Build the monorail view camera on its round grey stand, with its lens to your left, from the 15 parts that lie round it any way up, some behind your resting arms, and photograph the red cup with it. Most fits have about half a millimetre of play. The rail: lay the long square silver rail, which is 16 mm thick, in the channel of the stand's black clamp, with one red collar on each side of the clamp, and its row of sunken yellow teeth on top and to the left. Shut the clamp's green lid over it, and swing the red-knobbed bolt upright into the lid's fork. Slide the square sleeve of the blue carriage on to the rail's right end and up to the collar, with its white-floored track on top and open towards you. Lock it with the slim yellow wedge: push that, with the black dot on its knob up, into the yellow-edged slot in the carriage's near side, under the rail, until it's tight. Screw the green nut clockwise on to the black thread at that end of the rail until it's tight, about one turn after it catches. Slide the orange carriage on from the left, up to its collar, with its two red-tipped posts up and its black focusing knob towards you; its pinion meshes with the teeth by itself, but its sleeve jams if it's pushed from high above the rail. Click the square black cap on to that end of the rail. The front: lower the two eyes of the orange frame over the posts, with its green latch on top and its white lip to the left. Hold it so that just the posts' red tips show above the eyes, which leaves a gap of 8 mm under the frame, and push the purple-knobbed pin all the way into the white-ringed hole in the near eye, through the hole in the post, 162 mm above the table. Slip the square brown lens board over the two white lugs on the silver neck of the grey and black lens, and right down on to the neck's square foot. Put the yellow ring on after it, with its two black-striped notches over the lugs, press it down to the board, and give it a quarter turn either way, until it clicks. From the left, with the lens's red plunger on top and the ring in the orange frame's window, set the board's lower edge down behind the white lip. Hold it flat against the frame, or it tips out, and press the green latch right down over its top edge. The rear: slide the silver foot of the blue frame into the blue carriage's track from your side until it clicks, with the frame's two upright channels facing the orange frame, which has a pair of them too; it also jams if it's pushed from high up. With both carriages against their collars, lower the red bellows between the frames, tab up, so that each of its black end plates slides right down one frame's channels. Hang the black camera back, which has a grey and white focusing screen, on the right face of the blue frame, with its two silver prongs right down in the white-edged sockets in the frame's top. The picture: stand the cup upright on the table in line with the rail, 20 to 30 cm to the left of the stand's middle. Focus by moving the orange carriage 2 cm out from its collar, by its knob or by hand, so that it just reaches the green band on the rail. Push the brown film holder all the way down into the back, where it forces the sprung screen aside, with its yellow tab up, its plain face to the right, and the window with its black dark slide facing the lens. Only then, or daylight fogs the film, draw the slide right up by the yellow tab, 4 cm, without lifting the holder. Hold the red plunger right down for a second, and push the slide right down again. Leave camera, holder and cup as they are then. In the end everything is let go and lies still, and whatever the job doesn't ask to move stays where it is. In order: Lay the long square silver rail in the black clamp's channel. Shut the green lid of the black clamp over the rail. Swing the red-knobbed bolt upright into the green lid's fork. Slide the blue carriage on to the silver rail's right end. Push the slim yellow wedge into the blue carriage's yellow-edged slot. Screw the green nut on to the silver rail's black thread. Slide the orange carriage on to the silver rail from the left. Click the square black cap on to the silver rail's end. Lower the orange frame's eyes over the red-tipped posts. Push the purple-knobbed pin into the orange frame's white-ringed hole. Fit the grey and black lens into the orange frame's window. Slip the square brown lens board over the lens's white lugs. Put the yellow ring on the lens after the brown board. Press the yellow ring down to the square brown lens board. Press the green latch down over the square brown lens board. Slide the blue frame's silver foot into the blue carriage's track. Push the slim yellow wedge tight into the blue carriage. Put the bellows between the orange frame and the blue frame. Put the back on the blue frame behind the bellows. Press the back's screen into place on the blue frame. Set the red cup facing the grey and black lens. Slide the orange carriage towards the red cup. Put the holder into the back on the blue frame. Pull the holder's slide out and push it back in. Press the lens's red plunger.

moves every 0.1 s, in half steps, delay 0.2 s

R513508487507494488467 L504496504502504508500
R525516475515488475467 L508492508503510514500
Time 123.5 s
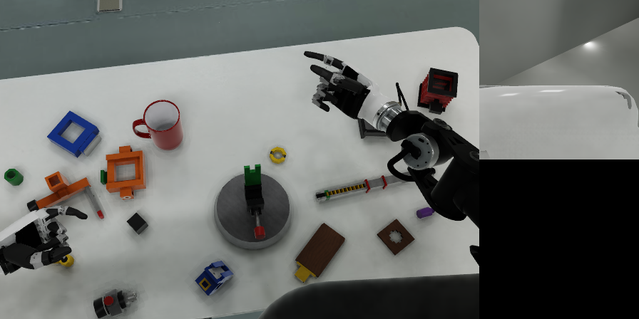C567 R531676372435437542497558581069e591648278 L434683296597476499513547587063e396635226

R537522472517486471491 L507486514505512518500
R535522472517486471500 L509486514505510518500
R535522472517486471500 L507484514507512518500e498490502
R536520470517484473500 L507486512507512518500e498494502
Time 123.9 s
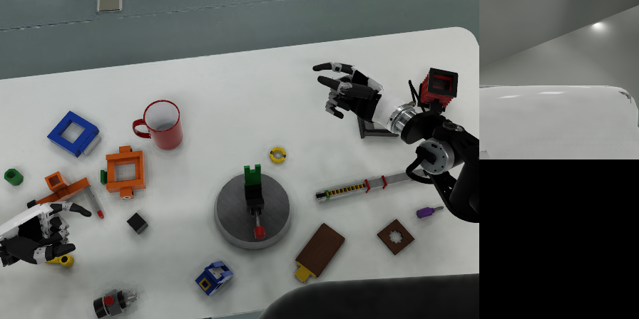C567 R536679367421446530499550587035e596646277 L436682298599486492514547587063e395633227

R538520470515484473500 L508492508505510516500
R537522472515486471500 L506490508505512516500
R535520472517486471500 L504486510507512516500
R535520472517486471500 L505486510507512516500
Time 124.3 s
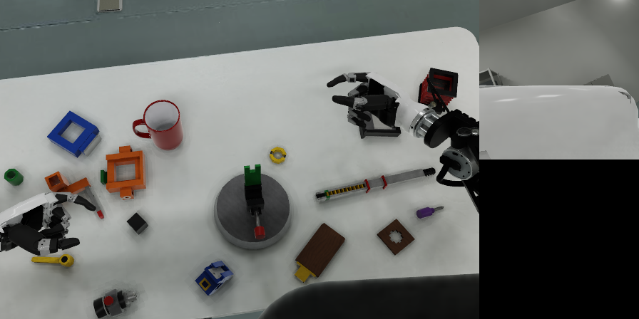C567 R542683361409461514497539592035e601643276 L437681299599499483515546587063e394631228

R537520474517484471500 L505488510507512516500
R537518474517484473500 L505488510509512516500
R537518476517486473500 L505488510509512516500
R535518476517484473500 L504486510507512516500
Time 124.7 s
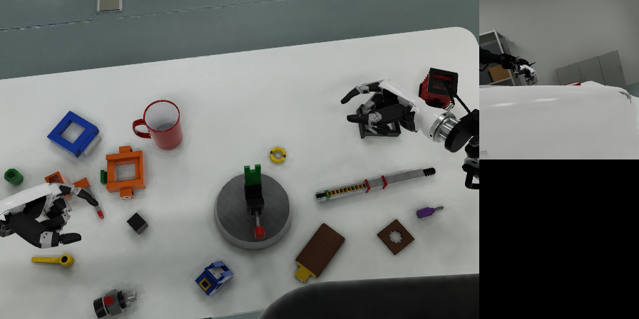C567 R549688355402480499493528596035e606640274 L439679301596512475518544588063e394628230

R535518474517484473500 L504486510507512516500
R537518476517484471500 L506488508509512516500
R537518476515484471500 L506488508507512516500
R535516478517484473500 L504488510507512516500
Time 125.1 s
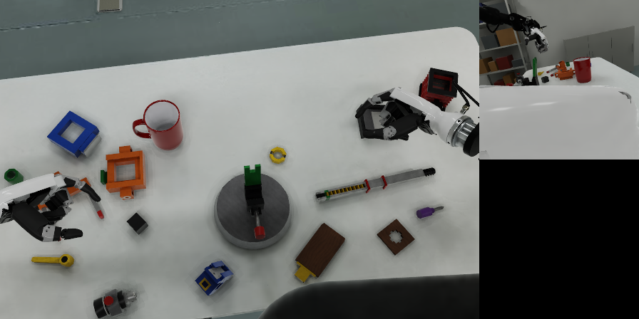C567 R556693349401502486486517598035e610636273 L439678302591524467520542588063e394626232

R535518476517482473500 L504488508509512514500
R535520476517482473500 L506488508507512514500
R535520480517482473500 L506488508507512516500e501476516
R535520478517482473500 L506488508507514516500e501474516
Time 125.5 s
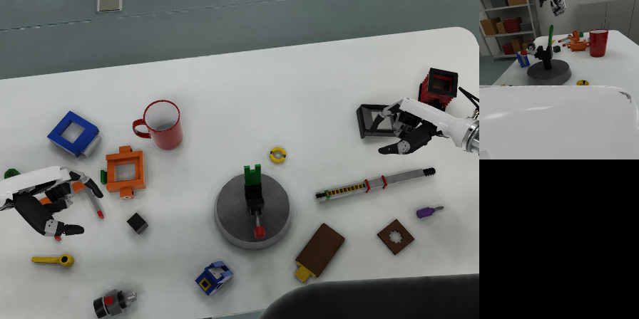C567 R563698343406525475477509597035e614633271 L440677303585536461523540588063e394624234

R533520480517482475500 L503482514511512517500
R531522480515484475500 L505484510509512516500
R519512489509490484500e511500489 L504492504505508510500
R514510491509490486500e508502490 L504492504504506508500
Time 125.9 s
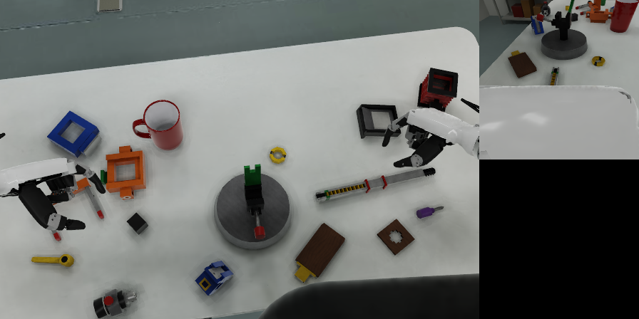C567 R570703339417546468465503594035e616630270 L441675305576548456526539588063e394620237

R519518489509490484500 L502496504504508510500
R517520487509490484500 L504494504504508508500
R510510495506494490500 L506494502502504504500e502480508
R506510494504496492500 L504496500502504504500e502478508
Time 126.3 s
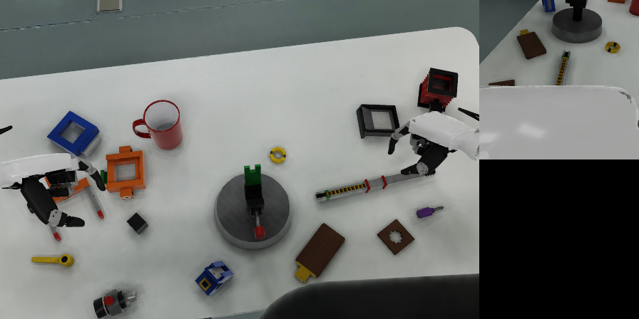C567 R573706336426558465458501591035e618629268 L441674306570555454528538588063e394619238

R508512494504494490500 L500486510508504506500
R506510494504494492500 L502492506506504506500
R504508498506496492500 L500498502502504506500
R504508498506494492500 L500498502502504504500
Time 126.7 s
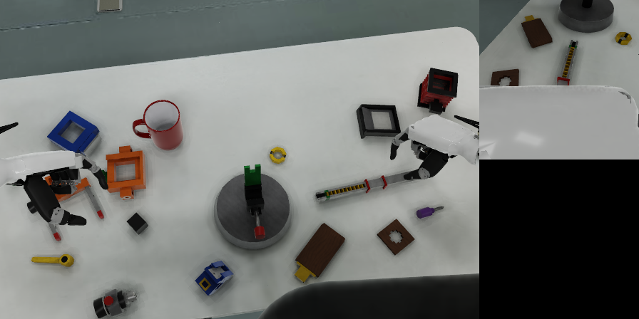C567 R575709335432564464454500589035e618629268 L442674306566558453529538588063e395616240

R506510496504494492500 L502496502502504504500
R504508498502496494500 L504498502
R500502500 Le502486506
Le502488504
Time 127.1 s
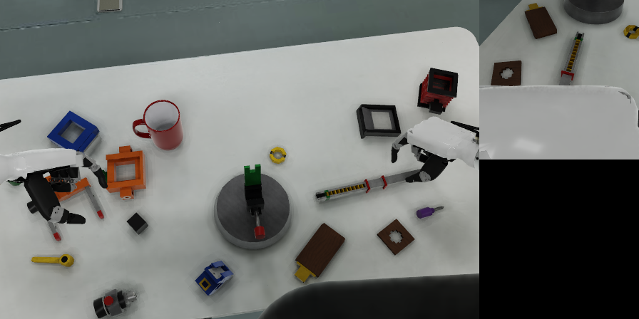C567 R576711334437568464451500587035e618629268 L442673306563561452530538588063e395616240

L500488508
L500494502
L498504496
hold
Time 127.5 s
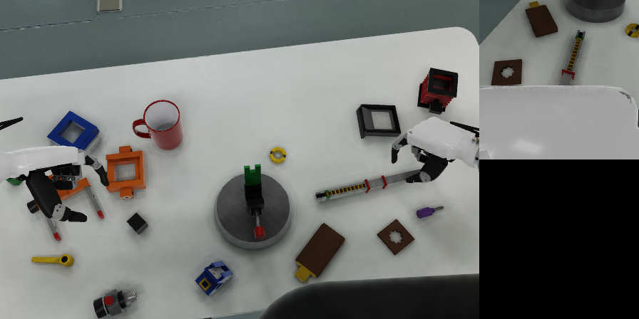C567 R576711334437569464450500587035e618629268 L443673307563561452531537588063e395614241

hold
hold
hold
hold
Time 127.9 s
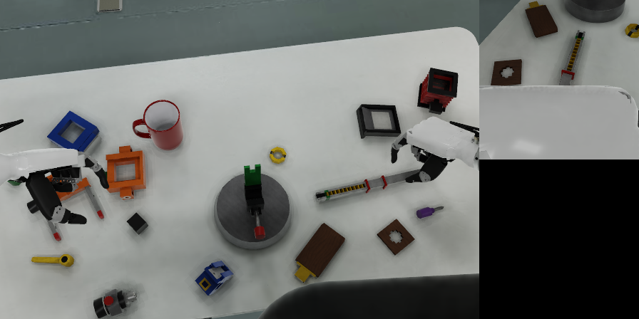C567 R576711334437569464450500587035e618629268 L442673306563561451530538587063e395614241

hold
R500506498
R500512498
R502518496
R502518494
R500518494500500498500
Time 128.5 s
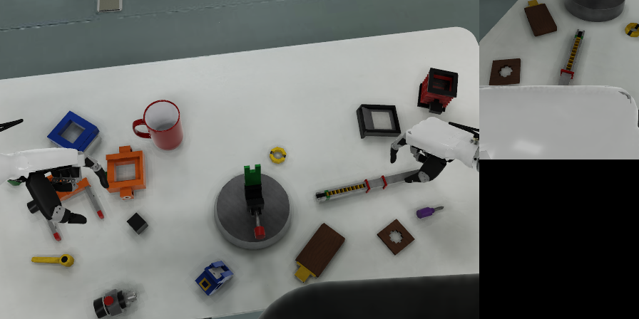C567 R576712335437569464450500587035e618630268 L442673306563561452531538587063e395614241

R500514496
R500512496
R502516496
R500518494
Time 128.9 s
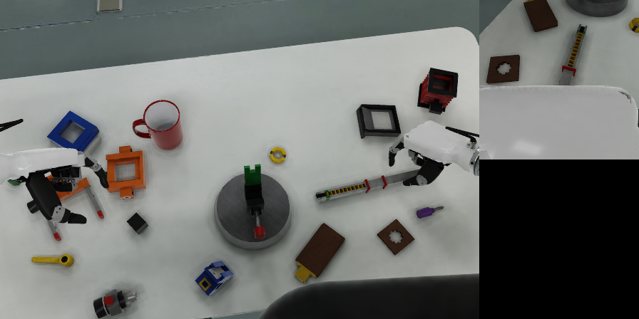C567 R576714334438570464450500587035e617631269 L442673306563561452530538587063e395614241

R500518494
R500514496
R500514498
R498516498
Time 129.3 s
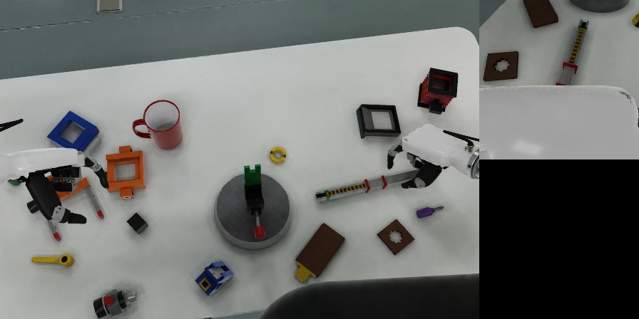C567 R576717334438570465450500587035e616633269 L442673306563561452530538587063e395614241

R496518498
R498512498
R500506498500500500465
R502504498500500500465
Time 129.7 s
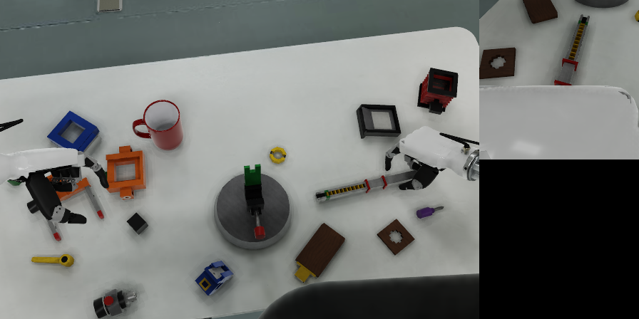C567 R575719334438570464450500587035e614635269 L442673306563561452530538587063e395614241

R500504498500500500489
R500504498498500500489
R502504496498500500489
R502502496
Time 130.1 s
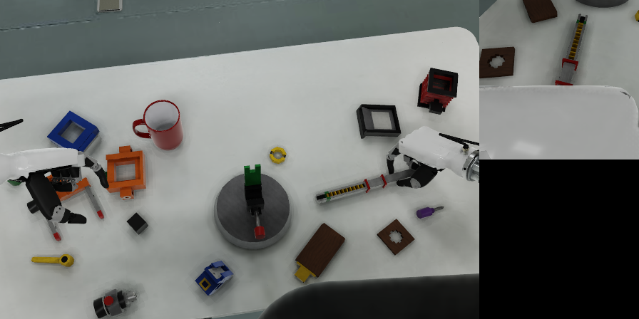C567 R575720334438570465450499587016e614635269 L442673306563561452530538587063e395614241

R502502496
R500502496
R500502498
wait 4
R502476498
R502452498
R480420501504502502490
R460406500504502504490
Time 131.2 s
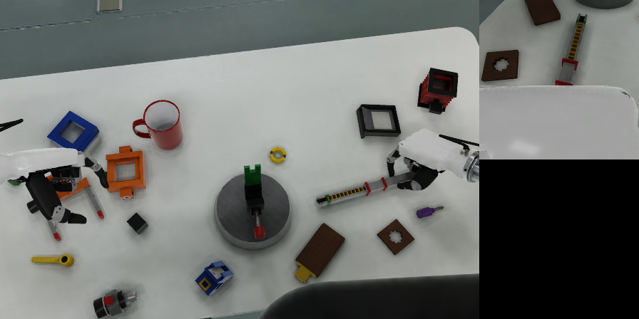C567 R575718332438569463450501586016e616633269 L442673306563561452530538587063e395614241

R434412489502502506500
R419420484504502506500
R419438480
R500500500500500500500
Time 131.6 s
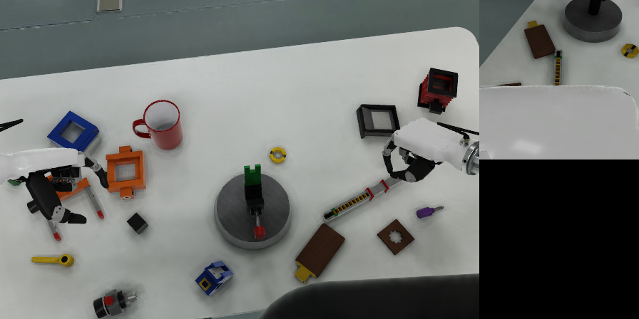C567 R565703330436568464451500587000e621623266 L442673306563561452530538587063e395614241

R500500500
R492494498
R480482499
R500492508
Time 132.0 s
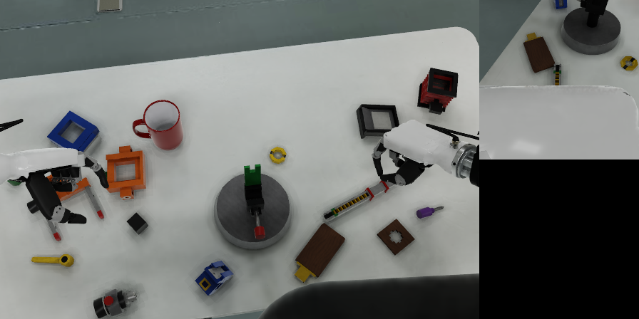C567 R560700327436568464451501587000e622621265 L442673306563561452530538587063e395614241

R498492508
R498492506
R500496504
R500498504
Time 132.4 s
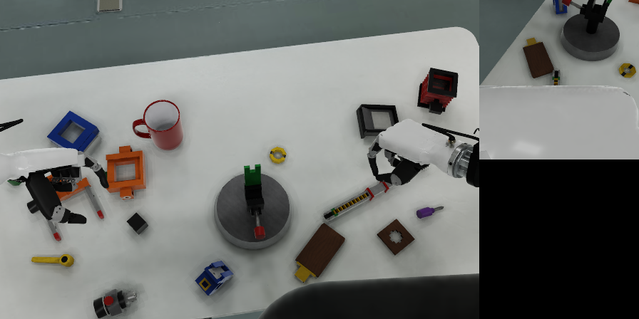C567 R559699327436568464451501587000e622620265 L442673306563561452530538587063e395614241

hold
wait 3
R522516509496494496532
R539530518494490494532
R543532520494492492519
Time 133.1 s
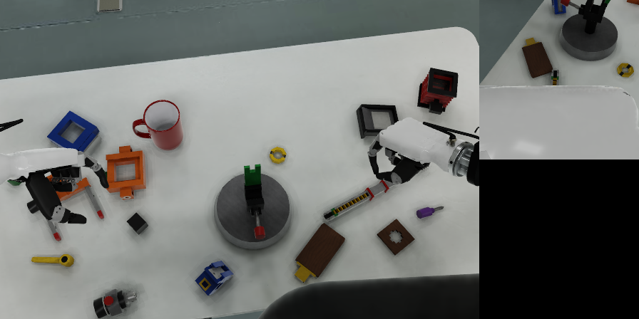C567 R560699328437568463450501587005e622621266 L442673306563561452530538587063e395614241

R524520509494494494505
R518518507496496496500
R518520507496494496500
R520522507494494494500
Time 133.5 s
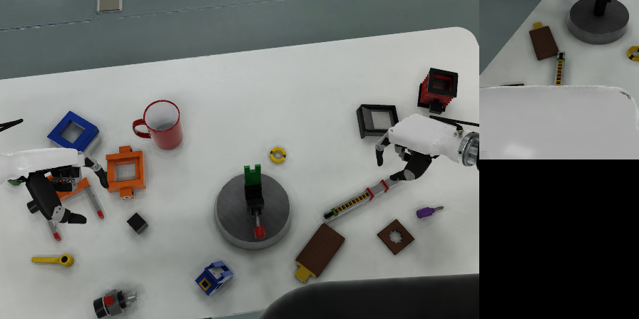C567 R567704331441569458446506584026e619623269 L442673306563561452530538587063e395614241

R514516505496496496500
R510512504498498498500
R510514502496496496500
R512514501496496496500
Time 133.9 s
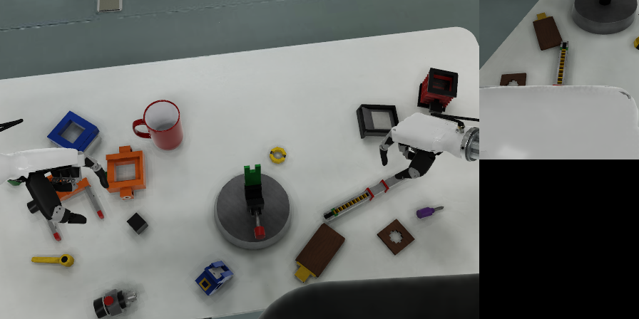C567 R570707333444569454444509582026e617625271 L442673306563561452530538587063e395614241

R510512502
R512512503498498498500
R506510498
R502506496
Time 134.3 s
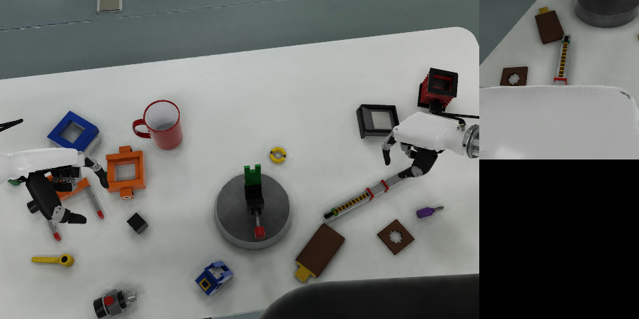C567 R572709334446570452442511581026e615626272 L442673306563561452530538587063e395614241

R500504496
R502504496
R502504496
R500504498
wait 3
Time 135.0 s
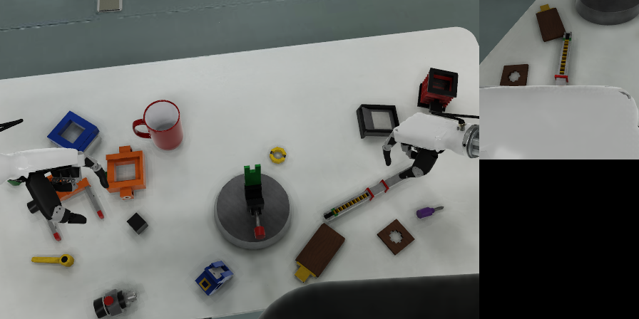C567 R573710334447570452442512581026e614627273 L442673306563561452530538587063e395614241

hold
R502506498500500498509
R500512496498498498509
R498514496498498500506
R498514496
R500514496
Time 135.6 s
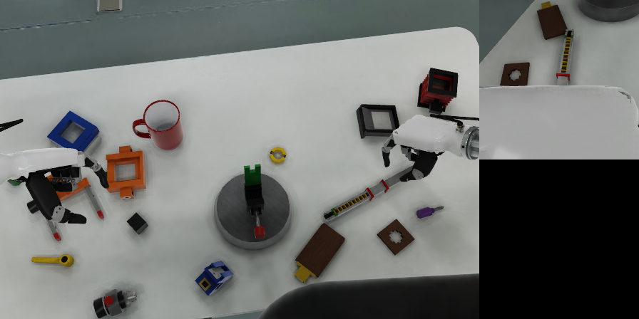C567 R573711333448570451442513580032e614627273 L442673306563561452530538587063e395614241

R498512496
R498514498
R500514498
R498514496498500498500
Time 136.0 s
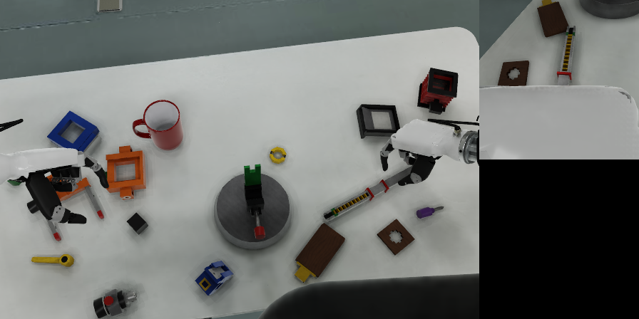C567 R573714332448569450441513580032e613629273 L442673306563561452530538587063e395614241

R498514496
R498514498
R500512498
R498512500
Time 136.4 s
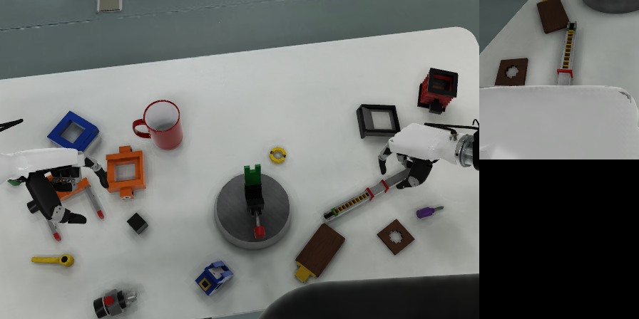C567 R573717332449569450442515580032e612631274 L442673306563561452530538587063e395614241

R496512502
R496514502
R496512500
R498506500500498500465
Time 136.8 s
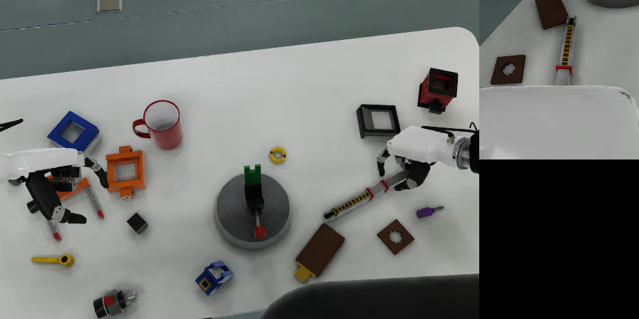C567 R573719332449570450442515580032e611633274 L442673306563561452530538587063e395614241

R498502500500498500465
R498500502502500500489
R498500502502500500489
R500500500500500500489
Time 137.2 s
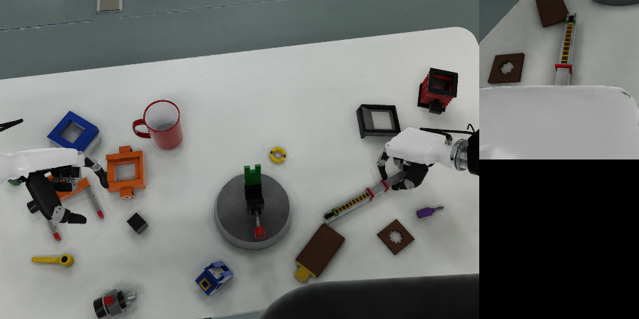C567 R572720331449569449441515579016e610634274 L442673306563561452530538587063e395614241

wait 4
R500474500
R500450500
R480422503502506502490
R460410500502510504490
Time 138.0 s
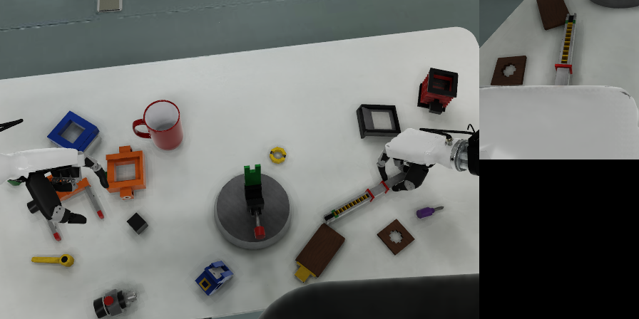C567 R572718330449569449441516579016e612631274 L442673306563561452530538587063e395614241

R430414493500510506490
R416426488500512506490
R417442484502510504490
R431456485502508504490
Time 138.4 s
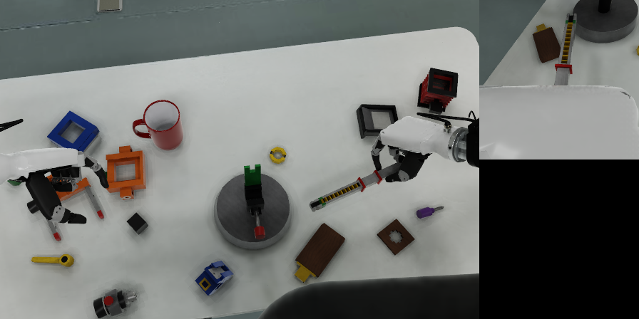C567 R562703329444568452447515584016e617622271 L442673306563561452530538587063e395614241

R435462485500508504490
R456474492
R452476492502504502490
R439478487500508500490
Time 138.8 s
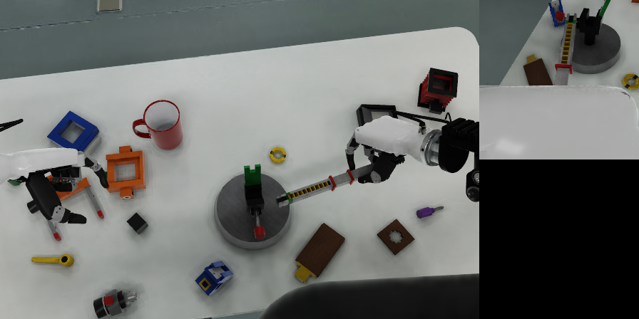C567 R549695326440567456453515587016e618619271 L442673306563561452530538587063e395614241

R421472482500506502490
R446480489
R446484489502502502490
R437484487502508500490
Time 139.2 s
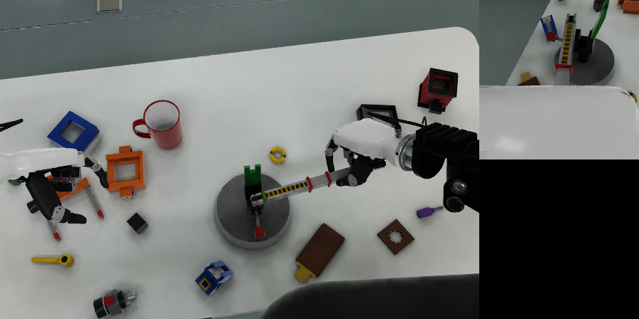C567 R539692324438567459458515589016e615620274 L442673306563561452530538587063e395614241

R419480480500508502490
R445486487
R448492491502504500490
R448498495502510498490
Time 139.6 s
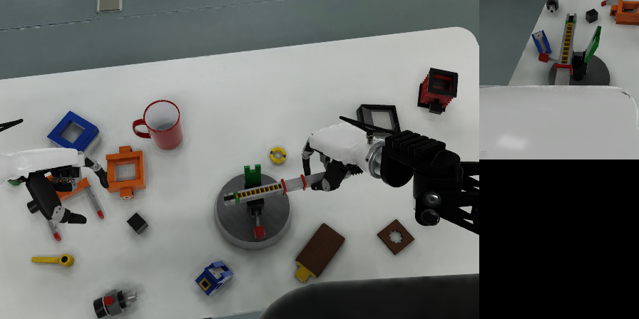C567 R527690321436568463463516592016e610622278 L442673306563561452530538587063e395614241

R440496489502506500490
R450496492502506500490e457488528
R460496494e454460532
R474492499
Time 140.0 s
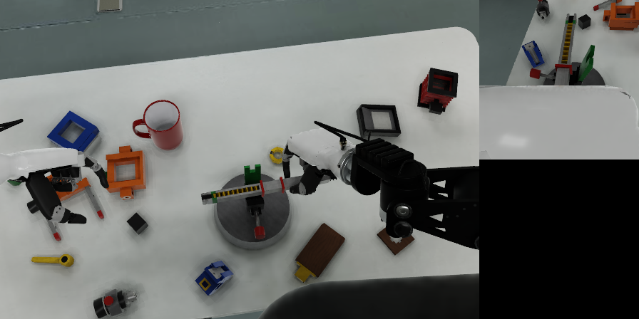C567 R519691320435569468470515594016e603624282 L442673306563561452530538587063e395614241

R484498505502500500490
R490508502
R492512500500504500490e479482511
R494514500e475476513
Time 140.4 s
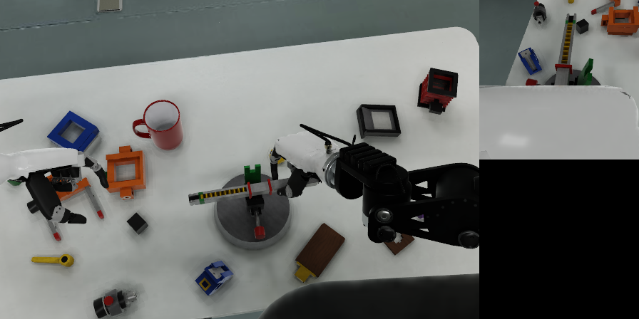C567 R514691320435569469471515594016e598620286 L442673306563561452530538587063e395614241

R490506504
R490506504
R492506502
R496502500e484482507
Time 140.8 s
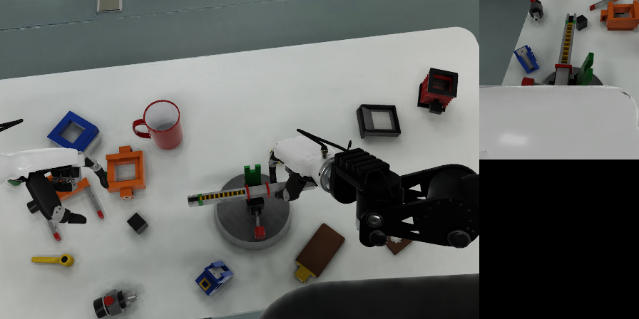C567 R514694320435570470472515595016e594617288 L442673306563561452530538587063e395614241

Re486480507
R494492504
R494494502
R494496500
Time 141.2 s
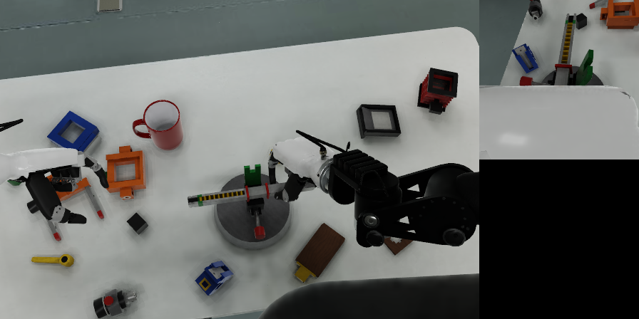C567 R514695320435570470473516595016e593616289 L442673306563561452530538587063e395614241

hold
hold
hold
hold
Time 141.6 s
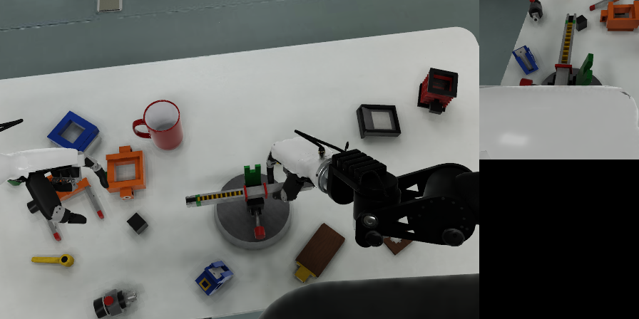C567 R513695320435569470472515595016e592616289 L442673306563561452530538587063e395614241

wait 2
R500504500500504500490
R500508500
R502510498
R502508500e480476507
R502506502e476470509
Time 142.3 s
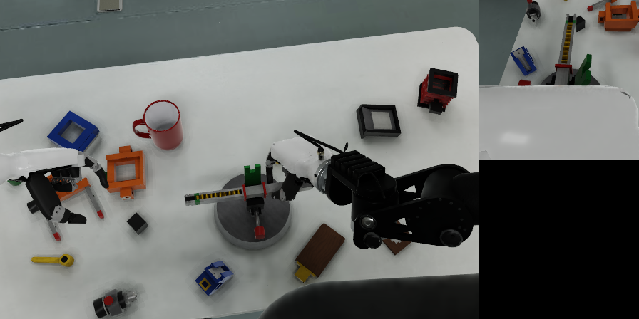C567 R513695320434569471474515595016e591615289 L442673306563561452530538587063e395614241

R500498506
R500502504
R500504502
R500506500e480482505
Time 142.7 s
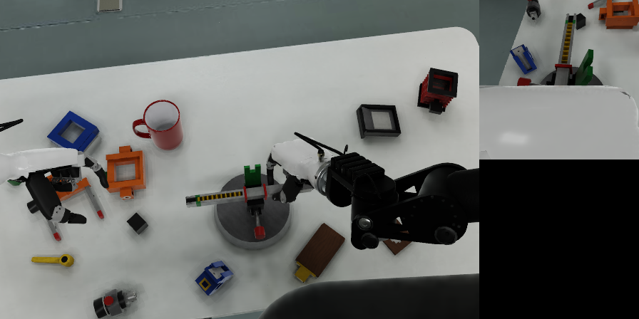C567 R513697320434569471474515595016e588612290 L442673306563561452530538587063e395614241

R502508500e476478507
R502506500
R502508500
R502512498
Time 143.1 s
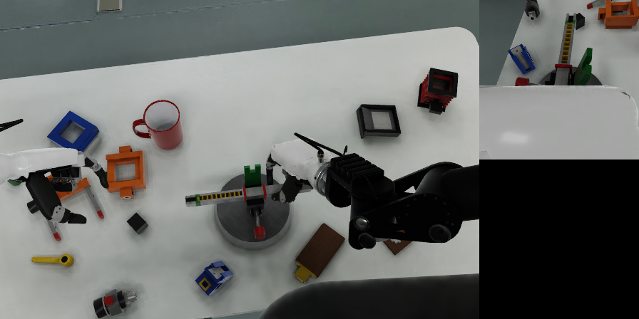C567 R513697320434569471474515595016e586610291 L442673306563561452530538587063e395614241

R502514498e484496503
R502514498e482492503
R502512498
R502510498
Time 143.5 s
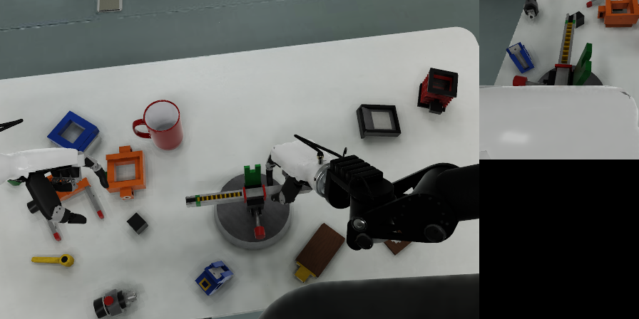C567 R513699320433569471474515595016e584610291 L442673306563561452530538587063e395614241

R502508498
R502508498
R502508498
R502508498e488496501
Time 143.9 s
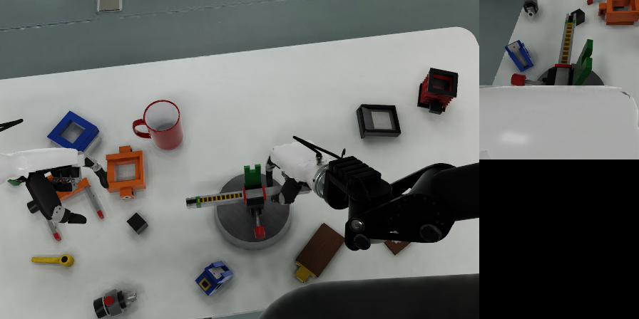C567 R513700320434569471474515595016e583609291 L442673306563561452530538587063e395614241

R502508498e486494501
R500500500
hold
hold
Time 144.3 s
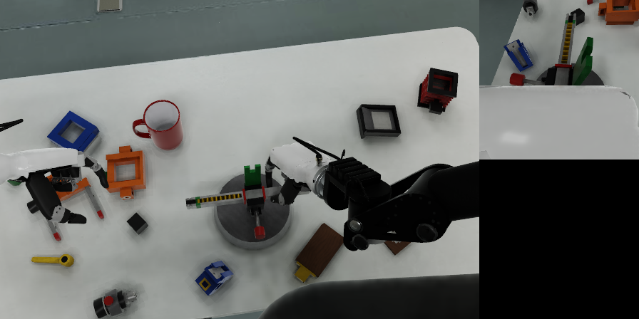C567 R513701320434569471474515595016e581609292 L442673306563561452530538587063e395614241

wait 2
R500502500500500500524
R500502500500500500524
R500500500500500500514
hold
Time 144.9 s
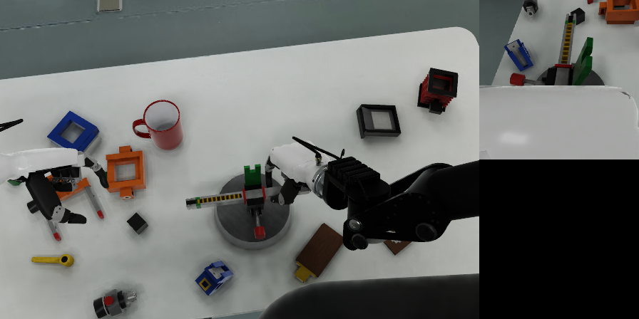C567 R512701320434569471474515595022e581608292 L442673306563561452530538587063e395614241

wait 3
R506486502
R512472505
R517454513502496504500
R521446519500492508500
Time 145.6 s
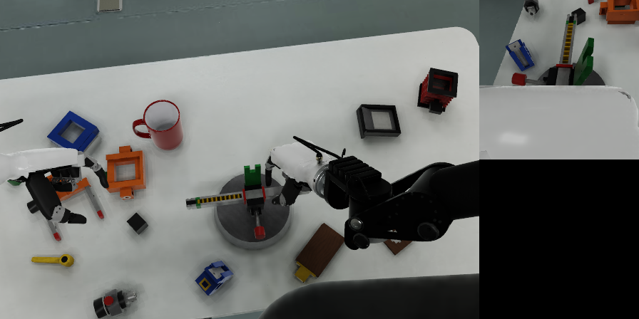C567 R513699320434569471474515595029e582607291 L442673306563561452530538587063e395614241

R510460533499482514474
R498478542499474518474
R492490540499474520494
R482492531499472520506
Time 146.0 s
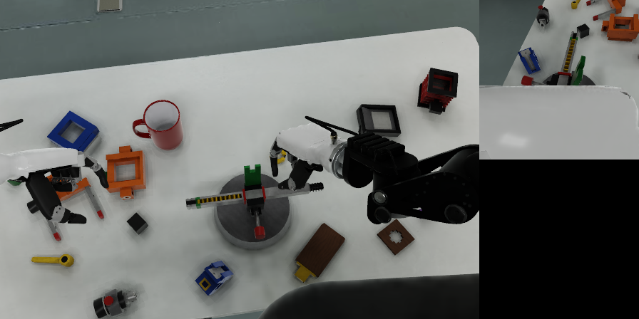C567 R515691324433564462462514591009e589603289 L442673306563561452530538587063e395614241

R477492521499472520500
R471492515499470518500
R470492507497470518500
R468492506497470520500
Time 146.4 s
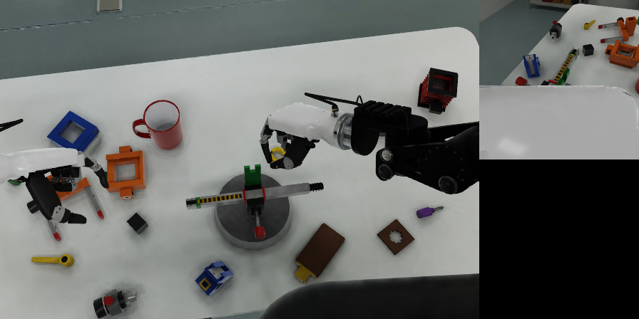C567 R511688329434553447441507581001e589609290 L442673306563561452530538587063e395614241

R470496503497470520500
R472500499499470520500
R482520497499480512500
R490540498498490506500
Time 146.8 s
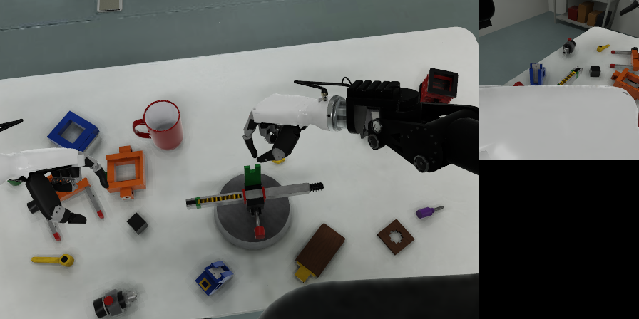C567 R505686330441543432424498565001e583618291 L442673306563561452530538587063e395614241

R497530486
R501514480
R506496466
R508488456
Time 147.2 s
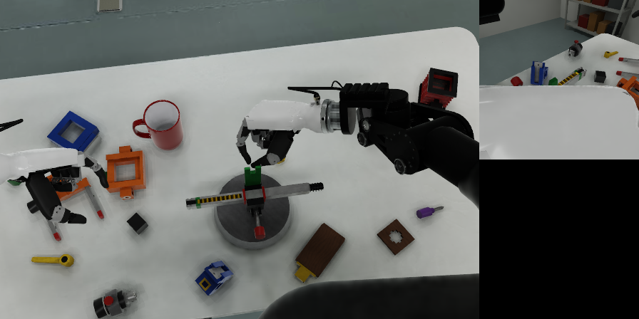C567 R503691329444540428420495560001e579627290 L442673306563561452530538587063e395614241

R505488472
R507500478
R505508474e530506491
R505510470e531510489
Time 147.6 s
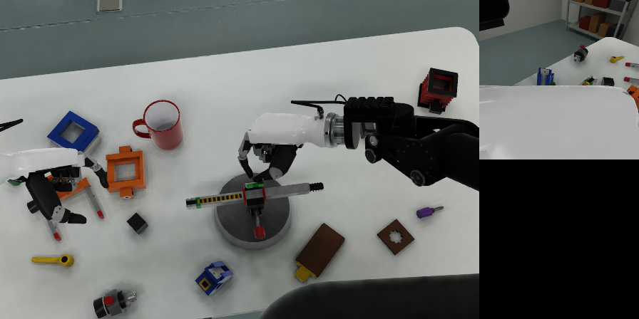C567 R504689322444540427420495560001e586624290 L442673306563561452530538587063e395614241

R505506482
R505510488
R502512490
R503514488
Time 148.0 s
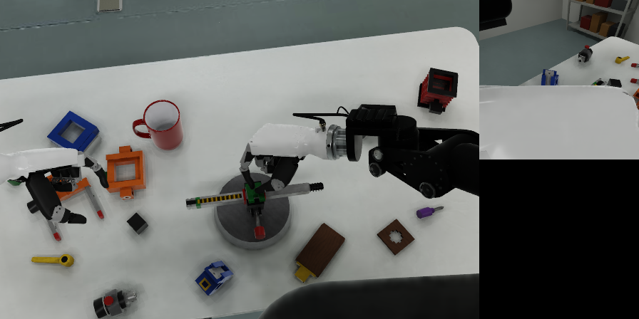C567 R504691318444540427420495559001e589625289 L442673306563561452530538587063e395614241

R503514488
R505514488
R505514488
R502512492
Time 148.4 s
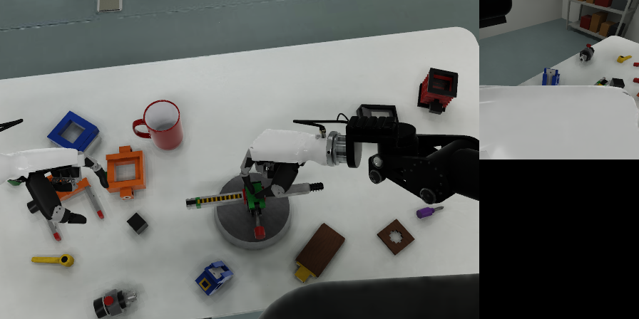C567 R505693316444540428420495559001e590626288 L442673306563561452530538587063e395614241

R502506496e508512494
R502504498e508510494
hold
hold
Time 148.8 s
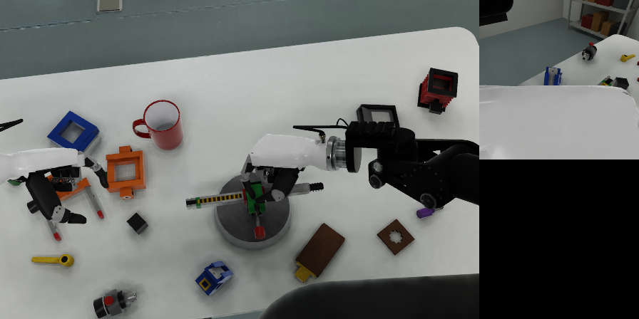C567 R505695315444540427420495559001e591627288 L442673306563561452530538587063e395614241

hold
R500504500
R500508500
R500512498
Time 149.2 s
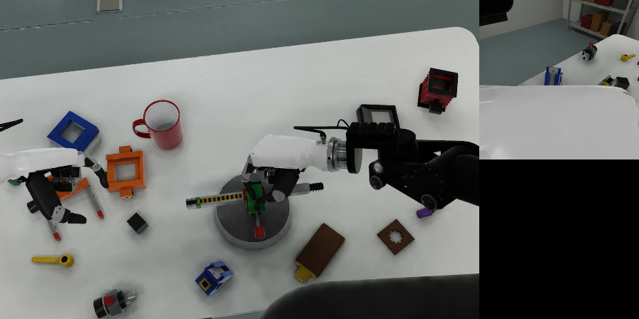C567 R505695315444540427420495559001e591628287 L442673306563561452530538587063e395614241

R498512496500500498500
R500500500500500500500
hold
R500500500
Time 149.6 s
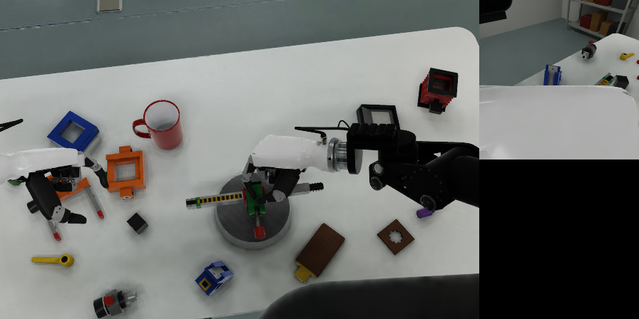C567 R505696315443540428420495560001e591628287 L442673306563561452530538587063e395614241

R502498498
R502496498
hold
hold
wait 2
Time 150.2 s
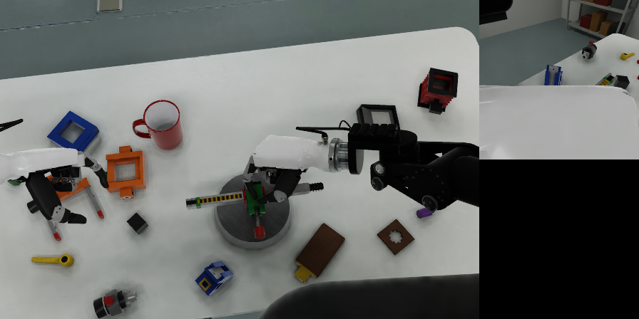C567 R506696315443540428420495560001e592628287 L442673306563561452530538587063e395614241

R500476498496502500500 L504500500502502502500
R500452498492506502500 L506500500
R498454498482514503540 L514502501506508500479
R498468496474520503540 L522504501510512500479
R496476492470522503540 L530504499508512502492
R496476490470522505527 L528506499508512502500
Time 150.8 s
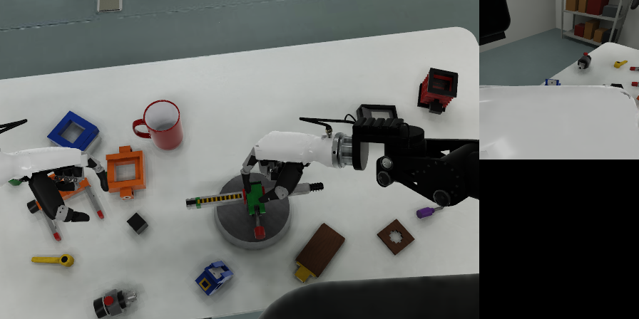C567 R505688314438532428425501566026e595624287 L444674306560563452533536587047e395614241

R497480486470522505514 L528504501510512502500
R499482486468522502505 L530504499508514500500
R497484484468522502500 L530504499508514502500
R497484484470522505500 L530504499510512502500
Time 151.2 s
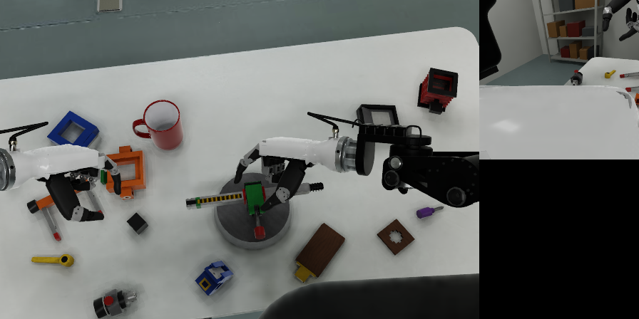C567 R504683313426515435436515576057e599623285 L449675306555567451540531586042e396615242

R497488482468520504500 L528506497510512502500
R497490484468520502500 L526506497508512500500
R495492482470522503500 L528506497508514500500
R495492482470522505500 L530506497508514502500
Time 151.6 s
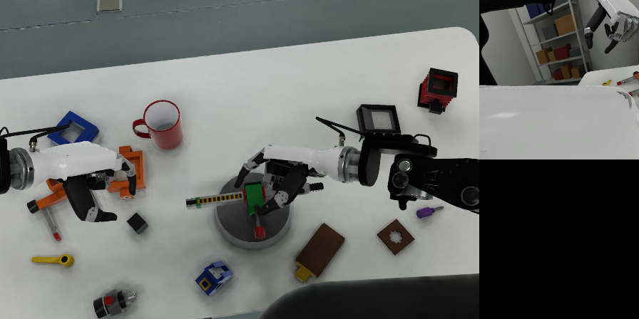C567 R503680310416499446448532579057e602623283 L454676306549572451546526585042e396616244

R495496480468520504500 L530506497508512502500
R495498482468520502500 L528506497508512502500
R495498482468522502500 L528506497508514502500
R495498482468522504500 L530504497510514502500
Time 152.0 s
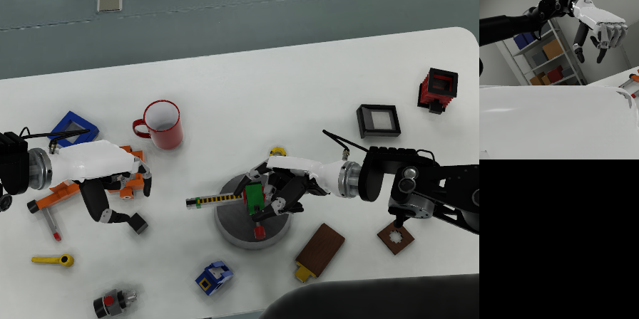C567 R502678306409486461460549577057e605624281 L459677306544576451553522582042e397617246

R495500480468520504500 L530504497510512500500
R495502480468520502500 L528506497508512500500
R493502482468522502500 L526508497508512502500
R493504482468522504500e507524486 L530506495508514502500
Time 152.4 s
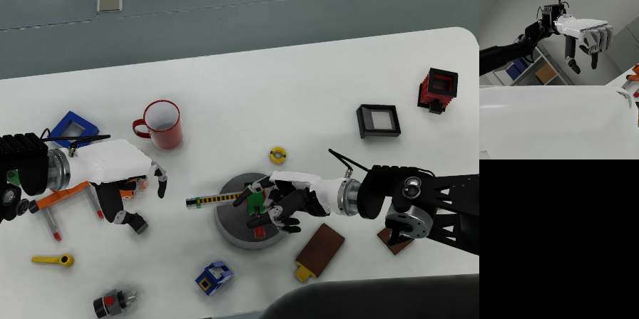C567 R501678303405476481470566569057e606626280 L464678306538580453560517578042e398618248

R493504480468520504500e507526486 L530504495508514502500
R493506478466520504500 L530504497508512500500
R491506478468520504500 L528504497510512500500
R491508478468520502500 L528506495510512502500
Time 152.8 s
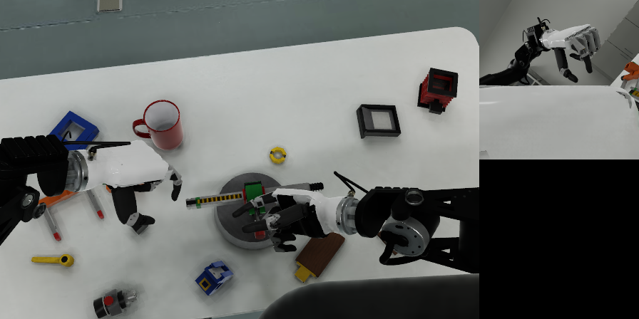C567 R500678300404472503478580556057e608630278 L469679306533583455566514574042e400619250

R491506478466520502500 L528506495508512502500
R491504480468520504500 L528504497508514502500
R493506482470518505500 L526504497508512502500
R493508484474514503500 L524502497506510500500
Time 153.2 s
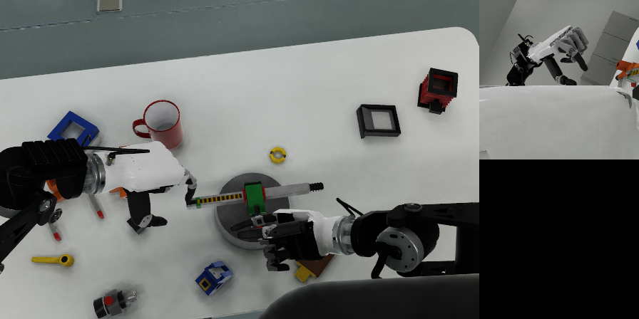C567 R498679297407473524484591539057e608634276 L473681305527587458572511569042e401620252

R493508488480512503500 L520504497506508500500
R494504492490508502500 L514502497504506500500
R496504492490506502500 L512502497502506500500
R496502492486508503500e496498504 L512502499504506500500
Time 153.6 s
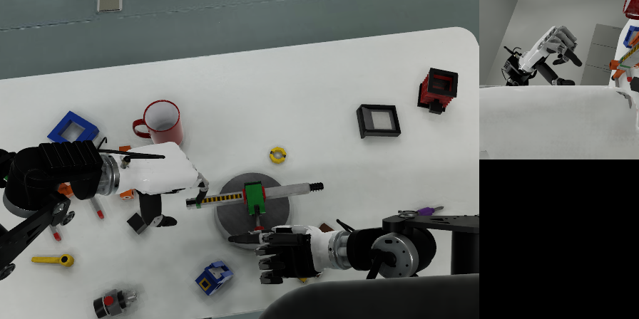C567 R497680295410477537486596526058e607638274 L477681305524589461576508565042e402621254

R496506492484510501500e494498506 L514502499504506500500
R494504492486510501500 L514504497504506502500
R494502494490506502500 L512502499
R496502494 L508500498
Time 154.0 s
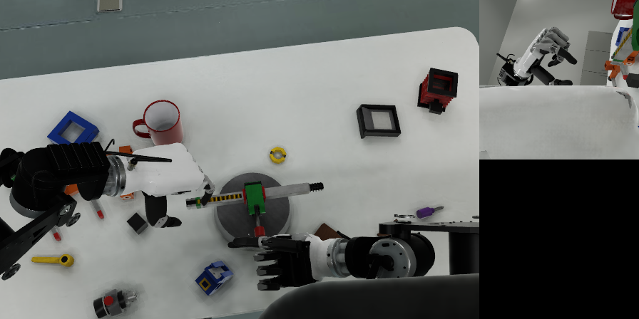C567 R497681293413480545486598517058e607638275 L479682305522590462578507562042e403621255

Re498492506
Re498492506
hold
hold
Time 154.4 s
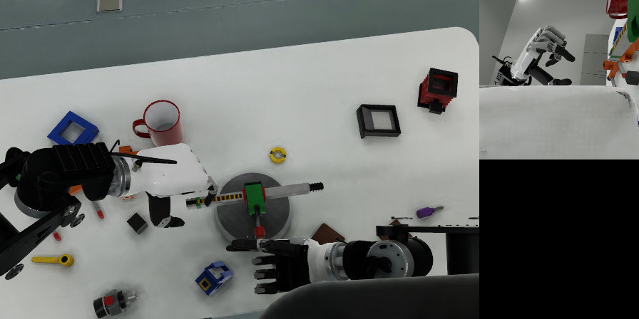C567 R497682292414481547486598514058e606639275 L480682305521590463579507562042e403621256

hold
hold
hold
R498506496488510501500 L510502498504506500500
R496510490474518503500 L520504499508510502500
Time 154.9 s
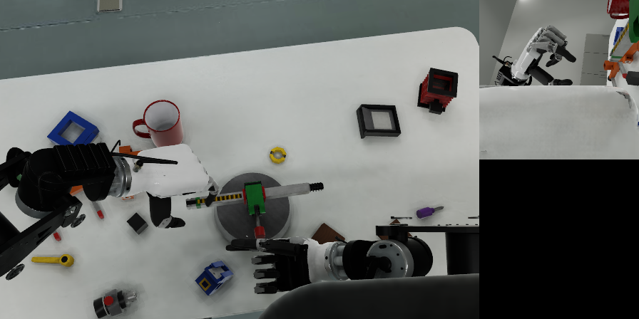C567 R497682293414481547486598514058e606639275 L480682305521590463579507561042e404621256

R493512482468520504500 L526504497508512502500
R491512484468520504500e488514499 L526504497510512500500
R491514484468520502500e486508505 L526504497510512500500
R493510490470520503500 L526504495508512502500
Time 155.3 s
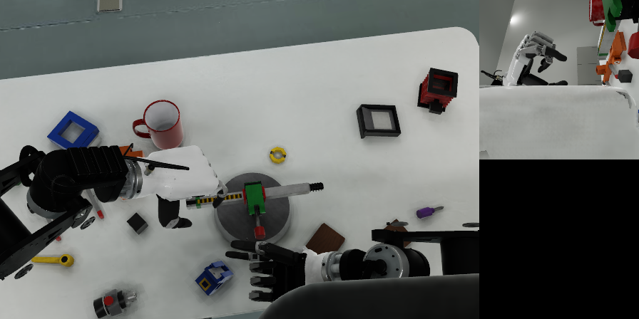C567 R496684291421490561485599498058e605643273 L483683305517593466582505556042e405622258

R491510488470520505500 L526504497508512502500
R493516486468520502500e488516497 L526502497510512500500
R493516484468520502500e486508505 L526504497510512500500
R493514490472520503500 L526504497508512502500
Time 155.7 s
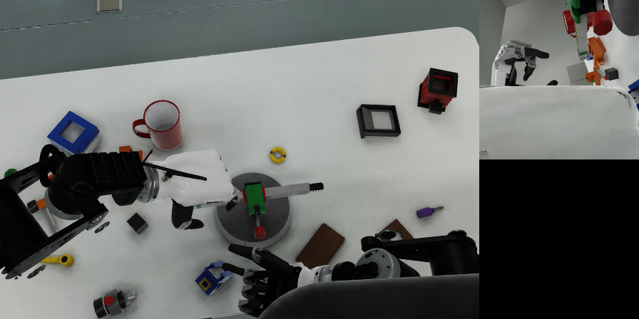C567 R495687289432504573482596477058e603647272 L488684304513595471587503549042e407623261

R491516490470522505500 L526504497508512502500
R493518490468522504500e486508503 L526504497510512502500
R495520488468522502500e485498511 L524506497510512502500
R494518494472522501500 L524504497510512500500
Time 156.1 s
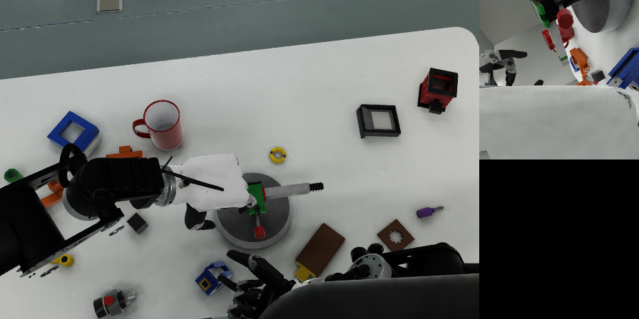C567 R494691286444521580474588459058e601650271 L493685304509597477591502542042e410624263

R492520494472522503500 L524504497508512500500
R492522492470522503500e486506503 L524506495508512502500
R495524490470524503500e486502507 L524506497510512502500
R494522494472522501500 L522506497510512502500
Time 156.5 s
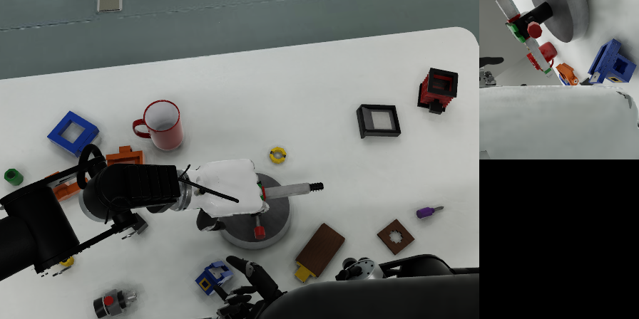C567 R493695284457539582465576445058e598652271 L498687303505598483594501534042e413624266

R496526492472522501500 L522506497508512502500
R496526494472524503500 L522506497508512502500
R495528490470526503500 L520508497510512502500
R495530490472526501500e484510499 L518510497510510500500
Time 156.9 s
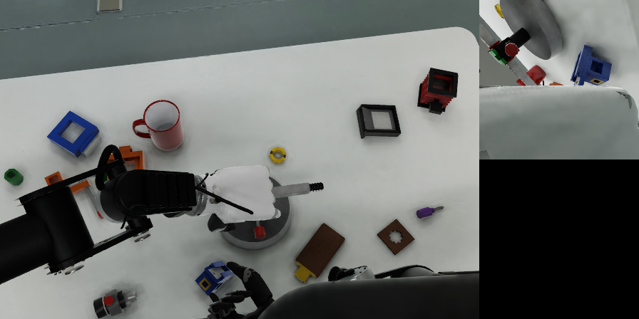C567 R492700282470555578454563438058e595654271 L502688303502599489597501526042e416625268

R495528486472528501500e484506503 L516510499508510500500
R495524488476528501500 L514512497508512502500
R493524484476526503500 L512514499508512502500e515486515
R493528480474528503500 L512514499508510502500e517482515
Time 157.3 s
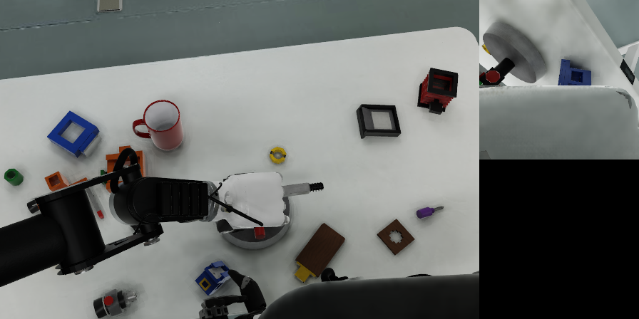C567 R492706280485570569440549437058e593657269 L505691302500600496598501518042e418626270

R495516488486516501500e488506497 L508516506508506500500
R496506494e493492514 L506526502
R500498504 L500530500
R502500504 L500524498e510494508
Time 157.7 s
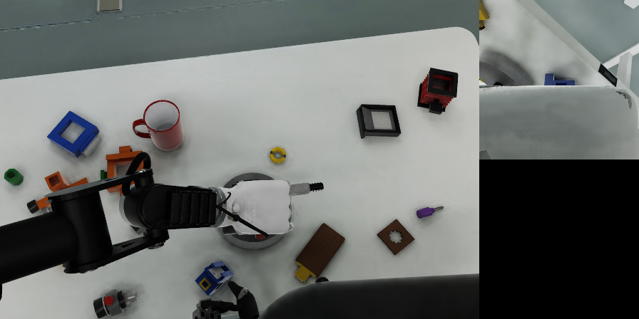C567 R490710277493579561431540440058e590661266 L507695302498600501599501512042e421624272

L500516500e510486508
L504504506
Re497490512 L502508504
Re497490514 L500512500
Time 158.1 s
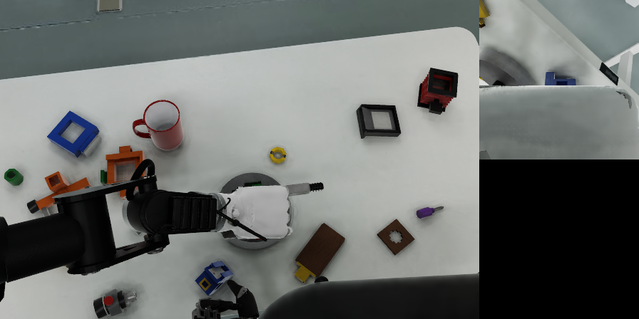C567 R490710277493578562431541440058e590660267 L507699302499600500599501512042e422624273

L500514500
L500514500e510490508
L500512500e512484509
L504498506502500500460
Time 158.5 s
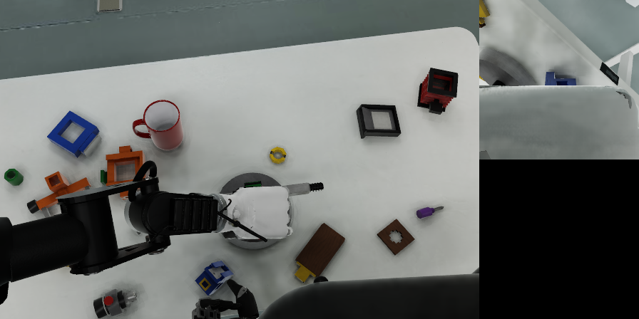C567 R490709277493578562431541440058e590659268 L507702302498600500599502512042e423625274

L502498504500500500460
L500498502500498500489
L498500502500498500489
L498500502500500500489
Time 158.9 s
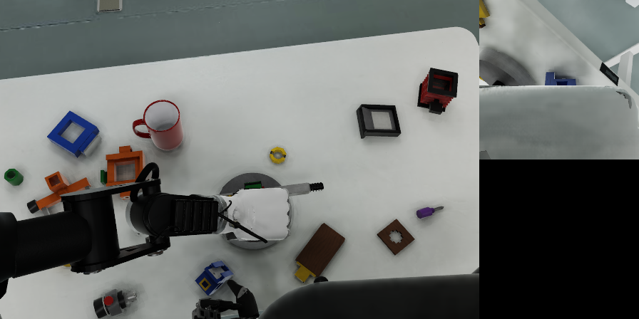C567 R490710277493578562431541440058e590659268 L507702302498600500599502512015e424623275

hold
hold
hold
hold
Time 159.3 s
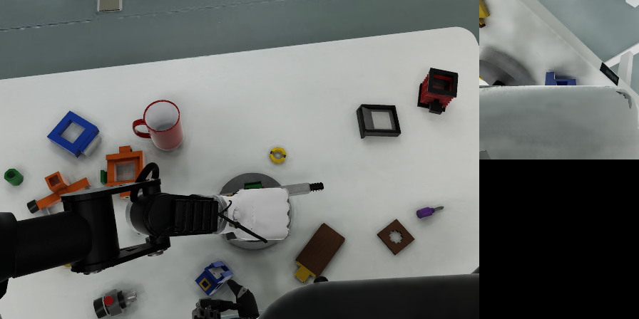C567 R490710277493578562431541440058e590659269 L507702302498600500599502512016e424623275

L498484508
L497470516
L497464528
L498464536
L498472538
L500478538506498498490
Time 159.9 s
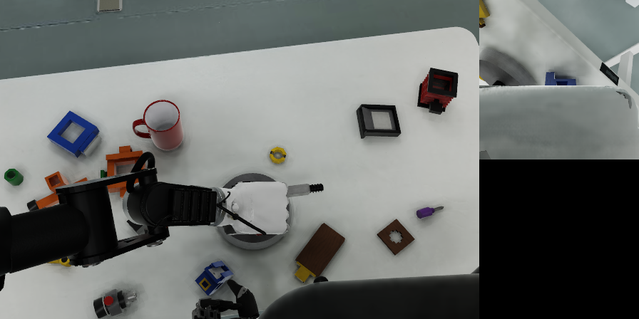C567 R490710277493578562431541440058e590659269 L506699304498600498599503512017e424621275

L500484534506496498490
L500484534506496498490
L501488530506496498490
L498490532506496498490
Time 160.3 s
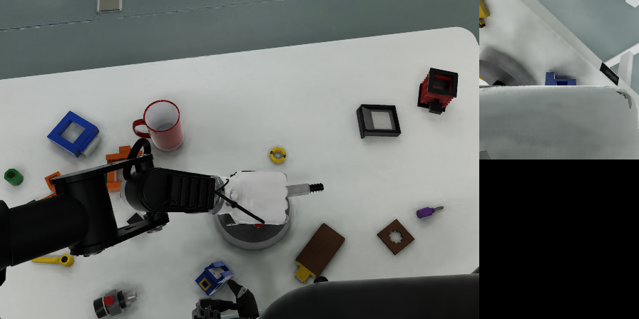C567 R490710277493578562431541440058e590659269 L506696306498600498599502511017e425619275

L498490532506496498490
L499492528506494500490
L499492530504494500490
L499494530504494500490
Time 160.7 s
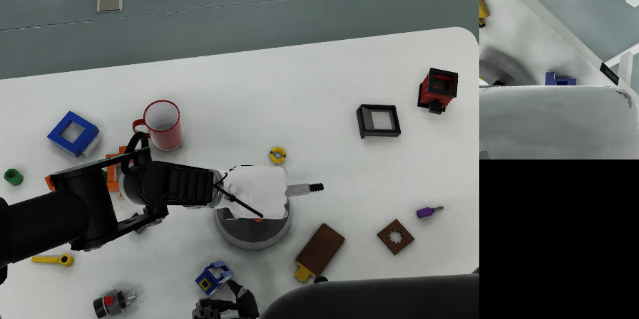C567 R490710277493578562431541440058e590659269 L505695308498600498599502510017e425619276

L499494526506496500490
L501494522506496498490
L501496520504496498490
L501496516
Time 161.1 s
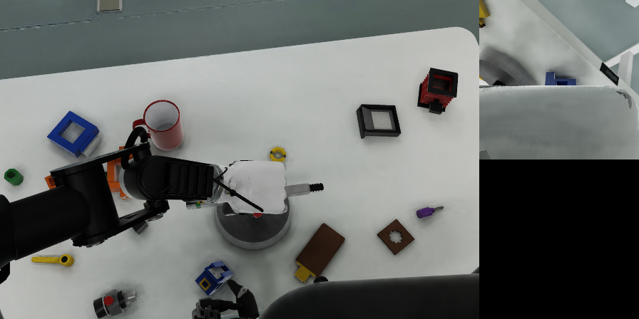C567 R490710277493578562431541440058e590659269 L505695310498600498599502511017e426619276

L501496512
L502496508
L502496506
L502496504
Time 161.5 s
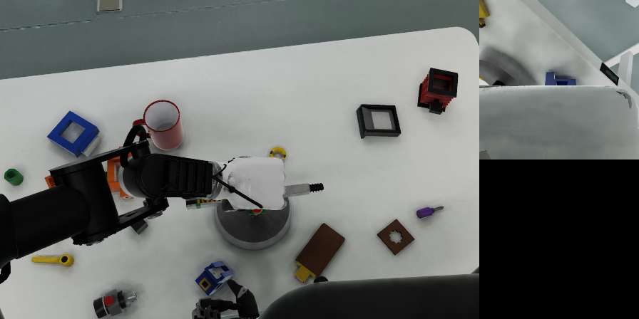C567 R490710277493578562431541440058e590659269 L505695312498600499599502512016e426619276

L502498502
L502498502
L502498502
L502498500
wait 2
R500506504
R500510508
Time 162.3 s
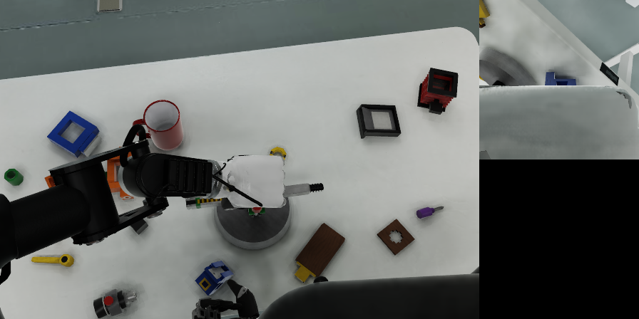C567 R490710277493578562431541440058e590659269 L505695313498600500599502513016e426619276

R502512508
R500510508
R500510508
R500508506
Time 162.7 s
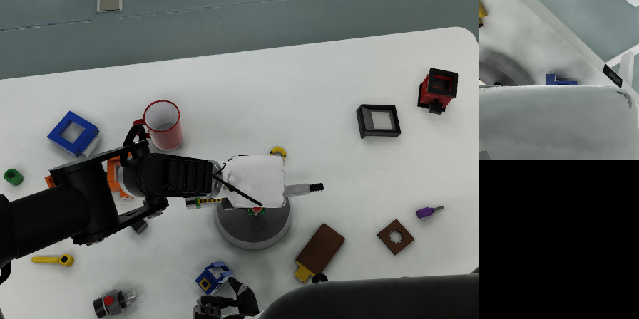C567 R491711279493578562431541440058e590659269 L505695313498600500599502513016e426619276

R498506506
R498508508
R498510508
R498510508
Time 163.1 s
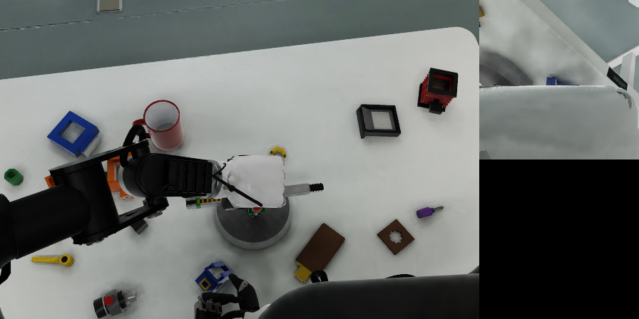C567 R491713281493578562431541440058e590659269 L505695313498600500599502513016e426619276

R496508506
R496508506
R496508506
R496510508
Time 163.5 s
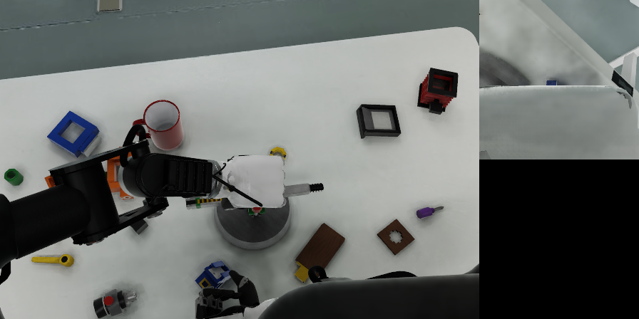C567 R491716283493579562431541440058e589659269 L505695313498600500599502513016e426619276

R496506504
R496500502498500500460e498508490
R496498498498500500460e498508490
R498500496500500500460
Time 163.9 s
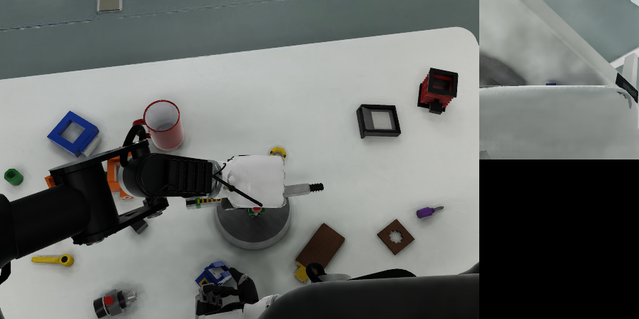C567 R491717284494579561431541440052e589659269 L505695313498600500599502513016e426619276

R498500496500498500460
R498500496500500500460
R498500496
hold
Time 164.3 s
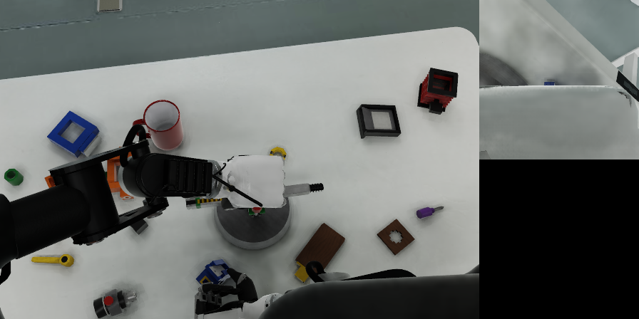C567 R491717284494579561431541440047e589660268 L505695313498600500599502513016e426619276

hold
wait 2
L502498500500500500524
L502498500500500500524
L502498500500500500515
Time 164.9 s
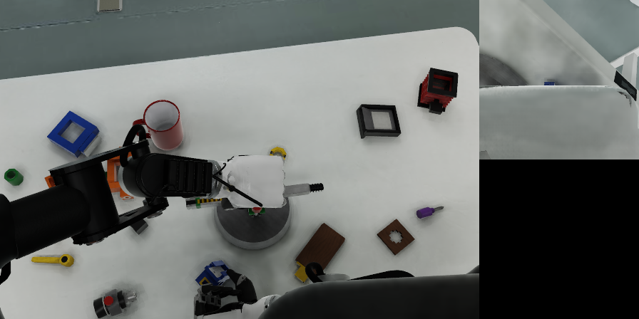C567 R490717284494579561431541440047e588660268 L505695313498600500599502513016e426619276

L494508494498500504505
L494510494
L494508496
L494506498
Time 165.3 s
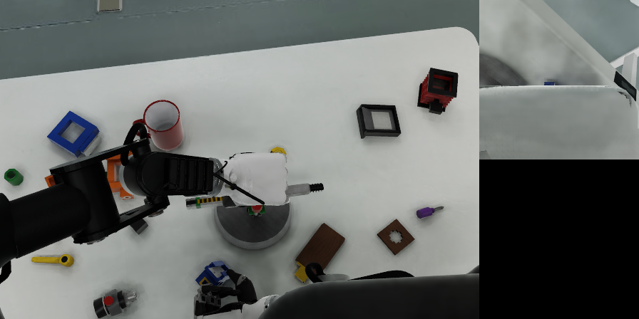C567 R490717284494579561431541440047e588660268 L506694313499600501599501513030e426619276

R500486500 L496488498
R500472500 L498472500
R506450508504496500490 L494446506502500500500
R511438515510492498490 L488432507504498500500
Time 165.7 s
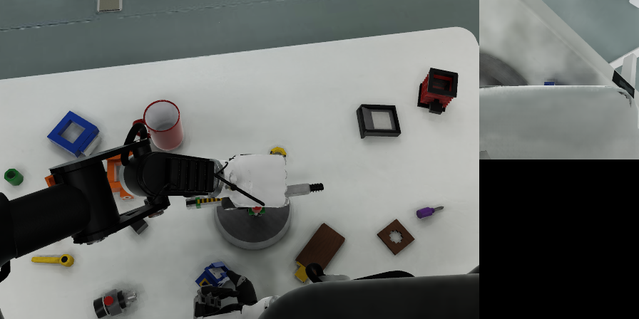C567 R490716283494579561431541440047e589659268 L506693312498600499599502513030e425617276

R529448525520484495490 L469440518508494502500
R544464532526480493490 L455456524508492502500
R562478535530480491490 L442468529508490502500
R569482531530480491490 L436472531510490502500
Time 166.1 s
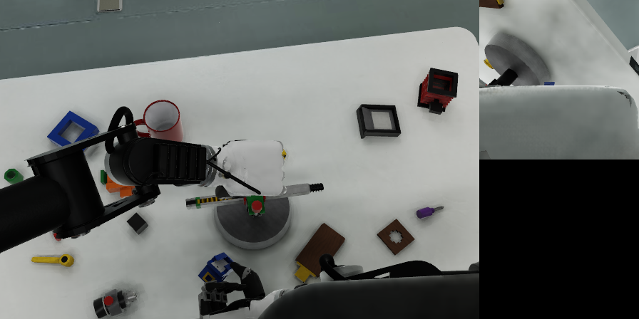C567 R494706285490573567437548438047e593654271 L502682314498600502599502515030e422611274

R547492520518488493490e535456512 L457484520506492502500
R547494520516490493490e534454510 L457486520504492502500
R559488525524484491490 L447486523506492504500
R551492523518488493490 L453488522506492502500
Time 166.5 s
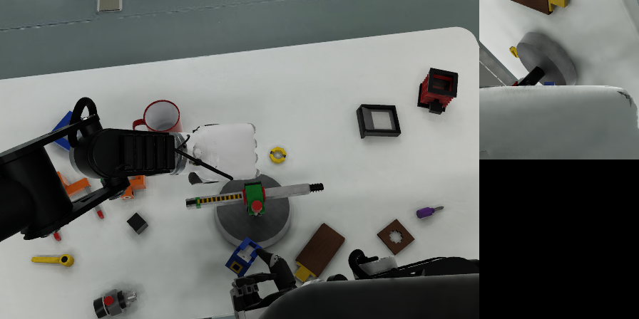C567 R505703290484562577448561441047e603645273 L493677319496600507598503521030e416608270

R551492521518488493490 L451488522506492502500
R561490525524484491490 L441486525508492502500
R553494523518490493490 L451488522506492502500
R553494525518490493490 L449488522504492502500
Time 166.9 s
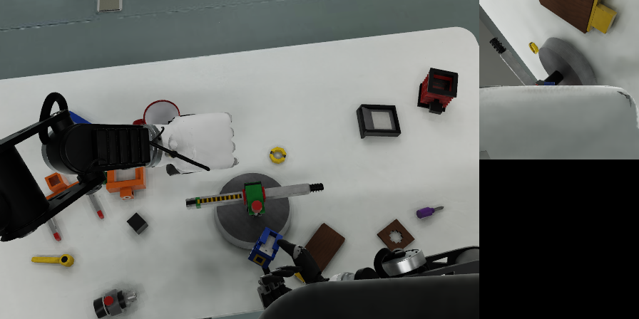C567 R515701294478550584457572446047e610638272 L483675323494599511597503525030e412606266

R561490527522484491490 L441488523506492504500
R553494525518488491490 L449490522506492504500
R553494529518490491490 L449488520506492502500
R560492533522486491490 L439486523508490502500e487480481
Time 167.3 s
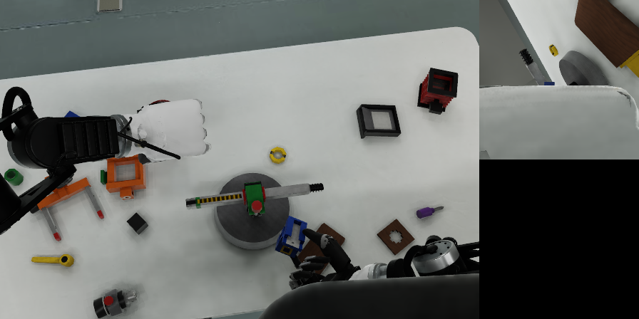C567 R526700298472539588467582453047e617630269 L473672327491599514595504531030e409604263

R553494531518490491490 L447490521506492502500e491480486
R552494533518488491490 L451480526508492502500
R558492537524484491490 L441482525508490504500
R550494535518492491490 L449488518506492504500
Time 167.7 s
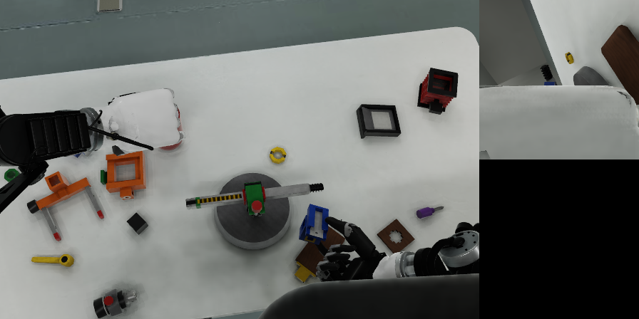C567 R536699303465529589476589462047e621624265 L463671331489598518593504535030e407602260

R542496534518490491490 L449488518506492502500
R546498544525482489490 L439486523508492502500
R540500538516490491490 L449490518506492502500
R528502539516490491490 L449492516504492502500
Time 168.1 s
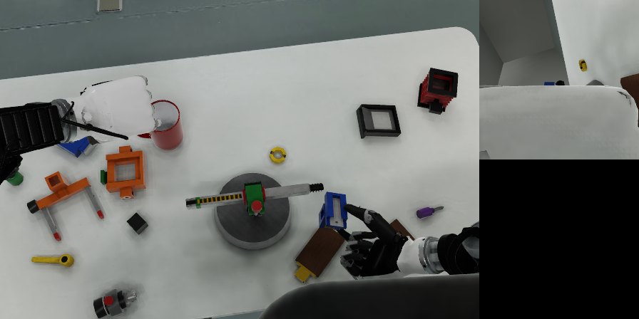C567 R545698310457517589485595474047e624620263 L453668335486597522591504540030e405601257

R522504545522482491490 L441490519506490504500e496488490
R518502539518488493490 L447492515506490504500e498486492
R505502528512490495490 L463482516508494502500
R495502524512488495490 L463486516506494500500
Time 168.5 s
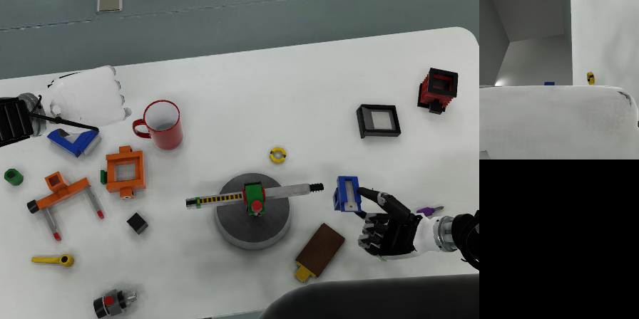C567 R551699318449508586493599487047e623619264 L442667339482595524589505546030e404600255

R495502524512488495490 L461490512504494502500
R495502518510490495490 L468496508502496502500
R497500516508494496490 L474496507502496502500
R491498512506496498490 L482498503
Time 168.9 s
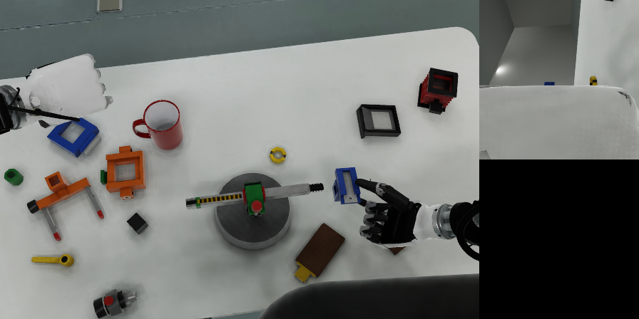C567 R551700322443503582498600495047e622620266 L436664342480594527587504549030e403599253

R488498507 L488500501
R486498503 L490500502e504488500
R488498503502498500490 L492502500e504486500
R486498503 L500490506504500500500
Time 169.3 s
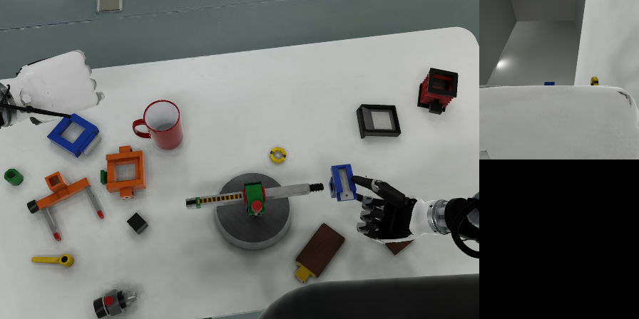C567 R549700324441502581500600498047e620621268 L433664342479594527586505551030e403598253

R488498503504498498490 L498494504
R492498504
R494496502
R498496502
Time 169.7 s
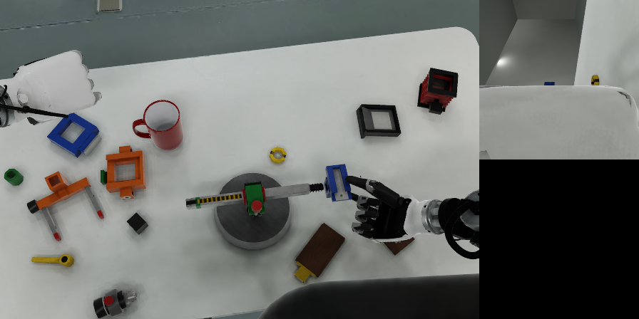C567 R547700324440501580500600499047e620622269 L432663343479594528586504551031e404597253

R498496504
R500496504
R500498502
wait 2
R500496500500500502490
R498494498500500504490
R498496498
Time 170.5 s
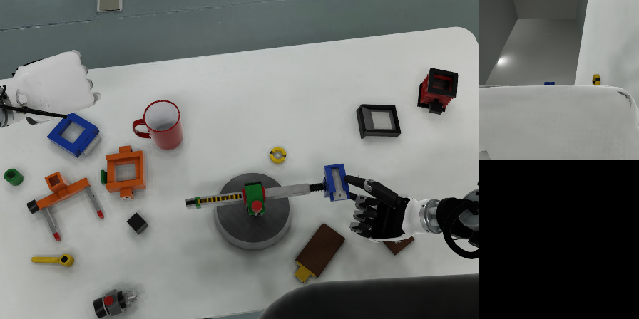C567 R546700324440500580500600500047e619622269 L432663343479594528586504551031e403597253

R498500498
R496502498
R496502498
R494502498
R494502498
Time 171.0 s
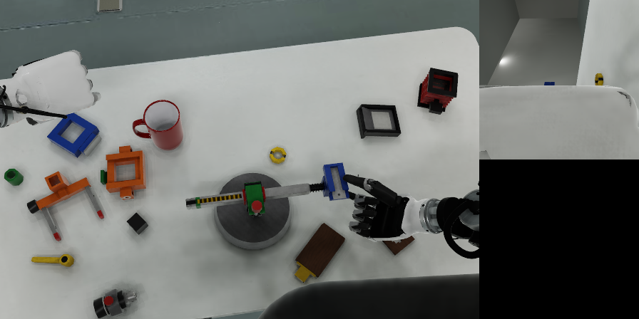C567 R545699324440499580499600500047e619622269 L432663343479594528586504551031e403597253

R494500496
R494500496
R496500498
hold
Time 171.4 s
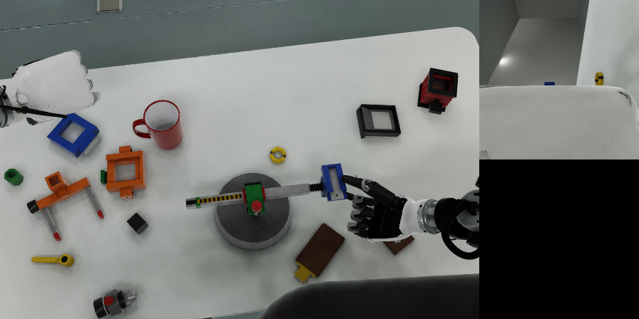C567 R545699324440499580499600500047e619622269 L432663343479594528586504551031e403597253

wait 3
R492500498
R486498495
R490498496
R492500498
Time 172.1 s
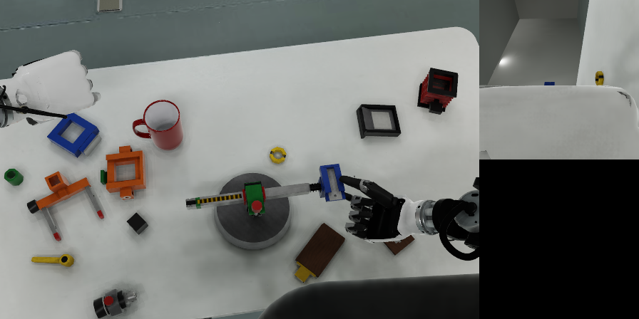C567 R544699323440500580499600500047e619622269 L432663343479594528586504551031e403597253

R490500500
R488500499
R490500500
R492500502
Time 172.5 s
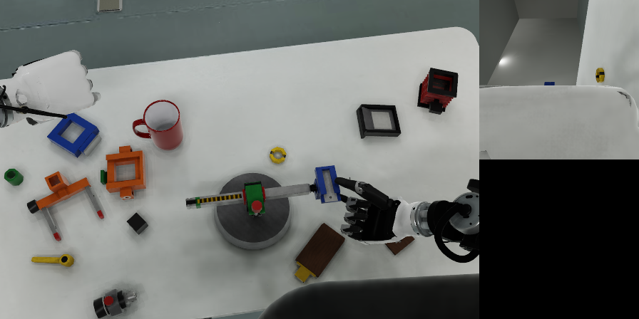C567 R542699323440500580499600500047e618623270 L432663343479594528586504551031e403597253

R492500502
R494498502
R496498502
R494498502
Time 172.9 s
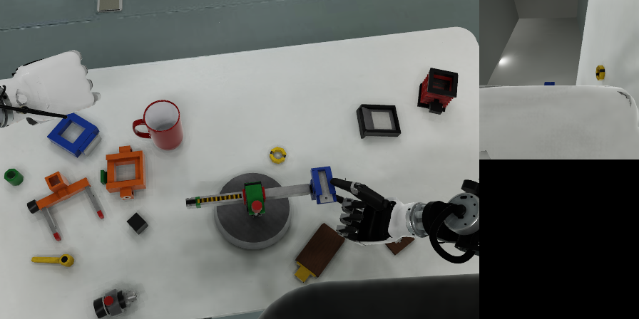C567 R540699323440500580499600499047e618623270 L432663343479594528586504551031e403597253

R492498500
R488496499
R486496497
R490496500
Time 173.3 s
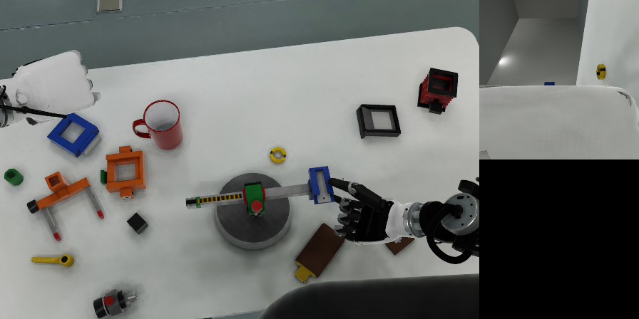C567 R539699322440500580499600499047e617624271 L432663343479594528586504551031e403597253

R488498499
R486498499
R488498499
R488498499
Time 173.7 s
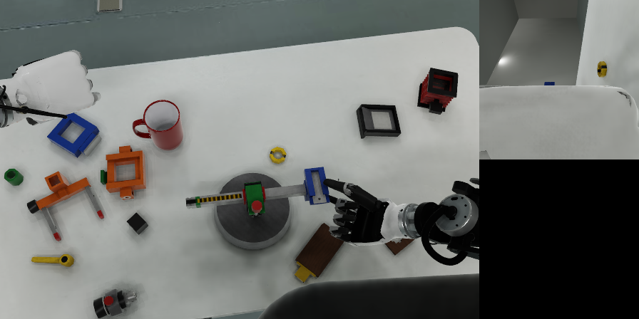C567 R537699322440500580499600499047e616624271 L432663343479594528586504551031e403597253

R486498499
R488496499
R488496499
R486498499
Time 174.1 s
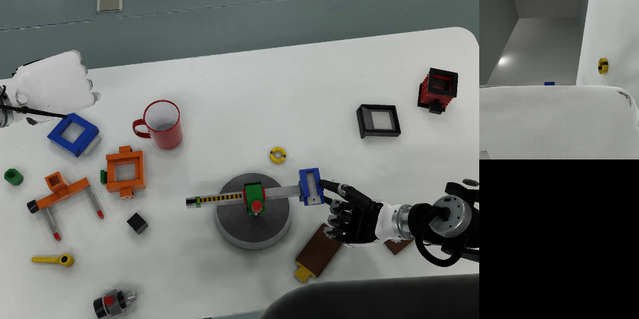C567 R534699322440500580499600499047e616625272 L432663343479594528586504551031e403597253

R488498499
R488498499
R486498499
R486496499
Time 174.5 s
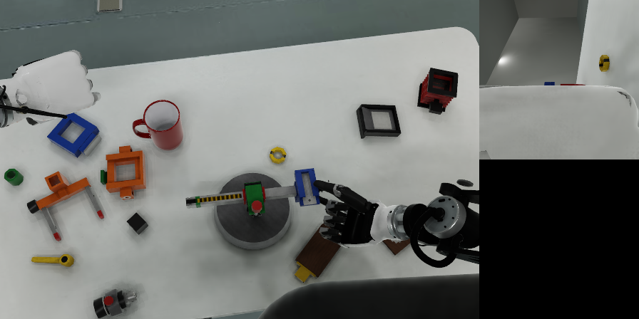C567 R533699322440500580499600499047e615626273 L432663343479594528586504551031e403597253

R500500500500500500490
hold
hold
hold
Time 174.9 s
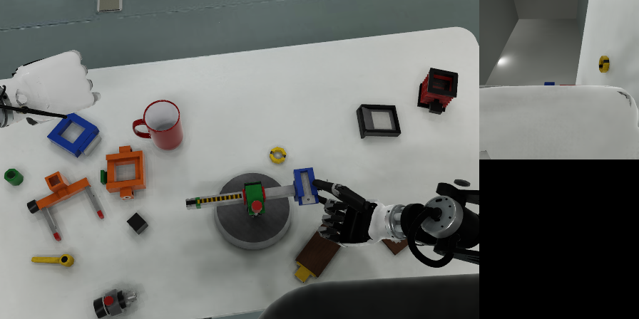C567 R532699322441500581500600500047e614626273 L432663343479594528586504551031e403597253

R498498498
R496498498500500504490
R496498496500500506490
R500500500500500500490
R500500500500500500490
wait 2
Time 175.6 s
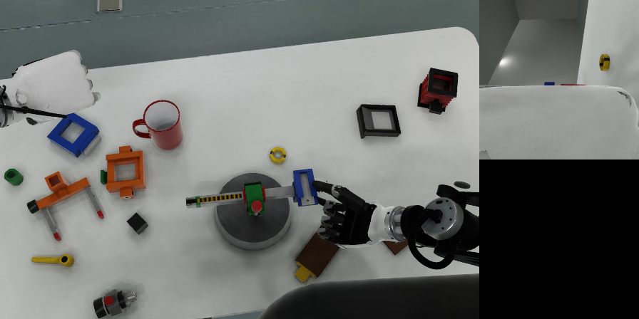C567 R532699321441499581498600500047e614626273 L432663343479594528586504551031e403597253

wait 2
R498500500
R498498498
R496498498
R494496496
R490496496
R486496495
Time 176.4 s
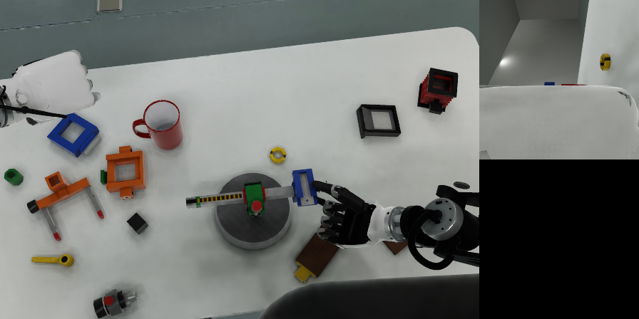C567 R532699321441499581498600500047e614626273 L432663343479594528586504551031e403597253

R484496495
R482496495
R482496495
R482496495
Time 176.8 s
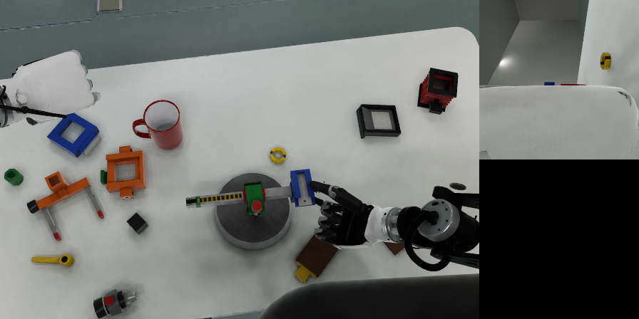C567 R530699321441499581498600500047e614627273 L432663343479594528586504551031e403597253

R482496495
R482496495
R482496495
R482496495
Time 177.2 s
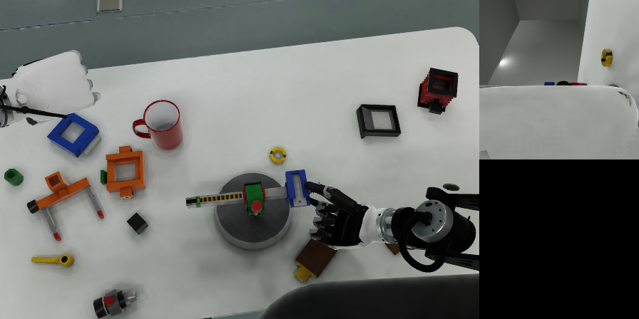C567 R528699321441499581498600500047e613628274 L432663343479594528586504551031e403597253

R482496495
R482496495
R482496495
R482496495
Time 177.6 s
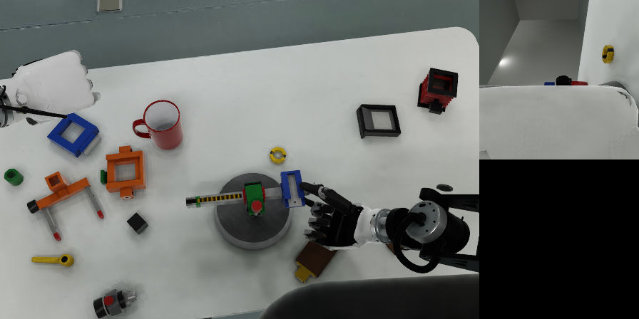C567 R526699321441499581498600500047e612629275 L432663343479594528586504551031e403597253

R482496495
R482496495
R482496495
R482496495
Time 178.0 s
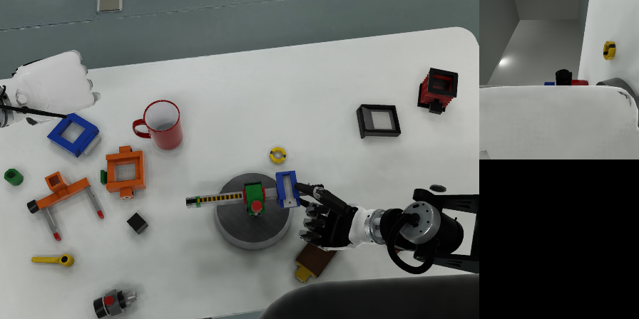C567 R524699320441499581498600500047e610629276 L432663343479594528586504551031e403597253

R482496495
R482496495
R484496495
R484496495
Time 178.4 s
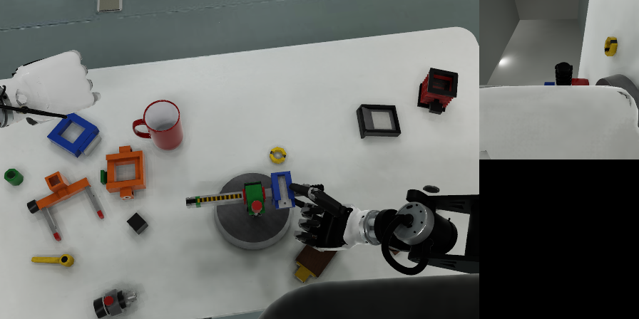C567 R522699320441499581498600500047e609630276 L432663343479594528586504551031e403597253

R486496495
R486496495
R488496495e490492509
R488496495e489492511
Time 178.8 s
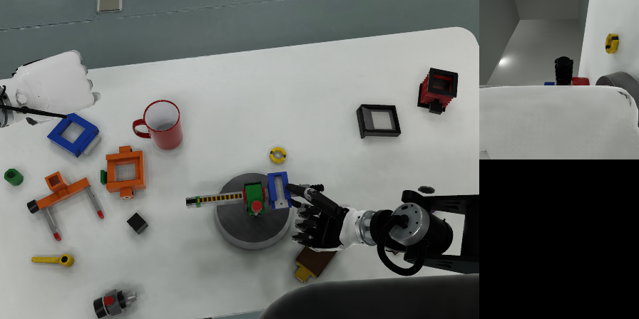C567 R520699320442499581498600500047e608631277 L432663343479594528586504551031e403597253

R488496497
R490496496
R492496496
R494496496
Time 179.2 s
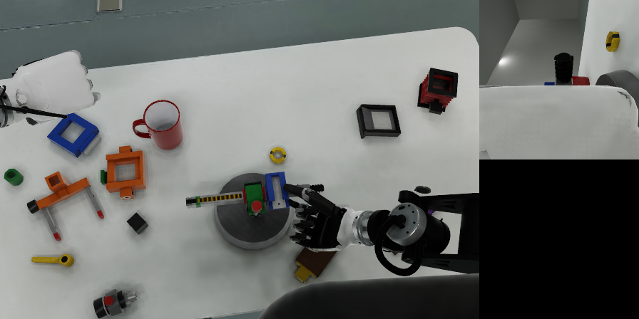C567 R520699320441499581498600500047e607630278 L432663343479594528586504551031e403597253

R494496496
R494496498
R494496498
R494496498
R494496498500500502521
R494498498500500502521
R496498498500500502517
R506504500500502498505
R506504502
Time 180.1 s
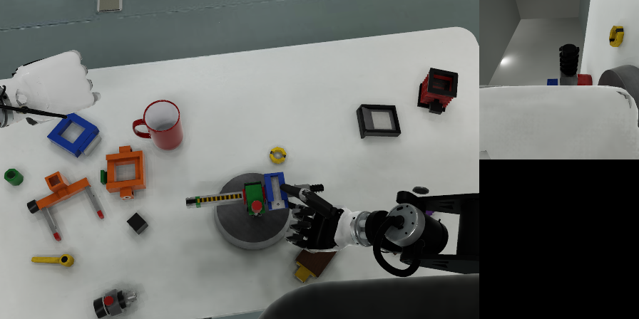C567 R518698319441498581497600500056e607630278 L432663343479594528586504551031e403597253

R506504502
R504502502
R514502491
R523502477
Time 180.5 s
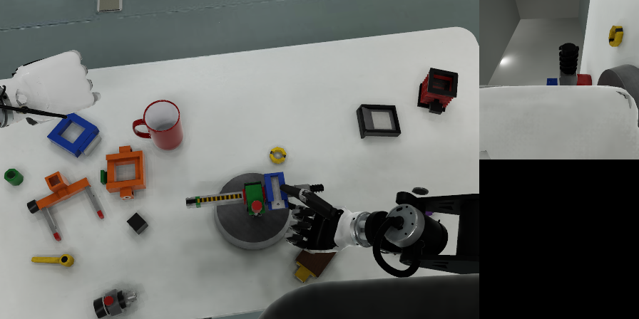C567 R518699319441498581497600500057e607630278 L432663343479594528586504551031e403597253

R532502462 L496504496500494496500
R540500456 L494510492498490494500
R540498470 L485526477497480486500
R535498488500502500500 L480536467495472480500
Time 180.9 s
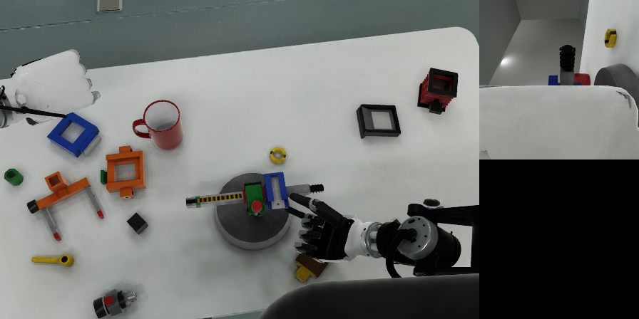C567 R523699314441498581497600500057e611629275 L432663342480594528585502553031e403597252

R532494500 L474544459493470478500
R532496502500502502500 L476544459493470478500
R534494508 L476544457493468480500
R536494508502502500500 L478544457493468480500
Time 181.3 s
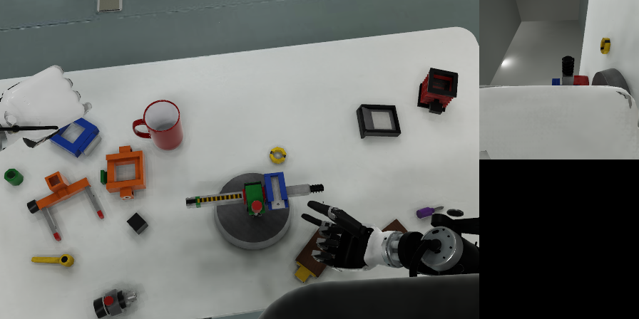C567 R530698312442498582497600500057e616626271 L429669337489597523573492568031e399599247

R537492514 L480542457493470480500
R535492514502502502500 L480542457491470480500
R535490518 L482540457493470478500
R535490518502504500500 L482540457493470480500
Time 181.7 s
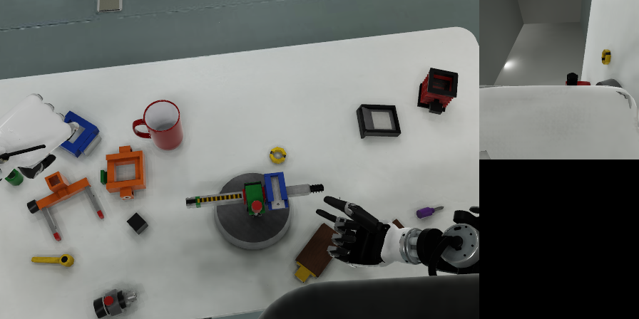C567 R537696313443496582495600501057e620622268 L425677329500598518554485583031e396602240

R533488520 L482542455493468480500
R531486522502502500500 L484540455493468480500
R529482525504502502500 L484540453491470480500
R527482527 L484538455493470480500
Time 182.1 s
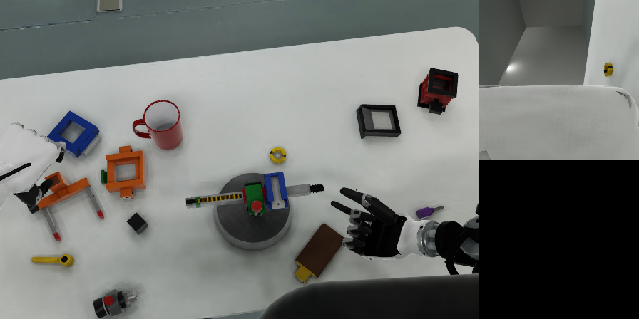C567 R543694317445496583494600501057e622619266 L422684321512598515531482593031e394603236

R527482527504502500500 L484538455493468480500
R527480529504504500500 L486540453493468480500
R525480527504504502500 L486538455493470480500
R525480529 L488538455491470480500
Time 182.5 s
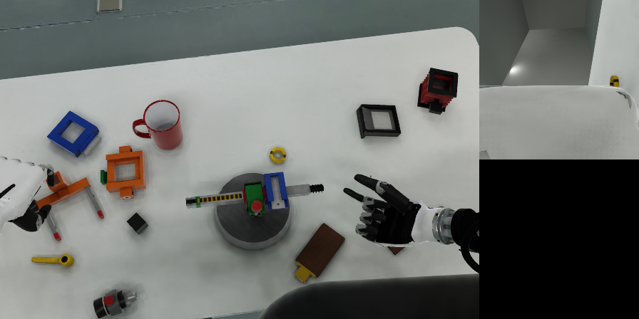C567 R549691322446494584493600503057e623617264 L419691313523596516506482598031e393605232

R525480529502502502500 L488536455491470482500
R525478529 L490536455493470482500
R525480529504502502500 L490536455493468482500
R525478529504504502500 L494538456491468480500
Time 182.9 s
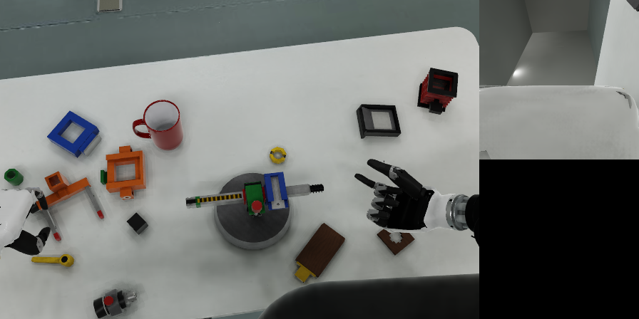C567 R554688327447492585492600505057e624615263 L417697305533593518482487598031e393607231

R525480527 L498538460493470480500e497526486
R523480527504502502500 L500536462493472482500e497528484
R513486519 L498538458489482487500
R511488515 L503528474493484490500
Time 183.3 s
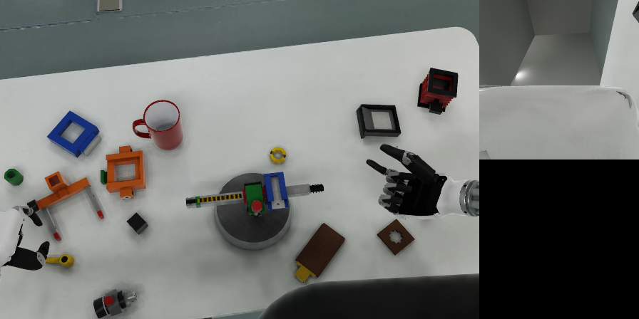C567 R559684332449490585491599506057e625613262 L415702299541588524459494591031e392610229

R513486517 L505520484497480488500
R515484521504502502500 L507522480497482488500
R507490512 L507514488498490492500e499520484
R508492508 L506514492498492492500e499520482
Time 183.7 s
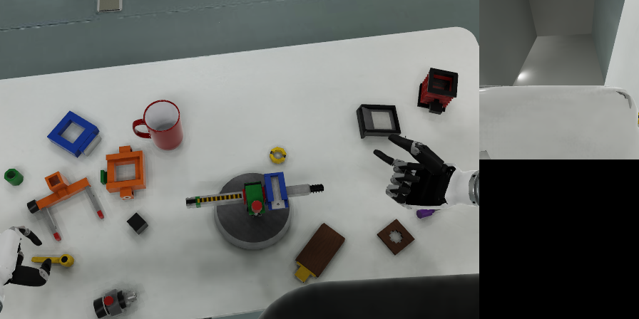C567 R561682335450488586490599508057e625612262 L415707294545585527446502584031e392613228

R508492508 L501530472490488492500
R507492510 L505520484494490494500
R505492510 L506512496498492494500
R505492510 L506514494498490492500
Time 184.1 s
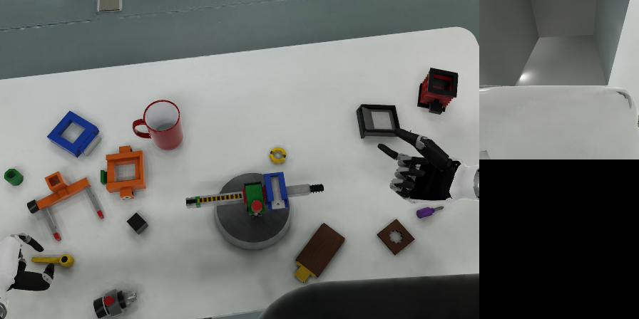C567 R563680337450487586489599508057e625612262 L415710293547583529440506580031e392616226

R505490510502502500500 L506512494498490494500e501522486
R504492508 L506512492498494496500e501520482
R502496504 L505520480494498496500
L504510490
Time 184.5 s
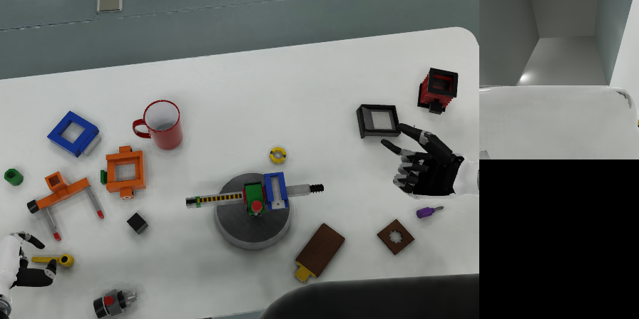C567 R564679338451487586489599509058e625612262 L415710294548581533435507576031e392619225

L502502498
hold
hold
hold
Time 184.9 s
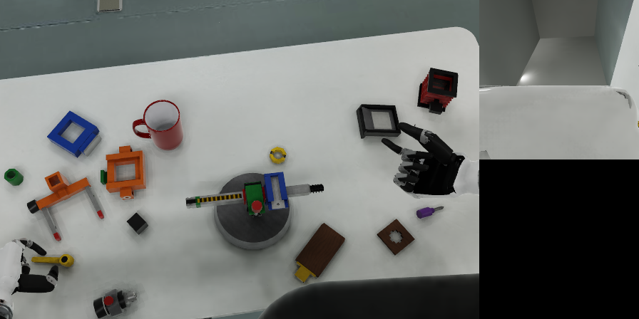C567 R564679339451487586489599509058e625612262 L416712292549581532435509576031e392620224

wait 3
L504504500500500500509
L506508502500500500509
L506510502500500502506
L506510502
L506510504e503520488
L506510504e503522484
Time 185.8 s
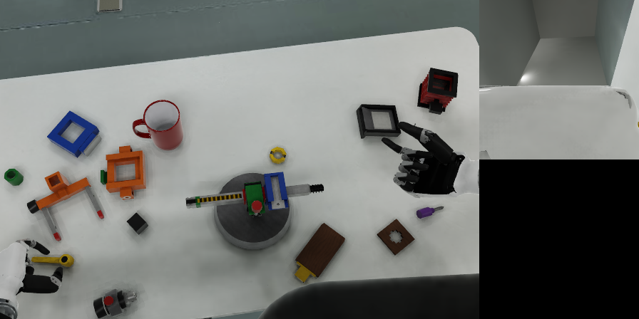C567 R564679339451487586489599509058e625612262 L417714292549582531435510576037e392622225

L505522484
L504514494
L504508504
L506510504
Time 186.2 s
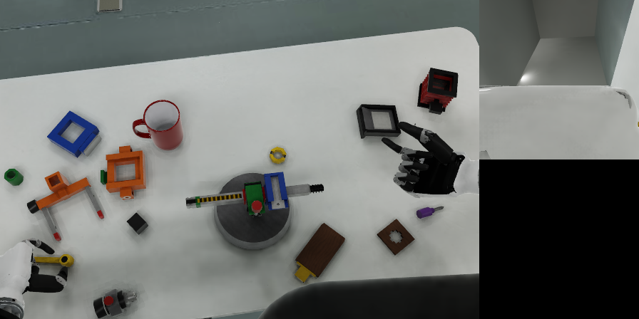C567 R564679339451487586489599509058e625612262 L418715293549582531435509576037e393625223

L506510504e505522484
L506510502e505524480
L505522484
L504516494
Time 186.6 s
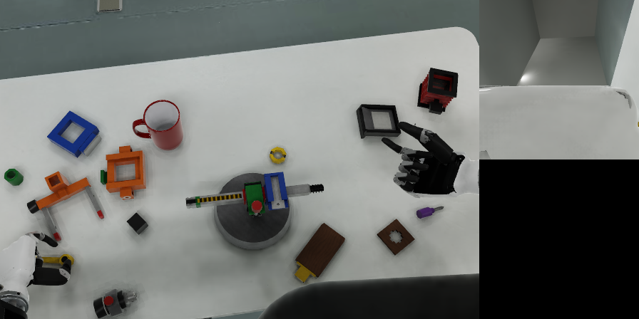C567 R564679339451487586489599509058e625612262 L419716295548581533436508576037e393628223

L504510506
L504510506
L504508506e507522484
L502504504500500500460e505516484
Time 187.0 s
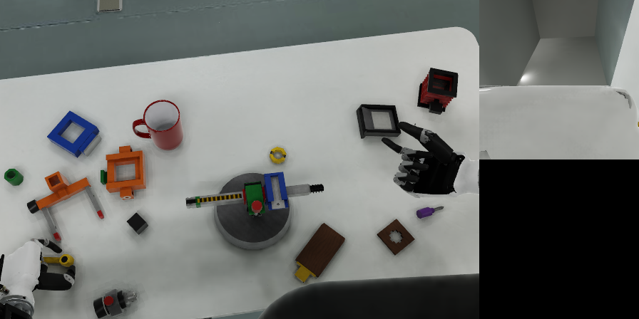C567 R564679339451487586489599509058e625612262 L420719294548582531435509576037e394631222

L503516484494498498460
L498506494498500500490
hold
hold
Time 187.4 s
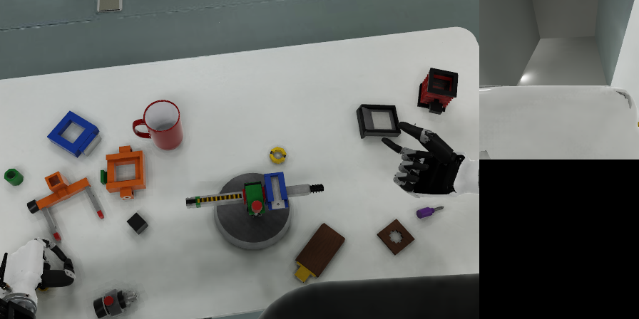C567 R564679339451487586489599509058e625612262 L421720295549581531435510576000e395634220

hold
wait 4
L500500500500500500535
L500500500500500500535
L500500500500500500522
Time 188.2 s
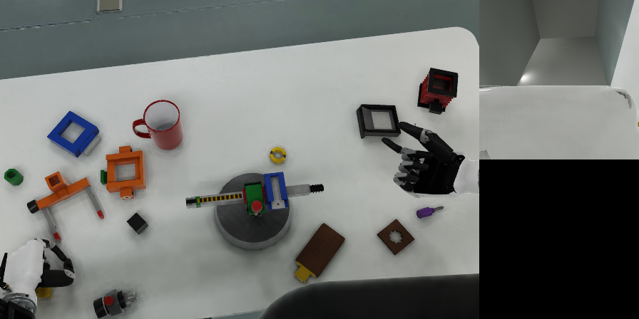C567 R564679339451487586489599509058e625612262 L421720295549582531435510576005e395634220

L500500500500500500505
hold
hold
hold
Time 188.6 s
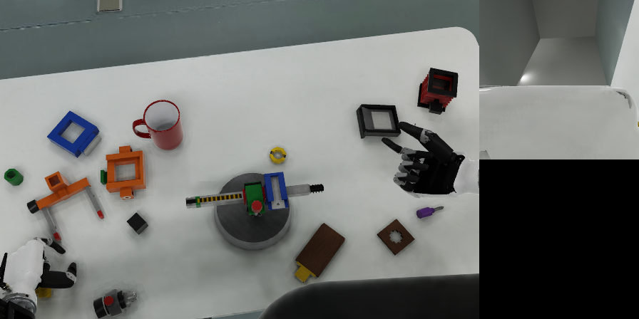C567 R564679339451487586489599509058e625612262 L421720295549582531435510576029e395633220

L494490496
L488480491
L479464487
L471452483
L479468487e493468478
L490488496e499492484
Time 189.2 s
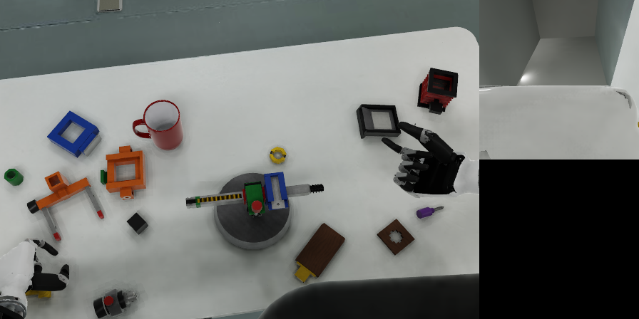C567 R564679339451487586489599509058e625612262 L418715293549581531435510576029e393629218

L502506490
L502502496
hold
hold
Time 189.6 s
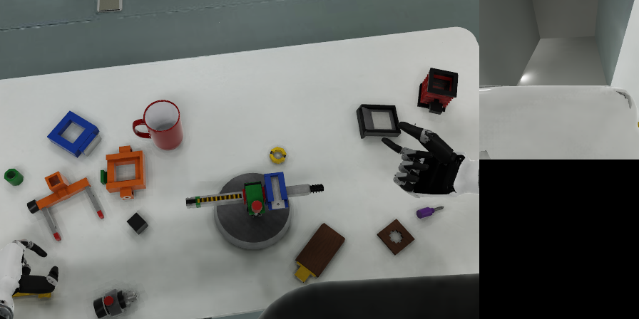C567 R564679339451487586489599509058e625612262 L416712292548582531435509576029e393625216

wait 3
L494494492498512510496
L489488483495524520500
L479486481495528526500
L477486483495528526500
L477488483493528526500
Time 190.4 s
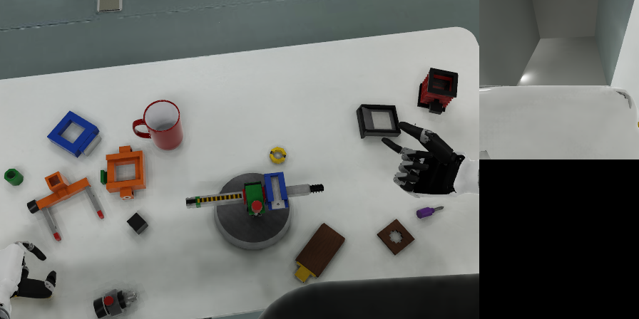C567 R564679339451487586489599509058e625612262 L415711289544586524444506583029e392622215

L479490483493528526500
L479494483495528524500
L479498483495526524500
L483500489497514516500
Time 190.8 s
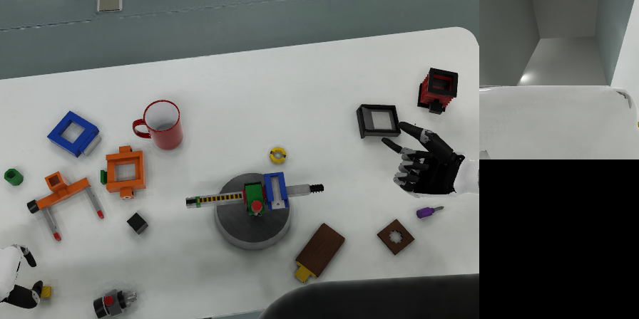C567 R564679339451487586489599509058e625612262 L412710285532594511462502593029e392616215

L486500491497512512500
L487504489495516514500
L485504489495516516500
L488500493500510510500
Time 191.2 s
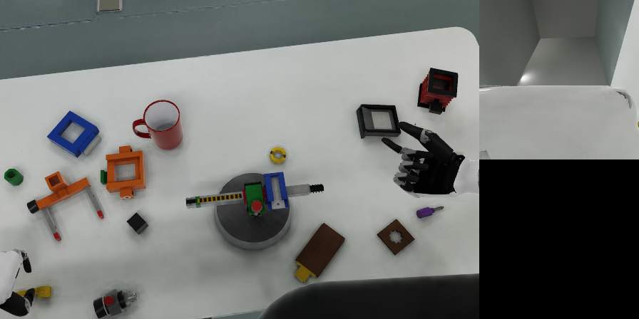C567 R564679339451487586489599509058e625612262 L409710282522597505475501597029e392613215

L490502494500510510500
L490506492497514512500
L490508492495514514500
L492506494495512512500
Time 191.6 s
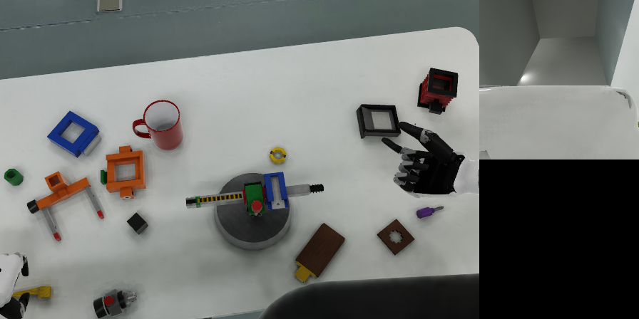C567 R564679339451487586489599509058e625612262 L407711281514599502485500599029e392612215

L494502498498506506500
hold
hold
hold
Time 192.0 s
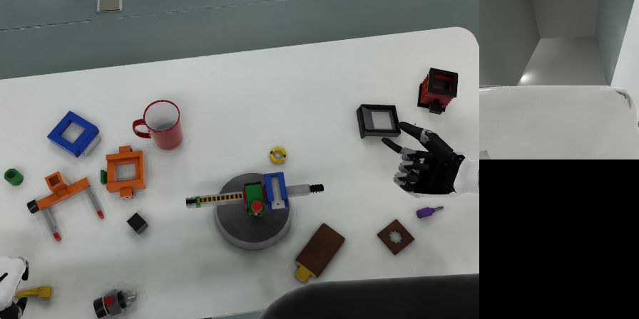C567 R564679339451487586489599509058e625612262 L406712280508600499491502600029e392612215

L494500504501502486500
L492502506501502472500
L484498507503500470500
L486498503504500468500
L486500501504502468500
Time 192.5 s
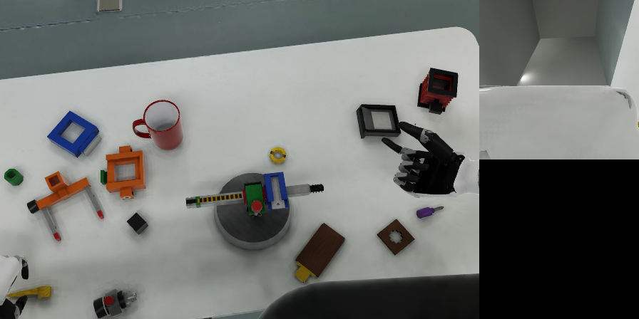C567 R564679339451487586489599509058e625612262 L406712280522597499493503600029e392612215

L490502500504502466500
L494506500506500466500
L494508500506500466500
L498508500503500480500
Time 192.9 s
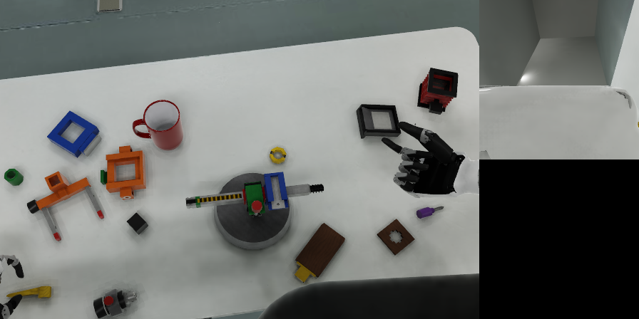C567 R564679339451487586489599509058e625612262 L404711280546589501494502600029e392614215

L500508498
L504504500
hold
hold
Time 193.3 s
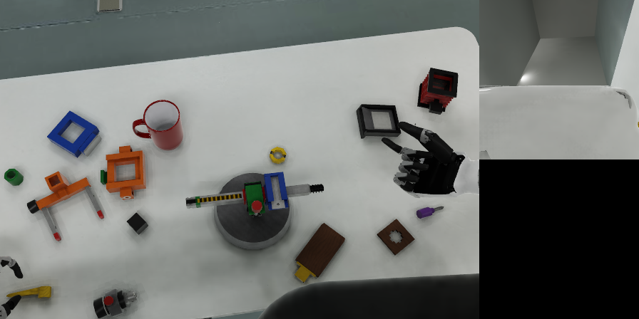C567 R564679339451487586489599509058e625612262 L404712280556583503494501600029e392619215

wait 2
L502504500
L504508498
L504512498
L504514496498502500500
L504514496
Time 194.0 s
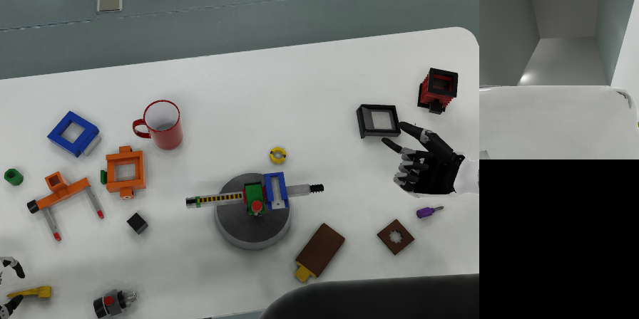C567 R564679339451487586489599509058e625612262 L404713281556583503495500600029e392620215

L504512498
L506512498
L506510498
L504510500
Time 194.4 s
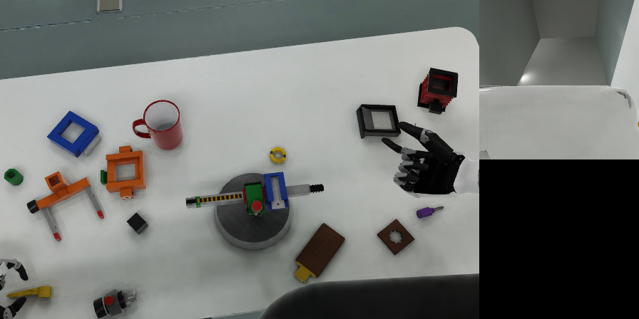C567 R564679339451487586489599509058e625612262 L405716280556583502495501600029e392622215

L504512500
L506512500
L506512500e504518492
L504512500e504518492
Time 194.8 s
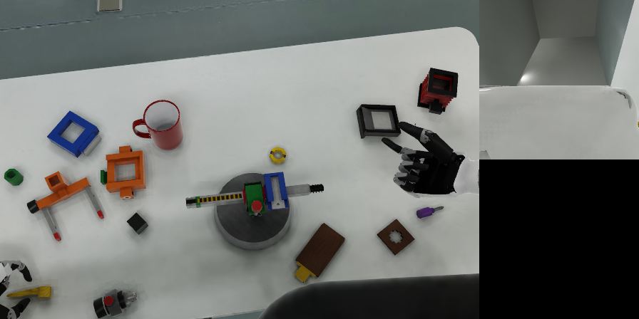C567 R564679339451487586489599509058e625612262 L406718280556583502495501600029e393624215

L504518490
L506514498
L504508500
L502506500
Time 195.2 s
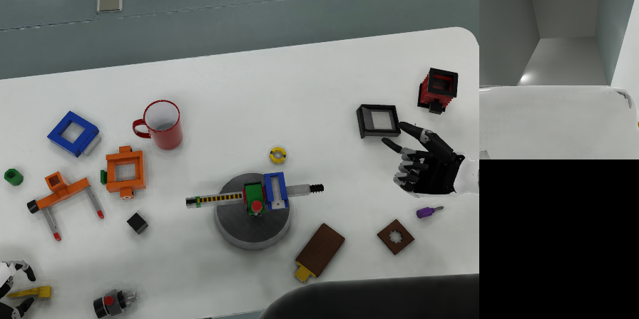C567 R564679339451487586489599509058e625612262 L406720280556583502495501600029e393627215

L500506500
L502506500
L502504500
L502504500
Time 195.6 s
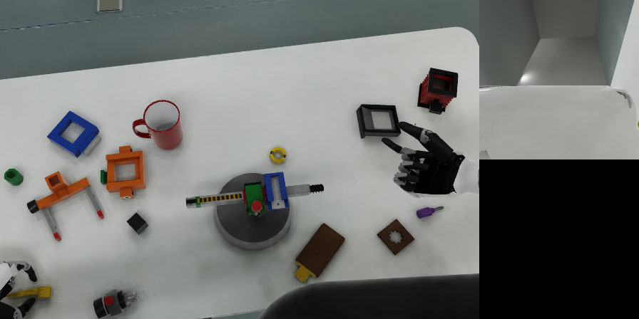C567 R564679339451487586489599509058e625612262 L406721280556583502495501600029e393628215

L502506500
L502504498
hold
hold
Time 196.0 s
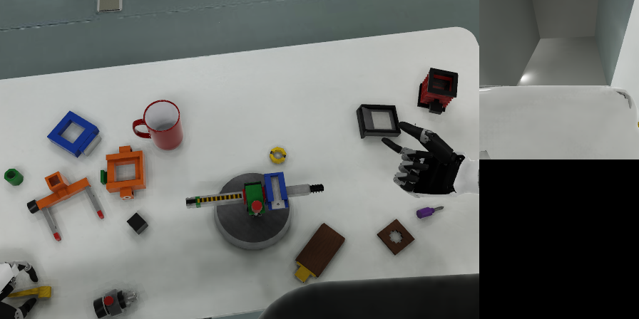C567 R564679339451487586489599509058e625612262 L406722280556583502495501600029e393629215

hold
L500502500
L500502500
L500504500
L500500500
hold
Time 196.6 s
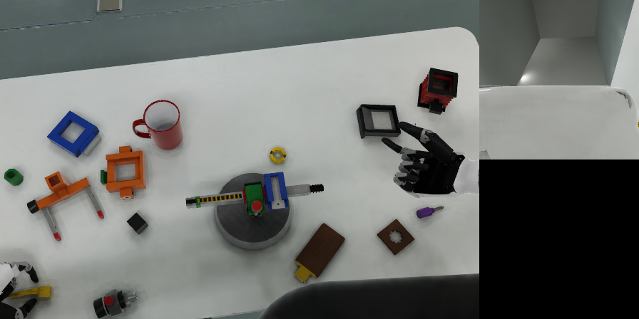C567 R564679339451487586489599509058e625612262 L406722280556583502496501600029e394629215

L500498498
hold
hold
hold
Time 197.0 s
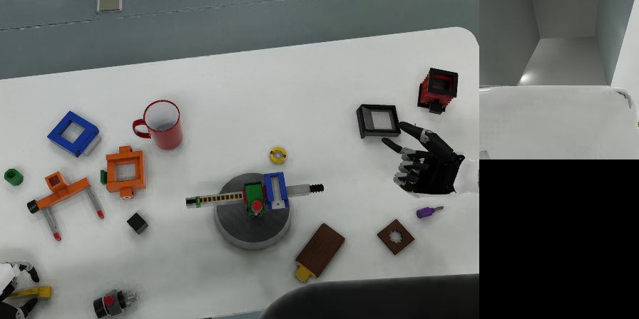C567 R564679339451487586489599509058e625612262 L407722280556583502496501600029e394629215

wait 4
L500500500500500500472
L500500500500500500472
L500500500500500500495
L500500500500500500495
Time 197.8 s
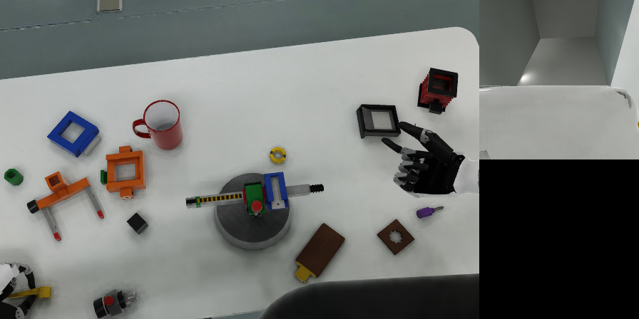C567 R564679339451487586489599509058e625612262 L407722280556583502495501600008e393628215

L500500500500500500495
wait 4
L500474500
L500450500
R484500503508494494500 L503438512500504504495
R468502506515488487500 L511440521496506506495
R448506505519482481480 L526448539498506508495
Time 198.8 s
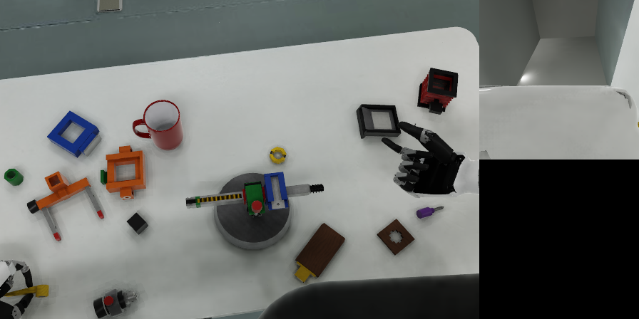C567 R564679339450486586490599510058e625612262 L407716280556583501496502600008e393623214

R442508507523478479480 L537460552498506510495
R460504502513486489493 L528476537500506504495
R464504502512488491500 L530478540502506504495
R456506506519484483500 L540484546498504506495
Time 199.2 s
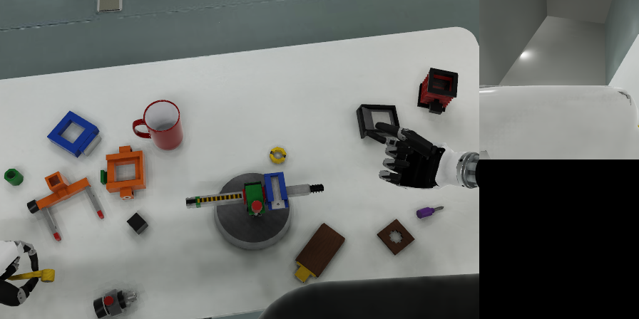C567 R556680341439482577501597523042e622613267 L413708286552585496499505600008e392616216

R460504502513488487500 L542480546500504502495
R460504502513488489500 L544484546500506504495
R456508502519484485500 L549486553500506506495
R460504502515486487500 L548484548502506502495
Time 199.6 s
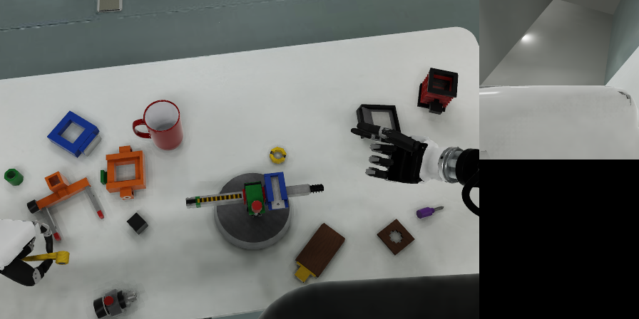C567 R549681342431481570508594534042e619614270 L419705293548587492501508600008e392617218

R462504502515486487500 L548484546500506504495
R456506504519484483500 L553484553498506506495
R460506502515486487500 L554482551502506504495
R460504502515486487500 L554484549502506504495
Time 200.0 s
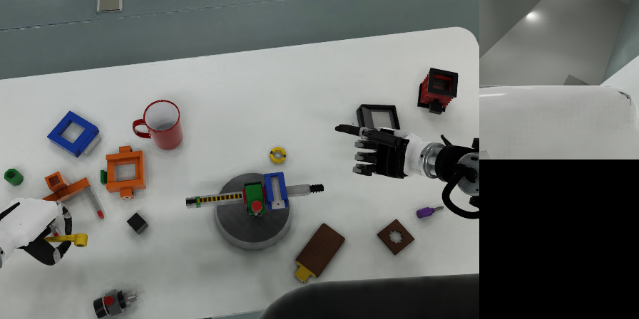C567 R541682343422481560515587546041e615615274 L427704301544589488503511599008e392621224

R458506504519486483500 L558484551500506506495
R460504502517488487500 L556482549500506504495
R460504502515486487500 L556482549500506504495
R458506502519484485500 L558484551500506506495
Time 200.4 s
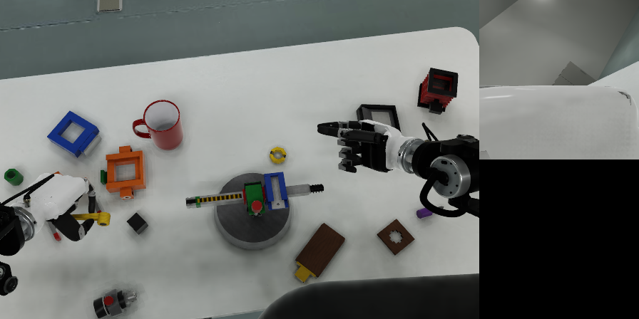C567 R534683343415484550519579558041e610616279 L436702310539591486506513599008e394627232

R460504502517488487500 L556484545500506504495
R460508500515488487500 L558484545500504504495
R456506502519484485500 L560484549500504506495
R460504502517486487500 L558482543500506504495
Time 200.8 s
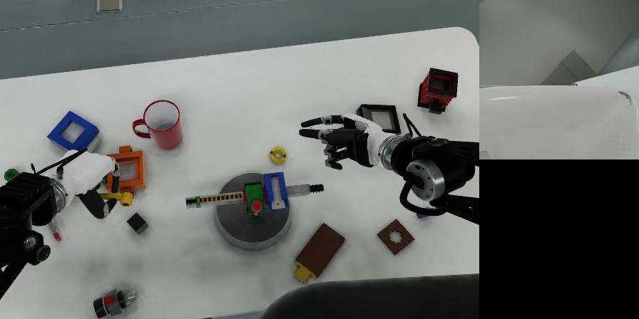C567 R526684344409487540521569569041e605617282 L445700318534592483508516598008e398631242

R460504502517488485500 L558482543500506506495
R456506502519486483500 L560482545498506508495
R458504500517486487500 L560482541500506504495
R460504500517488487500 L558482541500504506495
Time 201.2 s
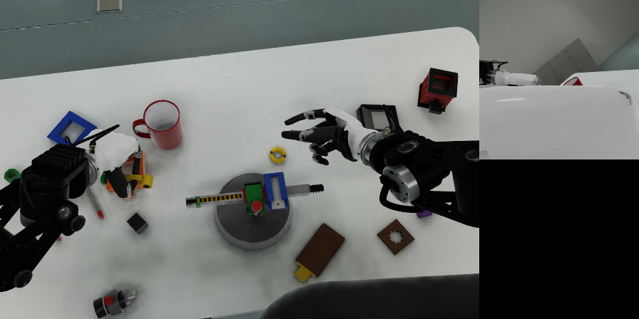C567 R519685345405494530521557579041e598617286 L455697326528594480509518598008e405634253

R456506500519486483500 L562482541498504508495
R458504498517486487500 L560480539500506506495
R460504498517486487500 L560480537500506506495
R462506500517488485500 L558482535500504508495
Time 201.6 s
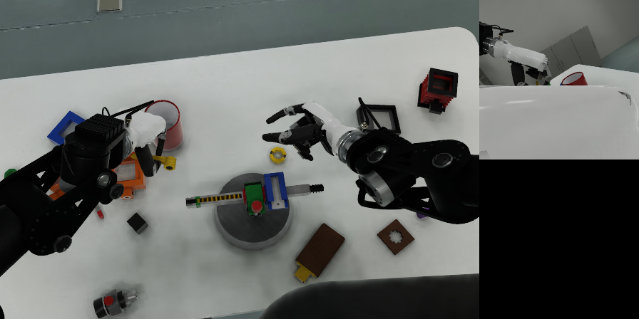C567 R511686345402501521519545587041e591617289 L465695334523595478510521597008e414635264

R460504498515488487500 L558480533500504506495
R476504499508492492500 L539486520
R482502499508494494500 L531488516502502502495
R482504499508494492500 L527492515500502504495
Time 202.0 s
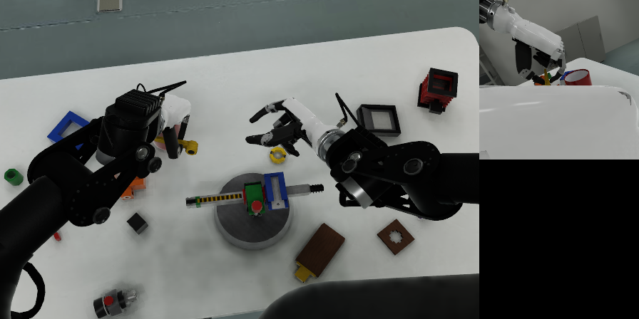C567 R504687345401508513515533593041e584617291 L474692340518595476511522597008e424633272

R478502497508494492500 L529490515
R482502499508496494500 L525490513500502502495e523478519
R486502499506496496500 L522492509e519476515
R490502500504496496500 L517486515
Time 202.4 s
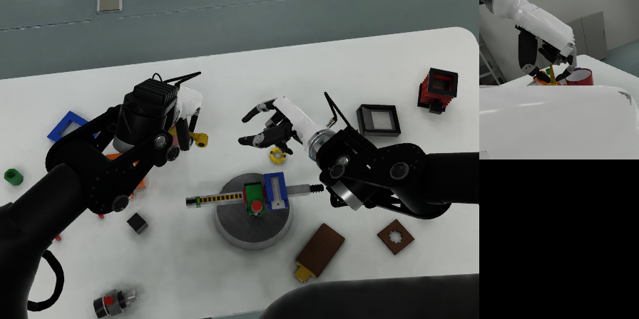C567 R501687345401512511514527595041e580617292 L478691343515596475511523597008e429632275

R490502500504498496500 L515490511502502502495
R490502500504498496500 L516494509
R490502498502496496500 L518494507
R492502500504496496500 L516494507500502502495
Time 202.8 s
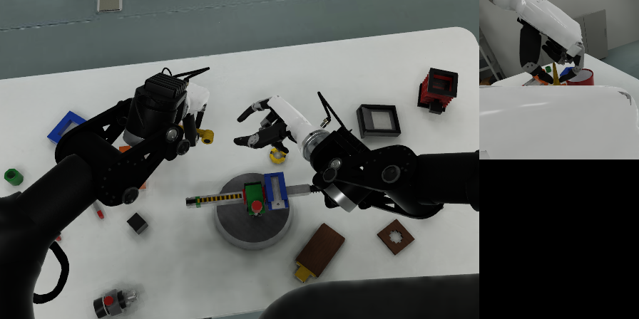C567 R499687345401514509512524596041e578617292 L481690344514596475511523597008e432629277

R494502500 L510496504e510482508
L508496502e504484506
L504490506
L500494506
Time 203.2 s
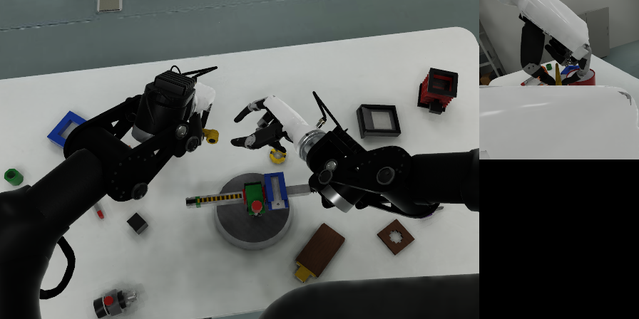C567 R498688345402516508511522597041e577617292 L483690345512596474512524596008e434628278

L502496504
L502496504
hold
hold
hold
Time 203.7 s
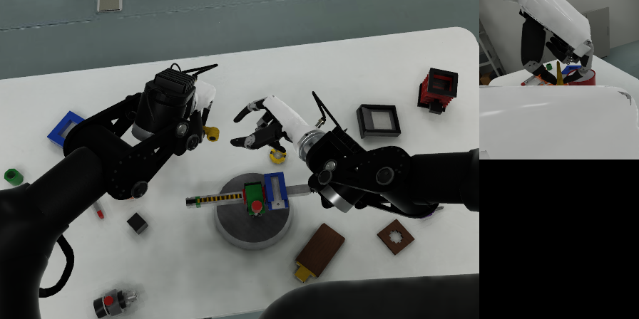C567 R497688345402516508511521597041e576617292 L483689345513596475512524596008e435627279

hold
R484504497
R472506497
R476508495
R480506497
R480506499
R480506497498500502500
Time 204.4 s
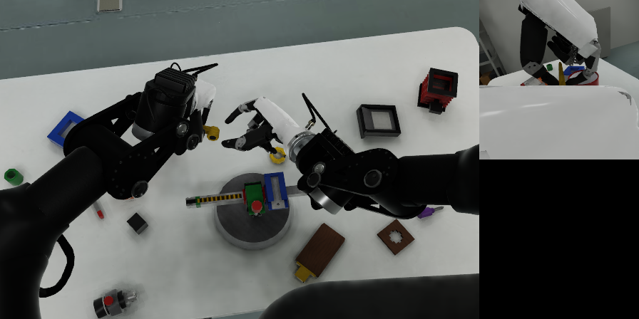C567 R493689345402516507511521597041e573618292 L483689346513596475512524596008e435627279

R486506497
R488506499
R486504503
R486506503
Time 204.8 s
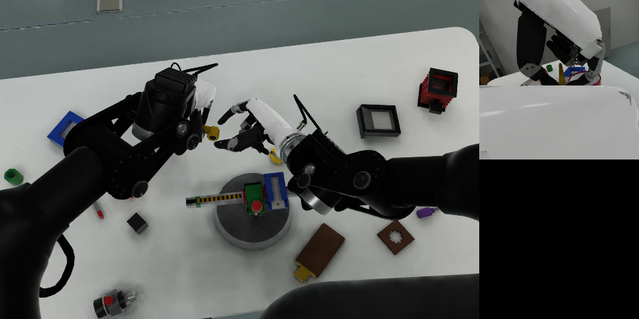C567 R490689345401515507511521597041e570620292 L483689346513596475512524596008e435627279

R488504501
R494504498498500500460
R498502498498500500460e506510498
R500502498498500500488e508508498
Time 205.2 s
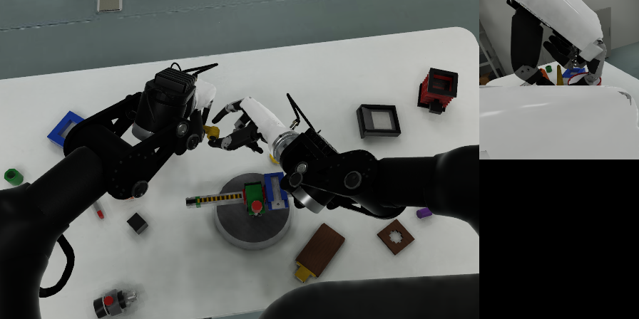C567 R488690345401515507510521597029e568621292 L483689346513596475512524596008e435627279

R502502498498500502488
R502502498500500502488
hold
hold
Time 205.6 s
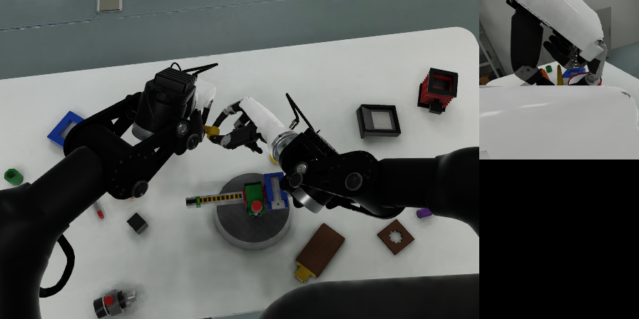C567 R487690345401515507510521597017e569622292 L483689346513596475512524596008e435627279

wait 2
L498500500500500500514
L498500500500500500514
L498500500500498500508
hold
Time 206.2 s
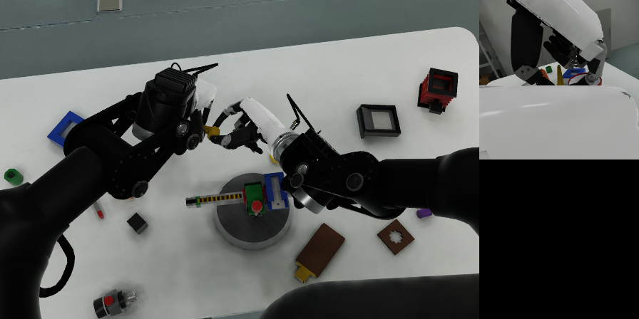C567 R488690345401515507510521597017e569622292 L483689345513596475512524596010e435627279

hold
hold
L496478506
L493456512
R508490498492504504490 L481438513
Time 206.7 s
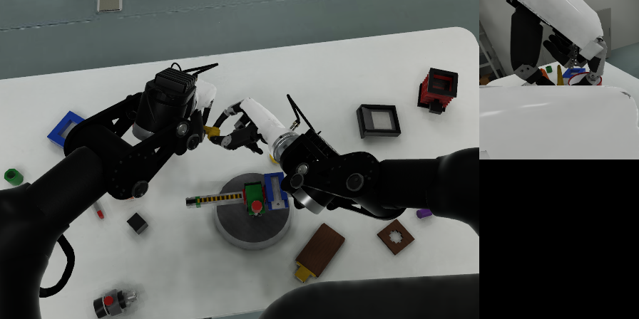C567 R488690345401515507510521597017e569622292 L483689345513596475511524596013e434626279

R516478497486506507490 L472436507502500502500
R530460493477510513490 L450454502504500502531e459452488
R539450486471512517490 L436474495506498502531e447458481
R541450480473514517490 L422486498508494502516
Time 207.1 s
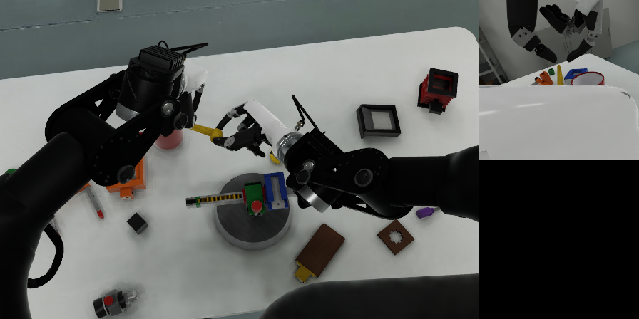C567 R490688343401512509512530595017e573620292 L479679347513596475511523597020e431621278

R539454476475514515490 L422502496504496504505
R529470481483510511490 L442512493
R527476479485510511490 L446514493502496502500
R530478467479512513490 L438520493504496502500
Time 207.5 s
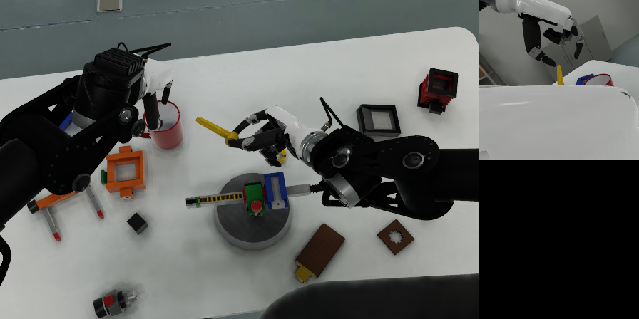C567 R497680338401503516515549586017e585614291 L465677346511597479509520598041e422616274

R529482471481512511490 L440522491e469492478
R530490469481512511490 L442522489500496502500e471492479
R530496457477514513490 L438516495504496502500
R528500463481512511490 L440520493502494502500
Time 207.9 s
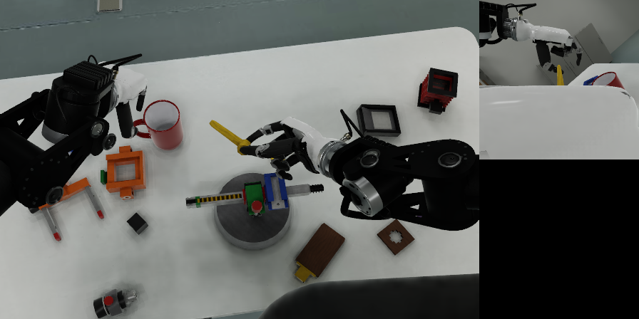C567 R502676331403497523516561577017e593613289 L454680345510598481507518598041e416616270

R526504461483512511490 L440526489502494502500
R528506455479516513490e531502484 L436526489504496502500
R526510459481512511490e525496485 L441526487
R526512461484512509490 L439524487500496502500
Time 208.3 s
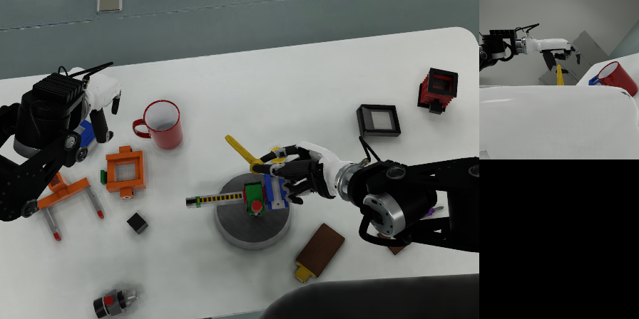C567 R507676322406493532517574566017e600615285 L443684345509599485504514599041e410616265

R526514453479516511490 L432526489502494504500
R522516457481514511490 L438524489502494504500
R522522459481514511490 L441526487502496502500
R522526453479516511490e515508489 L435528487504496502500
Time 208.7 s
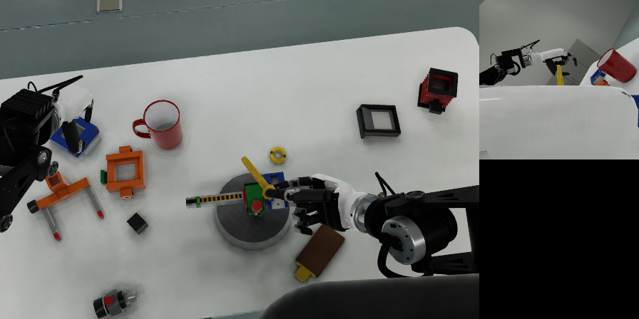C567 R511679313410490542516583553017e606617282 L430688343507599488501512599041e406617260

R520526457482514509490e506498494 L437526485502494502500
R516522463484514509490 L439526485500494502500
R516528461479518511490 L435528485502496504500
R516530461482514509490 L443526485502496504500
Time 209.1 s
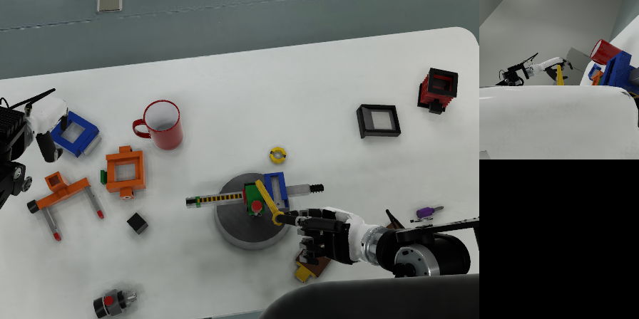C567 R515684304415490552514591540017e609620279 L419692341506599491499509600041e403618256

R514532465482514507490e500514498 L443528485502494502500
R514538463478518509490e496518500 L439530485504494502500
R505530470484514507490 L445528483
R503536476482516509490 L447530483502496502500
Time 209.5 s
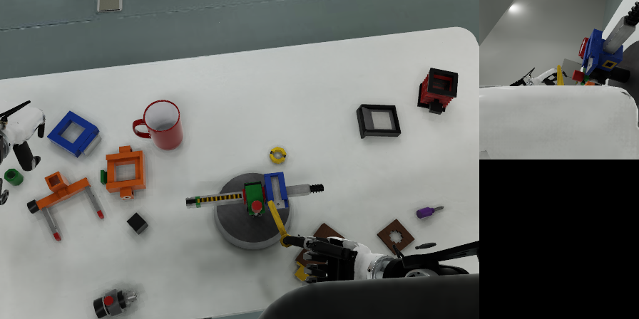C567 R519690296423492563511596525017e611625276 L407697339504600494496506600041e401619253

R499540478479518511490 L445532485504496504500
R501534486484514507490 L455532484
R498526496486514505490 L469530488500496502500
R498522506488516505490 L476530491502498502500
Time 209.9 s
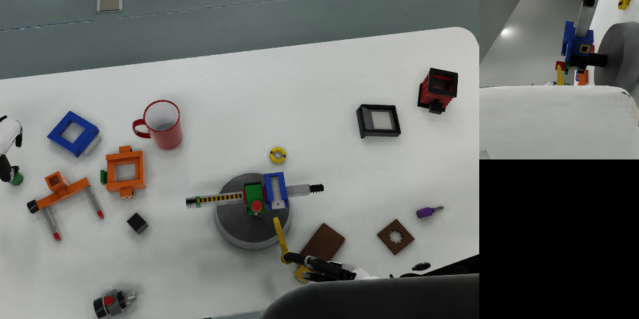C567 R519697291431496572506599511017e611631275 L396702337502600497494503600041e400622251

R498518506488514505490 L481532489502498500500
R498516506490510505490e494508502 L484528491
R498512506494506504490 L490522494
R498508510 L498514496500500500500
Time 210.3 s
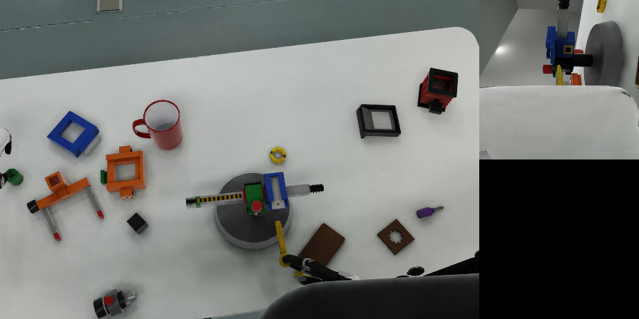C567 R519701291439501579503600501017e610635274 L390707336501600499492501600041e400625250

R497502516498502500490 L500510498
R497500518498504502490 L502510498
R497502516 L502510498
R499502514 L502510496
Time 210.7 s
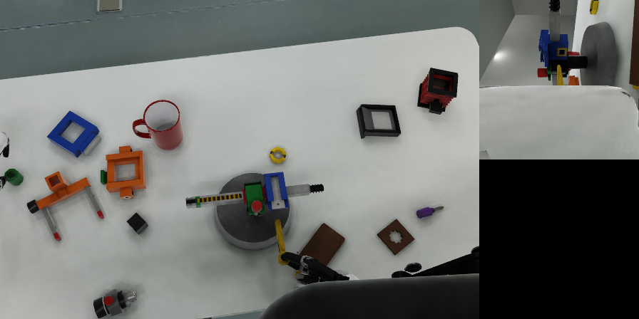C567 R518702293440502580502600498017e609636274 L389709335500600500491500600041e401626250

R499502516 L500508496
R499500514500502500490 L502508498
R498500508 L502506498
R498498504 L504506498
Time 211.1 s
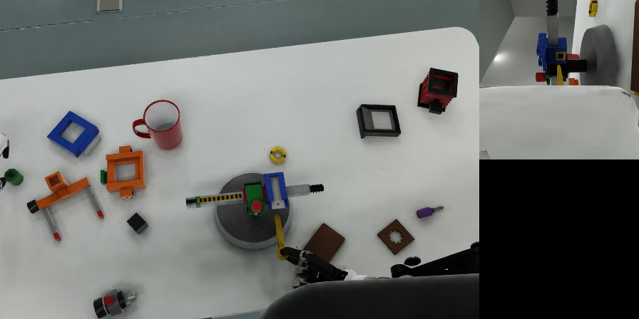C567 R518703295441503581501600498017e609635275 L388710335500600500491500600041e401627250

R500500506 L504504498
R502500506 L504504498
R500500504 L502504498
R500500502
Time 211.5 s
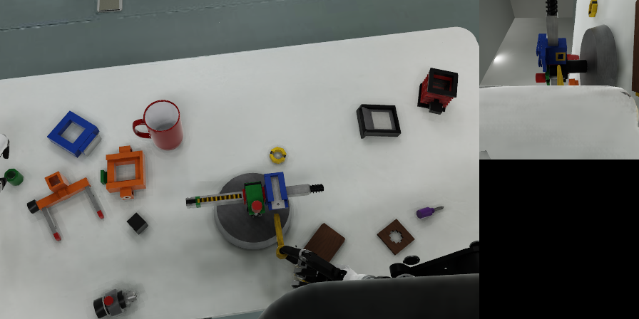C567 R518703295441503581501600497017e609636275 L388710335500600500491501600041e401627251

hold
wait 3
R500500506
R499500512
R499500512
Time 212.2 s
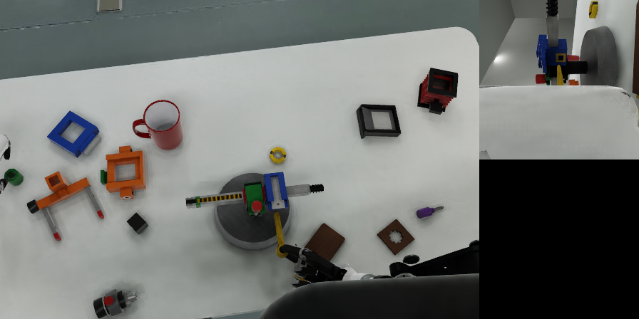C567 R518703296442502581501600498017e608635275 L388710335501600499492501600041e401627251

R499500512
R499500514
R499500512
R500500508
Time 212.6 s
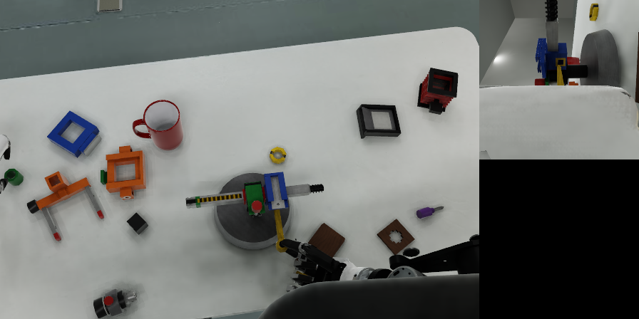C567 R518703298442503581501600498017e608635275 L388710335501600499492501600041e401627251

R498500504
R498500504
R498500504
R498500504
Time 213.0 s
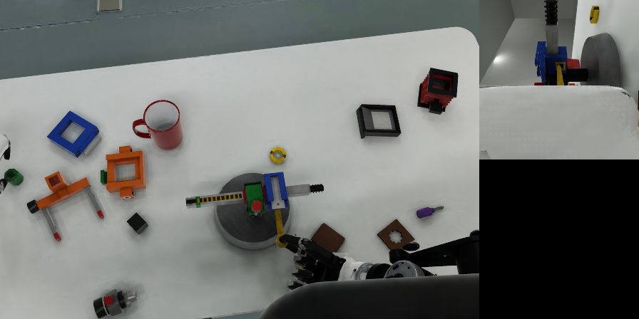C567 R518703300442503581501600498017e608634276 L388710335501600499492501600041e401627251

R498498504
R498498504
R500500504
R500500506e494490510
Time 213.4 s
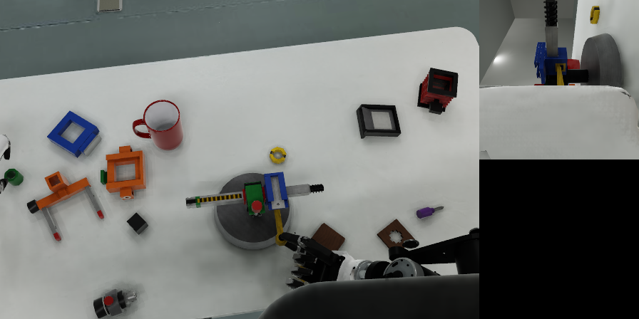C567 R518703301442503581501600498017e608634276 L388710335501600499492501600041e401627251

R498500506e494490510
R498498506
R498500506
R498500504
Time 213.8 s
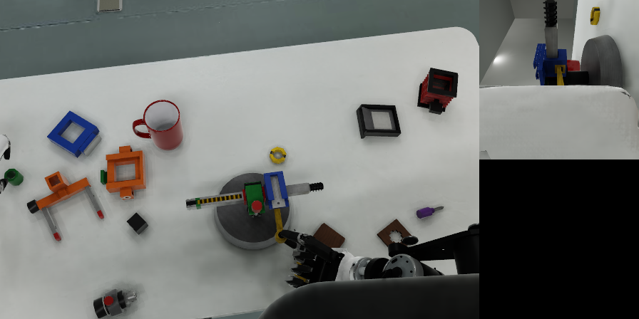C567 R518703302442503581501600498017e607633277 L388710335501600499492501600041e401627251

hold
hold
hold
R500496502
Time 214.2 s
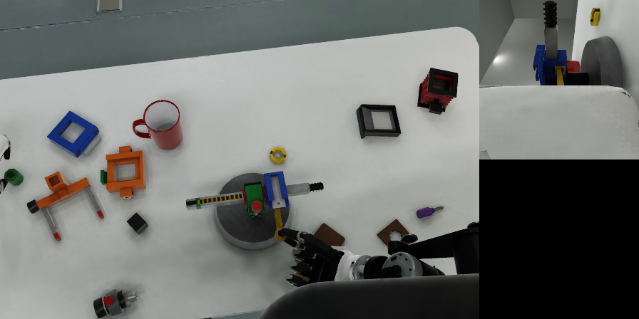C567 R518703303442503581501600498017e607633278 L388710335501600499492501600041e401627251

R502496506
R502496510
R501496514
R501496516
R501496516
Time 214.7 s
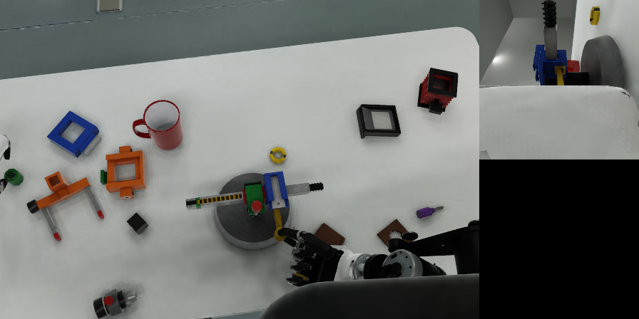C567 R518703303441503581501600497017e607632278 L388710335501600499492501600041e401627251

R499496514
R499496514
R499496516
R497496516
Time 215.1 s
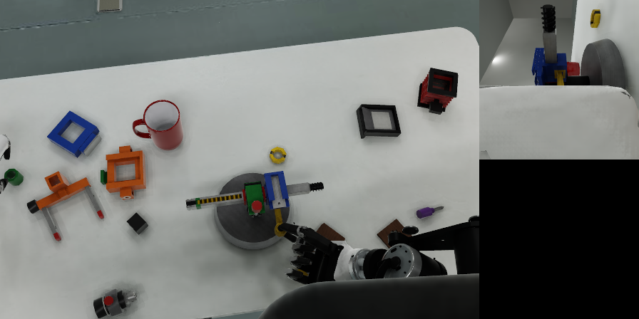C567 R518703305441503581501600497017e606632278 L388710335501600499492501600041e401627251

R497496514
R497494512
R497496512e494490508
R497496512e494490508
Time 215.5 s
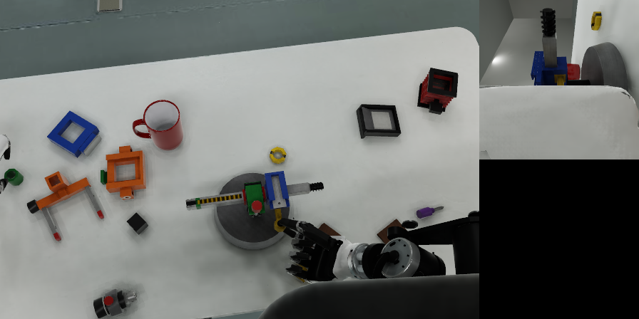C567 R518703307441503581501600497017e606631279 L388710335501600499492501600041e401627251

R498496510
R498496508
R498496510
R498496510
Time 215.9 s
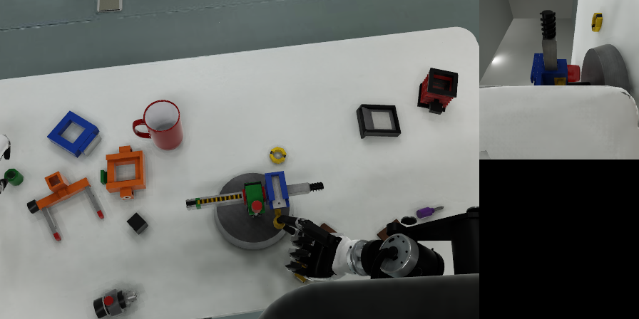C567 R517703308441503581502600497017e605630280 L388710335501600499492501600041e401627251

R500500500500500500490
hold
hold
hold
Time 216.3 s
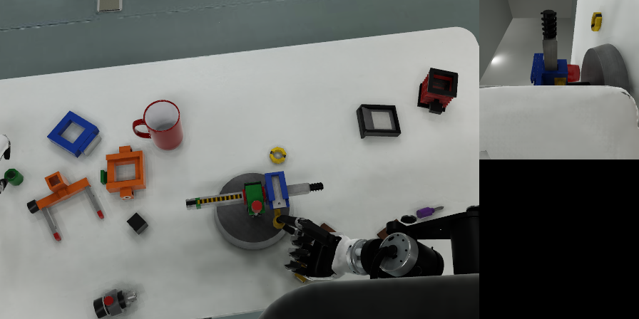C567 R517703309441504581502600496017e605630280 L388710335501600499492501600041e401627251

R500498502
R502498504
R502498506502500500490
R502496506
R502496508
R502498510
R501498512
R500500500500500500490
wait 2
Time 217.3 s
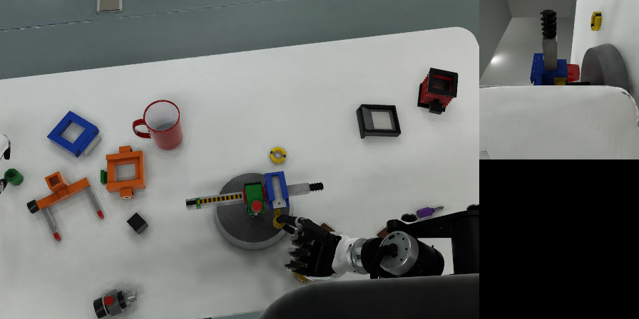C567 R517703309441504581501600496017e605630280 L388710335501600499492501600042e401627251

hold
R500500502
R500500504
R502500506
R502498506
R500500500
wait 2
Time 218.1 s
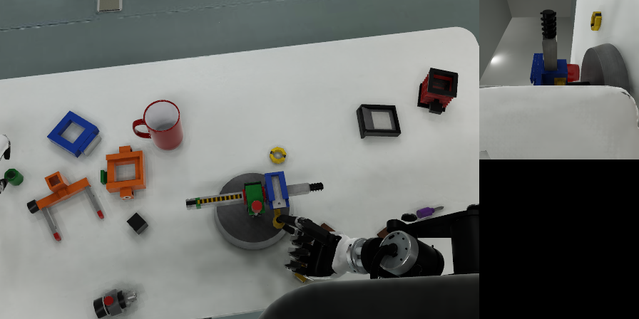C567 R517703309441504580501600496017e605630280 L388710335501600499492501600042e401627251

hold
hold
L500504500500498502508
L500508500500498502508
L504512498500498500505
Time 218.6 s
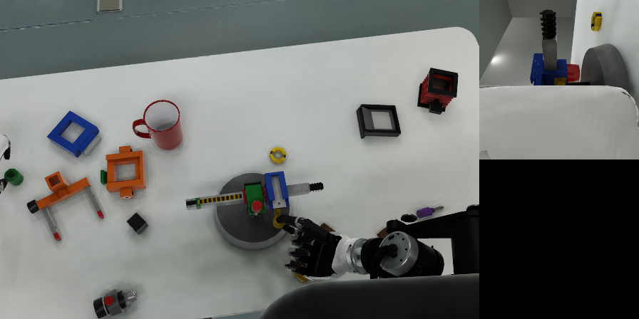C567 R517703309441504581502600496017e605630280 L388710335500600499491501600043e401627251

L500514498
L500514498
L500512500
L502510500
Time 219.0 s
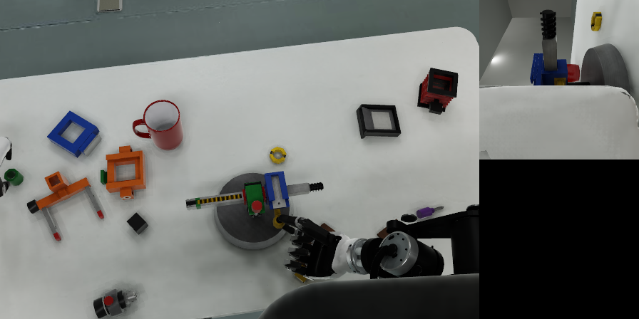C567 R517703309441504581502600496017e605630280 L388713335500600499490501599046e402628251

L502510500498498500500
L500512500
L500514500
L500514498
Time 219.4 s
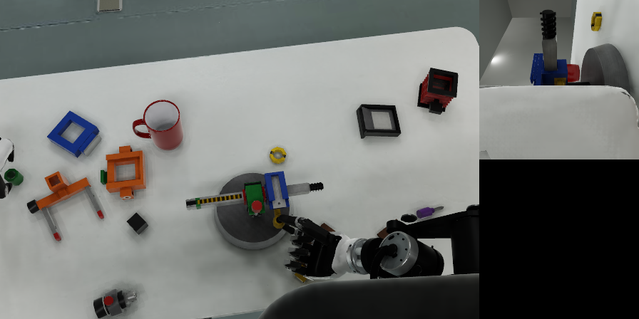C567 R517703309441504581502600496017e605630280 L388715335500600499489501599046e403630252

L502514498
L500512500500498500500
L502512502
L502512502
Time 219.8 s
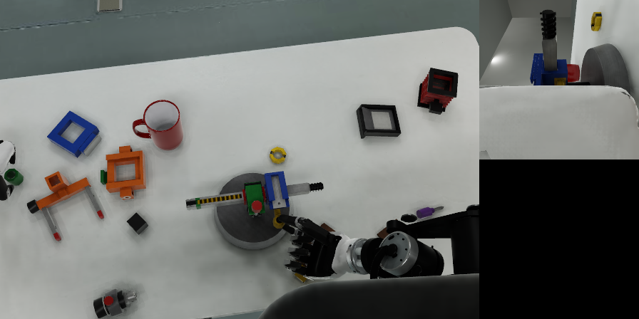C567 R517703309441504581502600496017e605630280 L388717335500600499489501599046e404632253

L502512504
L500512504
L502506502
L502502500500500500460
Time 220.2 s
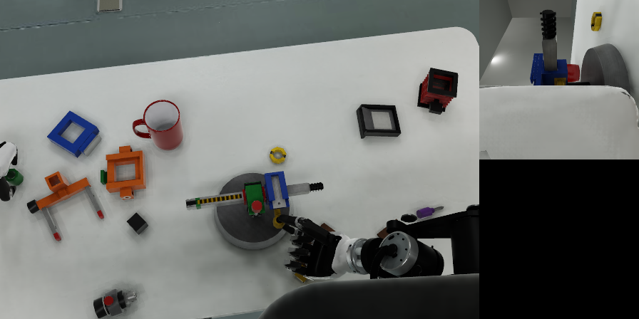C567 R517703309441504581502600496017e605630280 L388719335500600499488501599046e405633254

L500500500500500500460
L500500500500500500477
L500500500500500500479
L500500500500500500479
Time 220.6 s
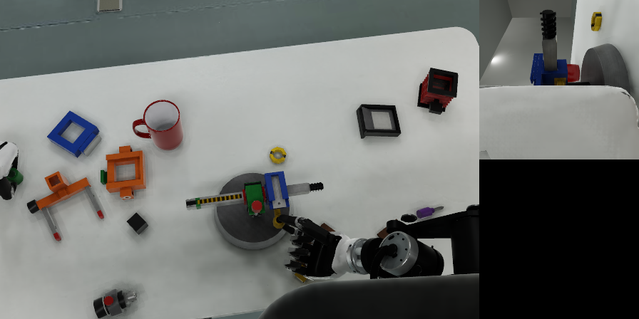C567 R517703309441504581502600496017e605630280 L388720335500600499488501599025e405634254

L500500500500500500479
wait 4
R500500500500500500526
R500500500500500500526
R500500500500500500516
hold
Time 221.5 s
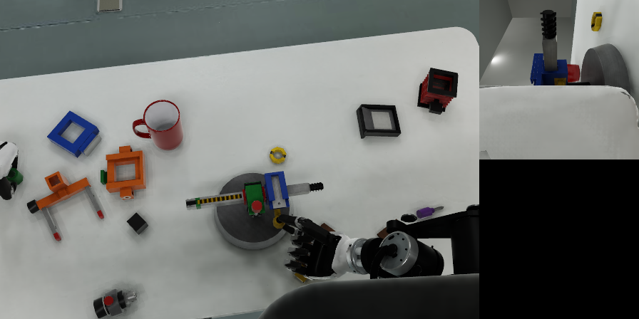C567 R517703309441504581501600496024e605630280 L388720335500600499488501599026e405634254

hold
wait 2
R509500484 L500486500
R519500473 L500472500
R530496461502496500500 L500446500504502498490
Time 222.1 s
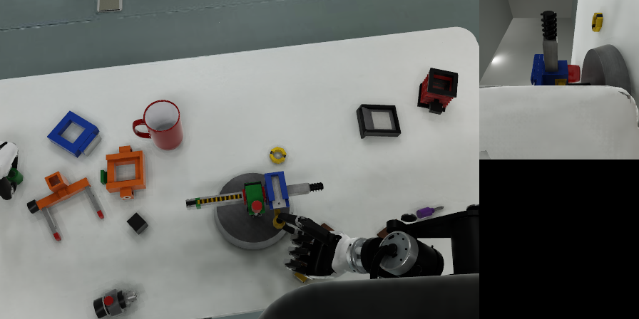C567 R517703309441504581501600497032e605630280 L389720335500600498488502599026e405633254

R532492454506492502500 L504428500506504496490
R524494469504496500500 L496446500
R509480482512490503514 L512452497508506494490
R497460484524478505514 L537450490511512489490
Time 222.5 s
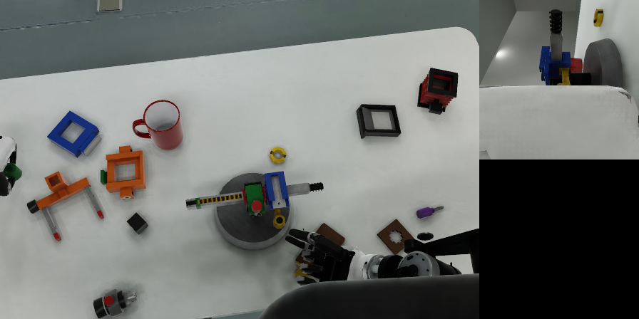C567 R522702301438501578500600499032e610628277 L391711335502600500491500600026e401627250

R493452488524476505507 L549450486513514487490
R488448495524478507500 L549458484513512487490
R490462500516486505500 L533474488506508492490
R488466503516486505500 L535478486506508492490
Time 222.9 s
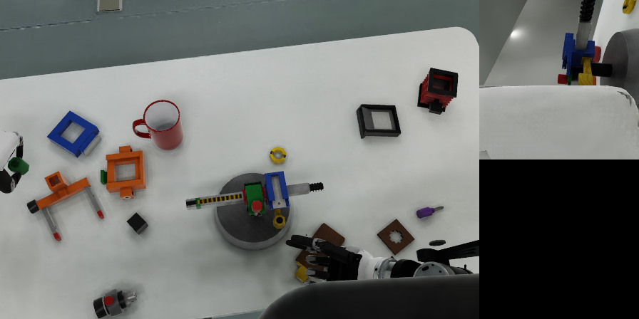C567 R521694298427487567496599514043e612625275 L400702333511599507499493600026e397622244

R480456505522480505500 L551472484508510490490
R486464509516486505500 L543478486506508492490
R483466513516486505500 L541478488508508490490
R479464519522482505500 L553474485511510489490
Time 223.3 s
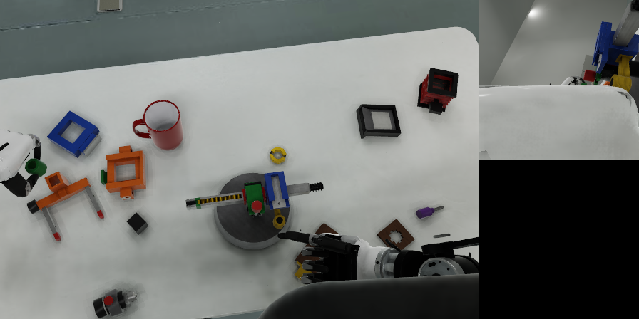C567 R517686298420476556489596526043e613621276 L410697330518598511506488599026e395619240

R481468517518486505500 L545480484506510492490
R477470517518486505500 L543482486506510492490
R471464519522482505500 L553476485510510491490
R477470519518484505500 L547480484508508490490
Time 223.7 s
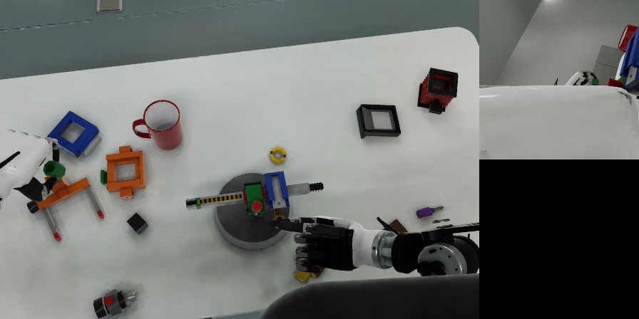C567 R513680301416467543483592536043e612618277 L420693328526595515512481598026e394618237

R475472519518484505500 L547480484506508490490
R471470523522482505500 L555476483508510490490
R475472521518486505500 L549480486508510492490
R475474521518486505500 L547480486506510490490
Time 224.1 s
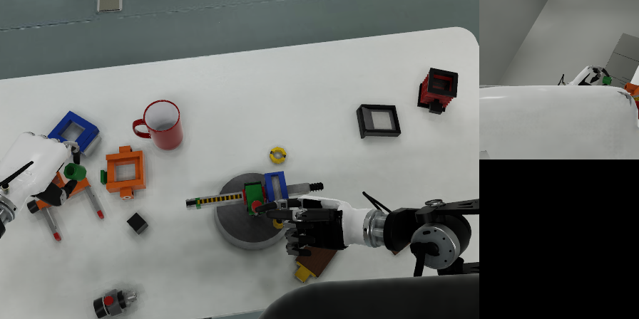C567 R508673304413459527474585546043e609617280 L431689324534592519517475595026e393617235

R469474520522482507500 L555476483509510488490
R473478519518484505500 L549480484508508492490
R473484519518484505500 L549480484506508492490
R469484520522482507500 L557476483509512488490
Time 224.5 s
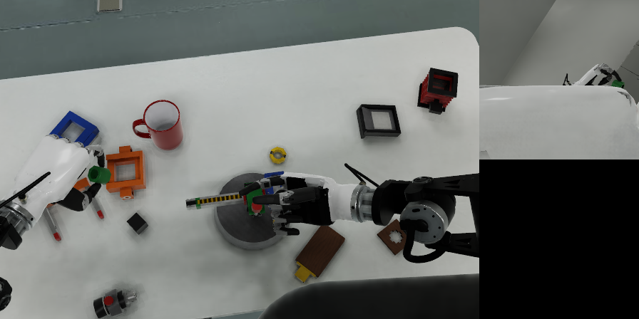C567 R503668308412453511465577553043e605617283 L442685321542588521522468592026e393617234

R471488519518486505500 L553478485508510490490
R469496516518486505500 L553480483506510490490
R467502516520482507500 L561476481509512488490e500520494
R469504515518484507500 L557478483508510490490e500522494
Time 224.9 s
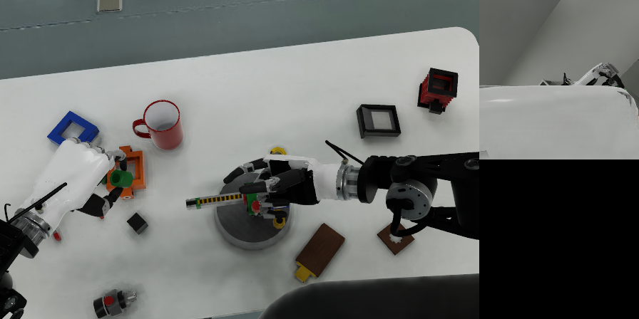C567 R497666312414449494456568558043e599618286 L453681318549584523526461588026e393618234

R471514511516486507500 L555490475504510490490
R474522507518484507500 L557480479507510488490
R476524505516486507500 L555476483507510488490
R484516503508492504500 L535486490504506492490
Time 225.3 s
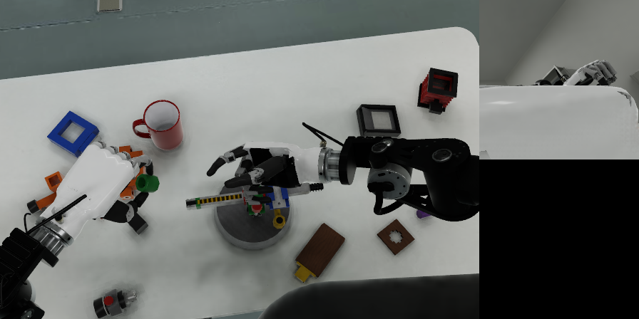C567 R491667314418447476445558561043e591622288 L464676314557579523529454584026e393621234

R488514499506494502500 L528488493504506494490
R490514500508492502500 L528488491504506494490e502524494
R490514500508492504500 L528486491504506494490e502526492
R492512500506494504500 L523502485
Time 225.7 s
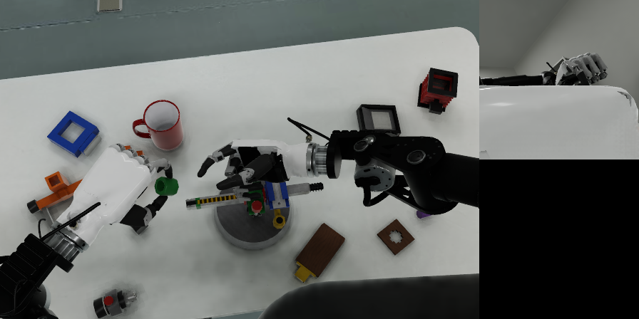C567 R488671315422447467439551561043e585627289 L472673312562575524531449580026e394624235

R494510498 L518496491500502496490
R494508498502498502500 L516494495502504496490
R496506500504496502500 L512494497
R496506500 L510494498502502498490
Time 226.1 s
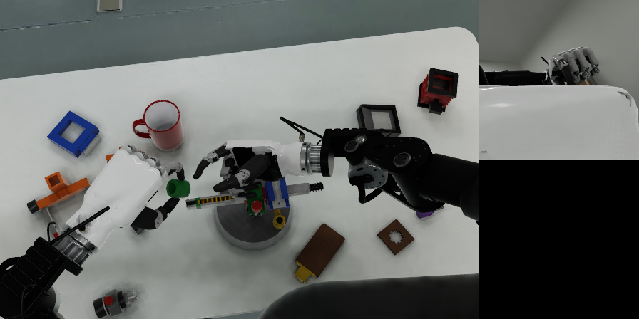C567 R487673315424447462436548560043e581630289 L476672310565573523531447579026e394627234

R496506500502498500500 L512494499e502518492
R496506498504498502500 L512494497504502498490e502520490
R498504500 L510504491
L504500496
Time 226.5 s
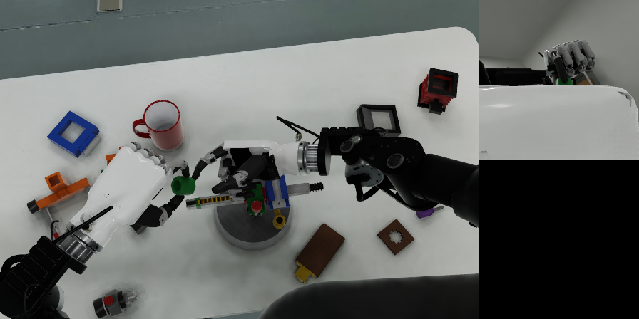C567 R486674315426447459434546560043e579631289 L478670310566571523532445577026e395629234

hold
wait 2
R490492492
R481484483
R477478483500498500500
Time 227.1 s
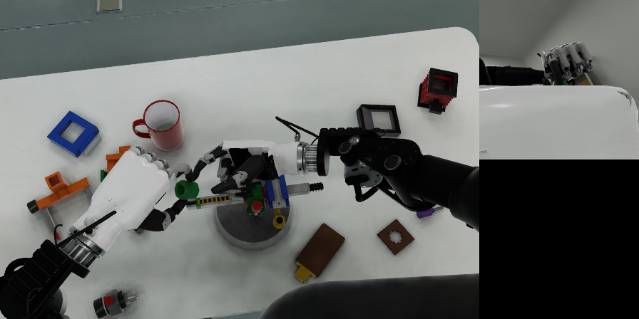C567 R486674314426447458434545560043e579632289 L479670309566571523532445577026e395630233

R479478487
R482484493
R486488495
R486492497
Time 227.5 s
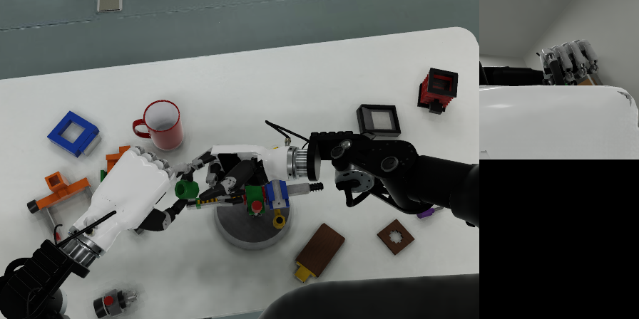C567 R481671311426447458434545560043e578630290 L479670309567571523532445577026e395630233

R488494497
R494496500500500500460
R498496502502500500460
R500496502502500500479
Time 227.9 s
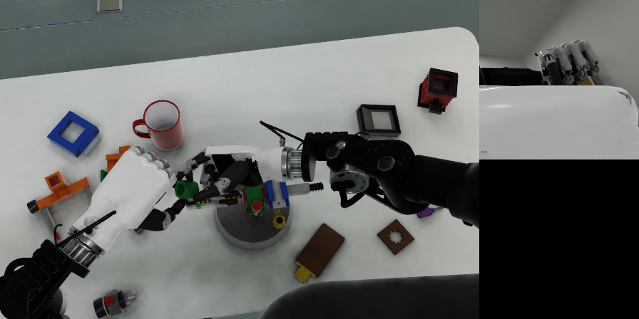C567 R479670310426447458434545560034e578629290 L479670309566571523532445577026e395630233

R500496502500500500479
R500496502500500500479
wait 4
L500502500500500500516
L500502500500500500516
L500502500498500500512
hold
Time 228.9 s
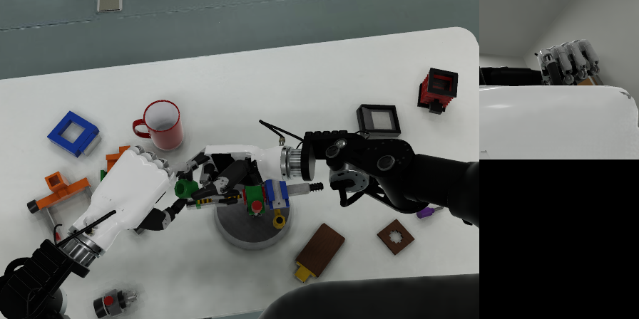C567 R479670311426448457434545560026e578629290 L479670309567571523532445577028e395630233

hold
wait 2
L486484495
L470470491
R514502505506502498490 L452462490500496502500
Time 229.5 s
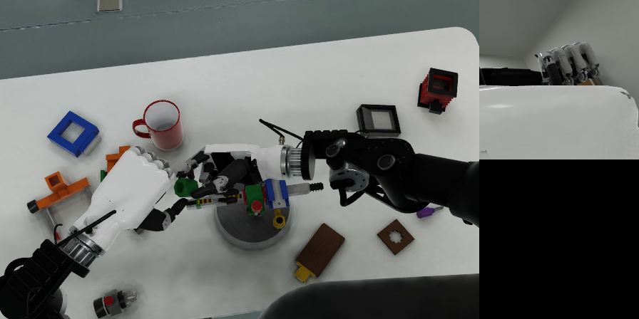C567 R479669311426447458434545560026e578629290 L479670309567571522532446578032e395629232

R530504509512504495490 L442464491498492502500
R549502520520510493490 L440484499494484502517
R563498525526512491490 L440506507492480502517
R549498518518508493490 L460510506494486502509e497496478
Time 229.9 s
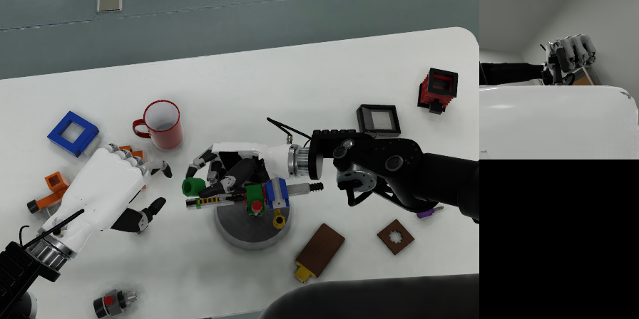C567 R483670312424452456436542564026e581627290 L470663307566571524529447580035e392621227

R551498519520510495490 L458516508494484502500e499502480
R561502519526512493490 L450536506488480499500
R549502518518510493490 L460524508492486502500
R547504516518510493490e543496482 L459522510492486502500
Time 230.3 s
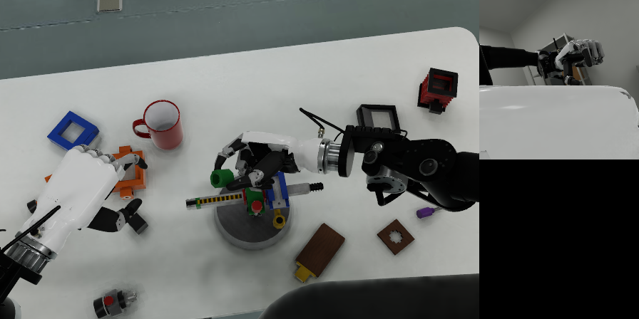C567 R494670315419463454443534575026e590622289 L461666309563573528519451585045e392618223

R559510515524512493490e551498476 L447528513490482502500
R551514515516510495490 L457524510492486502500
R550516510516510493490 L457526510492484502500
R557522513524512491490 L449534514492480500500e500516490
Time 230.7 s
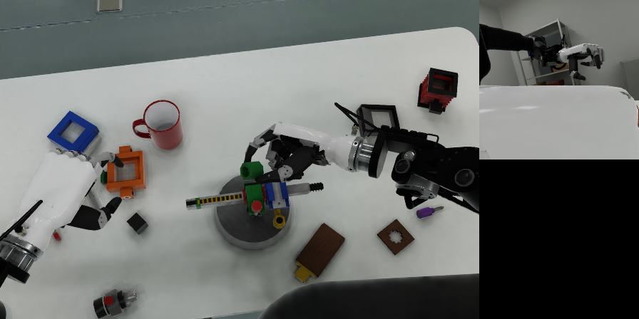C567 R505672319414475456450524583026e600620285 L452670312559575530510456589045e392618222

R550520510516510493490 L459528510494486500500e500516490
R550522508516512495490e535514474 L462536504490486500500
R558526511524514493490e542520468 L451534512490482500500
R550526508516512493490 L459526512492486500500
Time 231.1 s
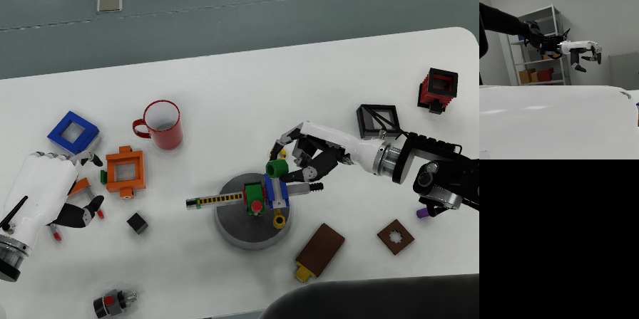C567 R515675321410485459457514589026e605619282 L443676314555577533500460592045e392620221

R548526506516510493490 L461526510492486500500
R556530509522512493490 L451530514492482500500
R548528506516512493490 L461524512494486502500
R548530506516512493490e525524471 L461528510494486502500
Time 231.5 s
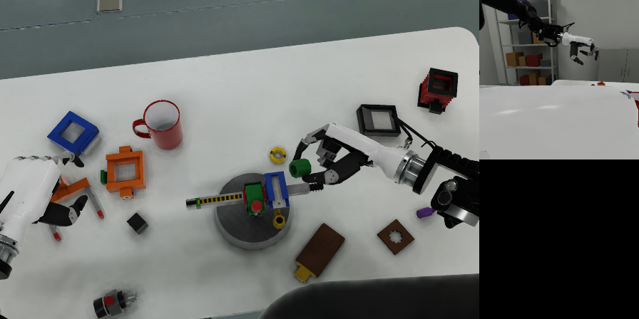C567 R525680323406496465465501594026e611622277 L434681317551579534489466593045e392621221

R556532507524514491490e528532463 L451532514492480500500
R550532504514514493490 L463526510494486500500
R544532502516512493490 L465526512494486500500e504524500
R550534506527514489490 L453534516490480500500e506528504
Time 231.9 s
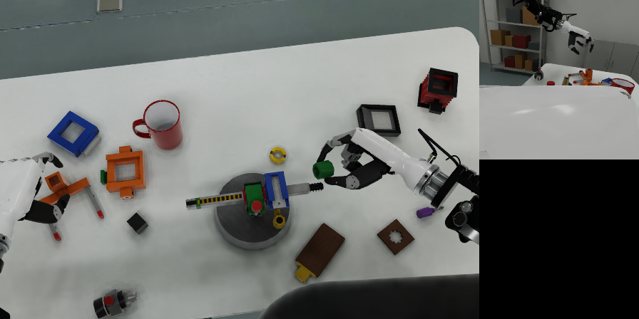C567 R535686324404506473473489596026e616626272 L425687319546581536478471593045e392624222

R536530502514510493490 L468532504492486498500
R524532499514510493490e510540468 L474528509494488498500
R524536501522512491490e508552464 L465532512492484500500
R524538495512512495490 L473524511494486500500
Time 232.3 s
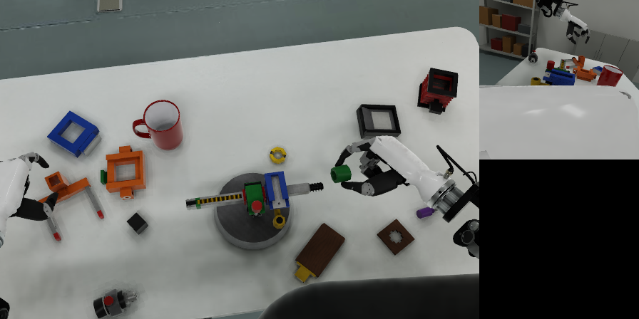C567 R543691325403514482479476595026e617630268 L418693322543583537469475592046e393628223

R506530494512510497490 L485522511496488500500
R494524498516510495490 L485526511494488500500
R494528494512508495490 L489524511494490498500
R500526492508508498490 L491518512496492498500
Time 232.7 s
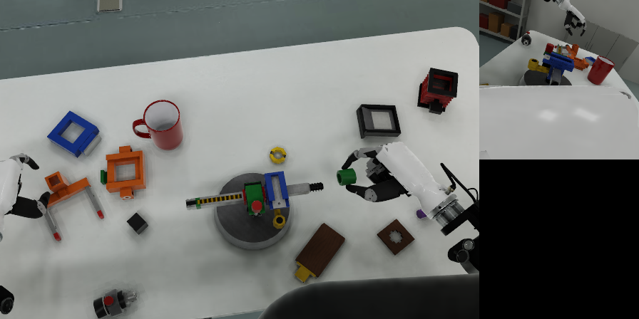C567 R545696325403521492484464592026e618638263 L412698324538585537459479589046e394631225

R500518494504506500490 L496512506
R494510496 L500506502
R490506500502502500490e495522480 L500504502500498500500
R486502499e493522478 L500504502
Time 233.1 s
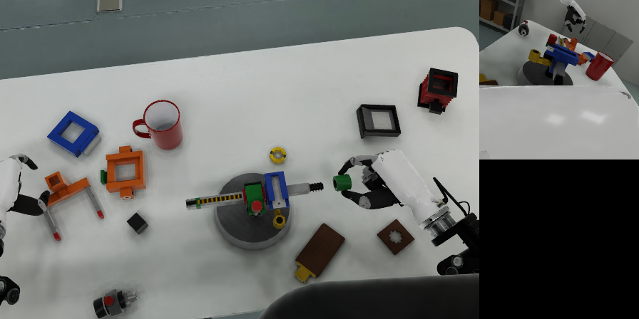C567 R545700324403523496487458590026e617647255 L410702325537585537455482588046e395634227

R490508496500504500490
R488506495 L500502502498498500500
R486502497
R490500500e493520480
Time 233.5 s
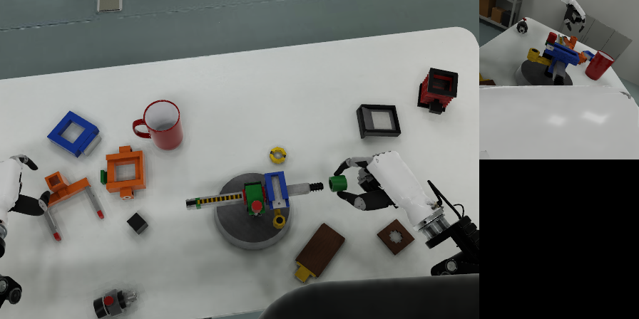C567 R543700324403524498488457589026e616650253 L410702325537585537454482587046e396635228

R494500500e495518480
R500504498
hold
hold
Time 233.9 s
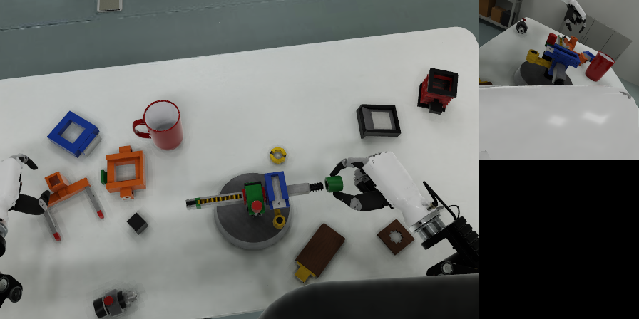C567 R541700324403524498487457589025e615652250 L410702326536586537454482587046e396635228

hold
R496502500500502500490
R492502498502504502490
R490502496
R492502496e493518478
R494500498e493520472
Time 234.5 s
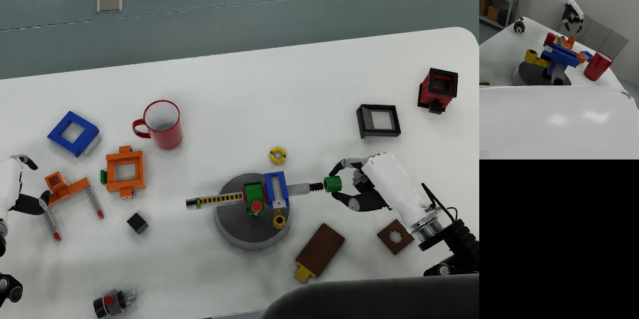C567 R540700324403523500489456589025e615653250 L410702326537586537454483587046e396635228

R496504498
R494502498
R492502498
R490500496e489518477
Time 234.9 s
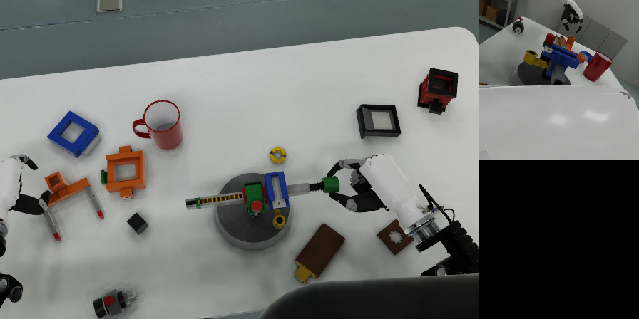C567 R540701324403523500490456589025e613656246 L410702326537586537454483587046e396635228

R490500494e487522471
R500500500500500500490
R500500500
hold
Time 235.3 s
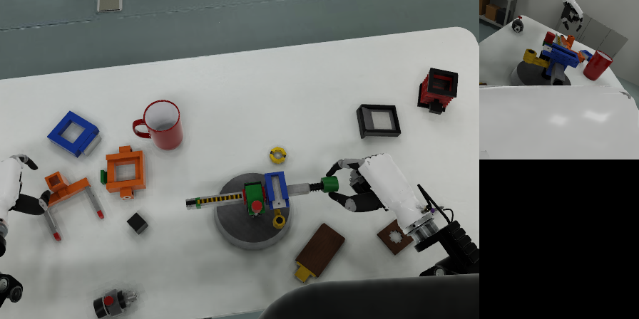C567 R540701324403524501490456589025e612658244 L410702326537586537454483587046e396635228

hold
R504498498
R508496496500498502490
R506498498
R504502498e496506490
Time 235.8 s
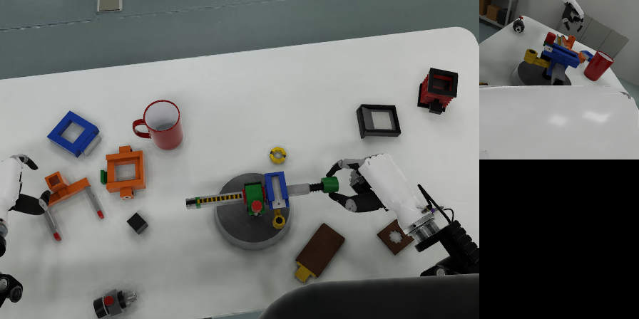C567 R540701323403523500489456589025e612658243 L410702326537586537454483587046e396635228

R504502500e496506490
hold
hold
hold
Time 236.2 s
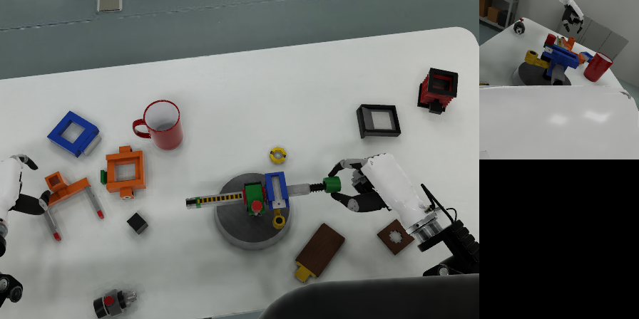C567 R540700323403523500490456589025e612659242 L410702326537586537454483587046e396635228

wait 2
R500502496
R500502494500504500490
R496502496
R492500498e489514481
R494500498e485516479
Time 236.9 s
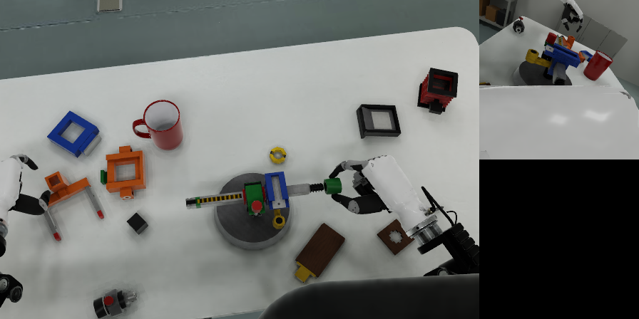C567 R541701323403523501491456589025e612659241 L410702326537586537454483587046e396635228

R494500498
R492498498
R494498500
R492498498
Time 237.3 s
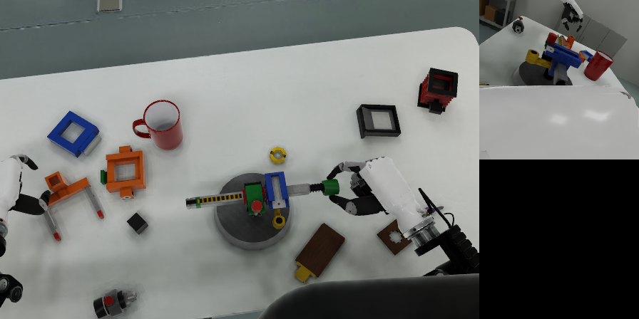C567 R540701323403523502491456589025e610661239 L410702326537586537454483587046e396635228

R490496496e487512483
R488496495e485514481
R486496493
R500500500500500500490
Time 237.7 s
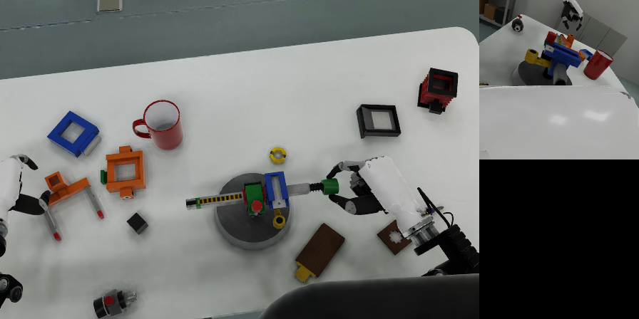C567 R540701323403524502491456589025e609662237 L410702326537586537454483587046e396635228

hold
hold
hold
hold
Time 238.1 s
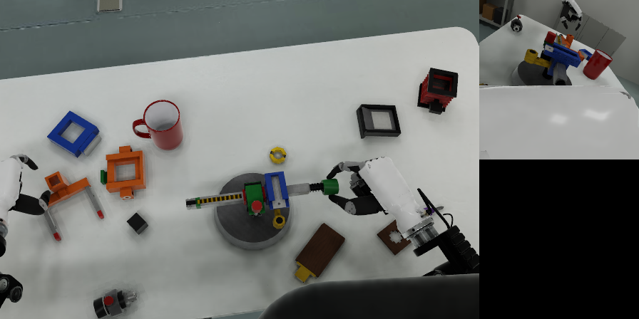C567 R540701323403524503492456590025e608663236 L410702326537586537454483587046e396635228

R502498500
R506496500500496502490
R506496500
R504498502
R504498502
R504498502
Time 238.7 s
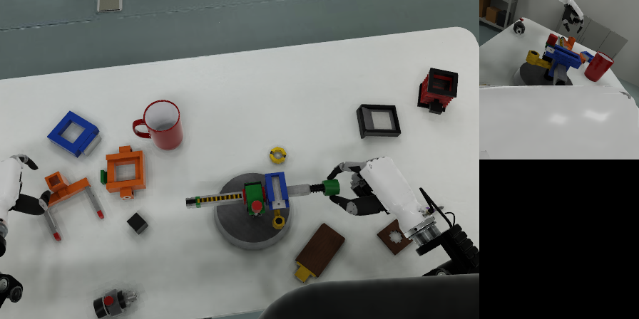C567 R540701322403523501491456589025e609663237 L410702326537586537454483587046e396635228

R504498502
hold
hold
hold
hold
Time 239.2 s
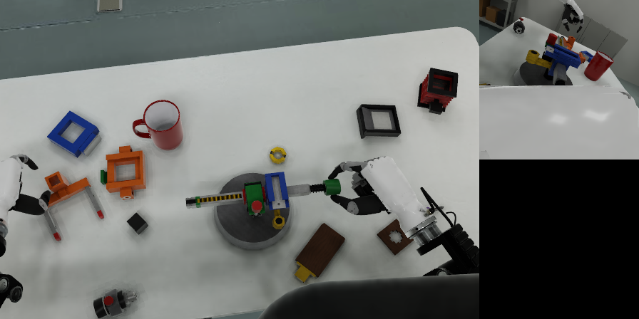C567 R540701323403523501491456589025e609663237 L410702326537586537454483587046e396635228

hold
R500498500502502498490
R500496498502504498490
R498500496
R496502496
R494502498e489510487
R494500498e487512487
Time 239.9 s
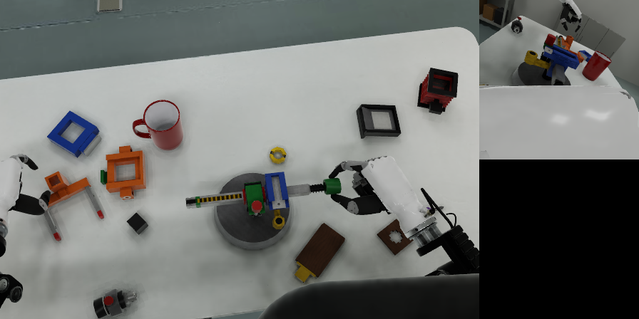C567 R540700323403523503492456589025e609663236 L410702326537586537454483587046e396635228

R492500498
R492500498
R492500496
R490500494
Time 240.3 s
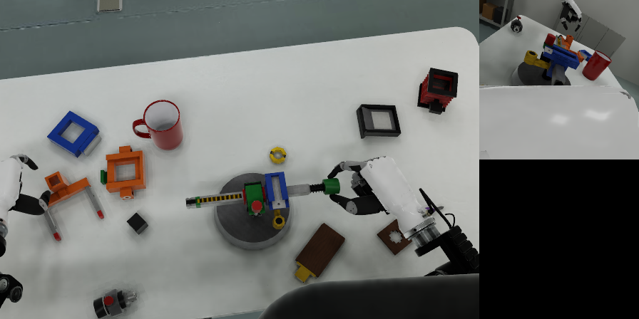C567 R540700323403524503492456589025e608664234 L410702326537586537454483587046e396635228

R486500493
R484500493
R500500500500500500490
hold
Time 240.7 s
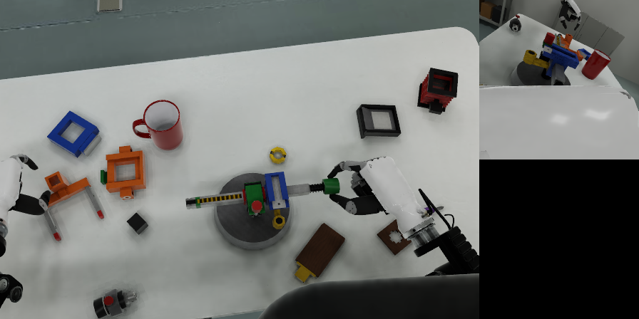C567 R540700323403524504493456589025e607664234 L410702326537586537454483587046e396635228

hold
hold
hold
R502502498
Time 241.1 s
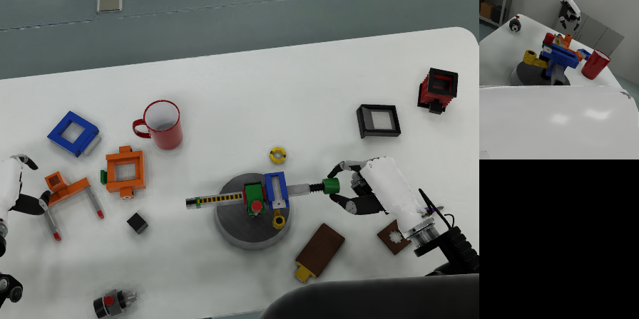C567 R540700323403524504493456589025e607664234 L410702326537586537454483587046e396635228

R506502496500496502490
R506502496
R506502500
R504498502
hold
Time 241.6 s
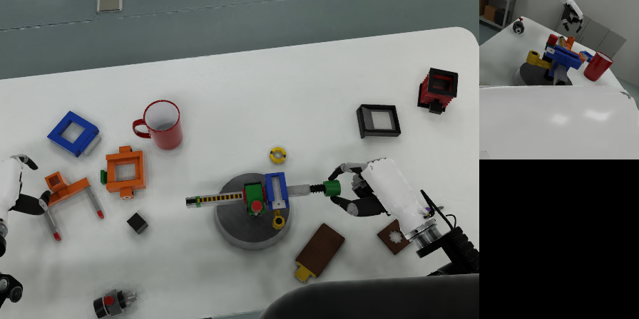C567 R540701322403523502491456589025e608664234 L410702326537586537454483587046e396635228

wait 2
R500502504
R500506504500502500490
R498504502
R494502500
R492500500
R492500500
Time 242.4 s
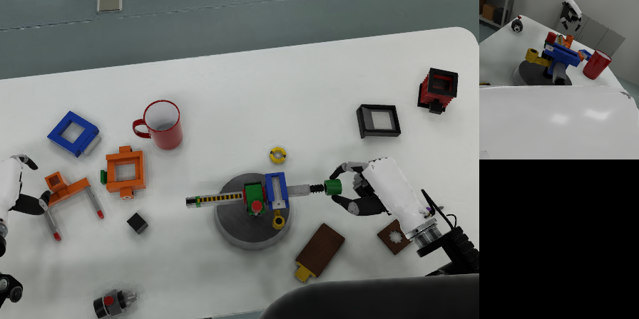C567 R541701322403523503492456589025e607664234 L410702326537586537454483587046e396635228

R492498500e488508491
R492498500e488510491
R492500496
R490500496
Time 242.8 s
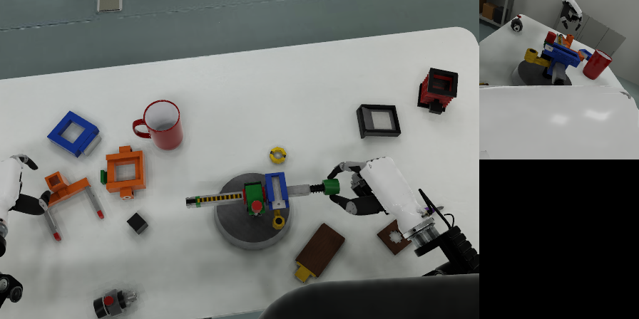C567 R540701323403523503492456589025e606665234 L410702326537586537454483587046e396635228

R488500495
R488500495
R490500498
R490500498
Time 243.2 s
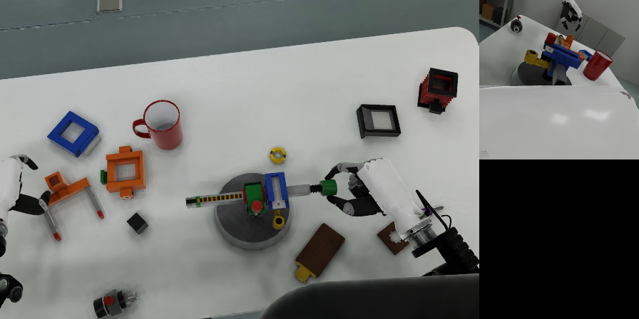C567 R539701322403523503492456589025e606666233 L410702326537586537454483587046e396635228

R490498498
R488498497
R488498497
R488498497e488508491
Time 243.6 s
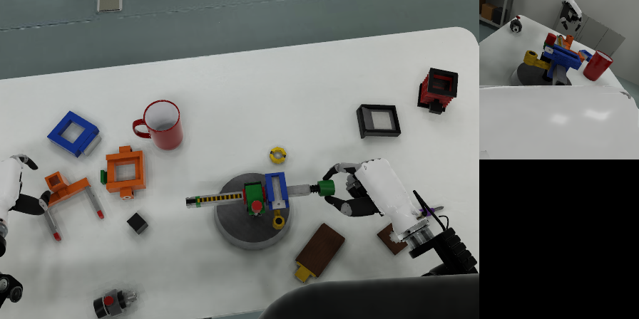C567 R538701322403523503493456589025e605666233 L410702326537586537454483587046e396635228

R488500497e488508491
R490500498
R494500498
R496500498
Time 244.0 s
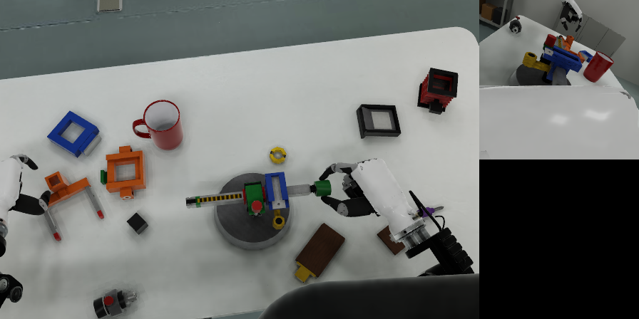C567 R536701322403523503492456589025e604667232 L410702326537586537454483587046e396635228

R496500498
R496500498
R496500498
R500500500
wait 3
R498500498484500499490
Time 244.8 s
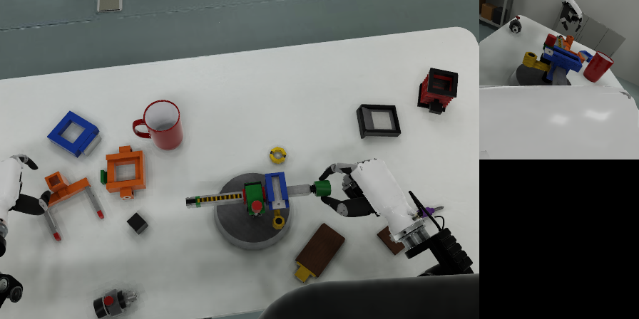C567 R536701322403523503492456589025e604667233 L410702326537586537454483587046e396635228

R498500494468500496490
R498496492464500494490
R496496492464498496490
R496496494464498496490
R496496494464498494490
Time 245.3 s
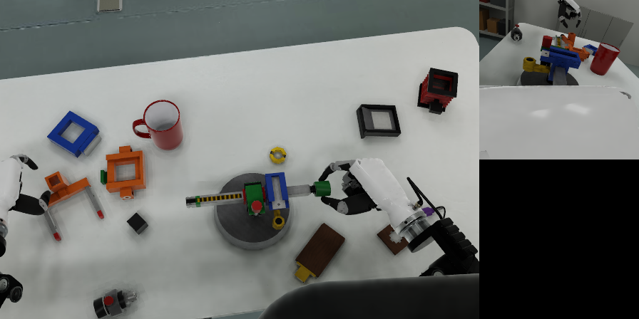C567 R536701322403525499493477597025e607664233 L410702326537586537454483587046e396635228

R496494496464498494490
R496494498464498496490
R496492498464498496490
R496492500464498496490
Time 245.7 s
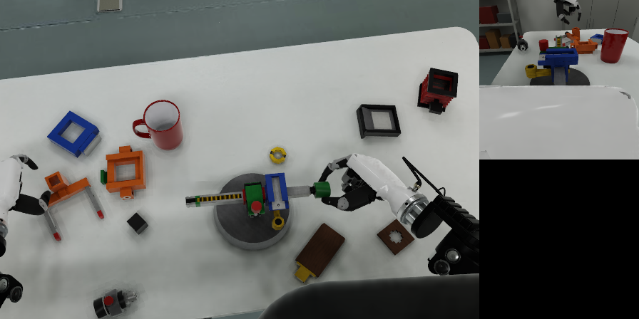C567 R536701321404527492493505600026e609662238 L410702326537586537454483587046e396635228

R496492502466498496490
R496492502466498496490
R496492504464498496490e497478558
R496492504464498498490e499472562
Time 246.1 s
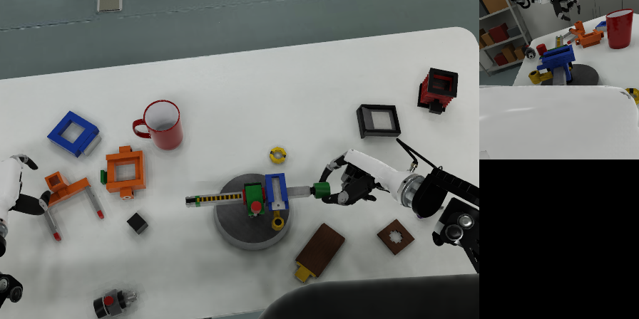C567 R536701321405527484493532594026e608660247 L410702326537586537454483587046e396635228

R498490504466498496490
R496490506464500496490
R496492506464500496490e518404589
R500486508468498496490
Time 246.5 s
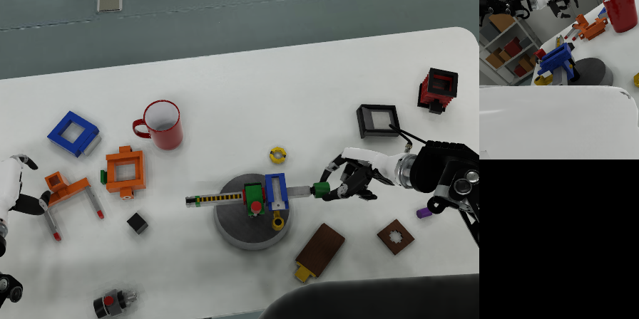C567 R536701321405523477494558582026e607654259 L410702326537586537454483587046e396635228

R500488510468498496490
R500490510466498494490e466422570
R499488512466500494490e455424568
R499488512466498494490
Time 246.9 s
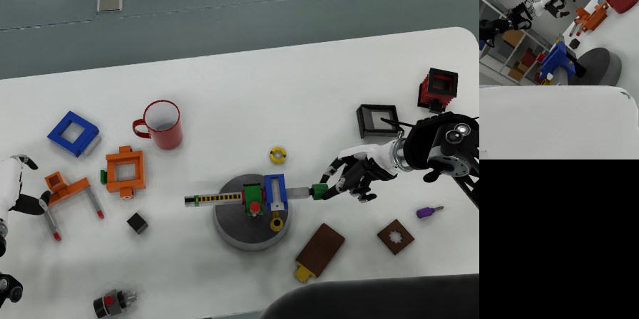C567 R535701320406518471495578562025e606638274 L410702326537586537454483587046e396635228

R499494512466498494490
R499500512468500494490
R499500512484498495490
R497500512e469490511
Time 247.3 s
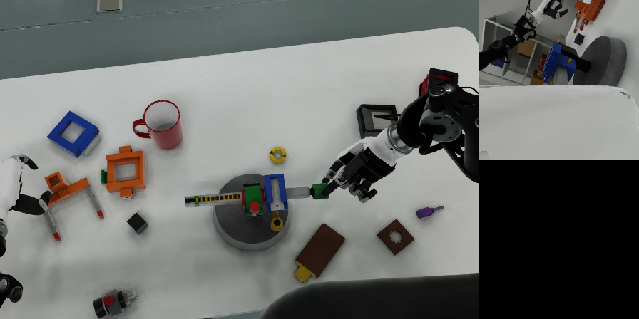C567 R535701320406510467497592538025e595627286 L410702326537586537454483587046e396635228

R500500504
hold
hold
hold
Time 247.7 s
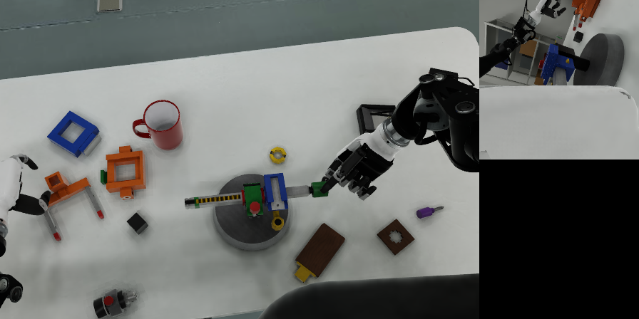C567 R535701321407511465498594534025e587625289 L410702326537586537454483587046e396635228

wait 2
R500498502500502500535
R500498502500502500535
R500498502500500500525
R502502496500500500506
R500502496
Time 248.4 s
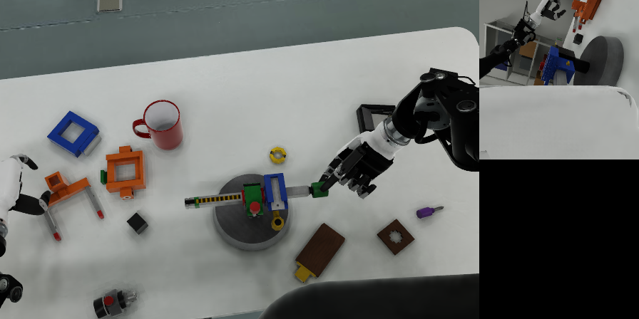C567 R535700322407511466498594535049e587625289 L410702326537586537454483587046e396635228

hold
hold
R504498500508504502500
R508494502518508507500
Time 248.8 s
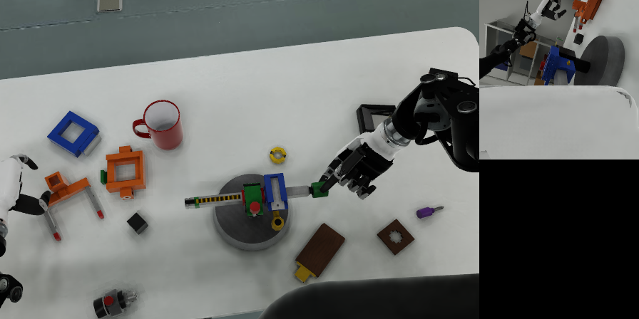C567 R535700322407511466498594535050e588624289 L410702326537586537454483587046e396635228

R508492500520510509500
R504496500520512509500
R500496496526506509500e539468486
R498492494534502506500e539466484
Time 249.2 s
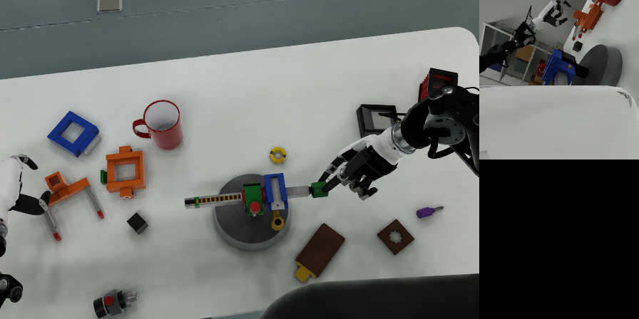C567 R535700323404510473496589546050e596620287 L410702326537586537454483587046e396635228

R498492496538500504500
R498492496538500506500
R500500492536500506500
R502504490536500506500
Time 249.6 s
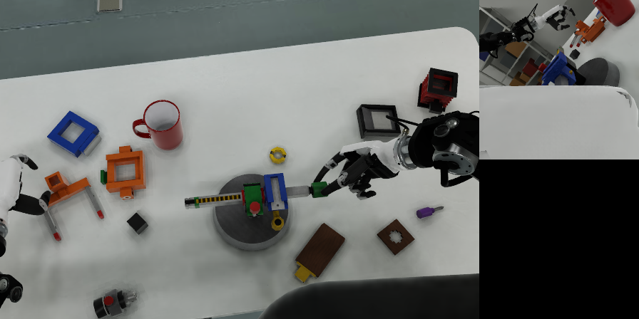C567 R535699323404513477494574567050e603615283 L410702326537586537454483587046e396635228

R502504490534500506500
R500504490534500504500
R500506490536500504500
R501506488536500506500
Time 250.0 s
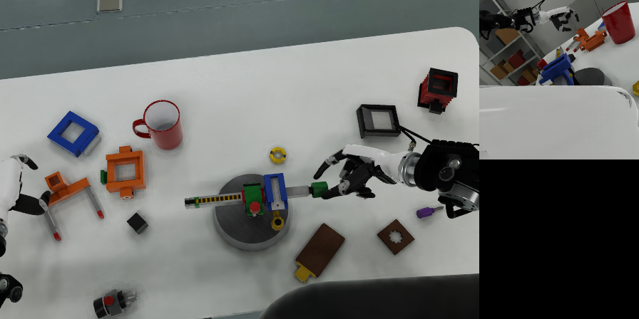C567 R535699322403516481492552585050e609616280 L410702326537586537454483587046e396635228

R501506488534500506500
R501506486534500506500
R501506488536500504500
R499510488534498504500
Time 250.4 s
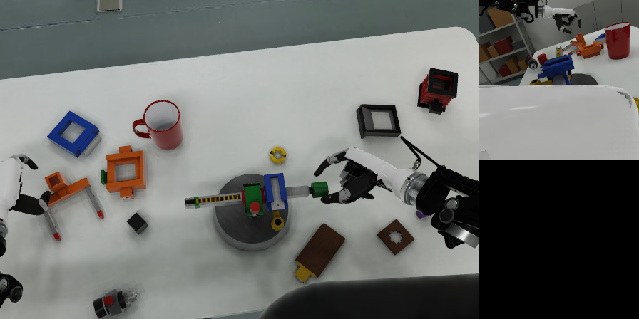C567 R535699322403517486491526596050e611620277 L410702326537586537454483587046e396635228

R495508488534498506500
R498508492536500506500e509560470
R496508492536500504500e527586435
R502512492534502504500
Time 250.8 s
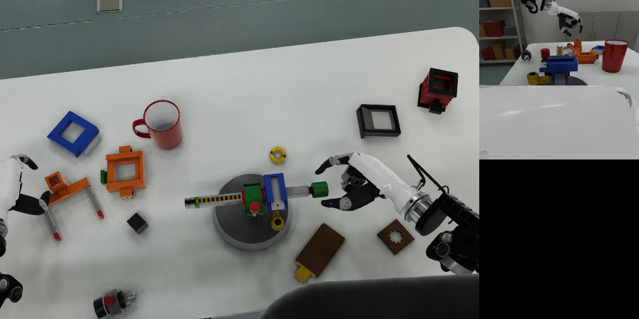C567 R535699321402518490490498599050e612628274 L410702326537586537454483587047e396635228

R510520491530504505500
R508518490532502506500
R504514490534502506500
R502512490534502506500
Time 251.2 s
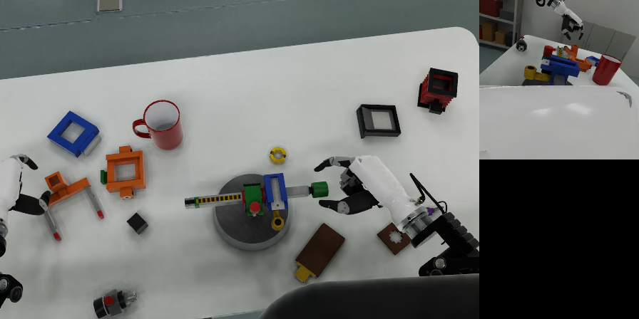C567 R535699322402517494489470595050e615645260 L410702326537586537454483587047e396635228

R498506494534502506500
R498500500534502506500
R496502500518502505460
R496504498502502502460
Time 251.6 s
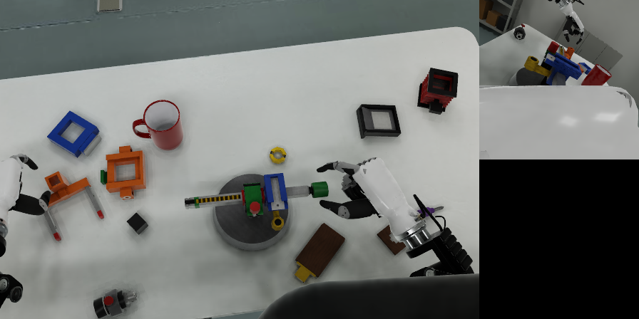C567 R536700321401515499491445583050e609660248 L410702326537586537454483587047e396635228

R498498496502500500473
R498496498502498500479
R498496498500500502479
R498496498502500502479
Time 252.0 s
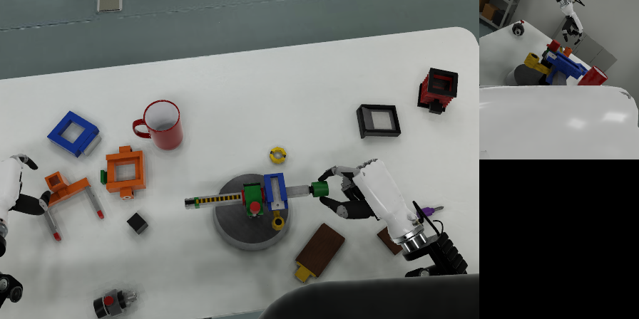C567 R536701321401515500492442581026e605663245 L410702326537586537454483587047e396635228

R502494500486500499490
R504494502468500496490
R504492498464498494490e537474488
R502492498464498494490e529480487
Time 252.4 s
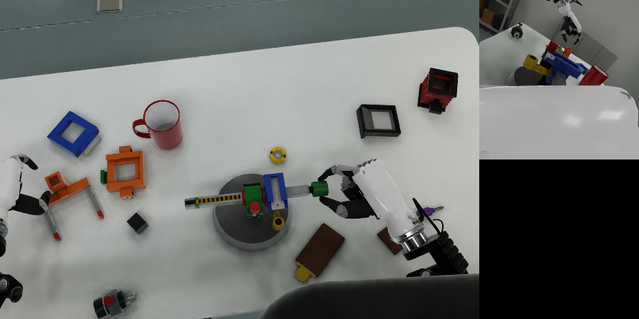C567 R535700322401514500493449586026e607662244 L410702326537586537454483587047e396635228

R502492498464500498490
R500492500466500496490
R498490504466500496490
R498488504466500496490
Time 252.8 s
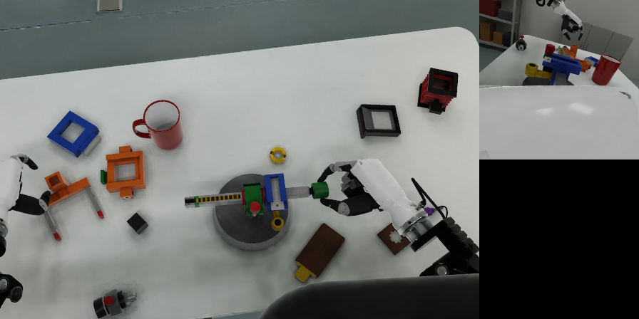C567 R535700321402517495491475596026e614657244 L410702326537586537454483587047e396635228

R498488504466498496490
R498488504466498496490
R498488506466498496490
R496488506466498496490
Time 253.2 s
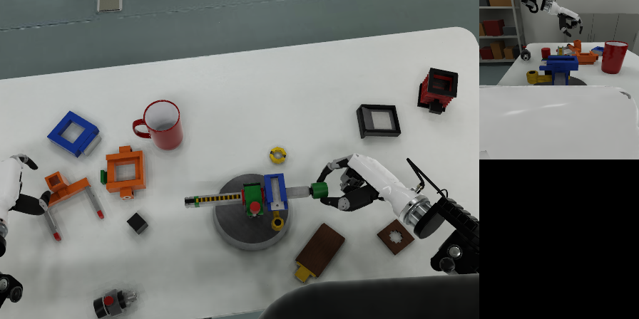C567 R535700321402517490491503599026e617652248 L410702326537586537454483587047e396635228

R496486506466500496490
R494486506466500496490
R494488508468498496490
R494488508468498498490
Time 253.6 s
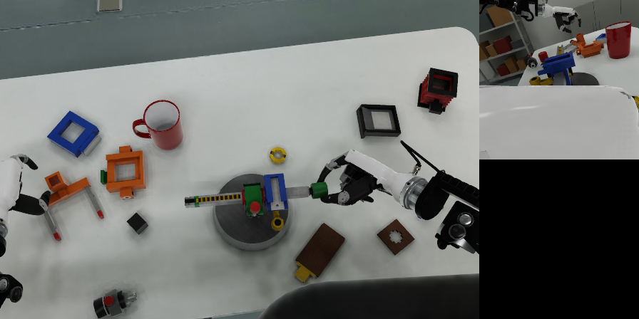C567 R535700321403517485492532594026e617649254 L410702326537586537454483587047e396635228

R494488508466500498490
R492490510466500498490
R492490510466500498490e479472553
R492490508466500498490e477464555
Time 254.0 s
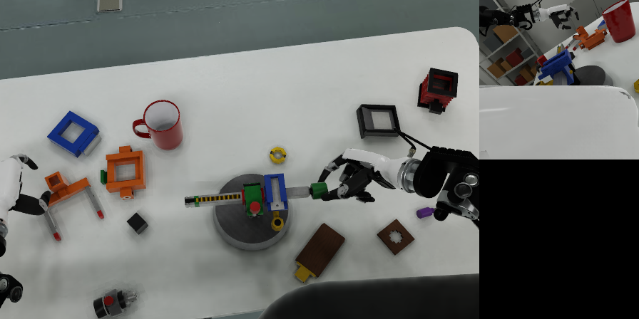C567 R535700321403516481493556582026e614646261 L410702326537586537454483587047e396635228

R492488508466498498490
R492492506466498498490
R490492505466498498490
R490490505466498496490e453428570
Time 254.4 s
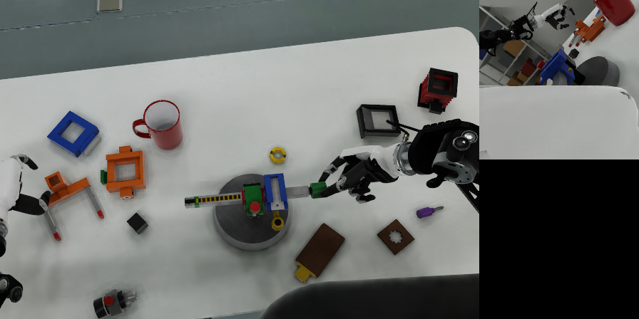C567 R535700321403512477495577564026e608641272 L410702326537586537454483587047e396635228

R494492510466498496490
R500496510468496496490
R498498510484498497490
R496496510
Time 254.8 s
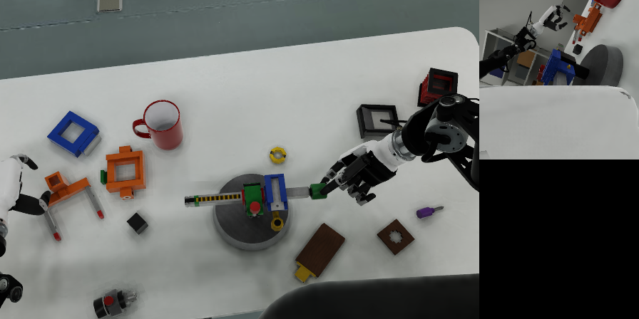C567 R535701321403507475496592539026e599630283 L410702326537586537454483587047e396635228

R498498504
hold
hold
hold
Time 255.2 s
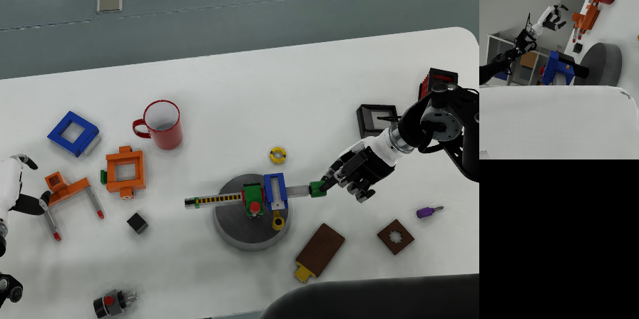C567 R535701322404508474497593536026e594627287 L410702326537586537454483587047e396635228

R498498502500500502535
R498498500500500502535
R500500500500500500524
R500500498500500500506
hold
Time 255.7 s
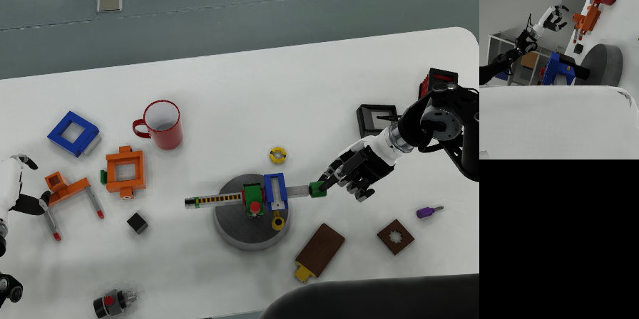C567 R534700322404507474497593536049e593627287 L410702326537586537454483587047e396635228

hold
hold
R504496500516500501500
R506492498532500504500
R506490494536500504500
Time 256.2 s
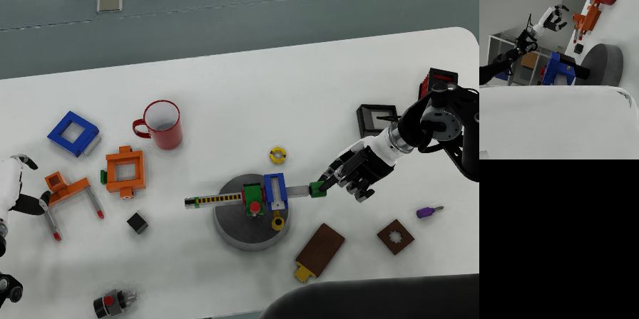C567 R534700322404507474497592538050e595627286 L410702326537586537454483587047e396635228

R504496494536500504500e545466480
R502500492536500504500e537474482
R502498496538498504500
R500498494536498504500
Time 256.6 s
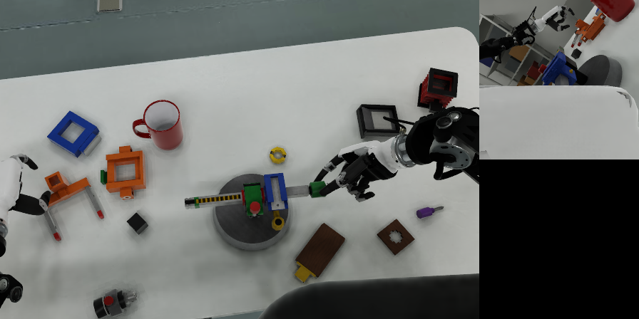C567 R534699322403511477494579561050e605621282 L410702326537586537454483587047e396635228

R502504490534500504500
R502504492536500506500
R504506492534502504500
R502508490534502504500
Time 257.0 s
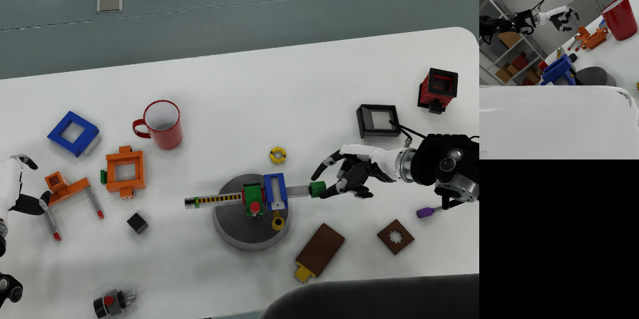C567 R534699322403515479491558581051e611620278 L410702326537586537454483587047e396635228

R500508490534500504500
R503510488534500504500
R502508490536500504500
R500510490534500504500
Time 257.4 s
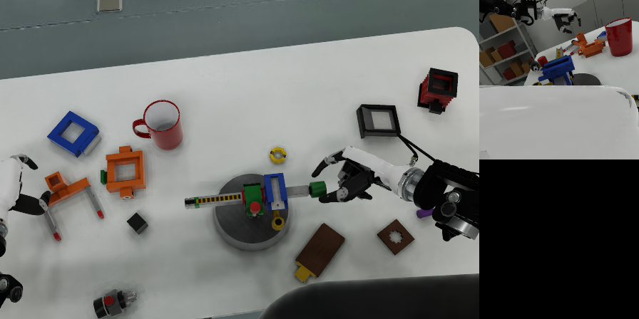C567 R534699322403517485491533594051e614623274 L410702326537586537454483587047e396635228

R498510490534500504500
R498510490534498504500
R500510492534500504500
R500510494534500504500e502560466
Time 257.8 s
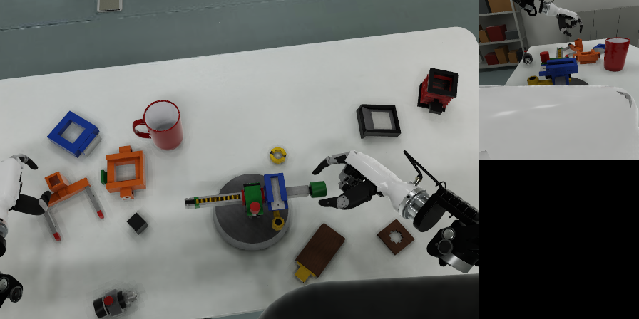C567 R534699321402518489490505599051e615630271 L410702326537586537454483587047e396635228

R498512494534500504500e509582436
R504516494534502506500
R506522490532504506500
R504516492532502504500
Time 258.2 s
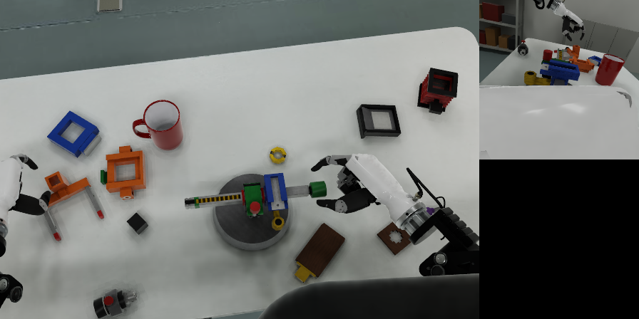C567 R534699321402517493489476596051e615642263 L410702326537586537454483587047e396635228

R504516492532504506500
R502510498534502506500e453574434
R500508500532502506500
R498506500516504505460
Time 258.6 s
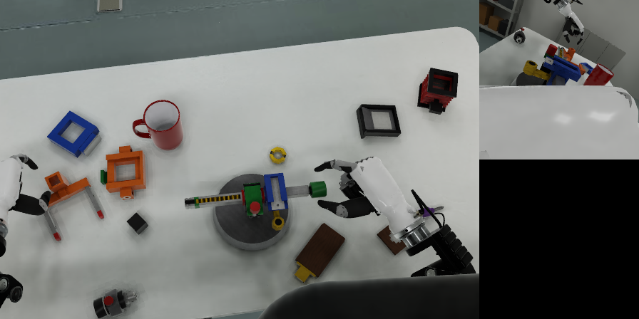C567 R535699321401516498490450586051e611657250 L410702326537586537454483587047e396635228

R496506498502502502460
R498502498500500500473
R500500500500500500478
R500500500500500500478
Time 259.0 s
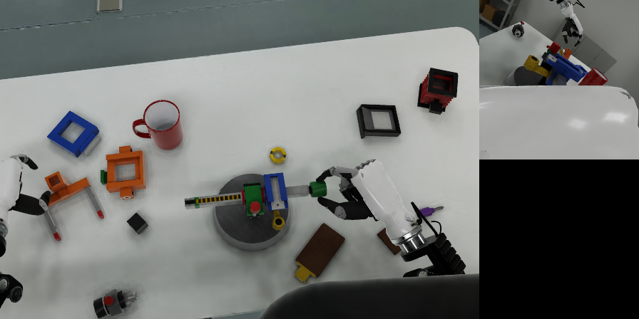C567 R535700321401514500492441580026e605664244 L410702326537586537454483587047e396635228

R500500500500500500478
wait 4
R504498502484500499490
R506498502468500496490
R506496498464500494490
R504494498464500494490e531476489
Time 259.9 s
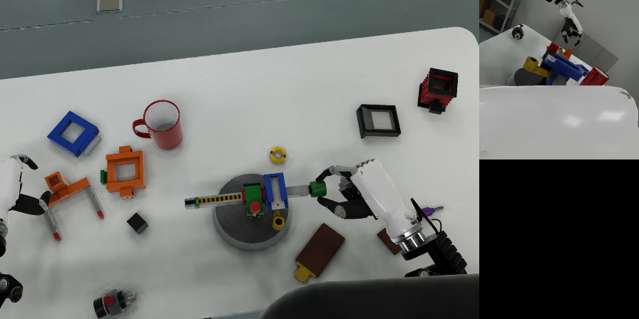C567 R535700321401514499492448585026e607662244 L410702326537586537454483587047e396635228

R502494500462500494490e524480491
R500496498462500496490
R500494500464500496490
R500492504466500496490
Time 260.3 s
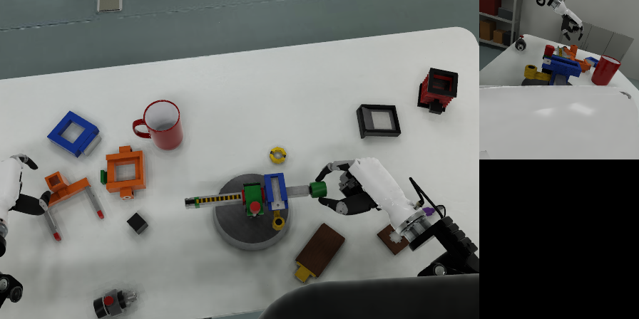C567 R535700321402517494490475596026e614657244 L410702326537586537454483587047e396635228

R498492504466500496490
R498492504464500494490
R498490504464498494490
R498490504466498496490
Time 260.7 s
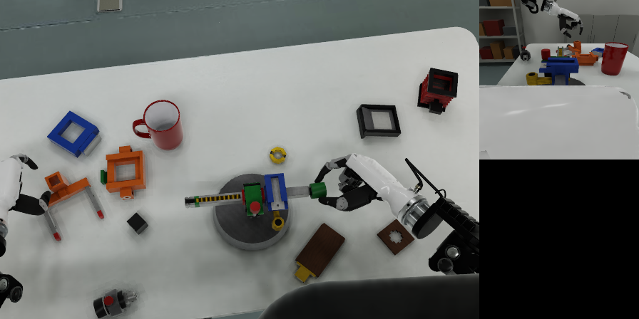C567 R534700321402517490490503600026e616652248 L410702326537586537454483587047e396635228

R498492506466500496490
R496492506464500496490
R496492506466500496490
R496494506466500496490
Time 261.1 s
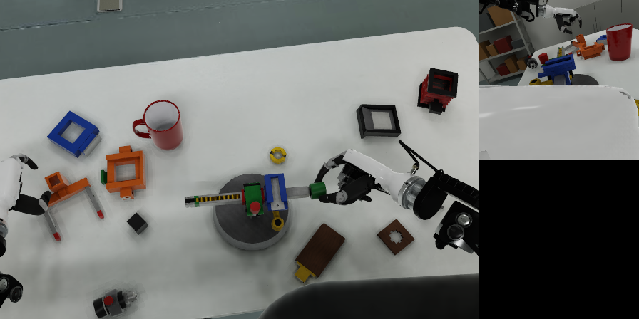C567 R534700321403517485491531595026e616649254 L410702326537586537454483587047e396635228

R494494506464500496490
R494494506464498496490
R494494506464498496490e481470553
R494494506466500496490e479464555
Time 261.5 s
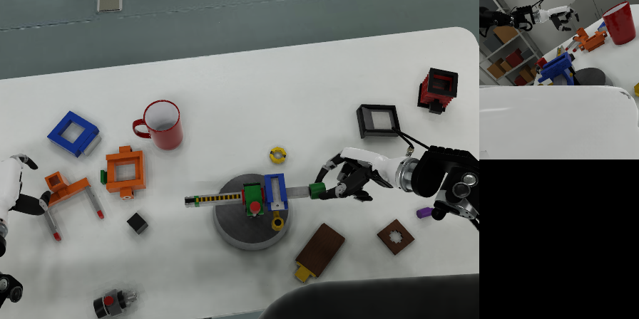C567 R534700321403515481492556583026e613646262 L410702326537586537454483587047e396635228

R494492506466498496490
R494494504464498498490
R494496504464500498490
R494496504466498496490
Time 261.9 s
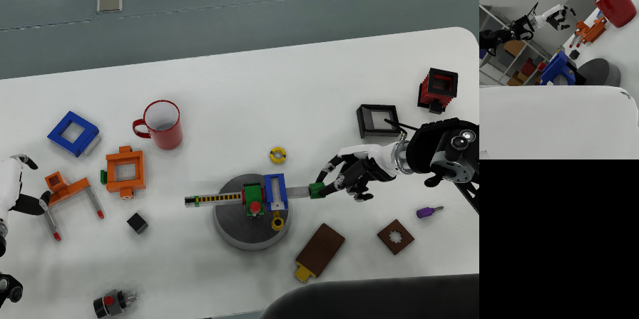C567 R534700322403512477494577564026e608641272 L410702326537586537454483587047e396635228

R498498506466496494490
R502502506466496494490e417442562
R502500506482496495490
R500500504498496496490
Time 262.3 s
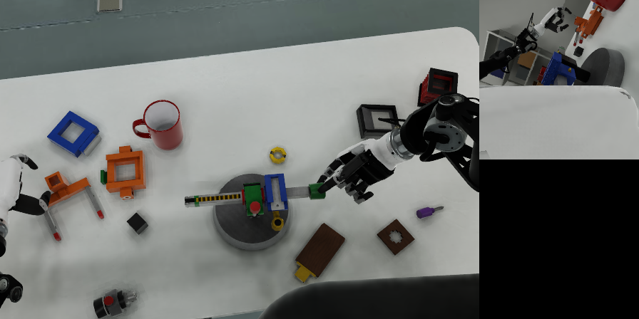C567 R534700322403506475495591540026e599630283 L410702326537586537454483587047e396635228

hold
hold
hold
R500500500500500500535
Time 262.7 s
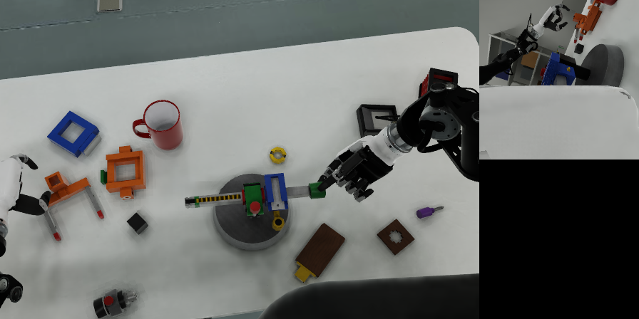C567 R534700322404507473496593536026e593627287 L410702326537586537454483587047e396635228

R500500500500500500535
R500500498500500500524
R500500500500500500506
hold
hold
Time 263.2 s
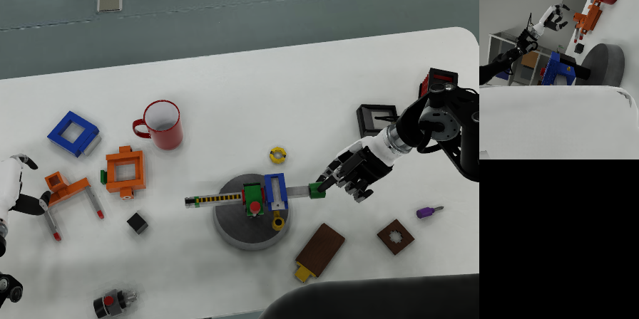C567 R534700322404507473496593536050e593627287 L410702326537586537454483587047e396635228

hold
R502496498514500501500
R506492498530500503500
R506490496536500504500
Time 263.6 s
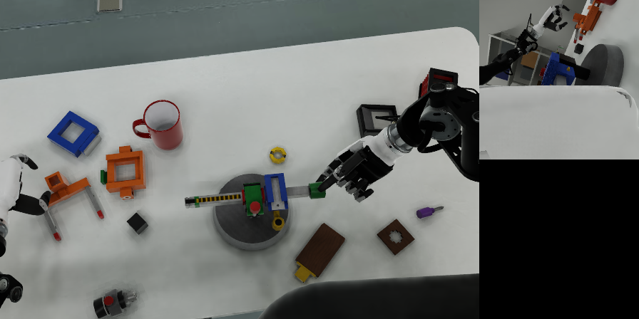C567 R534701322404507474496592538051e594626286 L410702326537586537454483587047e396635228

R504494496534500504500e543468482
R502496496534500504500e535474482
R502498498534500504500
R500498496534500504500
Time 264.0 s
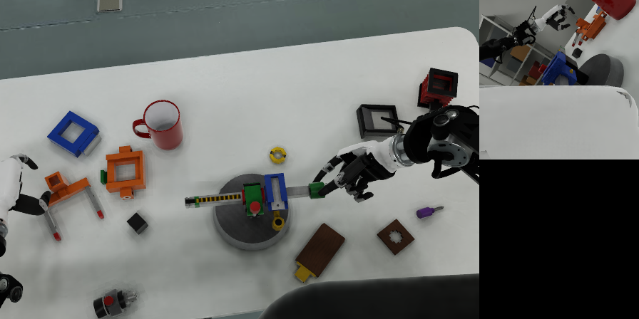C567 R534700322404511476494580560051e604621283 L410702326537586537454483587047e396635228

R504504492534500504500
R502502492534500504500
R504504494532502504500
R502506498532500506500
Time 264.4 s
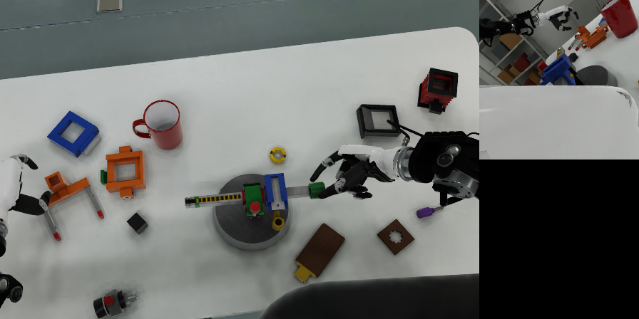C567 R534699322403515479492561579051e610620279 L410702326537586537454483587047e396635228

R504508500532500504500
R502508498518500501460
R500504494502500500460
R500500498500500500473
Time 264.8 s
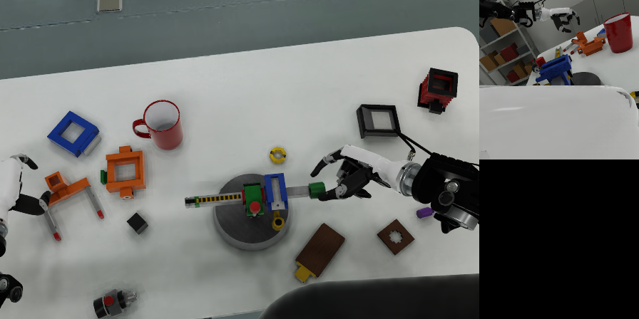C567 R534700322403516483491541591041e613622276 L410702326537586537454483587047e396635228

R500500500500500500479
R502500500500500500479
R502500500500500500479
hold
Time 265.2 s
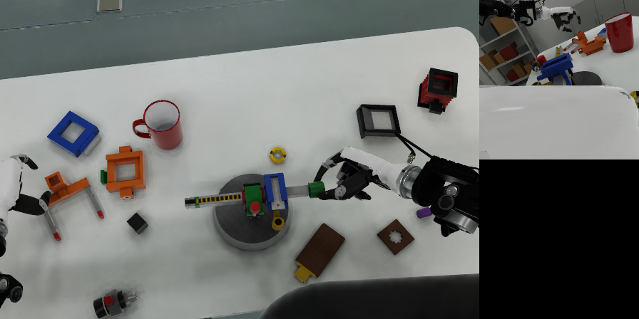C567 R534700322403516483491541591026e612622276 L410702326537586537454483587047e396635228

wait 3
R498496502486500499490
R496492504470500497490
R496492508466500494490
R496494506468500496490
R494496506468500496490
R494496506468500496490
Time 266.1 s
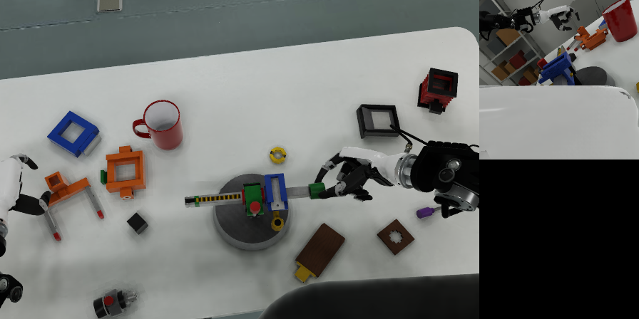C567 R534700321403514480492559580026e610620278 L410702326537586537454483587047e396635228

R494496506468500496490
R494496504466500496490
R494498504466498496490
R494498504468498496490
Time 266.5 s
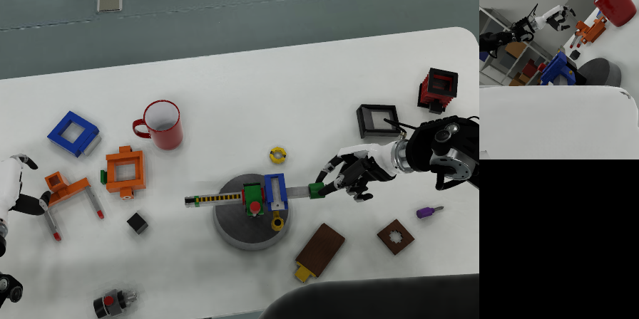C567 R534700322403511477494578562026e605620282 L410702326537586537454483587047e396635228

R498502504468498496490
R504506504466498496490
R502506504480500497490e457510516
R500500500500500500490
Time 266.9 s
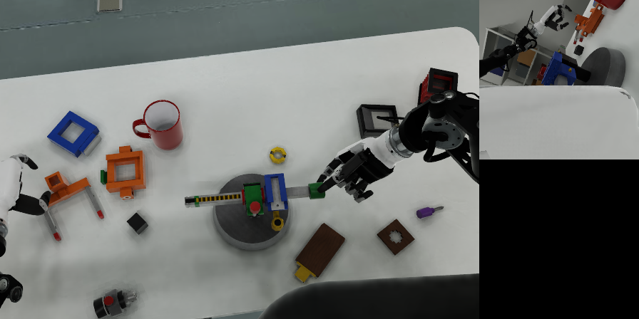C567 R534700322404507474496591540026e596623286 L410702326537586537454483587047e396635228

R500500500500500500490
hold
hold
hold
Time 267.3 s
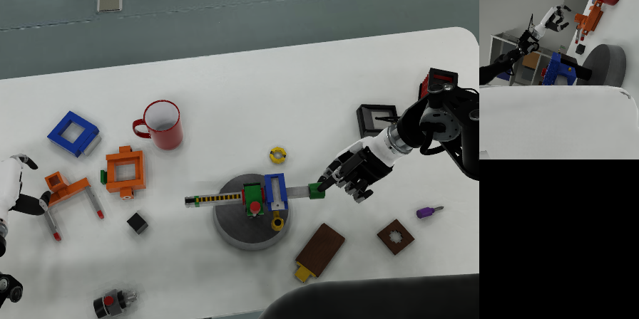C567 R534700322404505474496593536026e592625288 L410702326537586537454483587047e396635228

hold
R500500500500500500535
R500500500500500500535
R500500500500500500524
R500500500500500500506
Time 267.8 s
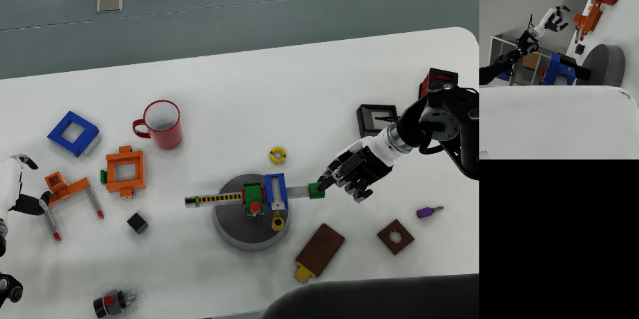C567 R534700322404506474496593535038e591625288 L410702326537586537454483587047e396635228

hold
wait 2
R502496500516500501500
R506492498530498499500
R506488498534498502500
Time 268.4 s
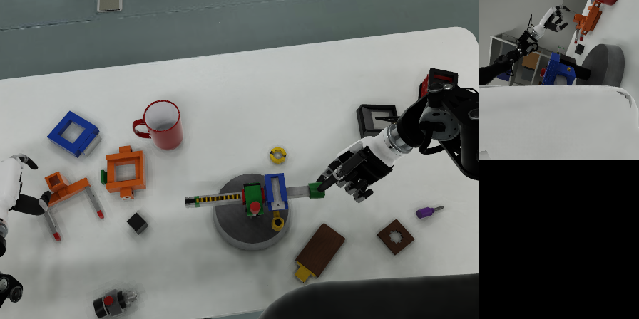C567 R534701322404506474496593537051e593624288 L410702326537586537454483587047e396635228

R502490498536500504500
R500494496536500506500
R500496496534500506500
R502500496534500504500e527488483
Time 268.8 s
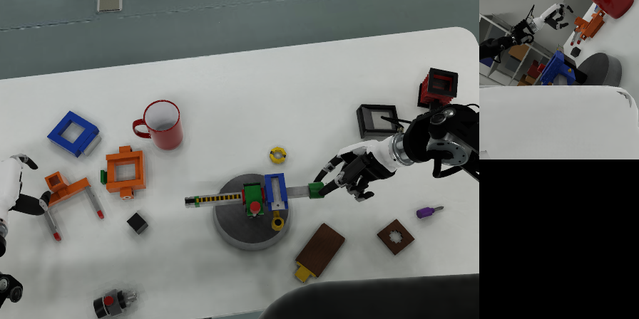C567 R534700322404512476495580560051e602618284 L410702326537586537454483587047e396635228

R502502494534500504500
R500498494534500504500
R500500492532500506500
R502504496532500506500
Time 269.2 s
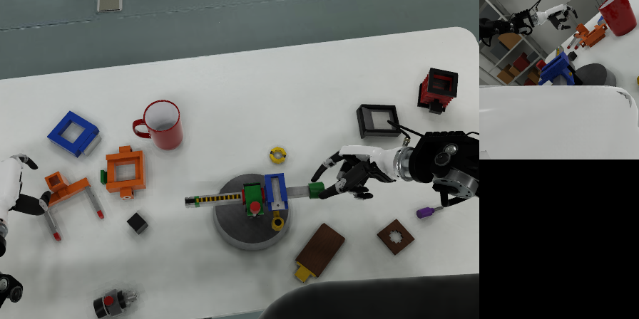C567 R534700322403515479493561579051e607617281 L410702326537586537454483587047e396635228

R502508500534500504500
R500506498518500503460
R500504494502500502460
R500500498500500500472
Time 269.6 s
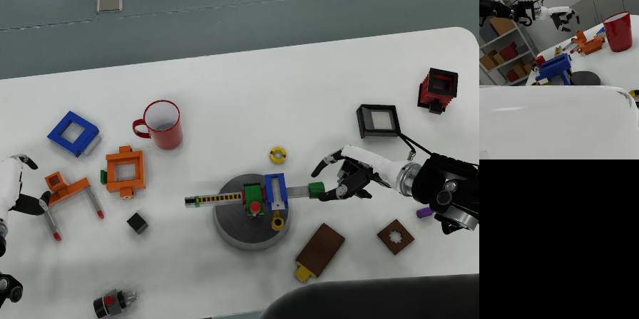C567 R534700322403517483491541591041e611619278 L410702326537586537454483587047e396635228

R500500500500500500478
R500500500500500500478
R500498500500500500478
hold
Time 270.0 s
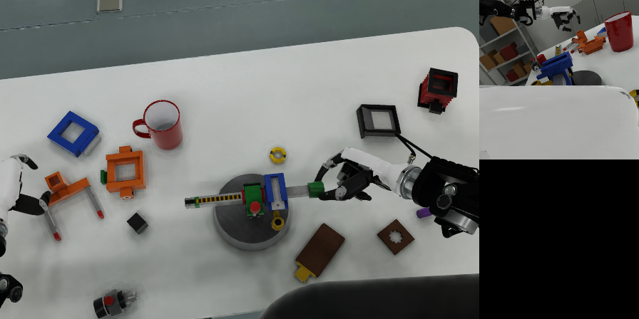C567 R534700322403517483491541591027e610619278 L410702326537586537454483587047e396635228

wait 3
R498496502486500499490
R496492504470500497490
R496492506468500494490
R496494506468500496490
R494496506468500496490
R500500500500500500490
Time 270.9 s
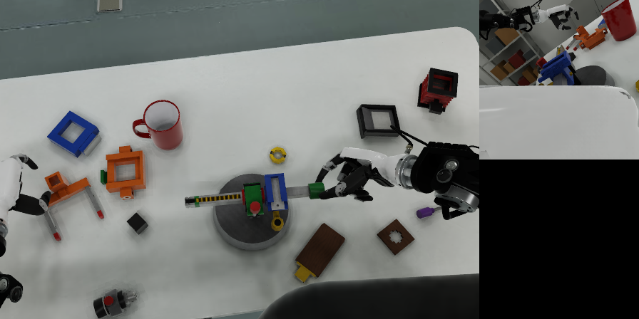C567 R534700321403515480493559580027e609617280 L410702326537586537454483587047e396635228

R500500500500500500490
R500500498490500500490
hold
hold
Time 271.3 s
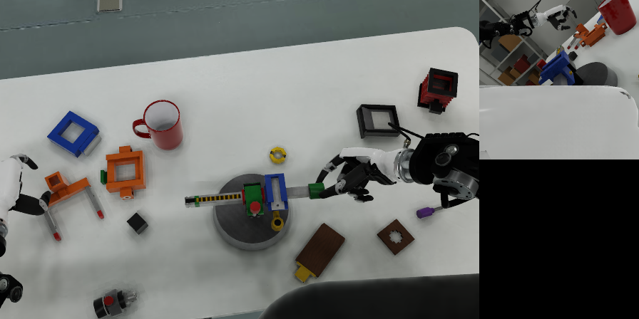C567 R534700321403514479494566575027e607617281 L410702326537586537454483587047e396635228

hold
hold
L502506502
L504510502
L506512502
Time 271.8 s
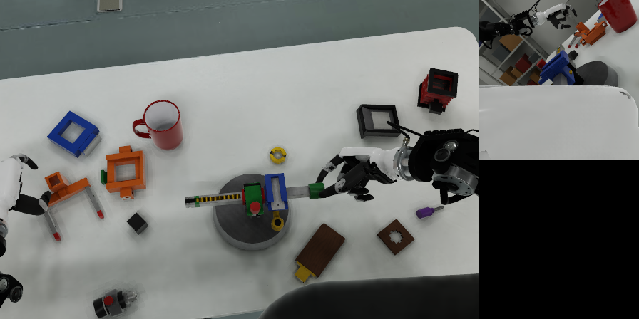C567 R534700321403514478493567574027e607617281 L410703326536586537454483587047e396635228

L506510502
L506510502
L506512504
L506512504
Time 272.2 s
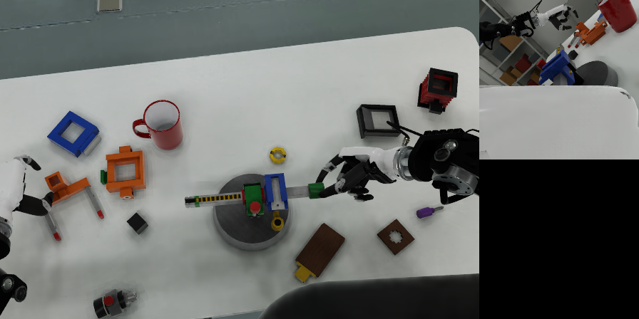C567 R534700321403515478494567574027e606617281 L411705326536586536454483587047e396636229

L506506502
L506506502
L504510504
L504512504
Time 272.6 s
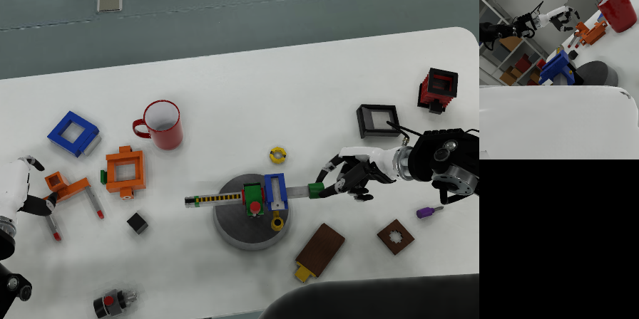C567 R534700321403515478494567574027e606617281 L412706327537586536454483587047e397638229

L506510504
L508510504
L508510504
L506508502
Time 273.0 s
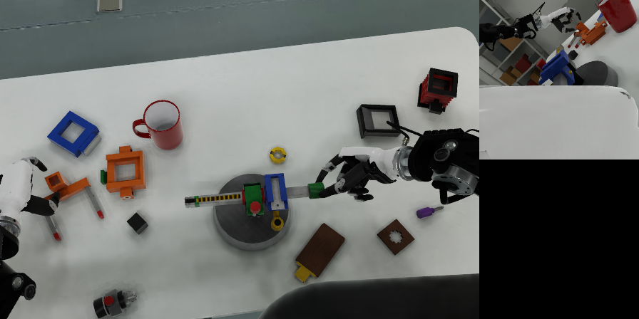C567 R534700321403515478494567574027e606617281 L412708327536586536454483587047e398639230

L504508504
L504508506
L504508508
L504510508
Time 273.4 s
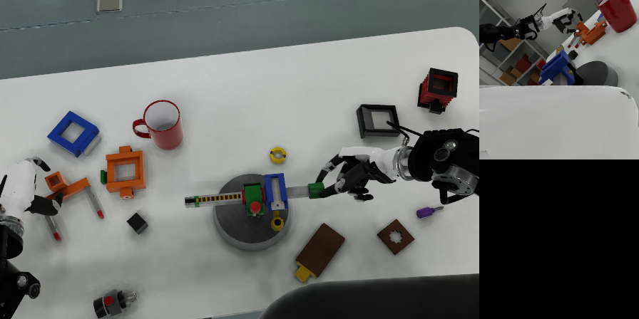C567 R534700322403515478494567574027e606617281 L413710328536586536454483587047e399641231

L504508506
L504502502502500500460
L502500502502500500460
L502502498500500500477
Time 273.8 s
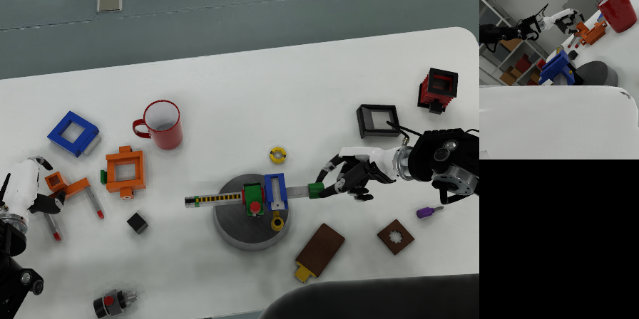C567 R534700322403515478494567574027e606617281 L413711329536586537454482587037e400642232

L502502498500500500479
L502502498500500500479
L502502498500500500479
hold
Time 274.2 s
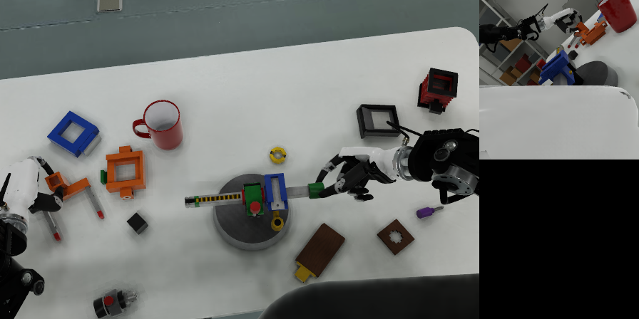C567 R534700322403515478494567574027e606617281 L413711329536585538454482587025e400642232

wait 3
R498500500500500500529
R498500500500500500529
R500500500500500500521
R500500498500500500506
hold
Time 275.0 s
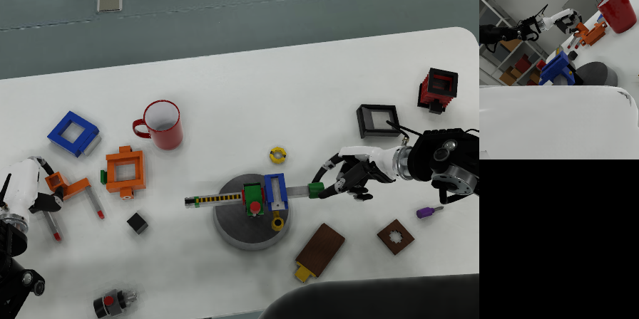C567 R534700322403514479494567574044e606617282 L413711329536585538454481587025e400642232

hold
hold
R518498505 L500488500
R532496508 L500474500
R551494515 L496452502498496496490
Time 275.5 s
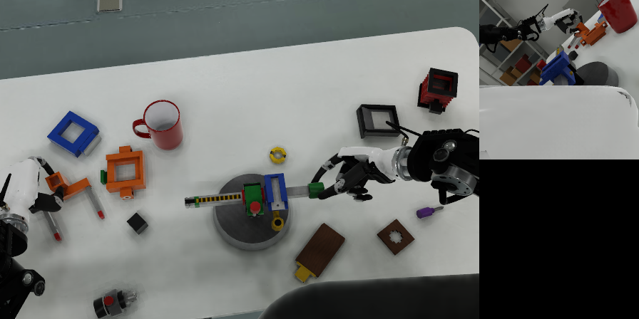C567 R534700321403514478493567574046e607616281 L414711329536585537454482587025e400642232

R559492515 L494436506498494492490
R549490514 L500446504495490484490
R533490512502502500500 L504466500489486475490
R524488509 L512476497487486471490
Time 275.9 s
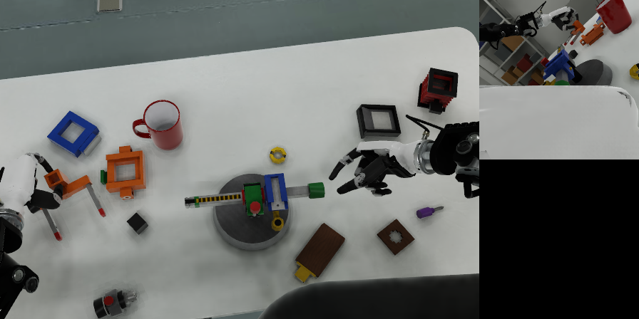C567 R543698324403514478493567574046e610615279 L415704328541584535450489586025e397638231

R524486509504500500500 L514478497489486471490
R523484511 L516482495487486471490
R523482511 L518486493487486471490
R523482511502498500500 L520486495489486473490
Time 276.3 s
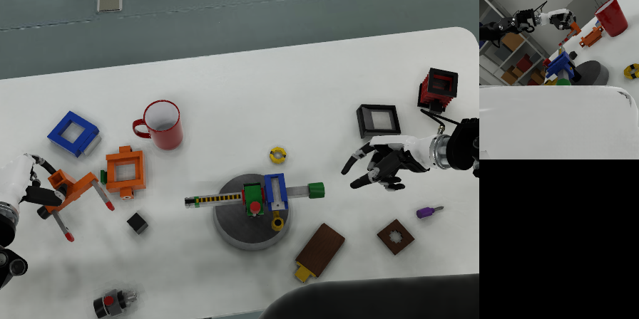C567 R548695325403514478493566575046e612613277 L419701326556577531441510580025e396636230

R523482511 L522488493487484473490
R521482511504500498500 L524490491485484471490
R521480511 L528492491487486469490e496484510
R522480509 L528492493487486471490e495480512
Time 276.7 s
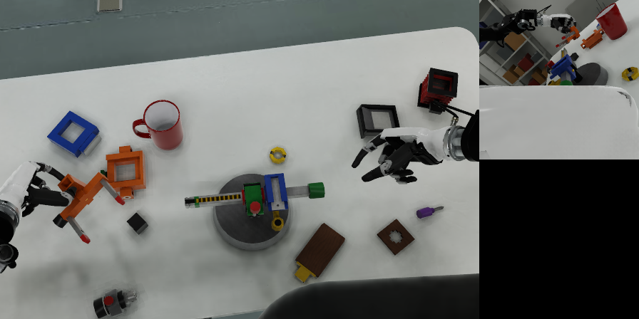C567 R552692327404514477492565575046e613611276 L425700324568567530437532570025e396636231

R522482509502500500500 L518482503489486473490
R522482509 L522486501489484473490
R522480509504500500500 L526494495487484473490
R521480511 L530496493487486471490e497484512
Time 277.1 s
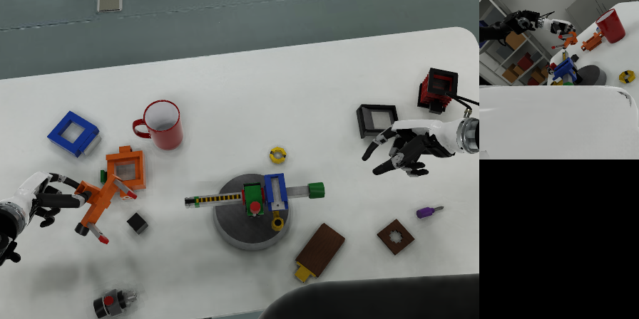C567 R556688328404514477492564576046e614609275 L431700321578554531440554559025e396634232

R521480511 L530496493487484469490e495480514
R521480511504498500500 L518482507489482473490
R521478511 L522488503487484473490
R519478511 L528494499487486471490
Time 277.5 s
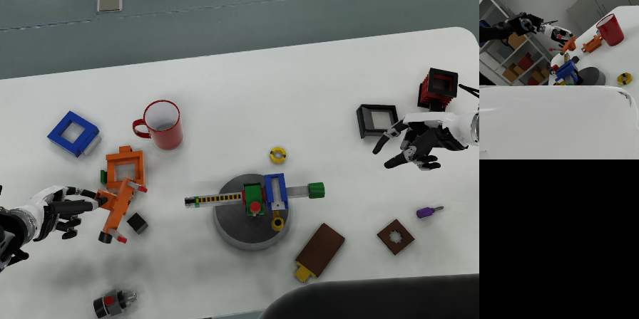C567 R560684330404515477491563577046e616608274 L439700318585539535448573545025e396633234

R519478511504500500500 L530498495485486471490e499492512
R522480509 L530500493483484471490e499486514
R522480509 L522486509489484475490
R519480511 L524490505489484473490
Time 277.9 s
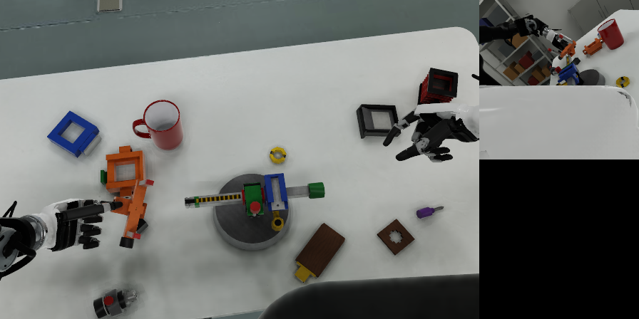C567 R564680332404515476490562578046e616606273 L446701315588524540463588529025e397634235

R519478511504500500500 L530496499485484471490
R520478509 L530500495483484471490e501494514
R522480509 L530498499483484471490e501490516
R520480509504500500500 L519484513489486475490
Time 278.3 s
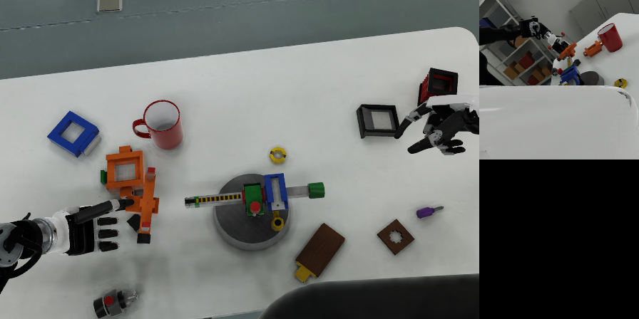C567 R567676333404515476490561579046e617605272 L453701314587511548480597514025e397635236

R518482509 L520490509491488478490
R512486505 L518496503491492484490
R508492504 L514496505494496492490e501486516
R504496502 L512494509e499478520
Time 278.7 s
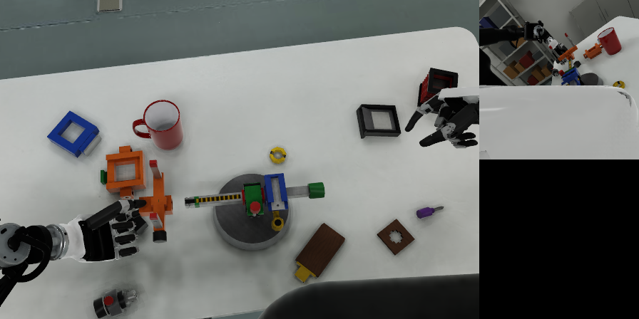C567 R571673334404515476490559580046e618604271 L458700314583501555497600503025e398635238

L505482518506498500490
L505486514
R502498502 L508494508500498498490
L510494508e501486516
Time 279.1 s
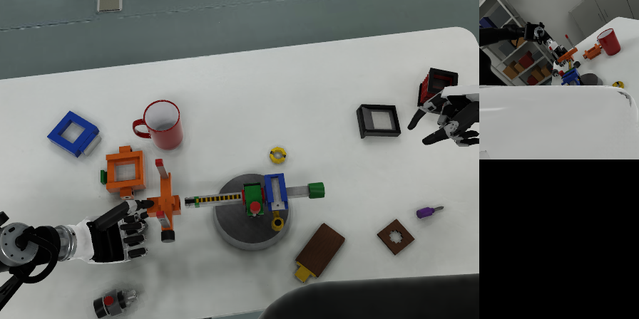C567 R571672335404515477490559580046e618604271 L461700314582500557500600501025e398634240

L508494506e499480516
L499482516506498500490
L495486512
L496492508
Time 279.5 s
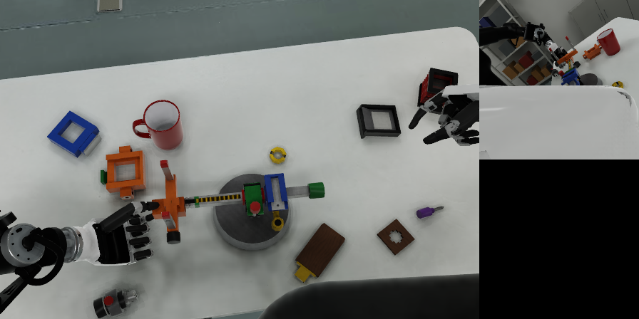C567 R572672335404515477490559580046e618604271 L463701314582500557501600500025e399633242

L496494508
L496494508
L496494506
L496496506
L498498504
hold
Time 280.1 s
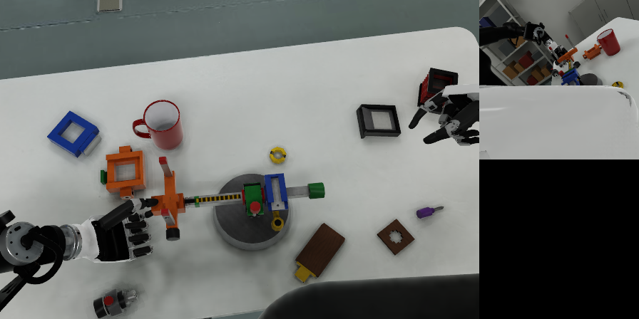C567 R572672335404515477490559580046e618604271 L462700315582499558501600501025e399632242

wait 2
L502500498502502502490
L504498496502506504490
L506500496
L504500500
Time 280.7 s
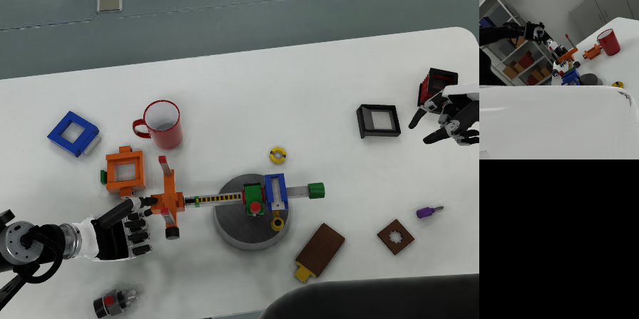C567 R572672335404515477490559580046e618604271 L462699315582499557500600502025e399632243

L504502498e501486512
L508502498e501484514
L508492506
L506496502
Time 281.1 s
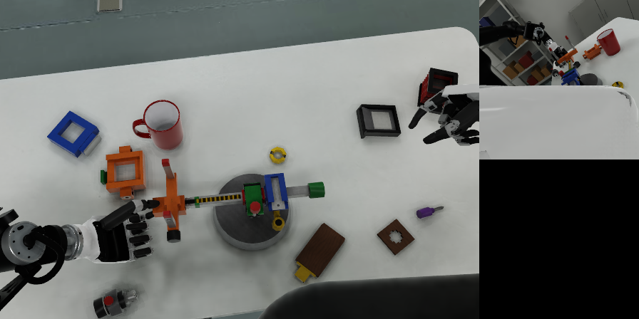C567 R572672335404515477490559580046e618604271 L463700315583500556499600501025e399631244

L508498498
L510496498
L510496498
L500500500500500500490
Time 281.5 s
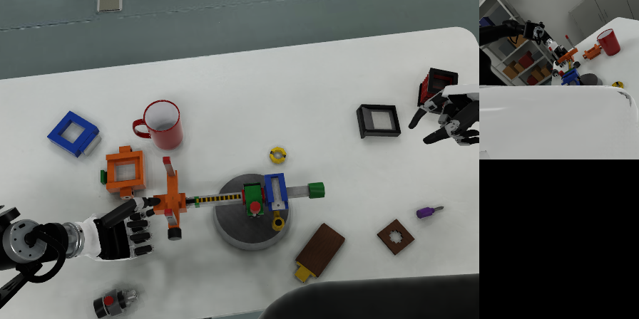C567 R572672335404515477490559580046e618604271 L463700315583501556498600501025e399630245

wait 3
L502498498
L504498498
L504498498
L506498498
L508496498
L508496498e502488510
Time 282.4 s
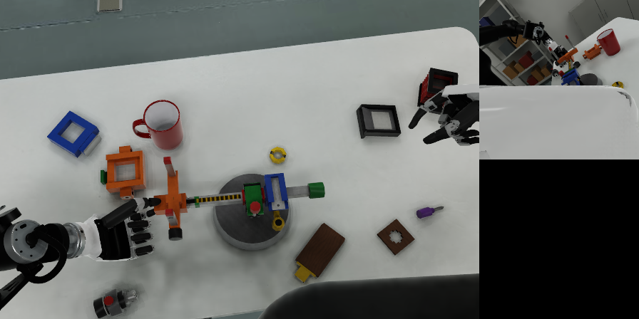C567 R572672335404515477490559580046e618604271 L464700315582501557498600501025e399630245

L506496498e502488510
L502494502
L502496502
L502496500
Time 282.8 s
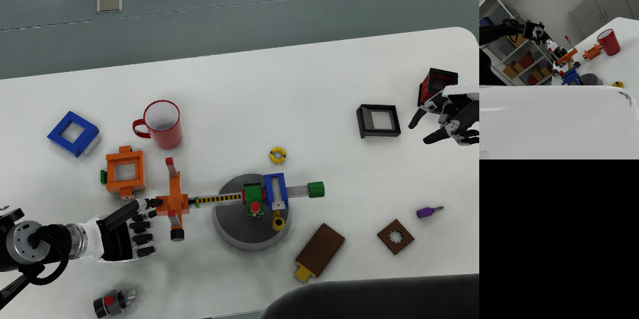C567 R572672335404515477490559580046e618604271 L464700315582501557498600501025e399628246

L502496500
L500500500
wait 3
L504498500
L510498500
L512496501
L514496501
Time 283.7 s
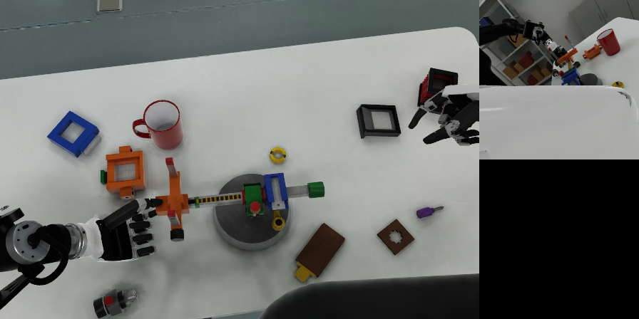C567 R572672335404515477490559580046e618604271 L464700315583501556498600501025e399628246

L518496503
L518496503
L518496501
L518496501e505492514
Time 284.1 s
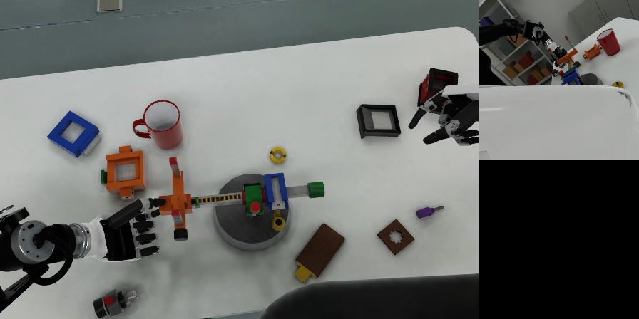C567 R572672335404515477490559580046e618604271 L466700315582501557498600501025e399628247

L518496501e505492514
L518494503
L518496503
L518496501
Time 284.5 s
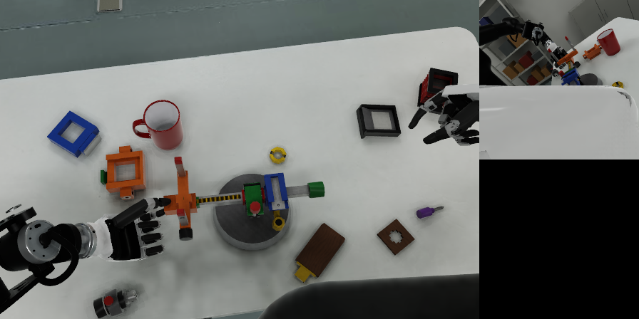C567 R572672335404515477490559580046e618604271 L468700315582501557498600501025e400628248

L518496501
L520496501
L520496501
L520496501
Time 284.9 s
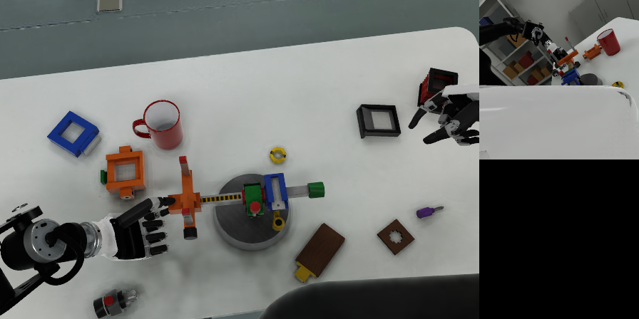C567 R572672335404515477490559580046e618604271 L470700315582501557497600501025e400628249

L520496501
L520496501
L520496499
L520496499
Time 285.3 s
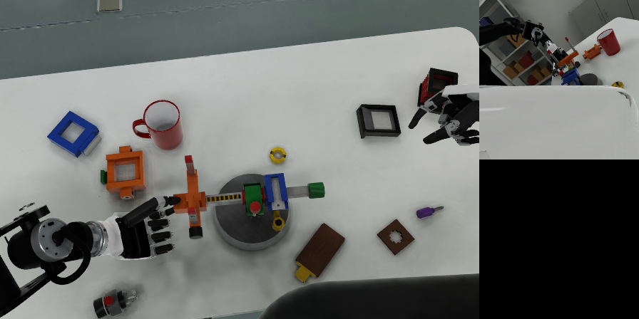C567 R572672335404515477490559580046e618604271 L472700316582501557497600501025e401629250

L518496499
L520496501
L522496501
L520496499
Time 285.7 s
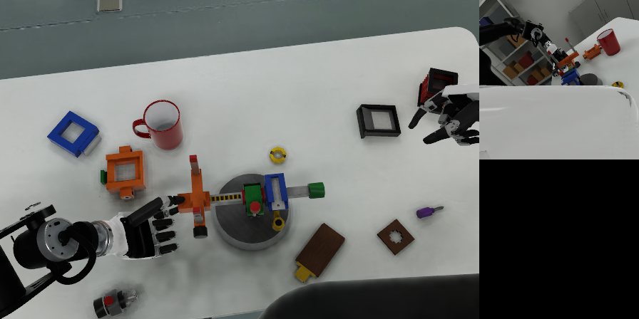C567 R572672335404515477490559580046e618604271 L474700316582501557497600501025e402630251

L518496499
L520496499
L520496499
L520496499
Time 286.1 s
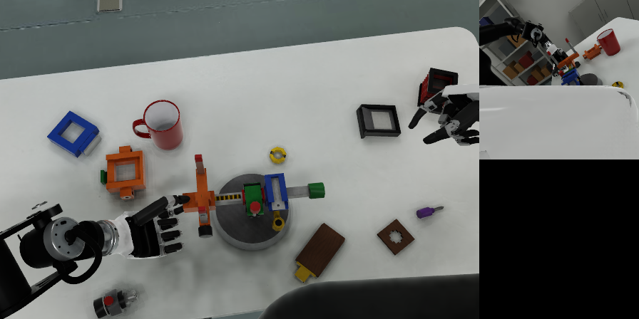C567 R572672335404515477490559580046e618604271 L476700316582501557497600501025e403630252

L522496499
L520496499
L520496499
L520496499
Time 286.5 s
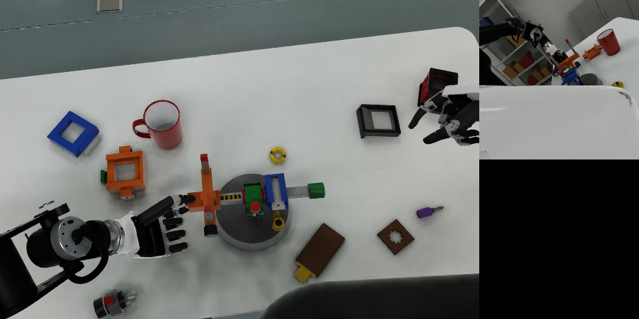C567 R572672335404515477490559580046e618604271 L478700316582501557497600501025e403631253

L520496499
L520496499
L522496499
L520496499
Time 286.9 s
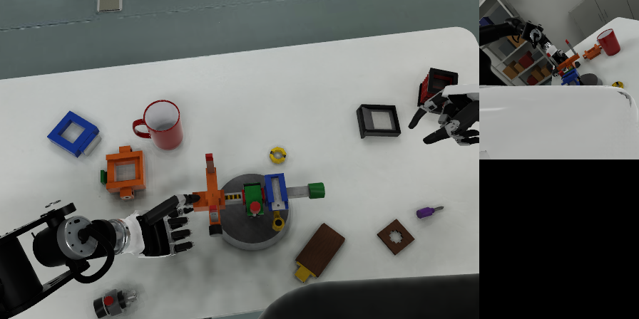C567 R572672335404515477490559580046e618604271 L481700317582501557497600501025e404632253

L520494499
L520496499
L520496499
L520496499
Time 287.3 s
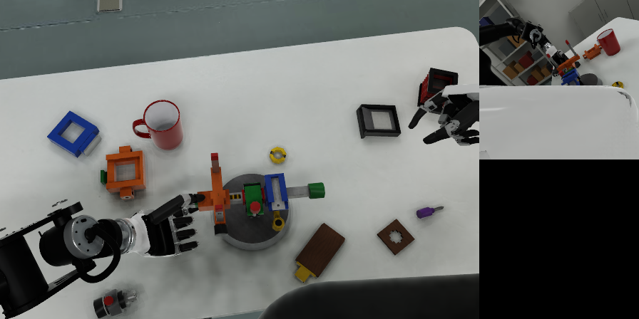C567 R572672335404515477490559580046e618604271 L483700317582501557497600501025e405632254

L520496499
L520496499
L518496499
L518496499
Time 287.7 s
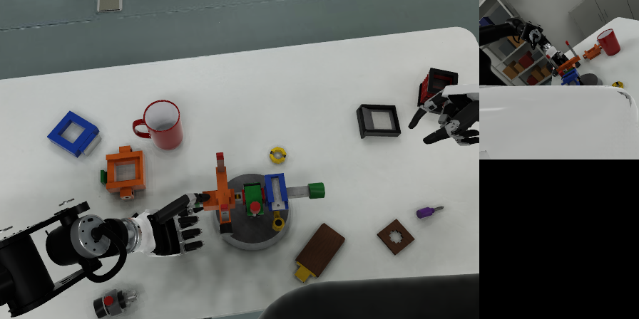C567 R572672335404515477490559580046e618604271 L485700317582501557498600501025e406633255

L516496501
L516498501
L514498501
L512496499
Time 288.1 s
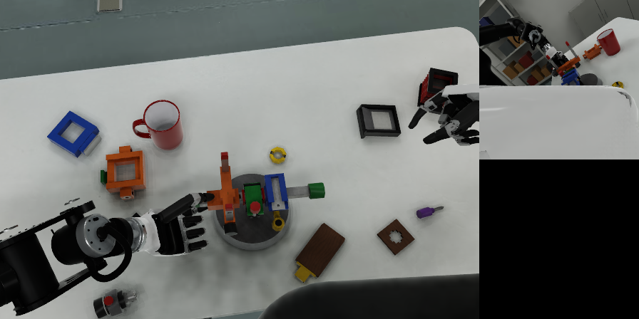C567 R572672335404515477490559580046e618604271 L487700317582501557498600501025e407634256

L512496499
L512498499
L510498500
L508496498
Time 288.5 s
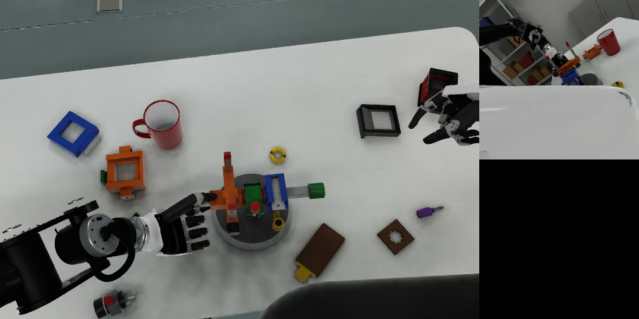C567 R572672335404515477490559580046e618604271 L488700317582501557498600501025e407634257

L508496498
L508498498
L508496498
L508496498
L508498498
L508498498
L508496498500502498517
L508496498500502498517
L508498498500502498513
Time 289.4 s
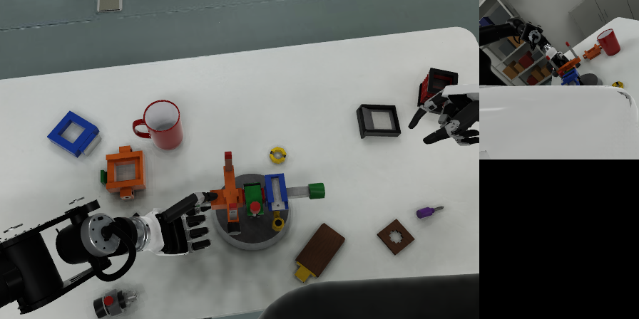C567 R572672335404515477490559580046e618604271 L488700317582501557498600501025e408634257

L502504496
L500504498
L498504498
hold
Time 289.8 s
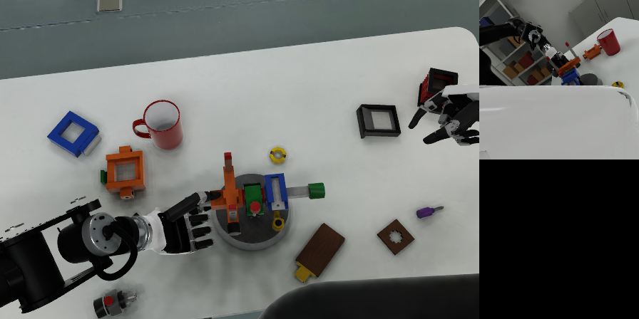C567 R572672335404515477490559580047e618604271 L489699317583500556499600502032e407634257

L485502489
L471502481
L457502472498494498500
L450502467496490494500
L463502474491482484514
L477500485489474477514
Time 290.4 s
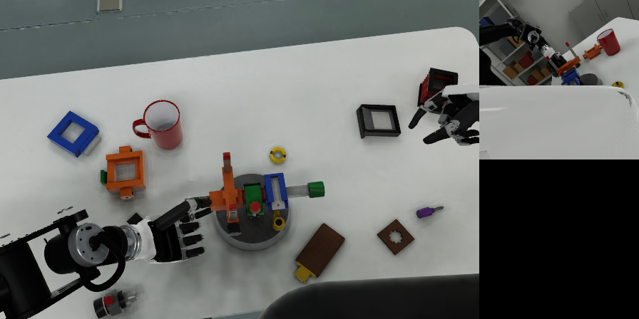C567 R572672335404515477490559580047e618604271 L484699313582499557501600501032e404633253

L489502483487474475508
L491502482487474475500
L491502486489474475500
L491502486487474475500
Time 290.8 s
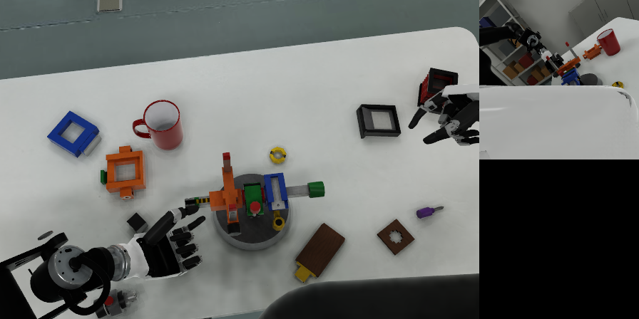C567 R572672335404515477490559580047e618604271 L480698310570491571518598495043e401635245

L491502488487474475500
L491502490489474475500
L489504489487474475500
L491504490487474473500
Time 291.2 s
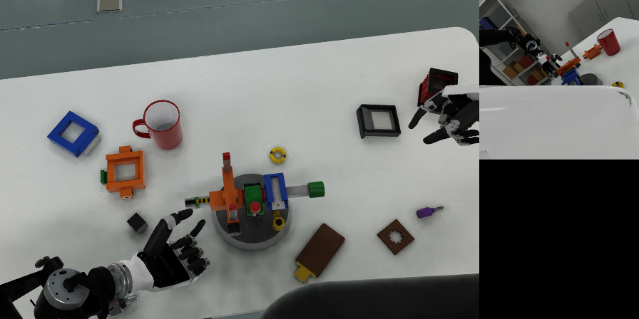C567 R572672335404515477490559580047e618604271 L479697308553485583537593493043e400639239

L490506492489474473500
L490510492489474475500
L488512493489474475500
L486512493489474473500
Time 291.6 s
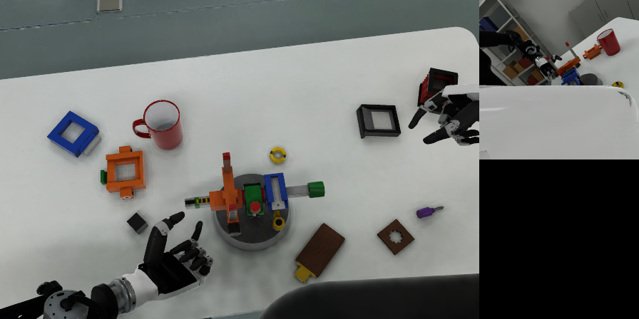C567 R572672335404515477490559580047e618604271 L476698307533484593555583494043e400642234

L484514495489474473500
L486516495489474475500
L486516495489474475500
L486516495489472473500
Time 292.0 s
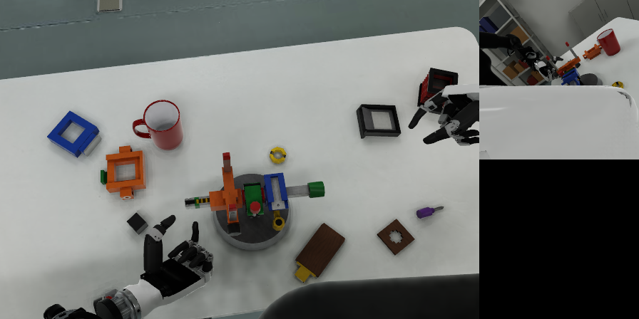C567 R572672335404515477490559580047e618604271 L473700307512487598570571501043e402647229

L486516495489472473500
L486518493489474473500
L484518495491474474500
L484518495491474474500
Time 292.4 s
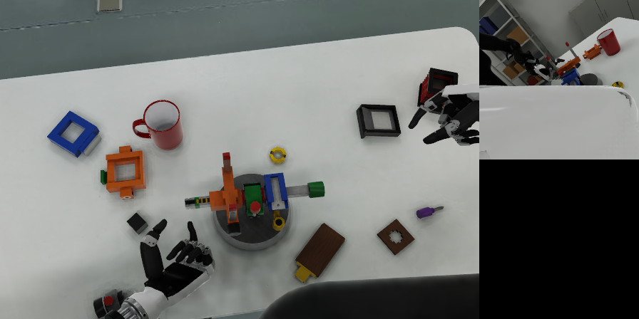C567 R572672335404515477490559580047e618604271 L470703306490494599581557511043e405652224

L486516495489474473500
L486516495489474473500
L486516497491474476500
L486518495491472476500
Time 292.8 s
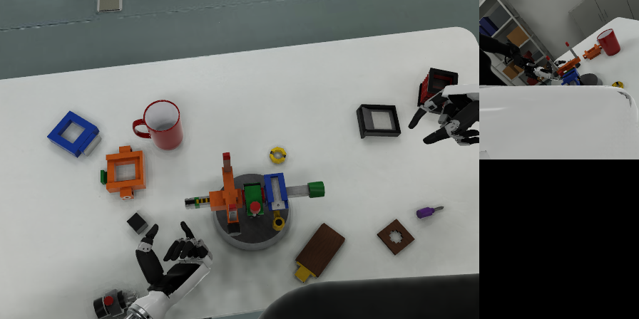C567 R572672335404515477490559580047e618604271 L466706306471504596587542524043e409657220

L486516495491472474500
L488518495491474474500
L486518497491474474500
L486516497491474474500
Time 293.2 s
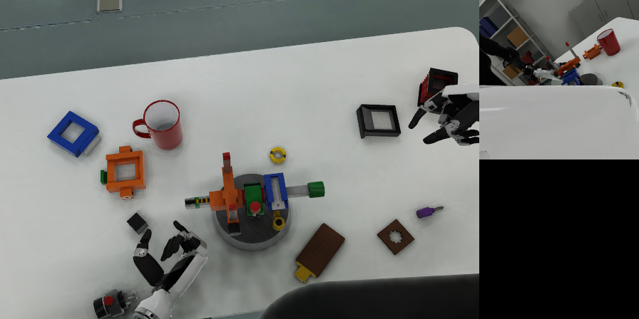C567 R572672335404515477490559580047e618604271 L463709306455517588588527540043e413661216

L488516497491474476500
L488516497491474476500
L494510498495484484500e525514481
L496508498495486486500e523512483
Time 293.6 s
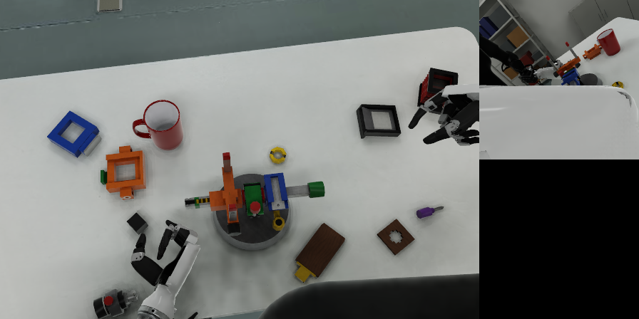C567 R572672335404515477490559580047e618604271 L459712305444531576582514555043e418665212

L494512496493484484500
L494510500495482484500
L496504500496490492500
L498506500496490490500
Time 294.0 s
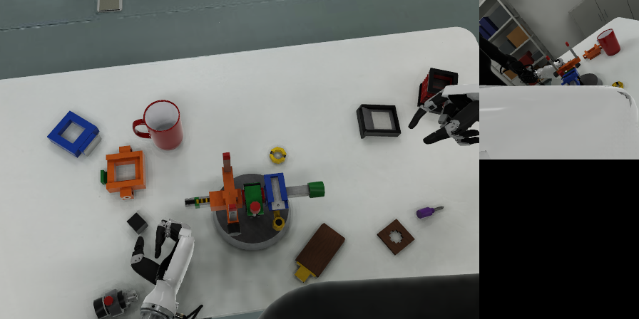C567 R572672335404515477490559580047e618604271 L458714305439541568577507564043e423667209

L492508502497484486500
L492508502495482484500
L496506500496490490500
hold
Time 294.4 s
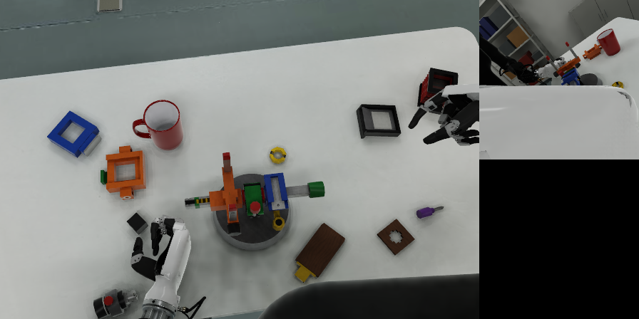C567 R572672335404515477490559580047e618604271 L456715306437548561570503571043e426668209

hold
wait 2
L496504502
L494506504
L492506506
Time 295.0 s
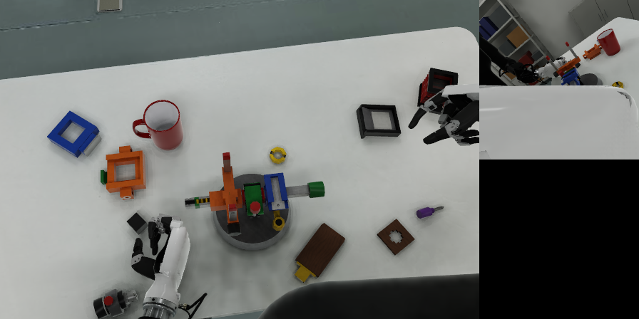C567 R572672335404515477490559580047e618604271 L456716306437550559569501573043e427669208

L492504508
L490502507
L490504507
L490504507
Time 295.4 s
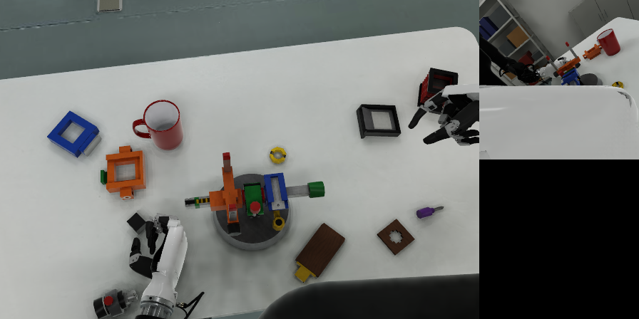C567 R572672335404515477490559580047e618604271 L455717306437551559568501573043e427669209

L492504508
L490502507
L490504507
L490504509500498500500
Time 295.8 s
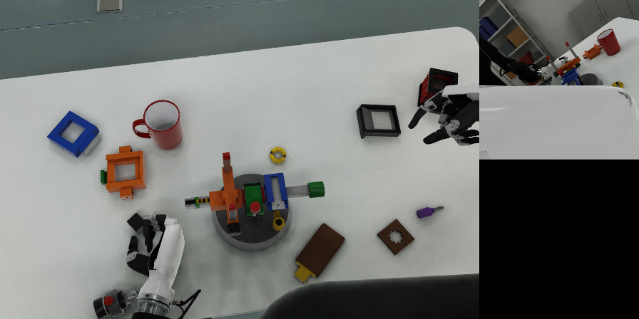C567 R572672335404515477490559580047e618604271 L453718308437551559568501573043e427669209

L490504509
L494502508
L496504510
L495504512
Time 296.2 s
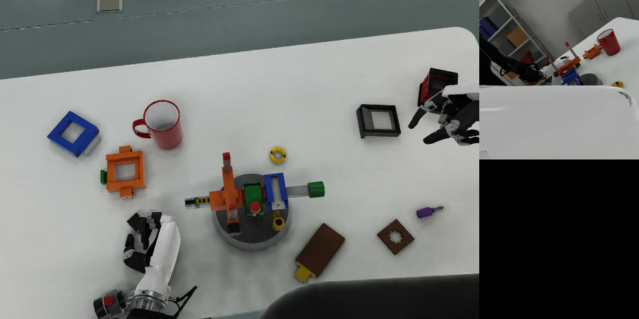C567 R572672335404515477490559580047e618604271 L451720309436551558568501574043e427669210

L495502512
L495502512
L498500508
L500498504500500500460
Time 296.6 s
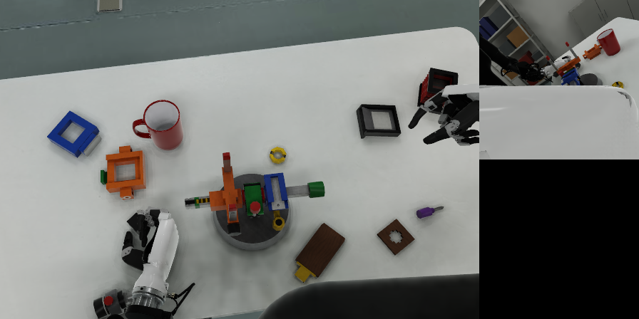C567 R572672335404515477490559580047e618604271 L450721310436551558568501574043e427669211

L500498502500500500460
L500498502502500500481
L500498502502500500481
L500498502500502500481
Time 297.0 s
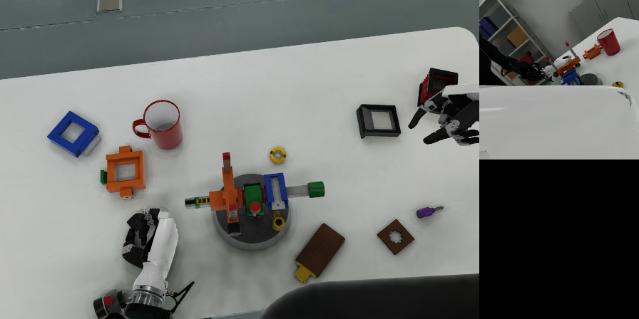C567 R572672335404515477490559580047e618604271 L450721311436551558568501574023e427670212

hold
hold
hold
hold
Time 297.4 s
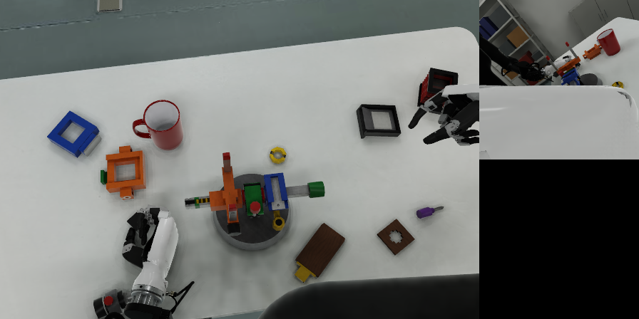C567 R572672335404515477490559580047e618604271 L450721311437551558568501573023e426669212

L500474500
L500450500
L500450500504508508490
L500462500505516516490
L500478500505522522490
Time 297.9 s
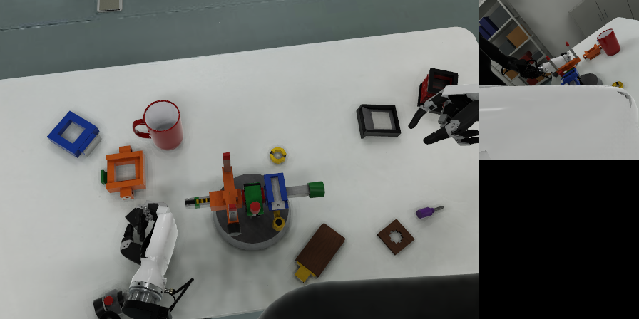C567 R572672335404515477490559580047e618604271 L451714312437550559569501572023e424668212

L502482504509526526490
L504484504509526528490
L504484506509526528490
L504484506507528526490
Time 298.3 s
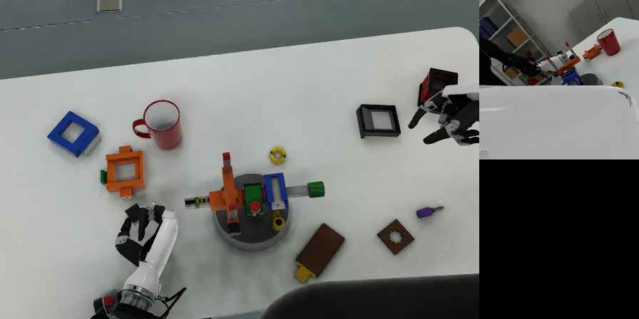C567 R572672335404515477490559580047e618604271 L451709312441536572579510561023e417664213

L504482508507528526490
L505480510509526528490
L509482510511526529490
L509484510509526526490
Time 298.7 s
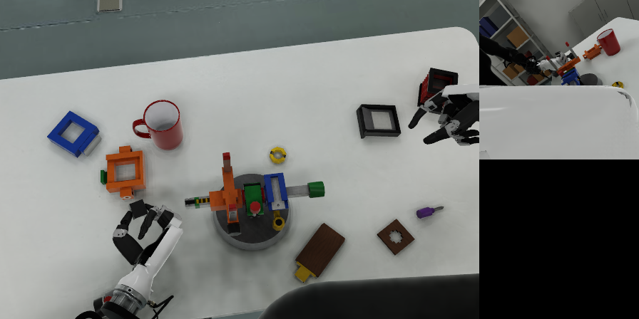C567 R572672335404515477490559580047e618604271 L453705314451521584586523545023e411659216

L507484510509526526490
L507482510509526526490
L507484510509526528490
L509484512509526528490
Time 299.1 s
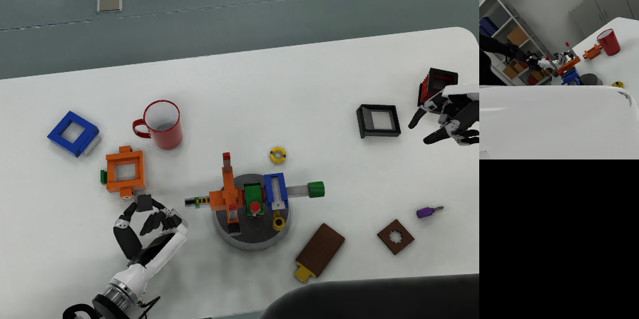C567 R572672335404515477490559580047e618604271 L456701316465507594588537530023e407655220

L507486512509526526490
L507488510511526527490
L506490508511526529490
L506494508509524528490
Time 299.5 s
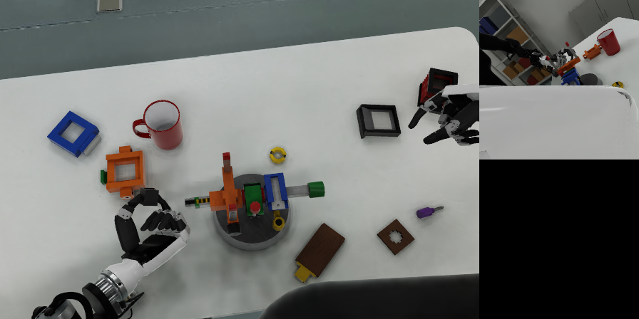C567 R572672335404515477490559580047e618604271 L458698318484495599584552516023e403650225

L506494508511524527490
L506496504511526527490
L504498502509526526490
L502500502509524526490
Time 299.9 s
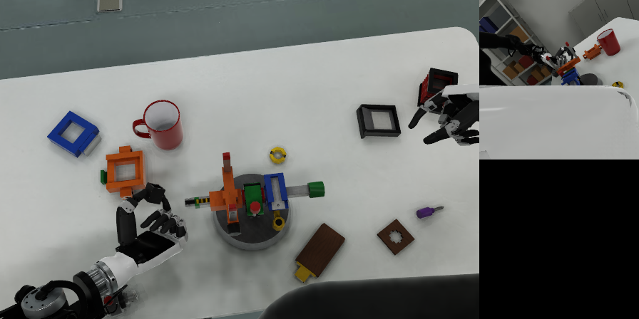C567 R572672335404515477490559580047e618604271 L461697319505487599574567505023e401646229

L502502502511524529490
L502502498511526529490
L502502498511526527490
L500504498511524527490
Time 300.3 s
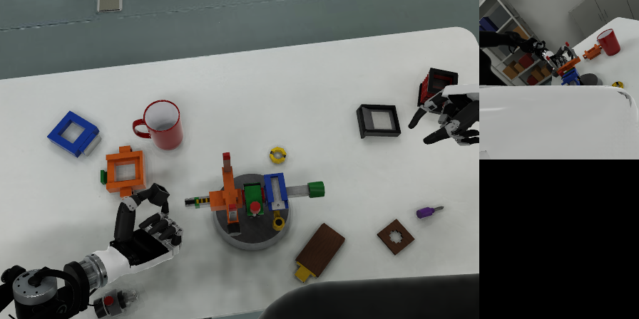C567 R572672335404515477490559580047e618604271 L462697319527483595559581498023e400642233

L500504498511524527490
L502504496511526527490
L502504496509526526490
L502504498509526526490
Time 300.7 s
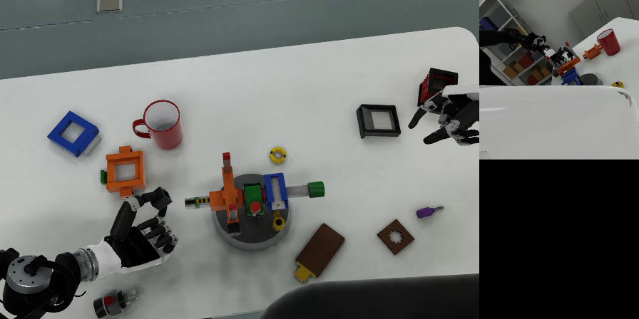C567 R572672335404515477490559580047e618604271 L463698317548483586541591495023e399638237

L502502498511526525490
L504502498511524525490
L506502498511524527490
L510500500511526527490
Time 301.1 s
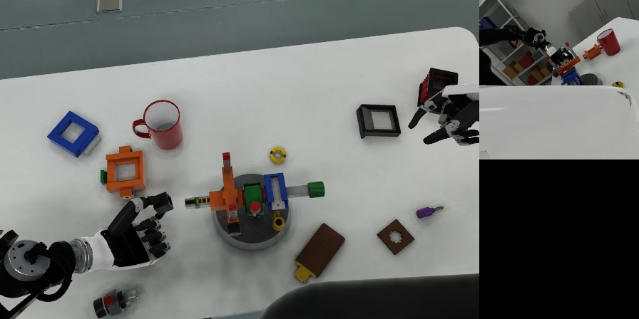C567 R572672335404515477490559580047e618604271 L464700316566489574522597495023e399635241

L510498500511526525490
L514498503507516514490
L518498503504506504490
L518500499
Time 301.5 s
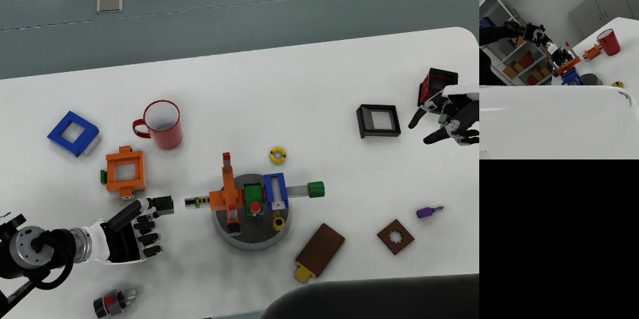C567 R572672335404515477490559580047e618604271 L466700316579497561504600500023e399632244

L516502499500504502490
L514502499
L514502501
L510502498e503492512
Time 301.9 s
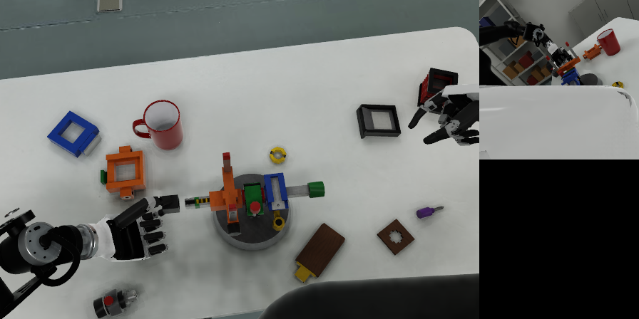C567 R572672335404515477490559580047e618604271 L469700316581498559502600501023e400632246

L506502498e502492510
L504494504
hold
hold
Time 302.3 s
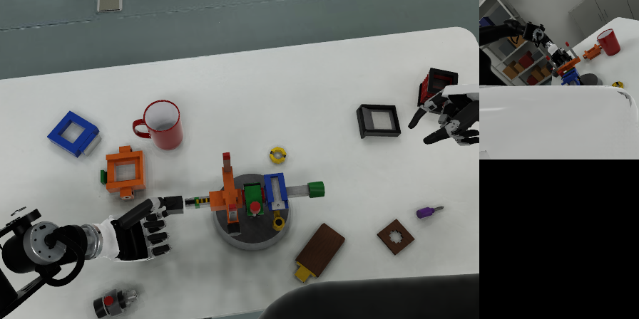C567 R572672335404515477490559580047e618604271 L470700316581498559502600500023e401631248

hold
L504498498
L506496496
L506498498
L504500500
L504500502
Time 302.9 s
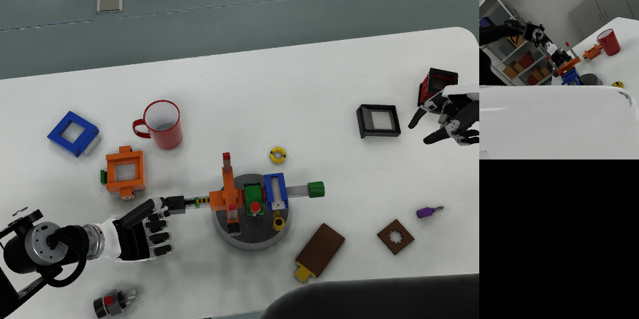C567 R572672335404515477490559580047e618604271 L471700315581498559502600501023e401631248

L506498500
L506498500
L508500500
L508498500
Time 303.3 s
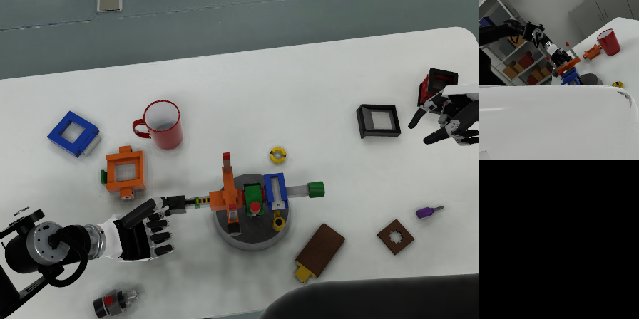C567 R572672335404515477490559580047e618604271 L471700315581498559502600501023e401631248

L508498498
L506498500
L506498500
L504498500
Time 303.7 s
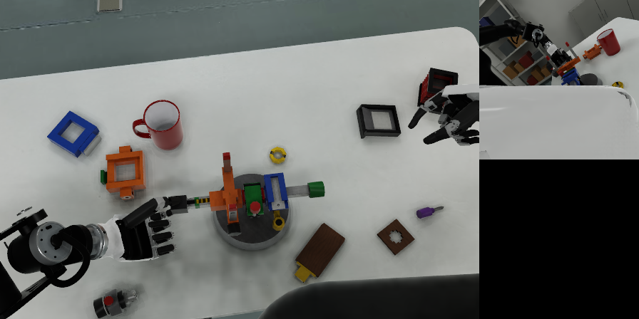C567 R572672335404515477490559580047e618604271 L472700316581498559501600501023e401631248

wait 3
L506498498
L508498498
L510498498
L510500500
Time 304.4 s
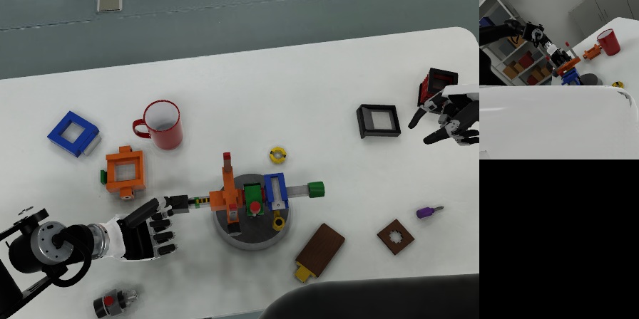C567 R572672335404515477490559580047e618604271 L473700316581498559501600501023e401631248

L510500500
L508500500
L506500500
L506500500
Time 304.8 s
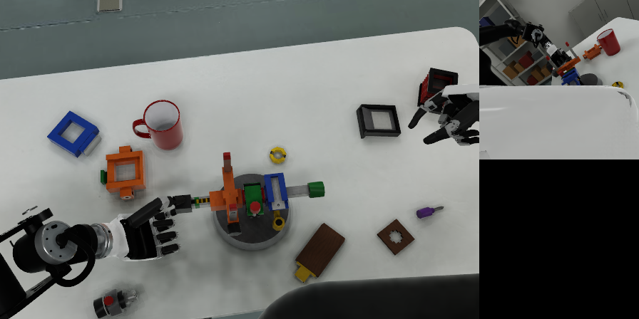C567 R572672335404515477490559580047e618604271 L474700316581498559502600501023e401632249

L506500500
L508498500
L508498498
L508498498
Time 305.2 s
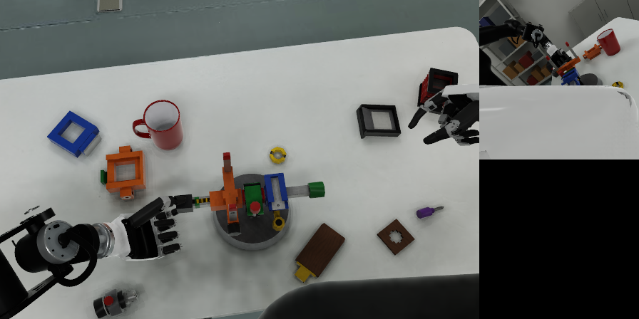C567 R572672335404515477490559580047e618604271 L474700316581499559501600501023e402632249

L508498496
L500500500500500500490
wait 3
L500500500500500500524
L500500500500500500524
L500500500500500500517
L500500500500500500505
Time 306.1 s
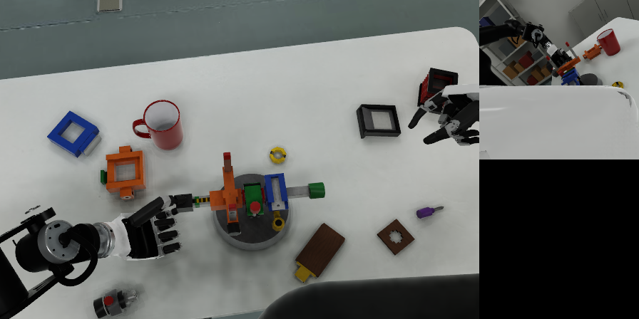C567 R572672335404515477490559580047e618604271 L474700316580499559501600501030e402632249

hold
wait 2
L488500491
L475500481
L453504472502502504500
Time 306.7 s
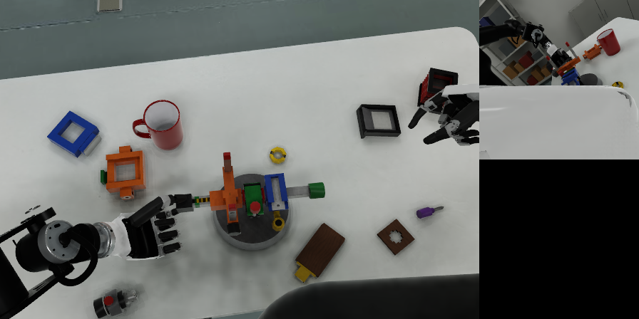C567 R572672335404515477490559580047e618604271 L475699316581498559501600501038e401632249

L444506467504506508500
L453506482507512518516
L468506496513518525516
L478498507517520525509
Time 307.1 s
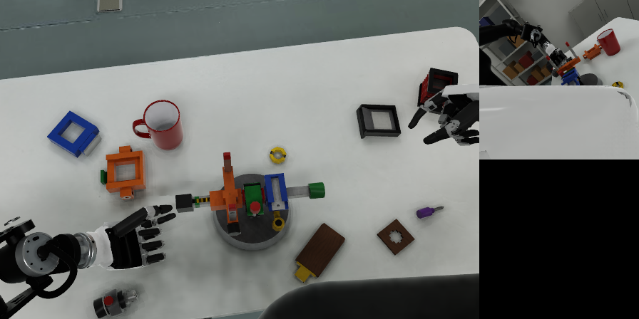C567 R572672335404515477490559580047e618604271 L467700311583500555498600504041e398628245

L480498509517520525500
L479498511517522525500
L479498511515522525500
L479498513517520525500
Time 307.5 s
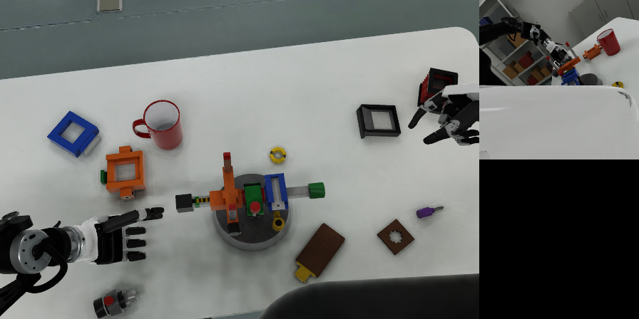C567 R572672335404515477490559580047e618604271 L464700311590510542481597517051e398625246

L479498515517520525500
L479498515517520525500e505476518
L481498515517522525500e507474518
L485490523519522525500
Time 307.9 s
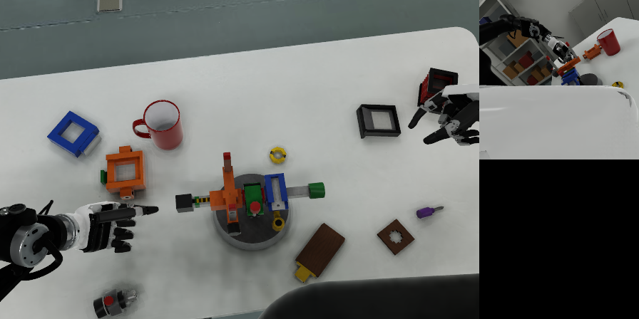C567 R572672335404515477490559580047e618604271 L460701312593523529468589531051e399622248

L485494519517522525500
L483500515515522525500
L483500515515522525500
L483500515517522525500
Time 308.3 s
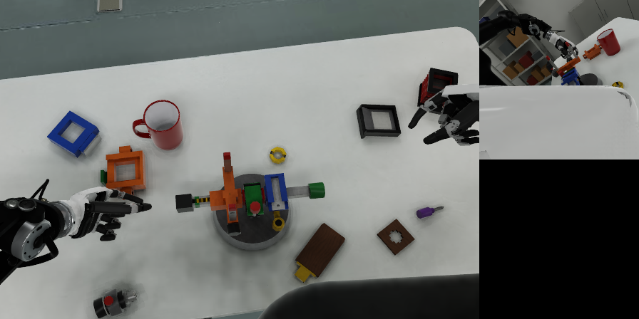C567 R572672335404515477490559580048e618604271 L457701315591537517459578548051e400618251

L485498517517522525500
L485498517515520523500
L485498515515522523500
L483502515517522525500
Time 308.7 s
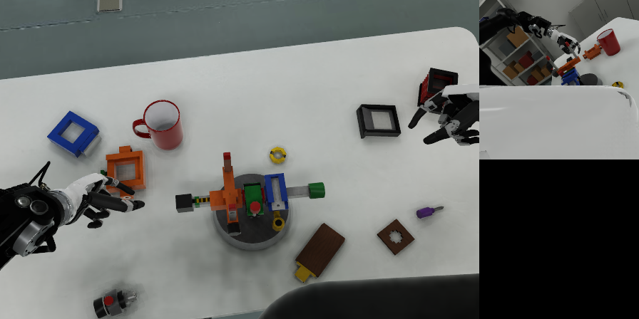C567 R572672335404515477490559580048e618604271 L453701318585552507455563563051e401615253

L485502517517522525500e511482517
L487502515515522525500e513484519
L491496524517522525500
L487502517517522523500
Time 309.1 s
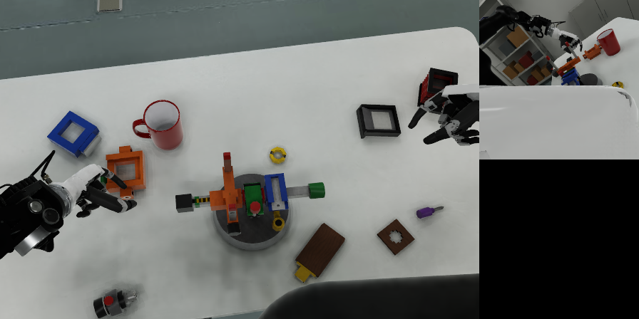C567 R572672335404515477490559580048e618604271 L449703320574567501457548576051e403613256

L487506513515522523500
L485508515515522525500
L487508515517522525500
L487508513517522525500
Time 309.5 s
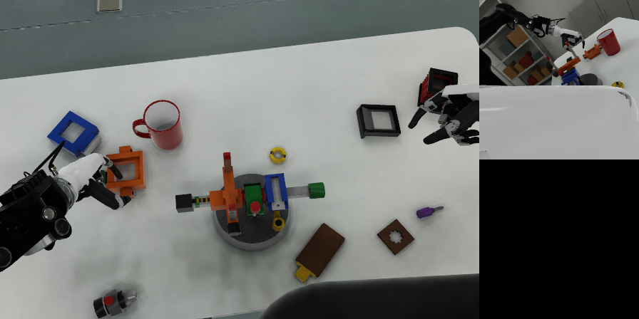C567 R572672335404515477490559580048e618604271 L447704323561579497464531588051e405612258

L489510511515520523500
L496506508507512512500
L496508506505512512500
L494508508509514516500
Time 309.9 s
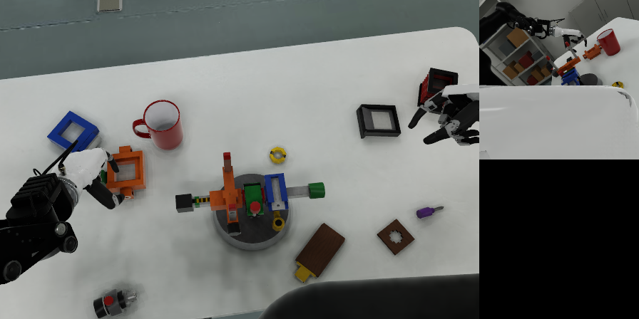C567 R572672335404515477490559580048e618604271 L444706325547588498473516595051e406612261

L496508508509514514500
L498506504506508508500
L498506504505508510500
L496510504509512514500
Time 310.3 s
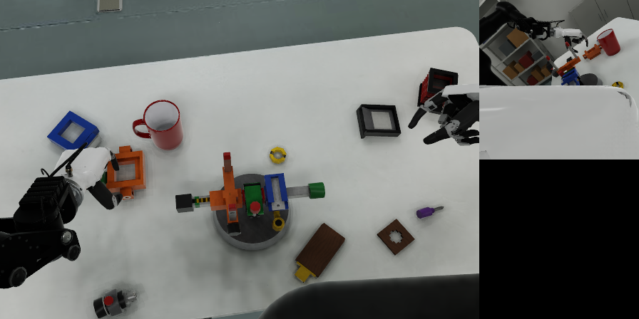C567 R572672335404515477490559580048e618604271 L443707327538593499481509598051e408612263

L498510504509514514500
L498508502506508508500e511498511
L500504500
L502496504
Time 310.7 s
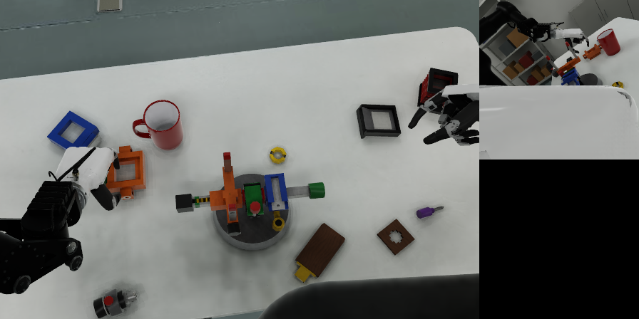C567 R572672335404515477490559580048e618604271 L442709327529596502488502599051e409613264

hold
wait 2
L500506500
L502510500
L502514496
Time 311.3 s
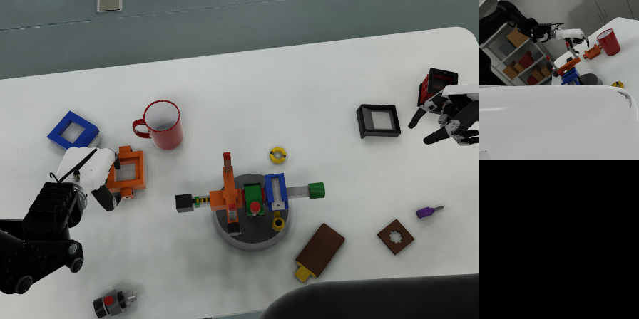C567 R572672335404515477490559580048e618604271 L442709327529596502489501599051e410613265

L502514496
L502516496
L502516496498500502500
L502512496
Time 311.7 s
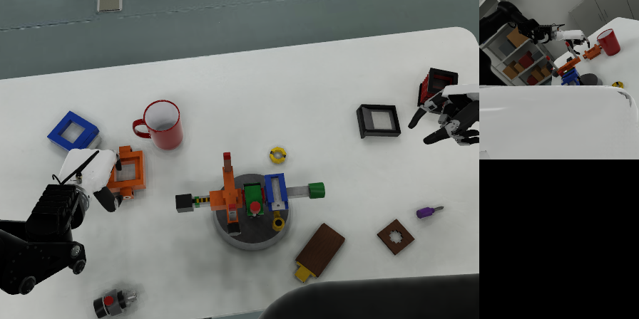C567 R572672335404515477490559580048e618604271 L443711327529596503489501599051e411614266

L502512498
L502514498
L504516496
L504514496
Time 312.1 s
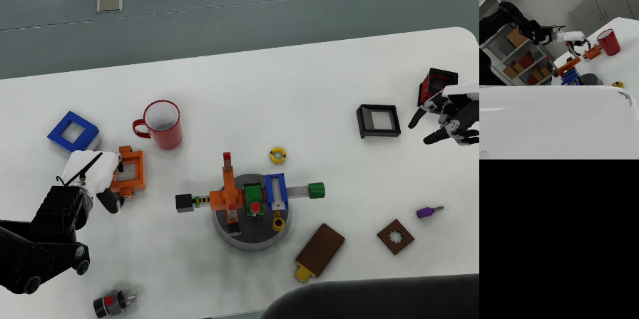C567 R572672335404515477490559580048e618604271 L443713327528596502489501599051e412616266

L502514498
L502512498
L504512500
L504514502e498518496
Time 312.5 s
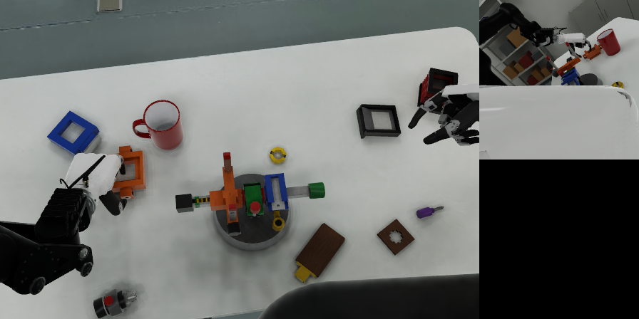C567 R572672335404515477490559580048e618604271 L444715327528596502489501599051e412618267

L504514502e498520496
L498518496
L500510498500500502460
L502504498500500500460
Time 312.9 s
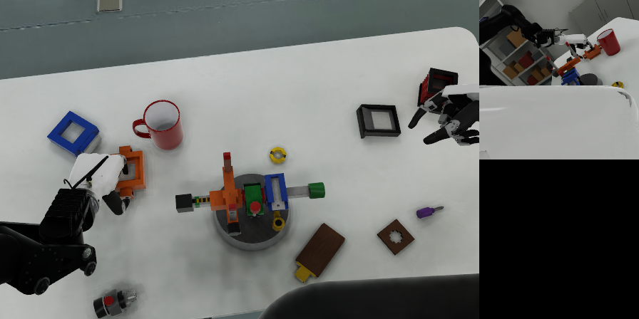C567 R572672335404515477490559580048e618604271 L444717328528596502489501599051e413620267

L502502498500500500471
L502504498498500500472
L502504498498500500472
L500504496498500500472
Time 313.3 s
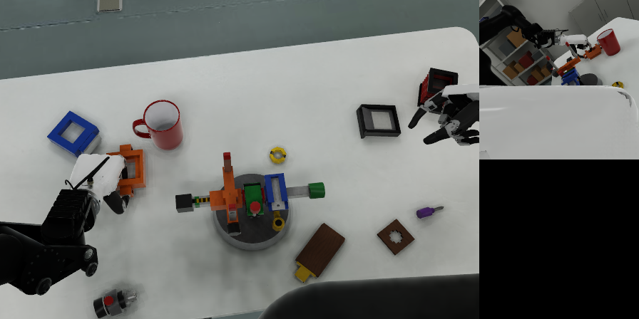C567 R572672335404515477490559580048e618604271 L444718328528596503489500599032e413621267

L500504496
L500502496
L500502496
L500502496
L500502496
L500502496
L500502496
L500502496
L500478496
L500452496
R480496503512494503500 L500432504500502494490
R458492508522490505500 L502426504496504490490
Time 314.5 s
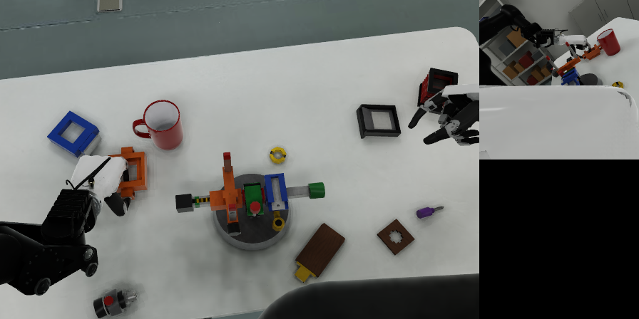C567 R572672335404515477490559580048e618604271 L445716326528596500490503599032e412619266

R442490507526486507492 L508432498495504486490
R436490507530484507492 L514436499493504482490
R430488505532484508500 L520440495491506482490
R430490503532484508500 L522440497493506484490
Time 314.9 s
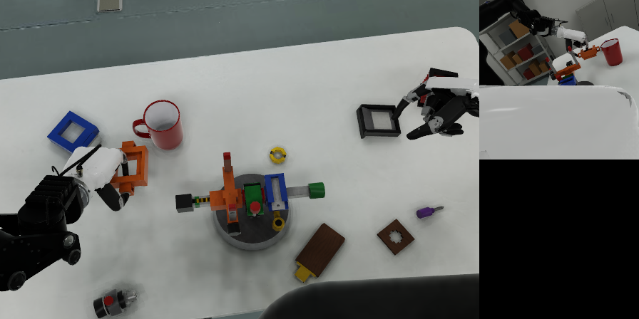C567 R563670337405516472482544588046e618605271 L448704324536593493494510599032e408610262

R430490503532482508500 L526442497493506482490
R430490501532482508500 L528444497493506482490
R430490501532484508500 L530446497493506482490
R430490499532484508500 L532446500493508482490
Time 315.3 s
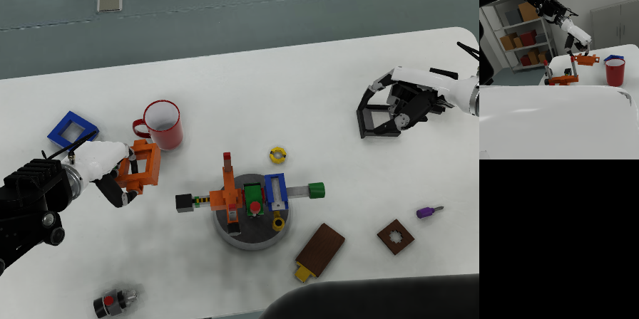C567 R549667339408520466470520593044e616606273 L454694321548586483501519598032e405604258

R430490499532484508500 L532446500493508484490
R430490499532484508500 L532446502493506484490
R428490496532482508500 L534446502493506482490
R428490494532482508500 L532446502493506482490
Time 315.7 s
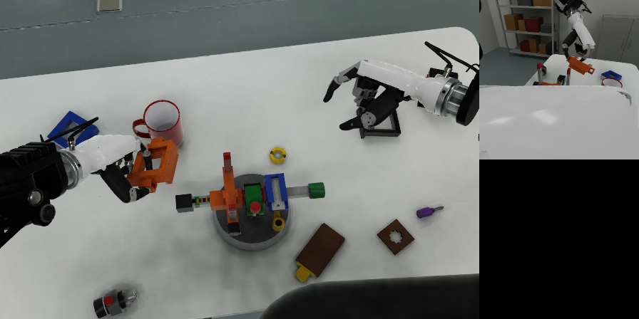C567 R535664340411524461459495591044e613609276 L462684319558577472510527596032e405601257

R432492497532484508500 L532448500493506482490
R432492497534486508500 L532448500493508482490
R432492495534486506500 L534448500493508482490
R432492493532484506500 L536448500493506484490
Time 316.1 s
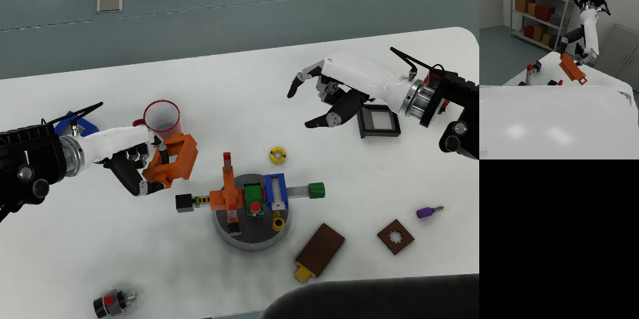C567 R521661339414530458450471581044e607613281 L470674317566565463520532593032e405599257

R458496496518490505500e484530509 L522468501496504490490
R464500494516492505500e486532505 L518472503498504492490e500506502
R464504496520494505500 L520468499495504490490
R460502492518492505500 L518474499493504490490
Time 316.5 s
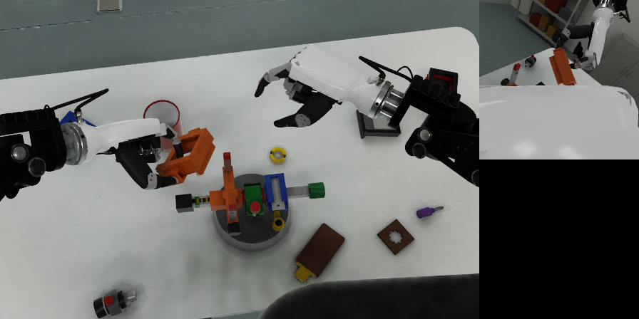C567 R510659339417535457445453569044e602618284 L476666316571556457527535590032e406598258

R476500495510494502500 L512484503498502494490
R480502495510496500500 L512484503500502494490
R480502495512496503500 L512480501498502494490
R480504493510496502500e492528498 L512480503498502494490
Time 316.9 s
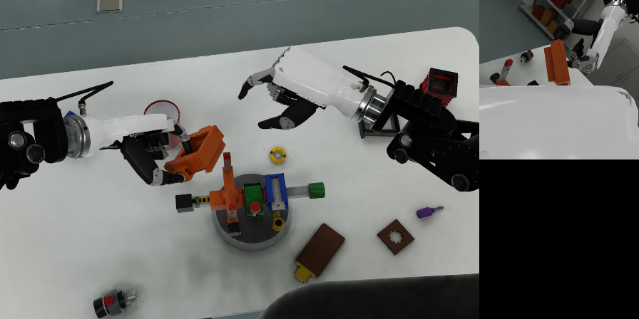C567 R504659338418538458443445561044e598622286 L479661315573550453532537587032e407599258

R484506495508496500500e496530496 L510484504500502494490
R490508498504498502500 L508486504
R490506498504498502500 L508488502500500496490
R488504495506498500500 L508488502500502496490
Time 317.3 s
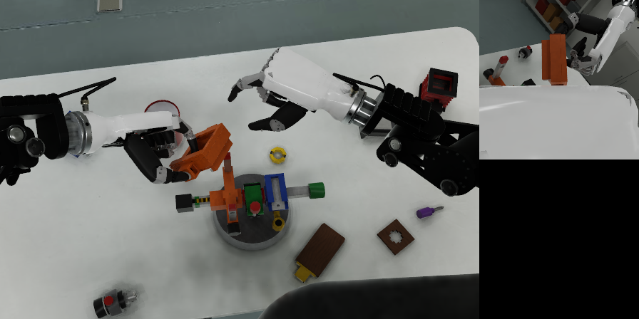C567 R500659337419540458442440555044e597626286 L481659314574546450535537586032e407599259

R488502495506498500500 L508486502500502496490
R490502498504498500500e496520496 L506490504
R496502500e500520496 L504492504
R500504502 L502494506
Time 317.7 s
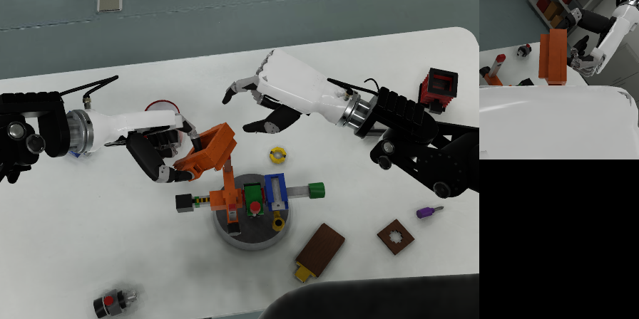C567 R498659336419541458442437551044e595627286 L482657314574543449537537585032e407599259

R500504500 L502494506
L500496504
L500496504
L500496504
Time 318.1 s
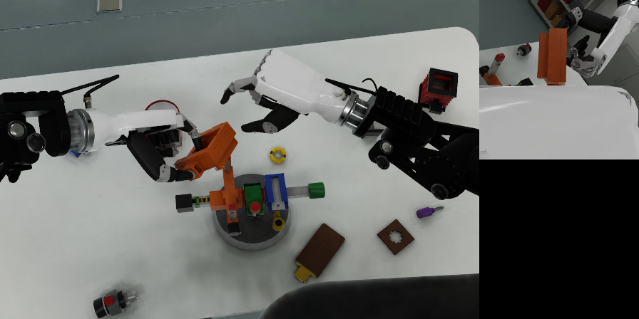C567 R498659336419541459442437551044e595629285 L482657314574543449537537585032e407599259

L500498504
hold
hold
hold
hold
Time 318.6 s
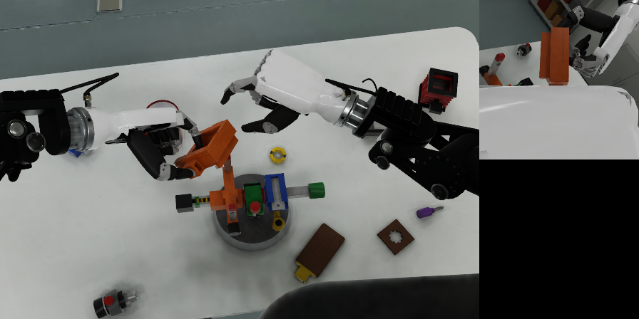C567 R498659336419541459442437551044e595629285 L483656314575543449537537585032e407598259

R492508492
R485516485500502500500
R487514485
R489510489500502500500
R488508491e500518494
R487508489e500522492
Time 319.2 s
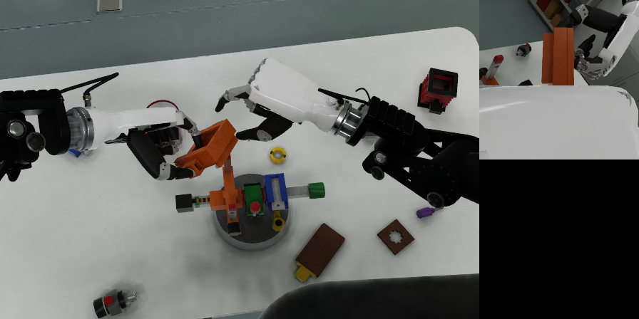C567 R496662334418541460442437552044e595631285 L482656314575543449537537586032e407598259

R490508494
R490506496
R488504495
R488502495
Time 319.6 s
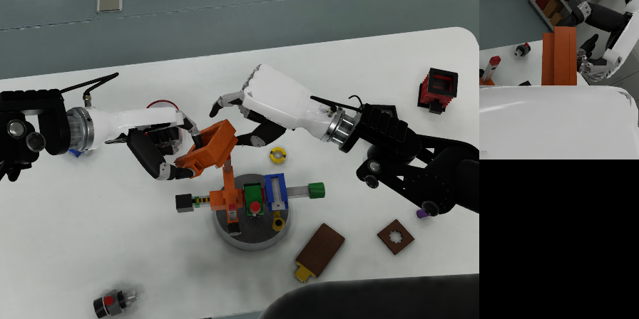C567 R493663332418542460442437552044e594633284 L482656314575543449537537586032e407598259

R492502498500502500460
R496500500502502500460e500510496
R500500500502500500487e502510496
R500500498500500500486
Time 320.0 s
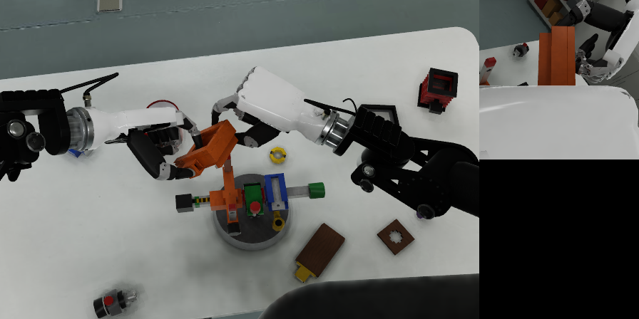C567 R491664332418542461443437553018e593634285 L482656314575543449537536586032e407599259

R500500498500498500486
hold
hold
hold
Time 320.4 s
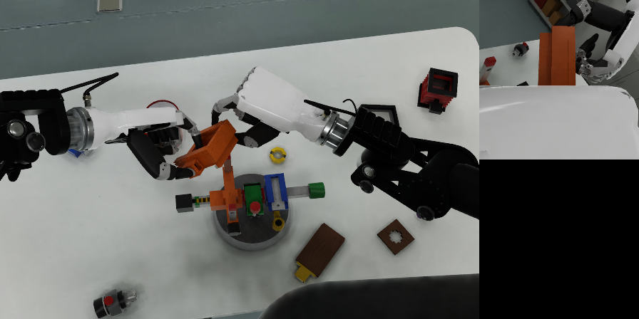C567 R491664332418542461443437552018e593635284 L482656314575543449537537586032e407599259

hold
L500498500498500500526
L500500500498500500526
L500500500500500500519
L500500500500500500505
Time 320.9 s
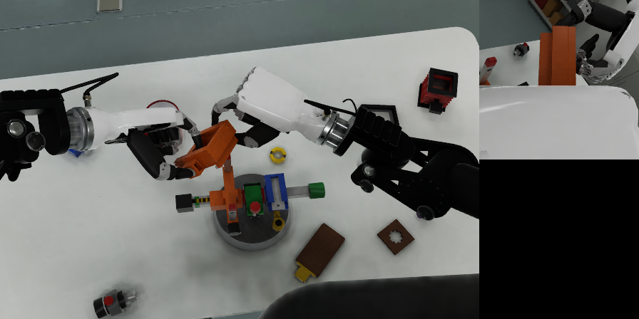C567 R491664332418542460442437552019e593635284 L482656314575543449537537585039e407599259

hold
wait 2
L483490511
L467482520
R504500504494504504490 L460478532504496496500
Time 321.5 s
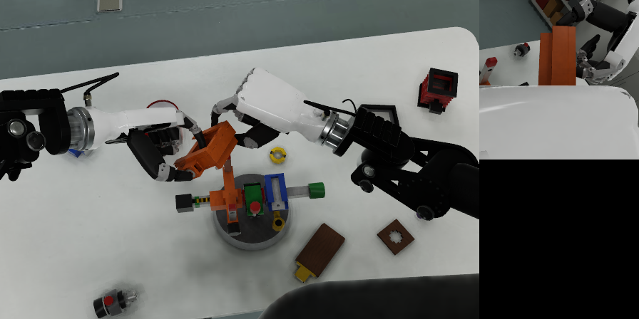C567 R491664332418542460442437552019e593635284 L482656315575543449537537585048e407599259

R510500508490506507490 L460478536506494492500
R519504513481508513490 L474496537511488487500
R527504517475512517490e511534479 L490512538515484483500
R529508519473514517490e513536477 L500524532515484481500
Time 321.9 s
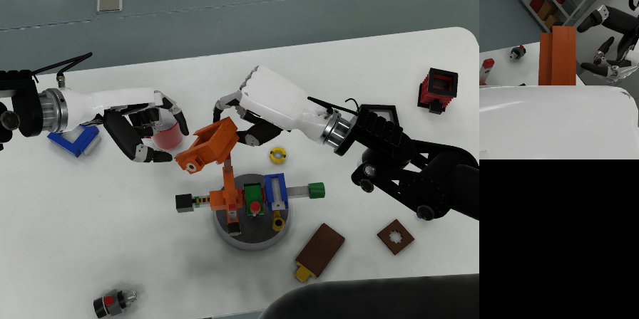C567 R492663333415536461447437557019e594637283 L476651321578541453536532588048e407599259

R529508519471514519490 L506526532515484479500
R527508519473514519490 L513530531513484479500
R527506517473514519490 L515532531513484481500
R525506517473512519490 L518532533513484481500
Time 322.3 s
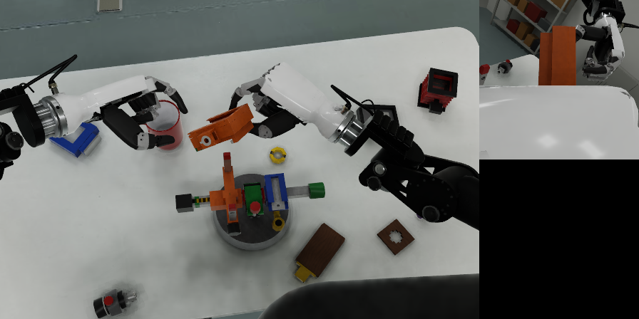C567 R498663338408517465461444573019e596642279 L476654329588534468529515595048e406606259

R527506519473512519490 L520532533513484479500
R527506519473512519490 L529532529515484479500
R525508517473512519490 L535532530515484481500
R523510515475512517490 L541528526511486483500
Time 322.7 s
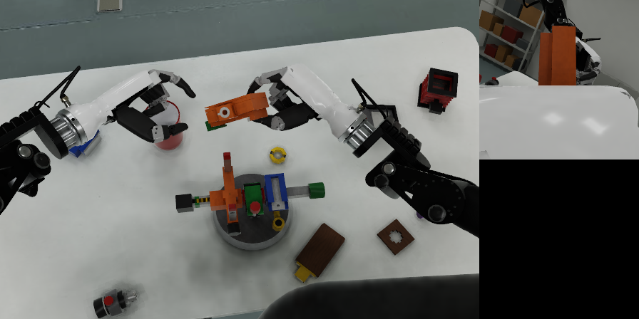C567 R504663343404497472476455586019e597646277 L479658337596524483518500598048e407616262

R519510513479510513490 L539524520509488484500e524568507
R514508509483508511490 L535520516509490486500e520564501
R506504502490504507490 L518528505500494492500
R502506500492502506490 L518516503502496494500
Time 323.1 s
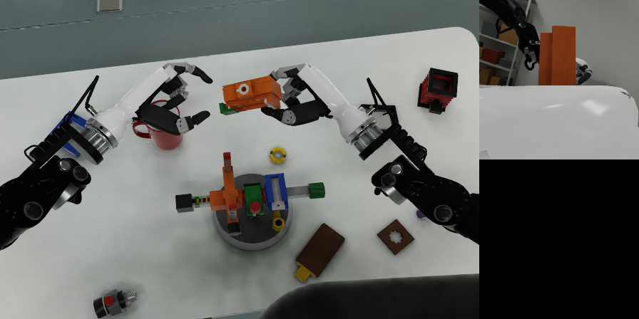C567 R509665347403483482489468594019e598648274 L487661343599513495507487599048e412627264

R502504500492502506490 L518504507506494492500
R504506502492502506490 L520508505504494492500
R504506500492502506490 L516508503502494494500
R504506500494502504490 L514506503502496496500e508528494
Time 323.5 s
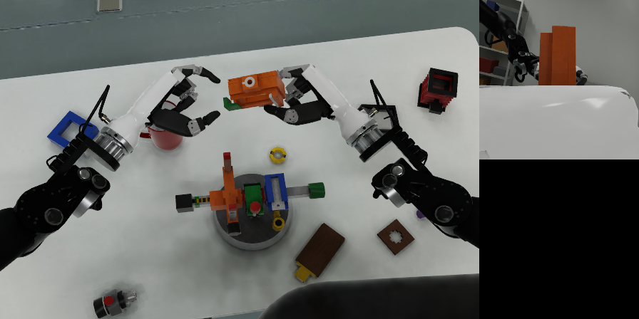C567 R510665348404477486492474596019e598650273 L490663345600508499502484599048e415633265

R502506500494502504490 L512504503502498496500e508530492
R502502500494502504490 L510514500500496496500
R502504500494502504490 L512512503500496496500
L510506502
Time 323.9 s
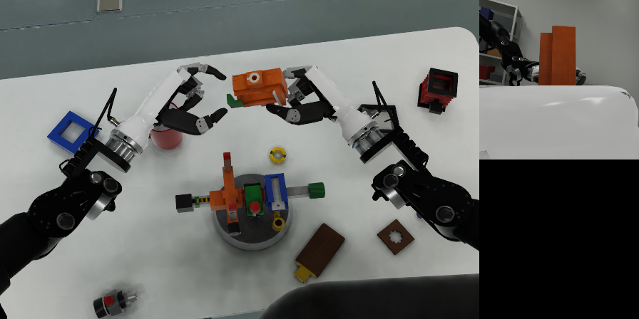C567 R511666348404474489495478597019e598650273 L492663346600505503498481598048e417637265

L504502500
Le502510494
Le500510494
L502510496
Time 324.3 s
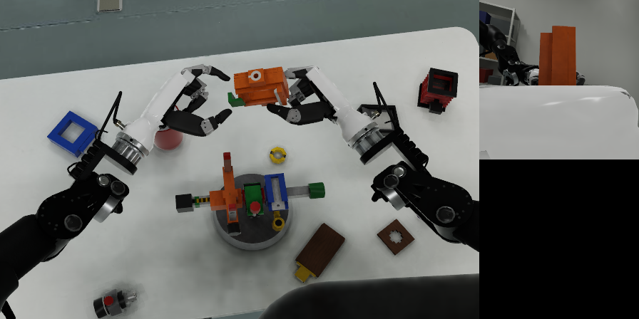C567 R511666349404473490496480598019e598651272 L494664347600503504497481598048e418639265

L502506496
hold
hold
hold
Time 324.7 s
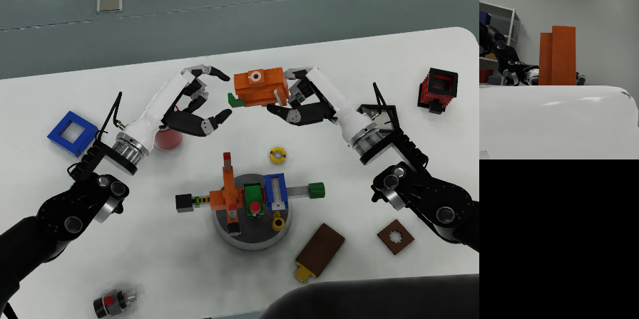C567 R511667348404473490496480598019e598651272 L494665346600503504497481598048e418640264

hold
L514502499502500498500
L526502499
L526502497
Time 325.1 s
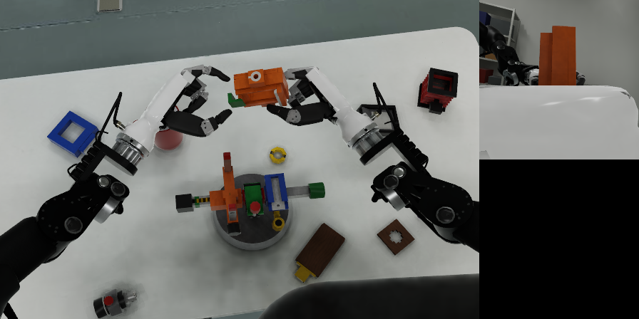C567 R511667348404473490496480598019e598651272 L494665346600503504497481598048e418640264

L522502499
L520502499
L520500499500500500500e510516496
L516500501e508516496
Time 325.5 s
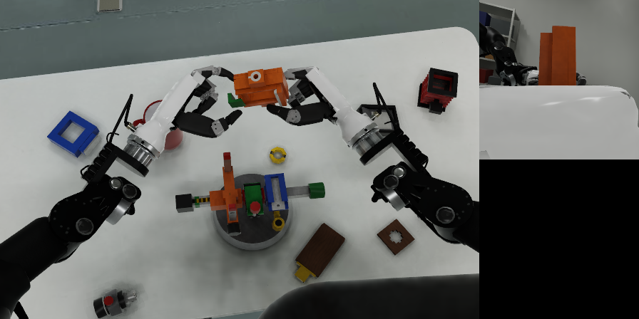C567 R511667348404472490496480598019e598651272 L498665346600502504496480598048e420642265

L514506497
L514504501
L514500503
L514498505
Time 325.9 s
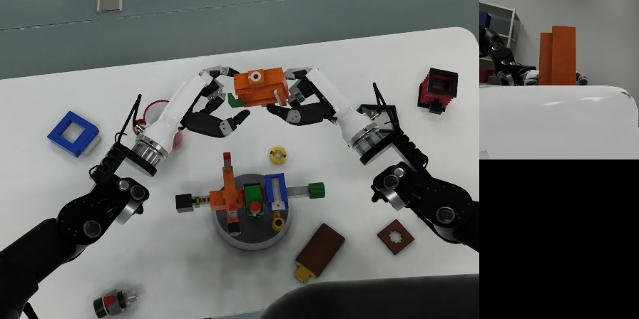C567 R511667348404472490496480598019e598651272 L501665346600502504496480598048e422644265

L508498502500500500460
L504500500500500500460
L502500500500500500474
L502500500500500500476
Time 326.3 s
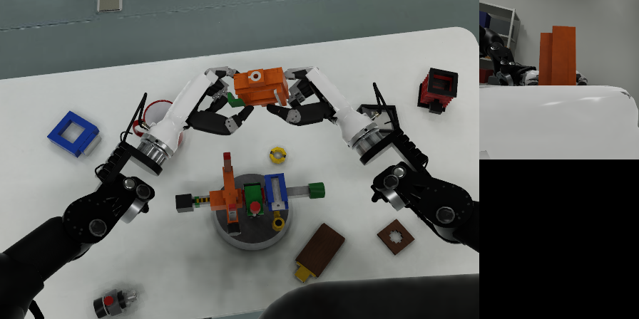C567 R511667348404472490496480598019e598651272 L503665347600502504496481598029e423644265

L502500500500500500476
L502500500500500500476
L500500500
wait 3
R500500500500500502523
R500500500500500502523
R500500500500500500516
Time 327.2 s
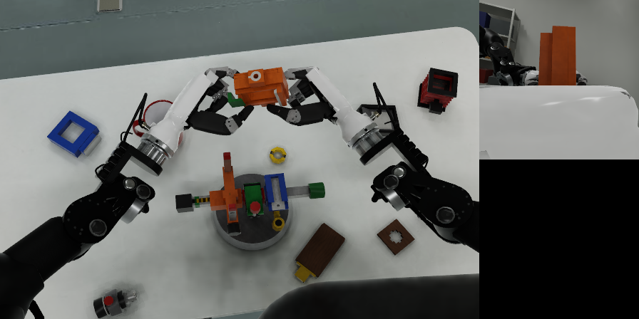C567 R511667348404472490496480598019e598651272 L503665347600502504496481598029e423644265

R502502502500502500505
hold
hold
hold
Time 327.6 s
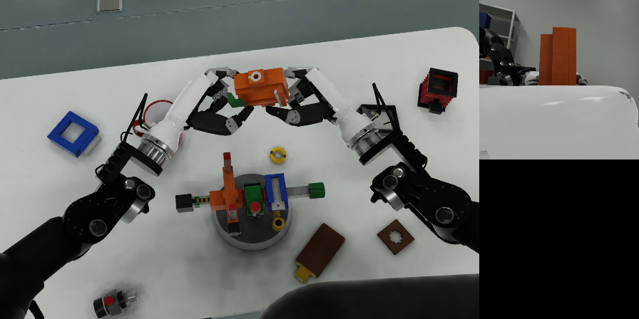C567 R511667348405472490496480598031e598651272 L503665347600502504496481598029e423644265

R524506503
R546514506
R566524507498502492500 L498496496506504506490
R570524503499502486500 L496496494511506513490
R564524497499500480500 L493494490515510521490
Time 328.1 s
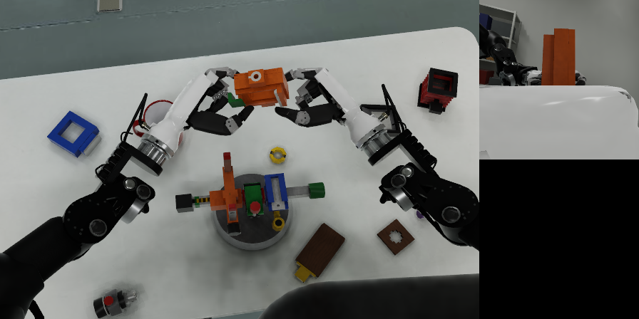C567 R516668349405472490496480598031e600650271 L503665346600503504497480598029e423644265

R557526491499500474500 L491492486519514527490
R555526489497500472500 L489486485523516529490
R557524487497500472500 L489486487523514529490
R557526483499502472500 L491488488521514527490e484474499
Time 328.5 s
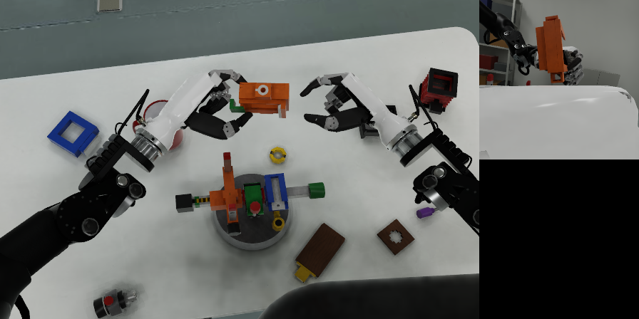C567 R528673348401486490493482598032e608645268 L503665343598519496510469595029e420639266

R555526481499502472500 L491488488521516527490e484474499
R555528479497500472500 L489492485519514529490
R555526481497500472500 L489490485521514529490
R555528479497502472500 L489486487523516527490
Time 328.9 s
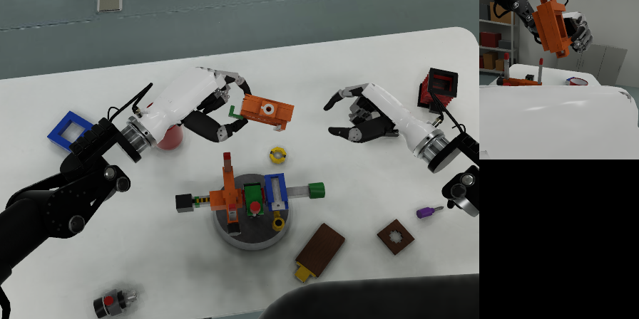C567 R538679344401506491490485598032e616639265 L501663340591540489528459587029e417633267

R553526479499500472500 L491488488521516527490
R553526477499500472500 L491488488521514529490
R555526477497502472500 L491488488523514529490
R553524479497502472500 L491486488523516527490
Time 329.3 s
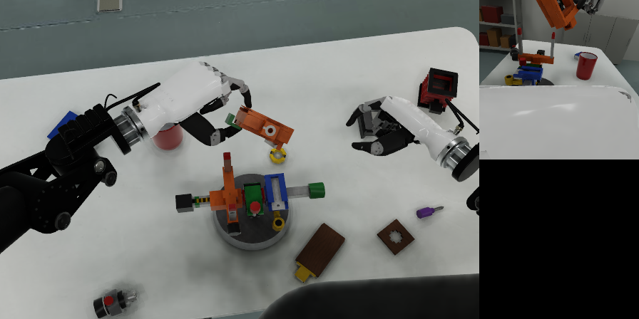C567 R549685339404525490487489599032e622632262 L500662336579560486547455576029e415625268

R553526479497500472500 L491486488521516527490
R551524476499500474500 L491488488521514529490
R553524477499502474500 L491488488523514529490
R553524477497502472500 L491486488523516527490e494470496
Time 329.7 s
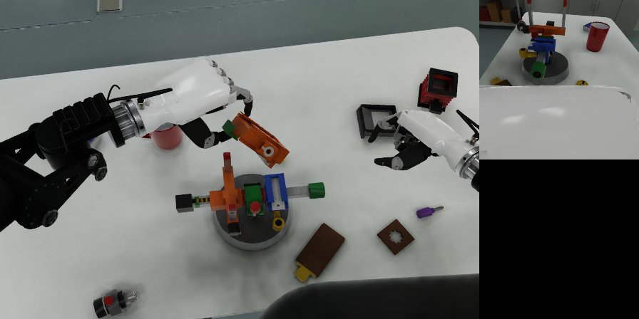C567 R559691334411544490486493599032e625626258 L498661333563577488565456562029e414618268

R553526477497500472500 L491488488521516527490e496472496
R551524476499500474500 L493492488521514527490
R549524476499502474500 L493492488521516527490
R549524476497502472500 L493490488521516527490
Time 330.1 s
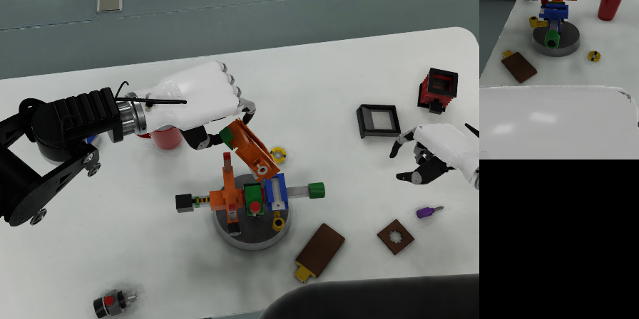C567 R569696329421560490485497599032e628621256 L497660330544589494580463547029e413611268

R547526474497500472500 L493492490521516527490
R545524476497500474500 L495494490523516527490
R543526476497500474500 L495496490523516529490
R539528478499500474500 L494498492521514527490
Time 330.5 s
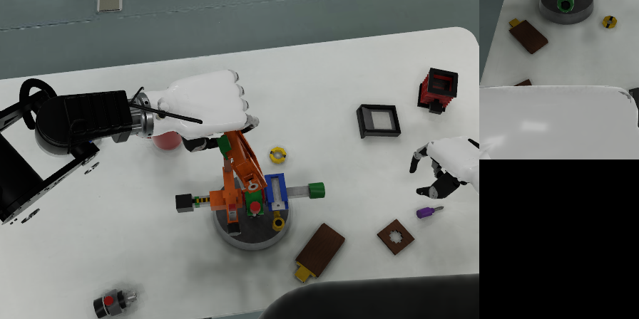C567 R579702324435575489486502599032e629618254 L495660327525597504592475531029e414604267

R531526480499500476500 L496500494521514525490
R519518485497500486500 L498500496513508515490
R509518488499500488500 L502502496511508513490
R508522490499500484500 L498508498511510517490
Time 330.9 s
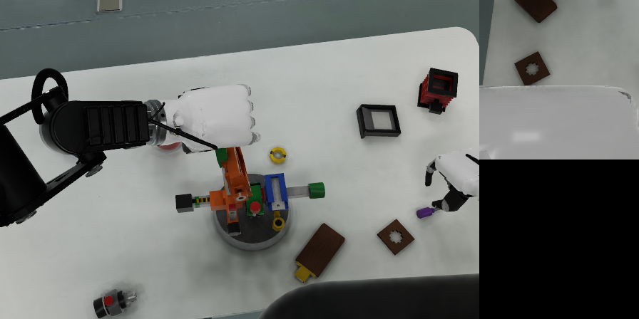C567 R587707320448585488486505599032e629618253 L494660325508598516598489519029e415599267

R505522486497500486500 L502506496511510517490
R502512492498500492500 L502504496507506510490
R500506496 L502508498504504504490
R500504498500498498500 L500512500
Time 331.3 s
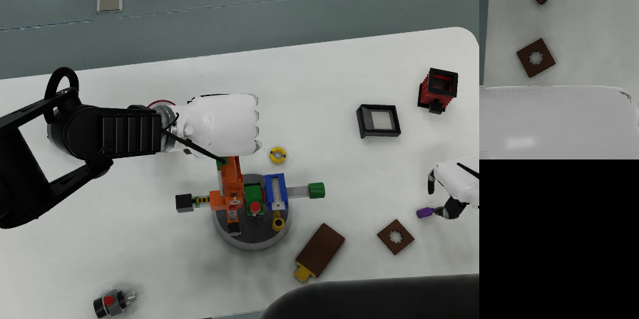C567 R589711318457589487487508599032e628619254 L494661324499597523599498512029e417597268

L500514500502500502490e506494502
R500504500500500496500 L500514500e506494502
R502504500 L504506500502502502490
R498502498 L504510500
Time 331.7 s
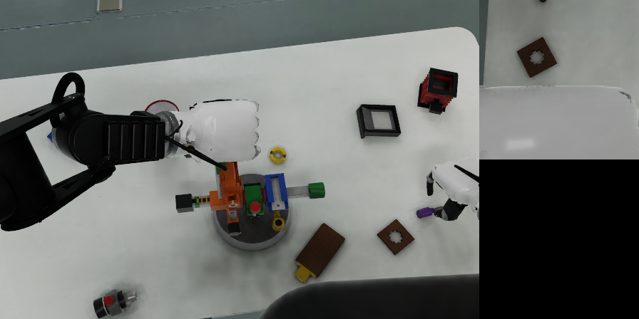C567 R589712318458590487487508599032e628620254 L493664324497597525599501511029e418596268

L502508500
L500504500
hold
hold
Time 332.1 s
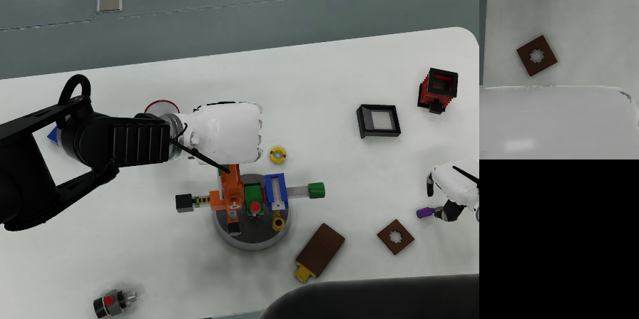C567 R589712317459590487487508599032e628620255 L494665324496597525599501511029e418596269

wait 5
L496502500
L490504500502500498490
L492506502
L494508502
L498506500
L500506500
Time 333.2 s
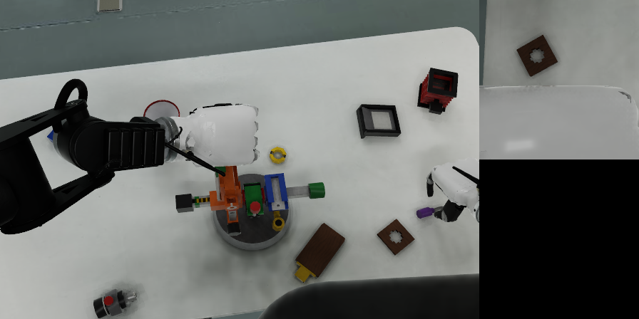C567 R589712317459590487487508599032e628620255 L493666324497596526599500510029e417597268

L500504500
L500506500
L502506500
L502506500
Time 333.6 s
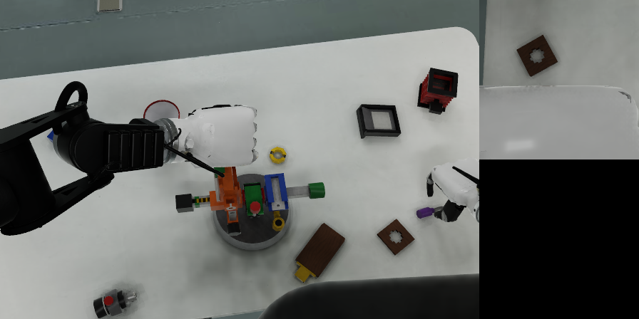C567 R589712317459590487487508599032e628620255 L492667324497596526599500511029e417597268

L500506498
L498508498
L498508498
L498506498
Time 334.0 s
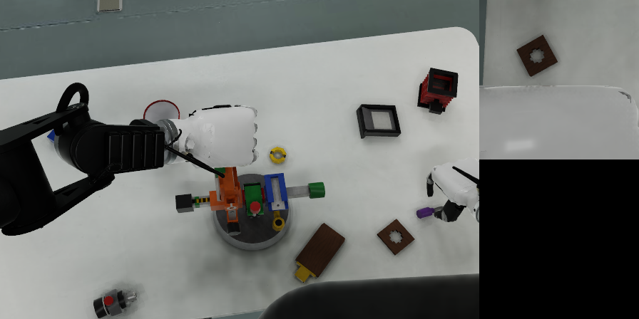C567 R589712317459590487487508599032e628620255 L492668324497596527599500511029e417598269

hold
hold
L500508500
L498512498
L498510498
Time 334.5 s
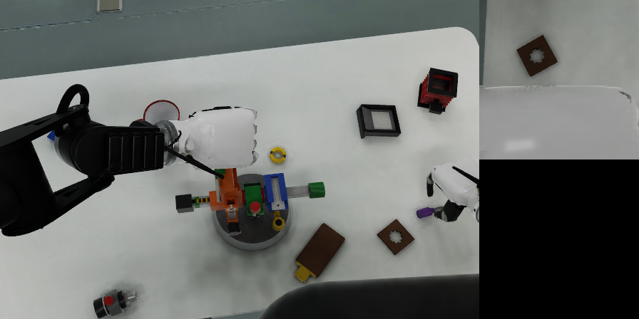C567 R589712317459590487487508599032e628620255 L493668324497596527599500511029e417598269

L498508500
L498512500
L498514500
L500514500
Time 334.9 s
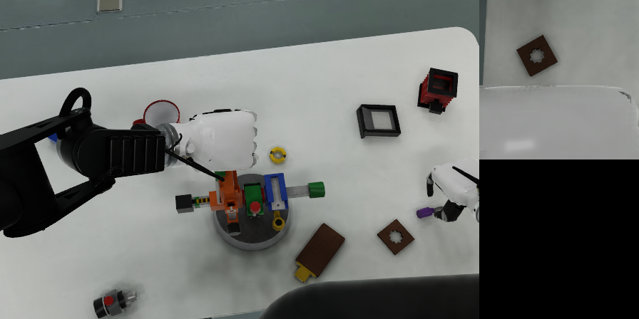C567 R589712317459590487487508599032e628620255 L493670324497596527599500510029e417599269

L500514500
L498514500
L498512502
L500514502
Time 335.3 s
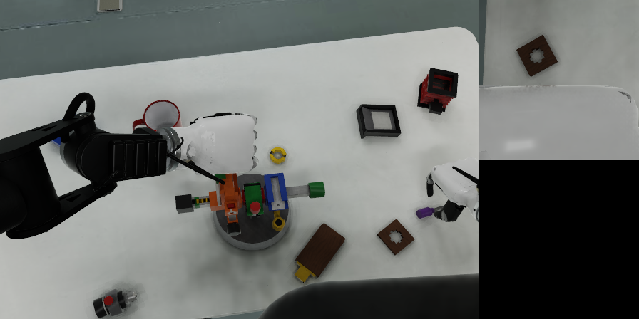C567 R589712317459590487487508599032e628620255 L493672324497596527599500510029e418600270

L500514500
L500514500
L500512500
L500512500
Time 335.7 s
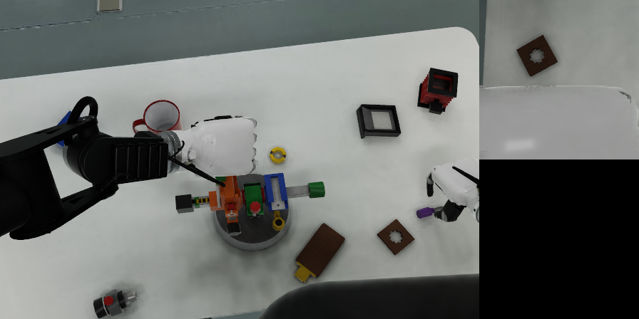C567 R589712317459590487487508599032e628620255 L493675324497596526599500511029e418601270

L500512500
L500510502
L500508502e508492504
L500506500e510490504
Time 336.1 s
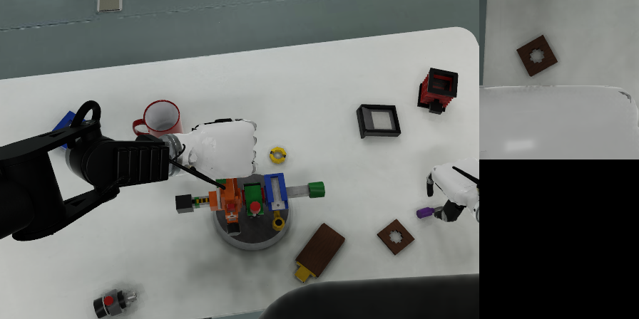C567 R589712317459590487487508599032e628620255 L493677324497596526599500511029e418602271

L500502502
hold
L500504500
L500506500
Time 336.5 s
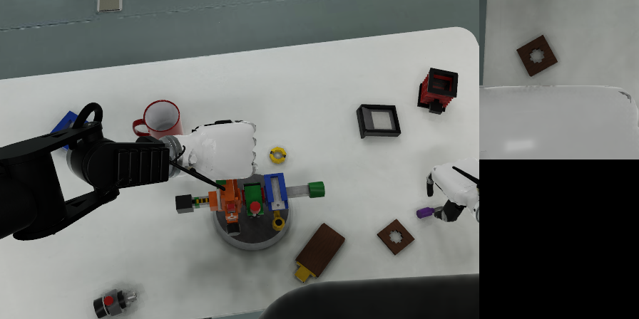C567 R589712317459590487487508599032e628620255 L493678324497596526599500511029e419602271

L500500500
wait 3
L500496500
L500492500
L500488502
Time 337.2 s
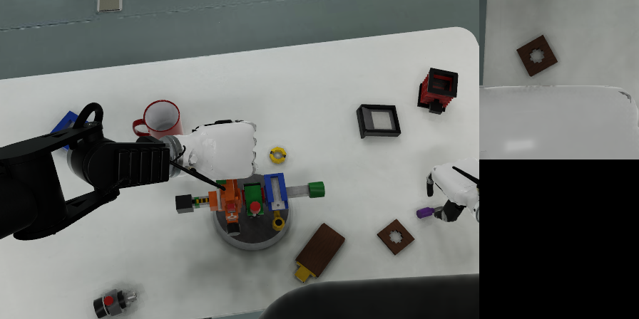C567 R589712317459590487487508599032e628620255 L493678324497596526599500511029e419601271

L500486502
L500488504
L500492502
L500494502
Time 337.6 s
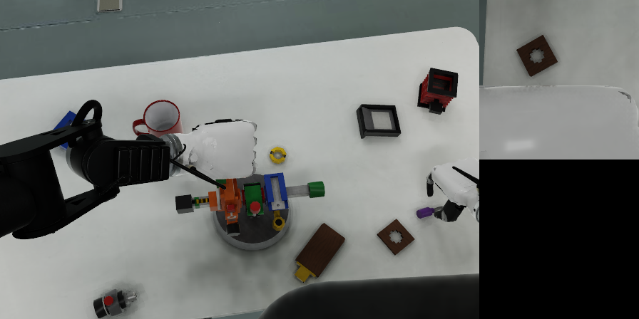C567 R589712317459590487487508599032e628620255 L493677324497597526599501510029e419601271

L500496504
L500496504
L500496502
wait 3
R498506498500500500506
R496512498500500500506
R498516496
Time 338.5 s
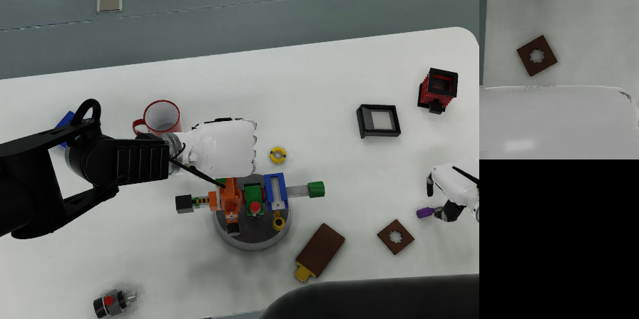C567 R589712317459590487487508599033e628620255 L493676324497596526599501510029e419600271

R500516494
R498516492
R500512494
R500512496
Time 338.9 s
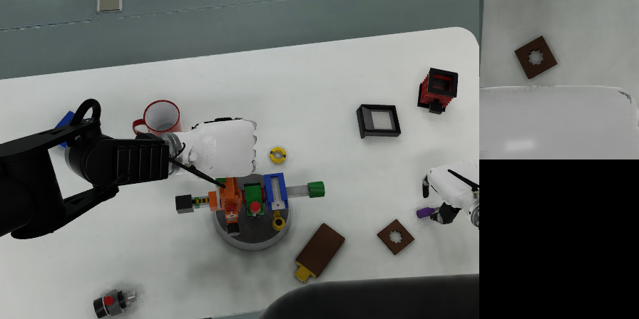C567 R587715317459590487487508599035e628622255 L493676324497596526599500511029e419600271

R500514496500502498500
R498516496
R496516494
R498512496
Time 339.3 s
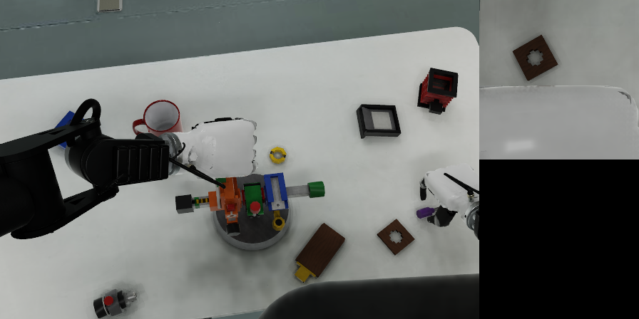C567 R587717317460591488487508599035e627624256 L493676324497596526599500511029e419600271

R498514498
R498514500
R498516500
R500510500
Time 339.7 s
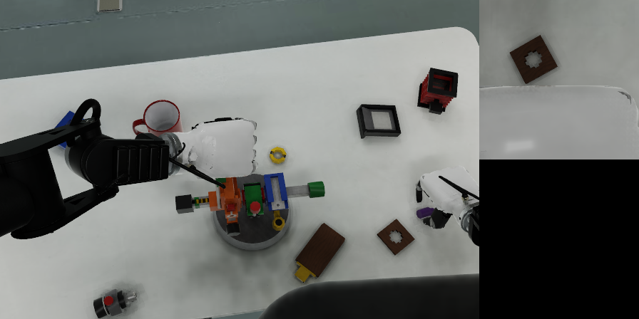C567 R586719316460591488487508599035e626626257 L493676324497596526599500511029e419600271

R502506498500500498463
R502504498500500498463
R502504498498500500490
R502504496498500500489
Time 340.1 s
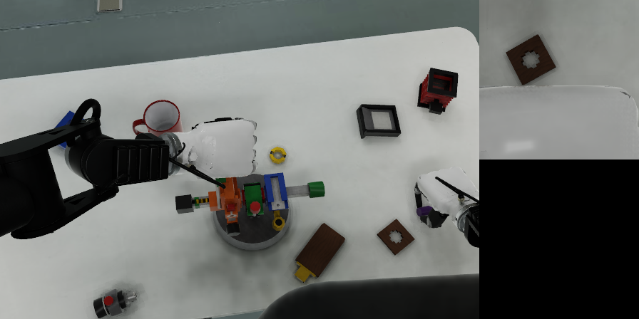C567 R585720317460591488487507599015e626627257 L493676324497596526599500511029e419600271

R500500500500500500489
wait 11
R500474500
R500450500
R494436504506492504490
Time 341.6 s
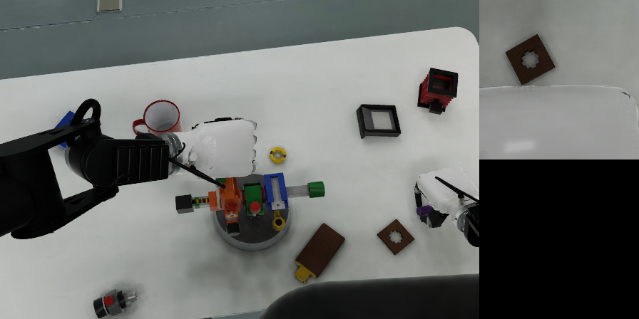C567 R585720316460591488487508599016e626626257 L493676324497596526599500511029e419600271

R484434499509484510490
R466444492513478515490
R453456488515474517490
R471480489507484510490
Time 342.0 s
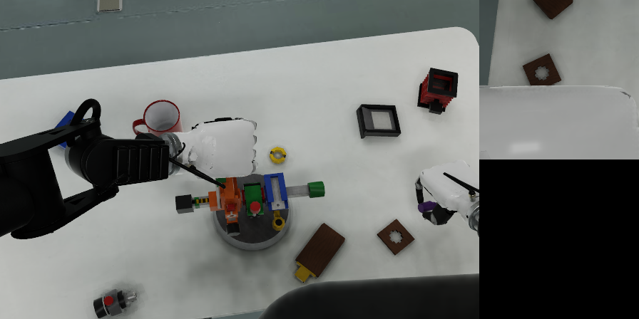C567 R581708315456589488478503598016e629619254 L493676324497596526599500511029e419600271

R471486487506486508490
R451480484509478512490
R461484484507482510490
R463486484507484510490
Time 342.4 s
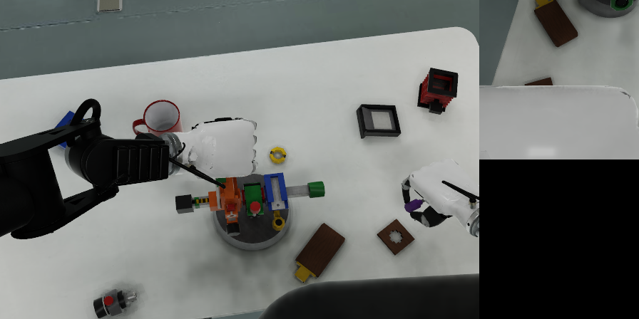C567 R572703313450585487464493593016e630617252 L493676324497596526599500511029e419600271

R447482479509478514490
R455488482505482512490
R453488482507482510490
R441484477509478514490
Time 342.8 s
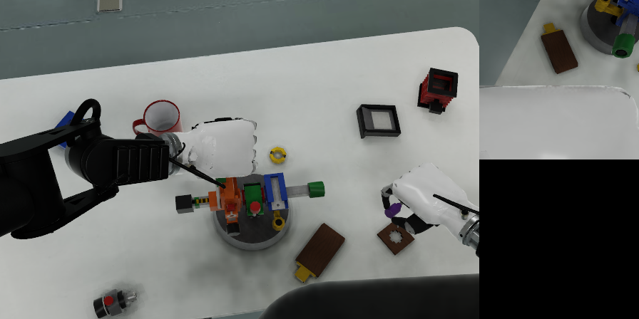C567 R563699309444582485453484587016e630618252 L493676324497596526599500511029e419600271

R449488479507482512490
R453488480507482512490
R441484477509478514490
R453490482507482510490
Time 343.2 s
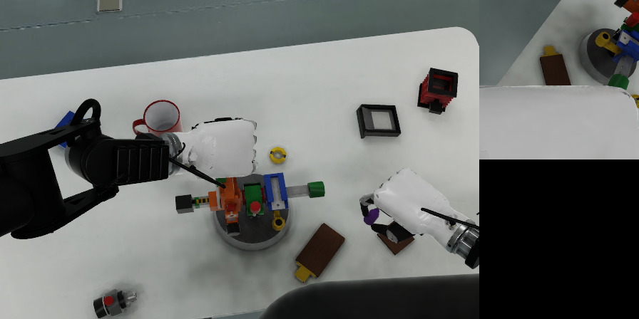C567 R552696305439577482443474578016e629621253 L493676324497596526599500511029e419600271

R453490482507482512490e496532496
R443486477509480514490e494538494
R453490478507484512490
R451488478507482512490
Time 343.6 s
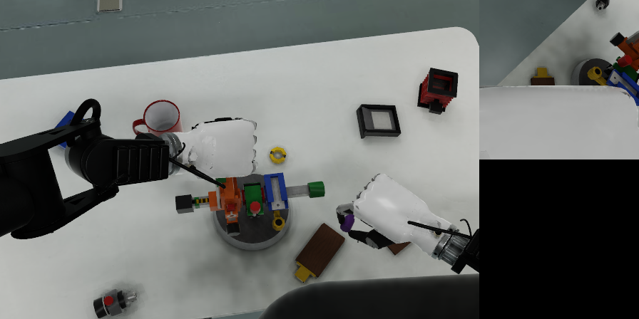C567 R541693301435573478435463567016e628625253 L493676324497596526599500511029e419600271

R443486477511480513490
R449486481509482512490
R449486481509482512490e486540497
R443484479511480515490e482548497
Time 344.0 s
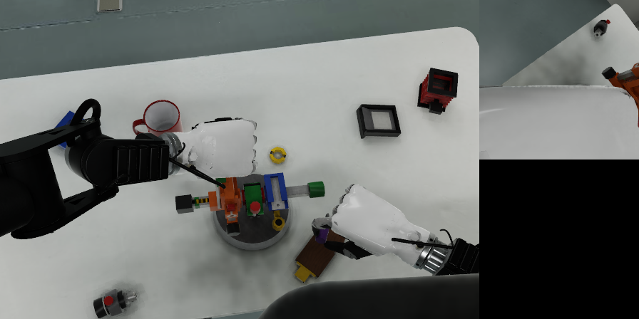C567 R530690295432568473431453555016e626632254 L493676324497596526599500511029e419600271

R453490478507484512490
R451488480509482512490
R441484479513478515490
R451486484511484511490e476542499
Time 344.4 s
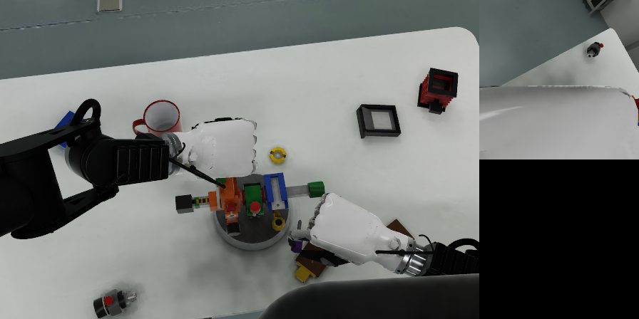C567 R520687291430564469429443542016e622639255 L493676324497596526599500511029e419600271

R451486486513484511490e472546495
R449490481513482515490
R455490486511486513490
R462492496514490509490
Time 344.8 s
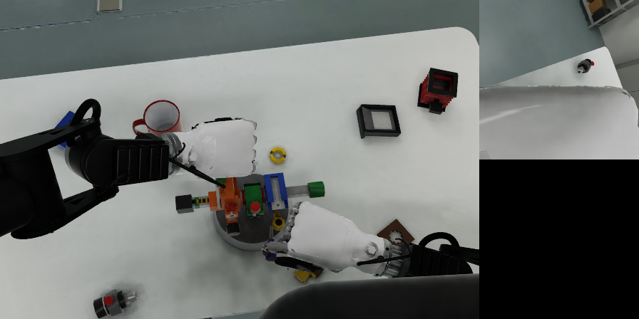C567 R509684287429561465430434527016e617647256 L493676324497596526599500511029e419600271

R466494498516490509490e468538494
R470496501514490509490e469540488
R476500499510494508490
R486500499506498504490
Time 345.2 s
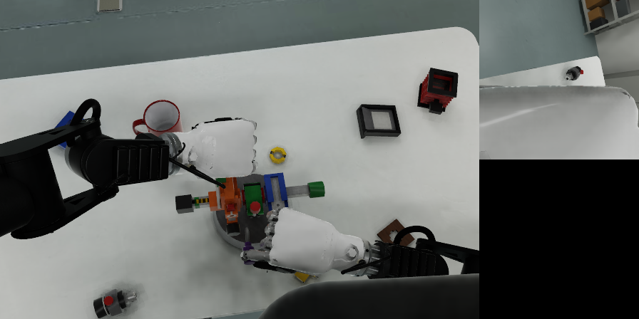C567 R502683286427559465434427514016e611653257 L493676324497596526599500511029e419600271

R492502506504498502490
R495502514e486516491
R495500518e485518489
R495500516500500502490
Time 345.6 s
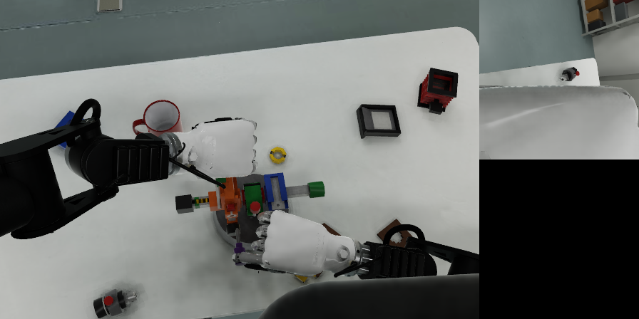C567 R499683286426559466436424509016e607657256 L493676324497596526599500511029e419600271

R495500514
R496498510
R498498506
hold
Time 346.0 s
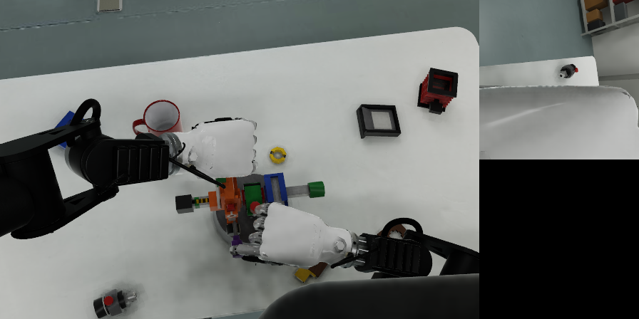C567 R498683288426558466436423508016e605659256 L493676324497596526599500511029e419600271

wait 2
R498500506502498500490
R498500508
R498500508
R498500506
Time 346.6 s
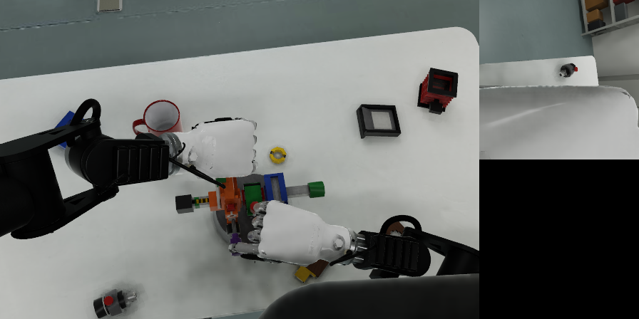C567 R498683289426558466436423507016e604659256 L493676324497596526599500511029e419600271

R498498504
R500498504
R500500506
R500502506e492508496
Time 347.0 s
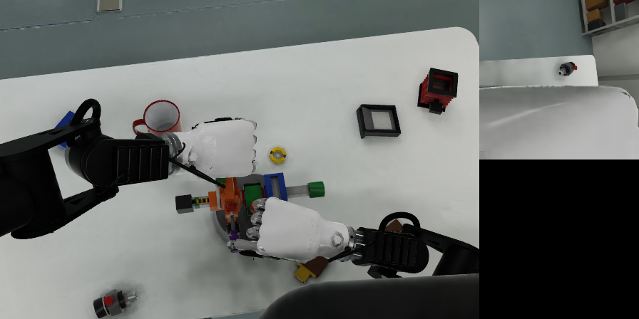C567 R497683290426558466436423507016e604659257 L493676324497596526599500511029e419600271

R500500506e494508496
R500502504
R500502504
R500502506
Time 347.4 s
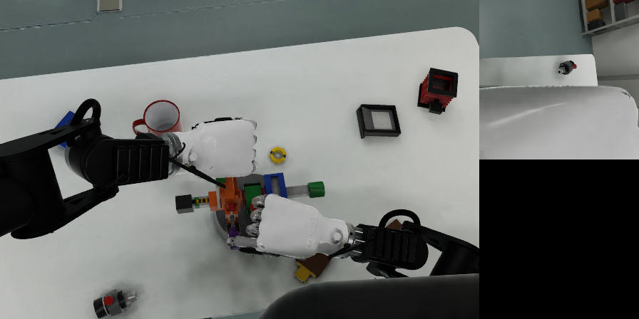C567 R497683291426558466436423507016e603660257 L493676324497596526599500511029e419600271

R502502508
R502502510
R499502512
R499502514
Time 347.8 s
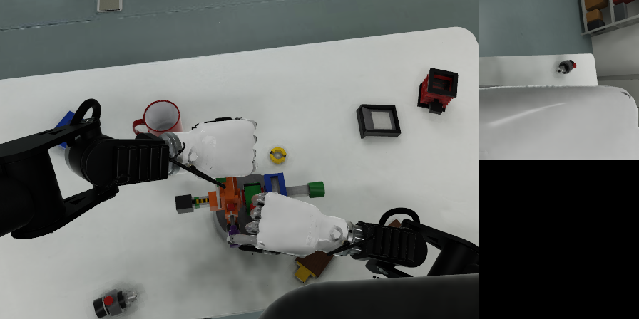C567 R497683292426558466436423507016e602660257 L493676324497596526599500511029e419600271

R499502514
R499502512
R499502512
R500500500
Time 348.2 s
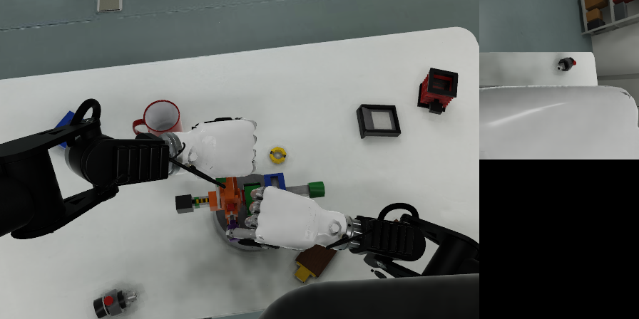C567 R497683294426558465436423507016e601660259 L492676324497596526599500511029e419600271

R500500500500500500490
R502500500
hold
hold
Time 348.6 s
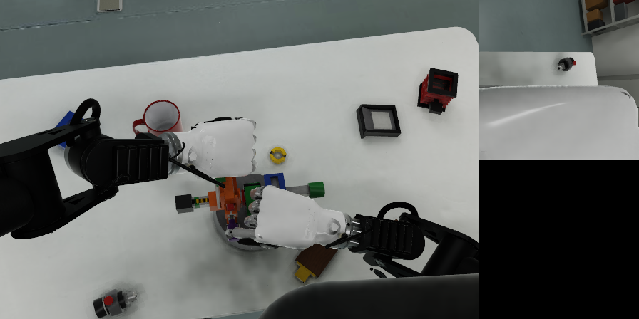C567 R497683295426558465436423506016e601660259 L492676324497596526599500511029e419600271

R502502504
R504502506498502500490
R502502508
R502502510
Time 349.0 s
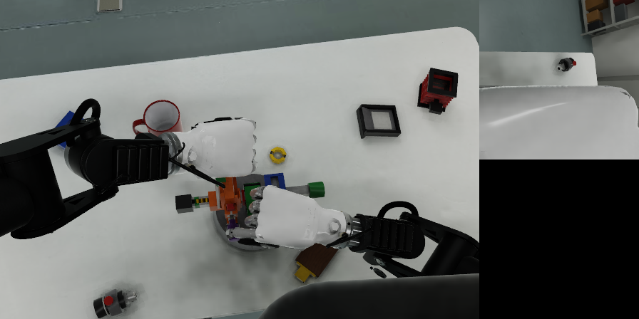C567 R497683295426558465436423506016e601660259 L492676324497596526599500511029e419600271

R500500500500500500490
hold
hold
hold
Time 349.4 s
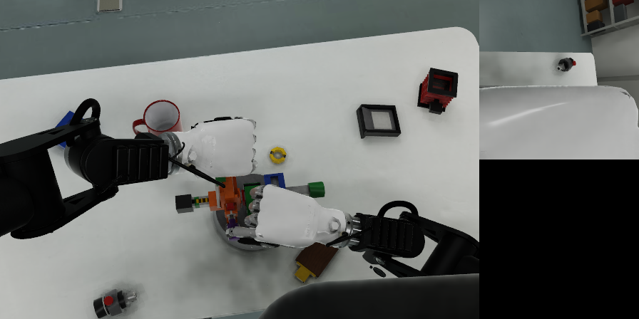C567 R497683295426558465437423506016e601660259 L492676324497596527599500511029e419600271

R500500504
R502500504
R502500506502500500490
R502500508
R502500510
R500500500
R500500500
hold
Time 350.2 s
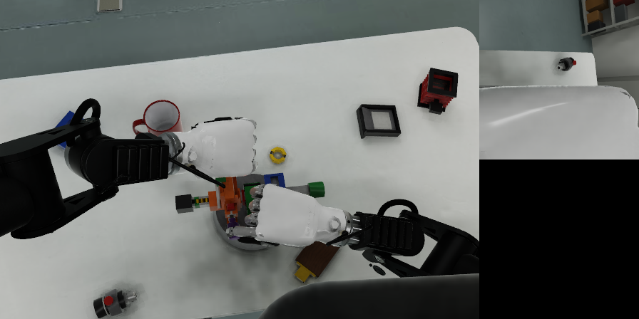C567 R497683295427558465437423505016e601660260 L492676324497596526599500511029e419600271

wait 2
R502500502
R502500504
R502500506
R502500508
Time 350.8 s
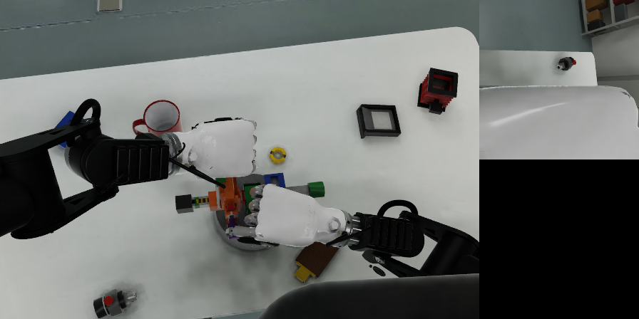C567 R497683295426558465437423506016e601660260 L493676324497596526599500511029e419600271

R500500508
R500500510
R500500510
R500500510
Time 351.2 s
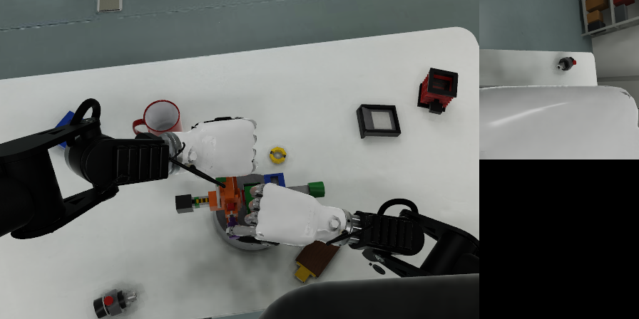C567 R497683296427558465437423505016e601660260 L492676324497596527599500511029e419600271

R500500500500500500490
hold
hold
hold
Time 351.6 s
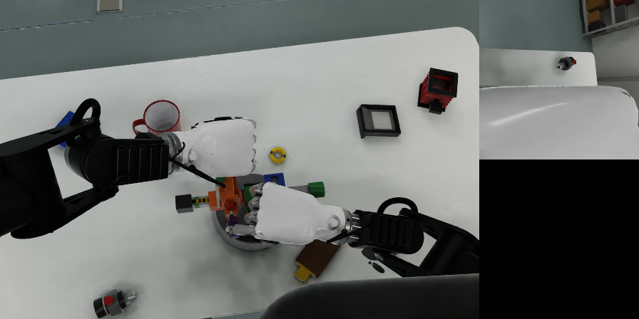C567 R497683296427558465437423505016e600659260 L492676324497596526599500511029e419600271

hold
R500500502
R500500504
R500500506498502500490
R502502508
R502500508
R500502510
R499502512
R501502512
R500500500500500500490
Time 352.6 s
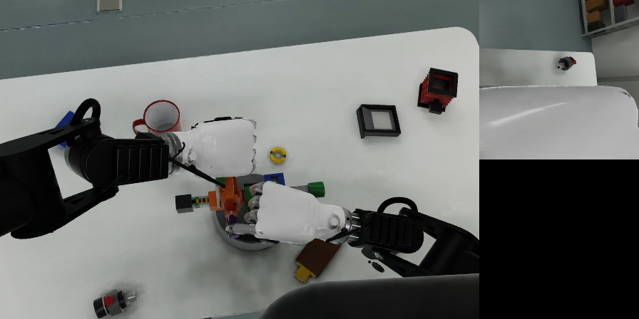C567 R497683296427558464437423505016e600659260 L492676324497596527599500511029e419600271

R500500500
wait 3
R500500502500500500524 L500500500500500500523
R500500500500500500524 L500500500500500500523
R500500500500500500515 L500500500500500500517
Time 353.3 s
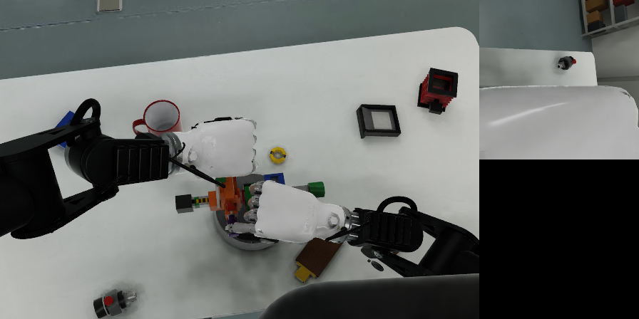C567 R497683297427558464437423505016e600659261 L492676324497596526599500511029e419600271

R500500500500500500505 L500500504502500500505
hold
hold
hold
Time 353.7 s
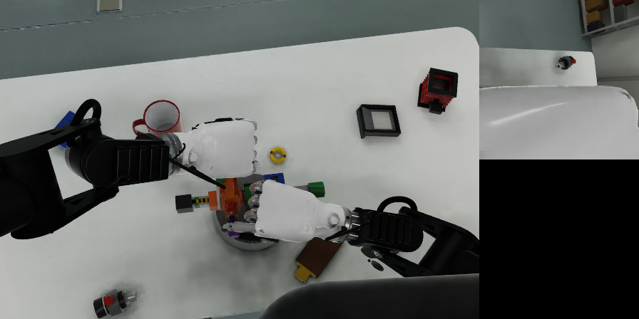C567 R497683297427558464437423506029e600659261 L493676324497596527599500510042e419600271

R512492505 L500484500
R523482511 L500468500
R541474518498502498500 L494446498498494496500
R553470521496504496500 L488436495496490492500
R557484519492508492531 L474452493495482486511
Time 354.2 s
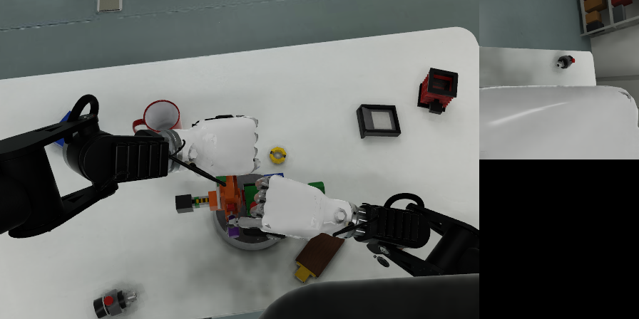C567 R500680298426557464437423506029e603658261 L493672323497597526599500511042e418599269

R553498515489512487531 L463472488491474480511
R552512511487514487515 L449490479487470479506
R554516509487512487505 L443500477487468479500
R556522509487512487500 L439510473487468479500
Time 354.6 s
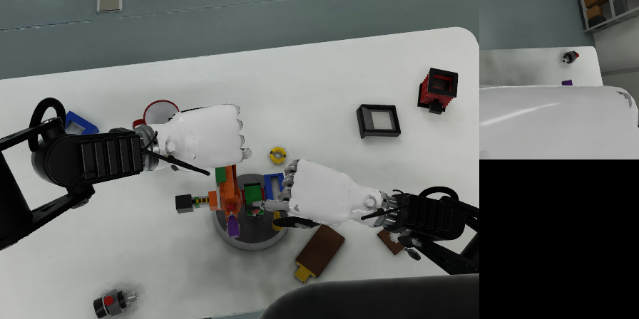C567 R510677302427559465433427515056e611652259 L488664321506598520596489525050e411596263

R558524509487514487500 L437520469487470479500
R558528507485514487500 L438528467485470479500
R560528507485512487500 L440532465485468479500
R536518504492508492500 L461520478491480490500
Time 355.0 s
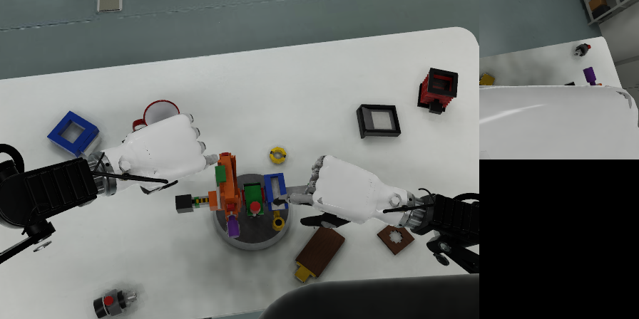C567 R521681304430562466429435529057e617647255 L478666315517598513586479546050e402599252

R536518504492508492500 L463524476491482490500
R546524504488510491500 L455532470489476483500
R536520504490508494500 L463528476491480490500
R538522504490508492500 L465526476491480490500
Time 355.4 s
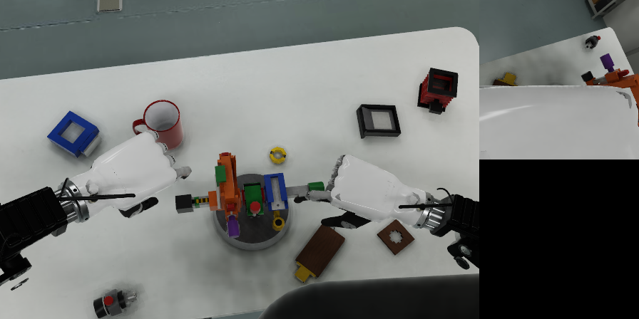C567 R530685306431564466428442538057e621643252 L469671309526596509575474561050e398601244

R548526504489510489500 L458532468487476483500
R538520504490508492500 L463528474489480489500
R538520504490508492500 L465528474490480492500
R550526506489510489500 L460534466489474485500
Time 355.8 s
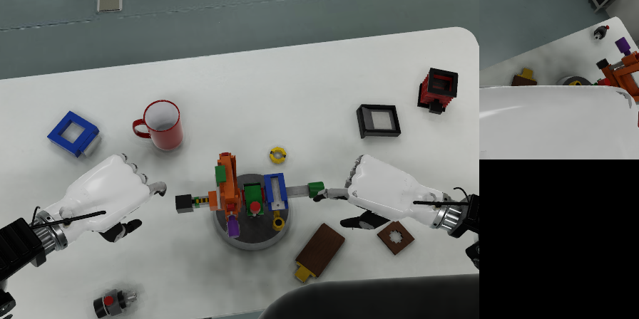C567 R538689307433566466427449546058e624640250 L462677304534594506562473573050e395603237

R540522504490508492500 L465528472491480490500e491512470
R538520502490508492500 L467528470491480490500e491512470
R548524502488510491500 L458540458485474485500
R538520504492508494500 L466532468489482489500
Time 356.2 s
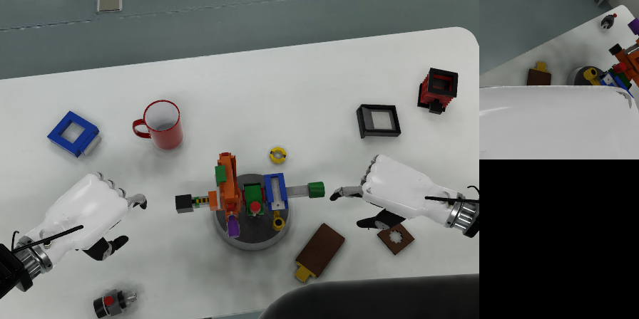C567 R546693308435567465427457553058e625638249 L456682299541591507549472583050e393604232

R538522502490508492500 L467528472490480492500
R548526502487510489500 L460536464487474487500
R538520502490508492500 L470528468491482490500
R538520500492508492500 L469528470491480490500
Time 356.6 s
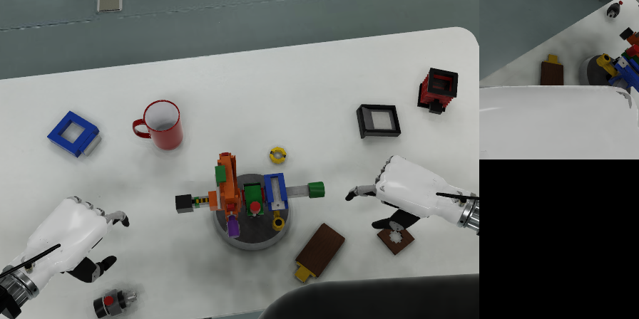C567 R554697309436568465429465561058e627636248 L449689292548588506533476591050e392606228

R548526500489510489500 L462534462487472485500e495516474
R538522502490508492500e504482506 L472528469490482494500e497514474
R536520500490508494500e504484508 L470542452486480491500
R548522506488510491500 L464540456487472485500
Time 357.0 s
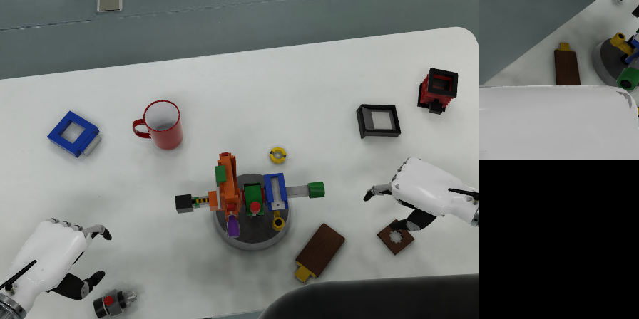C567 R562702309438570464431474567058e628633247 L443693287554583509516479596050e392608225

R554530505487512487500 L457562430477466485500
R546528502487510489500 L464564424477468485500
R530516501492508494500 L481548439483480489500
R522514499494506494500 L489544445483482489500
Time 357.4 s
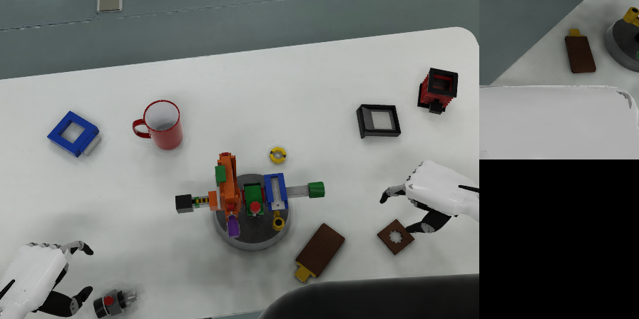C567 R571707310440570462434484574058e628631248 L437698283560579516496483598050e392613217

R522518495492506494500 L489528469491482490500
R522520497490506496500 L490530467491484490500
R518514499492506496500 L493524472492486492500
R506512496494504498500 L497518482494488494500
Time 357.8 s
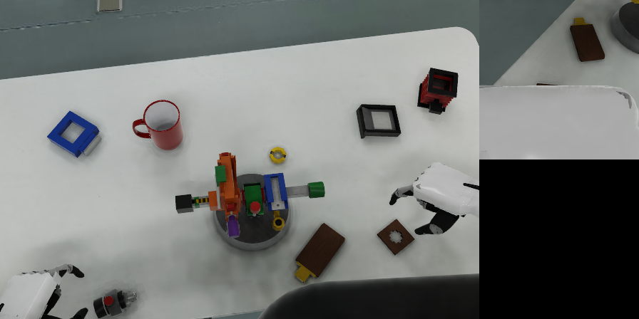C567 R576710310441571461437491577058e628631248 L433705275563575518482492598050e392617210

R502512496496502498500 L501520484492488494500
R502512496496502498500 L500514492496490494500
R504512496496504498500 L502510494498492494500e509518472
R504512496496504498500 L500512490496492494500e509518470
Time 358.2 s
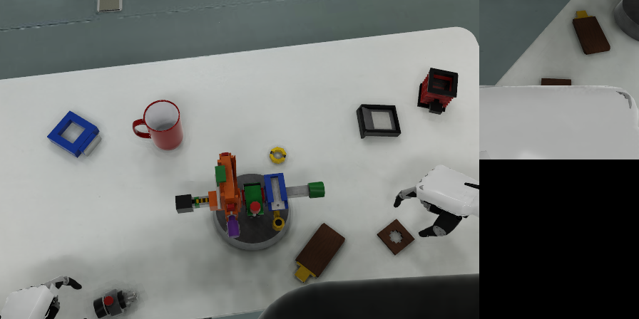C567 R577712310442571460439495579058e628631248 L433709272565573521473497596050e393620206

R502512496494502498500e498494510 L503520476492490494500
R502512494494502498500e498494510 L503516486496490496500
R504502502 L502506496
Le505506488
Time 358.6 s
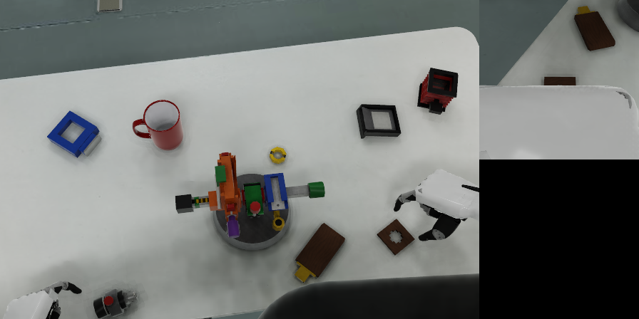C567 R578715309442570459441499581058e628631249 L433711271566571523467500594050e395623202

Le504502490
L502504494
hold
hold
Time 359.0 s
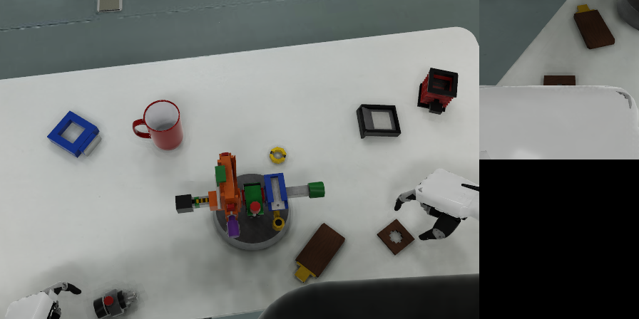C567 R578715309442570459441499581058e628631249 L433711271566571525465500594050e395624201

hold
hold
L504502502
L506506502
L508508502
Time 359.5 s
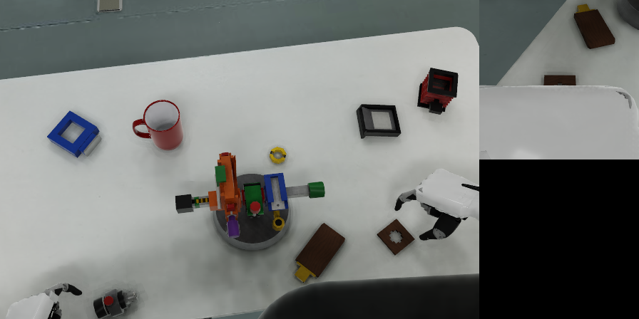C567 R578715309442570459441499581058e628631249 L433711270566571524465500594050e396624200

L508510500e513520477
L510510500498502498500e515522471
L511518487494500498500
L508510494
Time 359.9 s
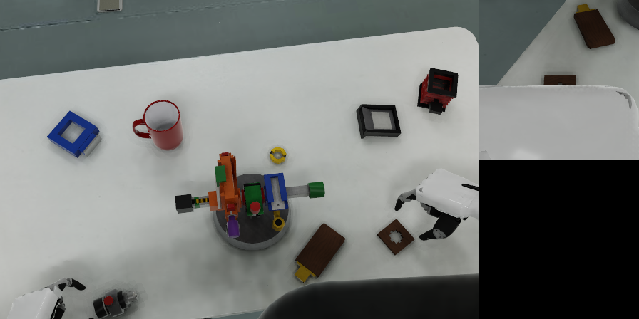C567 R579715309442570459441499581058e628631249 L434712272566571524466499594050e397627199

L506508500
L508508500e517522475
L508508502e522524469
L513516489
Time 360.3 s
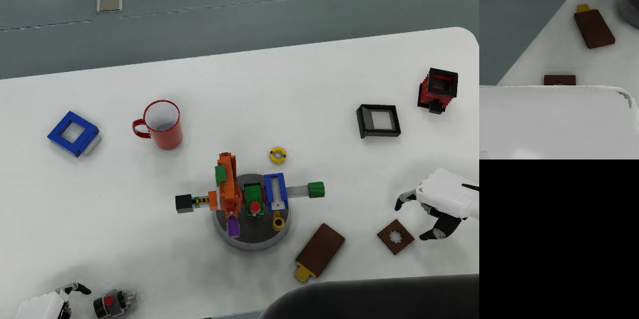C567 R579715309442570459441499581058e628631249 L436714272566571523467500594050e398630196

L510512496
L506508500
L506508502e515518485
L506508504e519522483
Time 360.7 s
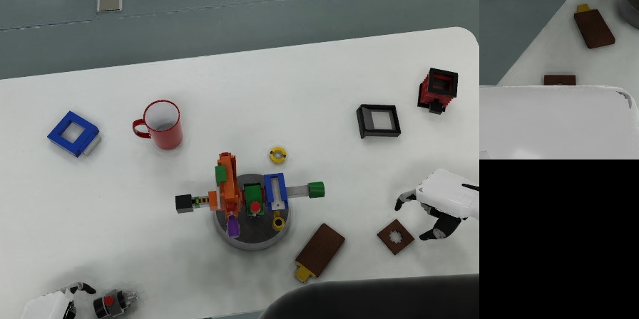C567 R579715309442570459441499581058e628631249 L437716271567571523466501594050e401633193

L510512500
L508510502
L502504504500500498460
L500502502500500498460
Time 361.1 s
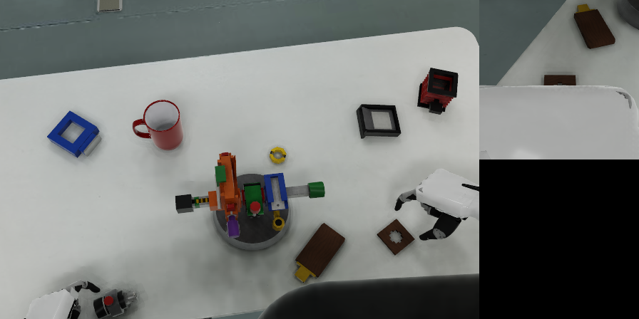C567 R579715309442570459441499581058e628631249 L439717272567571523466501594050e404636191

L500502500500500500472
L500502500500500500473
L500500500500500500473
hold
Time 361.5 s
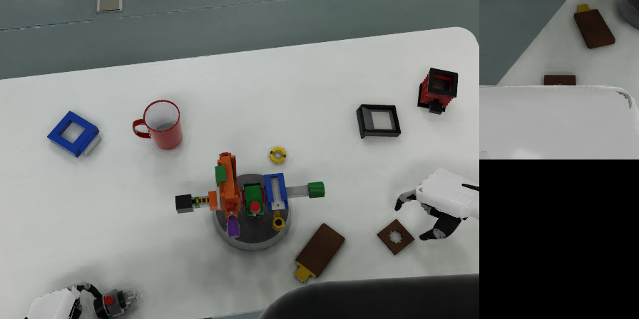C567 R579715309442570459441499581058e628631249 L439718273567570523466501594031e404637191

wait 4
L500476498
L500452498
L509432510502500492490
L519422521505500482490
L534420538507500472490e496486500
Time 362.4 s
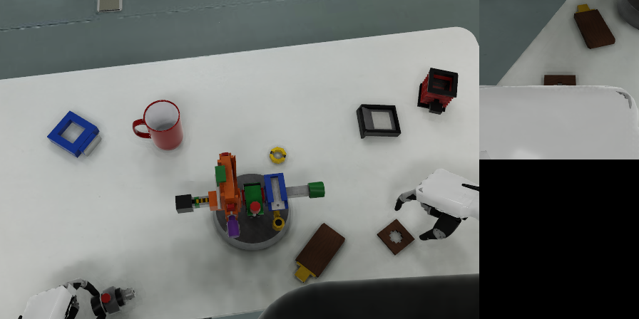C567 R579715309442570459441499581058e628631249 L439711274568569524465501594031e402633191

L544426550508500466490e502510502
L551428559510498464490
L551422567514498465490
L551420569514500465490
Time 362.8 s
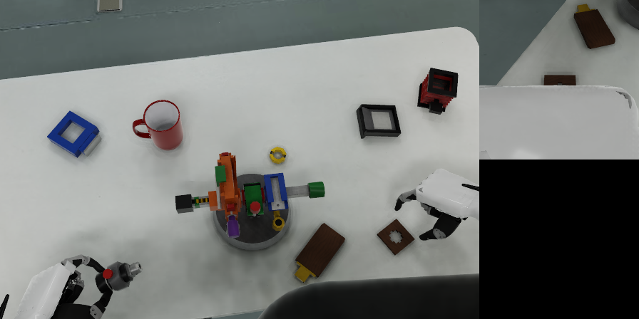C567 R579715309442570459441499581058e628631249 L446696282580552528464505593031e401631192

L551420569514500465490
L549418570514498465490
L547416568514498465490
L545416564514500465490
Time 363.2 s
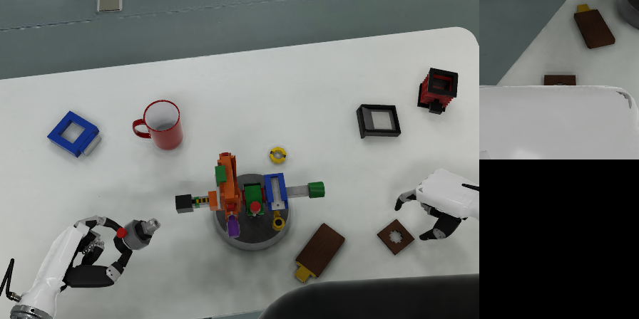C567 R579715309442570459441499581058e628631249 L456681295590528532464509593031e402639196

L545418562514500465490
L526450537509500480490
L511478513504500494490
L502494502
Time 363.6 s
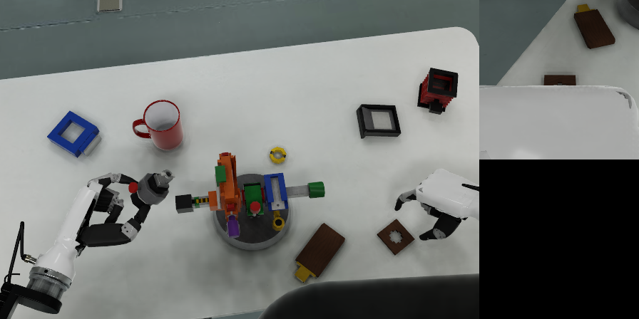C567 R579715309442570459441499581058e628631249 L464667307594504534465510593031e405648202

L502494502
L500496502
L500496502
hold
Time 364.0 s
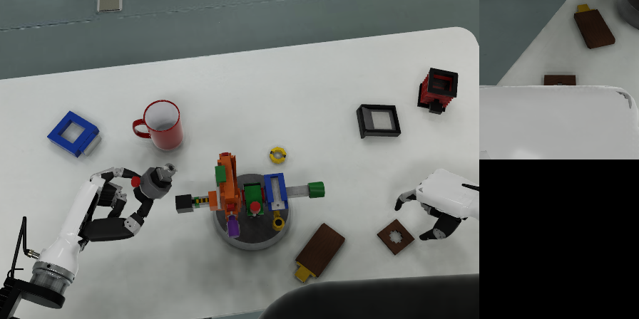C567 R579715309442570459441499581058e628630249 L465665307594503534466510593031e405650204

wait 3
R496496500509500486500
R492494498517500475500
R486488491519498473500
R491490486519500473500
R495494490511500485500
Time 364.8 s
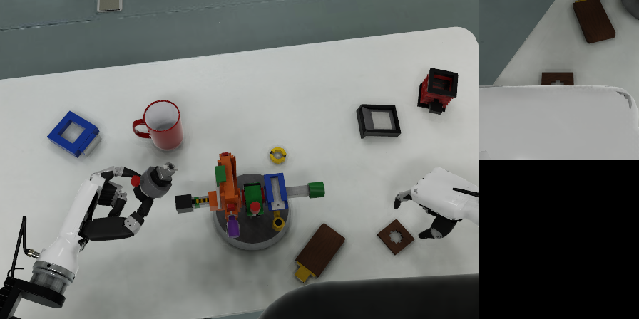C567 R578714309451580465442500581058e629628248 L465665308594503534466510593031e406650204

R496500492
hold
hold
hold
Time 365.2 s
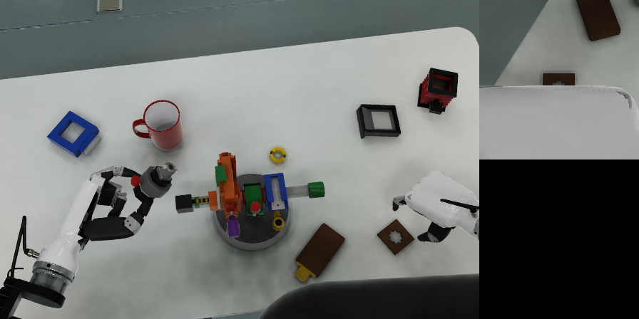C567 R577713308459587471441500581058e630625247 L465665308594503534466510593031e406650204

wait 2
R498506494
R496512492
R492514492
R492512494
R496512494
R496514494
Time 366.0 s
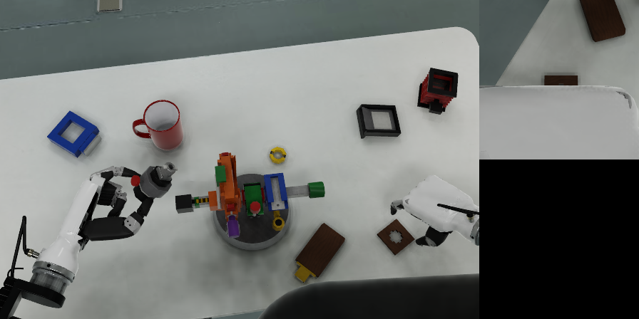C567 R576715307460587471441500581058e630626247 L465665308594503534466510593031e406650204

R496512496
R494510496
R494512496502500502500
R494514494
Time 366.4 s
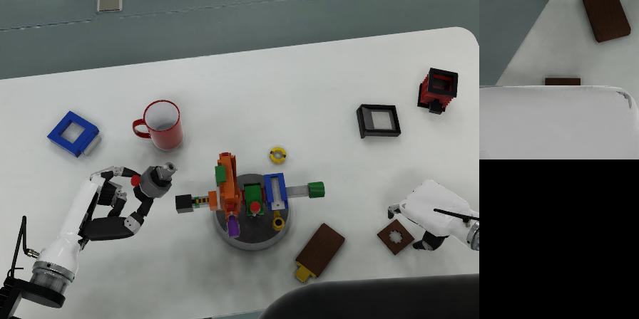C567 R575717305460587471441500581058e630628247 L465665308594503534466510593031e406650204

R496514494
R496508496
R496508498
R494510498
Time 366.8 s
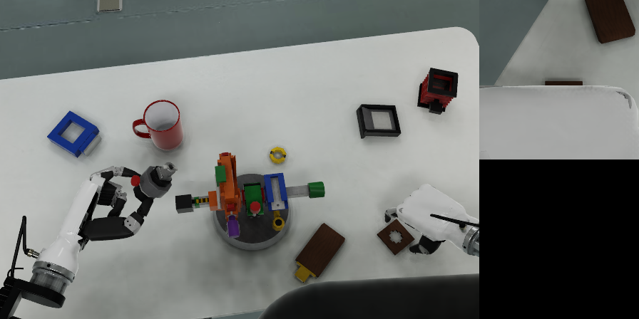C567 R574719304459587471441499581058e629629247 L465665308594503534466510593031e406650204

R496510498
R498508498
R500506500
R500506500
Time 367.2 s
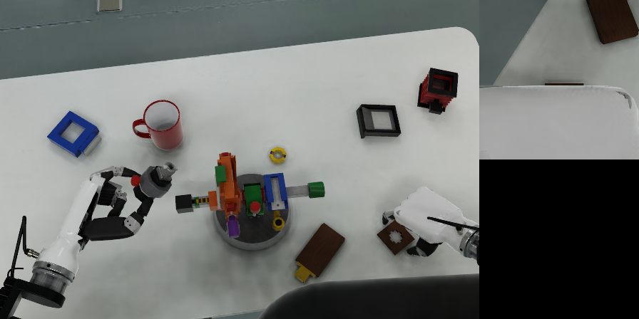C567 R574721304459587471441499581058e629631247 L465665308594503534465510593031e406650204

R498506502
R498506500
R500500500
hold
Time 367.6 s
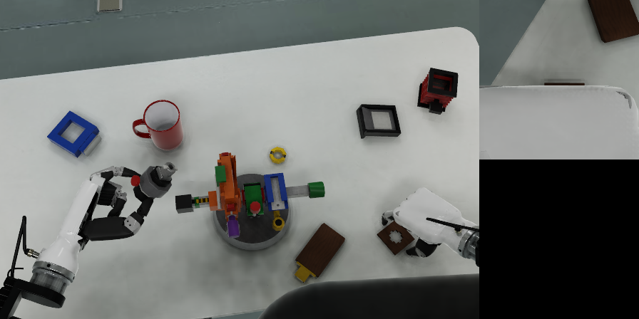C567 R574722304459587471441499581058e629631247 L465665308594503534465510593031e406650204

R500498500
hold
R500498500500500500460
R500500500500500500460
R502500500500500500460
R502500500500500500460
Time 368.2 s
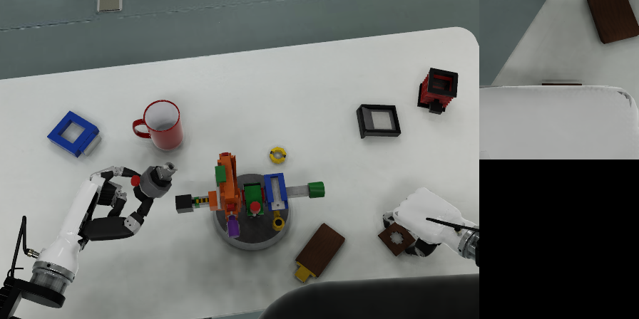C567 R573722304459587471441499581048e629631247 L465665308594503534465510593031e406650204

R502500500500500500460
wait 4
R500476500
R500450500
R482424507498502506490
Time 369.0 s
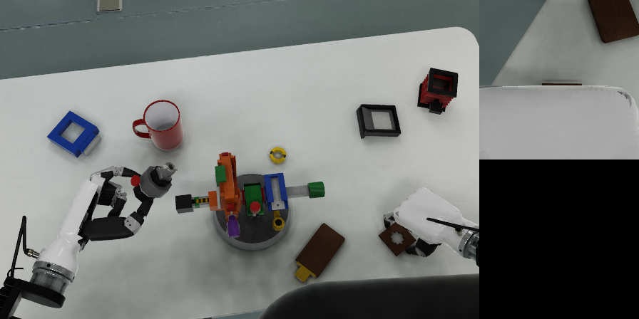C567 R574721303459586471441499581048e629630246 L465665308594503534465510593031e406650204

R463410512493506512490
R439410517491506518490
R423418520491506520490
R411424522491506520490
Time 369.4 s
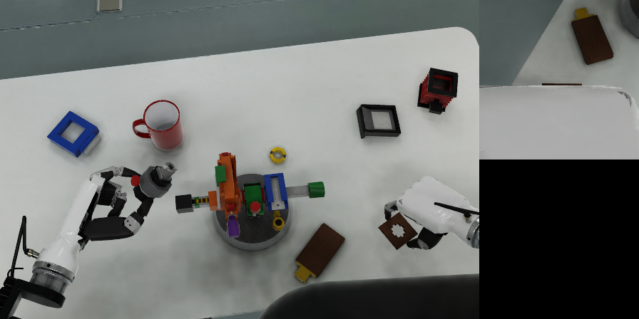C567 R568706304452582468444500583048e631623246 L465665308594503534465510593031e406650204

R405428519491504520490
R401428519493504522490
R399430519493504522490
R397432517491504520490
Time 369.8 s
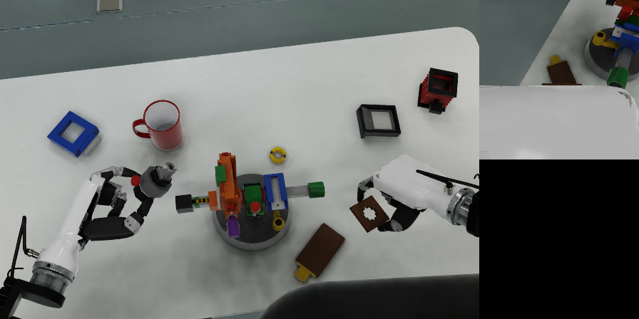C567 R552692308440572465449500586048e629624251 L465665308594503534465510593031e406650204

R397430517491504520490
R397428515491502520490
R397430513491502520490
R397430513491504520490
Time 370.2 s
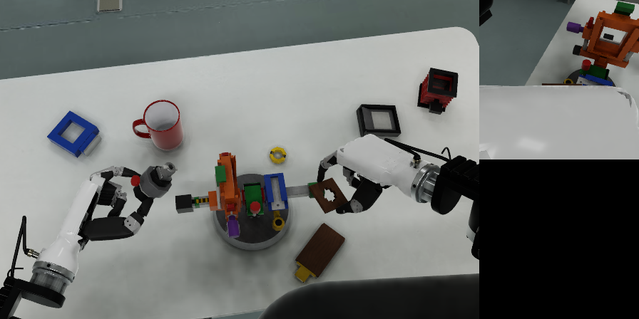C567 R533679312429560463454500589048e623630260 L465665308594503534465510593031e406650204

R399430513491504520490
R397430511491504518490
R397430509489504517490e433490565
R410440506491502518490e441478555
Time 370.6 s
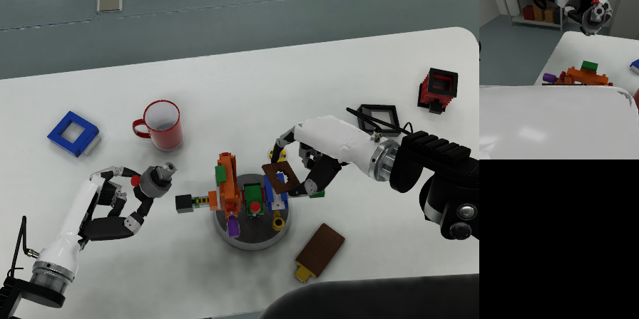C567 R513666315420547462458502591048e613634271 L465665308594503534465510593031e406650204

R428452506495502512490
R432460503494504510490
R452472498496502508490
R456480498498500506490
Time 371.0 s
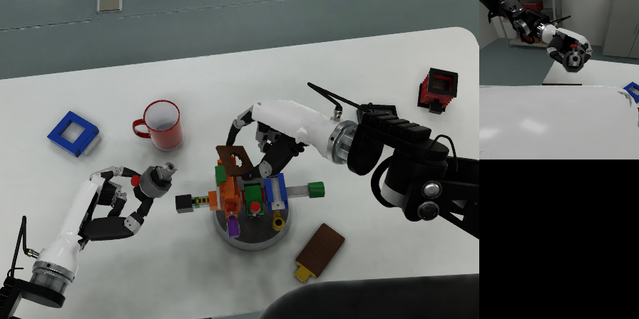C567 R497655316414535462461505592048e602632281 L465665308594503534465510593031e406650204

R452488496494504508490e467472524
R450486494494502508490
R458486494496500506490
R466490494498502506490
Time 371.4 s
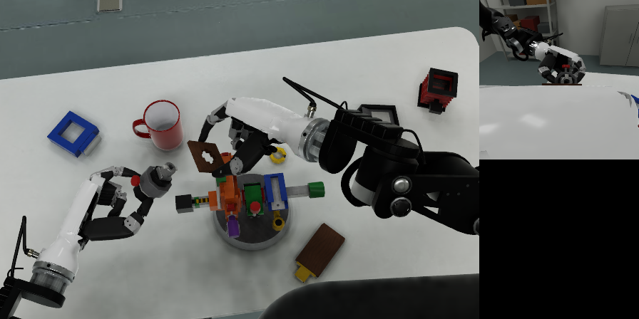C567 R487652316411528463463507593048e595628286 L465665308594503534465510593031e406650204

R480494495e487468511
R484500495e489466511
R486500499502500500490
R486504495
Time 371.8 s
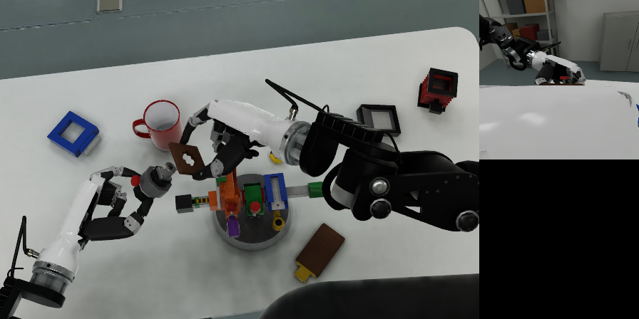C567 R482651315410525463464508593048e591625288 L465665308594503534465510593031e406650204

R484506491e488476507
R484506493498500500490e488468509
R486500495
R488500495
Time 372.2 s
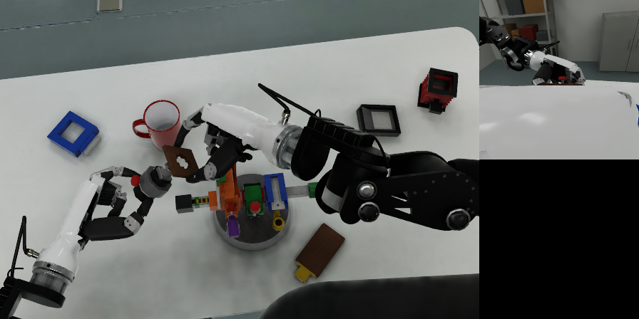C567 R480653314410524464465509593048e589622289 L465665308594503534465510593031e406650204

R492500496
R496498498e496482502
Re498482502
R498496502
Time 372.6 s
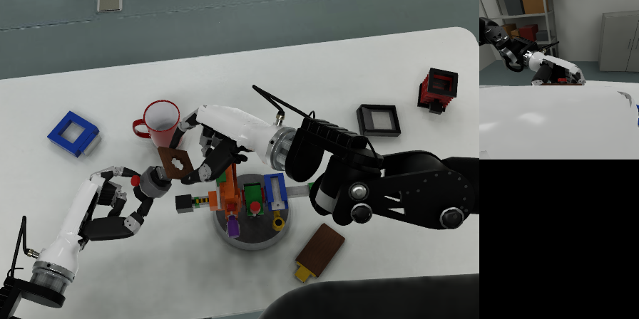C567 R478653314410524464465509593048e587620290 L465665308594503534465510593031e406650204

hold
hold
hold
hold
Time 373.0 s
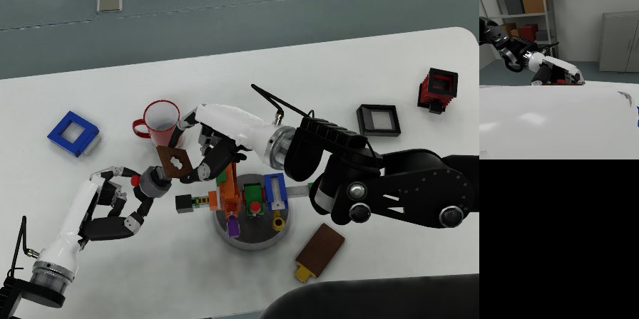C567 R478653314410524464465508593048e587618290 L465665308594503534465510593031e406650204

hold
hold
hold
R498500498502502504490
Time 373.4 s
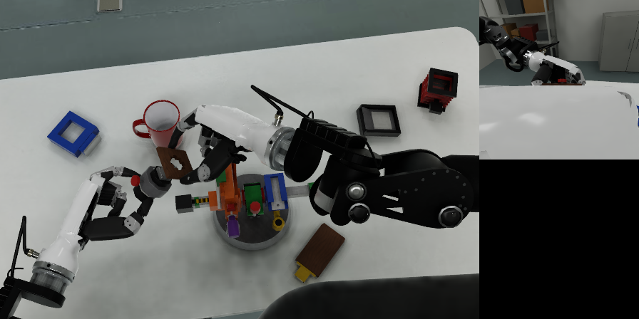C567 R478653314410524464465509593048e587618290 L465665308594503534465510593031e406650204

R494502498504504506490
R494508494
R494506496e492472504
R496504496e492464504
R496496500
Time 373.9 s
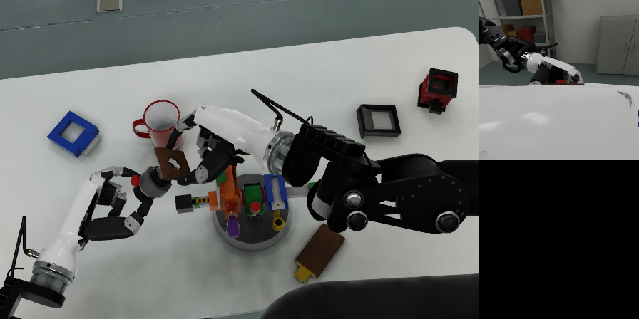C567 R477654314409522465466507594048e586618290 L465665308594503534465510593031e406650204

R496498500
R496502498
R496504496e492480502
R496504494e492476502
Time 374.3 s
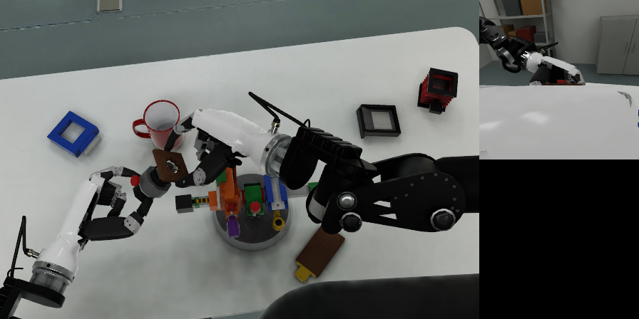C567 R476654313409522465466506594048e585614291 L465665308594503535465510593031e406650204

R496502496
R494504496
R494504496
R494504496
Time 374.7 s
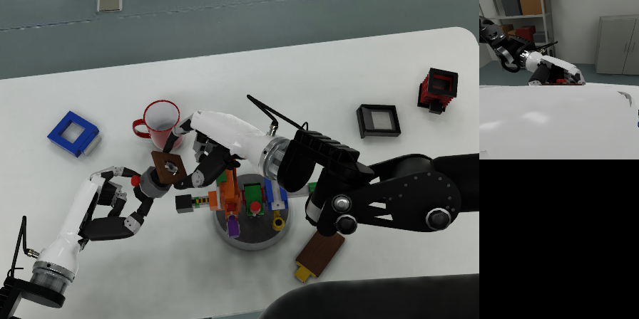C567 R475655313409522466466506594048e584612291 L465665308594503534466510593031e406650204

R496502498e494490502
Re496488500
hold
hold
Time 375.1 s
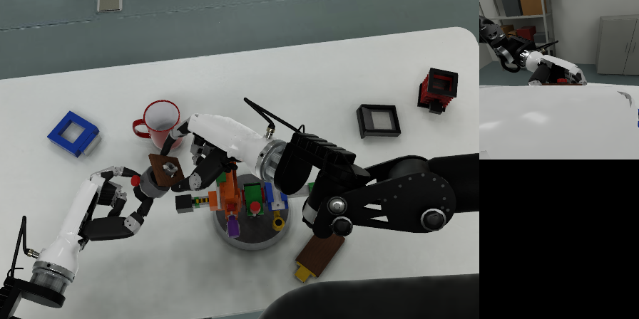C567 R475655312409522465466507594048e582611292 L465665308594502534466510593031e406650204

hold
R500500502494496504490
R500502504488492509490
R502502506490494507490
R502504504496498504490
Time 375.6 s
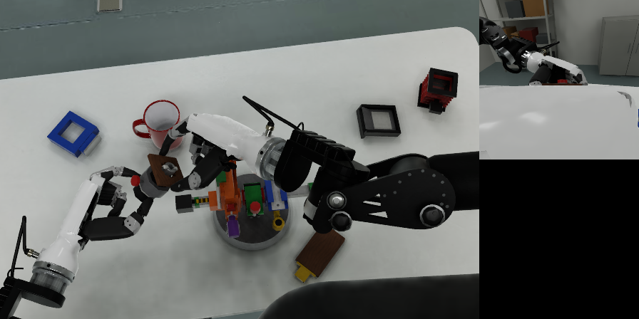C567 R474655312409520463464508593048e583611291 L465665308594502534465510593031e406650204

R502502504502498504490
R502502502504496504490
R502502502504496502490
R500502500504498502490
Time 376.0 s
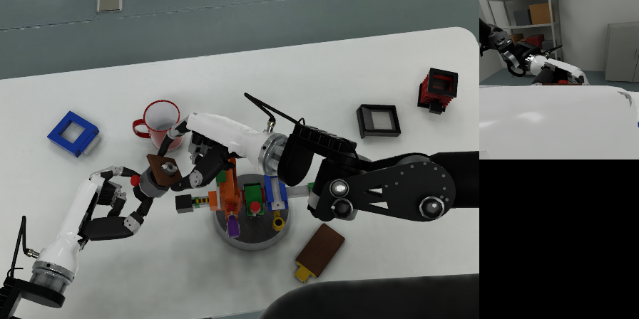C567 R474656313410515459460509591048e584614291 L465665308594502535465510593031e406650204

R500500500498502498490
R500500498492506496490
R498496494492510494490
R496496494494510494490
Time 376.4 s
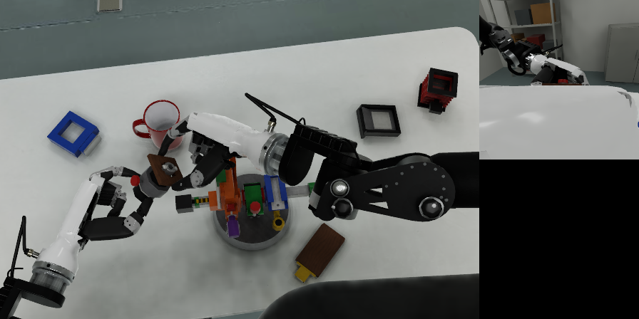C567 R474656313410516459460509591048e584614291 L465665308594503535465510593031e406650204

R496498494502502498490
R496500496510494500490e494486502
R498502496510496498490e492482502
R498500498506502496490
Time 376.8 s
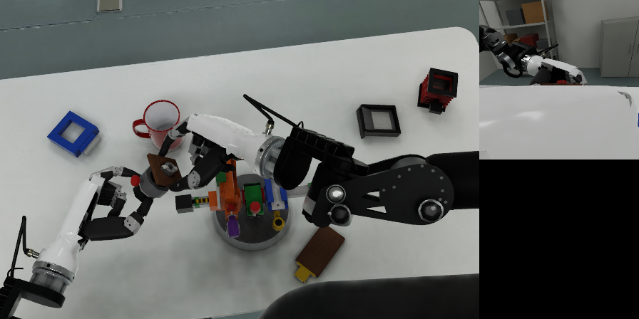C567 R474656312409518463465511593048e583612292 L465665308594503535465510593031e406650204

R496502498504502496490
R496504498506502496490
R496502498
R498502496
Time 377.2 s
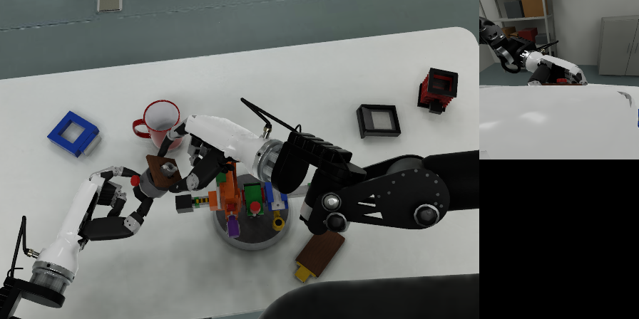C567 R473656312409521465465507594048e581610292 L465665308594503535465510593031e406650204

R498502498
hold
hold
hold
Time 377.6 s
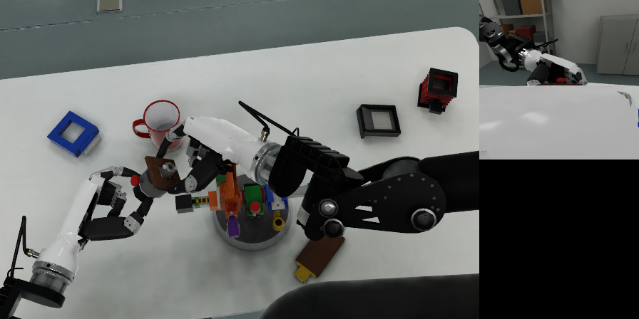C567 R473657312409522465466506594048e580610292 L465665308594503535465510593031e406650204

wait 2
R500500500500500500520
R500500500500500500520
R500500500500500500516
R500500500500500500505
hold
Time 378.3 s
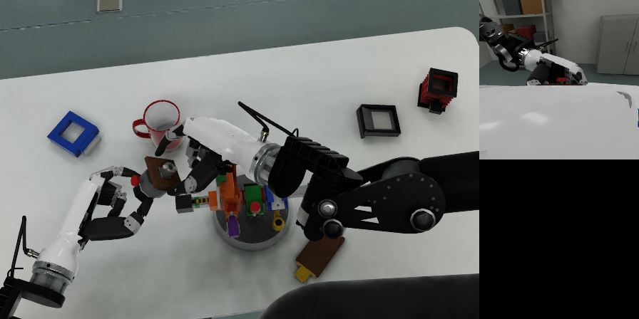C567 R473657312409522465466506594056e580610292 L465665308594503534465510593031e406650204

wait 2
R514496503
R528494505
R549494520502500496500
R563496529502500494500
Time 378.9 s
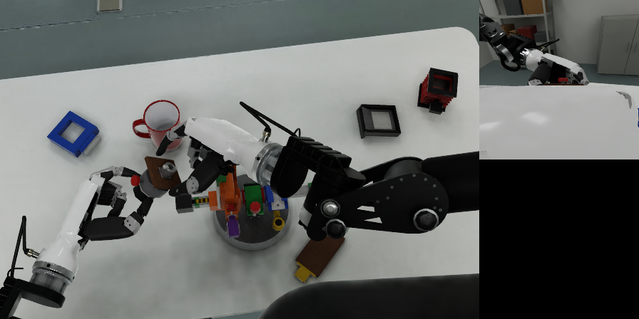C567 R474656312409522465465506594057e582609292 L465665308594503534465510593031e406650204

R555496531502502496500
R550512533506500490496
R552528535511498483500
R556532543511498481500
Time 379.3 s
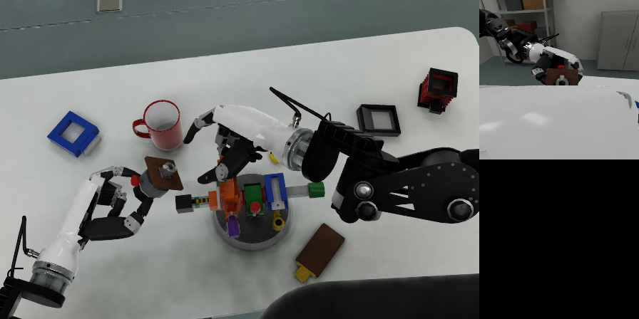C567 R485656316410527464465506593058e590607289 L465665308594503534465510593031e406650204

R550536541511498483500
R548542542511498485500
R546546538509498482500
R531528526505502488500
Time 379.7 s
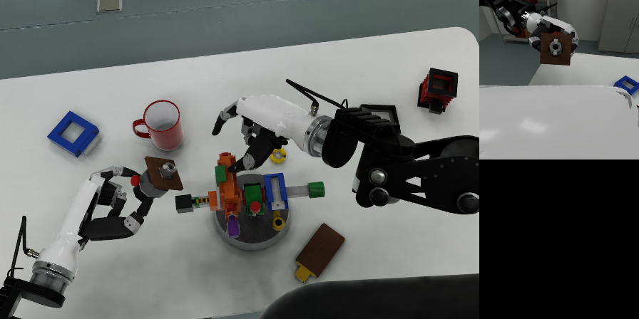C567 R494664323416541464462503593058e593605288 L465665308594503534465510593031e406650204

R525530523504500490500
R532544532507498486500
R540556536507498482500
R523534519504498490500
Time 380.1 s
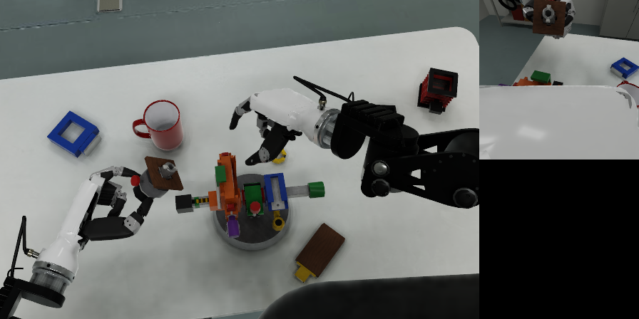C567 R501671329421550466461502592057e593606288 L465665308594503534465510593031e406650204

R521534519504500490500
R529546527507498486500
R536556534509498482500
R521536519504498490500
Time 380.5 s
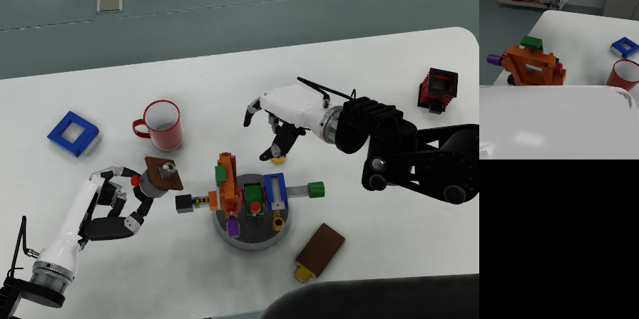C567 R507679335426559467460501592057e592608289 L465665308594503534465510593031e406650204

R519536517504498490500
R529550525507498484500
R537560530507498482500
R521536517504498490500
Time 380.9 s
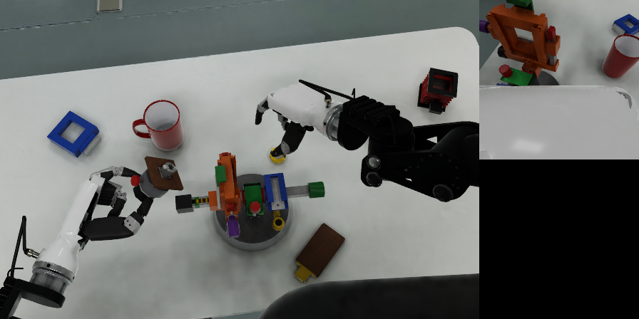C567 R512688340433567469458500591057e590610290 L465665308594503534465510593031e406650204

R519538515505498488500
R525550521507498484500
R527556521507498484500
R517540513505498488500
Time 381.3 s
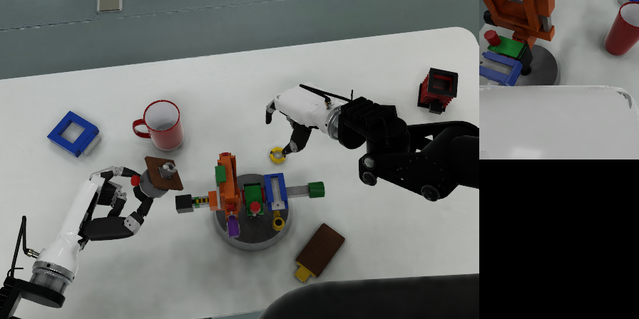C567 R517697345441575472457500590057e586614291 L465665308594503534465510593031e406650204

R510536508504498490500
R508534508504498490500
R506534504504498492500
R506528504502498492500
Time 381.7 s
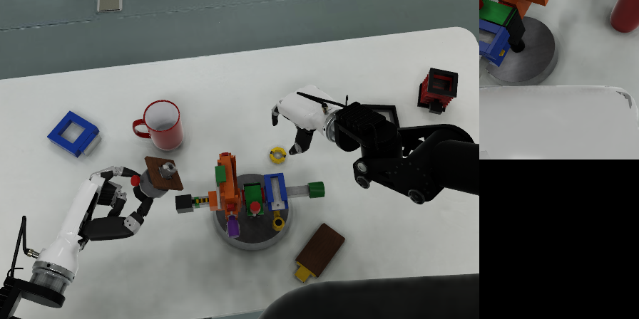C567 R521705348448581474455500589057e583618291 L465665308594503534465510593031e406650204

R506524502502500494500
R504518502502500496500
R504518500502500494500
R506518502
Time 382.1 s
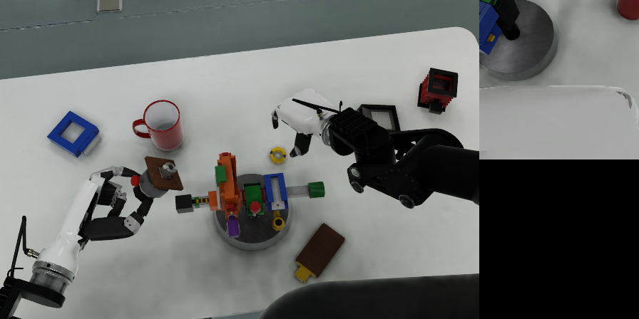C567 R521709349452584476454499589057e580621291 L465665308594503534465510593031e406650204

R504518502502500496500
R504514502
R502508500
R504504500
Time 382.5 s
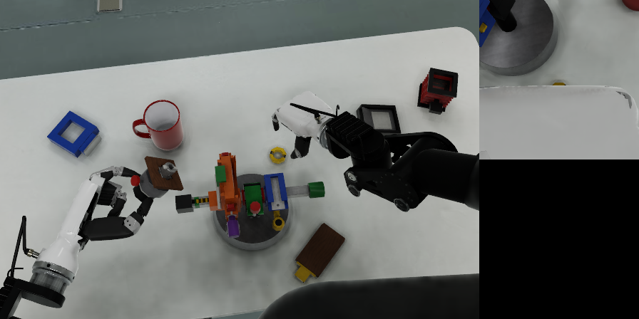C567 R522712349454586477454499589057e579623291 L465665308594503534465510593031e406650204

hold
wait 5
R500506500
R498510498
R494514494498500498500
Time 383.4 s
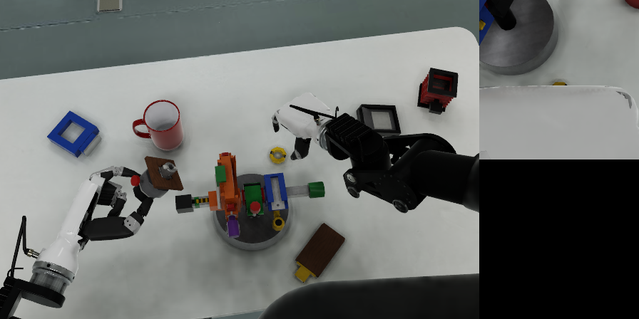C567 R522713349455586477454499589057e578624291 L465665308594503534465510593031e406650204

R492514492
R492514492
R496510494
R496510496
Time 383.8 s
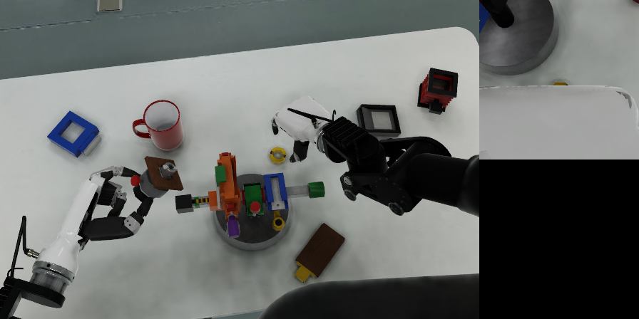C567 R522716349455586477454500589057e577625291 L465665308594503534465510593031e406650204

R494512498
R492514496
R490514494
R492510494
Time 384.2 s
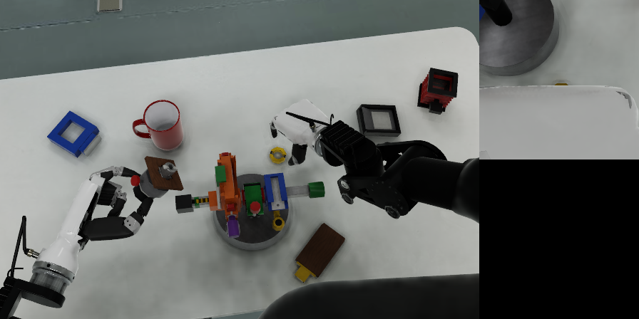C567 R521718348455586477454500589057e576627291 L465665308594503534465510593031e406650204

R492510496
R492510500
R488512499
R490508498
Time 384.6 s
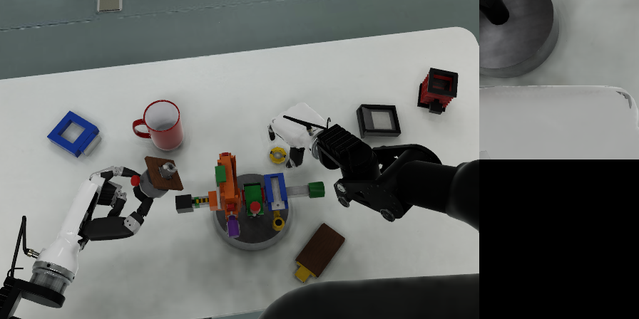C567 R520720348455587477454500589057e575629290 L465665308594503534465510593031e406650204

R494504496500500500460
R496502498500500500460
R496502496500498500473
R496500498500498500474
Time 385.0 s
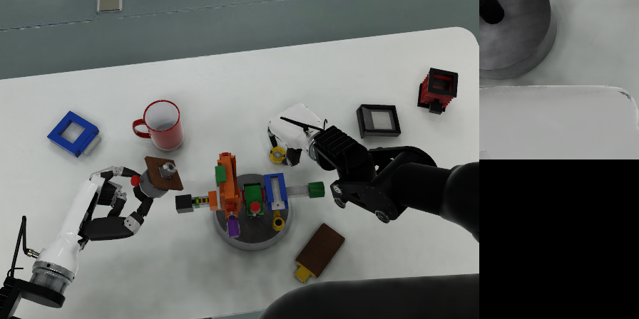C567 R519721348456587477455500589031e574630290 L465665308594503534465510593031e406650204

R498500498498500500474
R498500498498500500474
hold
hold
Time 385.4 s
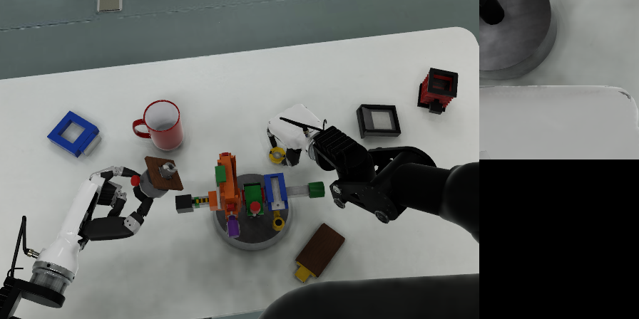C567 R519721348456587477454500589030e574630290 L465665308594503534465510593031e406650204

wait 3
R500478500
R500456500
R496424506502496508490
R488406503501492516490
R478400497501488522490
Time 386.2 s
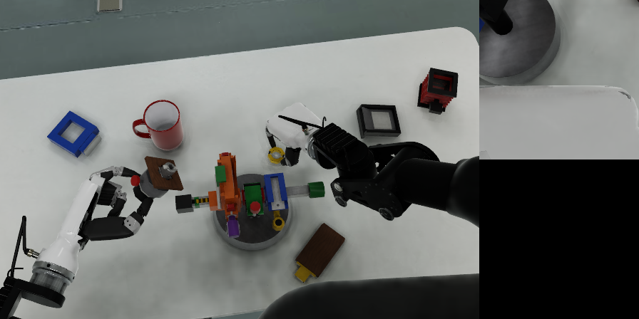C567 R518716346455586475453501588030e576626291 L465665308594503534465510593031e406650204

R468398492501484528490
R463400486501484530490
R463402486501486528490
R459404480501484528490
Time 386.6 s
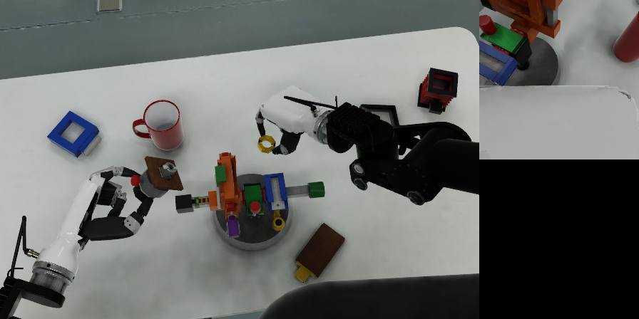C567 R512697343445577468444493582030e583616291 L465665308594503534465510593031e406650204

R459406480501484528490
R459410474499484528490
R457410470499484528490
R456416460501484528490
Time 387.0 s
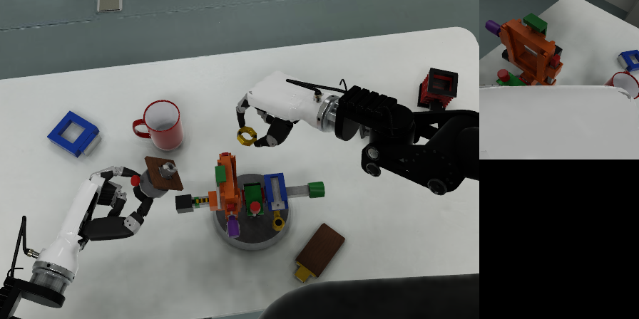C567 R502678338434564460436482575030e589610290 L465665308594503534465510593031e406650204

R454420454501484528490
R453428448499482528490
R451430447499482530490
R458454456499486526490
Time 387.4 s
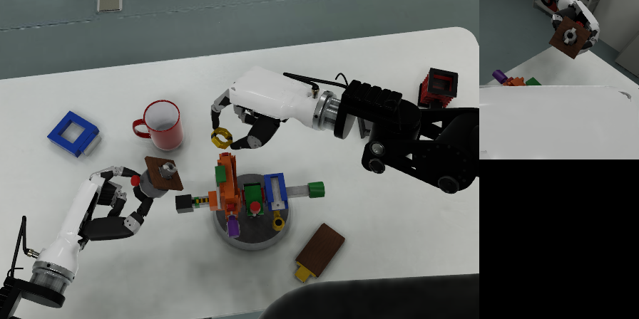C567 R492661328429549450432469567030e591609289 L465665308594503534465510593031e406650204

R468480466499490518490
R475490473497492514490
R479490479499494512490
R483492487500496508490
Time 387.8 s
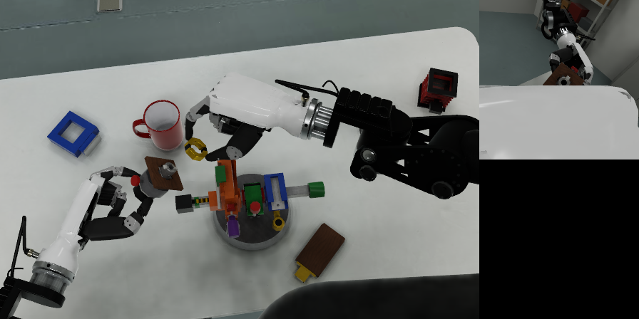C567 R484653319427537442431459560030e590611290 L465665308594503534465510593031e406650204

R486500491
R488504495500498504490e496518502
R490508498e496518500
R492510498
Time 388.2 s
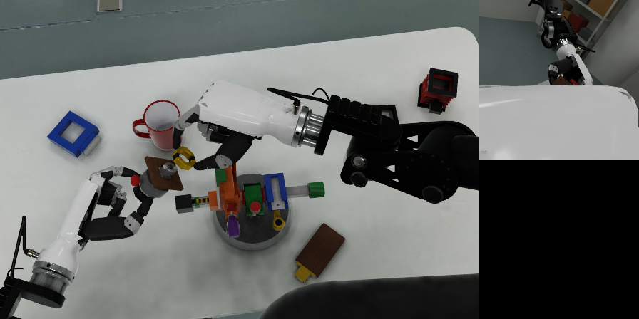C567 R481652316428533439432456558030e588613290 L465665308594503534465510593031e406650204

R490508496
R492508498
R496504500
hold
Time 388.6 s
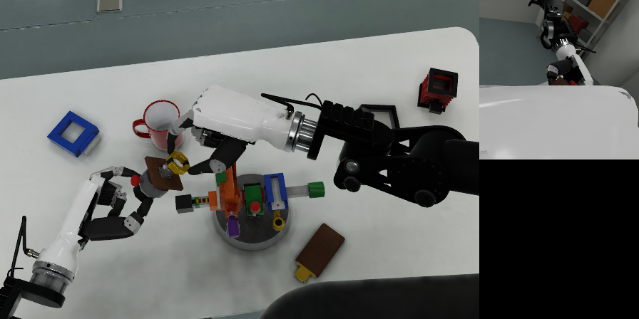C567 R479653315428532439432455558030e587616290 L465665308594503534465510593031e406650204

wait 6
R498502502500494504490
R498502502500488504490
R496504500498490502490
R494502500498494502490
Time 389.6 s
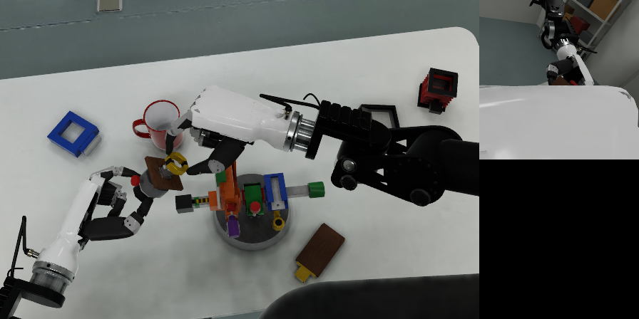C567 R478654315429532437431454555030e586617291 L465665308594503534465510593031e406650204

R494502498
R494502496
R494502496
R496502498
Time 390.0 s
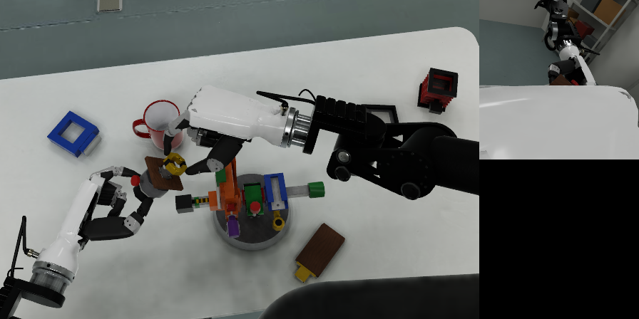C567 R477655315431531434429454553030e584619291 L465665308594503534465510593031e406650204

R496504496
R494504494e500514498
R494506494e500516498
R500500500500500500490
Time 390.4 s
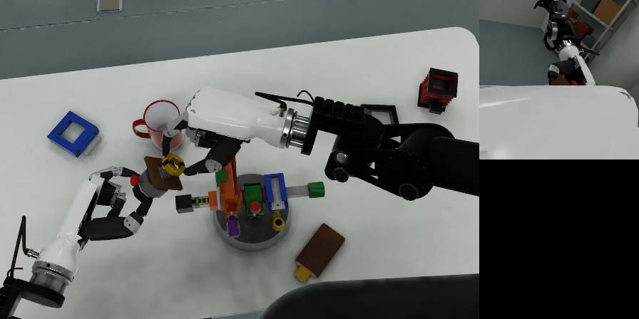C567 R477655315431531435429454553030e584619291 L464665308594503535465510593031e406650204

L502496498
L502496498
L502498498
R502498498498498500490
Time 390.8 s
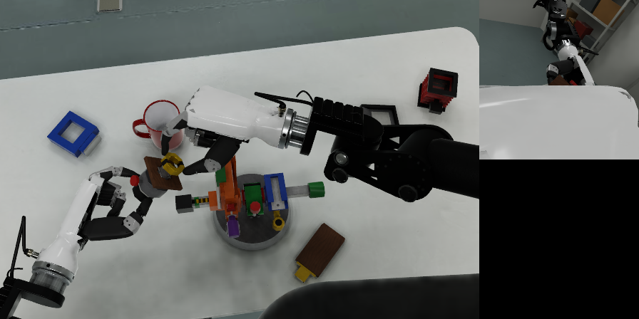C567 R477655315430530435430453553030e584621291 L464665308594503535465510593031e406650204

R506494496
R504496498
hold
hold
hold
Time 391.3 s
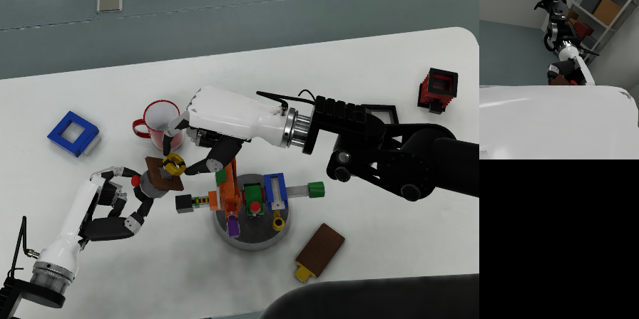C567 R477654315431530434429454553030e585620291 L465665307594502534466510593031e406650204

R502496496498498500490
R502492492498496498490
R500494494
R498496498
R500500500
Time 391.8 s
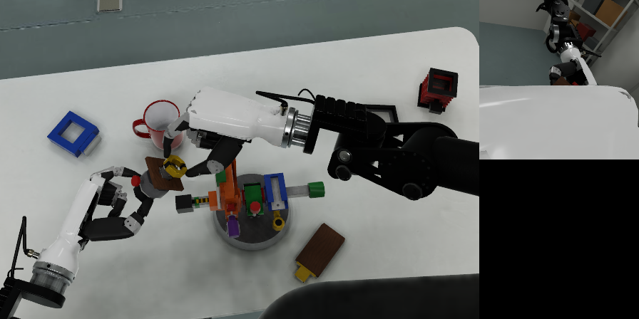C567 R478654314432530433428455553030e585620291 L465665307594502534466510593031e406650204

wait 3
R502496502
R504494506
R504496506
R502496504
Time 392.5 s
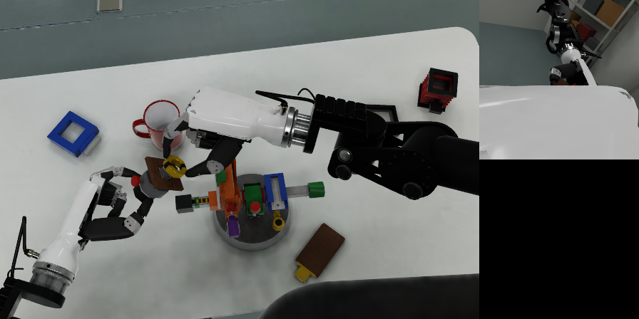C567 R478654314433530433428455552030e585619291 L465665308594502534466510593031e406650204

R500496502
R500496502
R500496502
hold
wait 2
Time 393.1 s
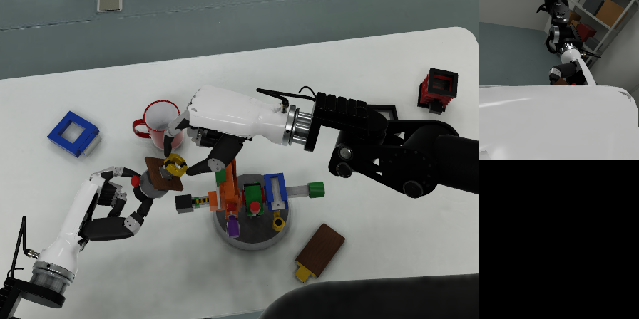C567 R478653315433530433428455552030e585619291 L465665308594502534466510593031e406650204

hold
R500502502500502502490
R500506504
R500508502
R496506498
R494506496
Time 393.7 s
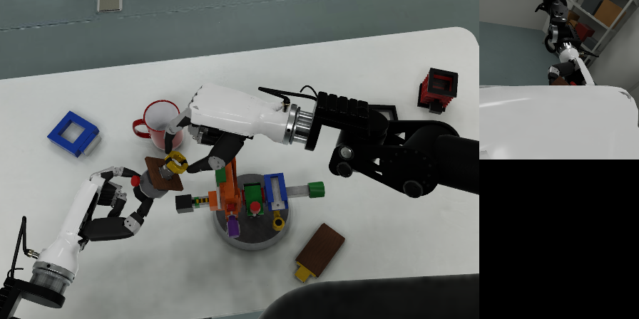C567 R478653316432530433429454553030e585620291 L465665308594502534466510593031e406650204

R496506496
R496506496
R496508496
R494510494e500516498
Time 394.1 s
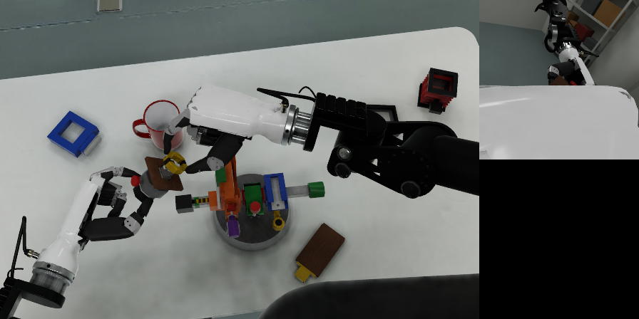C567 R478654315431529433429454553030e585620291 L465665308594502534466510593031e406650204

R494510496e502518498
R494508496
R494508494
R494510494
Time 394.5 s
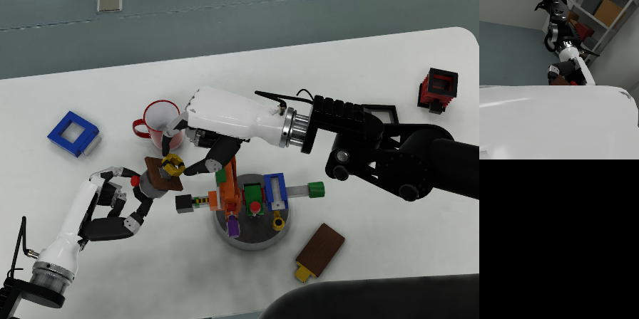C567 R477655315431530434429454553030e585622290 L465665308594503535465510593031e406650204

R492510492 L502496500
R492510492 L504496500
R500500500500500500490 L504496500
R500500500 L506494498
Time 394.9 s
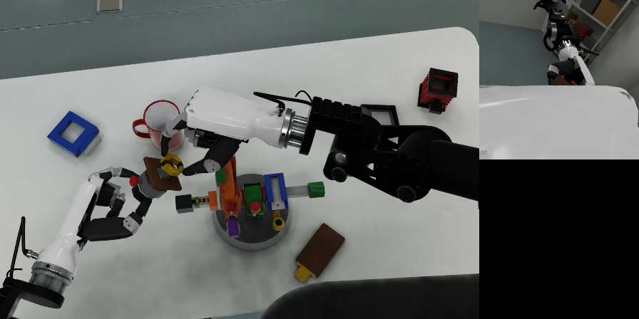C567 R476655315431529434429454554030e585623290 L464666308594503535465510593031e405650204

L506494498
L504496498
L504496498
R500504496 L504496500
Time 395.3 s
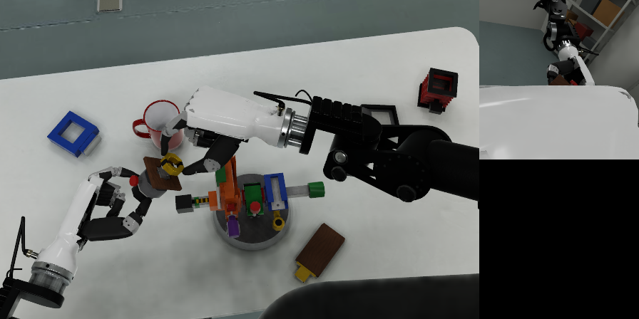C567 R476655316431529434429454553030e584623290 L464665308594503535465510593031e405650204

R500504494500496500490 L504496500
R498506494 L504496498
R500500500500500500490
hold
R502500498
R502500498
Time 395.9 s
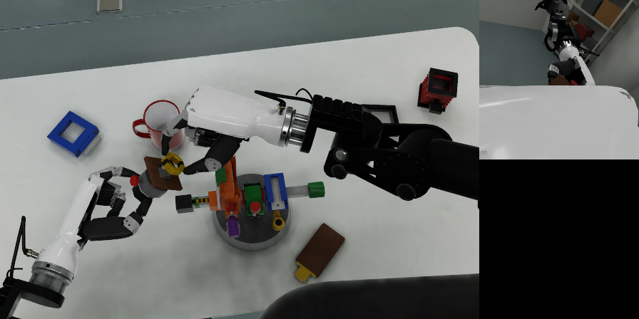C567 R477655316431529433429453553030e585623290 L464665308594503535465510593031e405650204

R502500498
hold
hold
hold
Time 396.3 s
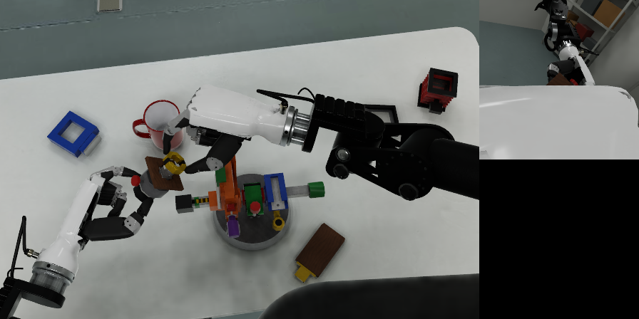C567 R477654316431529434429453553030e585622290 L465665307594502534466510593031e405650204

R502496494
R506492492500498498490
R504494496
hold
hold
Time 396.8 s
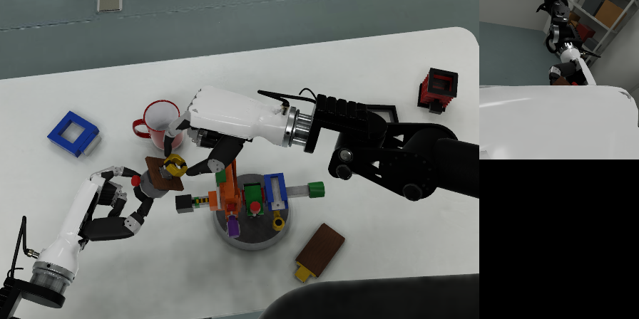C567 R478654315432530433428454552030e586622290 L465665307594502534466510593031e405650204

hold
R500502498
R500502498500502500490
R500502498
R498504498
R498506498
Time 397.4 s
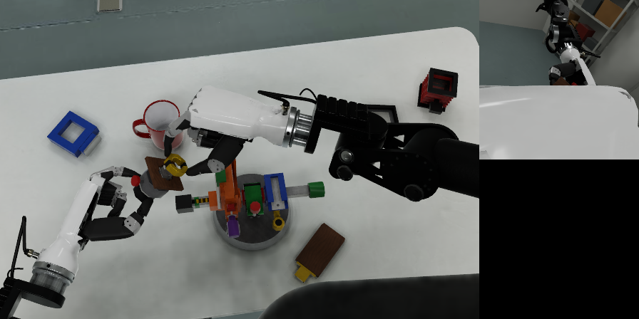C567 R478654314432530433429454553030e586621290 L465665307594502534466510593031e405650204

R496506498
R496508496
R496508498
R496508496
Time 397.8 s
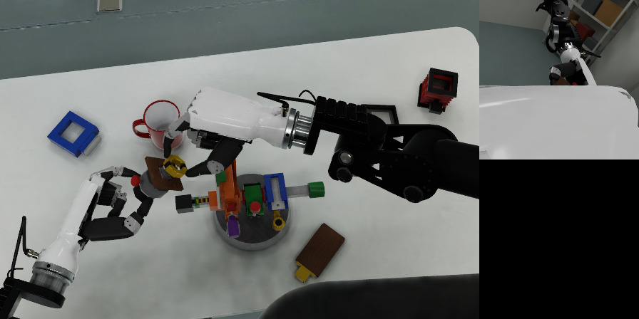C567 R478654314432530434429454553030e586622290 L465665307594502534466510593031e405650204

R494508496
R492510494
R492510494
R500500500 L504496500
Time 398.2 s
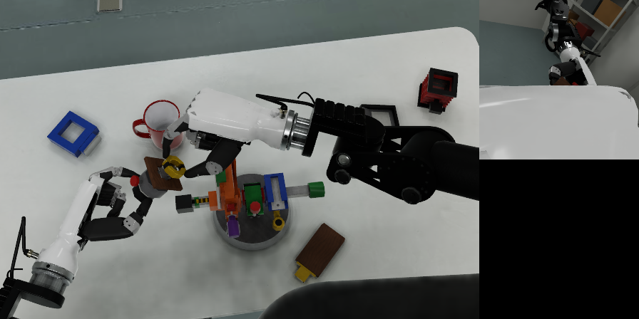C567 R477655314431530434429454553030e586622290 L464665308594503535465510593031e406650204

R500500500 L504496500
L504494500
L504496500
L502496500
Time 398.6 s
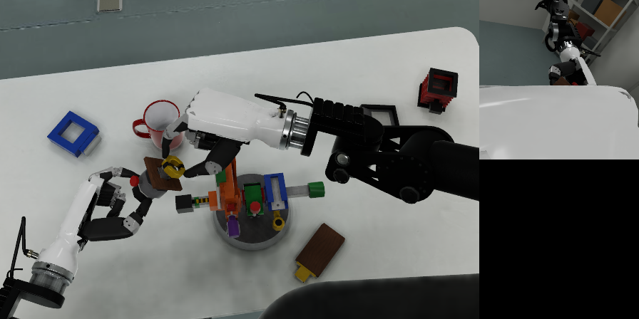C567 R477655315431530434429454553030e585622290 L464665308594503535465510593031e406650204

R496504498 L502496500
R496506496
R494508494
R500500500
R500500500
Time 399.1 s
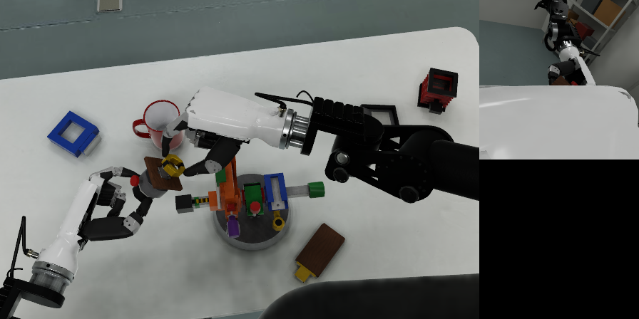C567 R477655315431530434429453553030e585622290 L464665308594503535465510593031e406650204

hold
R502502504 L496504500
R502502504 L498504500
R502504502502504500490 L498502500
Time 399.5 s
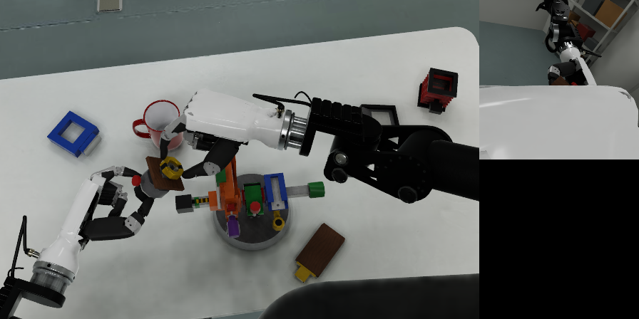C567 R476655314432530433428454552030e585622290 L465665307594502534466510594031e405650204

R504506500 L498502500
R502508498
R500510498
R498510498
R496510498
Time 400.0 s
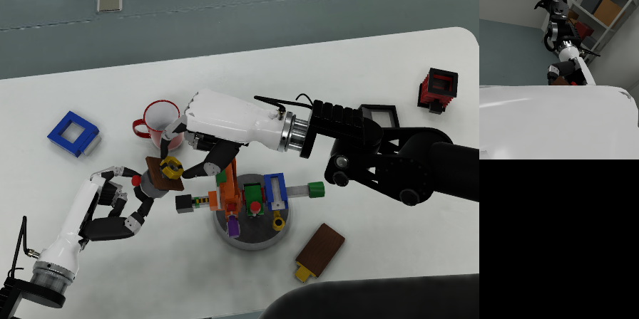C567 R476655314431530434429453553030e585622290 L465665307594502534466510593031e406650204

R496510498
R496510498
R496510498
R496510496
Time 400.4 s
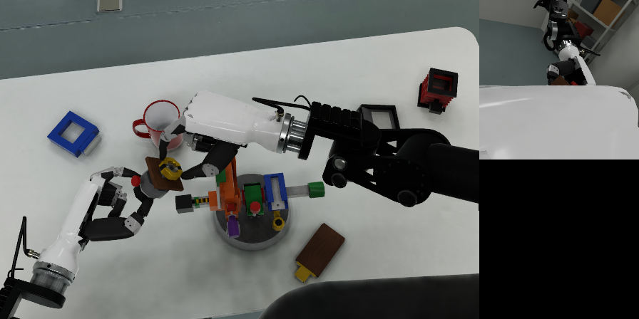C567 R476655314431530435430453553030e585623290 L465665308594503535465510593031e406650204

R498510496
R498508496
R498508496
R498508496
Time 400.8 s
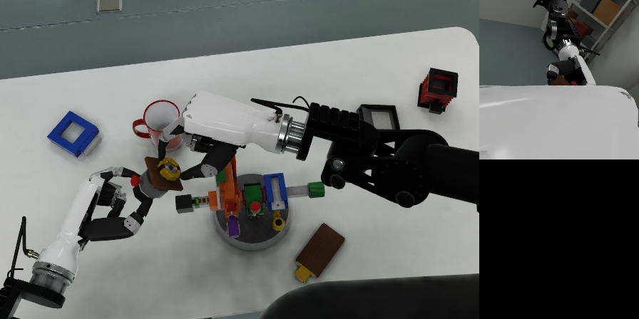C567 R475656314430530435430453553030e584623290 L465665308594503535465510593031e406650204

R500508498
R500504500
R500504500
R502504500
R500504498
R498502498
R498502498
R498502496
R498502496
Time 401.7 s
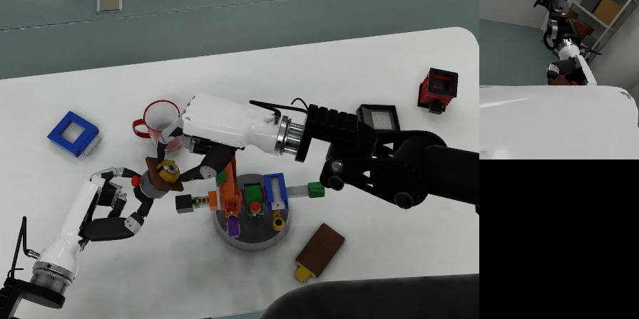C567 R475656314431530435430453553030e584623290 L465665307594503534465510593031e406650204

hold
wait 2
R500502496490508496490
R500502496482516491490 L500500502502498500490
R502500494480518491490 L500500500504498500490
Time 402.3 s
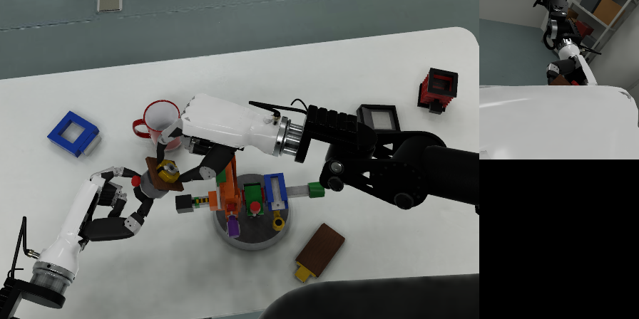C567 R475657313430530435430454555030e584623290 L465665307594503535465510593031e406650204

R502500494480518491490 L500498500504498500490
R502500494480518491490 L500500500504496500490
R500500494480518491490 L500498500504496500490
R500500494480518491490 L500498500504496500490
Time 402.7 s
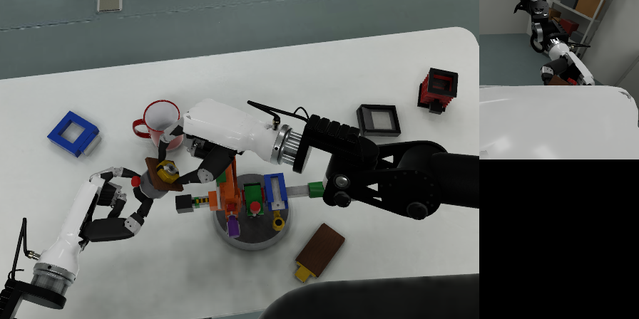C567 R475657313423526442436467570030e586621290 L465665307593503536464508593031e406650203

R500500494480518491490
R500500494478518491490 L500498500504496502490
R500498494478518491490 L500498500504496502490
R500498494480516491490 L500500500504496500490
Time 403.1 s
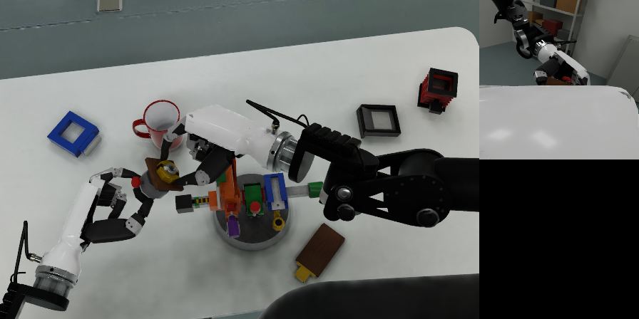C567 R475657313416523450446482582030e587618290 L465665307593503537462506592031e407651203

R498500494480518491490
R498500496480518491490 L500500500504496500490
R498500494480518491490 L500500500504496502490
R498498494480518491490 L500500500504496502490
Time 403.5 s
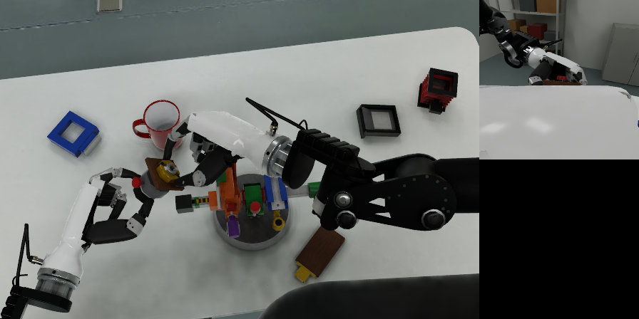C567 R475657313411521459458498590030e585616291 L465665307592503539461504592031e408652202

R496498494478518493490
R496498496478518493490 L500500500502496500490
R496498494480518491490e472456503 L500500498504496500490
R496498494480518491490e468448502 L500500498504496500490
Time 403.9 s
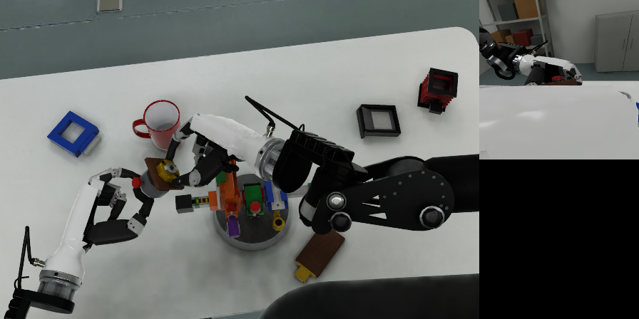C567 R475657313407521469471514595030e582613292 L465665308591503541459501591031e408652202

R496496496483516489490
R496498496480516491490 L502500500504496502490
R496498496480518491490 L502500500504496502490
R496496496480518491490e462440490 L502500498504496500490
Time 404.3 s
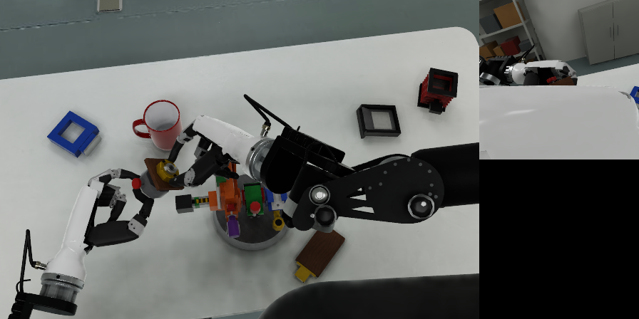C567 R475657313405524478486530594030e576605292 L465665307590503543457499590031e409653201

R494494496482518491490
R494494500482518491490 L500500500504496502490
R496498500482518491490 L502500500504496502490
R496496500490508496490
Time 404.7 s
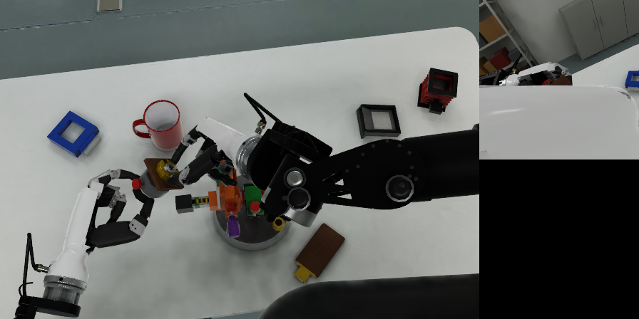C567 R475657313404527489502544590030e570597291 L465665308589503545455497589031e410654201

R496496500
L502502498
L502502498
L502502498
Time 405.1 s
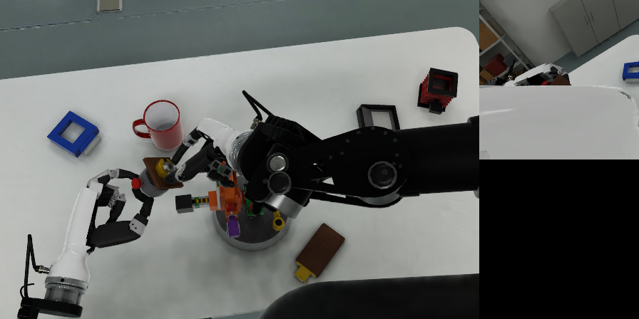C567 R475656313405529492508550586030e566592289 L465665308588502547453496588031e411654200

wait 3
R498498498500500500523
R498498498500500500523
R498498500500500500518
R498498500502500500505
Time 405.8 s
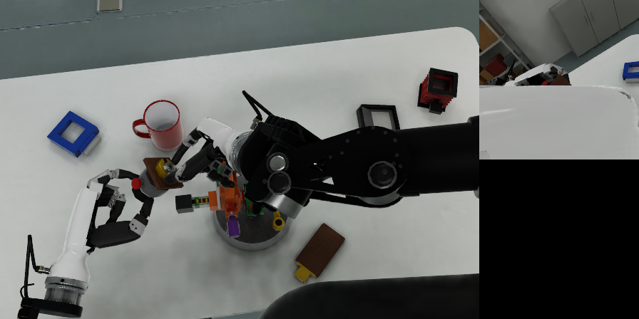C567 R475657313405530492508550586035e566592289 L465665308588502547454496588031e411655200

R498498498
R498498498
R498498498
R512492499
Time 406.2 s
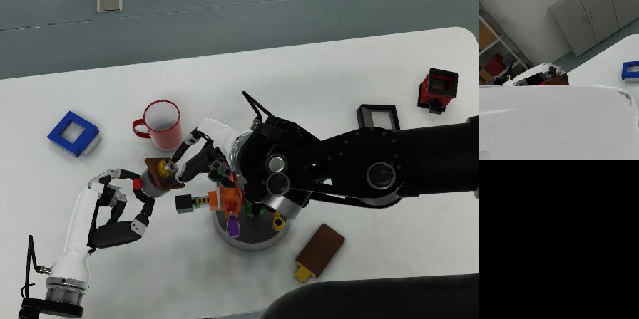C567 R475657313405530492509550586042e566592289 L465665307589502546454495589031e411655200

R528488497
R552486505 L500504502498502502490
R568486509500496498500e555458481 L500506504
R563486513e545454476 L498504506500502502490
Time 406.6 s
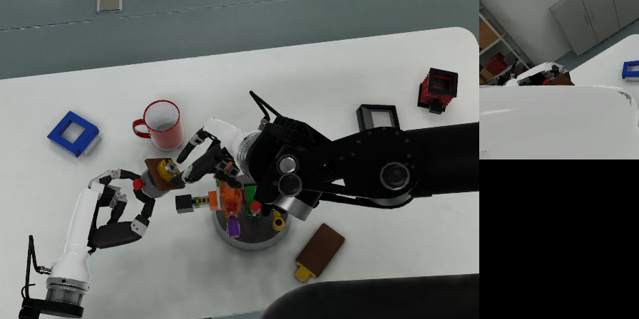C567 R478655313405530492508549587043e569590288 L465665307589502546454496589031e411655200

R561488517506494496500 L500508506498506506490
R567502513504490494500 L504512506496510508490
R573506518502490492500 L504516508496510510490
R547502512502496496500e521472479 L500510506498506506490
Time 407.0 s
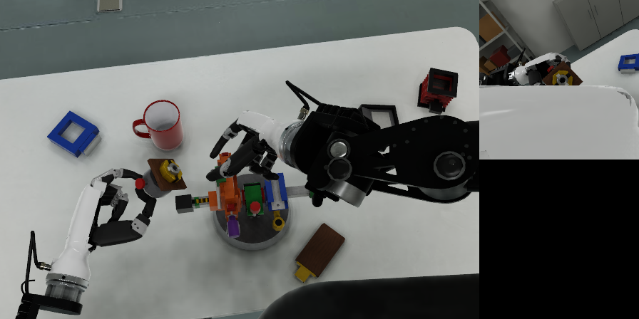C567 R491654314406533487504548587043e579583285 L465667308590505543457496590031e410654202

R547504512502496496500e513466477 L500510506498506506490
R560506511504490490500 L504512506496508508490
R571508518504490490500 L504514508496508510490
R546502510502494496500 L502508506498506506490
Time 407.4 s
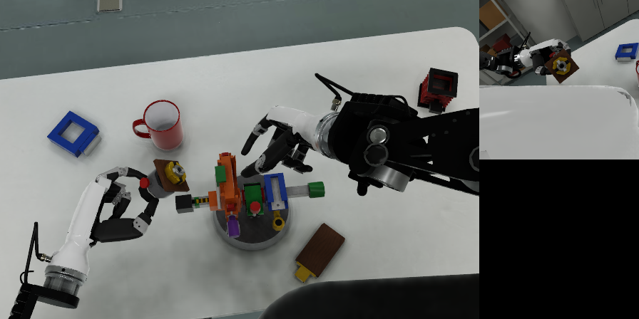C567 R503656316409537481501547588043e585580281 L466669309592510538462497592031e408653204

R548504510500496496500 L500510506498506506490
R560510511500490492500e519484481 L502514506498508508490
R571512516502492490500e519482477 L502514508496508510490
R543500514504496494500 L502508506498506506490
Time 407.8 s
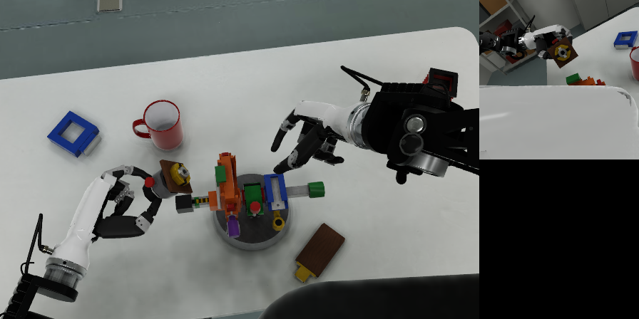C567 R514658318413542475497547588043e591578278 L467672310593515533466498594031e407653207

R545502512502496494500 L502508506498506506490
R561508513502490492500 L502512506496508508490
R573510516502492490500 L502514508496510510490
R546504510502496494500 L500508506498506506490
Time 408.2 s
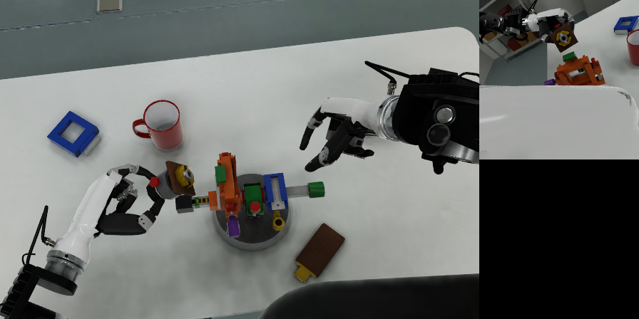C567 R525660320418548470495546589043e595577275 L468674311594520528471499596031e406652210

R546504510502496494500 L500506506498504506490
R562508511502492492500 L502512504496508508490
R573510516502492490500 L502514506496510510490
R546506510502496494500 L500506506500506506490
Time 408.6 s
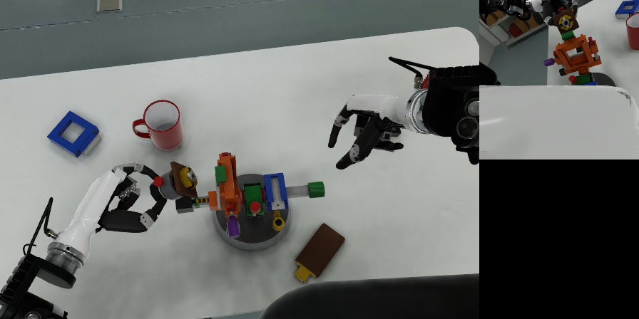C567 R536662321423553466492545589043e600577273 L468677312594525523476500597031e405652213

R546506510502496494500 L502506506500504506490
R562510509500492492500 L506512506496508508490
R574512512500494490500 L508512508496510508490
R548508508502496494500 L502504508498506504490
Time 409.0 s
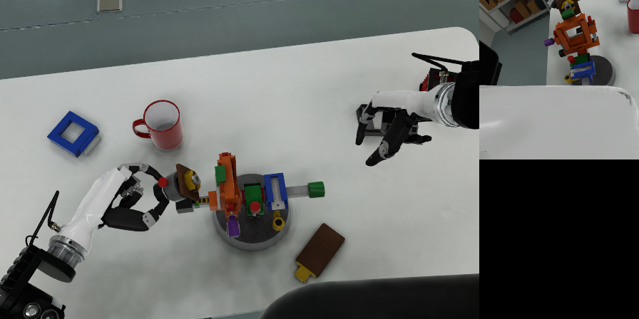C567 R548664323428559462489544589043e604578271 L469679312594530517481501598031e404651215

R540506506502496496500 L504502506498504504490
R546506504500496494500 L508504504498506506490
R546506506500498494500 L508504504498506506490
R536506506500496496500 L506502504
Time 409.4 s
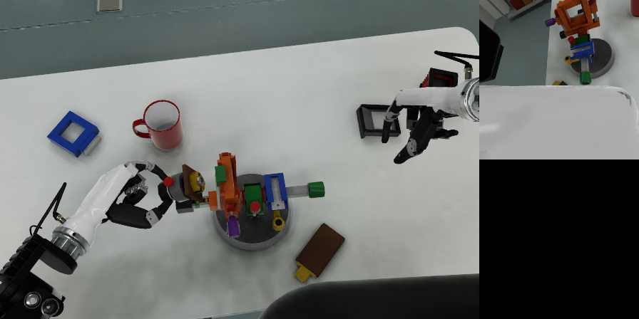C567 R558666324434563459487544589043e607579269 L471681313593534512486503599031e404651219

R530506503500496496500 L506502504500504504490
R522504503 L504502504
R510502502 L506502504
R504502500 L510506502
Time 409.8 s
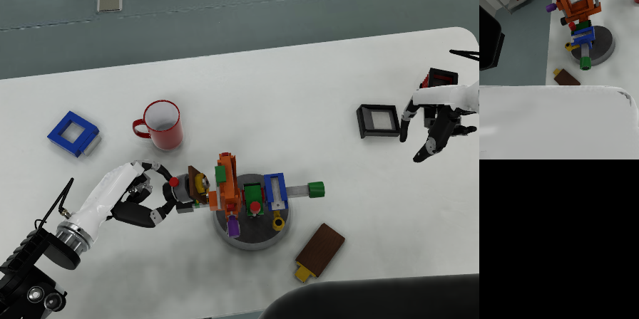C567 R565666325437565457486544589043e608580268 L472682313593537509489504599031e404651221

L512504503
L510502504
L510504502
L510504502
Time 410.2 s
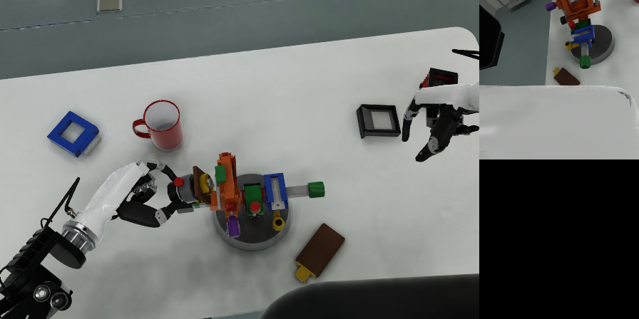C567 R565666325437565458486544589043e609580268 L474683314592537509489504599031e405652222

L508504502
L504500504
hold
hold
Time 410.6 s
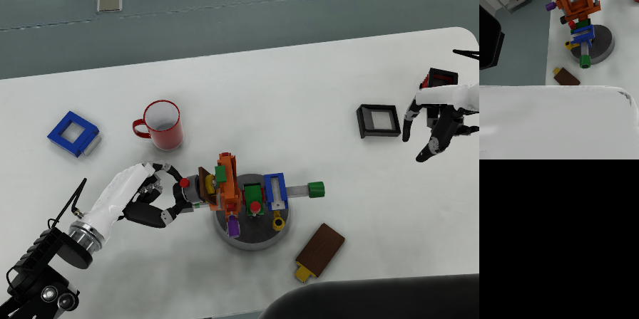C567 R565667325437565458486544589043e609580268 L476684314592537508489504599031e406653222

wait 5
L506502500
L510502500500500498490
L512502501
L508500500
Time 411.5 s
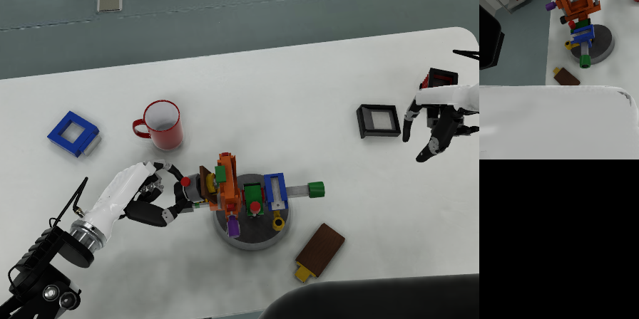C567 R565667325437565458486544589043e609580268 L476684314592537509489504599031e406654223

L508500500
L510500500
L508502500500502502490
L504504500500502506490
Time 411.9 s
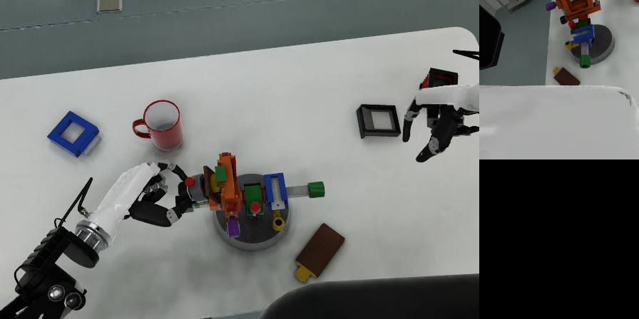C567 R565667325437565458486544589043e609580268 L478684314593537509489504599031e407655223

L502506500500500506490
L502504498
L502504500500500502490
L502506500
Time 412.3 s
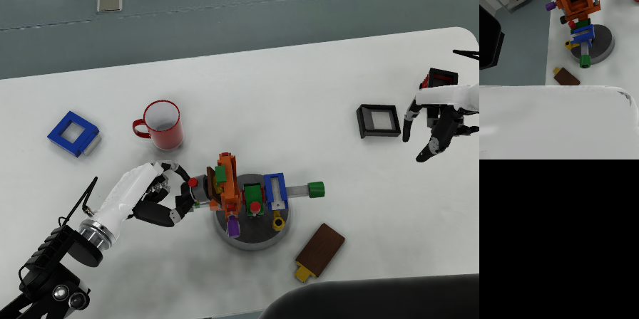C567 R565667325437565458486544589043e609580268 L479685314592539508489504599031e407655224

hold
hold
hold
hold
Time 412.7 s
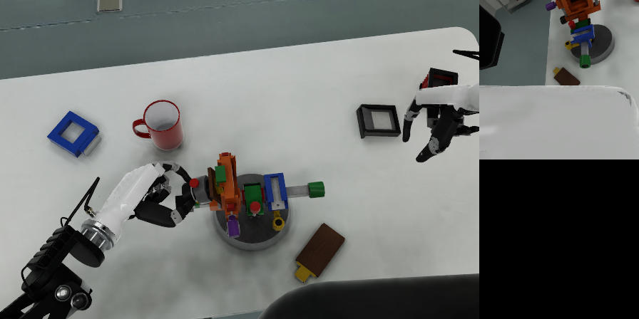C567 R565667325437565458486544589043e609580268 L479686314591540508489504599031e407655224

hold
L500502498
L500504498
L500504500
L500504500
L500504498
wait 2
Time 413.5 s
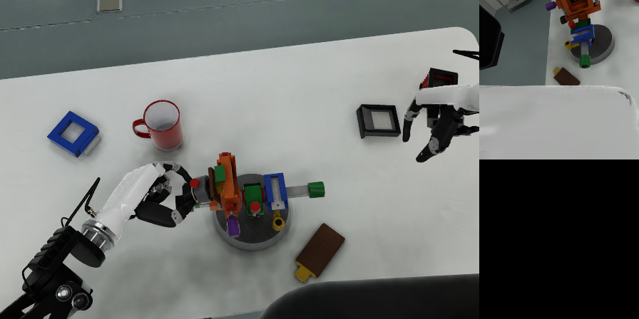C567 R565667325437565458486544589043e609580268 L479686314591540508489504599031e407655224

hold
hold
L500500500
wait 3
L500496500500500506490
L500492502500500510490
L500490502499502512490
L500490502501502514490
L500490502501502514490
L502490502499500512490
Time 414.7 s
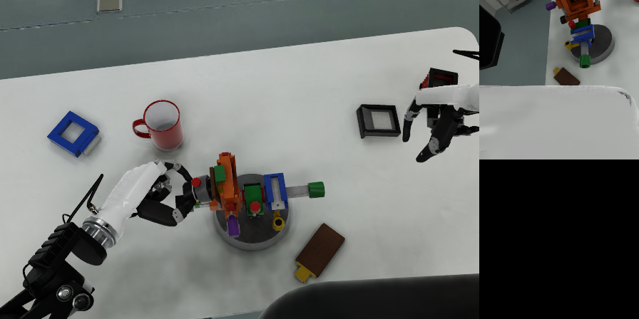C567 R565667325437565458486544589043e609580268 L479686314588546508489504599031e407655226

L502490502499500512490
L502490502501502514490
L502488502501502514490
L504488502499500512490
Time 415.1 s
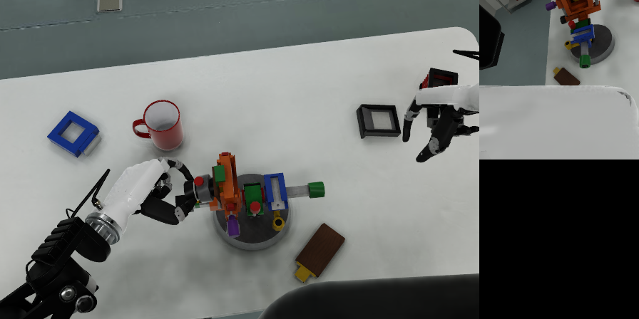C567 R565667325437565458486544589043e609580268 L480684315584554507489504599031e406653228

L504488502499500512490
L504488502501502512490
L506488504501502512490
L506490504499500512490
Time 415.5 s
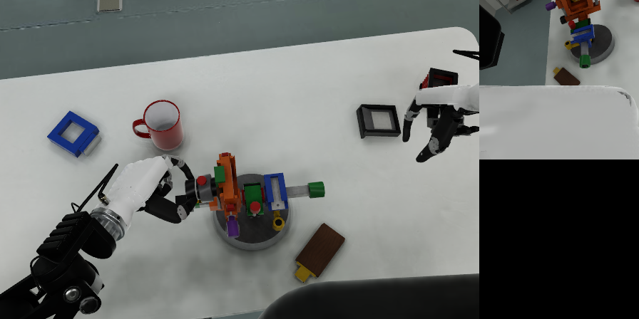C567 R565667325437565458486544589043e609580268 L480683314578562506489504599031e406653232

L506492502501500512490
L504494500501502512490
L502496500500502506490
L502496500
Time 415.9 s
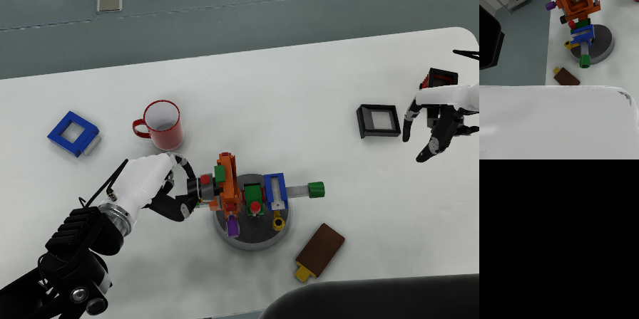C567 R565667325437565458486544589043e609580268 L481682315572569506489503599031e407652235

hold
hold
hold
R472496501504492498460
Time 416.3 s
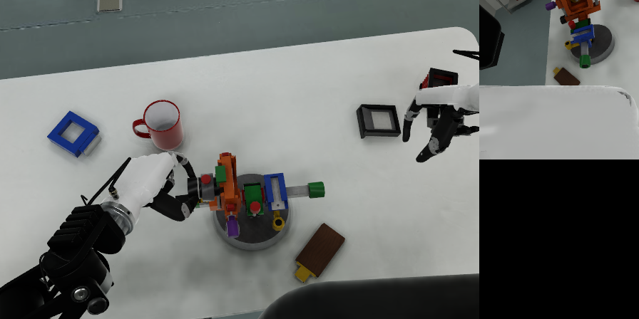C567 R565667325437565458486544589043e608580268 L481682315571571505489503599031e407652236

R442492499510486496460
R424490496510480495490
R452494496506488496506
R452494496506488498506
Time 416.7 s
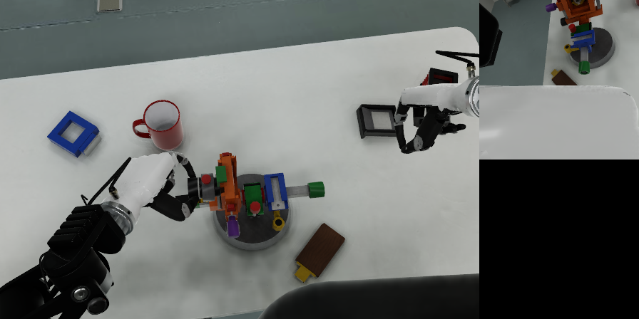C567 R559666325441568457482541589000e606579269 L481682315571570505489503599031e407652236

R438490497508484496505
R422488494510480495505
R454492496506488496506
R454494494506486498506
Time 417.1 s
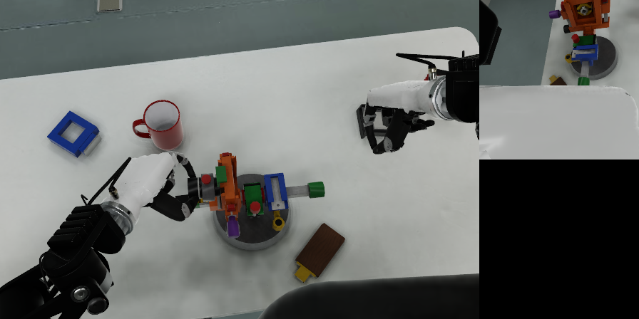C567 R547665324447572455474536589000e600577272 L481682315571570505489503599031e407652236

R438492495510484496505
R424490492512480495505
R454494494506488496506
R454494494506488496506e477500511
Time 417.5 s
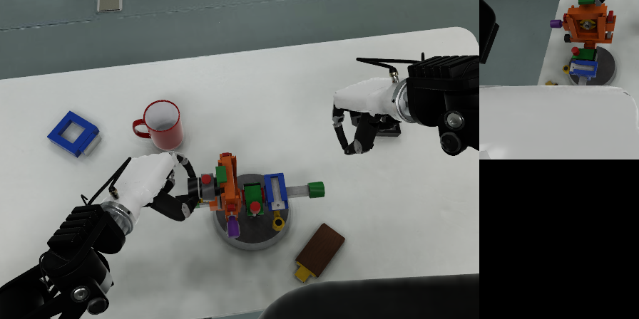C567 R536663324453576455465531588000e594575275 L481682315571570505490503599031e407652236

R438492495510484496505e467500514
R424492490512480497505
R456496494506488496506
R454494494506488496506
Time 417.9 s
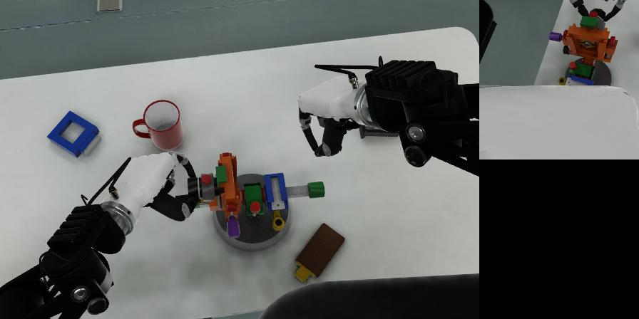C567 R525662322460580455457527586000e587575277 L481682315571570505490503599031e407652236

R438492495510484496505
R424490490514480497505
R454494496508488496506
R454496494508488496506
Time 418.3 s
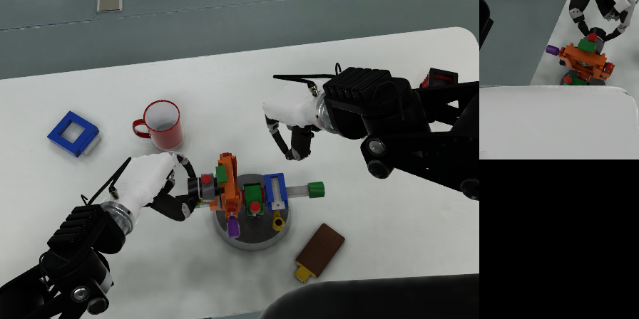C567 R514661321466583456449523583000e579574279 L481682315571570505490503599031e407652236

R438496493512484497505
R426498488514480497505
R454498492508488496506
R464508492508488496506
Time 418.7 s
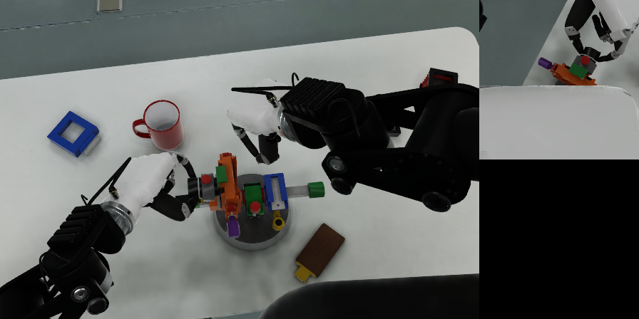C567 R503660319472587459442518579000e571574279 L481682315571570505490503599031e407652236

R462514496510486496505
R460518492508486496505
R468516492506488496506
R476510495506492498506
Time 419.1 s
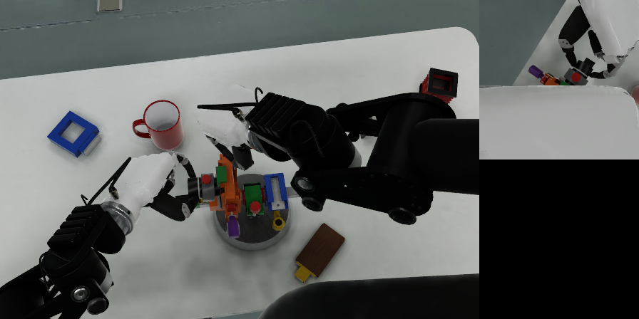C567 R495662318478590463435515575000e564575280 L481682315571570505490503599031e407652236

R488512497502496500505
R496516498500498500505e501516512
R498516498500500500506e503518512
R498516498500500500506
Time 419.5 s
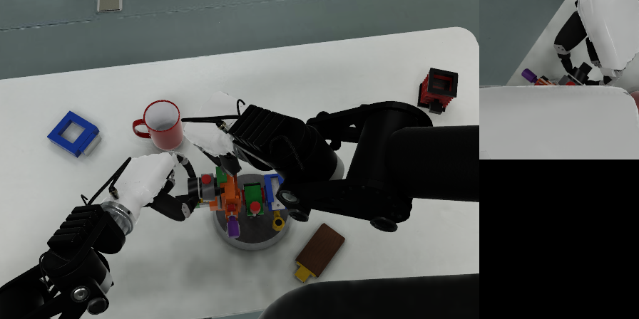C567 R491665318481592465432513572000e560577280 L481682315571570505490503599031e407652236

R498514500500500500505
R498516498498500498505
R500510500500500500506
R500504500500500500506
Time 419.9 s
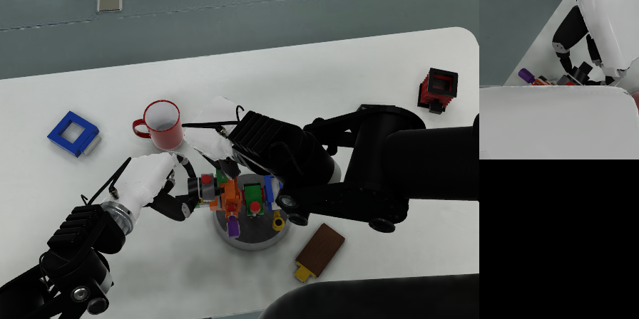C567 R491668317481592465432513572000e560580282 L481682315571570505490503599031e407652236

R500502498500500500505
R500500500500500500505
R500500498500500500506
R500506498500500500506
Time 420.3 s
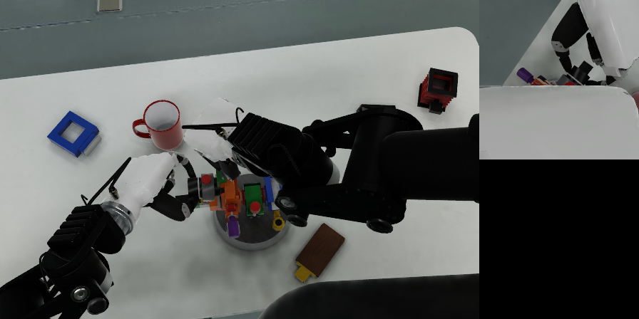C567 R491669318481592465432513572000e560580283 L481682315571570505490503599031e407652236

R498510498500500500505
R500512498498498498505
R498512498498498498506
R498512500500500500506
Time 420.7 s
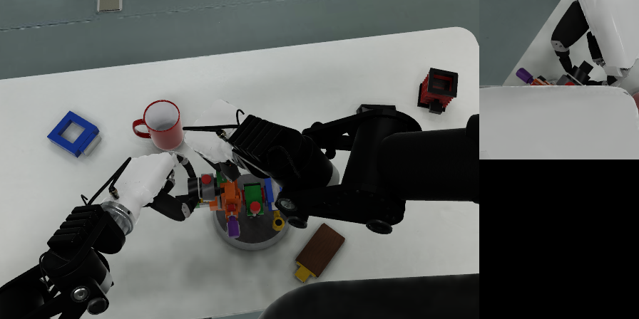C567 R491670317481592465432513572000e560581283 L481682315571570505490503599031e407652236

R498514498500500500505
R500514498500498500505
R500514498500498500506
R500510496500500500506
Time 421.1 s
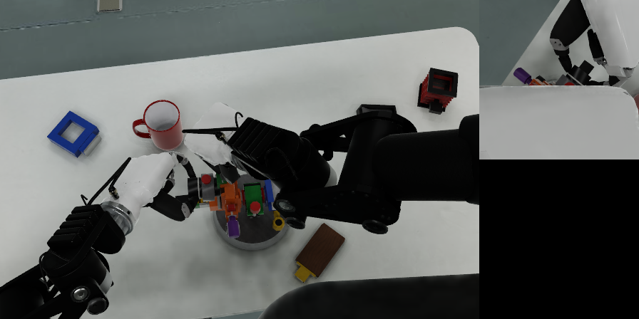C567 R491672317481592465432513572000e559582283 L481682315571570505490503599031e407652236

R500506496500500498505
R500504496498500498505
R500504496498500498506e506508504
R500504496498498500506e506508504
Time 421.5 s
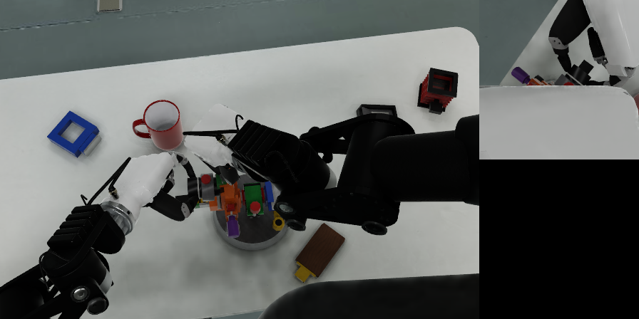C567 R491673318481592465432513572000e559583284 L481682315571571505489503599031e407652236

R500504496498500500505
R500504496498500500505
R500504496500500500505
R500504496500498500505
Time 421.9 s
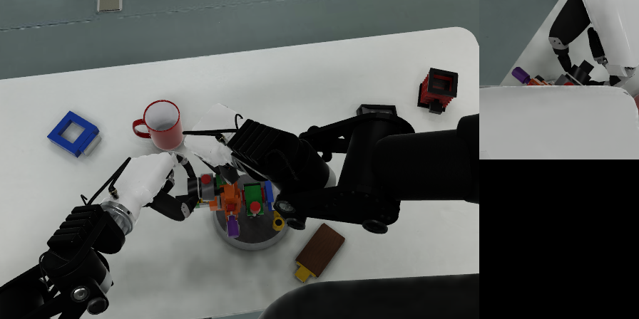C567 R491673318481592465432513572000e559583284 L481682315571571505489503599031e407652236

R500504496498498498506
R502504496498500498506
R500504496498500500505
R500504496500500500505
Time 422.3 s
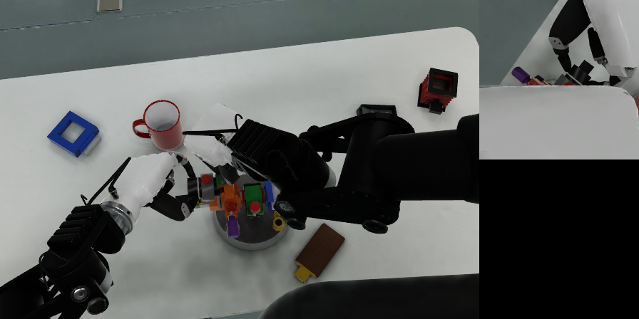C567 R491673318481592465431513572000e559583284 L481682315571571505489503599031e407652236

R500504496500500500506 L500500500500500500523
R500504496498498498506 L500500500500500500523
R500504496498498498505 L500500500500500500519
R502504496500500498505 L498502502500498500505
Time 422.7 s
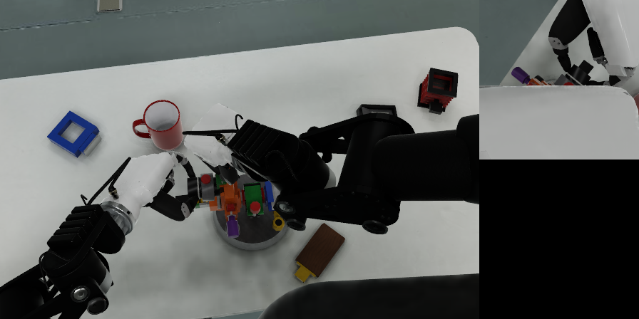C567 R491673318481592465432513572000e559583284 L481682315571570505490503599037e407652236

R502504496500500500506
R502504496498500500506
R502504496498500498505
R502484496498500498505 L486492497
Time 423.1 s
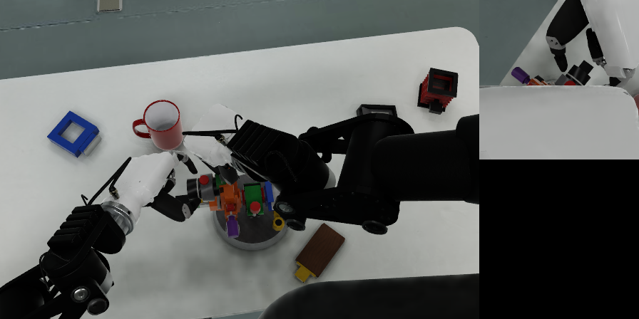C567 R491673318480592465432513572000e559583284 L481681315571570505490503599044e407652236

R502464496498498498505 L476480497500502500500
R502462504502502502505 L458472500502504506500
R504474510502506502506 L446468501503504512500
R517476517500510502506 L443480511509508522516
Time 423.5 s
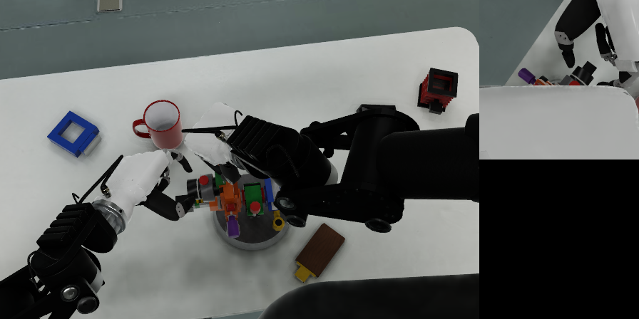C567 R492669317482591464432515572000e561581283 L478679314571570505490503599044e405649235

R525468527502514504505 L447500519510514533516
R536472534502518504505 L451514528510514535509
R542480536500518502506 L452516532510512533500
R548484540500518502506 L454520532510512533500
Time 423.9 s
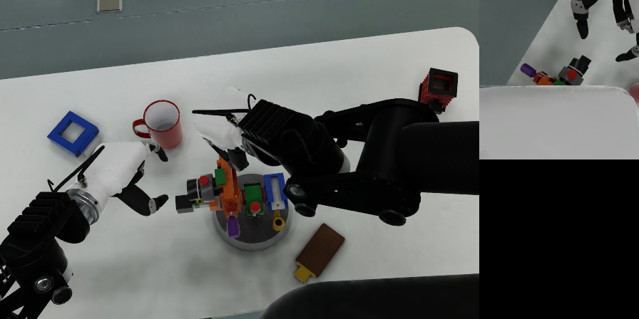C567 R495665321477591466437513577000e564579282 L468677317559581504498496600057e400642235

R550484545502518502505 L456522534510512535500
R552486545502520502505 L458524536510510535500
R552490545500520504506 L460522538510510535500
R554492545500518504506e520492495 L464524536508510532500
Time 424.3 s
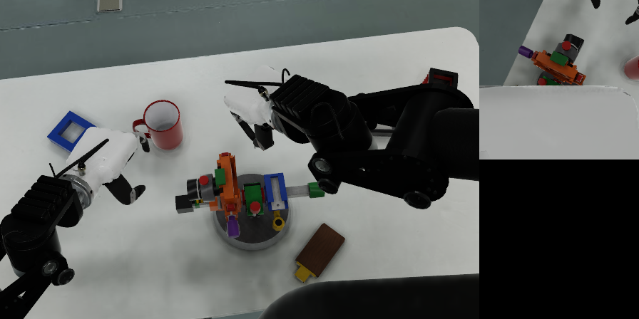C567 R505662328472591469447513584000e570578282 L458683323537593506509490599057e400639239

R556492545500518502505e516492493 L464522536508510532500
R552488545502518502505 L464524536508512532500
R552490545502518504505 L466524538508512532500
R556494543502518504505 L464522538510510533500
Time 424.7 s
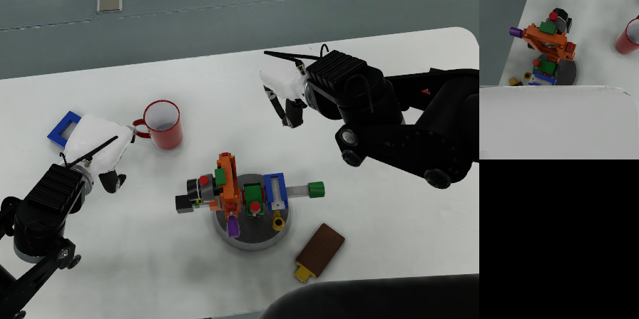C567 R516661337467590473459512590000e575577281 L449689330513599510520487597057e401638243

R556494543502518504506 L466522538510510533500
R556492543500520504506 L466524536508510532500
R556494541500520502505 L468524536508510532500
R556494541502518502505 L468524536508512532500e512478537
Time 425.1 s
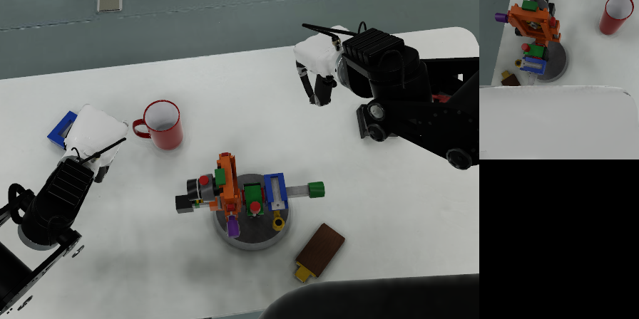C567 R528660346462590478470511595000e579578281 L441695338489598517530488594057e403637248

R556494541502518504506 L468524534508512532500e514474541
R558494541502518504506 L464506546512510535500
R558496539500518504505 L468514540510510533500
R535496524500512502505 L487512521505506518500
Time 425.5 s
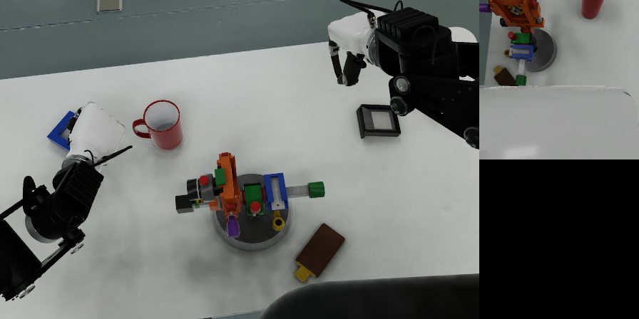C567 R539659354458589484483509598000e583580282 L433701344466591523541492591057e406634254

R529496521502510502505 L489514515505506516500e515488525
R533496524502510502505 L485518517505508520500e518484531
R537496524500512502506 L485506527507508518500
R519496513500506502506 L495498520505506510500
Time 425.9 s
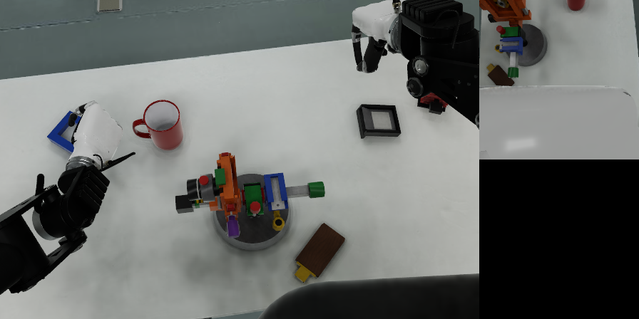C567 R547659359456589488491509599000e585581282 L428706348452583529547496588057e409634259

R515496513502504502505 L496508508502502508500
R519498513502506500505 L496510508504504510500e517490523
R521498513502506500506e496498500 L496512506504504510500e519486525
R515496511500506502506 L501494516506504508500
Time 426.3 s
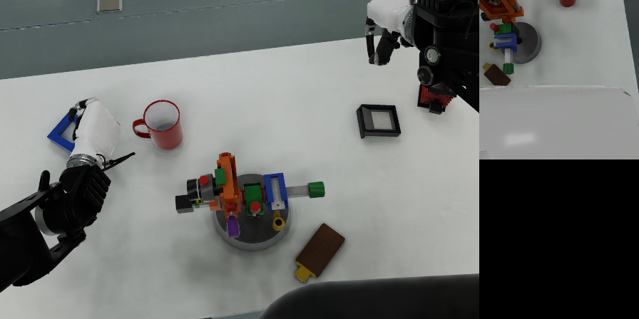C567 R552659362455589490496509600000e586582282 L425708350446578533550498587057e412634262

R507492510502504502505 L501500512504504506500
R505492510502502500505 L500506506502502506500
R508496508500502500505 L498508502500502506500e517490519
R510498508500502500505 L498510500500502506500e519486521
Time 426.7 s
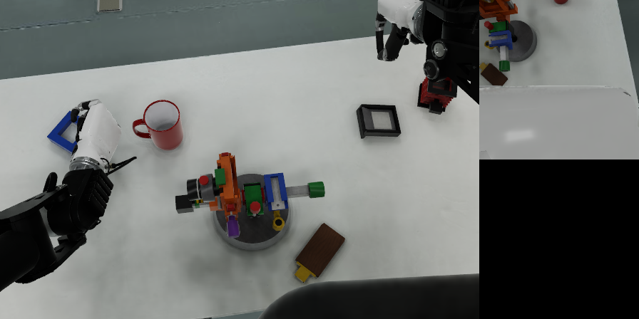C567 R555659364454588492500509600000e586582283 L425709352442573536552499585057e415633265

R506498506500502502506 L503492514506504504500
R502498504502502502506 L504496510
R500498502502502500505
R500498500500500500505
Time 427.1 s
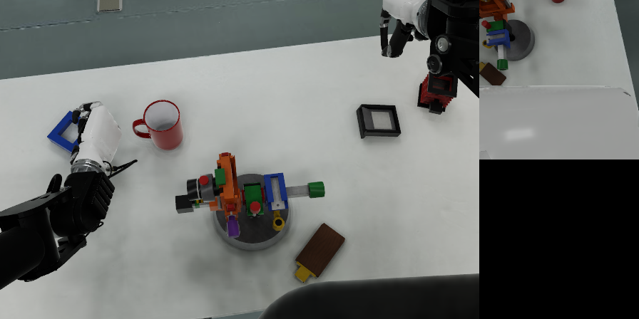C567 R557658365453588493501508600000e586583283 L424710353440571537553501585057e417632267

R500498502500500500506
R500496502500500500506
R500498502500500500505
R498498502500500500505
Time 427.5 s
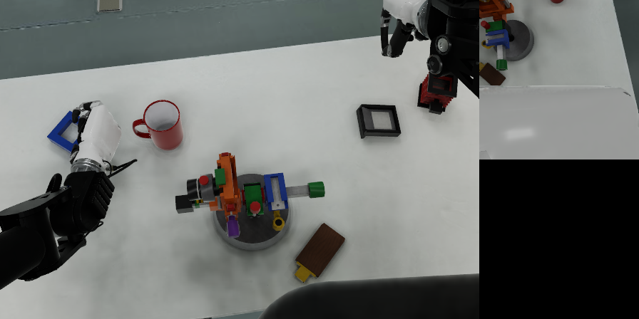C567 R557658365453588494502508600000e586583283 L424710353440571538554500584057e417632268

R498498500500500500505
R500500500500500500505
R500500500500500500506
R500500500500500500506 L500504498
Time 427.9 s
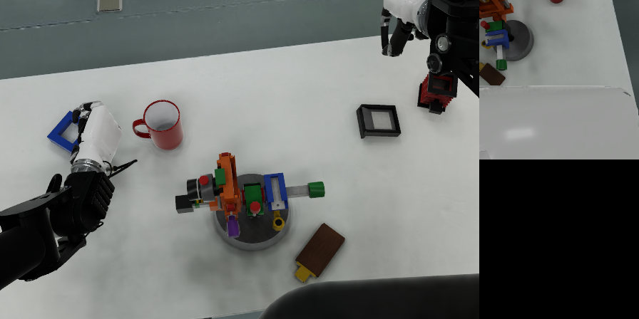C567 R557658365453588494502508600000e586583283 L424710353440571538554501584057e417632268

R500500500500500500505 L500508498
R500500500500500500505 L498512498500498502500
R500500500500500500505 L498512500e515498513
R500500500500500500505 L500512498e515494515
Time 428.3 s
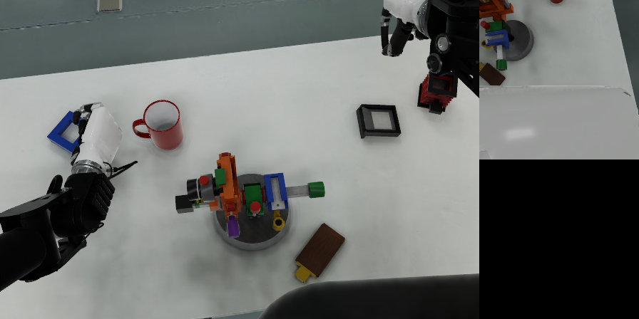C567 R557658365453588494502508600000e586583283 L424711352440571537554501584057e418632268

R500500500500500500506 L506500508
R500500500500500500506 L504502506
R500500500500500500505 L500508500
R500500500500500500505 L500510498
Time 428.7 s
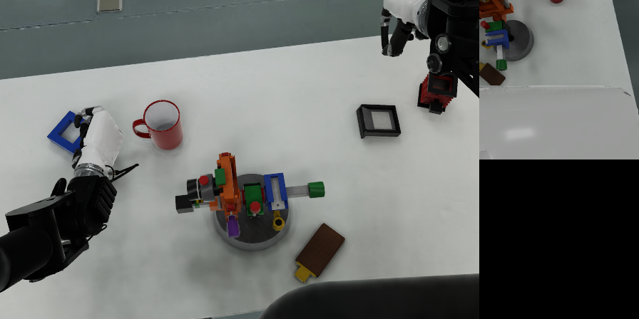C567 R557658365453588494502508600000e586583283 L423714352439570537553501585057e420633269

R500500500500500500505 L498512500
R500500500500500500505 L498512500
R500500500500500500506 L500512498e514502509
R500500500500500500506 L500510498e514498509
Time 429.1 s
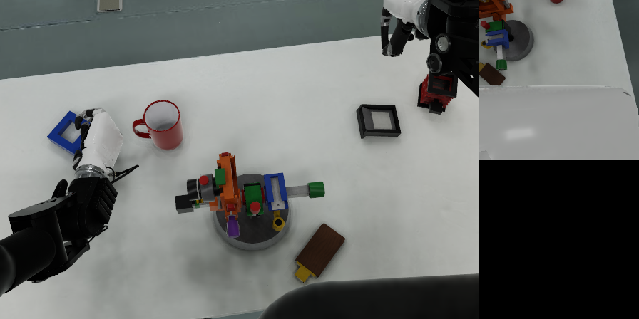C567 R557658365453588494502508600000e586583283 L423716352439570537553501585057e421634269

R500500500500500500505 L505500510
R500500500500500500505 L504504508
R500500500500500500505 L502512504
R500500500500500500505 L502514502
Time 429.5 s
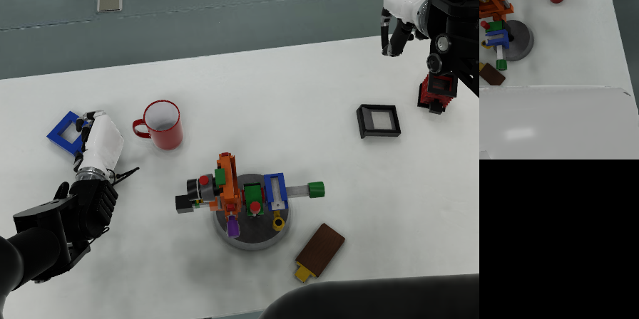C567 R557658365453588494502508600000e586583283 L423718352439570537553501585057e423635270

R500500500500500500506 L502508500498500500460
R500500500500500500506 L502502500498500500460
R500500500500500500505 L500498502500498500460
R500500500500500500505 L500498500500498500460
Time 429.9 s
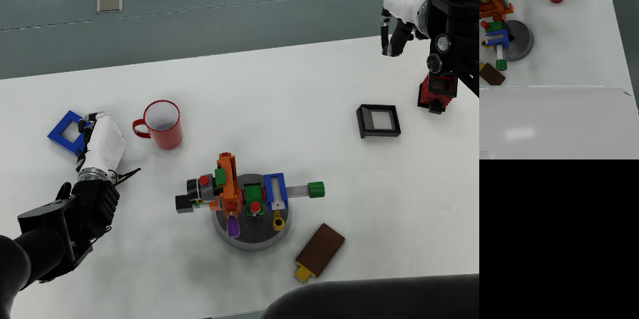C567 R557658365453588494502508600000e586583283 L423720353439570537553502585046e424637270

R500500500500500500505 L500498500500500500460
R500500500500500500505
R500500500500500500506
R500500500500500500506
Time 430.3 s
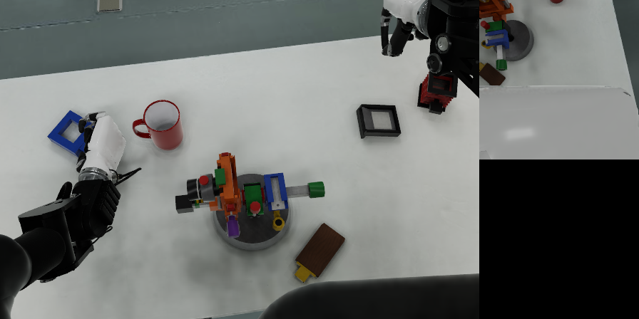C567 R557658365453588494502508600000e586583283 L423720353439570536553502585046e425637270

R500500500500500500505
R500500500500500500505 L498474502
R500500500500500500505 L498448502
R494500500500500500505 L500436506500490490490
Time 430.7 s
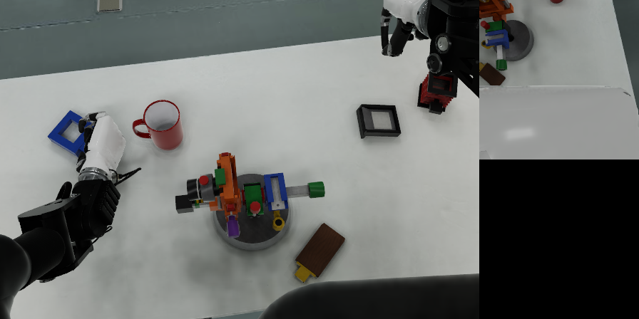C567 R557658365453588494502508600000e586583283 L424719352439571536553502585046e424636271

R490500500500500502506 L504438508499482482490
R486498499502500502540 L510450508497480476490
R486498501502500502540 L514456509495478472490
R482500499502500502522 L516460507495478472490
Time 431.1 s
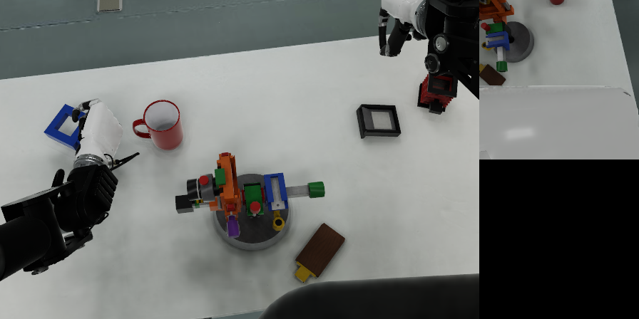C567 R556658365453588494502508600009e586583283 L426709353444577530546499589046e420627271

R482498499502500502508 L520458507495478472490
R482500497502500502505 L524460505495476472490
R482498499 L528460505495476472490e490496494
R482498497 L530462505495478472490e492500494
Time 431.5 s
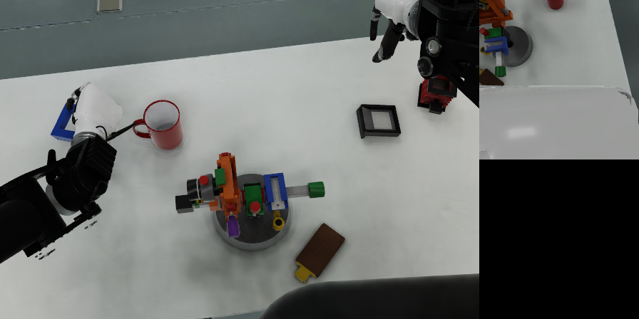C567 R553658365452587495502507600037e585583283 L430701353459589518529494595046e417622270

R482498499502500502500 L524472497493478472490
R482498499 L528470499493476472490
R484500497502500502500 L530462503495476472490
R482498497 L534464504495478474490
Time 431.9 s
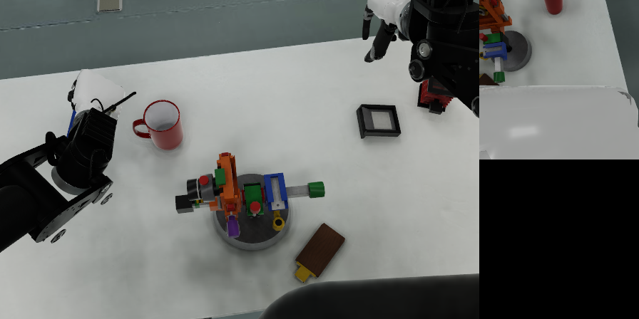C567 R550658365451587497503505600038e584583283 L437694354478597508511494599046e416621270

R482498497502498502500 L538466504493478472490
R482498499 L540466504493478472490
R484500499502500502500e482490499 L536466504495478472490
R482498499e480490497 L538468504495478472490
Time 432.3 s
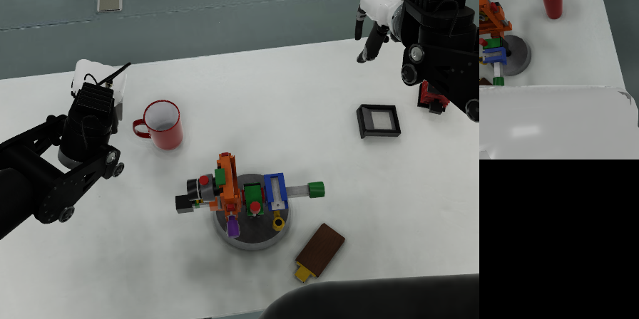C567 R546657365449586498502504600038e583582283 L445686354499600501492498600046e418620271

R482496497502498502500 L536470502495478472490
R482498497 L540470502495478472490
R484500497502500502500 L540466506495478472490e529420519
R482498499 L541446520501478472490
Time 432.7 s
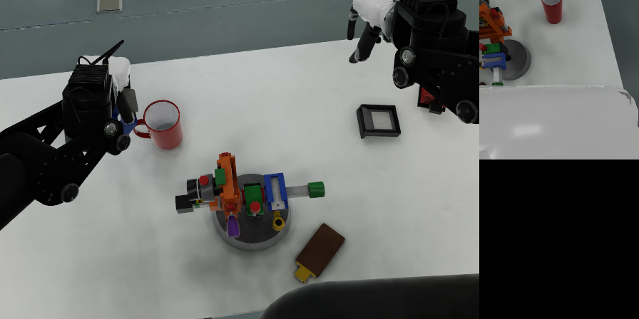C567 R543657365448585498502503600038e580581283 L453682353521598497476508597046e420617272

R482498497502500502500 L543452516499478472490
R482498499 L538474506495478474490e528458509
R484500497502500502500e480490497 L540474508497478474490
R484498499e478490497 L544476510497478472490
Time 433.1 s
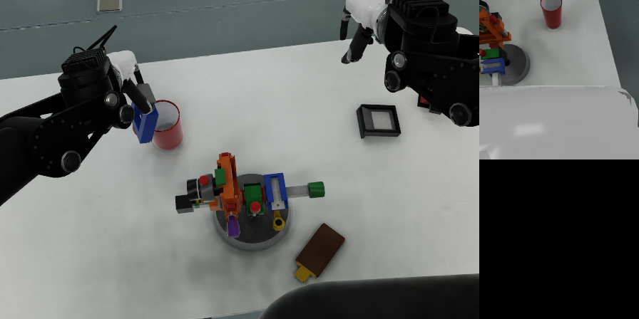C567 R540657364447585500503502600038e579581284 L461676354542591499462519590046e424606275

R482496499504500500500 L538486504495476472490
R482496499 L536492504493476474490
R482500497502500502500 L538492504493478472490
R482498497 L538496506493478472490
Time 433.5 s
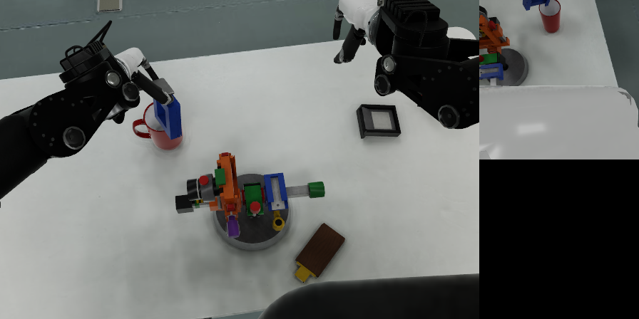C567 R537657364446584502503500600038e576580283 L469672355560580505452532582046e428602276

R484500497502500502500 L536500504493476472490
R484500497 L538504502493478474490
R484500497502500502500e480492497 L538504502491478474490
R482500497e478492495 L538506502489476473490e518502507
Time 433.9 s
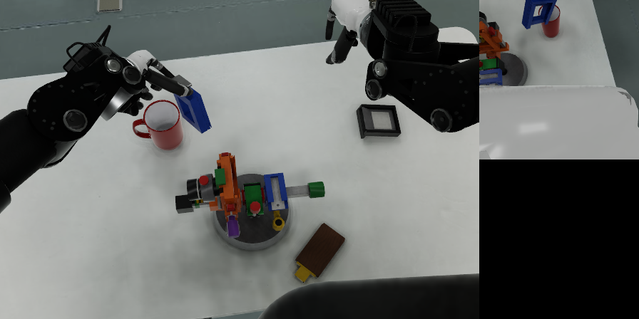C567 R534656364444583503504499600038e575580283 L477670356575565513447546571046e430602277

R482498497502498502500 L538506504491476472490
R482498497 L540502506491478474490
R484498497502500502500 L536506504489476473490
R484500497 L538508502489476473490e520504507
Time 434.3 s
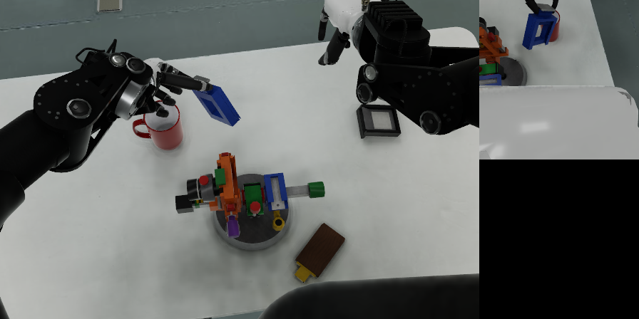C567 R531656364443582504504498600038e572580283 L484670358583550524447562558046e433603278

R484500497502500502500 L538510502489476473490e522500507
R482500497e478494495 L542498508491478474490
R484502497502500502500e476494495 L542498508489478473490
R482498499 L538508506487476473490
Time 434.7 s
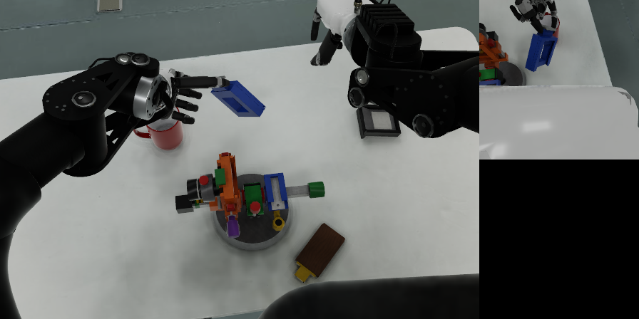C567 R528656363442581505504497600038e570580283 L492671359587534536452576543046e435606280

R484500497502498502500 L538508504487476473490
R486500499 L538508504487478473490e520510507
R486504497502500502500 L538508504487478473490e524508507
R490504500 L526498505495488486490
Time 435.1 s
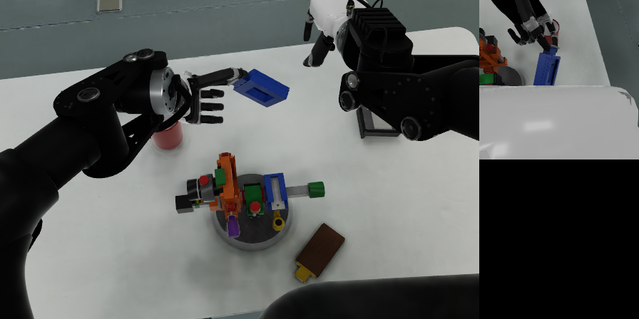C567 R525656363441580506504495600038e567579283 L499671360584520549462588528046e438610281

R492506498 L522502503493490488490
R492504498 L522502505491484484490
R492504500502500502500 L526504501491486484490
R496502500 L514506499495494490490
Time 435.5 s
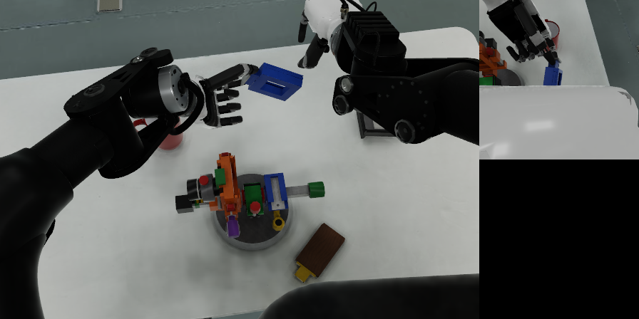C567 R523657363440580507504494600038e566579283 L504670362580513558472594518046e441611282

R496506498e486498497 L512506501496494492490e512492503
R496504500e486498497 L512502503496492490490e514490503
R494498502 L520492505498494492490
R494498502 L516498503496494492490
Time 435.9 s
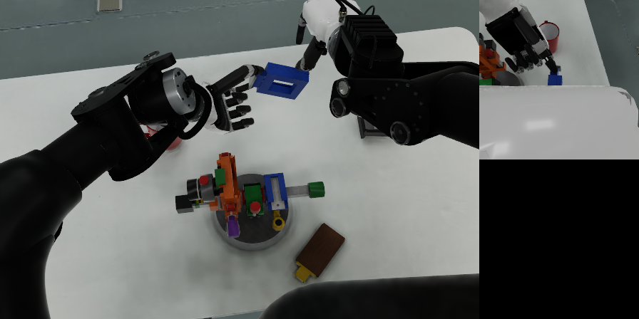C567 R523658363439579507504494600038e565580283 L507671362577509564479597512046e443613282

R496500500 L516500501496494492490
R496500500 L512504501494492492490
L510504500496496494490
L504504500
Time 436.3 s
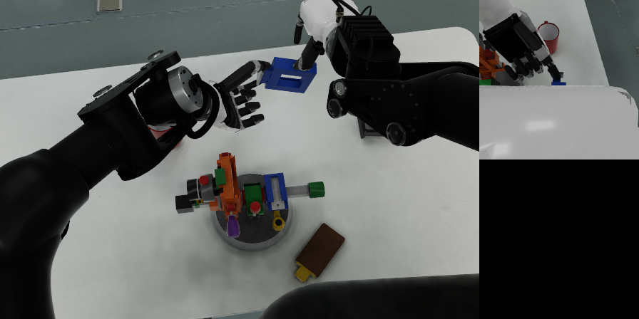C567 R522657363439579507504494600038e564580283 L509670363574506567484598509046e444613282

Le506492500
Le506490500
L506494500
L506496500
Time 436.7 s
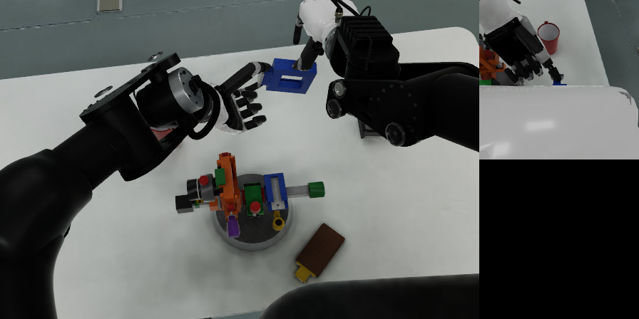C567 R522658363439579507504494600038e564580283 L510671363573505568486599507046e445613283

hold
hold
hold
hold
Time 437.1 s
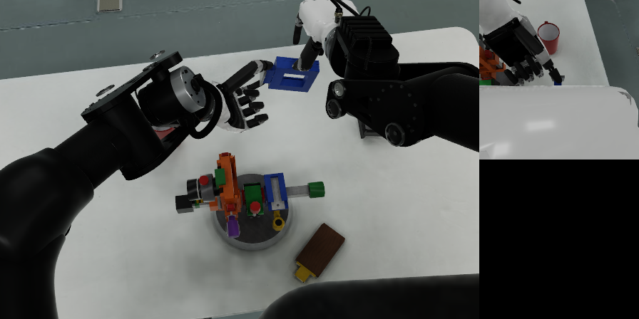C567 R521658363439579507504494600038e564580283 L510671363573505568486599508046e445613283

hold
R490512502502502502508
R484522501502502502508
R488524497498500500505
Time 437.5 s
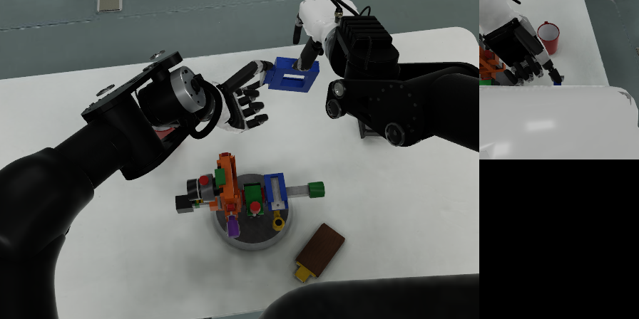C567 R521658363439579508504493600039e564580283 L510671363573505568486599508046e445612283

R492518500
R490516502
R490518500
R494514500
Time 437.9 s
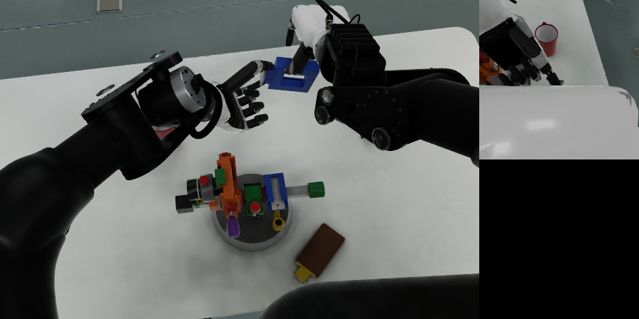C567 R519661363439578509505493600042e562583284 L510671363573505568486599508046e445612283

R494512502
R492512504
R492514504
R496510502
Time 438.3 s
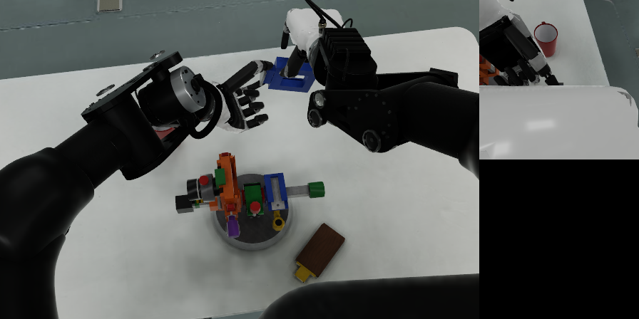C567 R517663364439578509505493600042e560585285 L510671363573505568486599508046e445612283

R500506500500500500460
R500504500500500500460
R502502500500500500484
R504502500500500500485
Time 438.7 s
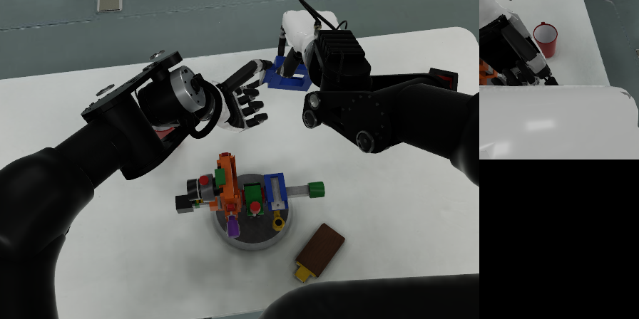C567 R516665364438578509505493600020e559586286 L510670364573505568486599508046e445612283

R504502500500500500485
R504502500500500500485
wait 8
L500502498500500500521
L500502498500500500521
L500500498500500500517
L498500502500498500505
hold
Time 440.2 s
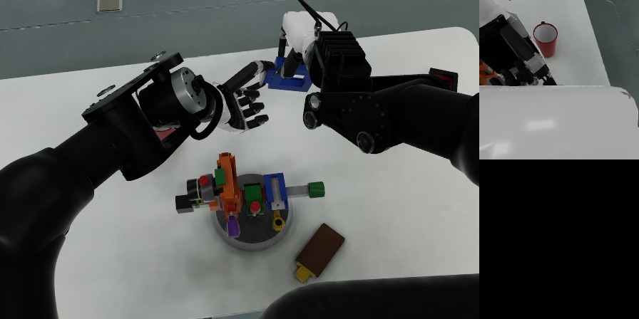C567 R516665364438578509505493600020e559586286 L511671363574505568486599508056e445612283

hold
hold
L481496485
L466494468
R500502496494504506490 L454492468
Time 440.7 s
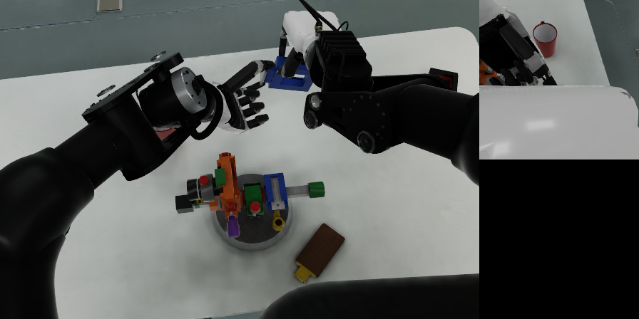C567 R516665364438578509505493600020e559586286 L510671362573505568486599508057e444612282

R500502490490508509490 L453492474
R501504484483516517490 L463494486
R501506480479520523490 L472494497502498502500e486474493
R503508478477520525490 L476496499e494472496
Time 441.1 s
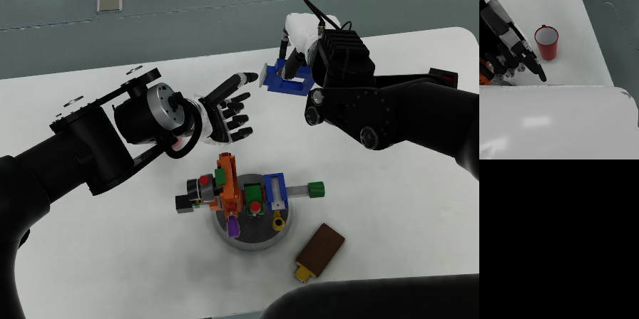C567 R516665363435575507509498600020e561586286 L503669356573505568486599508057e435609280

R505508478477520525490 L484484501
R505506478477520525490 L480488501504498502500
R505508476477520523490 L478494499
R505508476475520523490 L476496499
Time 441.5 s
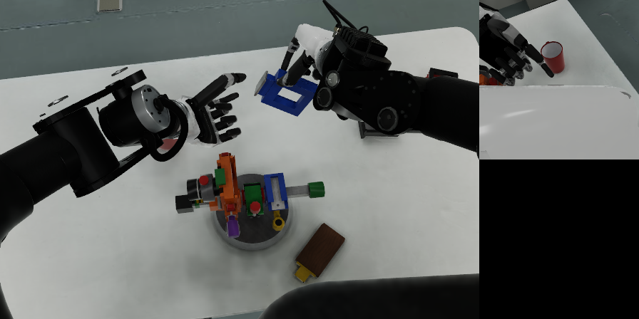C567 R516666358423563506522517596020e566586287 L498668356573505569485598509057e432605279

R505508476475520525490 L476496499502498502500
R507508478477522525490e516496499 L476494497e494478494
R507508476475520523490e512494497 L476496497e496476494
R501502478477518523490 L482486501504500502500
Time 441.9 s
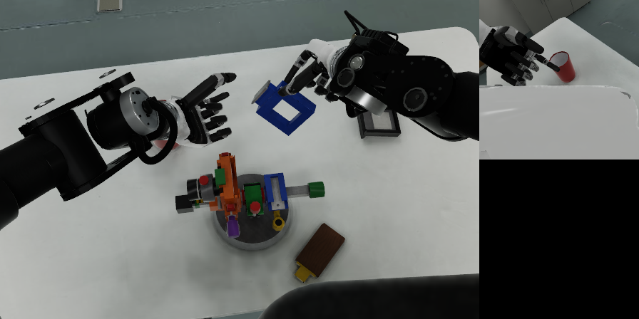C567 R517668354414550509531539587020e572587287 L494668355572505570483598509057e429604277

R501502480477520525490 L480492497
R505510476475520523490 L476496495
R505508476475520523490 L476496495502498502500
R505508476475518525490e520502499 L476496495
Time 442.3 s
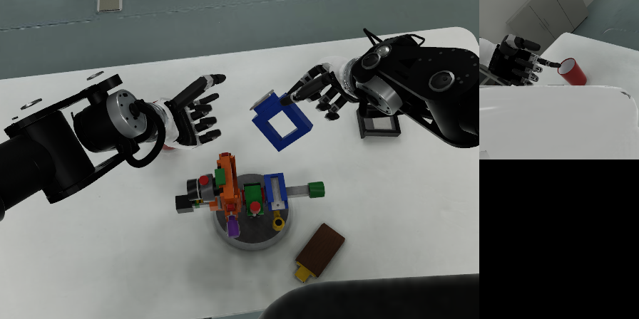C567 R518669349408537514535558574020e577587287 L490667354571505570482598510057e428601276

R505508476475518525490e518502497 L476498493500498502500
R503506480477520523490 L476498493
R501504478477520523490 L476498493502498502500
R505508476475520523490 L476496495e494482492
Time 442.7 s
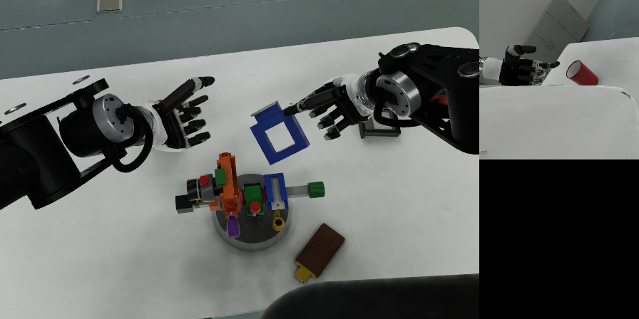C567 R519671345405524522532576557020e582589287 L486667353571506571481598510057e425599274

R505506478475520525490 L476496493502498502500e494480492
R503508476475518525490 L482490495
R503508476475518523490e520510497 L480496493
R503506476475520523490e518508497 L476498493500498502500
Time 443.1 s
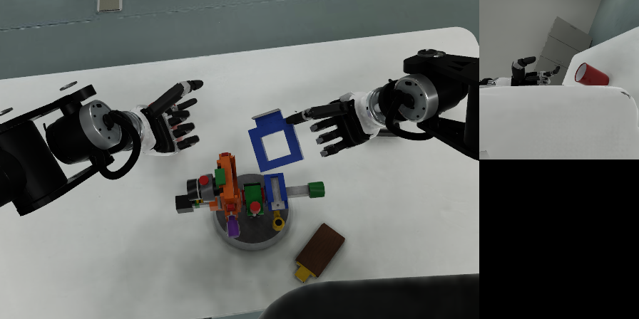C567 R520672340406512533525589538020e588592287 L481667351570506571480597511057e423597272

R503504478475520523490 L476496491
R503504480477518523490 L478496491
R501506484481514519490 L482498493502498502500
R501504486485510515490 L486498495
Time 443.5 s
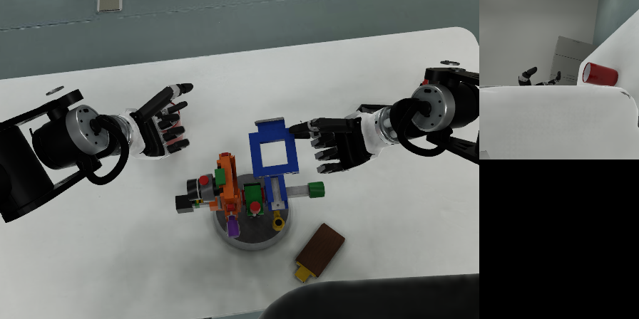C567 R521673336410504544513597518020e592595286 L477666350569507572479597511057e420596270

R500500492492506510490 L490500498
R500500492492506508490 L490500498
R496500490487508511490e502502500 L490500496
R499502488485510513490 L488500495
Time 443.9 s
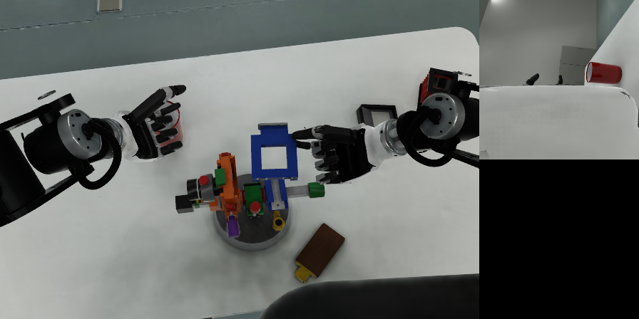C567 R521674334414500550505599509020e596597285 L475666349568507573478597512057e419595269

R499504488487508511490 L488498495
R498500492494504508490 L492498496
hold
R496498500 Le506492502
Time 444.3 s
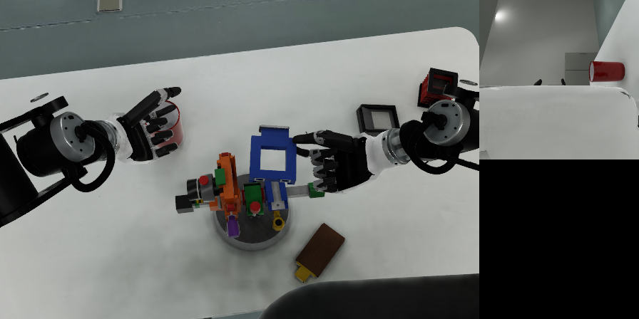C567 R521675332417498556498600500020e597598285 L473666348568507573478597511057e418595268

R496498500 Le506492502
R496498500 L506496502
hold
hold
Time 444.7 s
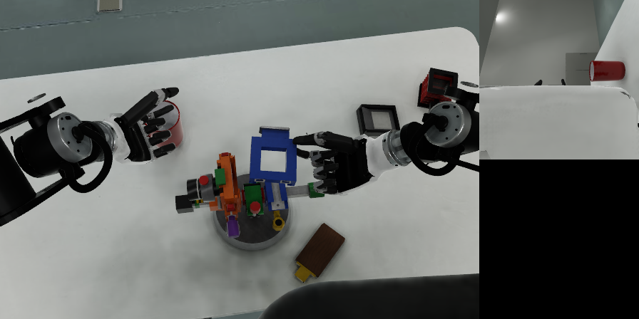C567 R521675331417498556497600500020e597599285 L472666348568507573478597512057e418594268

hold
R500502492490508509490 L490500496500498502500
R501504484479516519490 L482498493
R503508478475520523490 L476498491
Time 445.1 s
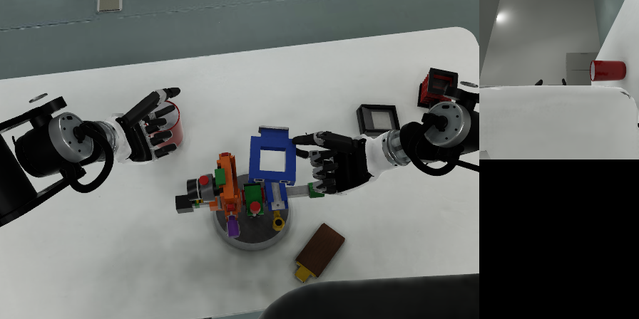C567 R521674331418497557496600498020e598599285 L473666348568507573478597512057e418594268

R503508476473520523490 L476498491502498502500
R503508476473518523490 L476498491
R503508478475518523490 L476498491
R503508478475520521490 L476498491500496502500
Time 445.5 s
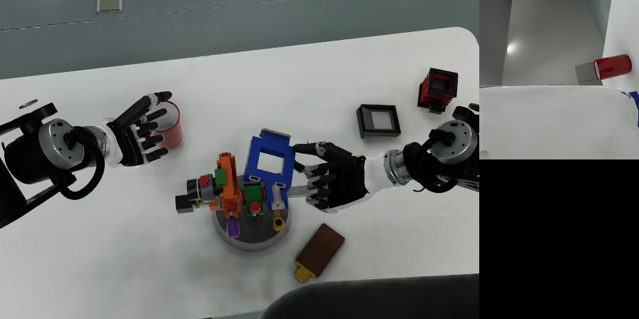C567 R520675327427496568478596483020e602604284 L469666346568507573477596512057e416593266

R501508476473520521490 L476498491
R499508476473518523490 L476496491
R501510478475518523490 L476496491502498502500
R501508476475518523490 L476496491
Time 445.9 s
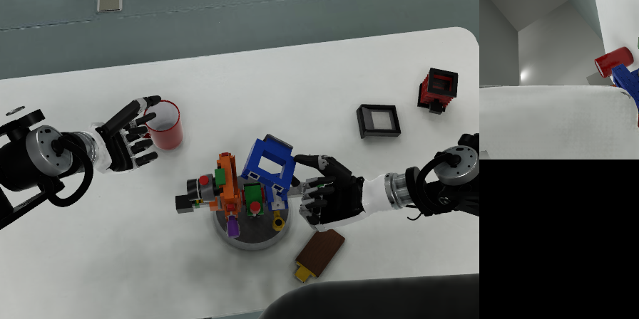C567 R520676323438498578460586470020e605609282 L465666344567508574475596512057e414592263

R499508476473518523490 L476498491
R499508476473518523490 L476498491500498500500
R499508474473518523490 L477498489500496500500
R499508474473518521490 L477498489502496502500
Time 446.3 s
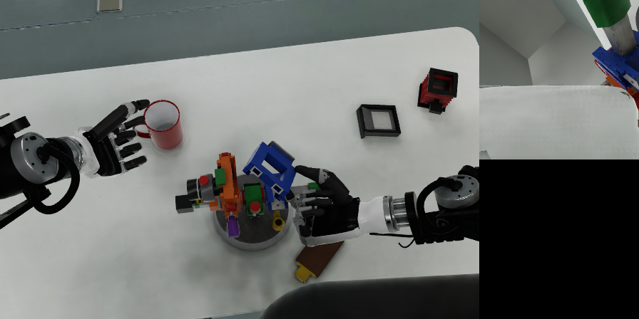C567 R520678319449504586441572462020e608615280 L461665342566508575474596512057e411592260

R497508476475518521490e519540481 L476498491
R497506478475518523490e519544479 L476498491
R501510476471520523490 L477496489
R499508474473518523490 L479496489500498502500
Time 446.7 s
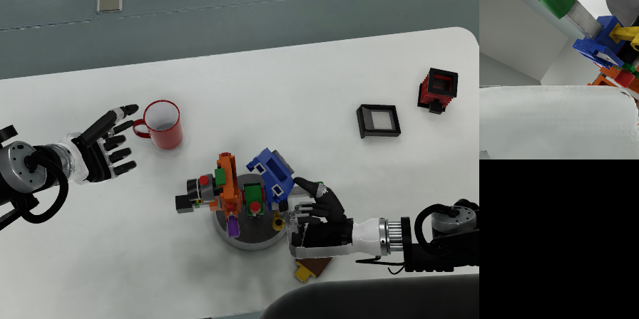C567 R519678315460512591426554460020e611621278 L456665340565509576473595513057e409591258

R495508474473518523490 L478496491
R493508476473518523490 L476498491502498502500
R493506476475516523490 L477498489
R495506476475516523490e510546468 L479498489502496500500
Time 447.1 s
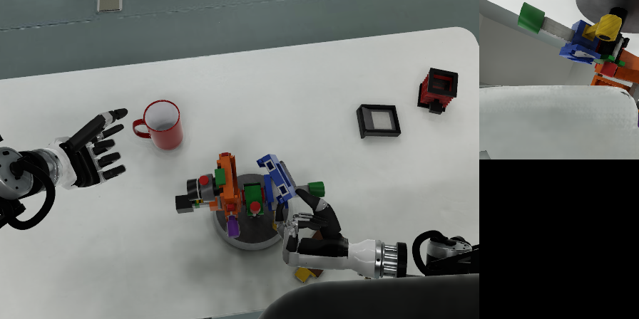C567 R519680311471525592413533464020e612629274 L452665338564509576472595513057e407590255

R495506476473518523490e512550463 L479498489
R497512476471520523490 L477498489
R495510476473518523490 L477496489500498502500
R493508478473516525490 L479496489
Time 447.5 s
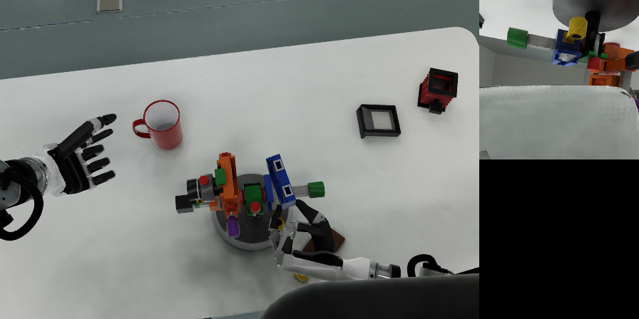C567 R518681307479538590405512472020e614637269 L448665336563509577471595513057e405590251

R493506480473518523490e502552450 L478498491502496500500
R495502486485510513490e506542452 L486498495
R499510484485508513490 L488500493
R498508490483512515490 L486502491
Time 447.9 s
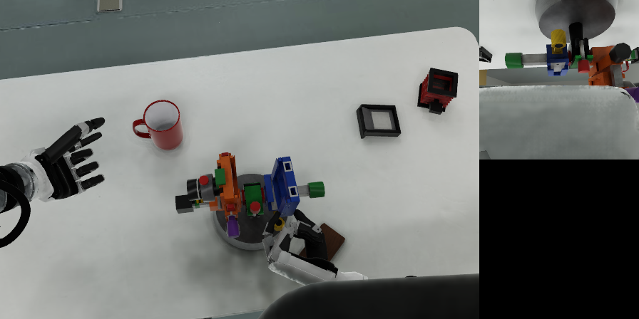C567 R517682304483550585401493484020e613646262 L445664334562509578470594514057e403590248

R496506490483512513490 L484500491500498502500
R494500492492506508490e500528460 L490498496
R496500494492506510490e500530452 L492498498
R500508490485510511490 L490500496
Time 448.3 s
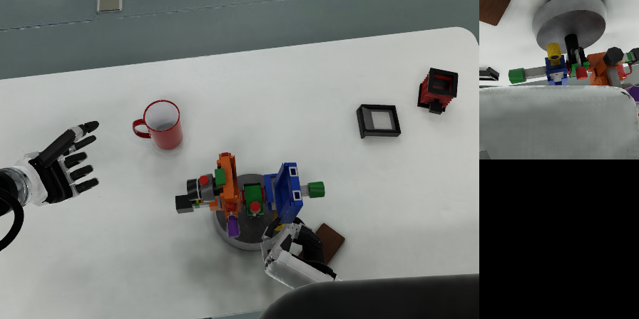C567 R517684302485557581402484493020e613651257 L443664333561509578469594513057e402590247

R497508488485510513490 L486500493
R496502492487508511490e492526460 L488498493
R496500496494504506490e496518466 L494498496
R498502494
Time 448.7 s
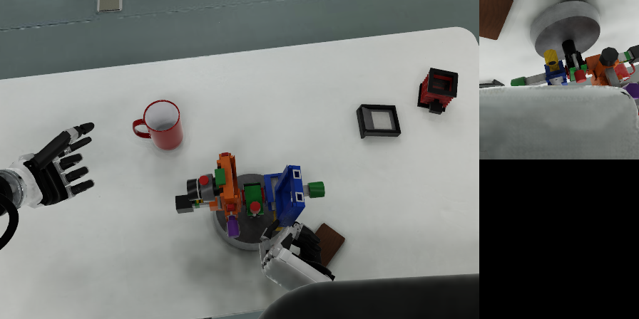C567 R517685301486563577403477501020e612656250 L441664332561509579469594513057e402590245

R498498498
hold
hold
hold
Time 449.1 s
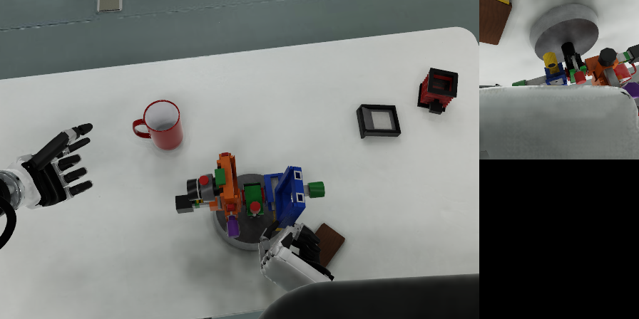C567 R517685301486564575403475503020e612658246 L440664332561509579469594513057e402590245

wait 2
R496506496510500493490
R494512494519502485490
R494514494512502491490
R494512496510502493490e487516485
R496512496515504489490e487518483
R496516494515504487490
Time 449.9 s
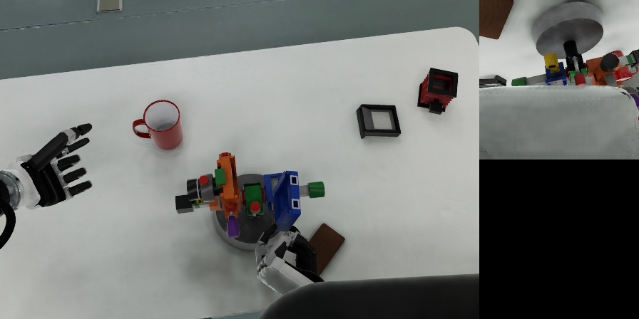C567 R516687300490557582402482501020e610660246 L440664331561509579469594513057e402590245

R494516494511502485490
R494516496507502480490
R496506500503500488490
hold
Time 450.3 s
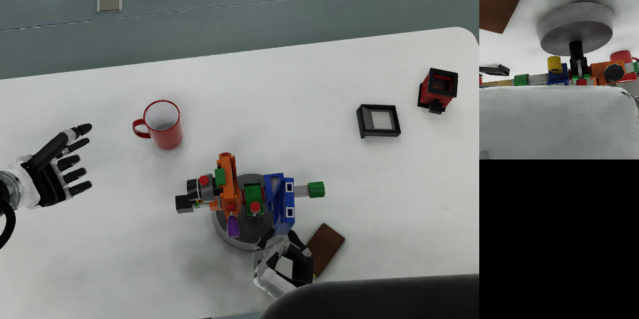C567 R515690299498549587400493502020e608662245 L440664331561509579469594513058e402590245

hold
hold
hold
R500504500
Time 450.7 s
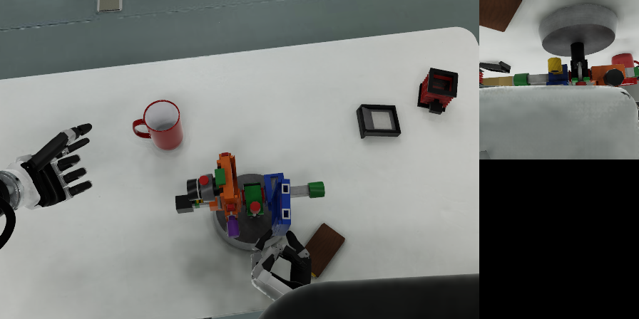C567 R515690299500549587400496502020e607662245 L440664331561509579469594513058e402590245

R500504500
R500506500
R498506500
R498506500
R498506498
R500506498
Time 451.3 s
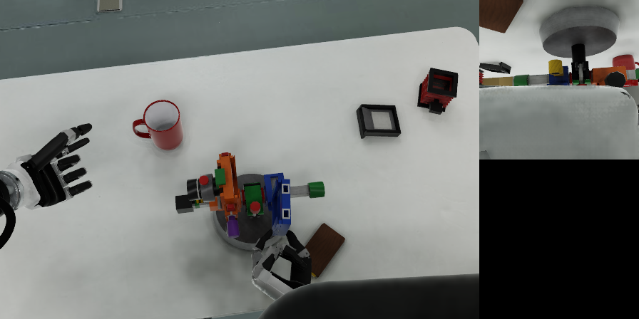C567 R515691299500549587400496502020e607662245 L440664331561509579469594513058e402590245

R500508498
R500508498
R498506498
R500500500
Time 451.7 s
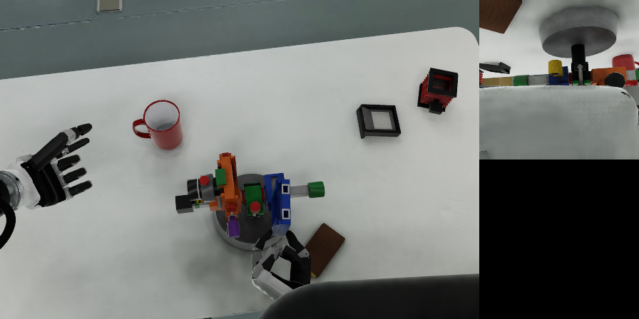C567 R515691299499548588400496502020e607662245 L440664331561509579469594513058e402590245

hold
hold
hold
hold
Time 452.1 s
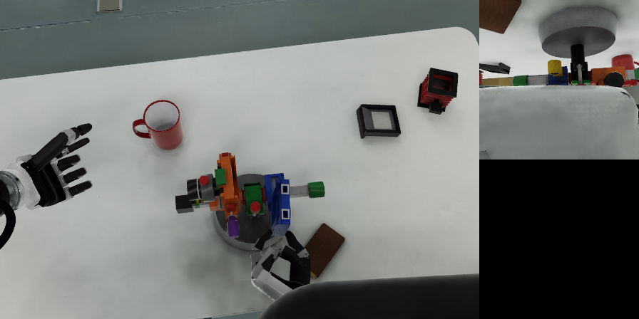C567 R515691299499549587400496502020e607662245 L440664331561509579469594513058e402590245

hold
R502502502
R502502504
R502500508
R500500508
R498502506
R496502502
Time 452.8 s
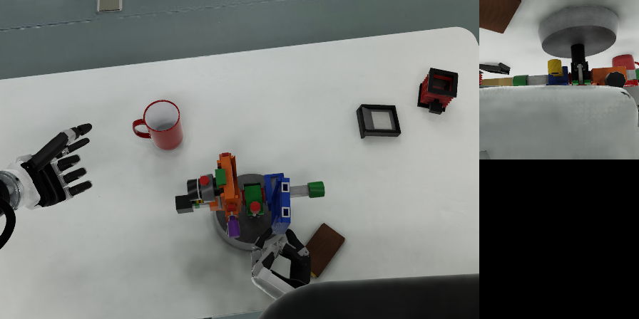C567 R515691300499549587400496502020e607662246 L440664331561509579469594513058e402590245

hold
R498502502500496500490
R500502502502492500490
R506502502502492498490
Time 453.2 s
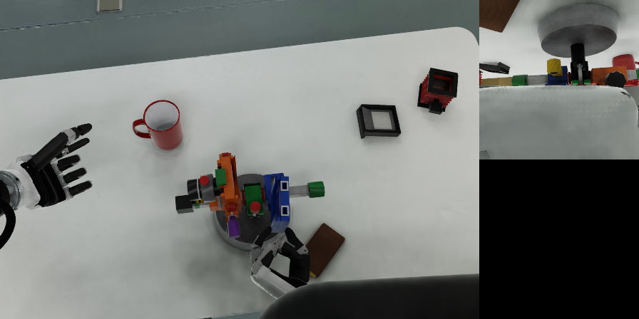C567 R514691300499549587400496501020e607662246 L440664331561509579469594513058e402590245

R506500504500492498490
R506500504500492500490
R506500504500492500490
R506500504500492500490
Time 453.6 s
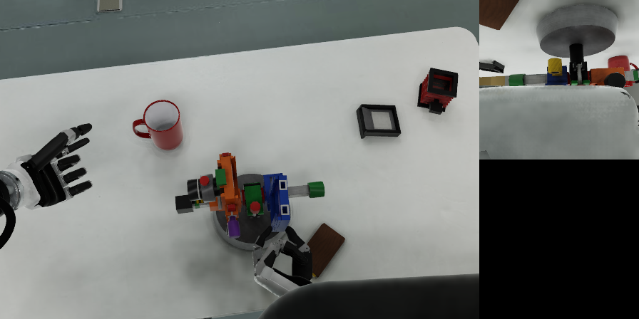C567 R515691301494548587400496495020e609660248 L440664331561509579469594513058e402590245

R506500504500492500490
R506502506502492500490
R506502508502494500490e508496494
R506500508500494498490e506498492
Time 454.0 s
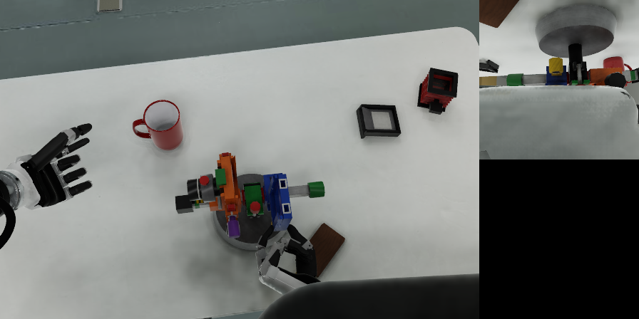C567 R516691301489548587401496490020e611658249 L440664331561509579469594513058e402590245

R504502504
R502502506
hold
hold
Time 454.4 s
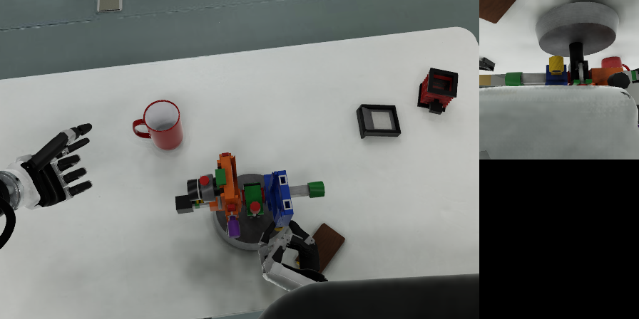C567 R516691303486548587401497486020e612657248 L440664331561509579469594513058e402590245

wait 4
R502500502
R504500506
R504500510
R503500512
R501500512
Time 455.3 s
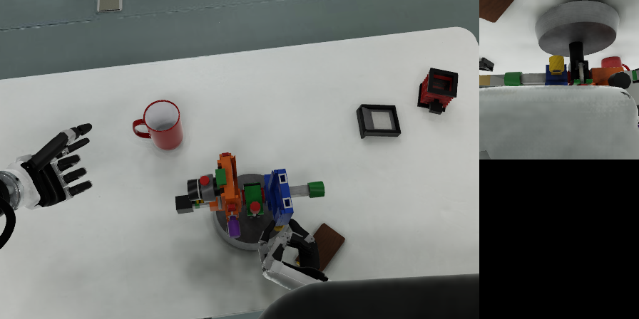C567 R516691304486548586401496486020e612657249 L440664331561509579469594513058e402590245

R501500512
R499500512e496506492
R499500512e496508492
R500500508
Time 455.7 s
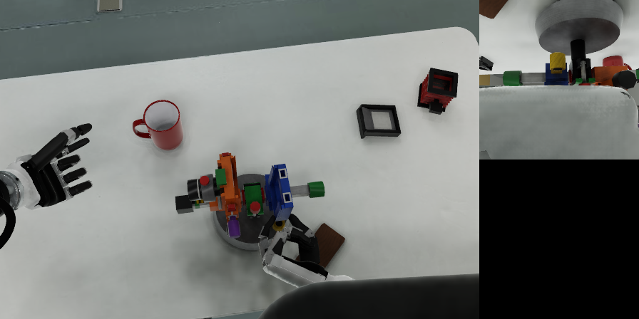C567 R516691306486548586401497486020e611657250 L440664331561509579469594513058e402590245

R500500508
R497500512
R500500500
R500500500
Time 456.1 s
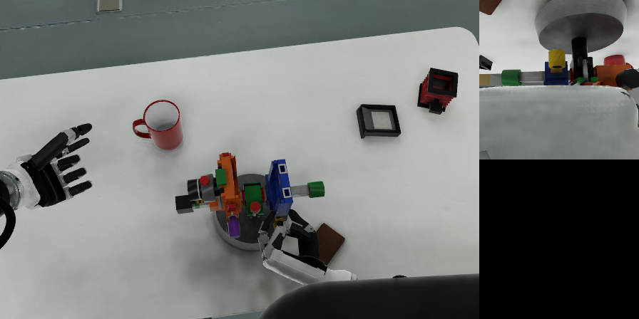C567 R516691308486548586401497486020e611658249 L440664331561509579469594513058e402590245

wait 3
R500500500
R502500502
R502500504
R504500506500502500490
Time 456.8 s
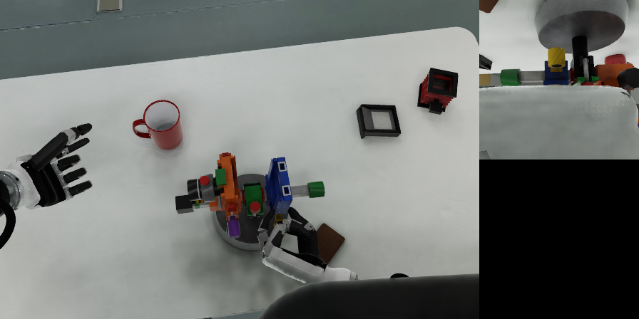C567 R516691308486548586401497486020e611658249 L440664331561509579469594513058e402590245

R504500508
R504500510
R501500512
R500500510
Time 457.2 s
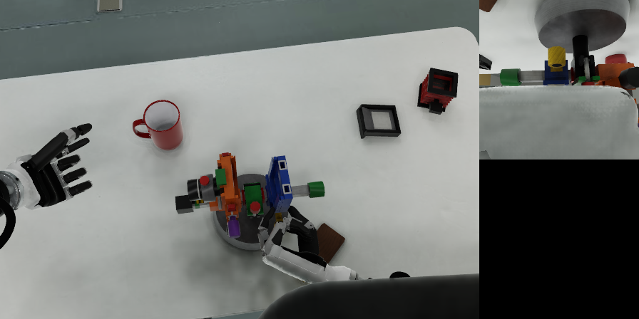C567 R516691309486548586401497486020e610658249 L440664331561509579469594513058e402590245

R500500508e496506492
R500500508e496508490
hold
R500500504
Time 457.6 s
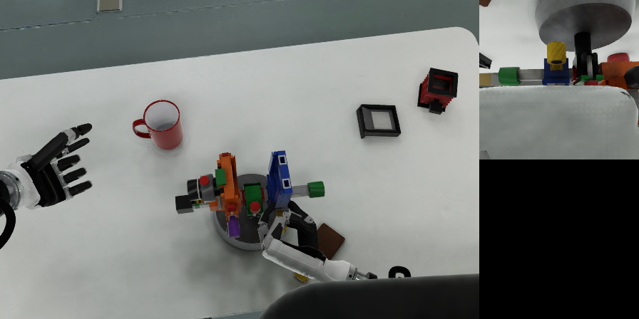C567 R516691311487548587401497487020e610658249 L440664331561509579469594513058e402590245

R500500506
R500500500
hold
hold
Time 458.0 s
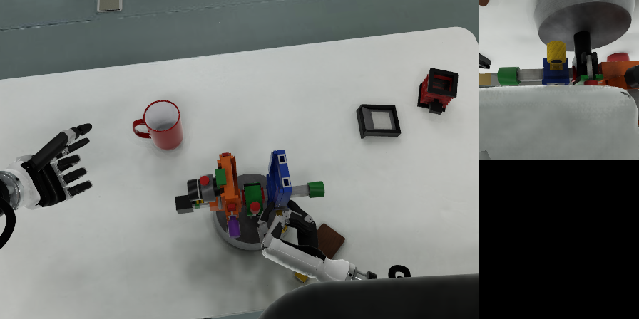C567 R516691312487548586401496487020e610659249 L440664331561509579469594513058e402590245

hold
R498500498
R496498498
R494498498
R492498498
R492500498
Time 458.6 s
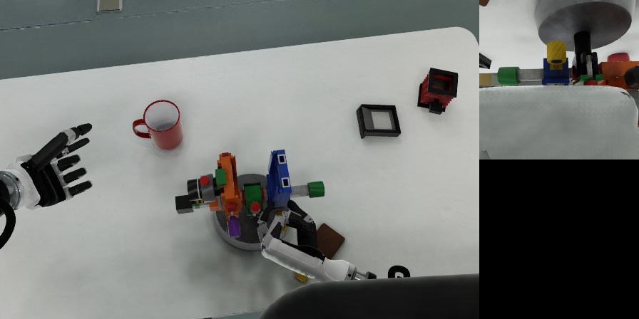C567 R516691311487548587401497487020e610659249 L440664331561509579469594513058e402590245

R492500498
R492500498
R492500498
R496500498
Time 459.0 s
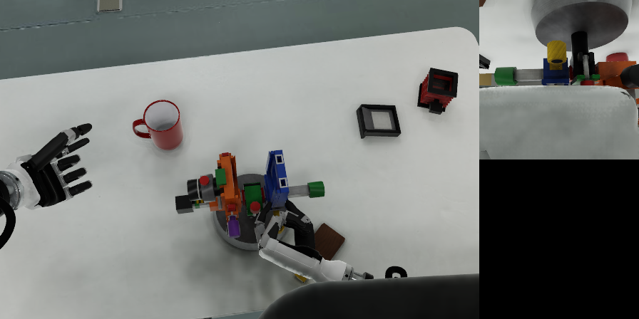C567 R515691311487549587401497487020e609659249 L440664331561509579469594513058e402590245

hold
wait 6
R496500498500498500525
R496500498500498500525
R498500498500498500517
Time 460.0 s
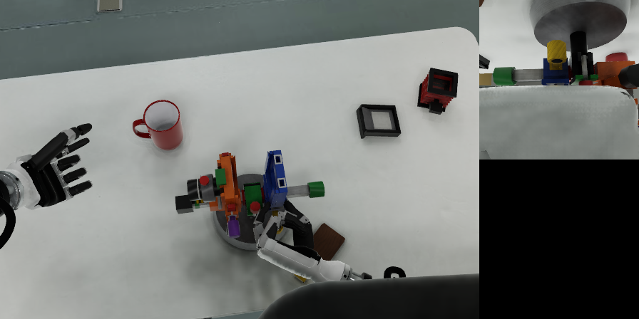C567 R514691311487548587401497487020e609660249 L440664331561509579469594513058e402590245

R498496500500500500505
hold
hold
hold
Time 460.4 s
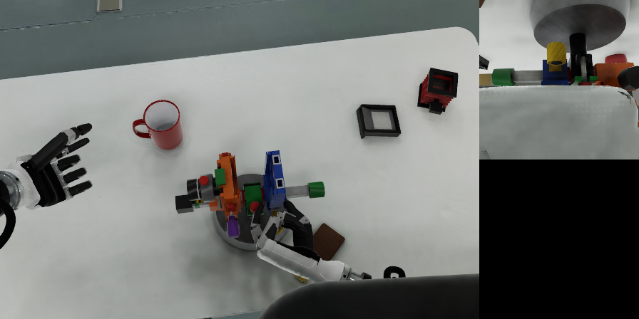C567 R514691311487549586401497487034e609660249 L440664331561509579469594513058e402590245

R503492488
R503486478
R508488456
R513488441498498500500
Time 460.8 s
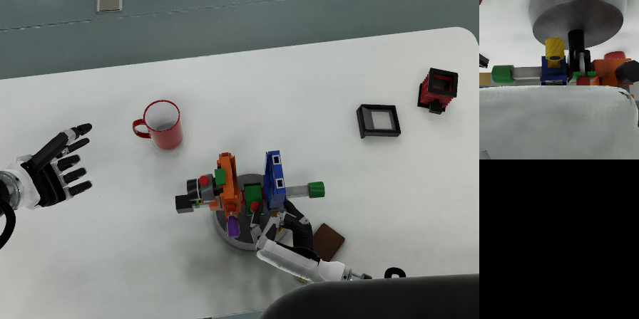C567 R514689310487548587401496487035e609659248 L440664331561509579469594513058e402590245

R514526451494496500469
R515556471492496498469
R515562483494496496491
R507538488496496498506
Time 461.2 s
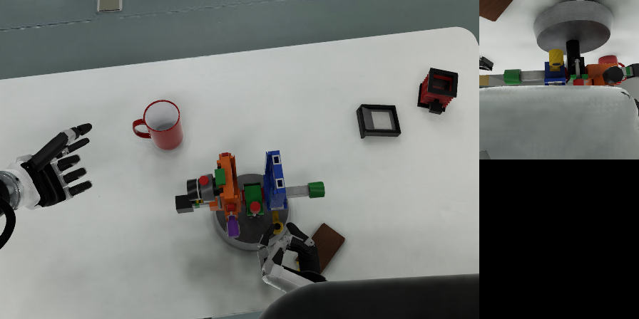C567 R516691301485550585401496485010e612658244 L440664331561509579469594513058e402590245

R500532492496500498506
R496532494e485518483
R494530496496500500500e485518481
R496524498
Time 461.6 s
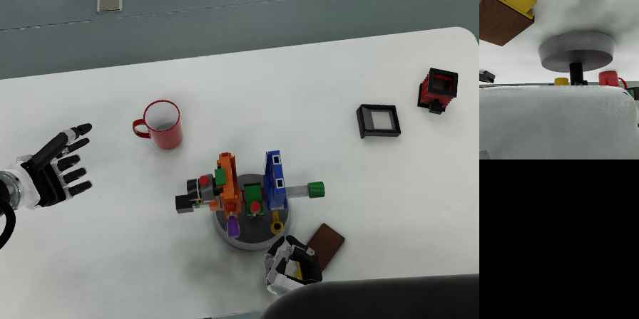C567 R517699299484552584401497483002e611659243 L440664331561509579469594513058e402590245

R496518498
R498516498
R498508502
R498504508
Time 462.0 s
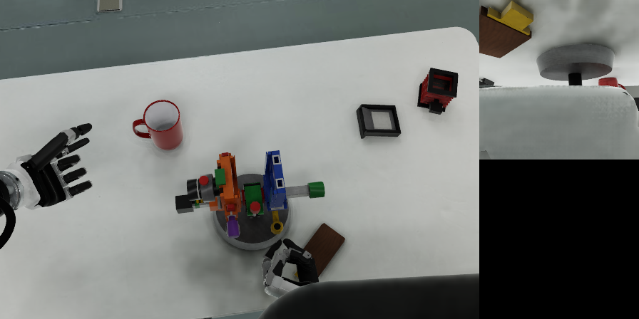C567 R517703299485554583401497484002e609662241 L440664331561509579469594513058e402590245

R497502514
R497500514e494506494
R500500508e496506490
R500504498
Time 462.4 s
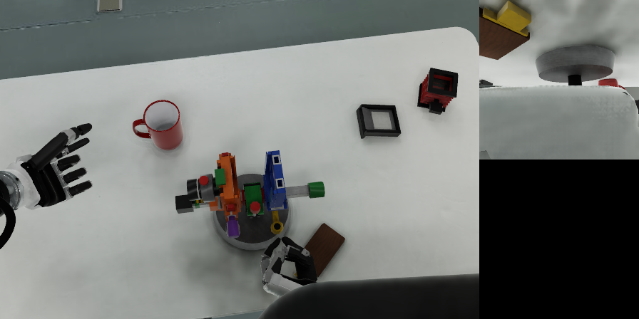C567 R516704300484554583401497483002e608662242 L440664331561509579469594513058e402590245

R500504498
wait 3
R498504502498502498500
R496504506498504498500
R496500508
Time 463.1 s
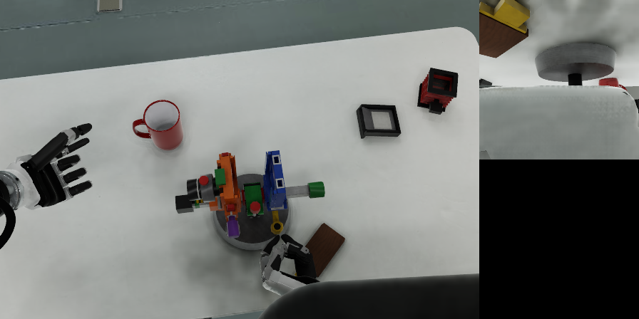C567 R516704301485554583401497484002e608663241 L440664331561509579469594513058e402590245

R498498508
R500500510
R500498510
R502498510
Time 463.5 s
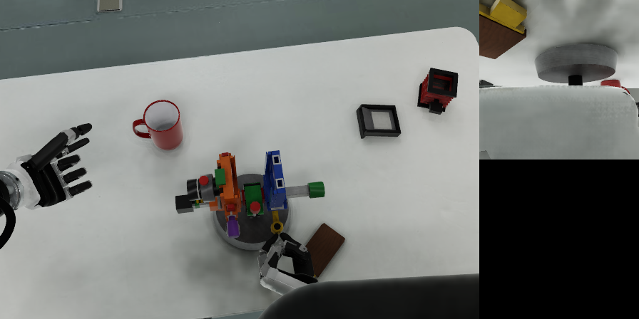C567 R515705302486555583401498485002e607664241 L440664331561509579469594513058e402590245

R501496512e496504494
R503496514e496504492
R500500500500500500500
hold
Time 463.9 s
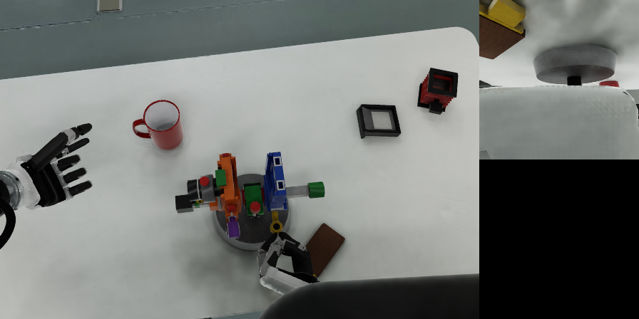C567 R515705302485555582401498484002e606664241 L440664331561509579469594513058e402590245

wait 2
R502498502
R504496504
R504496506
R504496508
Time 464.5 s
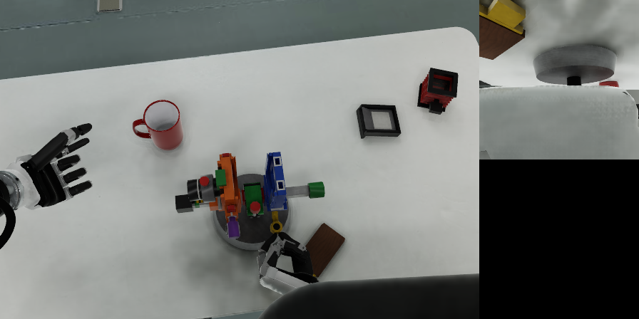C567 R515705302485555582401498484002e606664240 L440664331561509579469594513058e402590245

R502498506
R502498508
R504498508
R506500508
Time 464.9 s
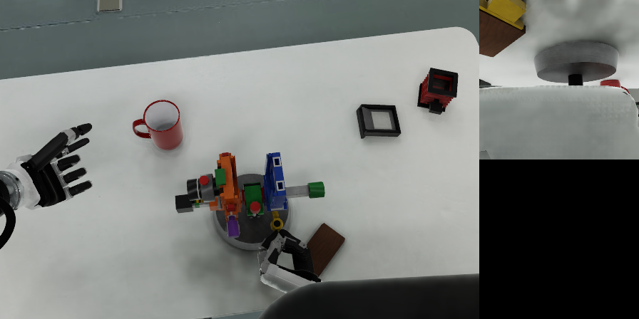C567 R515704303485555582401497484002e606664240 L440664331561509579469594513058e402590245

R506500508e498502492
R506498508e498502492
R506500508
R506500508
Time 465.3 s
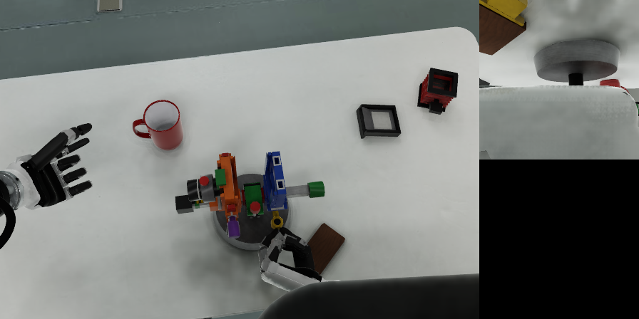C567 R516704304485555582401498483002e606664240 L440664331561509579469594513058e402590245

R506498508
R507498510
R507498512
R509498514
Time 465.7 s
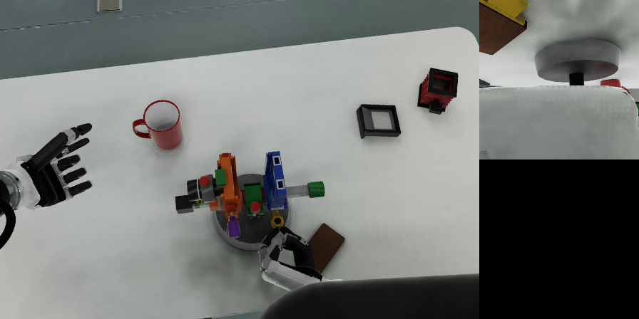C567 R516704304484555582401497483002e606664240 L440664331561509579469594513058e402590245

R509498514
R500500500500500500500
hold
hold
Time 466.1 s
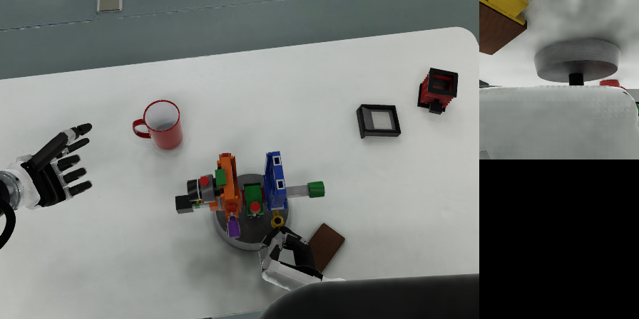C567 R516704305484556581402497482002e607664240 L440664331561509579469594513058e402590245

hold
R505500480504498498500 L500502500
R506500458506494494500 L502502498
R508502462513484489540 L506506492500502498460
R509500480521478483540 L511508489498504494460
R512498491525476481540 L509510488498504494470
R510498491525476481526 L509510488498502496488
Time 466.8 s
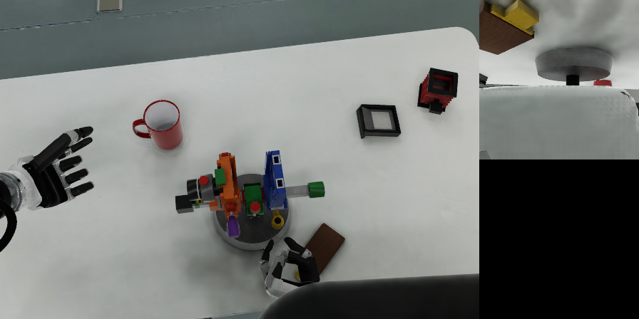C567 R517704299481550584403505475026e609662239 L441664331562508578470594514029e401590245

R512500495525476479513 L509512486498502496500
R514498497525476479505 L511512487498504494505
R516498501525476481500 L509512486498504494505
R516498501525476481500 L509512486498502494505
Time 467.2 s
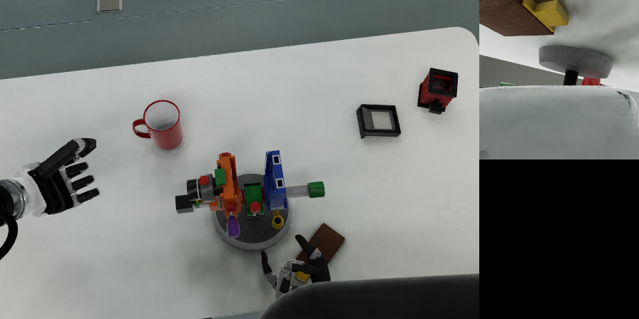C567 R518703297472537588411524462057e613657244 L444666329564506576474596514002e401591244

R518498503525478481500 L511512487498502494500
R518498503525478481500 L511512487498504494500
R520498505525476481500 L509512486498504496500
R520496505525476481500 L509512486498504496500
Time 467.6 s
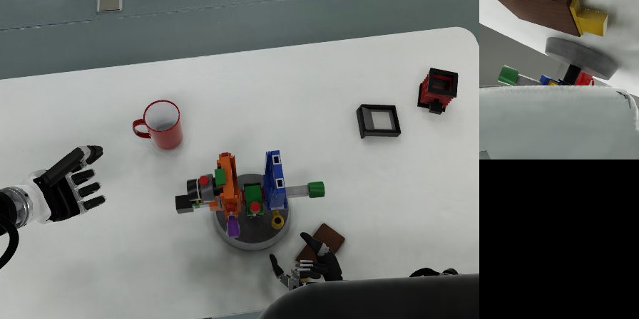C567 R521703297461525589422543454057e616652249 L446667326566504575479597514002e400592244

R520498507525476479500 L511510487498504494500
R520498507525476481500 L511512487498502494500
R521496511525476481500 L511512487498502494500
R521498511523476481500 L511512487498504494500
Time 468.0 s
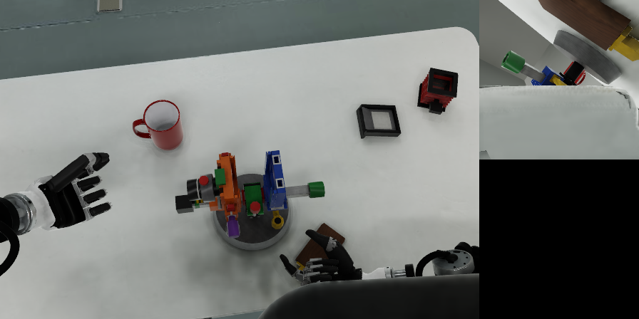C567 R525702298449515584438561451057e618647254 L448669324569501573483597514002e400593244

R523498513525476481500 L511512487498504496500
R523498513525476481500 L511512487498504496500
R523496513525478481500e500458534 L513510487498504494500
R523496513525476481500e498456538 L511512485498504494500
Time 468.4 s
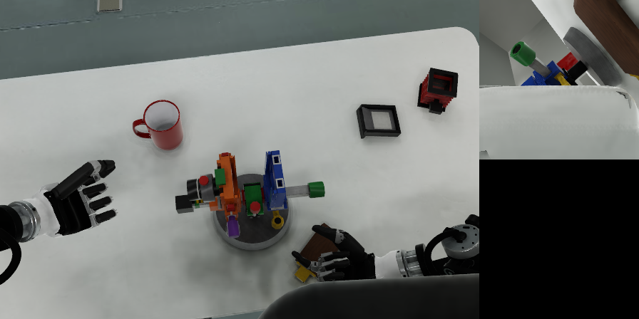C567 R529702299436508576455577454057e619641259 L450671322570499571487598514002e400594244

R525496519525476481500 L513512485498504494500
R525496519525476481500 L513512487496504496500
R525498517525476481500 L513512487496504496500
R525498519523476481500e490458532 L515512485498504494500
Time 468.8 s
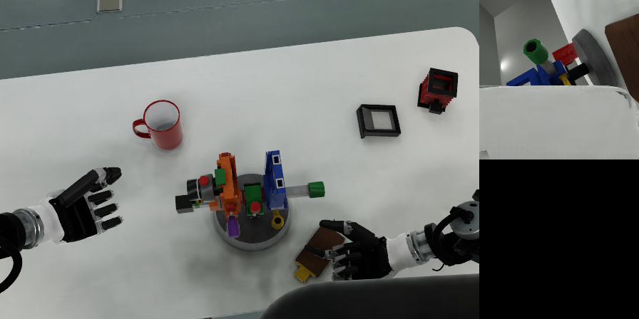C567 R533701302424504565474589463057e618634265 L453672319572496569491599514002e399595245

R527500519523476481500e486452537 L513512485498504494500
R527496525527474481500 L513514485498504494500
R527496527525474481500 L513512487498504496500
R527498523523474483500 L513512485498504496500
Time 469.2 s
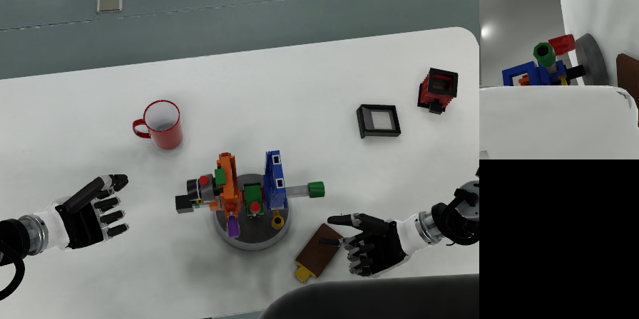C567 R538702305414505550492597476057e617627270 L455674317574494567496599514002e399596245

R525496525523474483500 L515510485498506494500
R525496525523474481500 L513514485498504494500
R525496525523474481500 L511514487498504496500
R525496525523474483500 L513512487496504494500
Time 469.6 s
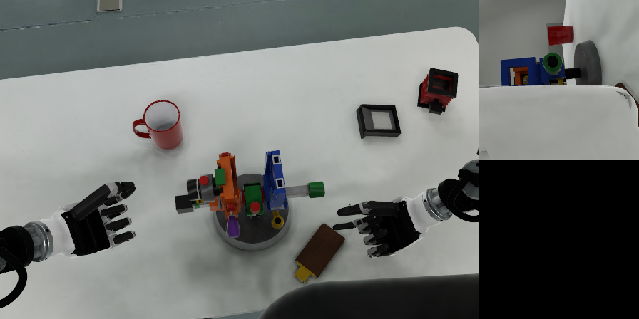C567 R543701309407509534507599492057e614620275 L458675315575491565500599513002e399598246

R527498525521474483500 L515512487498504494500
R527498527521474481500e471462525 L513512487498504496500
R523498527521474483500e469462524 L513510487498504496500
R519494527519478485500 L511510489498504496500
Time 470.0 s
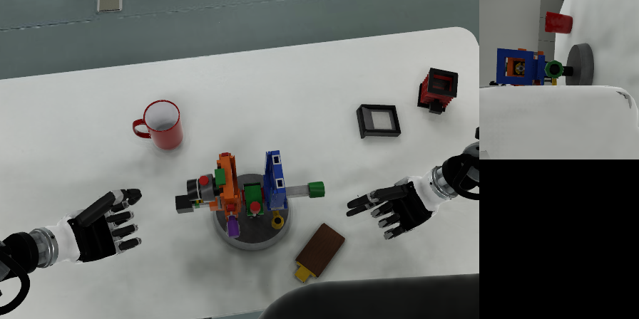C567 R549701313403517518519598511057e611615278 L460677312577489563504599513002e399599247

R515496521513484487500 L508510490498504496500
R509498510506492494500 L504506494
R508498508506492494500e479478511 L504506494
R512500509506492492500e475474515 L506506494
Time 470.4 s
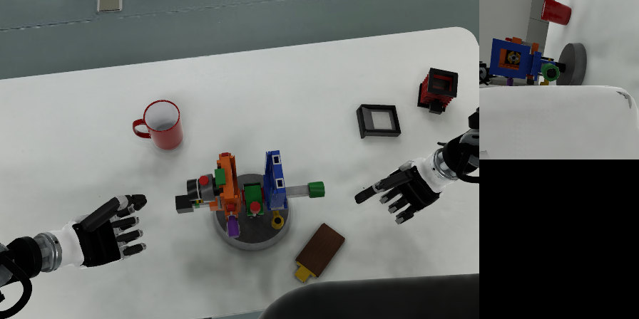C567 R552701317403525506526593525057e606610282 L462678311578487561507599512002e399601248

R507496514508490494500 L506506494498502498500
R507498512508492494500 L506506494
R511500511506492492500 L504504494
R510498508506492494500e477480511 L504504494500502498500
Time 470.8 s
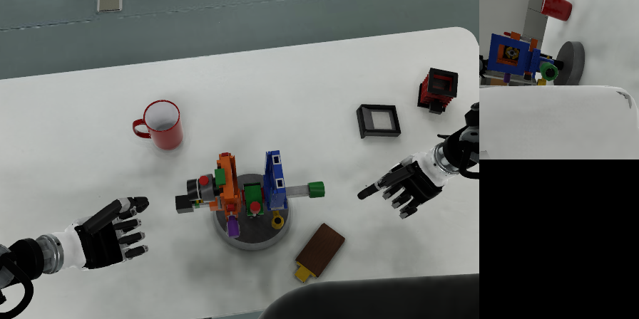C567 R554701319404528502528591530057e603607283 L462679310578487561508599512002e399601248

R508500506504494496500e475478511 L504504496
R502498506 L502504498
R500498504
hold
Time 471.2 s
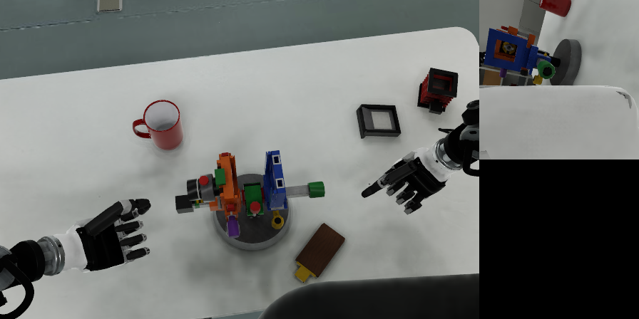C567 R555701320405531498529589535057e600604285 L463679309578486560509599512002e400602249

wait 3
R513498513508490492500 L504504494498502498500
R523498525517478485500 L510508491498502494500
R524496533521472481500 L513510489498504494500
R524498531521472481500 L513510489500504494500
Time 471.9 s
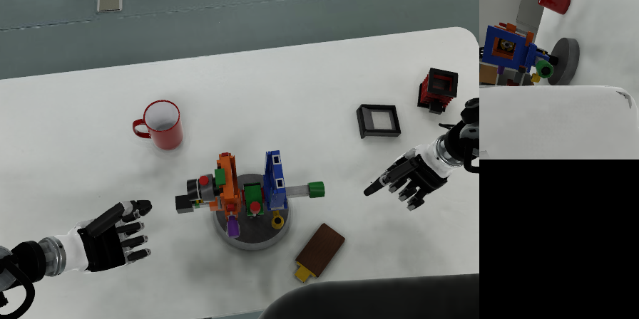C567 R557701322407535494530586540057e599604285 L464680308579485560511599511002e400602249

R524498531521472483500 L512508491500504494500
R524498531519472483500e472482509 L512510491498504496500
R526496531519472481500e472484509 L514510493498504496500
R524496533519470481500 L514508493500504494500
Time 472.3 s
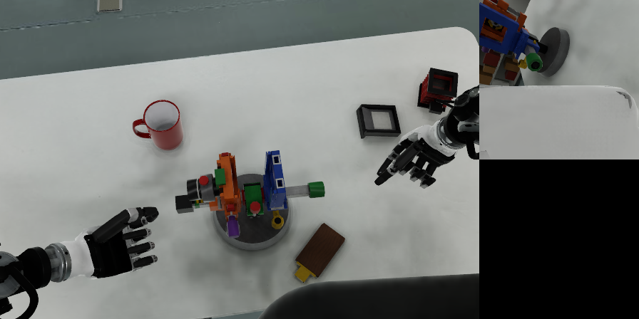C567 R563701328415549482531575559057e596601286 L466681306580482558515598510002e400604250

R524496533519472483500 L514508493500504494500
R526498533519472481500 L512510493498504494500
R524496535519472481500 L514510493498504494500
R524496535519472483500 L514512495500504494500
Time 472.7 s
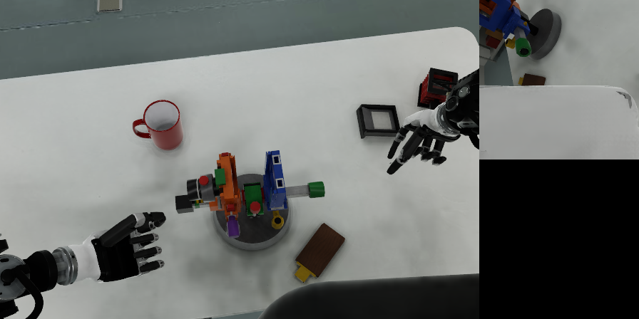C567 R568700334427563473526562574057e592599287 L469683305580479556519598509002e401607252

R526498533519472483500 L514510495500504494500
R526498533519472481500 L514512495
R524498535519472481500 L514510497498504496500
R524498535519472481500 L516510499500504494500
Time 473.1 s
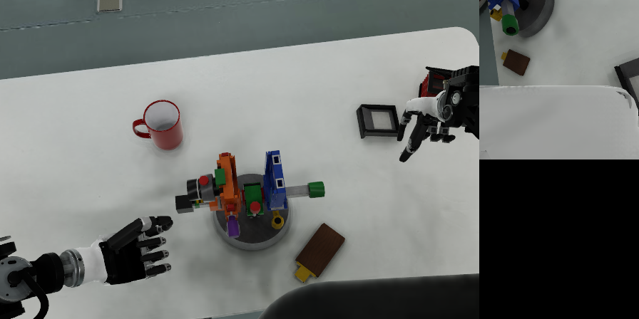C567 R574700341443576469517547586057e589598288 L471685304581476554523597509002e402610254

R526498533517472481500 L514512499500504494500
R524498533517470483500 L516512497498504494500
R524500533519470483500 L516512501500504494500
R526502531517472481500 L516510501500504494500
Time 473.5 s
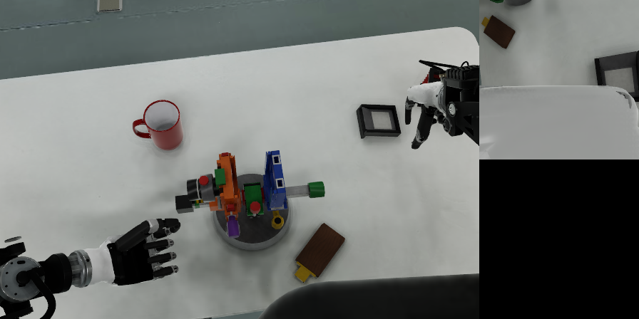C567 R580699349461587470503534594058e587598289 L474687303581473552527596508002e403613257

R527504529515472481500 L514512501498504496500
R524502531517472481500 L514510501500502494500
R525504527517472481500 L516510503500502494500
R525506527515470481500 L516512501500504494500
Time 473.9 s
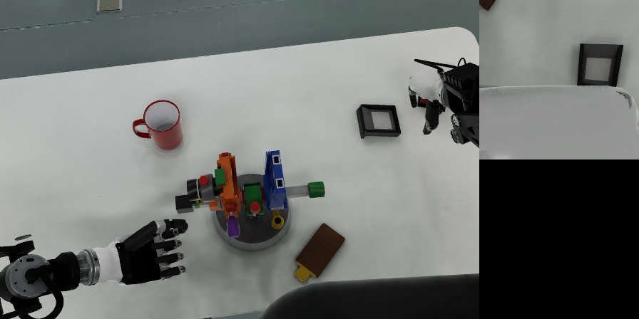C567 R585699356479595476486521597058e586600289 L477689304581470550530595507002e405617259

R525506527515470483500 L516510503500504494500
R525506527517472483500 L516510503500504496500
R523508523515472481500 L516508505500504496500
R521510523515472481500 L516508505500504494500
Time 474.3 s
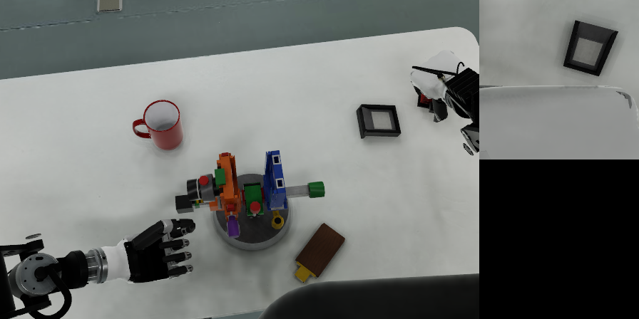C567 R590699362497599486468512594058e585603290 L480691305581467548534594507002e407621261

R521510523517472481500 L516510505500504494500
R523510521517472481500 L516510505500504494500
R519512517515470481500 L516506507500502494500
R517514515515470481500e516536497 L514506507500502496500
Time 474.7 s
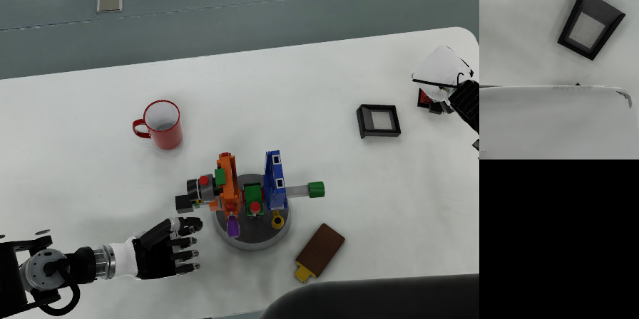C567 R595700368512599500450506586058e585608291 L483693306581463546538592507002e409624263

R515518513515472481500e520540495 L514506505500504496500
R519516511515474483500 L514504507500504494500
R518514507513478485500 L516504509
R512514505511482489500 L516504509500502496500
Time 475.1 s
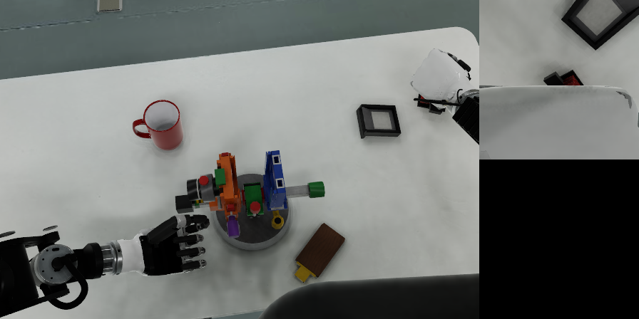C567 R597702372524596516432505574058e587615290 L485694307581461544541591506002e412628264

R504512502504488492500 L512502507
R502508498e520508493 L510502504
Re522500493 L510500506
R510498498 L510500506
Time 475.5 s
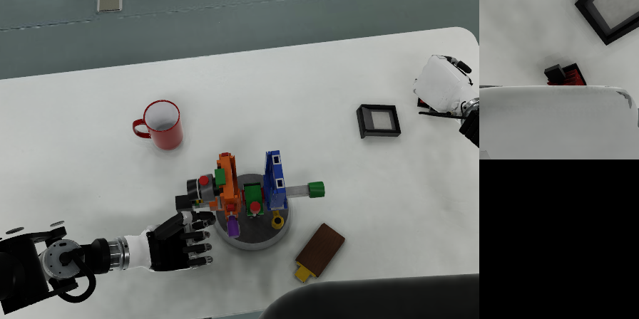C567 R599704373529593525425506566058e588621290 L488695309580459543543590506002e414630265

R506502496 L510498506
R504504498 L512498509
L508498506
Re512500495 L504498504
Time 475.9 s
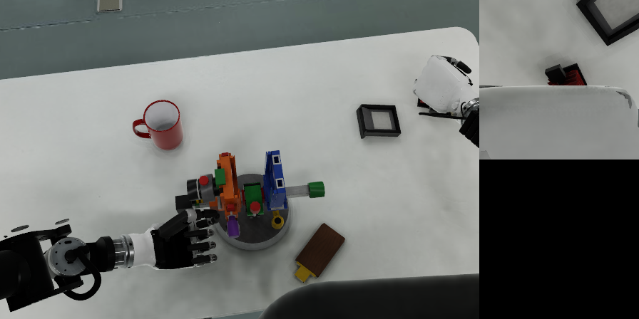C567 R600703373529592524425506566058e591621289 L489695310580459543543590506002e415631266

Re512500497
R506498498
hold
hold
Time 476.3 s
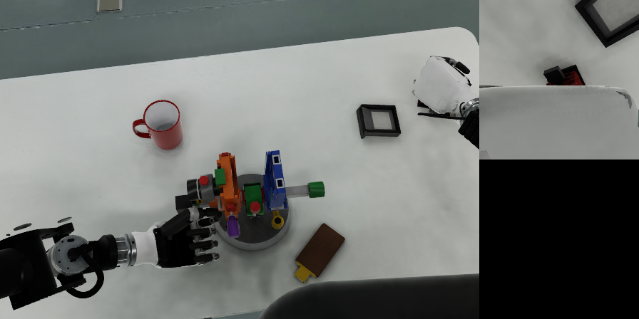C567 R600704373529593524425506566058e592621289 L490695310580459543543590506002e415631266

hold
hold
hold
hold
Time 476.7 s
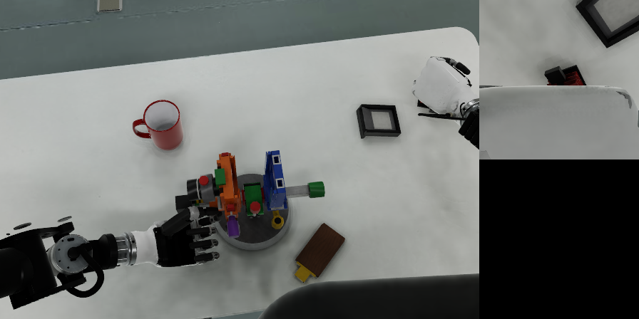C567 R599704373529593524425506566058e592621288 L490695310580459543543590506002e415631266

L504500500
L506500500
L508498498
L508498498
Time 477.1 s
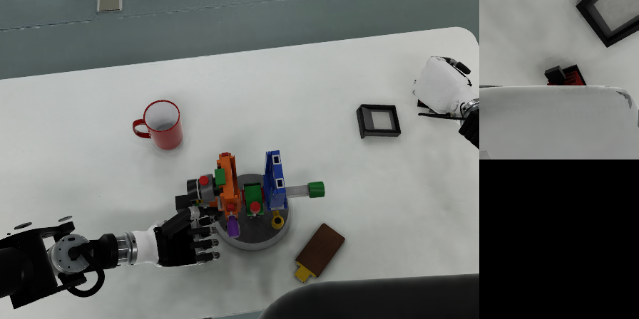C567 R599704373529593524425506566058e592621288 L491695311580459543543590506002e415631267

L508498498
L506500498
L506500498
L506498498
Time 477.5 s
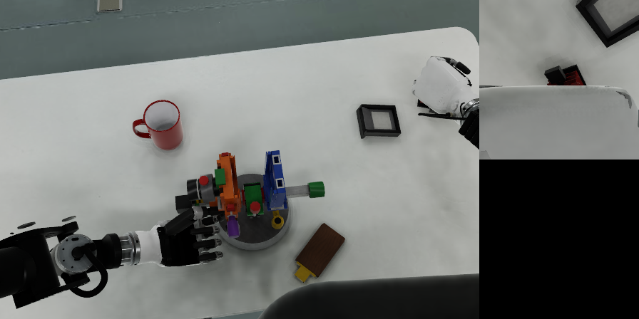C567 R599704373529593524425506566058e592621288 L492695311580459543543590506002e416631267

L506498498
L508498498
L508498496
L508498496
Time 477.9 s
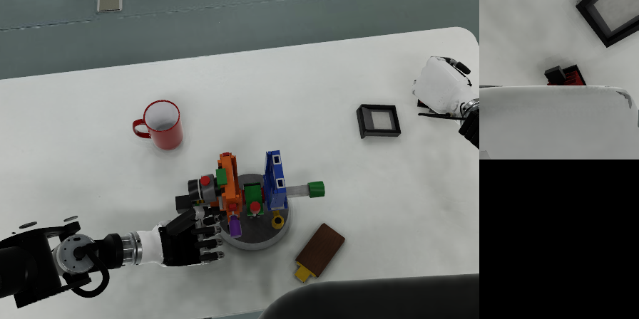C567 R599704373529593524425506566058e592621288 L492695311580459543543590506002e416631267

L500500500
hold
hold
hold
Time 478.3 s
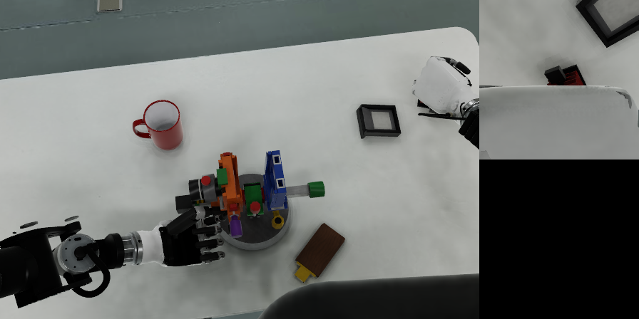C567 R599704373529593524425506566058e592621288 L493695311580459543543590506002e416631267

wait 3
R500506500
R500512500
R500514500
R498518498
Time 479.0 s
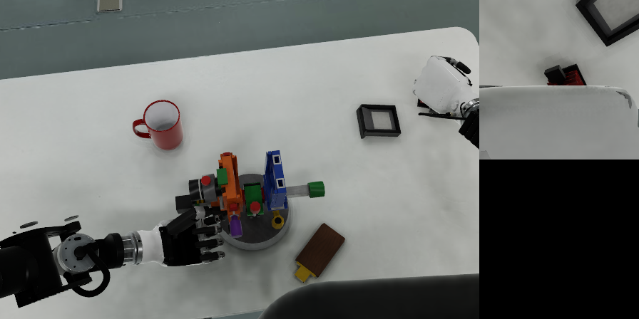C567 R600704373529592525425506566058e592621288 L493695311580459543543590506002e416631267

R498518500
R496516498e512518491
R496516498e514518491
R506516498
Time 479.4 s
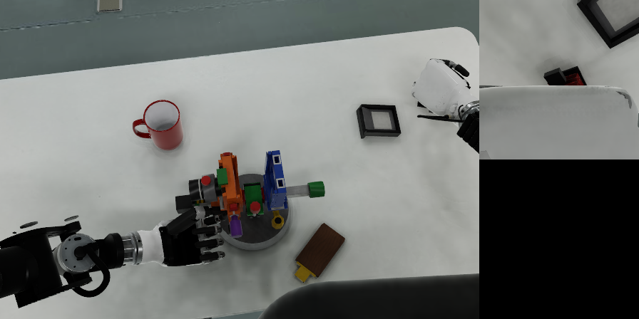C567 R599706373529592525425506566058e592625288 L493695311580459543543590506002e416631267

R504516496
R498516496
R498518498
R496516498
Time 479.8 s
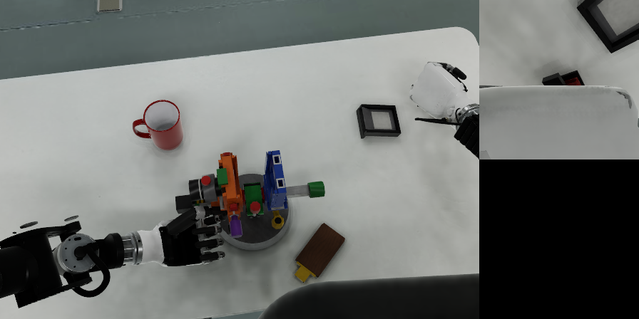C567 R600709373529592525425506566058e594628287 L493695311580459543543590506002e416631267

R496516498
R496518498
R496516498e506522490
R496518498e507522488
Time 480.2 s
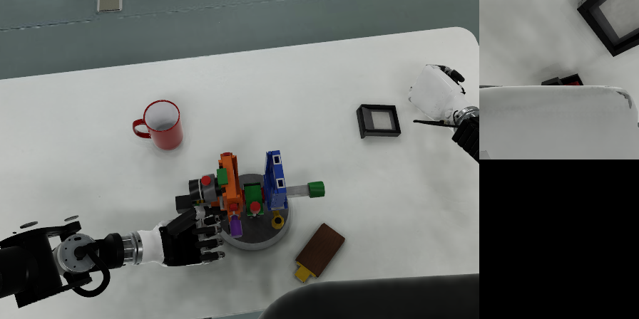C567 R600711373529592525425506566058e593631286 L493695311580459543543590506002e416631267

R506516498
R502516494
R492516496
R490514500
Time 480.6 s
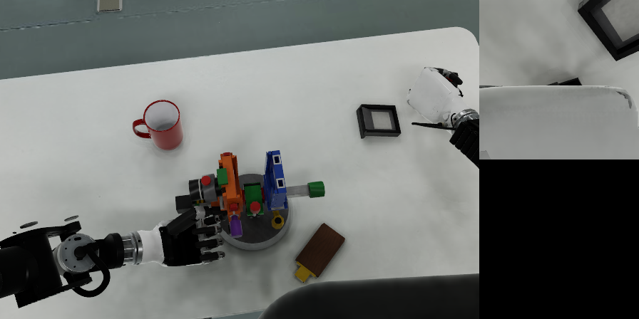C567 R600714373529592525425506566058e594635284 L493695311580459543543590506002e416631267

R486512497
R482508497
R486506499
R486502501
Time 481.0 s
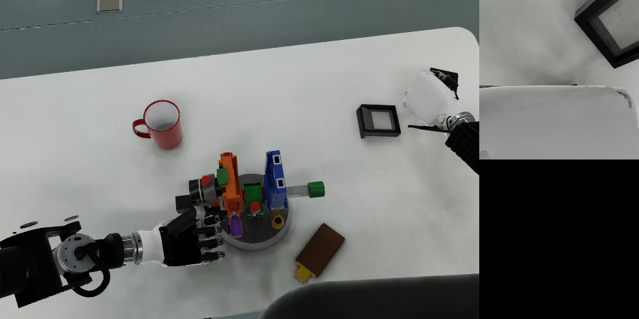C567 R599715373529592525425506566058e593637284 L493695311580459543543590506002e416631267

R484502501
R486502499
R484502499
R484504499
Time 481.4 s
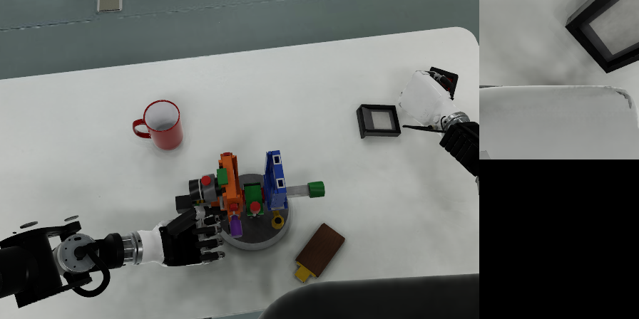C567 R597716373529592524425506566058e592636284 L493695311580459543543590506002e416631267

R486502501e504504496
R486502499e504504496
R492504498
R492504498
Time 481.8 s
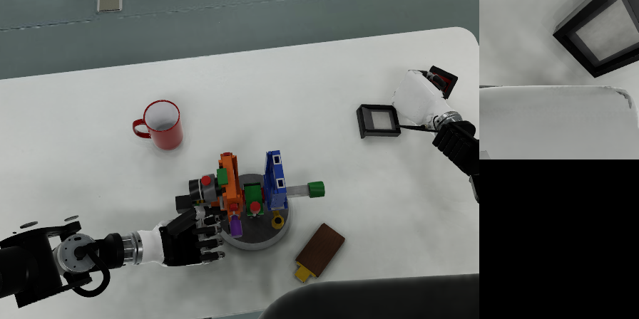C567 R593716374529592525425506565058e592636285 L493695311580459543543590506002e416631267

R492502500
R494502500
R496502500
hold
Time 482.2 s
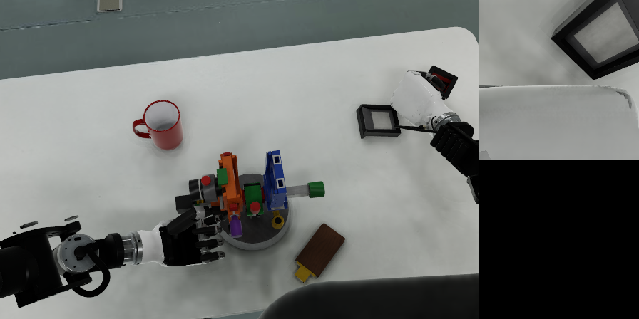C567 R593716373529592525425506566058e592636285 L493695311580459543543590506002e416631267

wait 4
R500502498
R500504498
R500504498502500500460
R500502500502500500460
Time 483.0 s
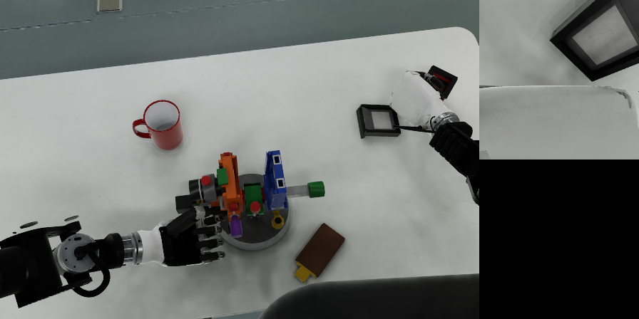C567 R592716373529592524425506566058e592636285 L493695311580459543543590506002e416631267

R500500500500500500466
R500500500500500500482
R500500498500500502482
R500500498500500502482
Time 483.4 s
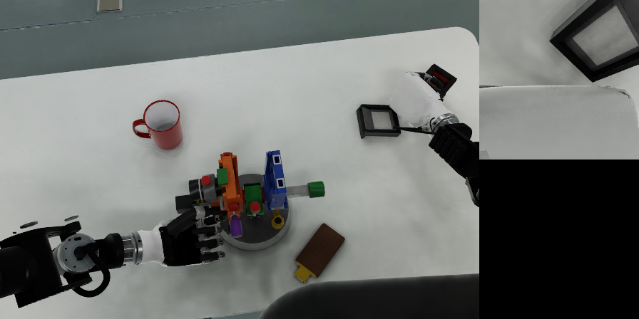C567 R593716373529592525425506566023e591636284 L493695311580459543543590506002e416631267

hold
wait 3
R500476500 L484500491
R500450500 L467500484
R494428502498504508490 L449506477505500510500
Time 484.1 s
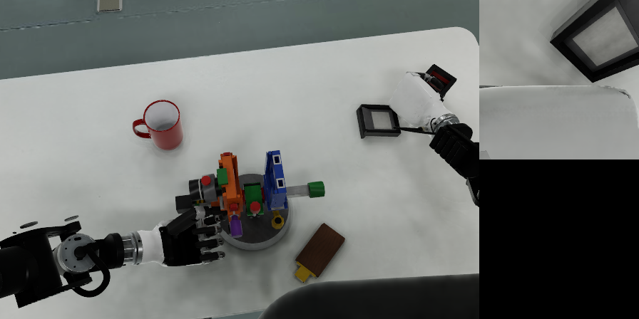C567 R592716373528593525425505566023e592634285 L493694310580458543544590506002e416630267

R488420501495508516490 L441508473513502521500
R490446502498506510490 L459502488509502514500
R480452497495506514490 L458500496513502517525
R465452484491508522490 L449504487519508525525
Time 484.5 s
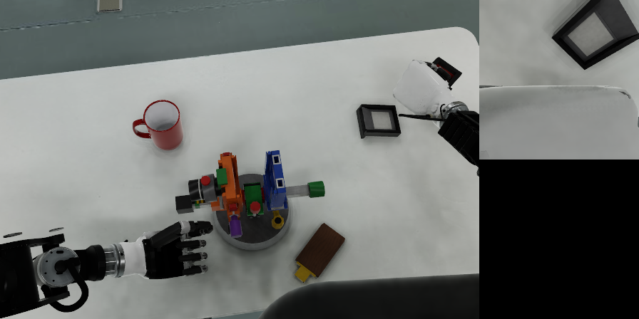C567 R590705371523595521426503568022e597621286 L486695304584461538538592509002e411627264

R474456493495506518490 L454502496513502519513
R471460489495506516490 L456498506515502517505
R459458480491510520490 L452502502519506523500
R463460486495506518490 L456500508515502519500
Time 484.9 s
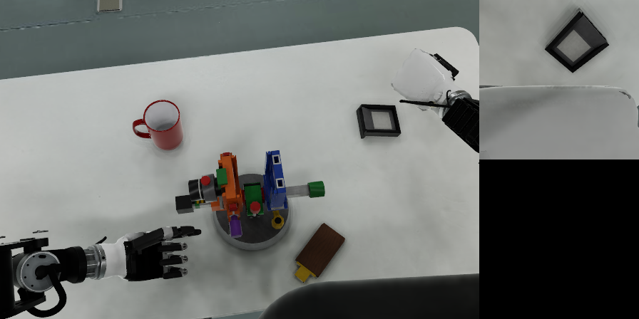C567 R584698368512598514430498571022e601612285 L479695302590468530528595517022e408622262

R465462484495506516490e521476485 L459496514517504517500
R457460476491508520490 L455498518521506523500
R461464482493506518490 L459498520517502519500
R463464482493506516490 L465496526517504517500
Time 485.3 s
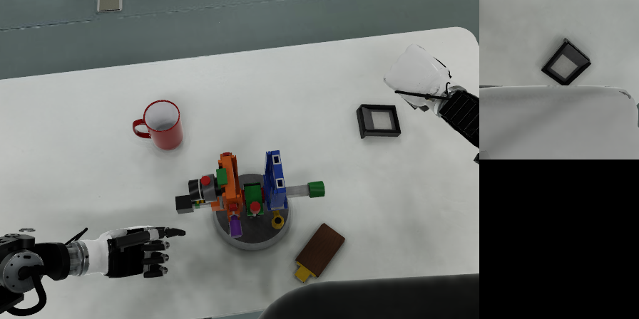C567 R576691364500600508434494575022e604606283 L472695302595477521517595527022e406618260

R453462476491508520490 L462498532519506521500
R459464482495506518490 L466496534517502519500
R461464482495506516490 L472494537517504519500
R455462476491508520490 L472494543521506521500
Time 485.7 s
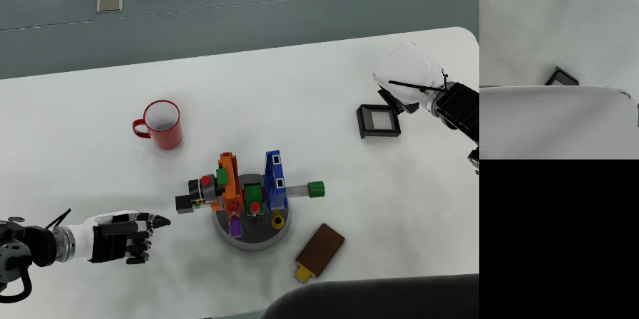C567 R566684358486599501439491579022e606602280 L467694306598487514507592538022e406614260

R459464480493506518490 L476494541519504519500e498492498
R461466480493508516490 L482494541519504517500e500494500
R453462474493508518490 L478496545519504521500
R457464478495504516490 L482494543517504519500
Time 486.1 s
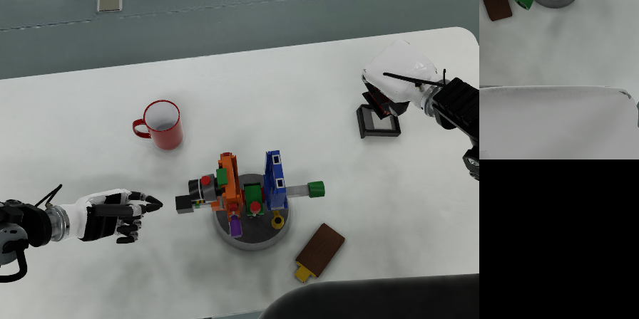C567 R558678353474596496444488582022e608598278 L464693313600497508498587550022e406612261

R461466478493506516490 L486492545519506517500
R455462474491508520490 L483492551521506519500
R459466478493506518490 L486492545517504517500
R461468478493506516490 L490490548519506517500
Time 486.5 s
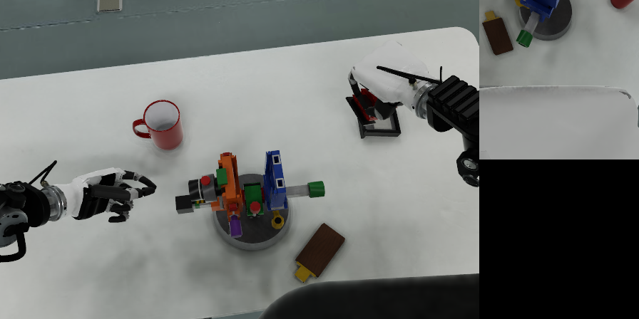C567 R548671348462592492450487586022e609596277 L461692321599509504490579561022e408611262

R455464474491508518490 L489490554523506521500
R459466478493506516490 L490490548519504517500
R459466476493506516490 L490490546517506517500
R453464472491508520490 L487490553521506521500
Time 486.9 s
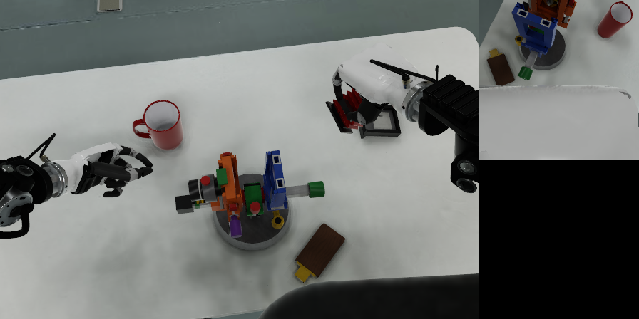C567 R539664342450586488456487589022e609594276 L460691329598521501484568571022e411610265

R461468478493504516490 L492490546519504517500
R461470478493504516490 L492492544519506517500
R453466472491508520490 L487494551521508521500
R461472476493506516490 L490494546517504517500
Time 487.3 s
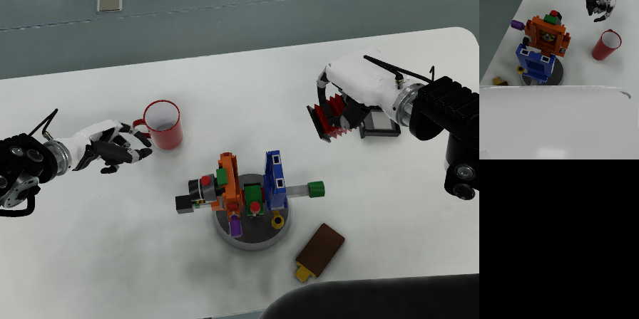C567 R531658337439578485462487592022e609593276 L460690338594533500481557580022e414609268

R459472474493504516490 L494496546519504517500
R451468470489506519490 L491498552523508521500
R461476476493504514490 L492496540517506517500
R461480476493506516490e482480505 L494500540519504517500
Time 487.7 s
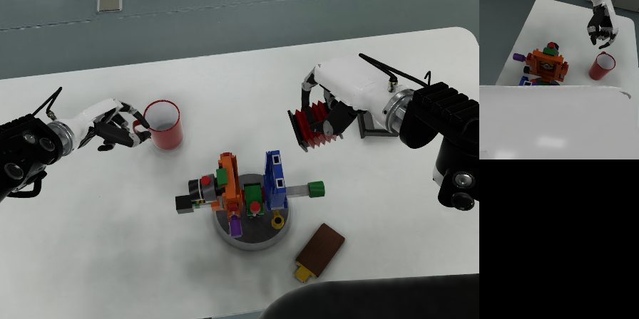C567 R522652331428568484469489594022e608592276 L459689347589545500479542588022e418610272

R450478467487508521490e476478509 L491502552525506523500e519520513
R446480463487506521490 L493506556527510525500
R453488470489506521490 L494512546523508523500
R471498479491504514490 L497508530515504517500
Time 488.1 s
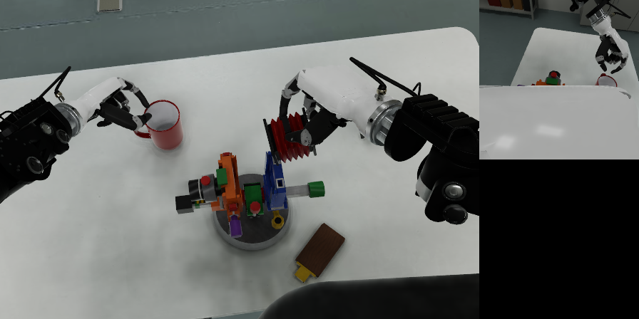C567 R513647325419556483475493597022e605590278 L458689356582557503479525595022e422613274

R479510483489504511490e480490507 L499510524515504515500
R479512485489506513490e478490509 L495512526517506517500
R479508485493504512490 L497514522515506515500
R485506489496502508490 L497508516509502510500
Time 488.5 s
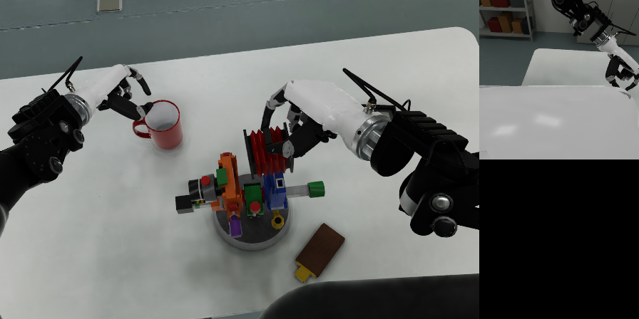C567 R507647321412544483480498598022e602590280 L458691362574566507482510598022e427616277

R492512494 L496504508506500506500
R494512498498502502490 L494500506
R496514498 L492500506
R498514498e488494503 L492502506
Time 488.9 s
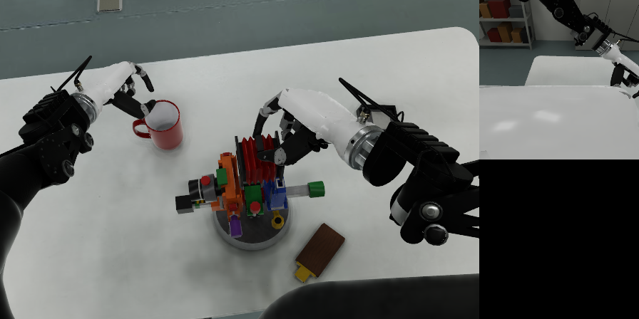C567 R505649319410540484482500598022e600591281 L459693364571570509484503599022e429619278

R498514500500500502490e488494503 L492502504504500504500
R494508500 L492500504
R496508500 L492498504
R498506500 L492498504
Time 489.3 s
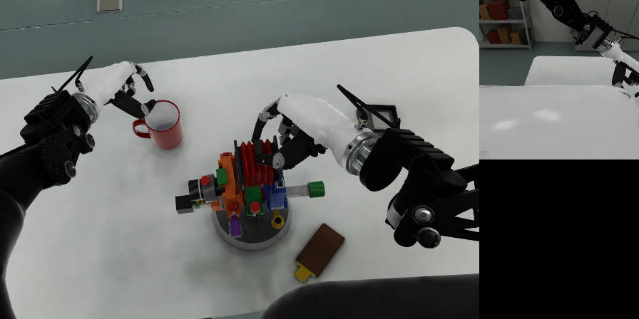C567 R505652319409538484483500599022e598591282 L459694365570571510484502599022e430620278

L492498504
L494500504
L496500502
hold
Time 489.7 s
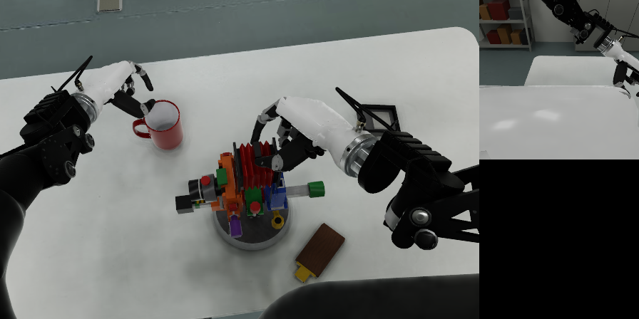C567 R504652319409538484483500598022e598591282 L458693365570571510484501599022e430620278

hold
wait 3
R500504500
R498508500502500502490
R498508500
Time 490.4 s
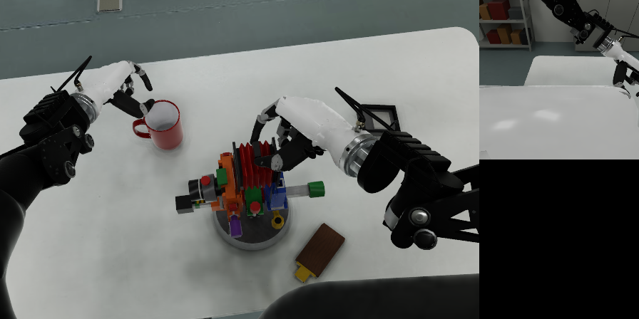C567 R504653319409538484483500598022e598591282 L458694365569571510484501599022e430620278

R500508498
R500504498
R500504500
R500506498
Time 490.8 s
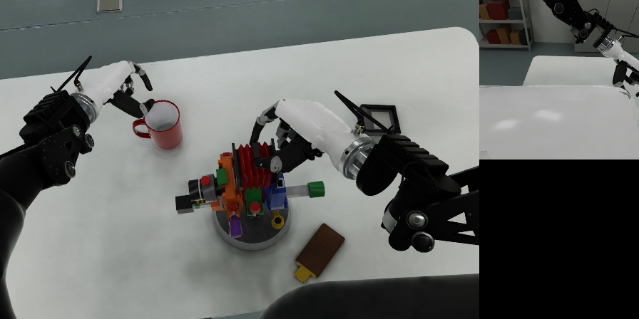C567 R504654319409538484483499598022e597592283 L458694365569571510484501599022e430620278

R500506500
R500510498
R502512498
R502514498
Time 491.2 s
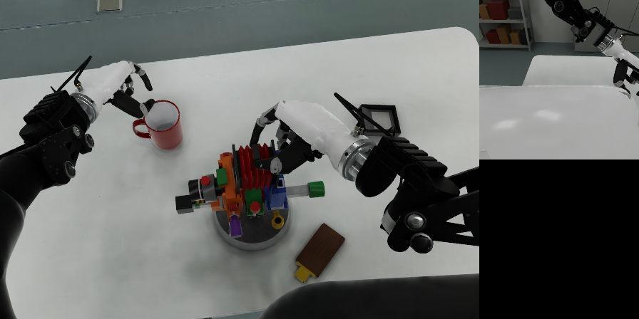C567 R504655319409538484483499598022e597593283 L458694365569571510484501599022e430620278

R500514498
R500510500
R500512500
R500514500
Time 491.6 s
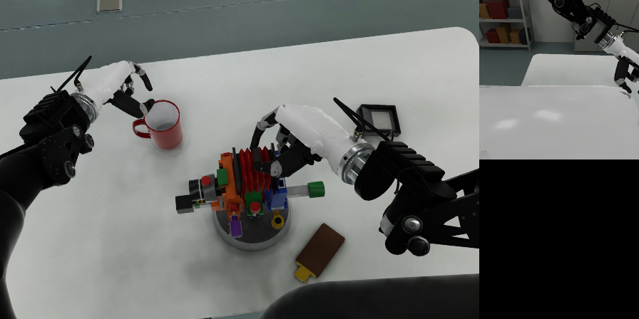C567 R504657318409538484483499598022e597594284 L458694365569571510484501599022e430620278

R500510498e506516502
R500510498e508518502
R502514500
R502512500
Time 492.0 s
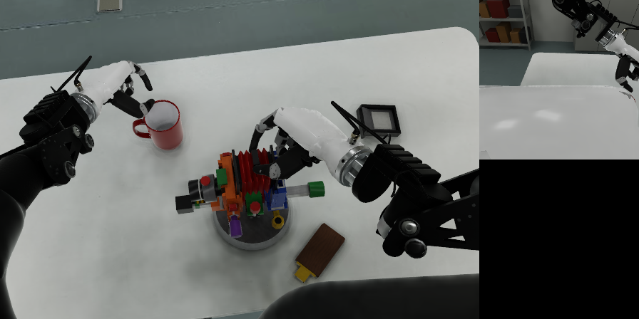C567 R504659318409538484482499598022e596596285 L458694365569571510484501599023e430620278

R502512498
R500514498
R500512498
R500510500
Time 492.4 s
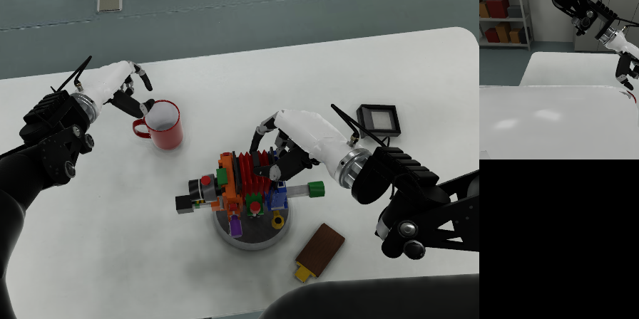C567 R504661319409537484483499598022e597599285 L458694365569571510484501599023e430620278

R500514500e506520502
R500512498e508520500
R502512498
R502512498
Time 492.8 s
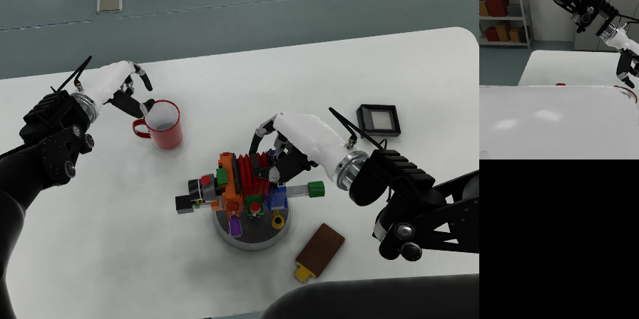C567 R504664319409538484483499598022e597601286 L458694365569571510484501599023e430620278

R502510498
R500512498
R500514498
R500510498
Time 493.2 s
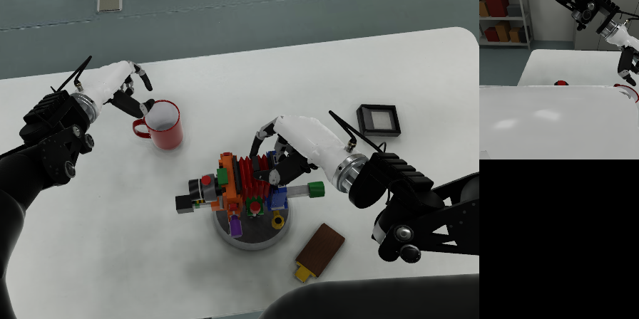C567 R504665319409537484483499598022e597603286 L458694365569571510484501599023e430620278

R500512498e508520500
R500516498e508526500
R502512498
R502508500
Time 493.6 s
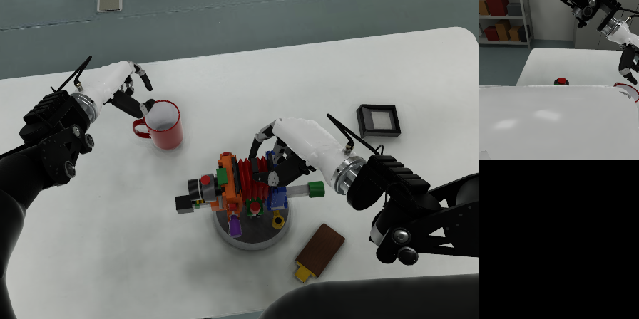C567 R504667319409538484482498598022e597605286 L458694365569571510484501599023e430620278

R500510500
R500510500
R500508500
R500506500e506516498
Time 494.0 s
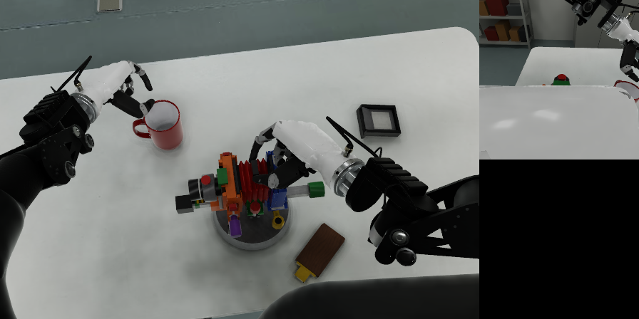C567 R504669319409538484483499598022e597607286 L458694365569571510484501599023e430620278

R500506498e508518496
R502506498
R502508498
R500500500
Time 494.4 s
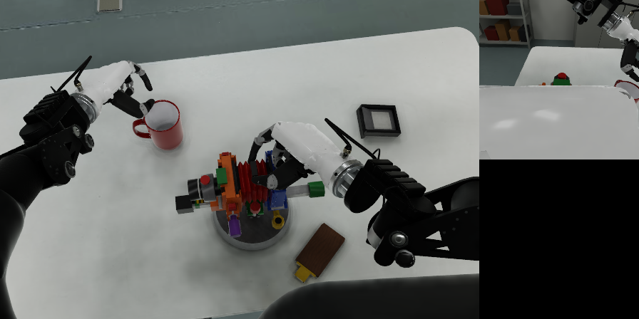C567 R504670319409537484482498598022e598610286 L458694365569571510484501599023e430620278

R500500500500500500490
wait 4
R500500500500500500525
R500500500500500500525
R500502500500500500518
R500500500500500500505
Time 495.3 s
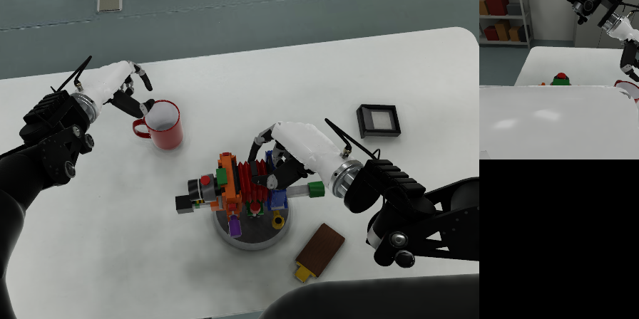C567 R504670319409537484482498598029e598610286 L458694365569571510484501599023e430620278

hold
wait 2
R512494503
R526490505
R548482510500502498500
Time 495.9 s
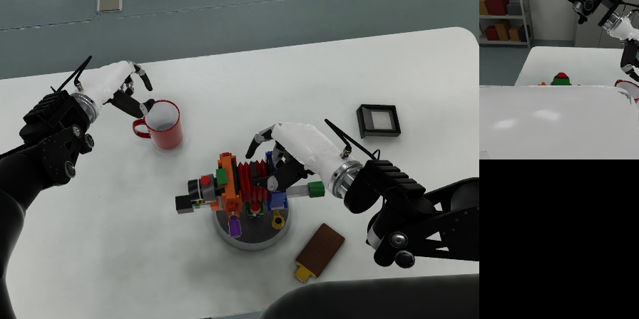C567 R504670319409537484482498598037e599610286 L458694365569571510484501599023e430620278

R563478517502502496500
R551482517
R551500523502506490491
R559512525505508484491
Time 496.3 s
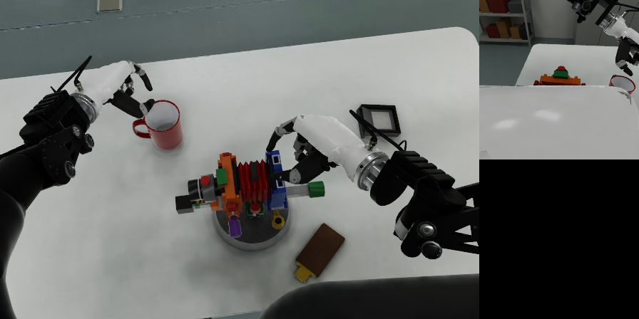C567 R513667321409539484482498598037e606607282 L458694365569571510484501599023e430620278

R563512531507508484500e525496479
R560520533505508484500e523504483
R560530535505508484500
R559532531505508484500
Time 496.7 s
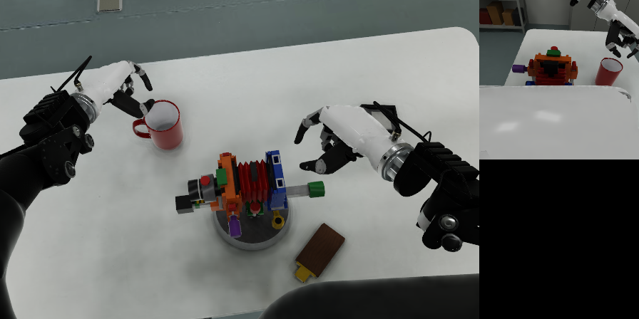C567 R524669326413548489486496599033e610605278 L458694365569571510484501599023e430620278

R557532531503508484500
R557536531503508484500
R557536531505508484500
R557536531505506484500
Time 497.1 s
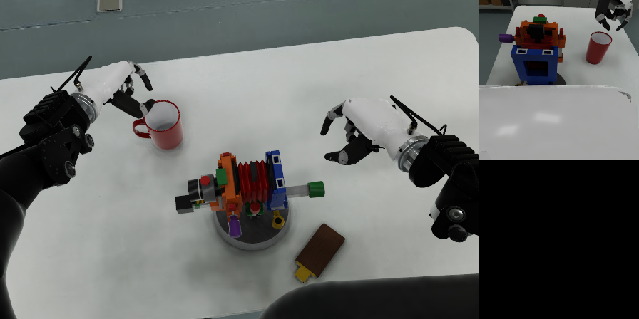C567 R535676332419558495490494599033e612605276 L458694365569571510484501599023e430620278

R557536531503506484500
R553536529503506484500
R551536529505506484500
R553538529505508484500
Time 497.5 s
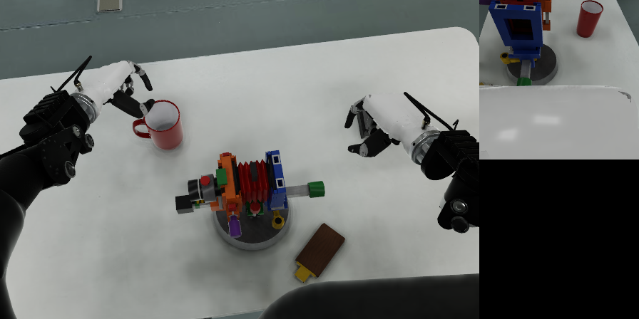C567 R547683339426567501494492599033e612607277 L458694365569571510484501599023e430620278

R553538527503508484500
R551538527503506484500
R553540529503506484500
R551540527503506484500
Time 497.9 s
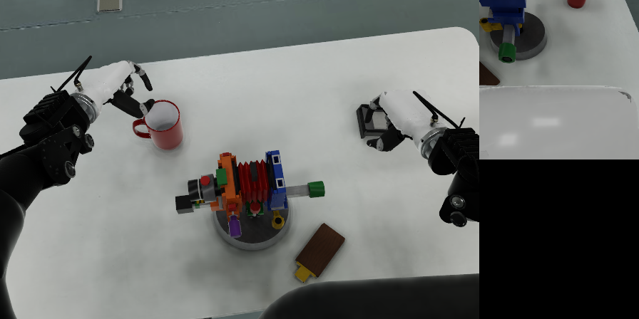C567 R557690345434575507498489599033e611609278 L458694365569571510484501599023e430620278

R549540526505506484500
R547542526505506484500
R541540522503506484500
R525528513502504490500e496526502
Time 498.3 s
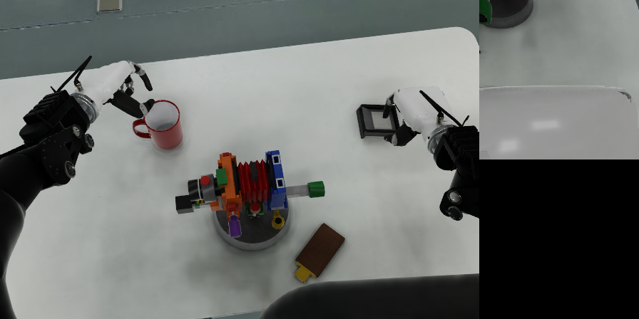C567 R568698351443582512501486599033e609613280 L458694365569571510484501599023e430620278

R515524511502502492500e496526502
R518530509500504490500
R514528509500504490500
R508522506500502494500
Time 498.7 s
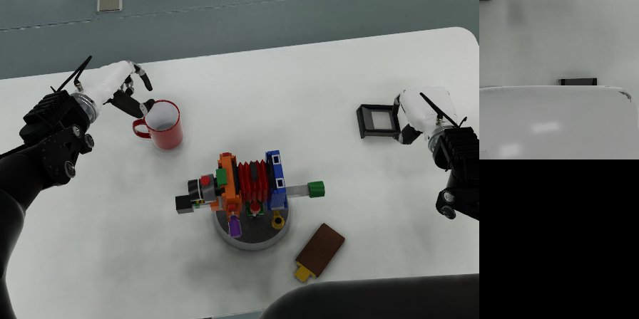C567 R574703355451585516502483599033e607618281 L458694365569571510484501599023e430620278

R506518504502502496500
R506516504502502494500
R506516504
R506514506500500496500
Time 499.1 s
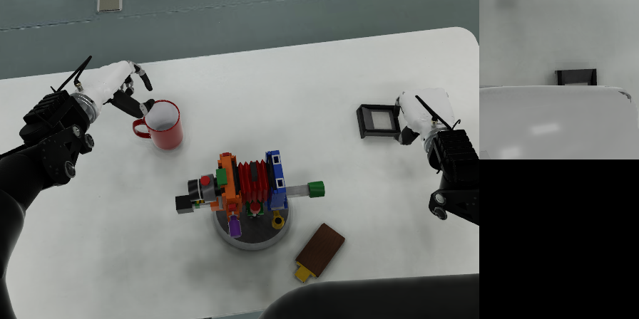C567 R575707356455587518503482598033e605621282 L458694365569571510484501599023e430620278

R506514504500502496500
R504510500
R502506500
hold
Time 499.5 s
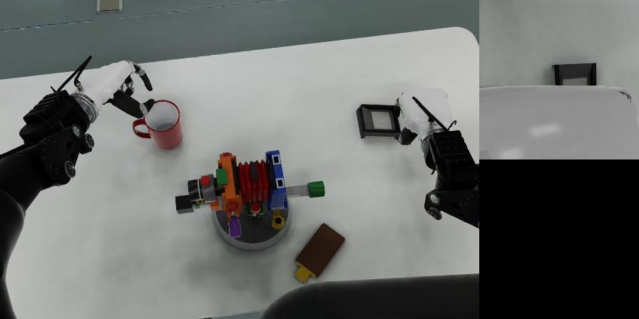C567 R577710358457589519504481598033e603623283 L458694365569571510484501599023e430620278

hold
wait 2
R498508498
R496512500
R494514500
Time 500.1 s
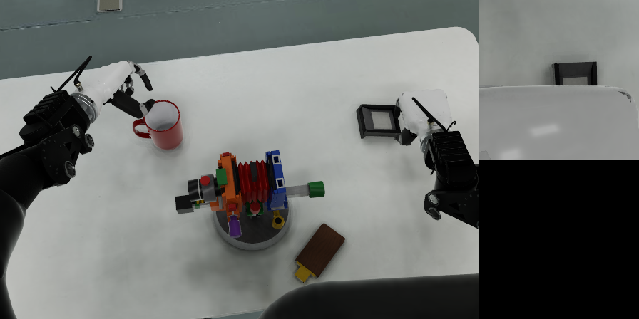C567 R577710358458589519504481598033e602623283 L458694365569571510484501599023e430620278

R494514502
R494514502
R494508500
R494508500500498500500
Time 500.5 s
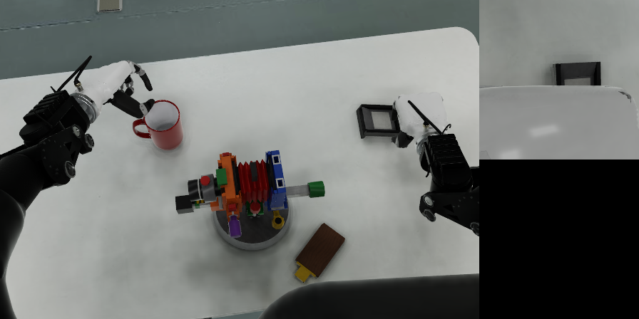C567 R576713358458589519504481598033e601626283 L458694365569571510484501599023e430620278

R496512502
R496514502
R494514502
R494510502
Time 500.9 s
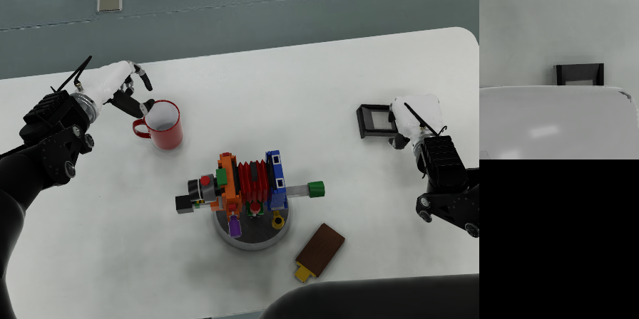C567 R575715358458589518503481598033e600628283 L458694365569571510484501599023e430620278

R494510504e500518494
R494510506e498520494
R496516504
R496510502
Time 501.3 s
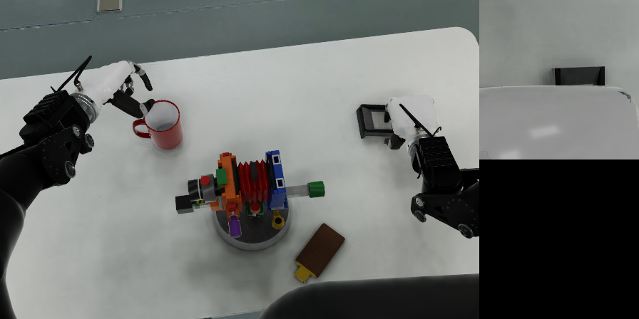C567 R574717359458589518503481598032e599630283 L458694365569571510484501599023e430620278

R496504500500500500470
R500500500500500500470
hold
hold
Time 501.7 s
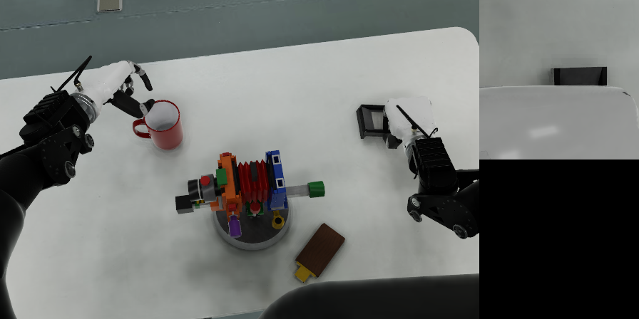C567 R573719359458589518503481598005e598632283 L458694365569571510484501599023e430620278

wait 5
R500474500
R500450500
R492432500502500510499
R484430491501500522499
R471438481498500532499
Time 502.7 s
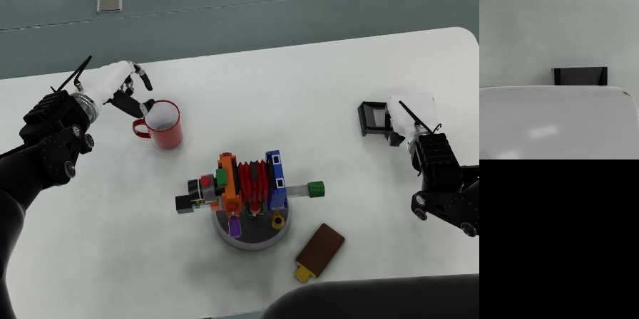C567 R573713358457588517503482598005e601627283 L458694365569571510484501599023e430620278

R461446472498498536499
R456456466498498536499
R458462462498500534499
R471478471499500524499
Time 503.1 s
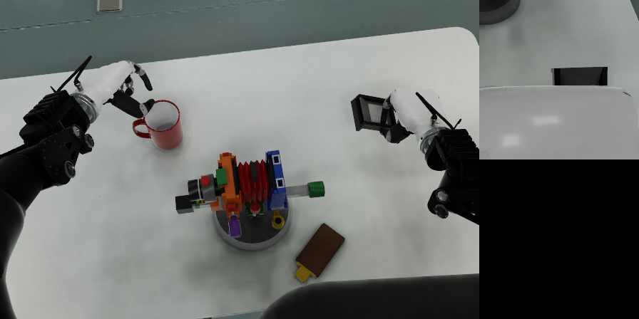C567 R565701353438576516506484599005e609621279 L458694365569571510484501599023e430620278

R469478472499498522499e525510475
R460470464497498528499e527514471
R468480466497498524499
R470482466497500524499
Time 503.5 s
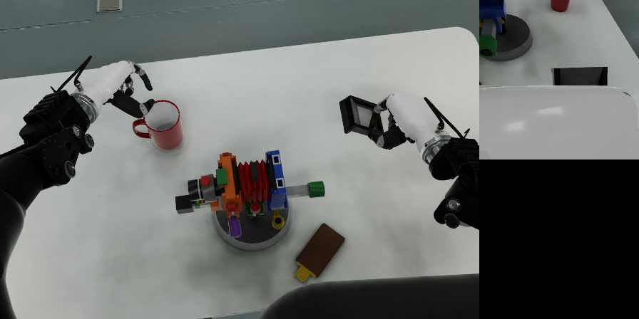C567 R557695347423563514508487599005e614620275 L458694365569571510484501599023e430620278

R458472462497500528499
R464476466499498524499
R464476468499498524499e517524475
R458474462497498528499e518530469
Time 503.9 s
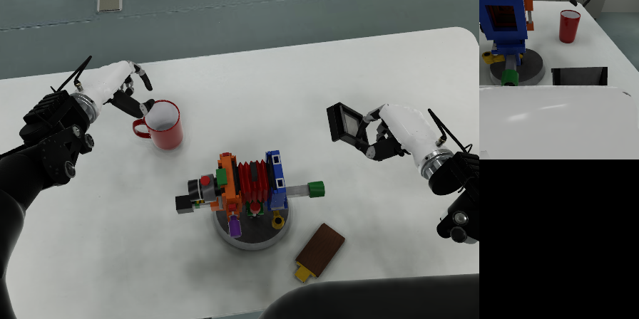C567 R550690340413548513509490599005e618622270 L458694365569571510484501599023e430620278

R468484462495498524499
R468482462497500524499
R458470460497500528499
R462478464497498524499e507532474
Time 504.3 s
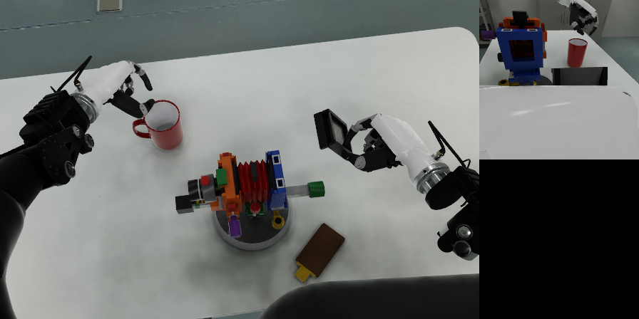C567 R542684333406531511509493599005e620626266 L458694365569571510484501599023e430620278

R464478464497498524499e507540470
R458480454495498530499
R462482462497498524499
R464484464497500526499
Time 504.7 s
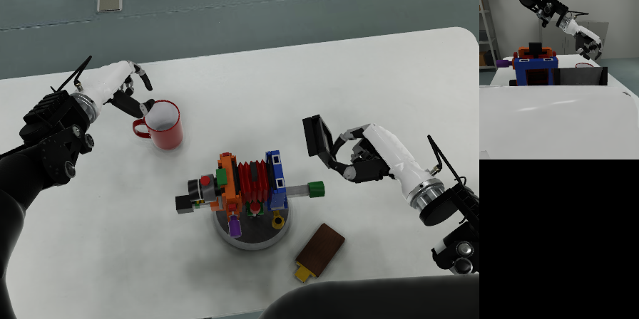C567 R535678326401513510509496599005e622632261 L458694365569571510484501599023e430620278

R460478462497500530499e496552466
R466486466495498524499e494554462
R473500471493500522499
R473502473495500524499
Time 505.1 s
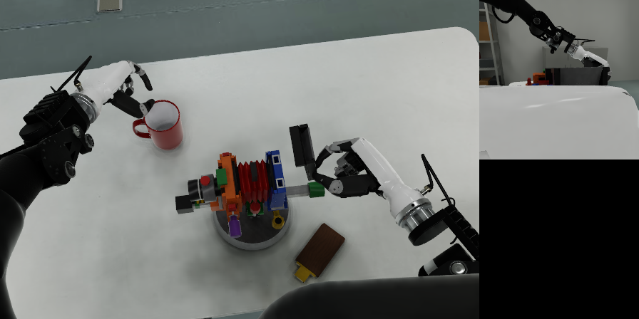C567 R527674320401495509509499600005e621639257 L458694365569571510484501599023e430620278

R477502477497500522499
R483502483497502516499e484546461
R490502492498502508499e488540461
R496512494496502504499
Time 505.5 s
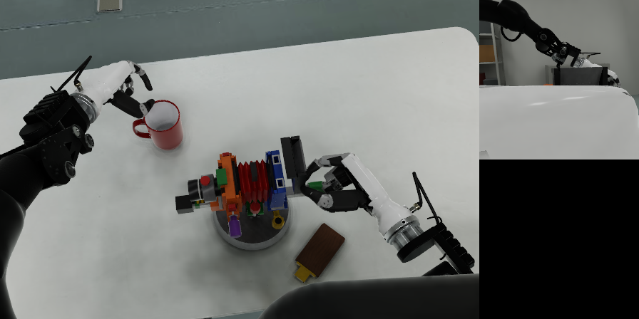C567 R523673315402481509508503600005e619646252 L458694365569571510484501599023e430620278

R496516496498500504499
R496514498
R496516498500500504499e486530467
R496514498e482536461
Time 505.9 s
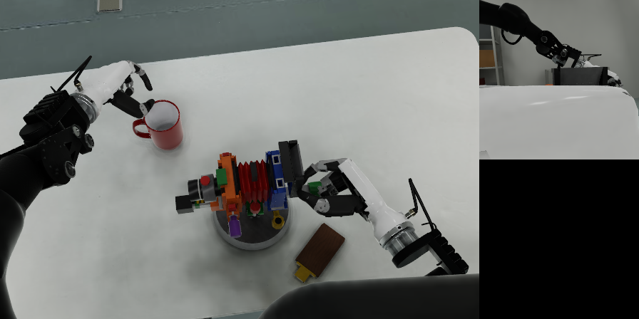C567 R522675314403478509509504600005e617652247 L458694365569571510484501599023e430620278

R498516496
R498506498
hold
hold
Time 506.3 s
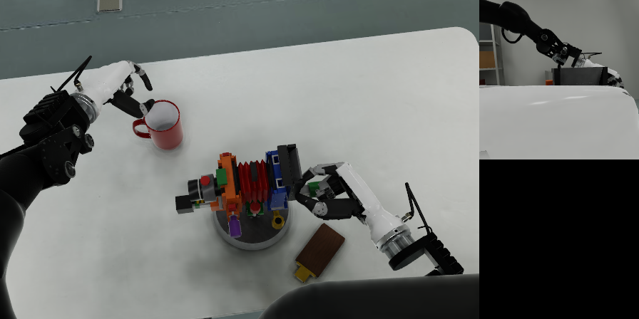C567 R521678313403477509509504600005e615656242 L458694365569571510484501599023e430620278

hold
R494500500500498502499
R490504498
R494506500
R496506500e487516481
R498506500e487518477
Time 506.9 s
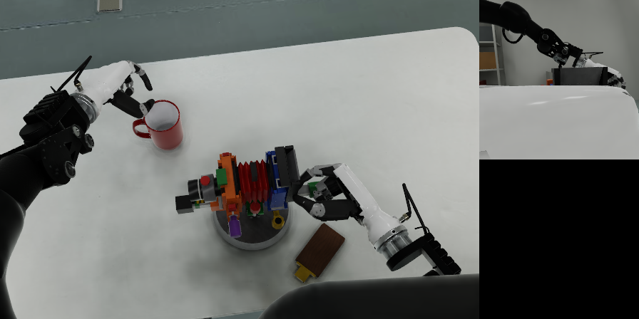C567 R520678313403476509508505600005e614657242 L458694365569571510484501599023e430620278

R500510500
R500508500
R500506500
R500506500
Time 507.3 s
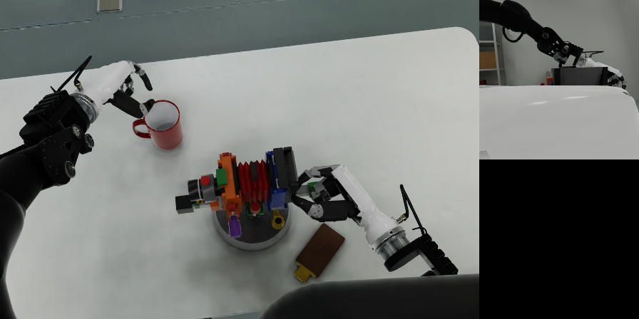C567 R520680313403476509508505600005e612659239 L458694365569571510484501599023e430620278

R498506500e491512484
R498508498e489514481
R500512498
R500510500
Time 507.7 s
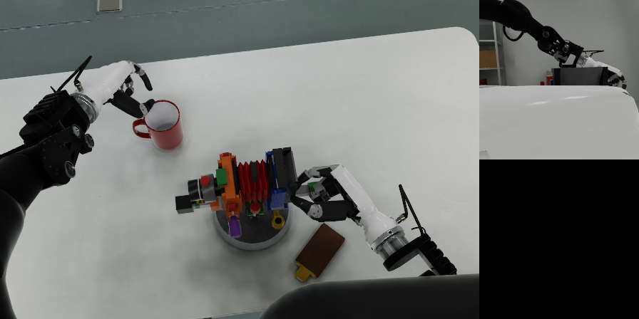C567 R520681313403476508507504600005e612660238 L458694365569571510484501599023e430620278

R500506500
R500504500
R500506500
R500506500
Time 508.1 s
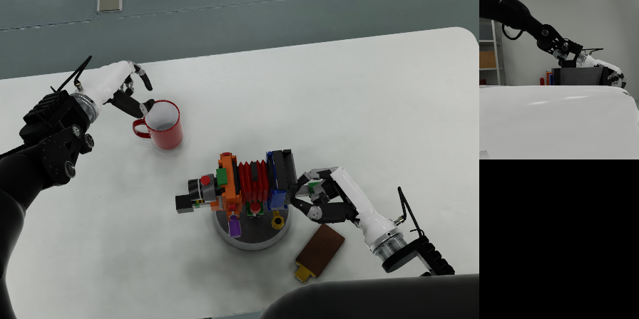C567 R520682313403476509508504600005e611661237 L458694365569571510484501599023e430620278

R500506498e493508490
R500506498e493508490
R500506498
R500506500
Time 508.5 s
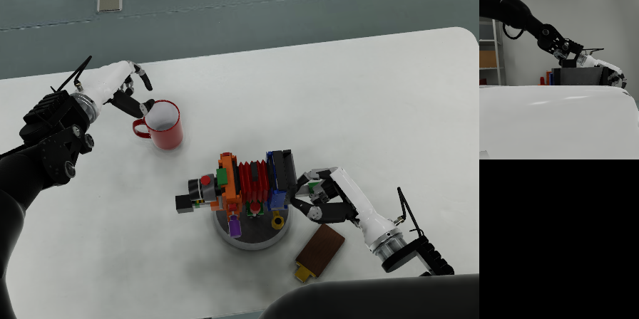C567 R520682313403475508508504600005e610662236 L458694365569571510484501599023e430620278

R500506500
R500506500
R500500500
hold
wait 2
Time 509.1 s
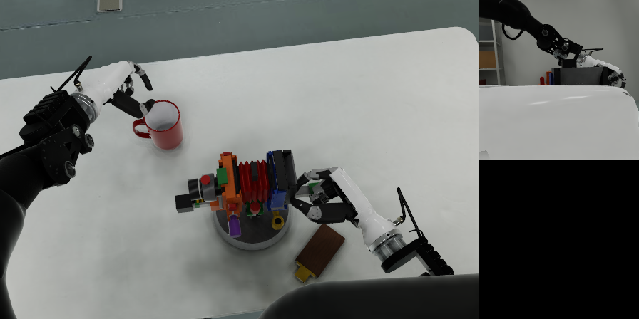C567 R520683313404475509508504600005e609662236 L458694365569571510484501599023e430620278

hold
R500500500502500500525
R500500500502500500525
R500500500500500500514
R500498500500500502505
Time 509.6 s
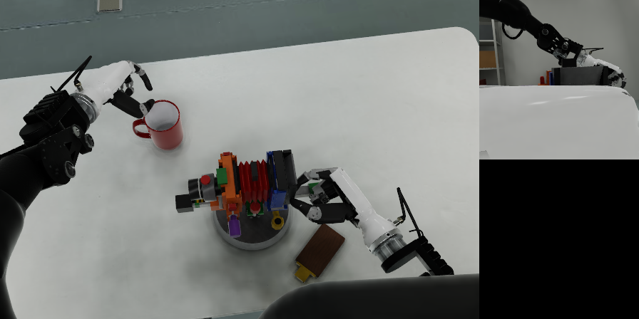C567 R520683313403476509508504600013e610662236 L458694365569571510484501599023e430620278

hold
hold
hold
R516502499
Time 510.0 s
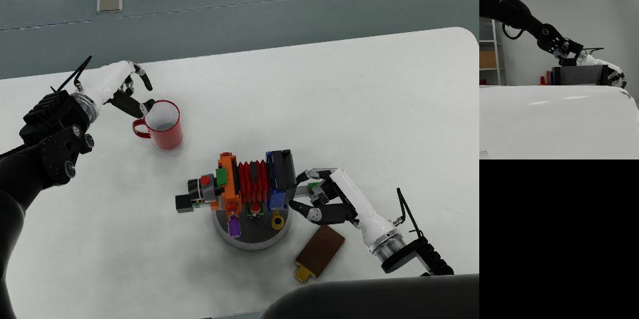C567 R520683313403475508508504600020e610662236 L458694365569571510484501599023e430620278

R530506497
R548518494502498494500
R556522493504494490500 L498498500
R541522490507488480540 L498498500500500504500
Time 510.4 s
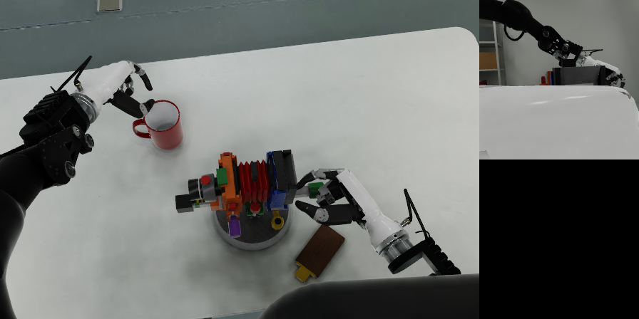C567 R524683312404475508507503600020e612661235 L458694365569571510484501599023e430620278

R521520487511482471540 L498498502500500506500
R509518484515480471519 L500498502500500506500
R507516484515480471505 L500500500498500508500
R505518484513478471500 L502500500498502508500
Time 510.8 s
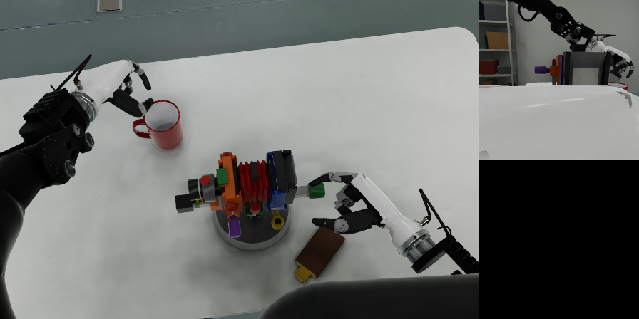C567 R530688310401490497497497600056e617655235 L457693366568573511484501599023e430619278

R505518484513478471500 L504500500500502506500
R503518484513480471500 L502500500500500506500
R503518482513480471500 L502500500498500506500
R505518484515478473500 L502500500498502508500
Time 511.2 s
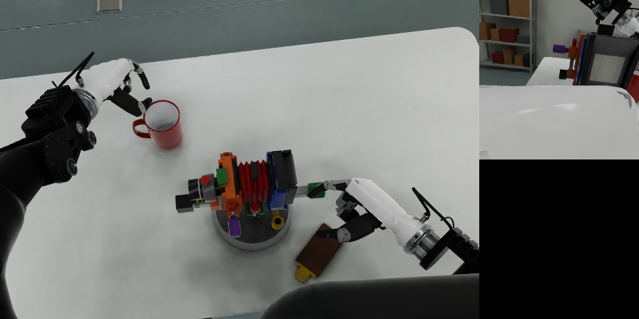C567 R531692306402512482480489597057e621650239 L457693366564576510484501599024e431617278

R505520486515478473500 L502502500500502508500
R507520488513480471500 L504500500500502506500
R507520488513480471500 L504502498498502506500
R506520490515480471500 L502502498498500508500
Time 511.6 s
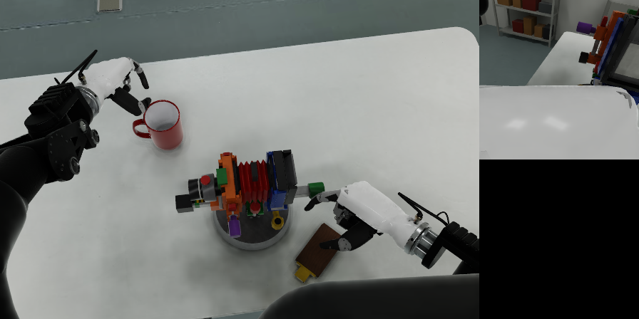C567 R531697302411534469463486592057e622647243 L457693366561579509484501599024e432616279

R506522492515480471500 L504502498498500508500
R506520492515480473500 L504502498500502506500
R506520492513480473500 L504502498500502506500
R506522492513480471500 L502504498498500508500
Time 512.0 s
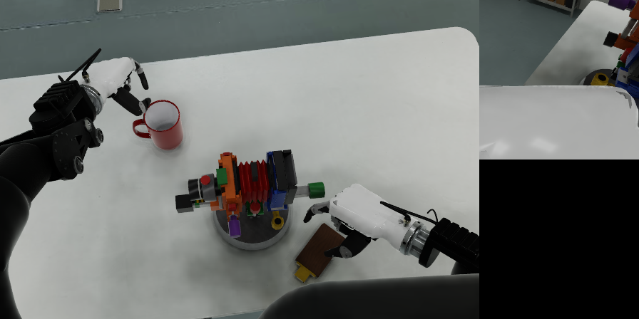C567 R533702299426555462447486583057e623644246 L457693366557582508484501599024e433615279

R504520494515480471500 L504502500498502508500
R502518496513482475500 L504502498498502506500
R498516498511486481500 L502500498500500506500
R496512498511488485500 L502502498
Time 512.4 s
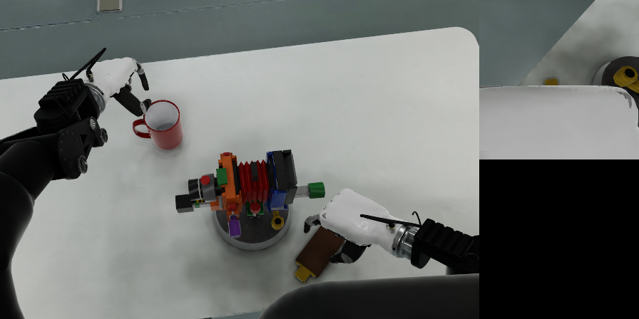C567 R535708297446573459433492574057e622643250 L457694366553584507484502599024e434614280

R496504498506492492500 L504500500
R496504500504494492500 L502502500500502504500
R498508498504492490500
R494506498506492490500 L502502498
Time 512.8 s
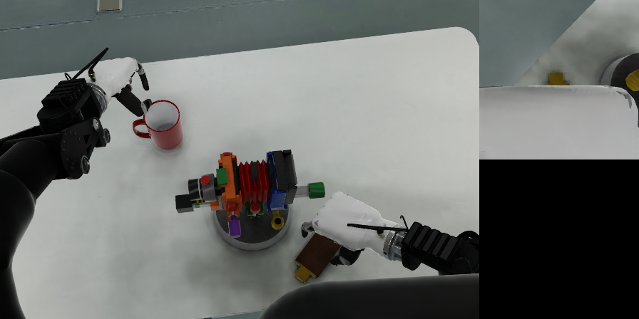C567 R535711296457581460427495568057e621643253 L457694366551585507484501599024e434613280

R494508498507492488500 L502502498498500504500
R494508498506492490500
R496502500504494494500
Re497490514
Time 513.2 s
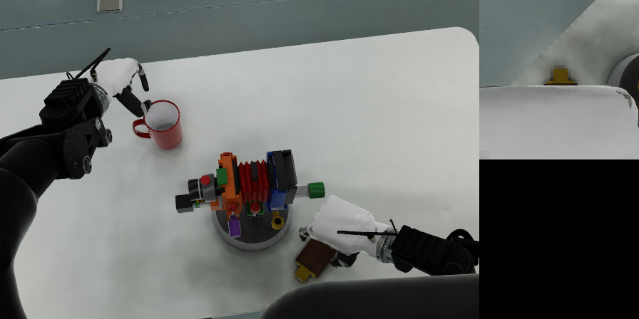C567 R535713296466585461423499564057e620644254 L457694365550586506484502599024e435613280

R496498502e499490512
R500496504
hold
hold
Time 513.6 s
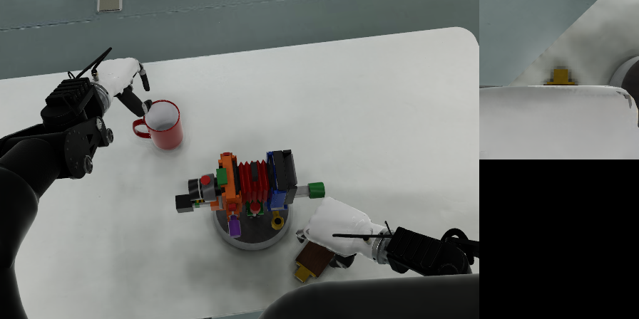C567 R534713295468586461422499563057e619643256 L457694365550587506485502599024e435613280

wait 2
L502504500
L504508500
L504512498500498502500
L504514498
L508514498
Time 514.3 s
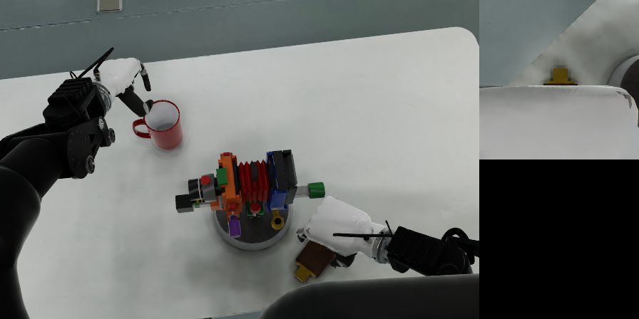C567 R534713296468586461422499563057e619643256 L457695366549587506484502599024e436613280

L506514500
L504510500500498500500
L504510500
L506512500
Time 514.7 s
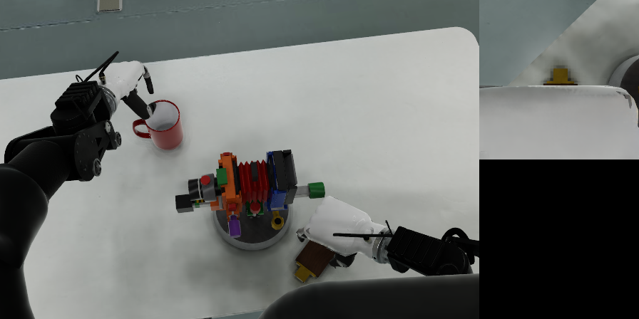C567 R534713296468586461422499563057e619643256 L458697366548587507484502599024e437615281

L506512500502498498500
L508512500
L508514498
L506512498
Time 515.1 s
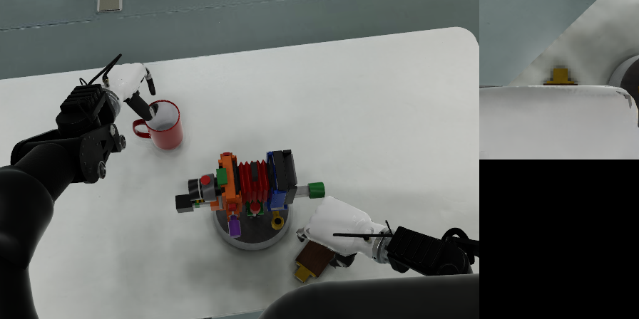C567 R534713296468586461422499563057e619643256 L459699366548587508483501599024e438617281

L504510502
L506510504
L508512502
L508512500
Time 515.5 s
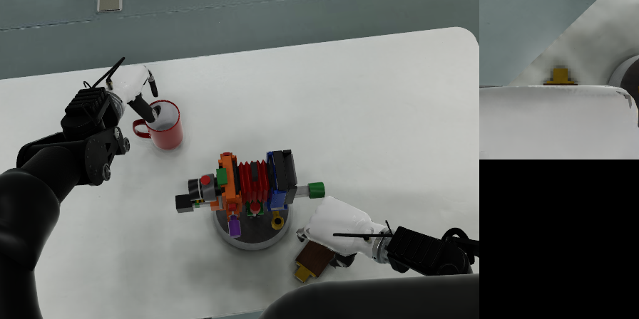C567 R534713296468586461422499563057e619643256 L460701366548587508483500598024e439619281

L504508500498498500474
L504504500498498500474
Le492506498
Le490506498
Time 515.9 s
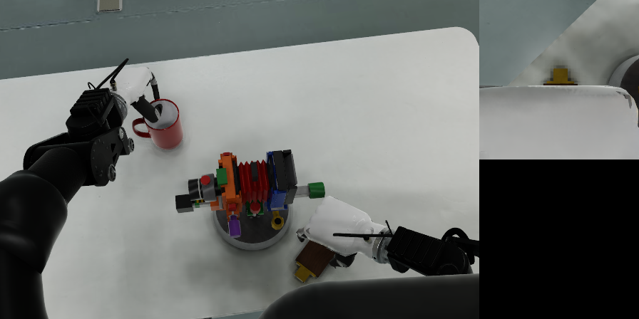C567 R534713296468586461422499563057e619643256 L461702366548588508482501598006e440621281

L490504498
L492502500
hold
hold
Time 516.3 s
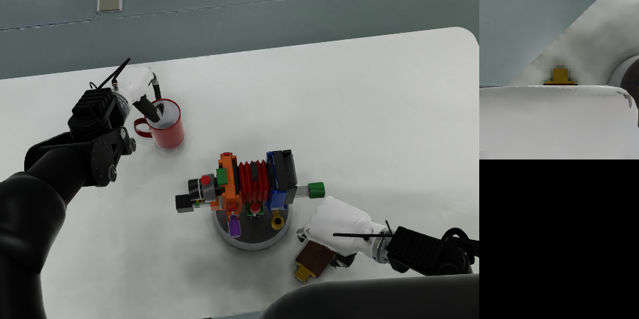C567 R534713296468586461422499563057e619643256 L462702366548587508482501598005e439621281

hold
hold
hold
L500476500
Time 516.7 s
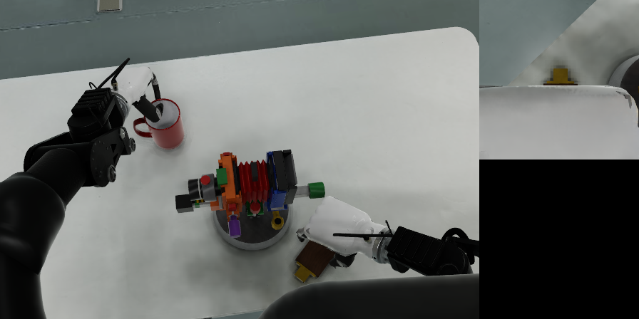C567 R534713296468586461422499563057e619643256 L461702367548587508482501598005e439621281

L500452500
L487434481
L474432459504498498498
L463454446
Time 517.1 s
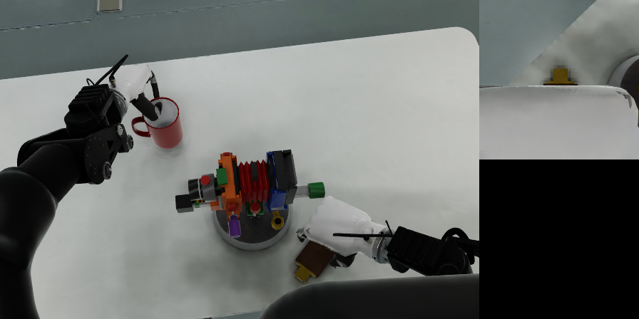C567 R534713296468586461422499563057e619643256 L461698365548588507482502598005e436616280

L461476444502496498498
L463490440
L478492467
L478492467502496500498
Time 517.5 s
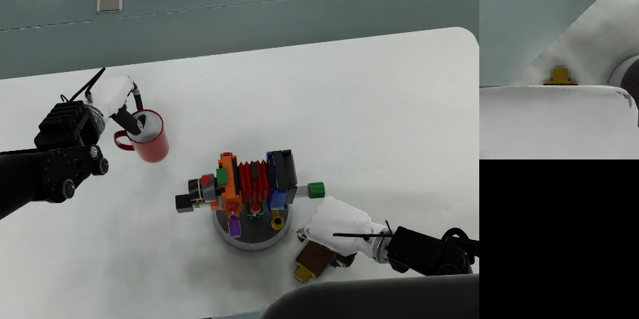C567 R534713296468586461422499563057e619643256 L455692353548587508480502598005e427604276

L473494449
L469496436500496498498e452484464
L482492467e465494474
L476498463
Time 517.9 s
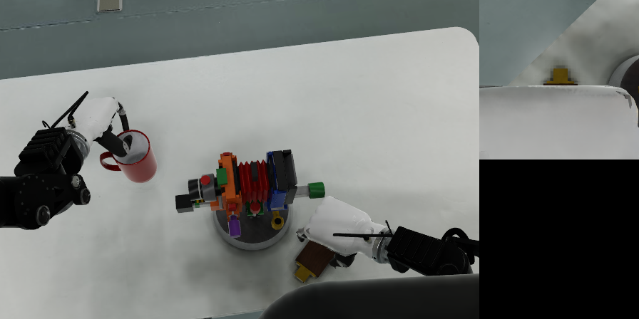C567 R534713296468586461422499563057e619643256 L450692343548587509479502598005e421600272

L473500447502498500498
L469498436502496500498
L484494465
L486500467502496500498e469506470
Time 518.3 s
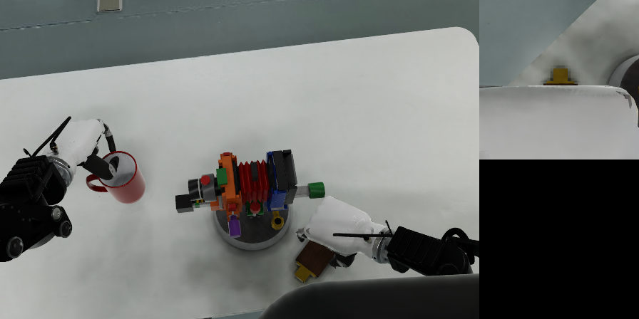C567 R534713296468586461422499563057e619643256 L445692333548587510477502597005e414598266

L482504459e464510466
L474514451498494498498
L480508463
L489504475500496500498
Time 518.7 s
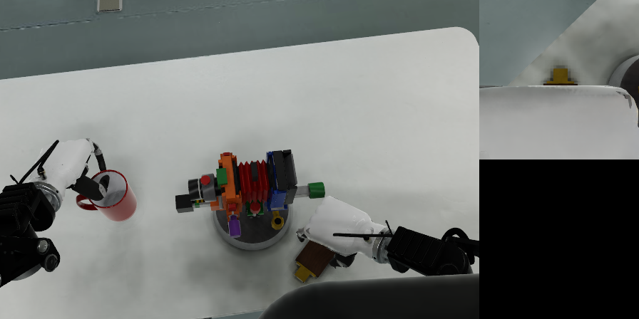C567 R534713296468586461422499563057e619643256 L441693324547587511476501597005e408598260

L495510488e481520481
L500514494e479530483
L489526487
L494520494
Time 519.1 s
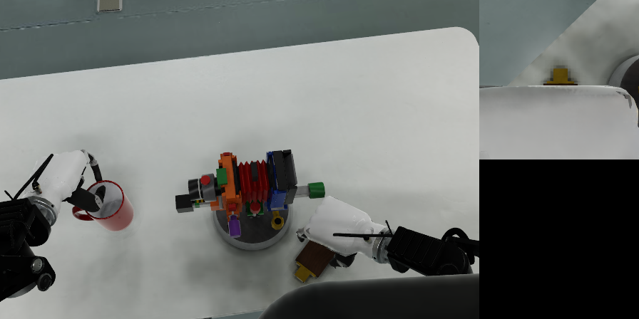C567 R534713296468586461422499563057e619643256 L440694321547587513474500597005e405600257

L502510500
L504508500e489522489
L504510500e485526485
L491520490
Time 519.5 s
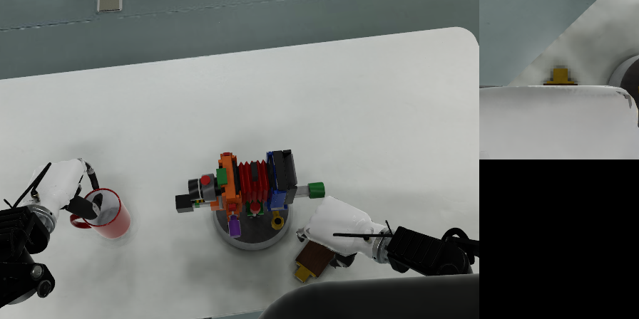C567 R534713296468586461422499563057e619643256 L439697320547587512474501596005e404604256

L496512494
hold
L502498504e496506494
L504498504e496506494
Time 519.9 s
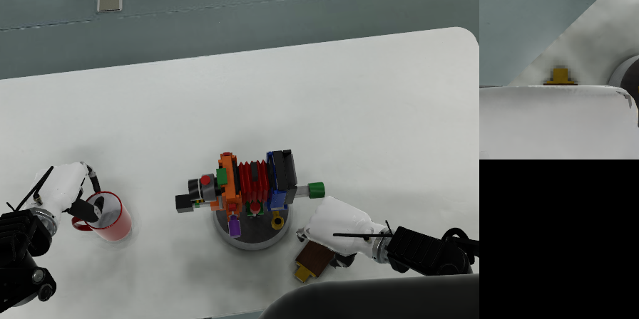C567 R534713296468586461422499563057e619643256 L438700318547587512473501596005e402607255

L498502498
hold
L502496502
hold
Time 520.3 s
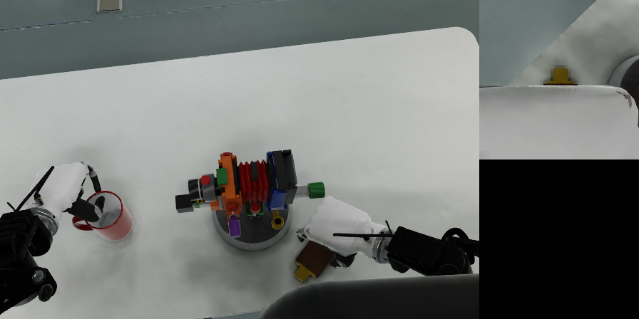C567 R534713296468586461422499563057e619643256 L439700319547587512473501596005e402607254

hold
hold
hold
hold
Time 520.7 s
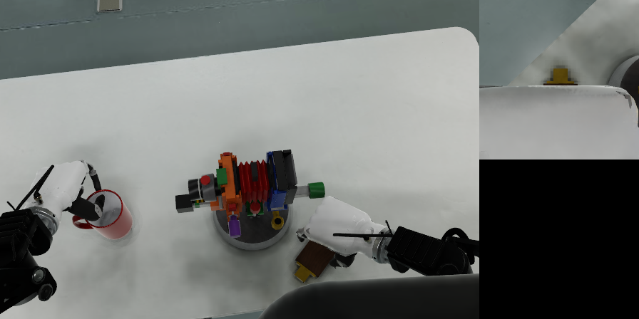C567 R534713296468586461422499563057e619643256 L439700319547587512473501596005e402607254

L500506498
L500510498
L500510500500502500498
L502510500e493516490
L502512498498502498498e491520488
L493516490
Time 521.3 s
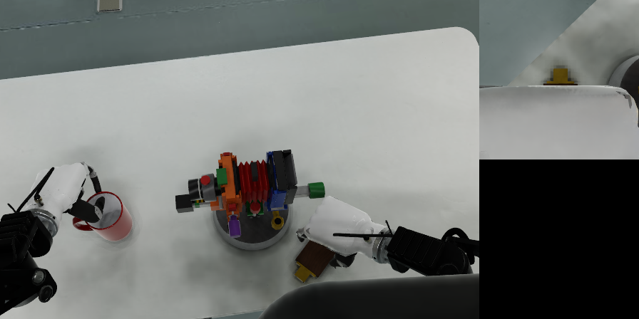C567 R534713296468586461422499563057e619643256 L439701319548587512474500597005e402609254

L500500500500500500498
L500500500500500500498
hold
hold
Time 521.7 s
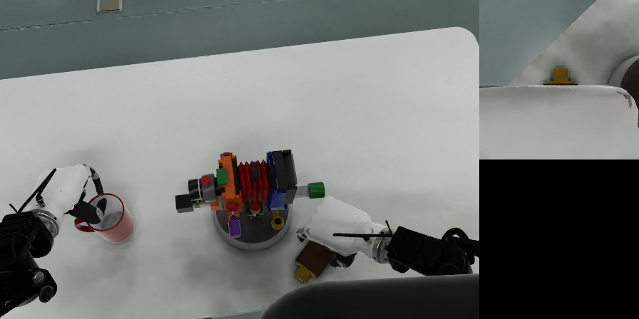C567 R534713296468586461422499563057e619643256 L439702318548587511475502597005e401611253

hold
hold
L498500500500500500521
L500500500500500500521
L500502500500500500512
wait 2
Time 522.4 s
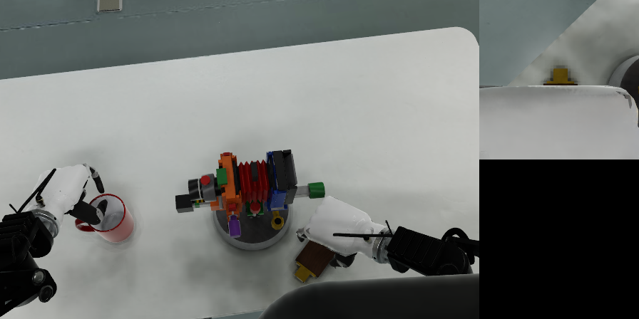C567 R534713296468586461422499563058e619643256 L439702318548587511475502597016e400611252

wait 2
L492486498
L484470495
L476452493498496496500
L474444491498492490500
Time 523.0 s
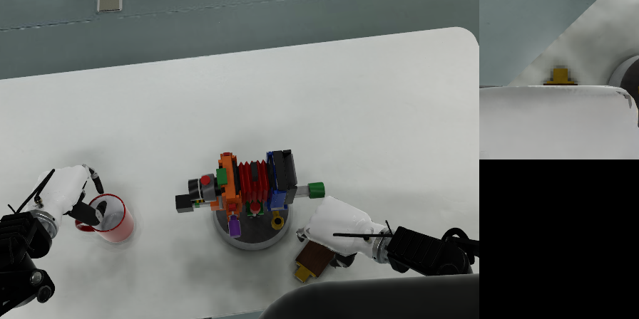C567 R534713296468586461422499563058e619643256 L438701317548587510475503597017e400610251

L489454489497484480528e480484449
L503468486493480474528
L513488471487480471513
L519486475489480469500
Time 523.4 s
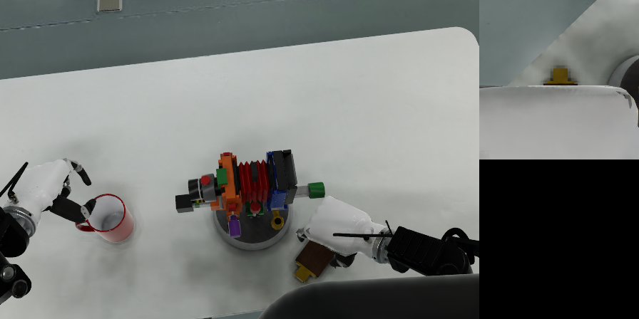C567 R534713296468586461422499563058e619643256 L437692316557581512468508594035e396605243

L527486473489480469500
L527490471489480469500
L531490472489482469500
L531492472489480469500
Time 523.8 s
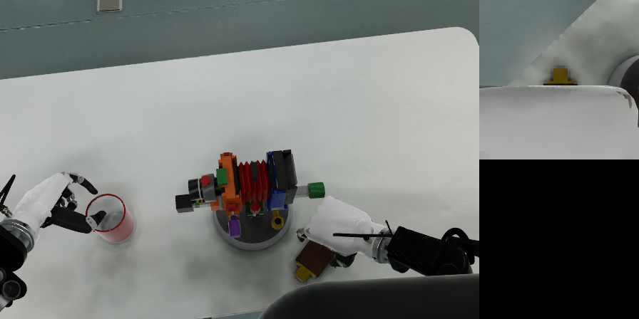C567 R534713296468586461422499563058e619643256 L442689310572567515458525587041e395605238

L535494474489480469500
L535496472489482469500
L537498474489482469500
L537500474489482469500
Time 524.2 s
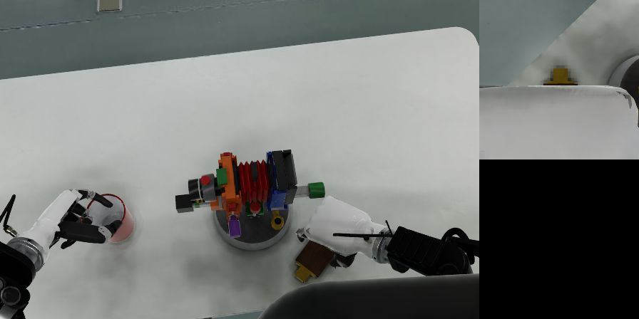C567 R534713296468586461422499563058e619643256 L449687305583551522454542578041e394606236

L541504476487482469500
L543506478487482469500
L545510482489484469500e498536500
L545514484488484467500e500542502
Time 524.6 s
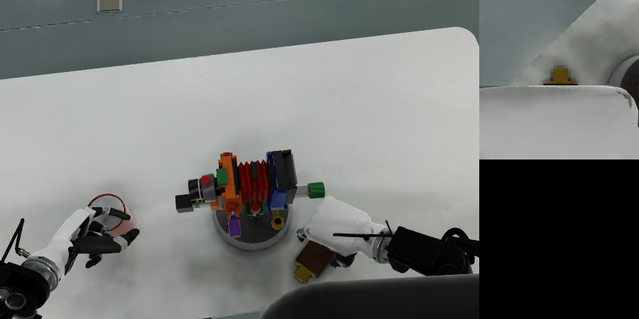C567 R534713296468586461422499563058e619643256 L457687301589533531455558568041e394609235

L541528480484482467500
L543526490487482469500
L542528496487482469500
L542530498487482469500
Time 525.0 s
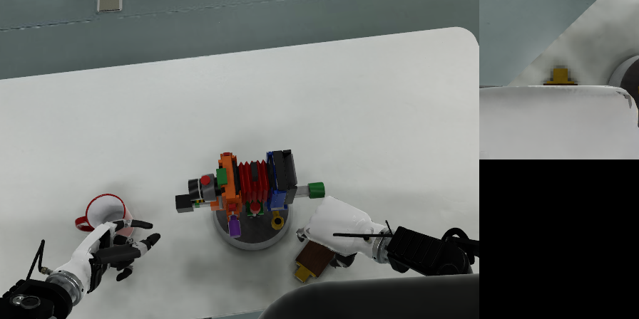C567 R534713296468586461422499563058e619643256 L465689299590515542462573557041e394617236

L542532504487480469500
L542534506488480467500
L544532510490480467500
L541530512489480469500
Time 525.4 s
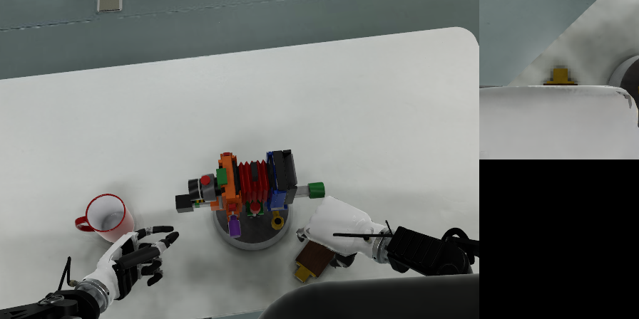C567 R534713296468586461422499563058e619643256 L472694301584499554471585545041e396628239

L541526518490480467500
L539522524490480467500
L535516528491480470500
L535510530491480470500
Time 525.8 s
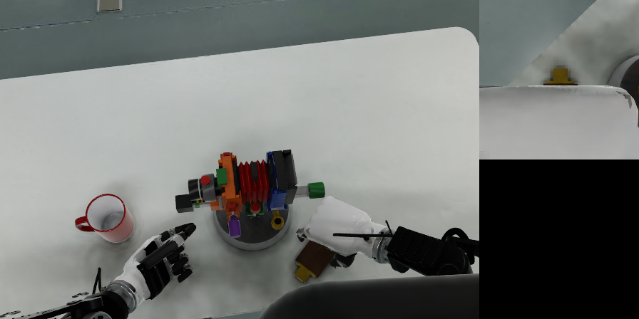C567 R534713296468586461422499563058e619643256 L479700305573486567485592535041e401641240

L531502528495488482500
L527496523498498494500
L521492523
L517490521
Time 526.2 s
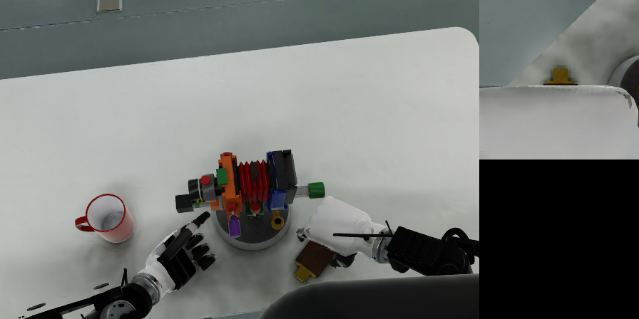C567 R534713296468586461422499563058e619643256 L485702311562479576497596529041e407649241

L511492515
L509494512
L509494512
L509494512
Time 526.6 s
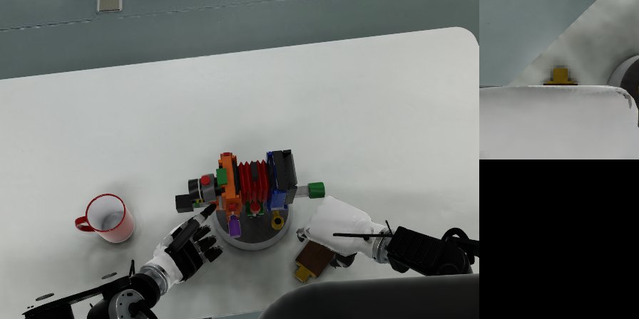C567 R534713296468586461422499563058e619643256 L487701314562479576497596529041e409650244

L507494512
L507494512e507494518
L507494510e505494520
L505490510504500500460
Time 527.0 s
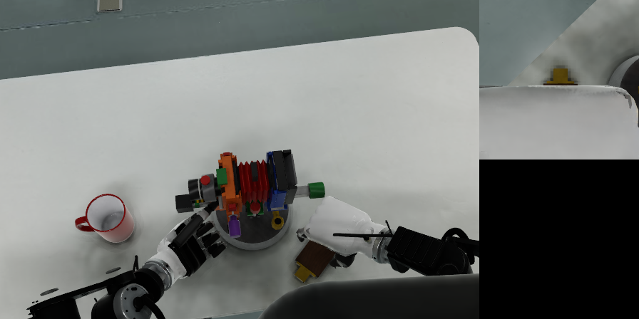C567 R534713296468586461422499563058e619643256 L489701315562479576497596529041e410650245

L504494504502500500460
L502498502502500500477
L502498502500500500477
L502498500500500500477
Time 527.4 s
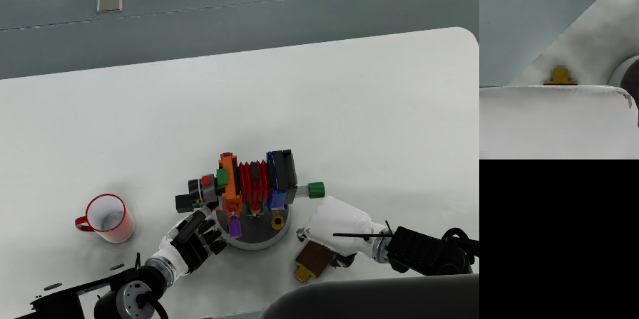C567 R534713296468586461422499563058e619643256 L489700316562479576497595530027e410649247

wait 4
L496498500
L490498500
L484498499
L482498499
L488500499
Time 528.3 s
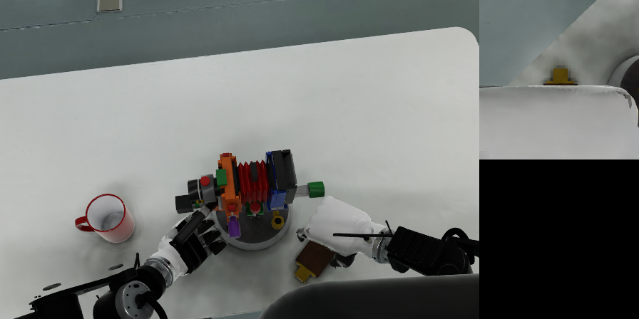C567 R534713296468586461422499563058e619643256 L489700316562479576497596529028e410649247

L488500501
L486498499
L486498499
L488498499
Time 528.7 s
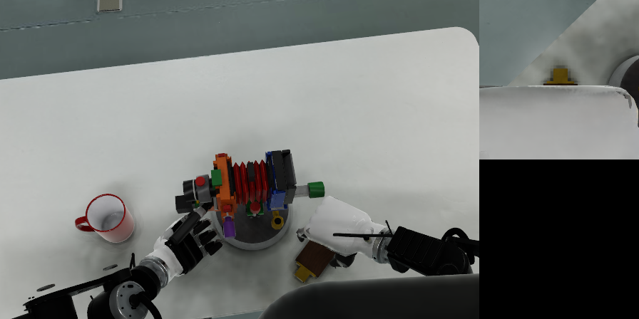C567 R534713296468586461422499563058e619643256 L487700316562479576497596529028e409648246

L486500499
L488500499
L492498502
L494498502
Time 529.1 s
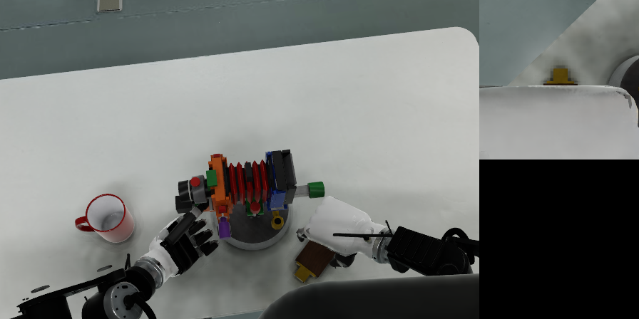C567 R534713296468586461422499563058e619643256 L485700316562479576497595529028e408647246

L496498502
L496498502
L496498502
hold
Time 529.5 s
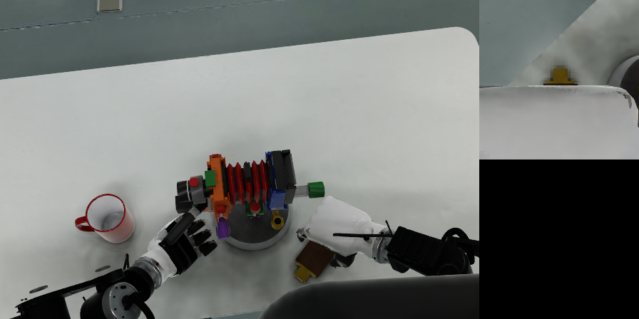C567 R534713296468586461422499563058e619643256 L485700316562479576497596529028e407647245

hold
hold
hold
hold
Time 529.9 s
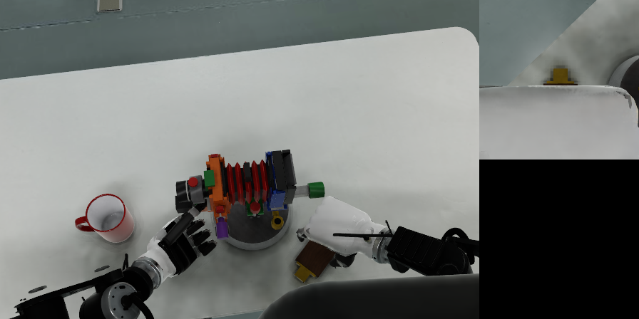C567 R534713296468586461422499563058e619643256 L484700316562479576497596529028e407647245

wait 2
R498506498
R496510494
R496514492
R496516490
R496516490498502502500
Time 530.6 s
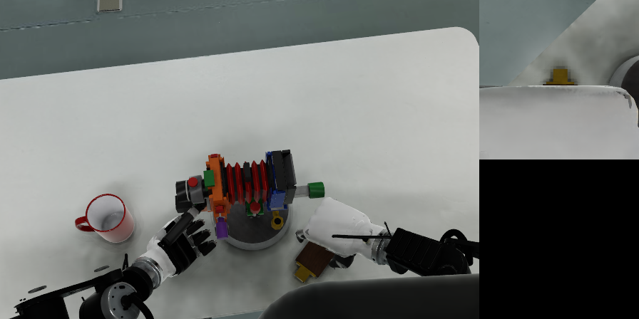C567 R534714295468587461422499562058e619643256 L484700316562479576497595529028e407647245

R496510494
R496510494e495496512
R496512492e495496514
R496512496
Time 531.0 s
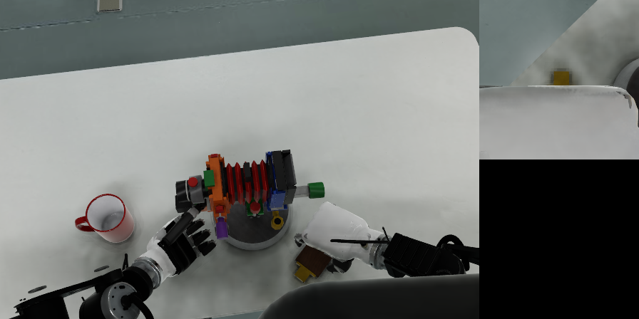C567 R533716294467586461422499563058e619644256 L484700316562479576497595530028e407647245

R496512496
R496510496
R496512494
R496514492
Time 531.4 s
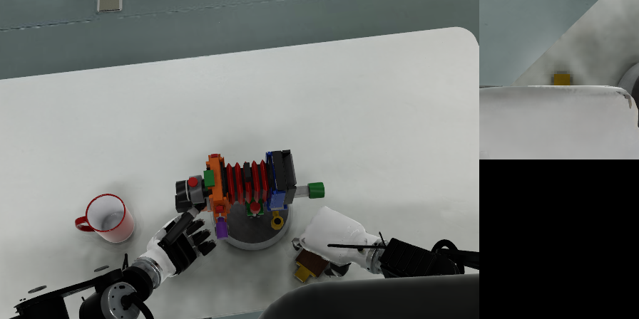C567 R533718293467586461422499563058e618644257 L484700316562479576497595530028e407647245

R494514492e493500512
R496510494e493496514
R498502502500500500460
R498500502500500500460
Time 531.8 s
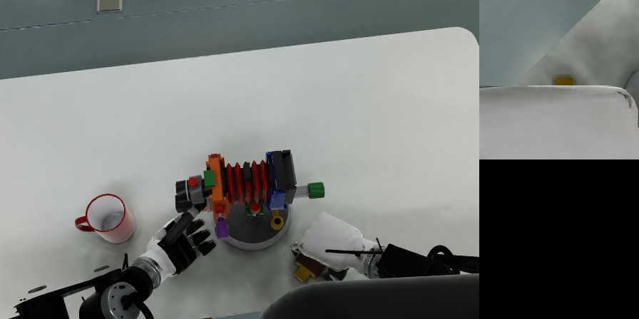C567 R532721291467586461422499563058e617645258 L484700316562479576497595530028e407647245

R500502500500500500460
R498500500500500500460
R498500500500500500460
hold
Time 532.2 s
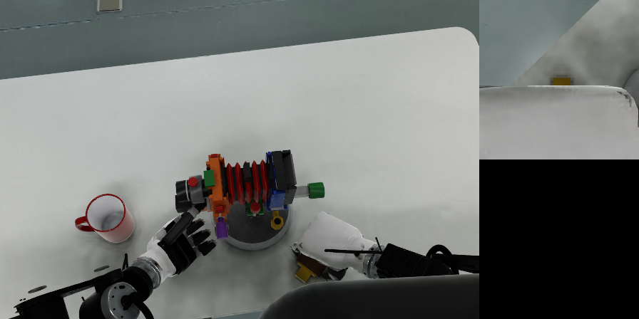C567 R532721291467586461422499563051e617645259 L484700316562479576497595530028e407647245

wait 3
L500500500500500500523
L500500500500500500523
L500500500500500500516
L502506494498502500505
L502506494
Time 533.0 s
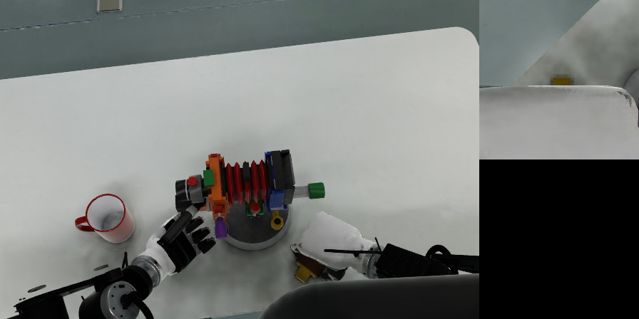C567 R532721291467586461422499563051e617645259 L484699317561478576497595531040e407647245

L500506496
L500504498
R500488500 L491506486
R500474500 L481508473
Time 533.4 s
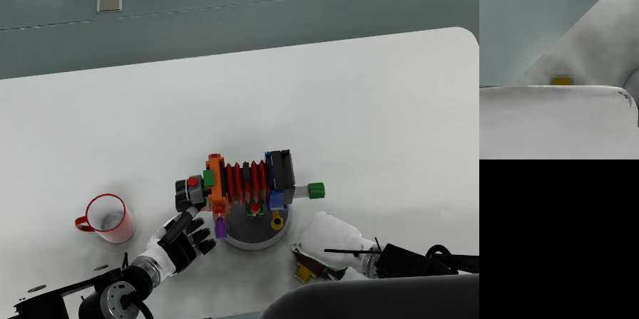C567 R532721291467586461422499563051e617644259 L484699316562478575497595530041e407646245

R502448502498502504490 L468510458502502504500
R502432504496504508490 L460510450504504508500
R504434508493508516490 L466502454507512518462
R504442510489510521490 L476492463513518527462
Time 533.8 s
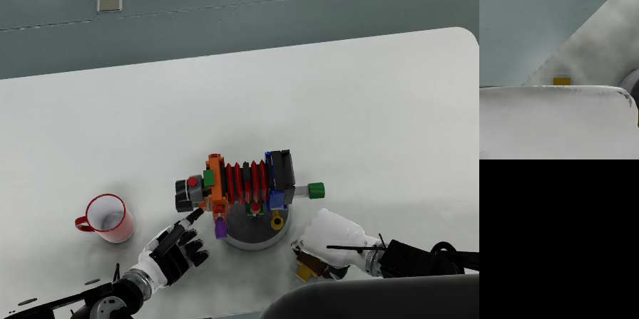C567 R531714291465584460423499564051e619642259 L480701310564478574496595532041e404644242

R505446510487512523490 L479478475515520527489
R504446510487514525490 L479474479515520527506
R504446510487514525490 L479468485517520527505
R504446510487512523490 L481466489517520527505
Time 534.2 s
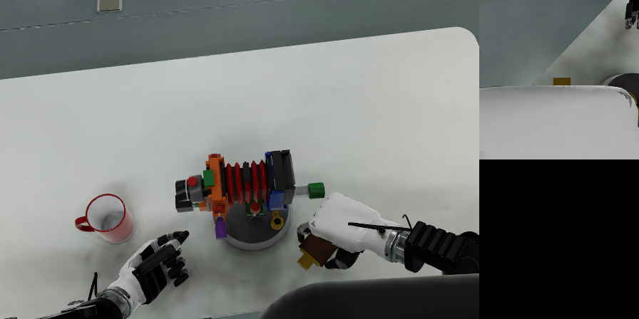C567 R531701293449574456429492570051e623635256 L476699302576485563484590541001e399638239

R503446512487512523490 L480462499519518527500
R503444512487512525490 L480460505519518527500
R503444512487512525490 L482458509519520527500
R501446514489512525490 L483456513519520527500
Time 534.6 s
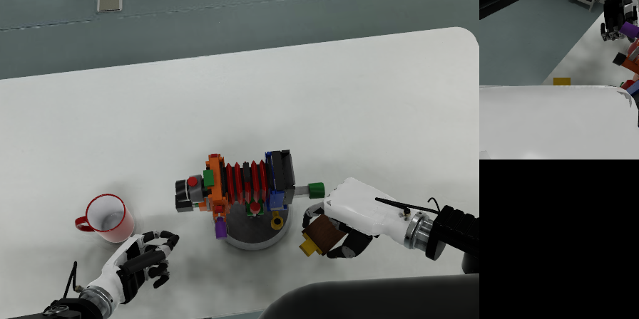C567 R531689296432558455438487578051e626631254 L473693299587494549475580554001e396628238

R499446516489512525490 L485456517521518527500
R499448516487512523490 L485458519521518525500
R497448518487512523490 L489460521521518525500
R493448518489512525490 L491460524521518527500
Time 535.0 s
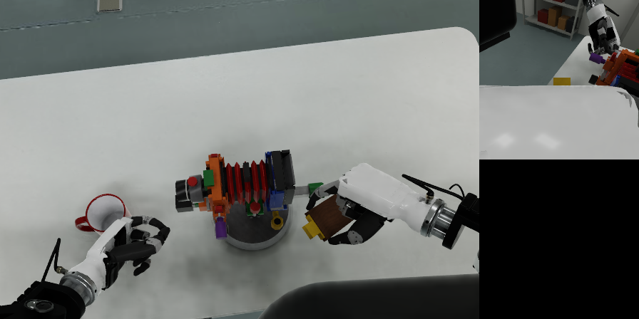C567 R530678299419539457448484584051e628628251 L470685300593506536469567568001e394619238

R491448520489512525490 L495460524519520527500
R489450519487512525490 L495460526521520525500
R485452521487512527490 L501460526521520525500
R483452521489510527490 L505466524519518525500
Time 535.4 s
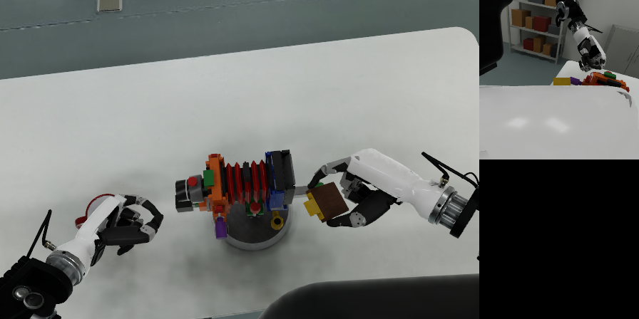C567 R529667304409520463459484590051e628628250 L469679304595520524469550581001e394612239

R483454523489510527490 L513468525521520525500
R485456527487512527490 L519472523519520525500
R485458525487512527490 L527476523519522525500
R485460525487512525490 L531480522519522525500e509502524
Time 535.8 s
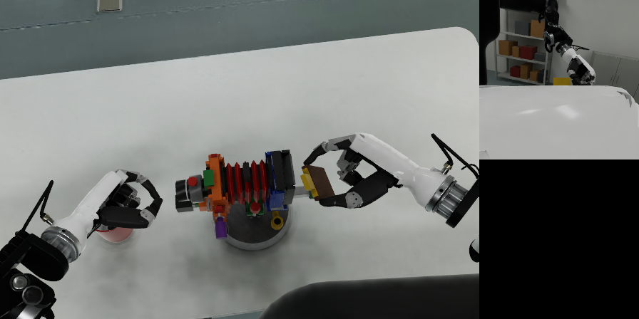C567 R526657309405498469470486594051e627631251 L470673308592536515472533590001e395608240

R483464525487510525490e487520513 L533484520519522525500e511506527
R483466525487510527490 L531496512515520525500
R483472523487510527490 L533496514517522525500
R485478521487510527490 L533494514517522525500
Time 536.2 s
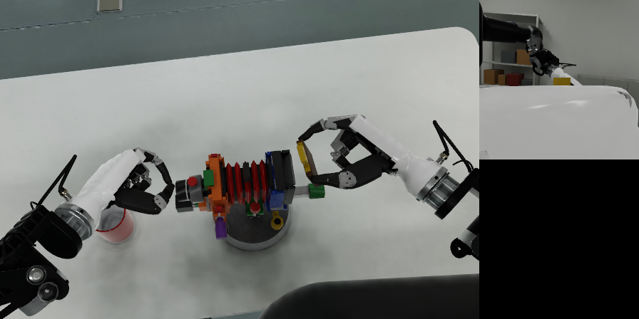C567 R523649314405477479480492598051e625635253 L475670313585551508482515597001e397607245

R491490512493506516490 L522496507509514514500
R494498510491508516490 L522498505511514515500
R493502514489510521490 L520506505515516521500
R494504508491506518490 L518502505509514512500
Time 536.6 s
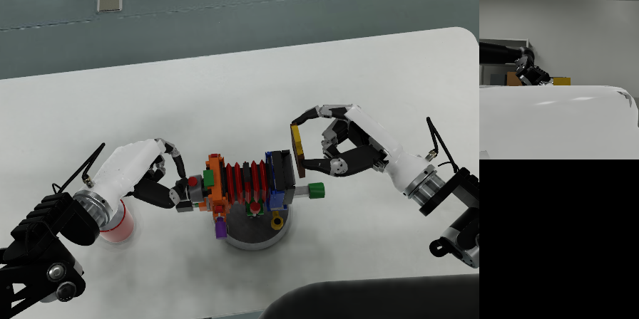C567 R520645318409461487487497599051e621641254 L479670315577563503493504600001e400606251

R498508504496504508490 L510498502504506504500
R500510502 L504500500
R500514502 L506500498502502502500
R500514502500500502490 L506500500
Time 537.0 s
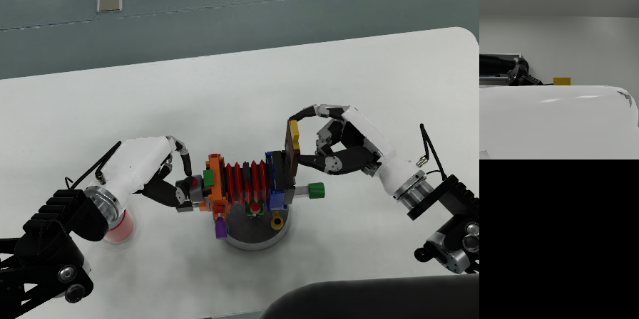C567 R519646319412452492491500600051e619646254 L481670315572569502499498600001e402606254

R502512500498500502490 L504500500500504502500
R502512500498502502490
R500508500
R500504500
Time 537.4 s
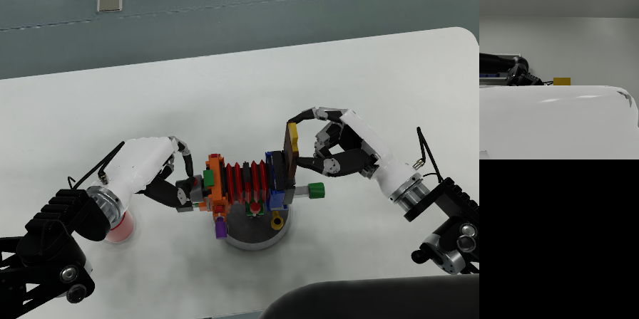C567 R519648320413452493491501600051e618647254 L482670315572570501501497600001e402606254

hold
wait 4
R502504500
R502508498500502498490
R500510498
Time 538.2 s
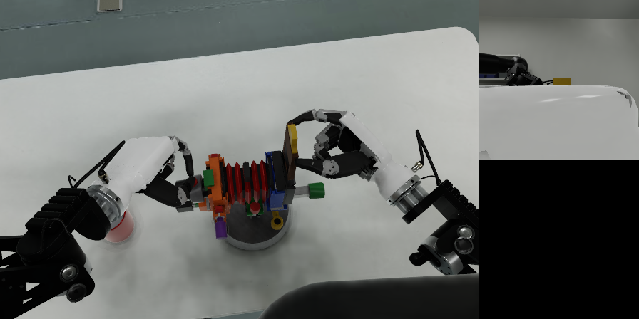C567 R519649320413451493492501600051e618648253 L482670315571570501501497600001e402605254

R498508498
R498506498
R500506500
R500506500
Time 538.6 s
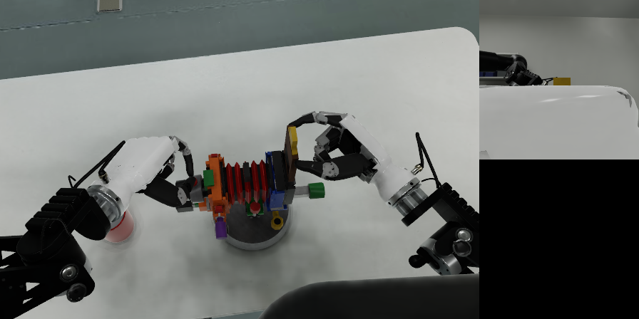C567 R519651319413452494493501600051e618648253 L482670315571570501501497600001e402605254

R500506500
R500506498
R500504498
R498506498
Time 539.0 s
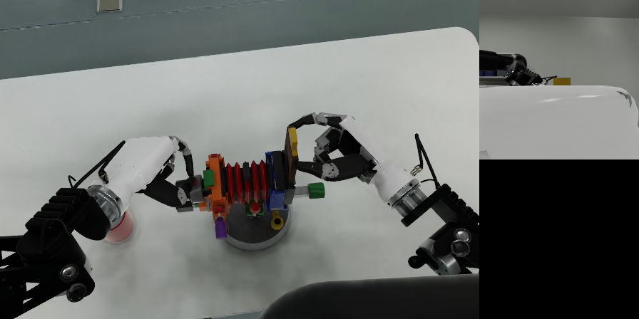C567 R519652320412452494493501600051e618648253 L482670315571570501501497600001e402605254

R498506500
R500504500
hold
hold
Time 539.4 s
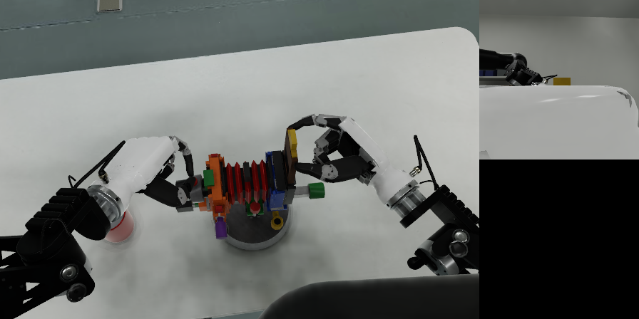C567 R519653319413452494493501600051e617649252 L482670315571570501501497600001e402605254

hold
R500508500
R500514500
R498510500
R500512500
R500516500
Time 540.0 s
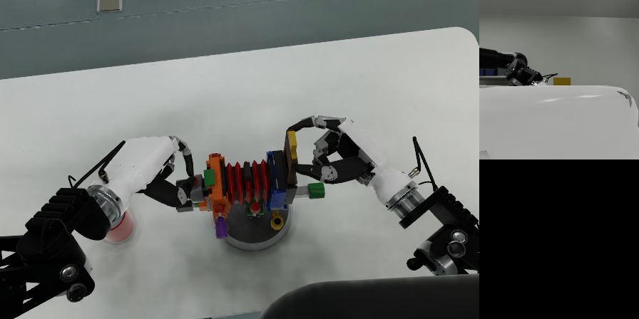C567 R519654319413452494493501600051e617649252 L482670315571570501501497600001e402605254

R500516500
R500518500
R500516500
R500514500
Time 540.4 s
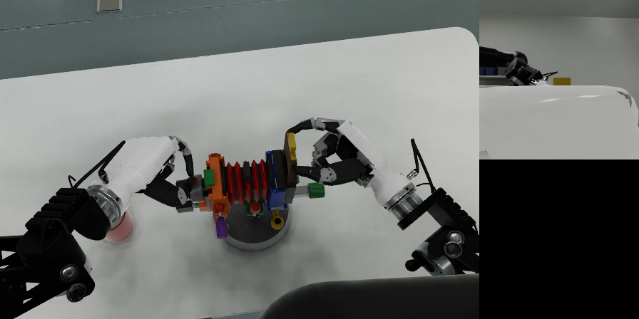C567 R519655319413452494493501600051e617650252 L482670315571570501501497600001e402605254

R500514500
R500518500
R500514500
R502516500
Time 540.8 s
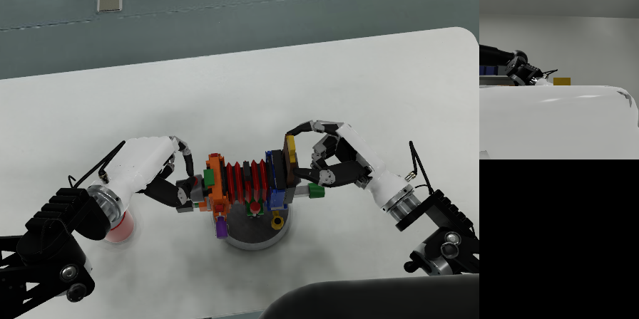C567 R519657319413451494493500600051e616651252 L482670315571570501501497600001e402605254

R500516500
R500512500
R500512500
R500516500
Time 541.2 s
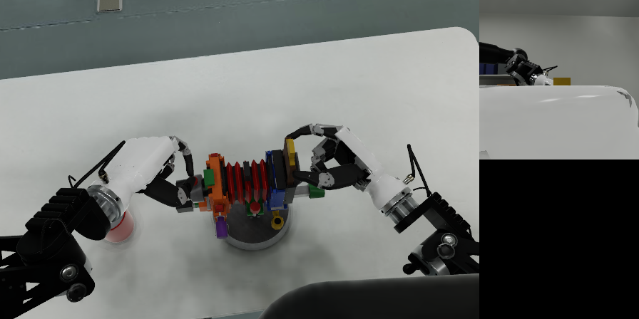C567 R519660319413452494493501600051e615652252 L482670315571570501501497600001e402605254

R500512500
R500512500
R500514500
R500512500
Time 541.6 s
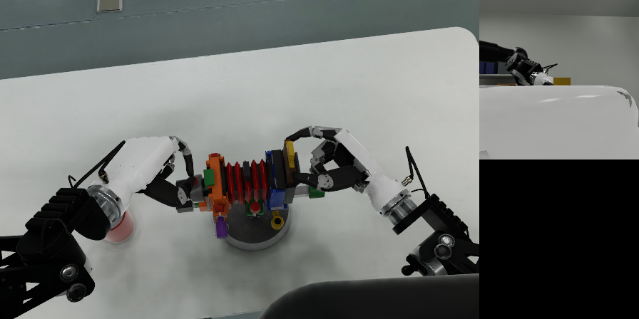C567 R519662319413452494493501600051e615652251 L482670315571570501501497600001e402605254

R500512500
R500516500
R500512500
R500512500
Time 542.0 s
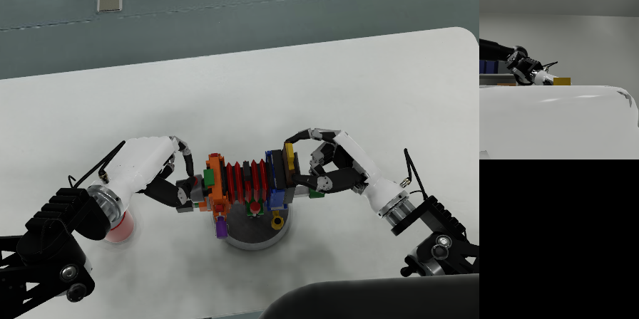C567 R519664319413452494493501600051e614653251 L482670315571570501501497600001e402605254

R500516500
R500514500
R500510500
R500510500
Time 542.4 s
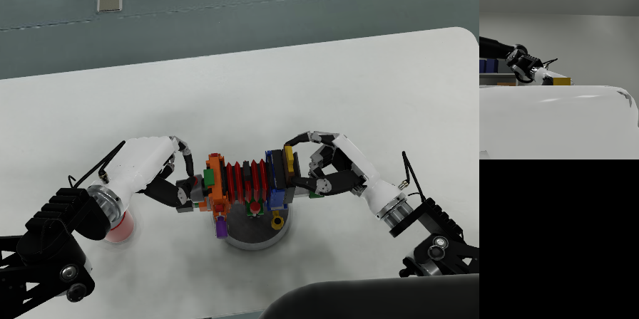C567 R519666319413452494493501600051e614654251 L482670315571570501501497600001e402605254

R500512500
R500512500
R500510500
R500508500
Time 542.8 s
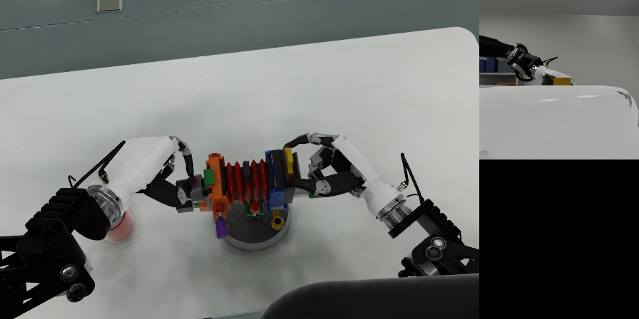C567 R519668319413452494493501600051e613655251 L482670315571570501501497600001e402605254

R500508500
R500510500
R500510500
R502512500
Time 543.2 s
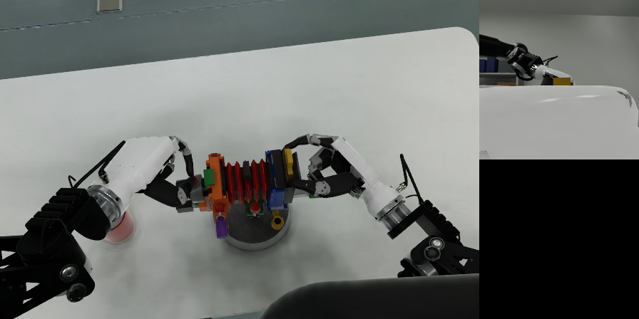C567 R519668319413451494492501600051e613655251 L482670315571570501501497600001e402605254

R502508500
R500508500
R500508500
R500508500
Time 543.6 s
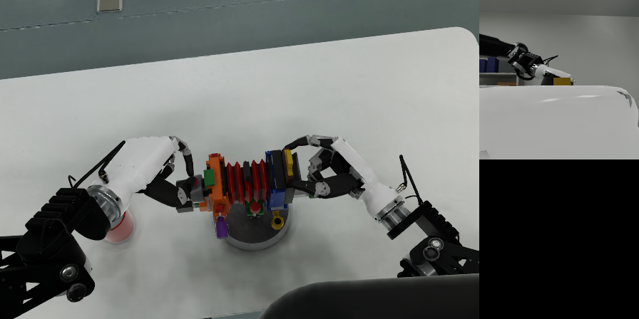C567 R519669319413451494492500600051e612655251 L482670315571570501501497600001e402605254

R502508500
R502508500
R502508500
R500508500
R500506500498500500517
R502506500498500500517
R502508502498500498513
R500502500498500500505
hold
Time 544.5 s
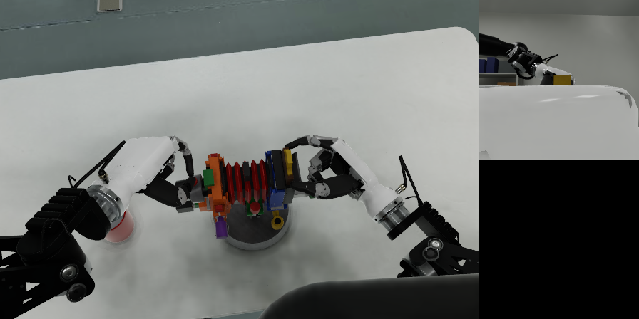C567 R519670319413452494493501600056e612655251 L482670315571570501501497600001e402605254

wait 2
R510504500
R520510503
R542522506500502496500 L502500500
R552528507 L502498500
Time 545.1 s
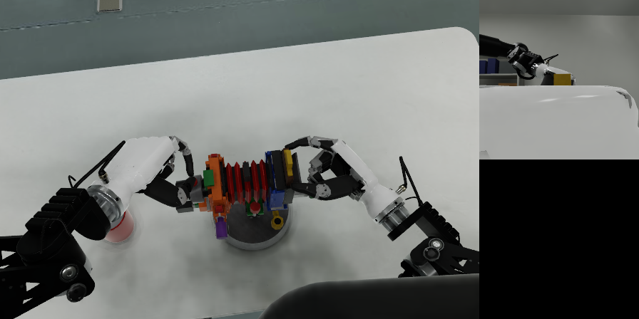C567 R520670319413451494492502600057e613655250 L482670315571570501501497600001e402605254

R540524506 L500498502
R520494505503500486486
R510472504503500478486
R506464504505500480494 L502498500502500500500
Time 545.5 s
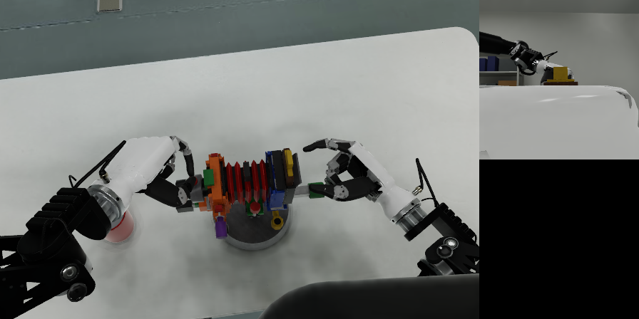C567 R527674320411454494492502600056e615653249 L482670315571570501501497600001e402605254

R504480502505498488500
R500484502502498490500
R496484502503500488500
R496480502504500490500
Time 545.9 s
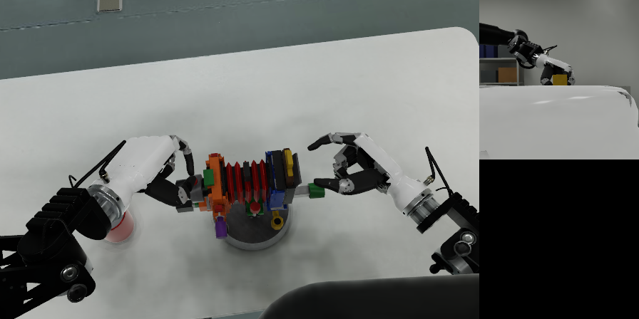C567 R528670320407465493492502600048e620647250 L482670315571570502501496600001e402605254

R498484502502500492500
R498486502502500492500
R496486502502500492500 L502502500
R496486502502500492500
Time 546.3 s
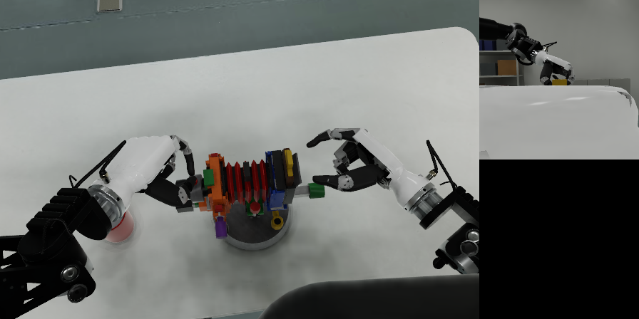C567 R528667321404471493492502600048e621644251 L482670315571570502501496600001e402605254

R498488502502500494500
R500492502
hold
hold
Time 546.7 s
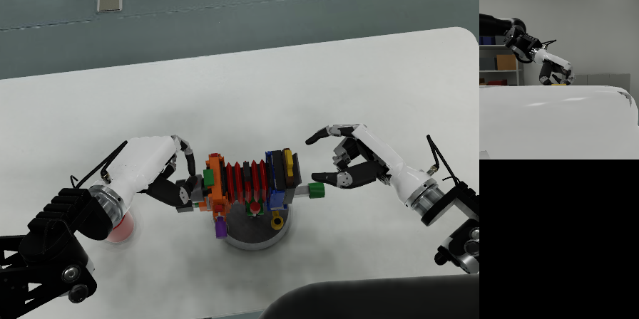C567 R527665321403475493492501600048e622642252 L482670315571570502501496600001e402606255

hold
R484494497
R472492495
R474492493
R480494495
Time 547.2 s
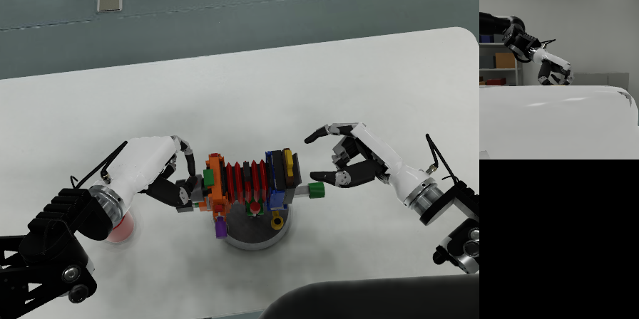C567 R525665321403476493493501600048e622642253 L482670315571570502501496600001e402606255

R480494497
R480494497
R482494497
R484496499
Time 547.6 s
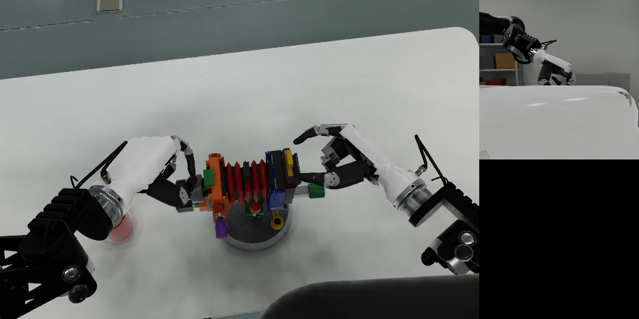C567 R522664320403476493493501600048e620644254 L482670315571570502501496600001e402606255

R484496501
R484496501
R488496501
R494498500500500500460
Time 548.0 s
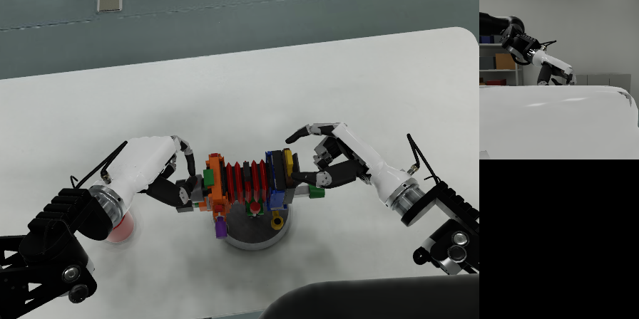C567 R519663320403476493493501600048e619645256 L482670315571570502501496600001e402606255

R498500500500500500460
R498500498500498500485
R498500498500498500485
R498500500500500500485
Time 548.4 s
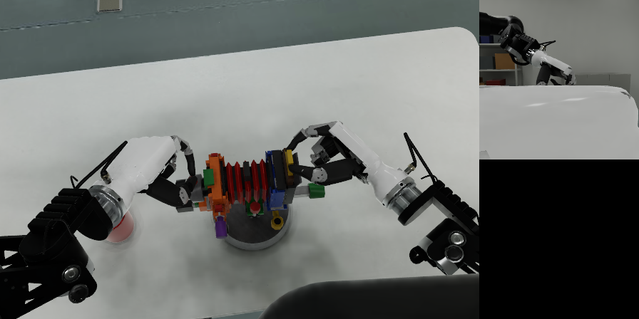C567 R518662320403476493493501600020e618645256 L482670315571570502501496600001e402606255

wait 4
R498488500
R498474500
R500464498
R500462498
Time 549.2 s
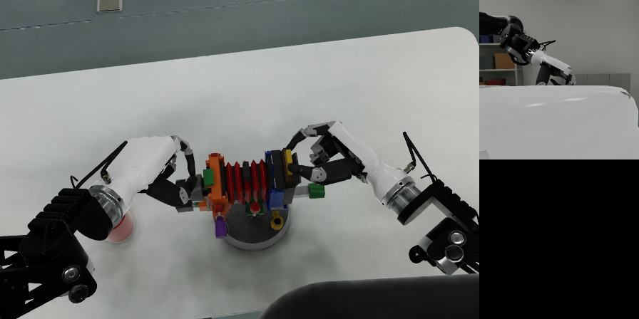C567 R517661320403477493493501600020e618644257 L482670315571570502501496600001e402606255

R500466500
R500468500
R500474500
R500480500
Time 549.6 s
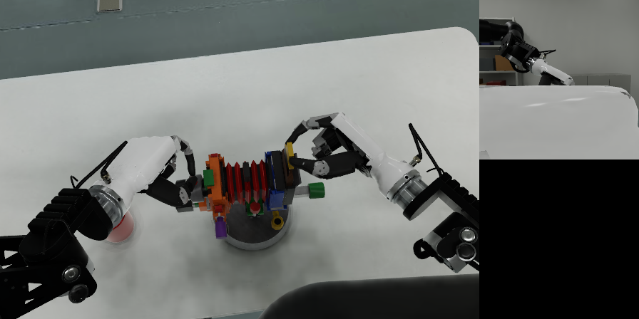C567 R517655320403477493493501600020e619642258 L482670315571570502501496600001e402606255

R500490502
R502494502
R502496500
hold
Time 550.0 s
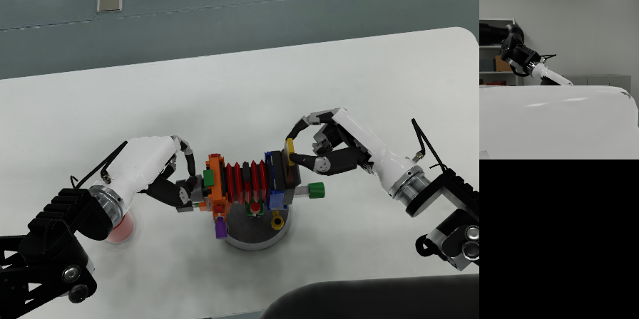C567 R517652320403477493493501600020e620641258 L482670315571570502501496600001e402606255

hold
L498508502
L498518502
L500514500
L500510498
L500512500
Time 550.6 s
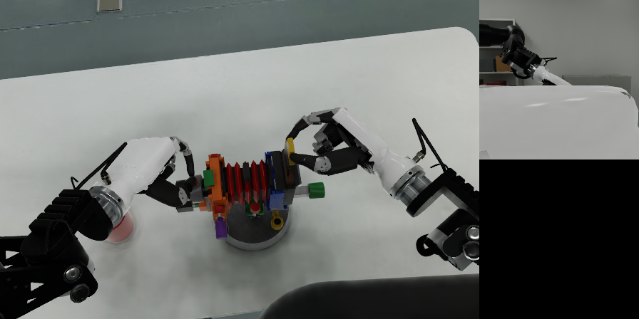C567 R517652320403476493492501600020e620640258 L482672316571570502501496600001e403607255

L500510500
L502508498
L502510500
L502510498
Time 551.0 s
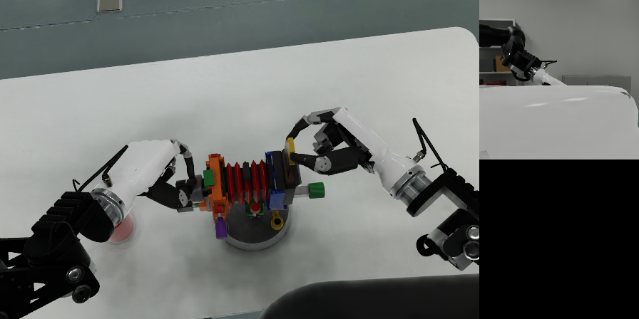C567 R517652320403476493492501600020e620640258 L482674316571570502501496600001e403608256

L502508498e496516496
L500510498e496518496
L496516496
L498508498
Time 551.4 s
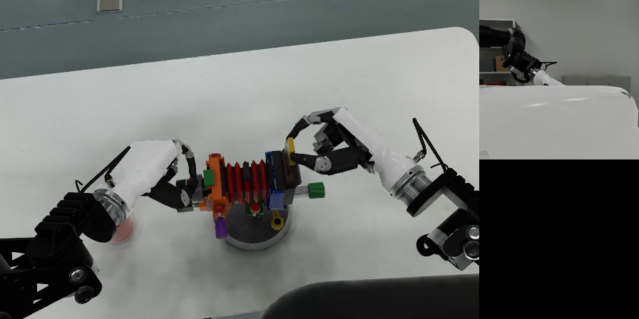C567 R517652320403476493493501600020e620640258 L482675316571570502502495600001e403610256

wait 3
L500504498
L500504500
hold
hold
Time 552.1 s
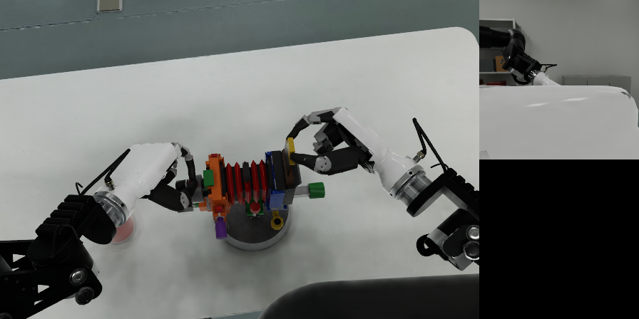C567 R517652320403476493493501600020e620640258 L482677316571570502501496600001e403611256

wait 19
L500486498
L500468498
L500454502
L500450504
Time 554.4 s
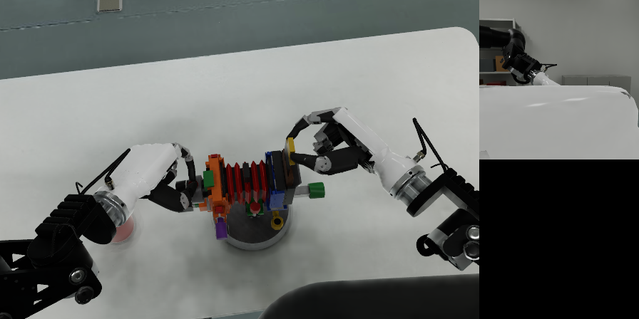C567 R517652320403476493493501600020e620640258 L482676315571570501501497600001e402610255

L500466506
L498484506
R500512500 L498492504
R500526500 L500492504
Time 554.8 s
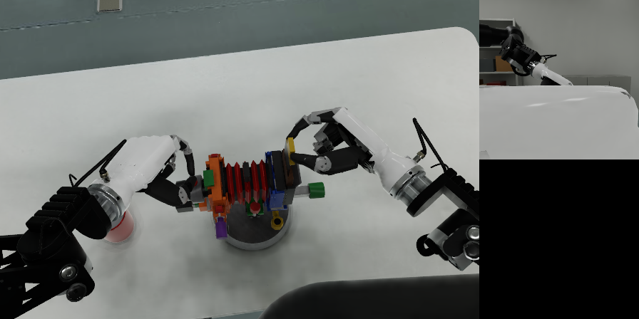C567 R517652320403476493493501600020e620641258 L482670315571570501502497600001e402607254

R500534502 L500494504
R500534500 L500494504
R500522500 L500494502
R500518500 L500496502
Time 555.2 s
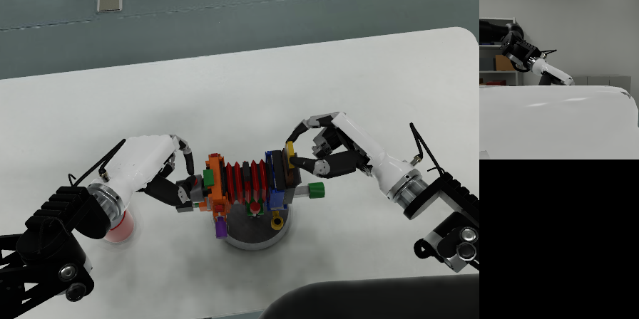C567 R517656320403476493493500600020e619642257 L482670315571570501501497600001e401606253

R500518500
R500520500
R500518500
R500516500
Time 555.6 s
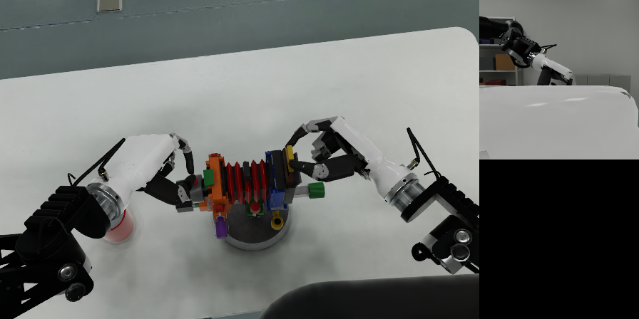C567 R518659320403476493493500600020e619644257 L482669316571570501501497600001e401606253

R498516500
R498516500
R500514500
R500508498
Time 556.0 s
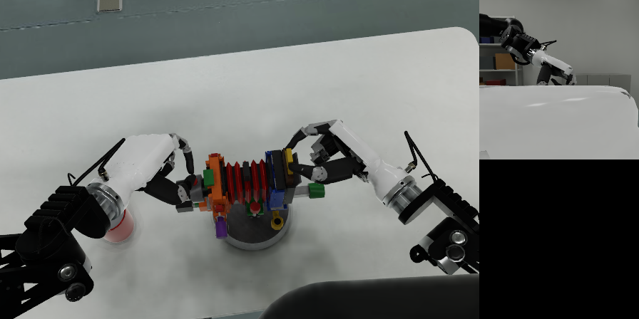C567 R518662320403476493493500600020e618645256 L482669316571570501501496600001e401606253

R500506498
R498504500
R498504500
R500504500
R500504500
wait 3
R500504500498500500525
R500504500498500500525
R500502500500500500518
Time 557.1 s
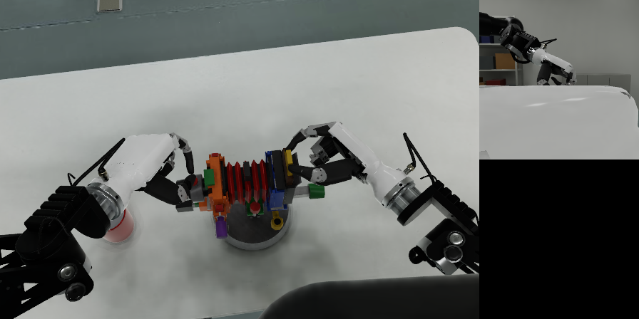C567 R518662320403476493493500600020e618645256 L482669316571570502501496600001e401606253

R500498500500500500505
hold
hold
hold
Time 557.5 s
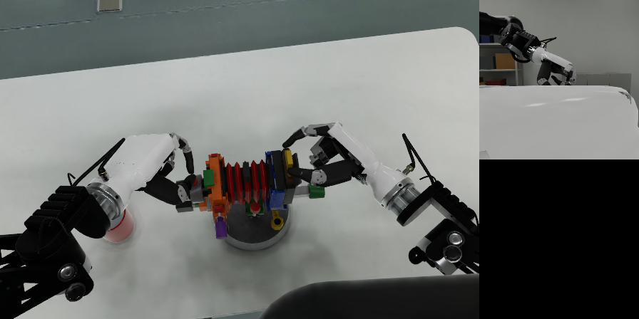C567 R518663320403476493493501600035e618645256 L482669316571570502501496600001e401606253

R516502501
R532506502
R554516511 L488492507
R567520517498502496500 L475484515498502500500
R551516515 L477486515
R537512520496502496500 L465478520498500502500
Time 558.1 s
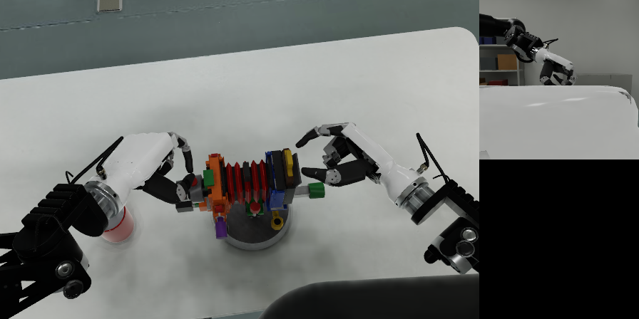C567 R524664321403476492492501600035e621643254 L481668316572570500502497600001e401606252

R535510528492502496500 L453470526494502500500
R540506538494504494500 L438460537496500500500
R527502525498502496500 L457474526
R527504527496504496500 L459472524500500500500
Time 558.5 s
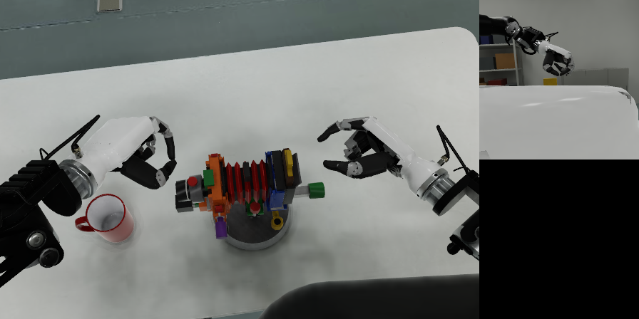C567 R533667325403478494493506600035e623639253 L473664320572570496504501600001e399603248

R530506534494504494500 L453468524496504500500
R538504542494504494500 L438460533496502500500
R525502527 L461472522
R525502527498502496500 L461472520496500498500
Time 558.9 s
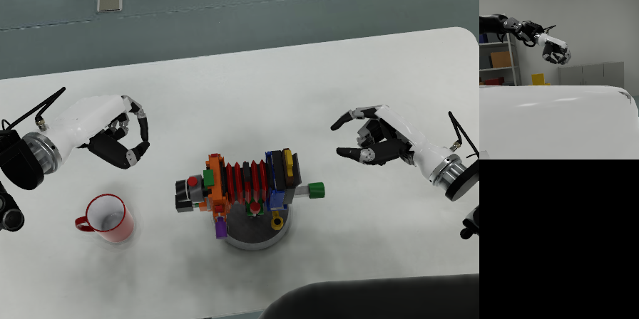C567 R538668331402481497495510599035e624637254 L464658325572569493506503600001e398600245

R530504534496502494500 L453466522494502498500
R538504542494504494500 L440458531496500500500
R525500527 L463472520
R525500527498504496500 L465472520498502500500
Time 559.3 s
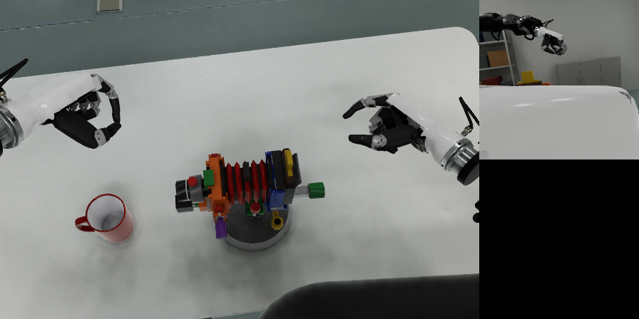C567 R544669337401484499497513599035e623636256 L455652330572568490507507599001e398599244

R532502534494504496500 L457466520494504498500
R536502540494504496500 L451460526496502498500
R523500529 L467472518
R517500523498502496500 L475478515496500500500
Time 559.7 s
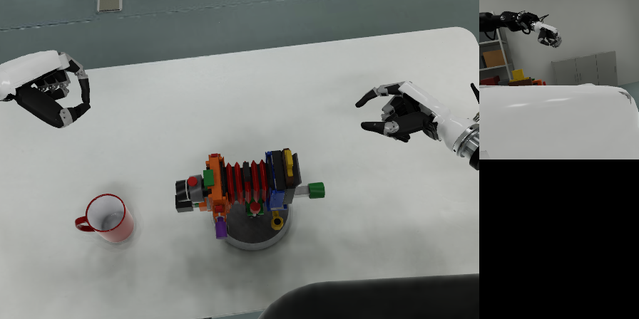C567 R550670343401487502499517599035e623635258 L445645334573567487509510599001e399598246

R517500519496502496500 L477478511
R517500519 L479478511
R513502515498502498500 L484484509498502500500
R509502512 L488488507
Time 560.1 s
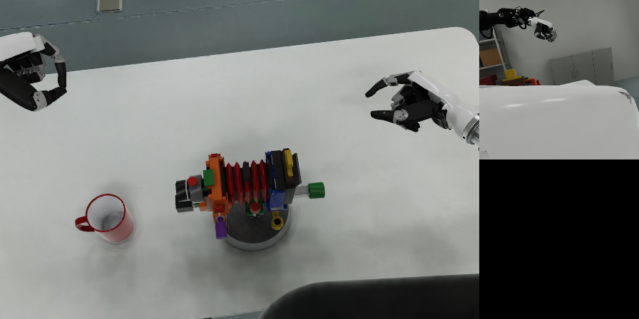C567 R554670348401489503501519598035e622634260 L439640336573567485509512599001e401597248

R507500510 L492492506
R506500508498500500500 L494494504498500500500
R504500506 L494494502
R506500508498500498500 L494494504
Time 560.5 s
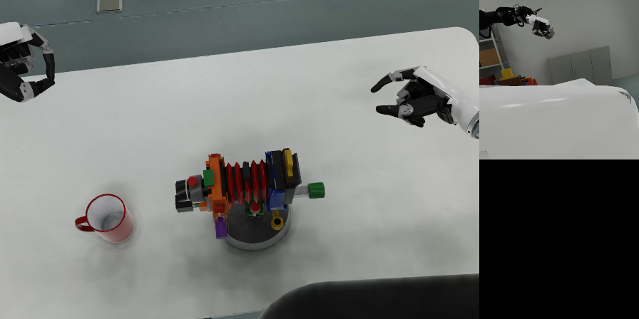C567 R556671350401490504502520598035e621634261 L436638338573566485509513599001e402597250

R506502508 L494494504498502500500
R506500506 L494494502
hold
hold
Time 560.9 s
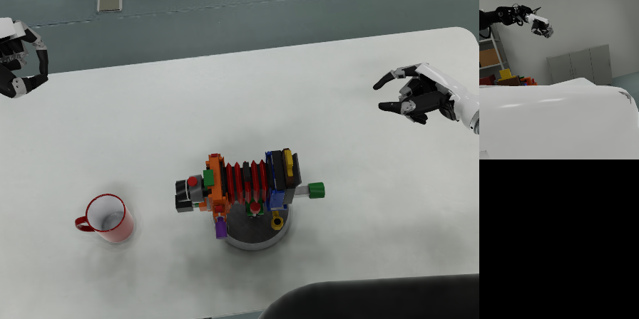C567 R557671351401491504503521598035e621634262 L434637338573566484510514599001e403596252

hold
hold
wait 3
R500500500500502500526 L500500500498500500540
R500500500500502500526 L500500500498500500540
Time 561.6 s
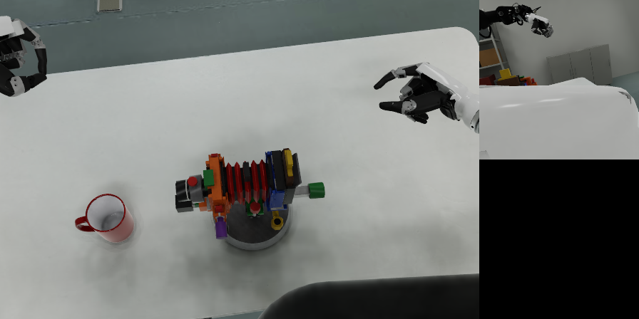C567 R558671352400491504502521598035e621634262 L434636339573566483510514599001e403596252

R498502500498500500513 L500500502500500500540
L500500500500500500526
L500502500500500500513
L500502500500498500505
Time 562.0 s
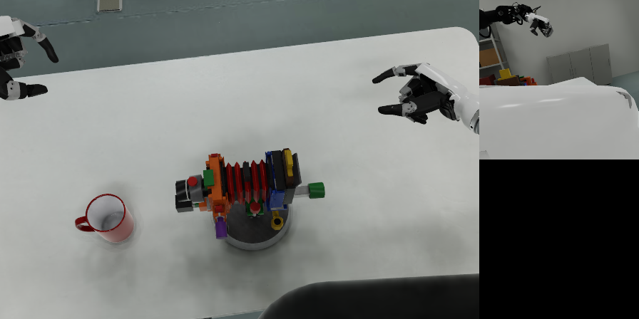C567 R557671352400491505503521598057e621634262 L434636339573566483510515598051e403596252

hold
hold
hold
hold
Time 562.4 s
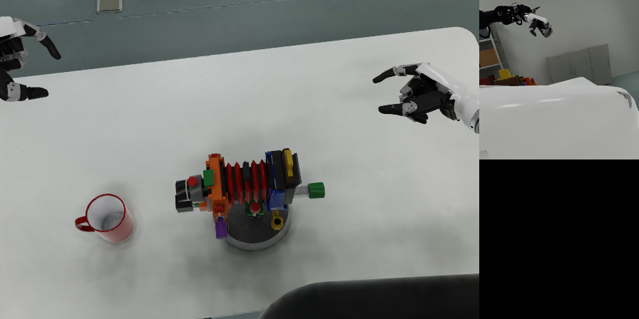C567 R558671352400491505503522598057e621634262 L435636339573566483510515598057e403596252

hold
hold
hold
hold
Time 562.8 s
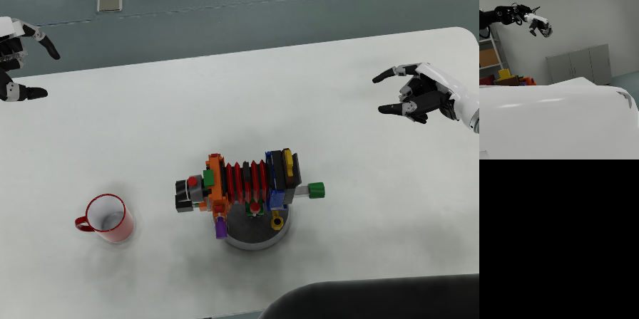C567 R558671352400491505503522598057e621634262 L434636339573566483509515598057e403596252

hold
hold
hold
hold
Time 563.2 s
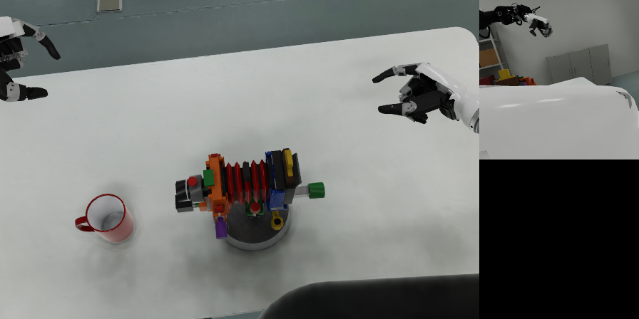C567 R557671352400491505503522598057e621634262 L434636339573566483509515598057e403596252

hold
hold
hold
hold
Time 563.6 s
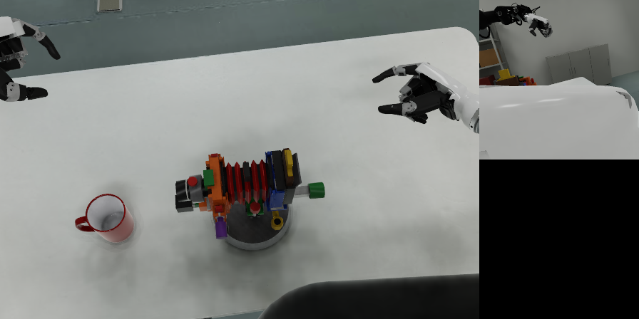C567 R557671352400491505503522598057e621634262 L434636339573566483509515598057e403596252

done
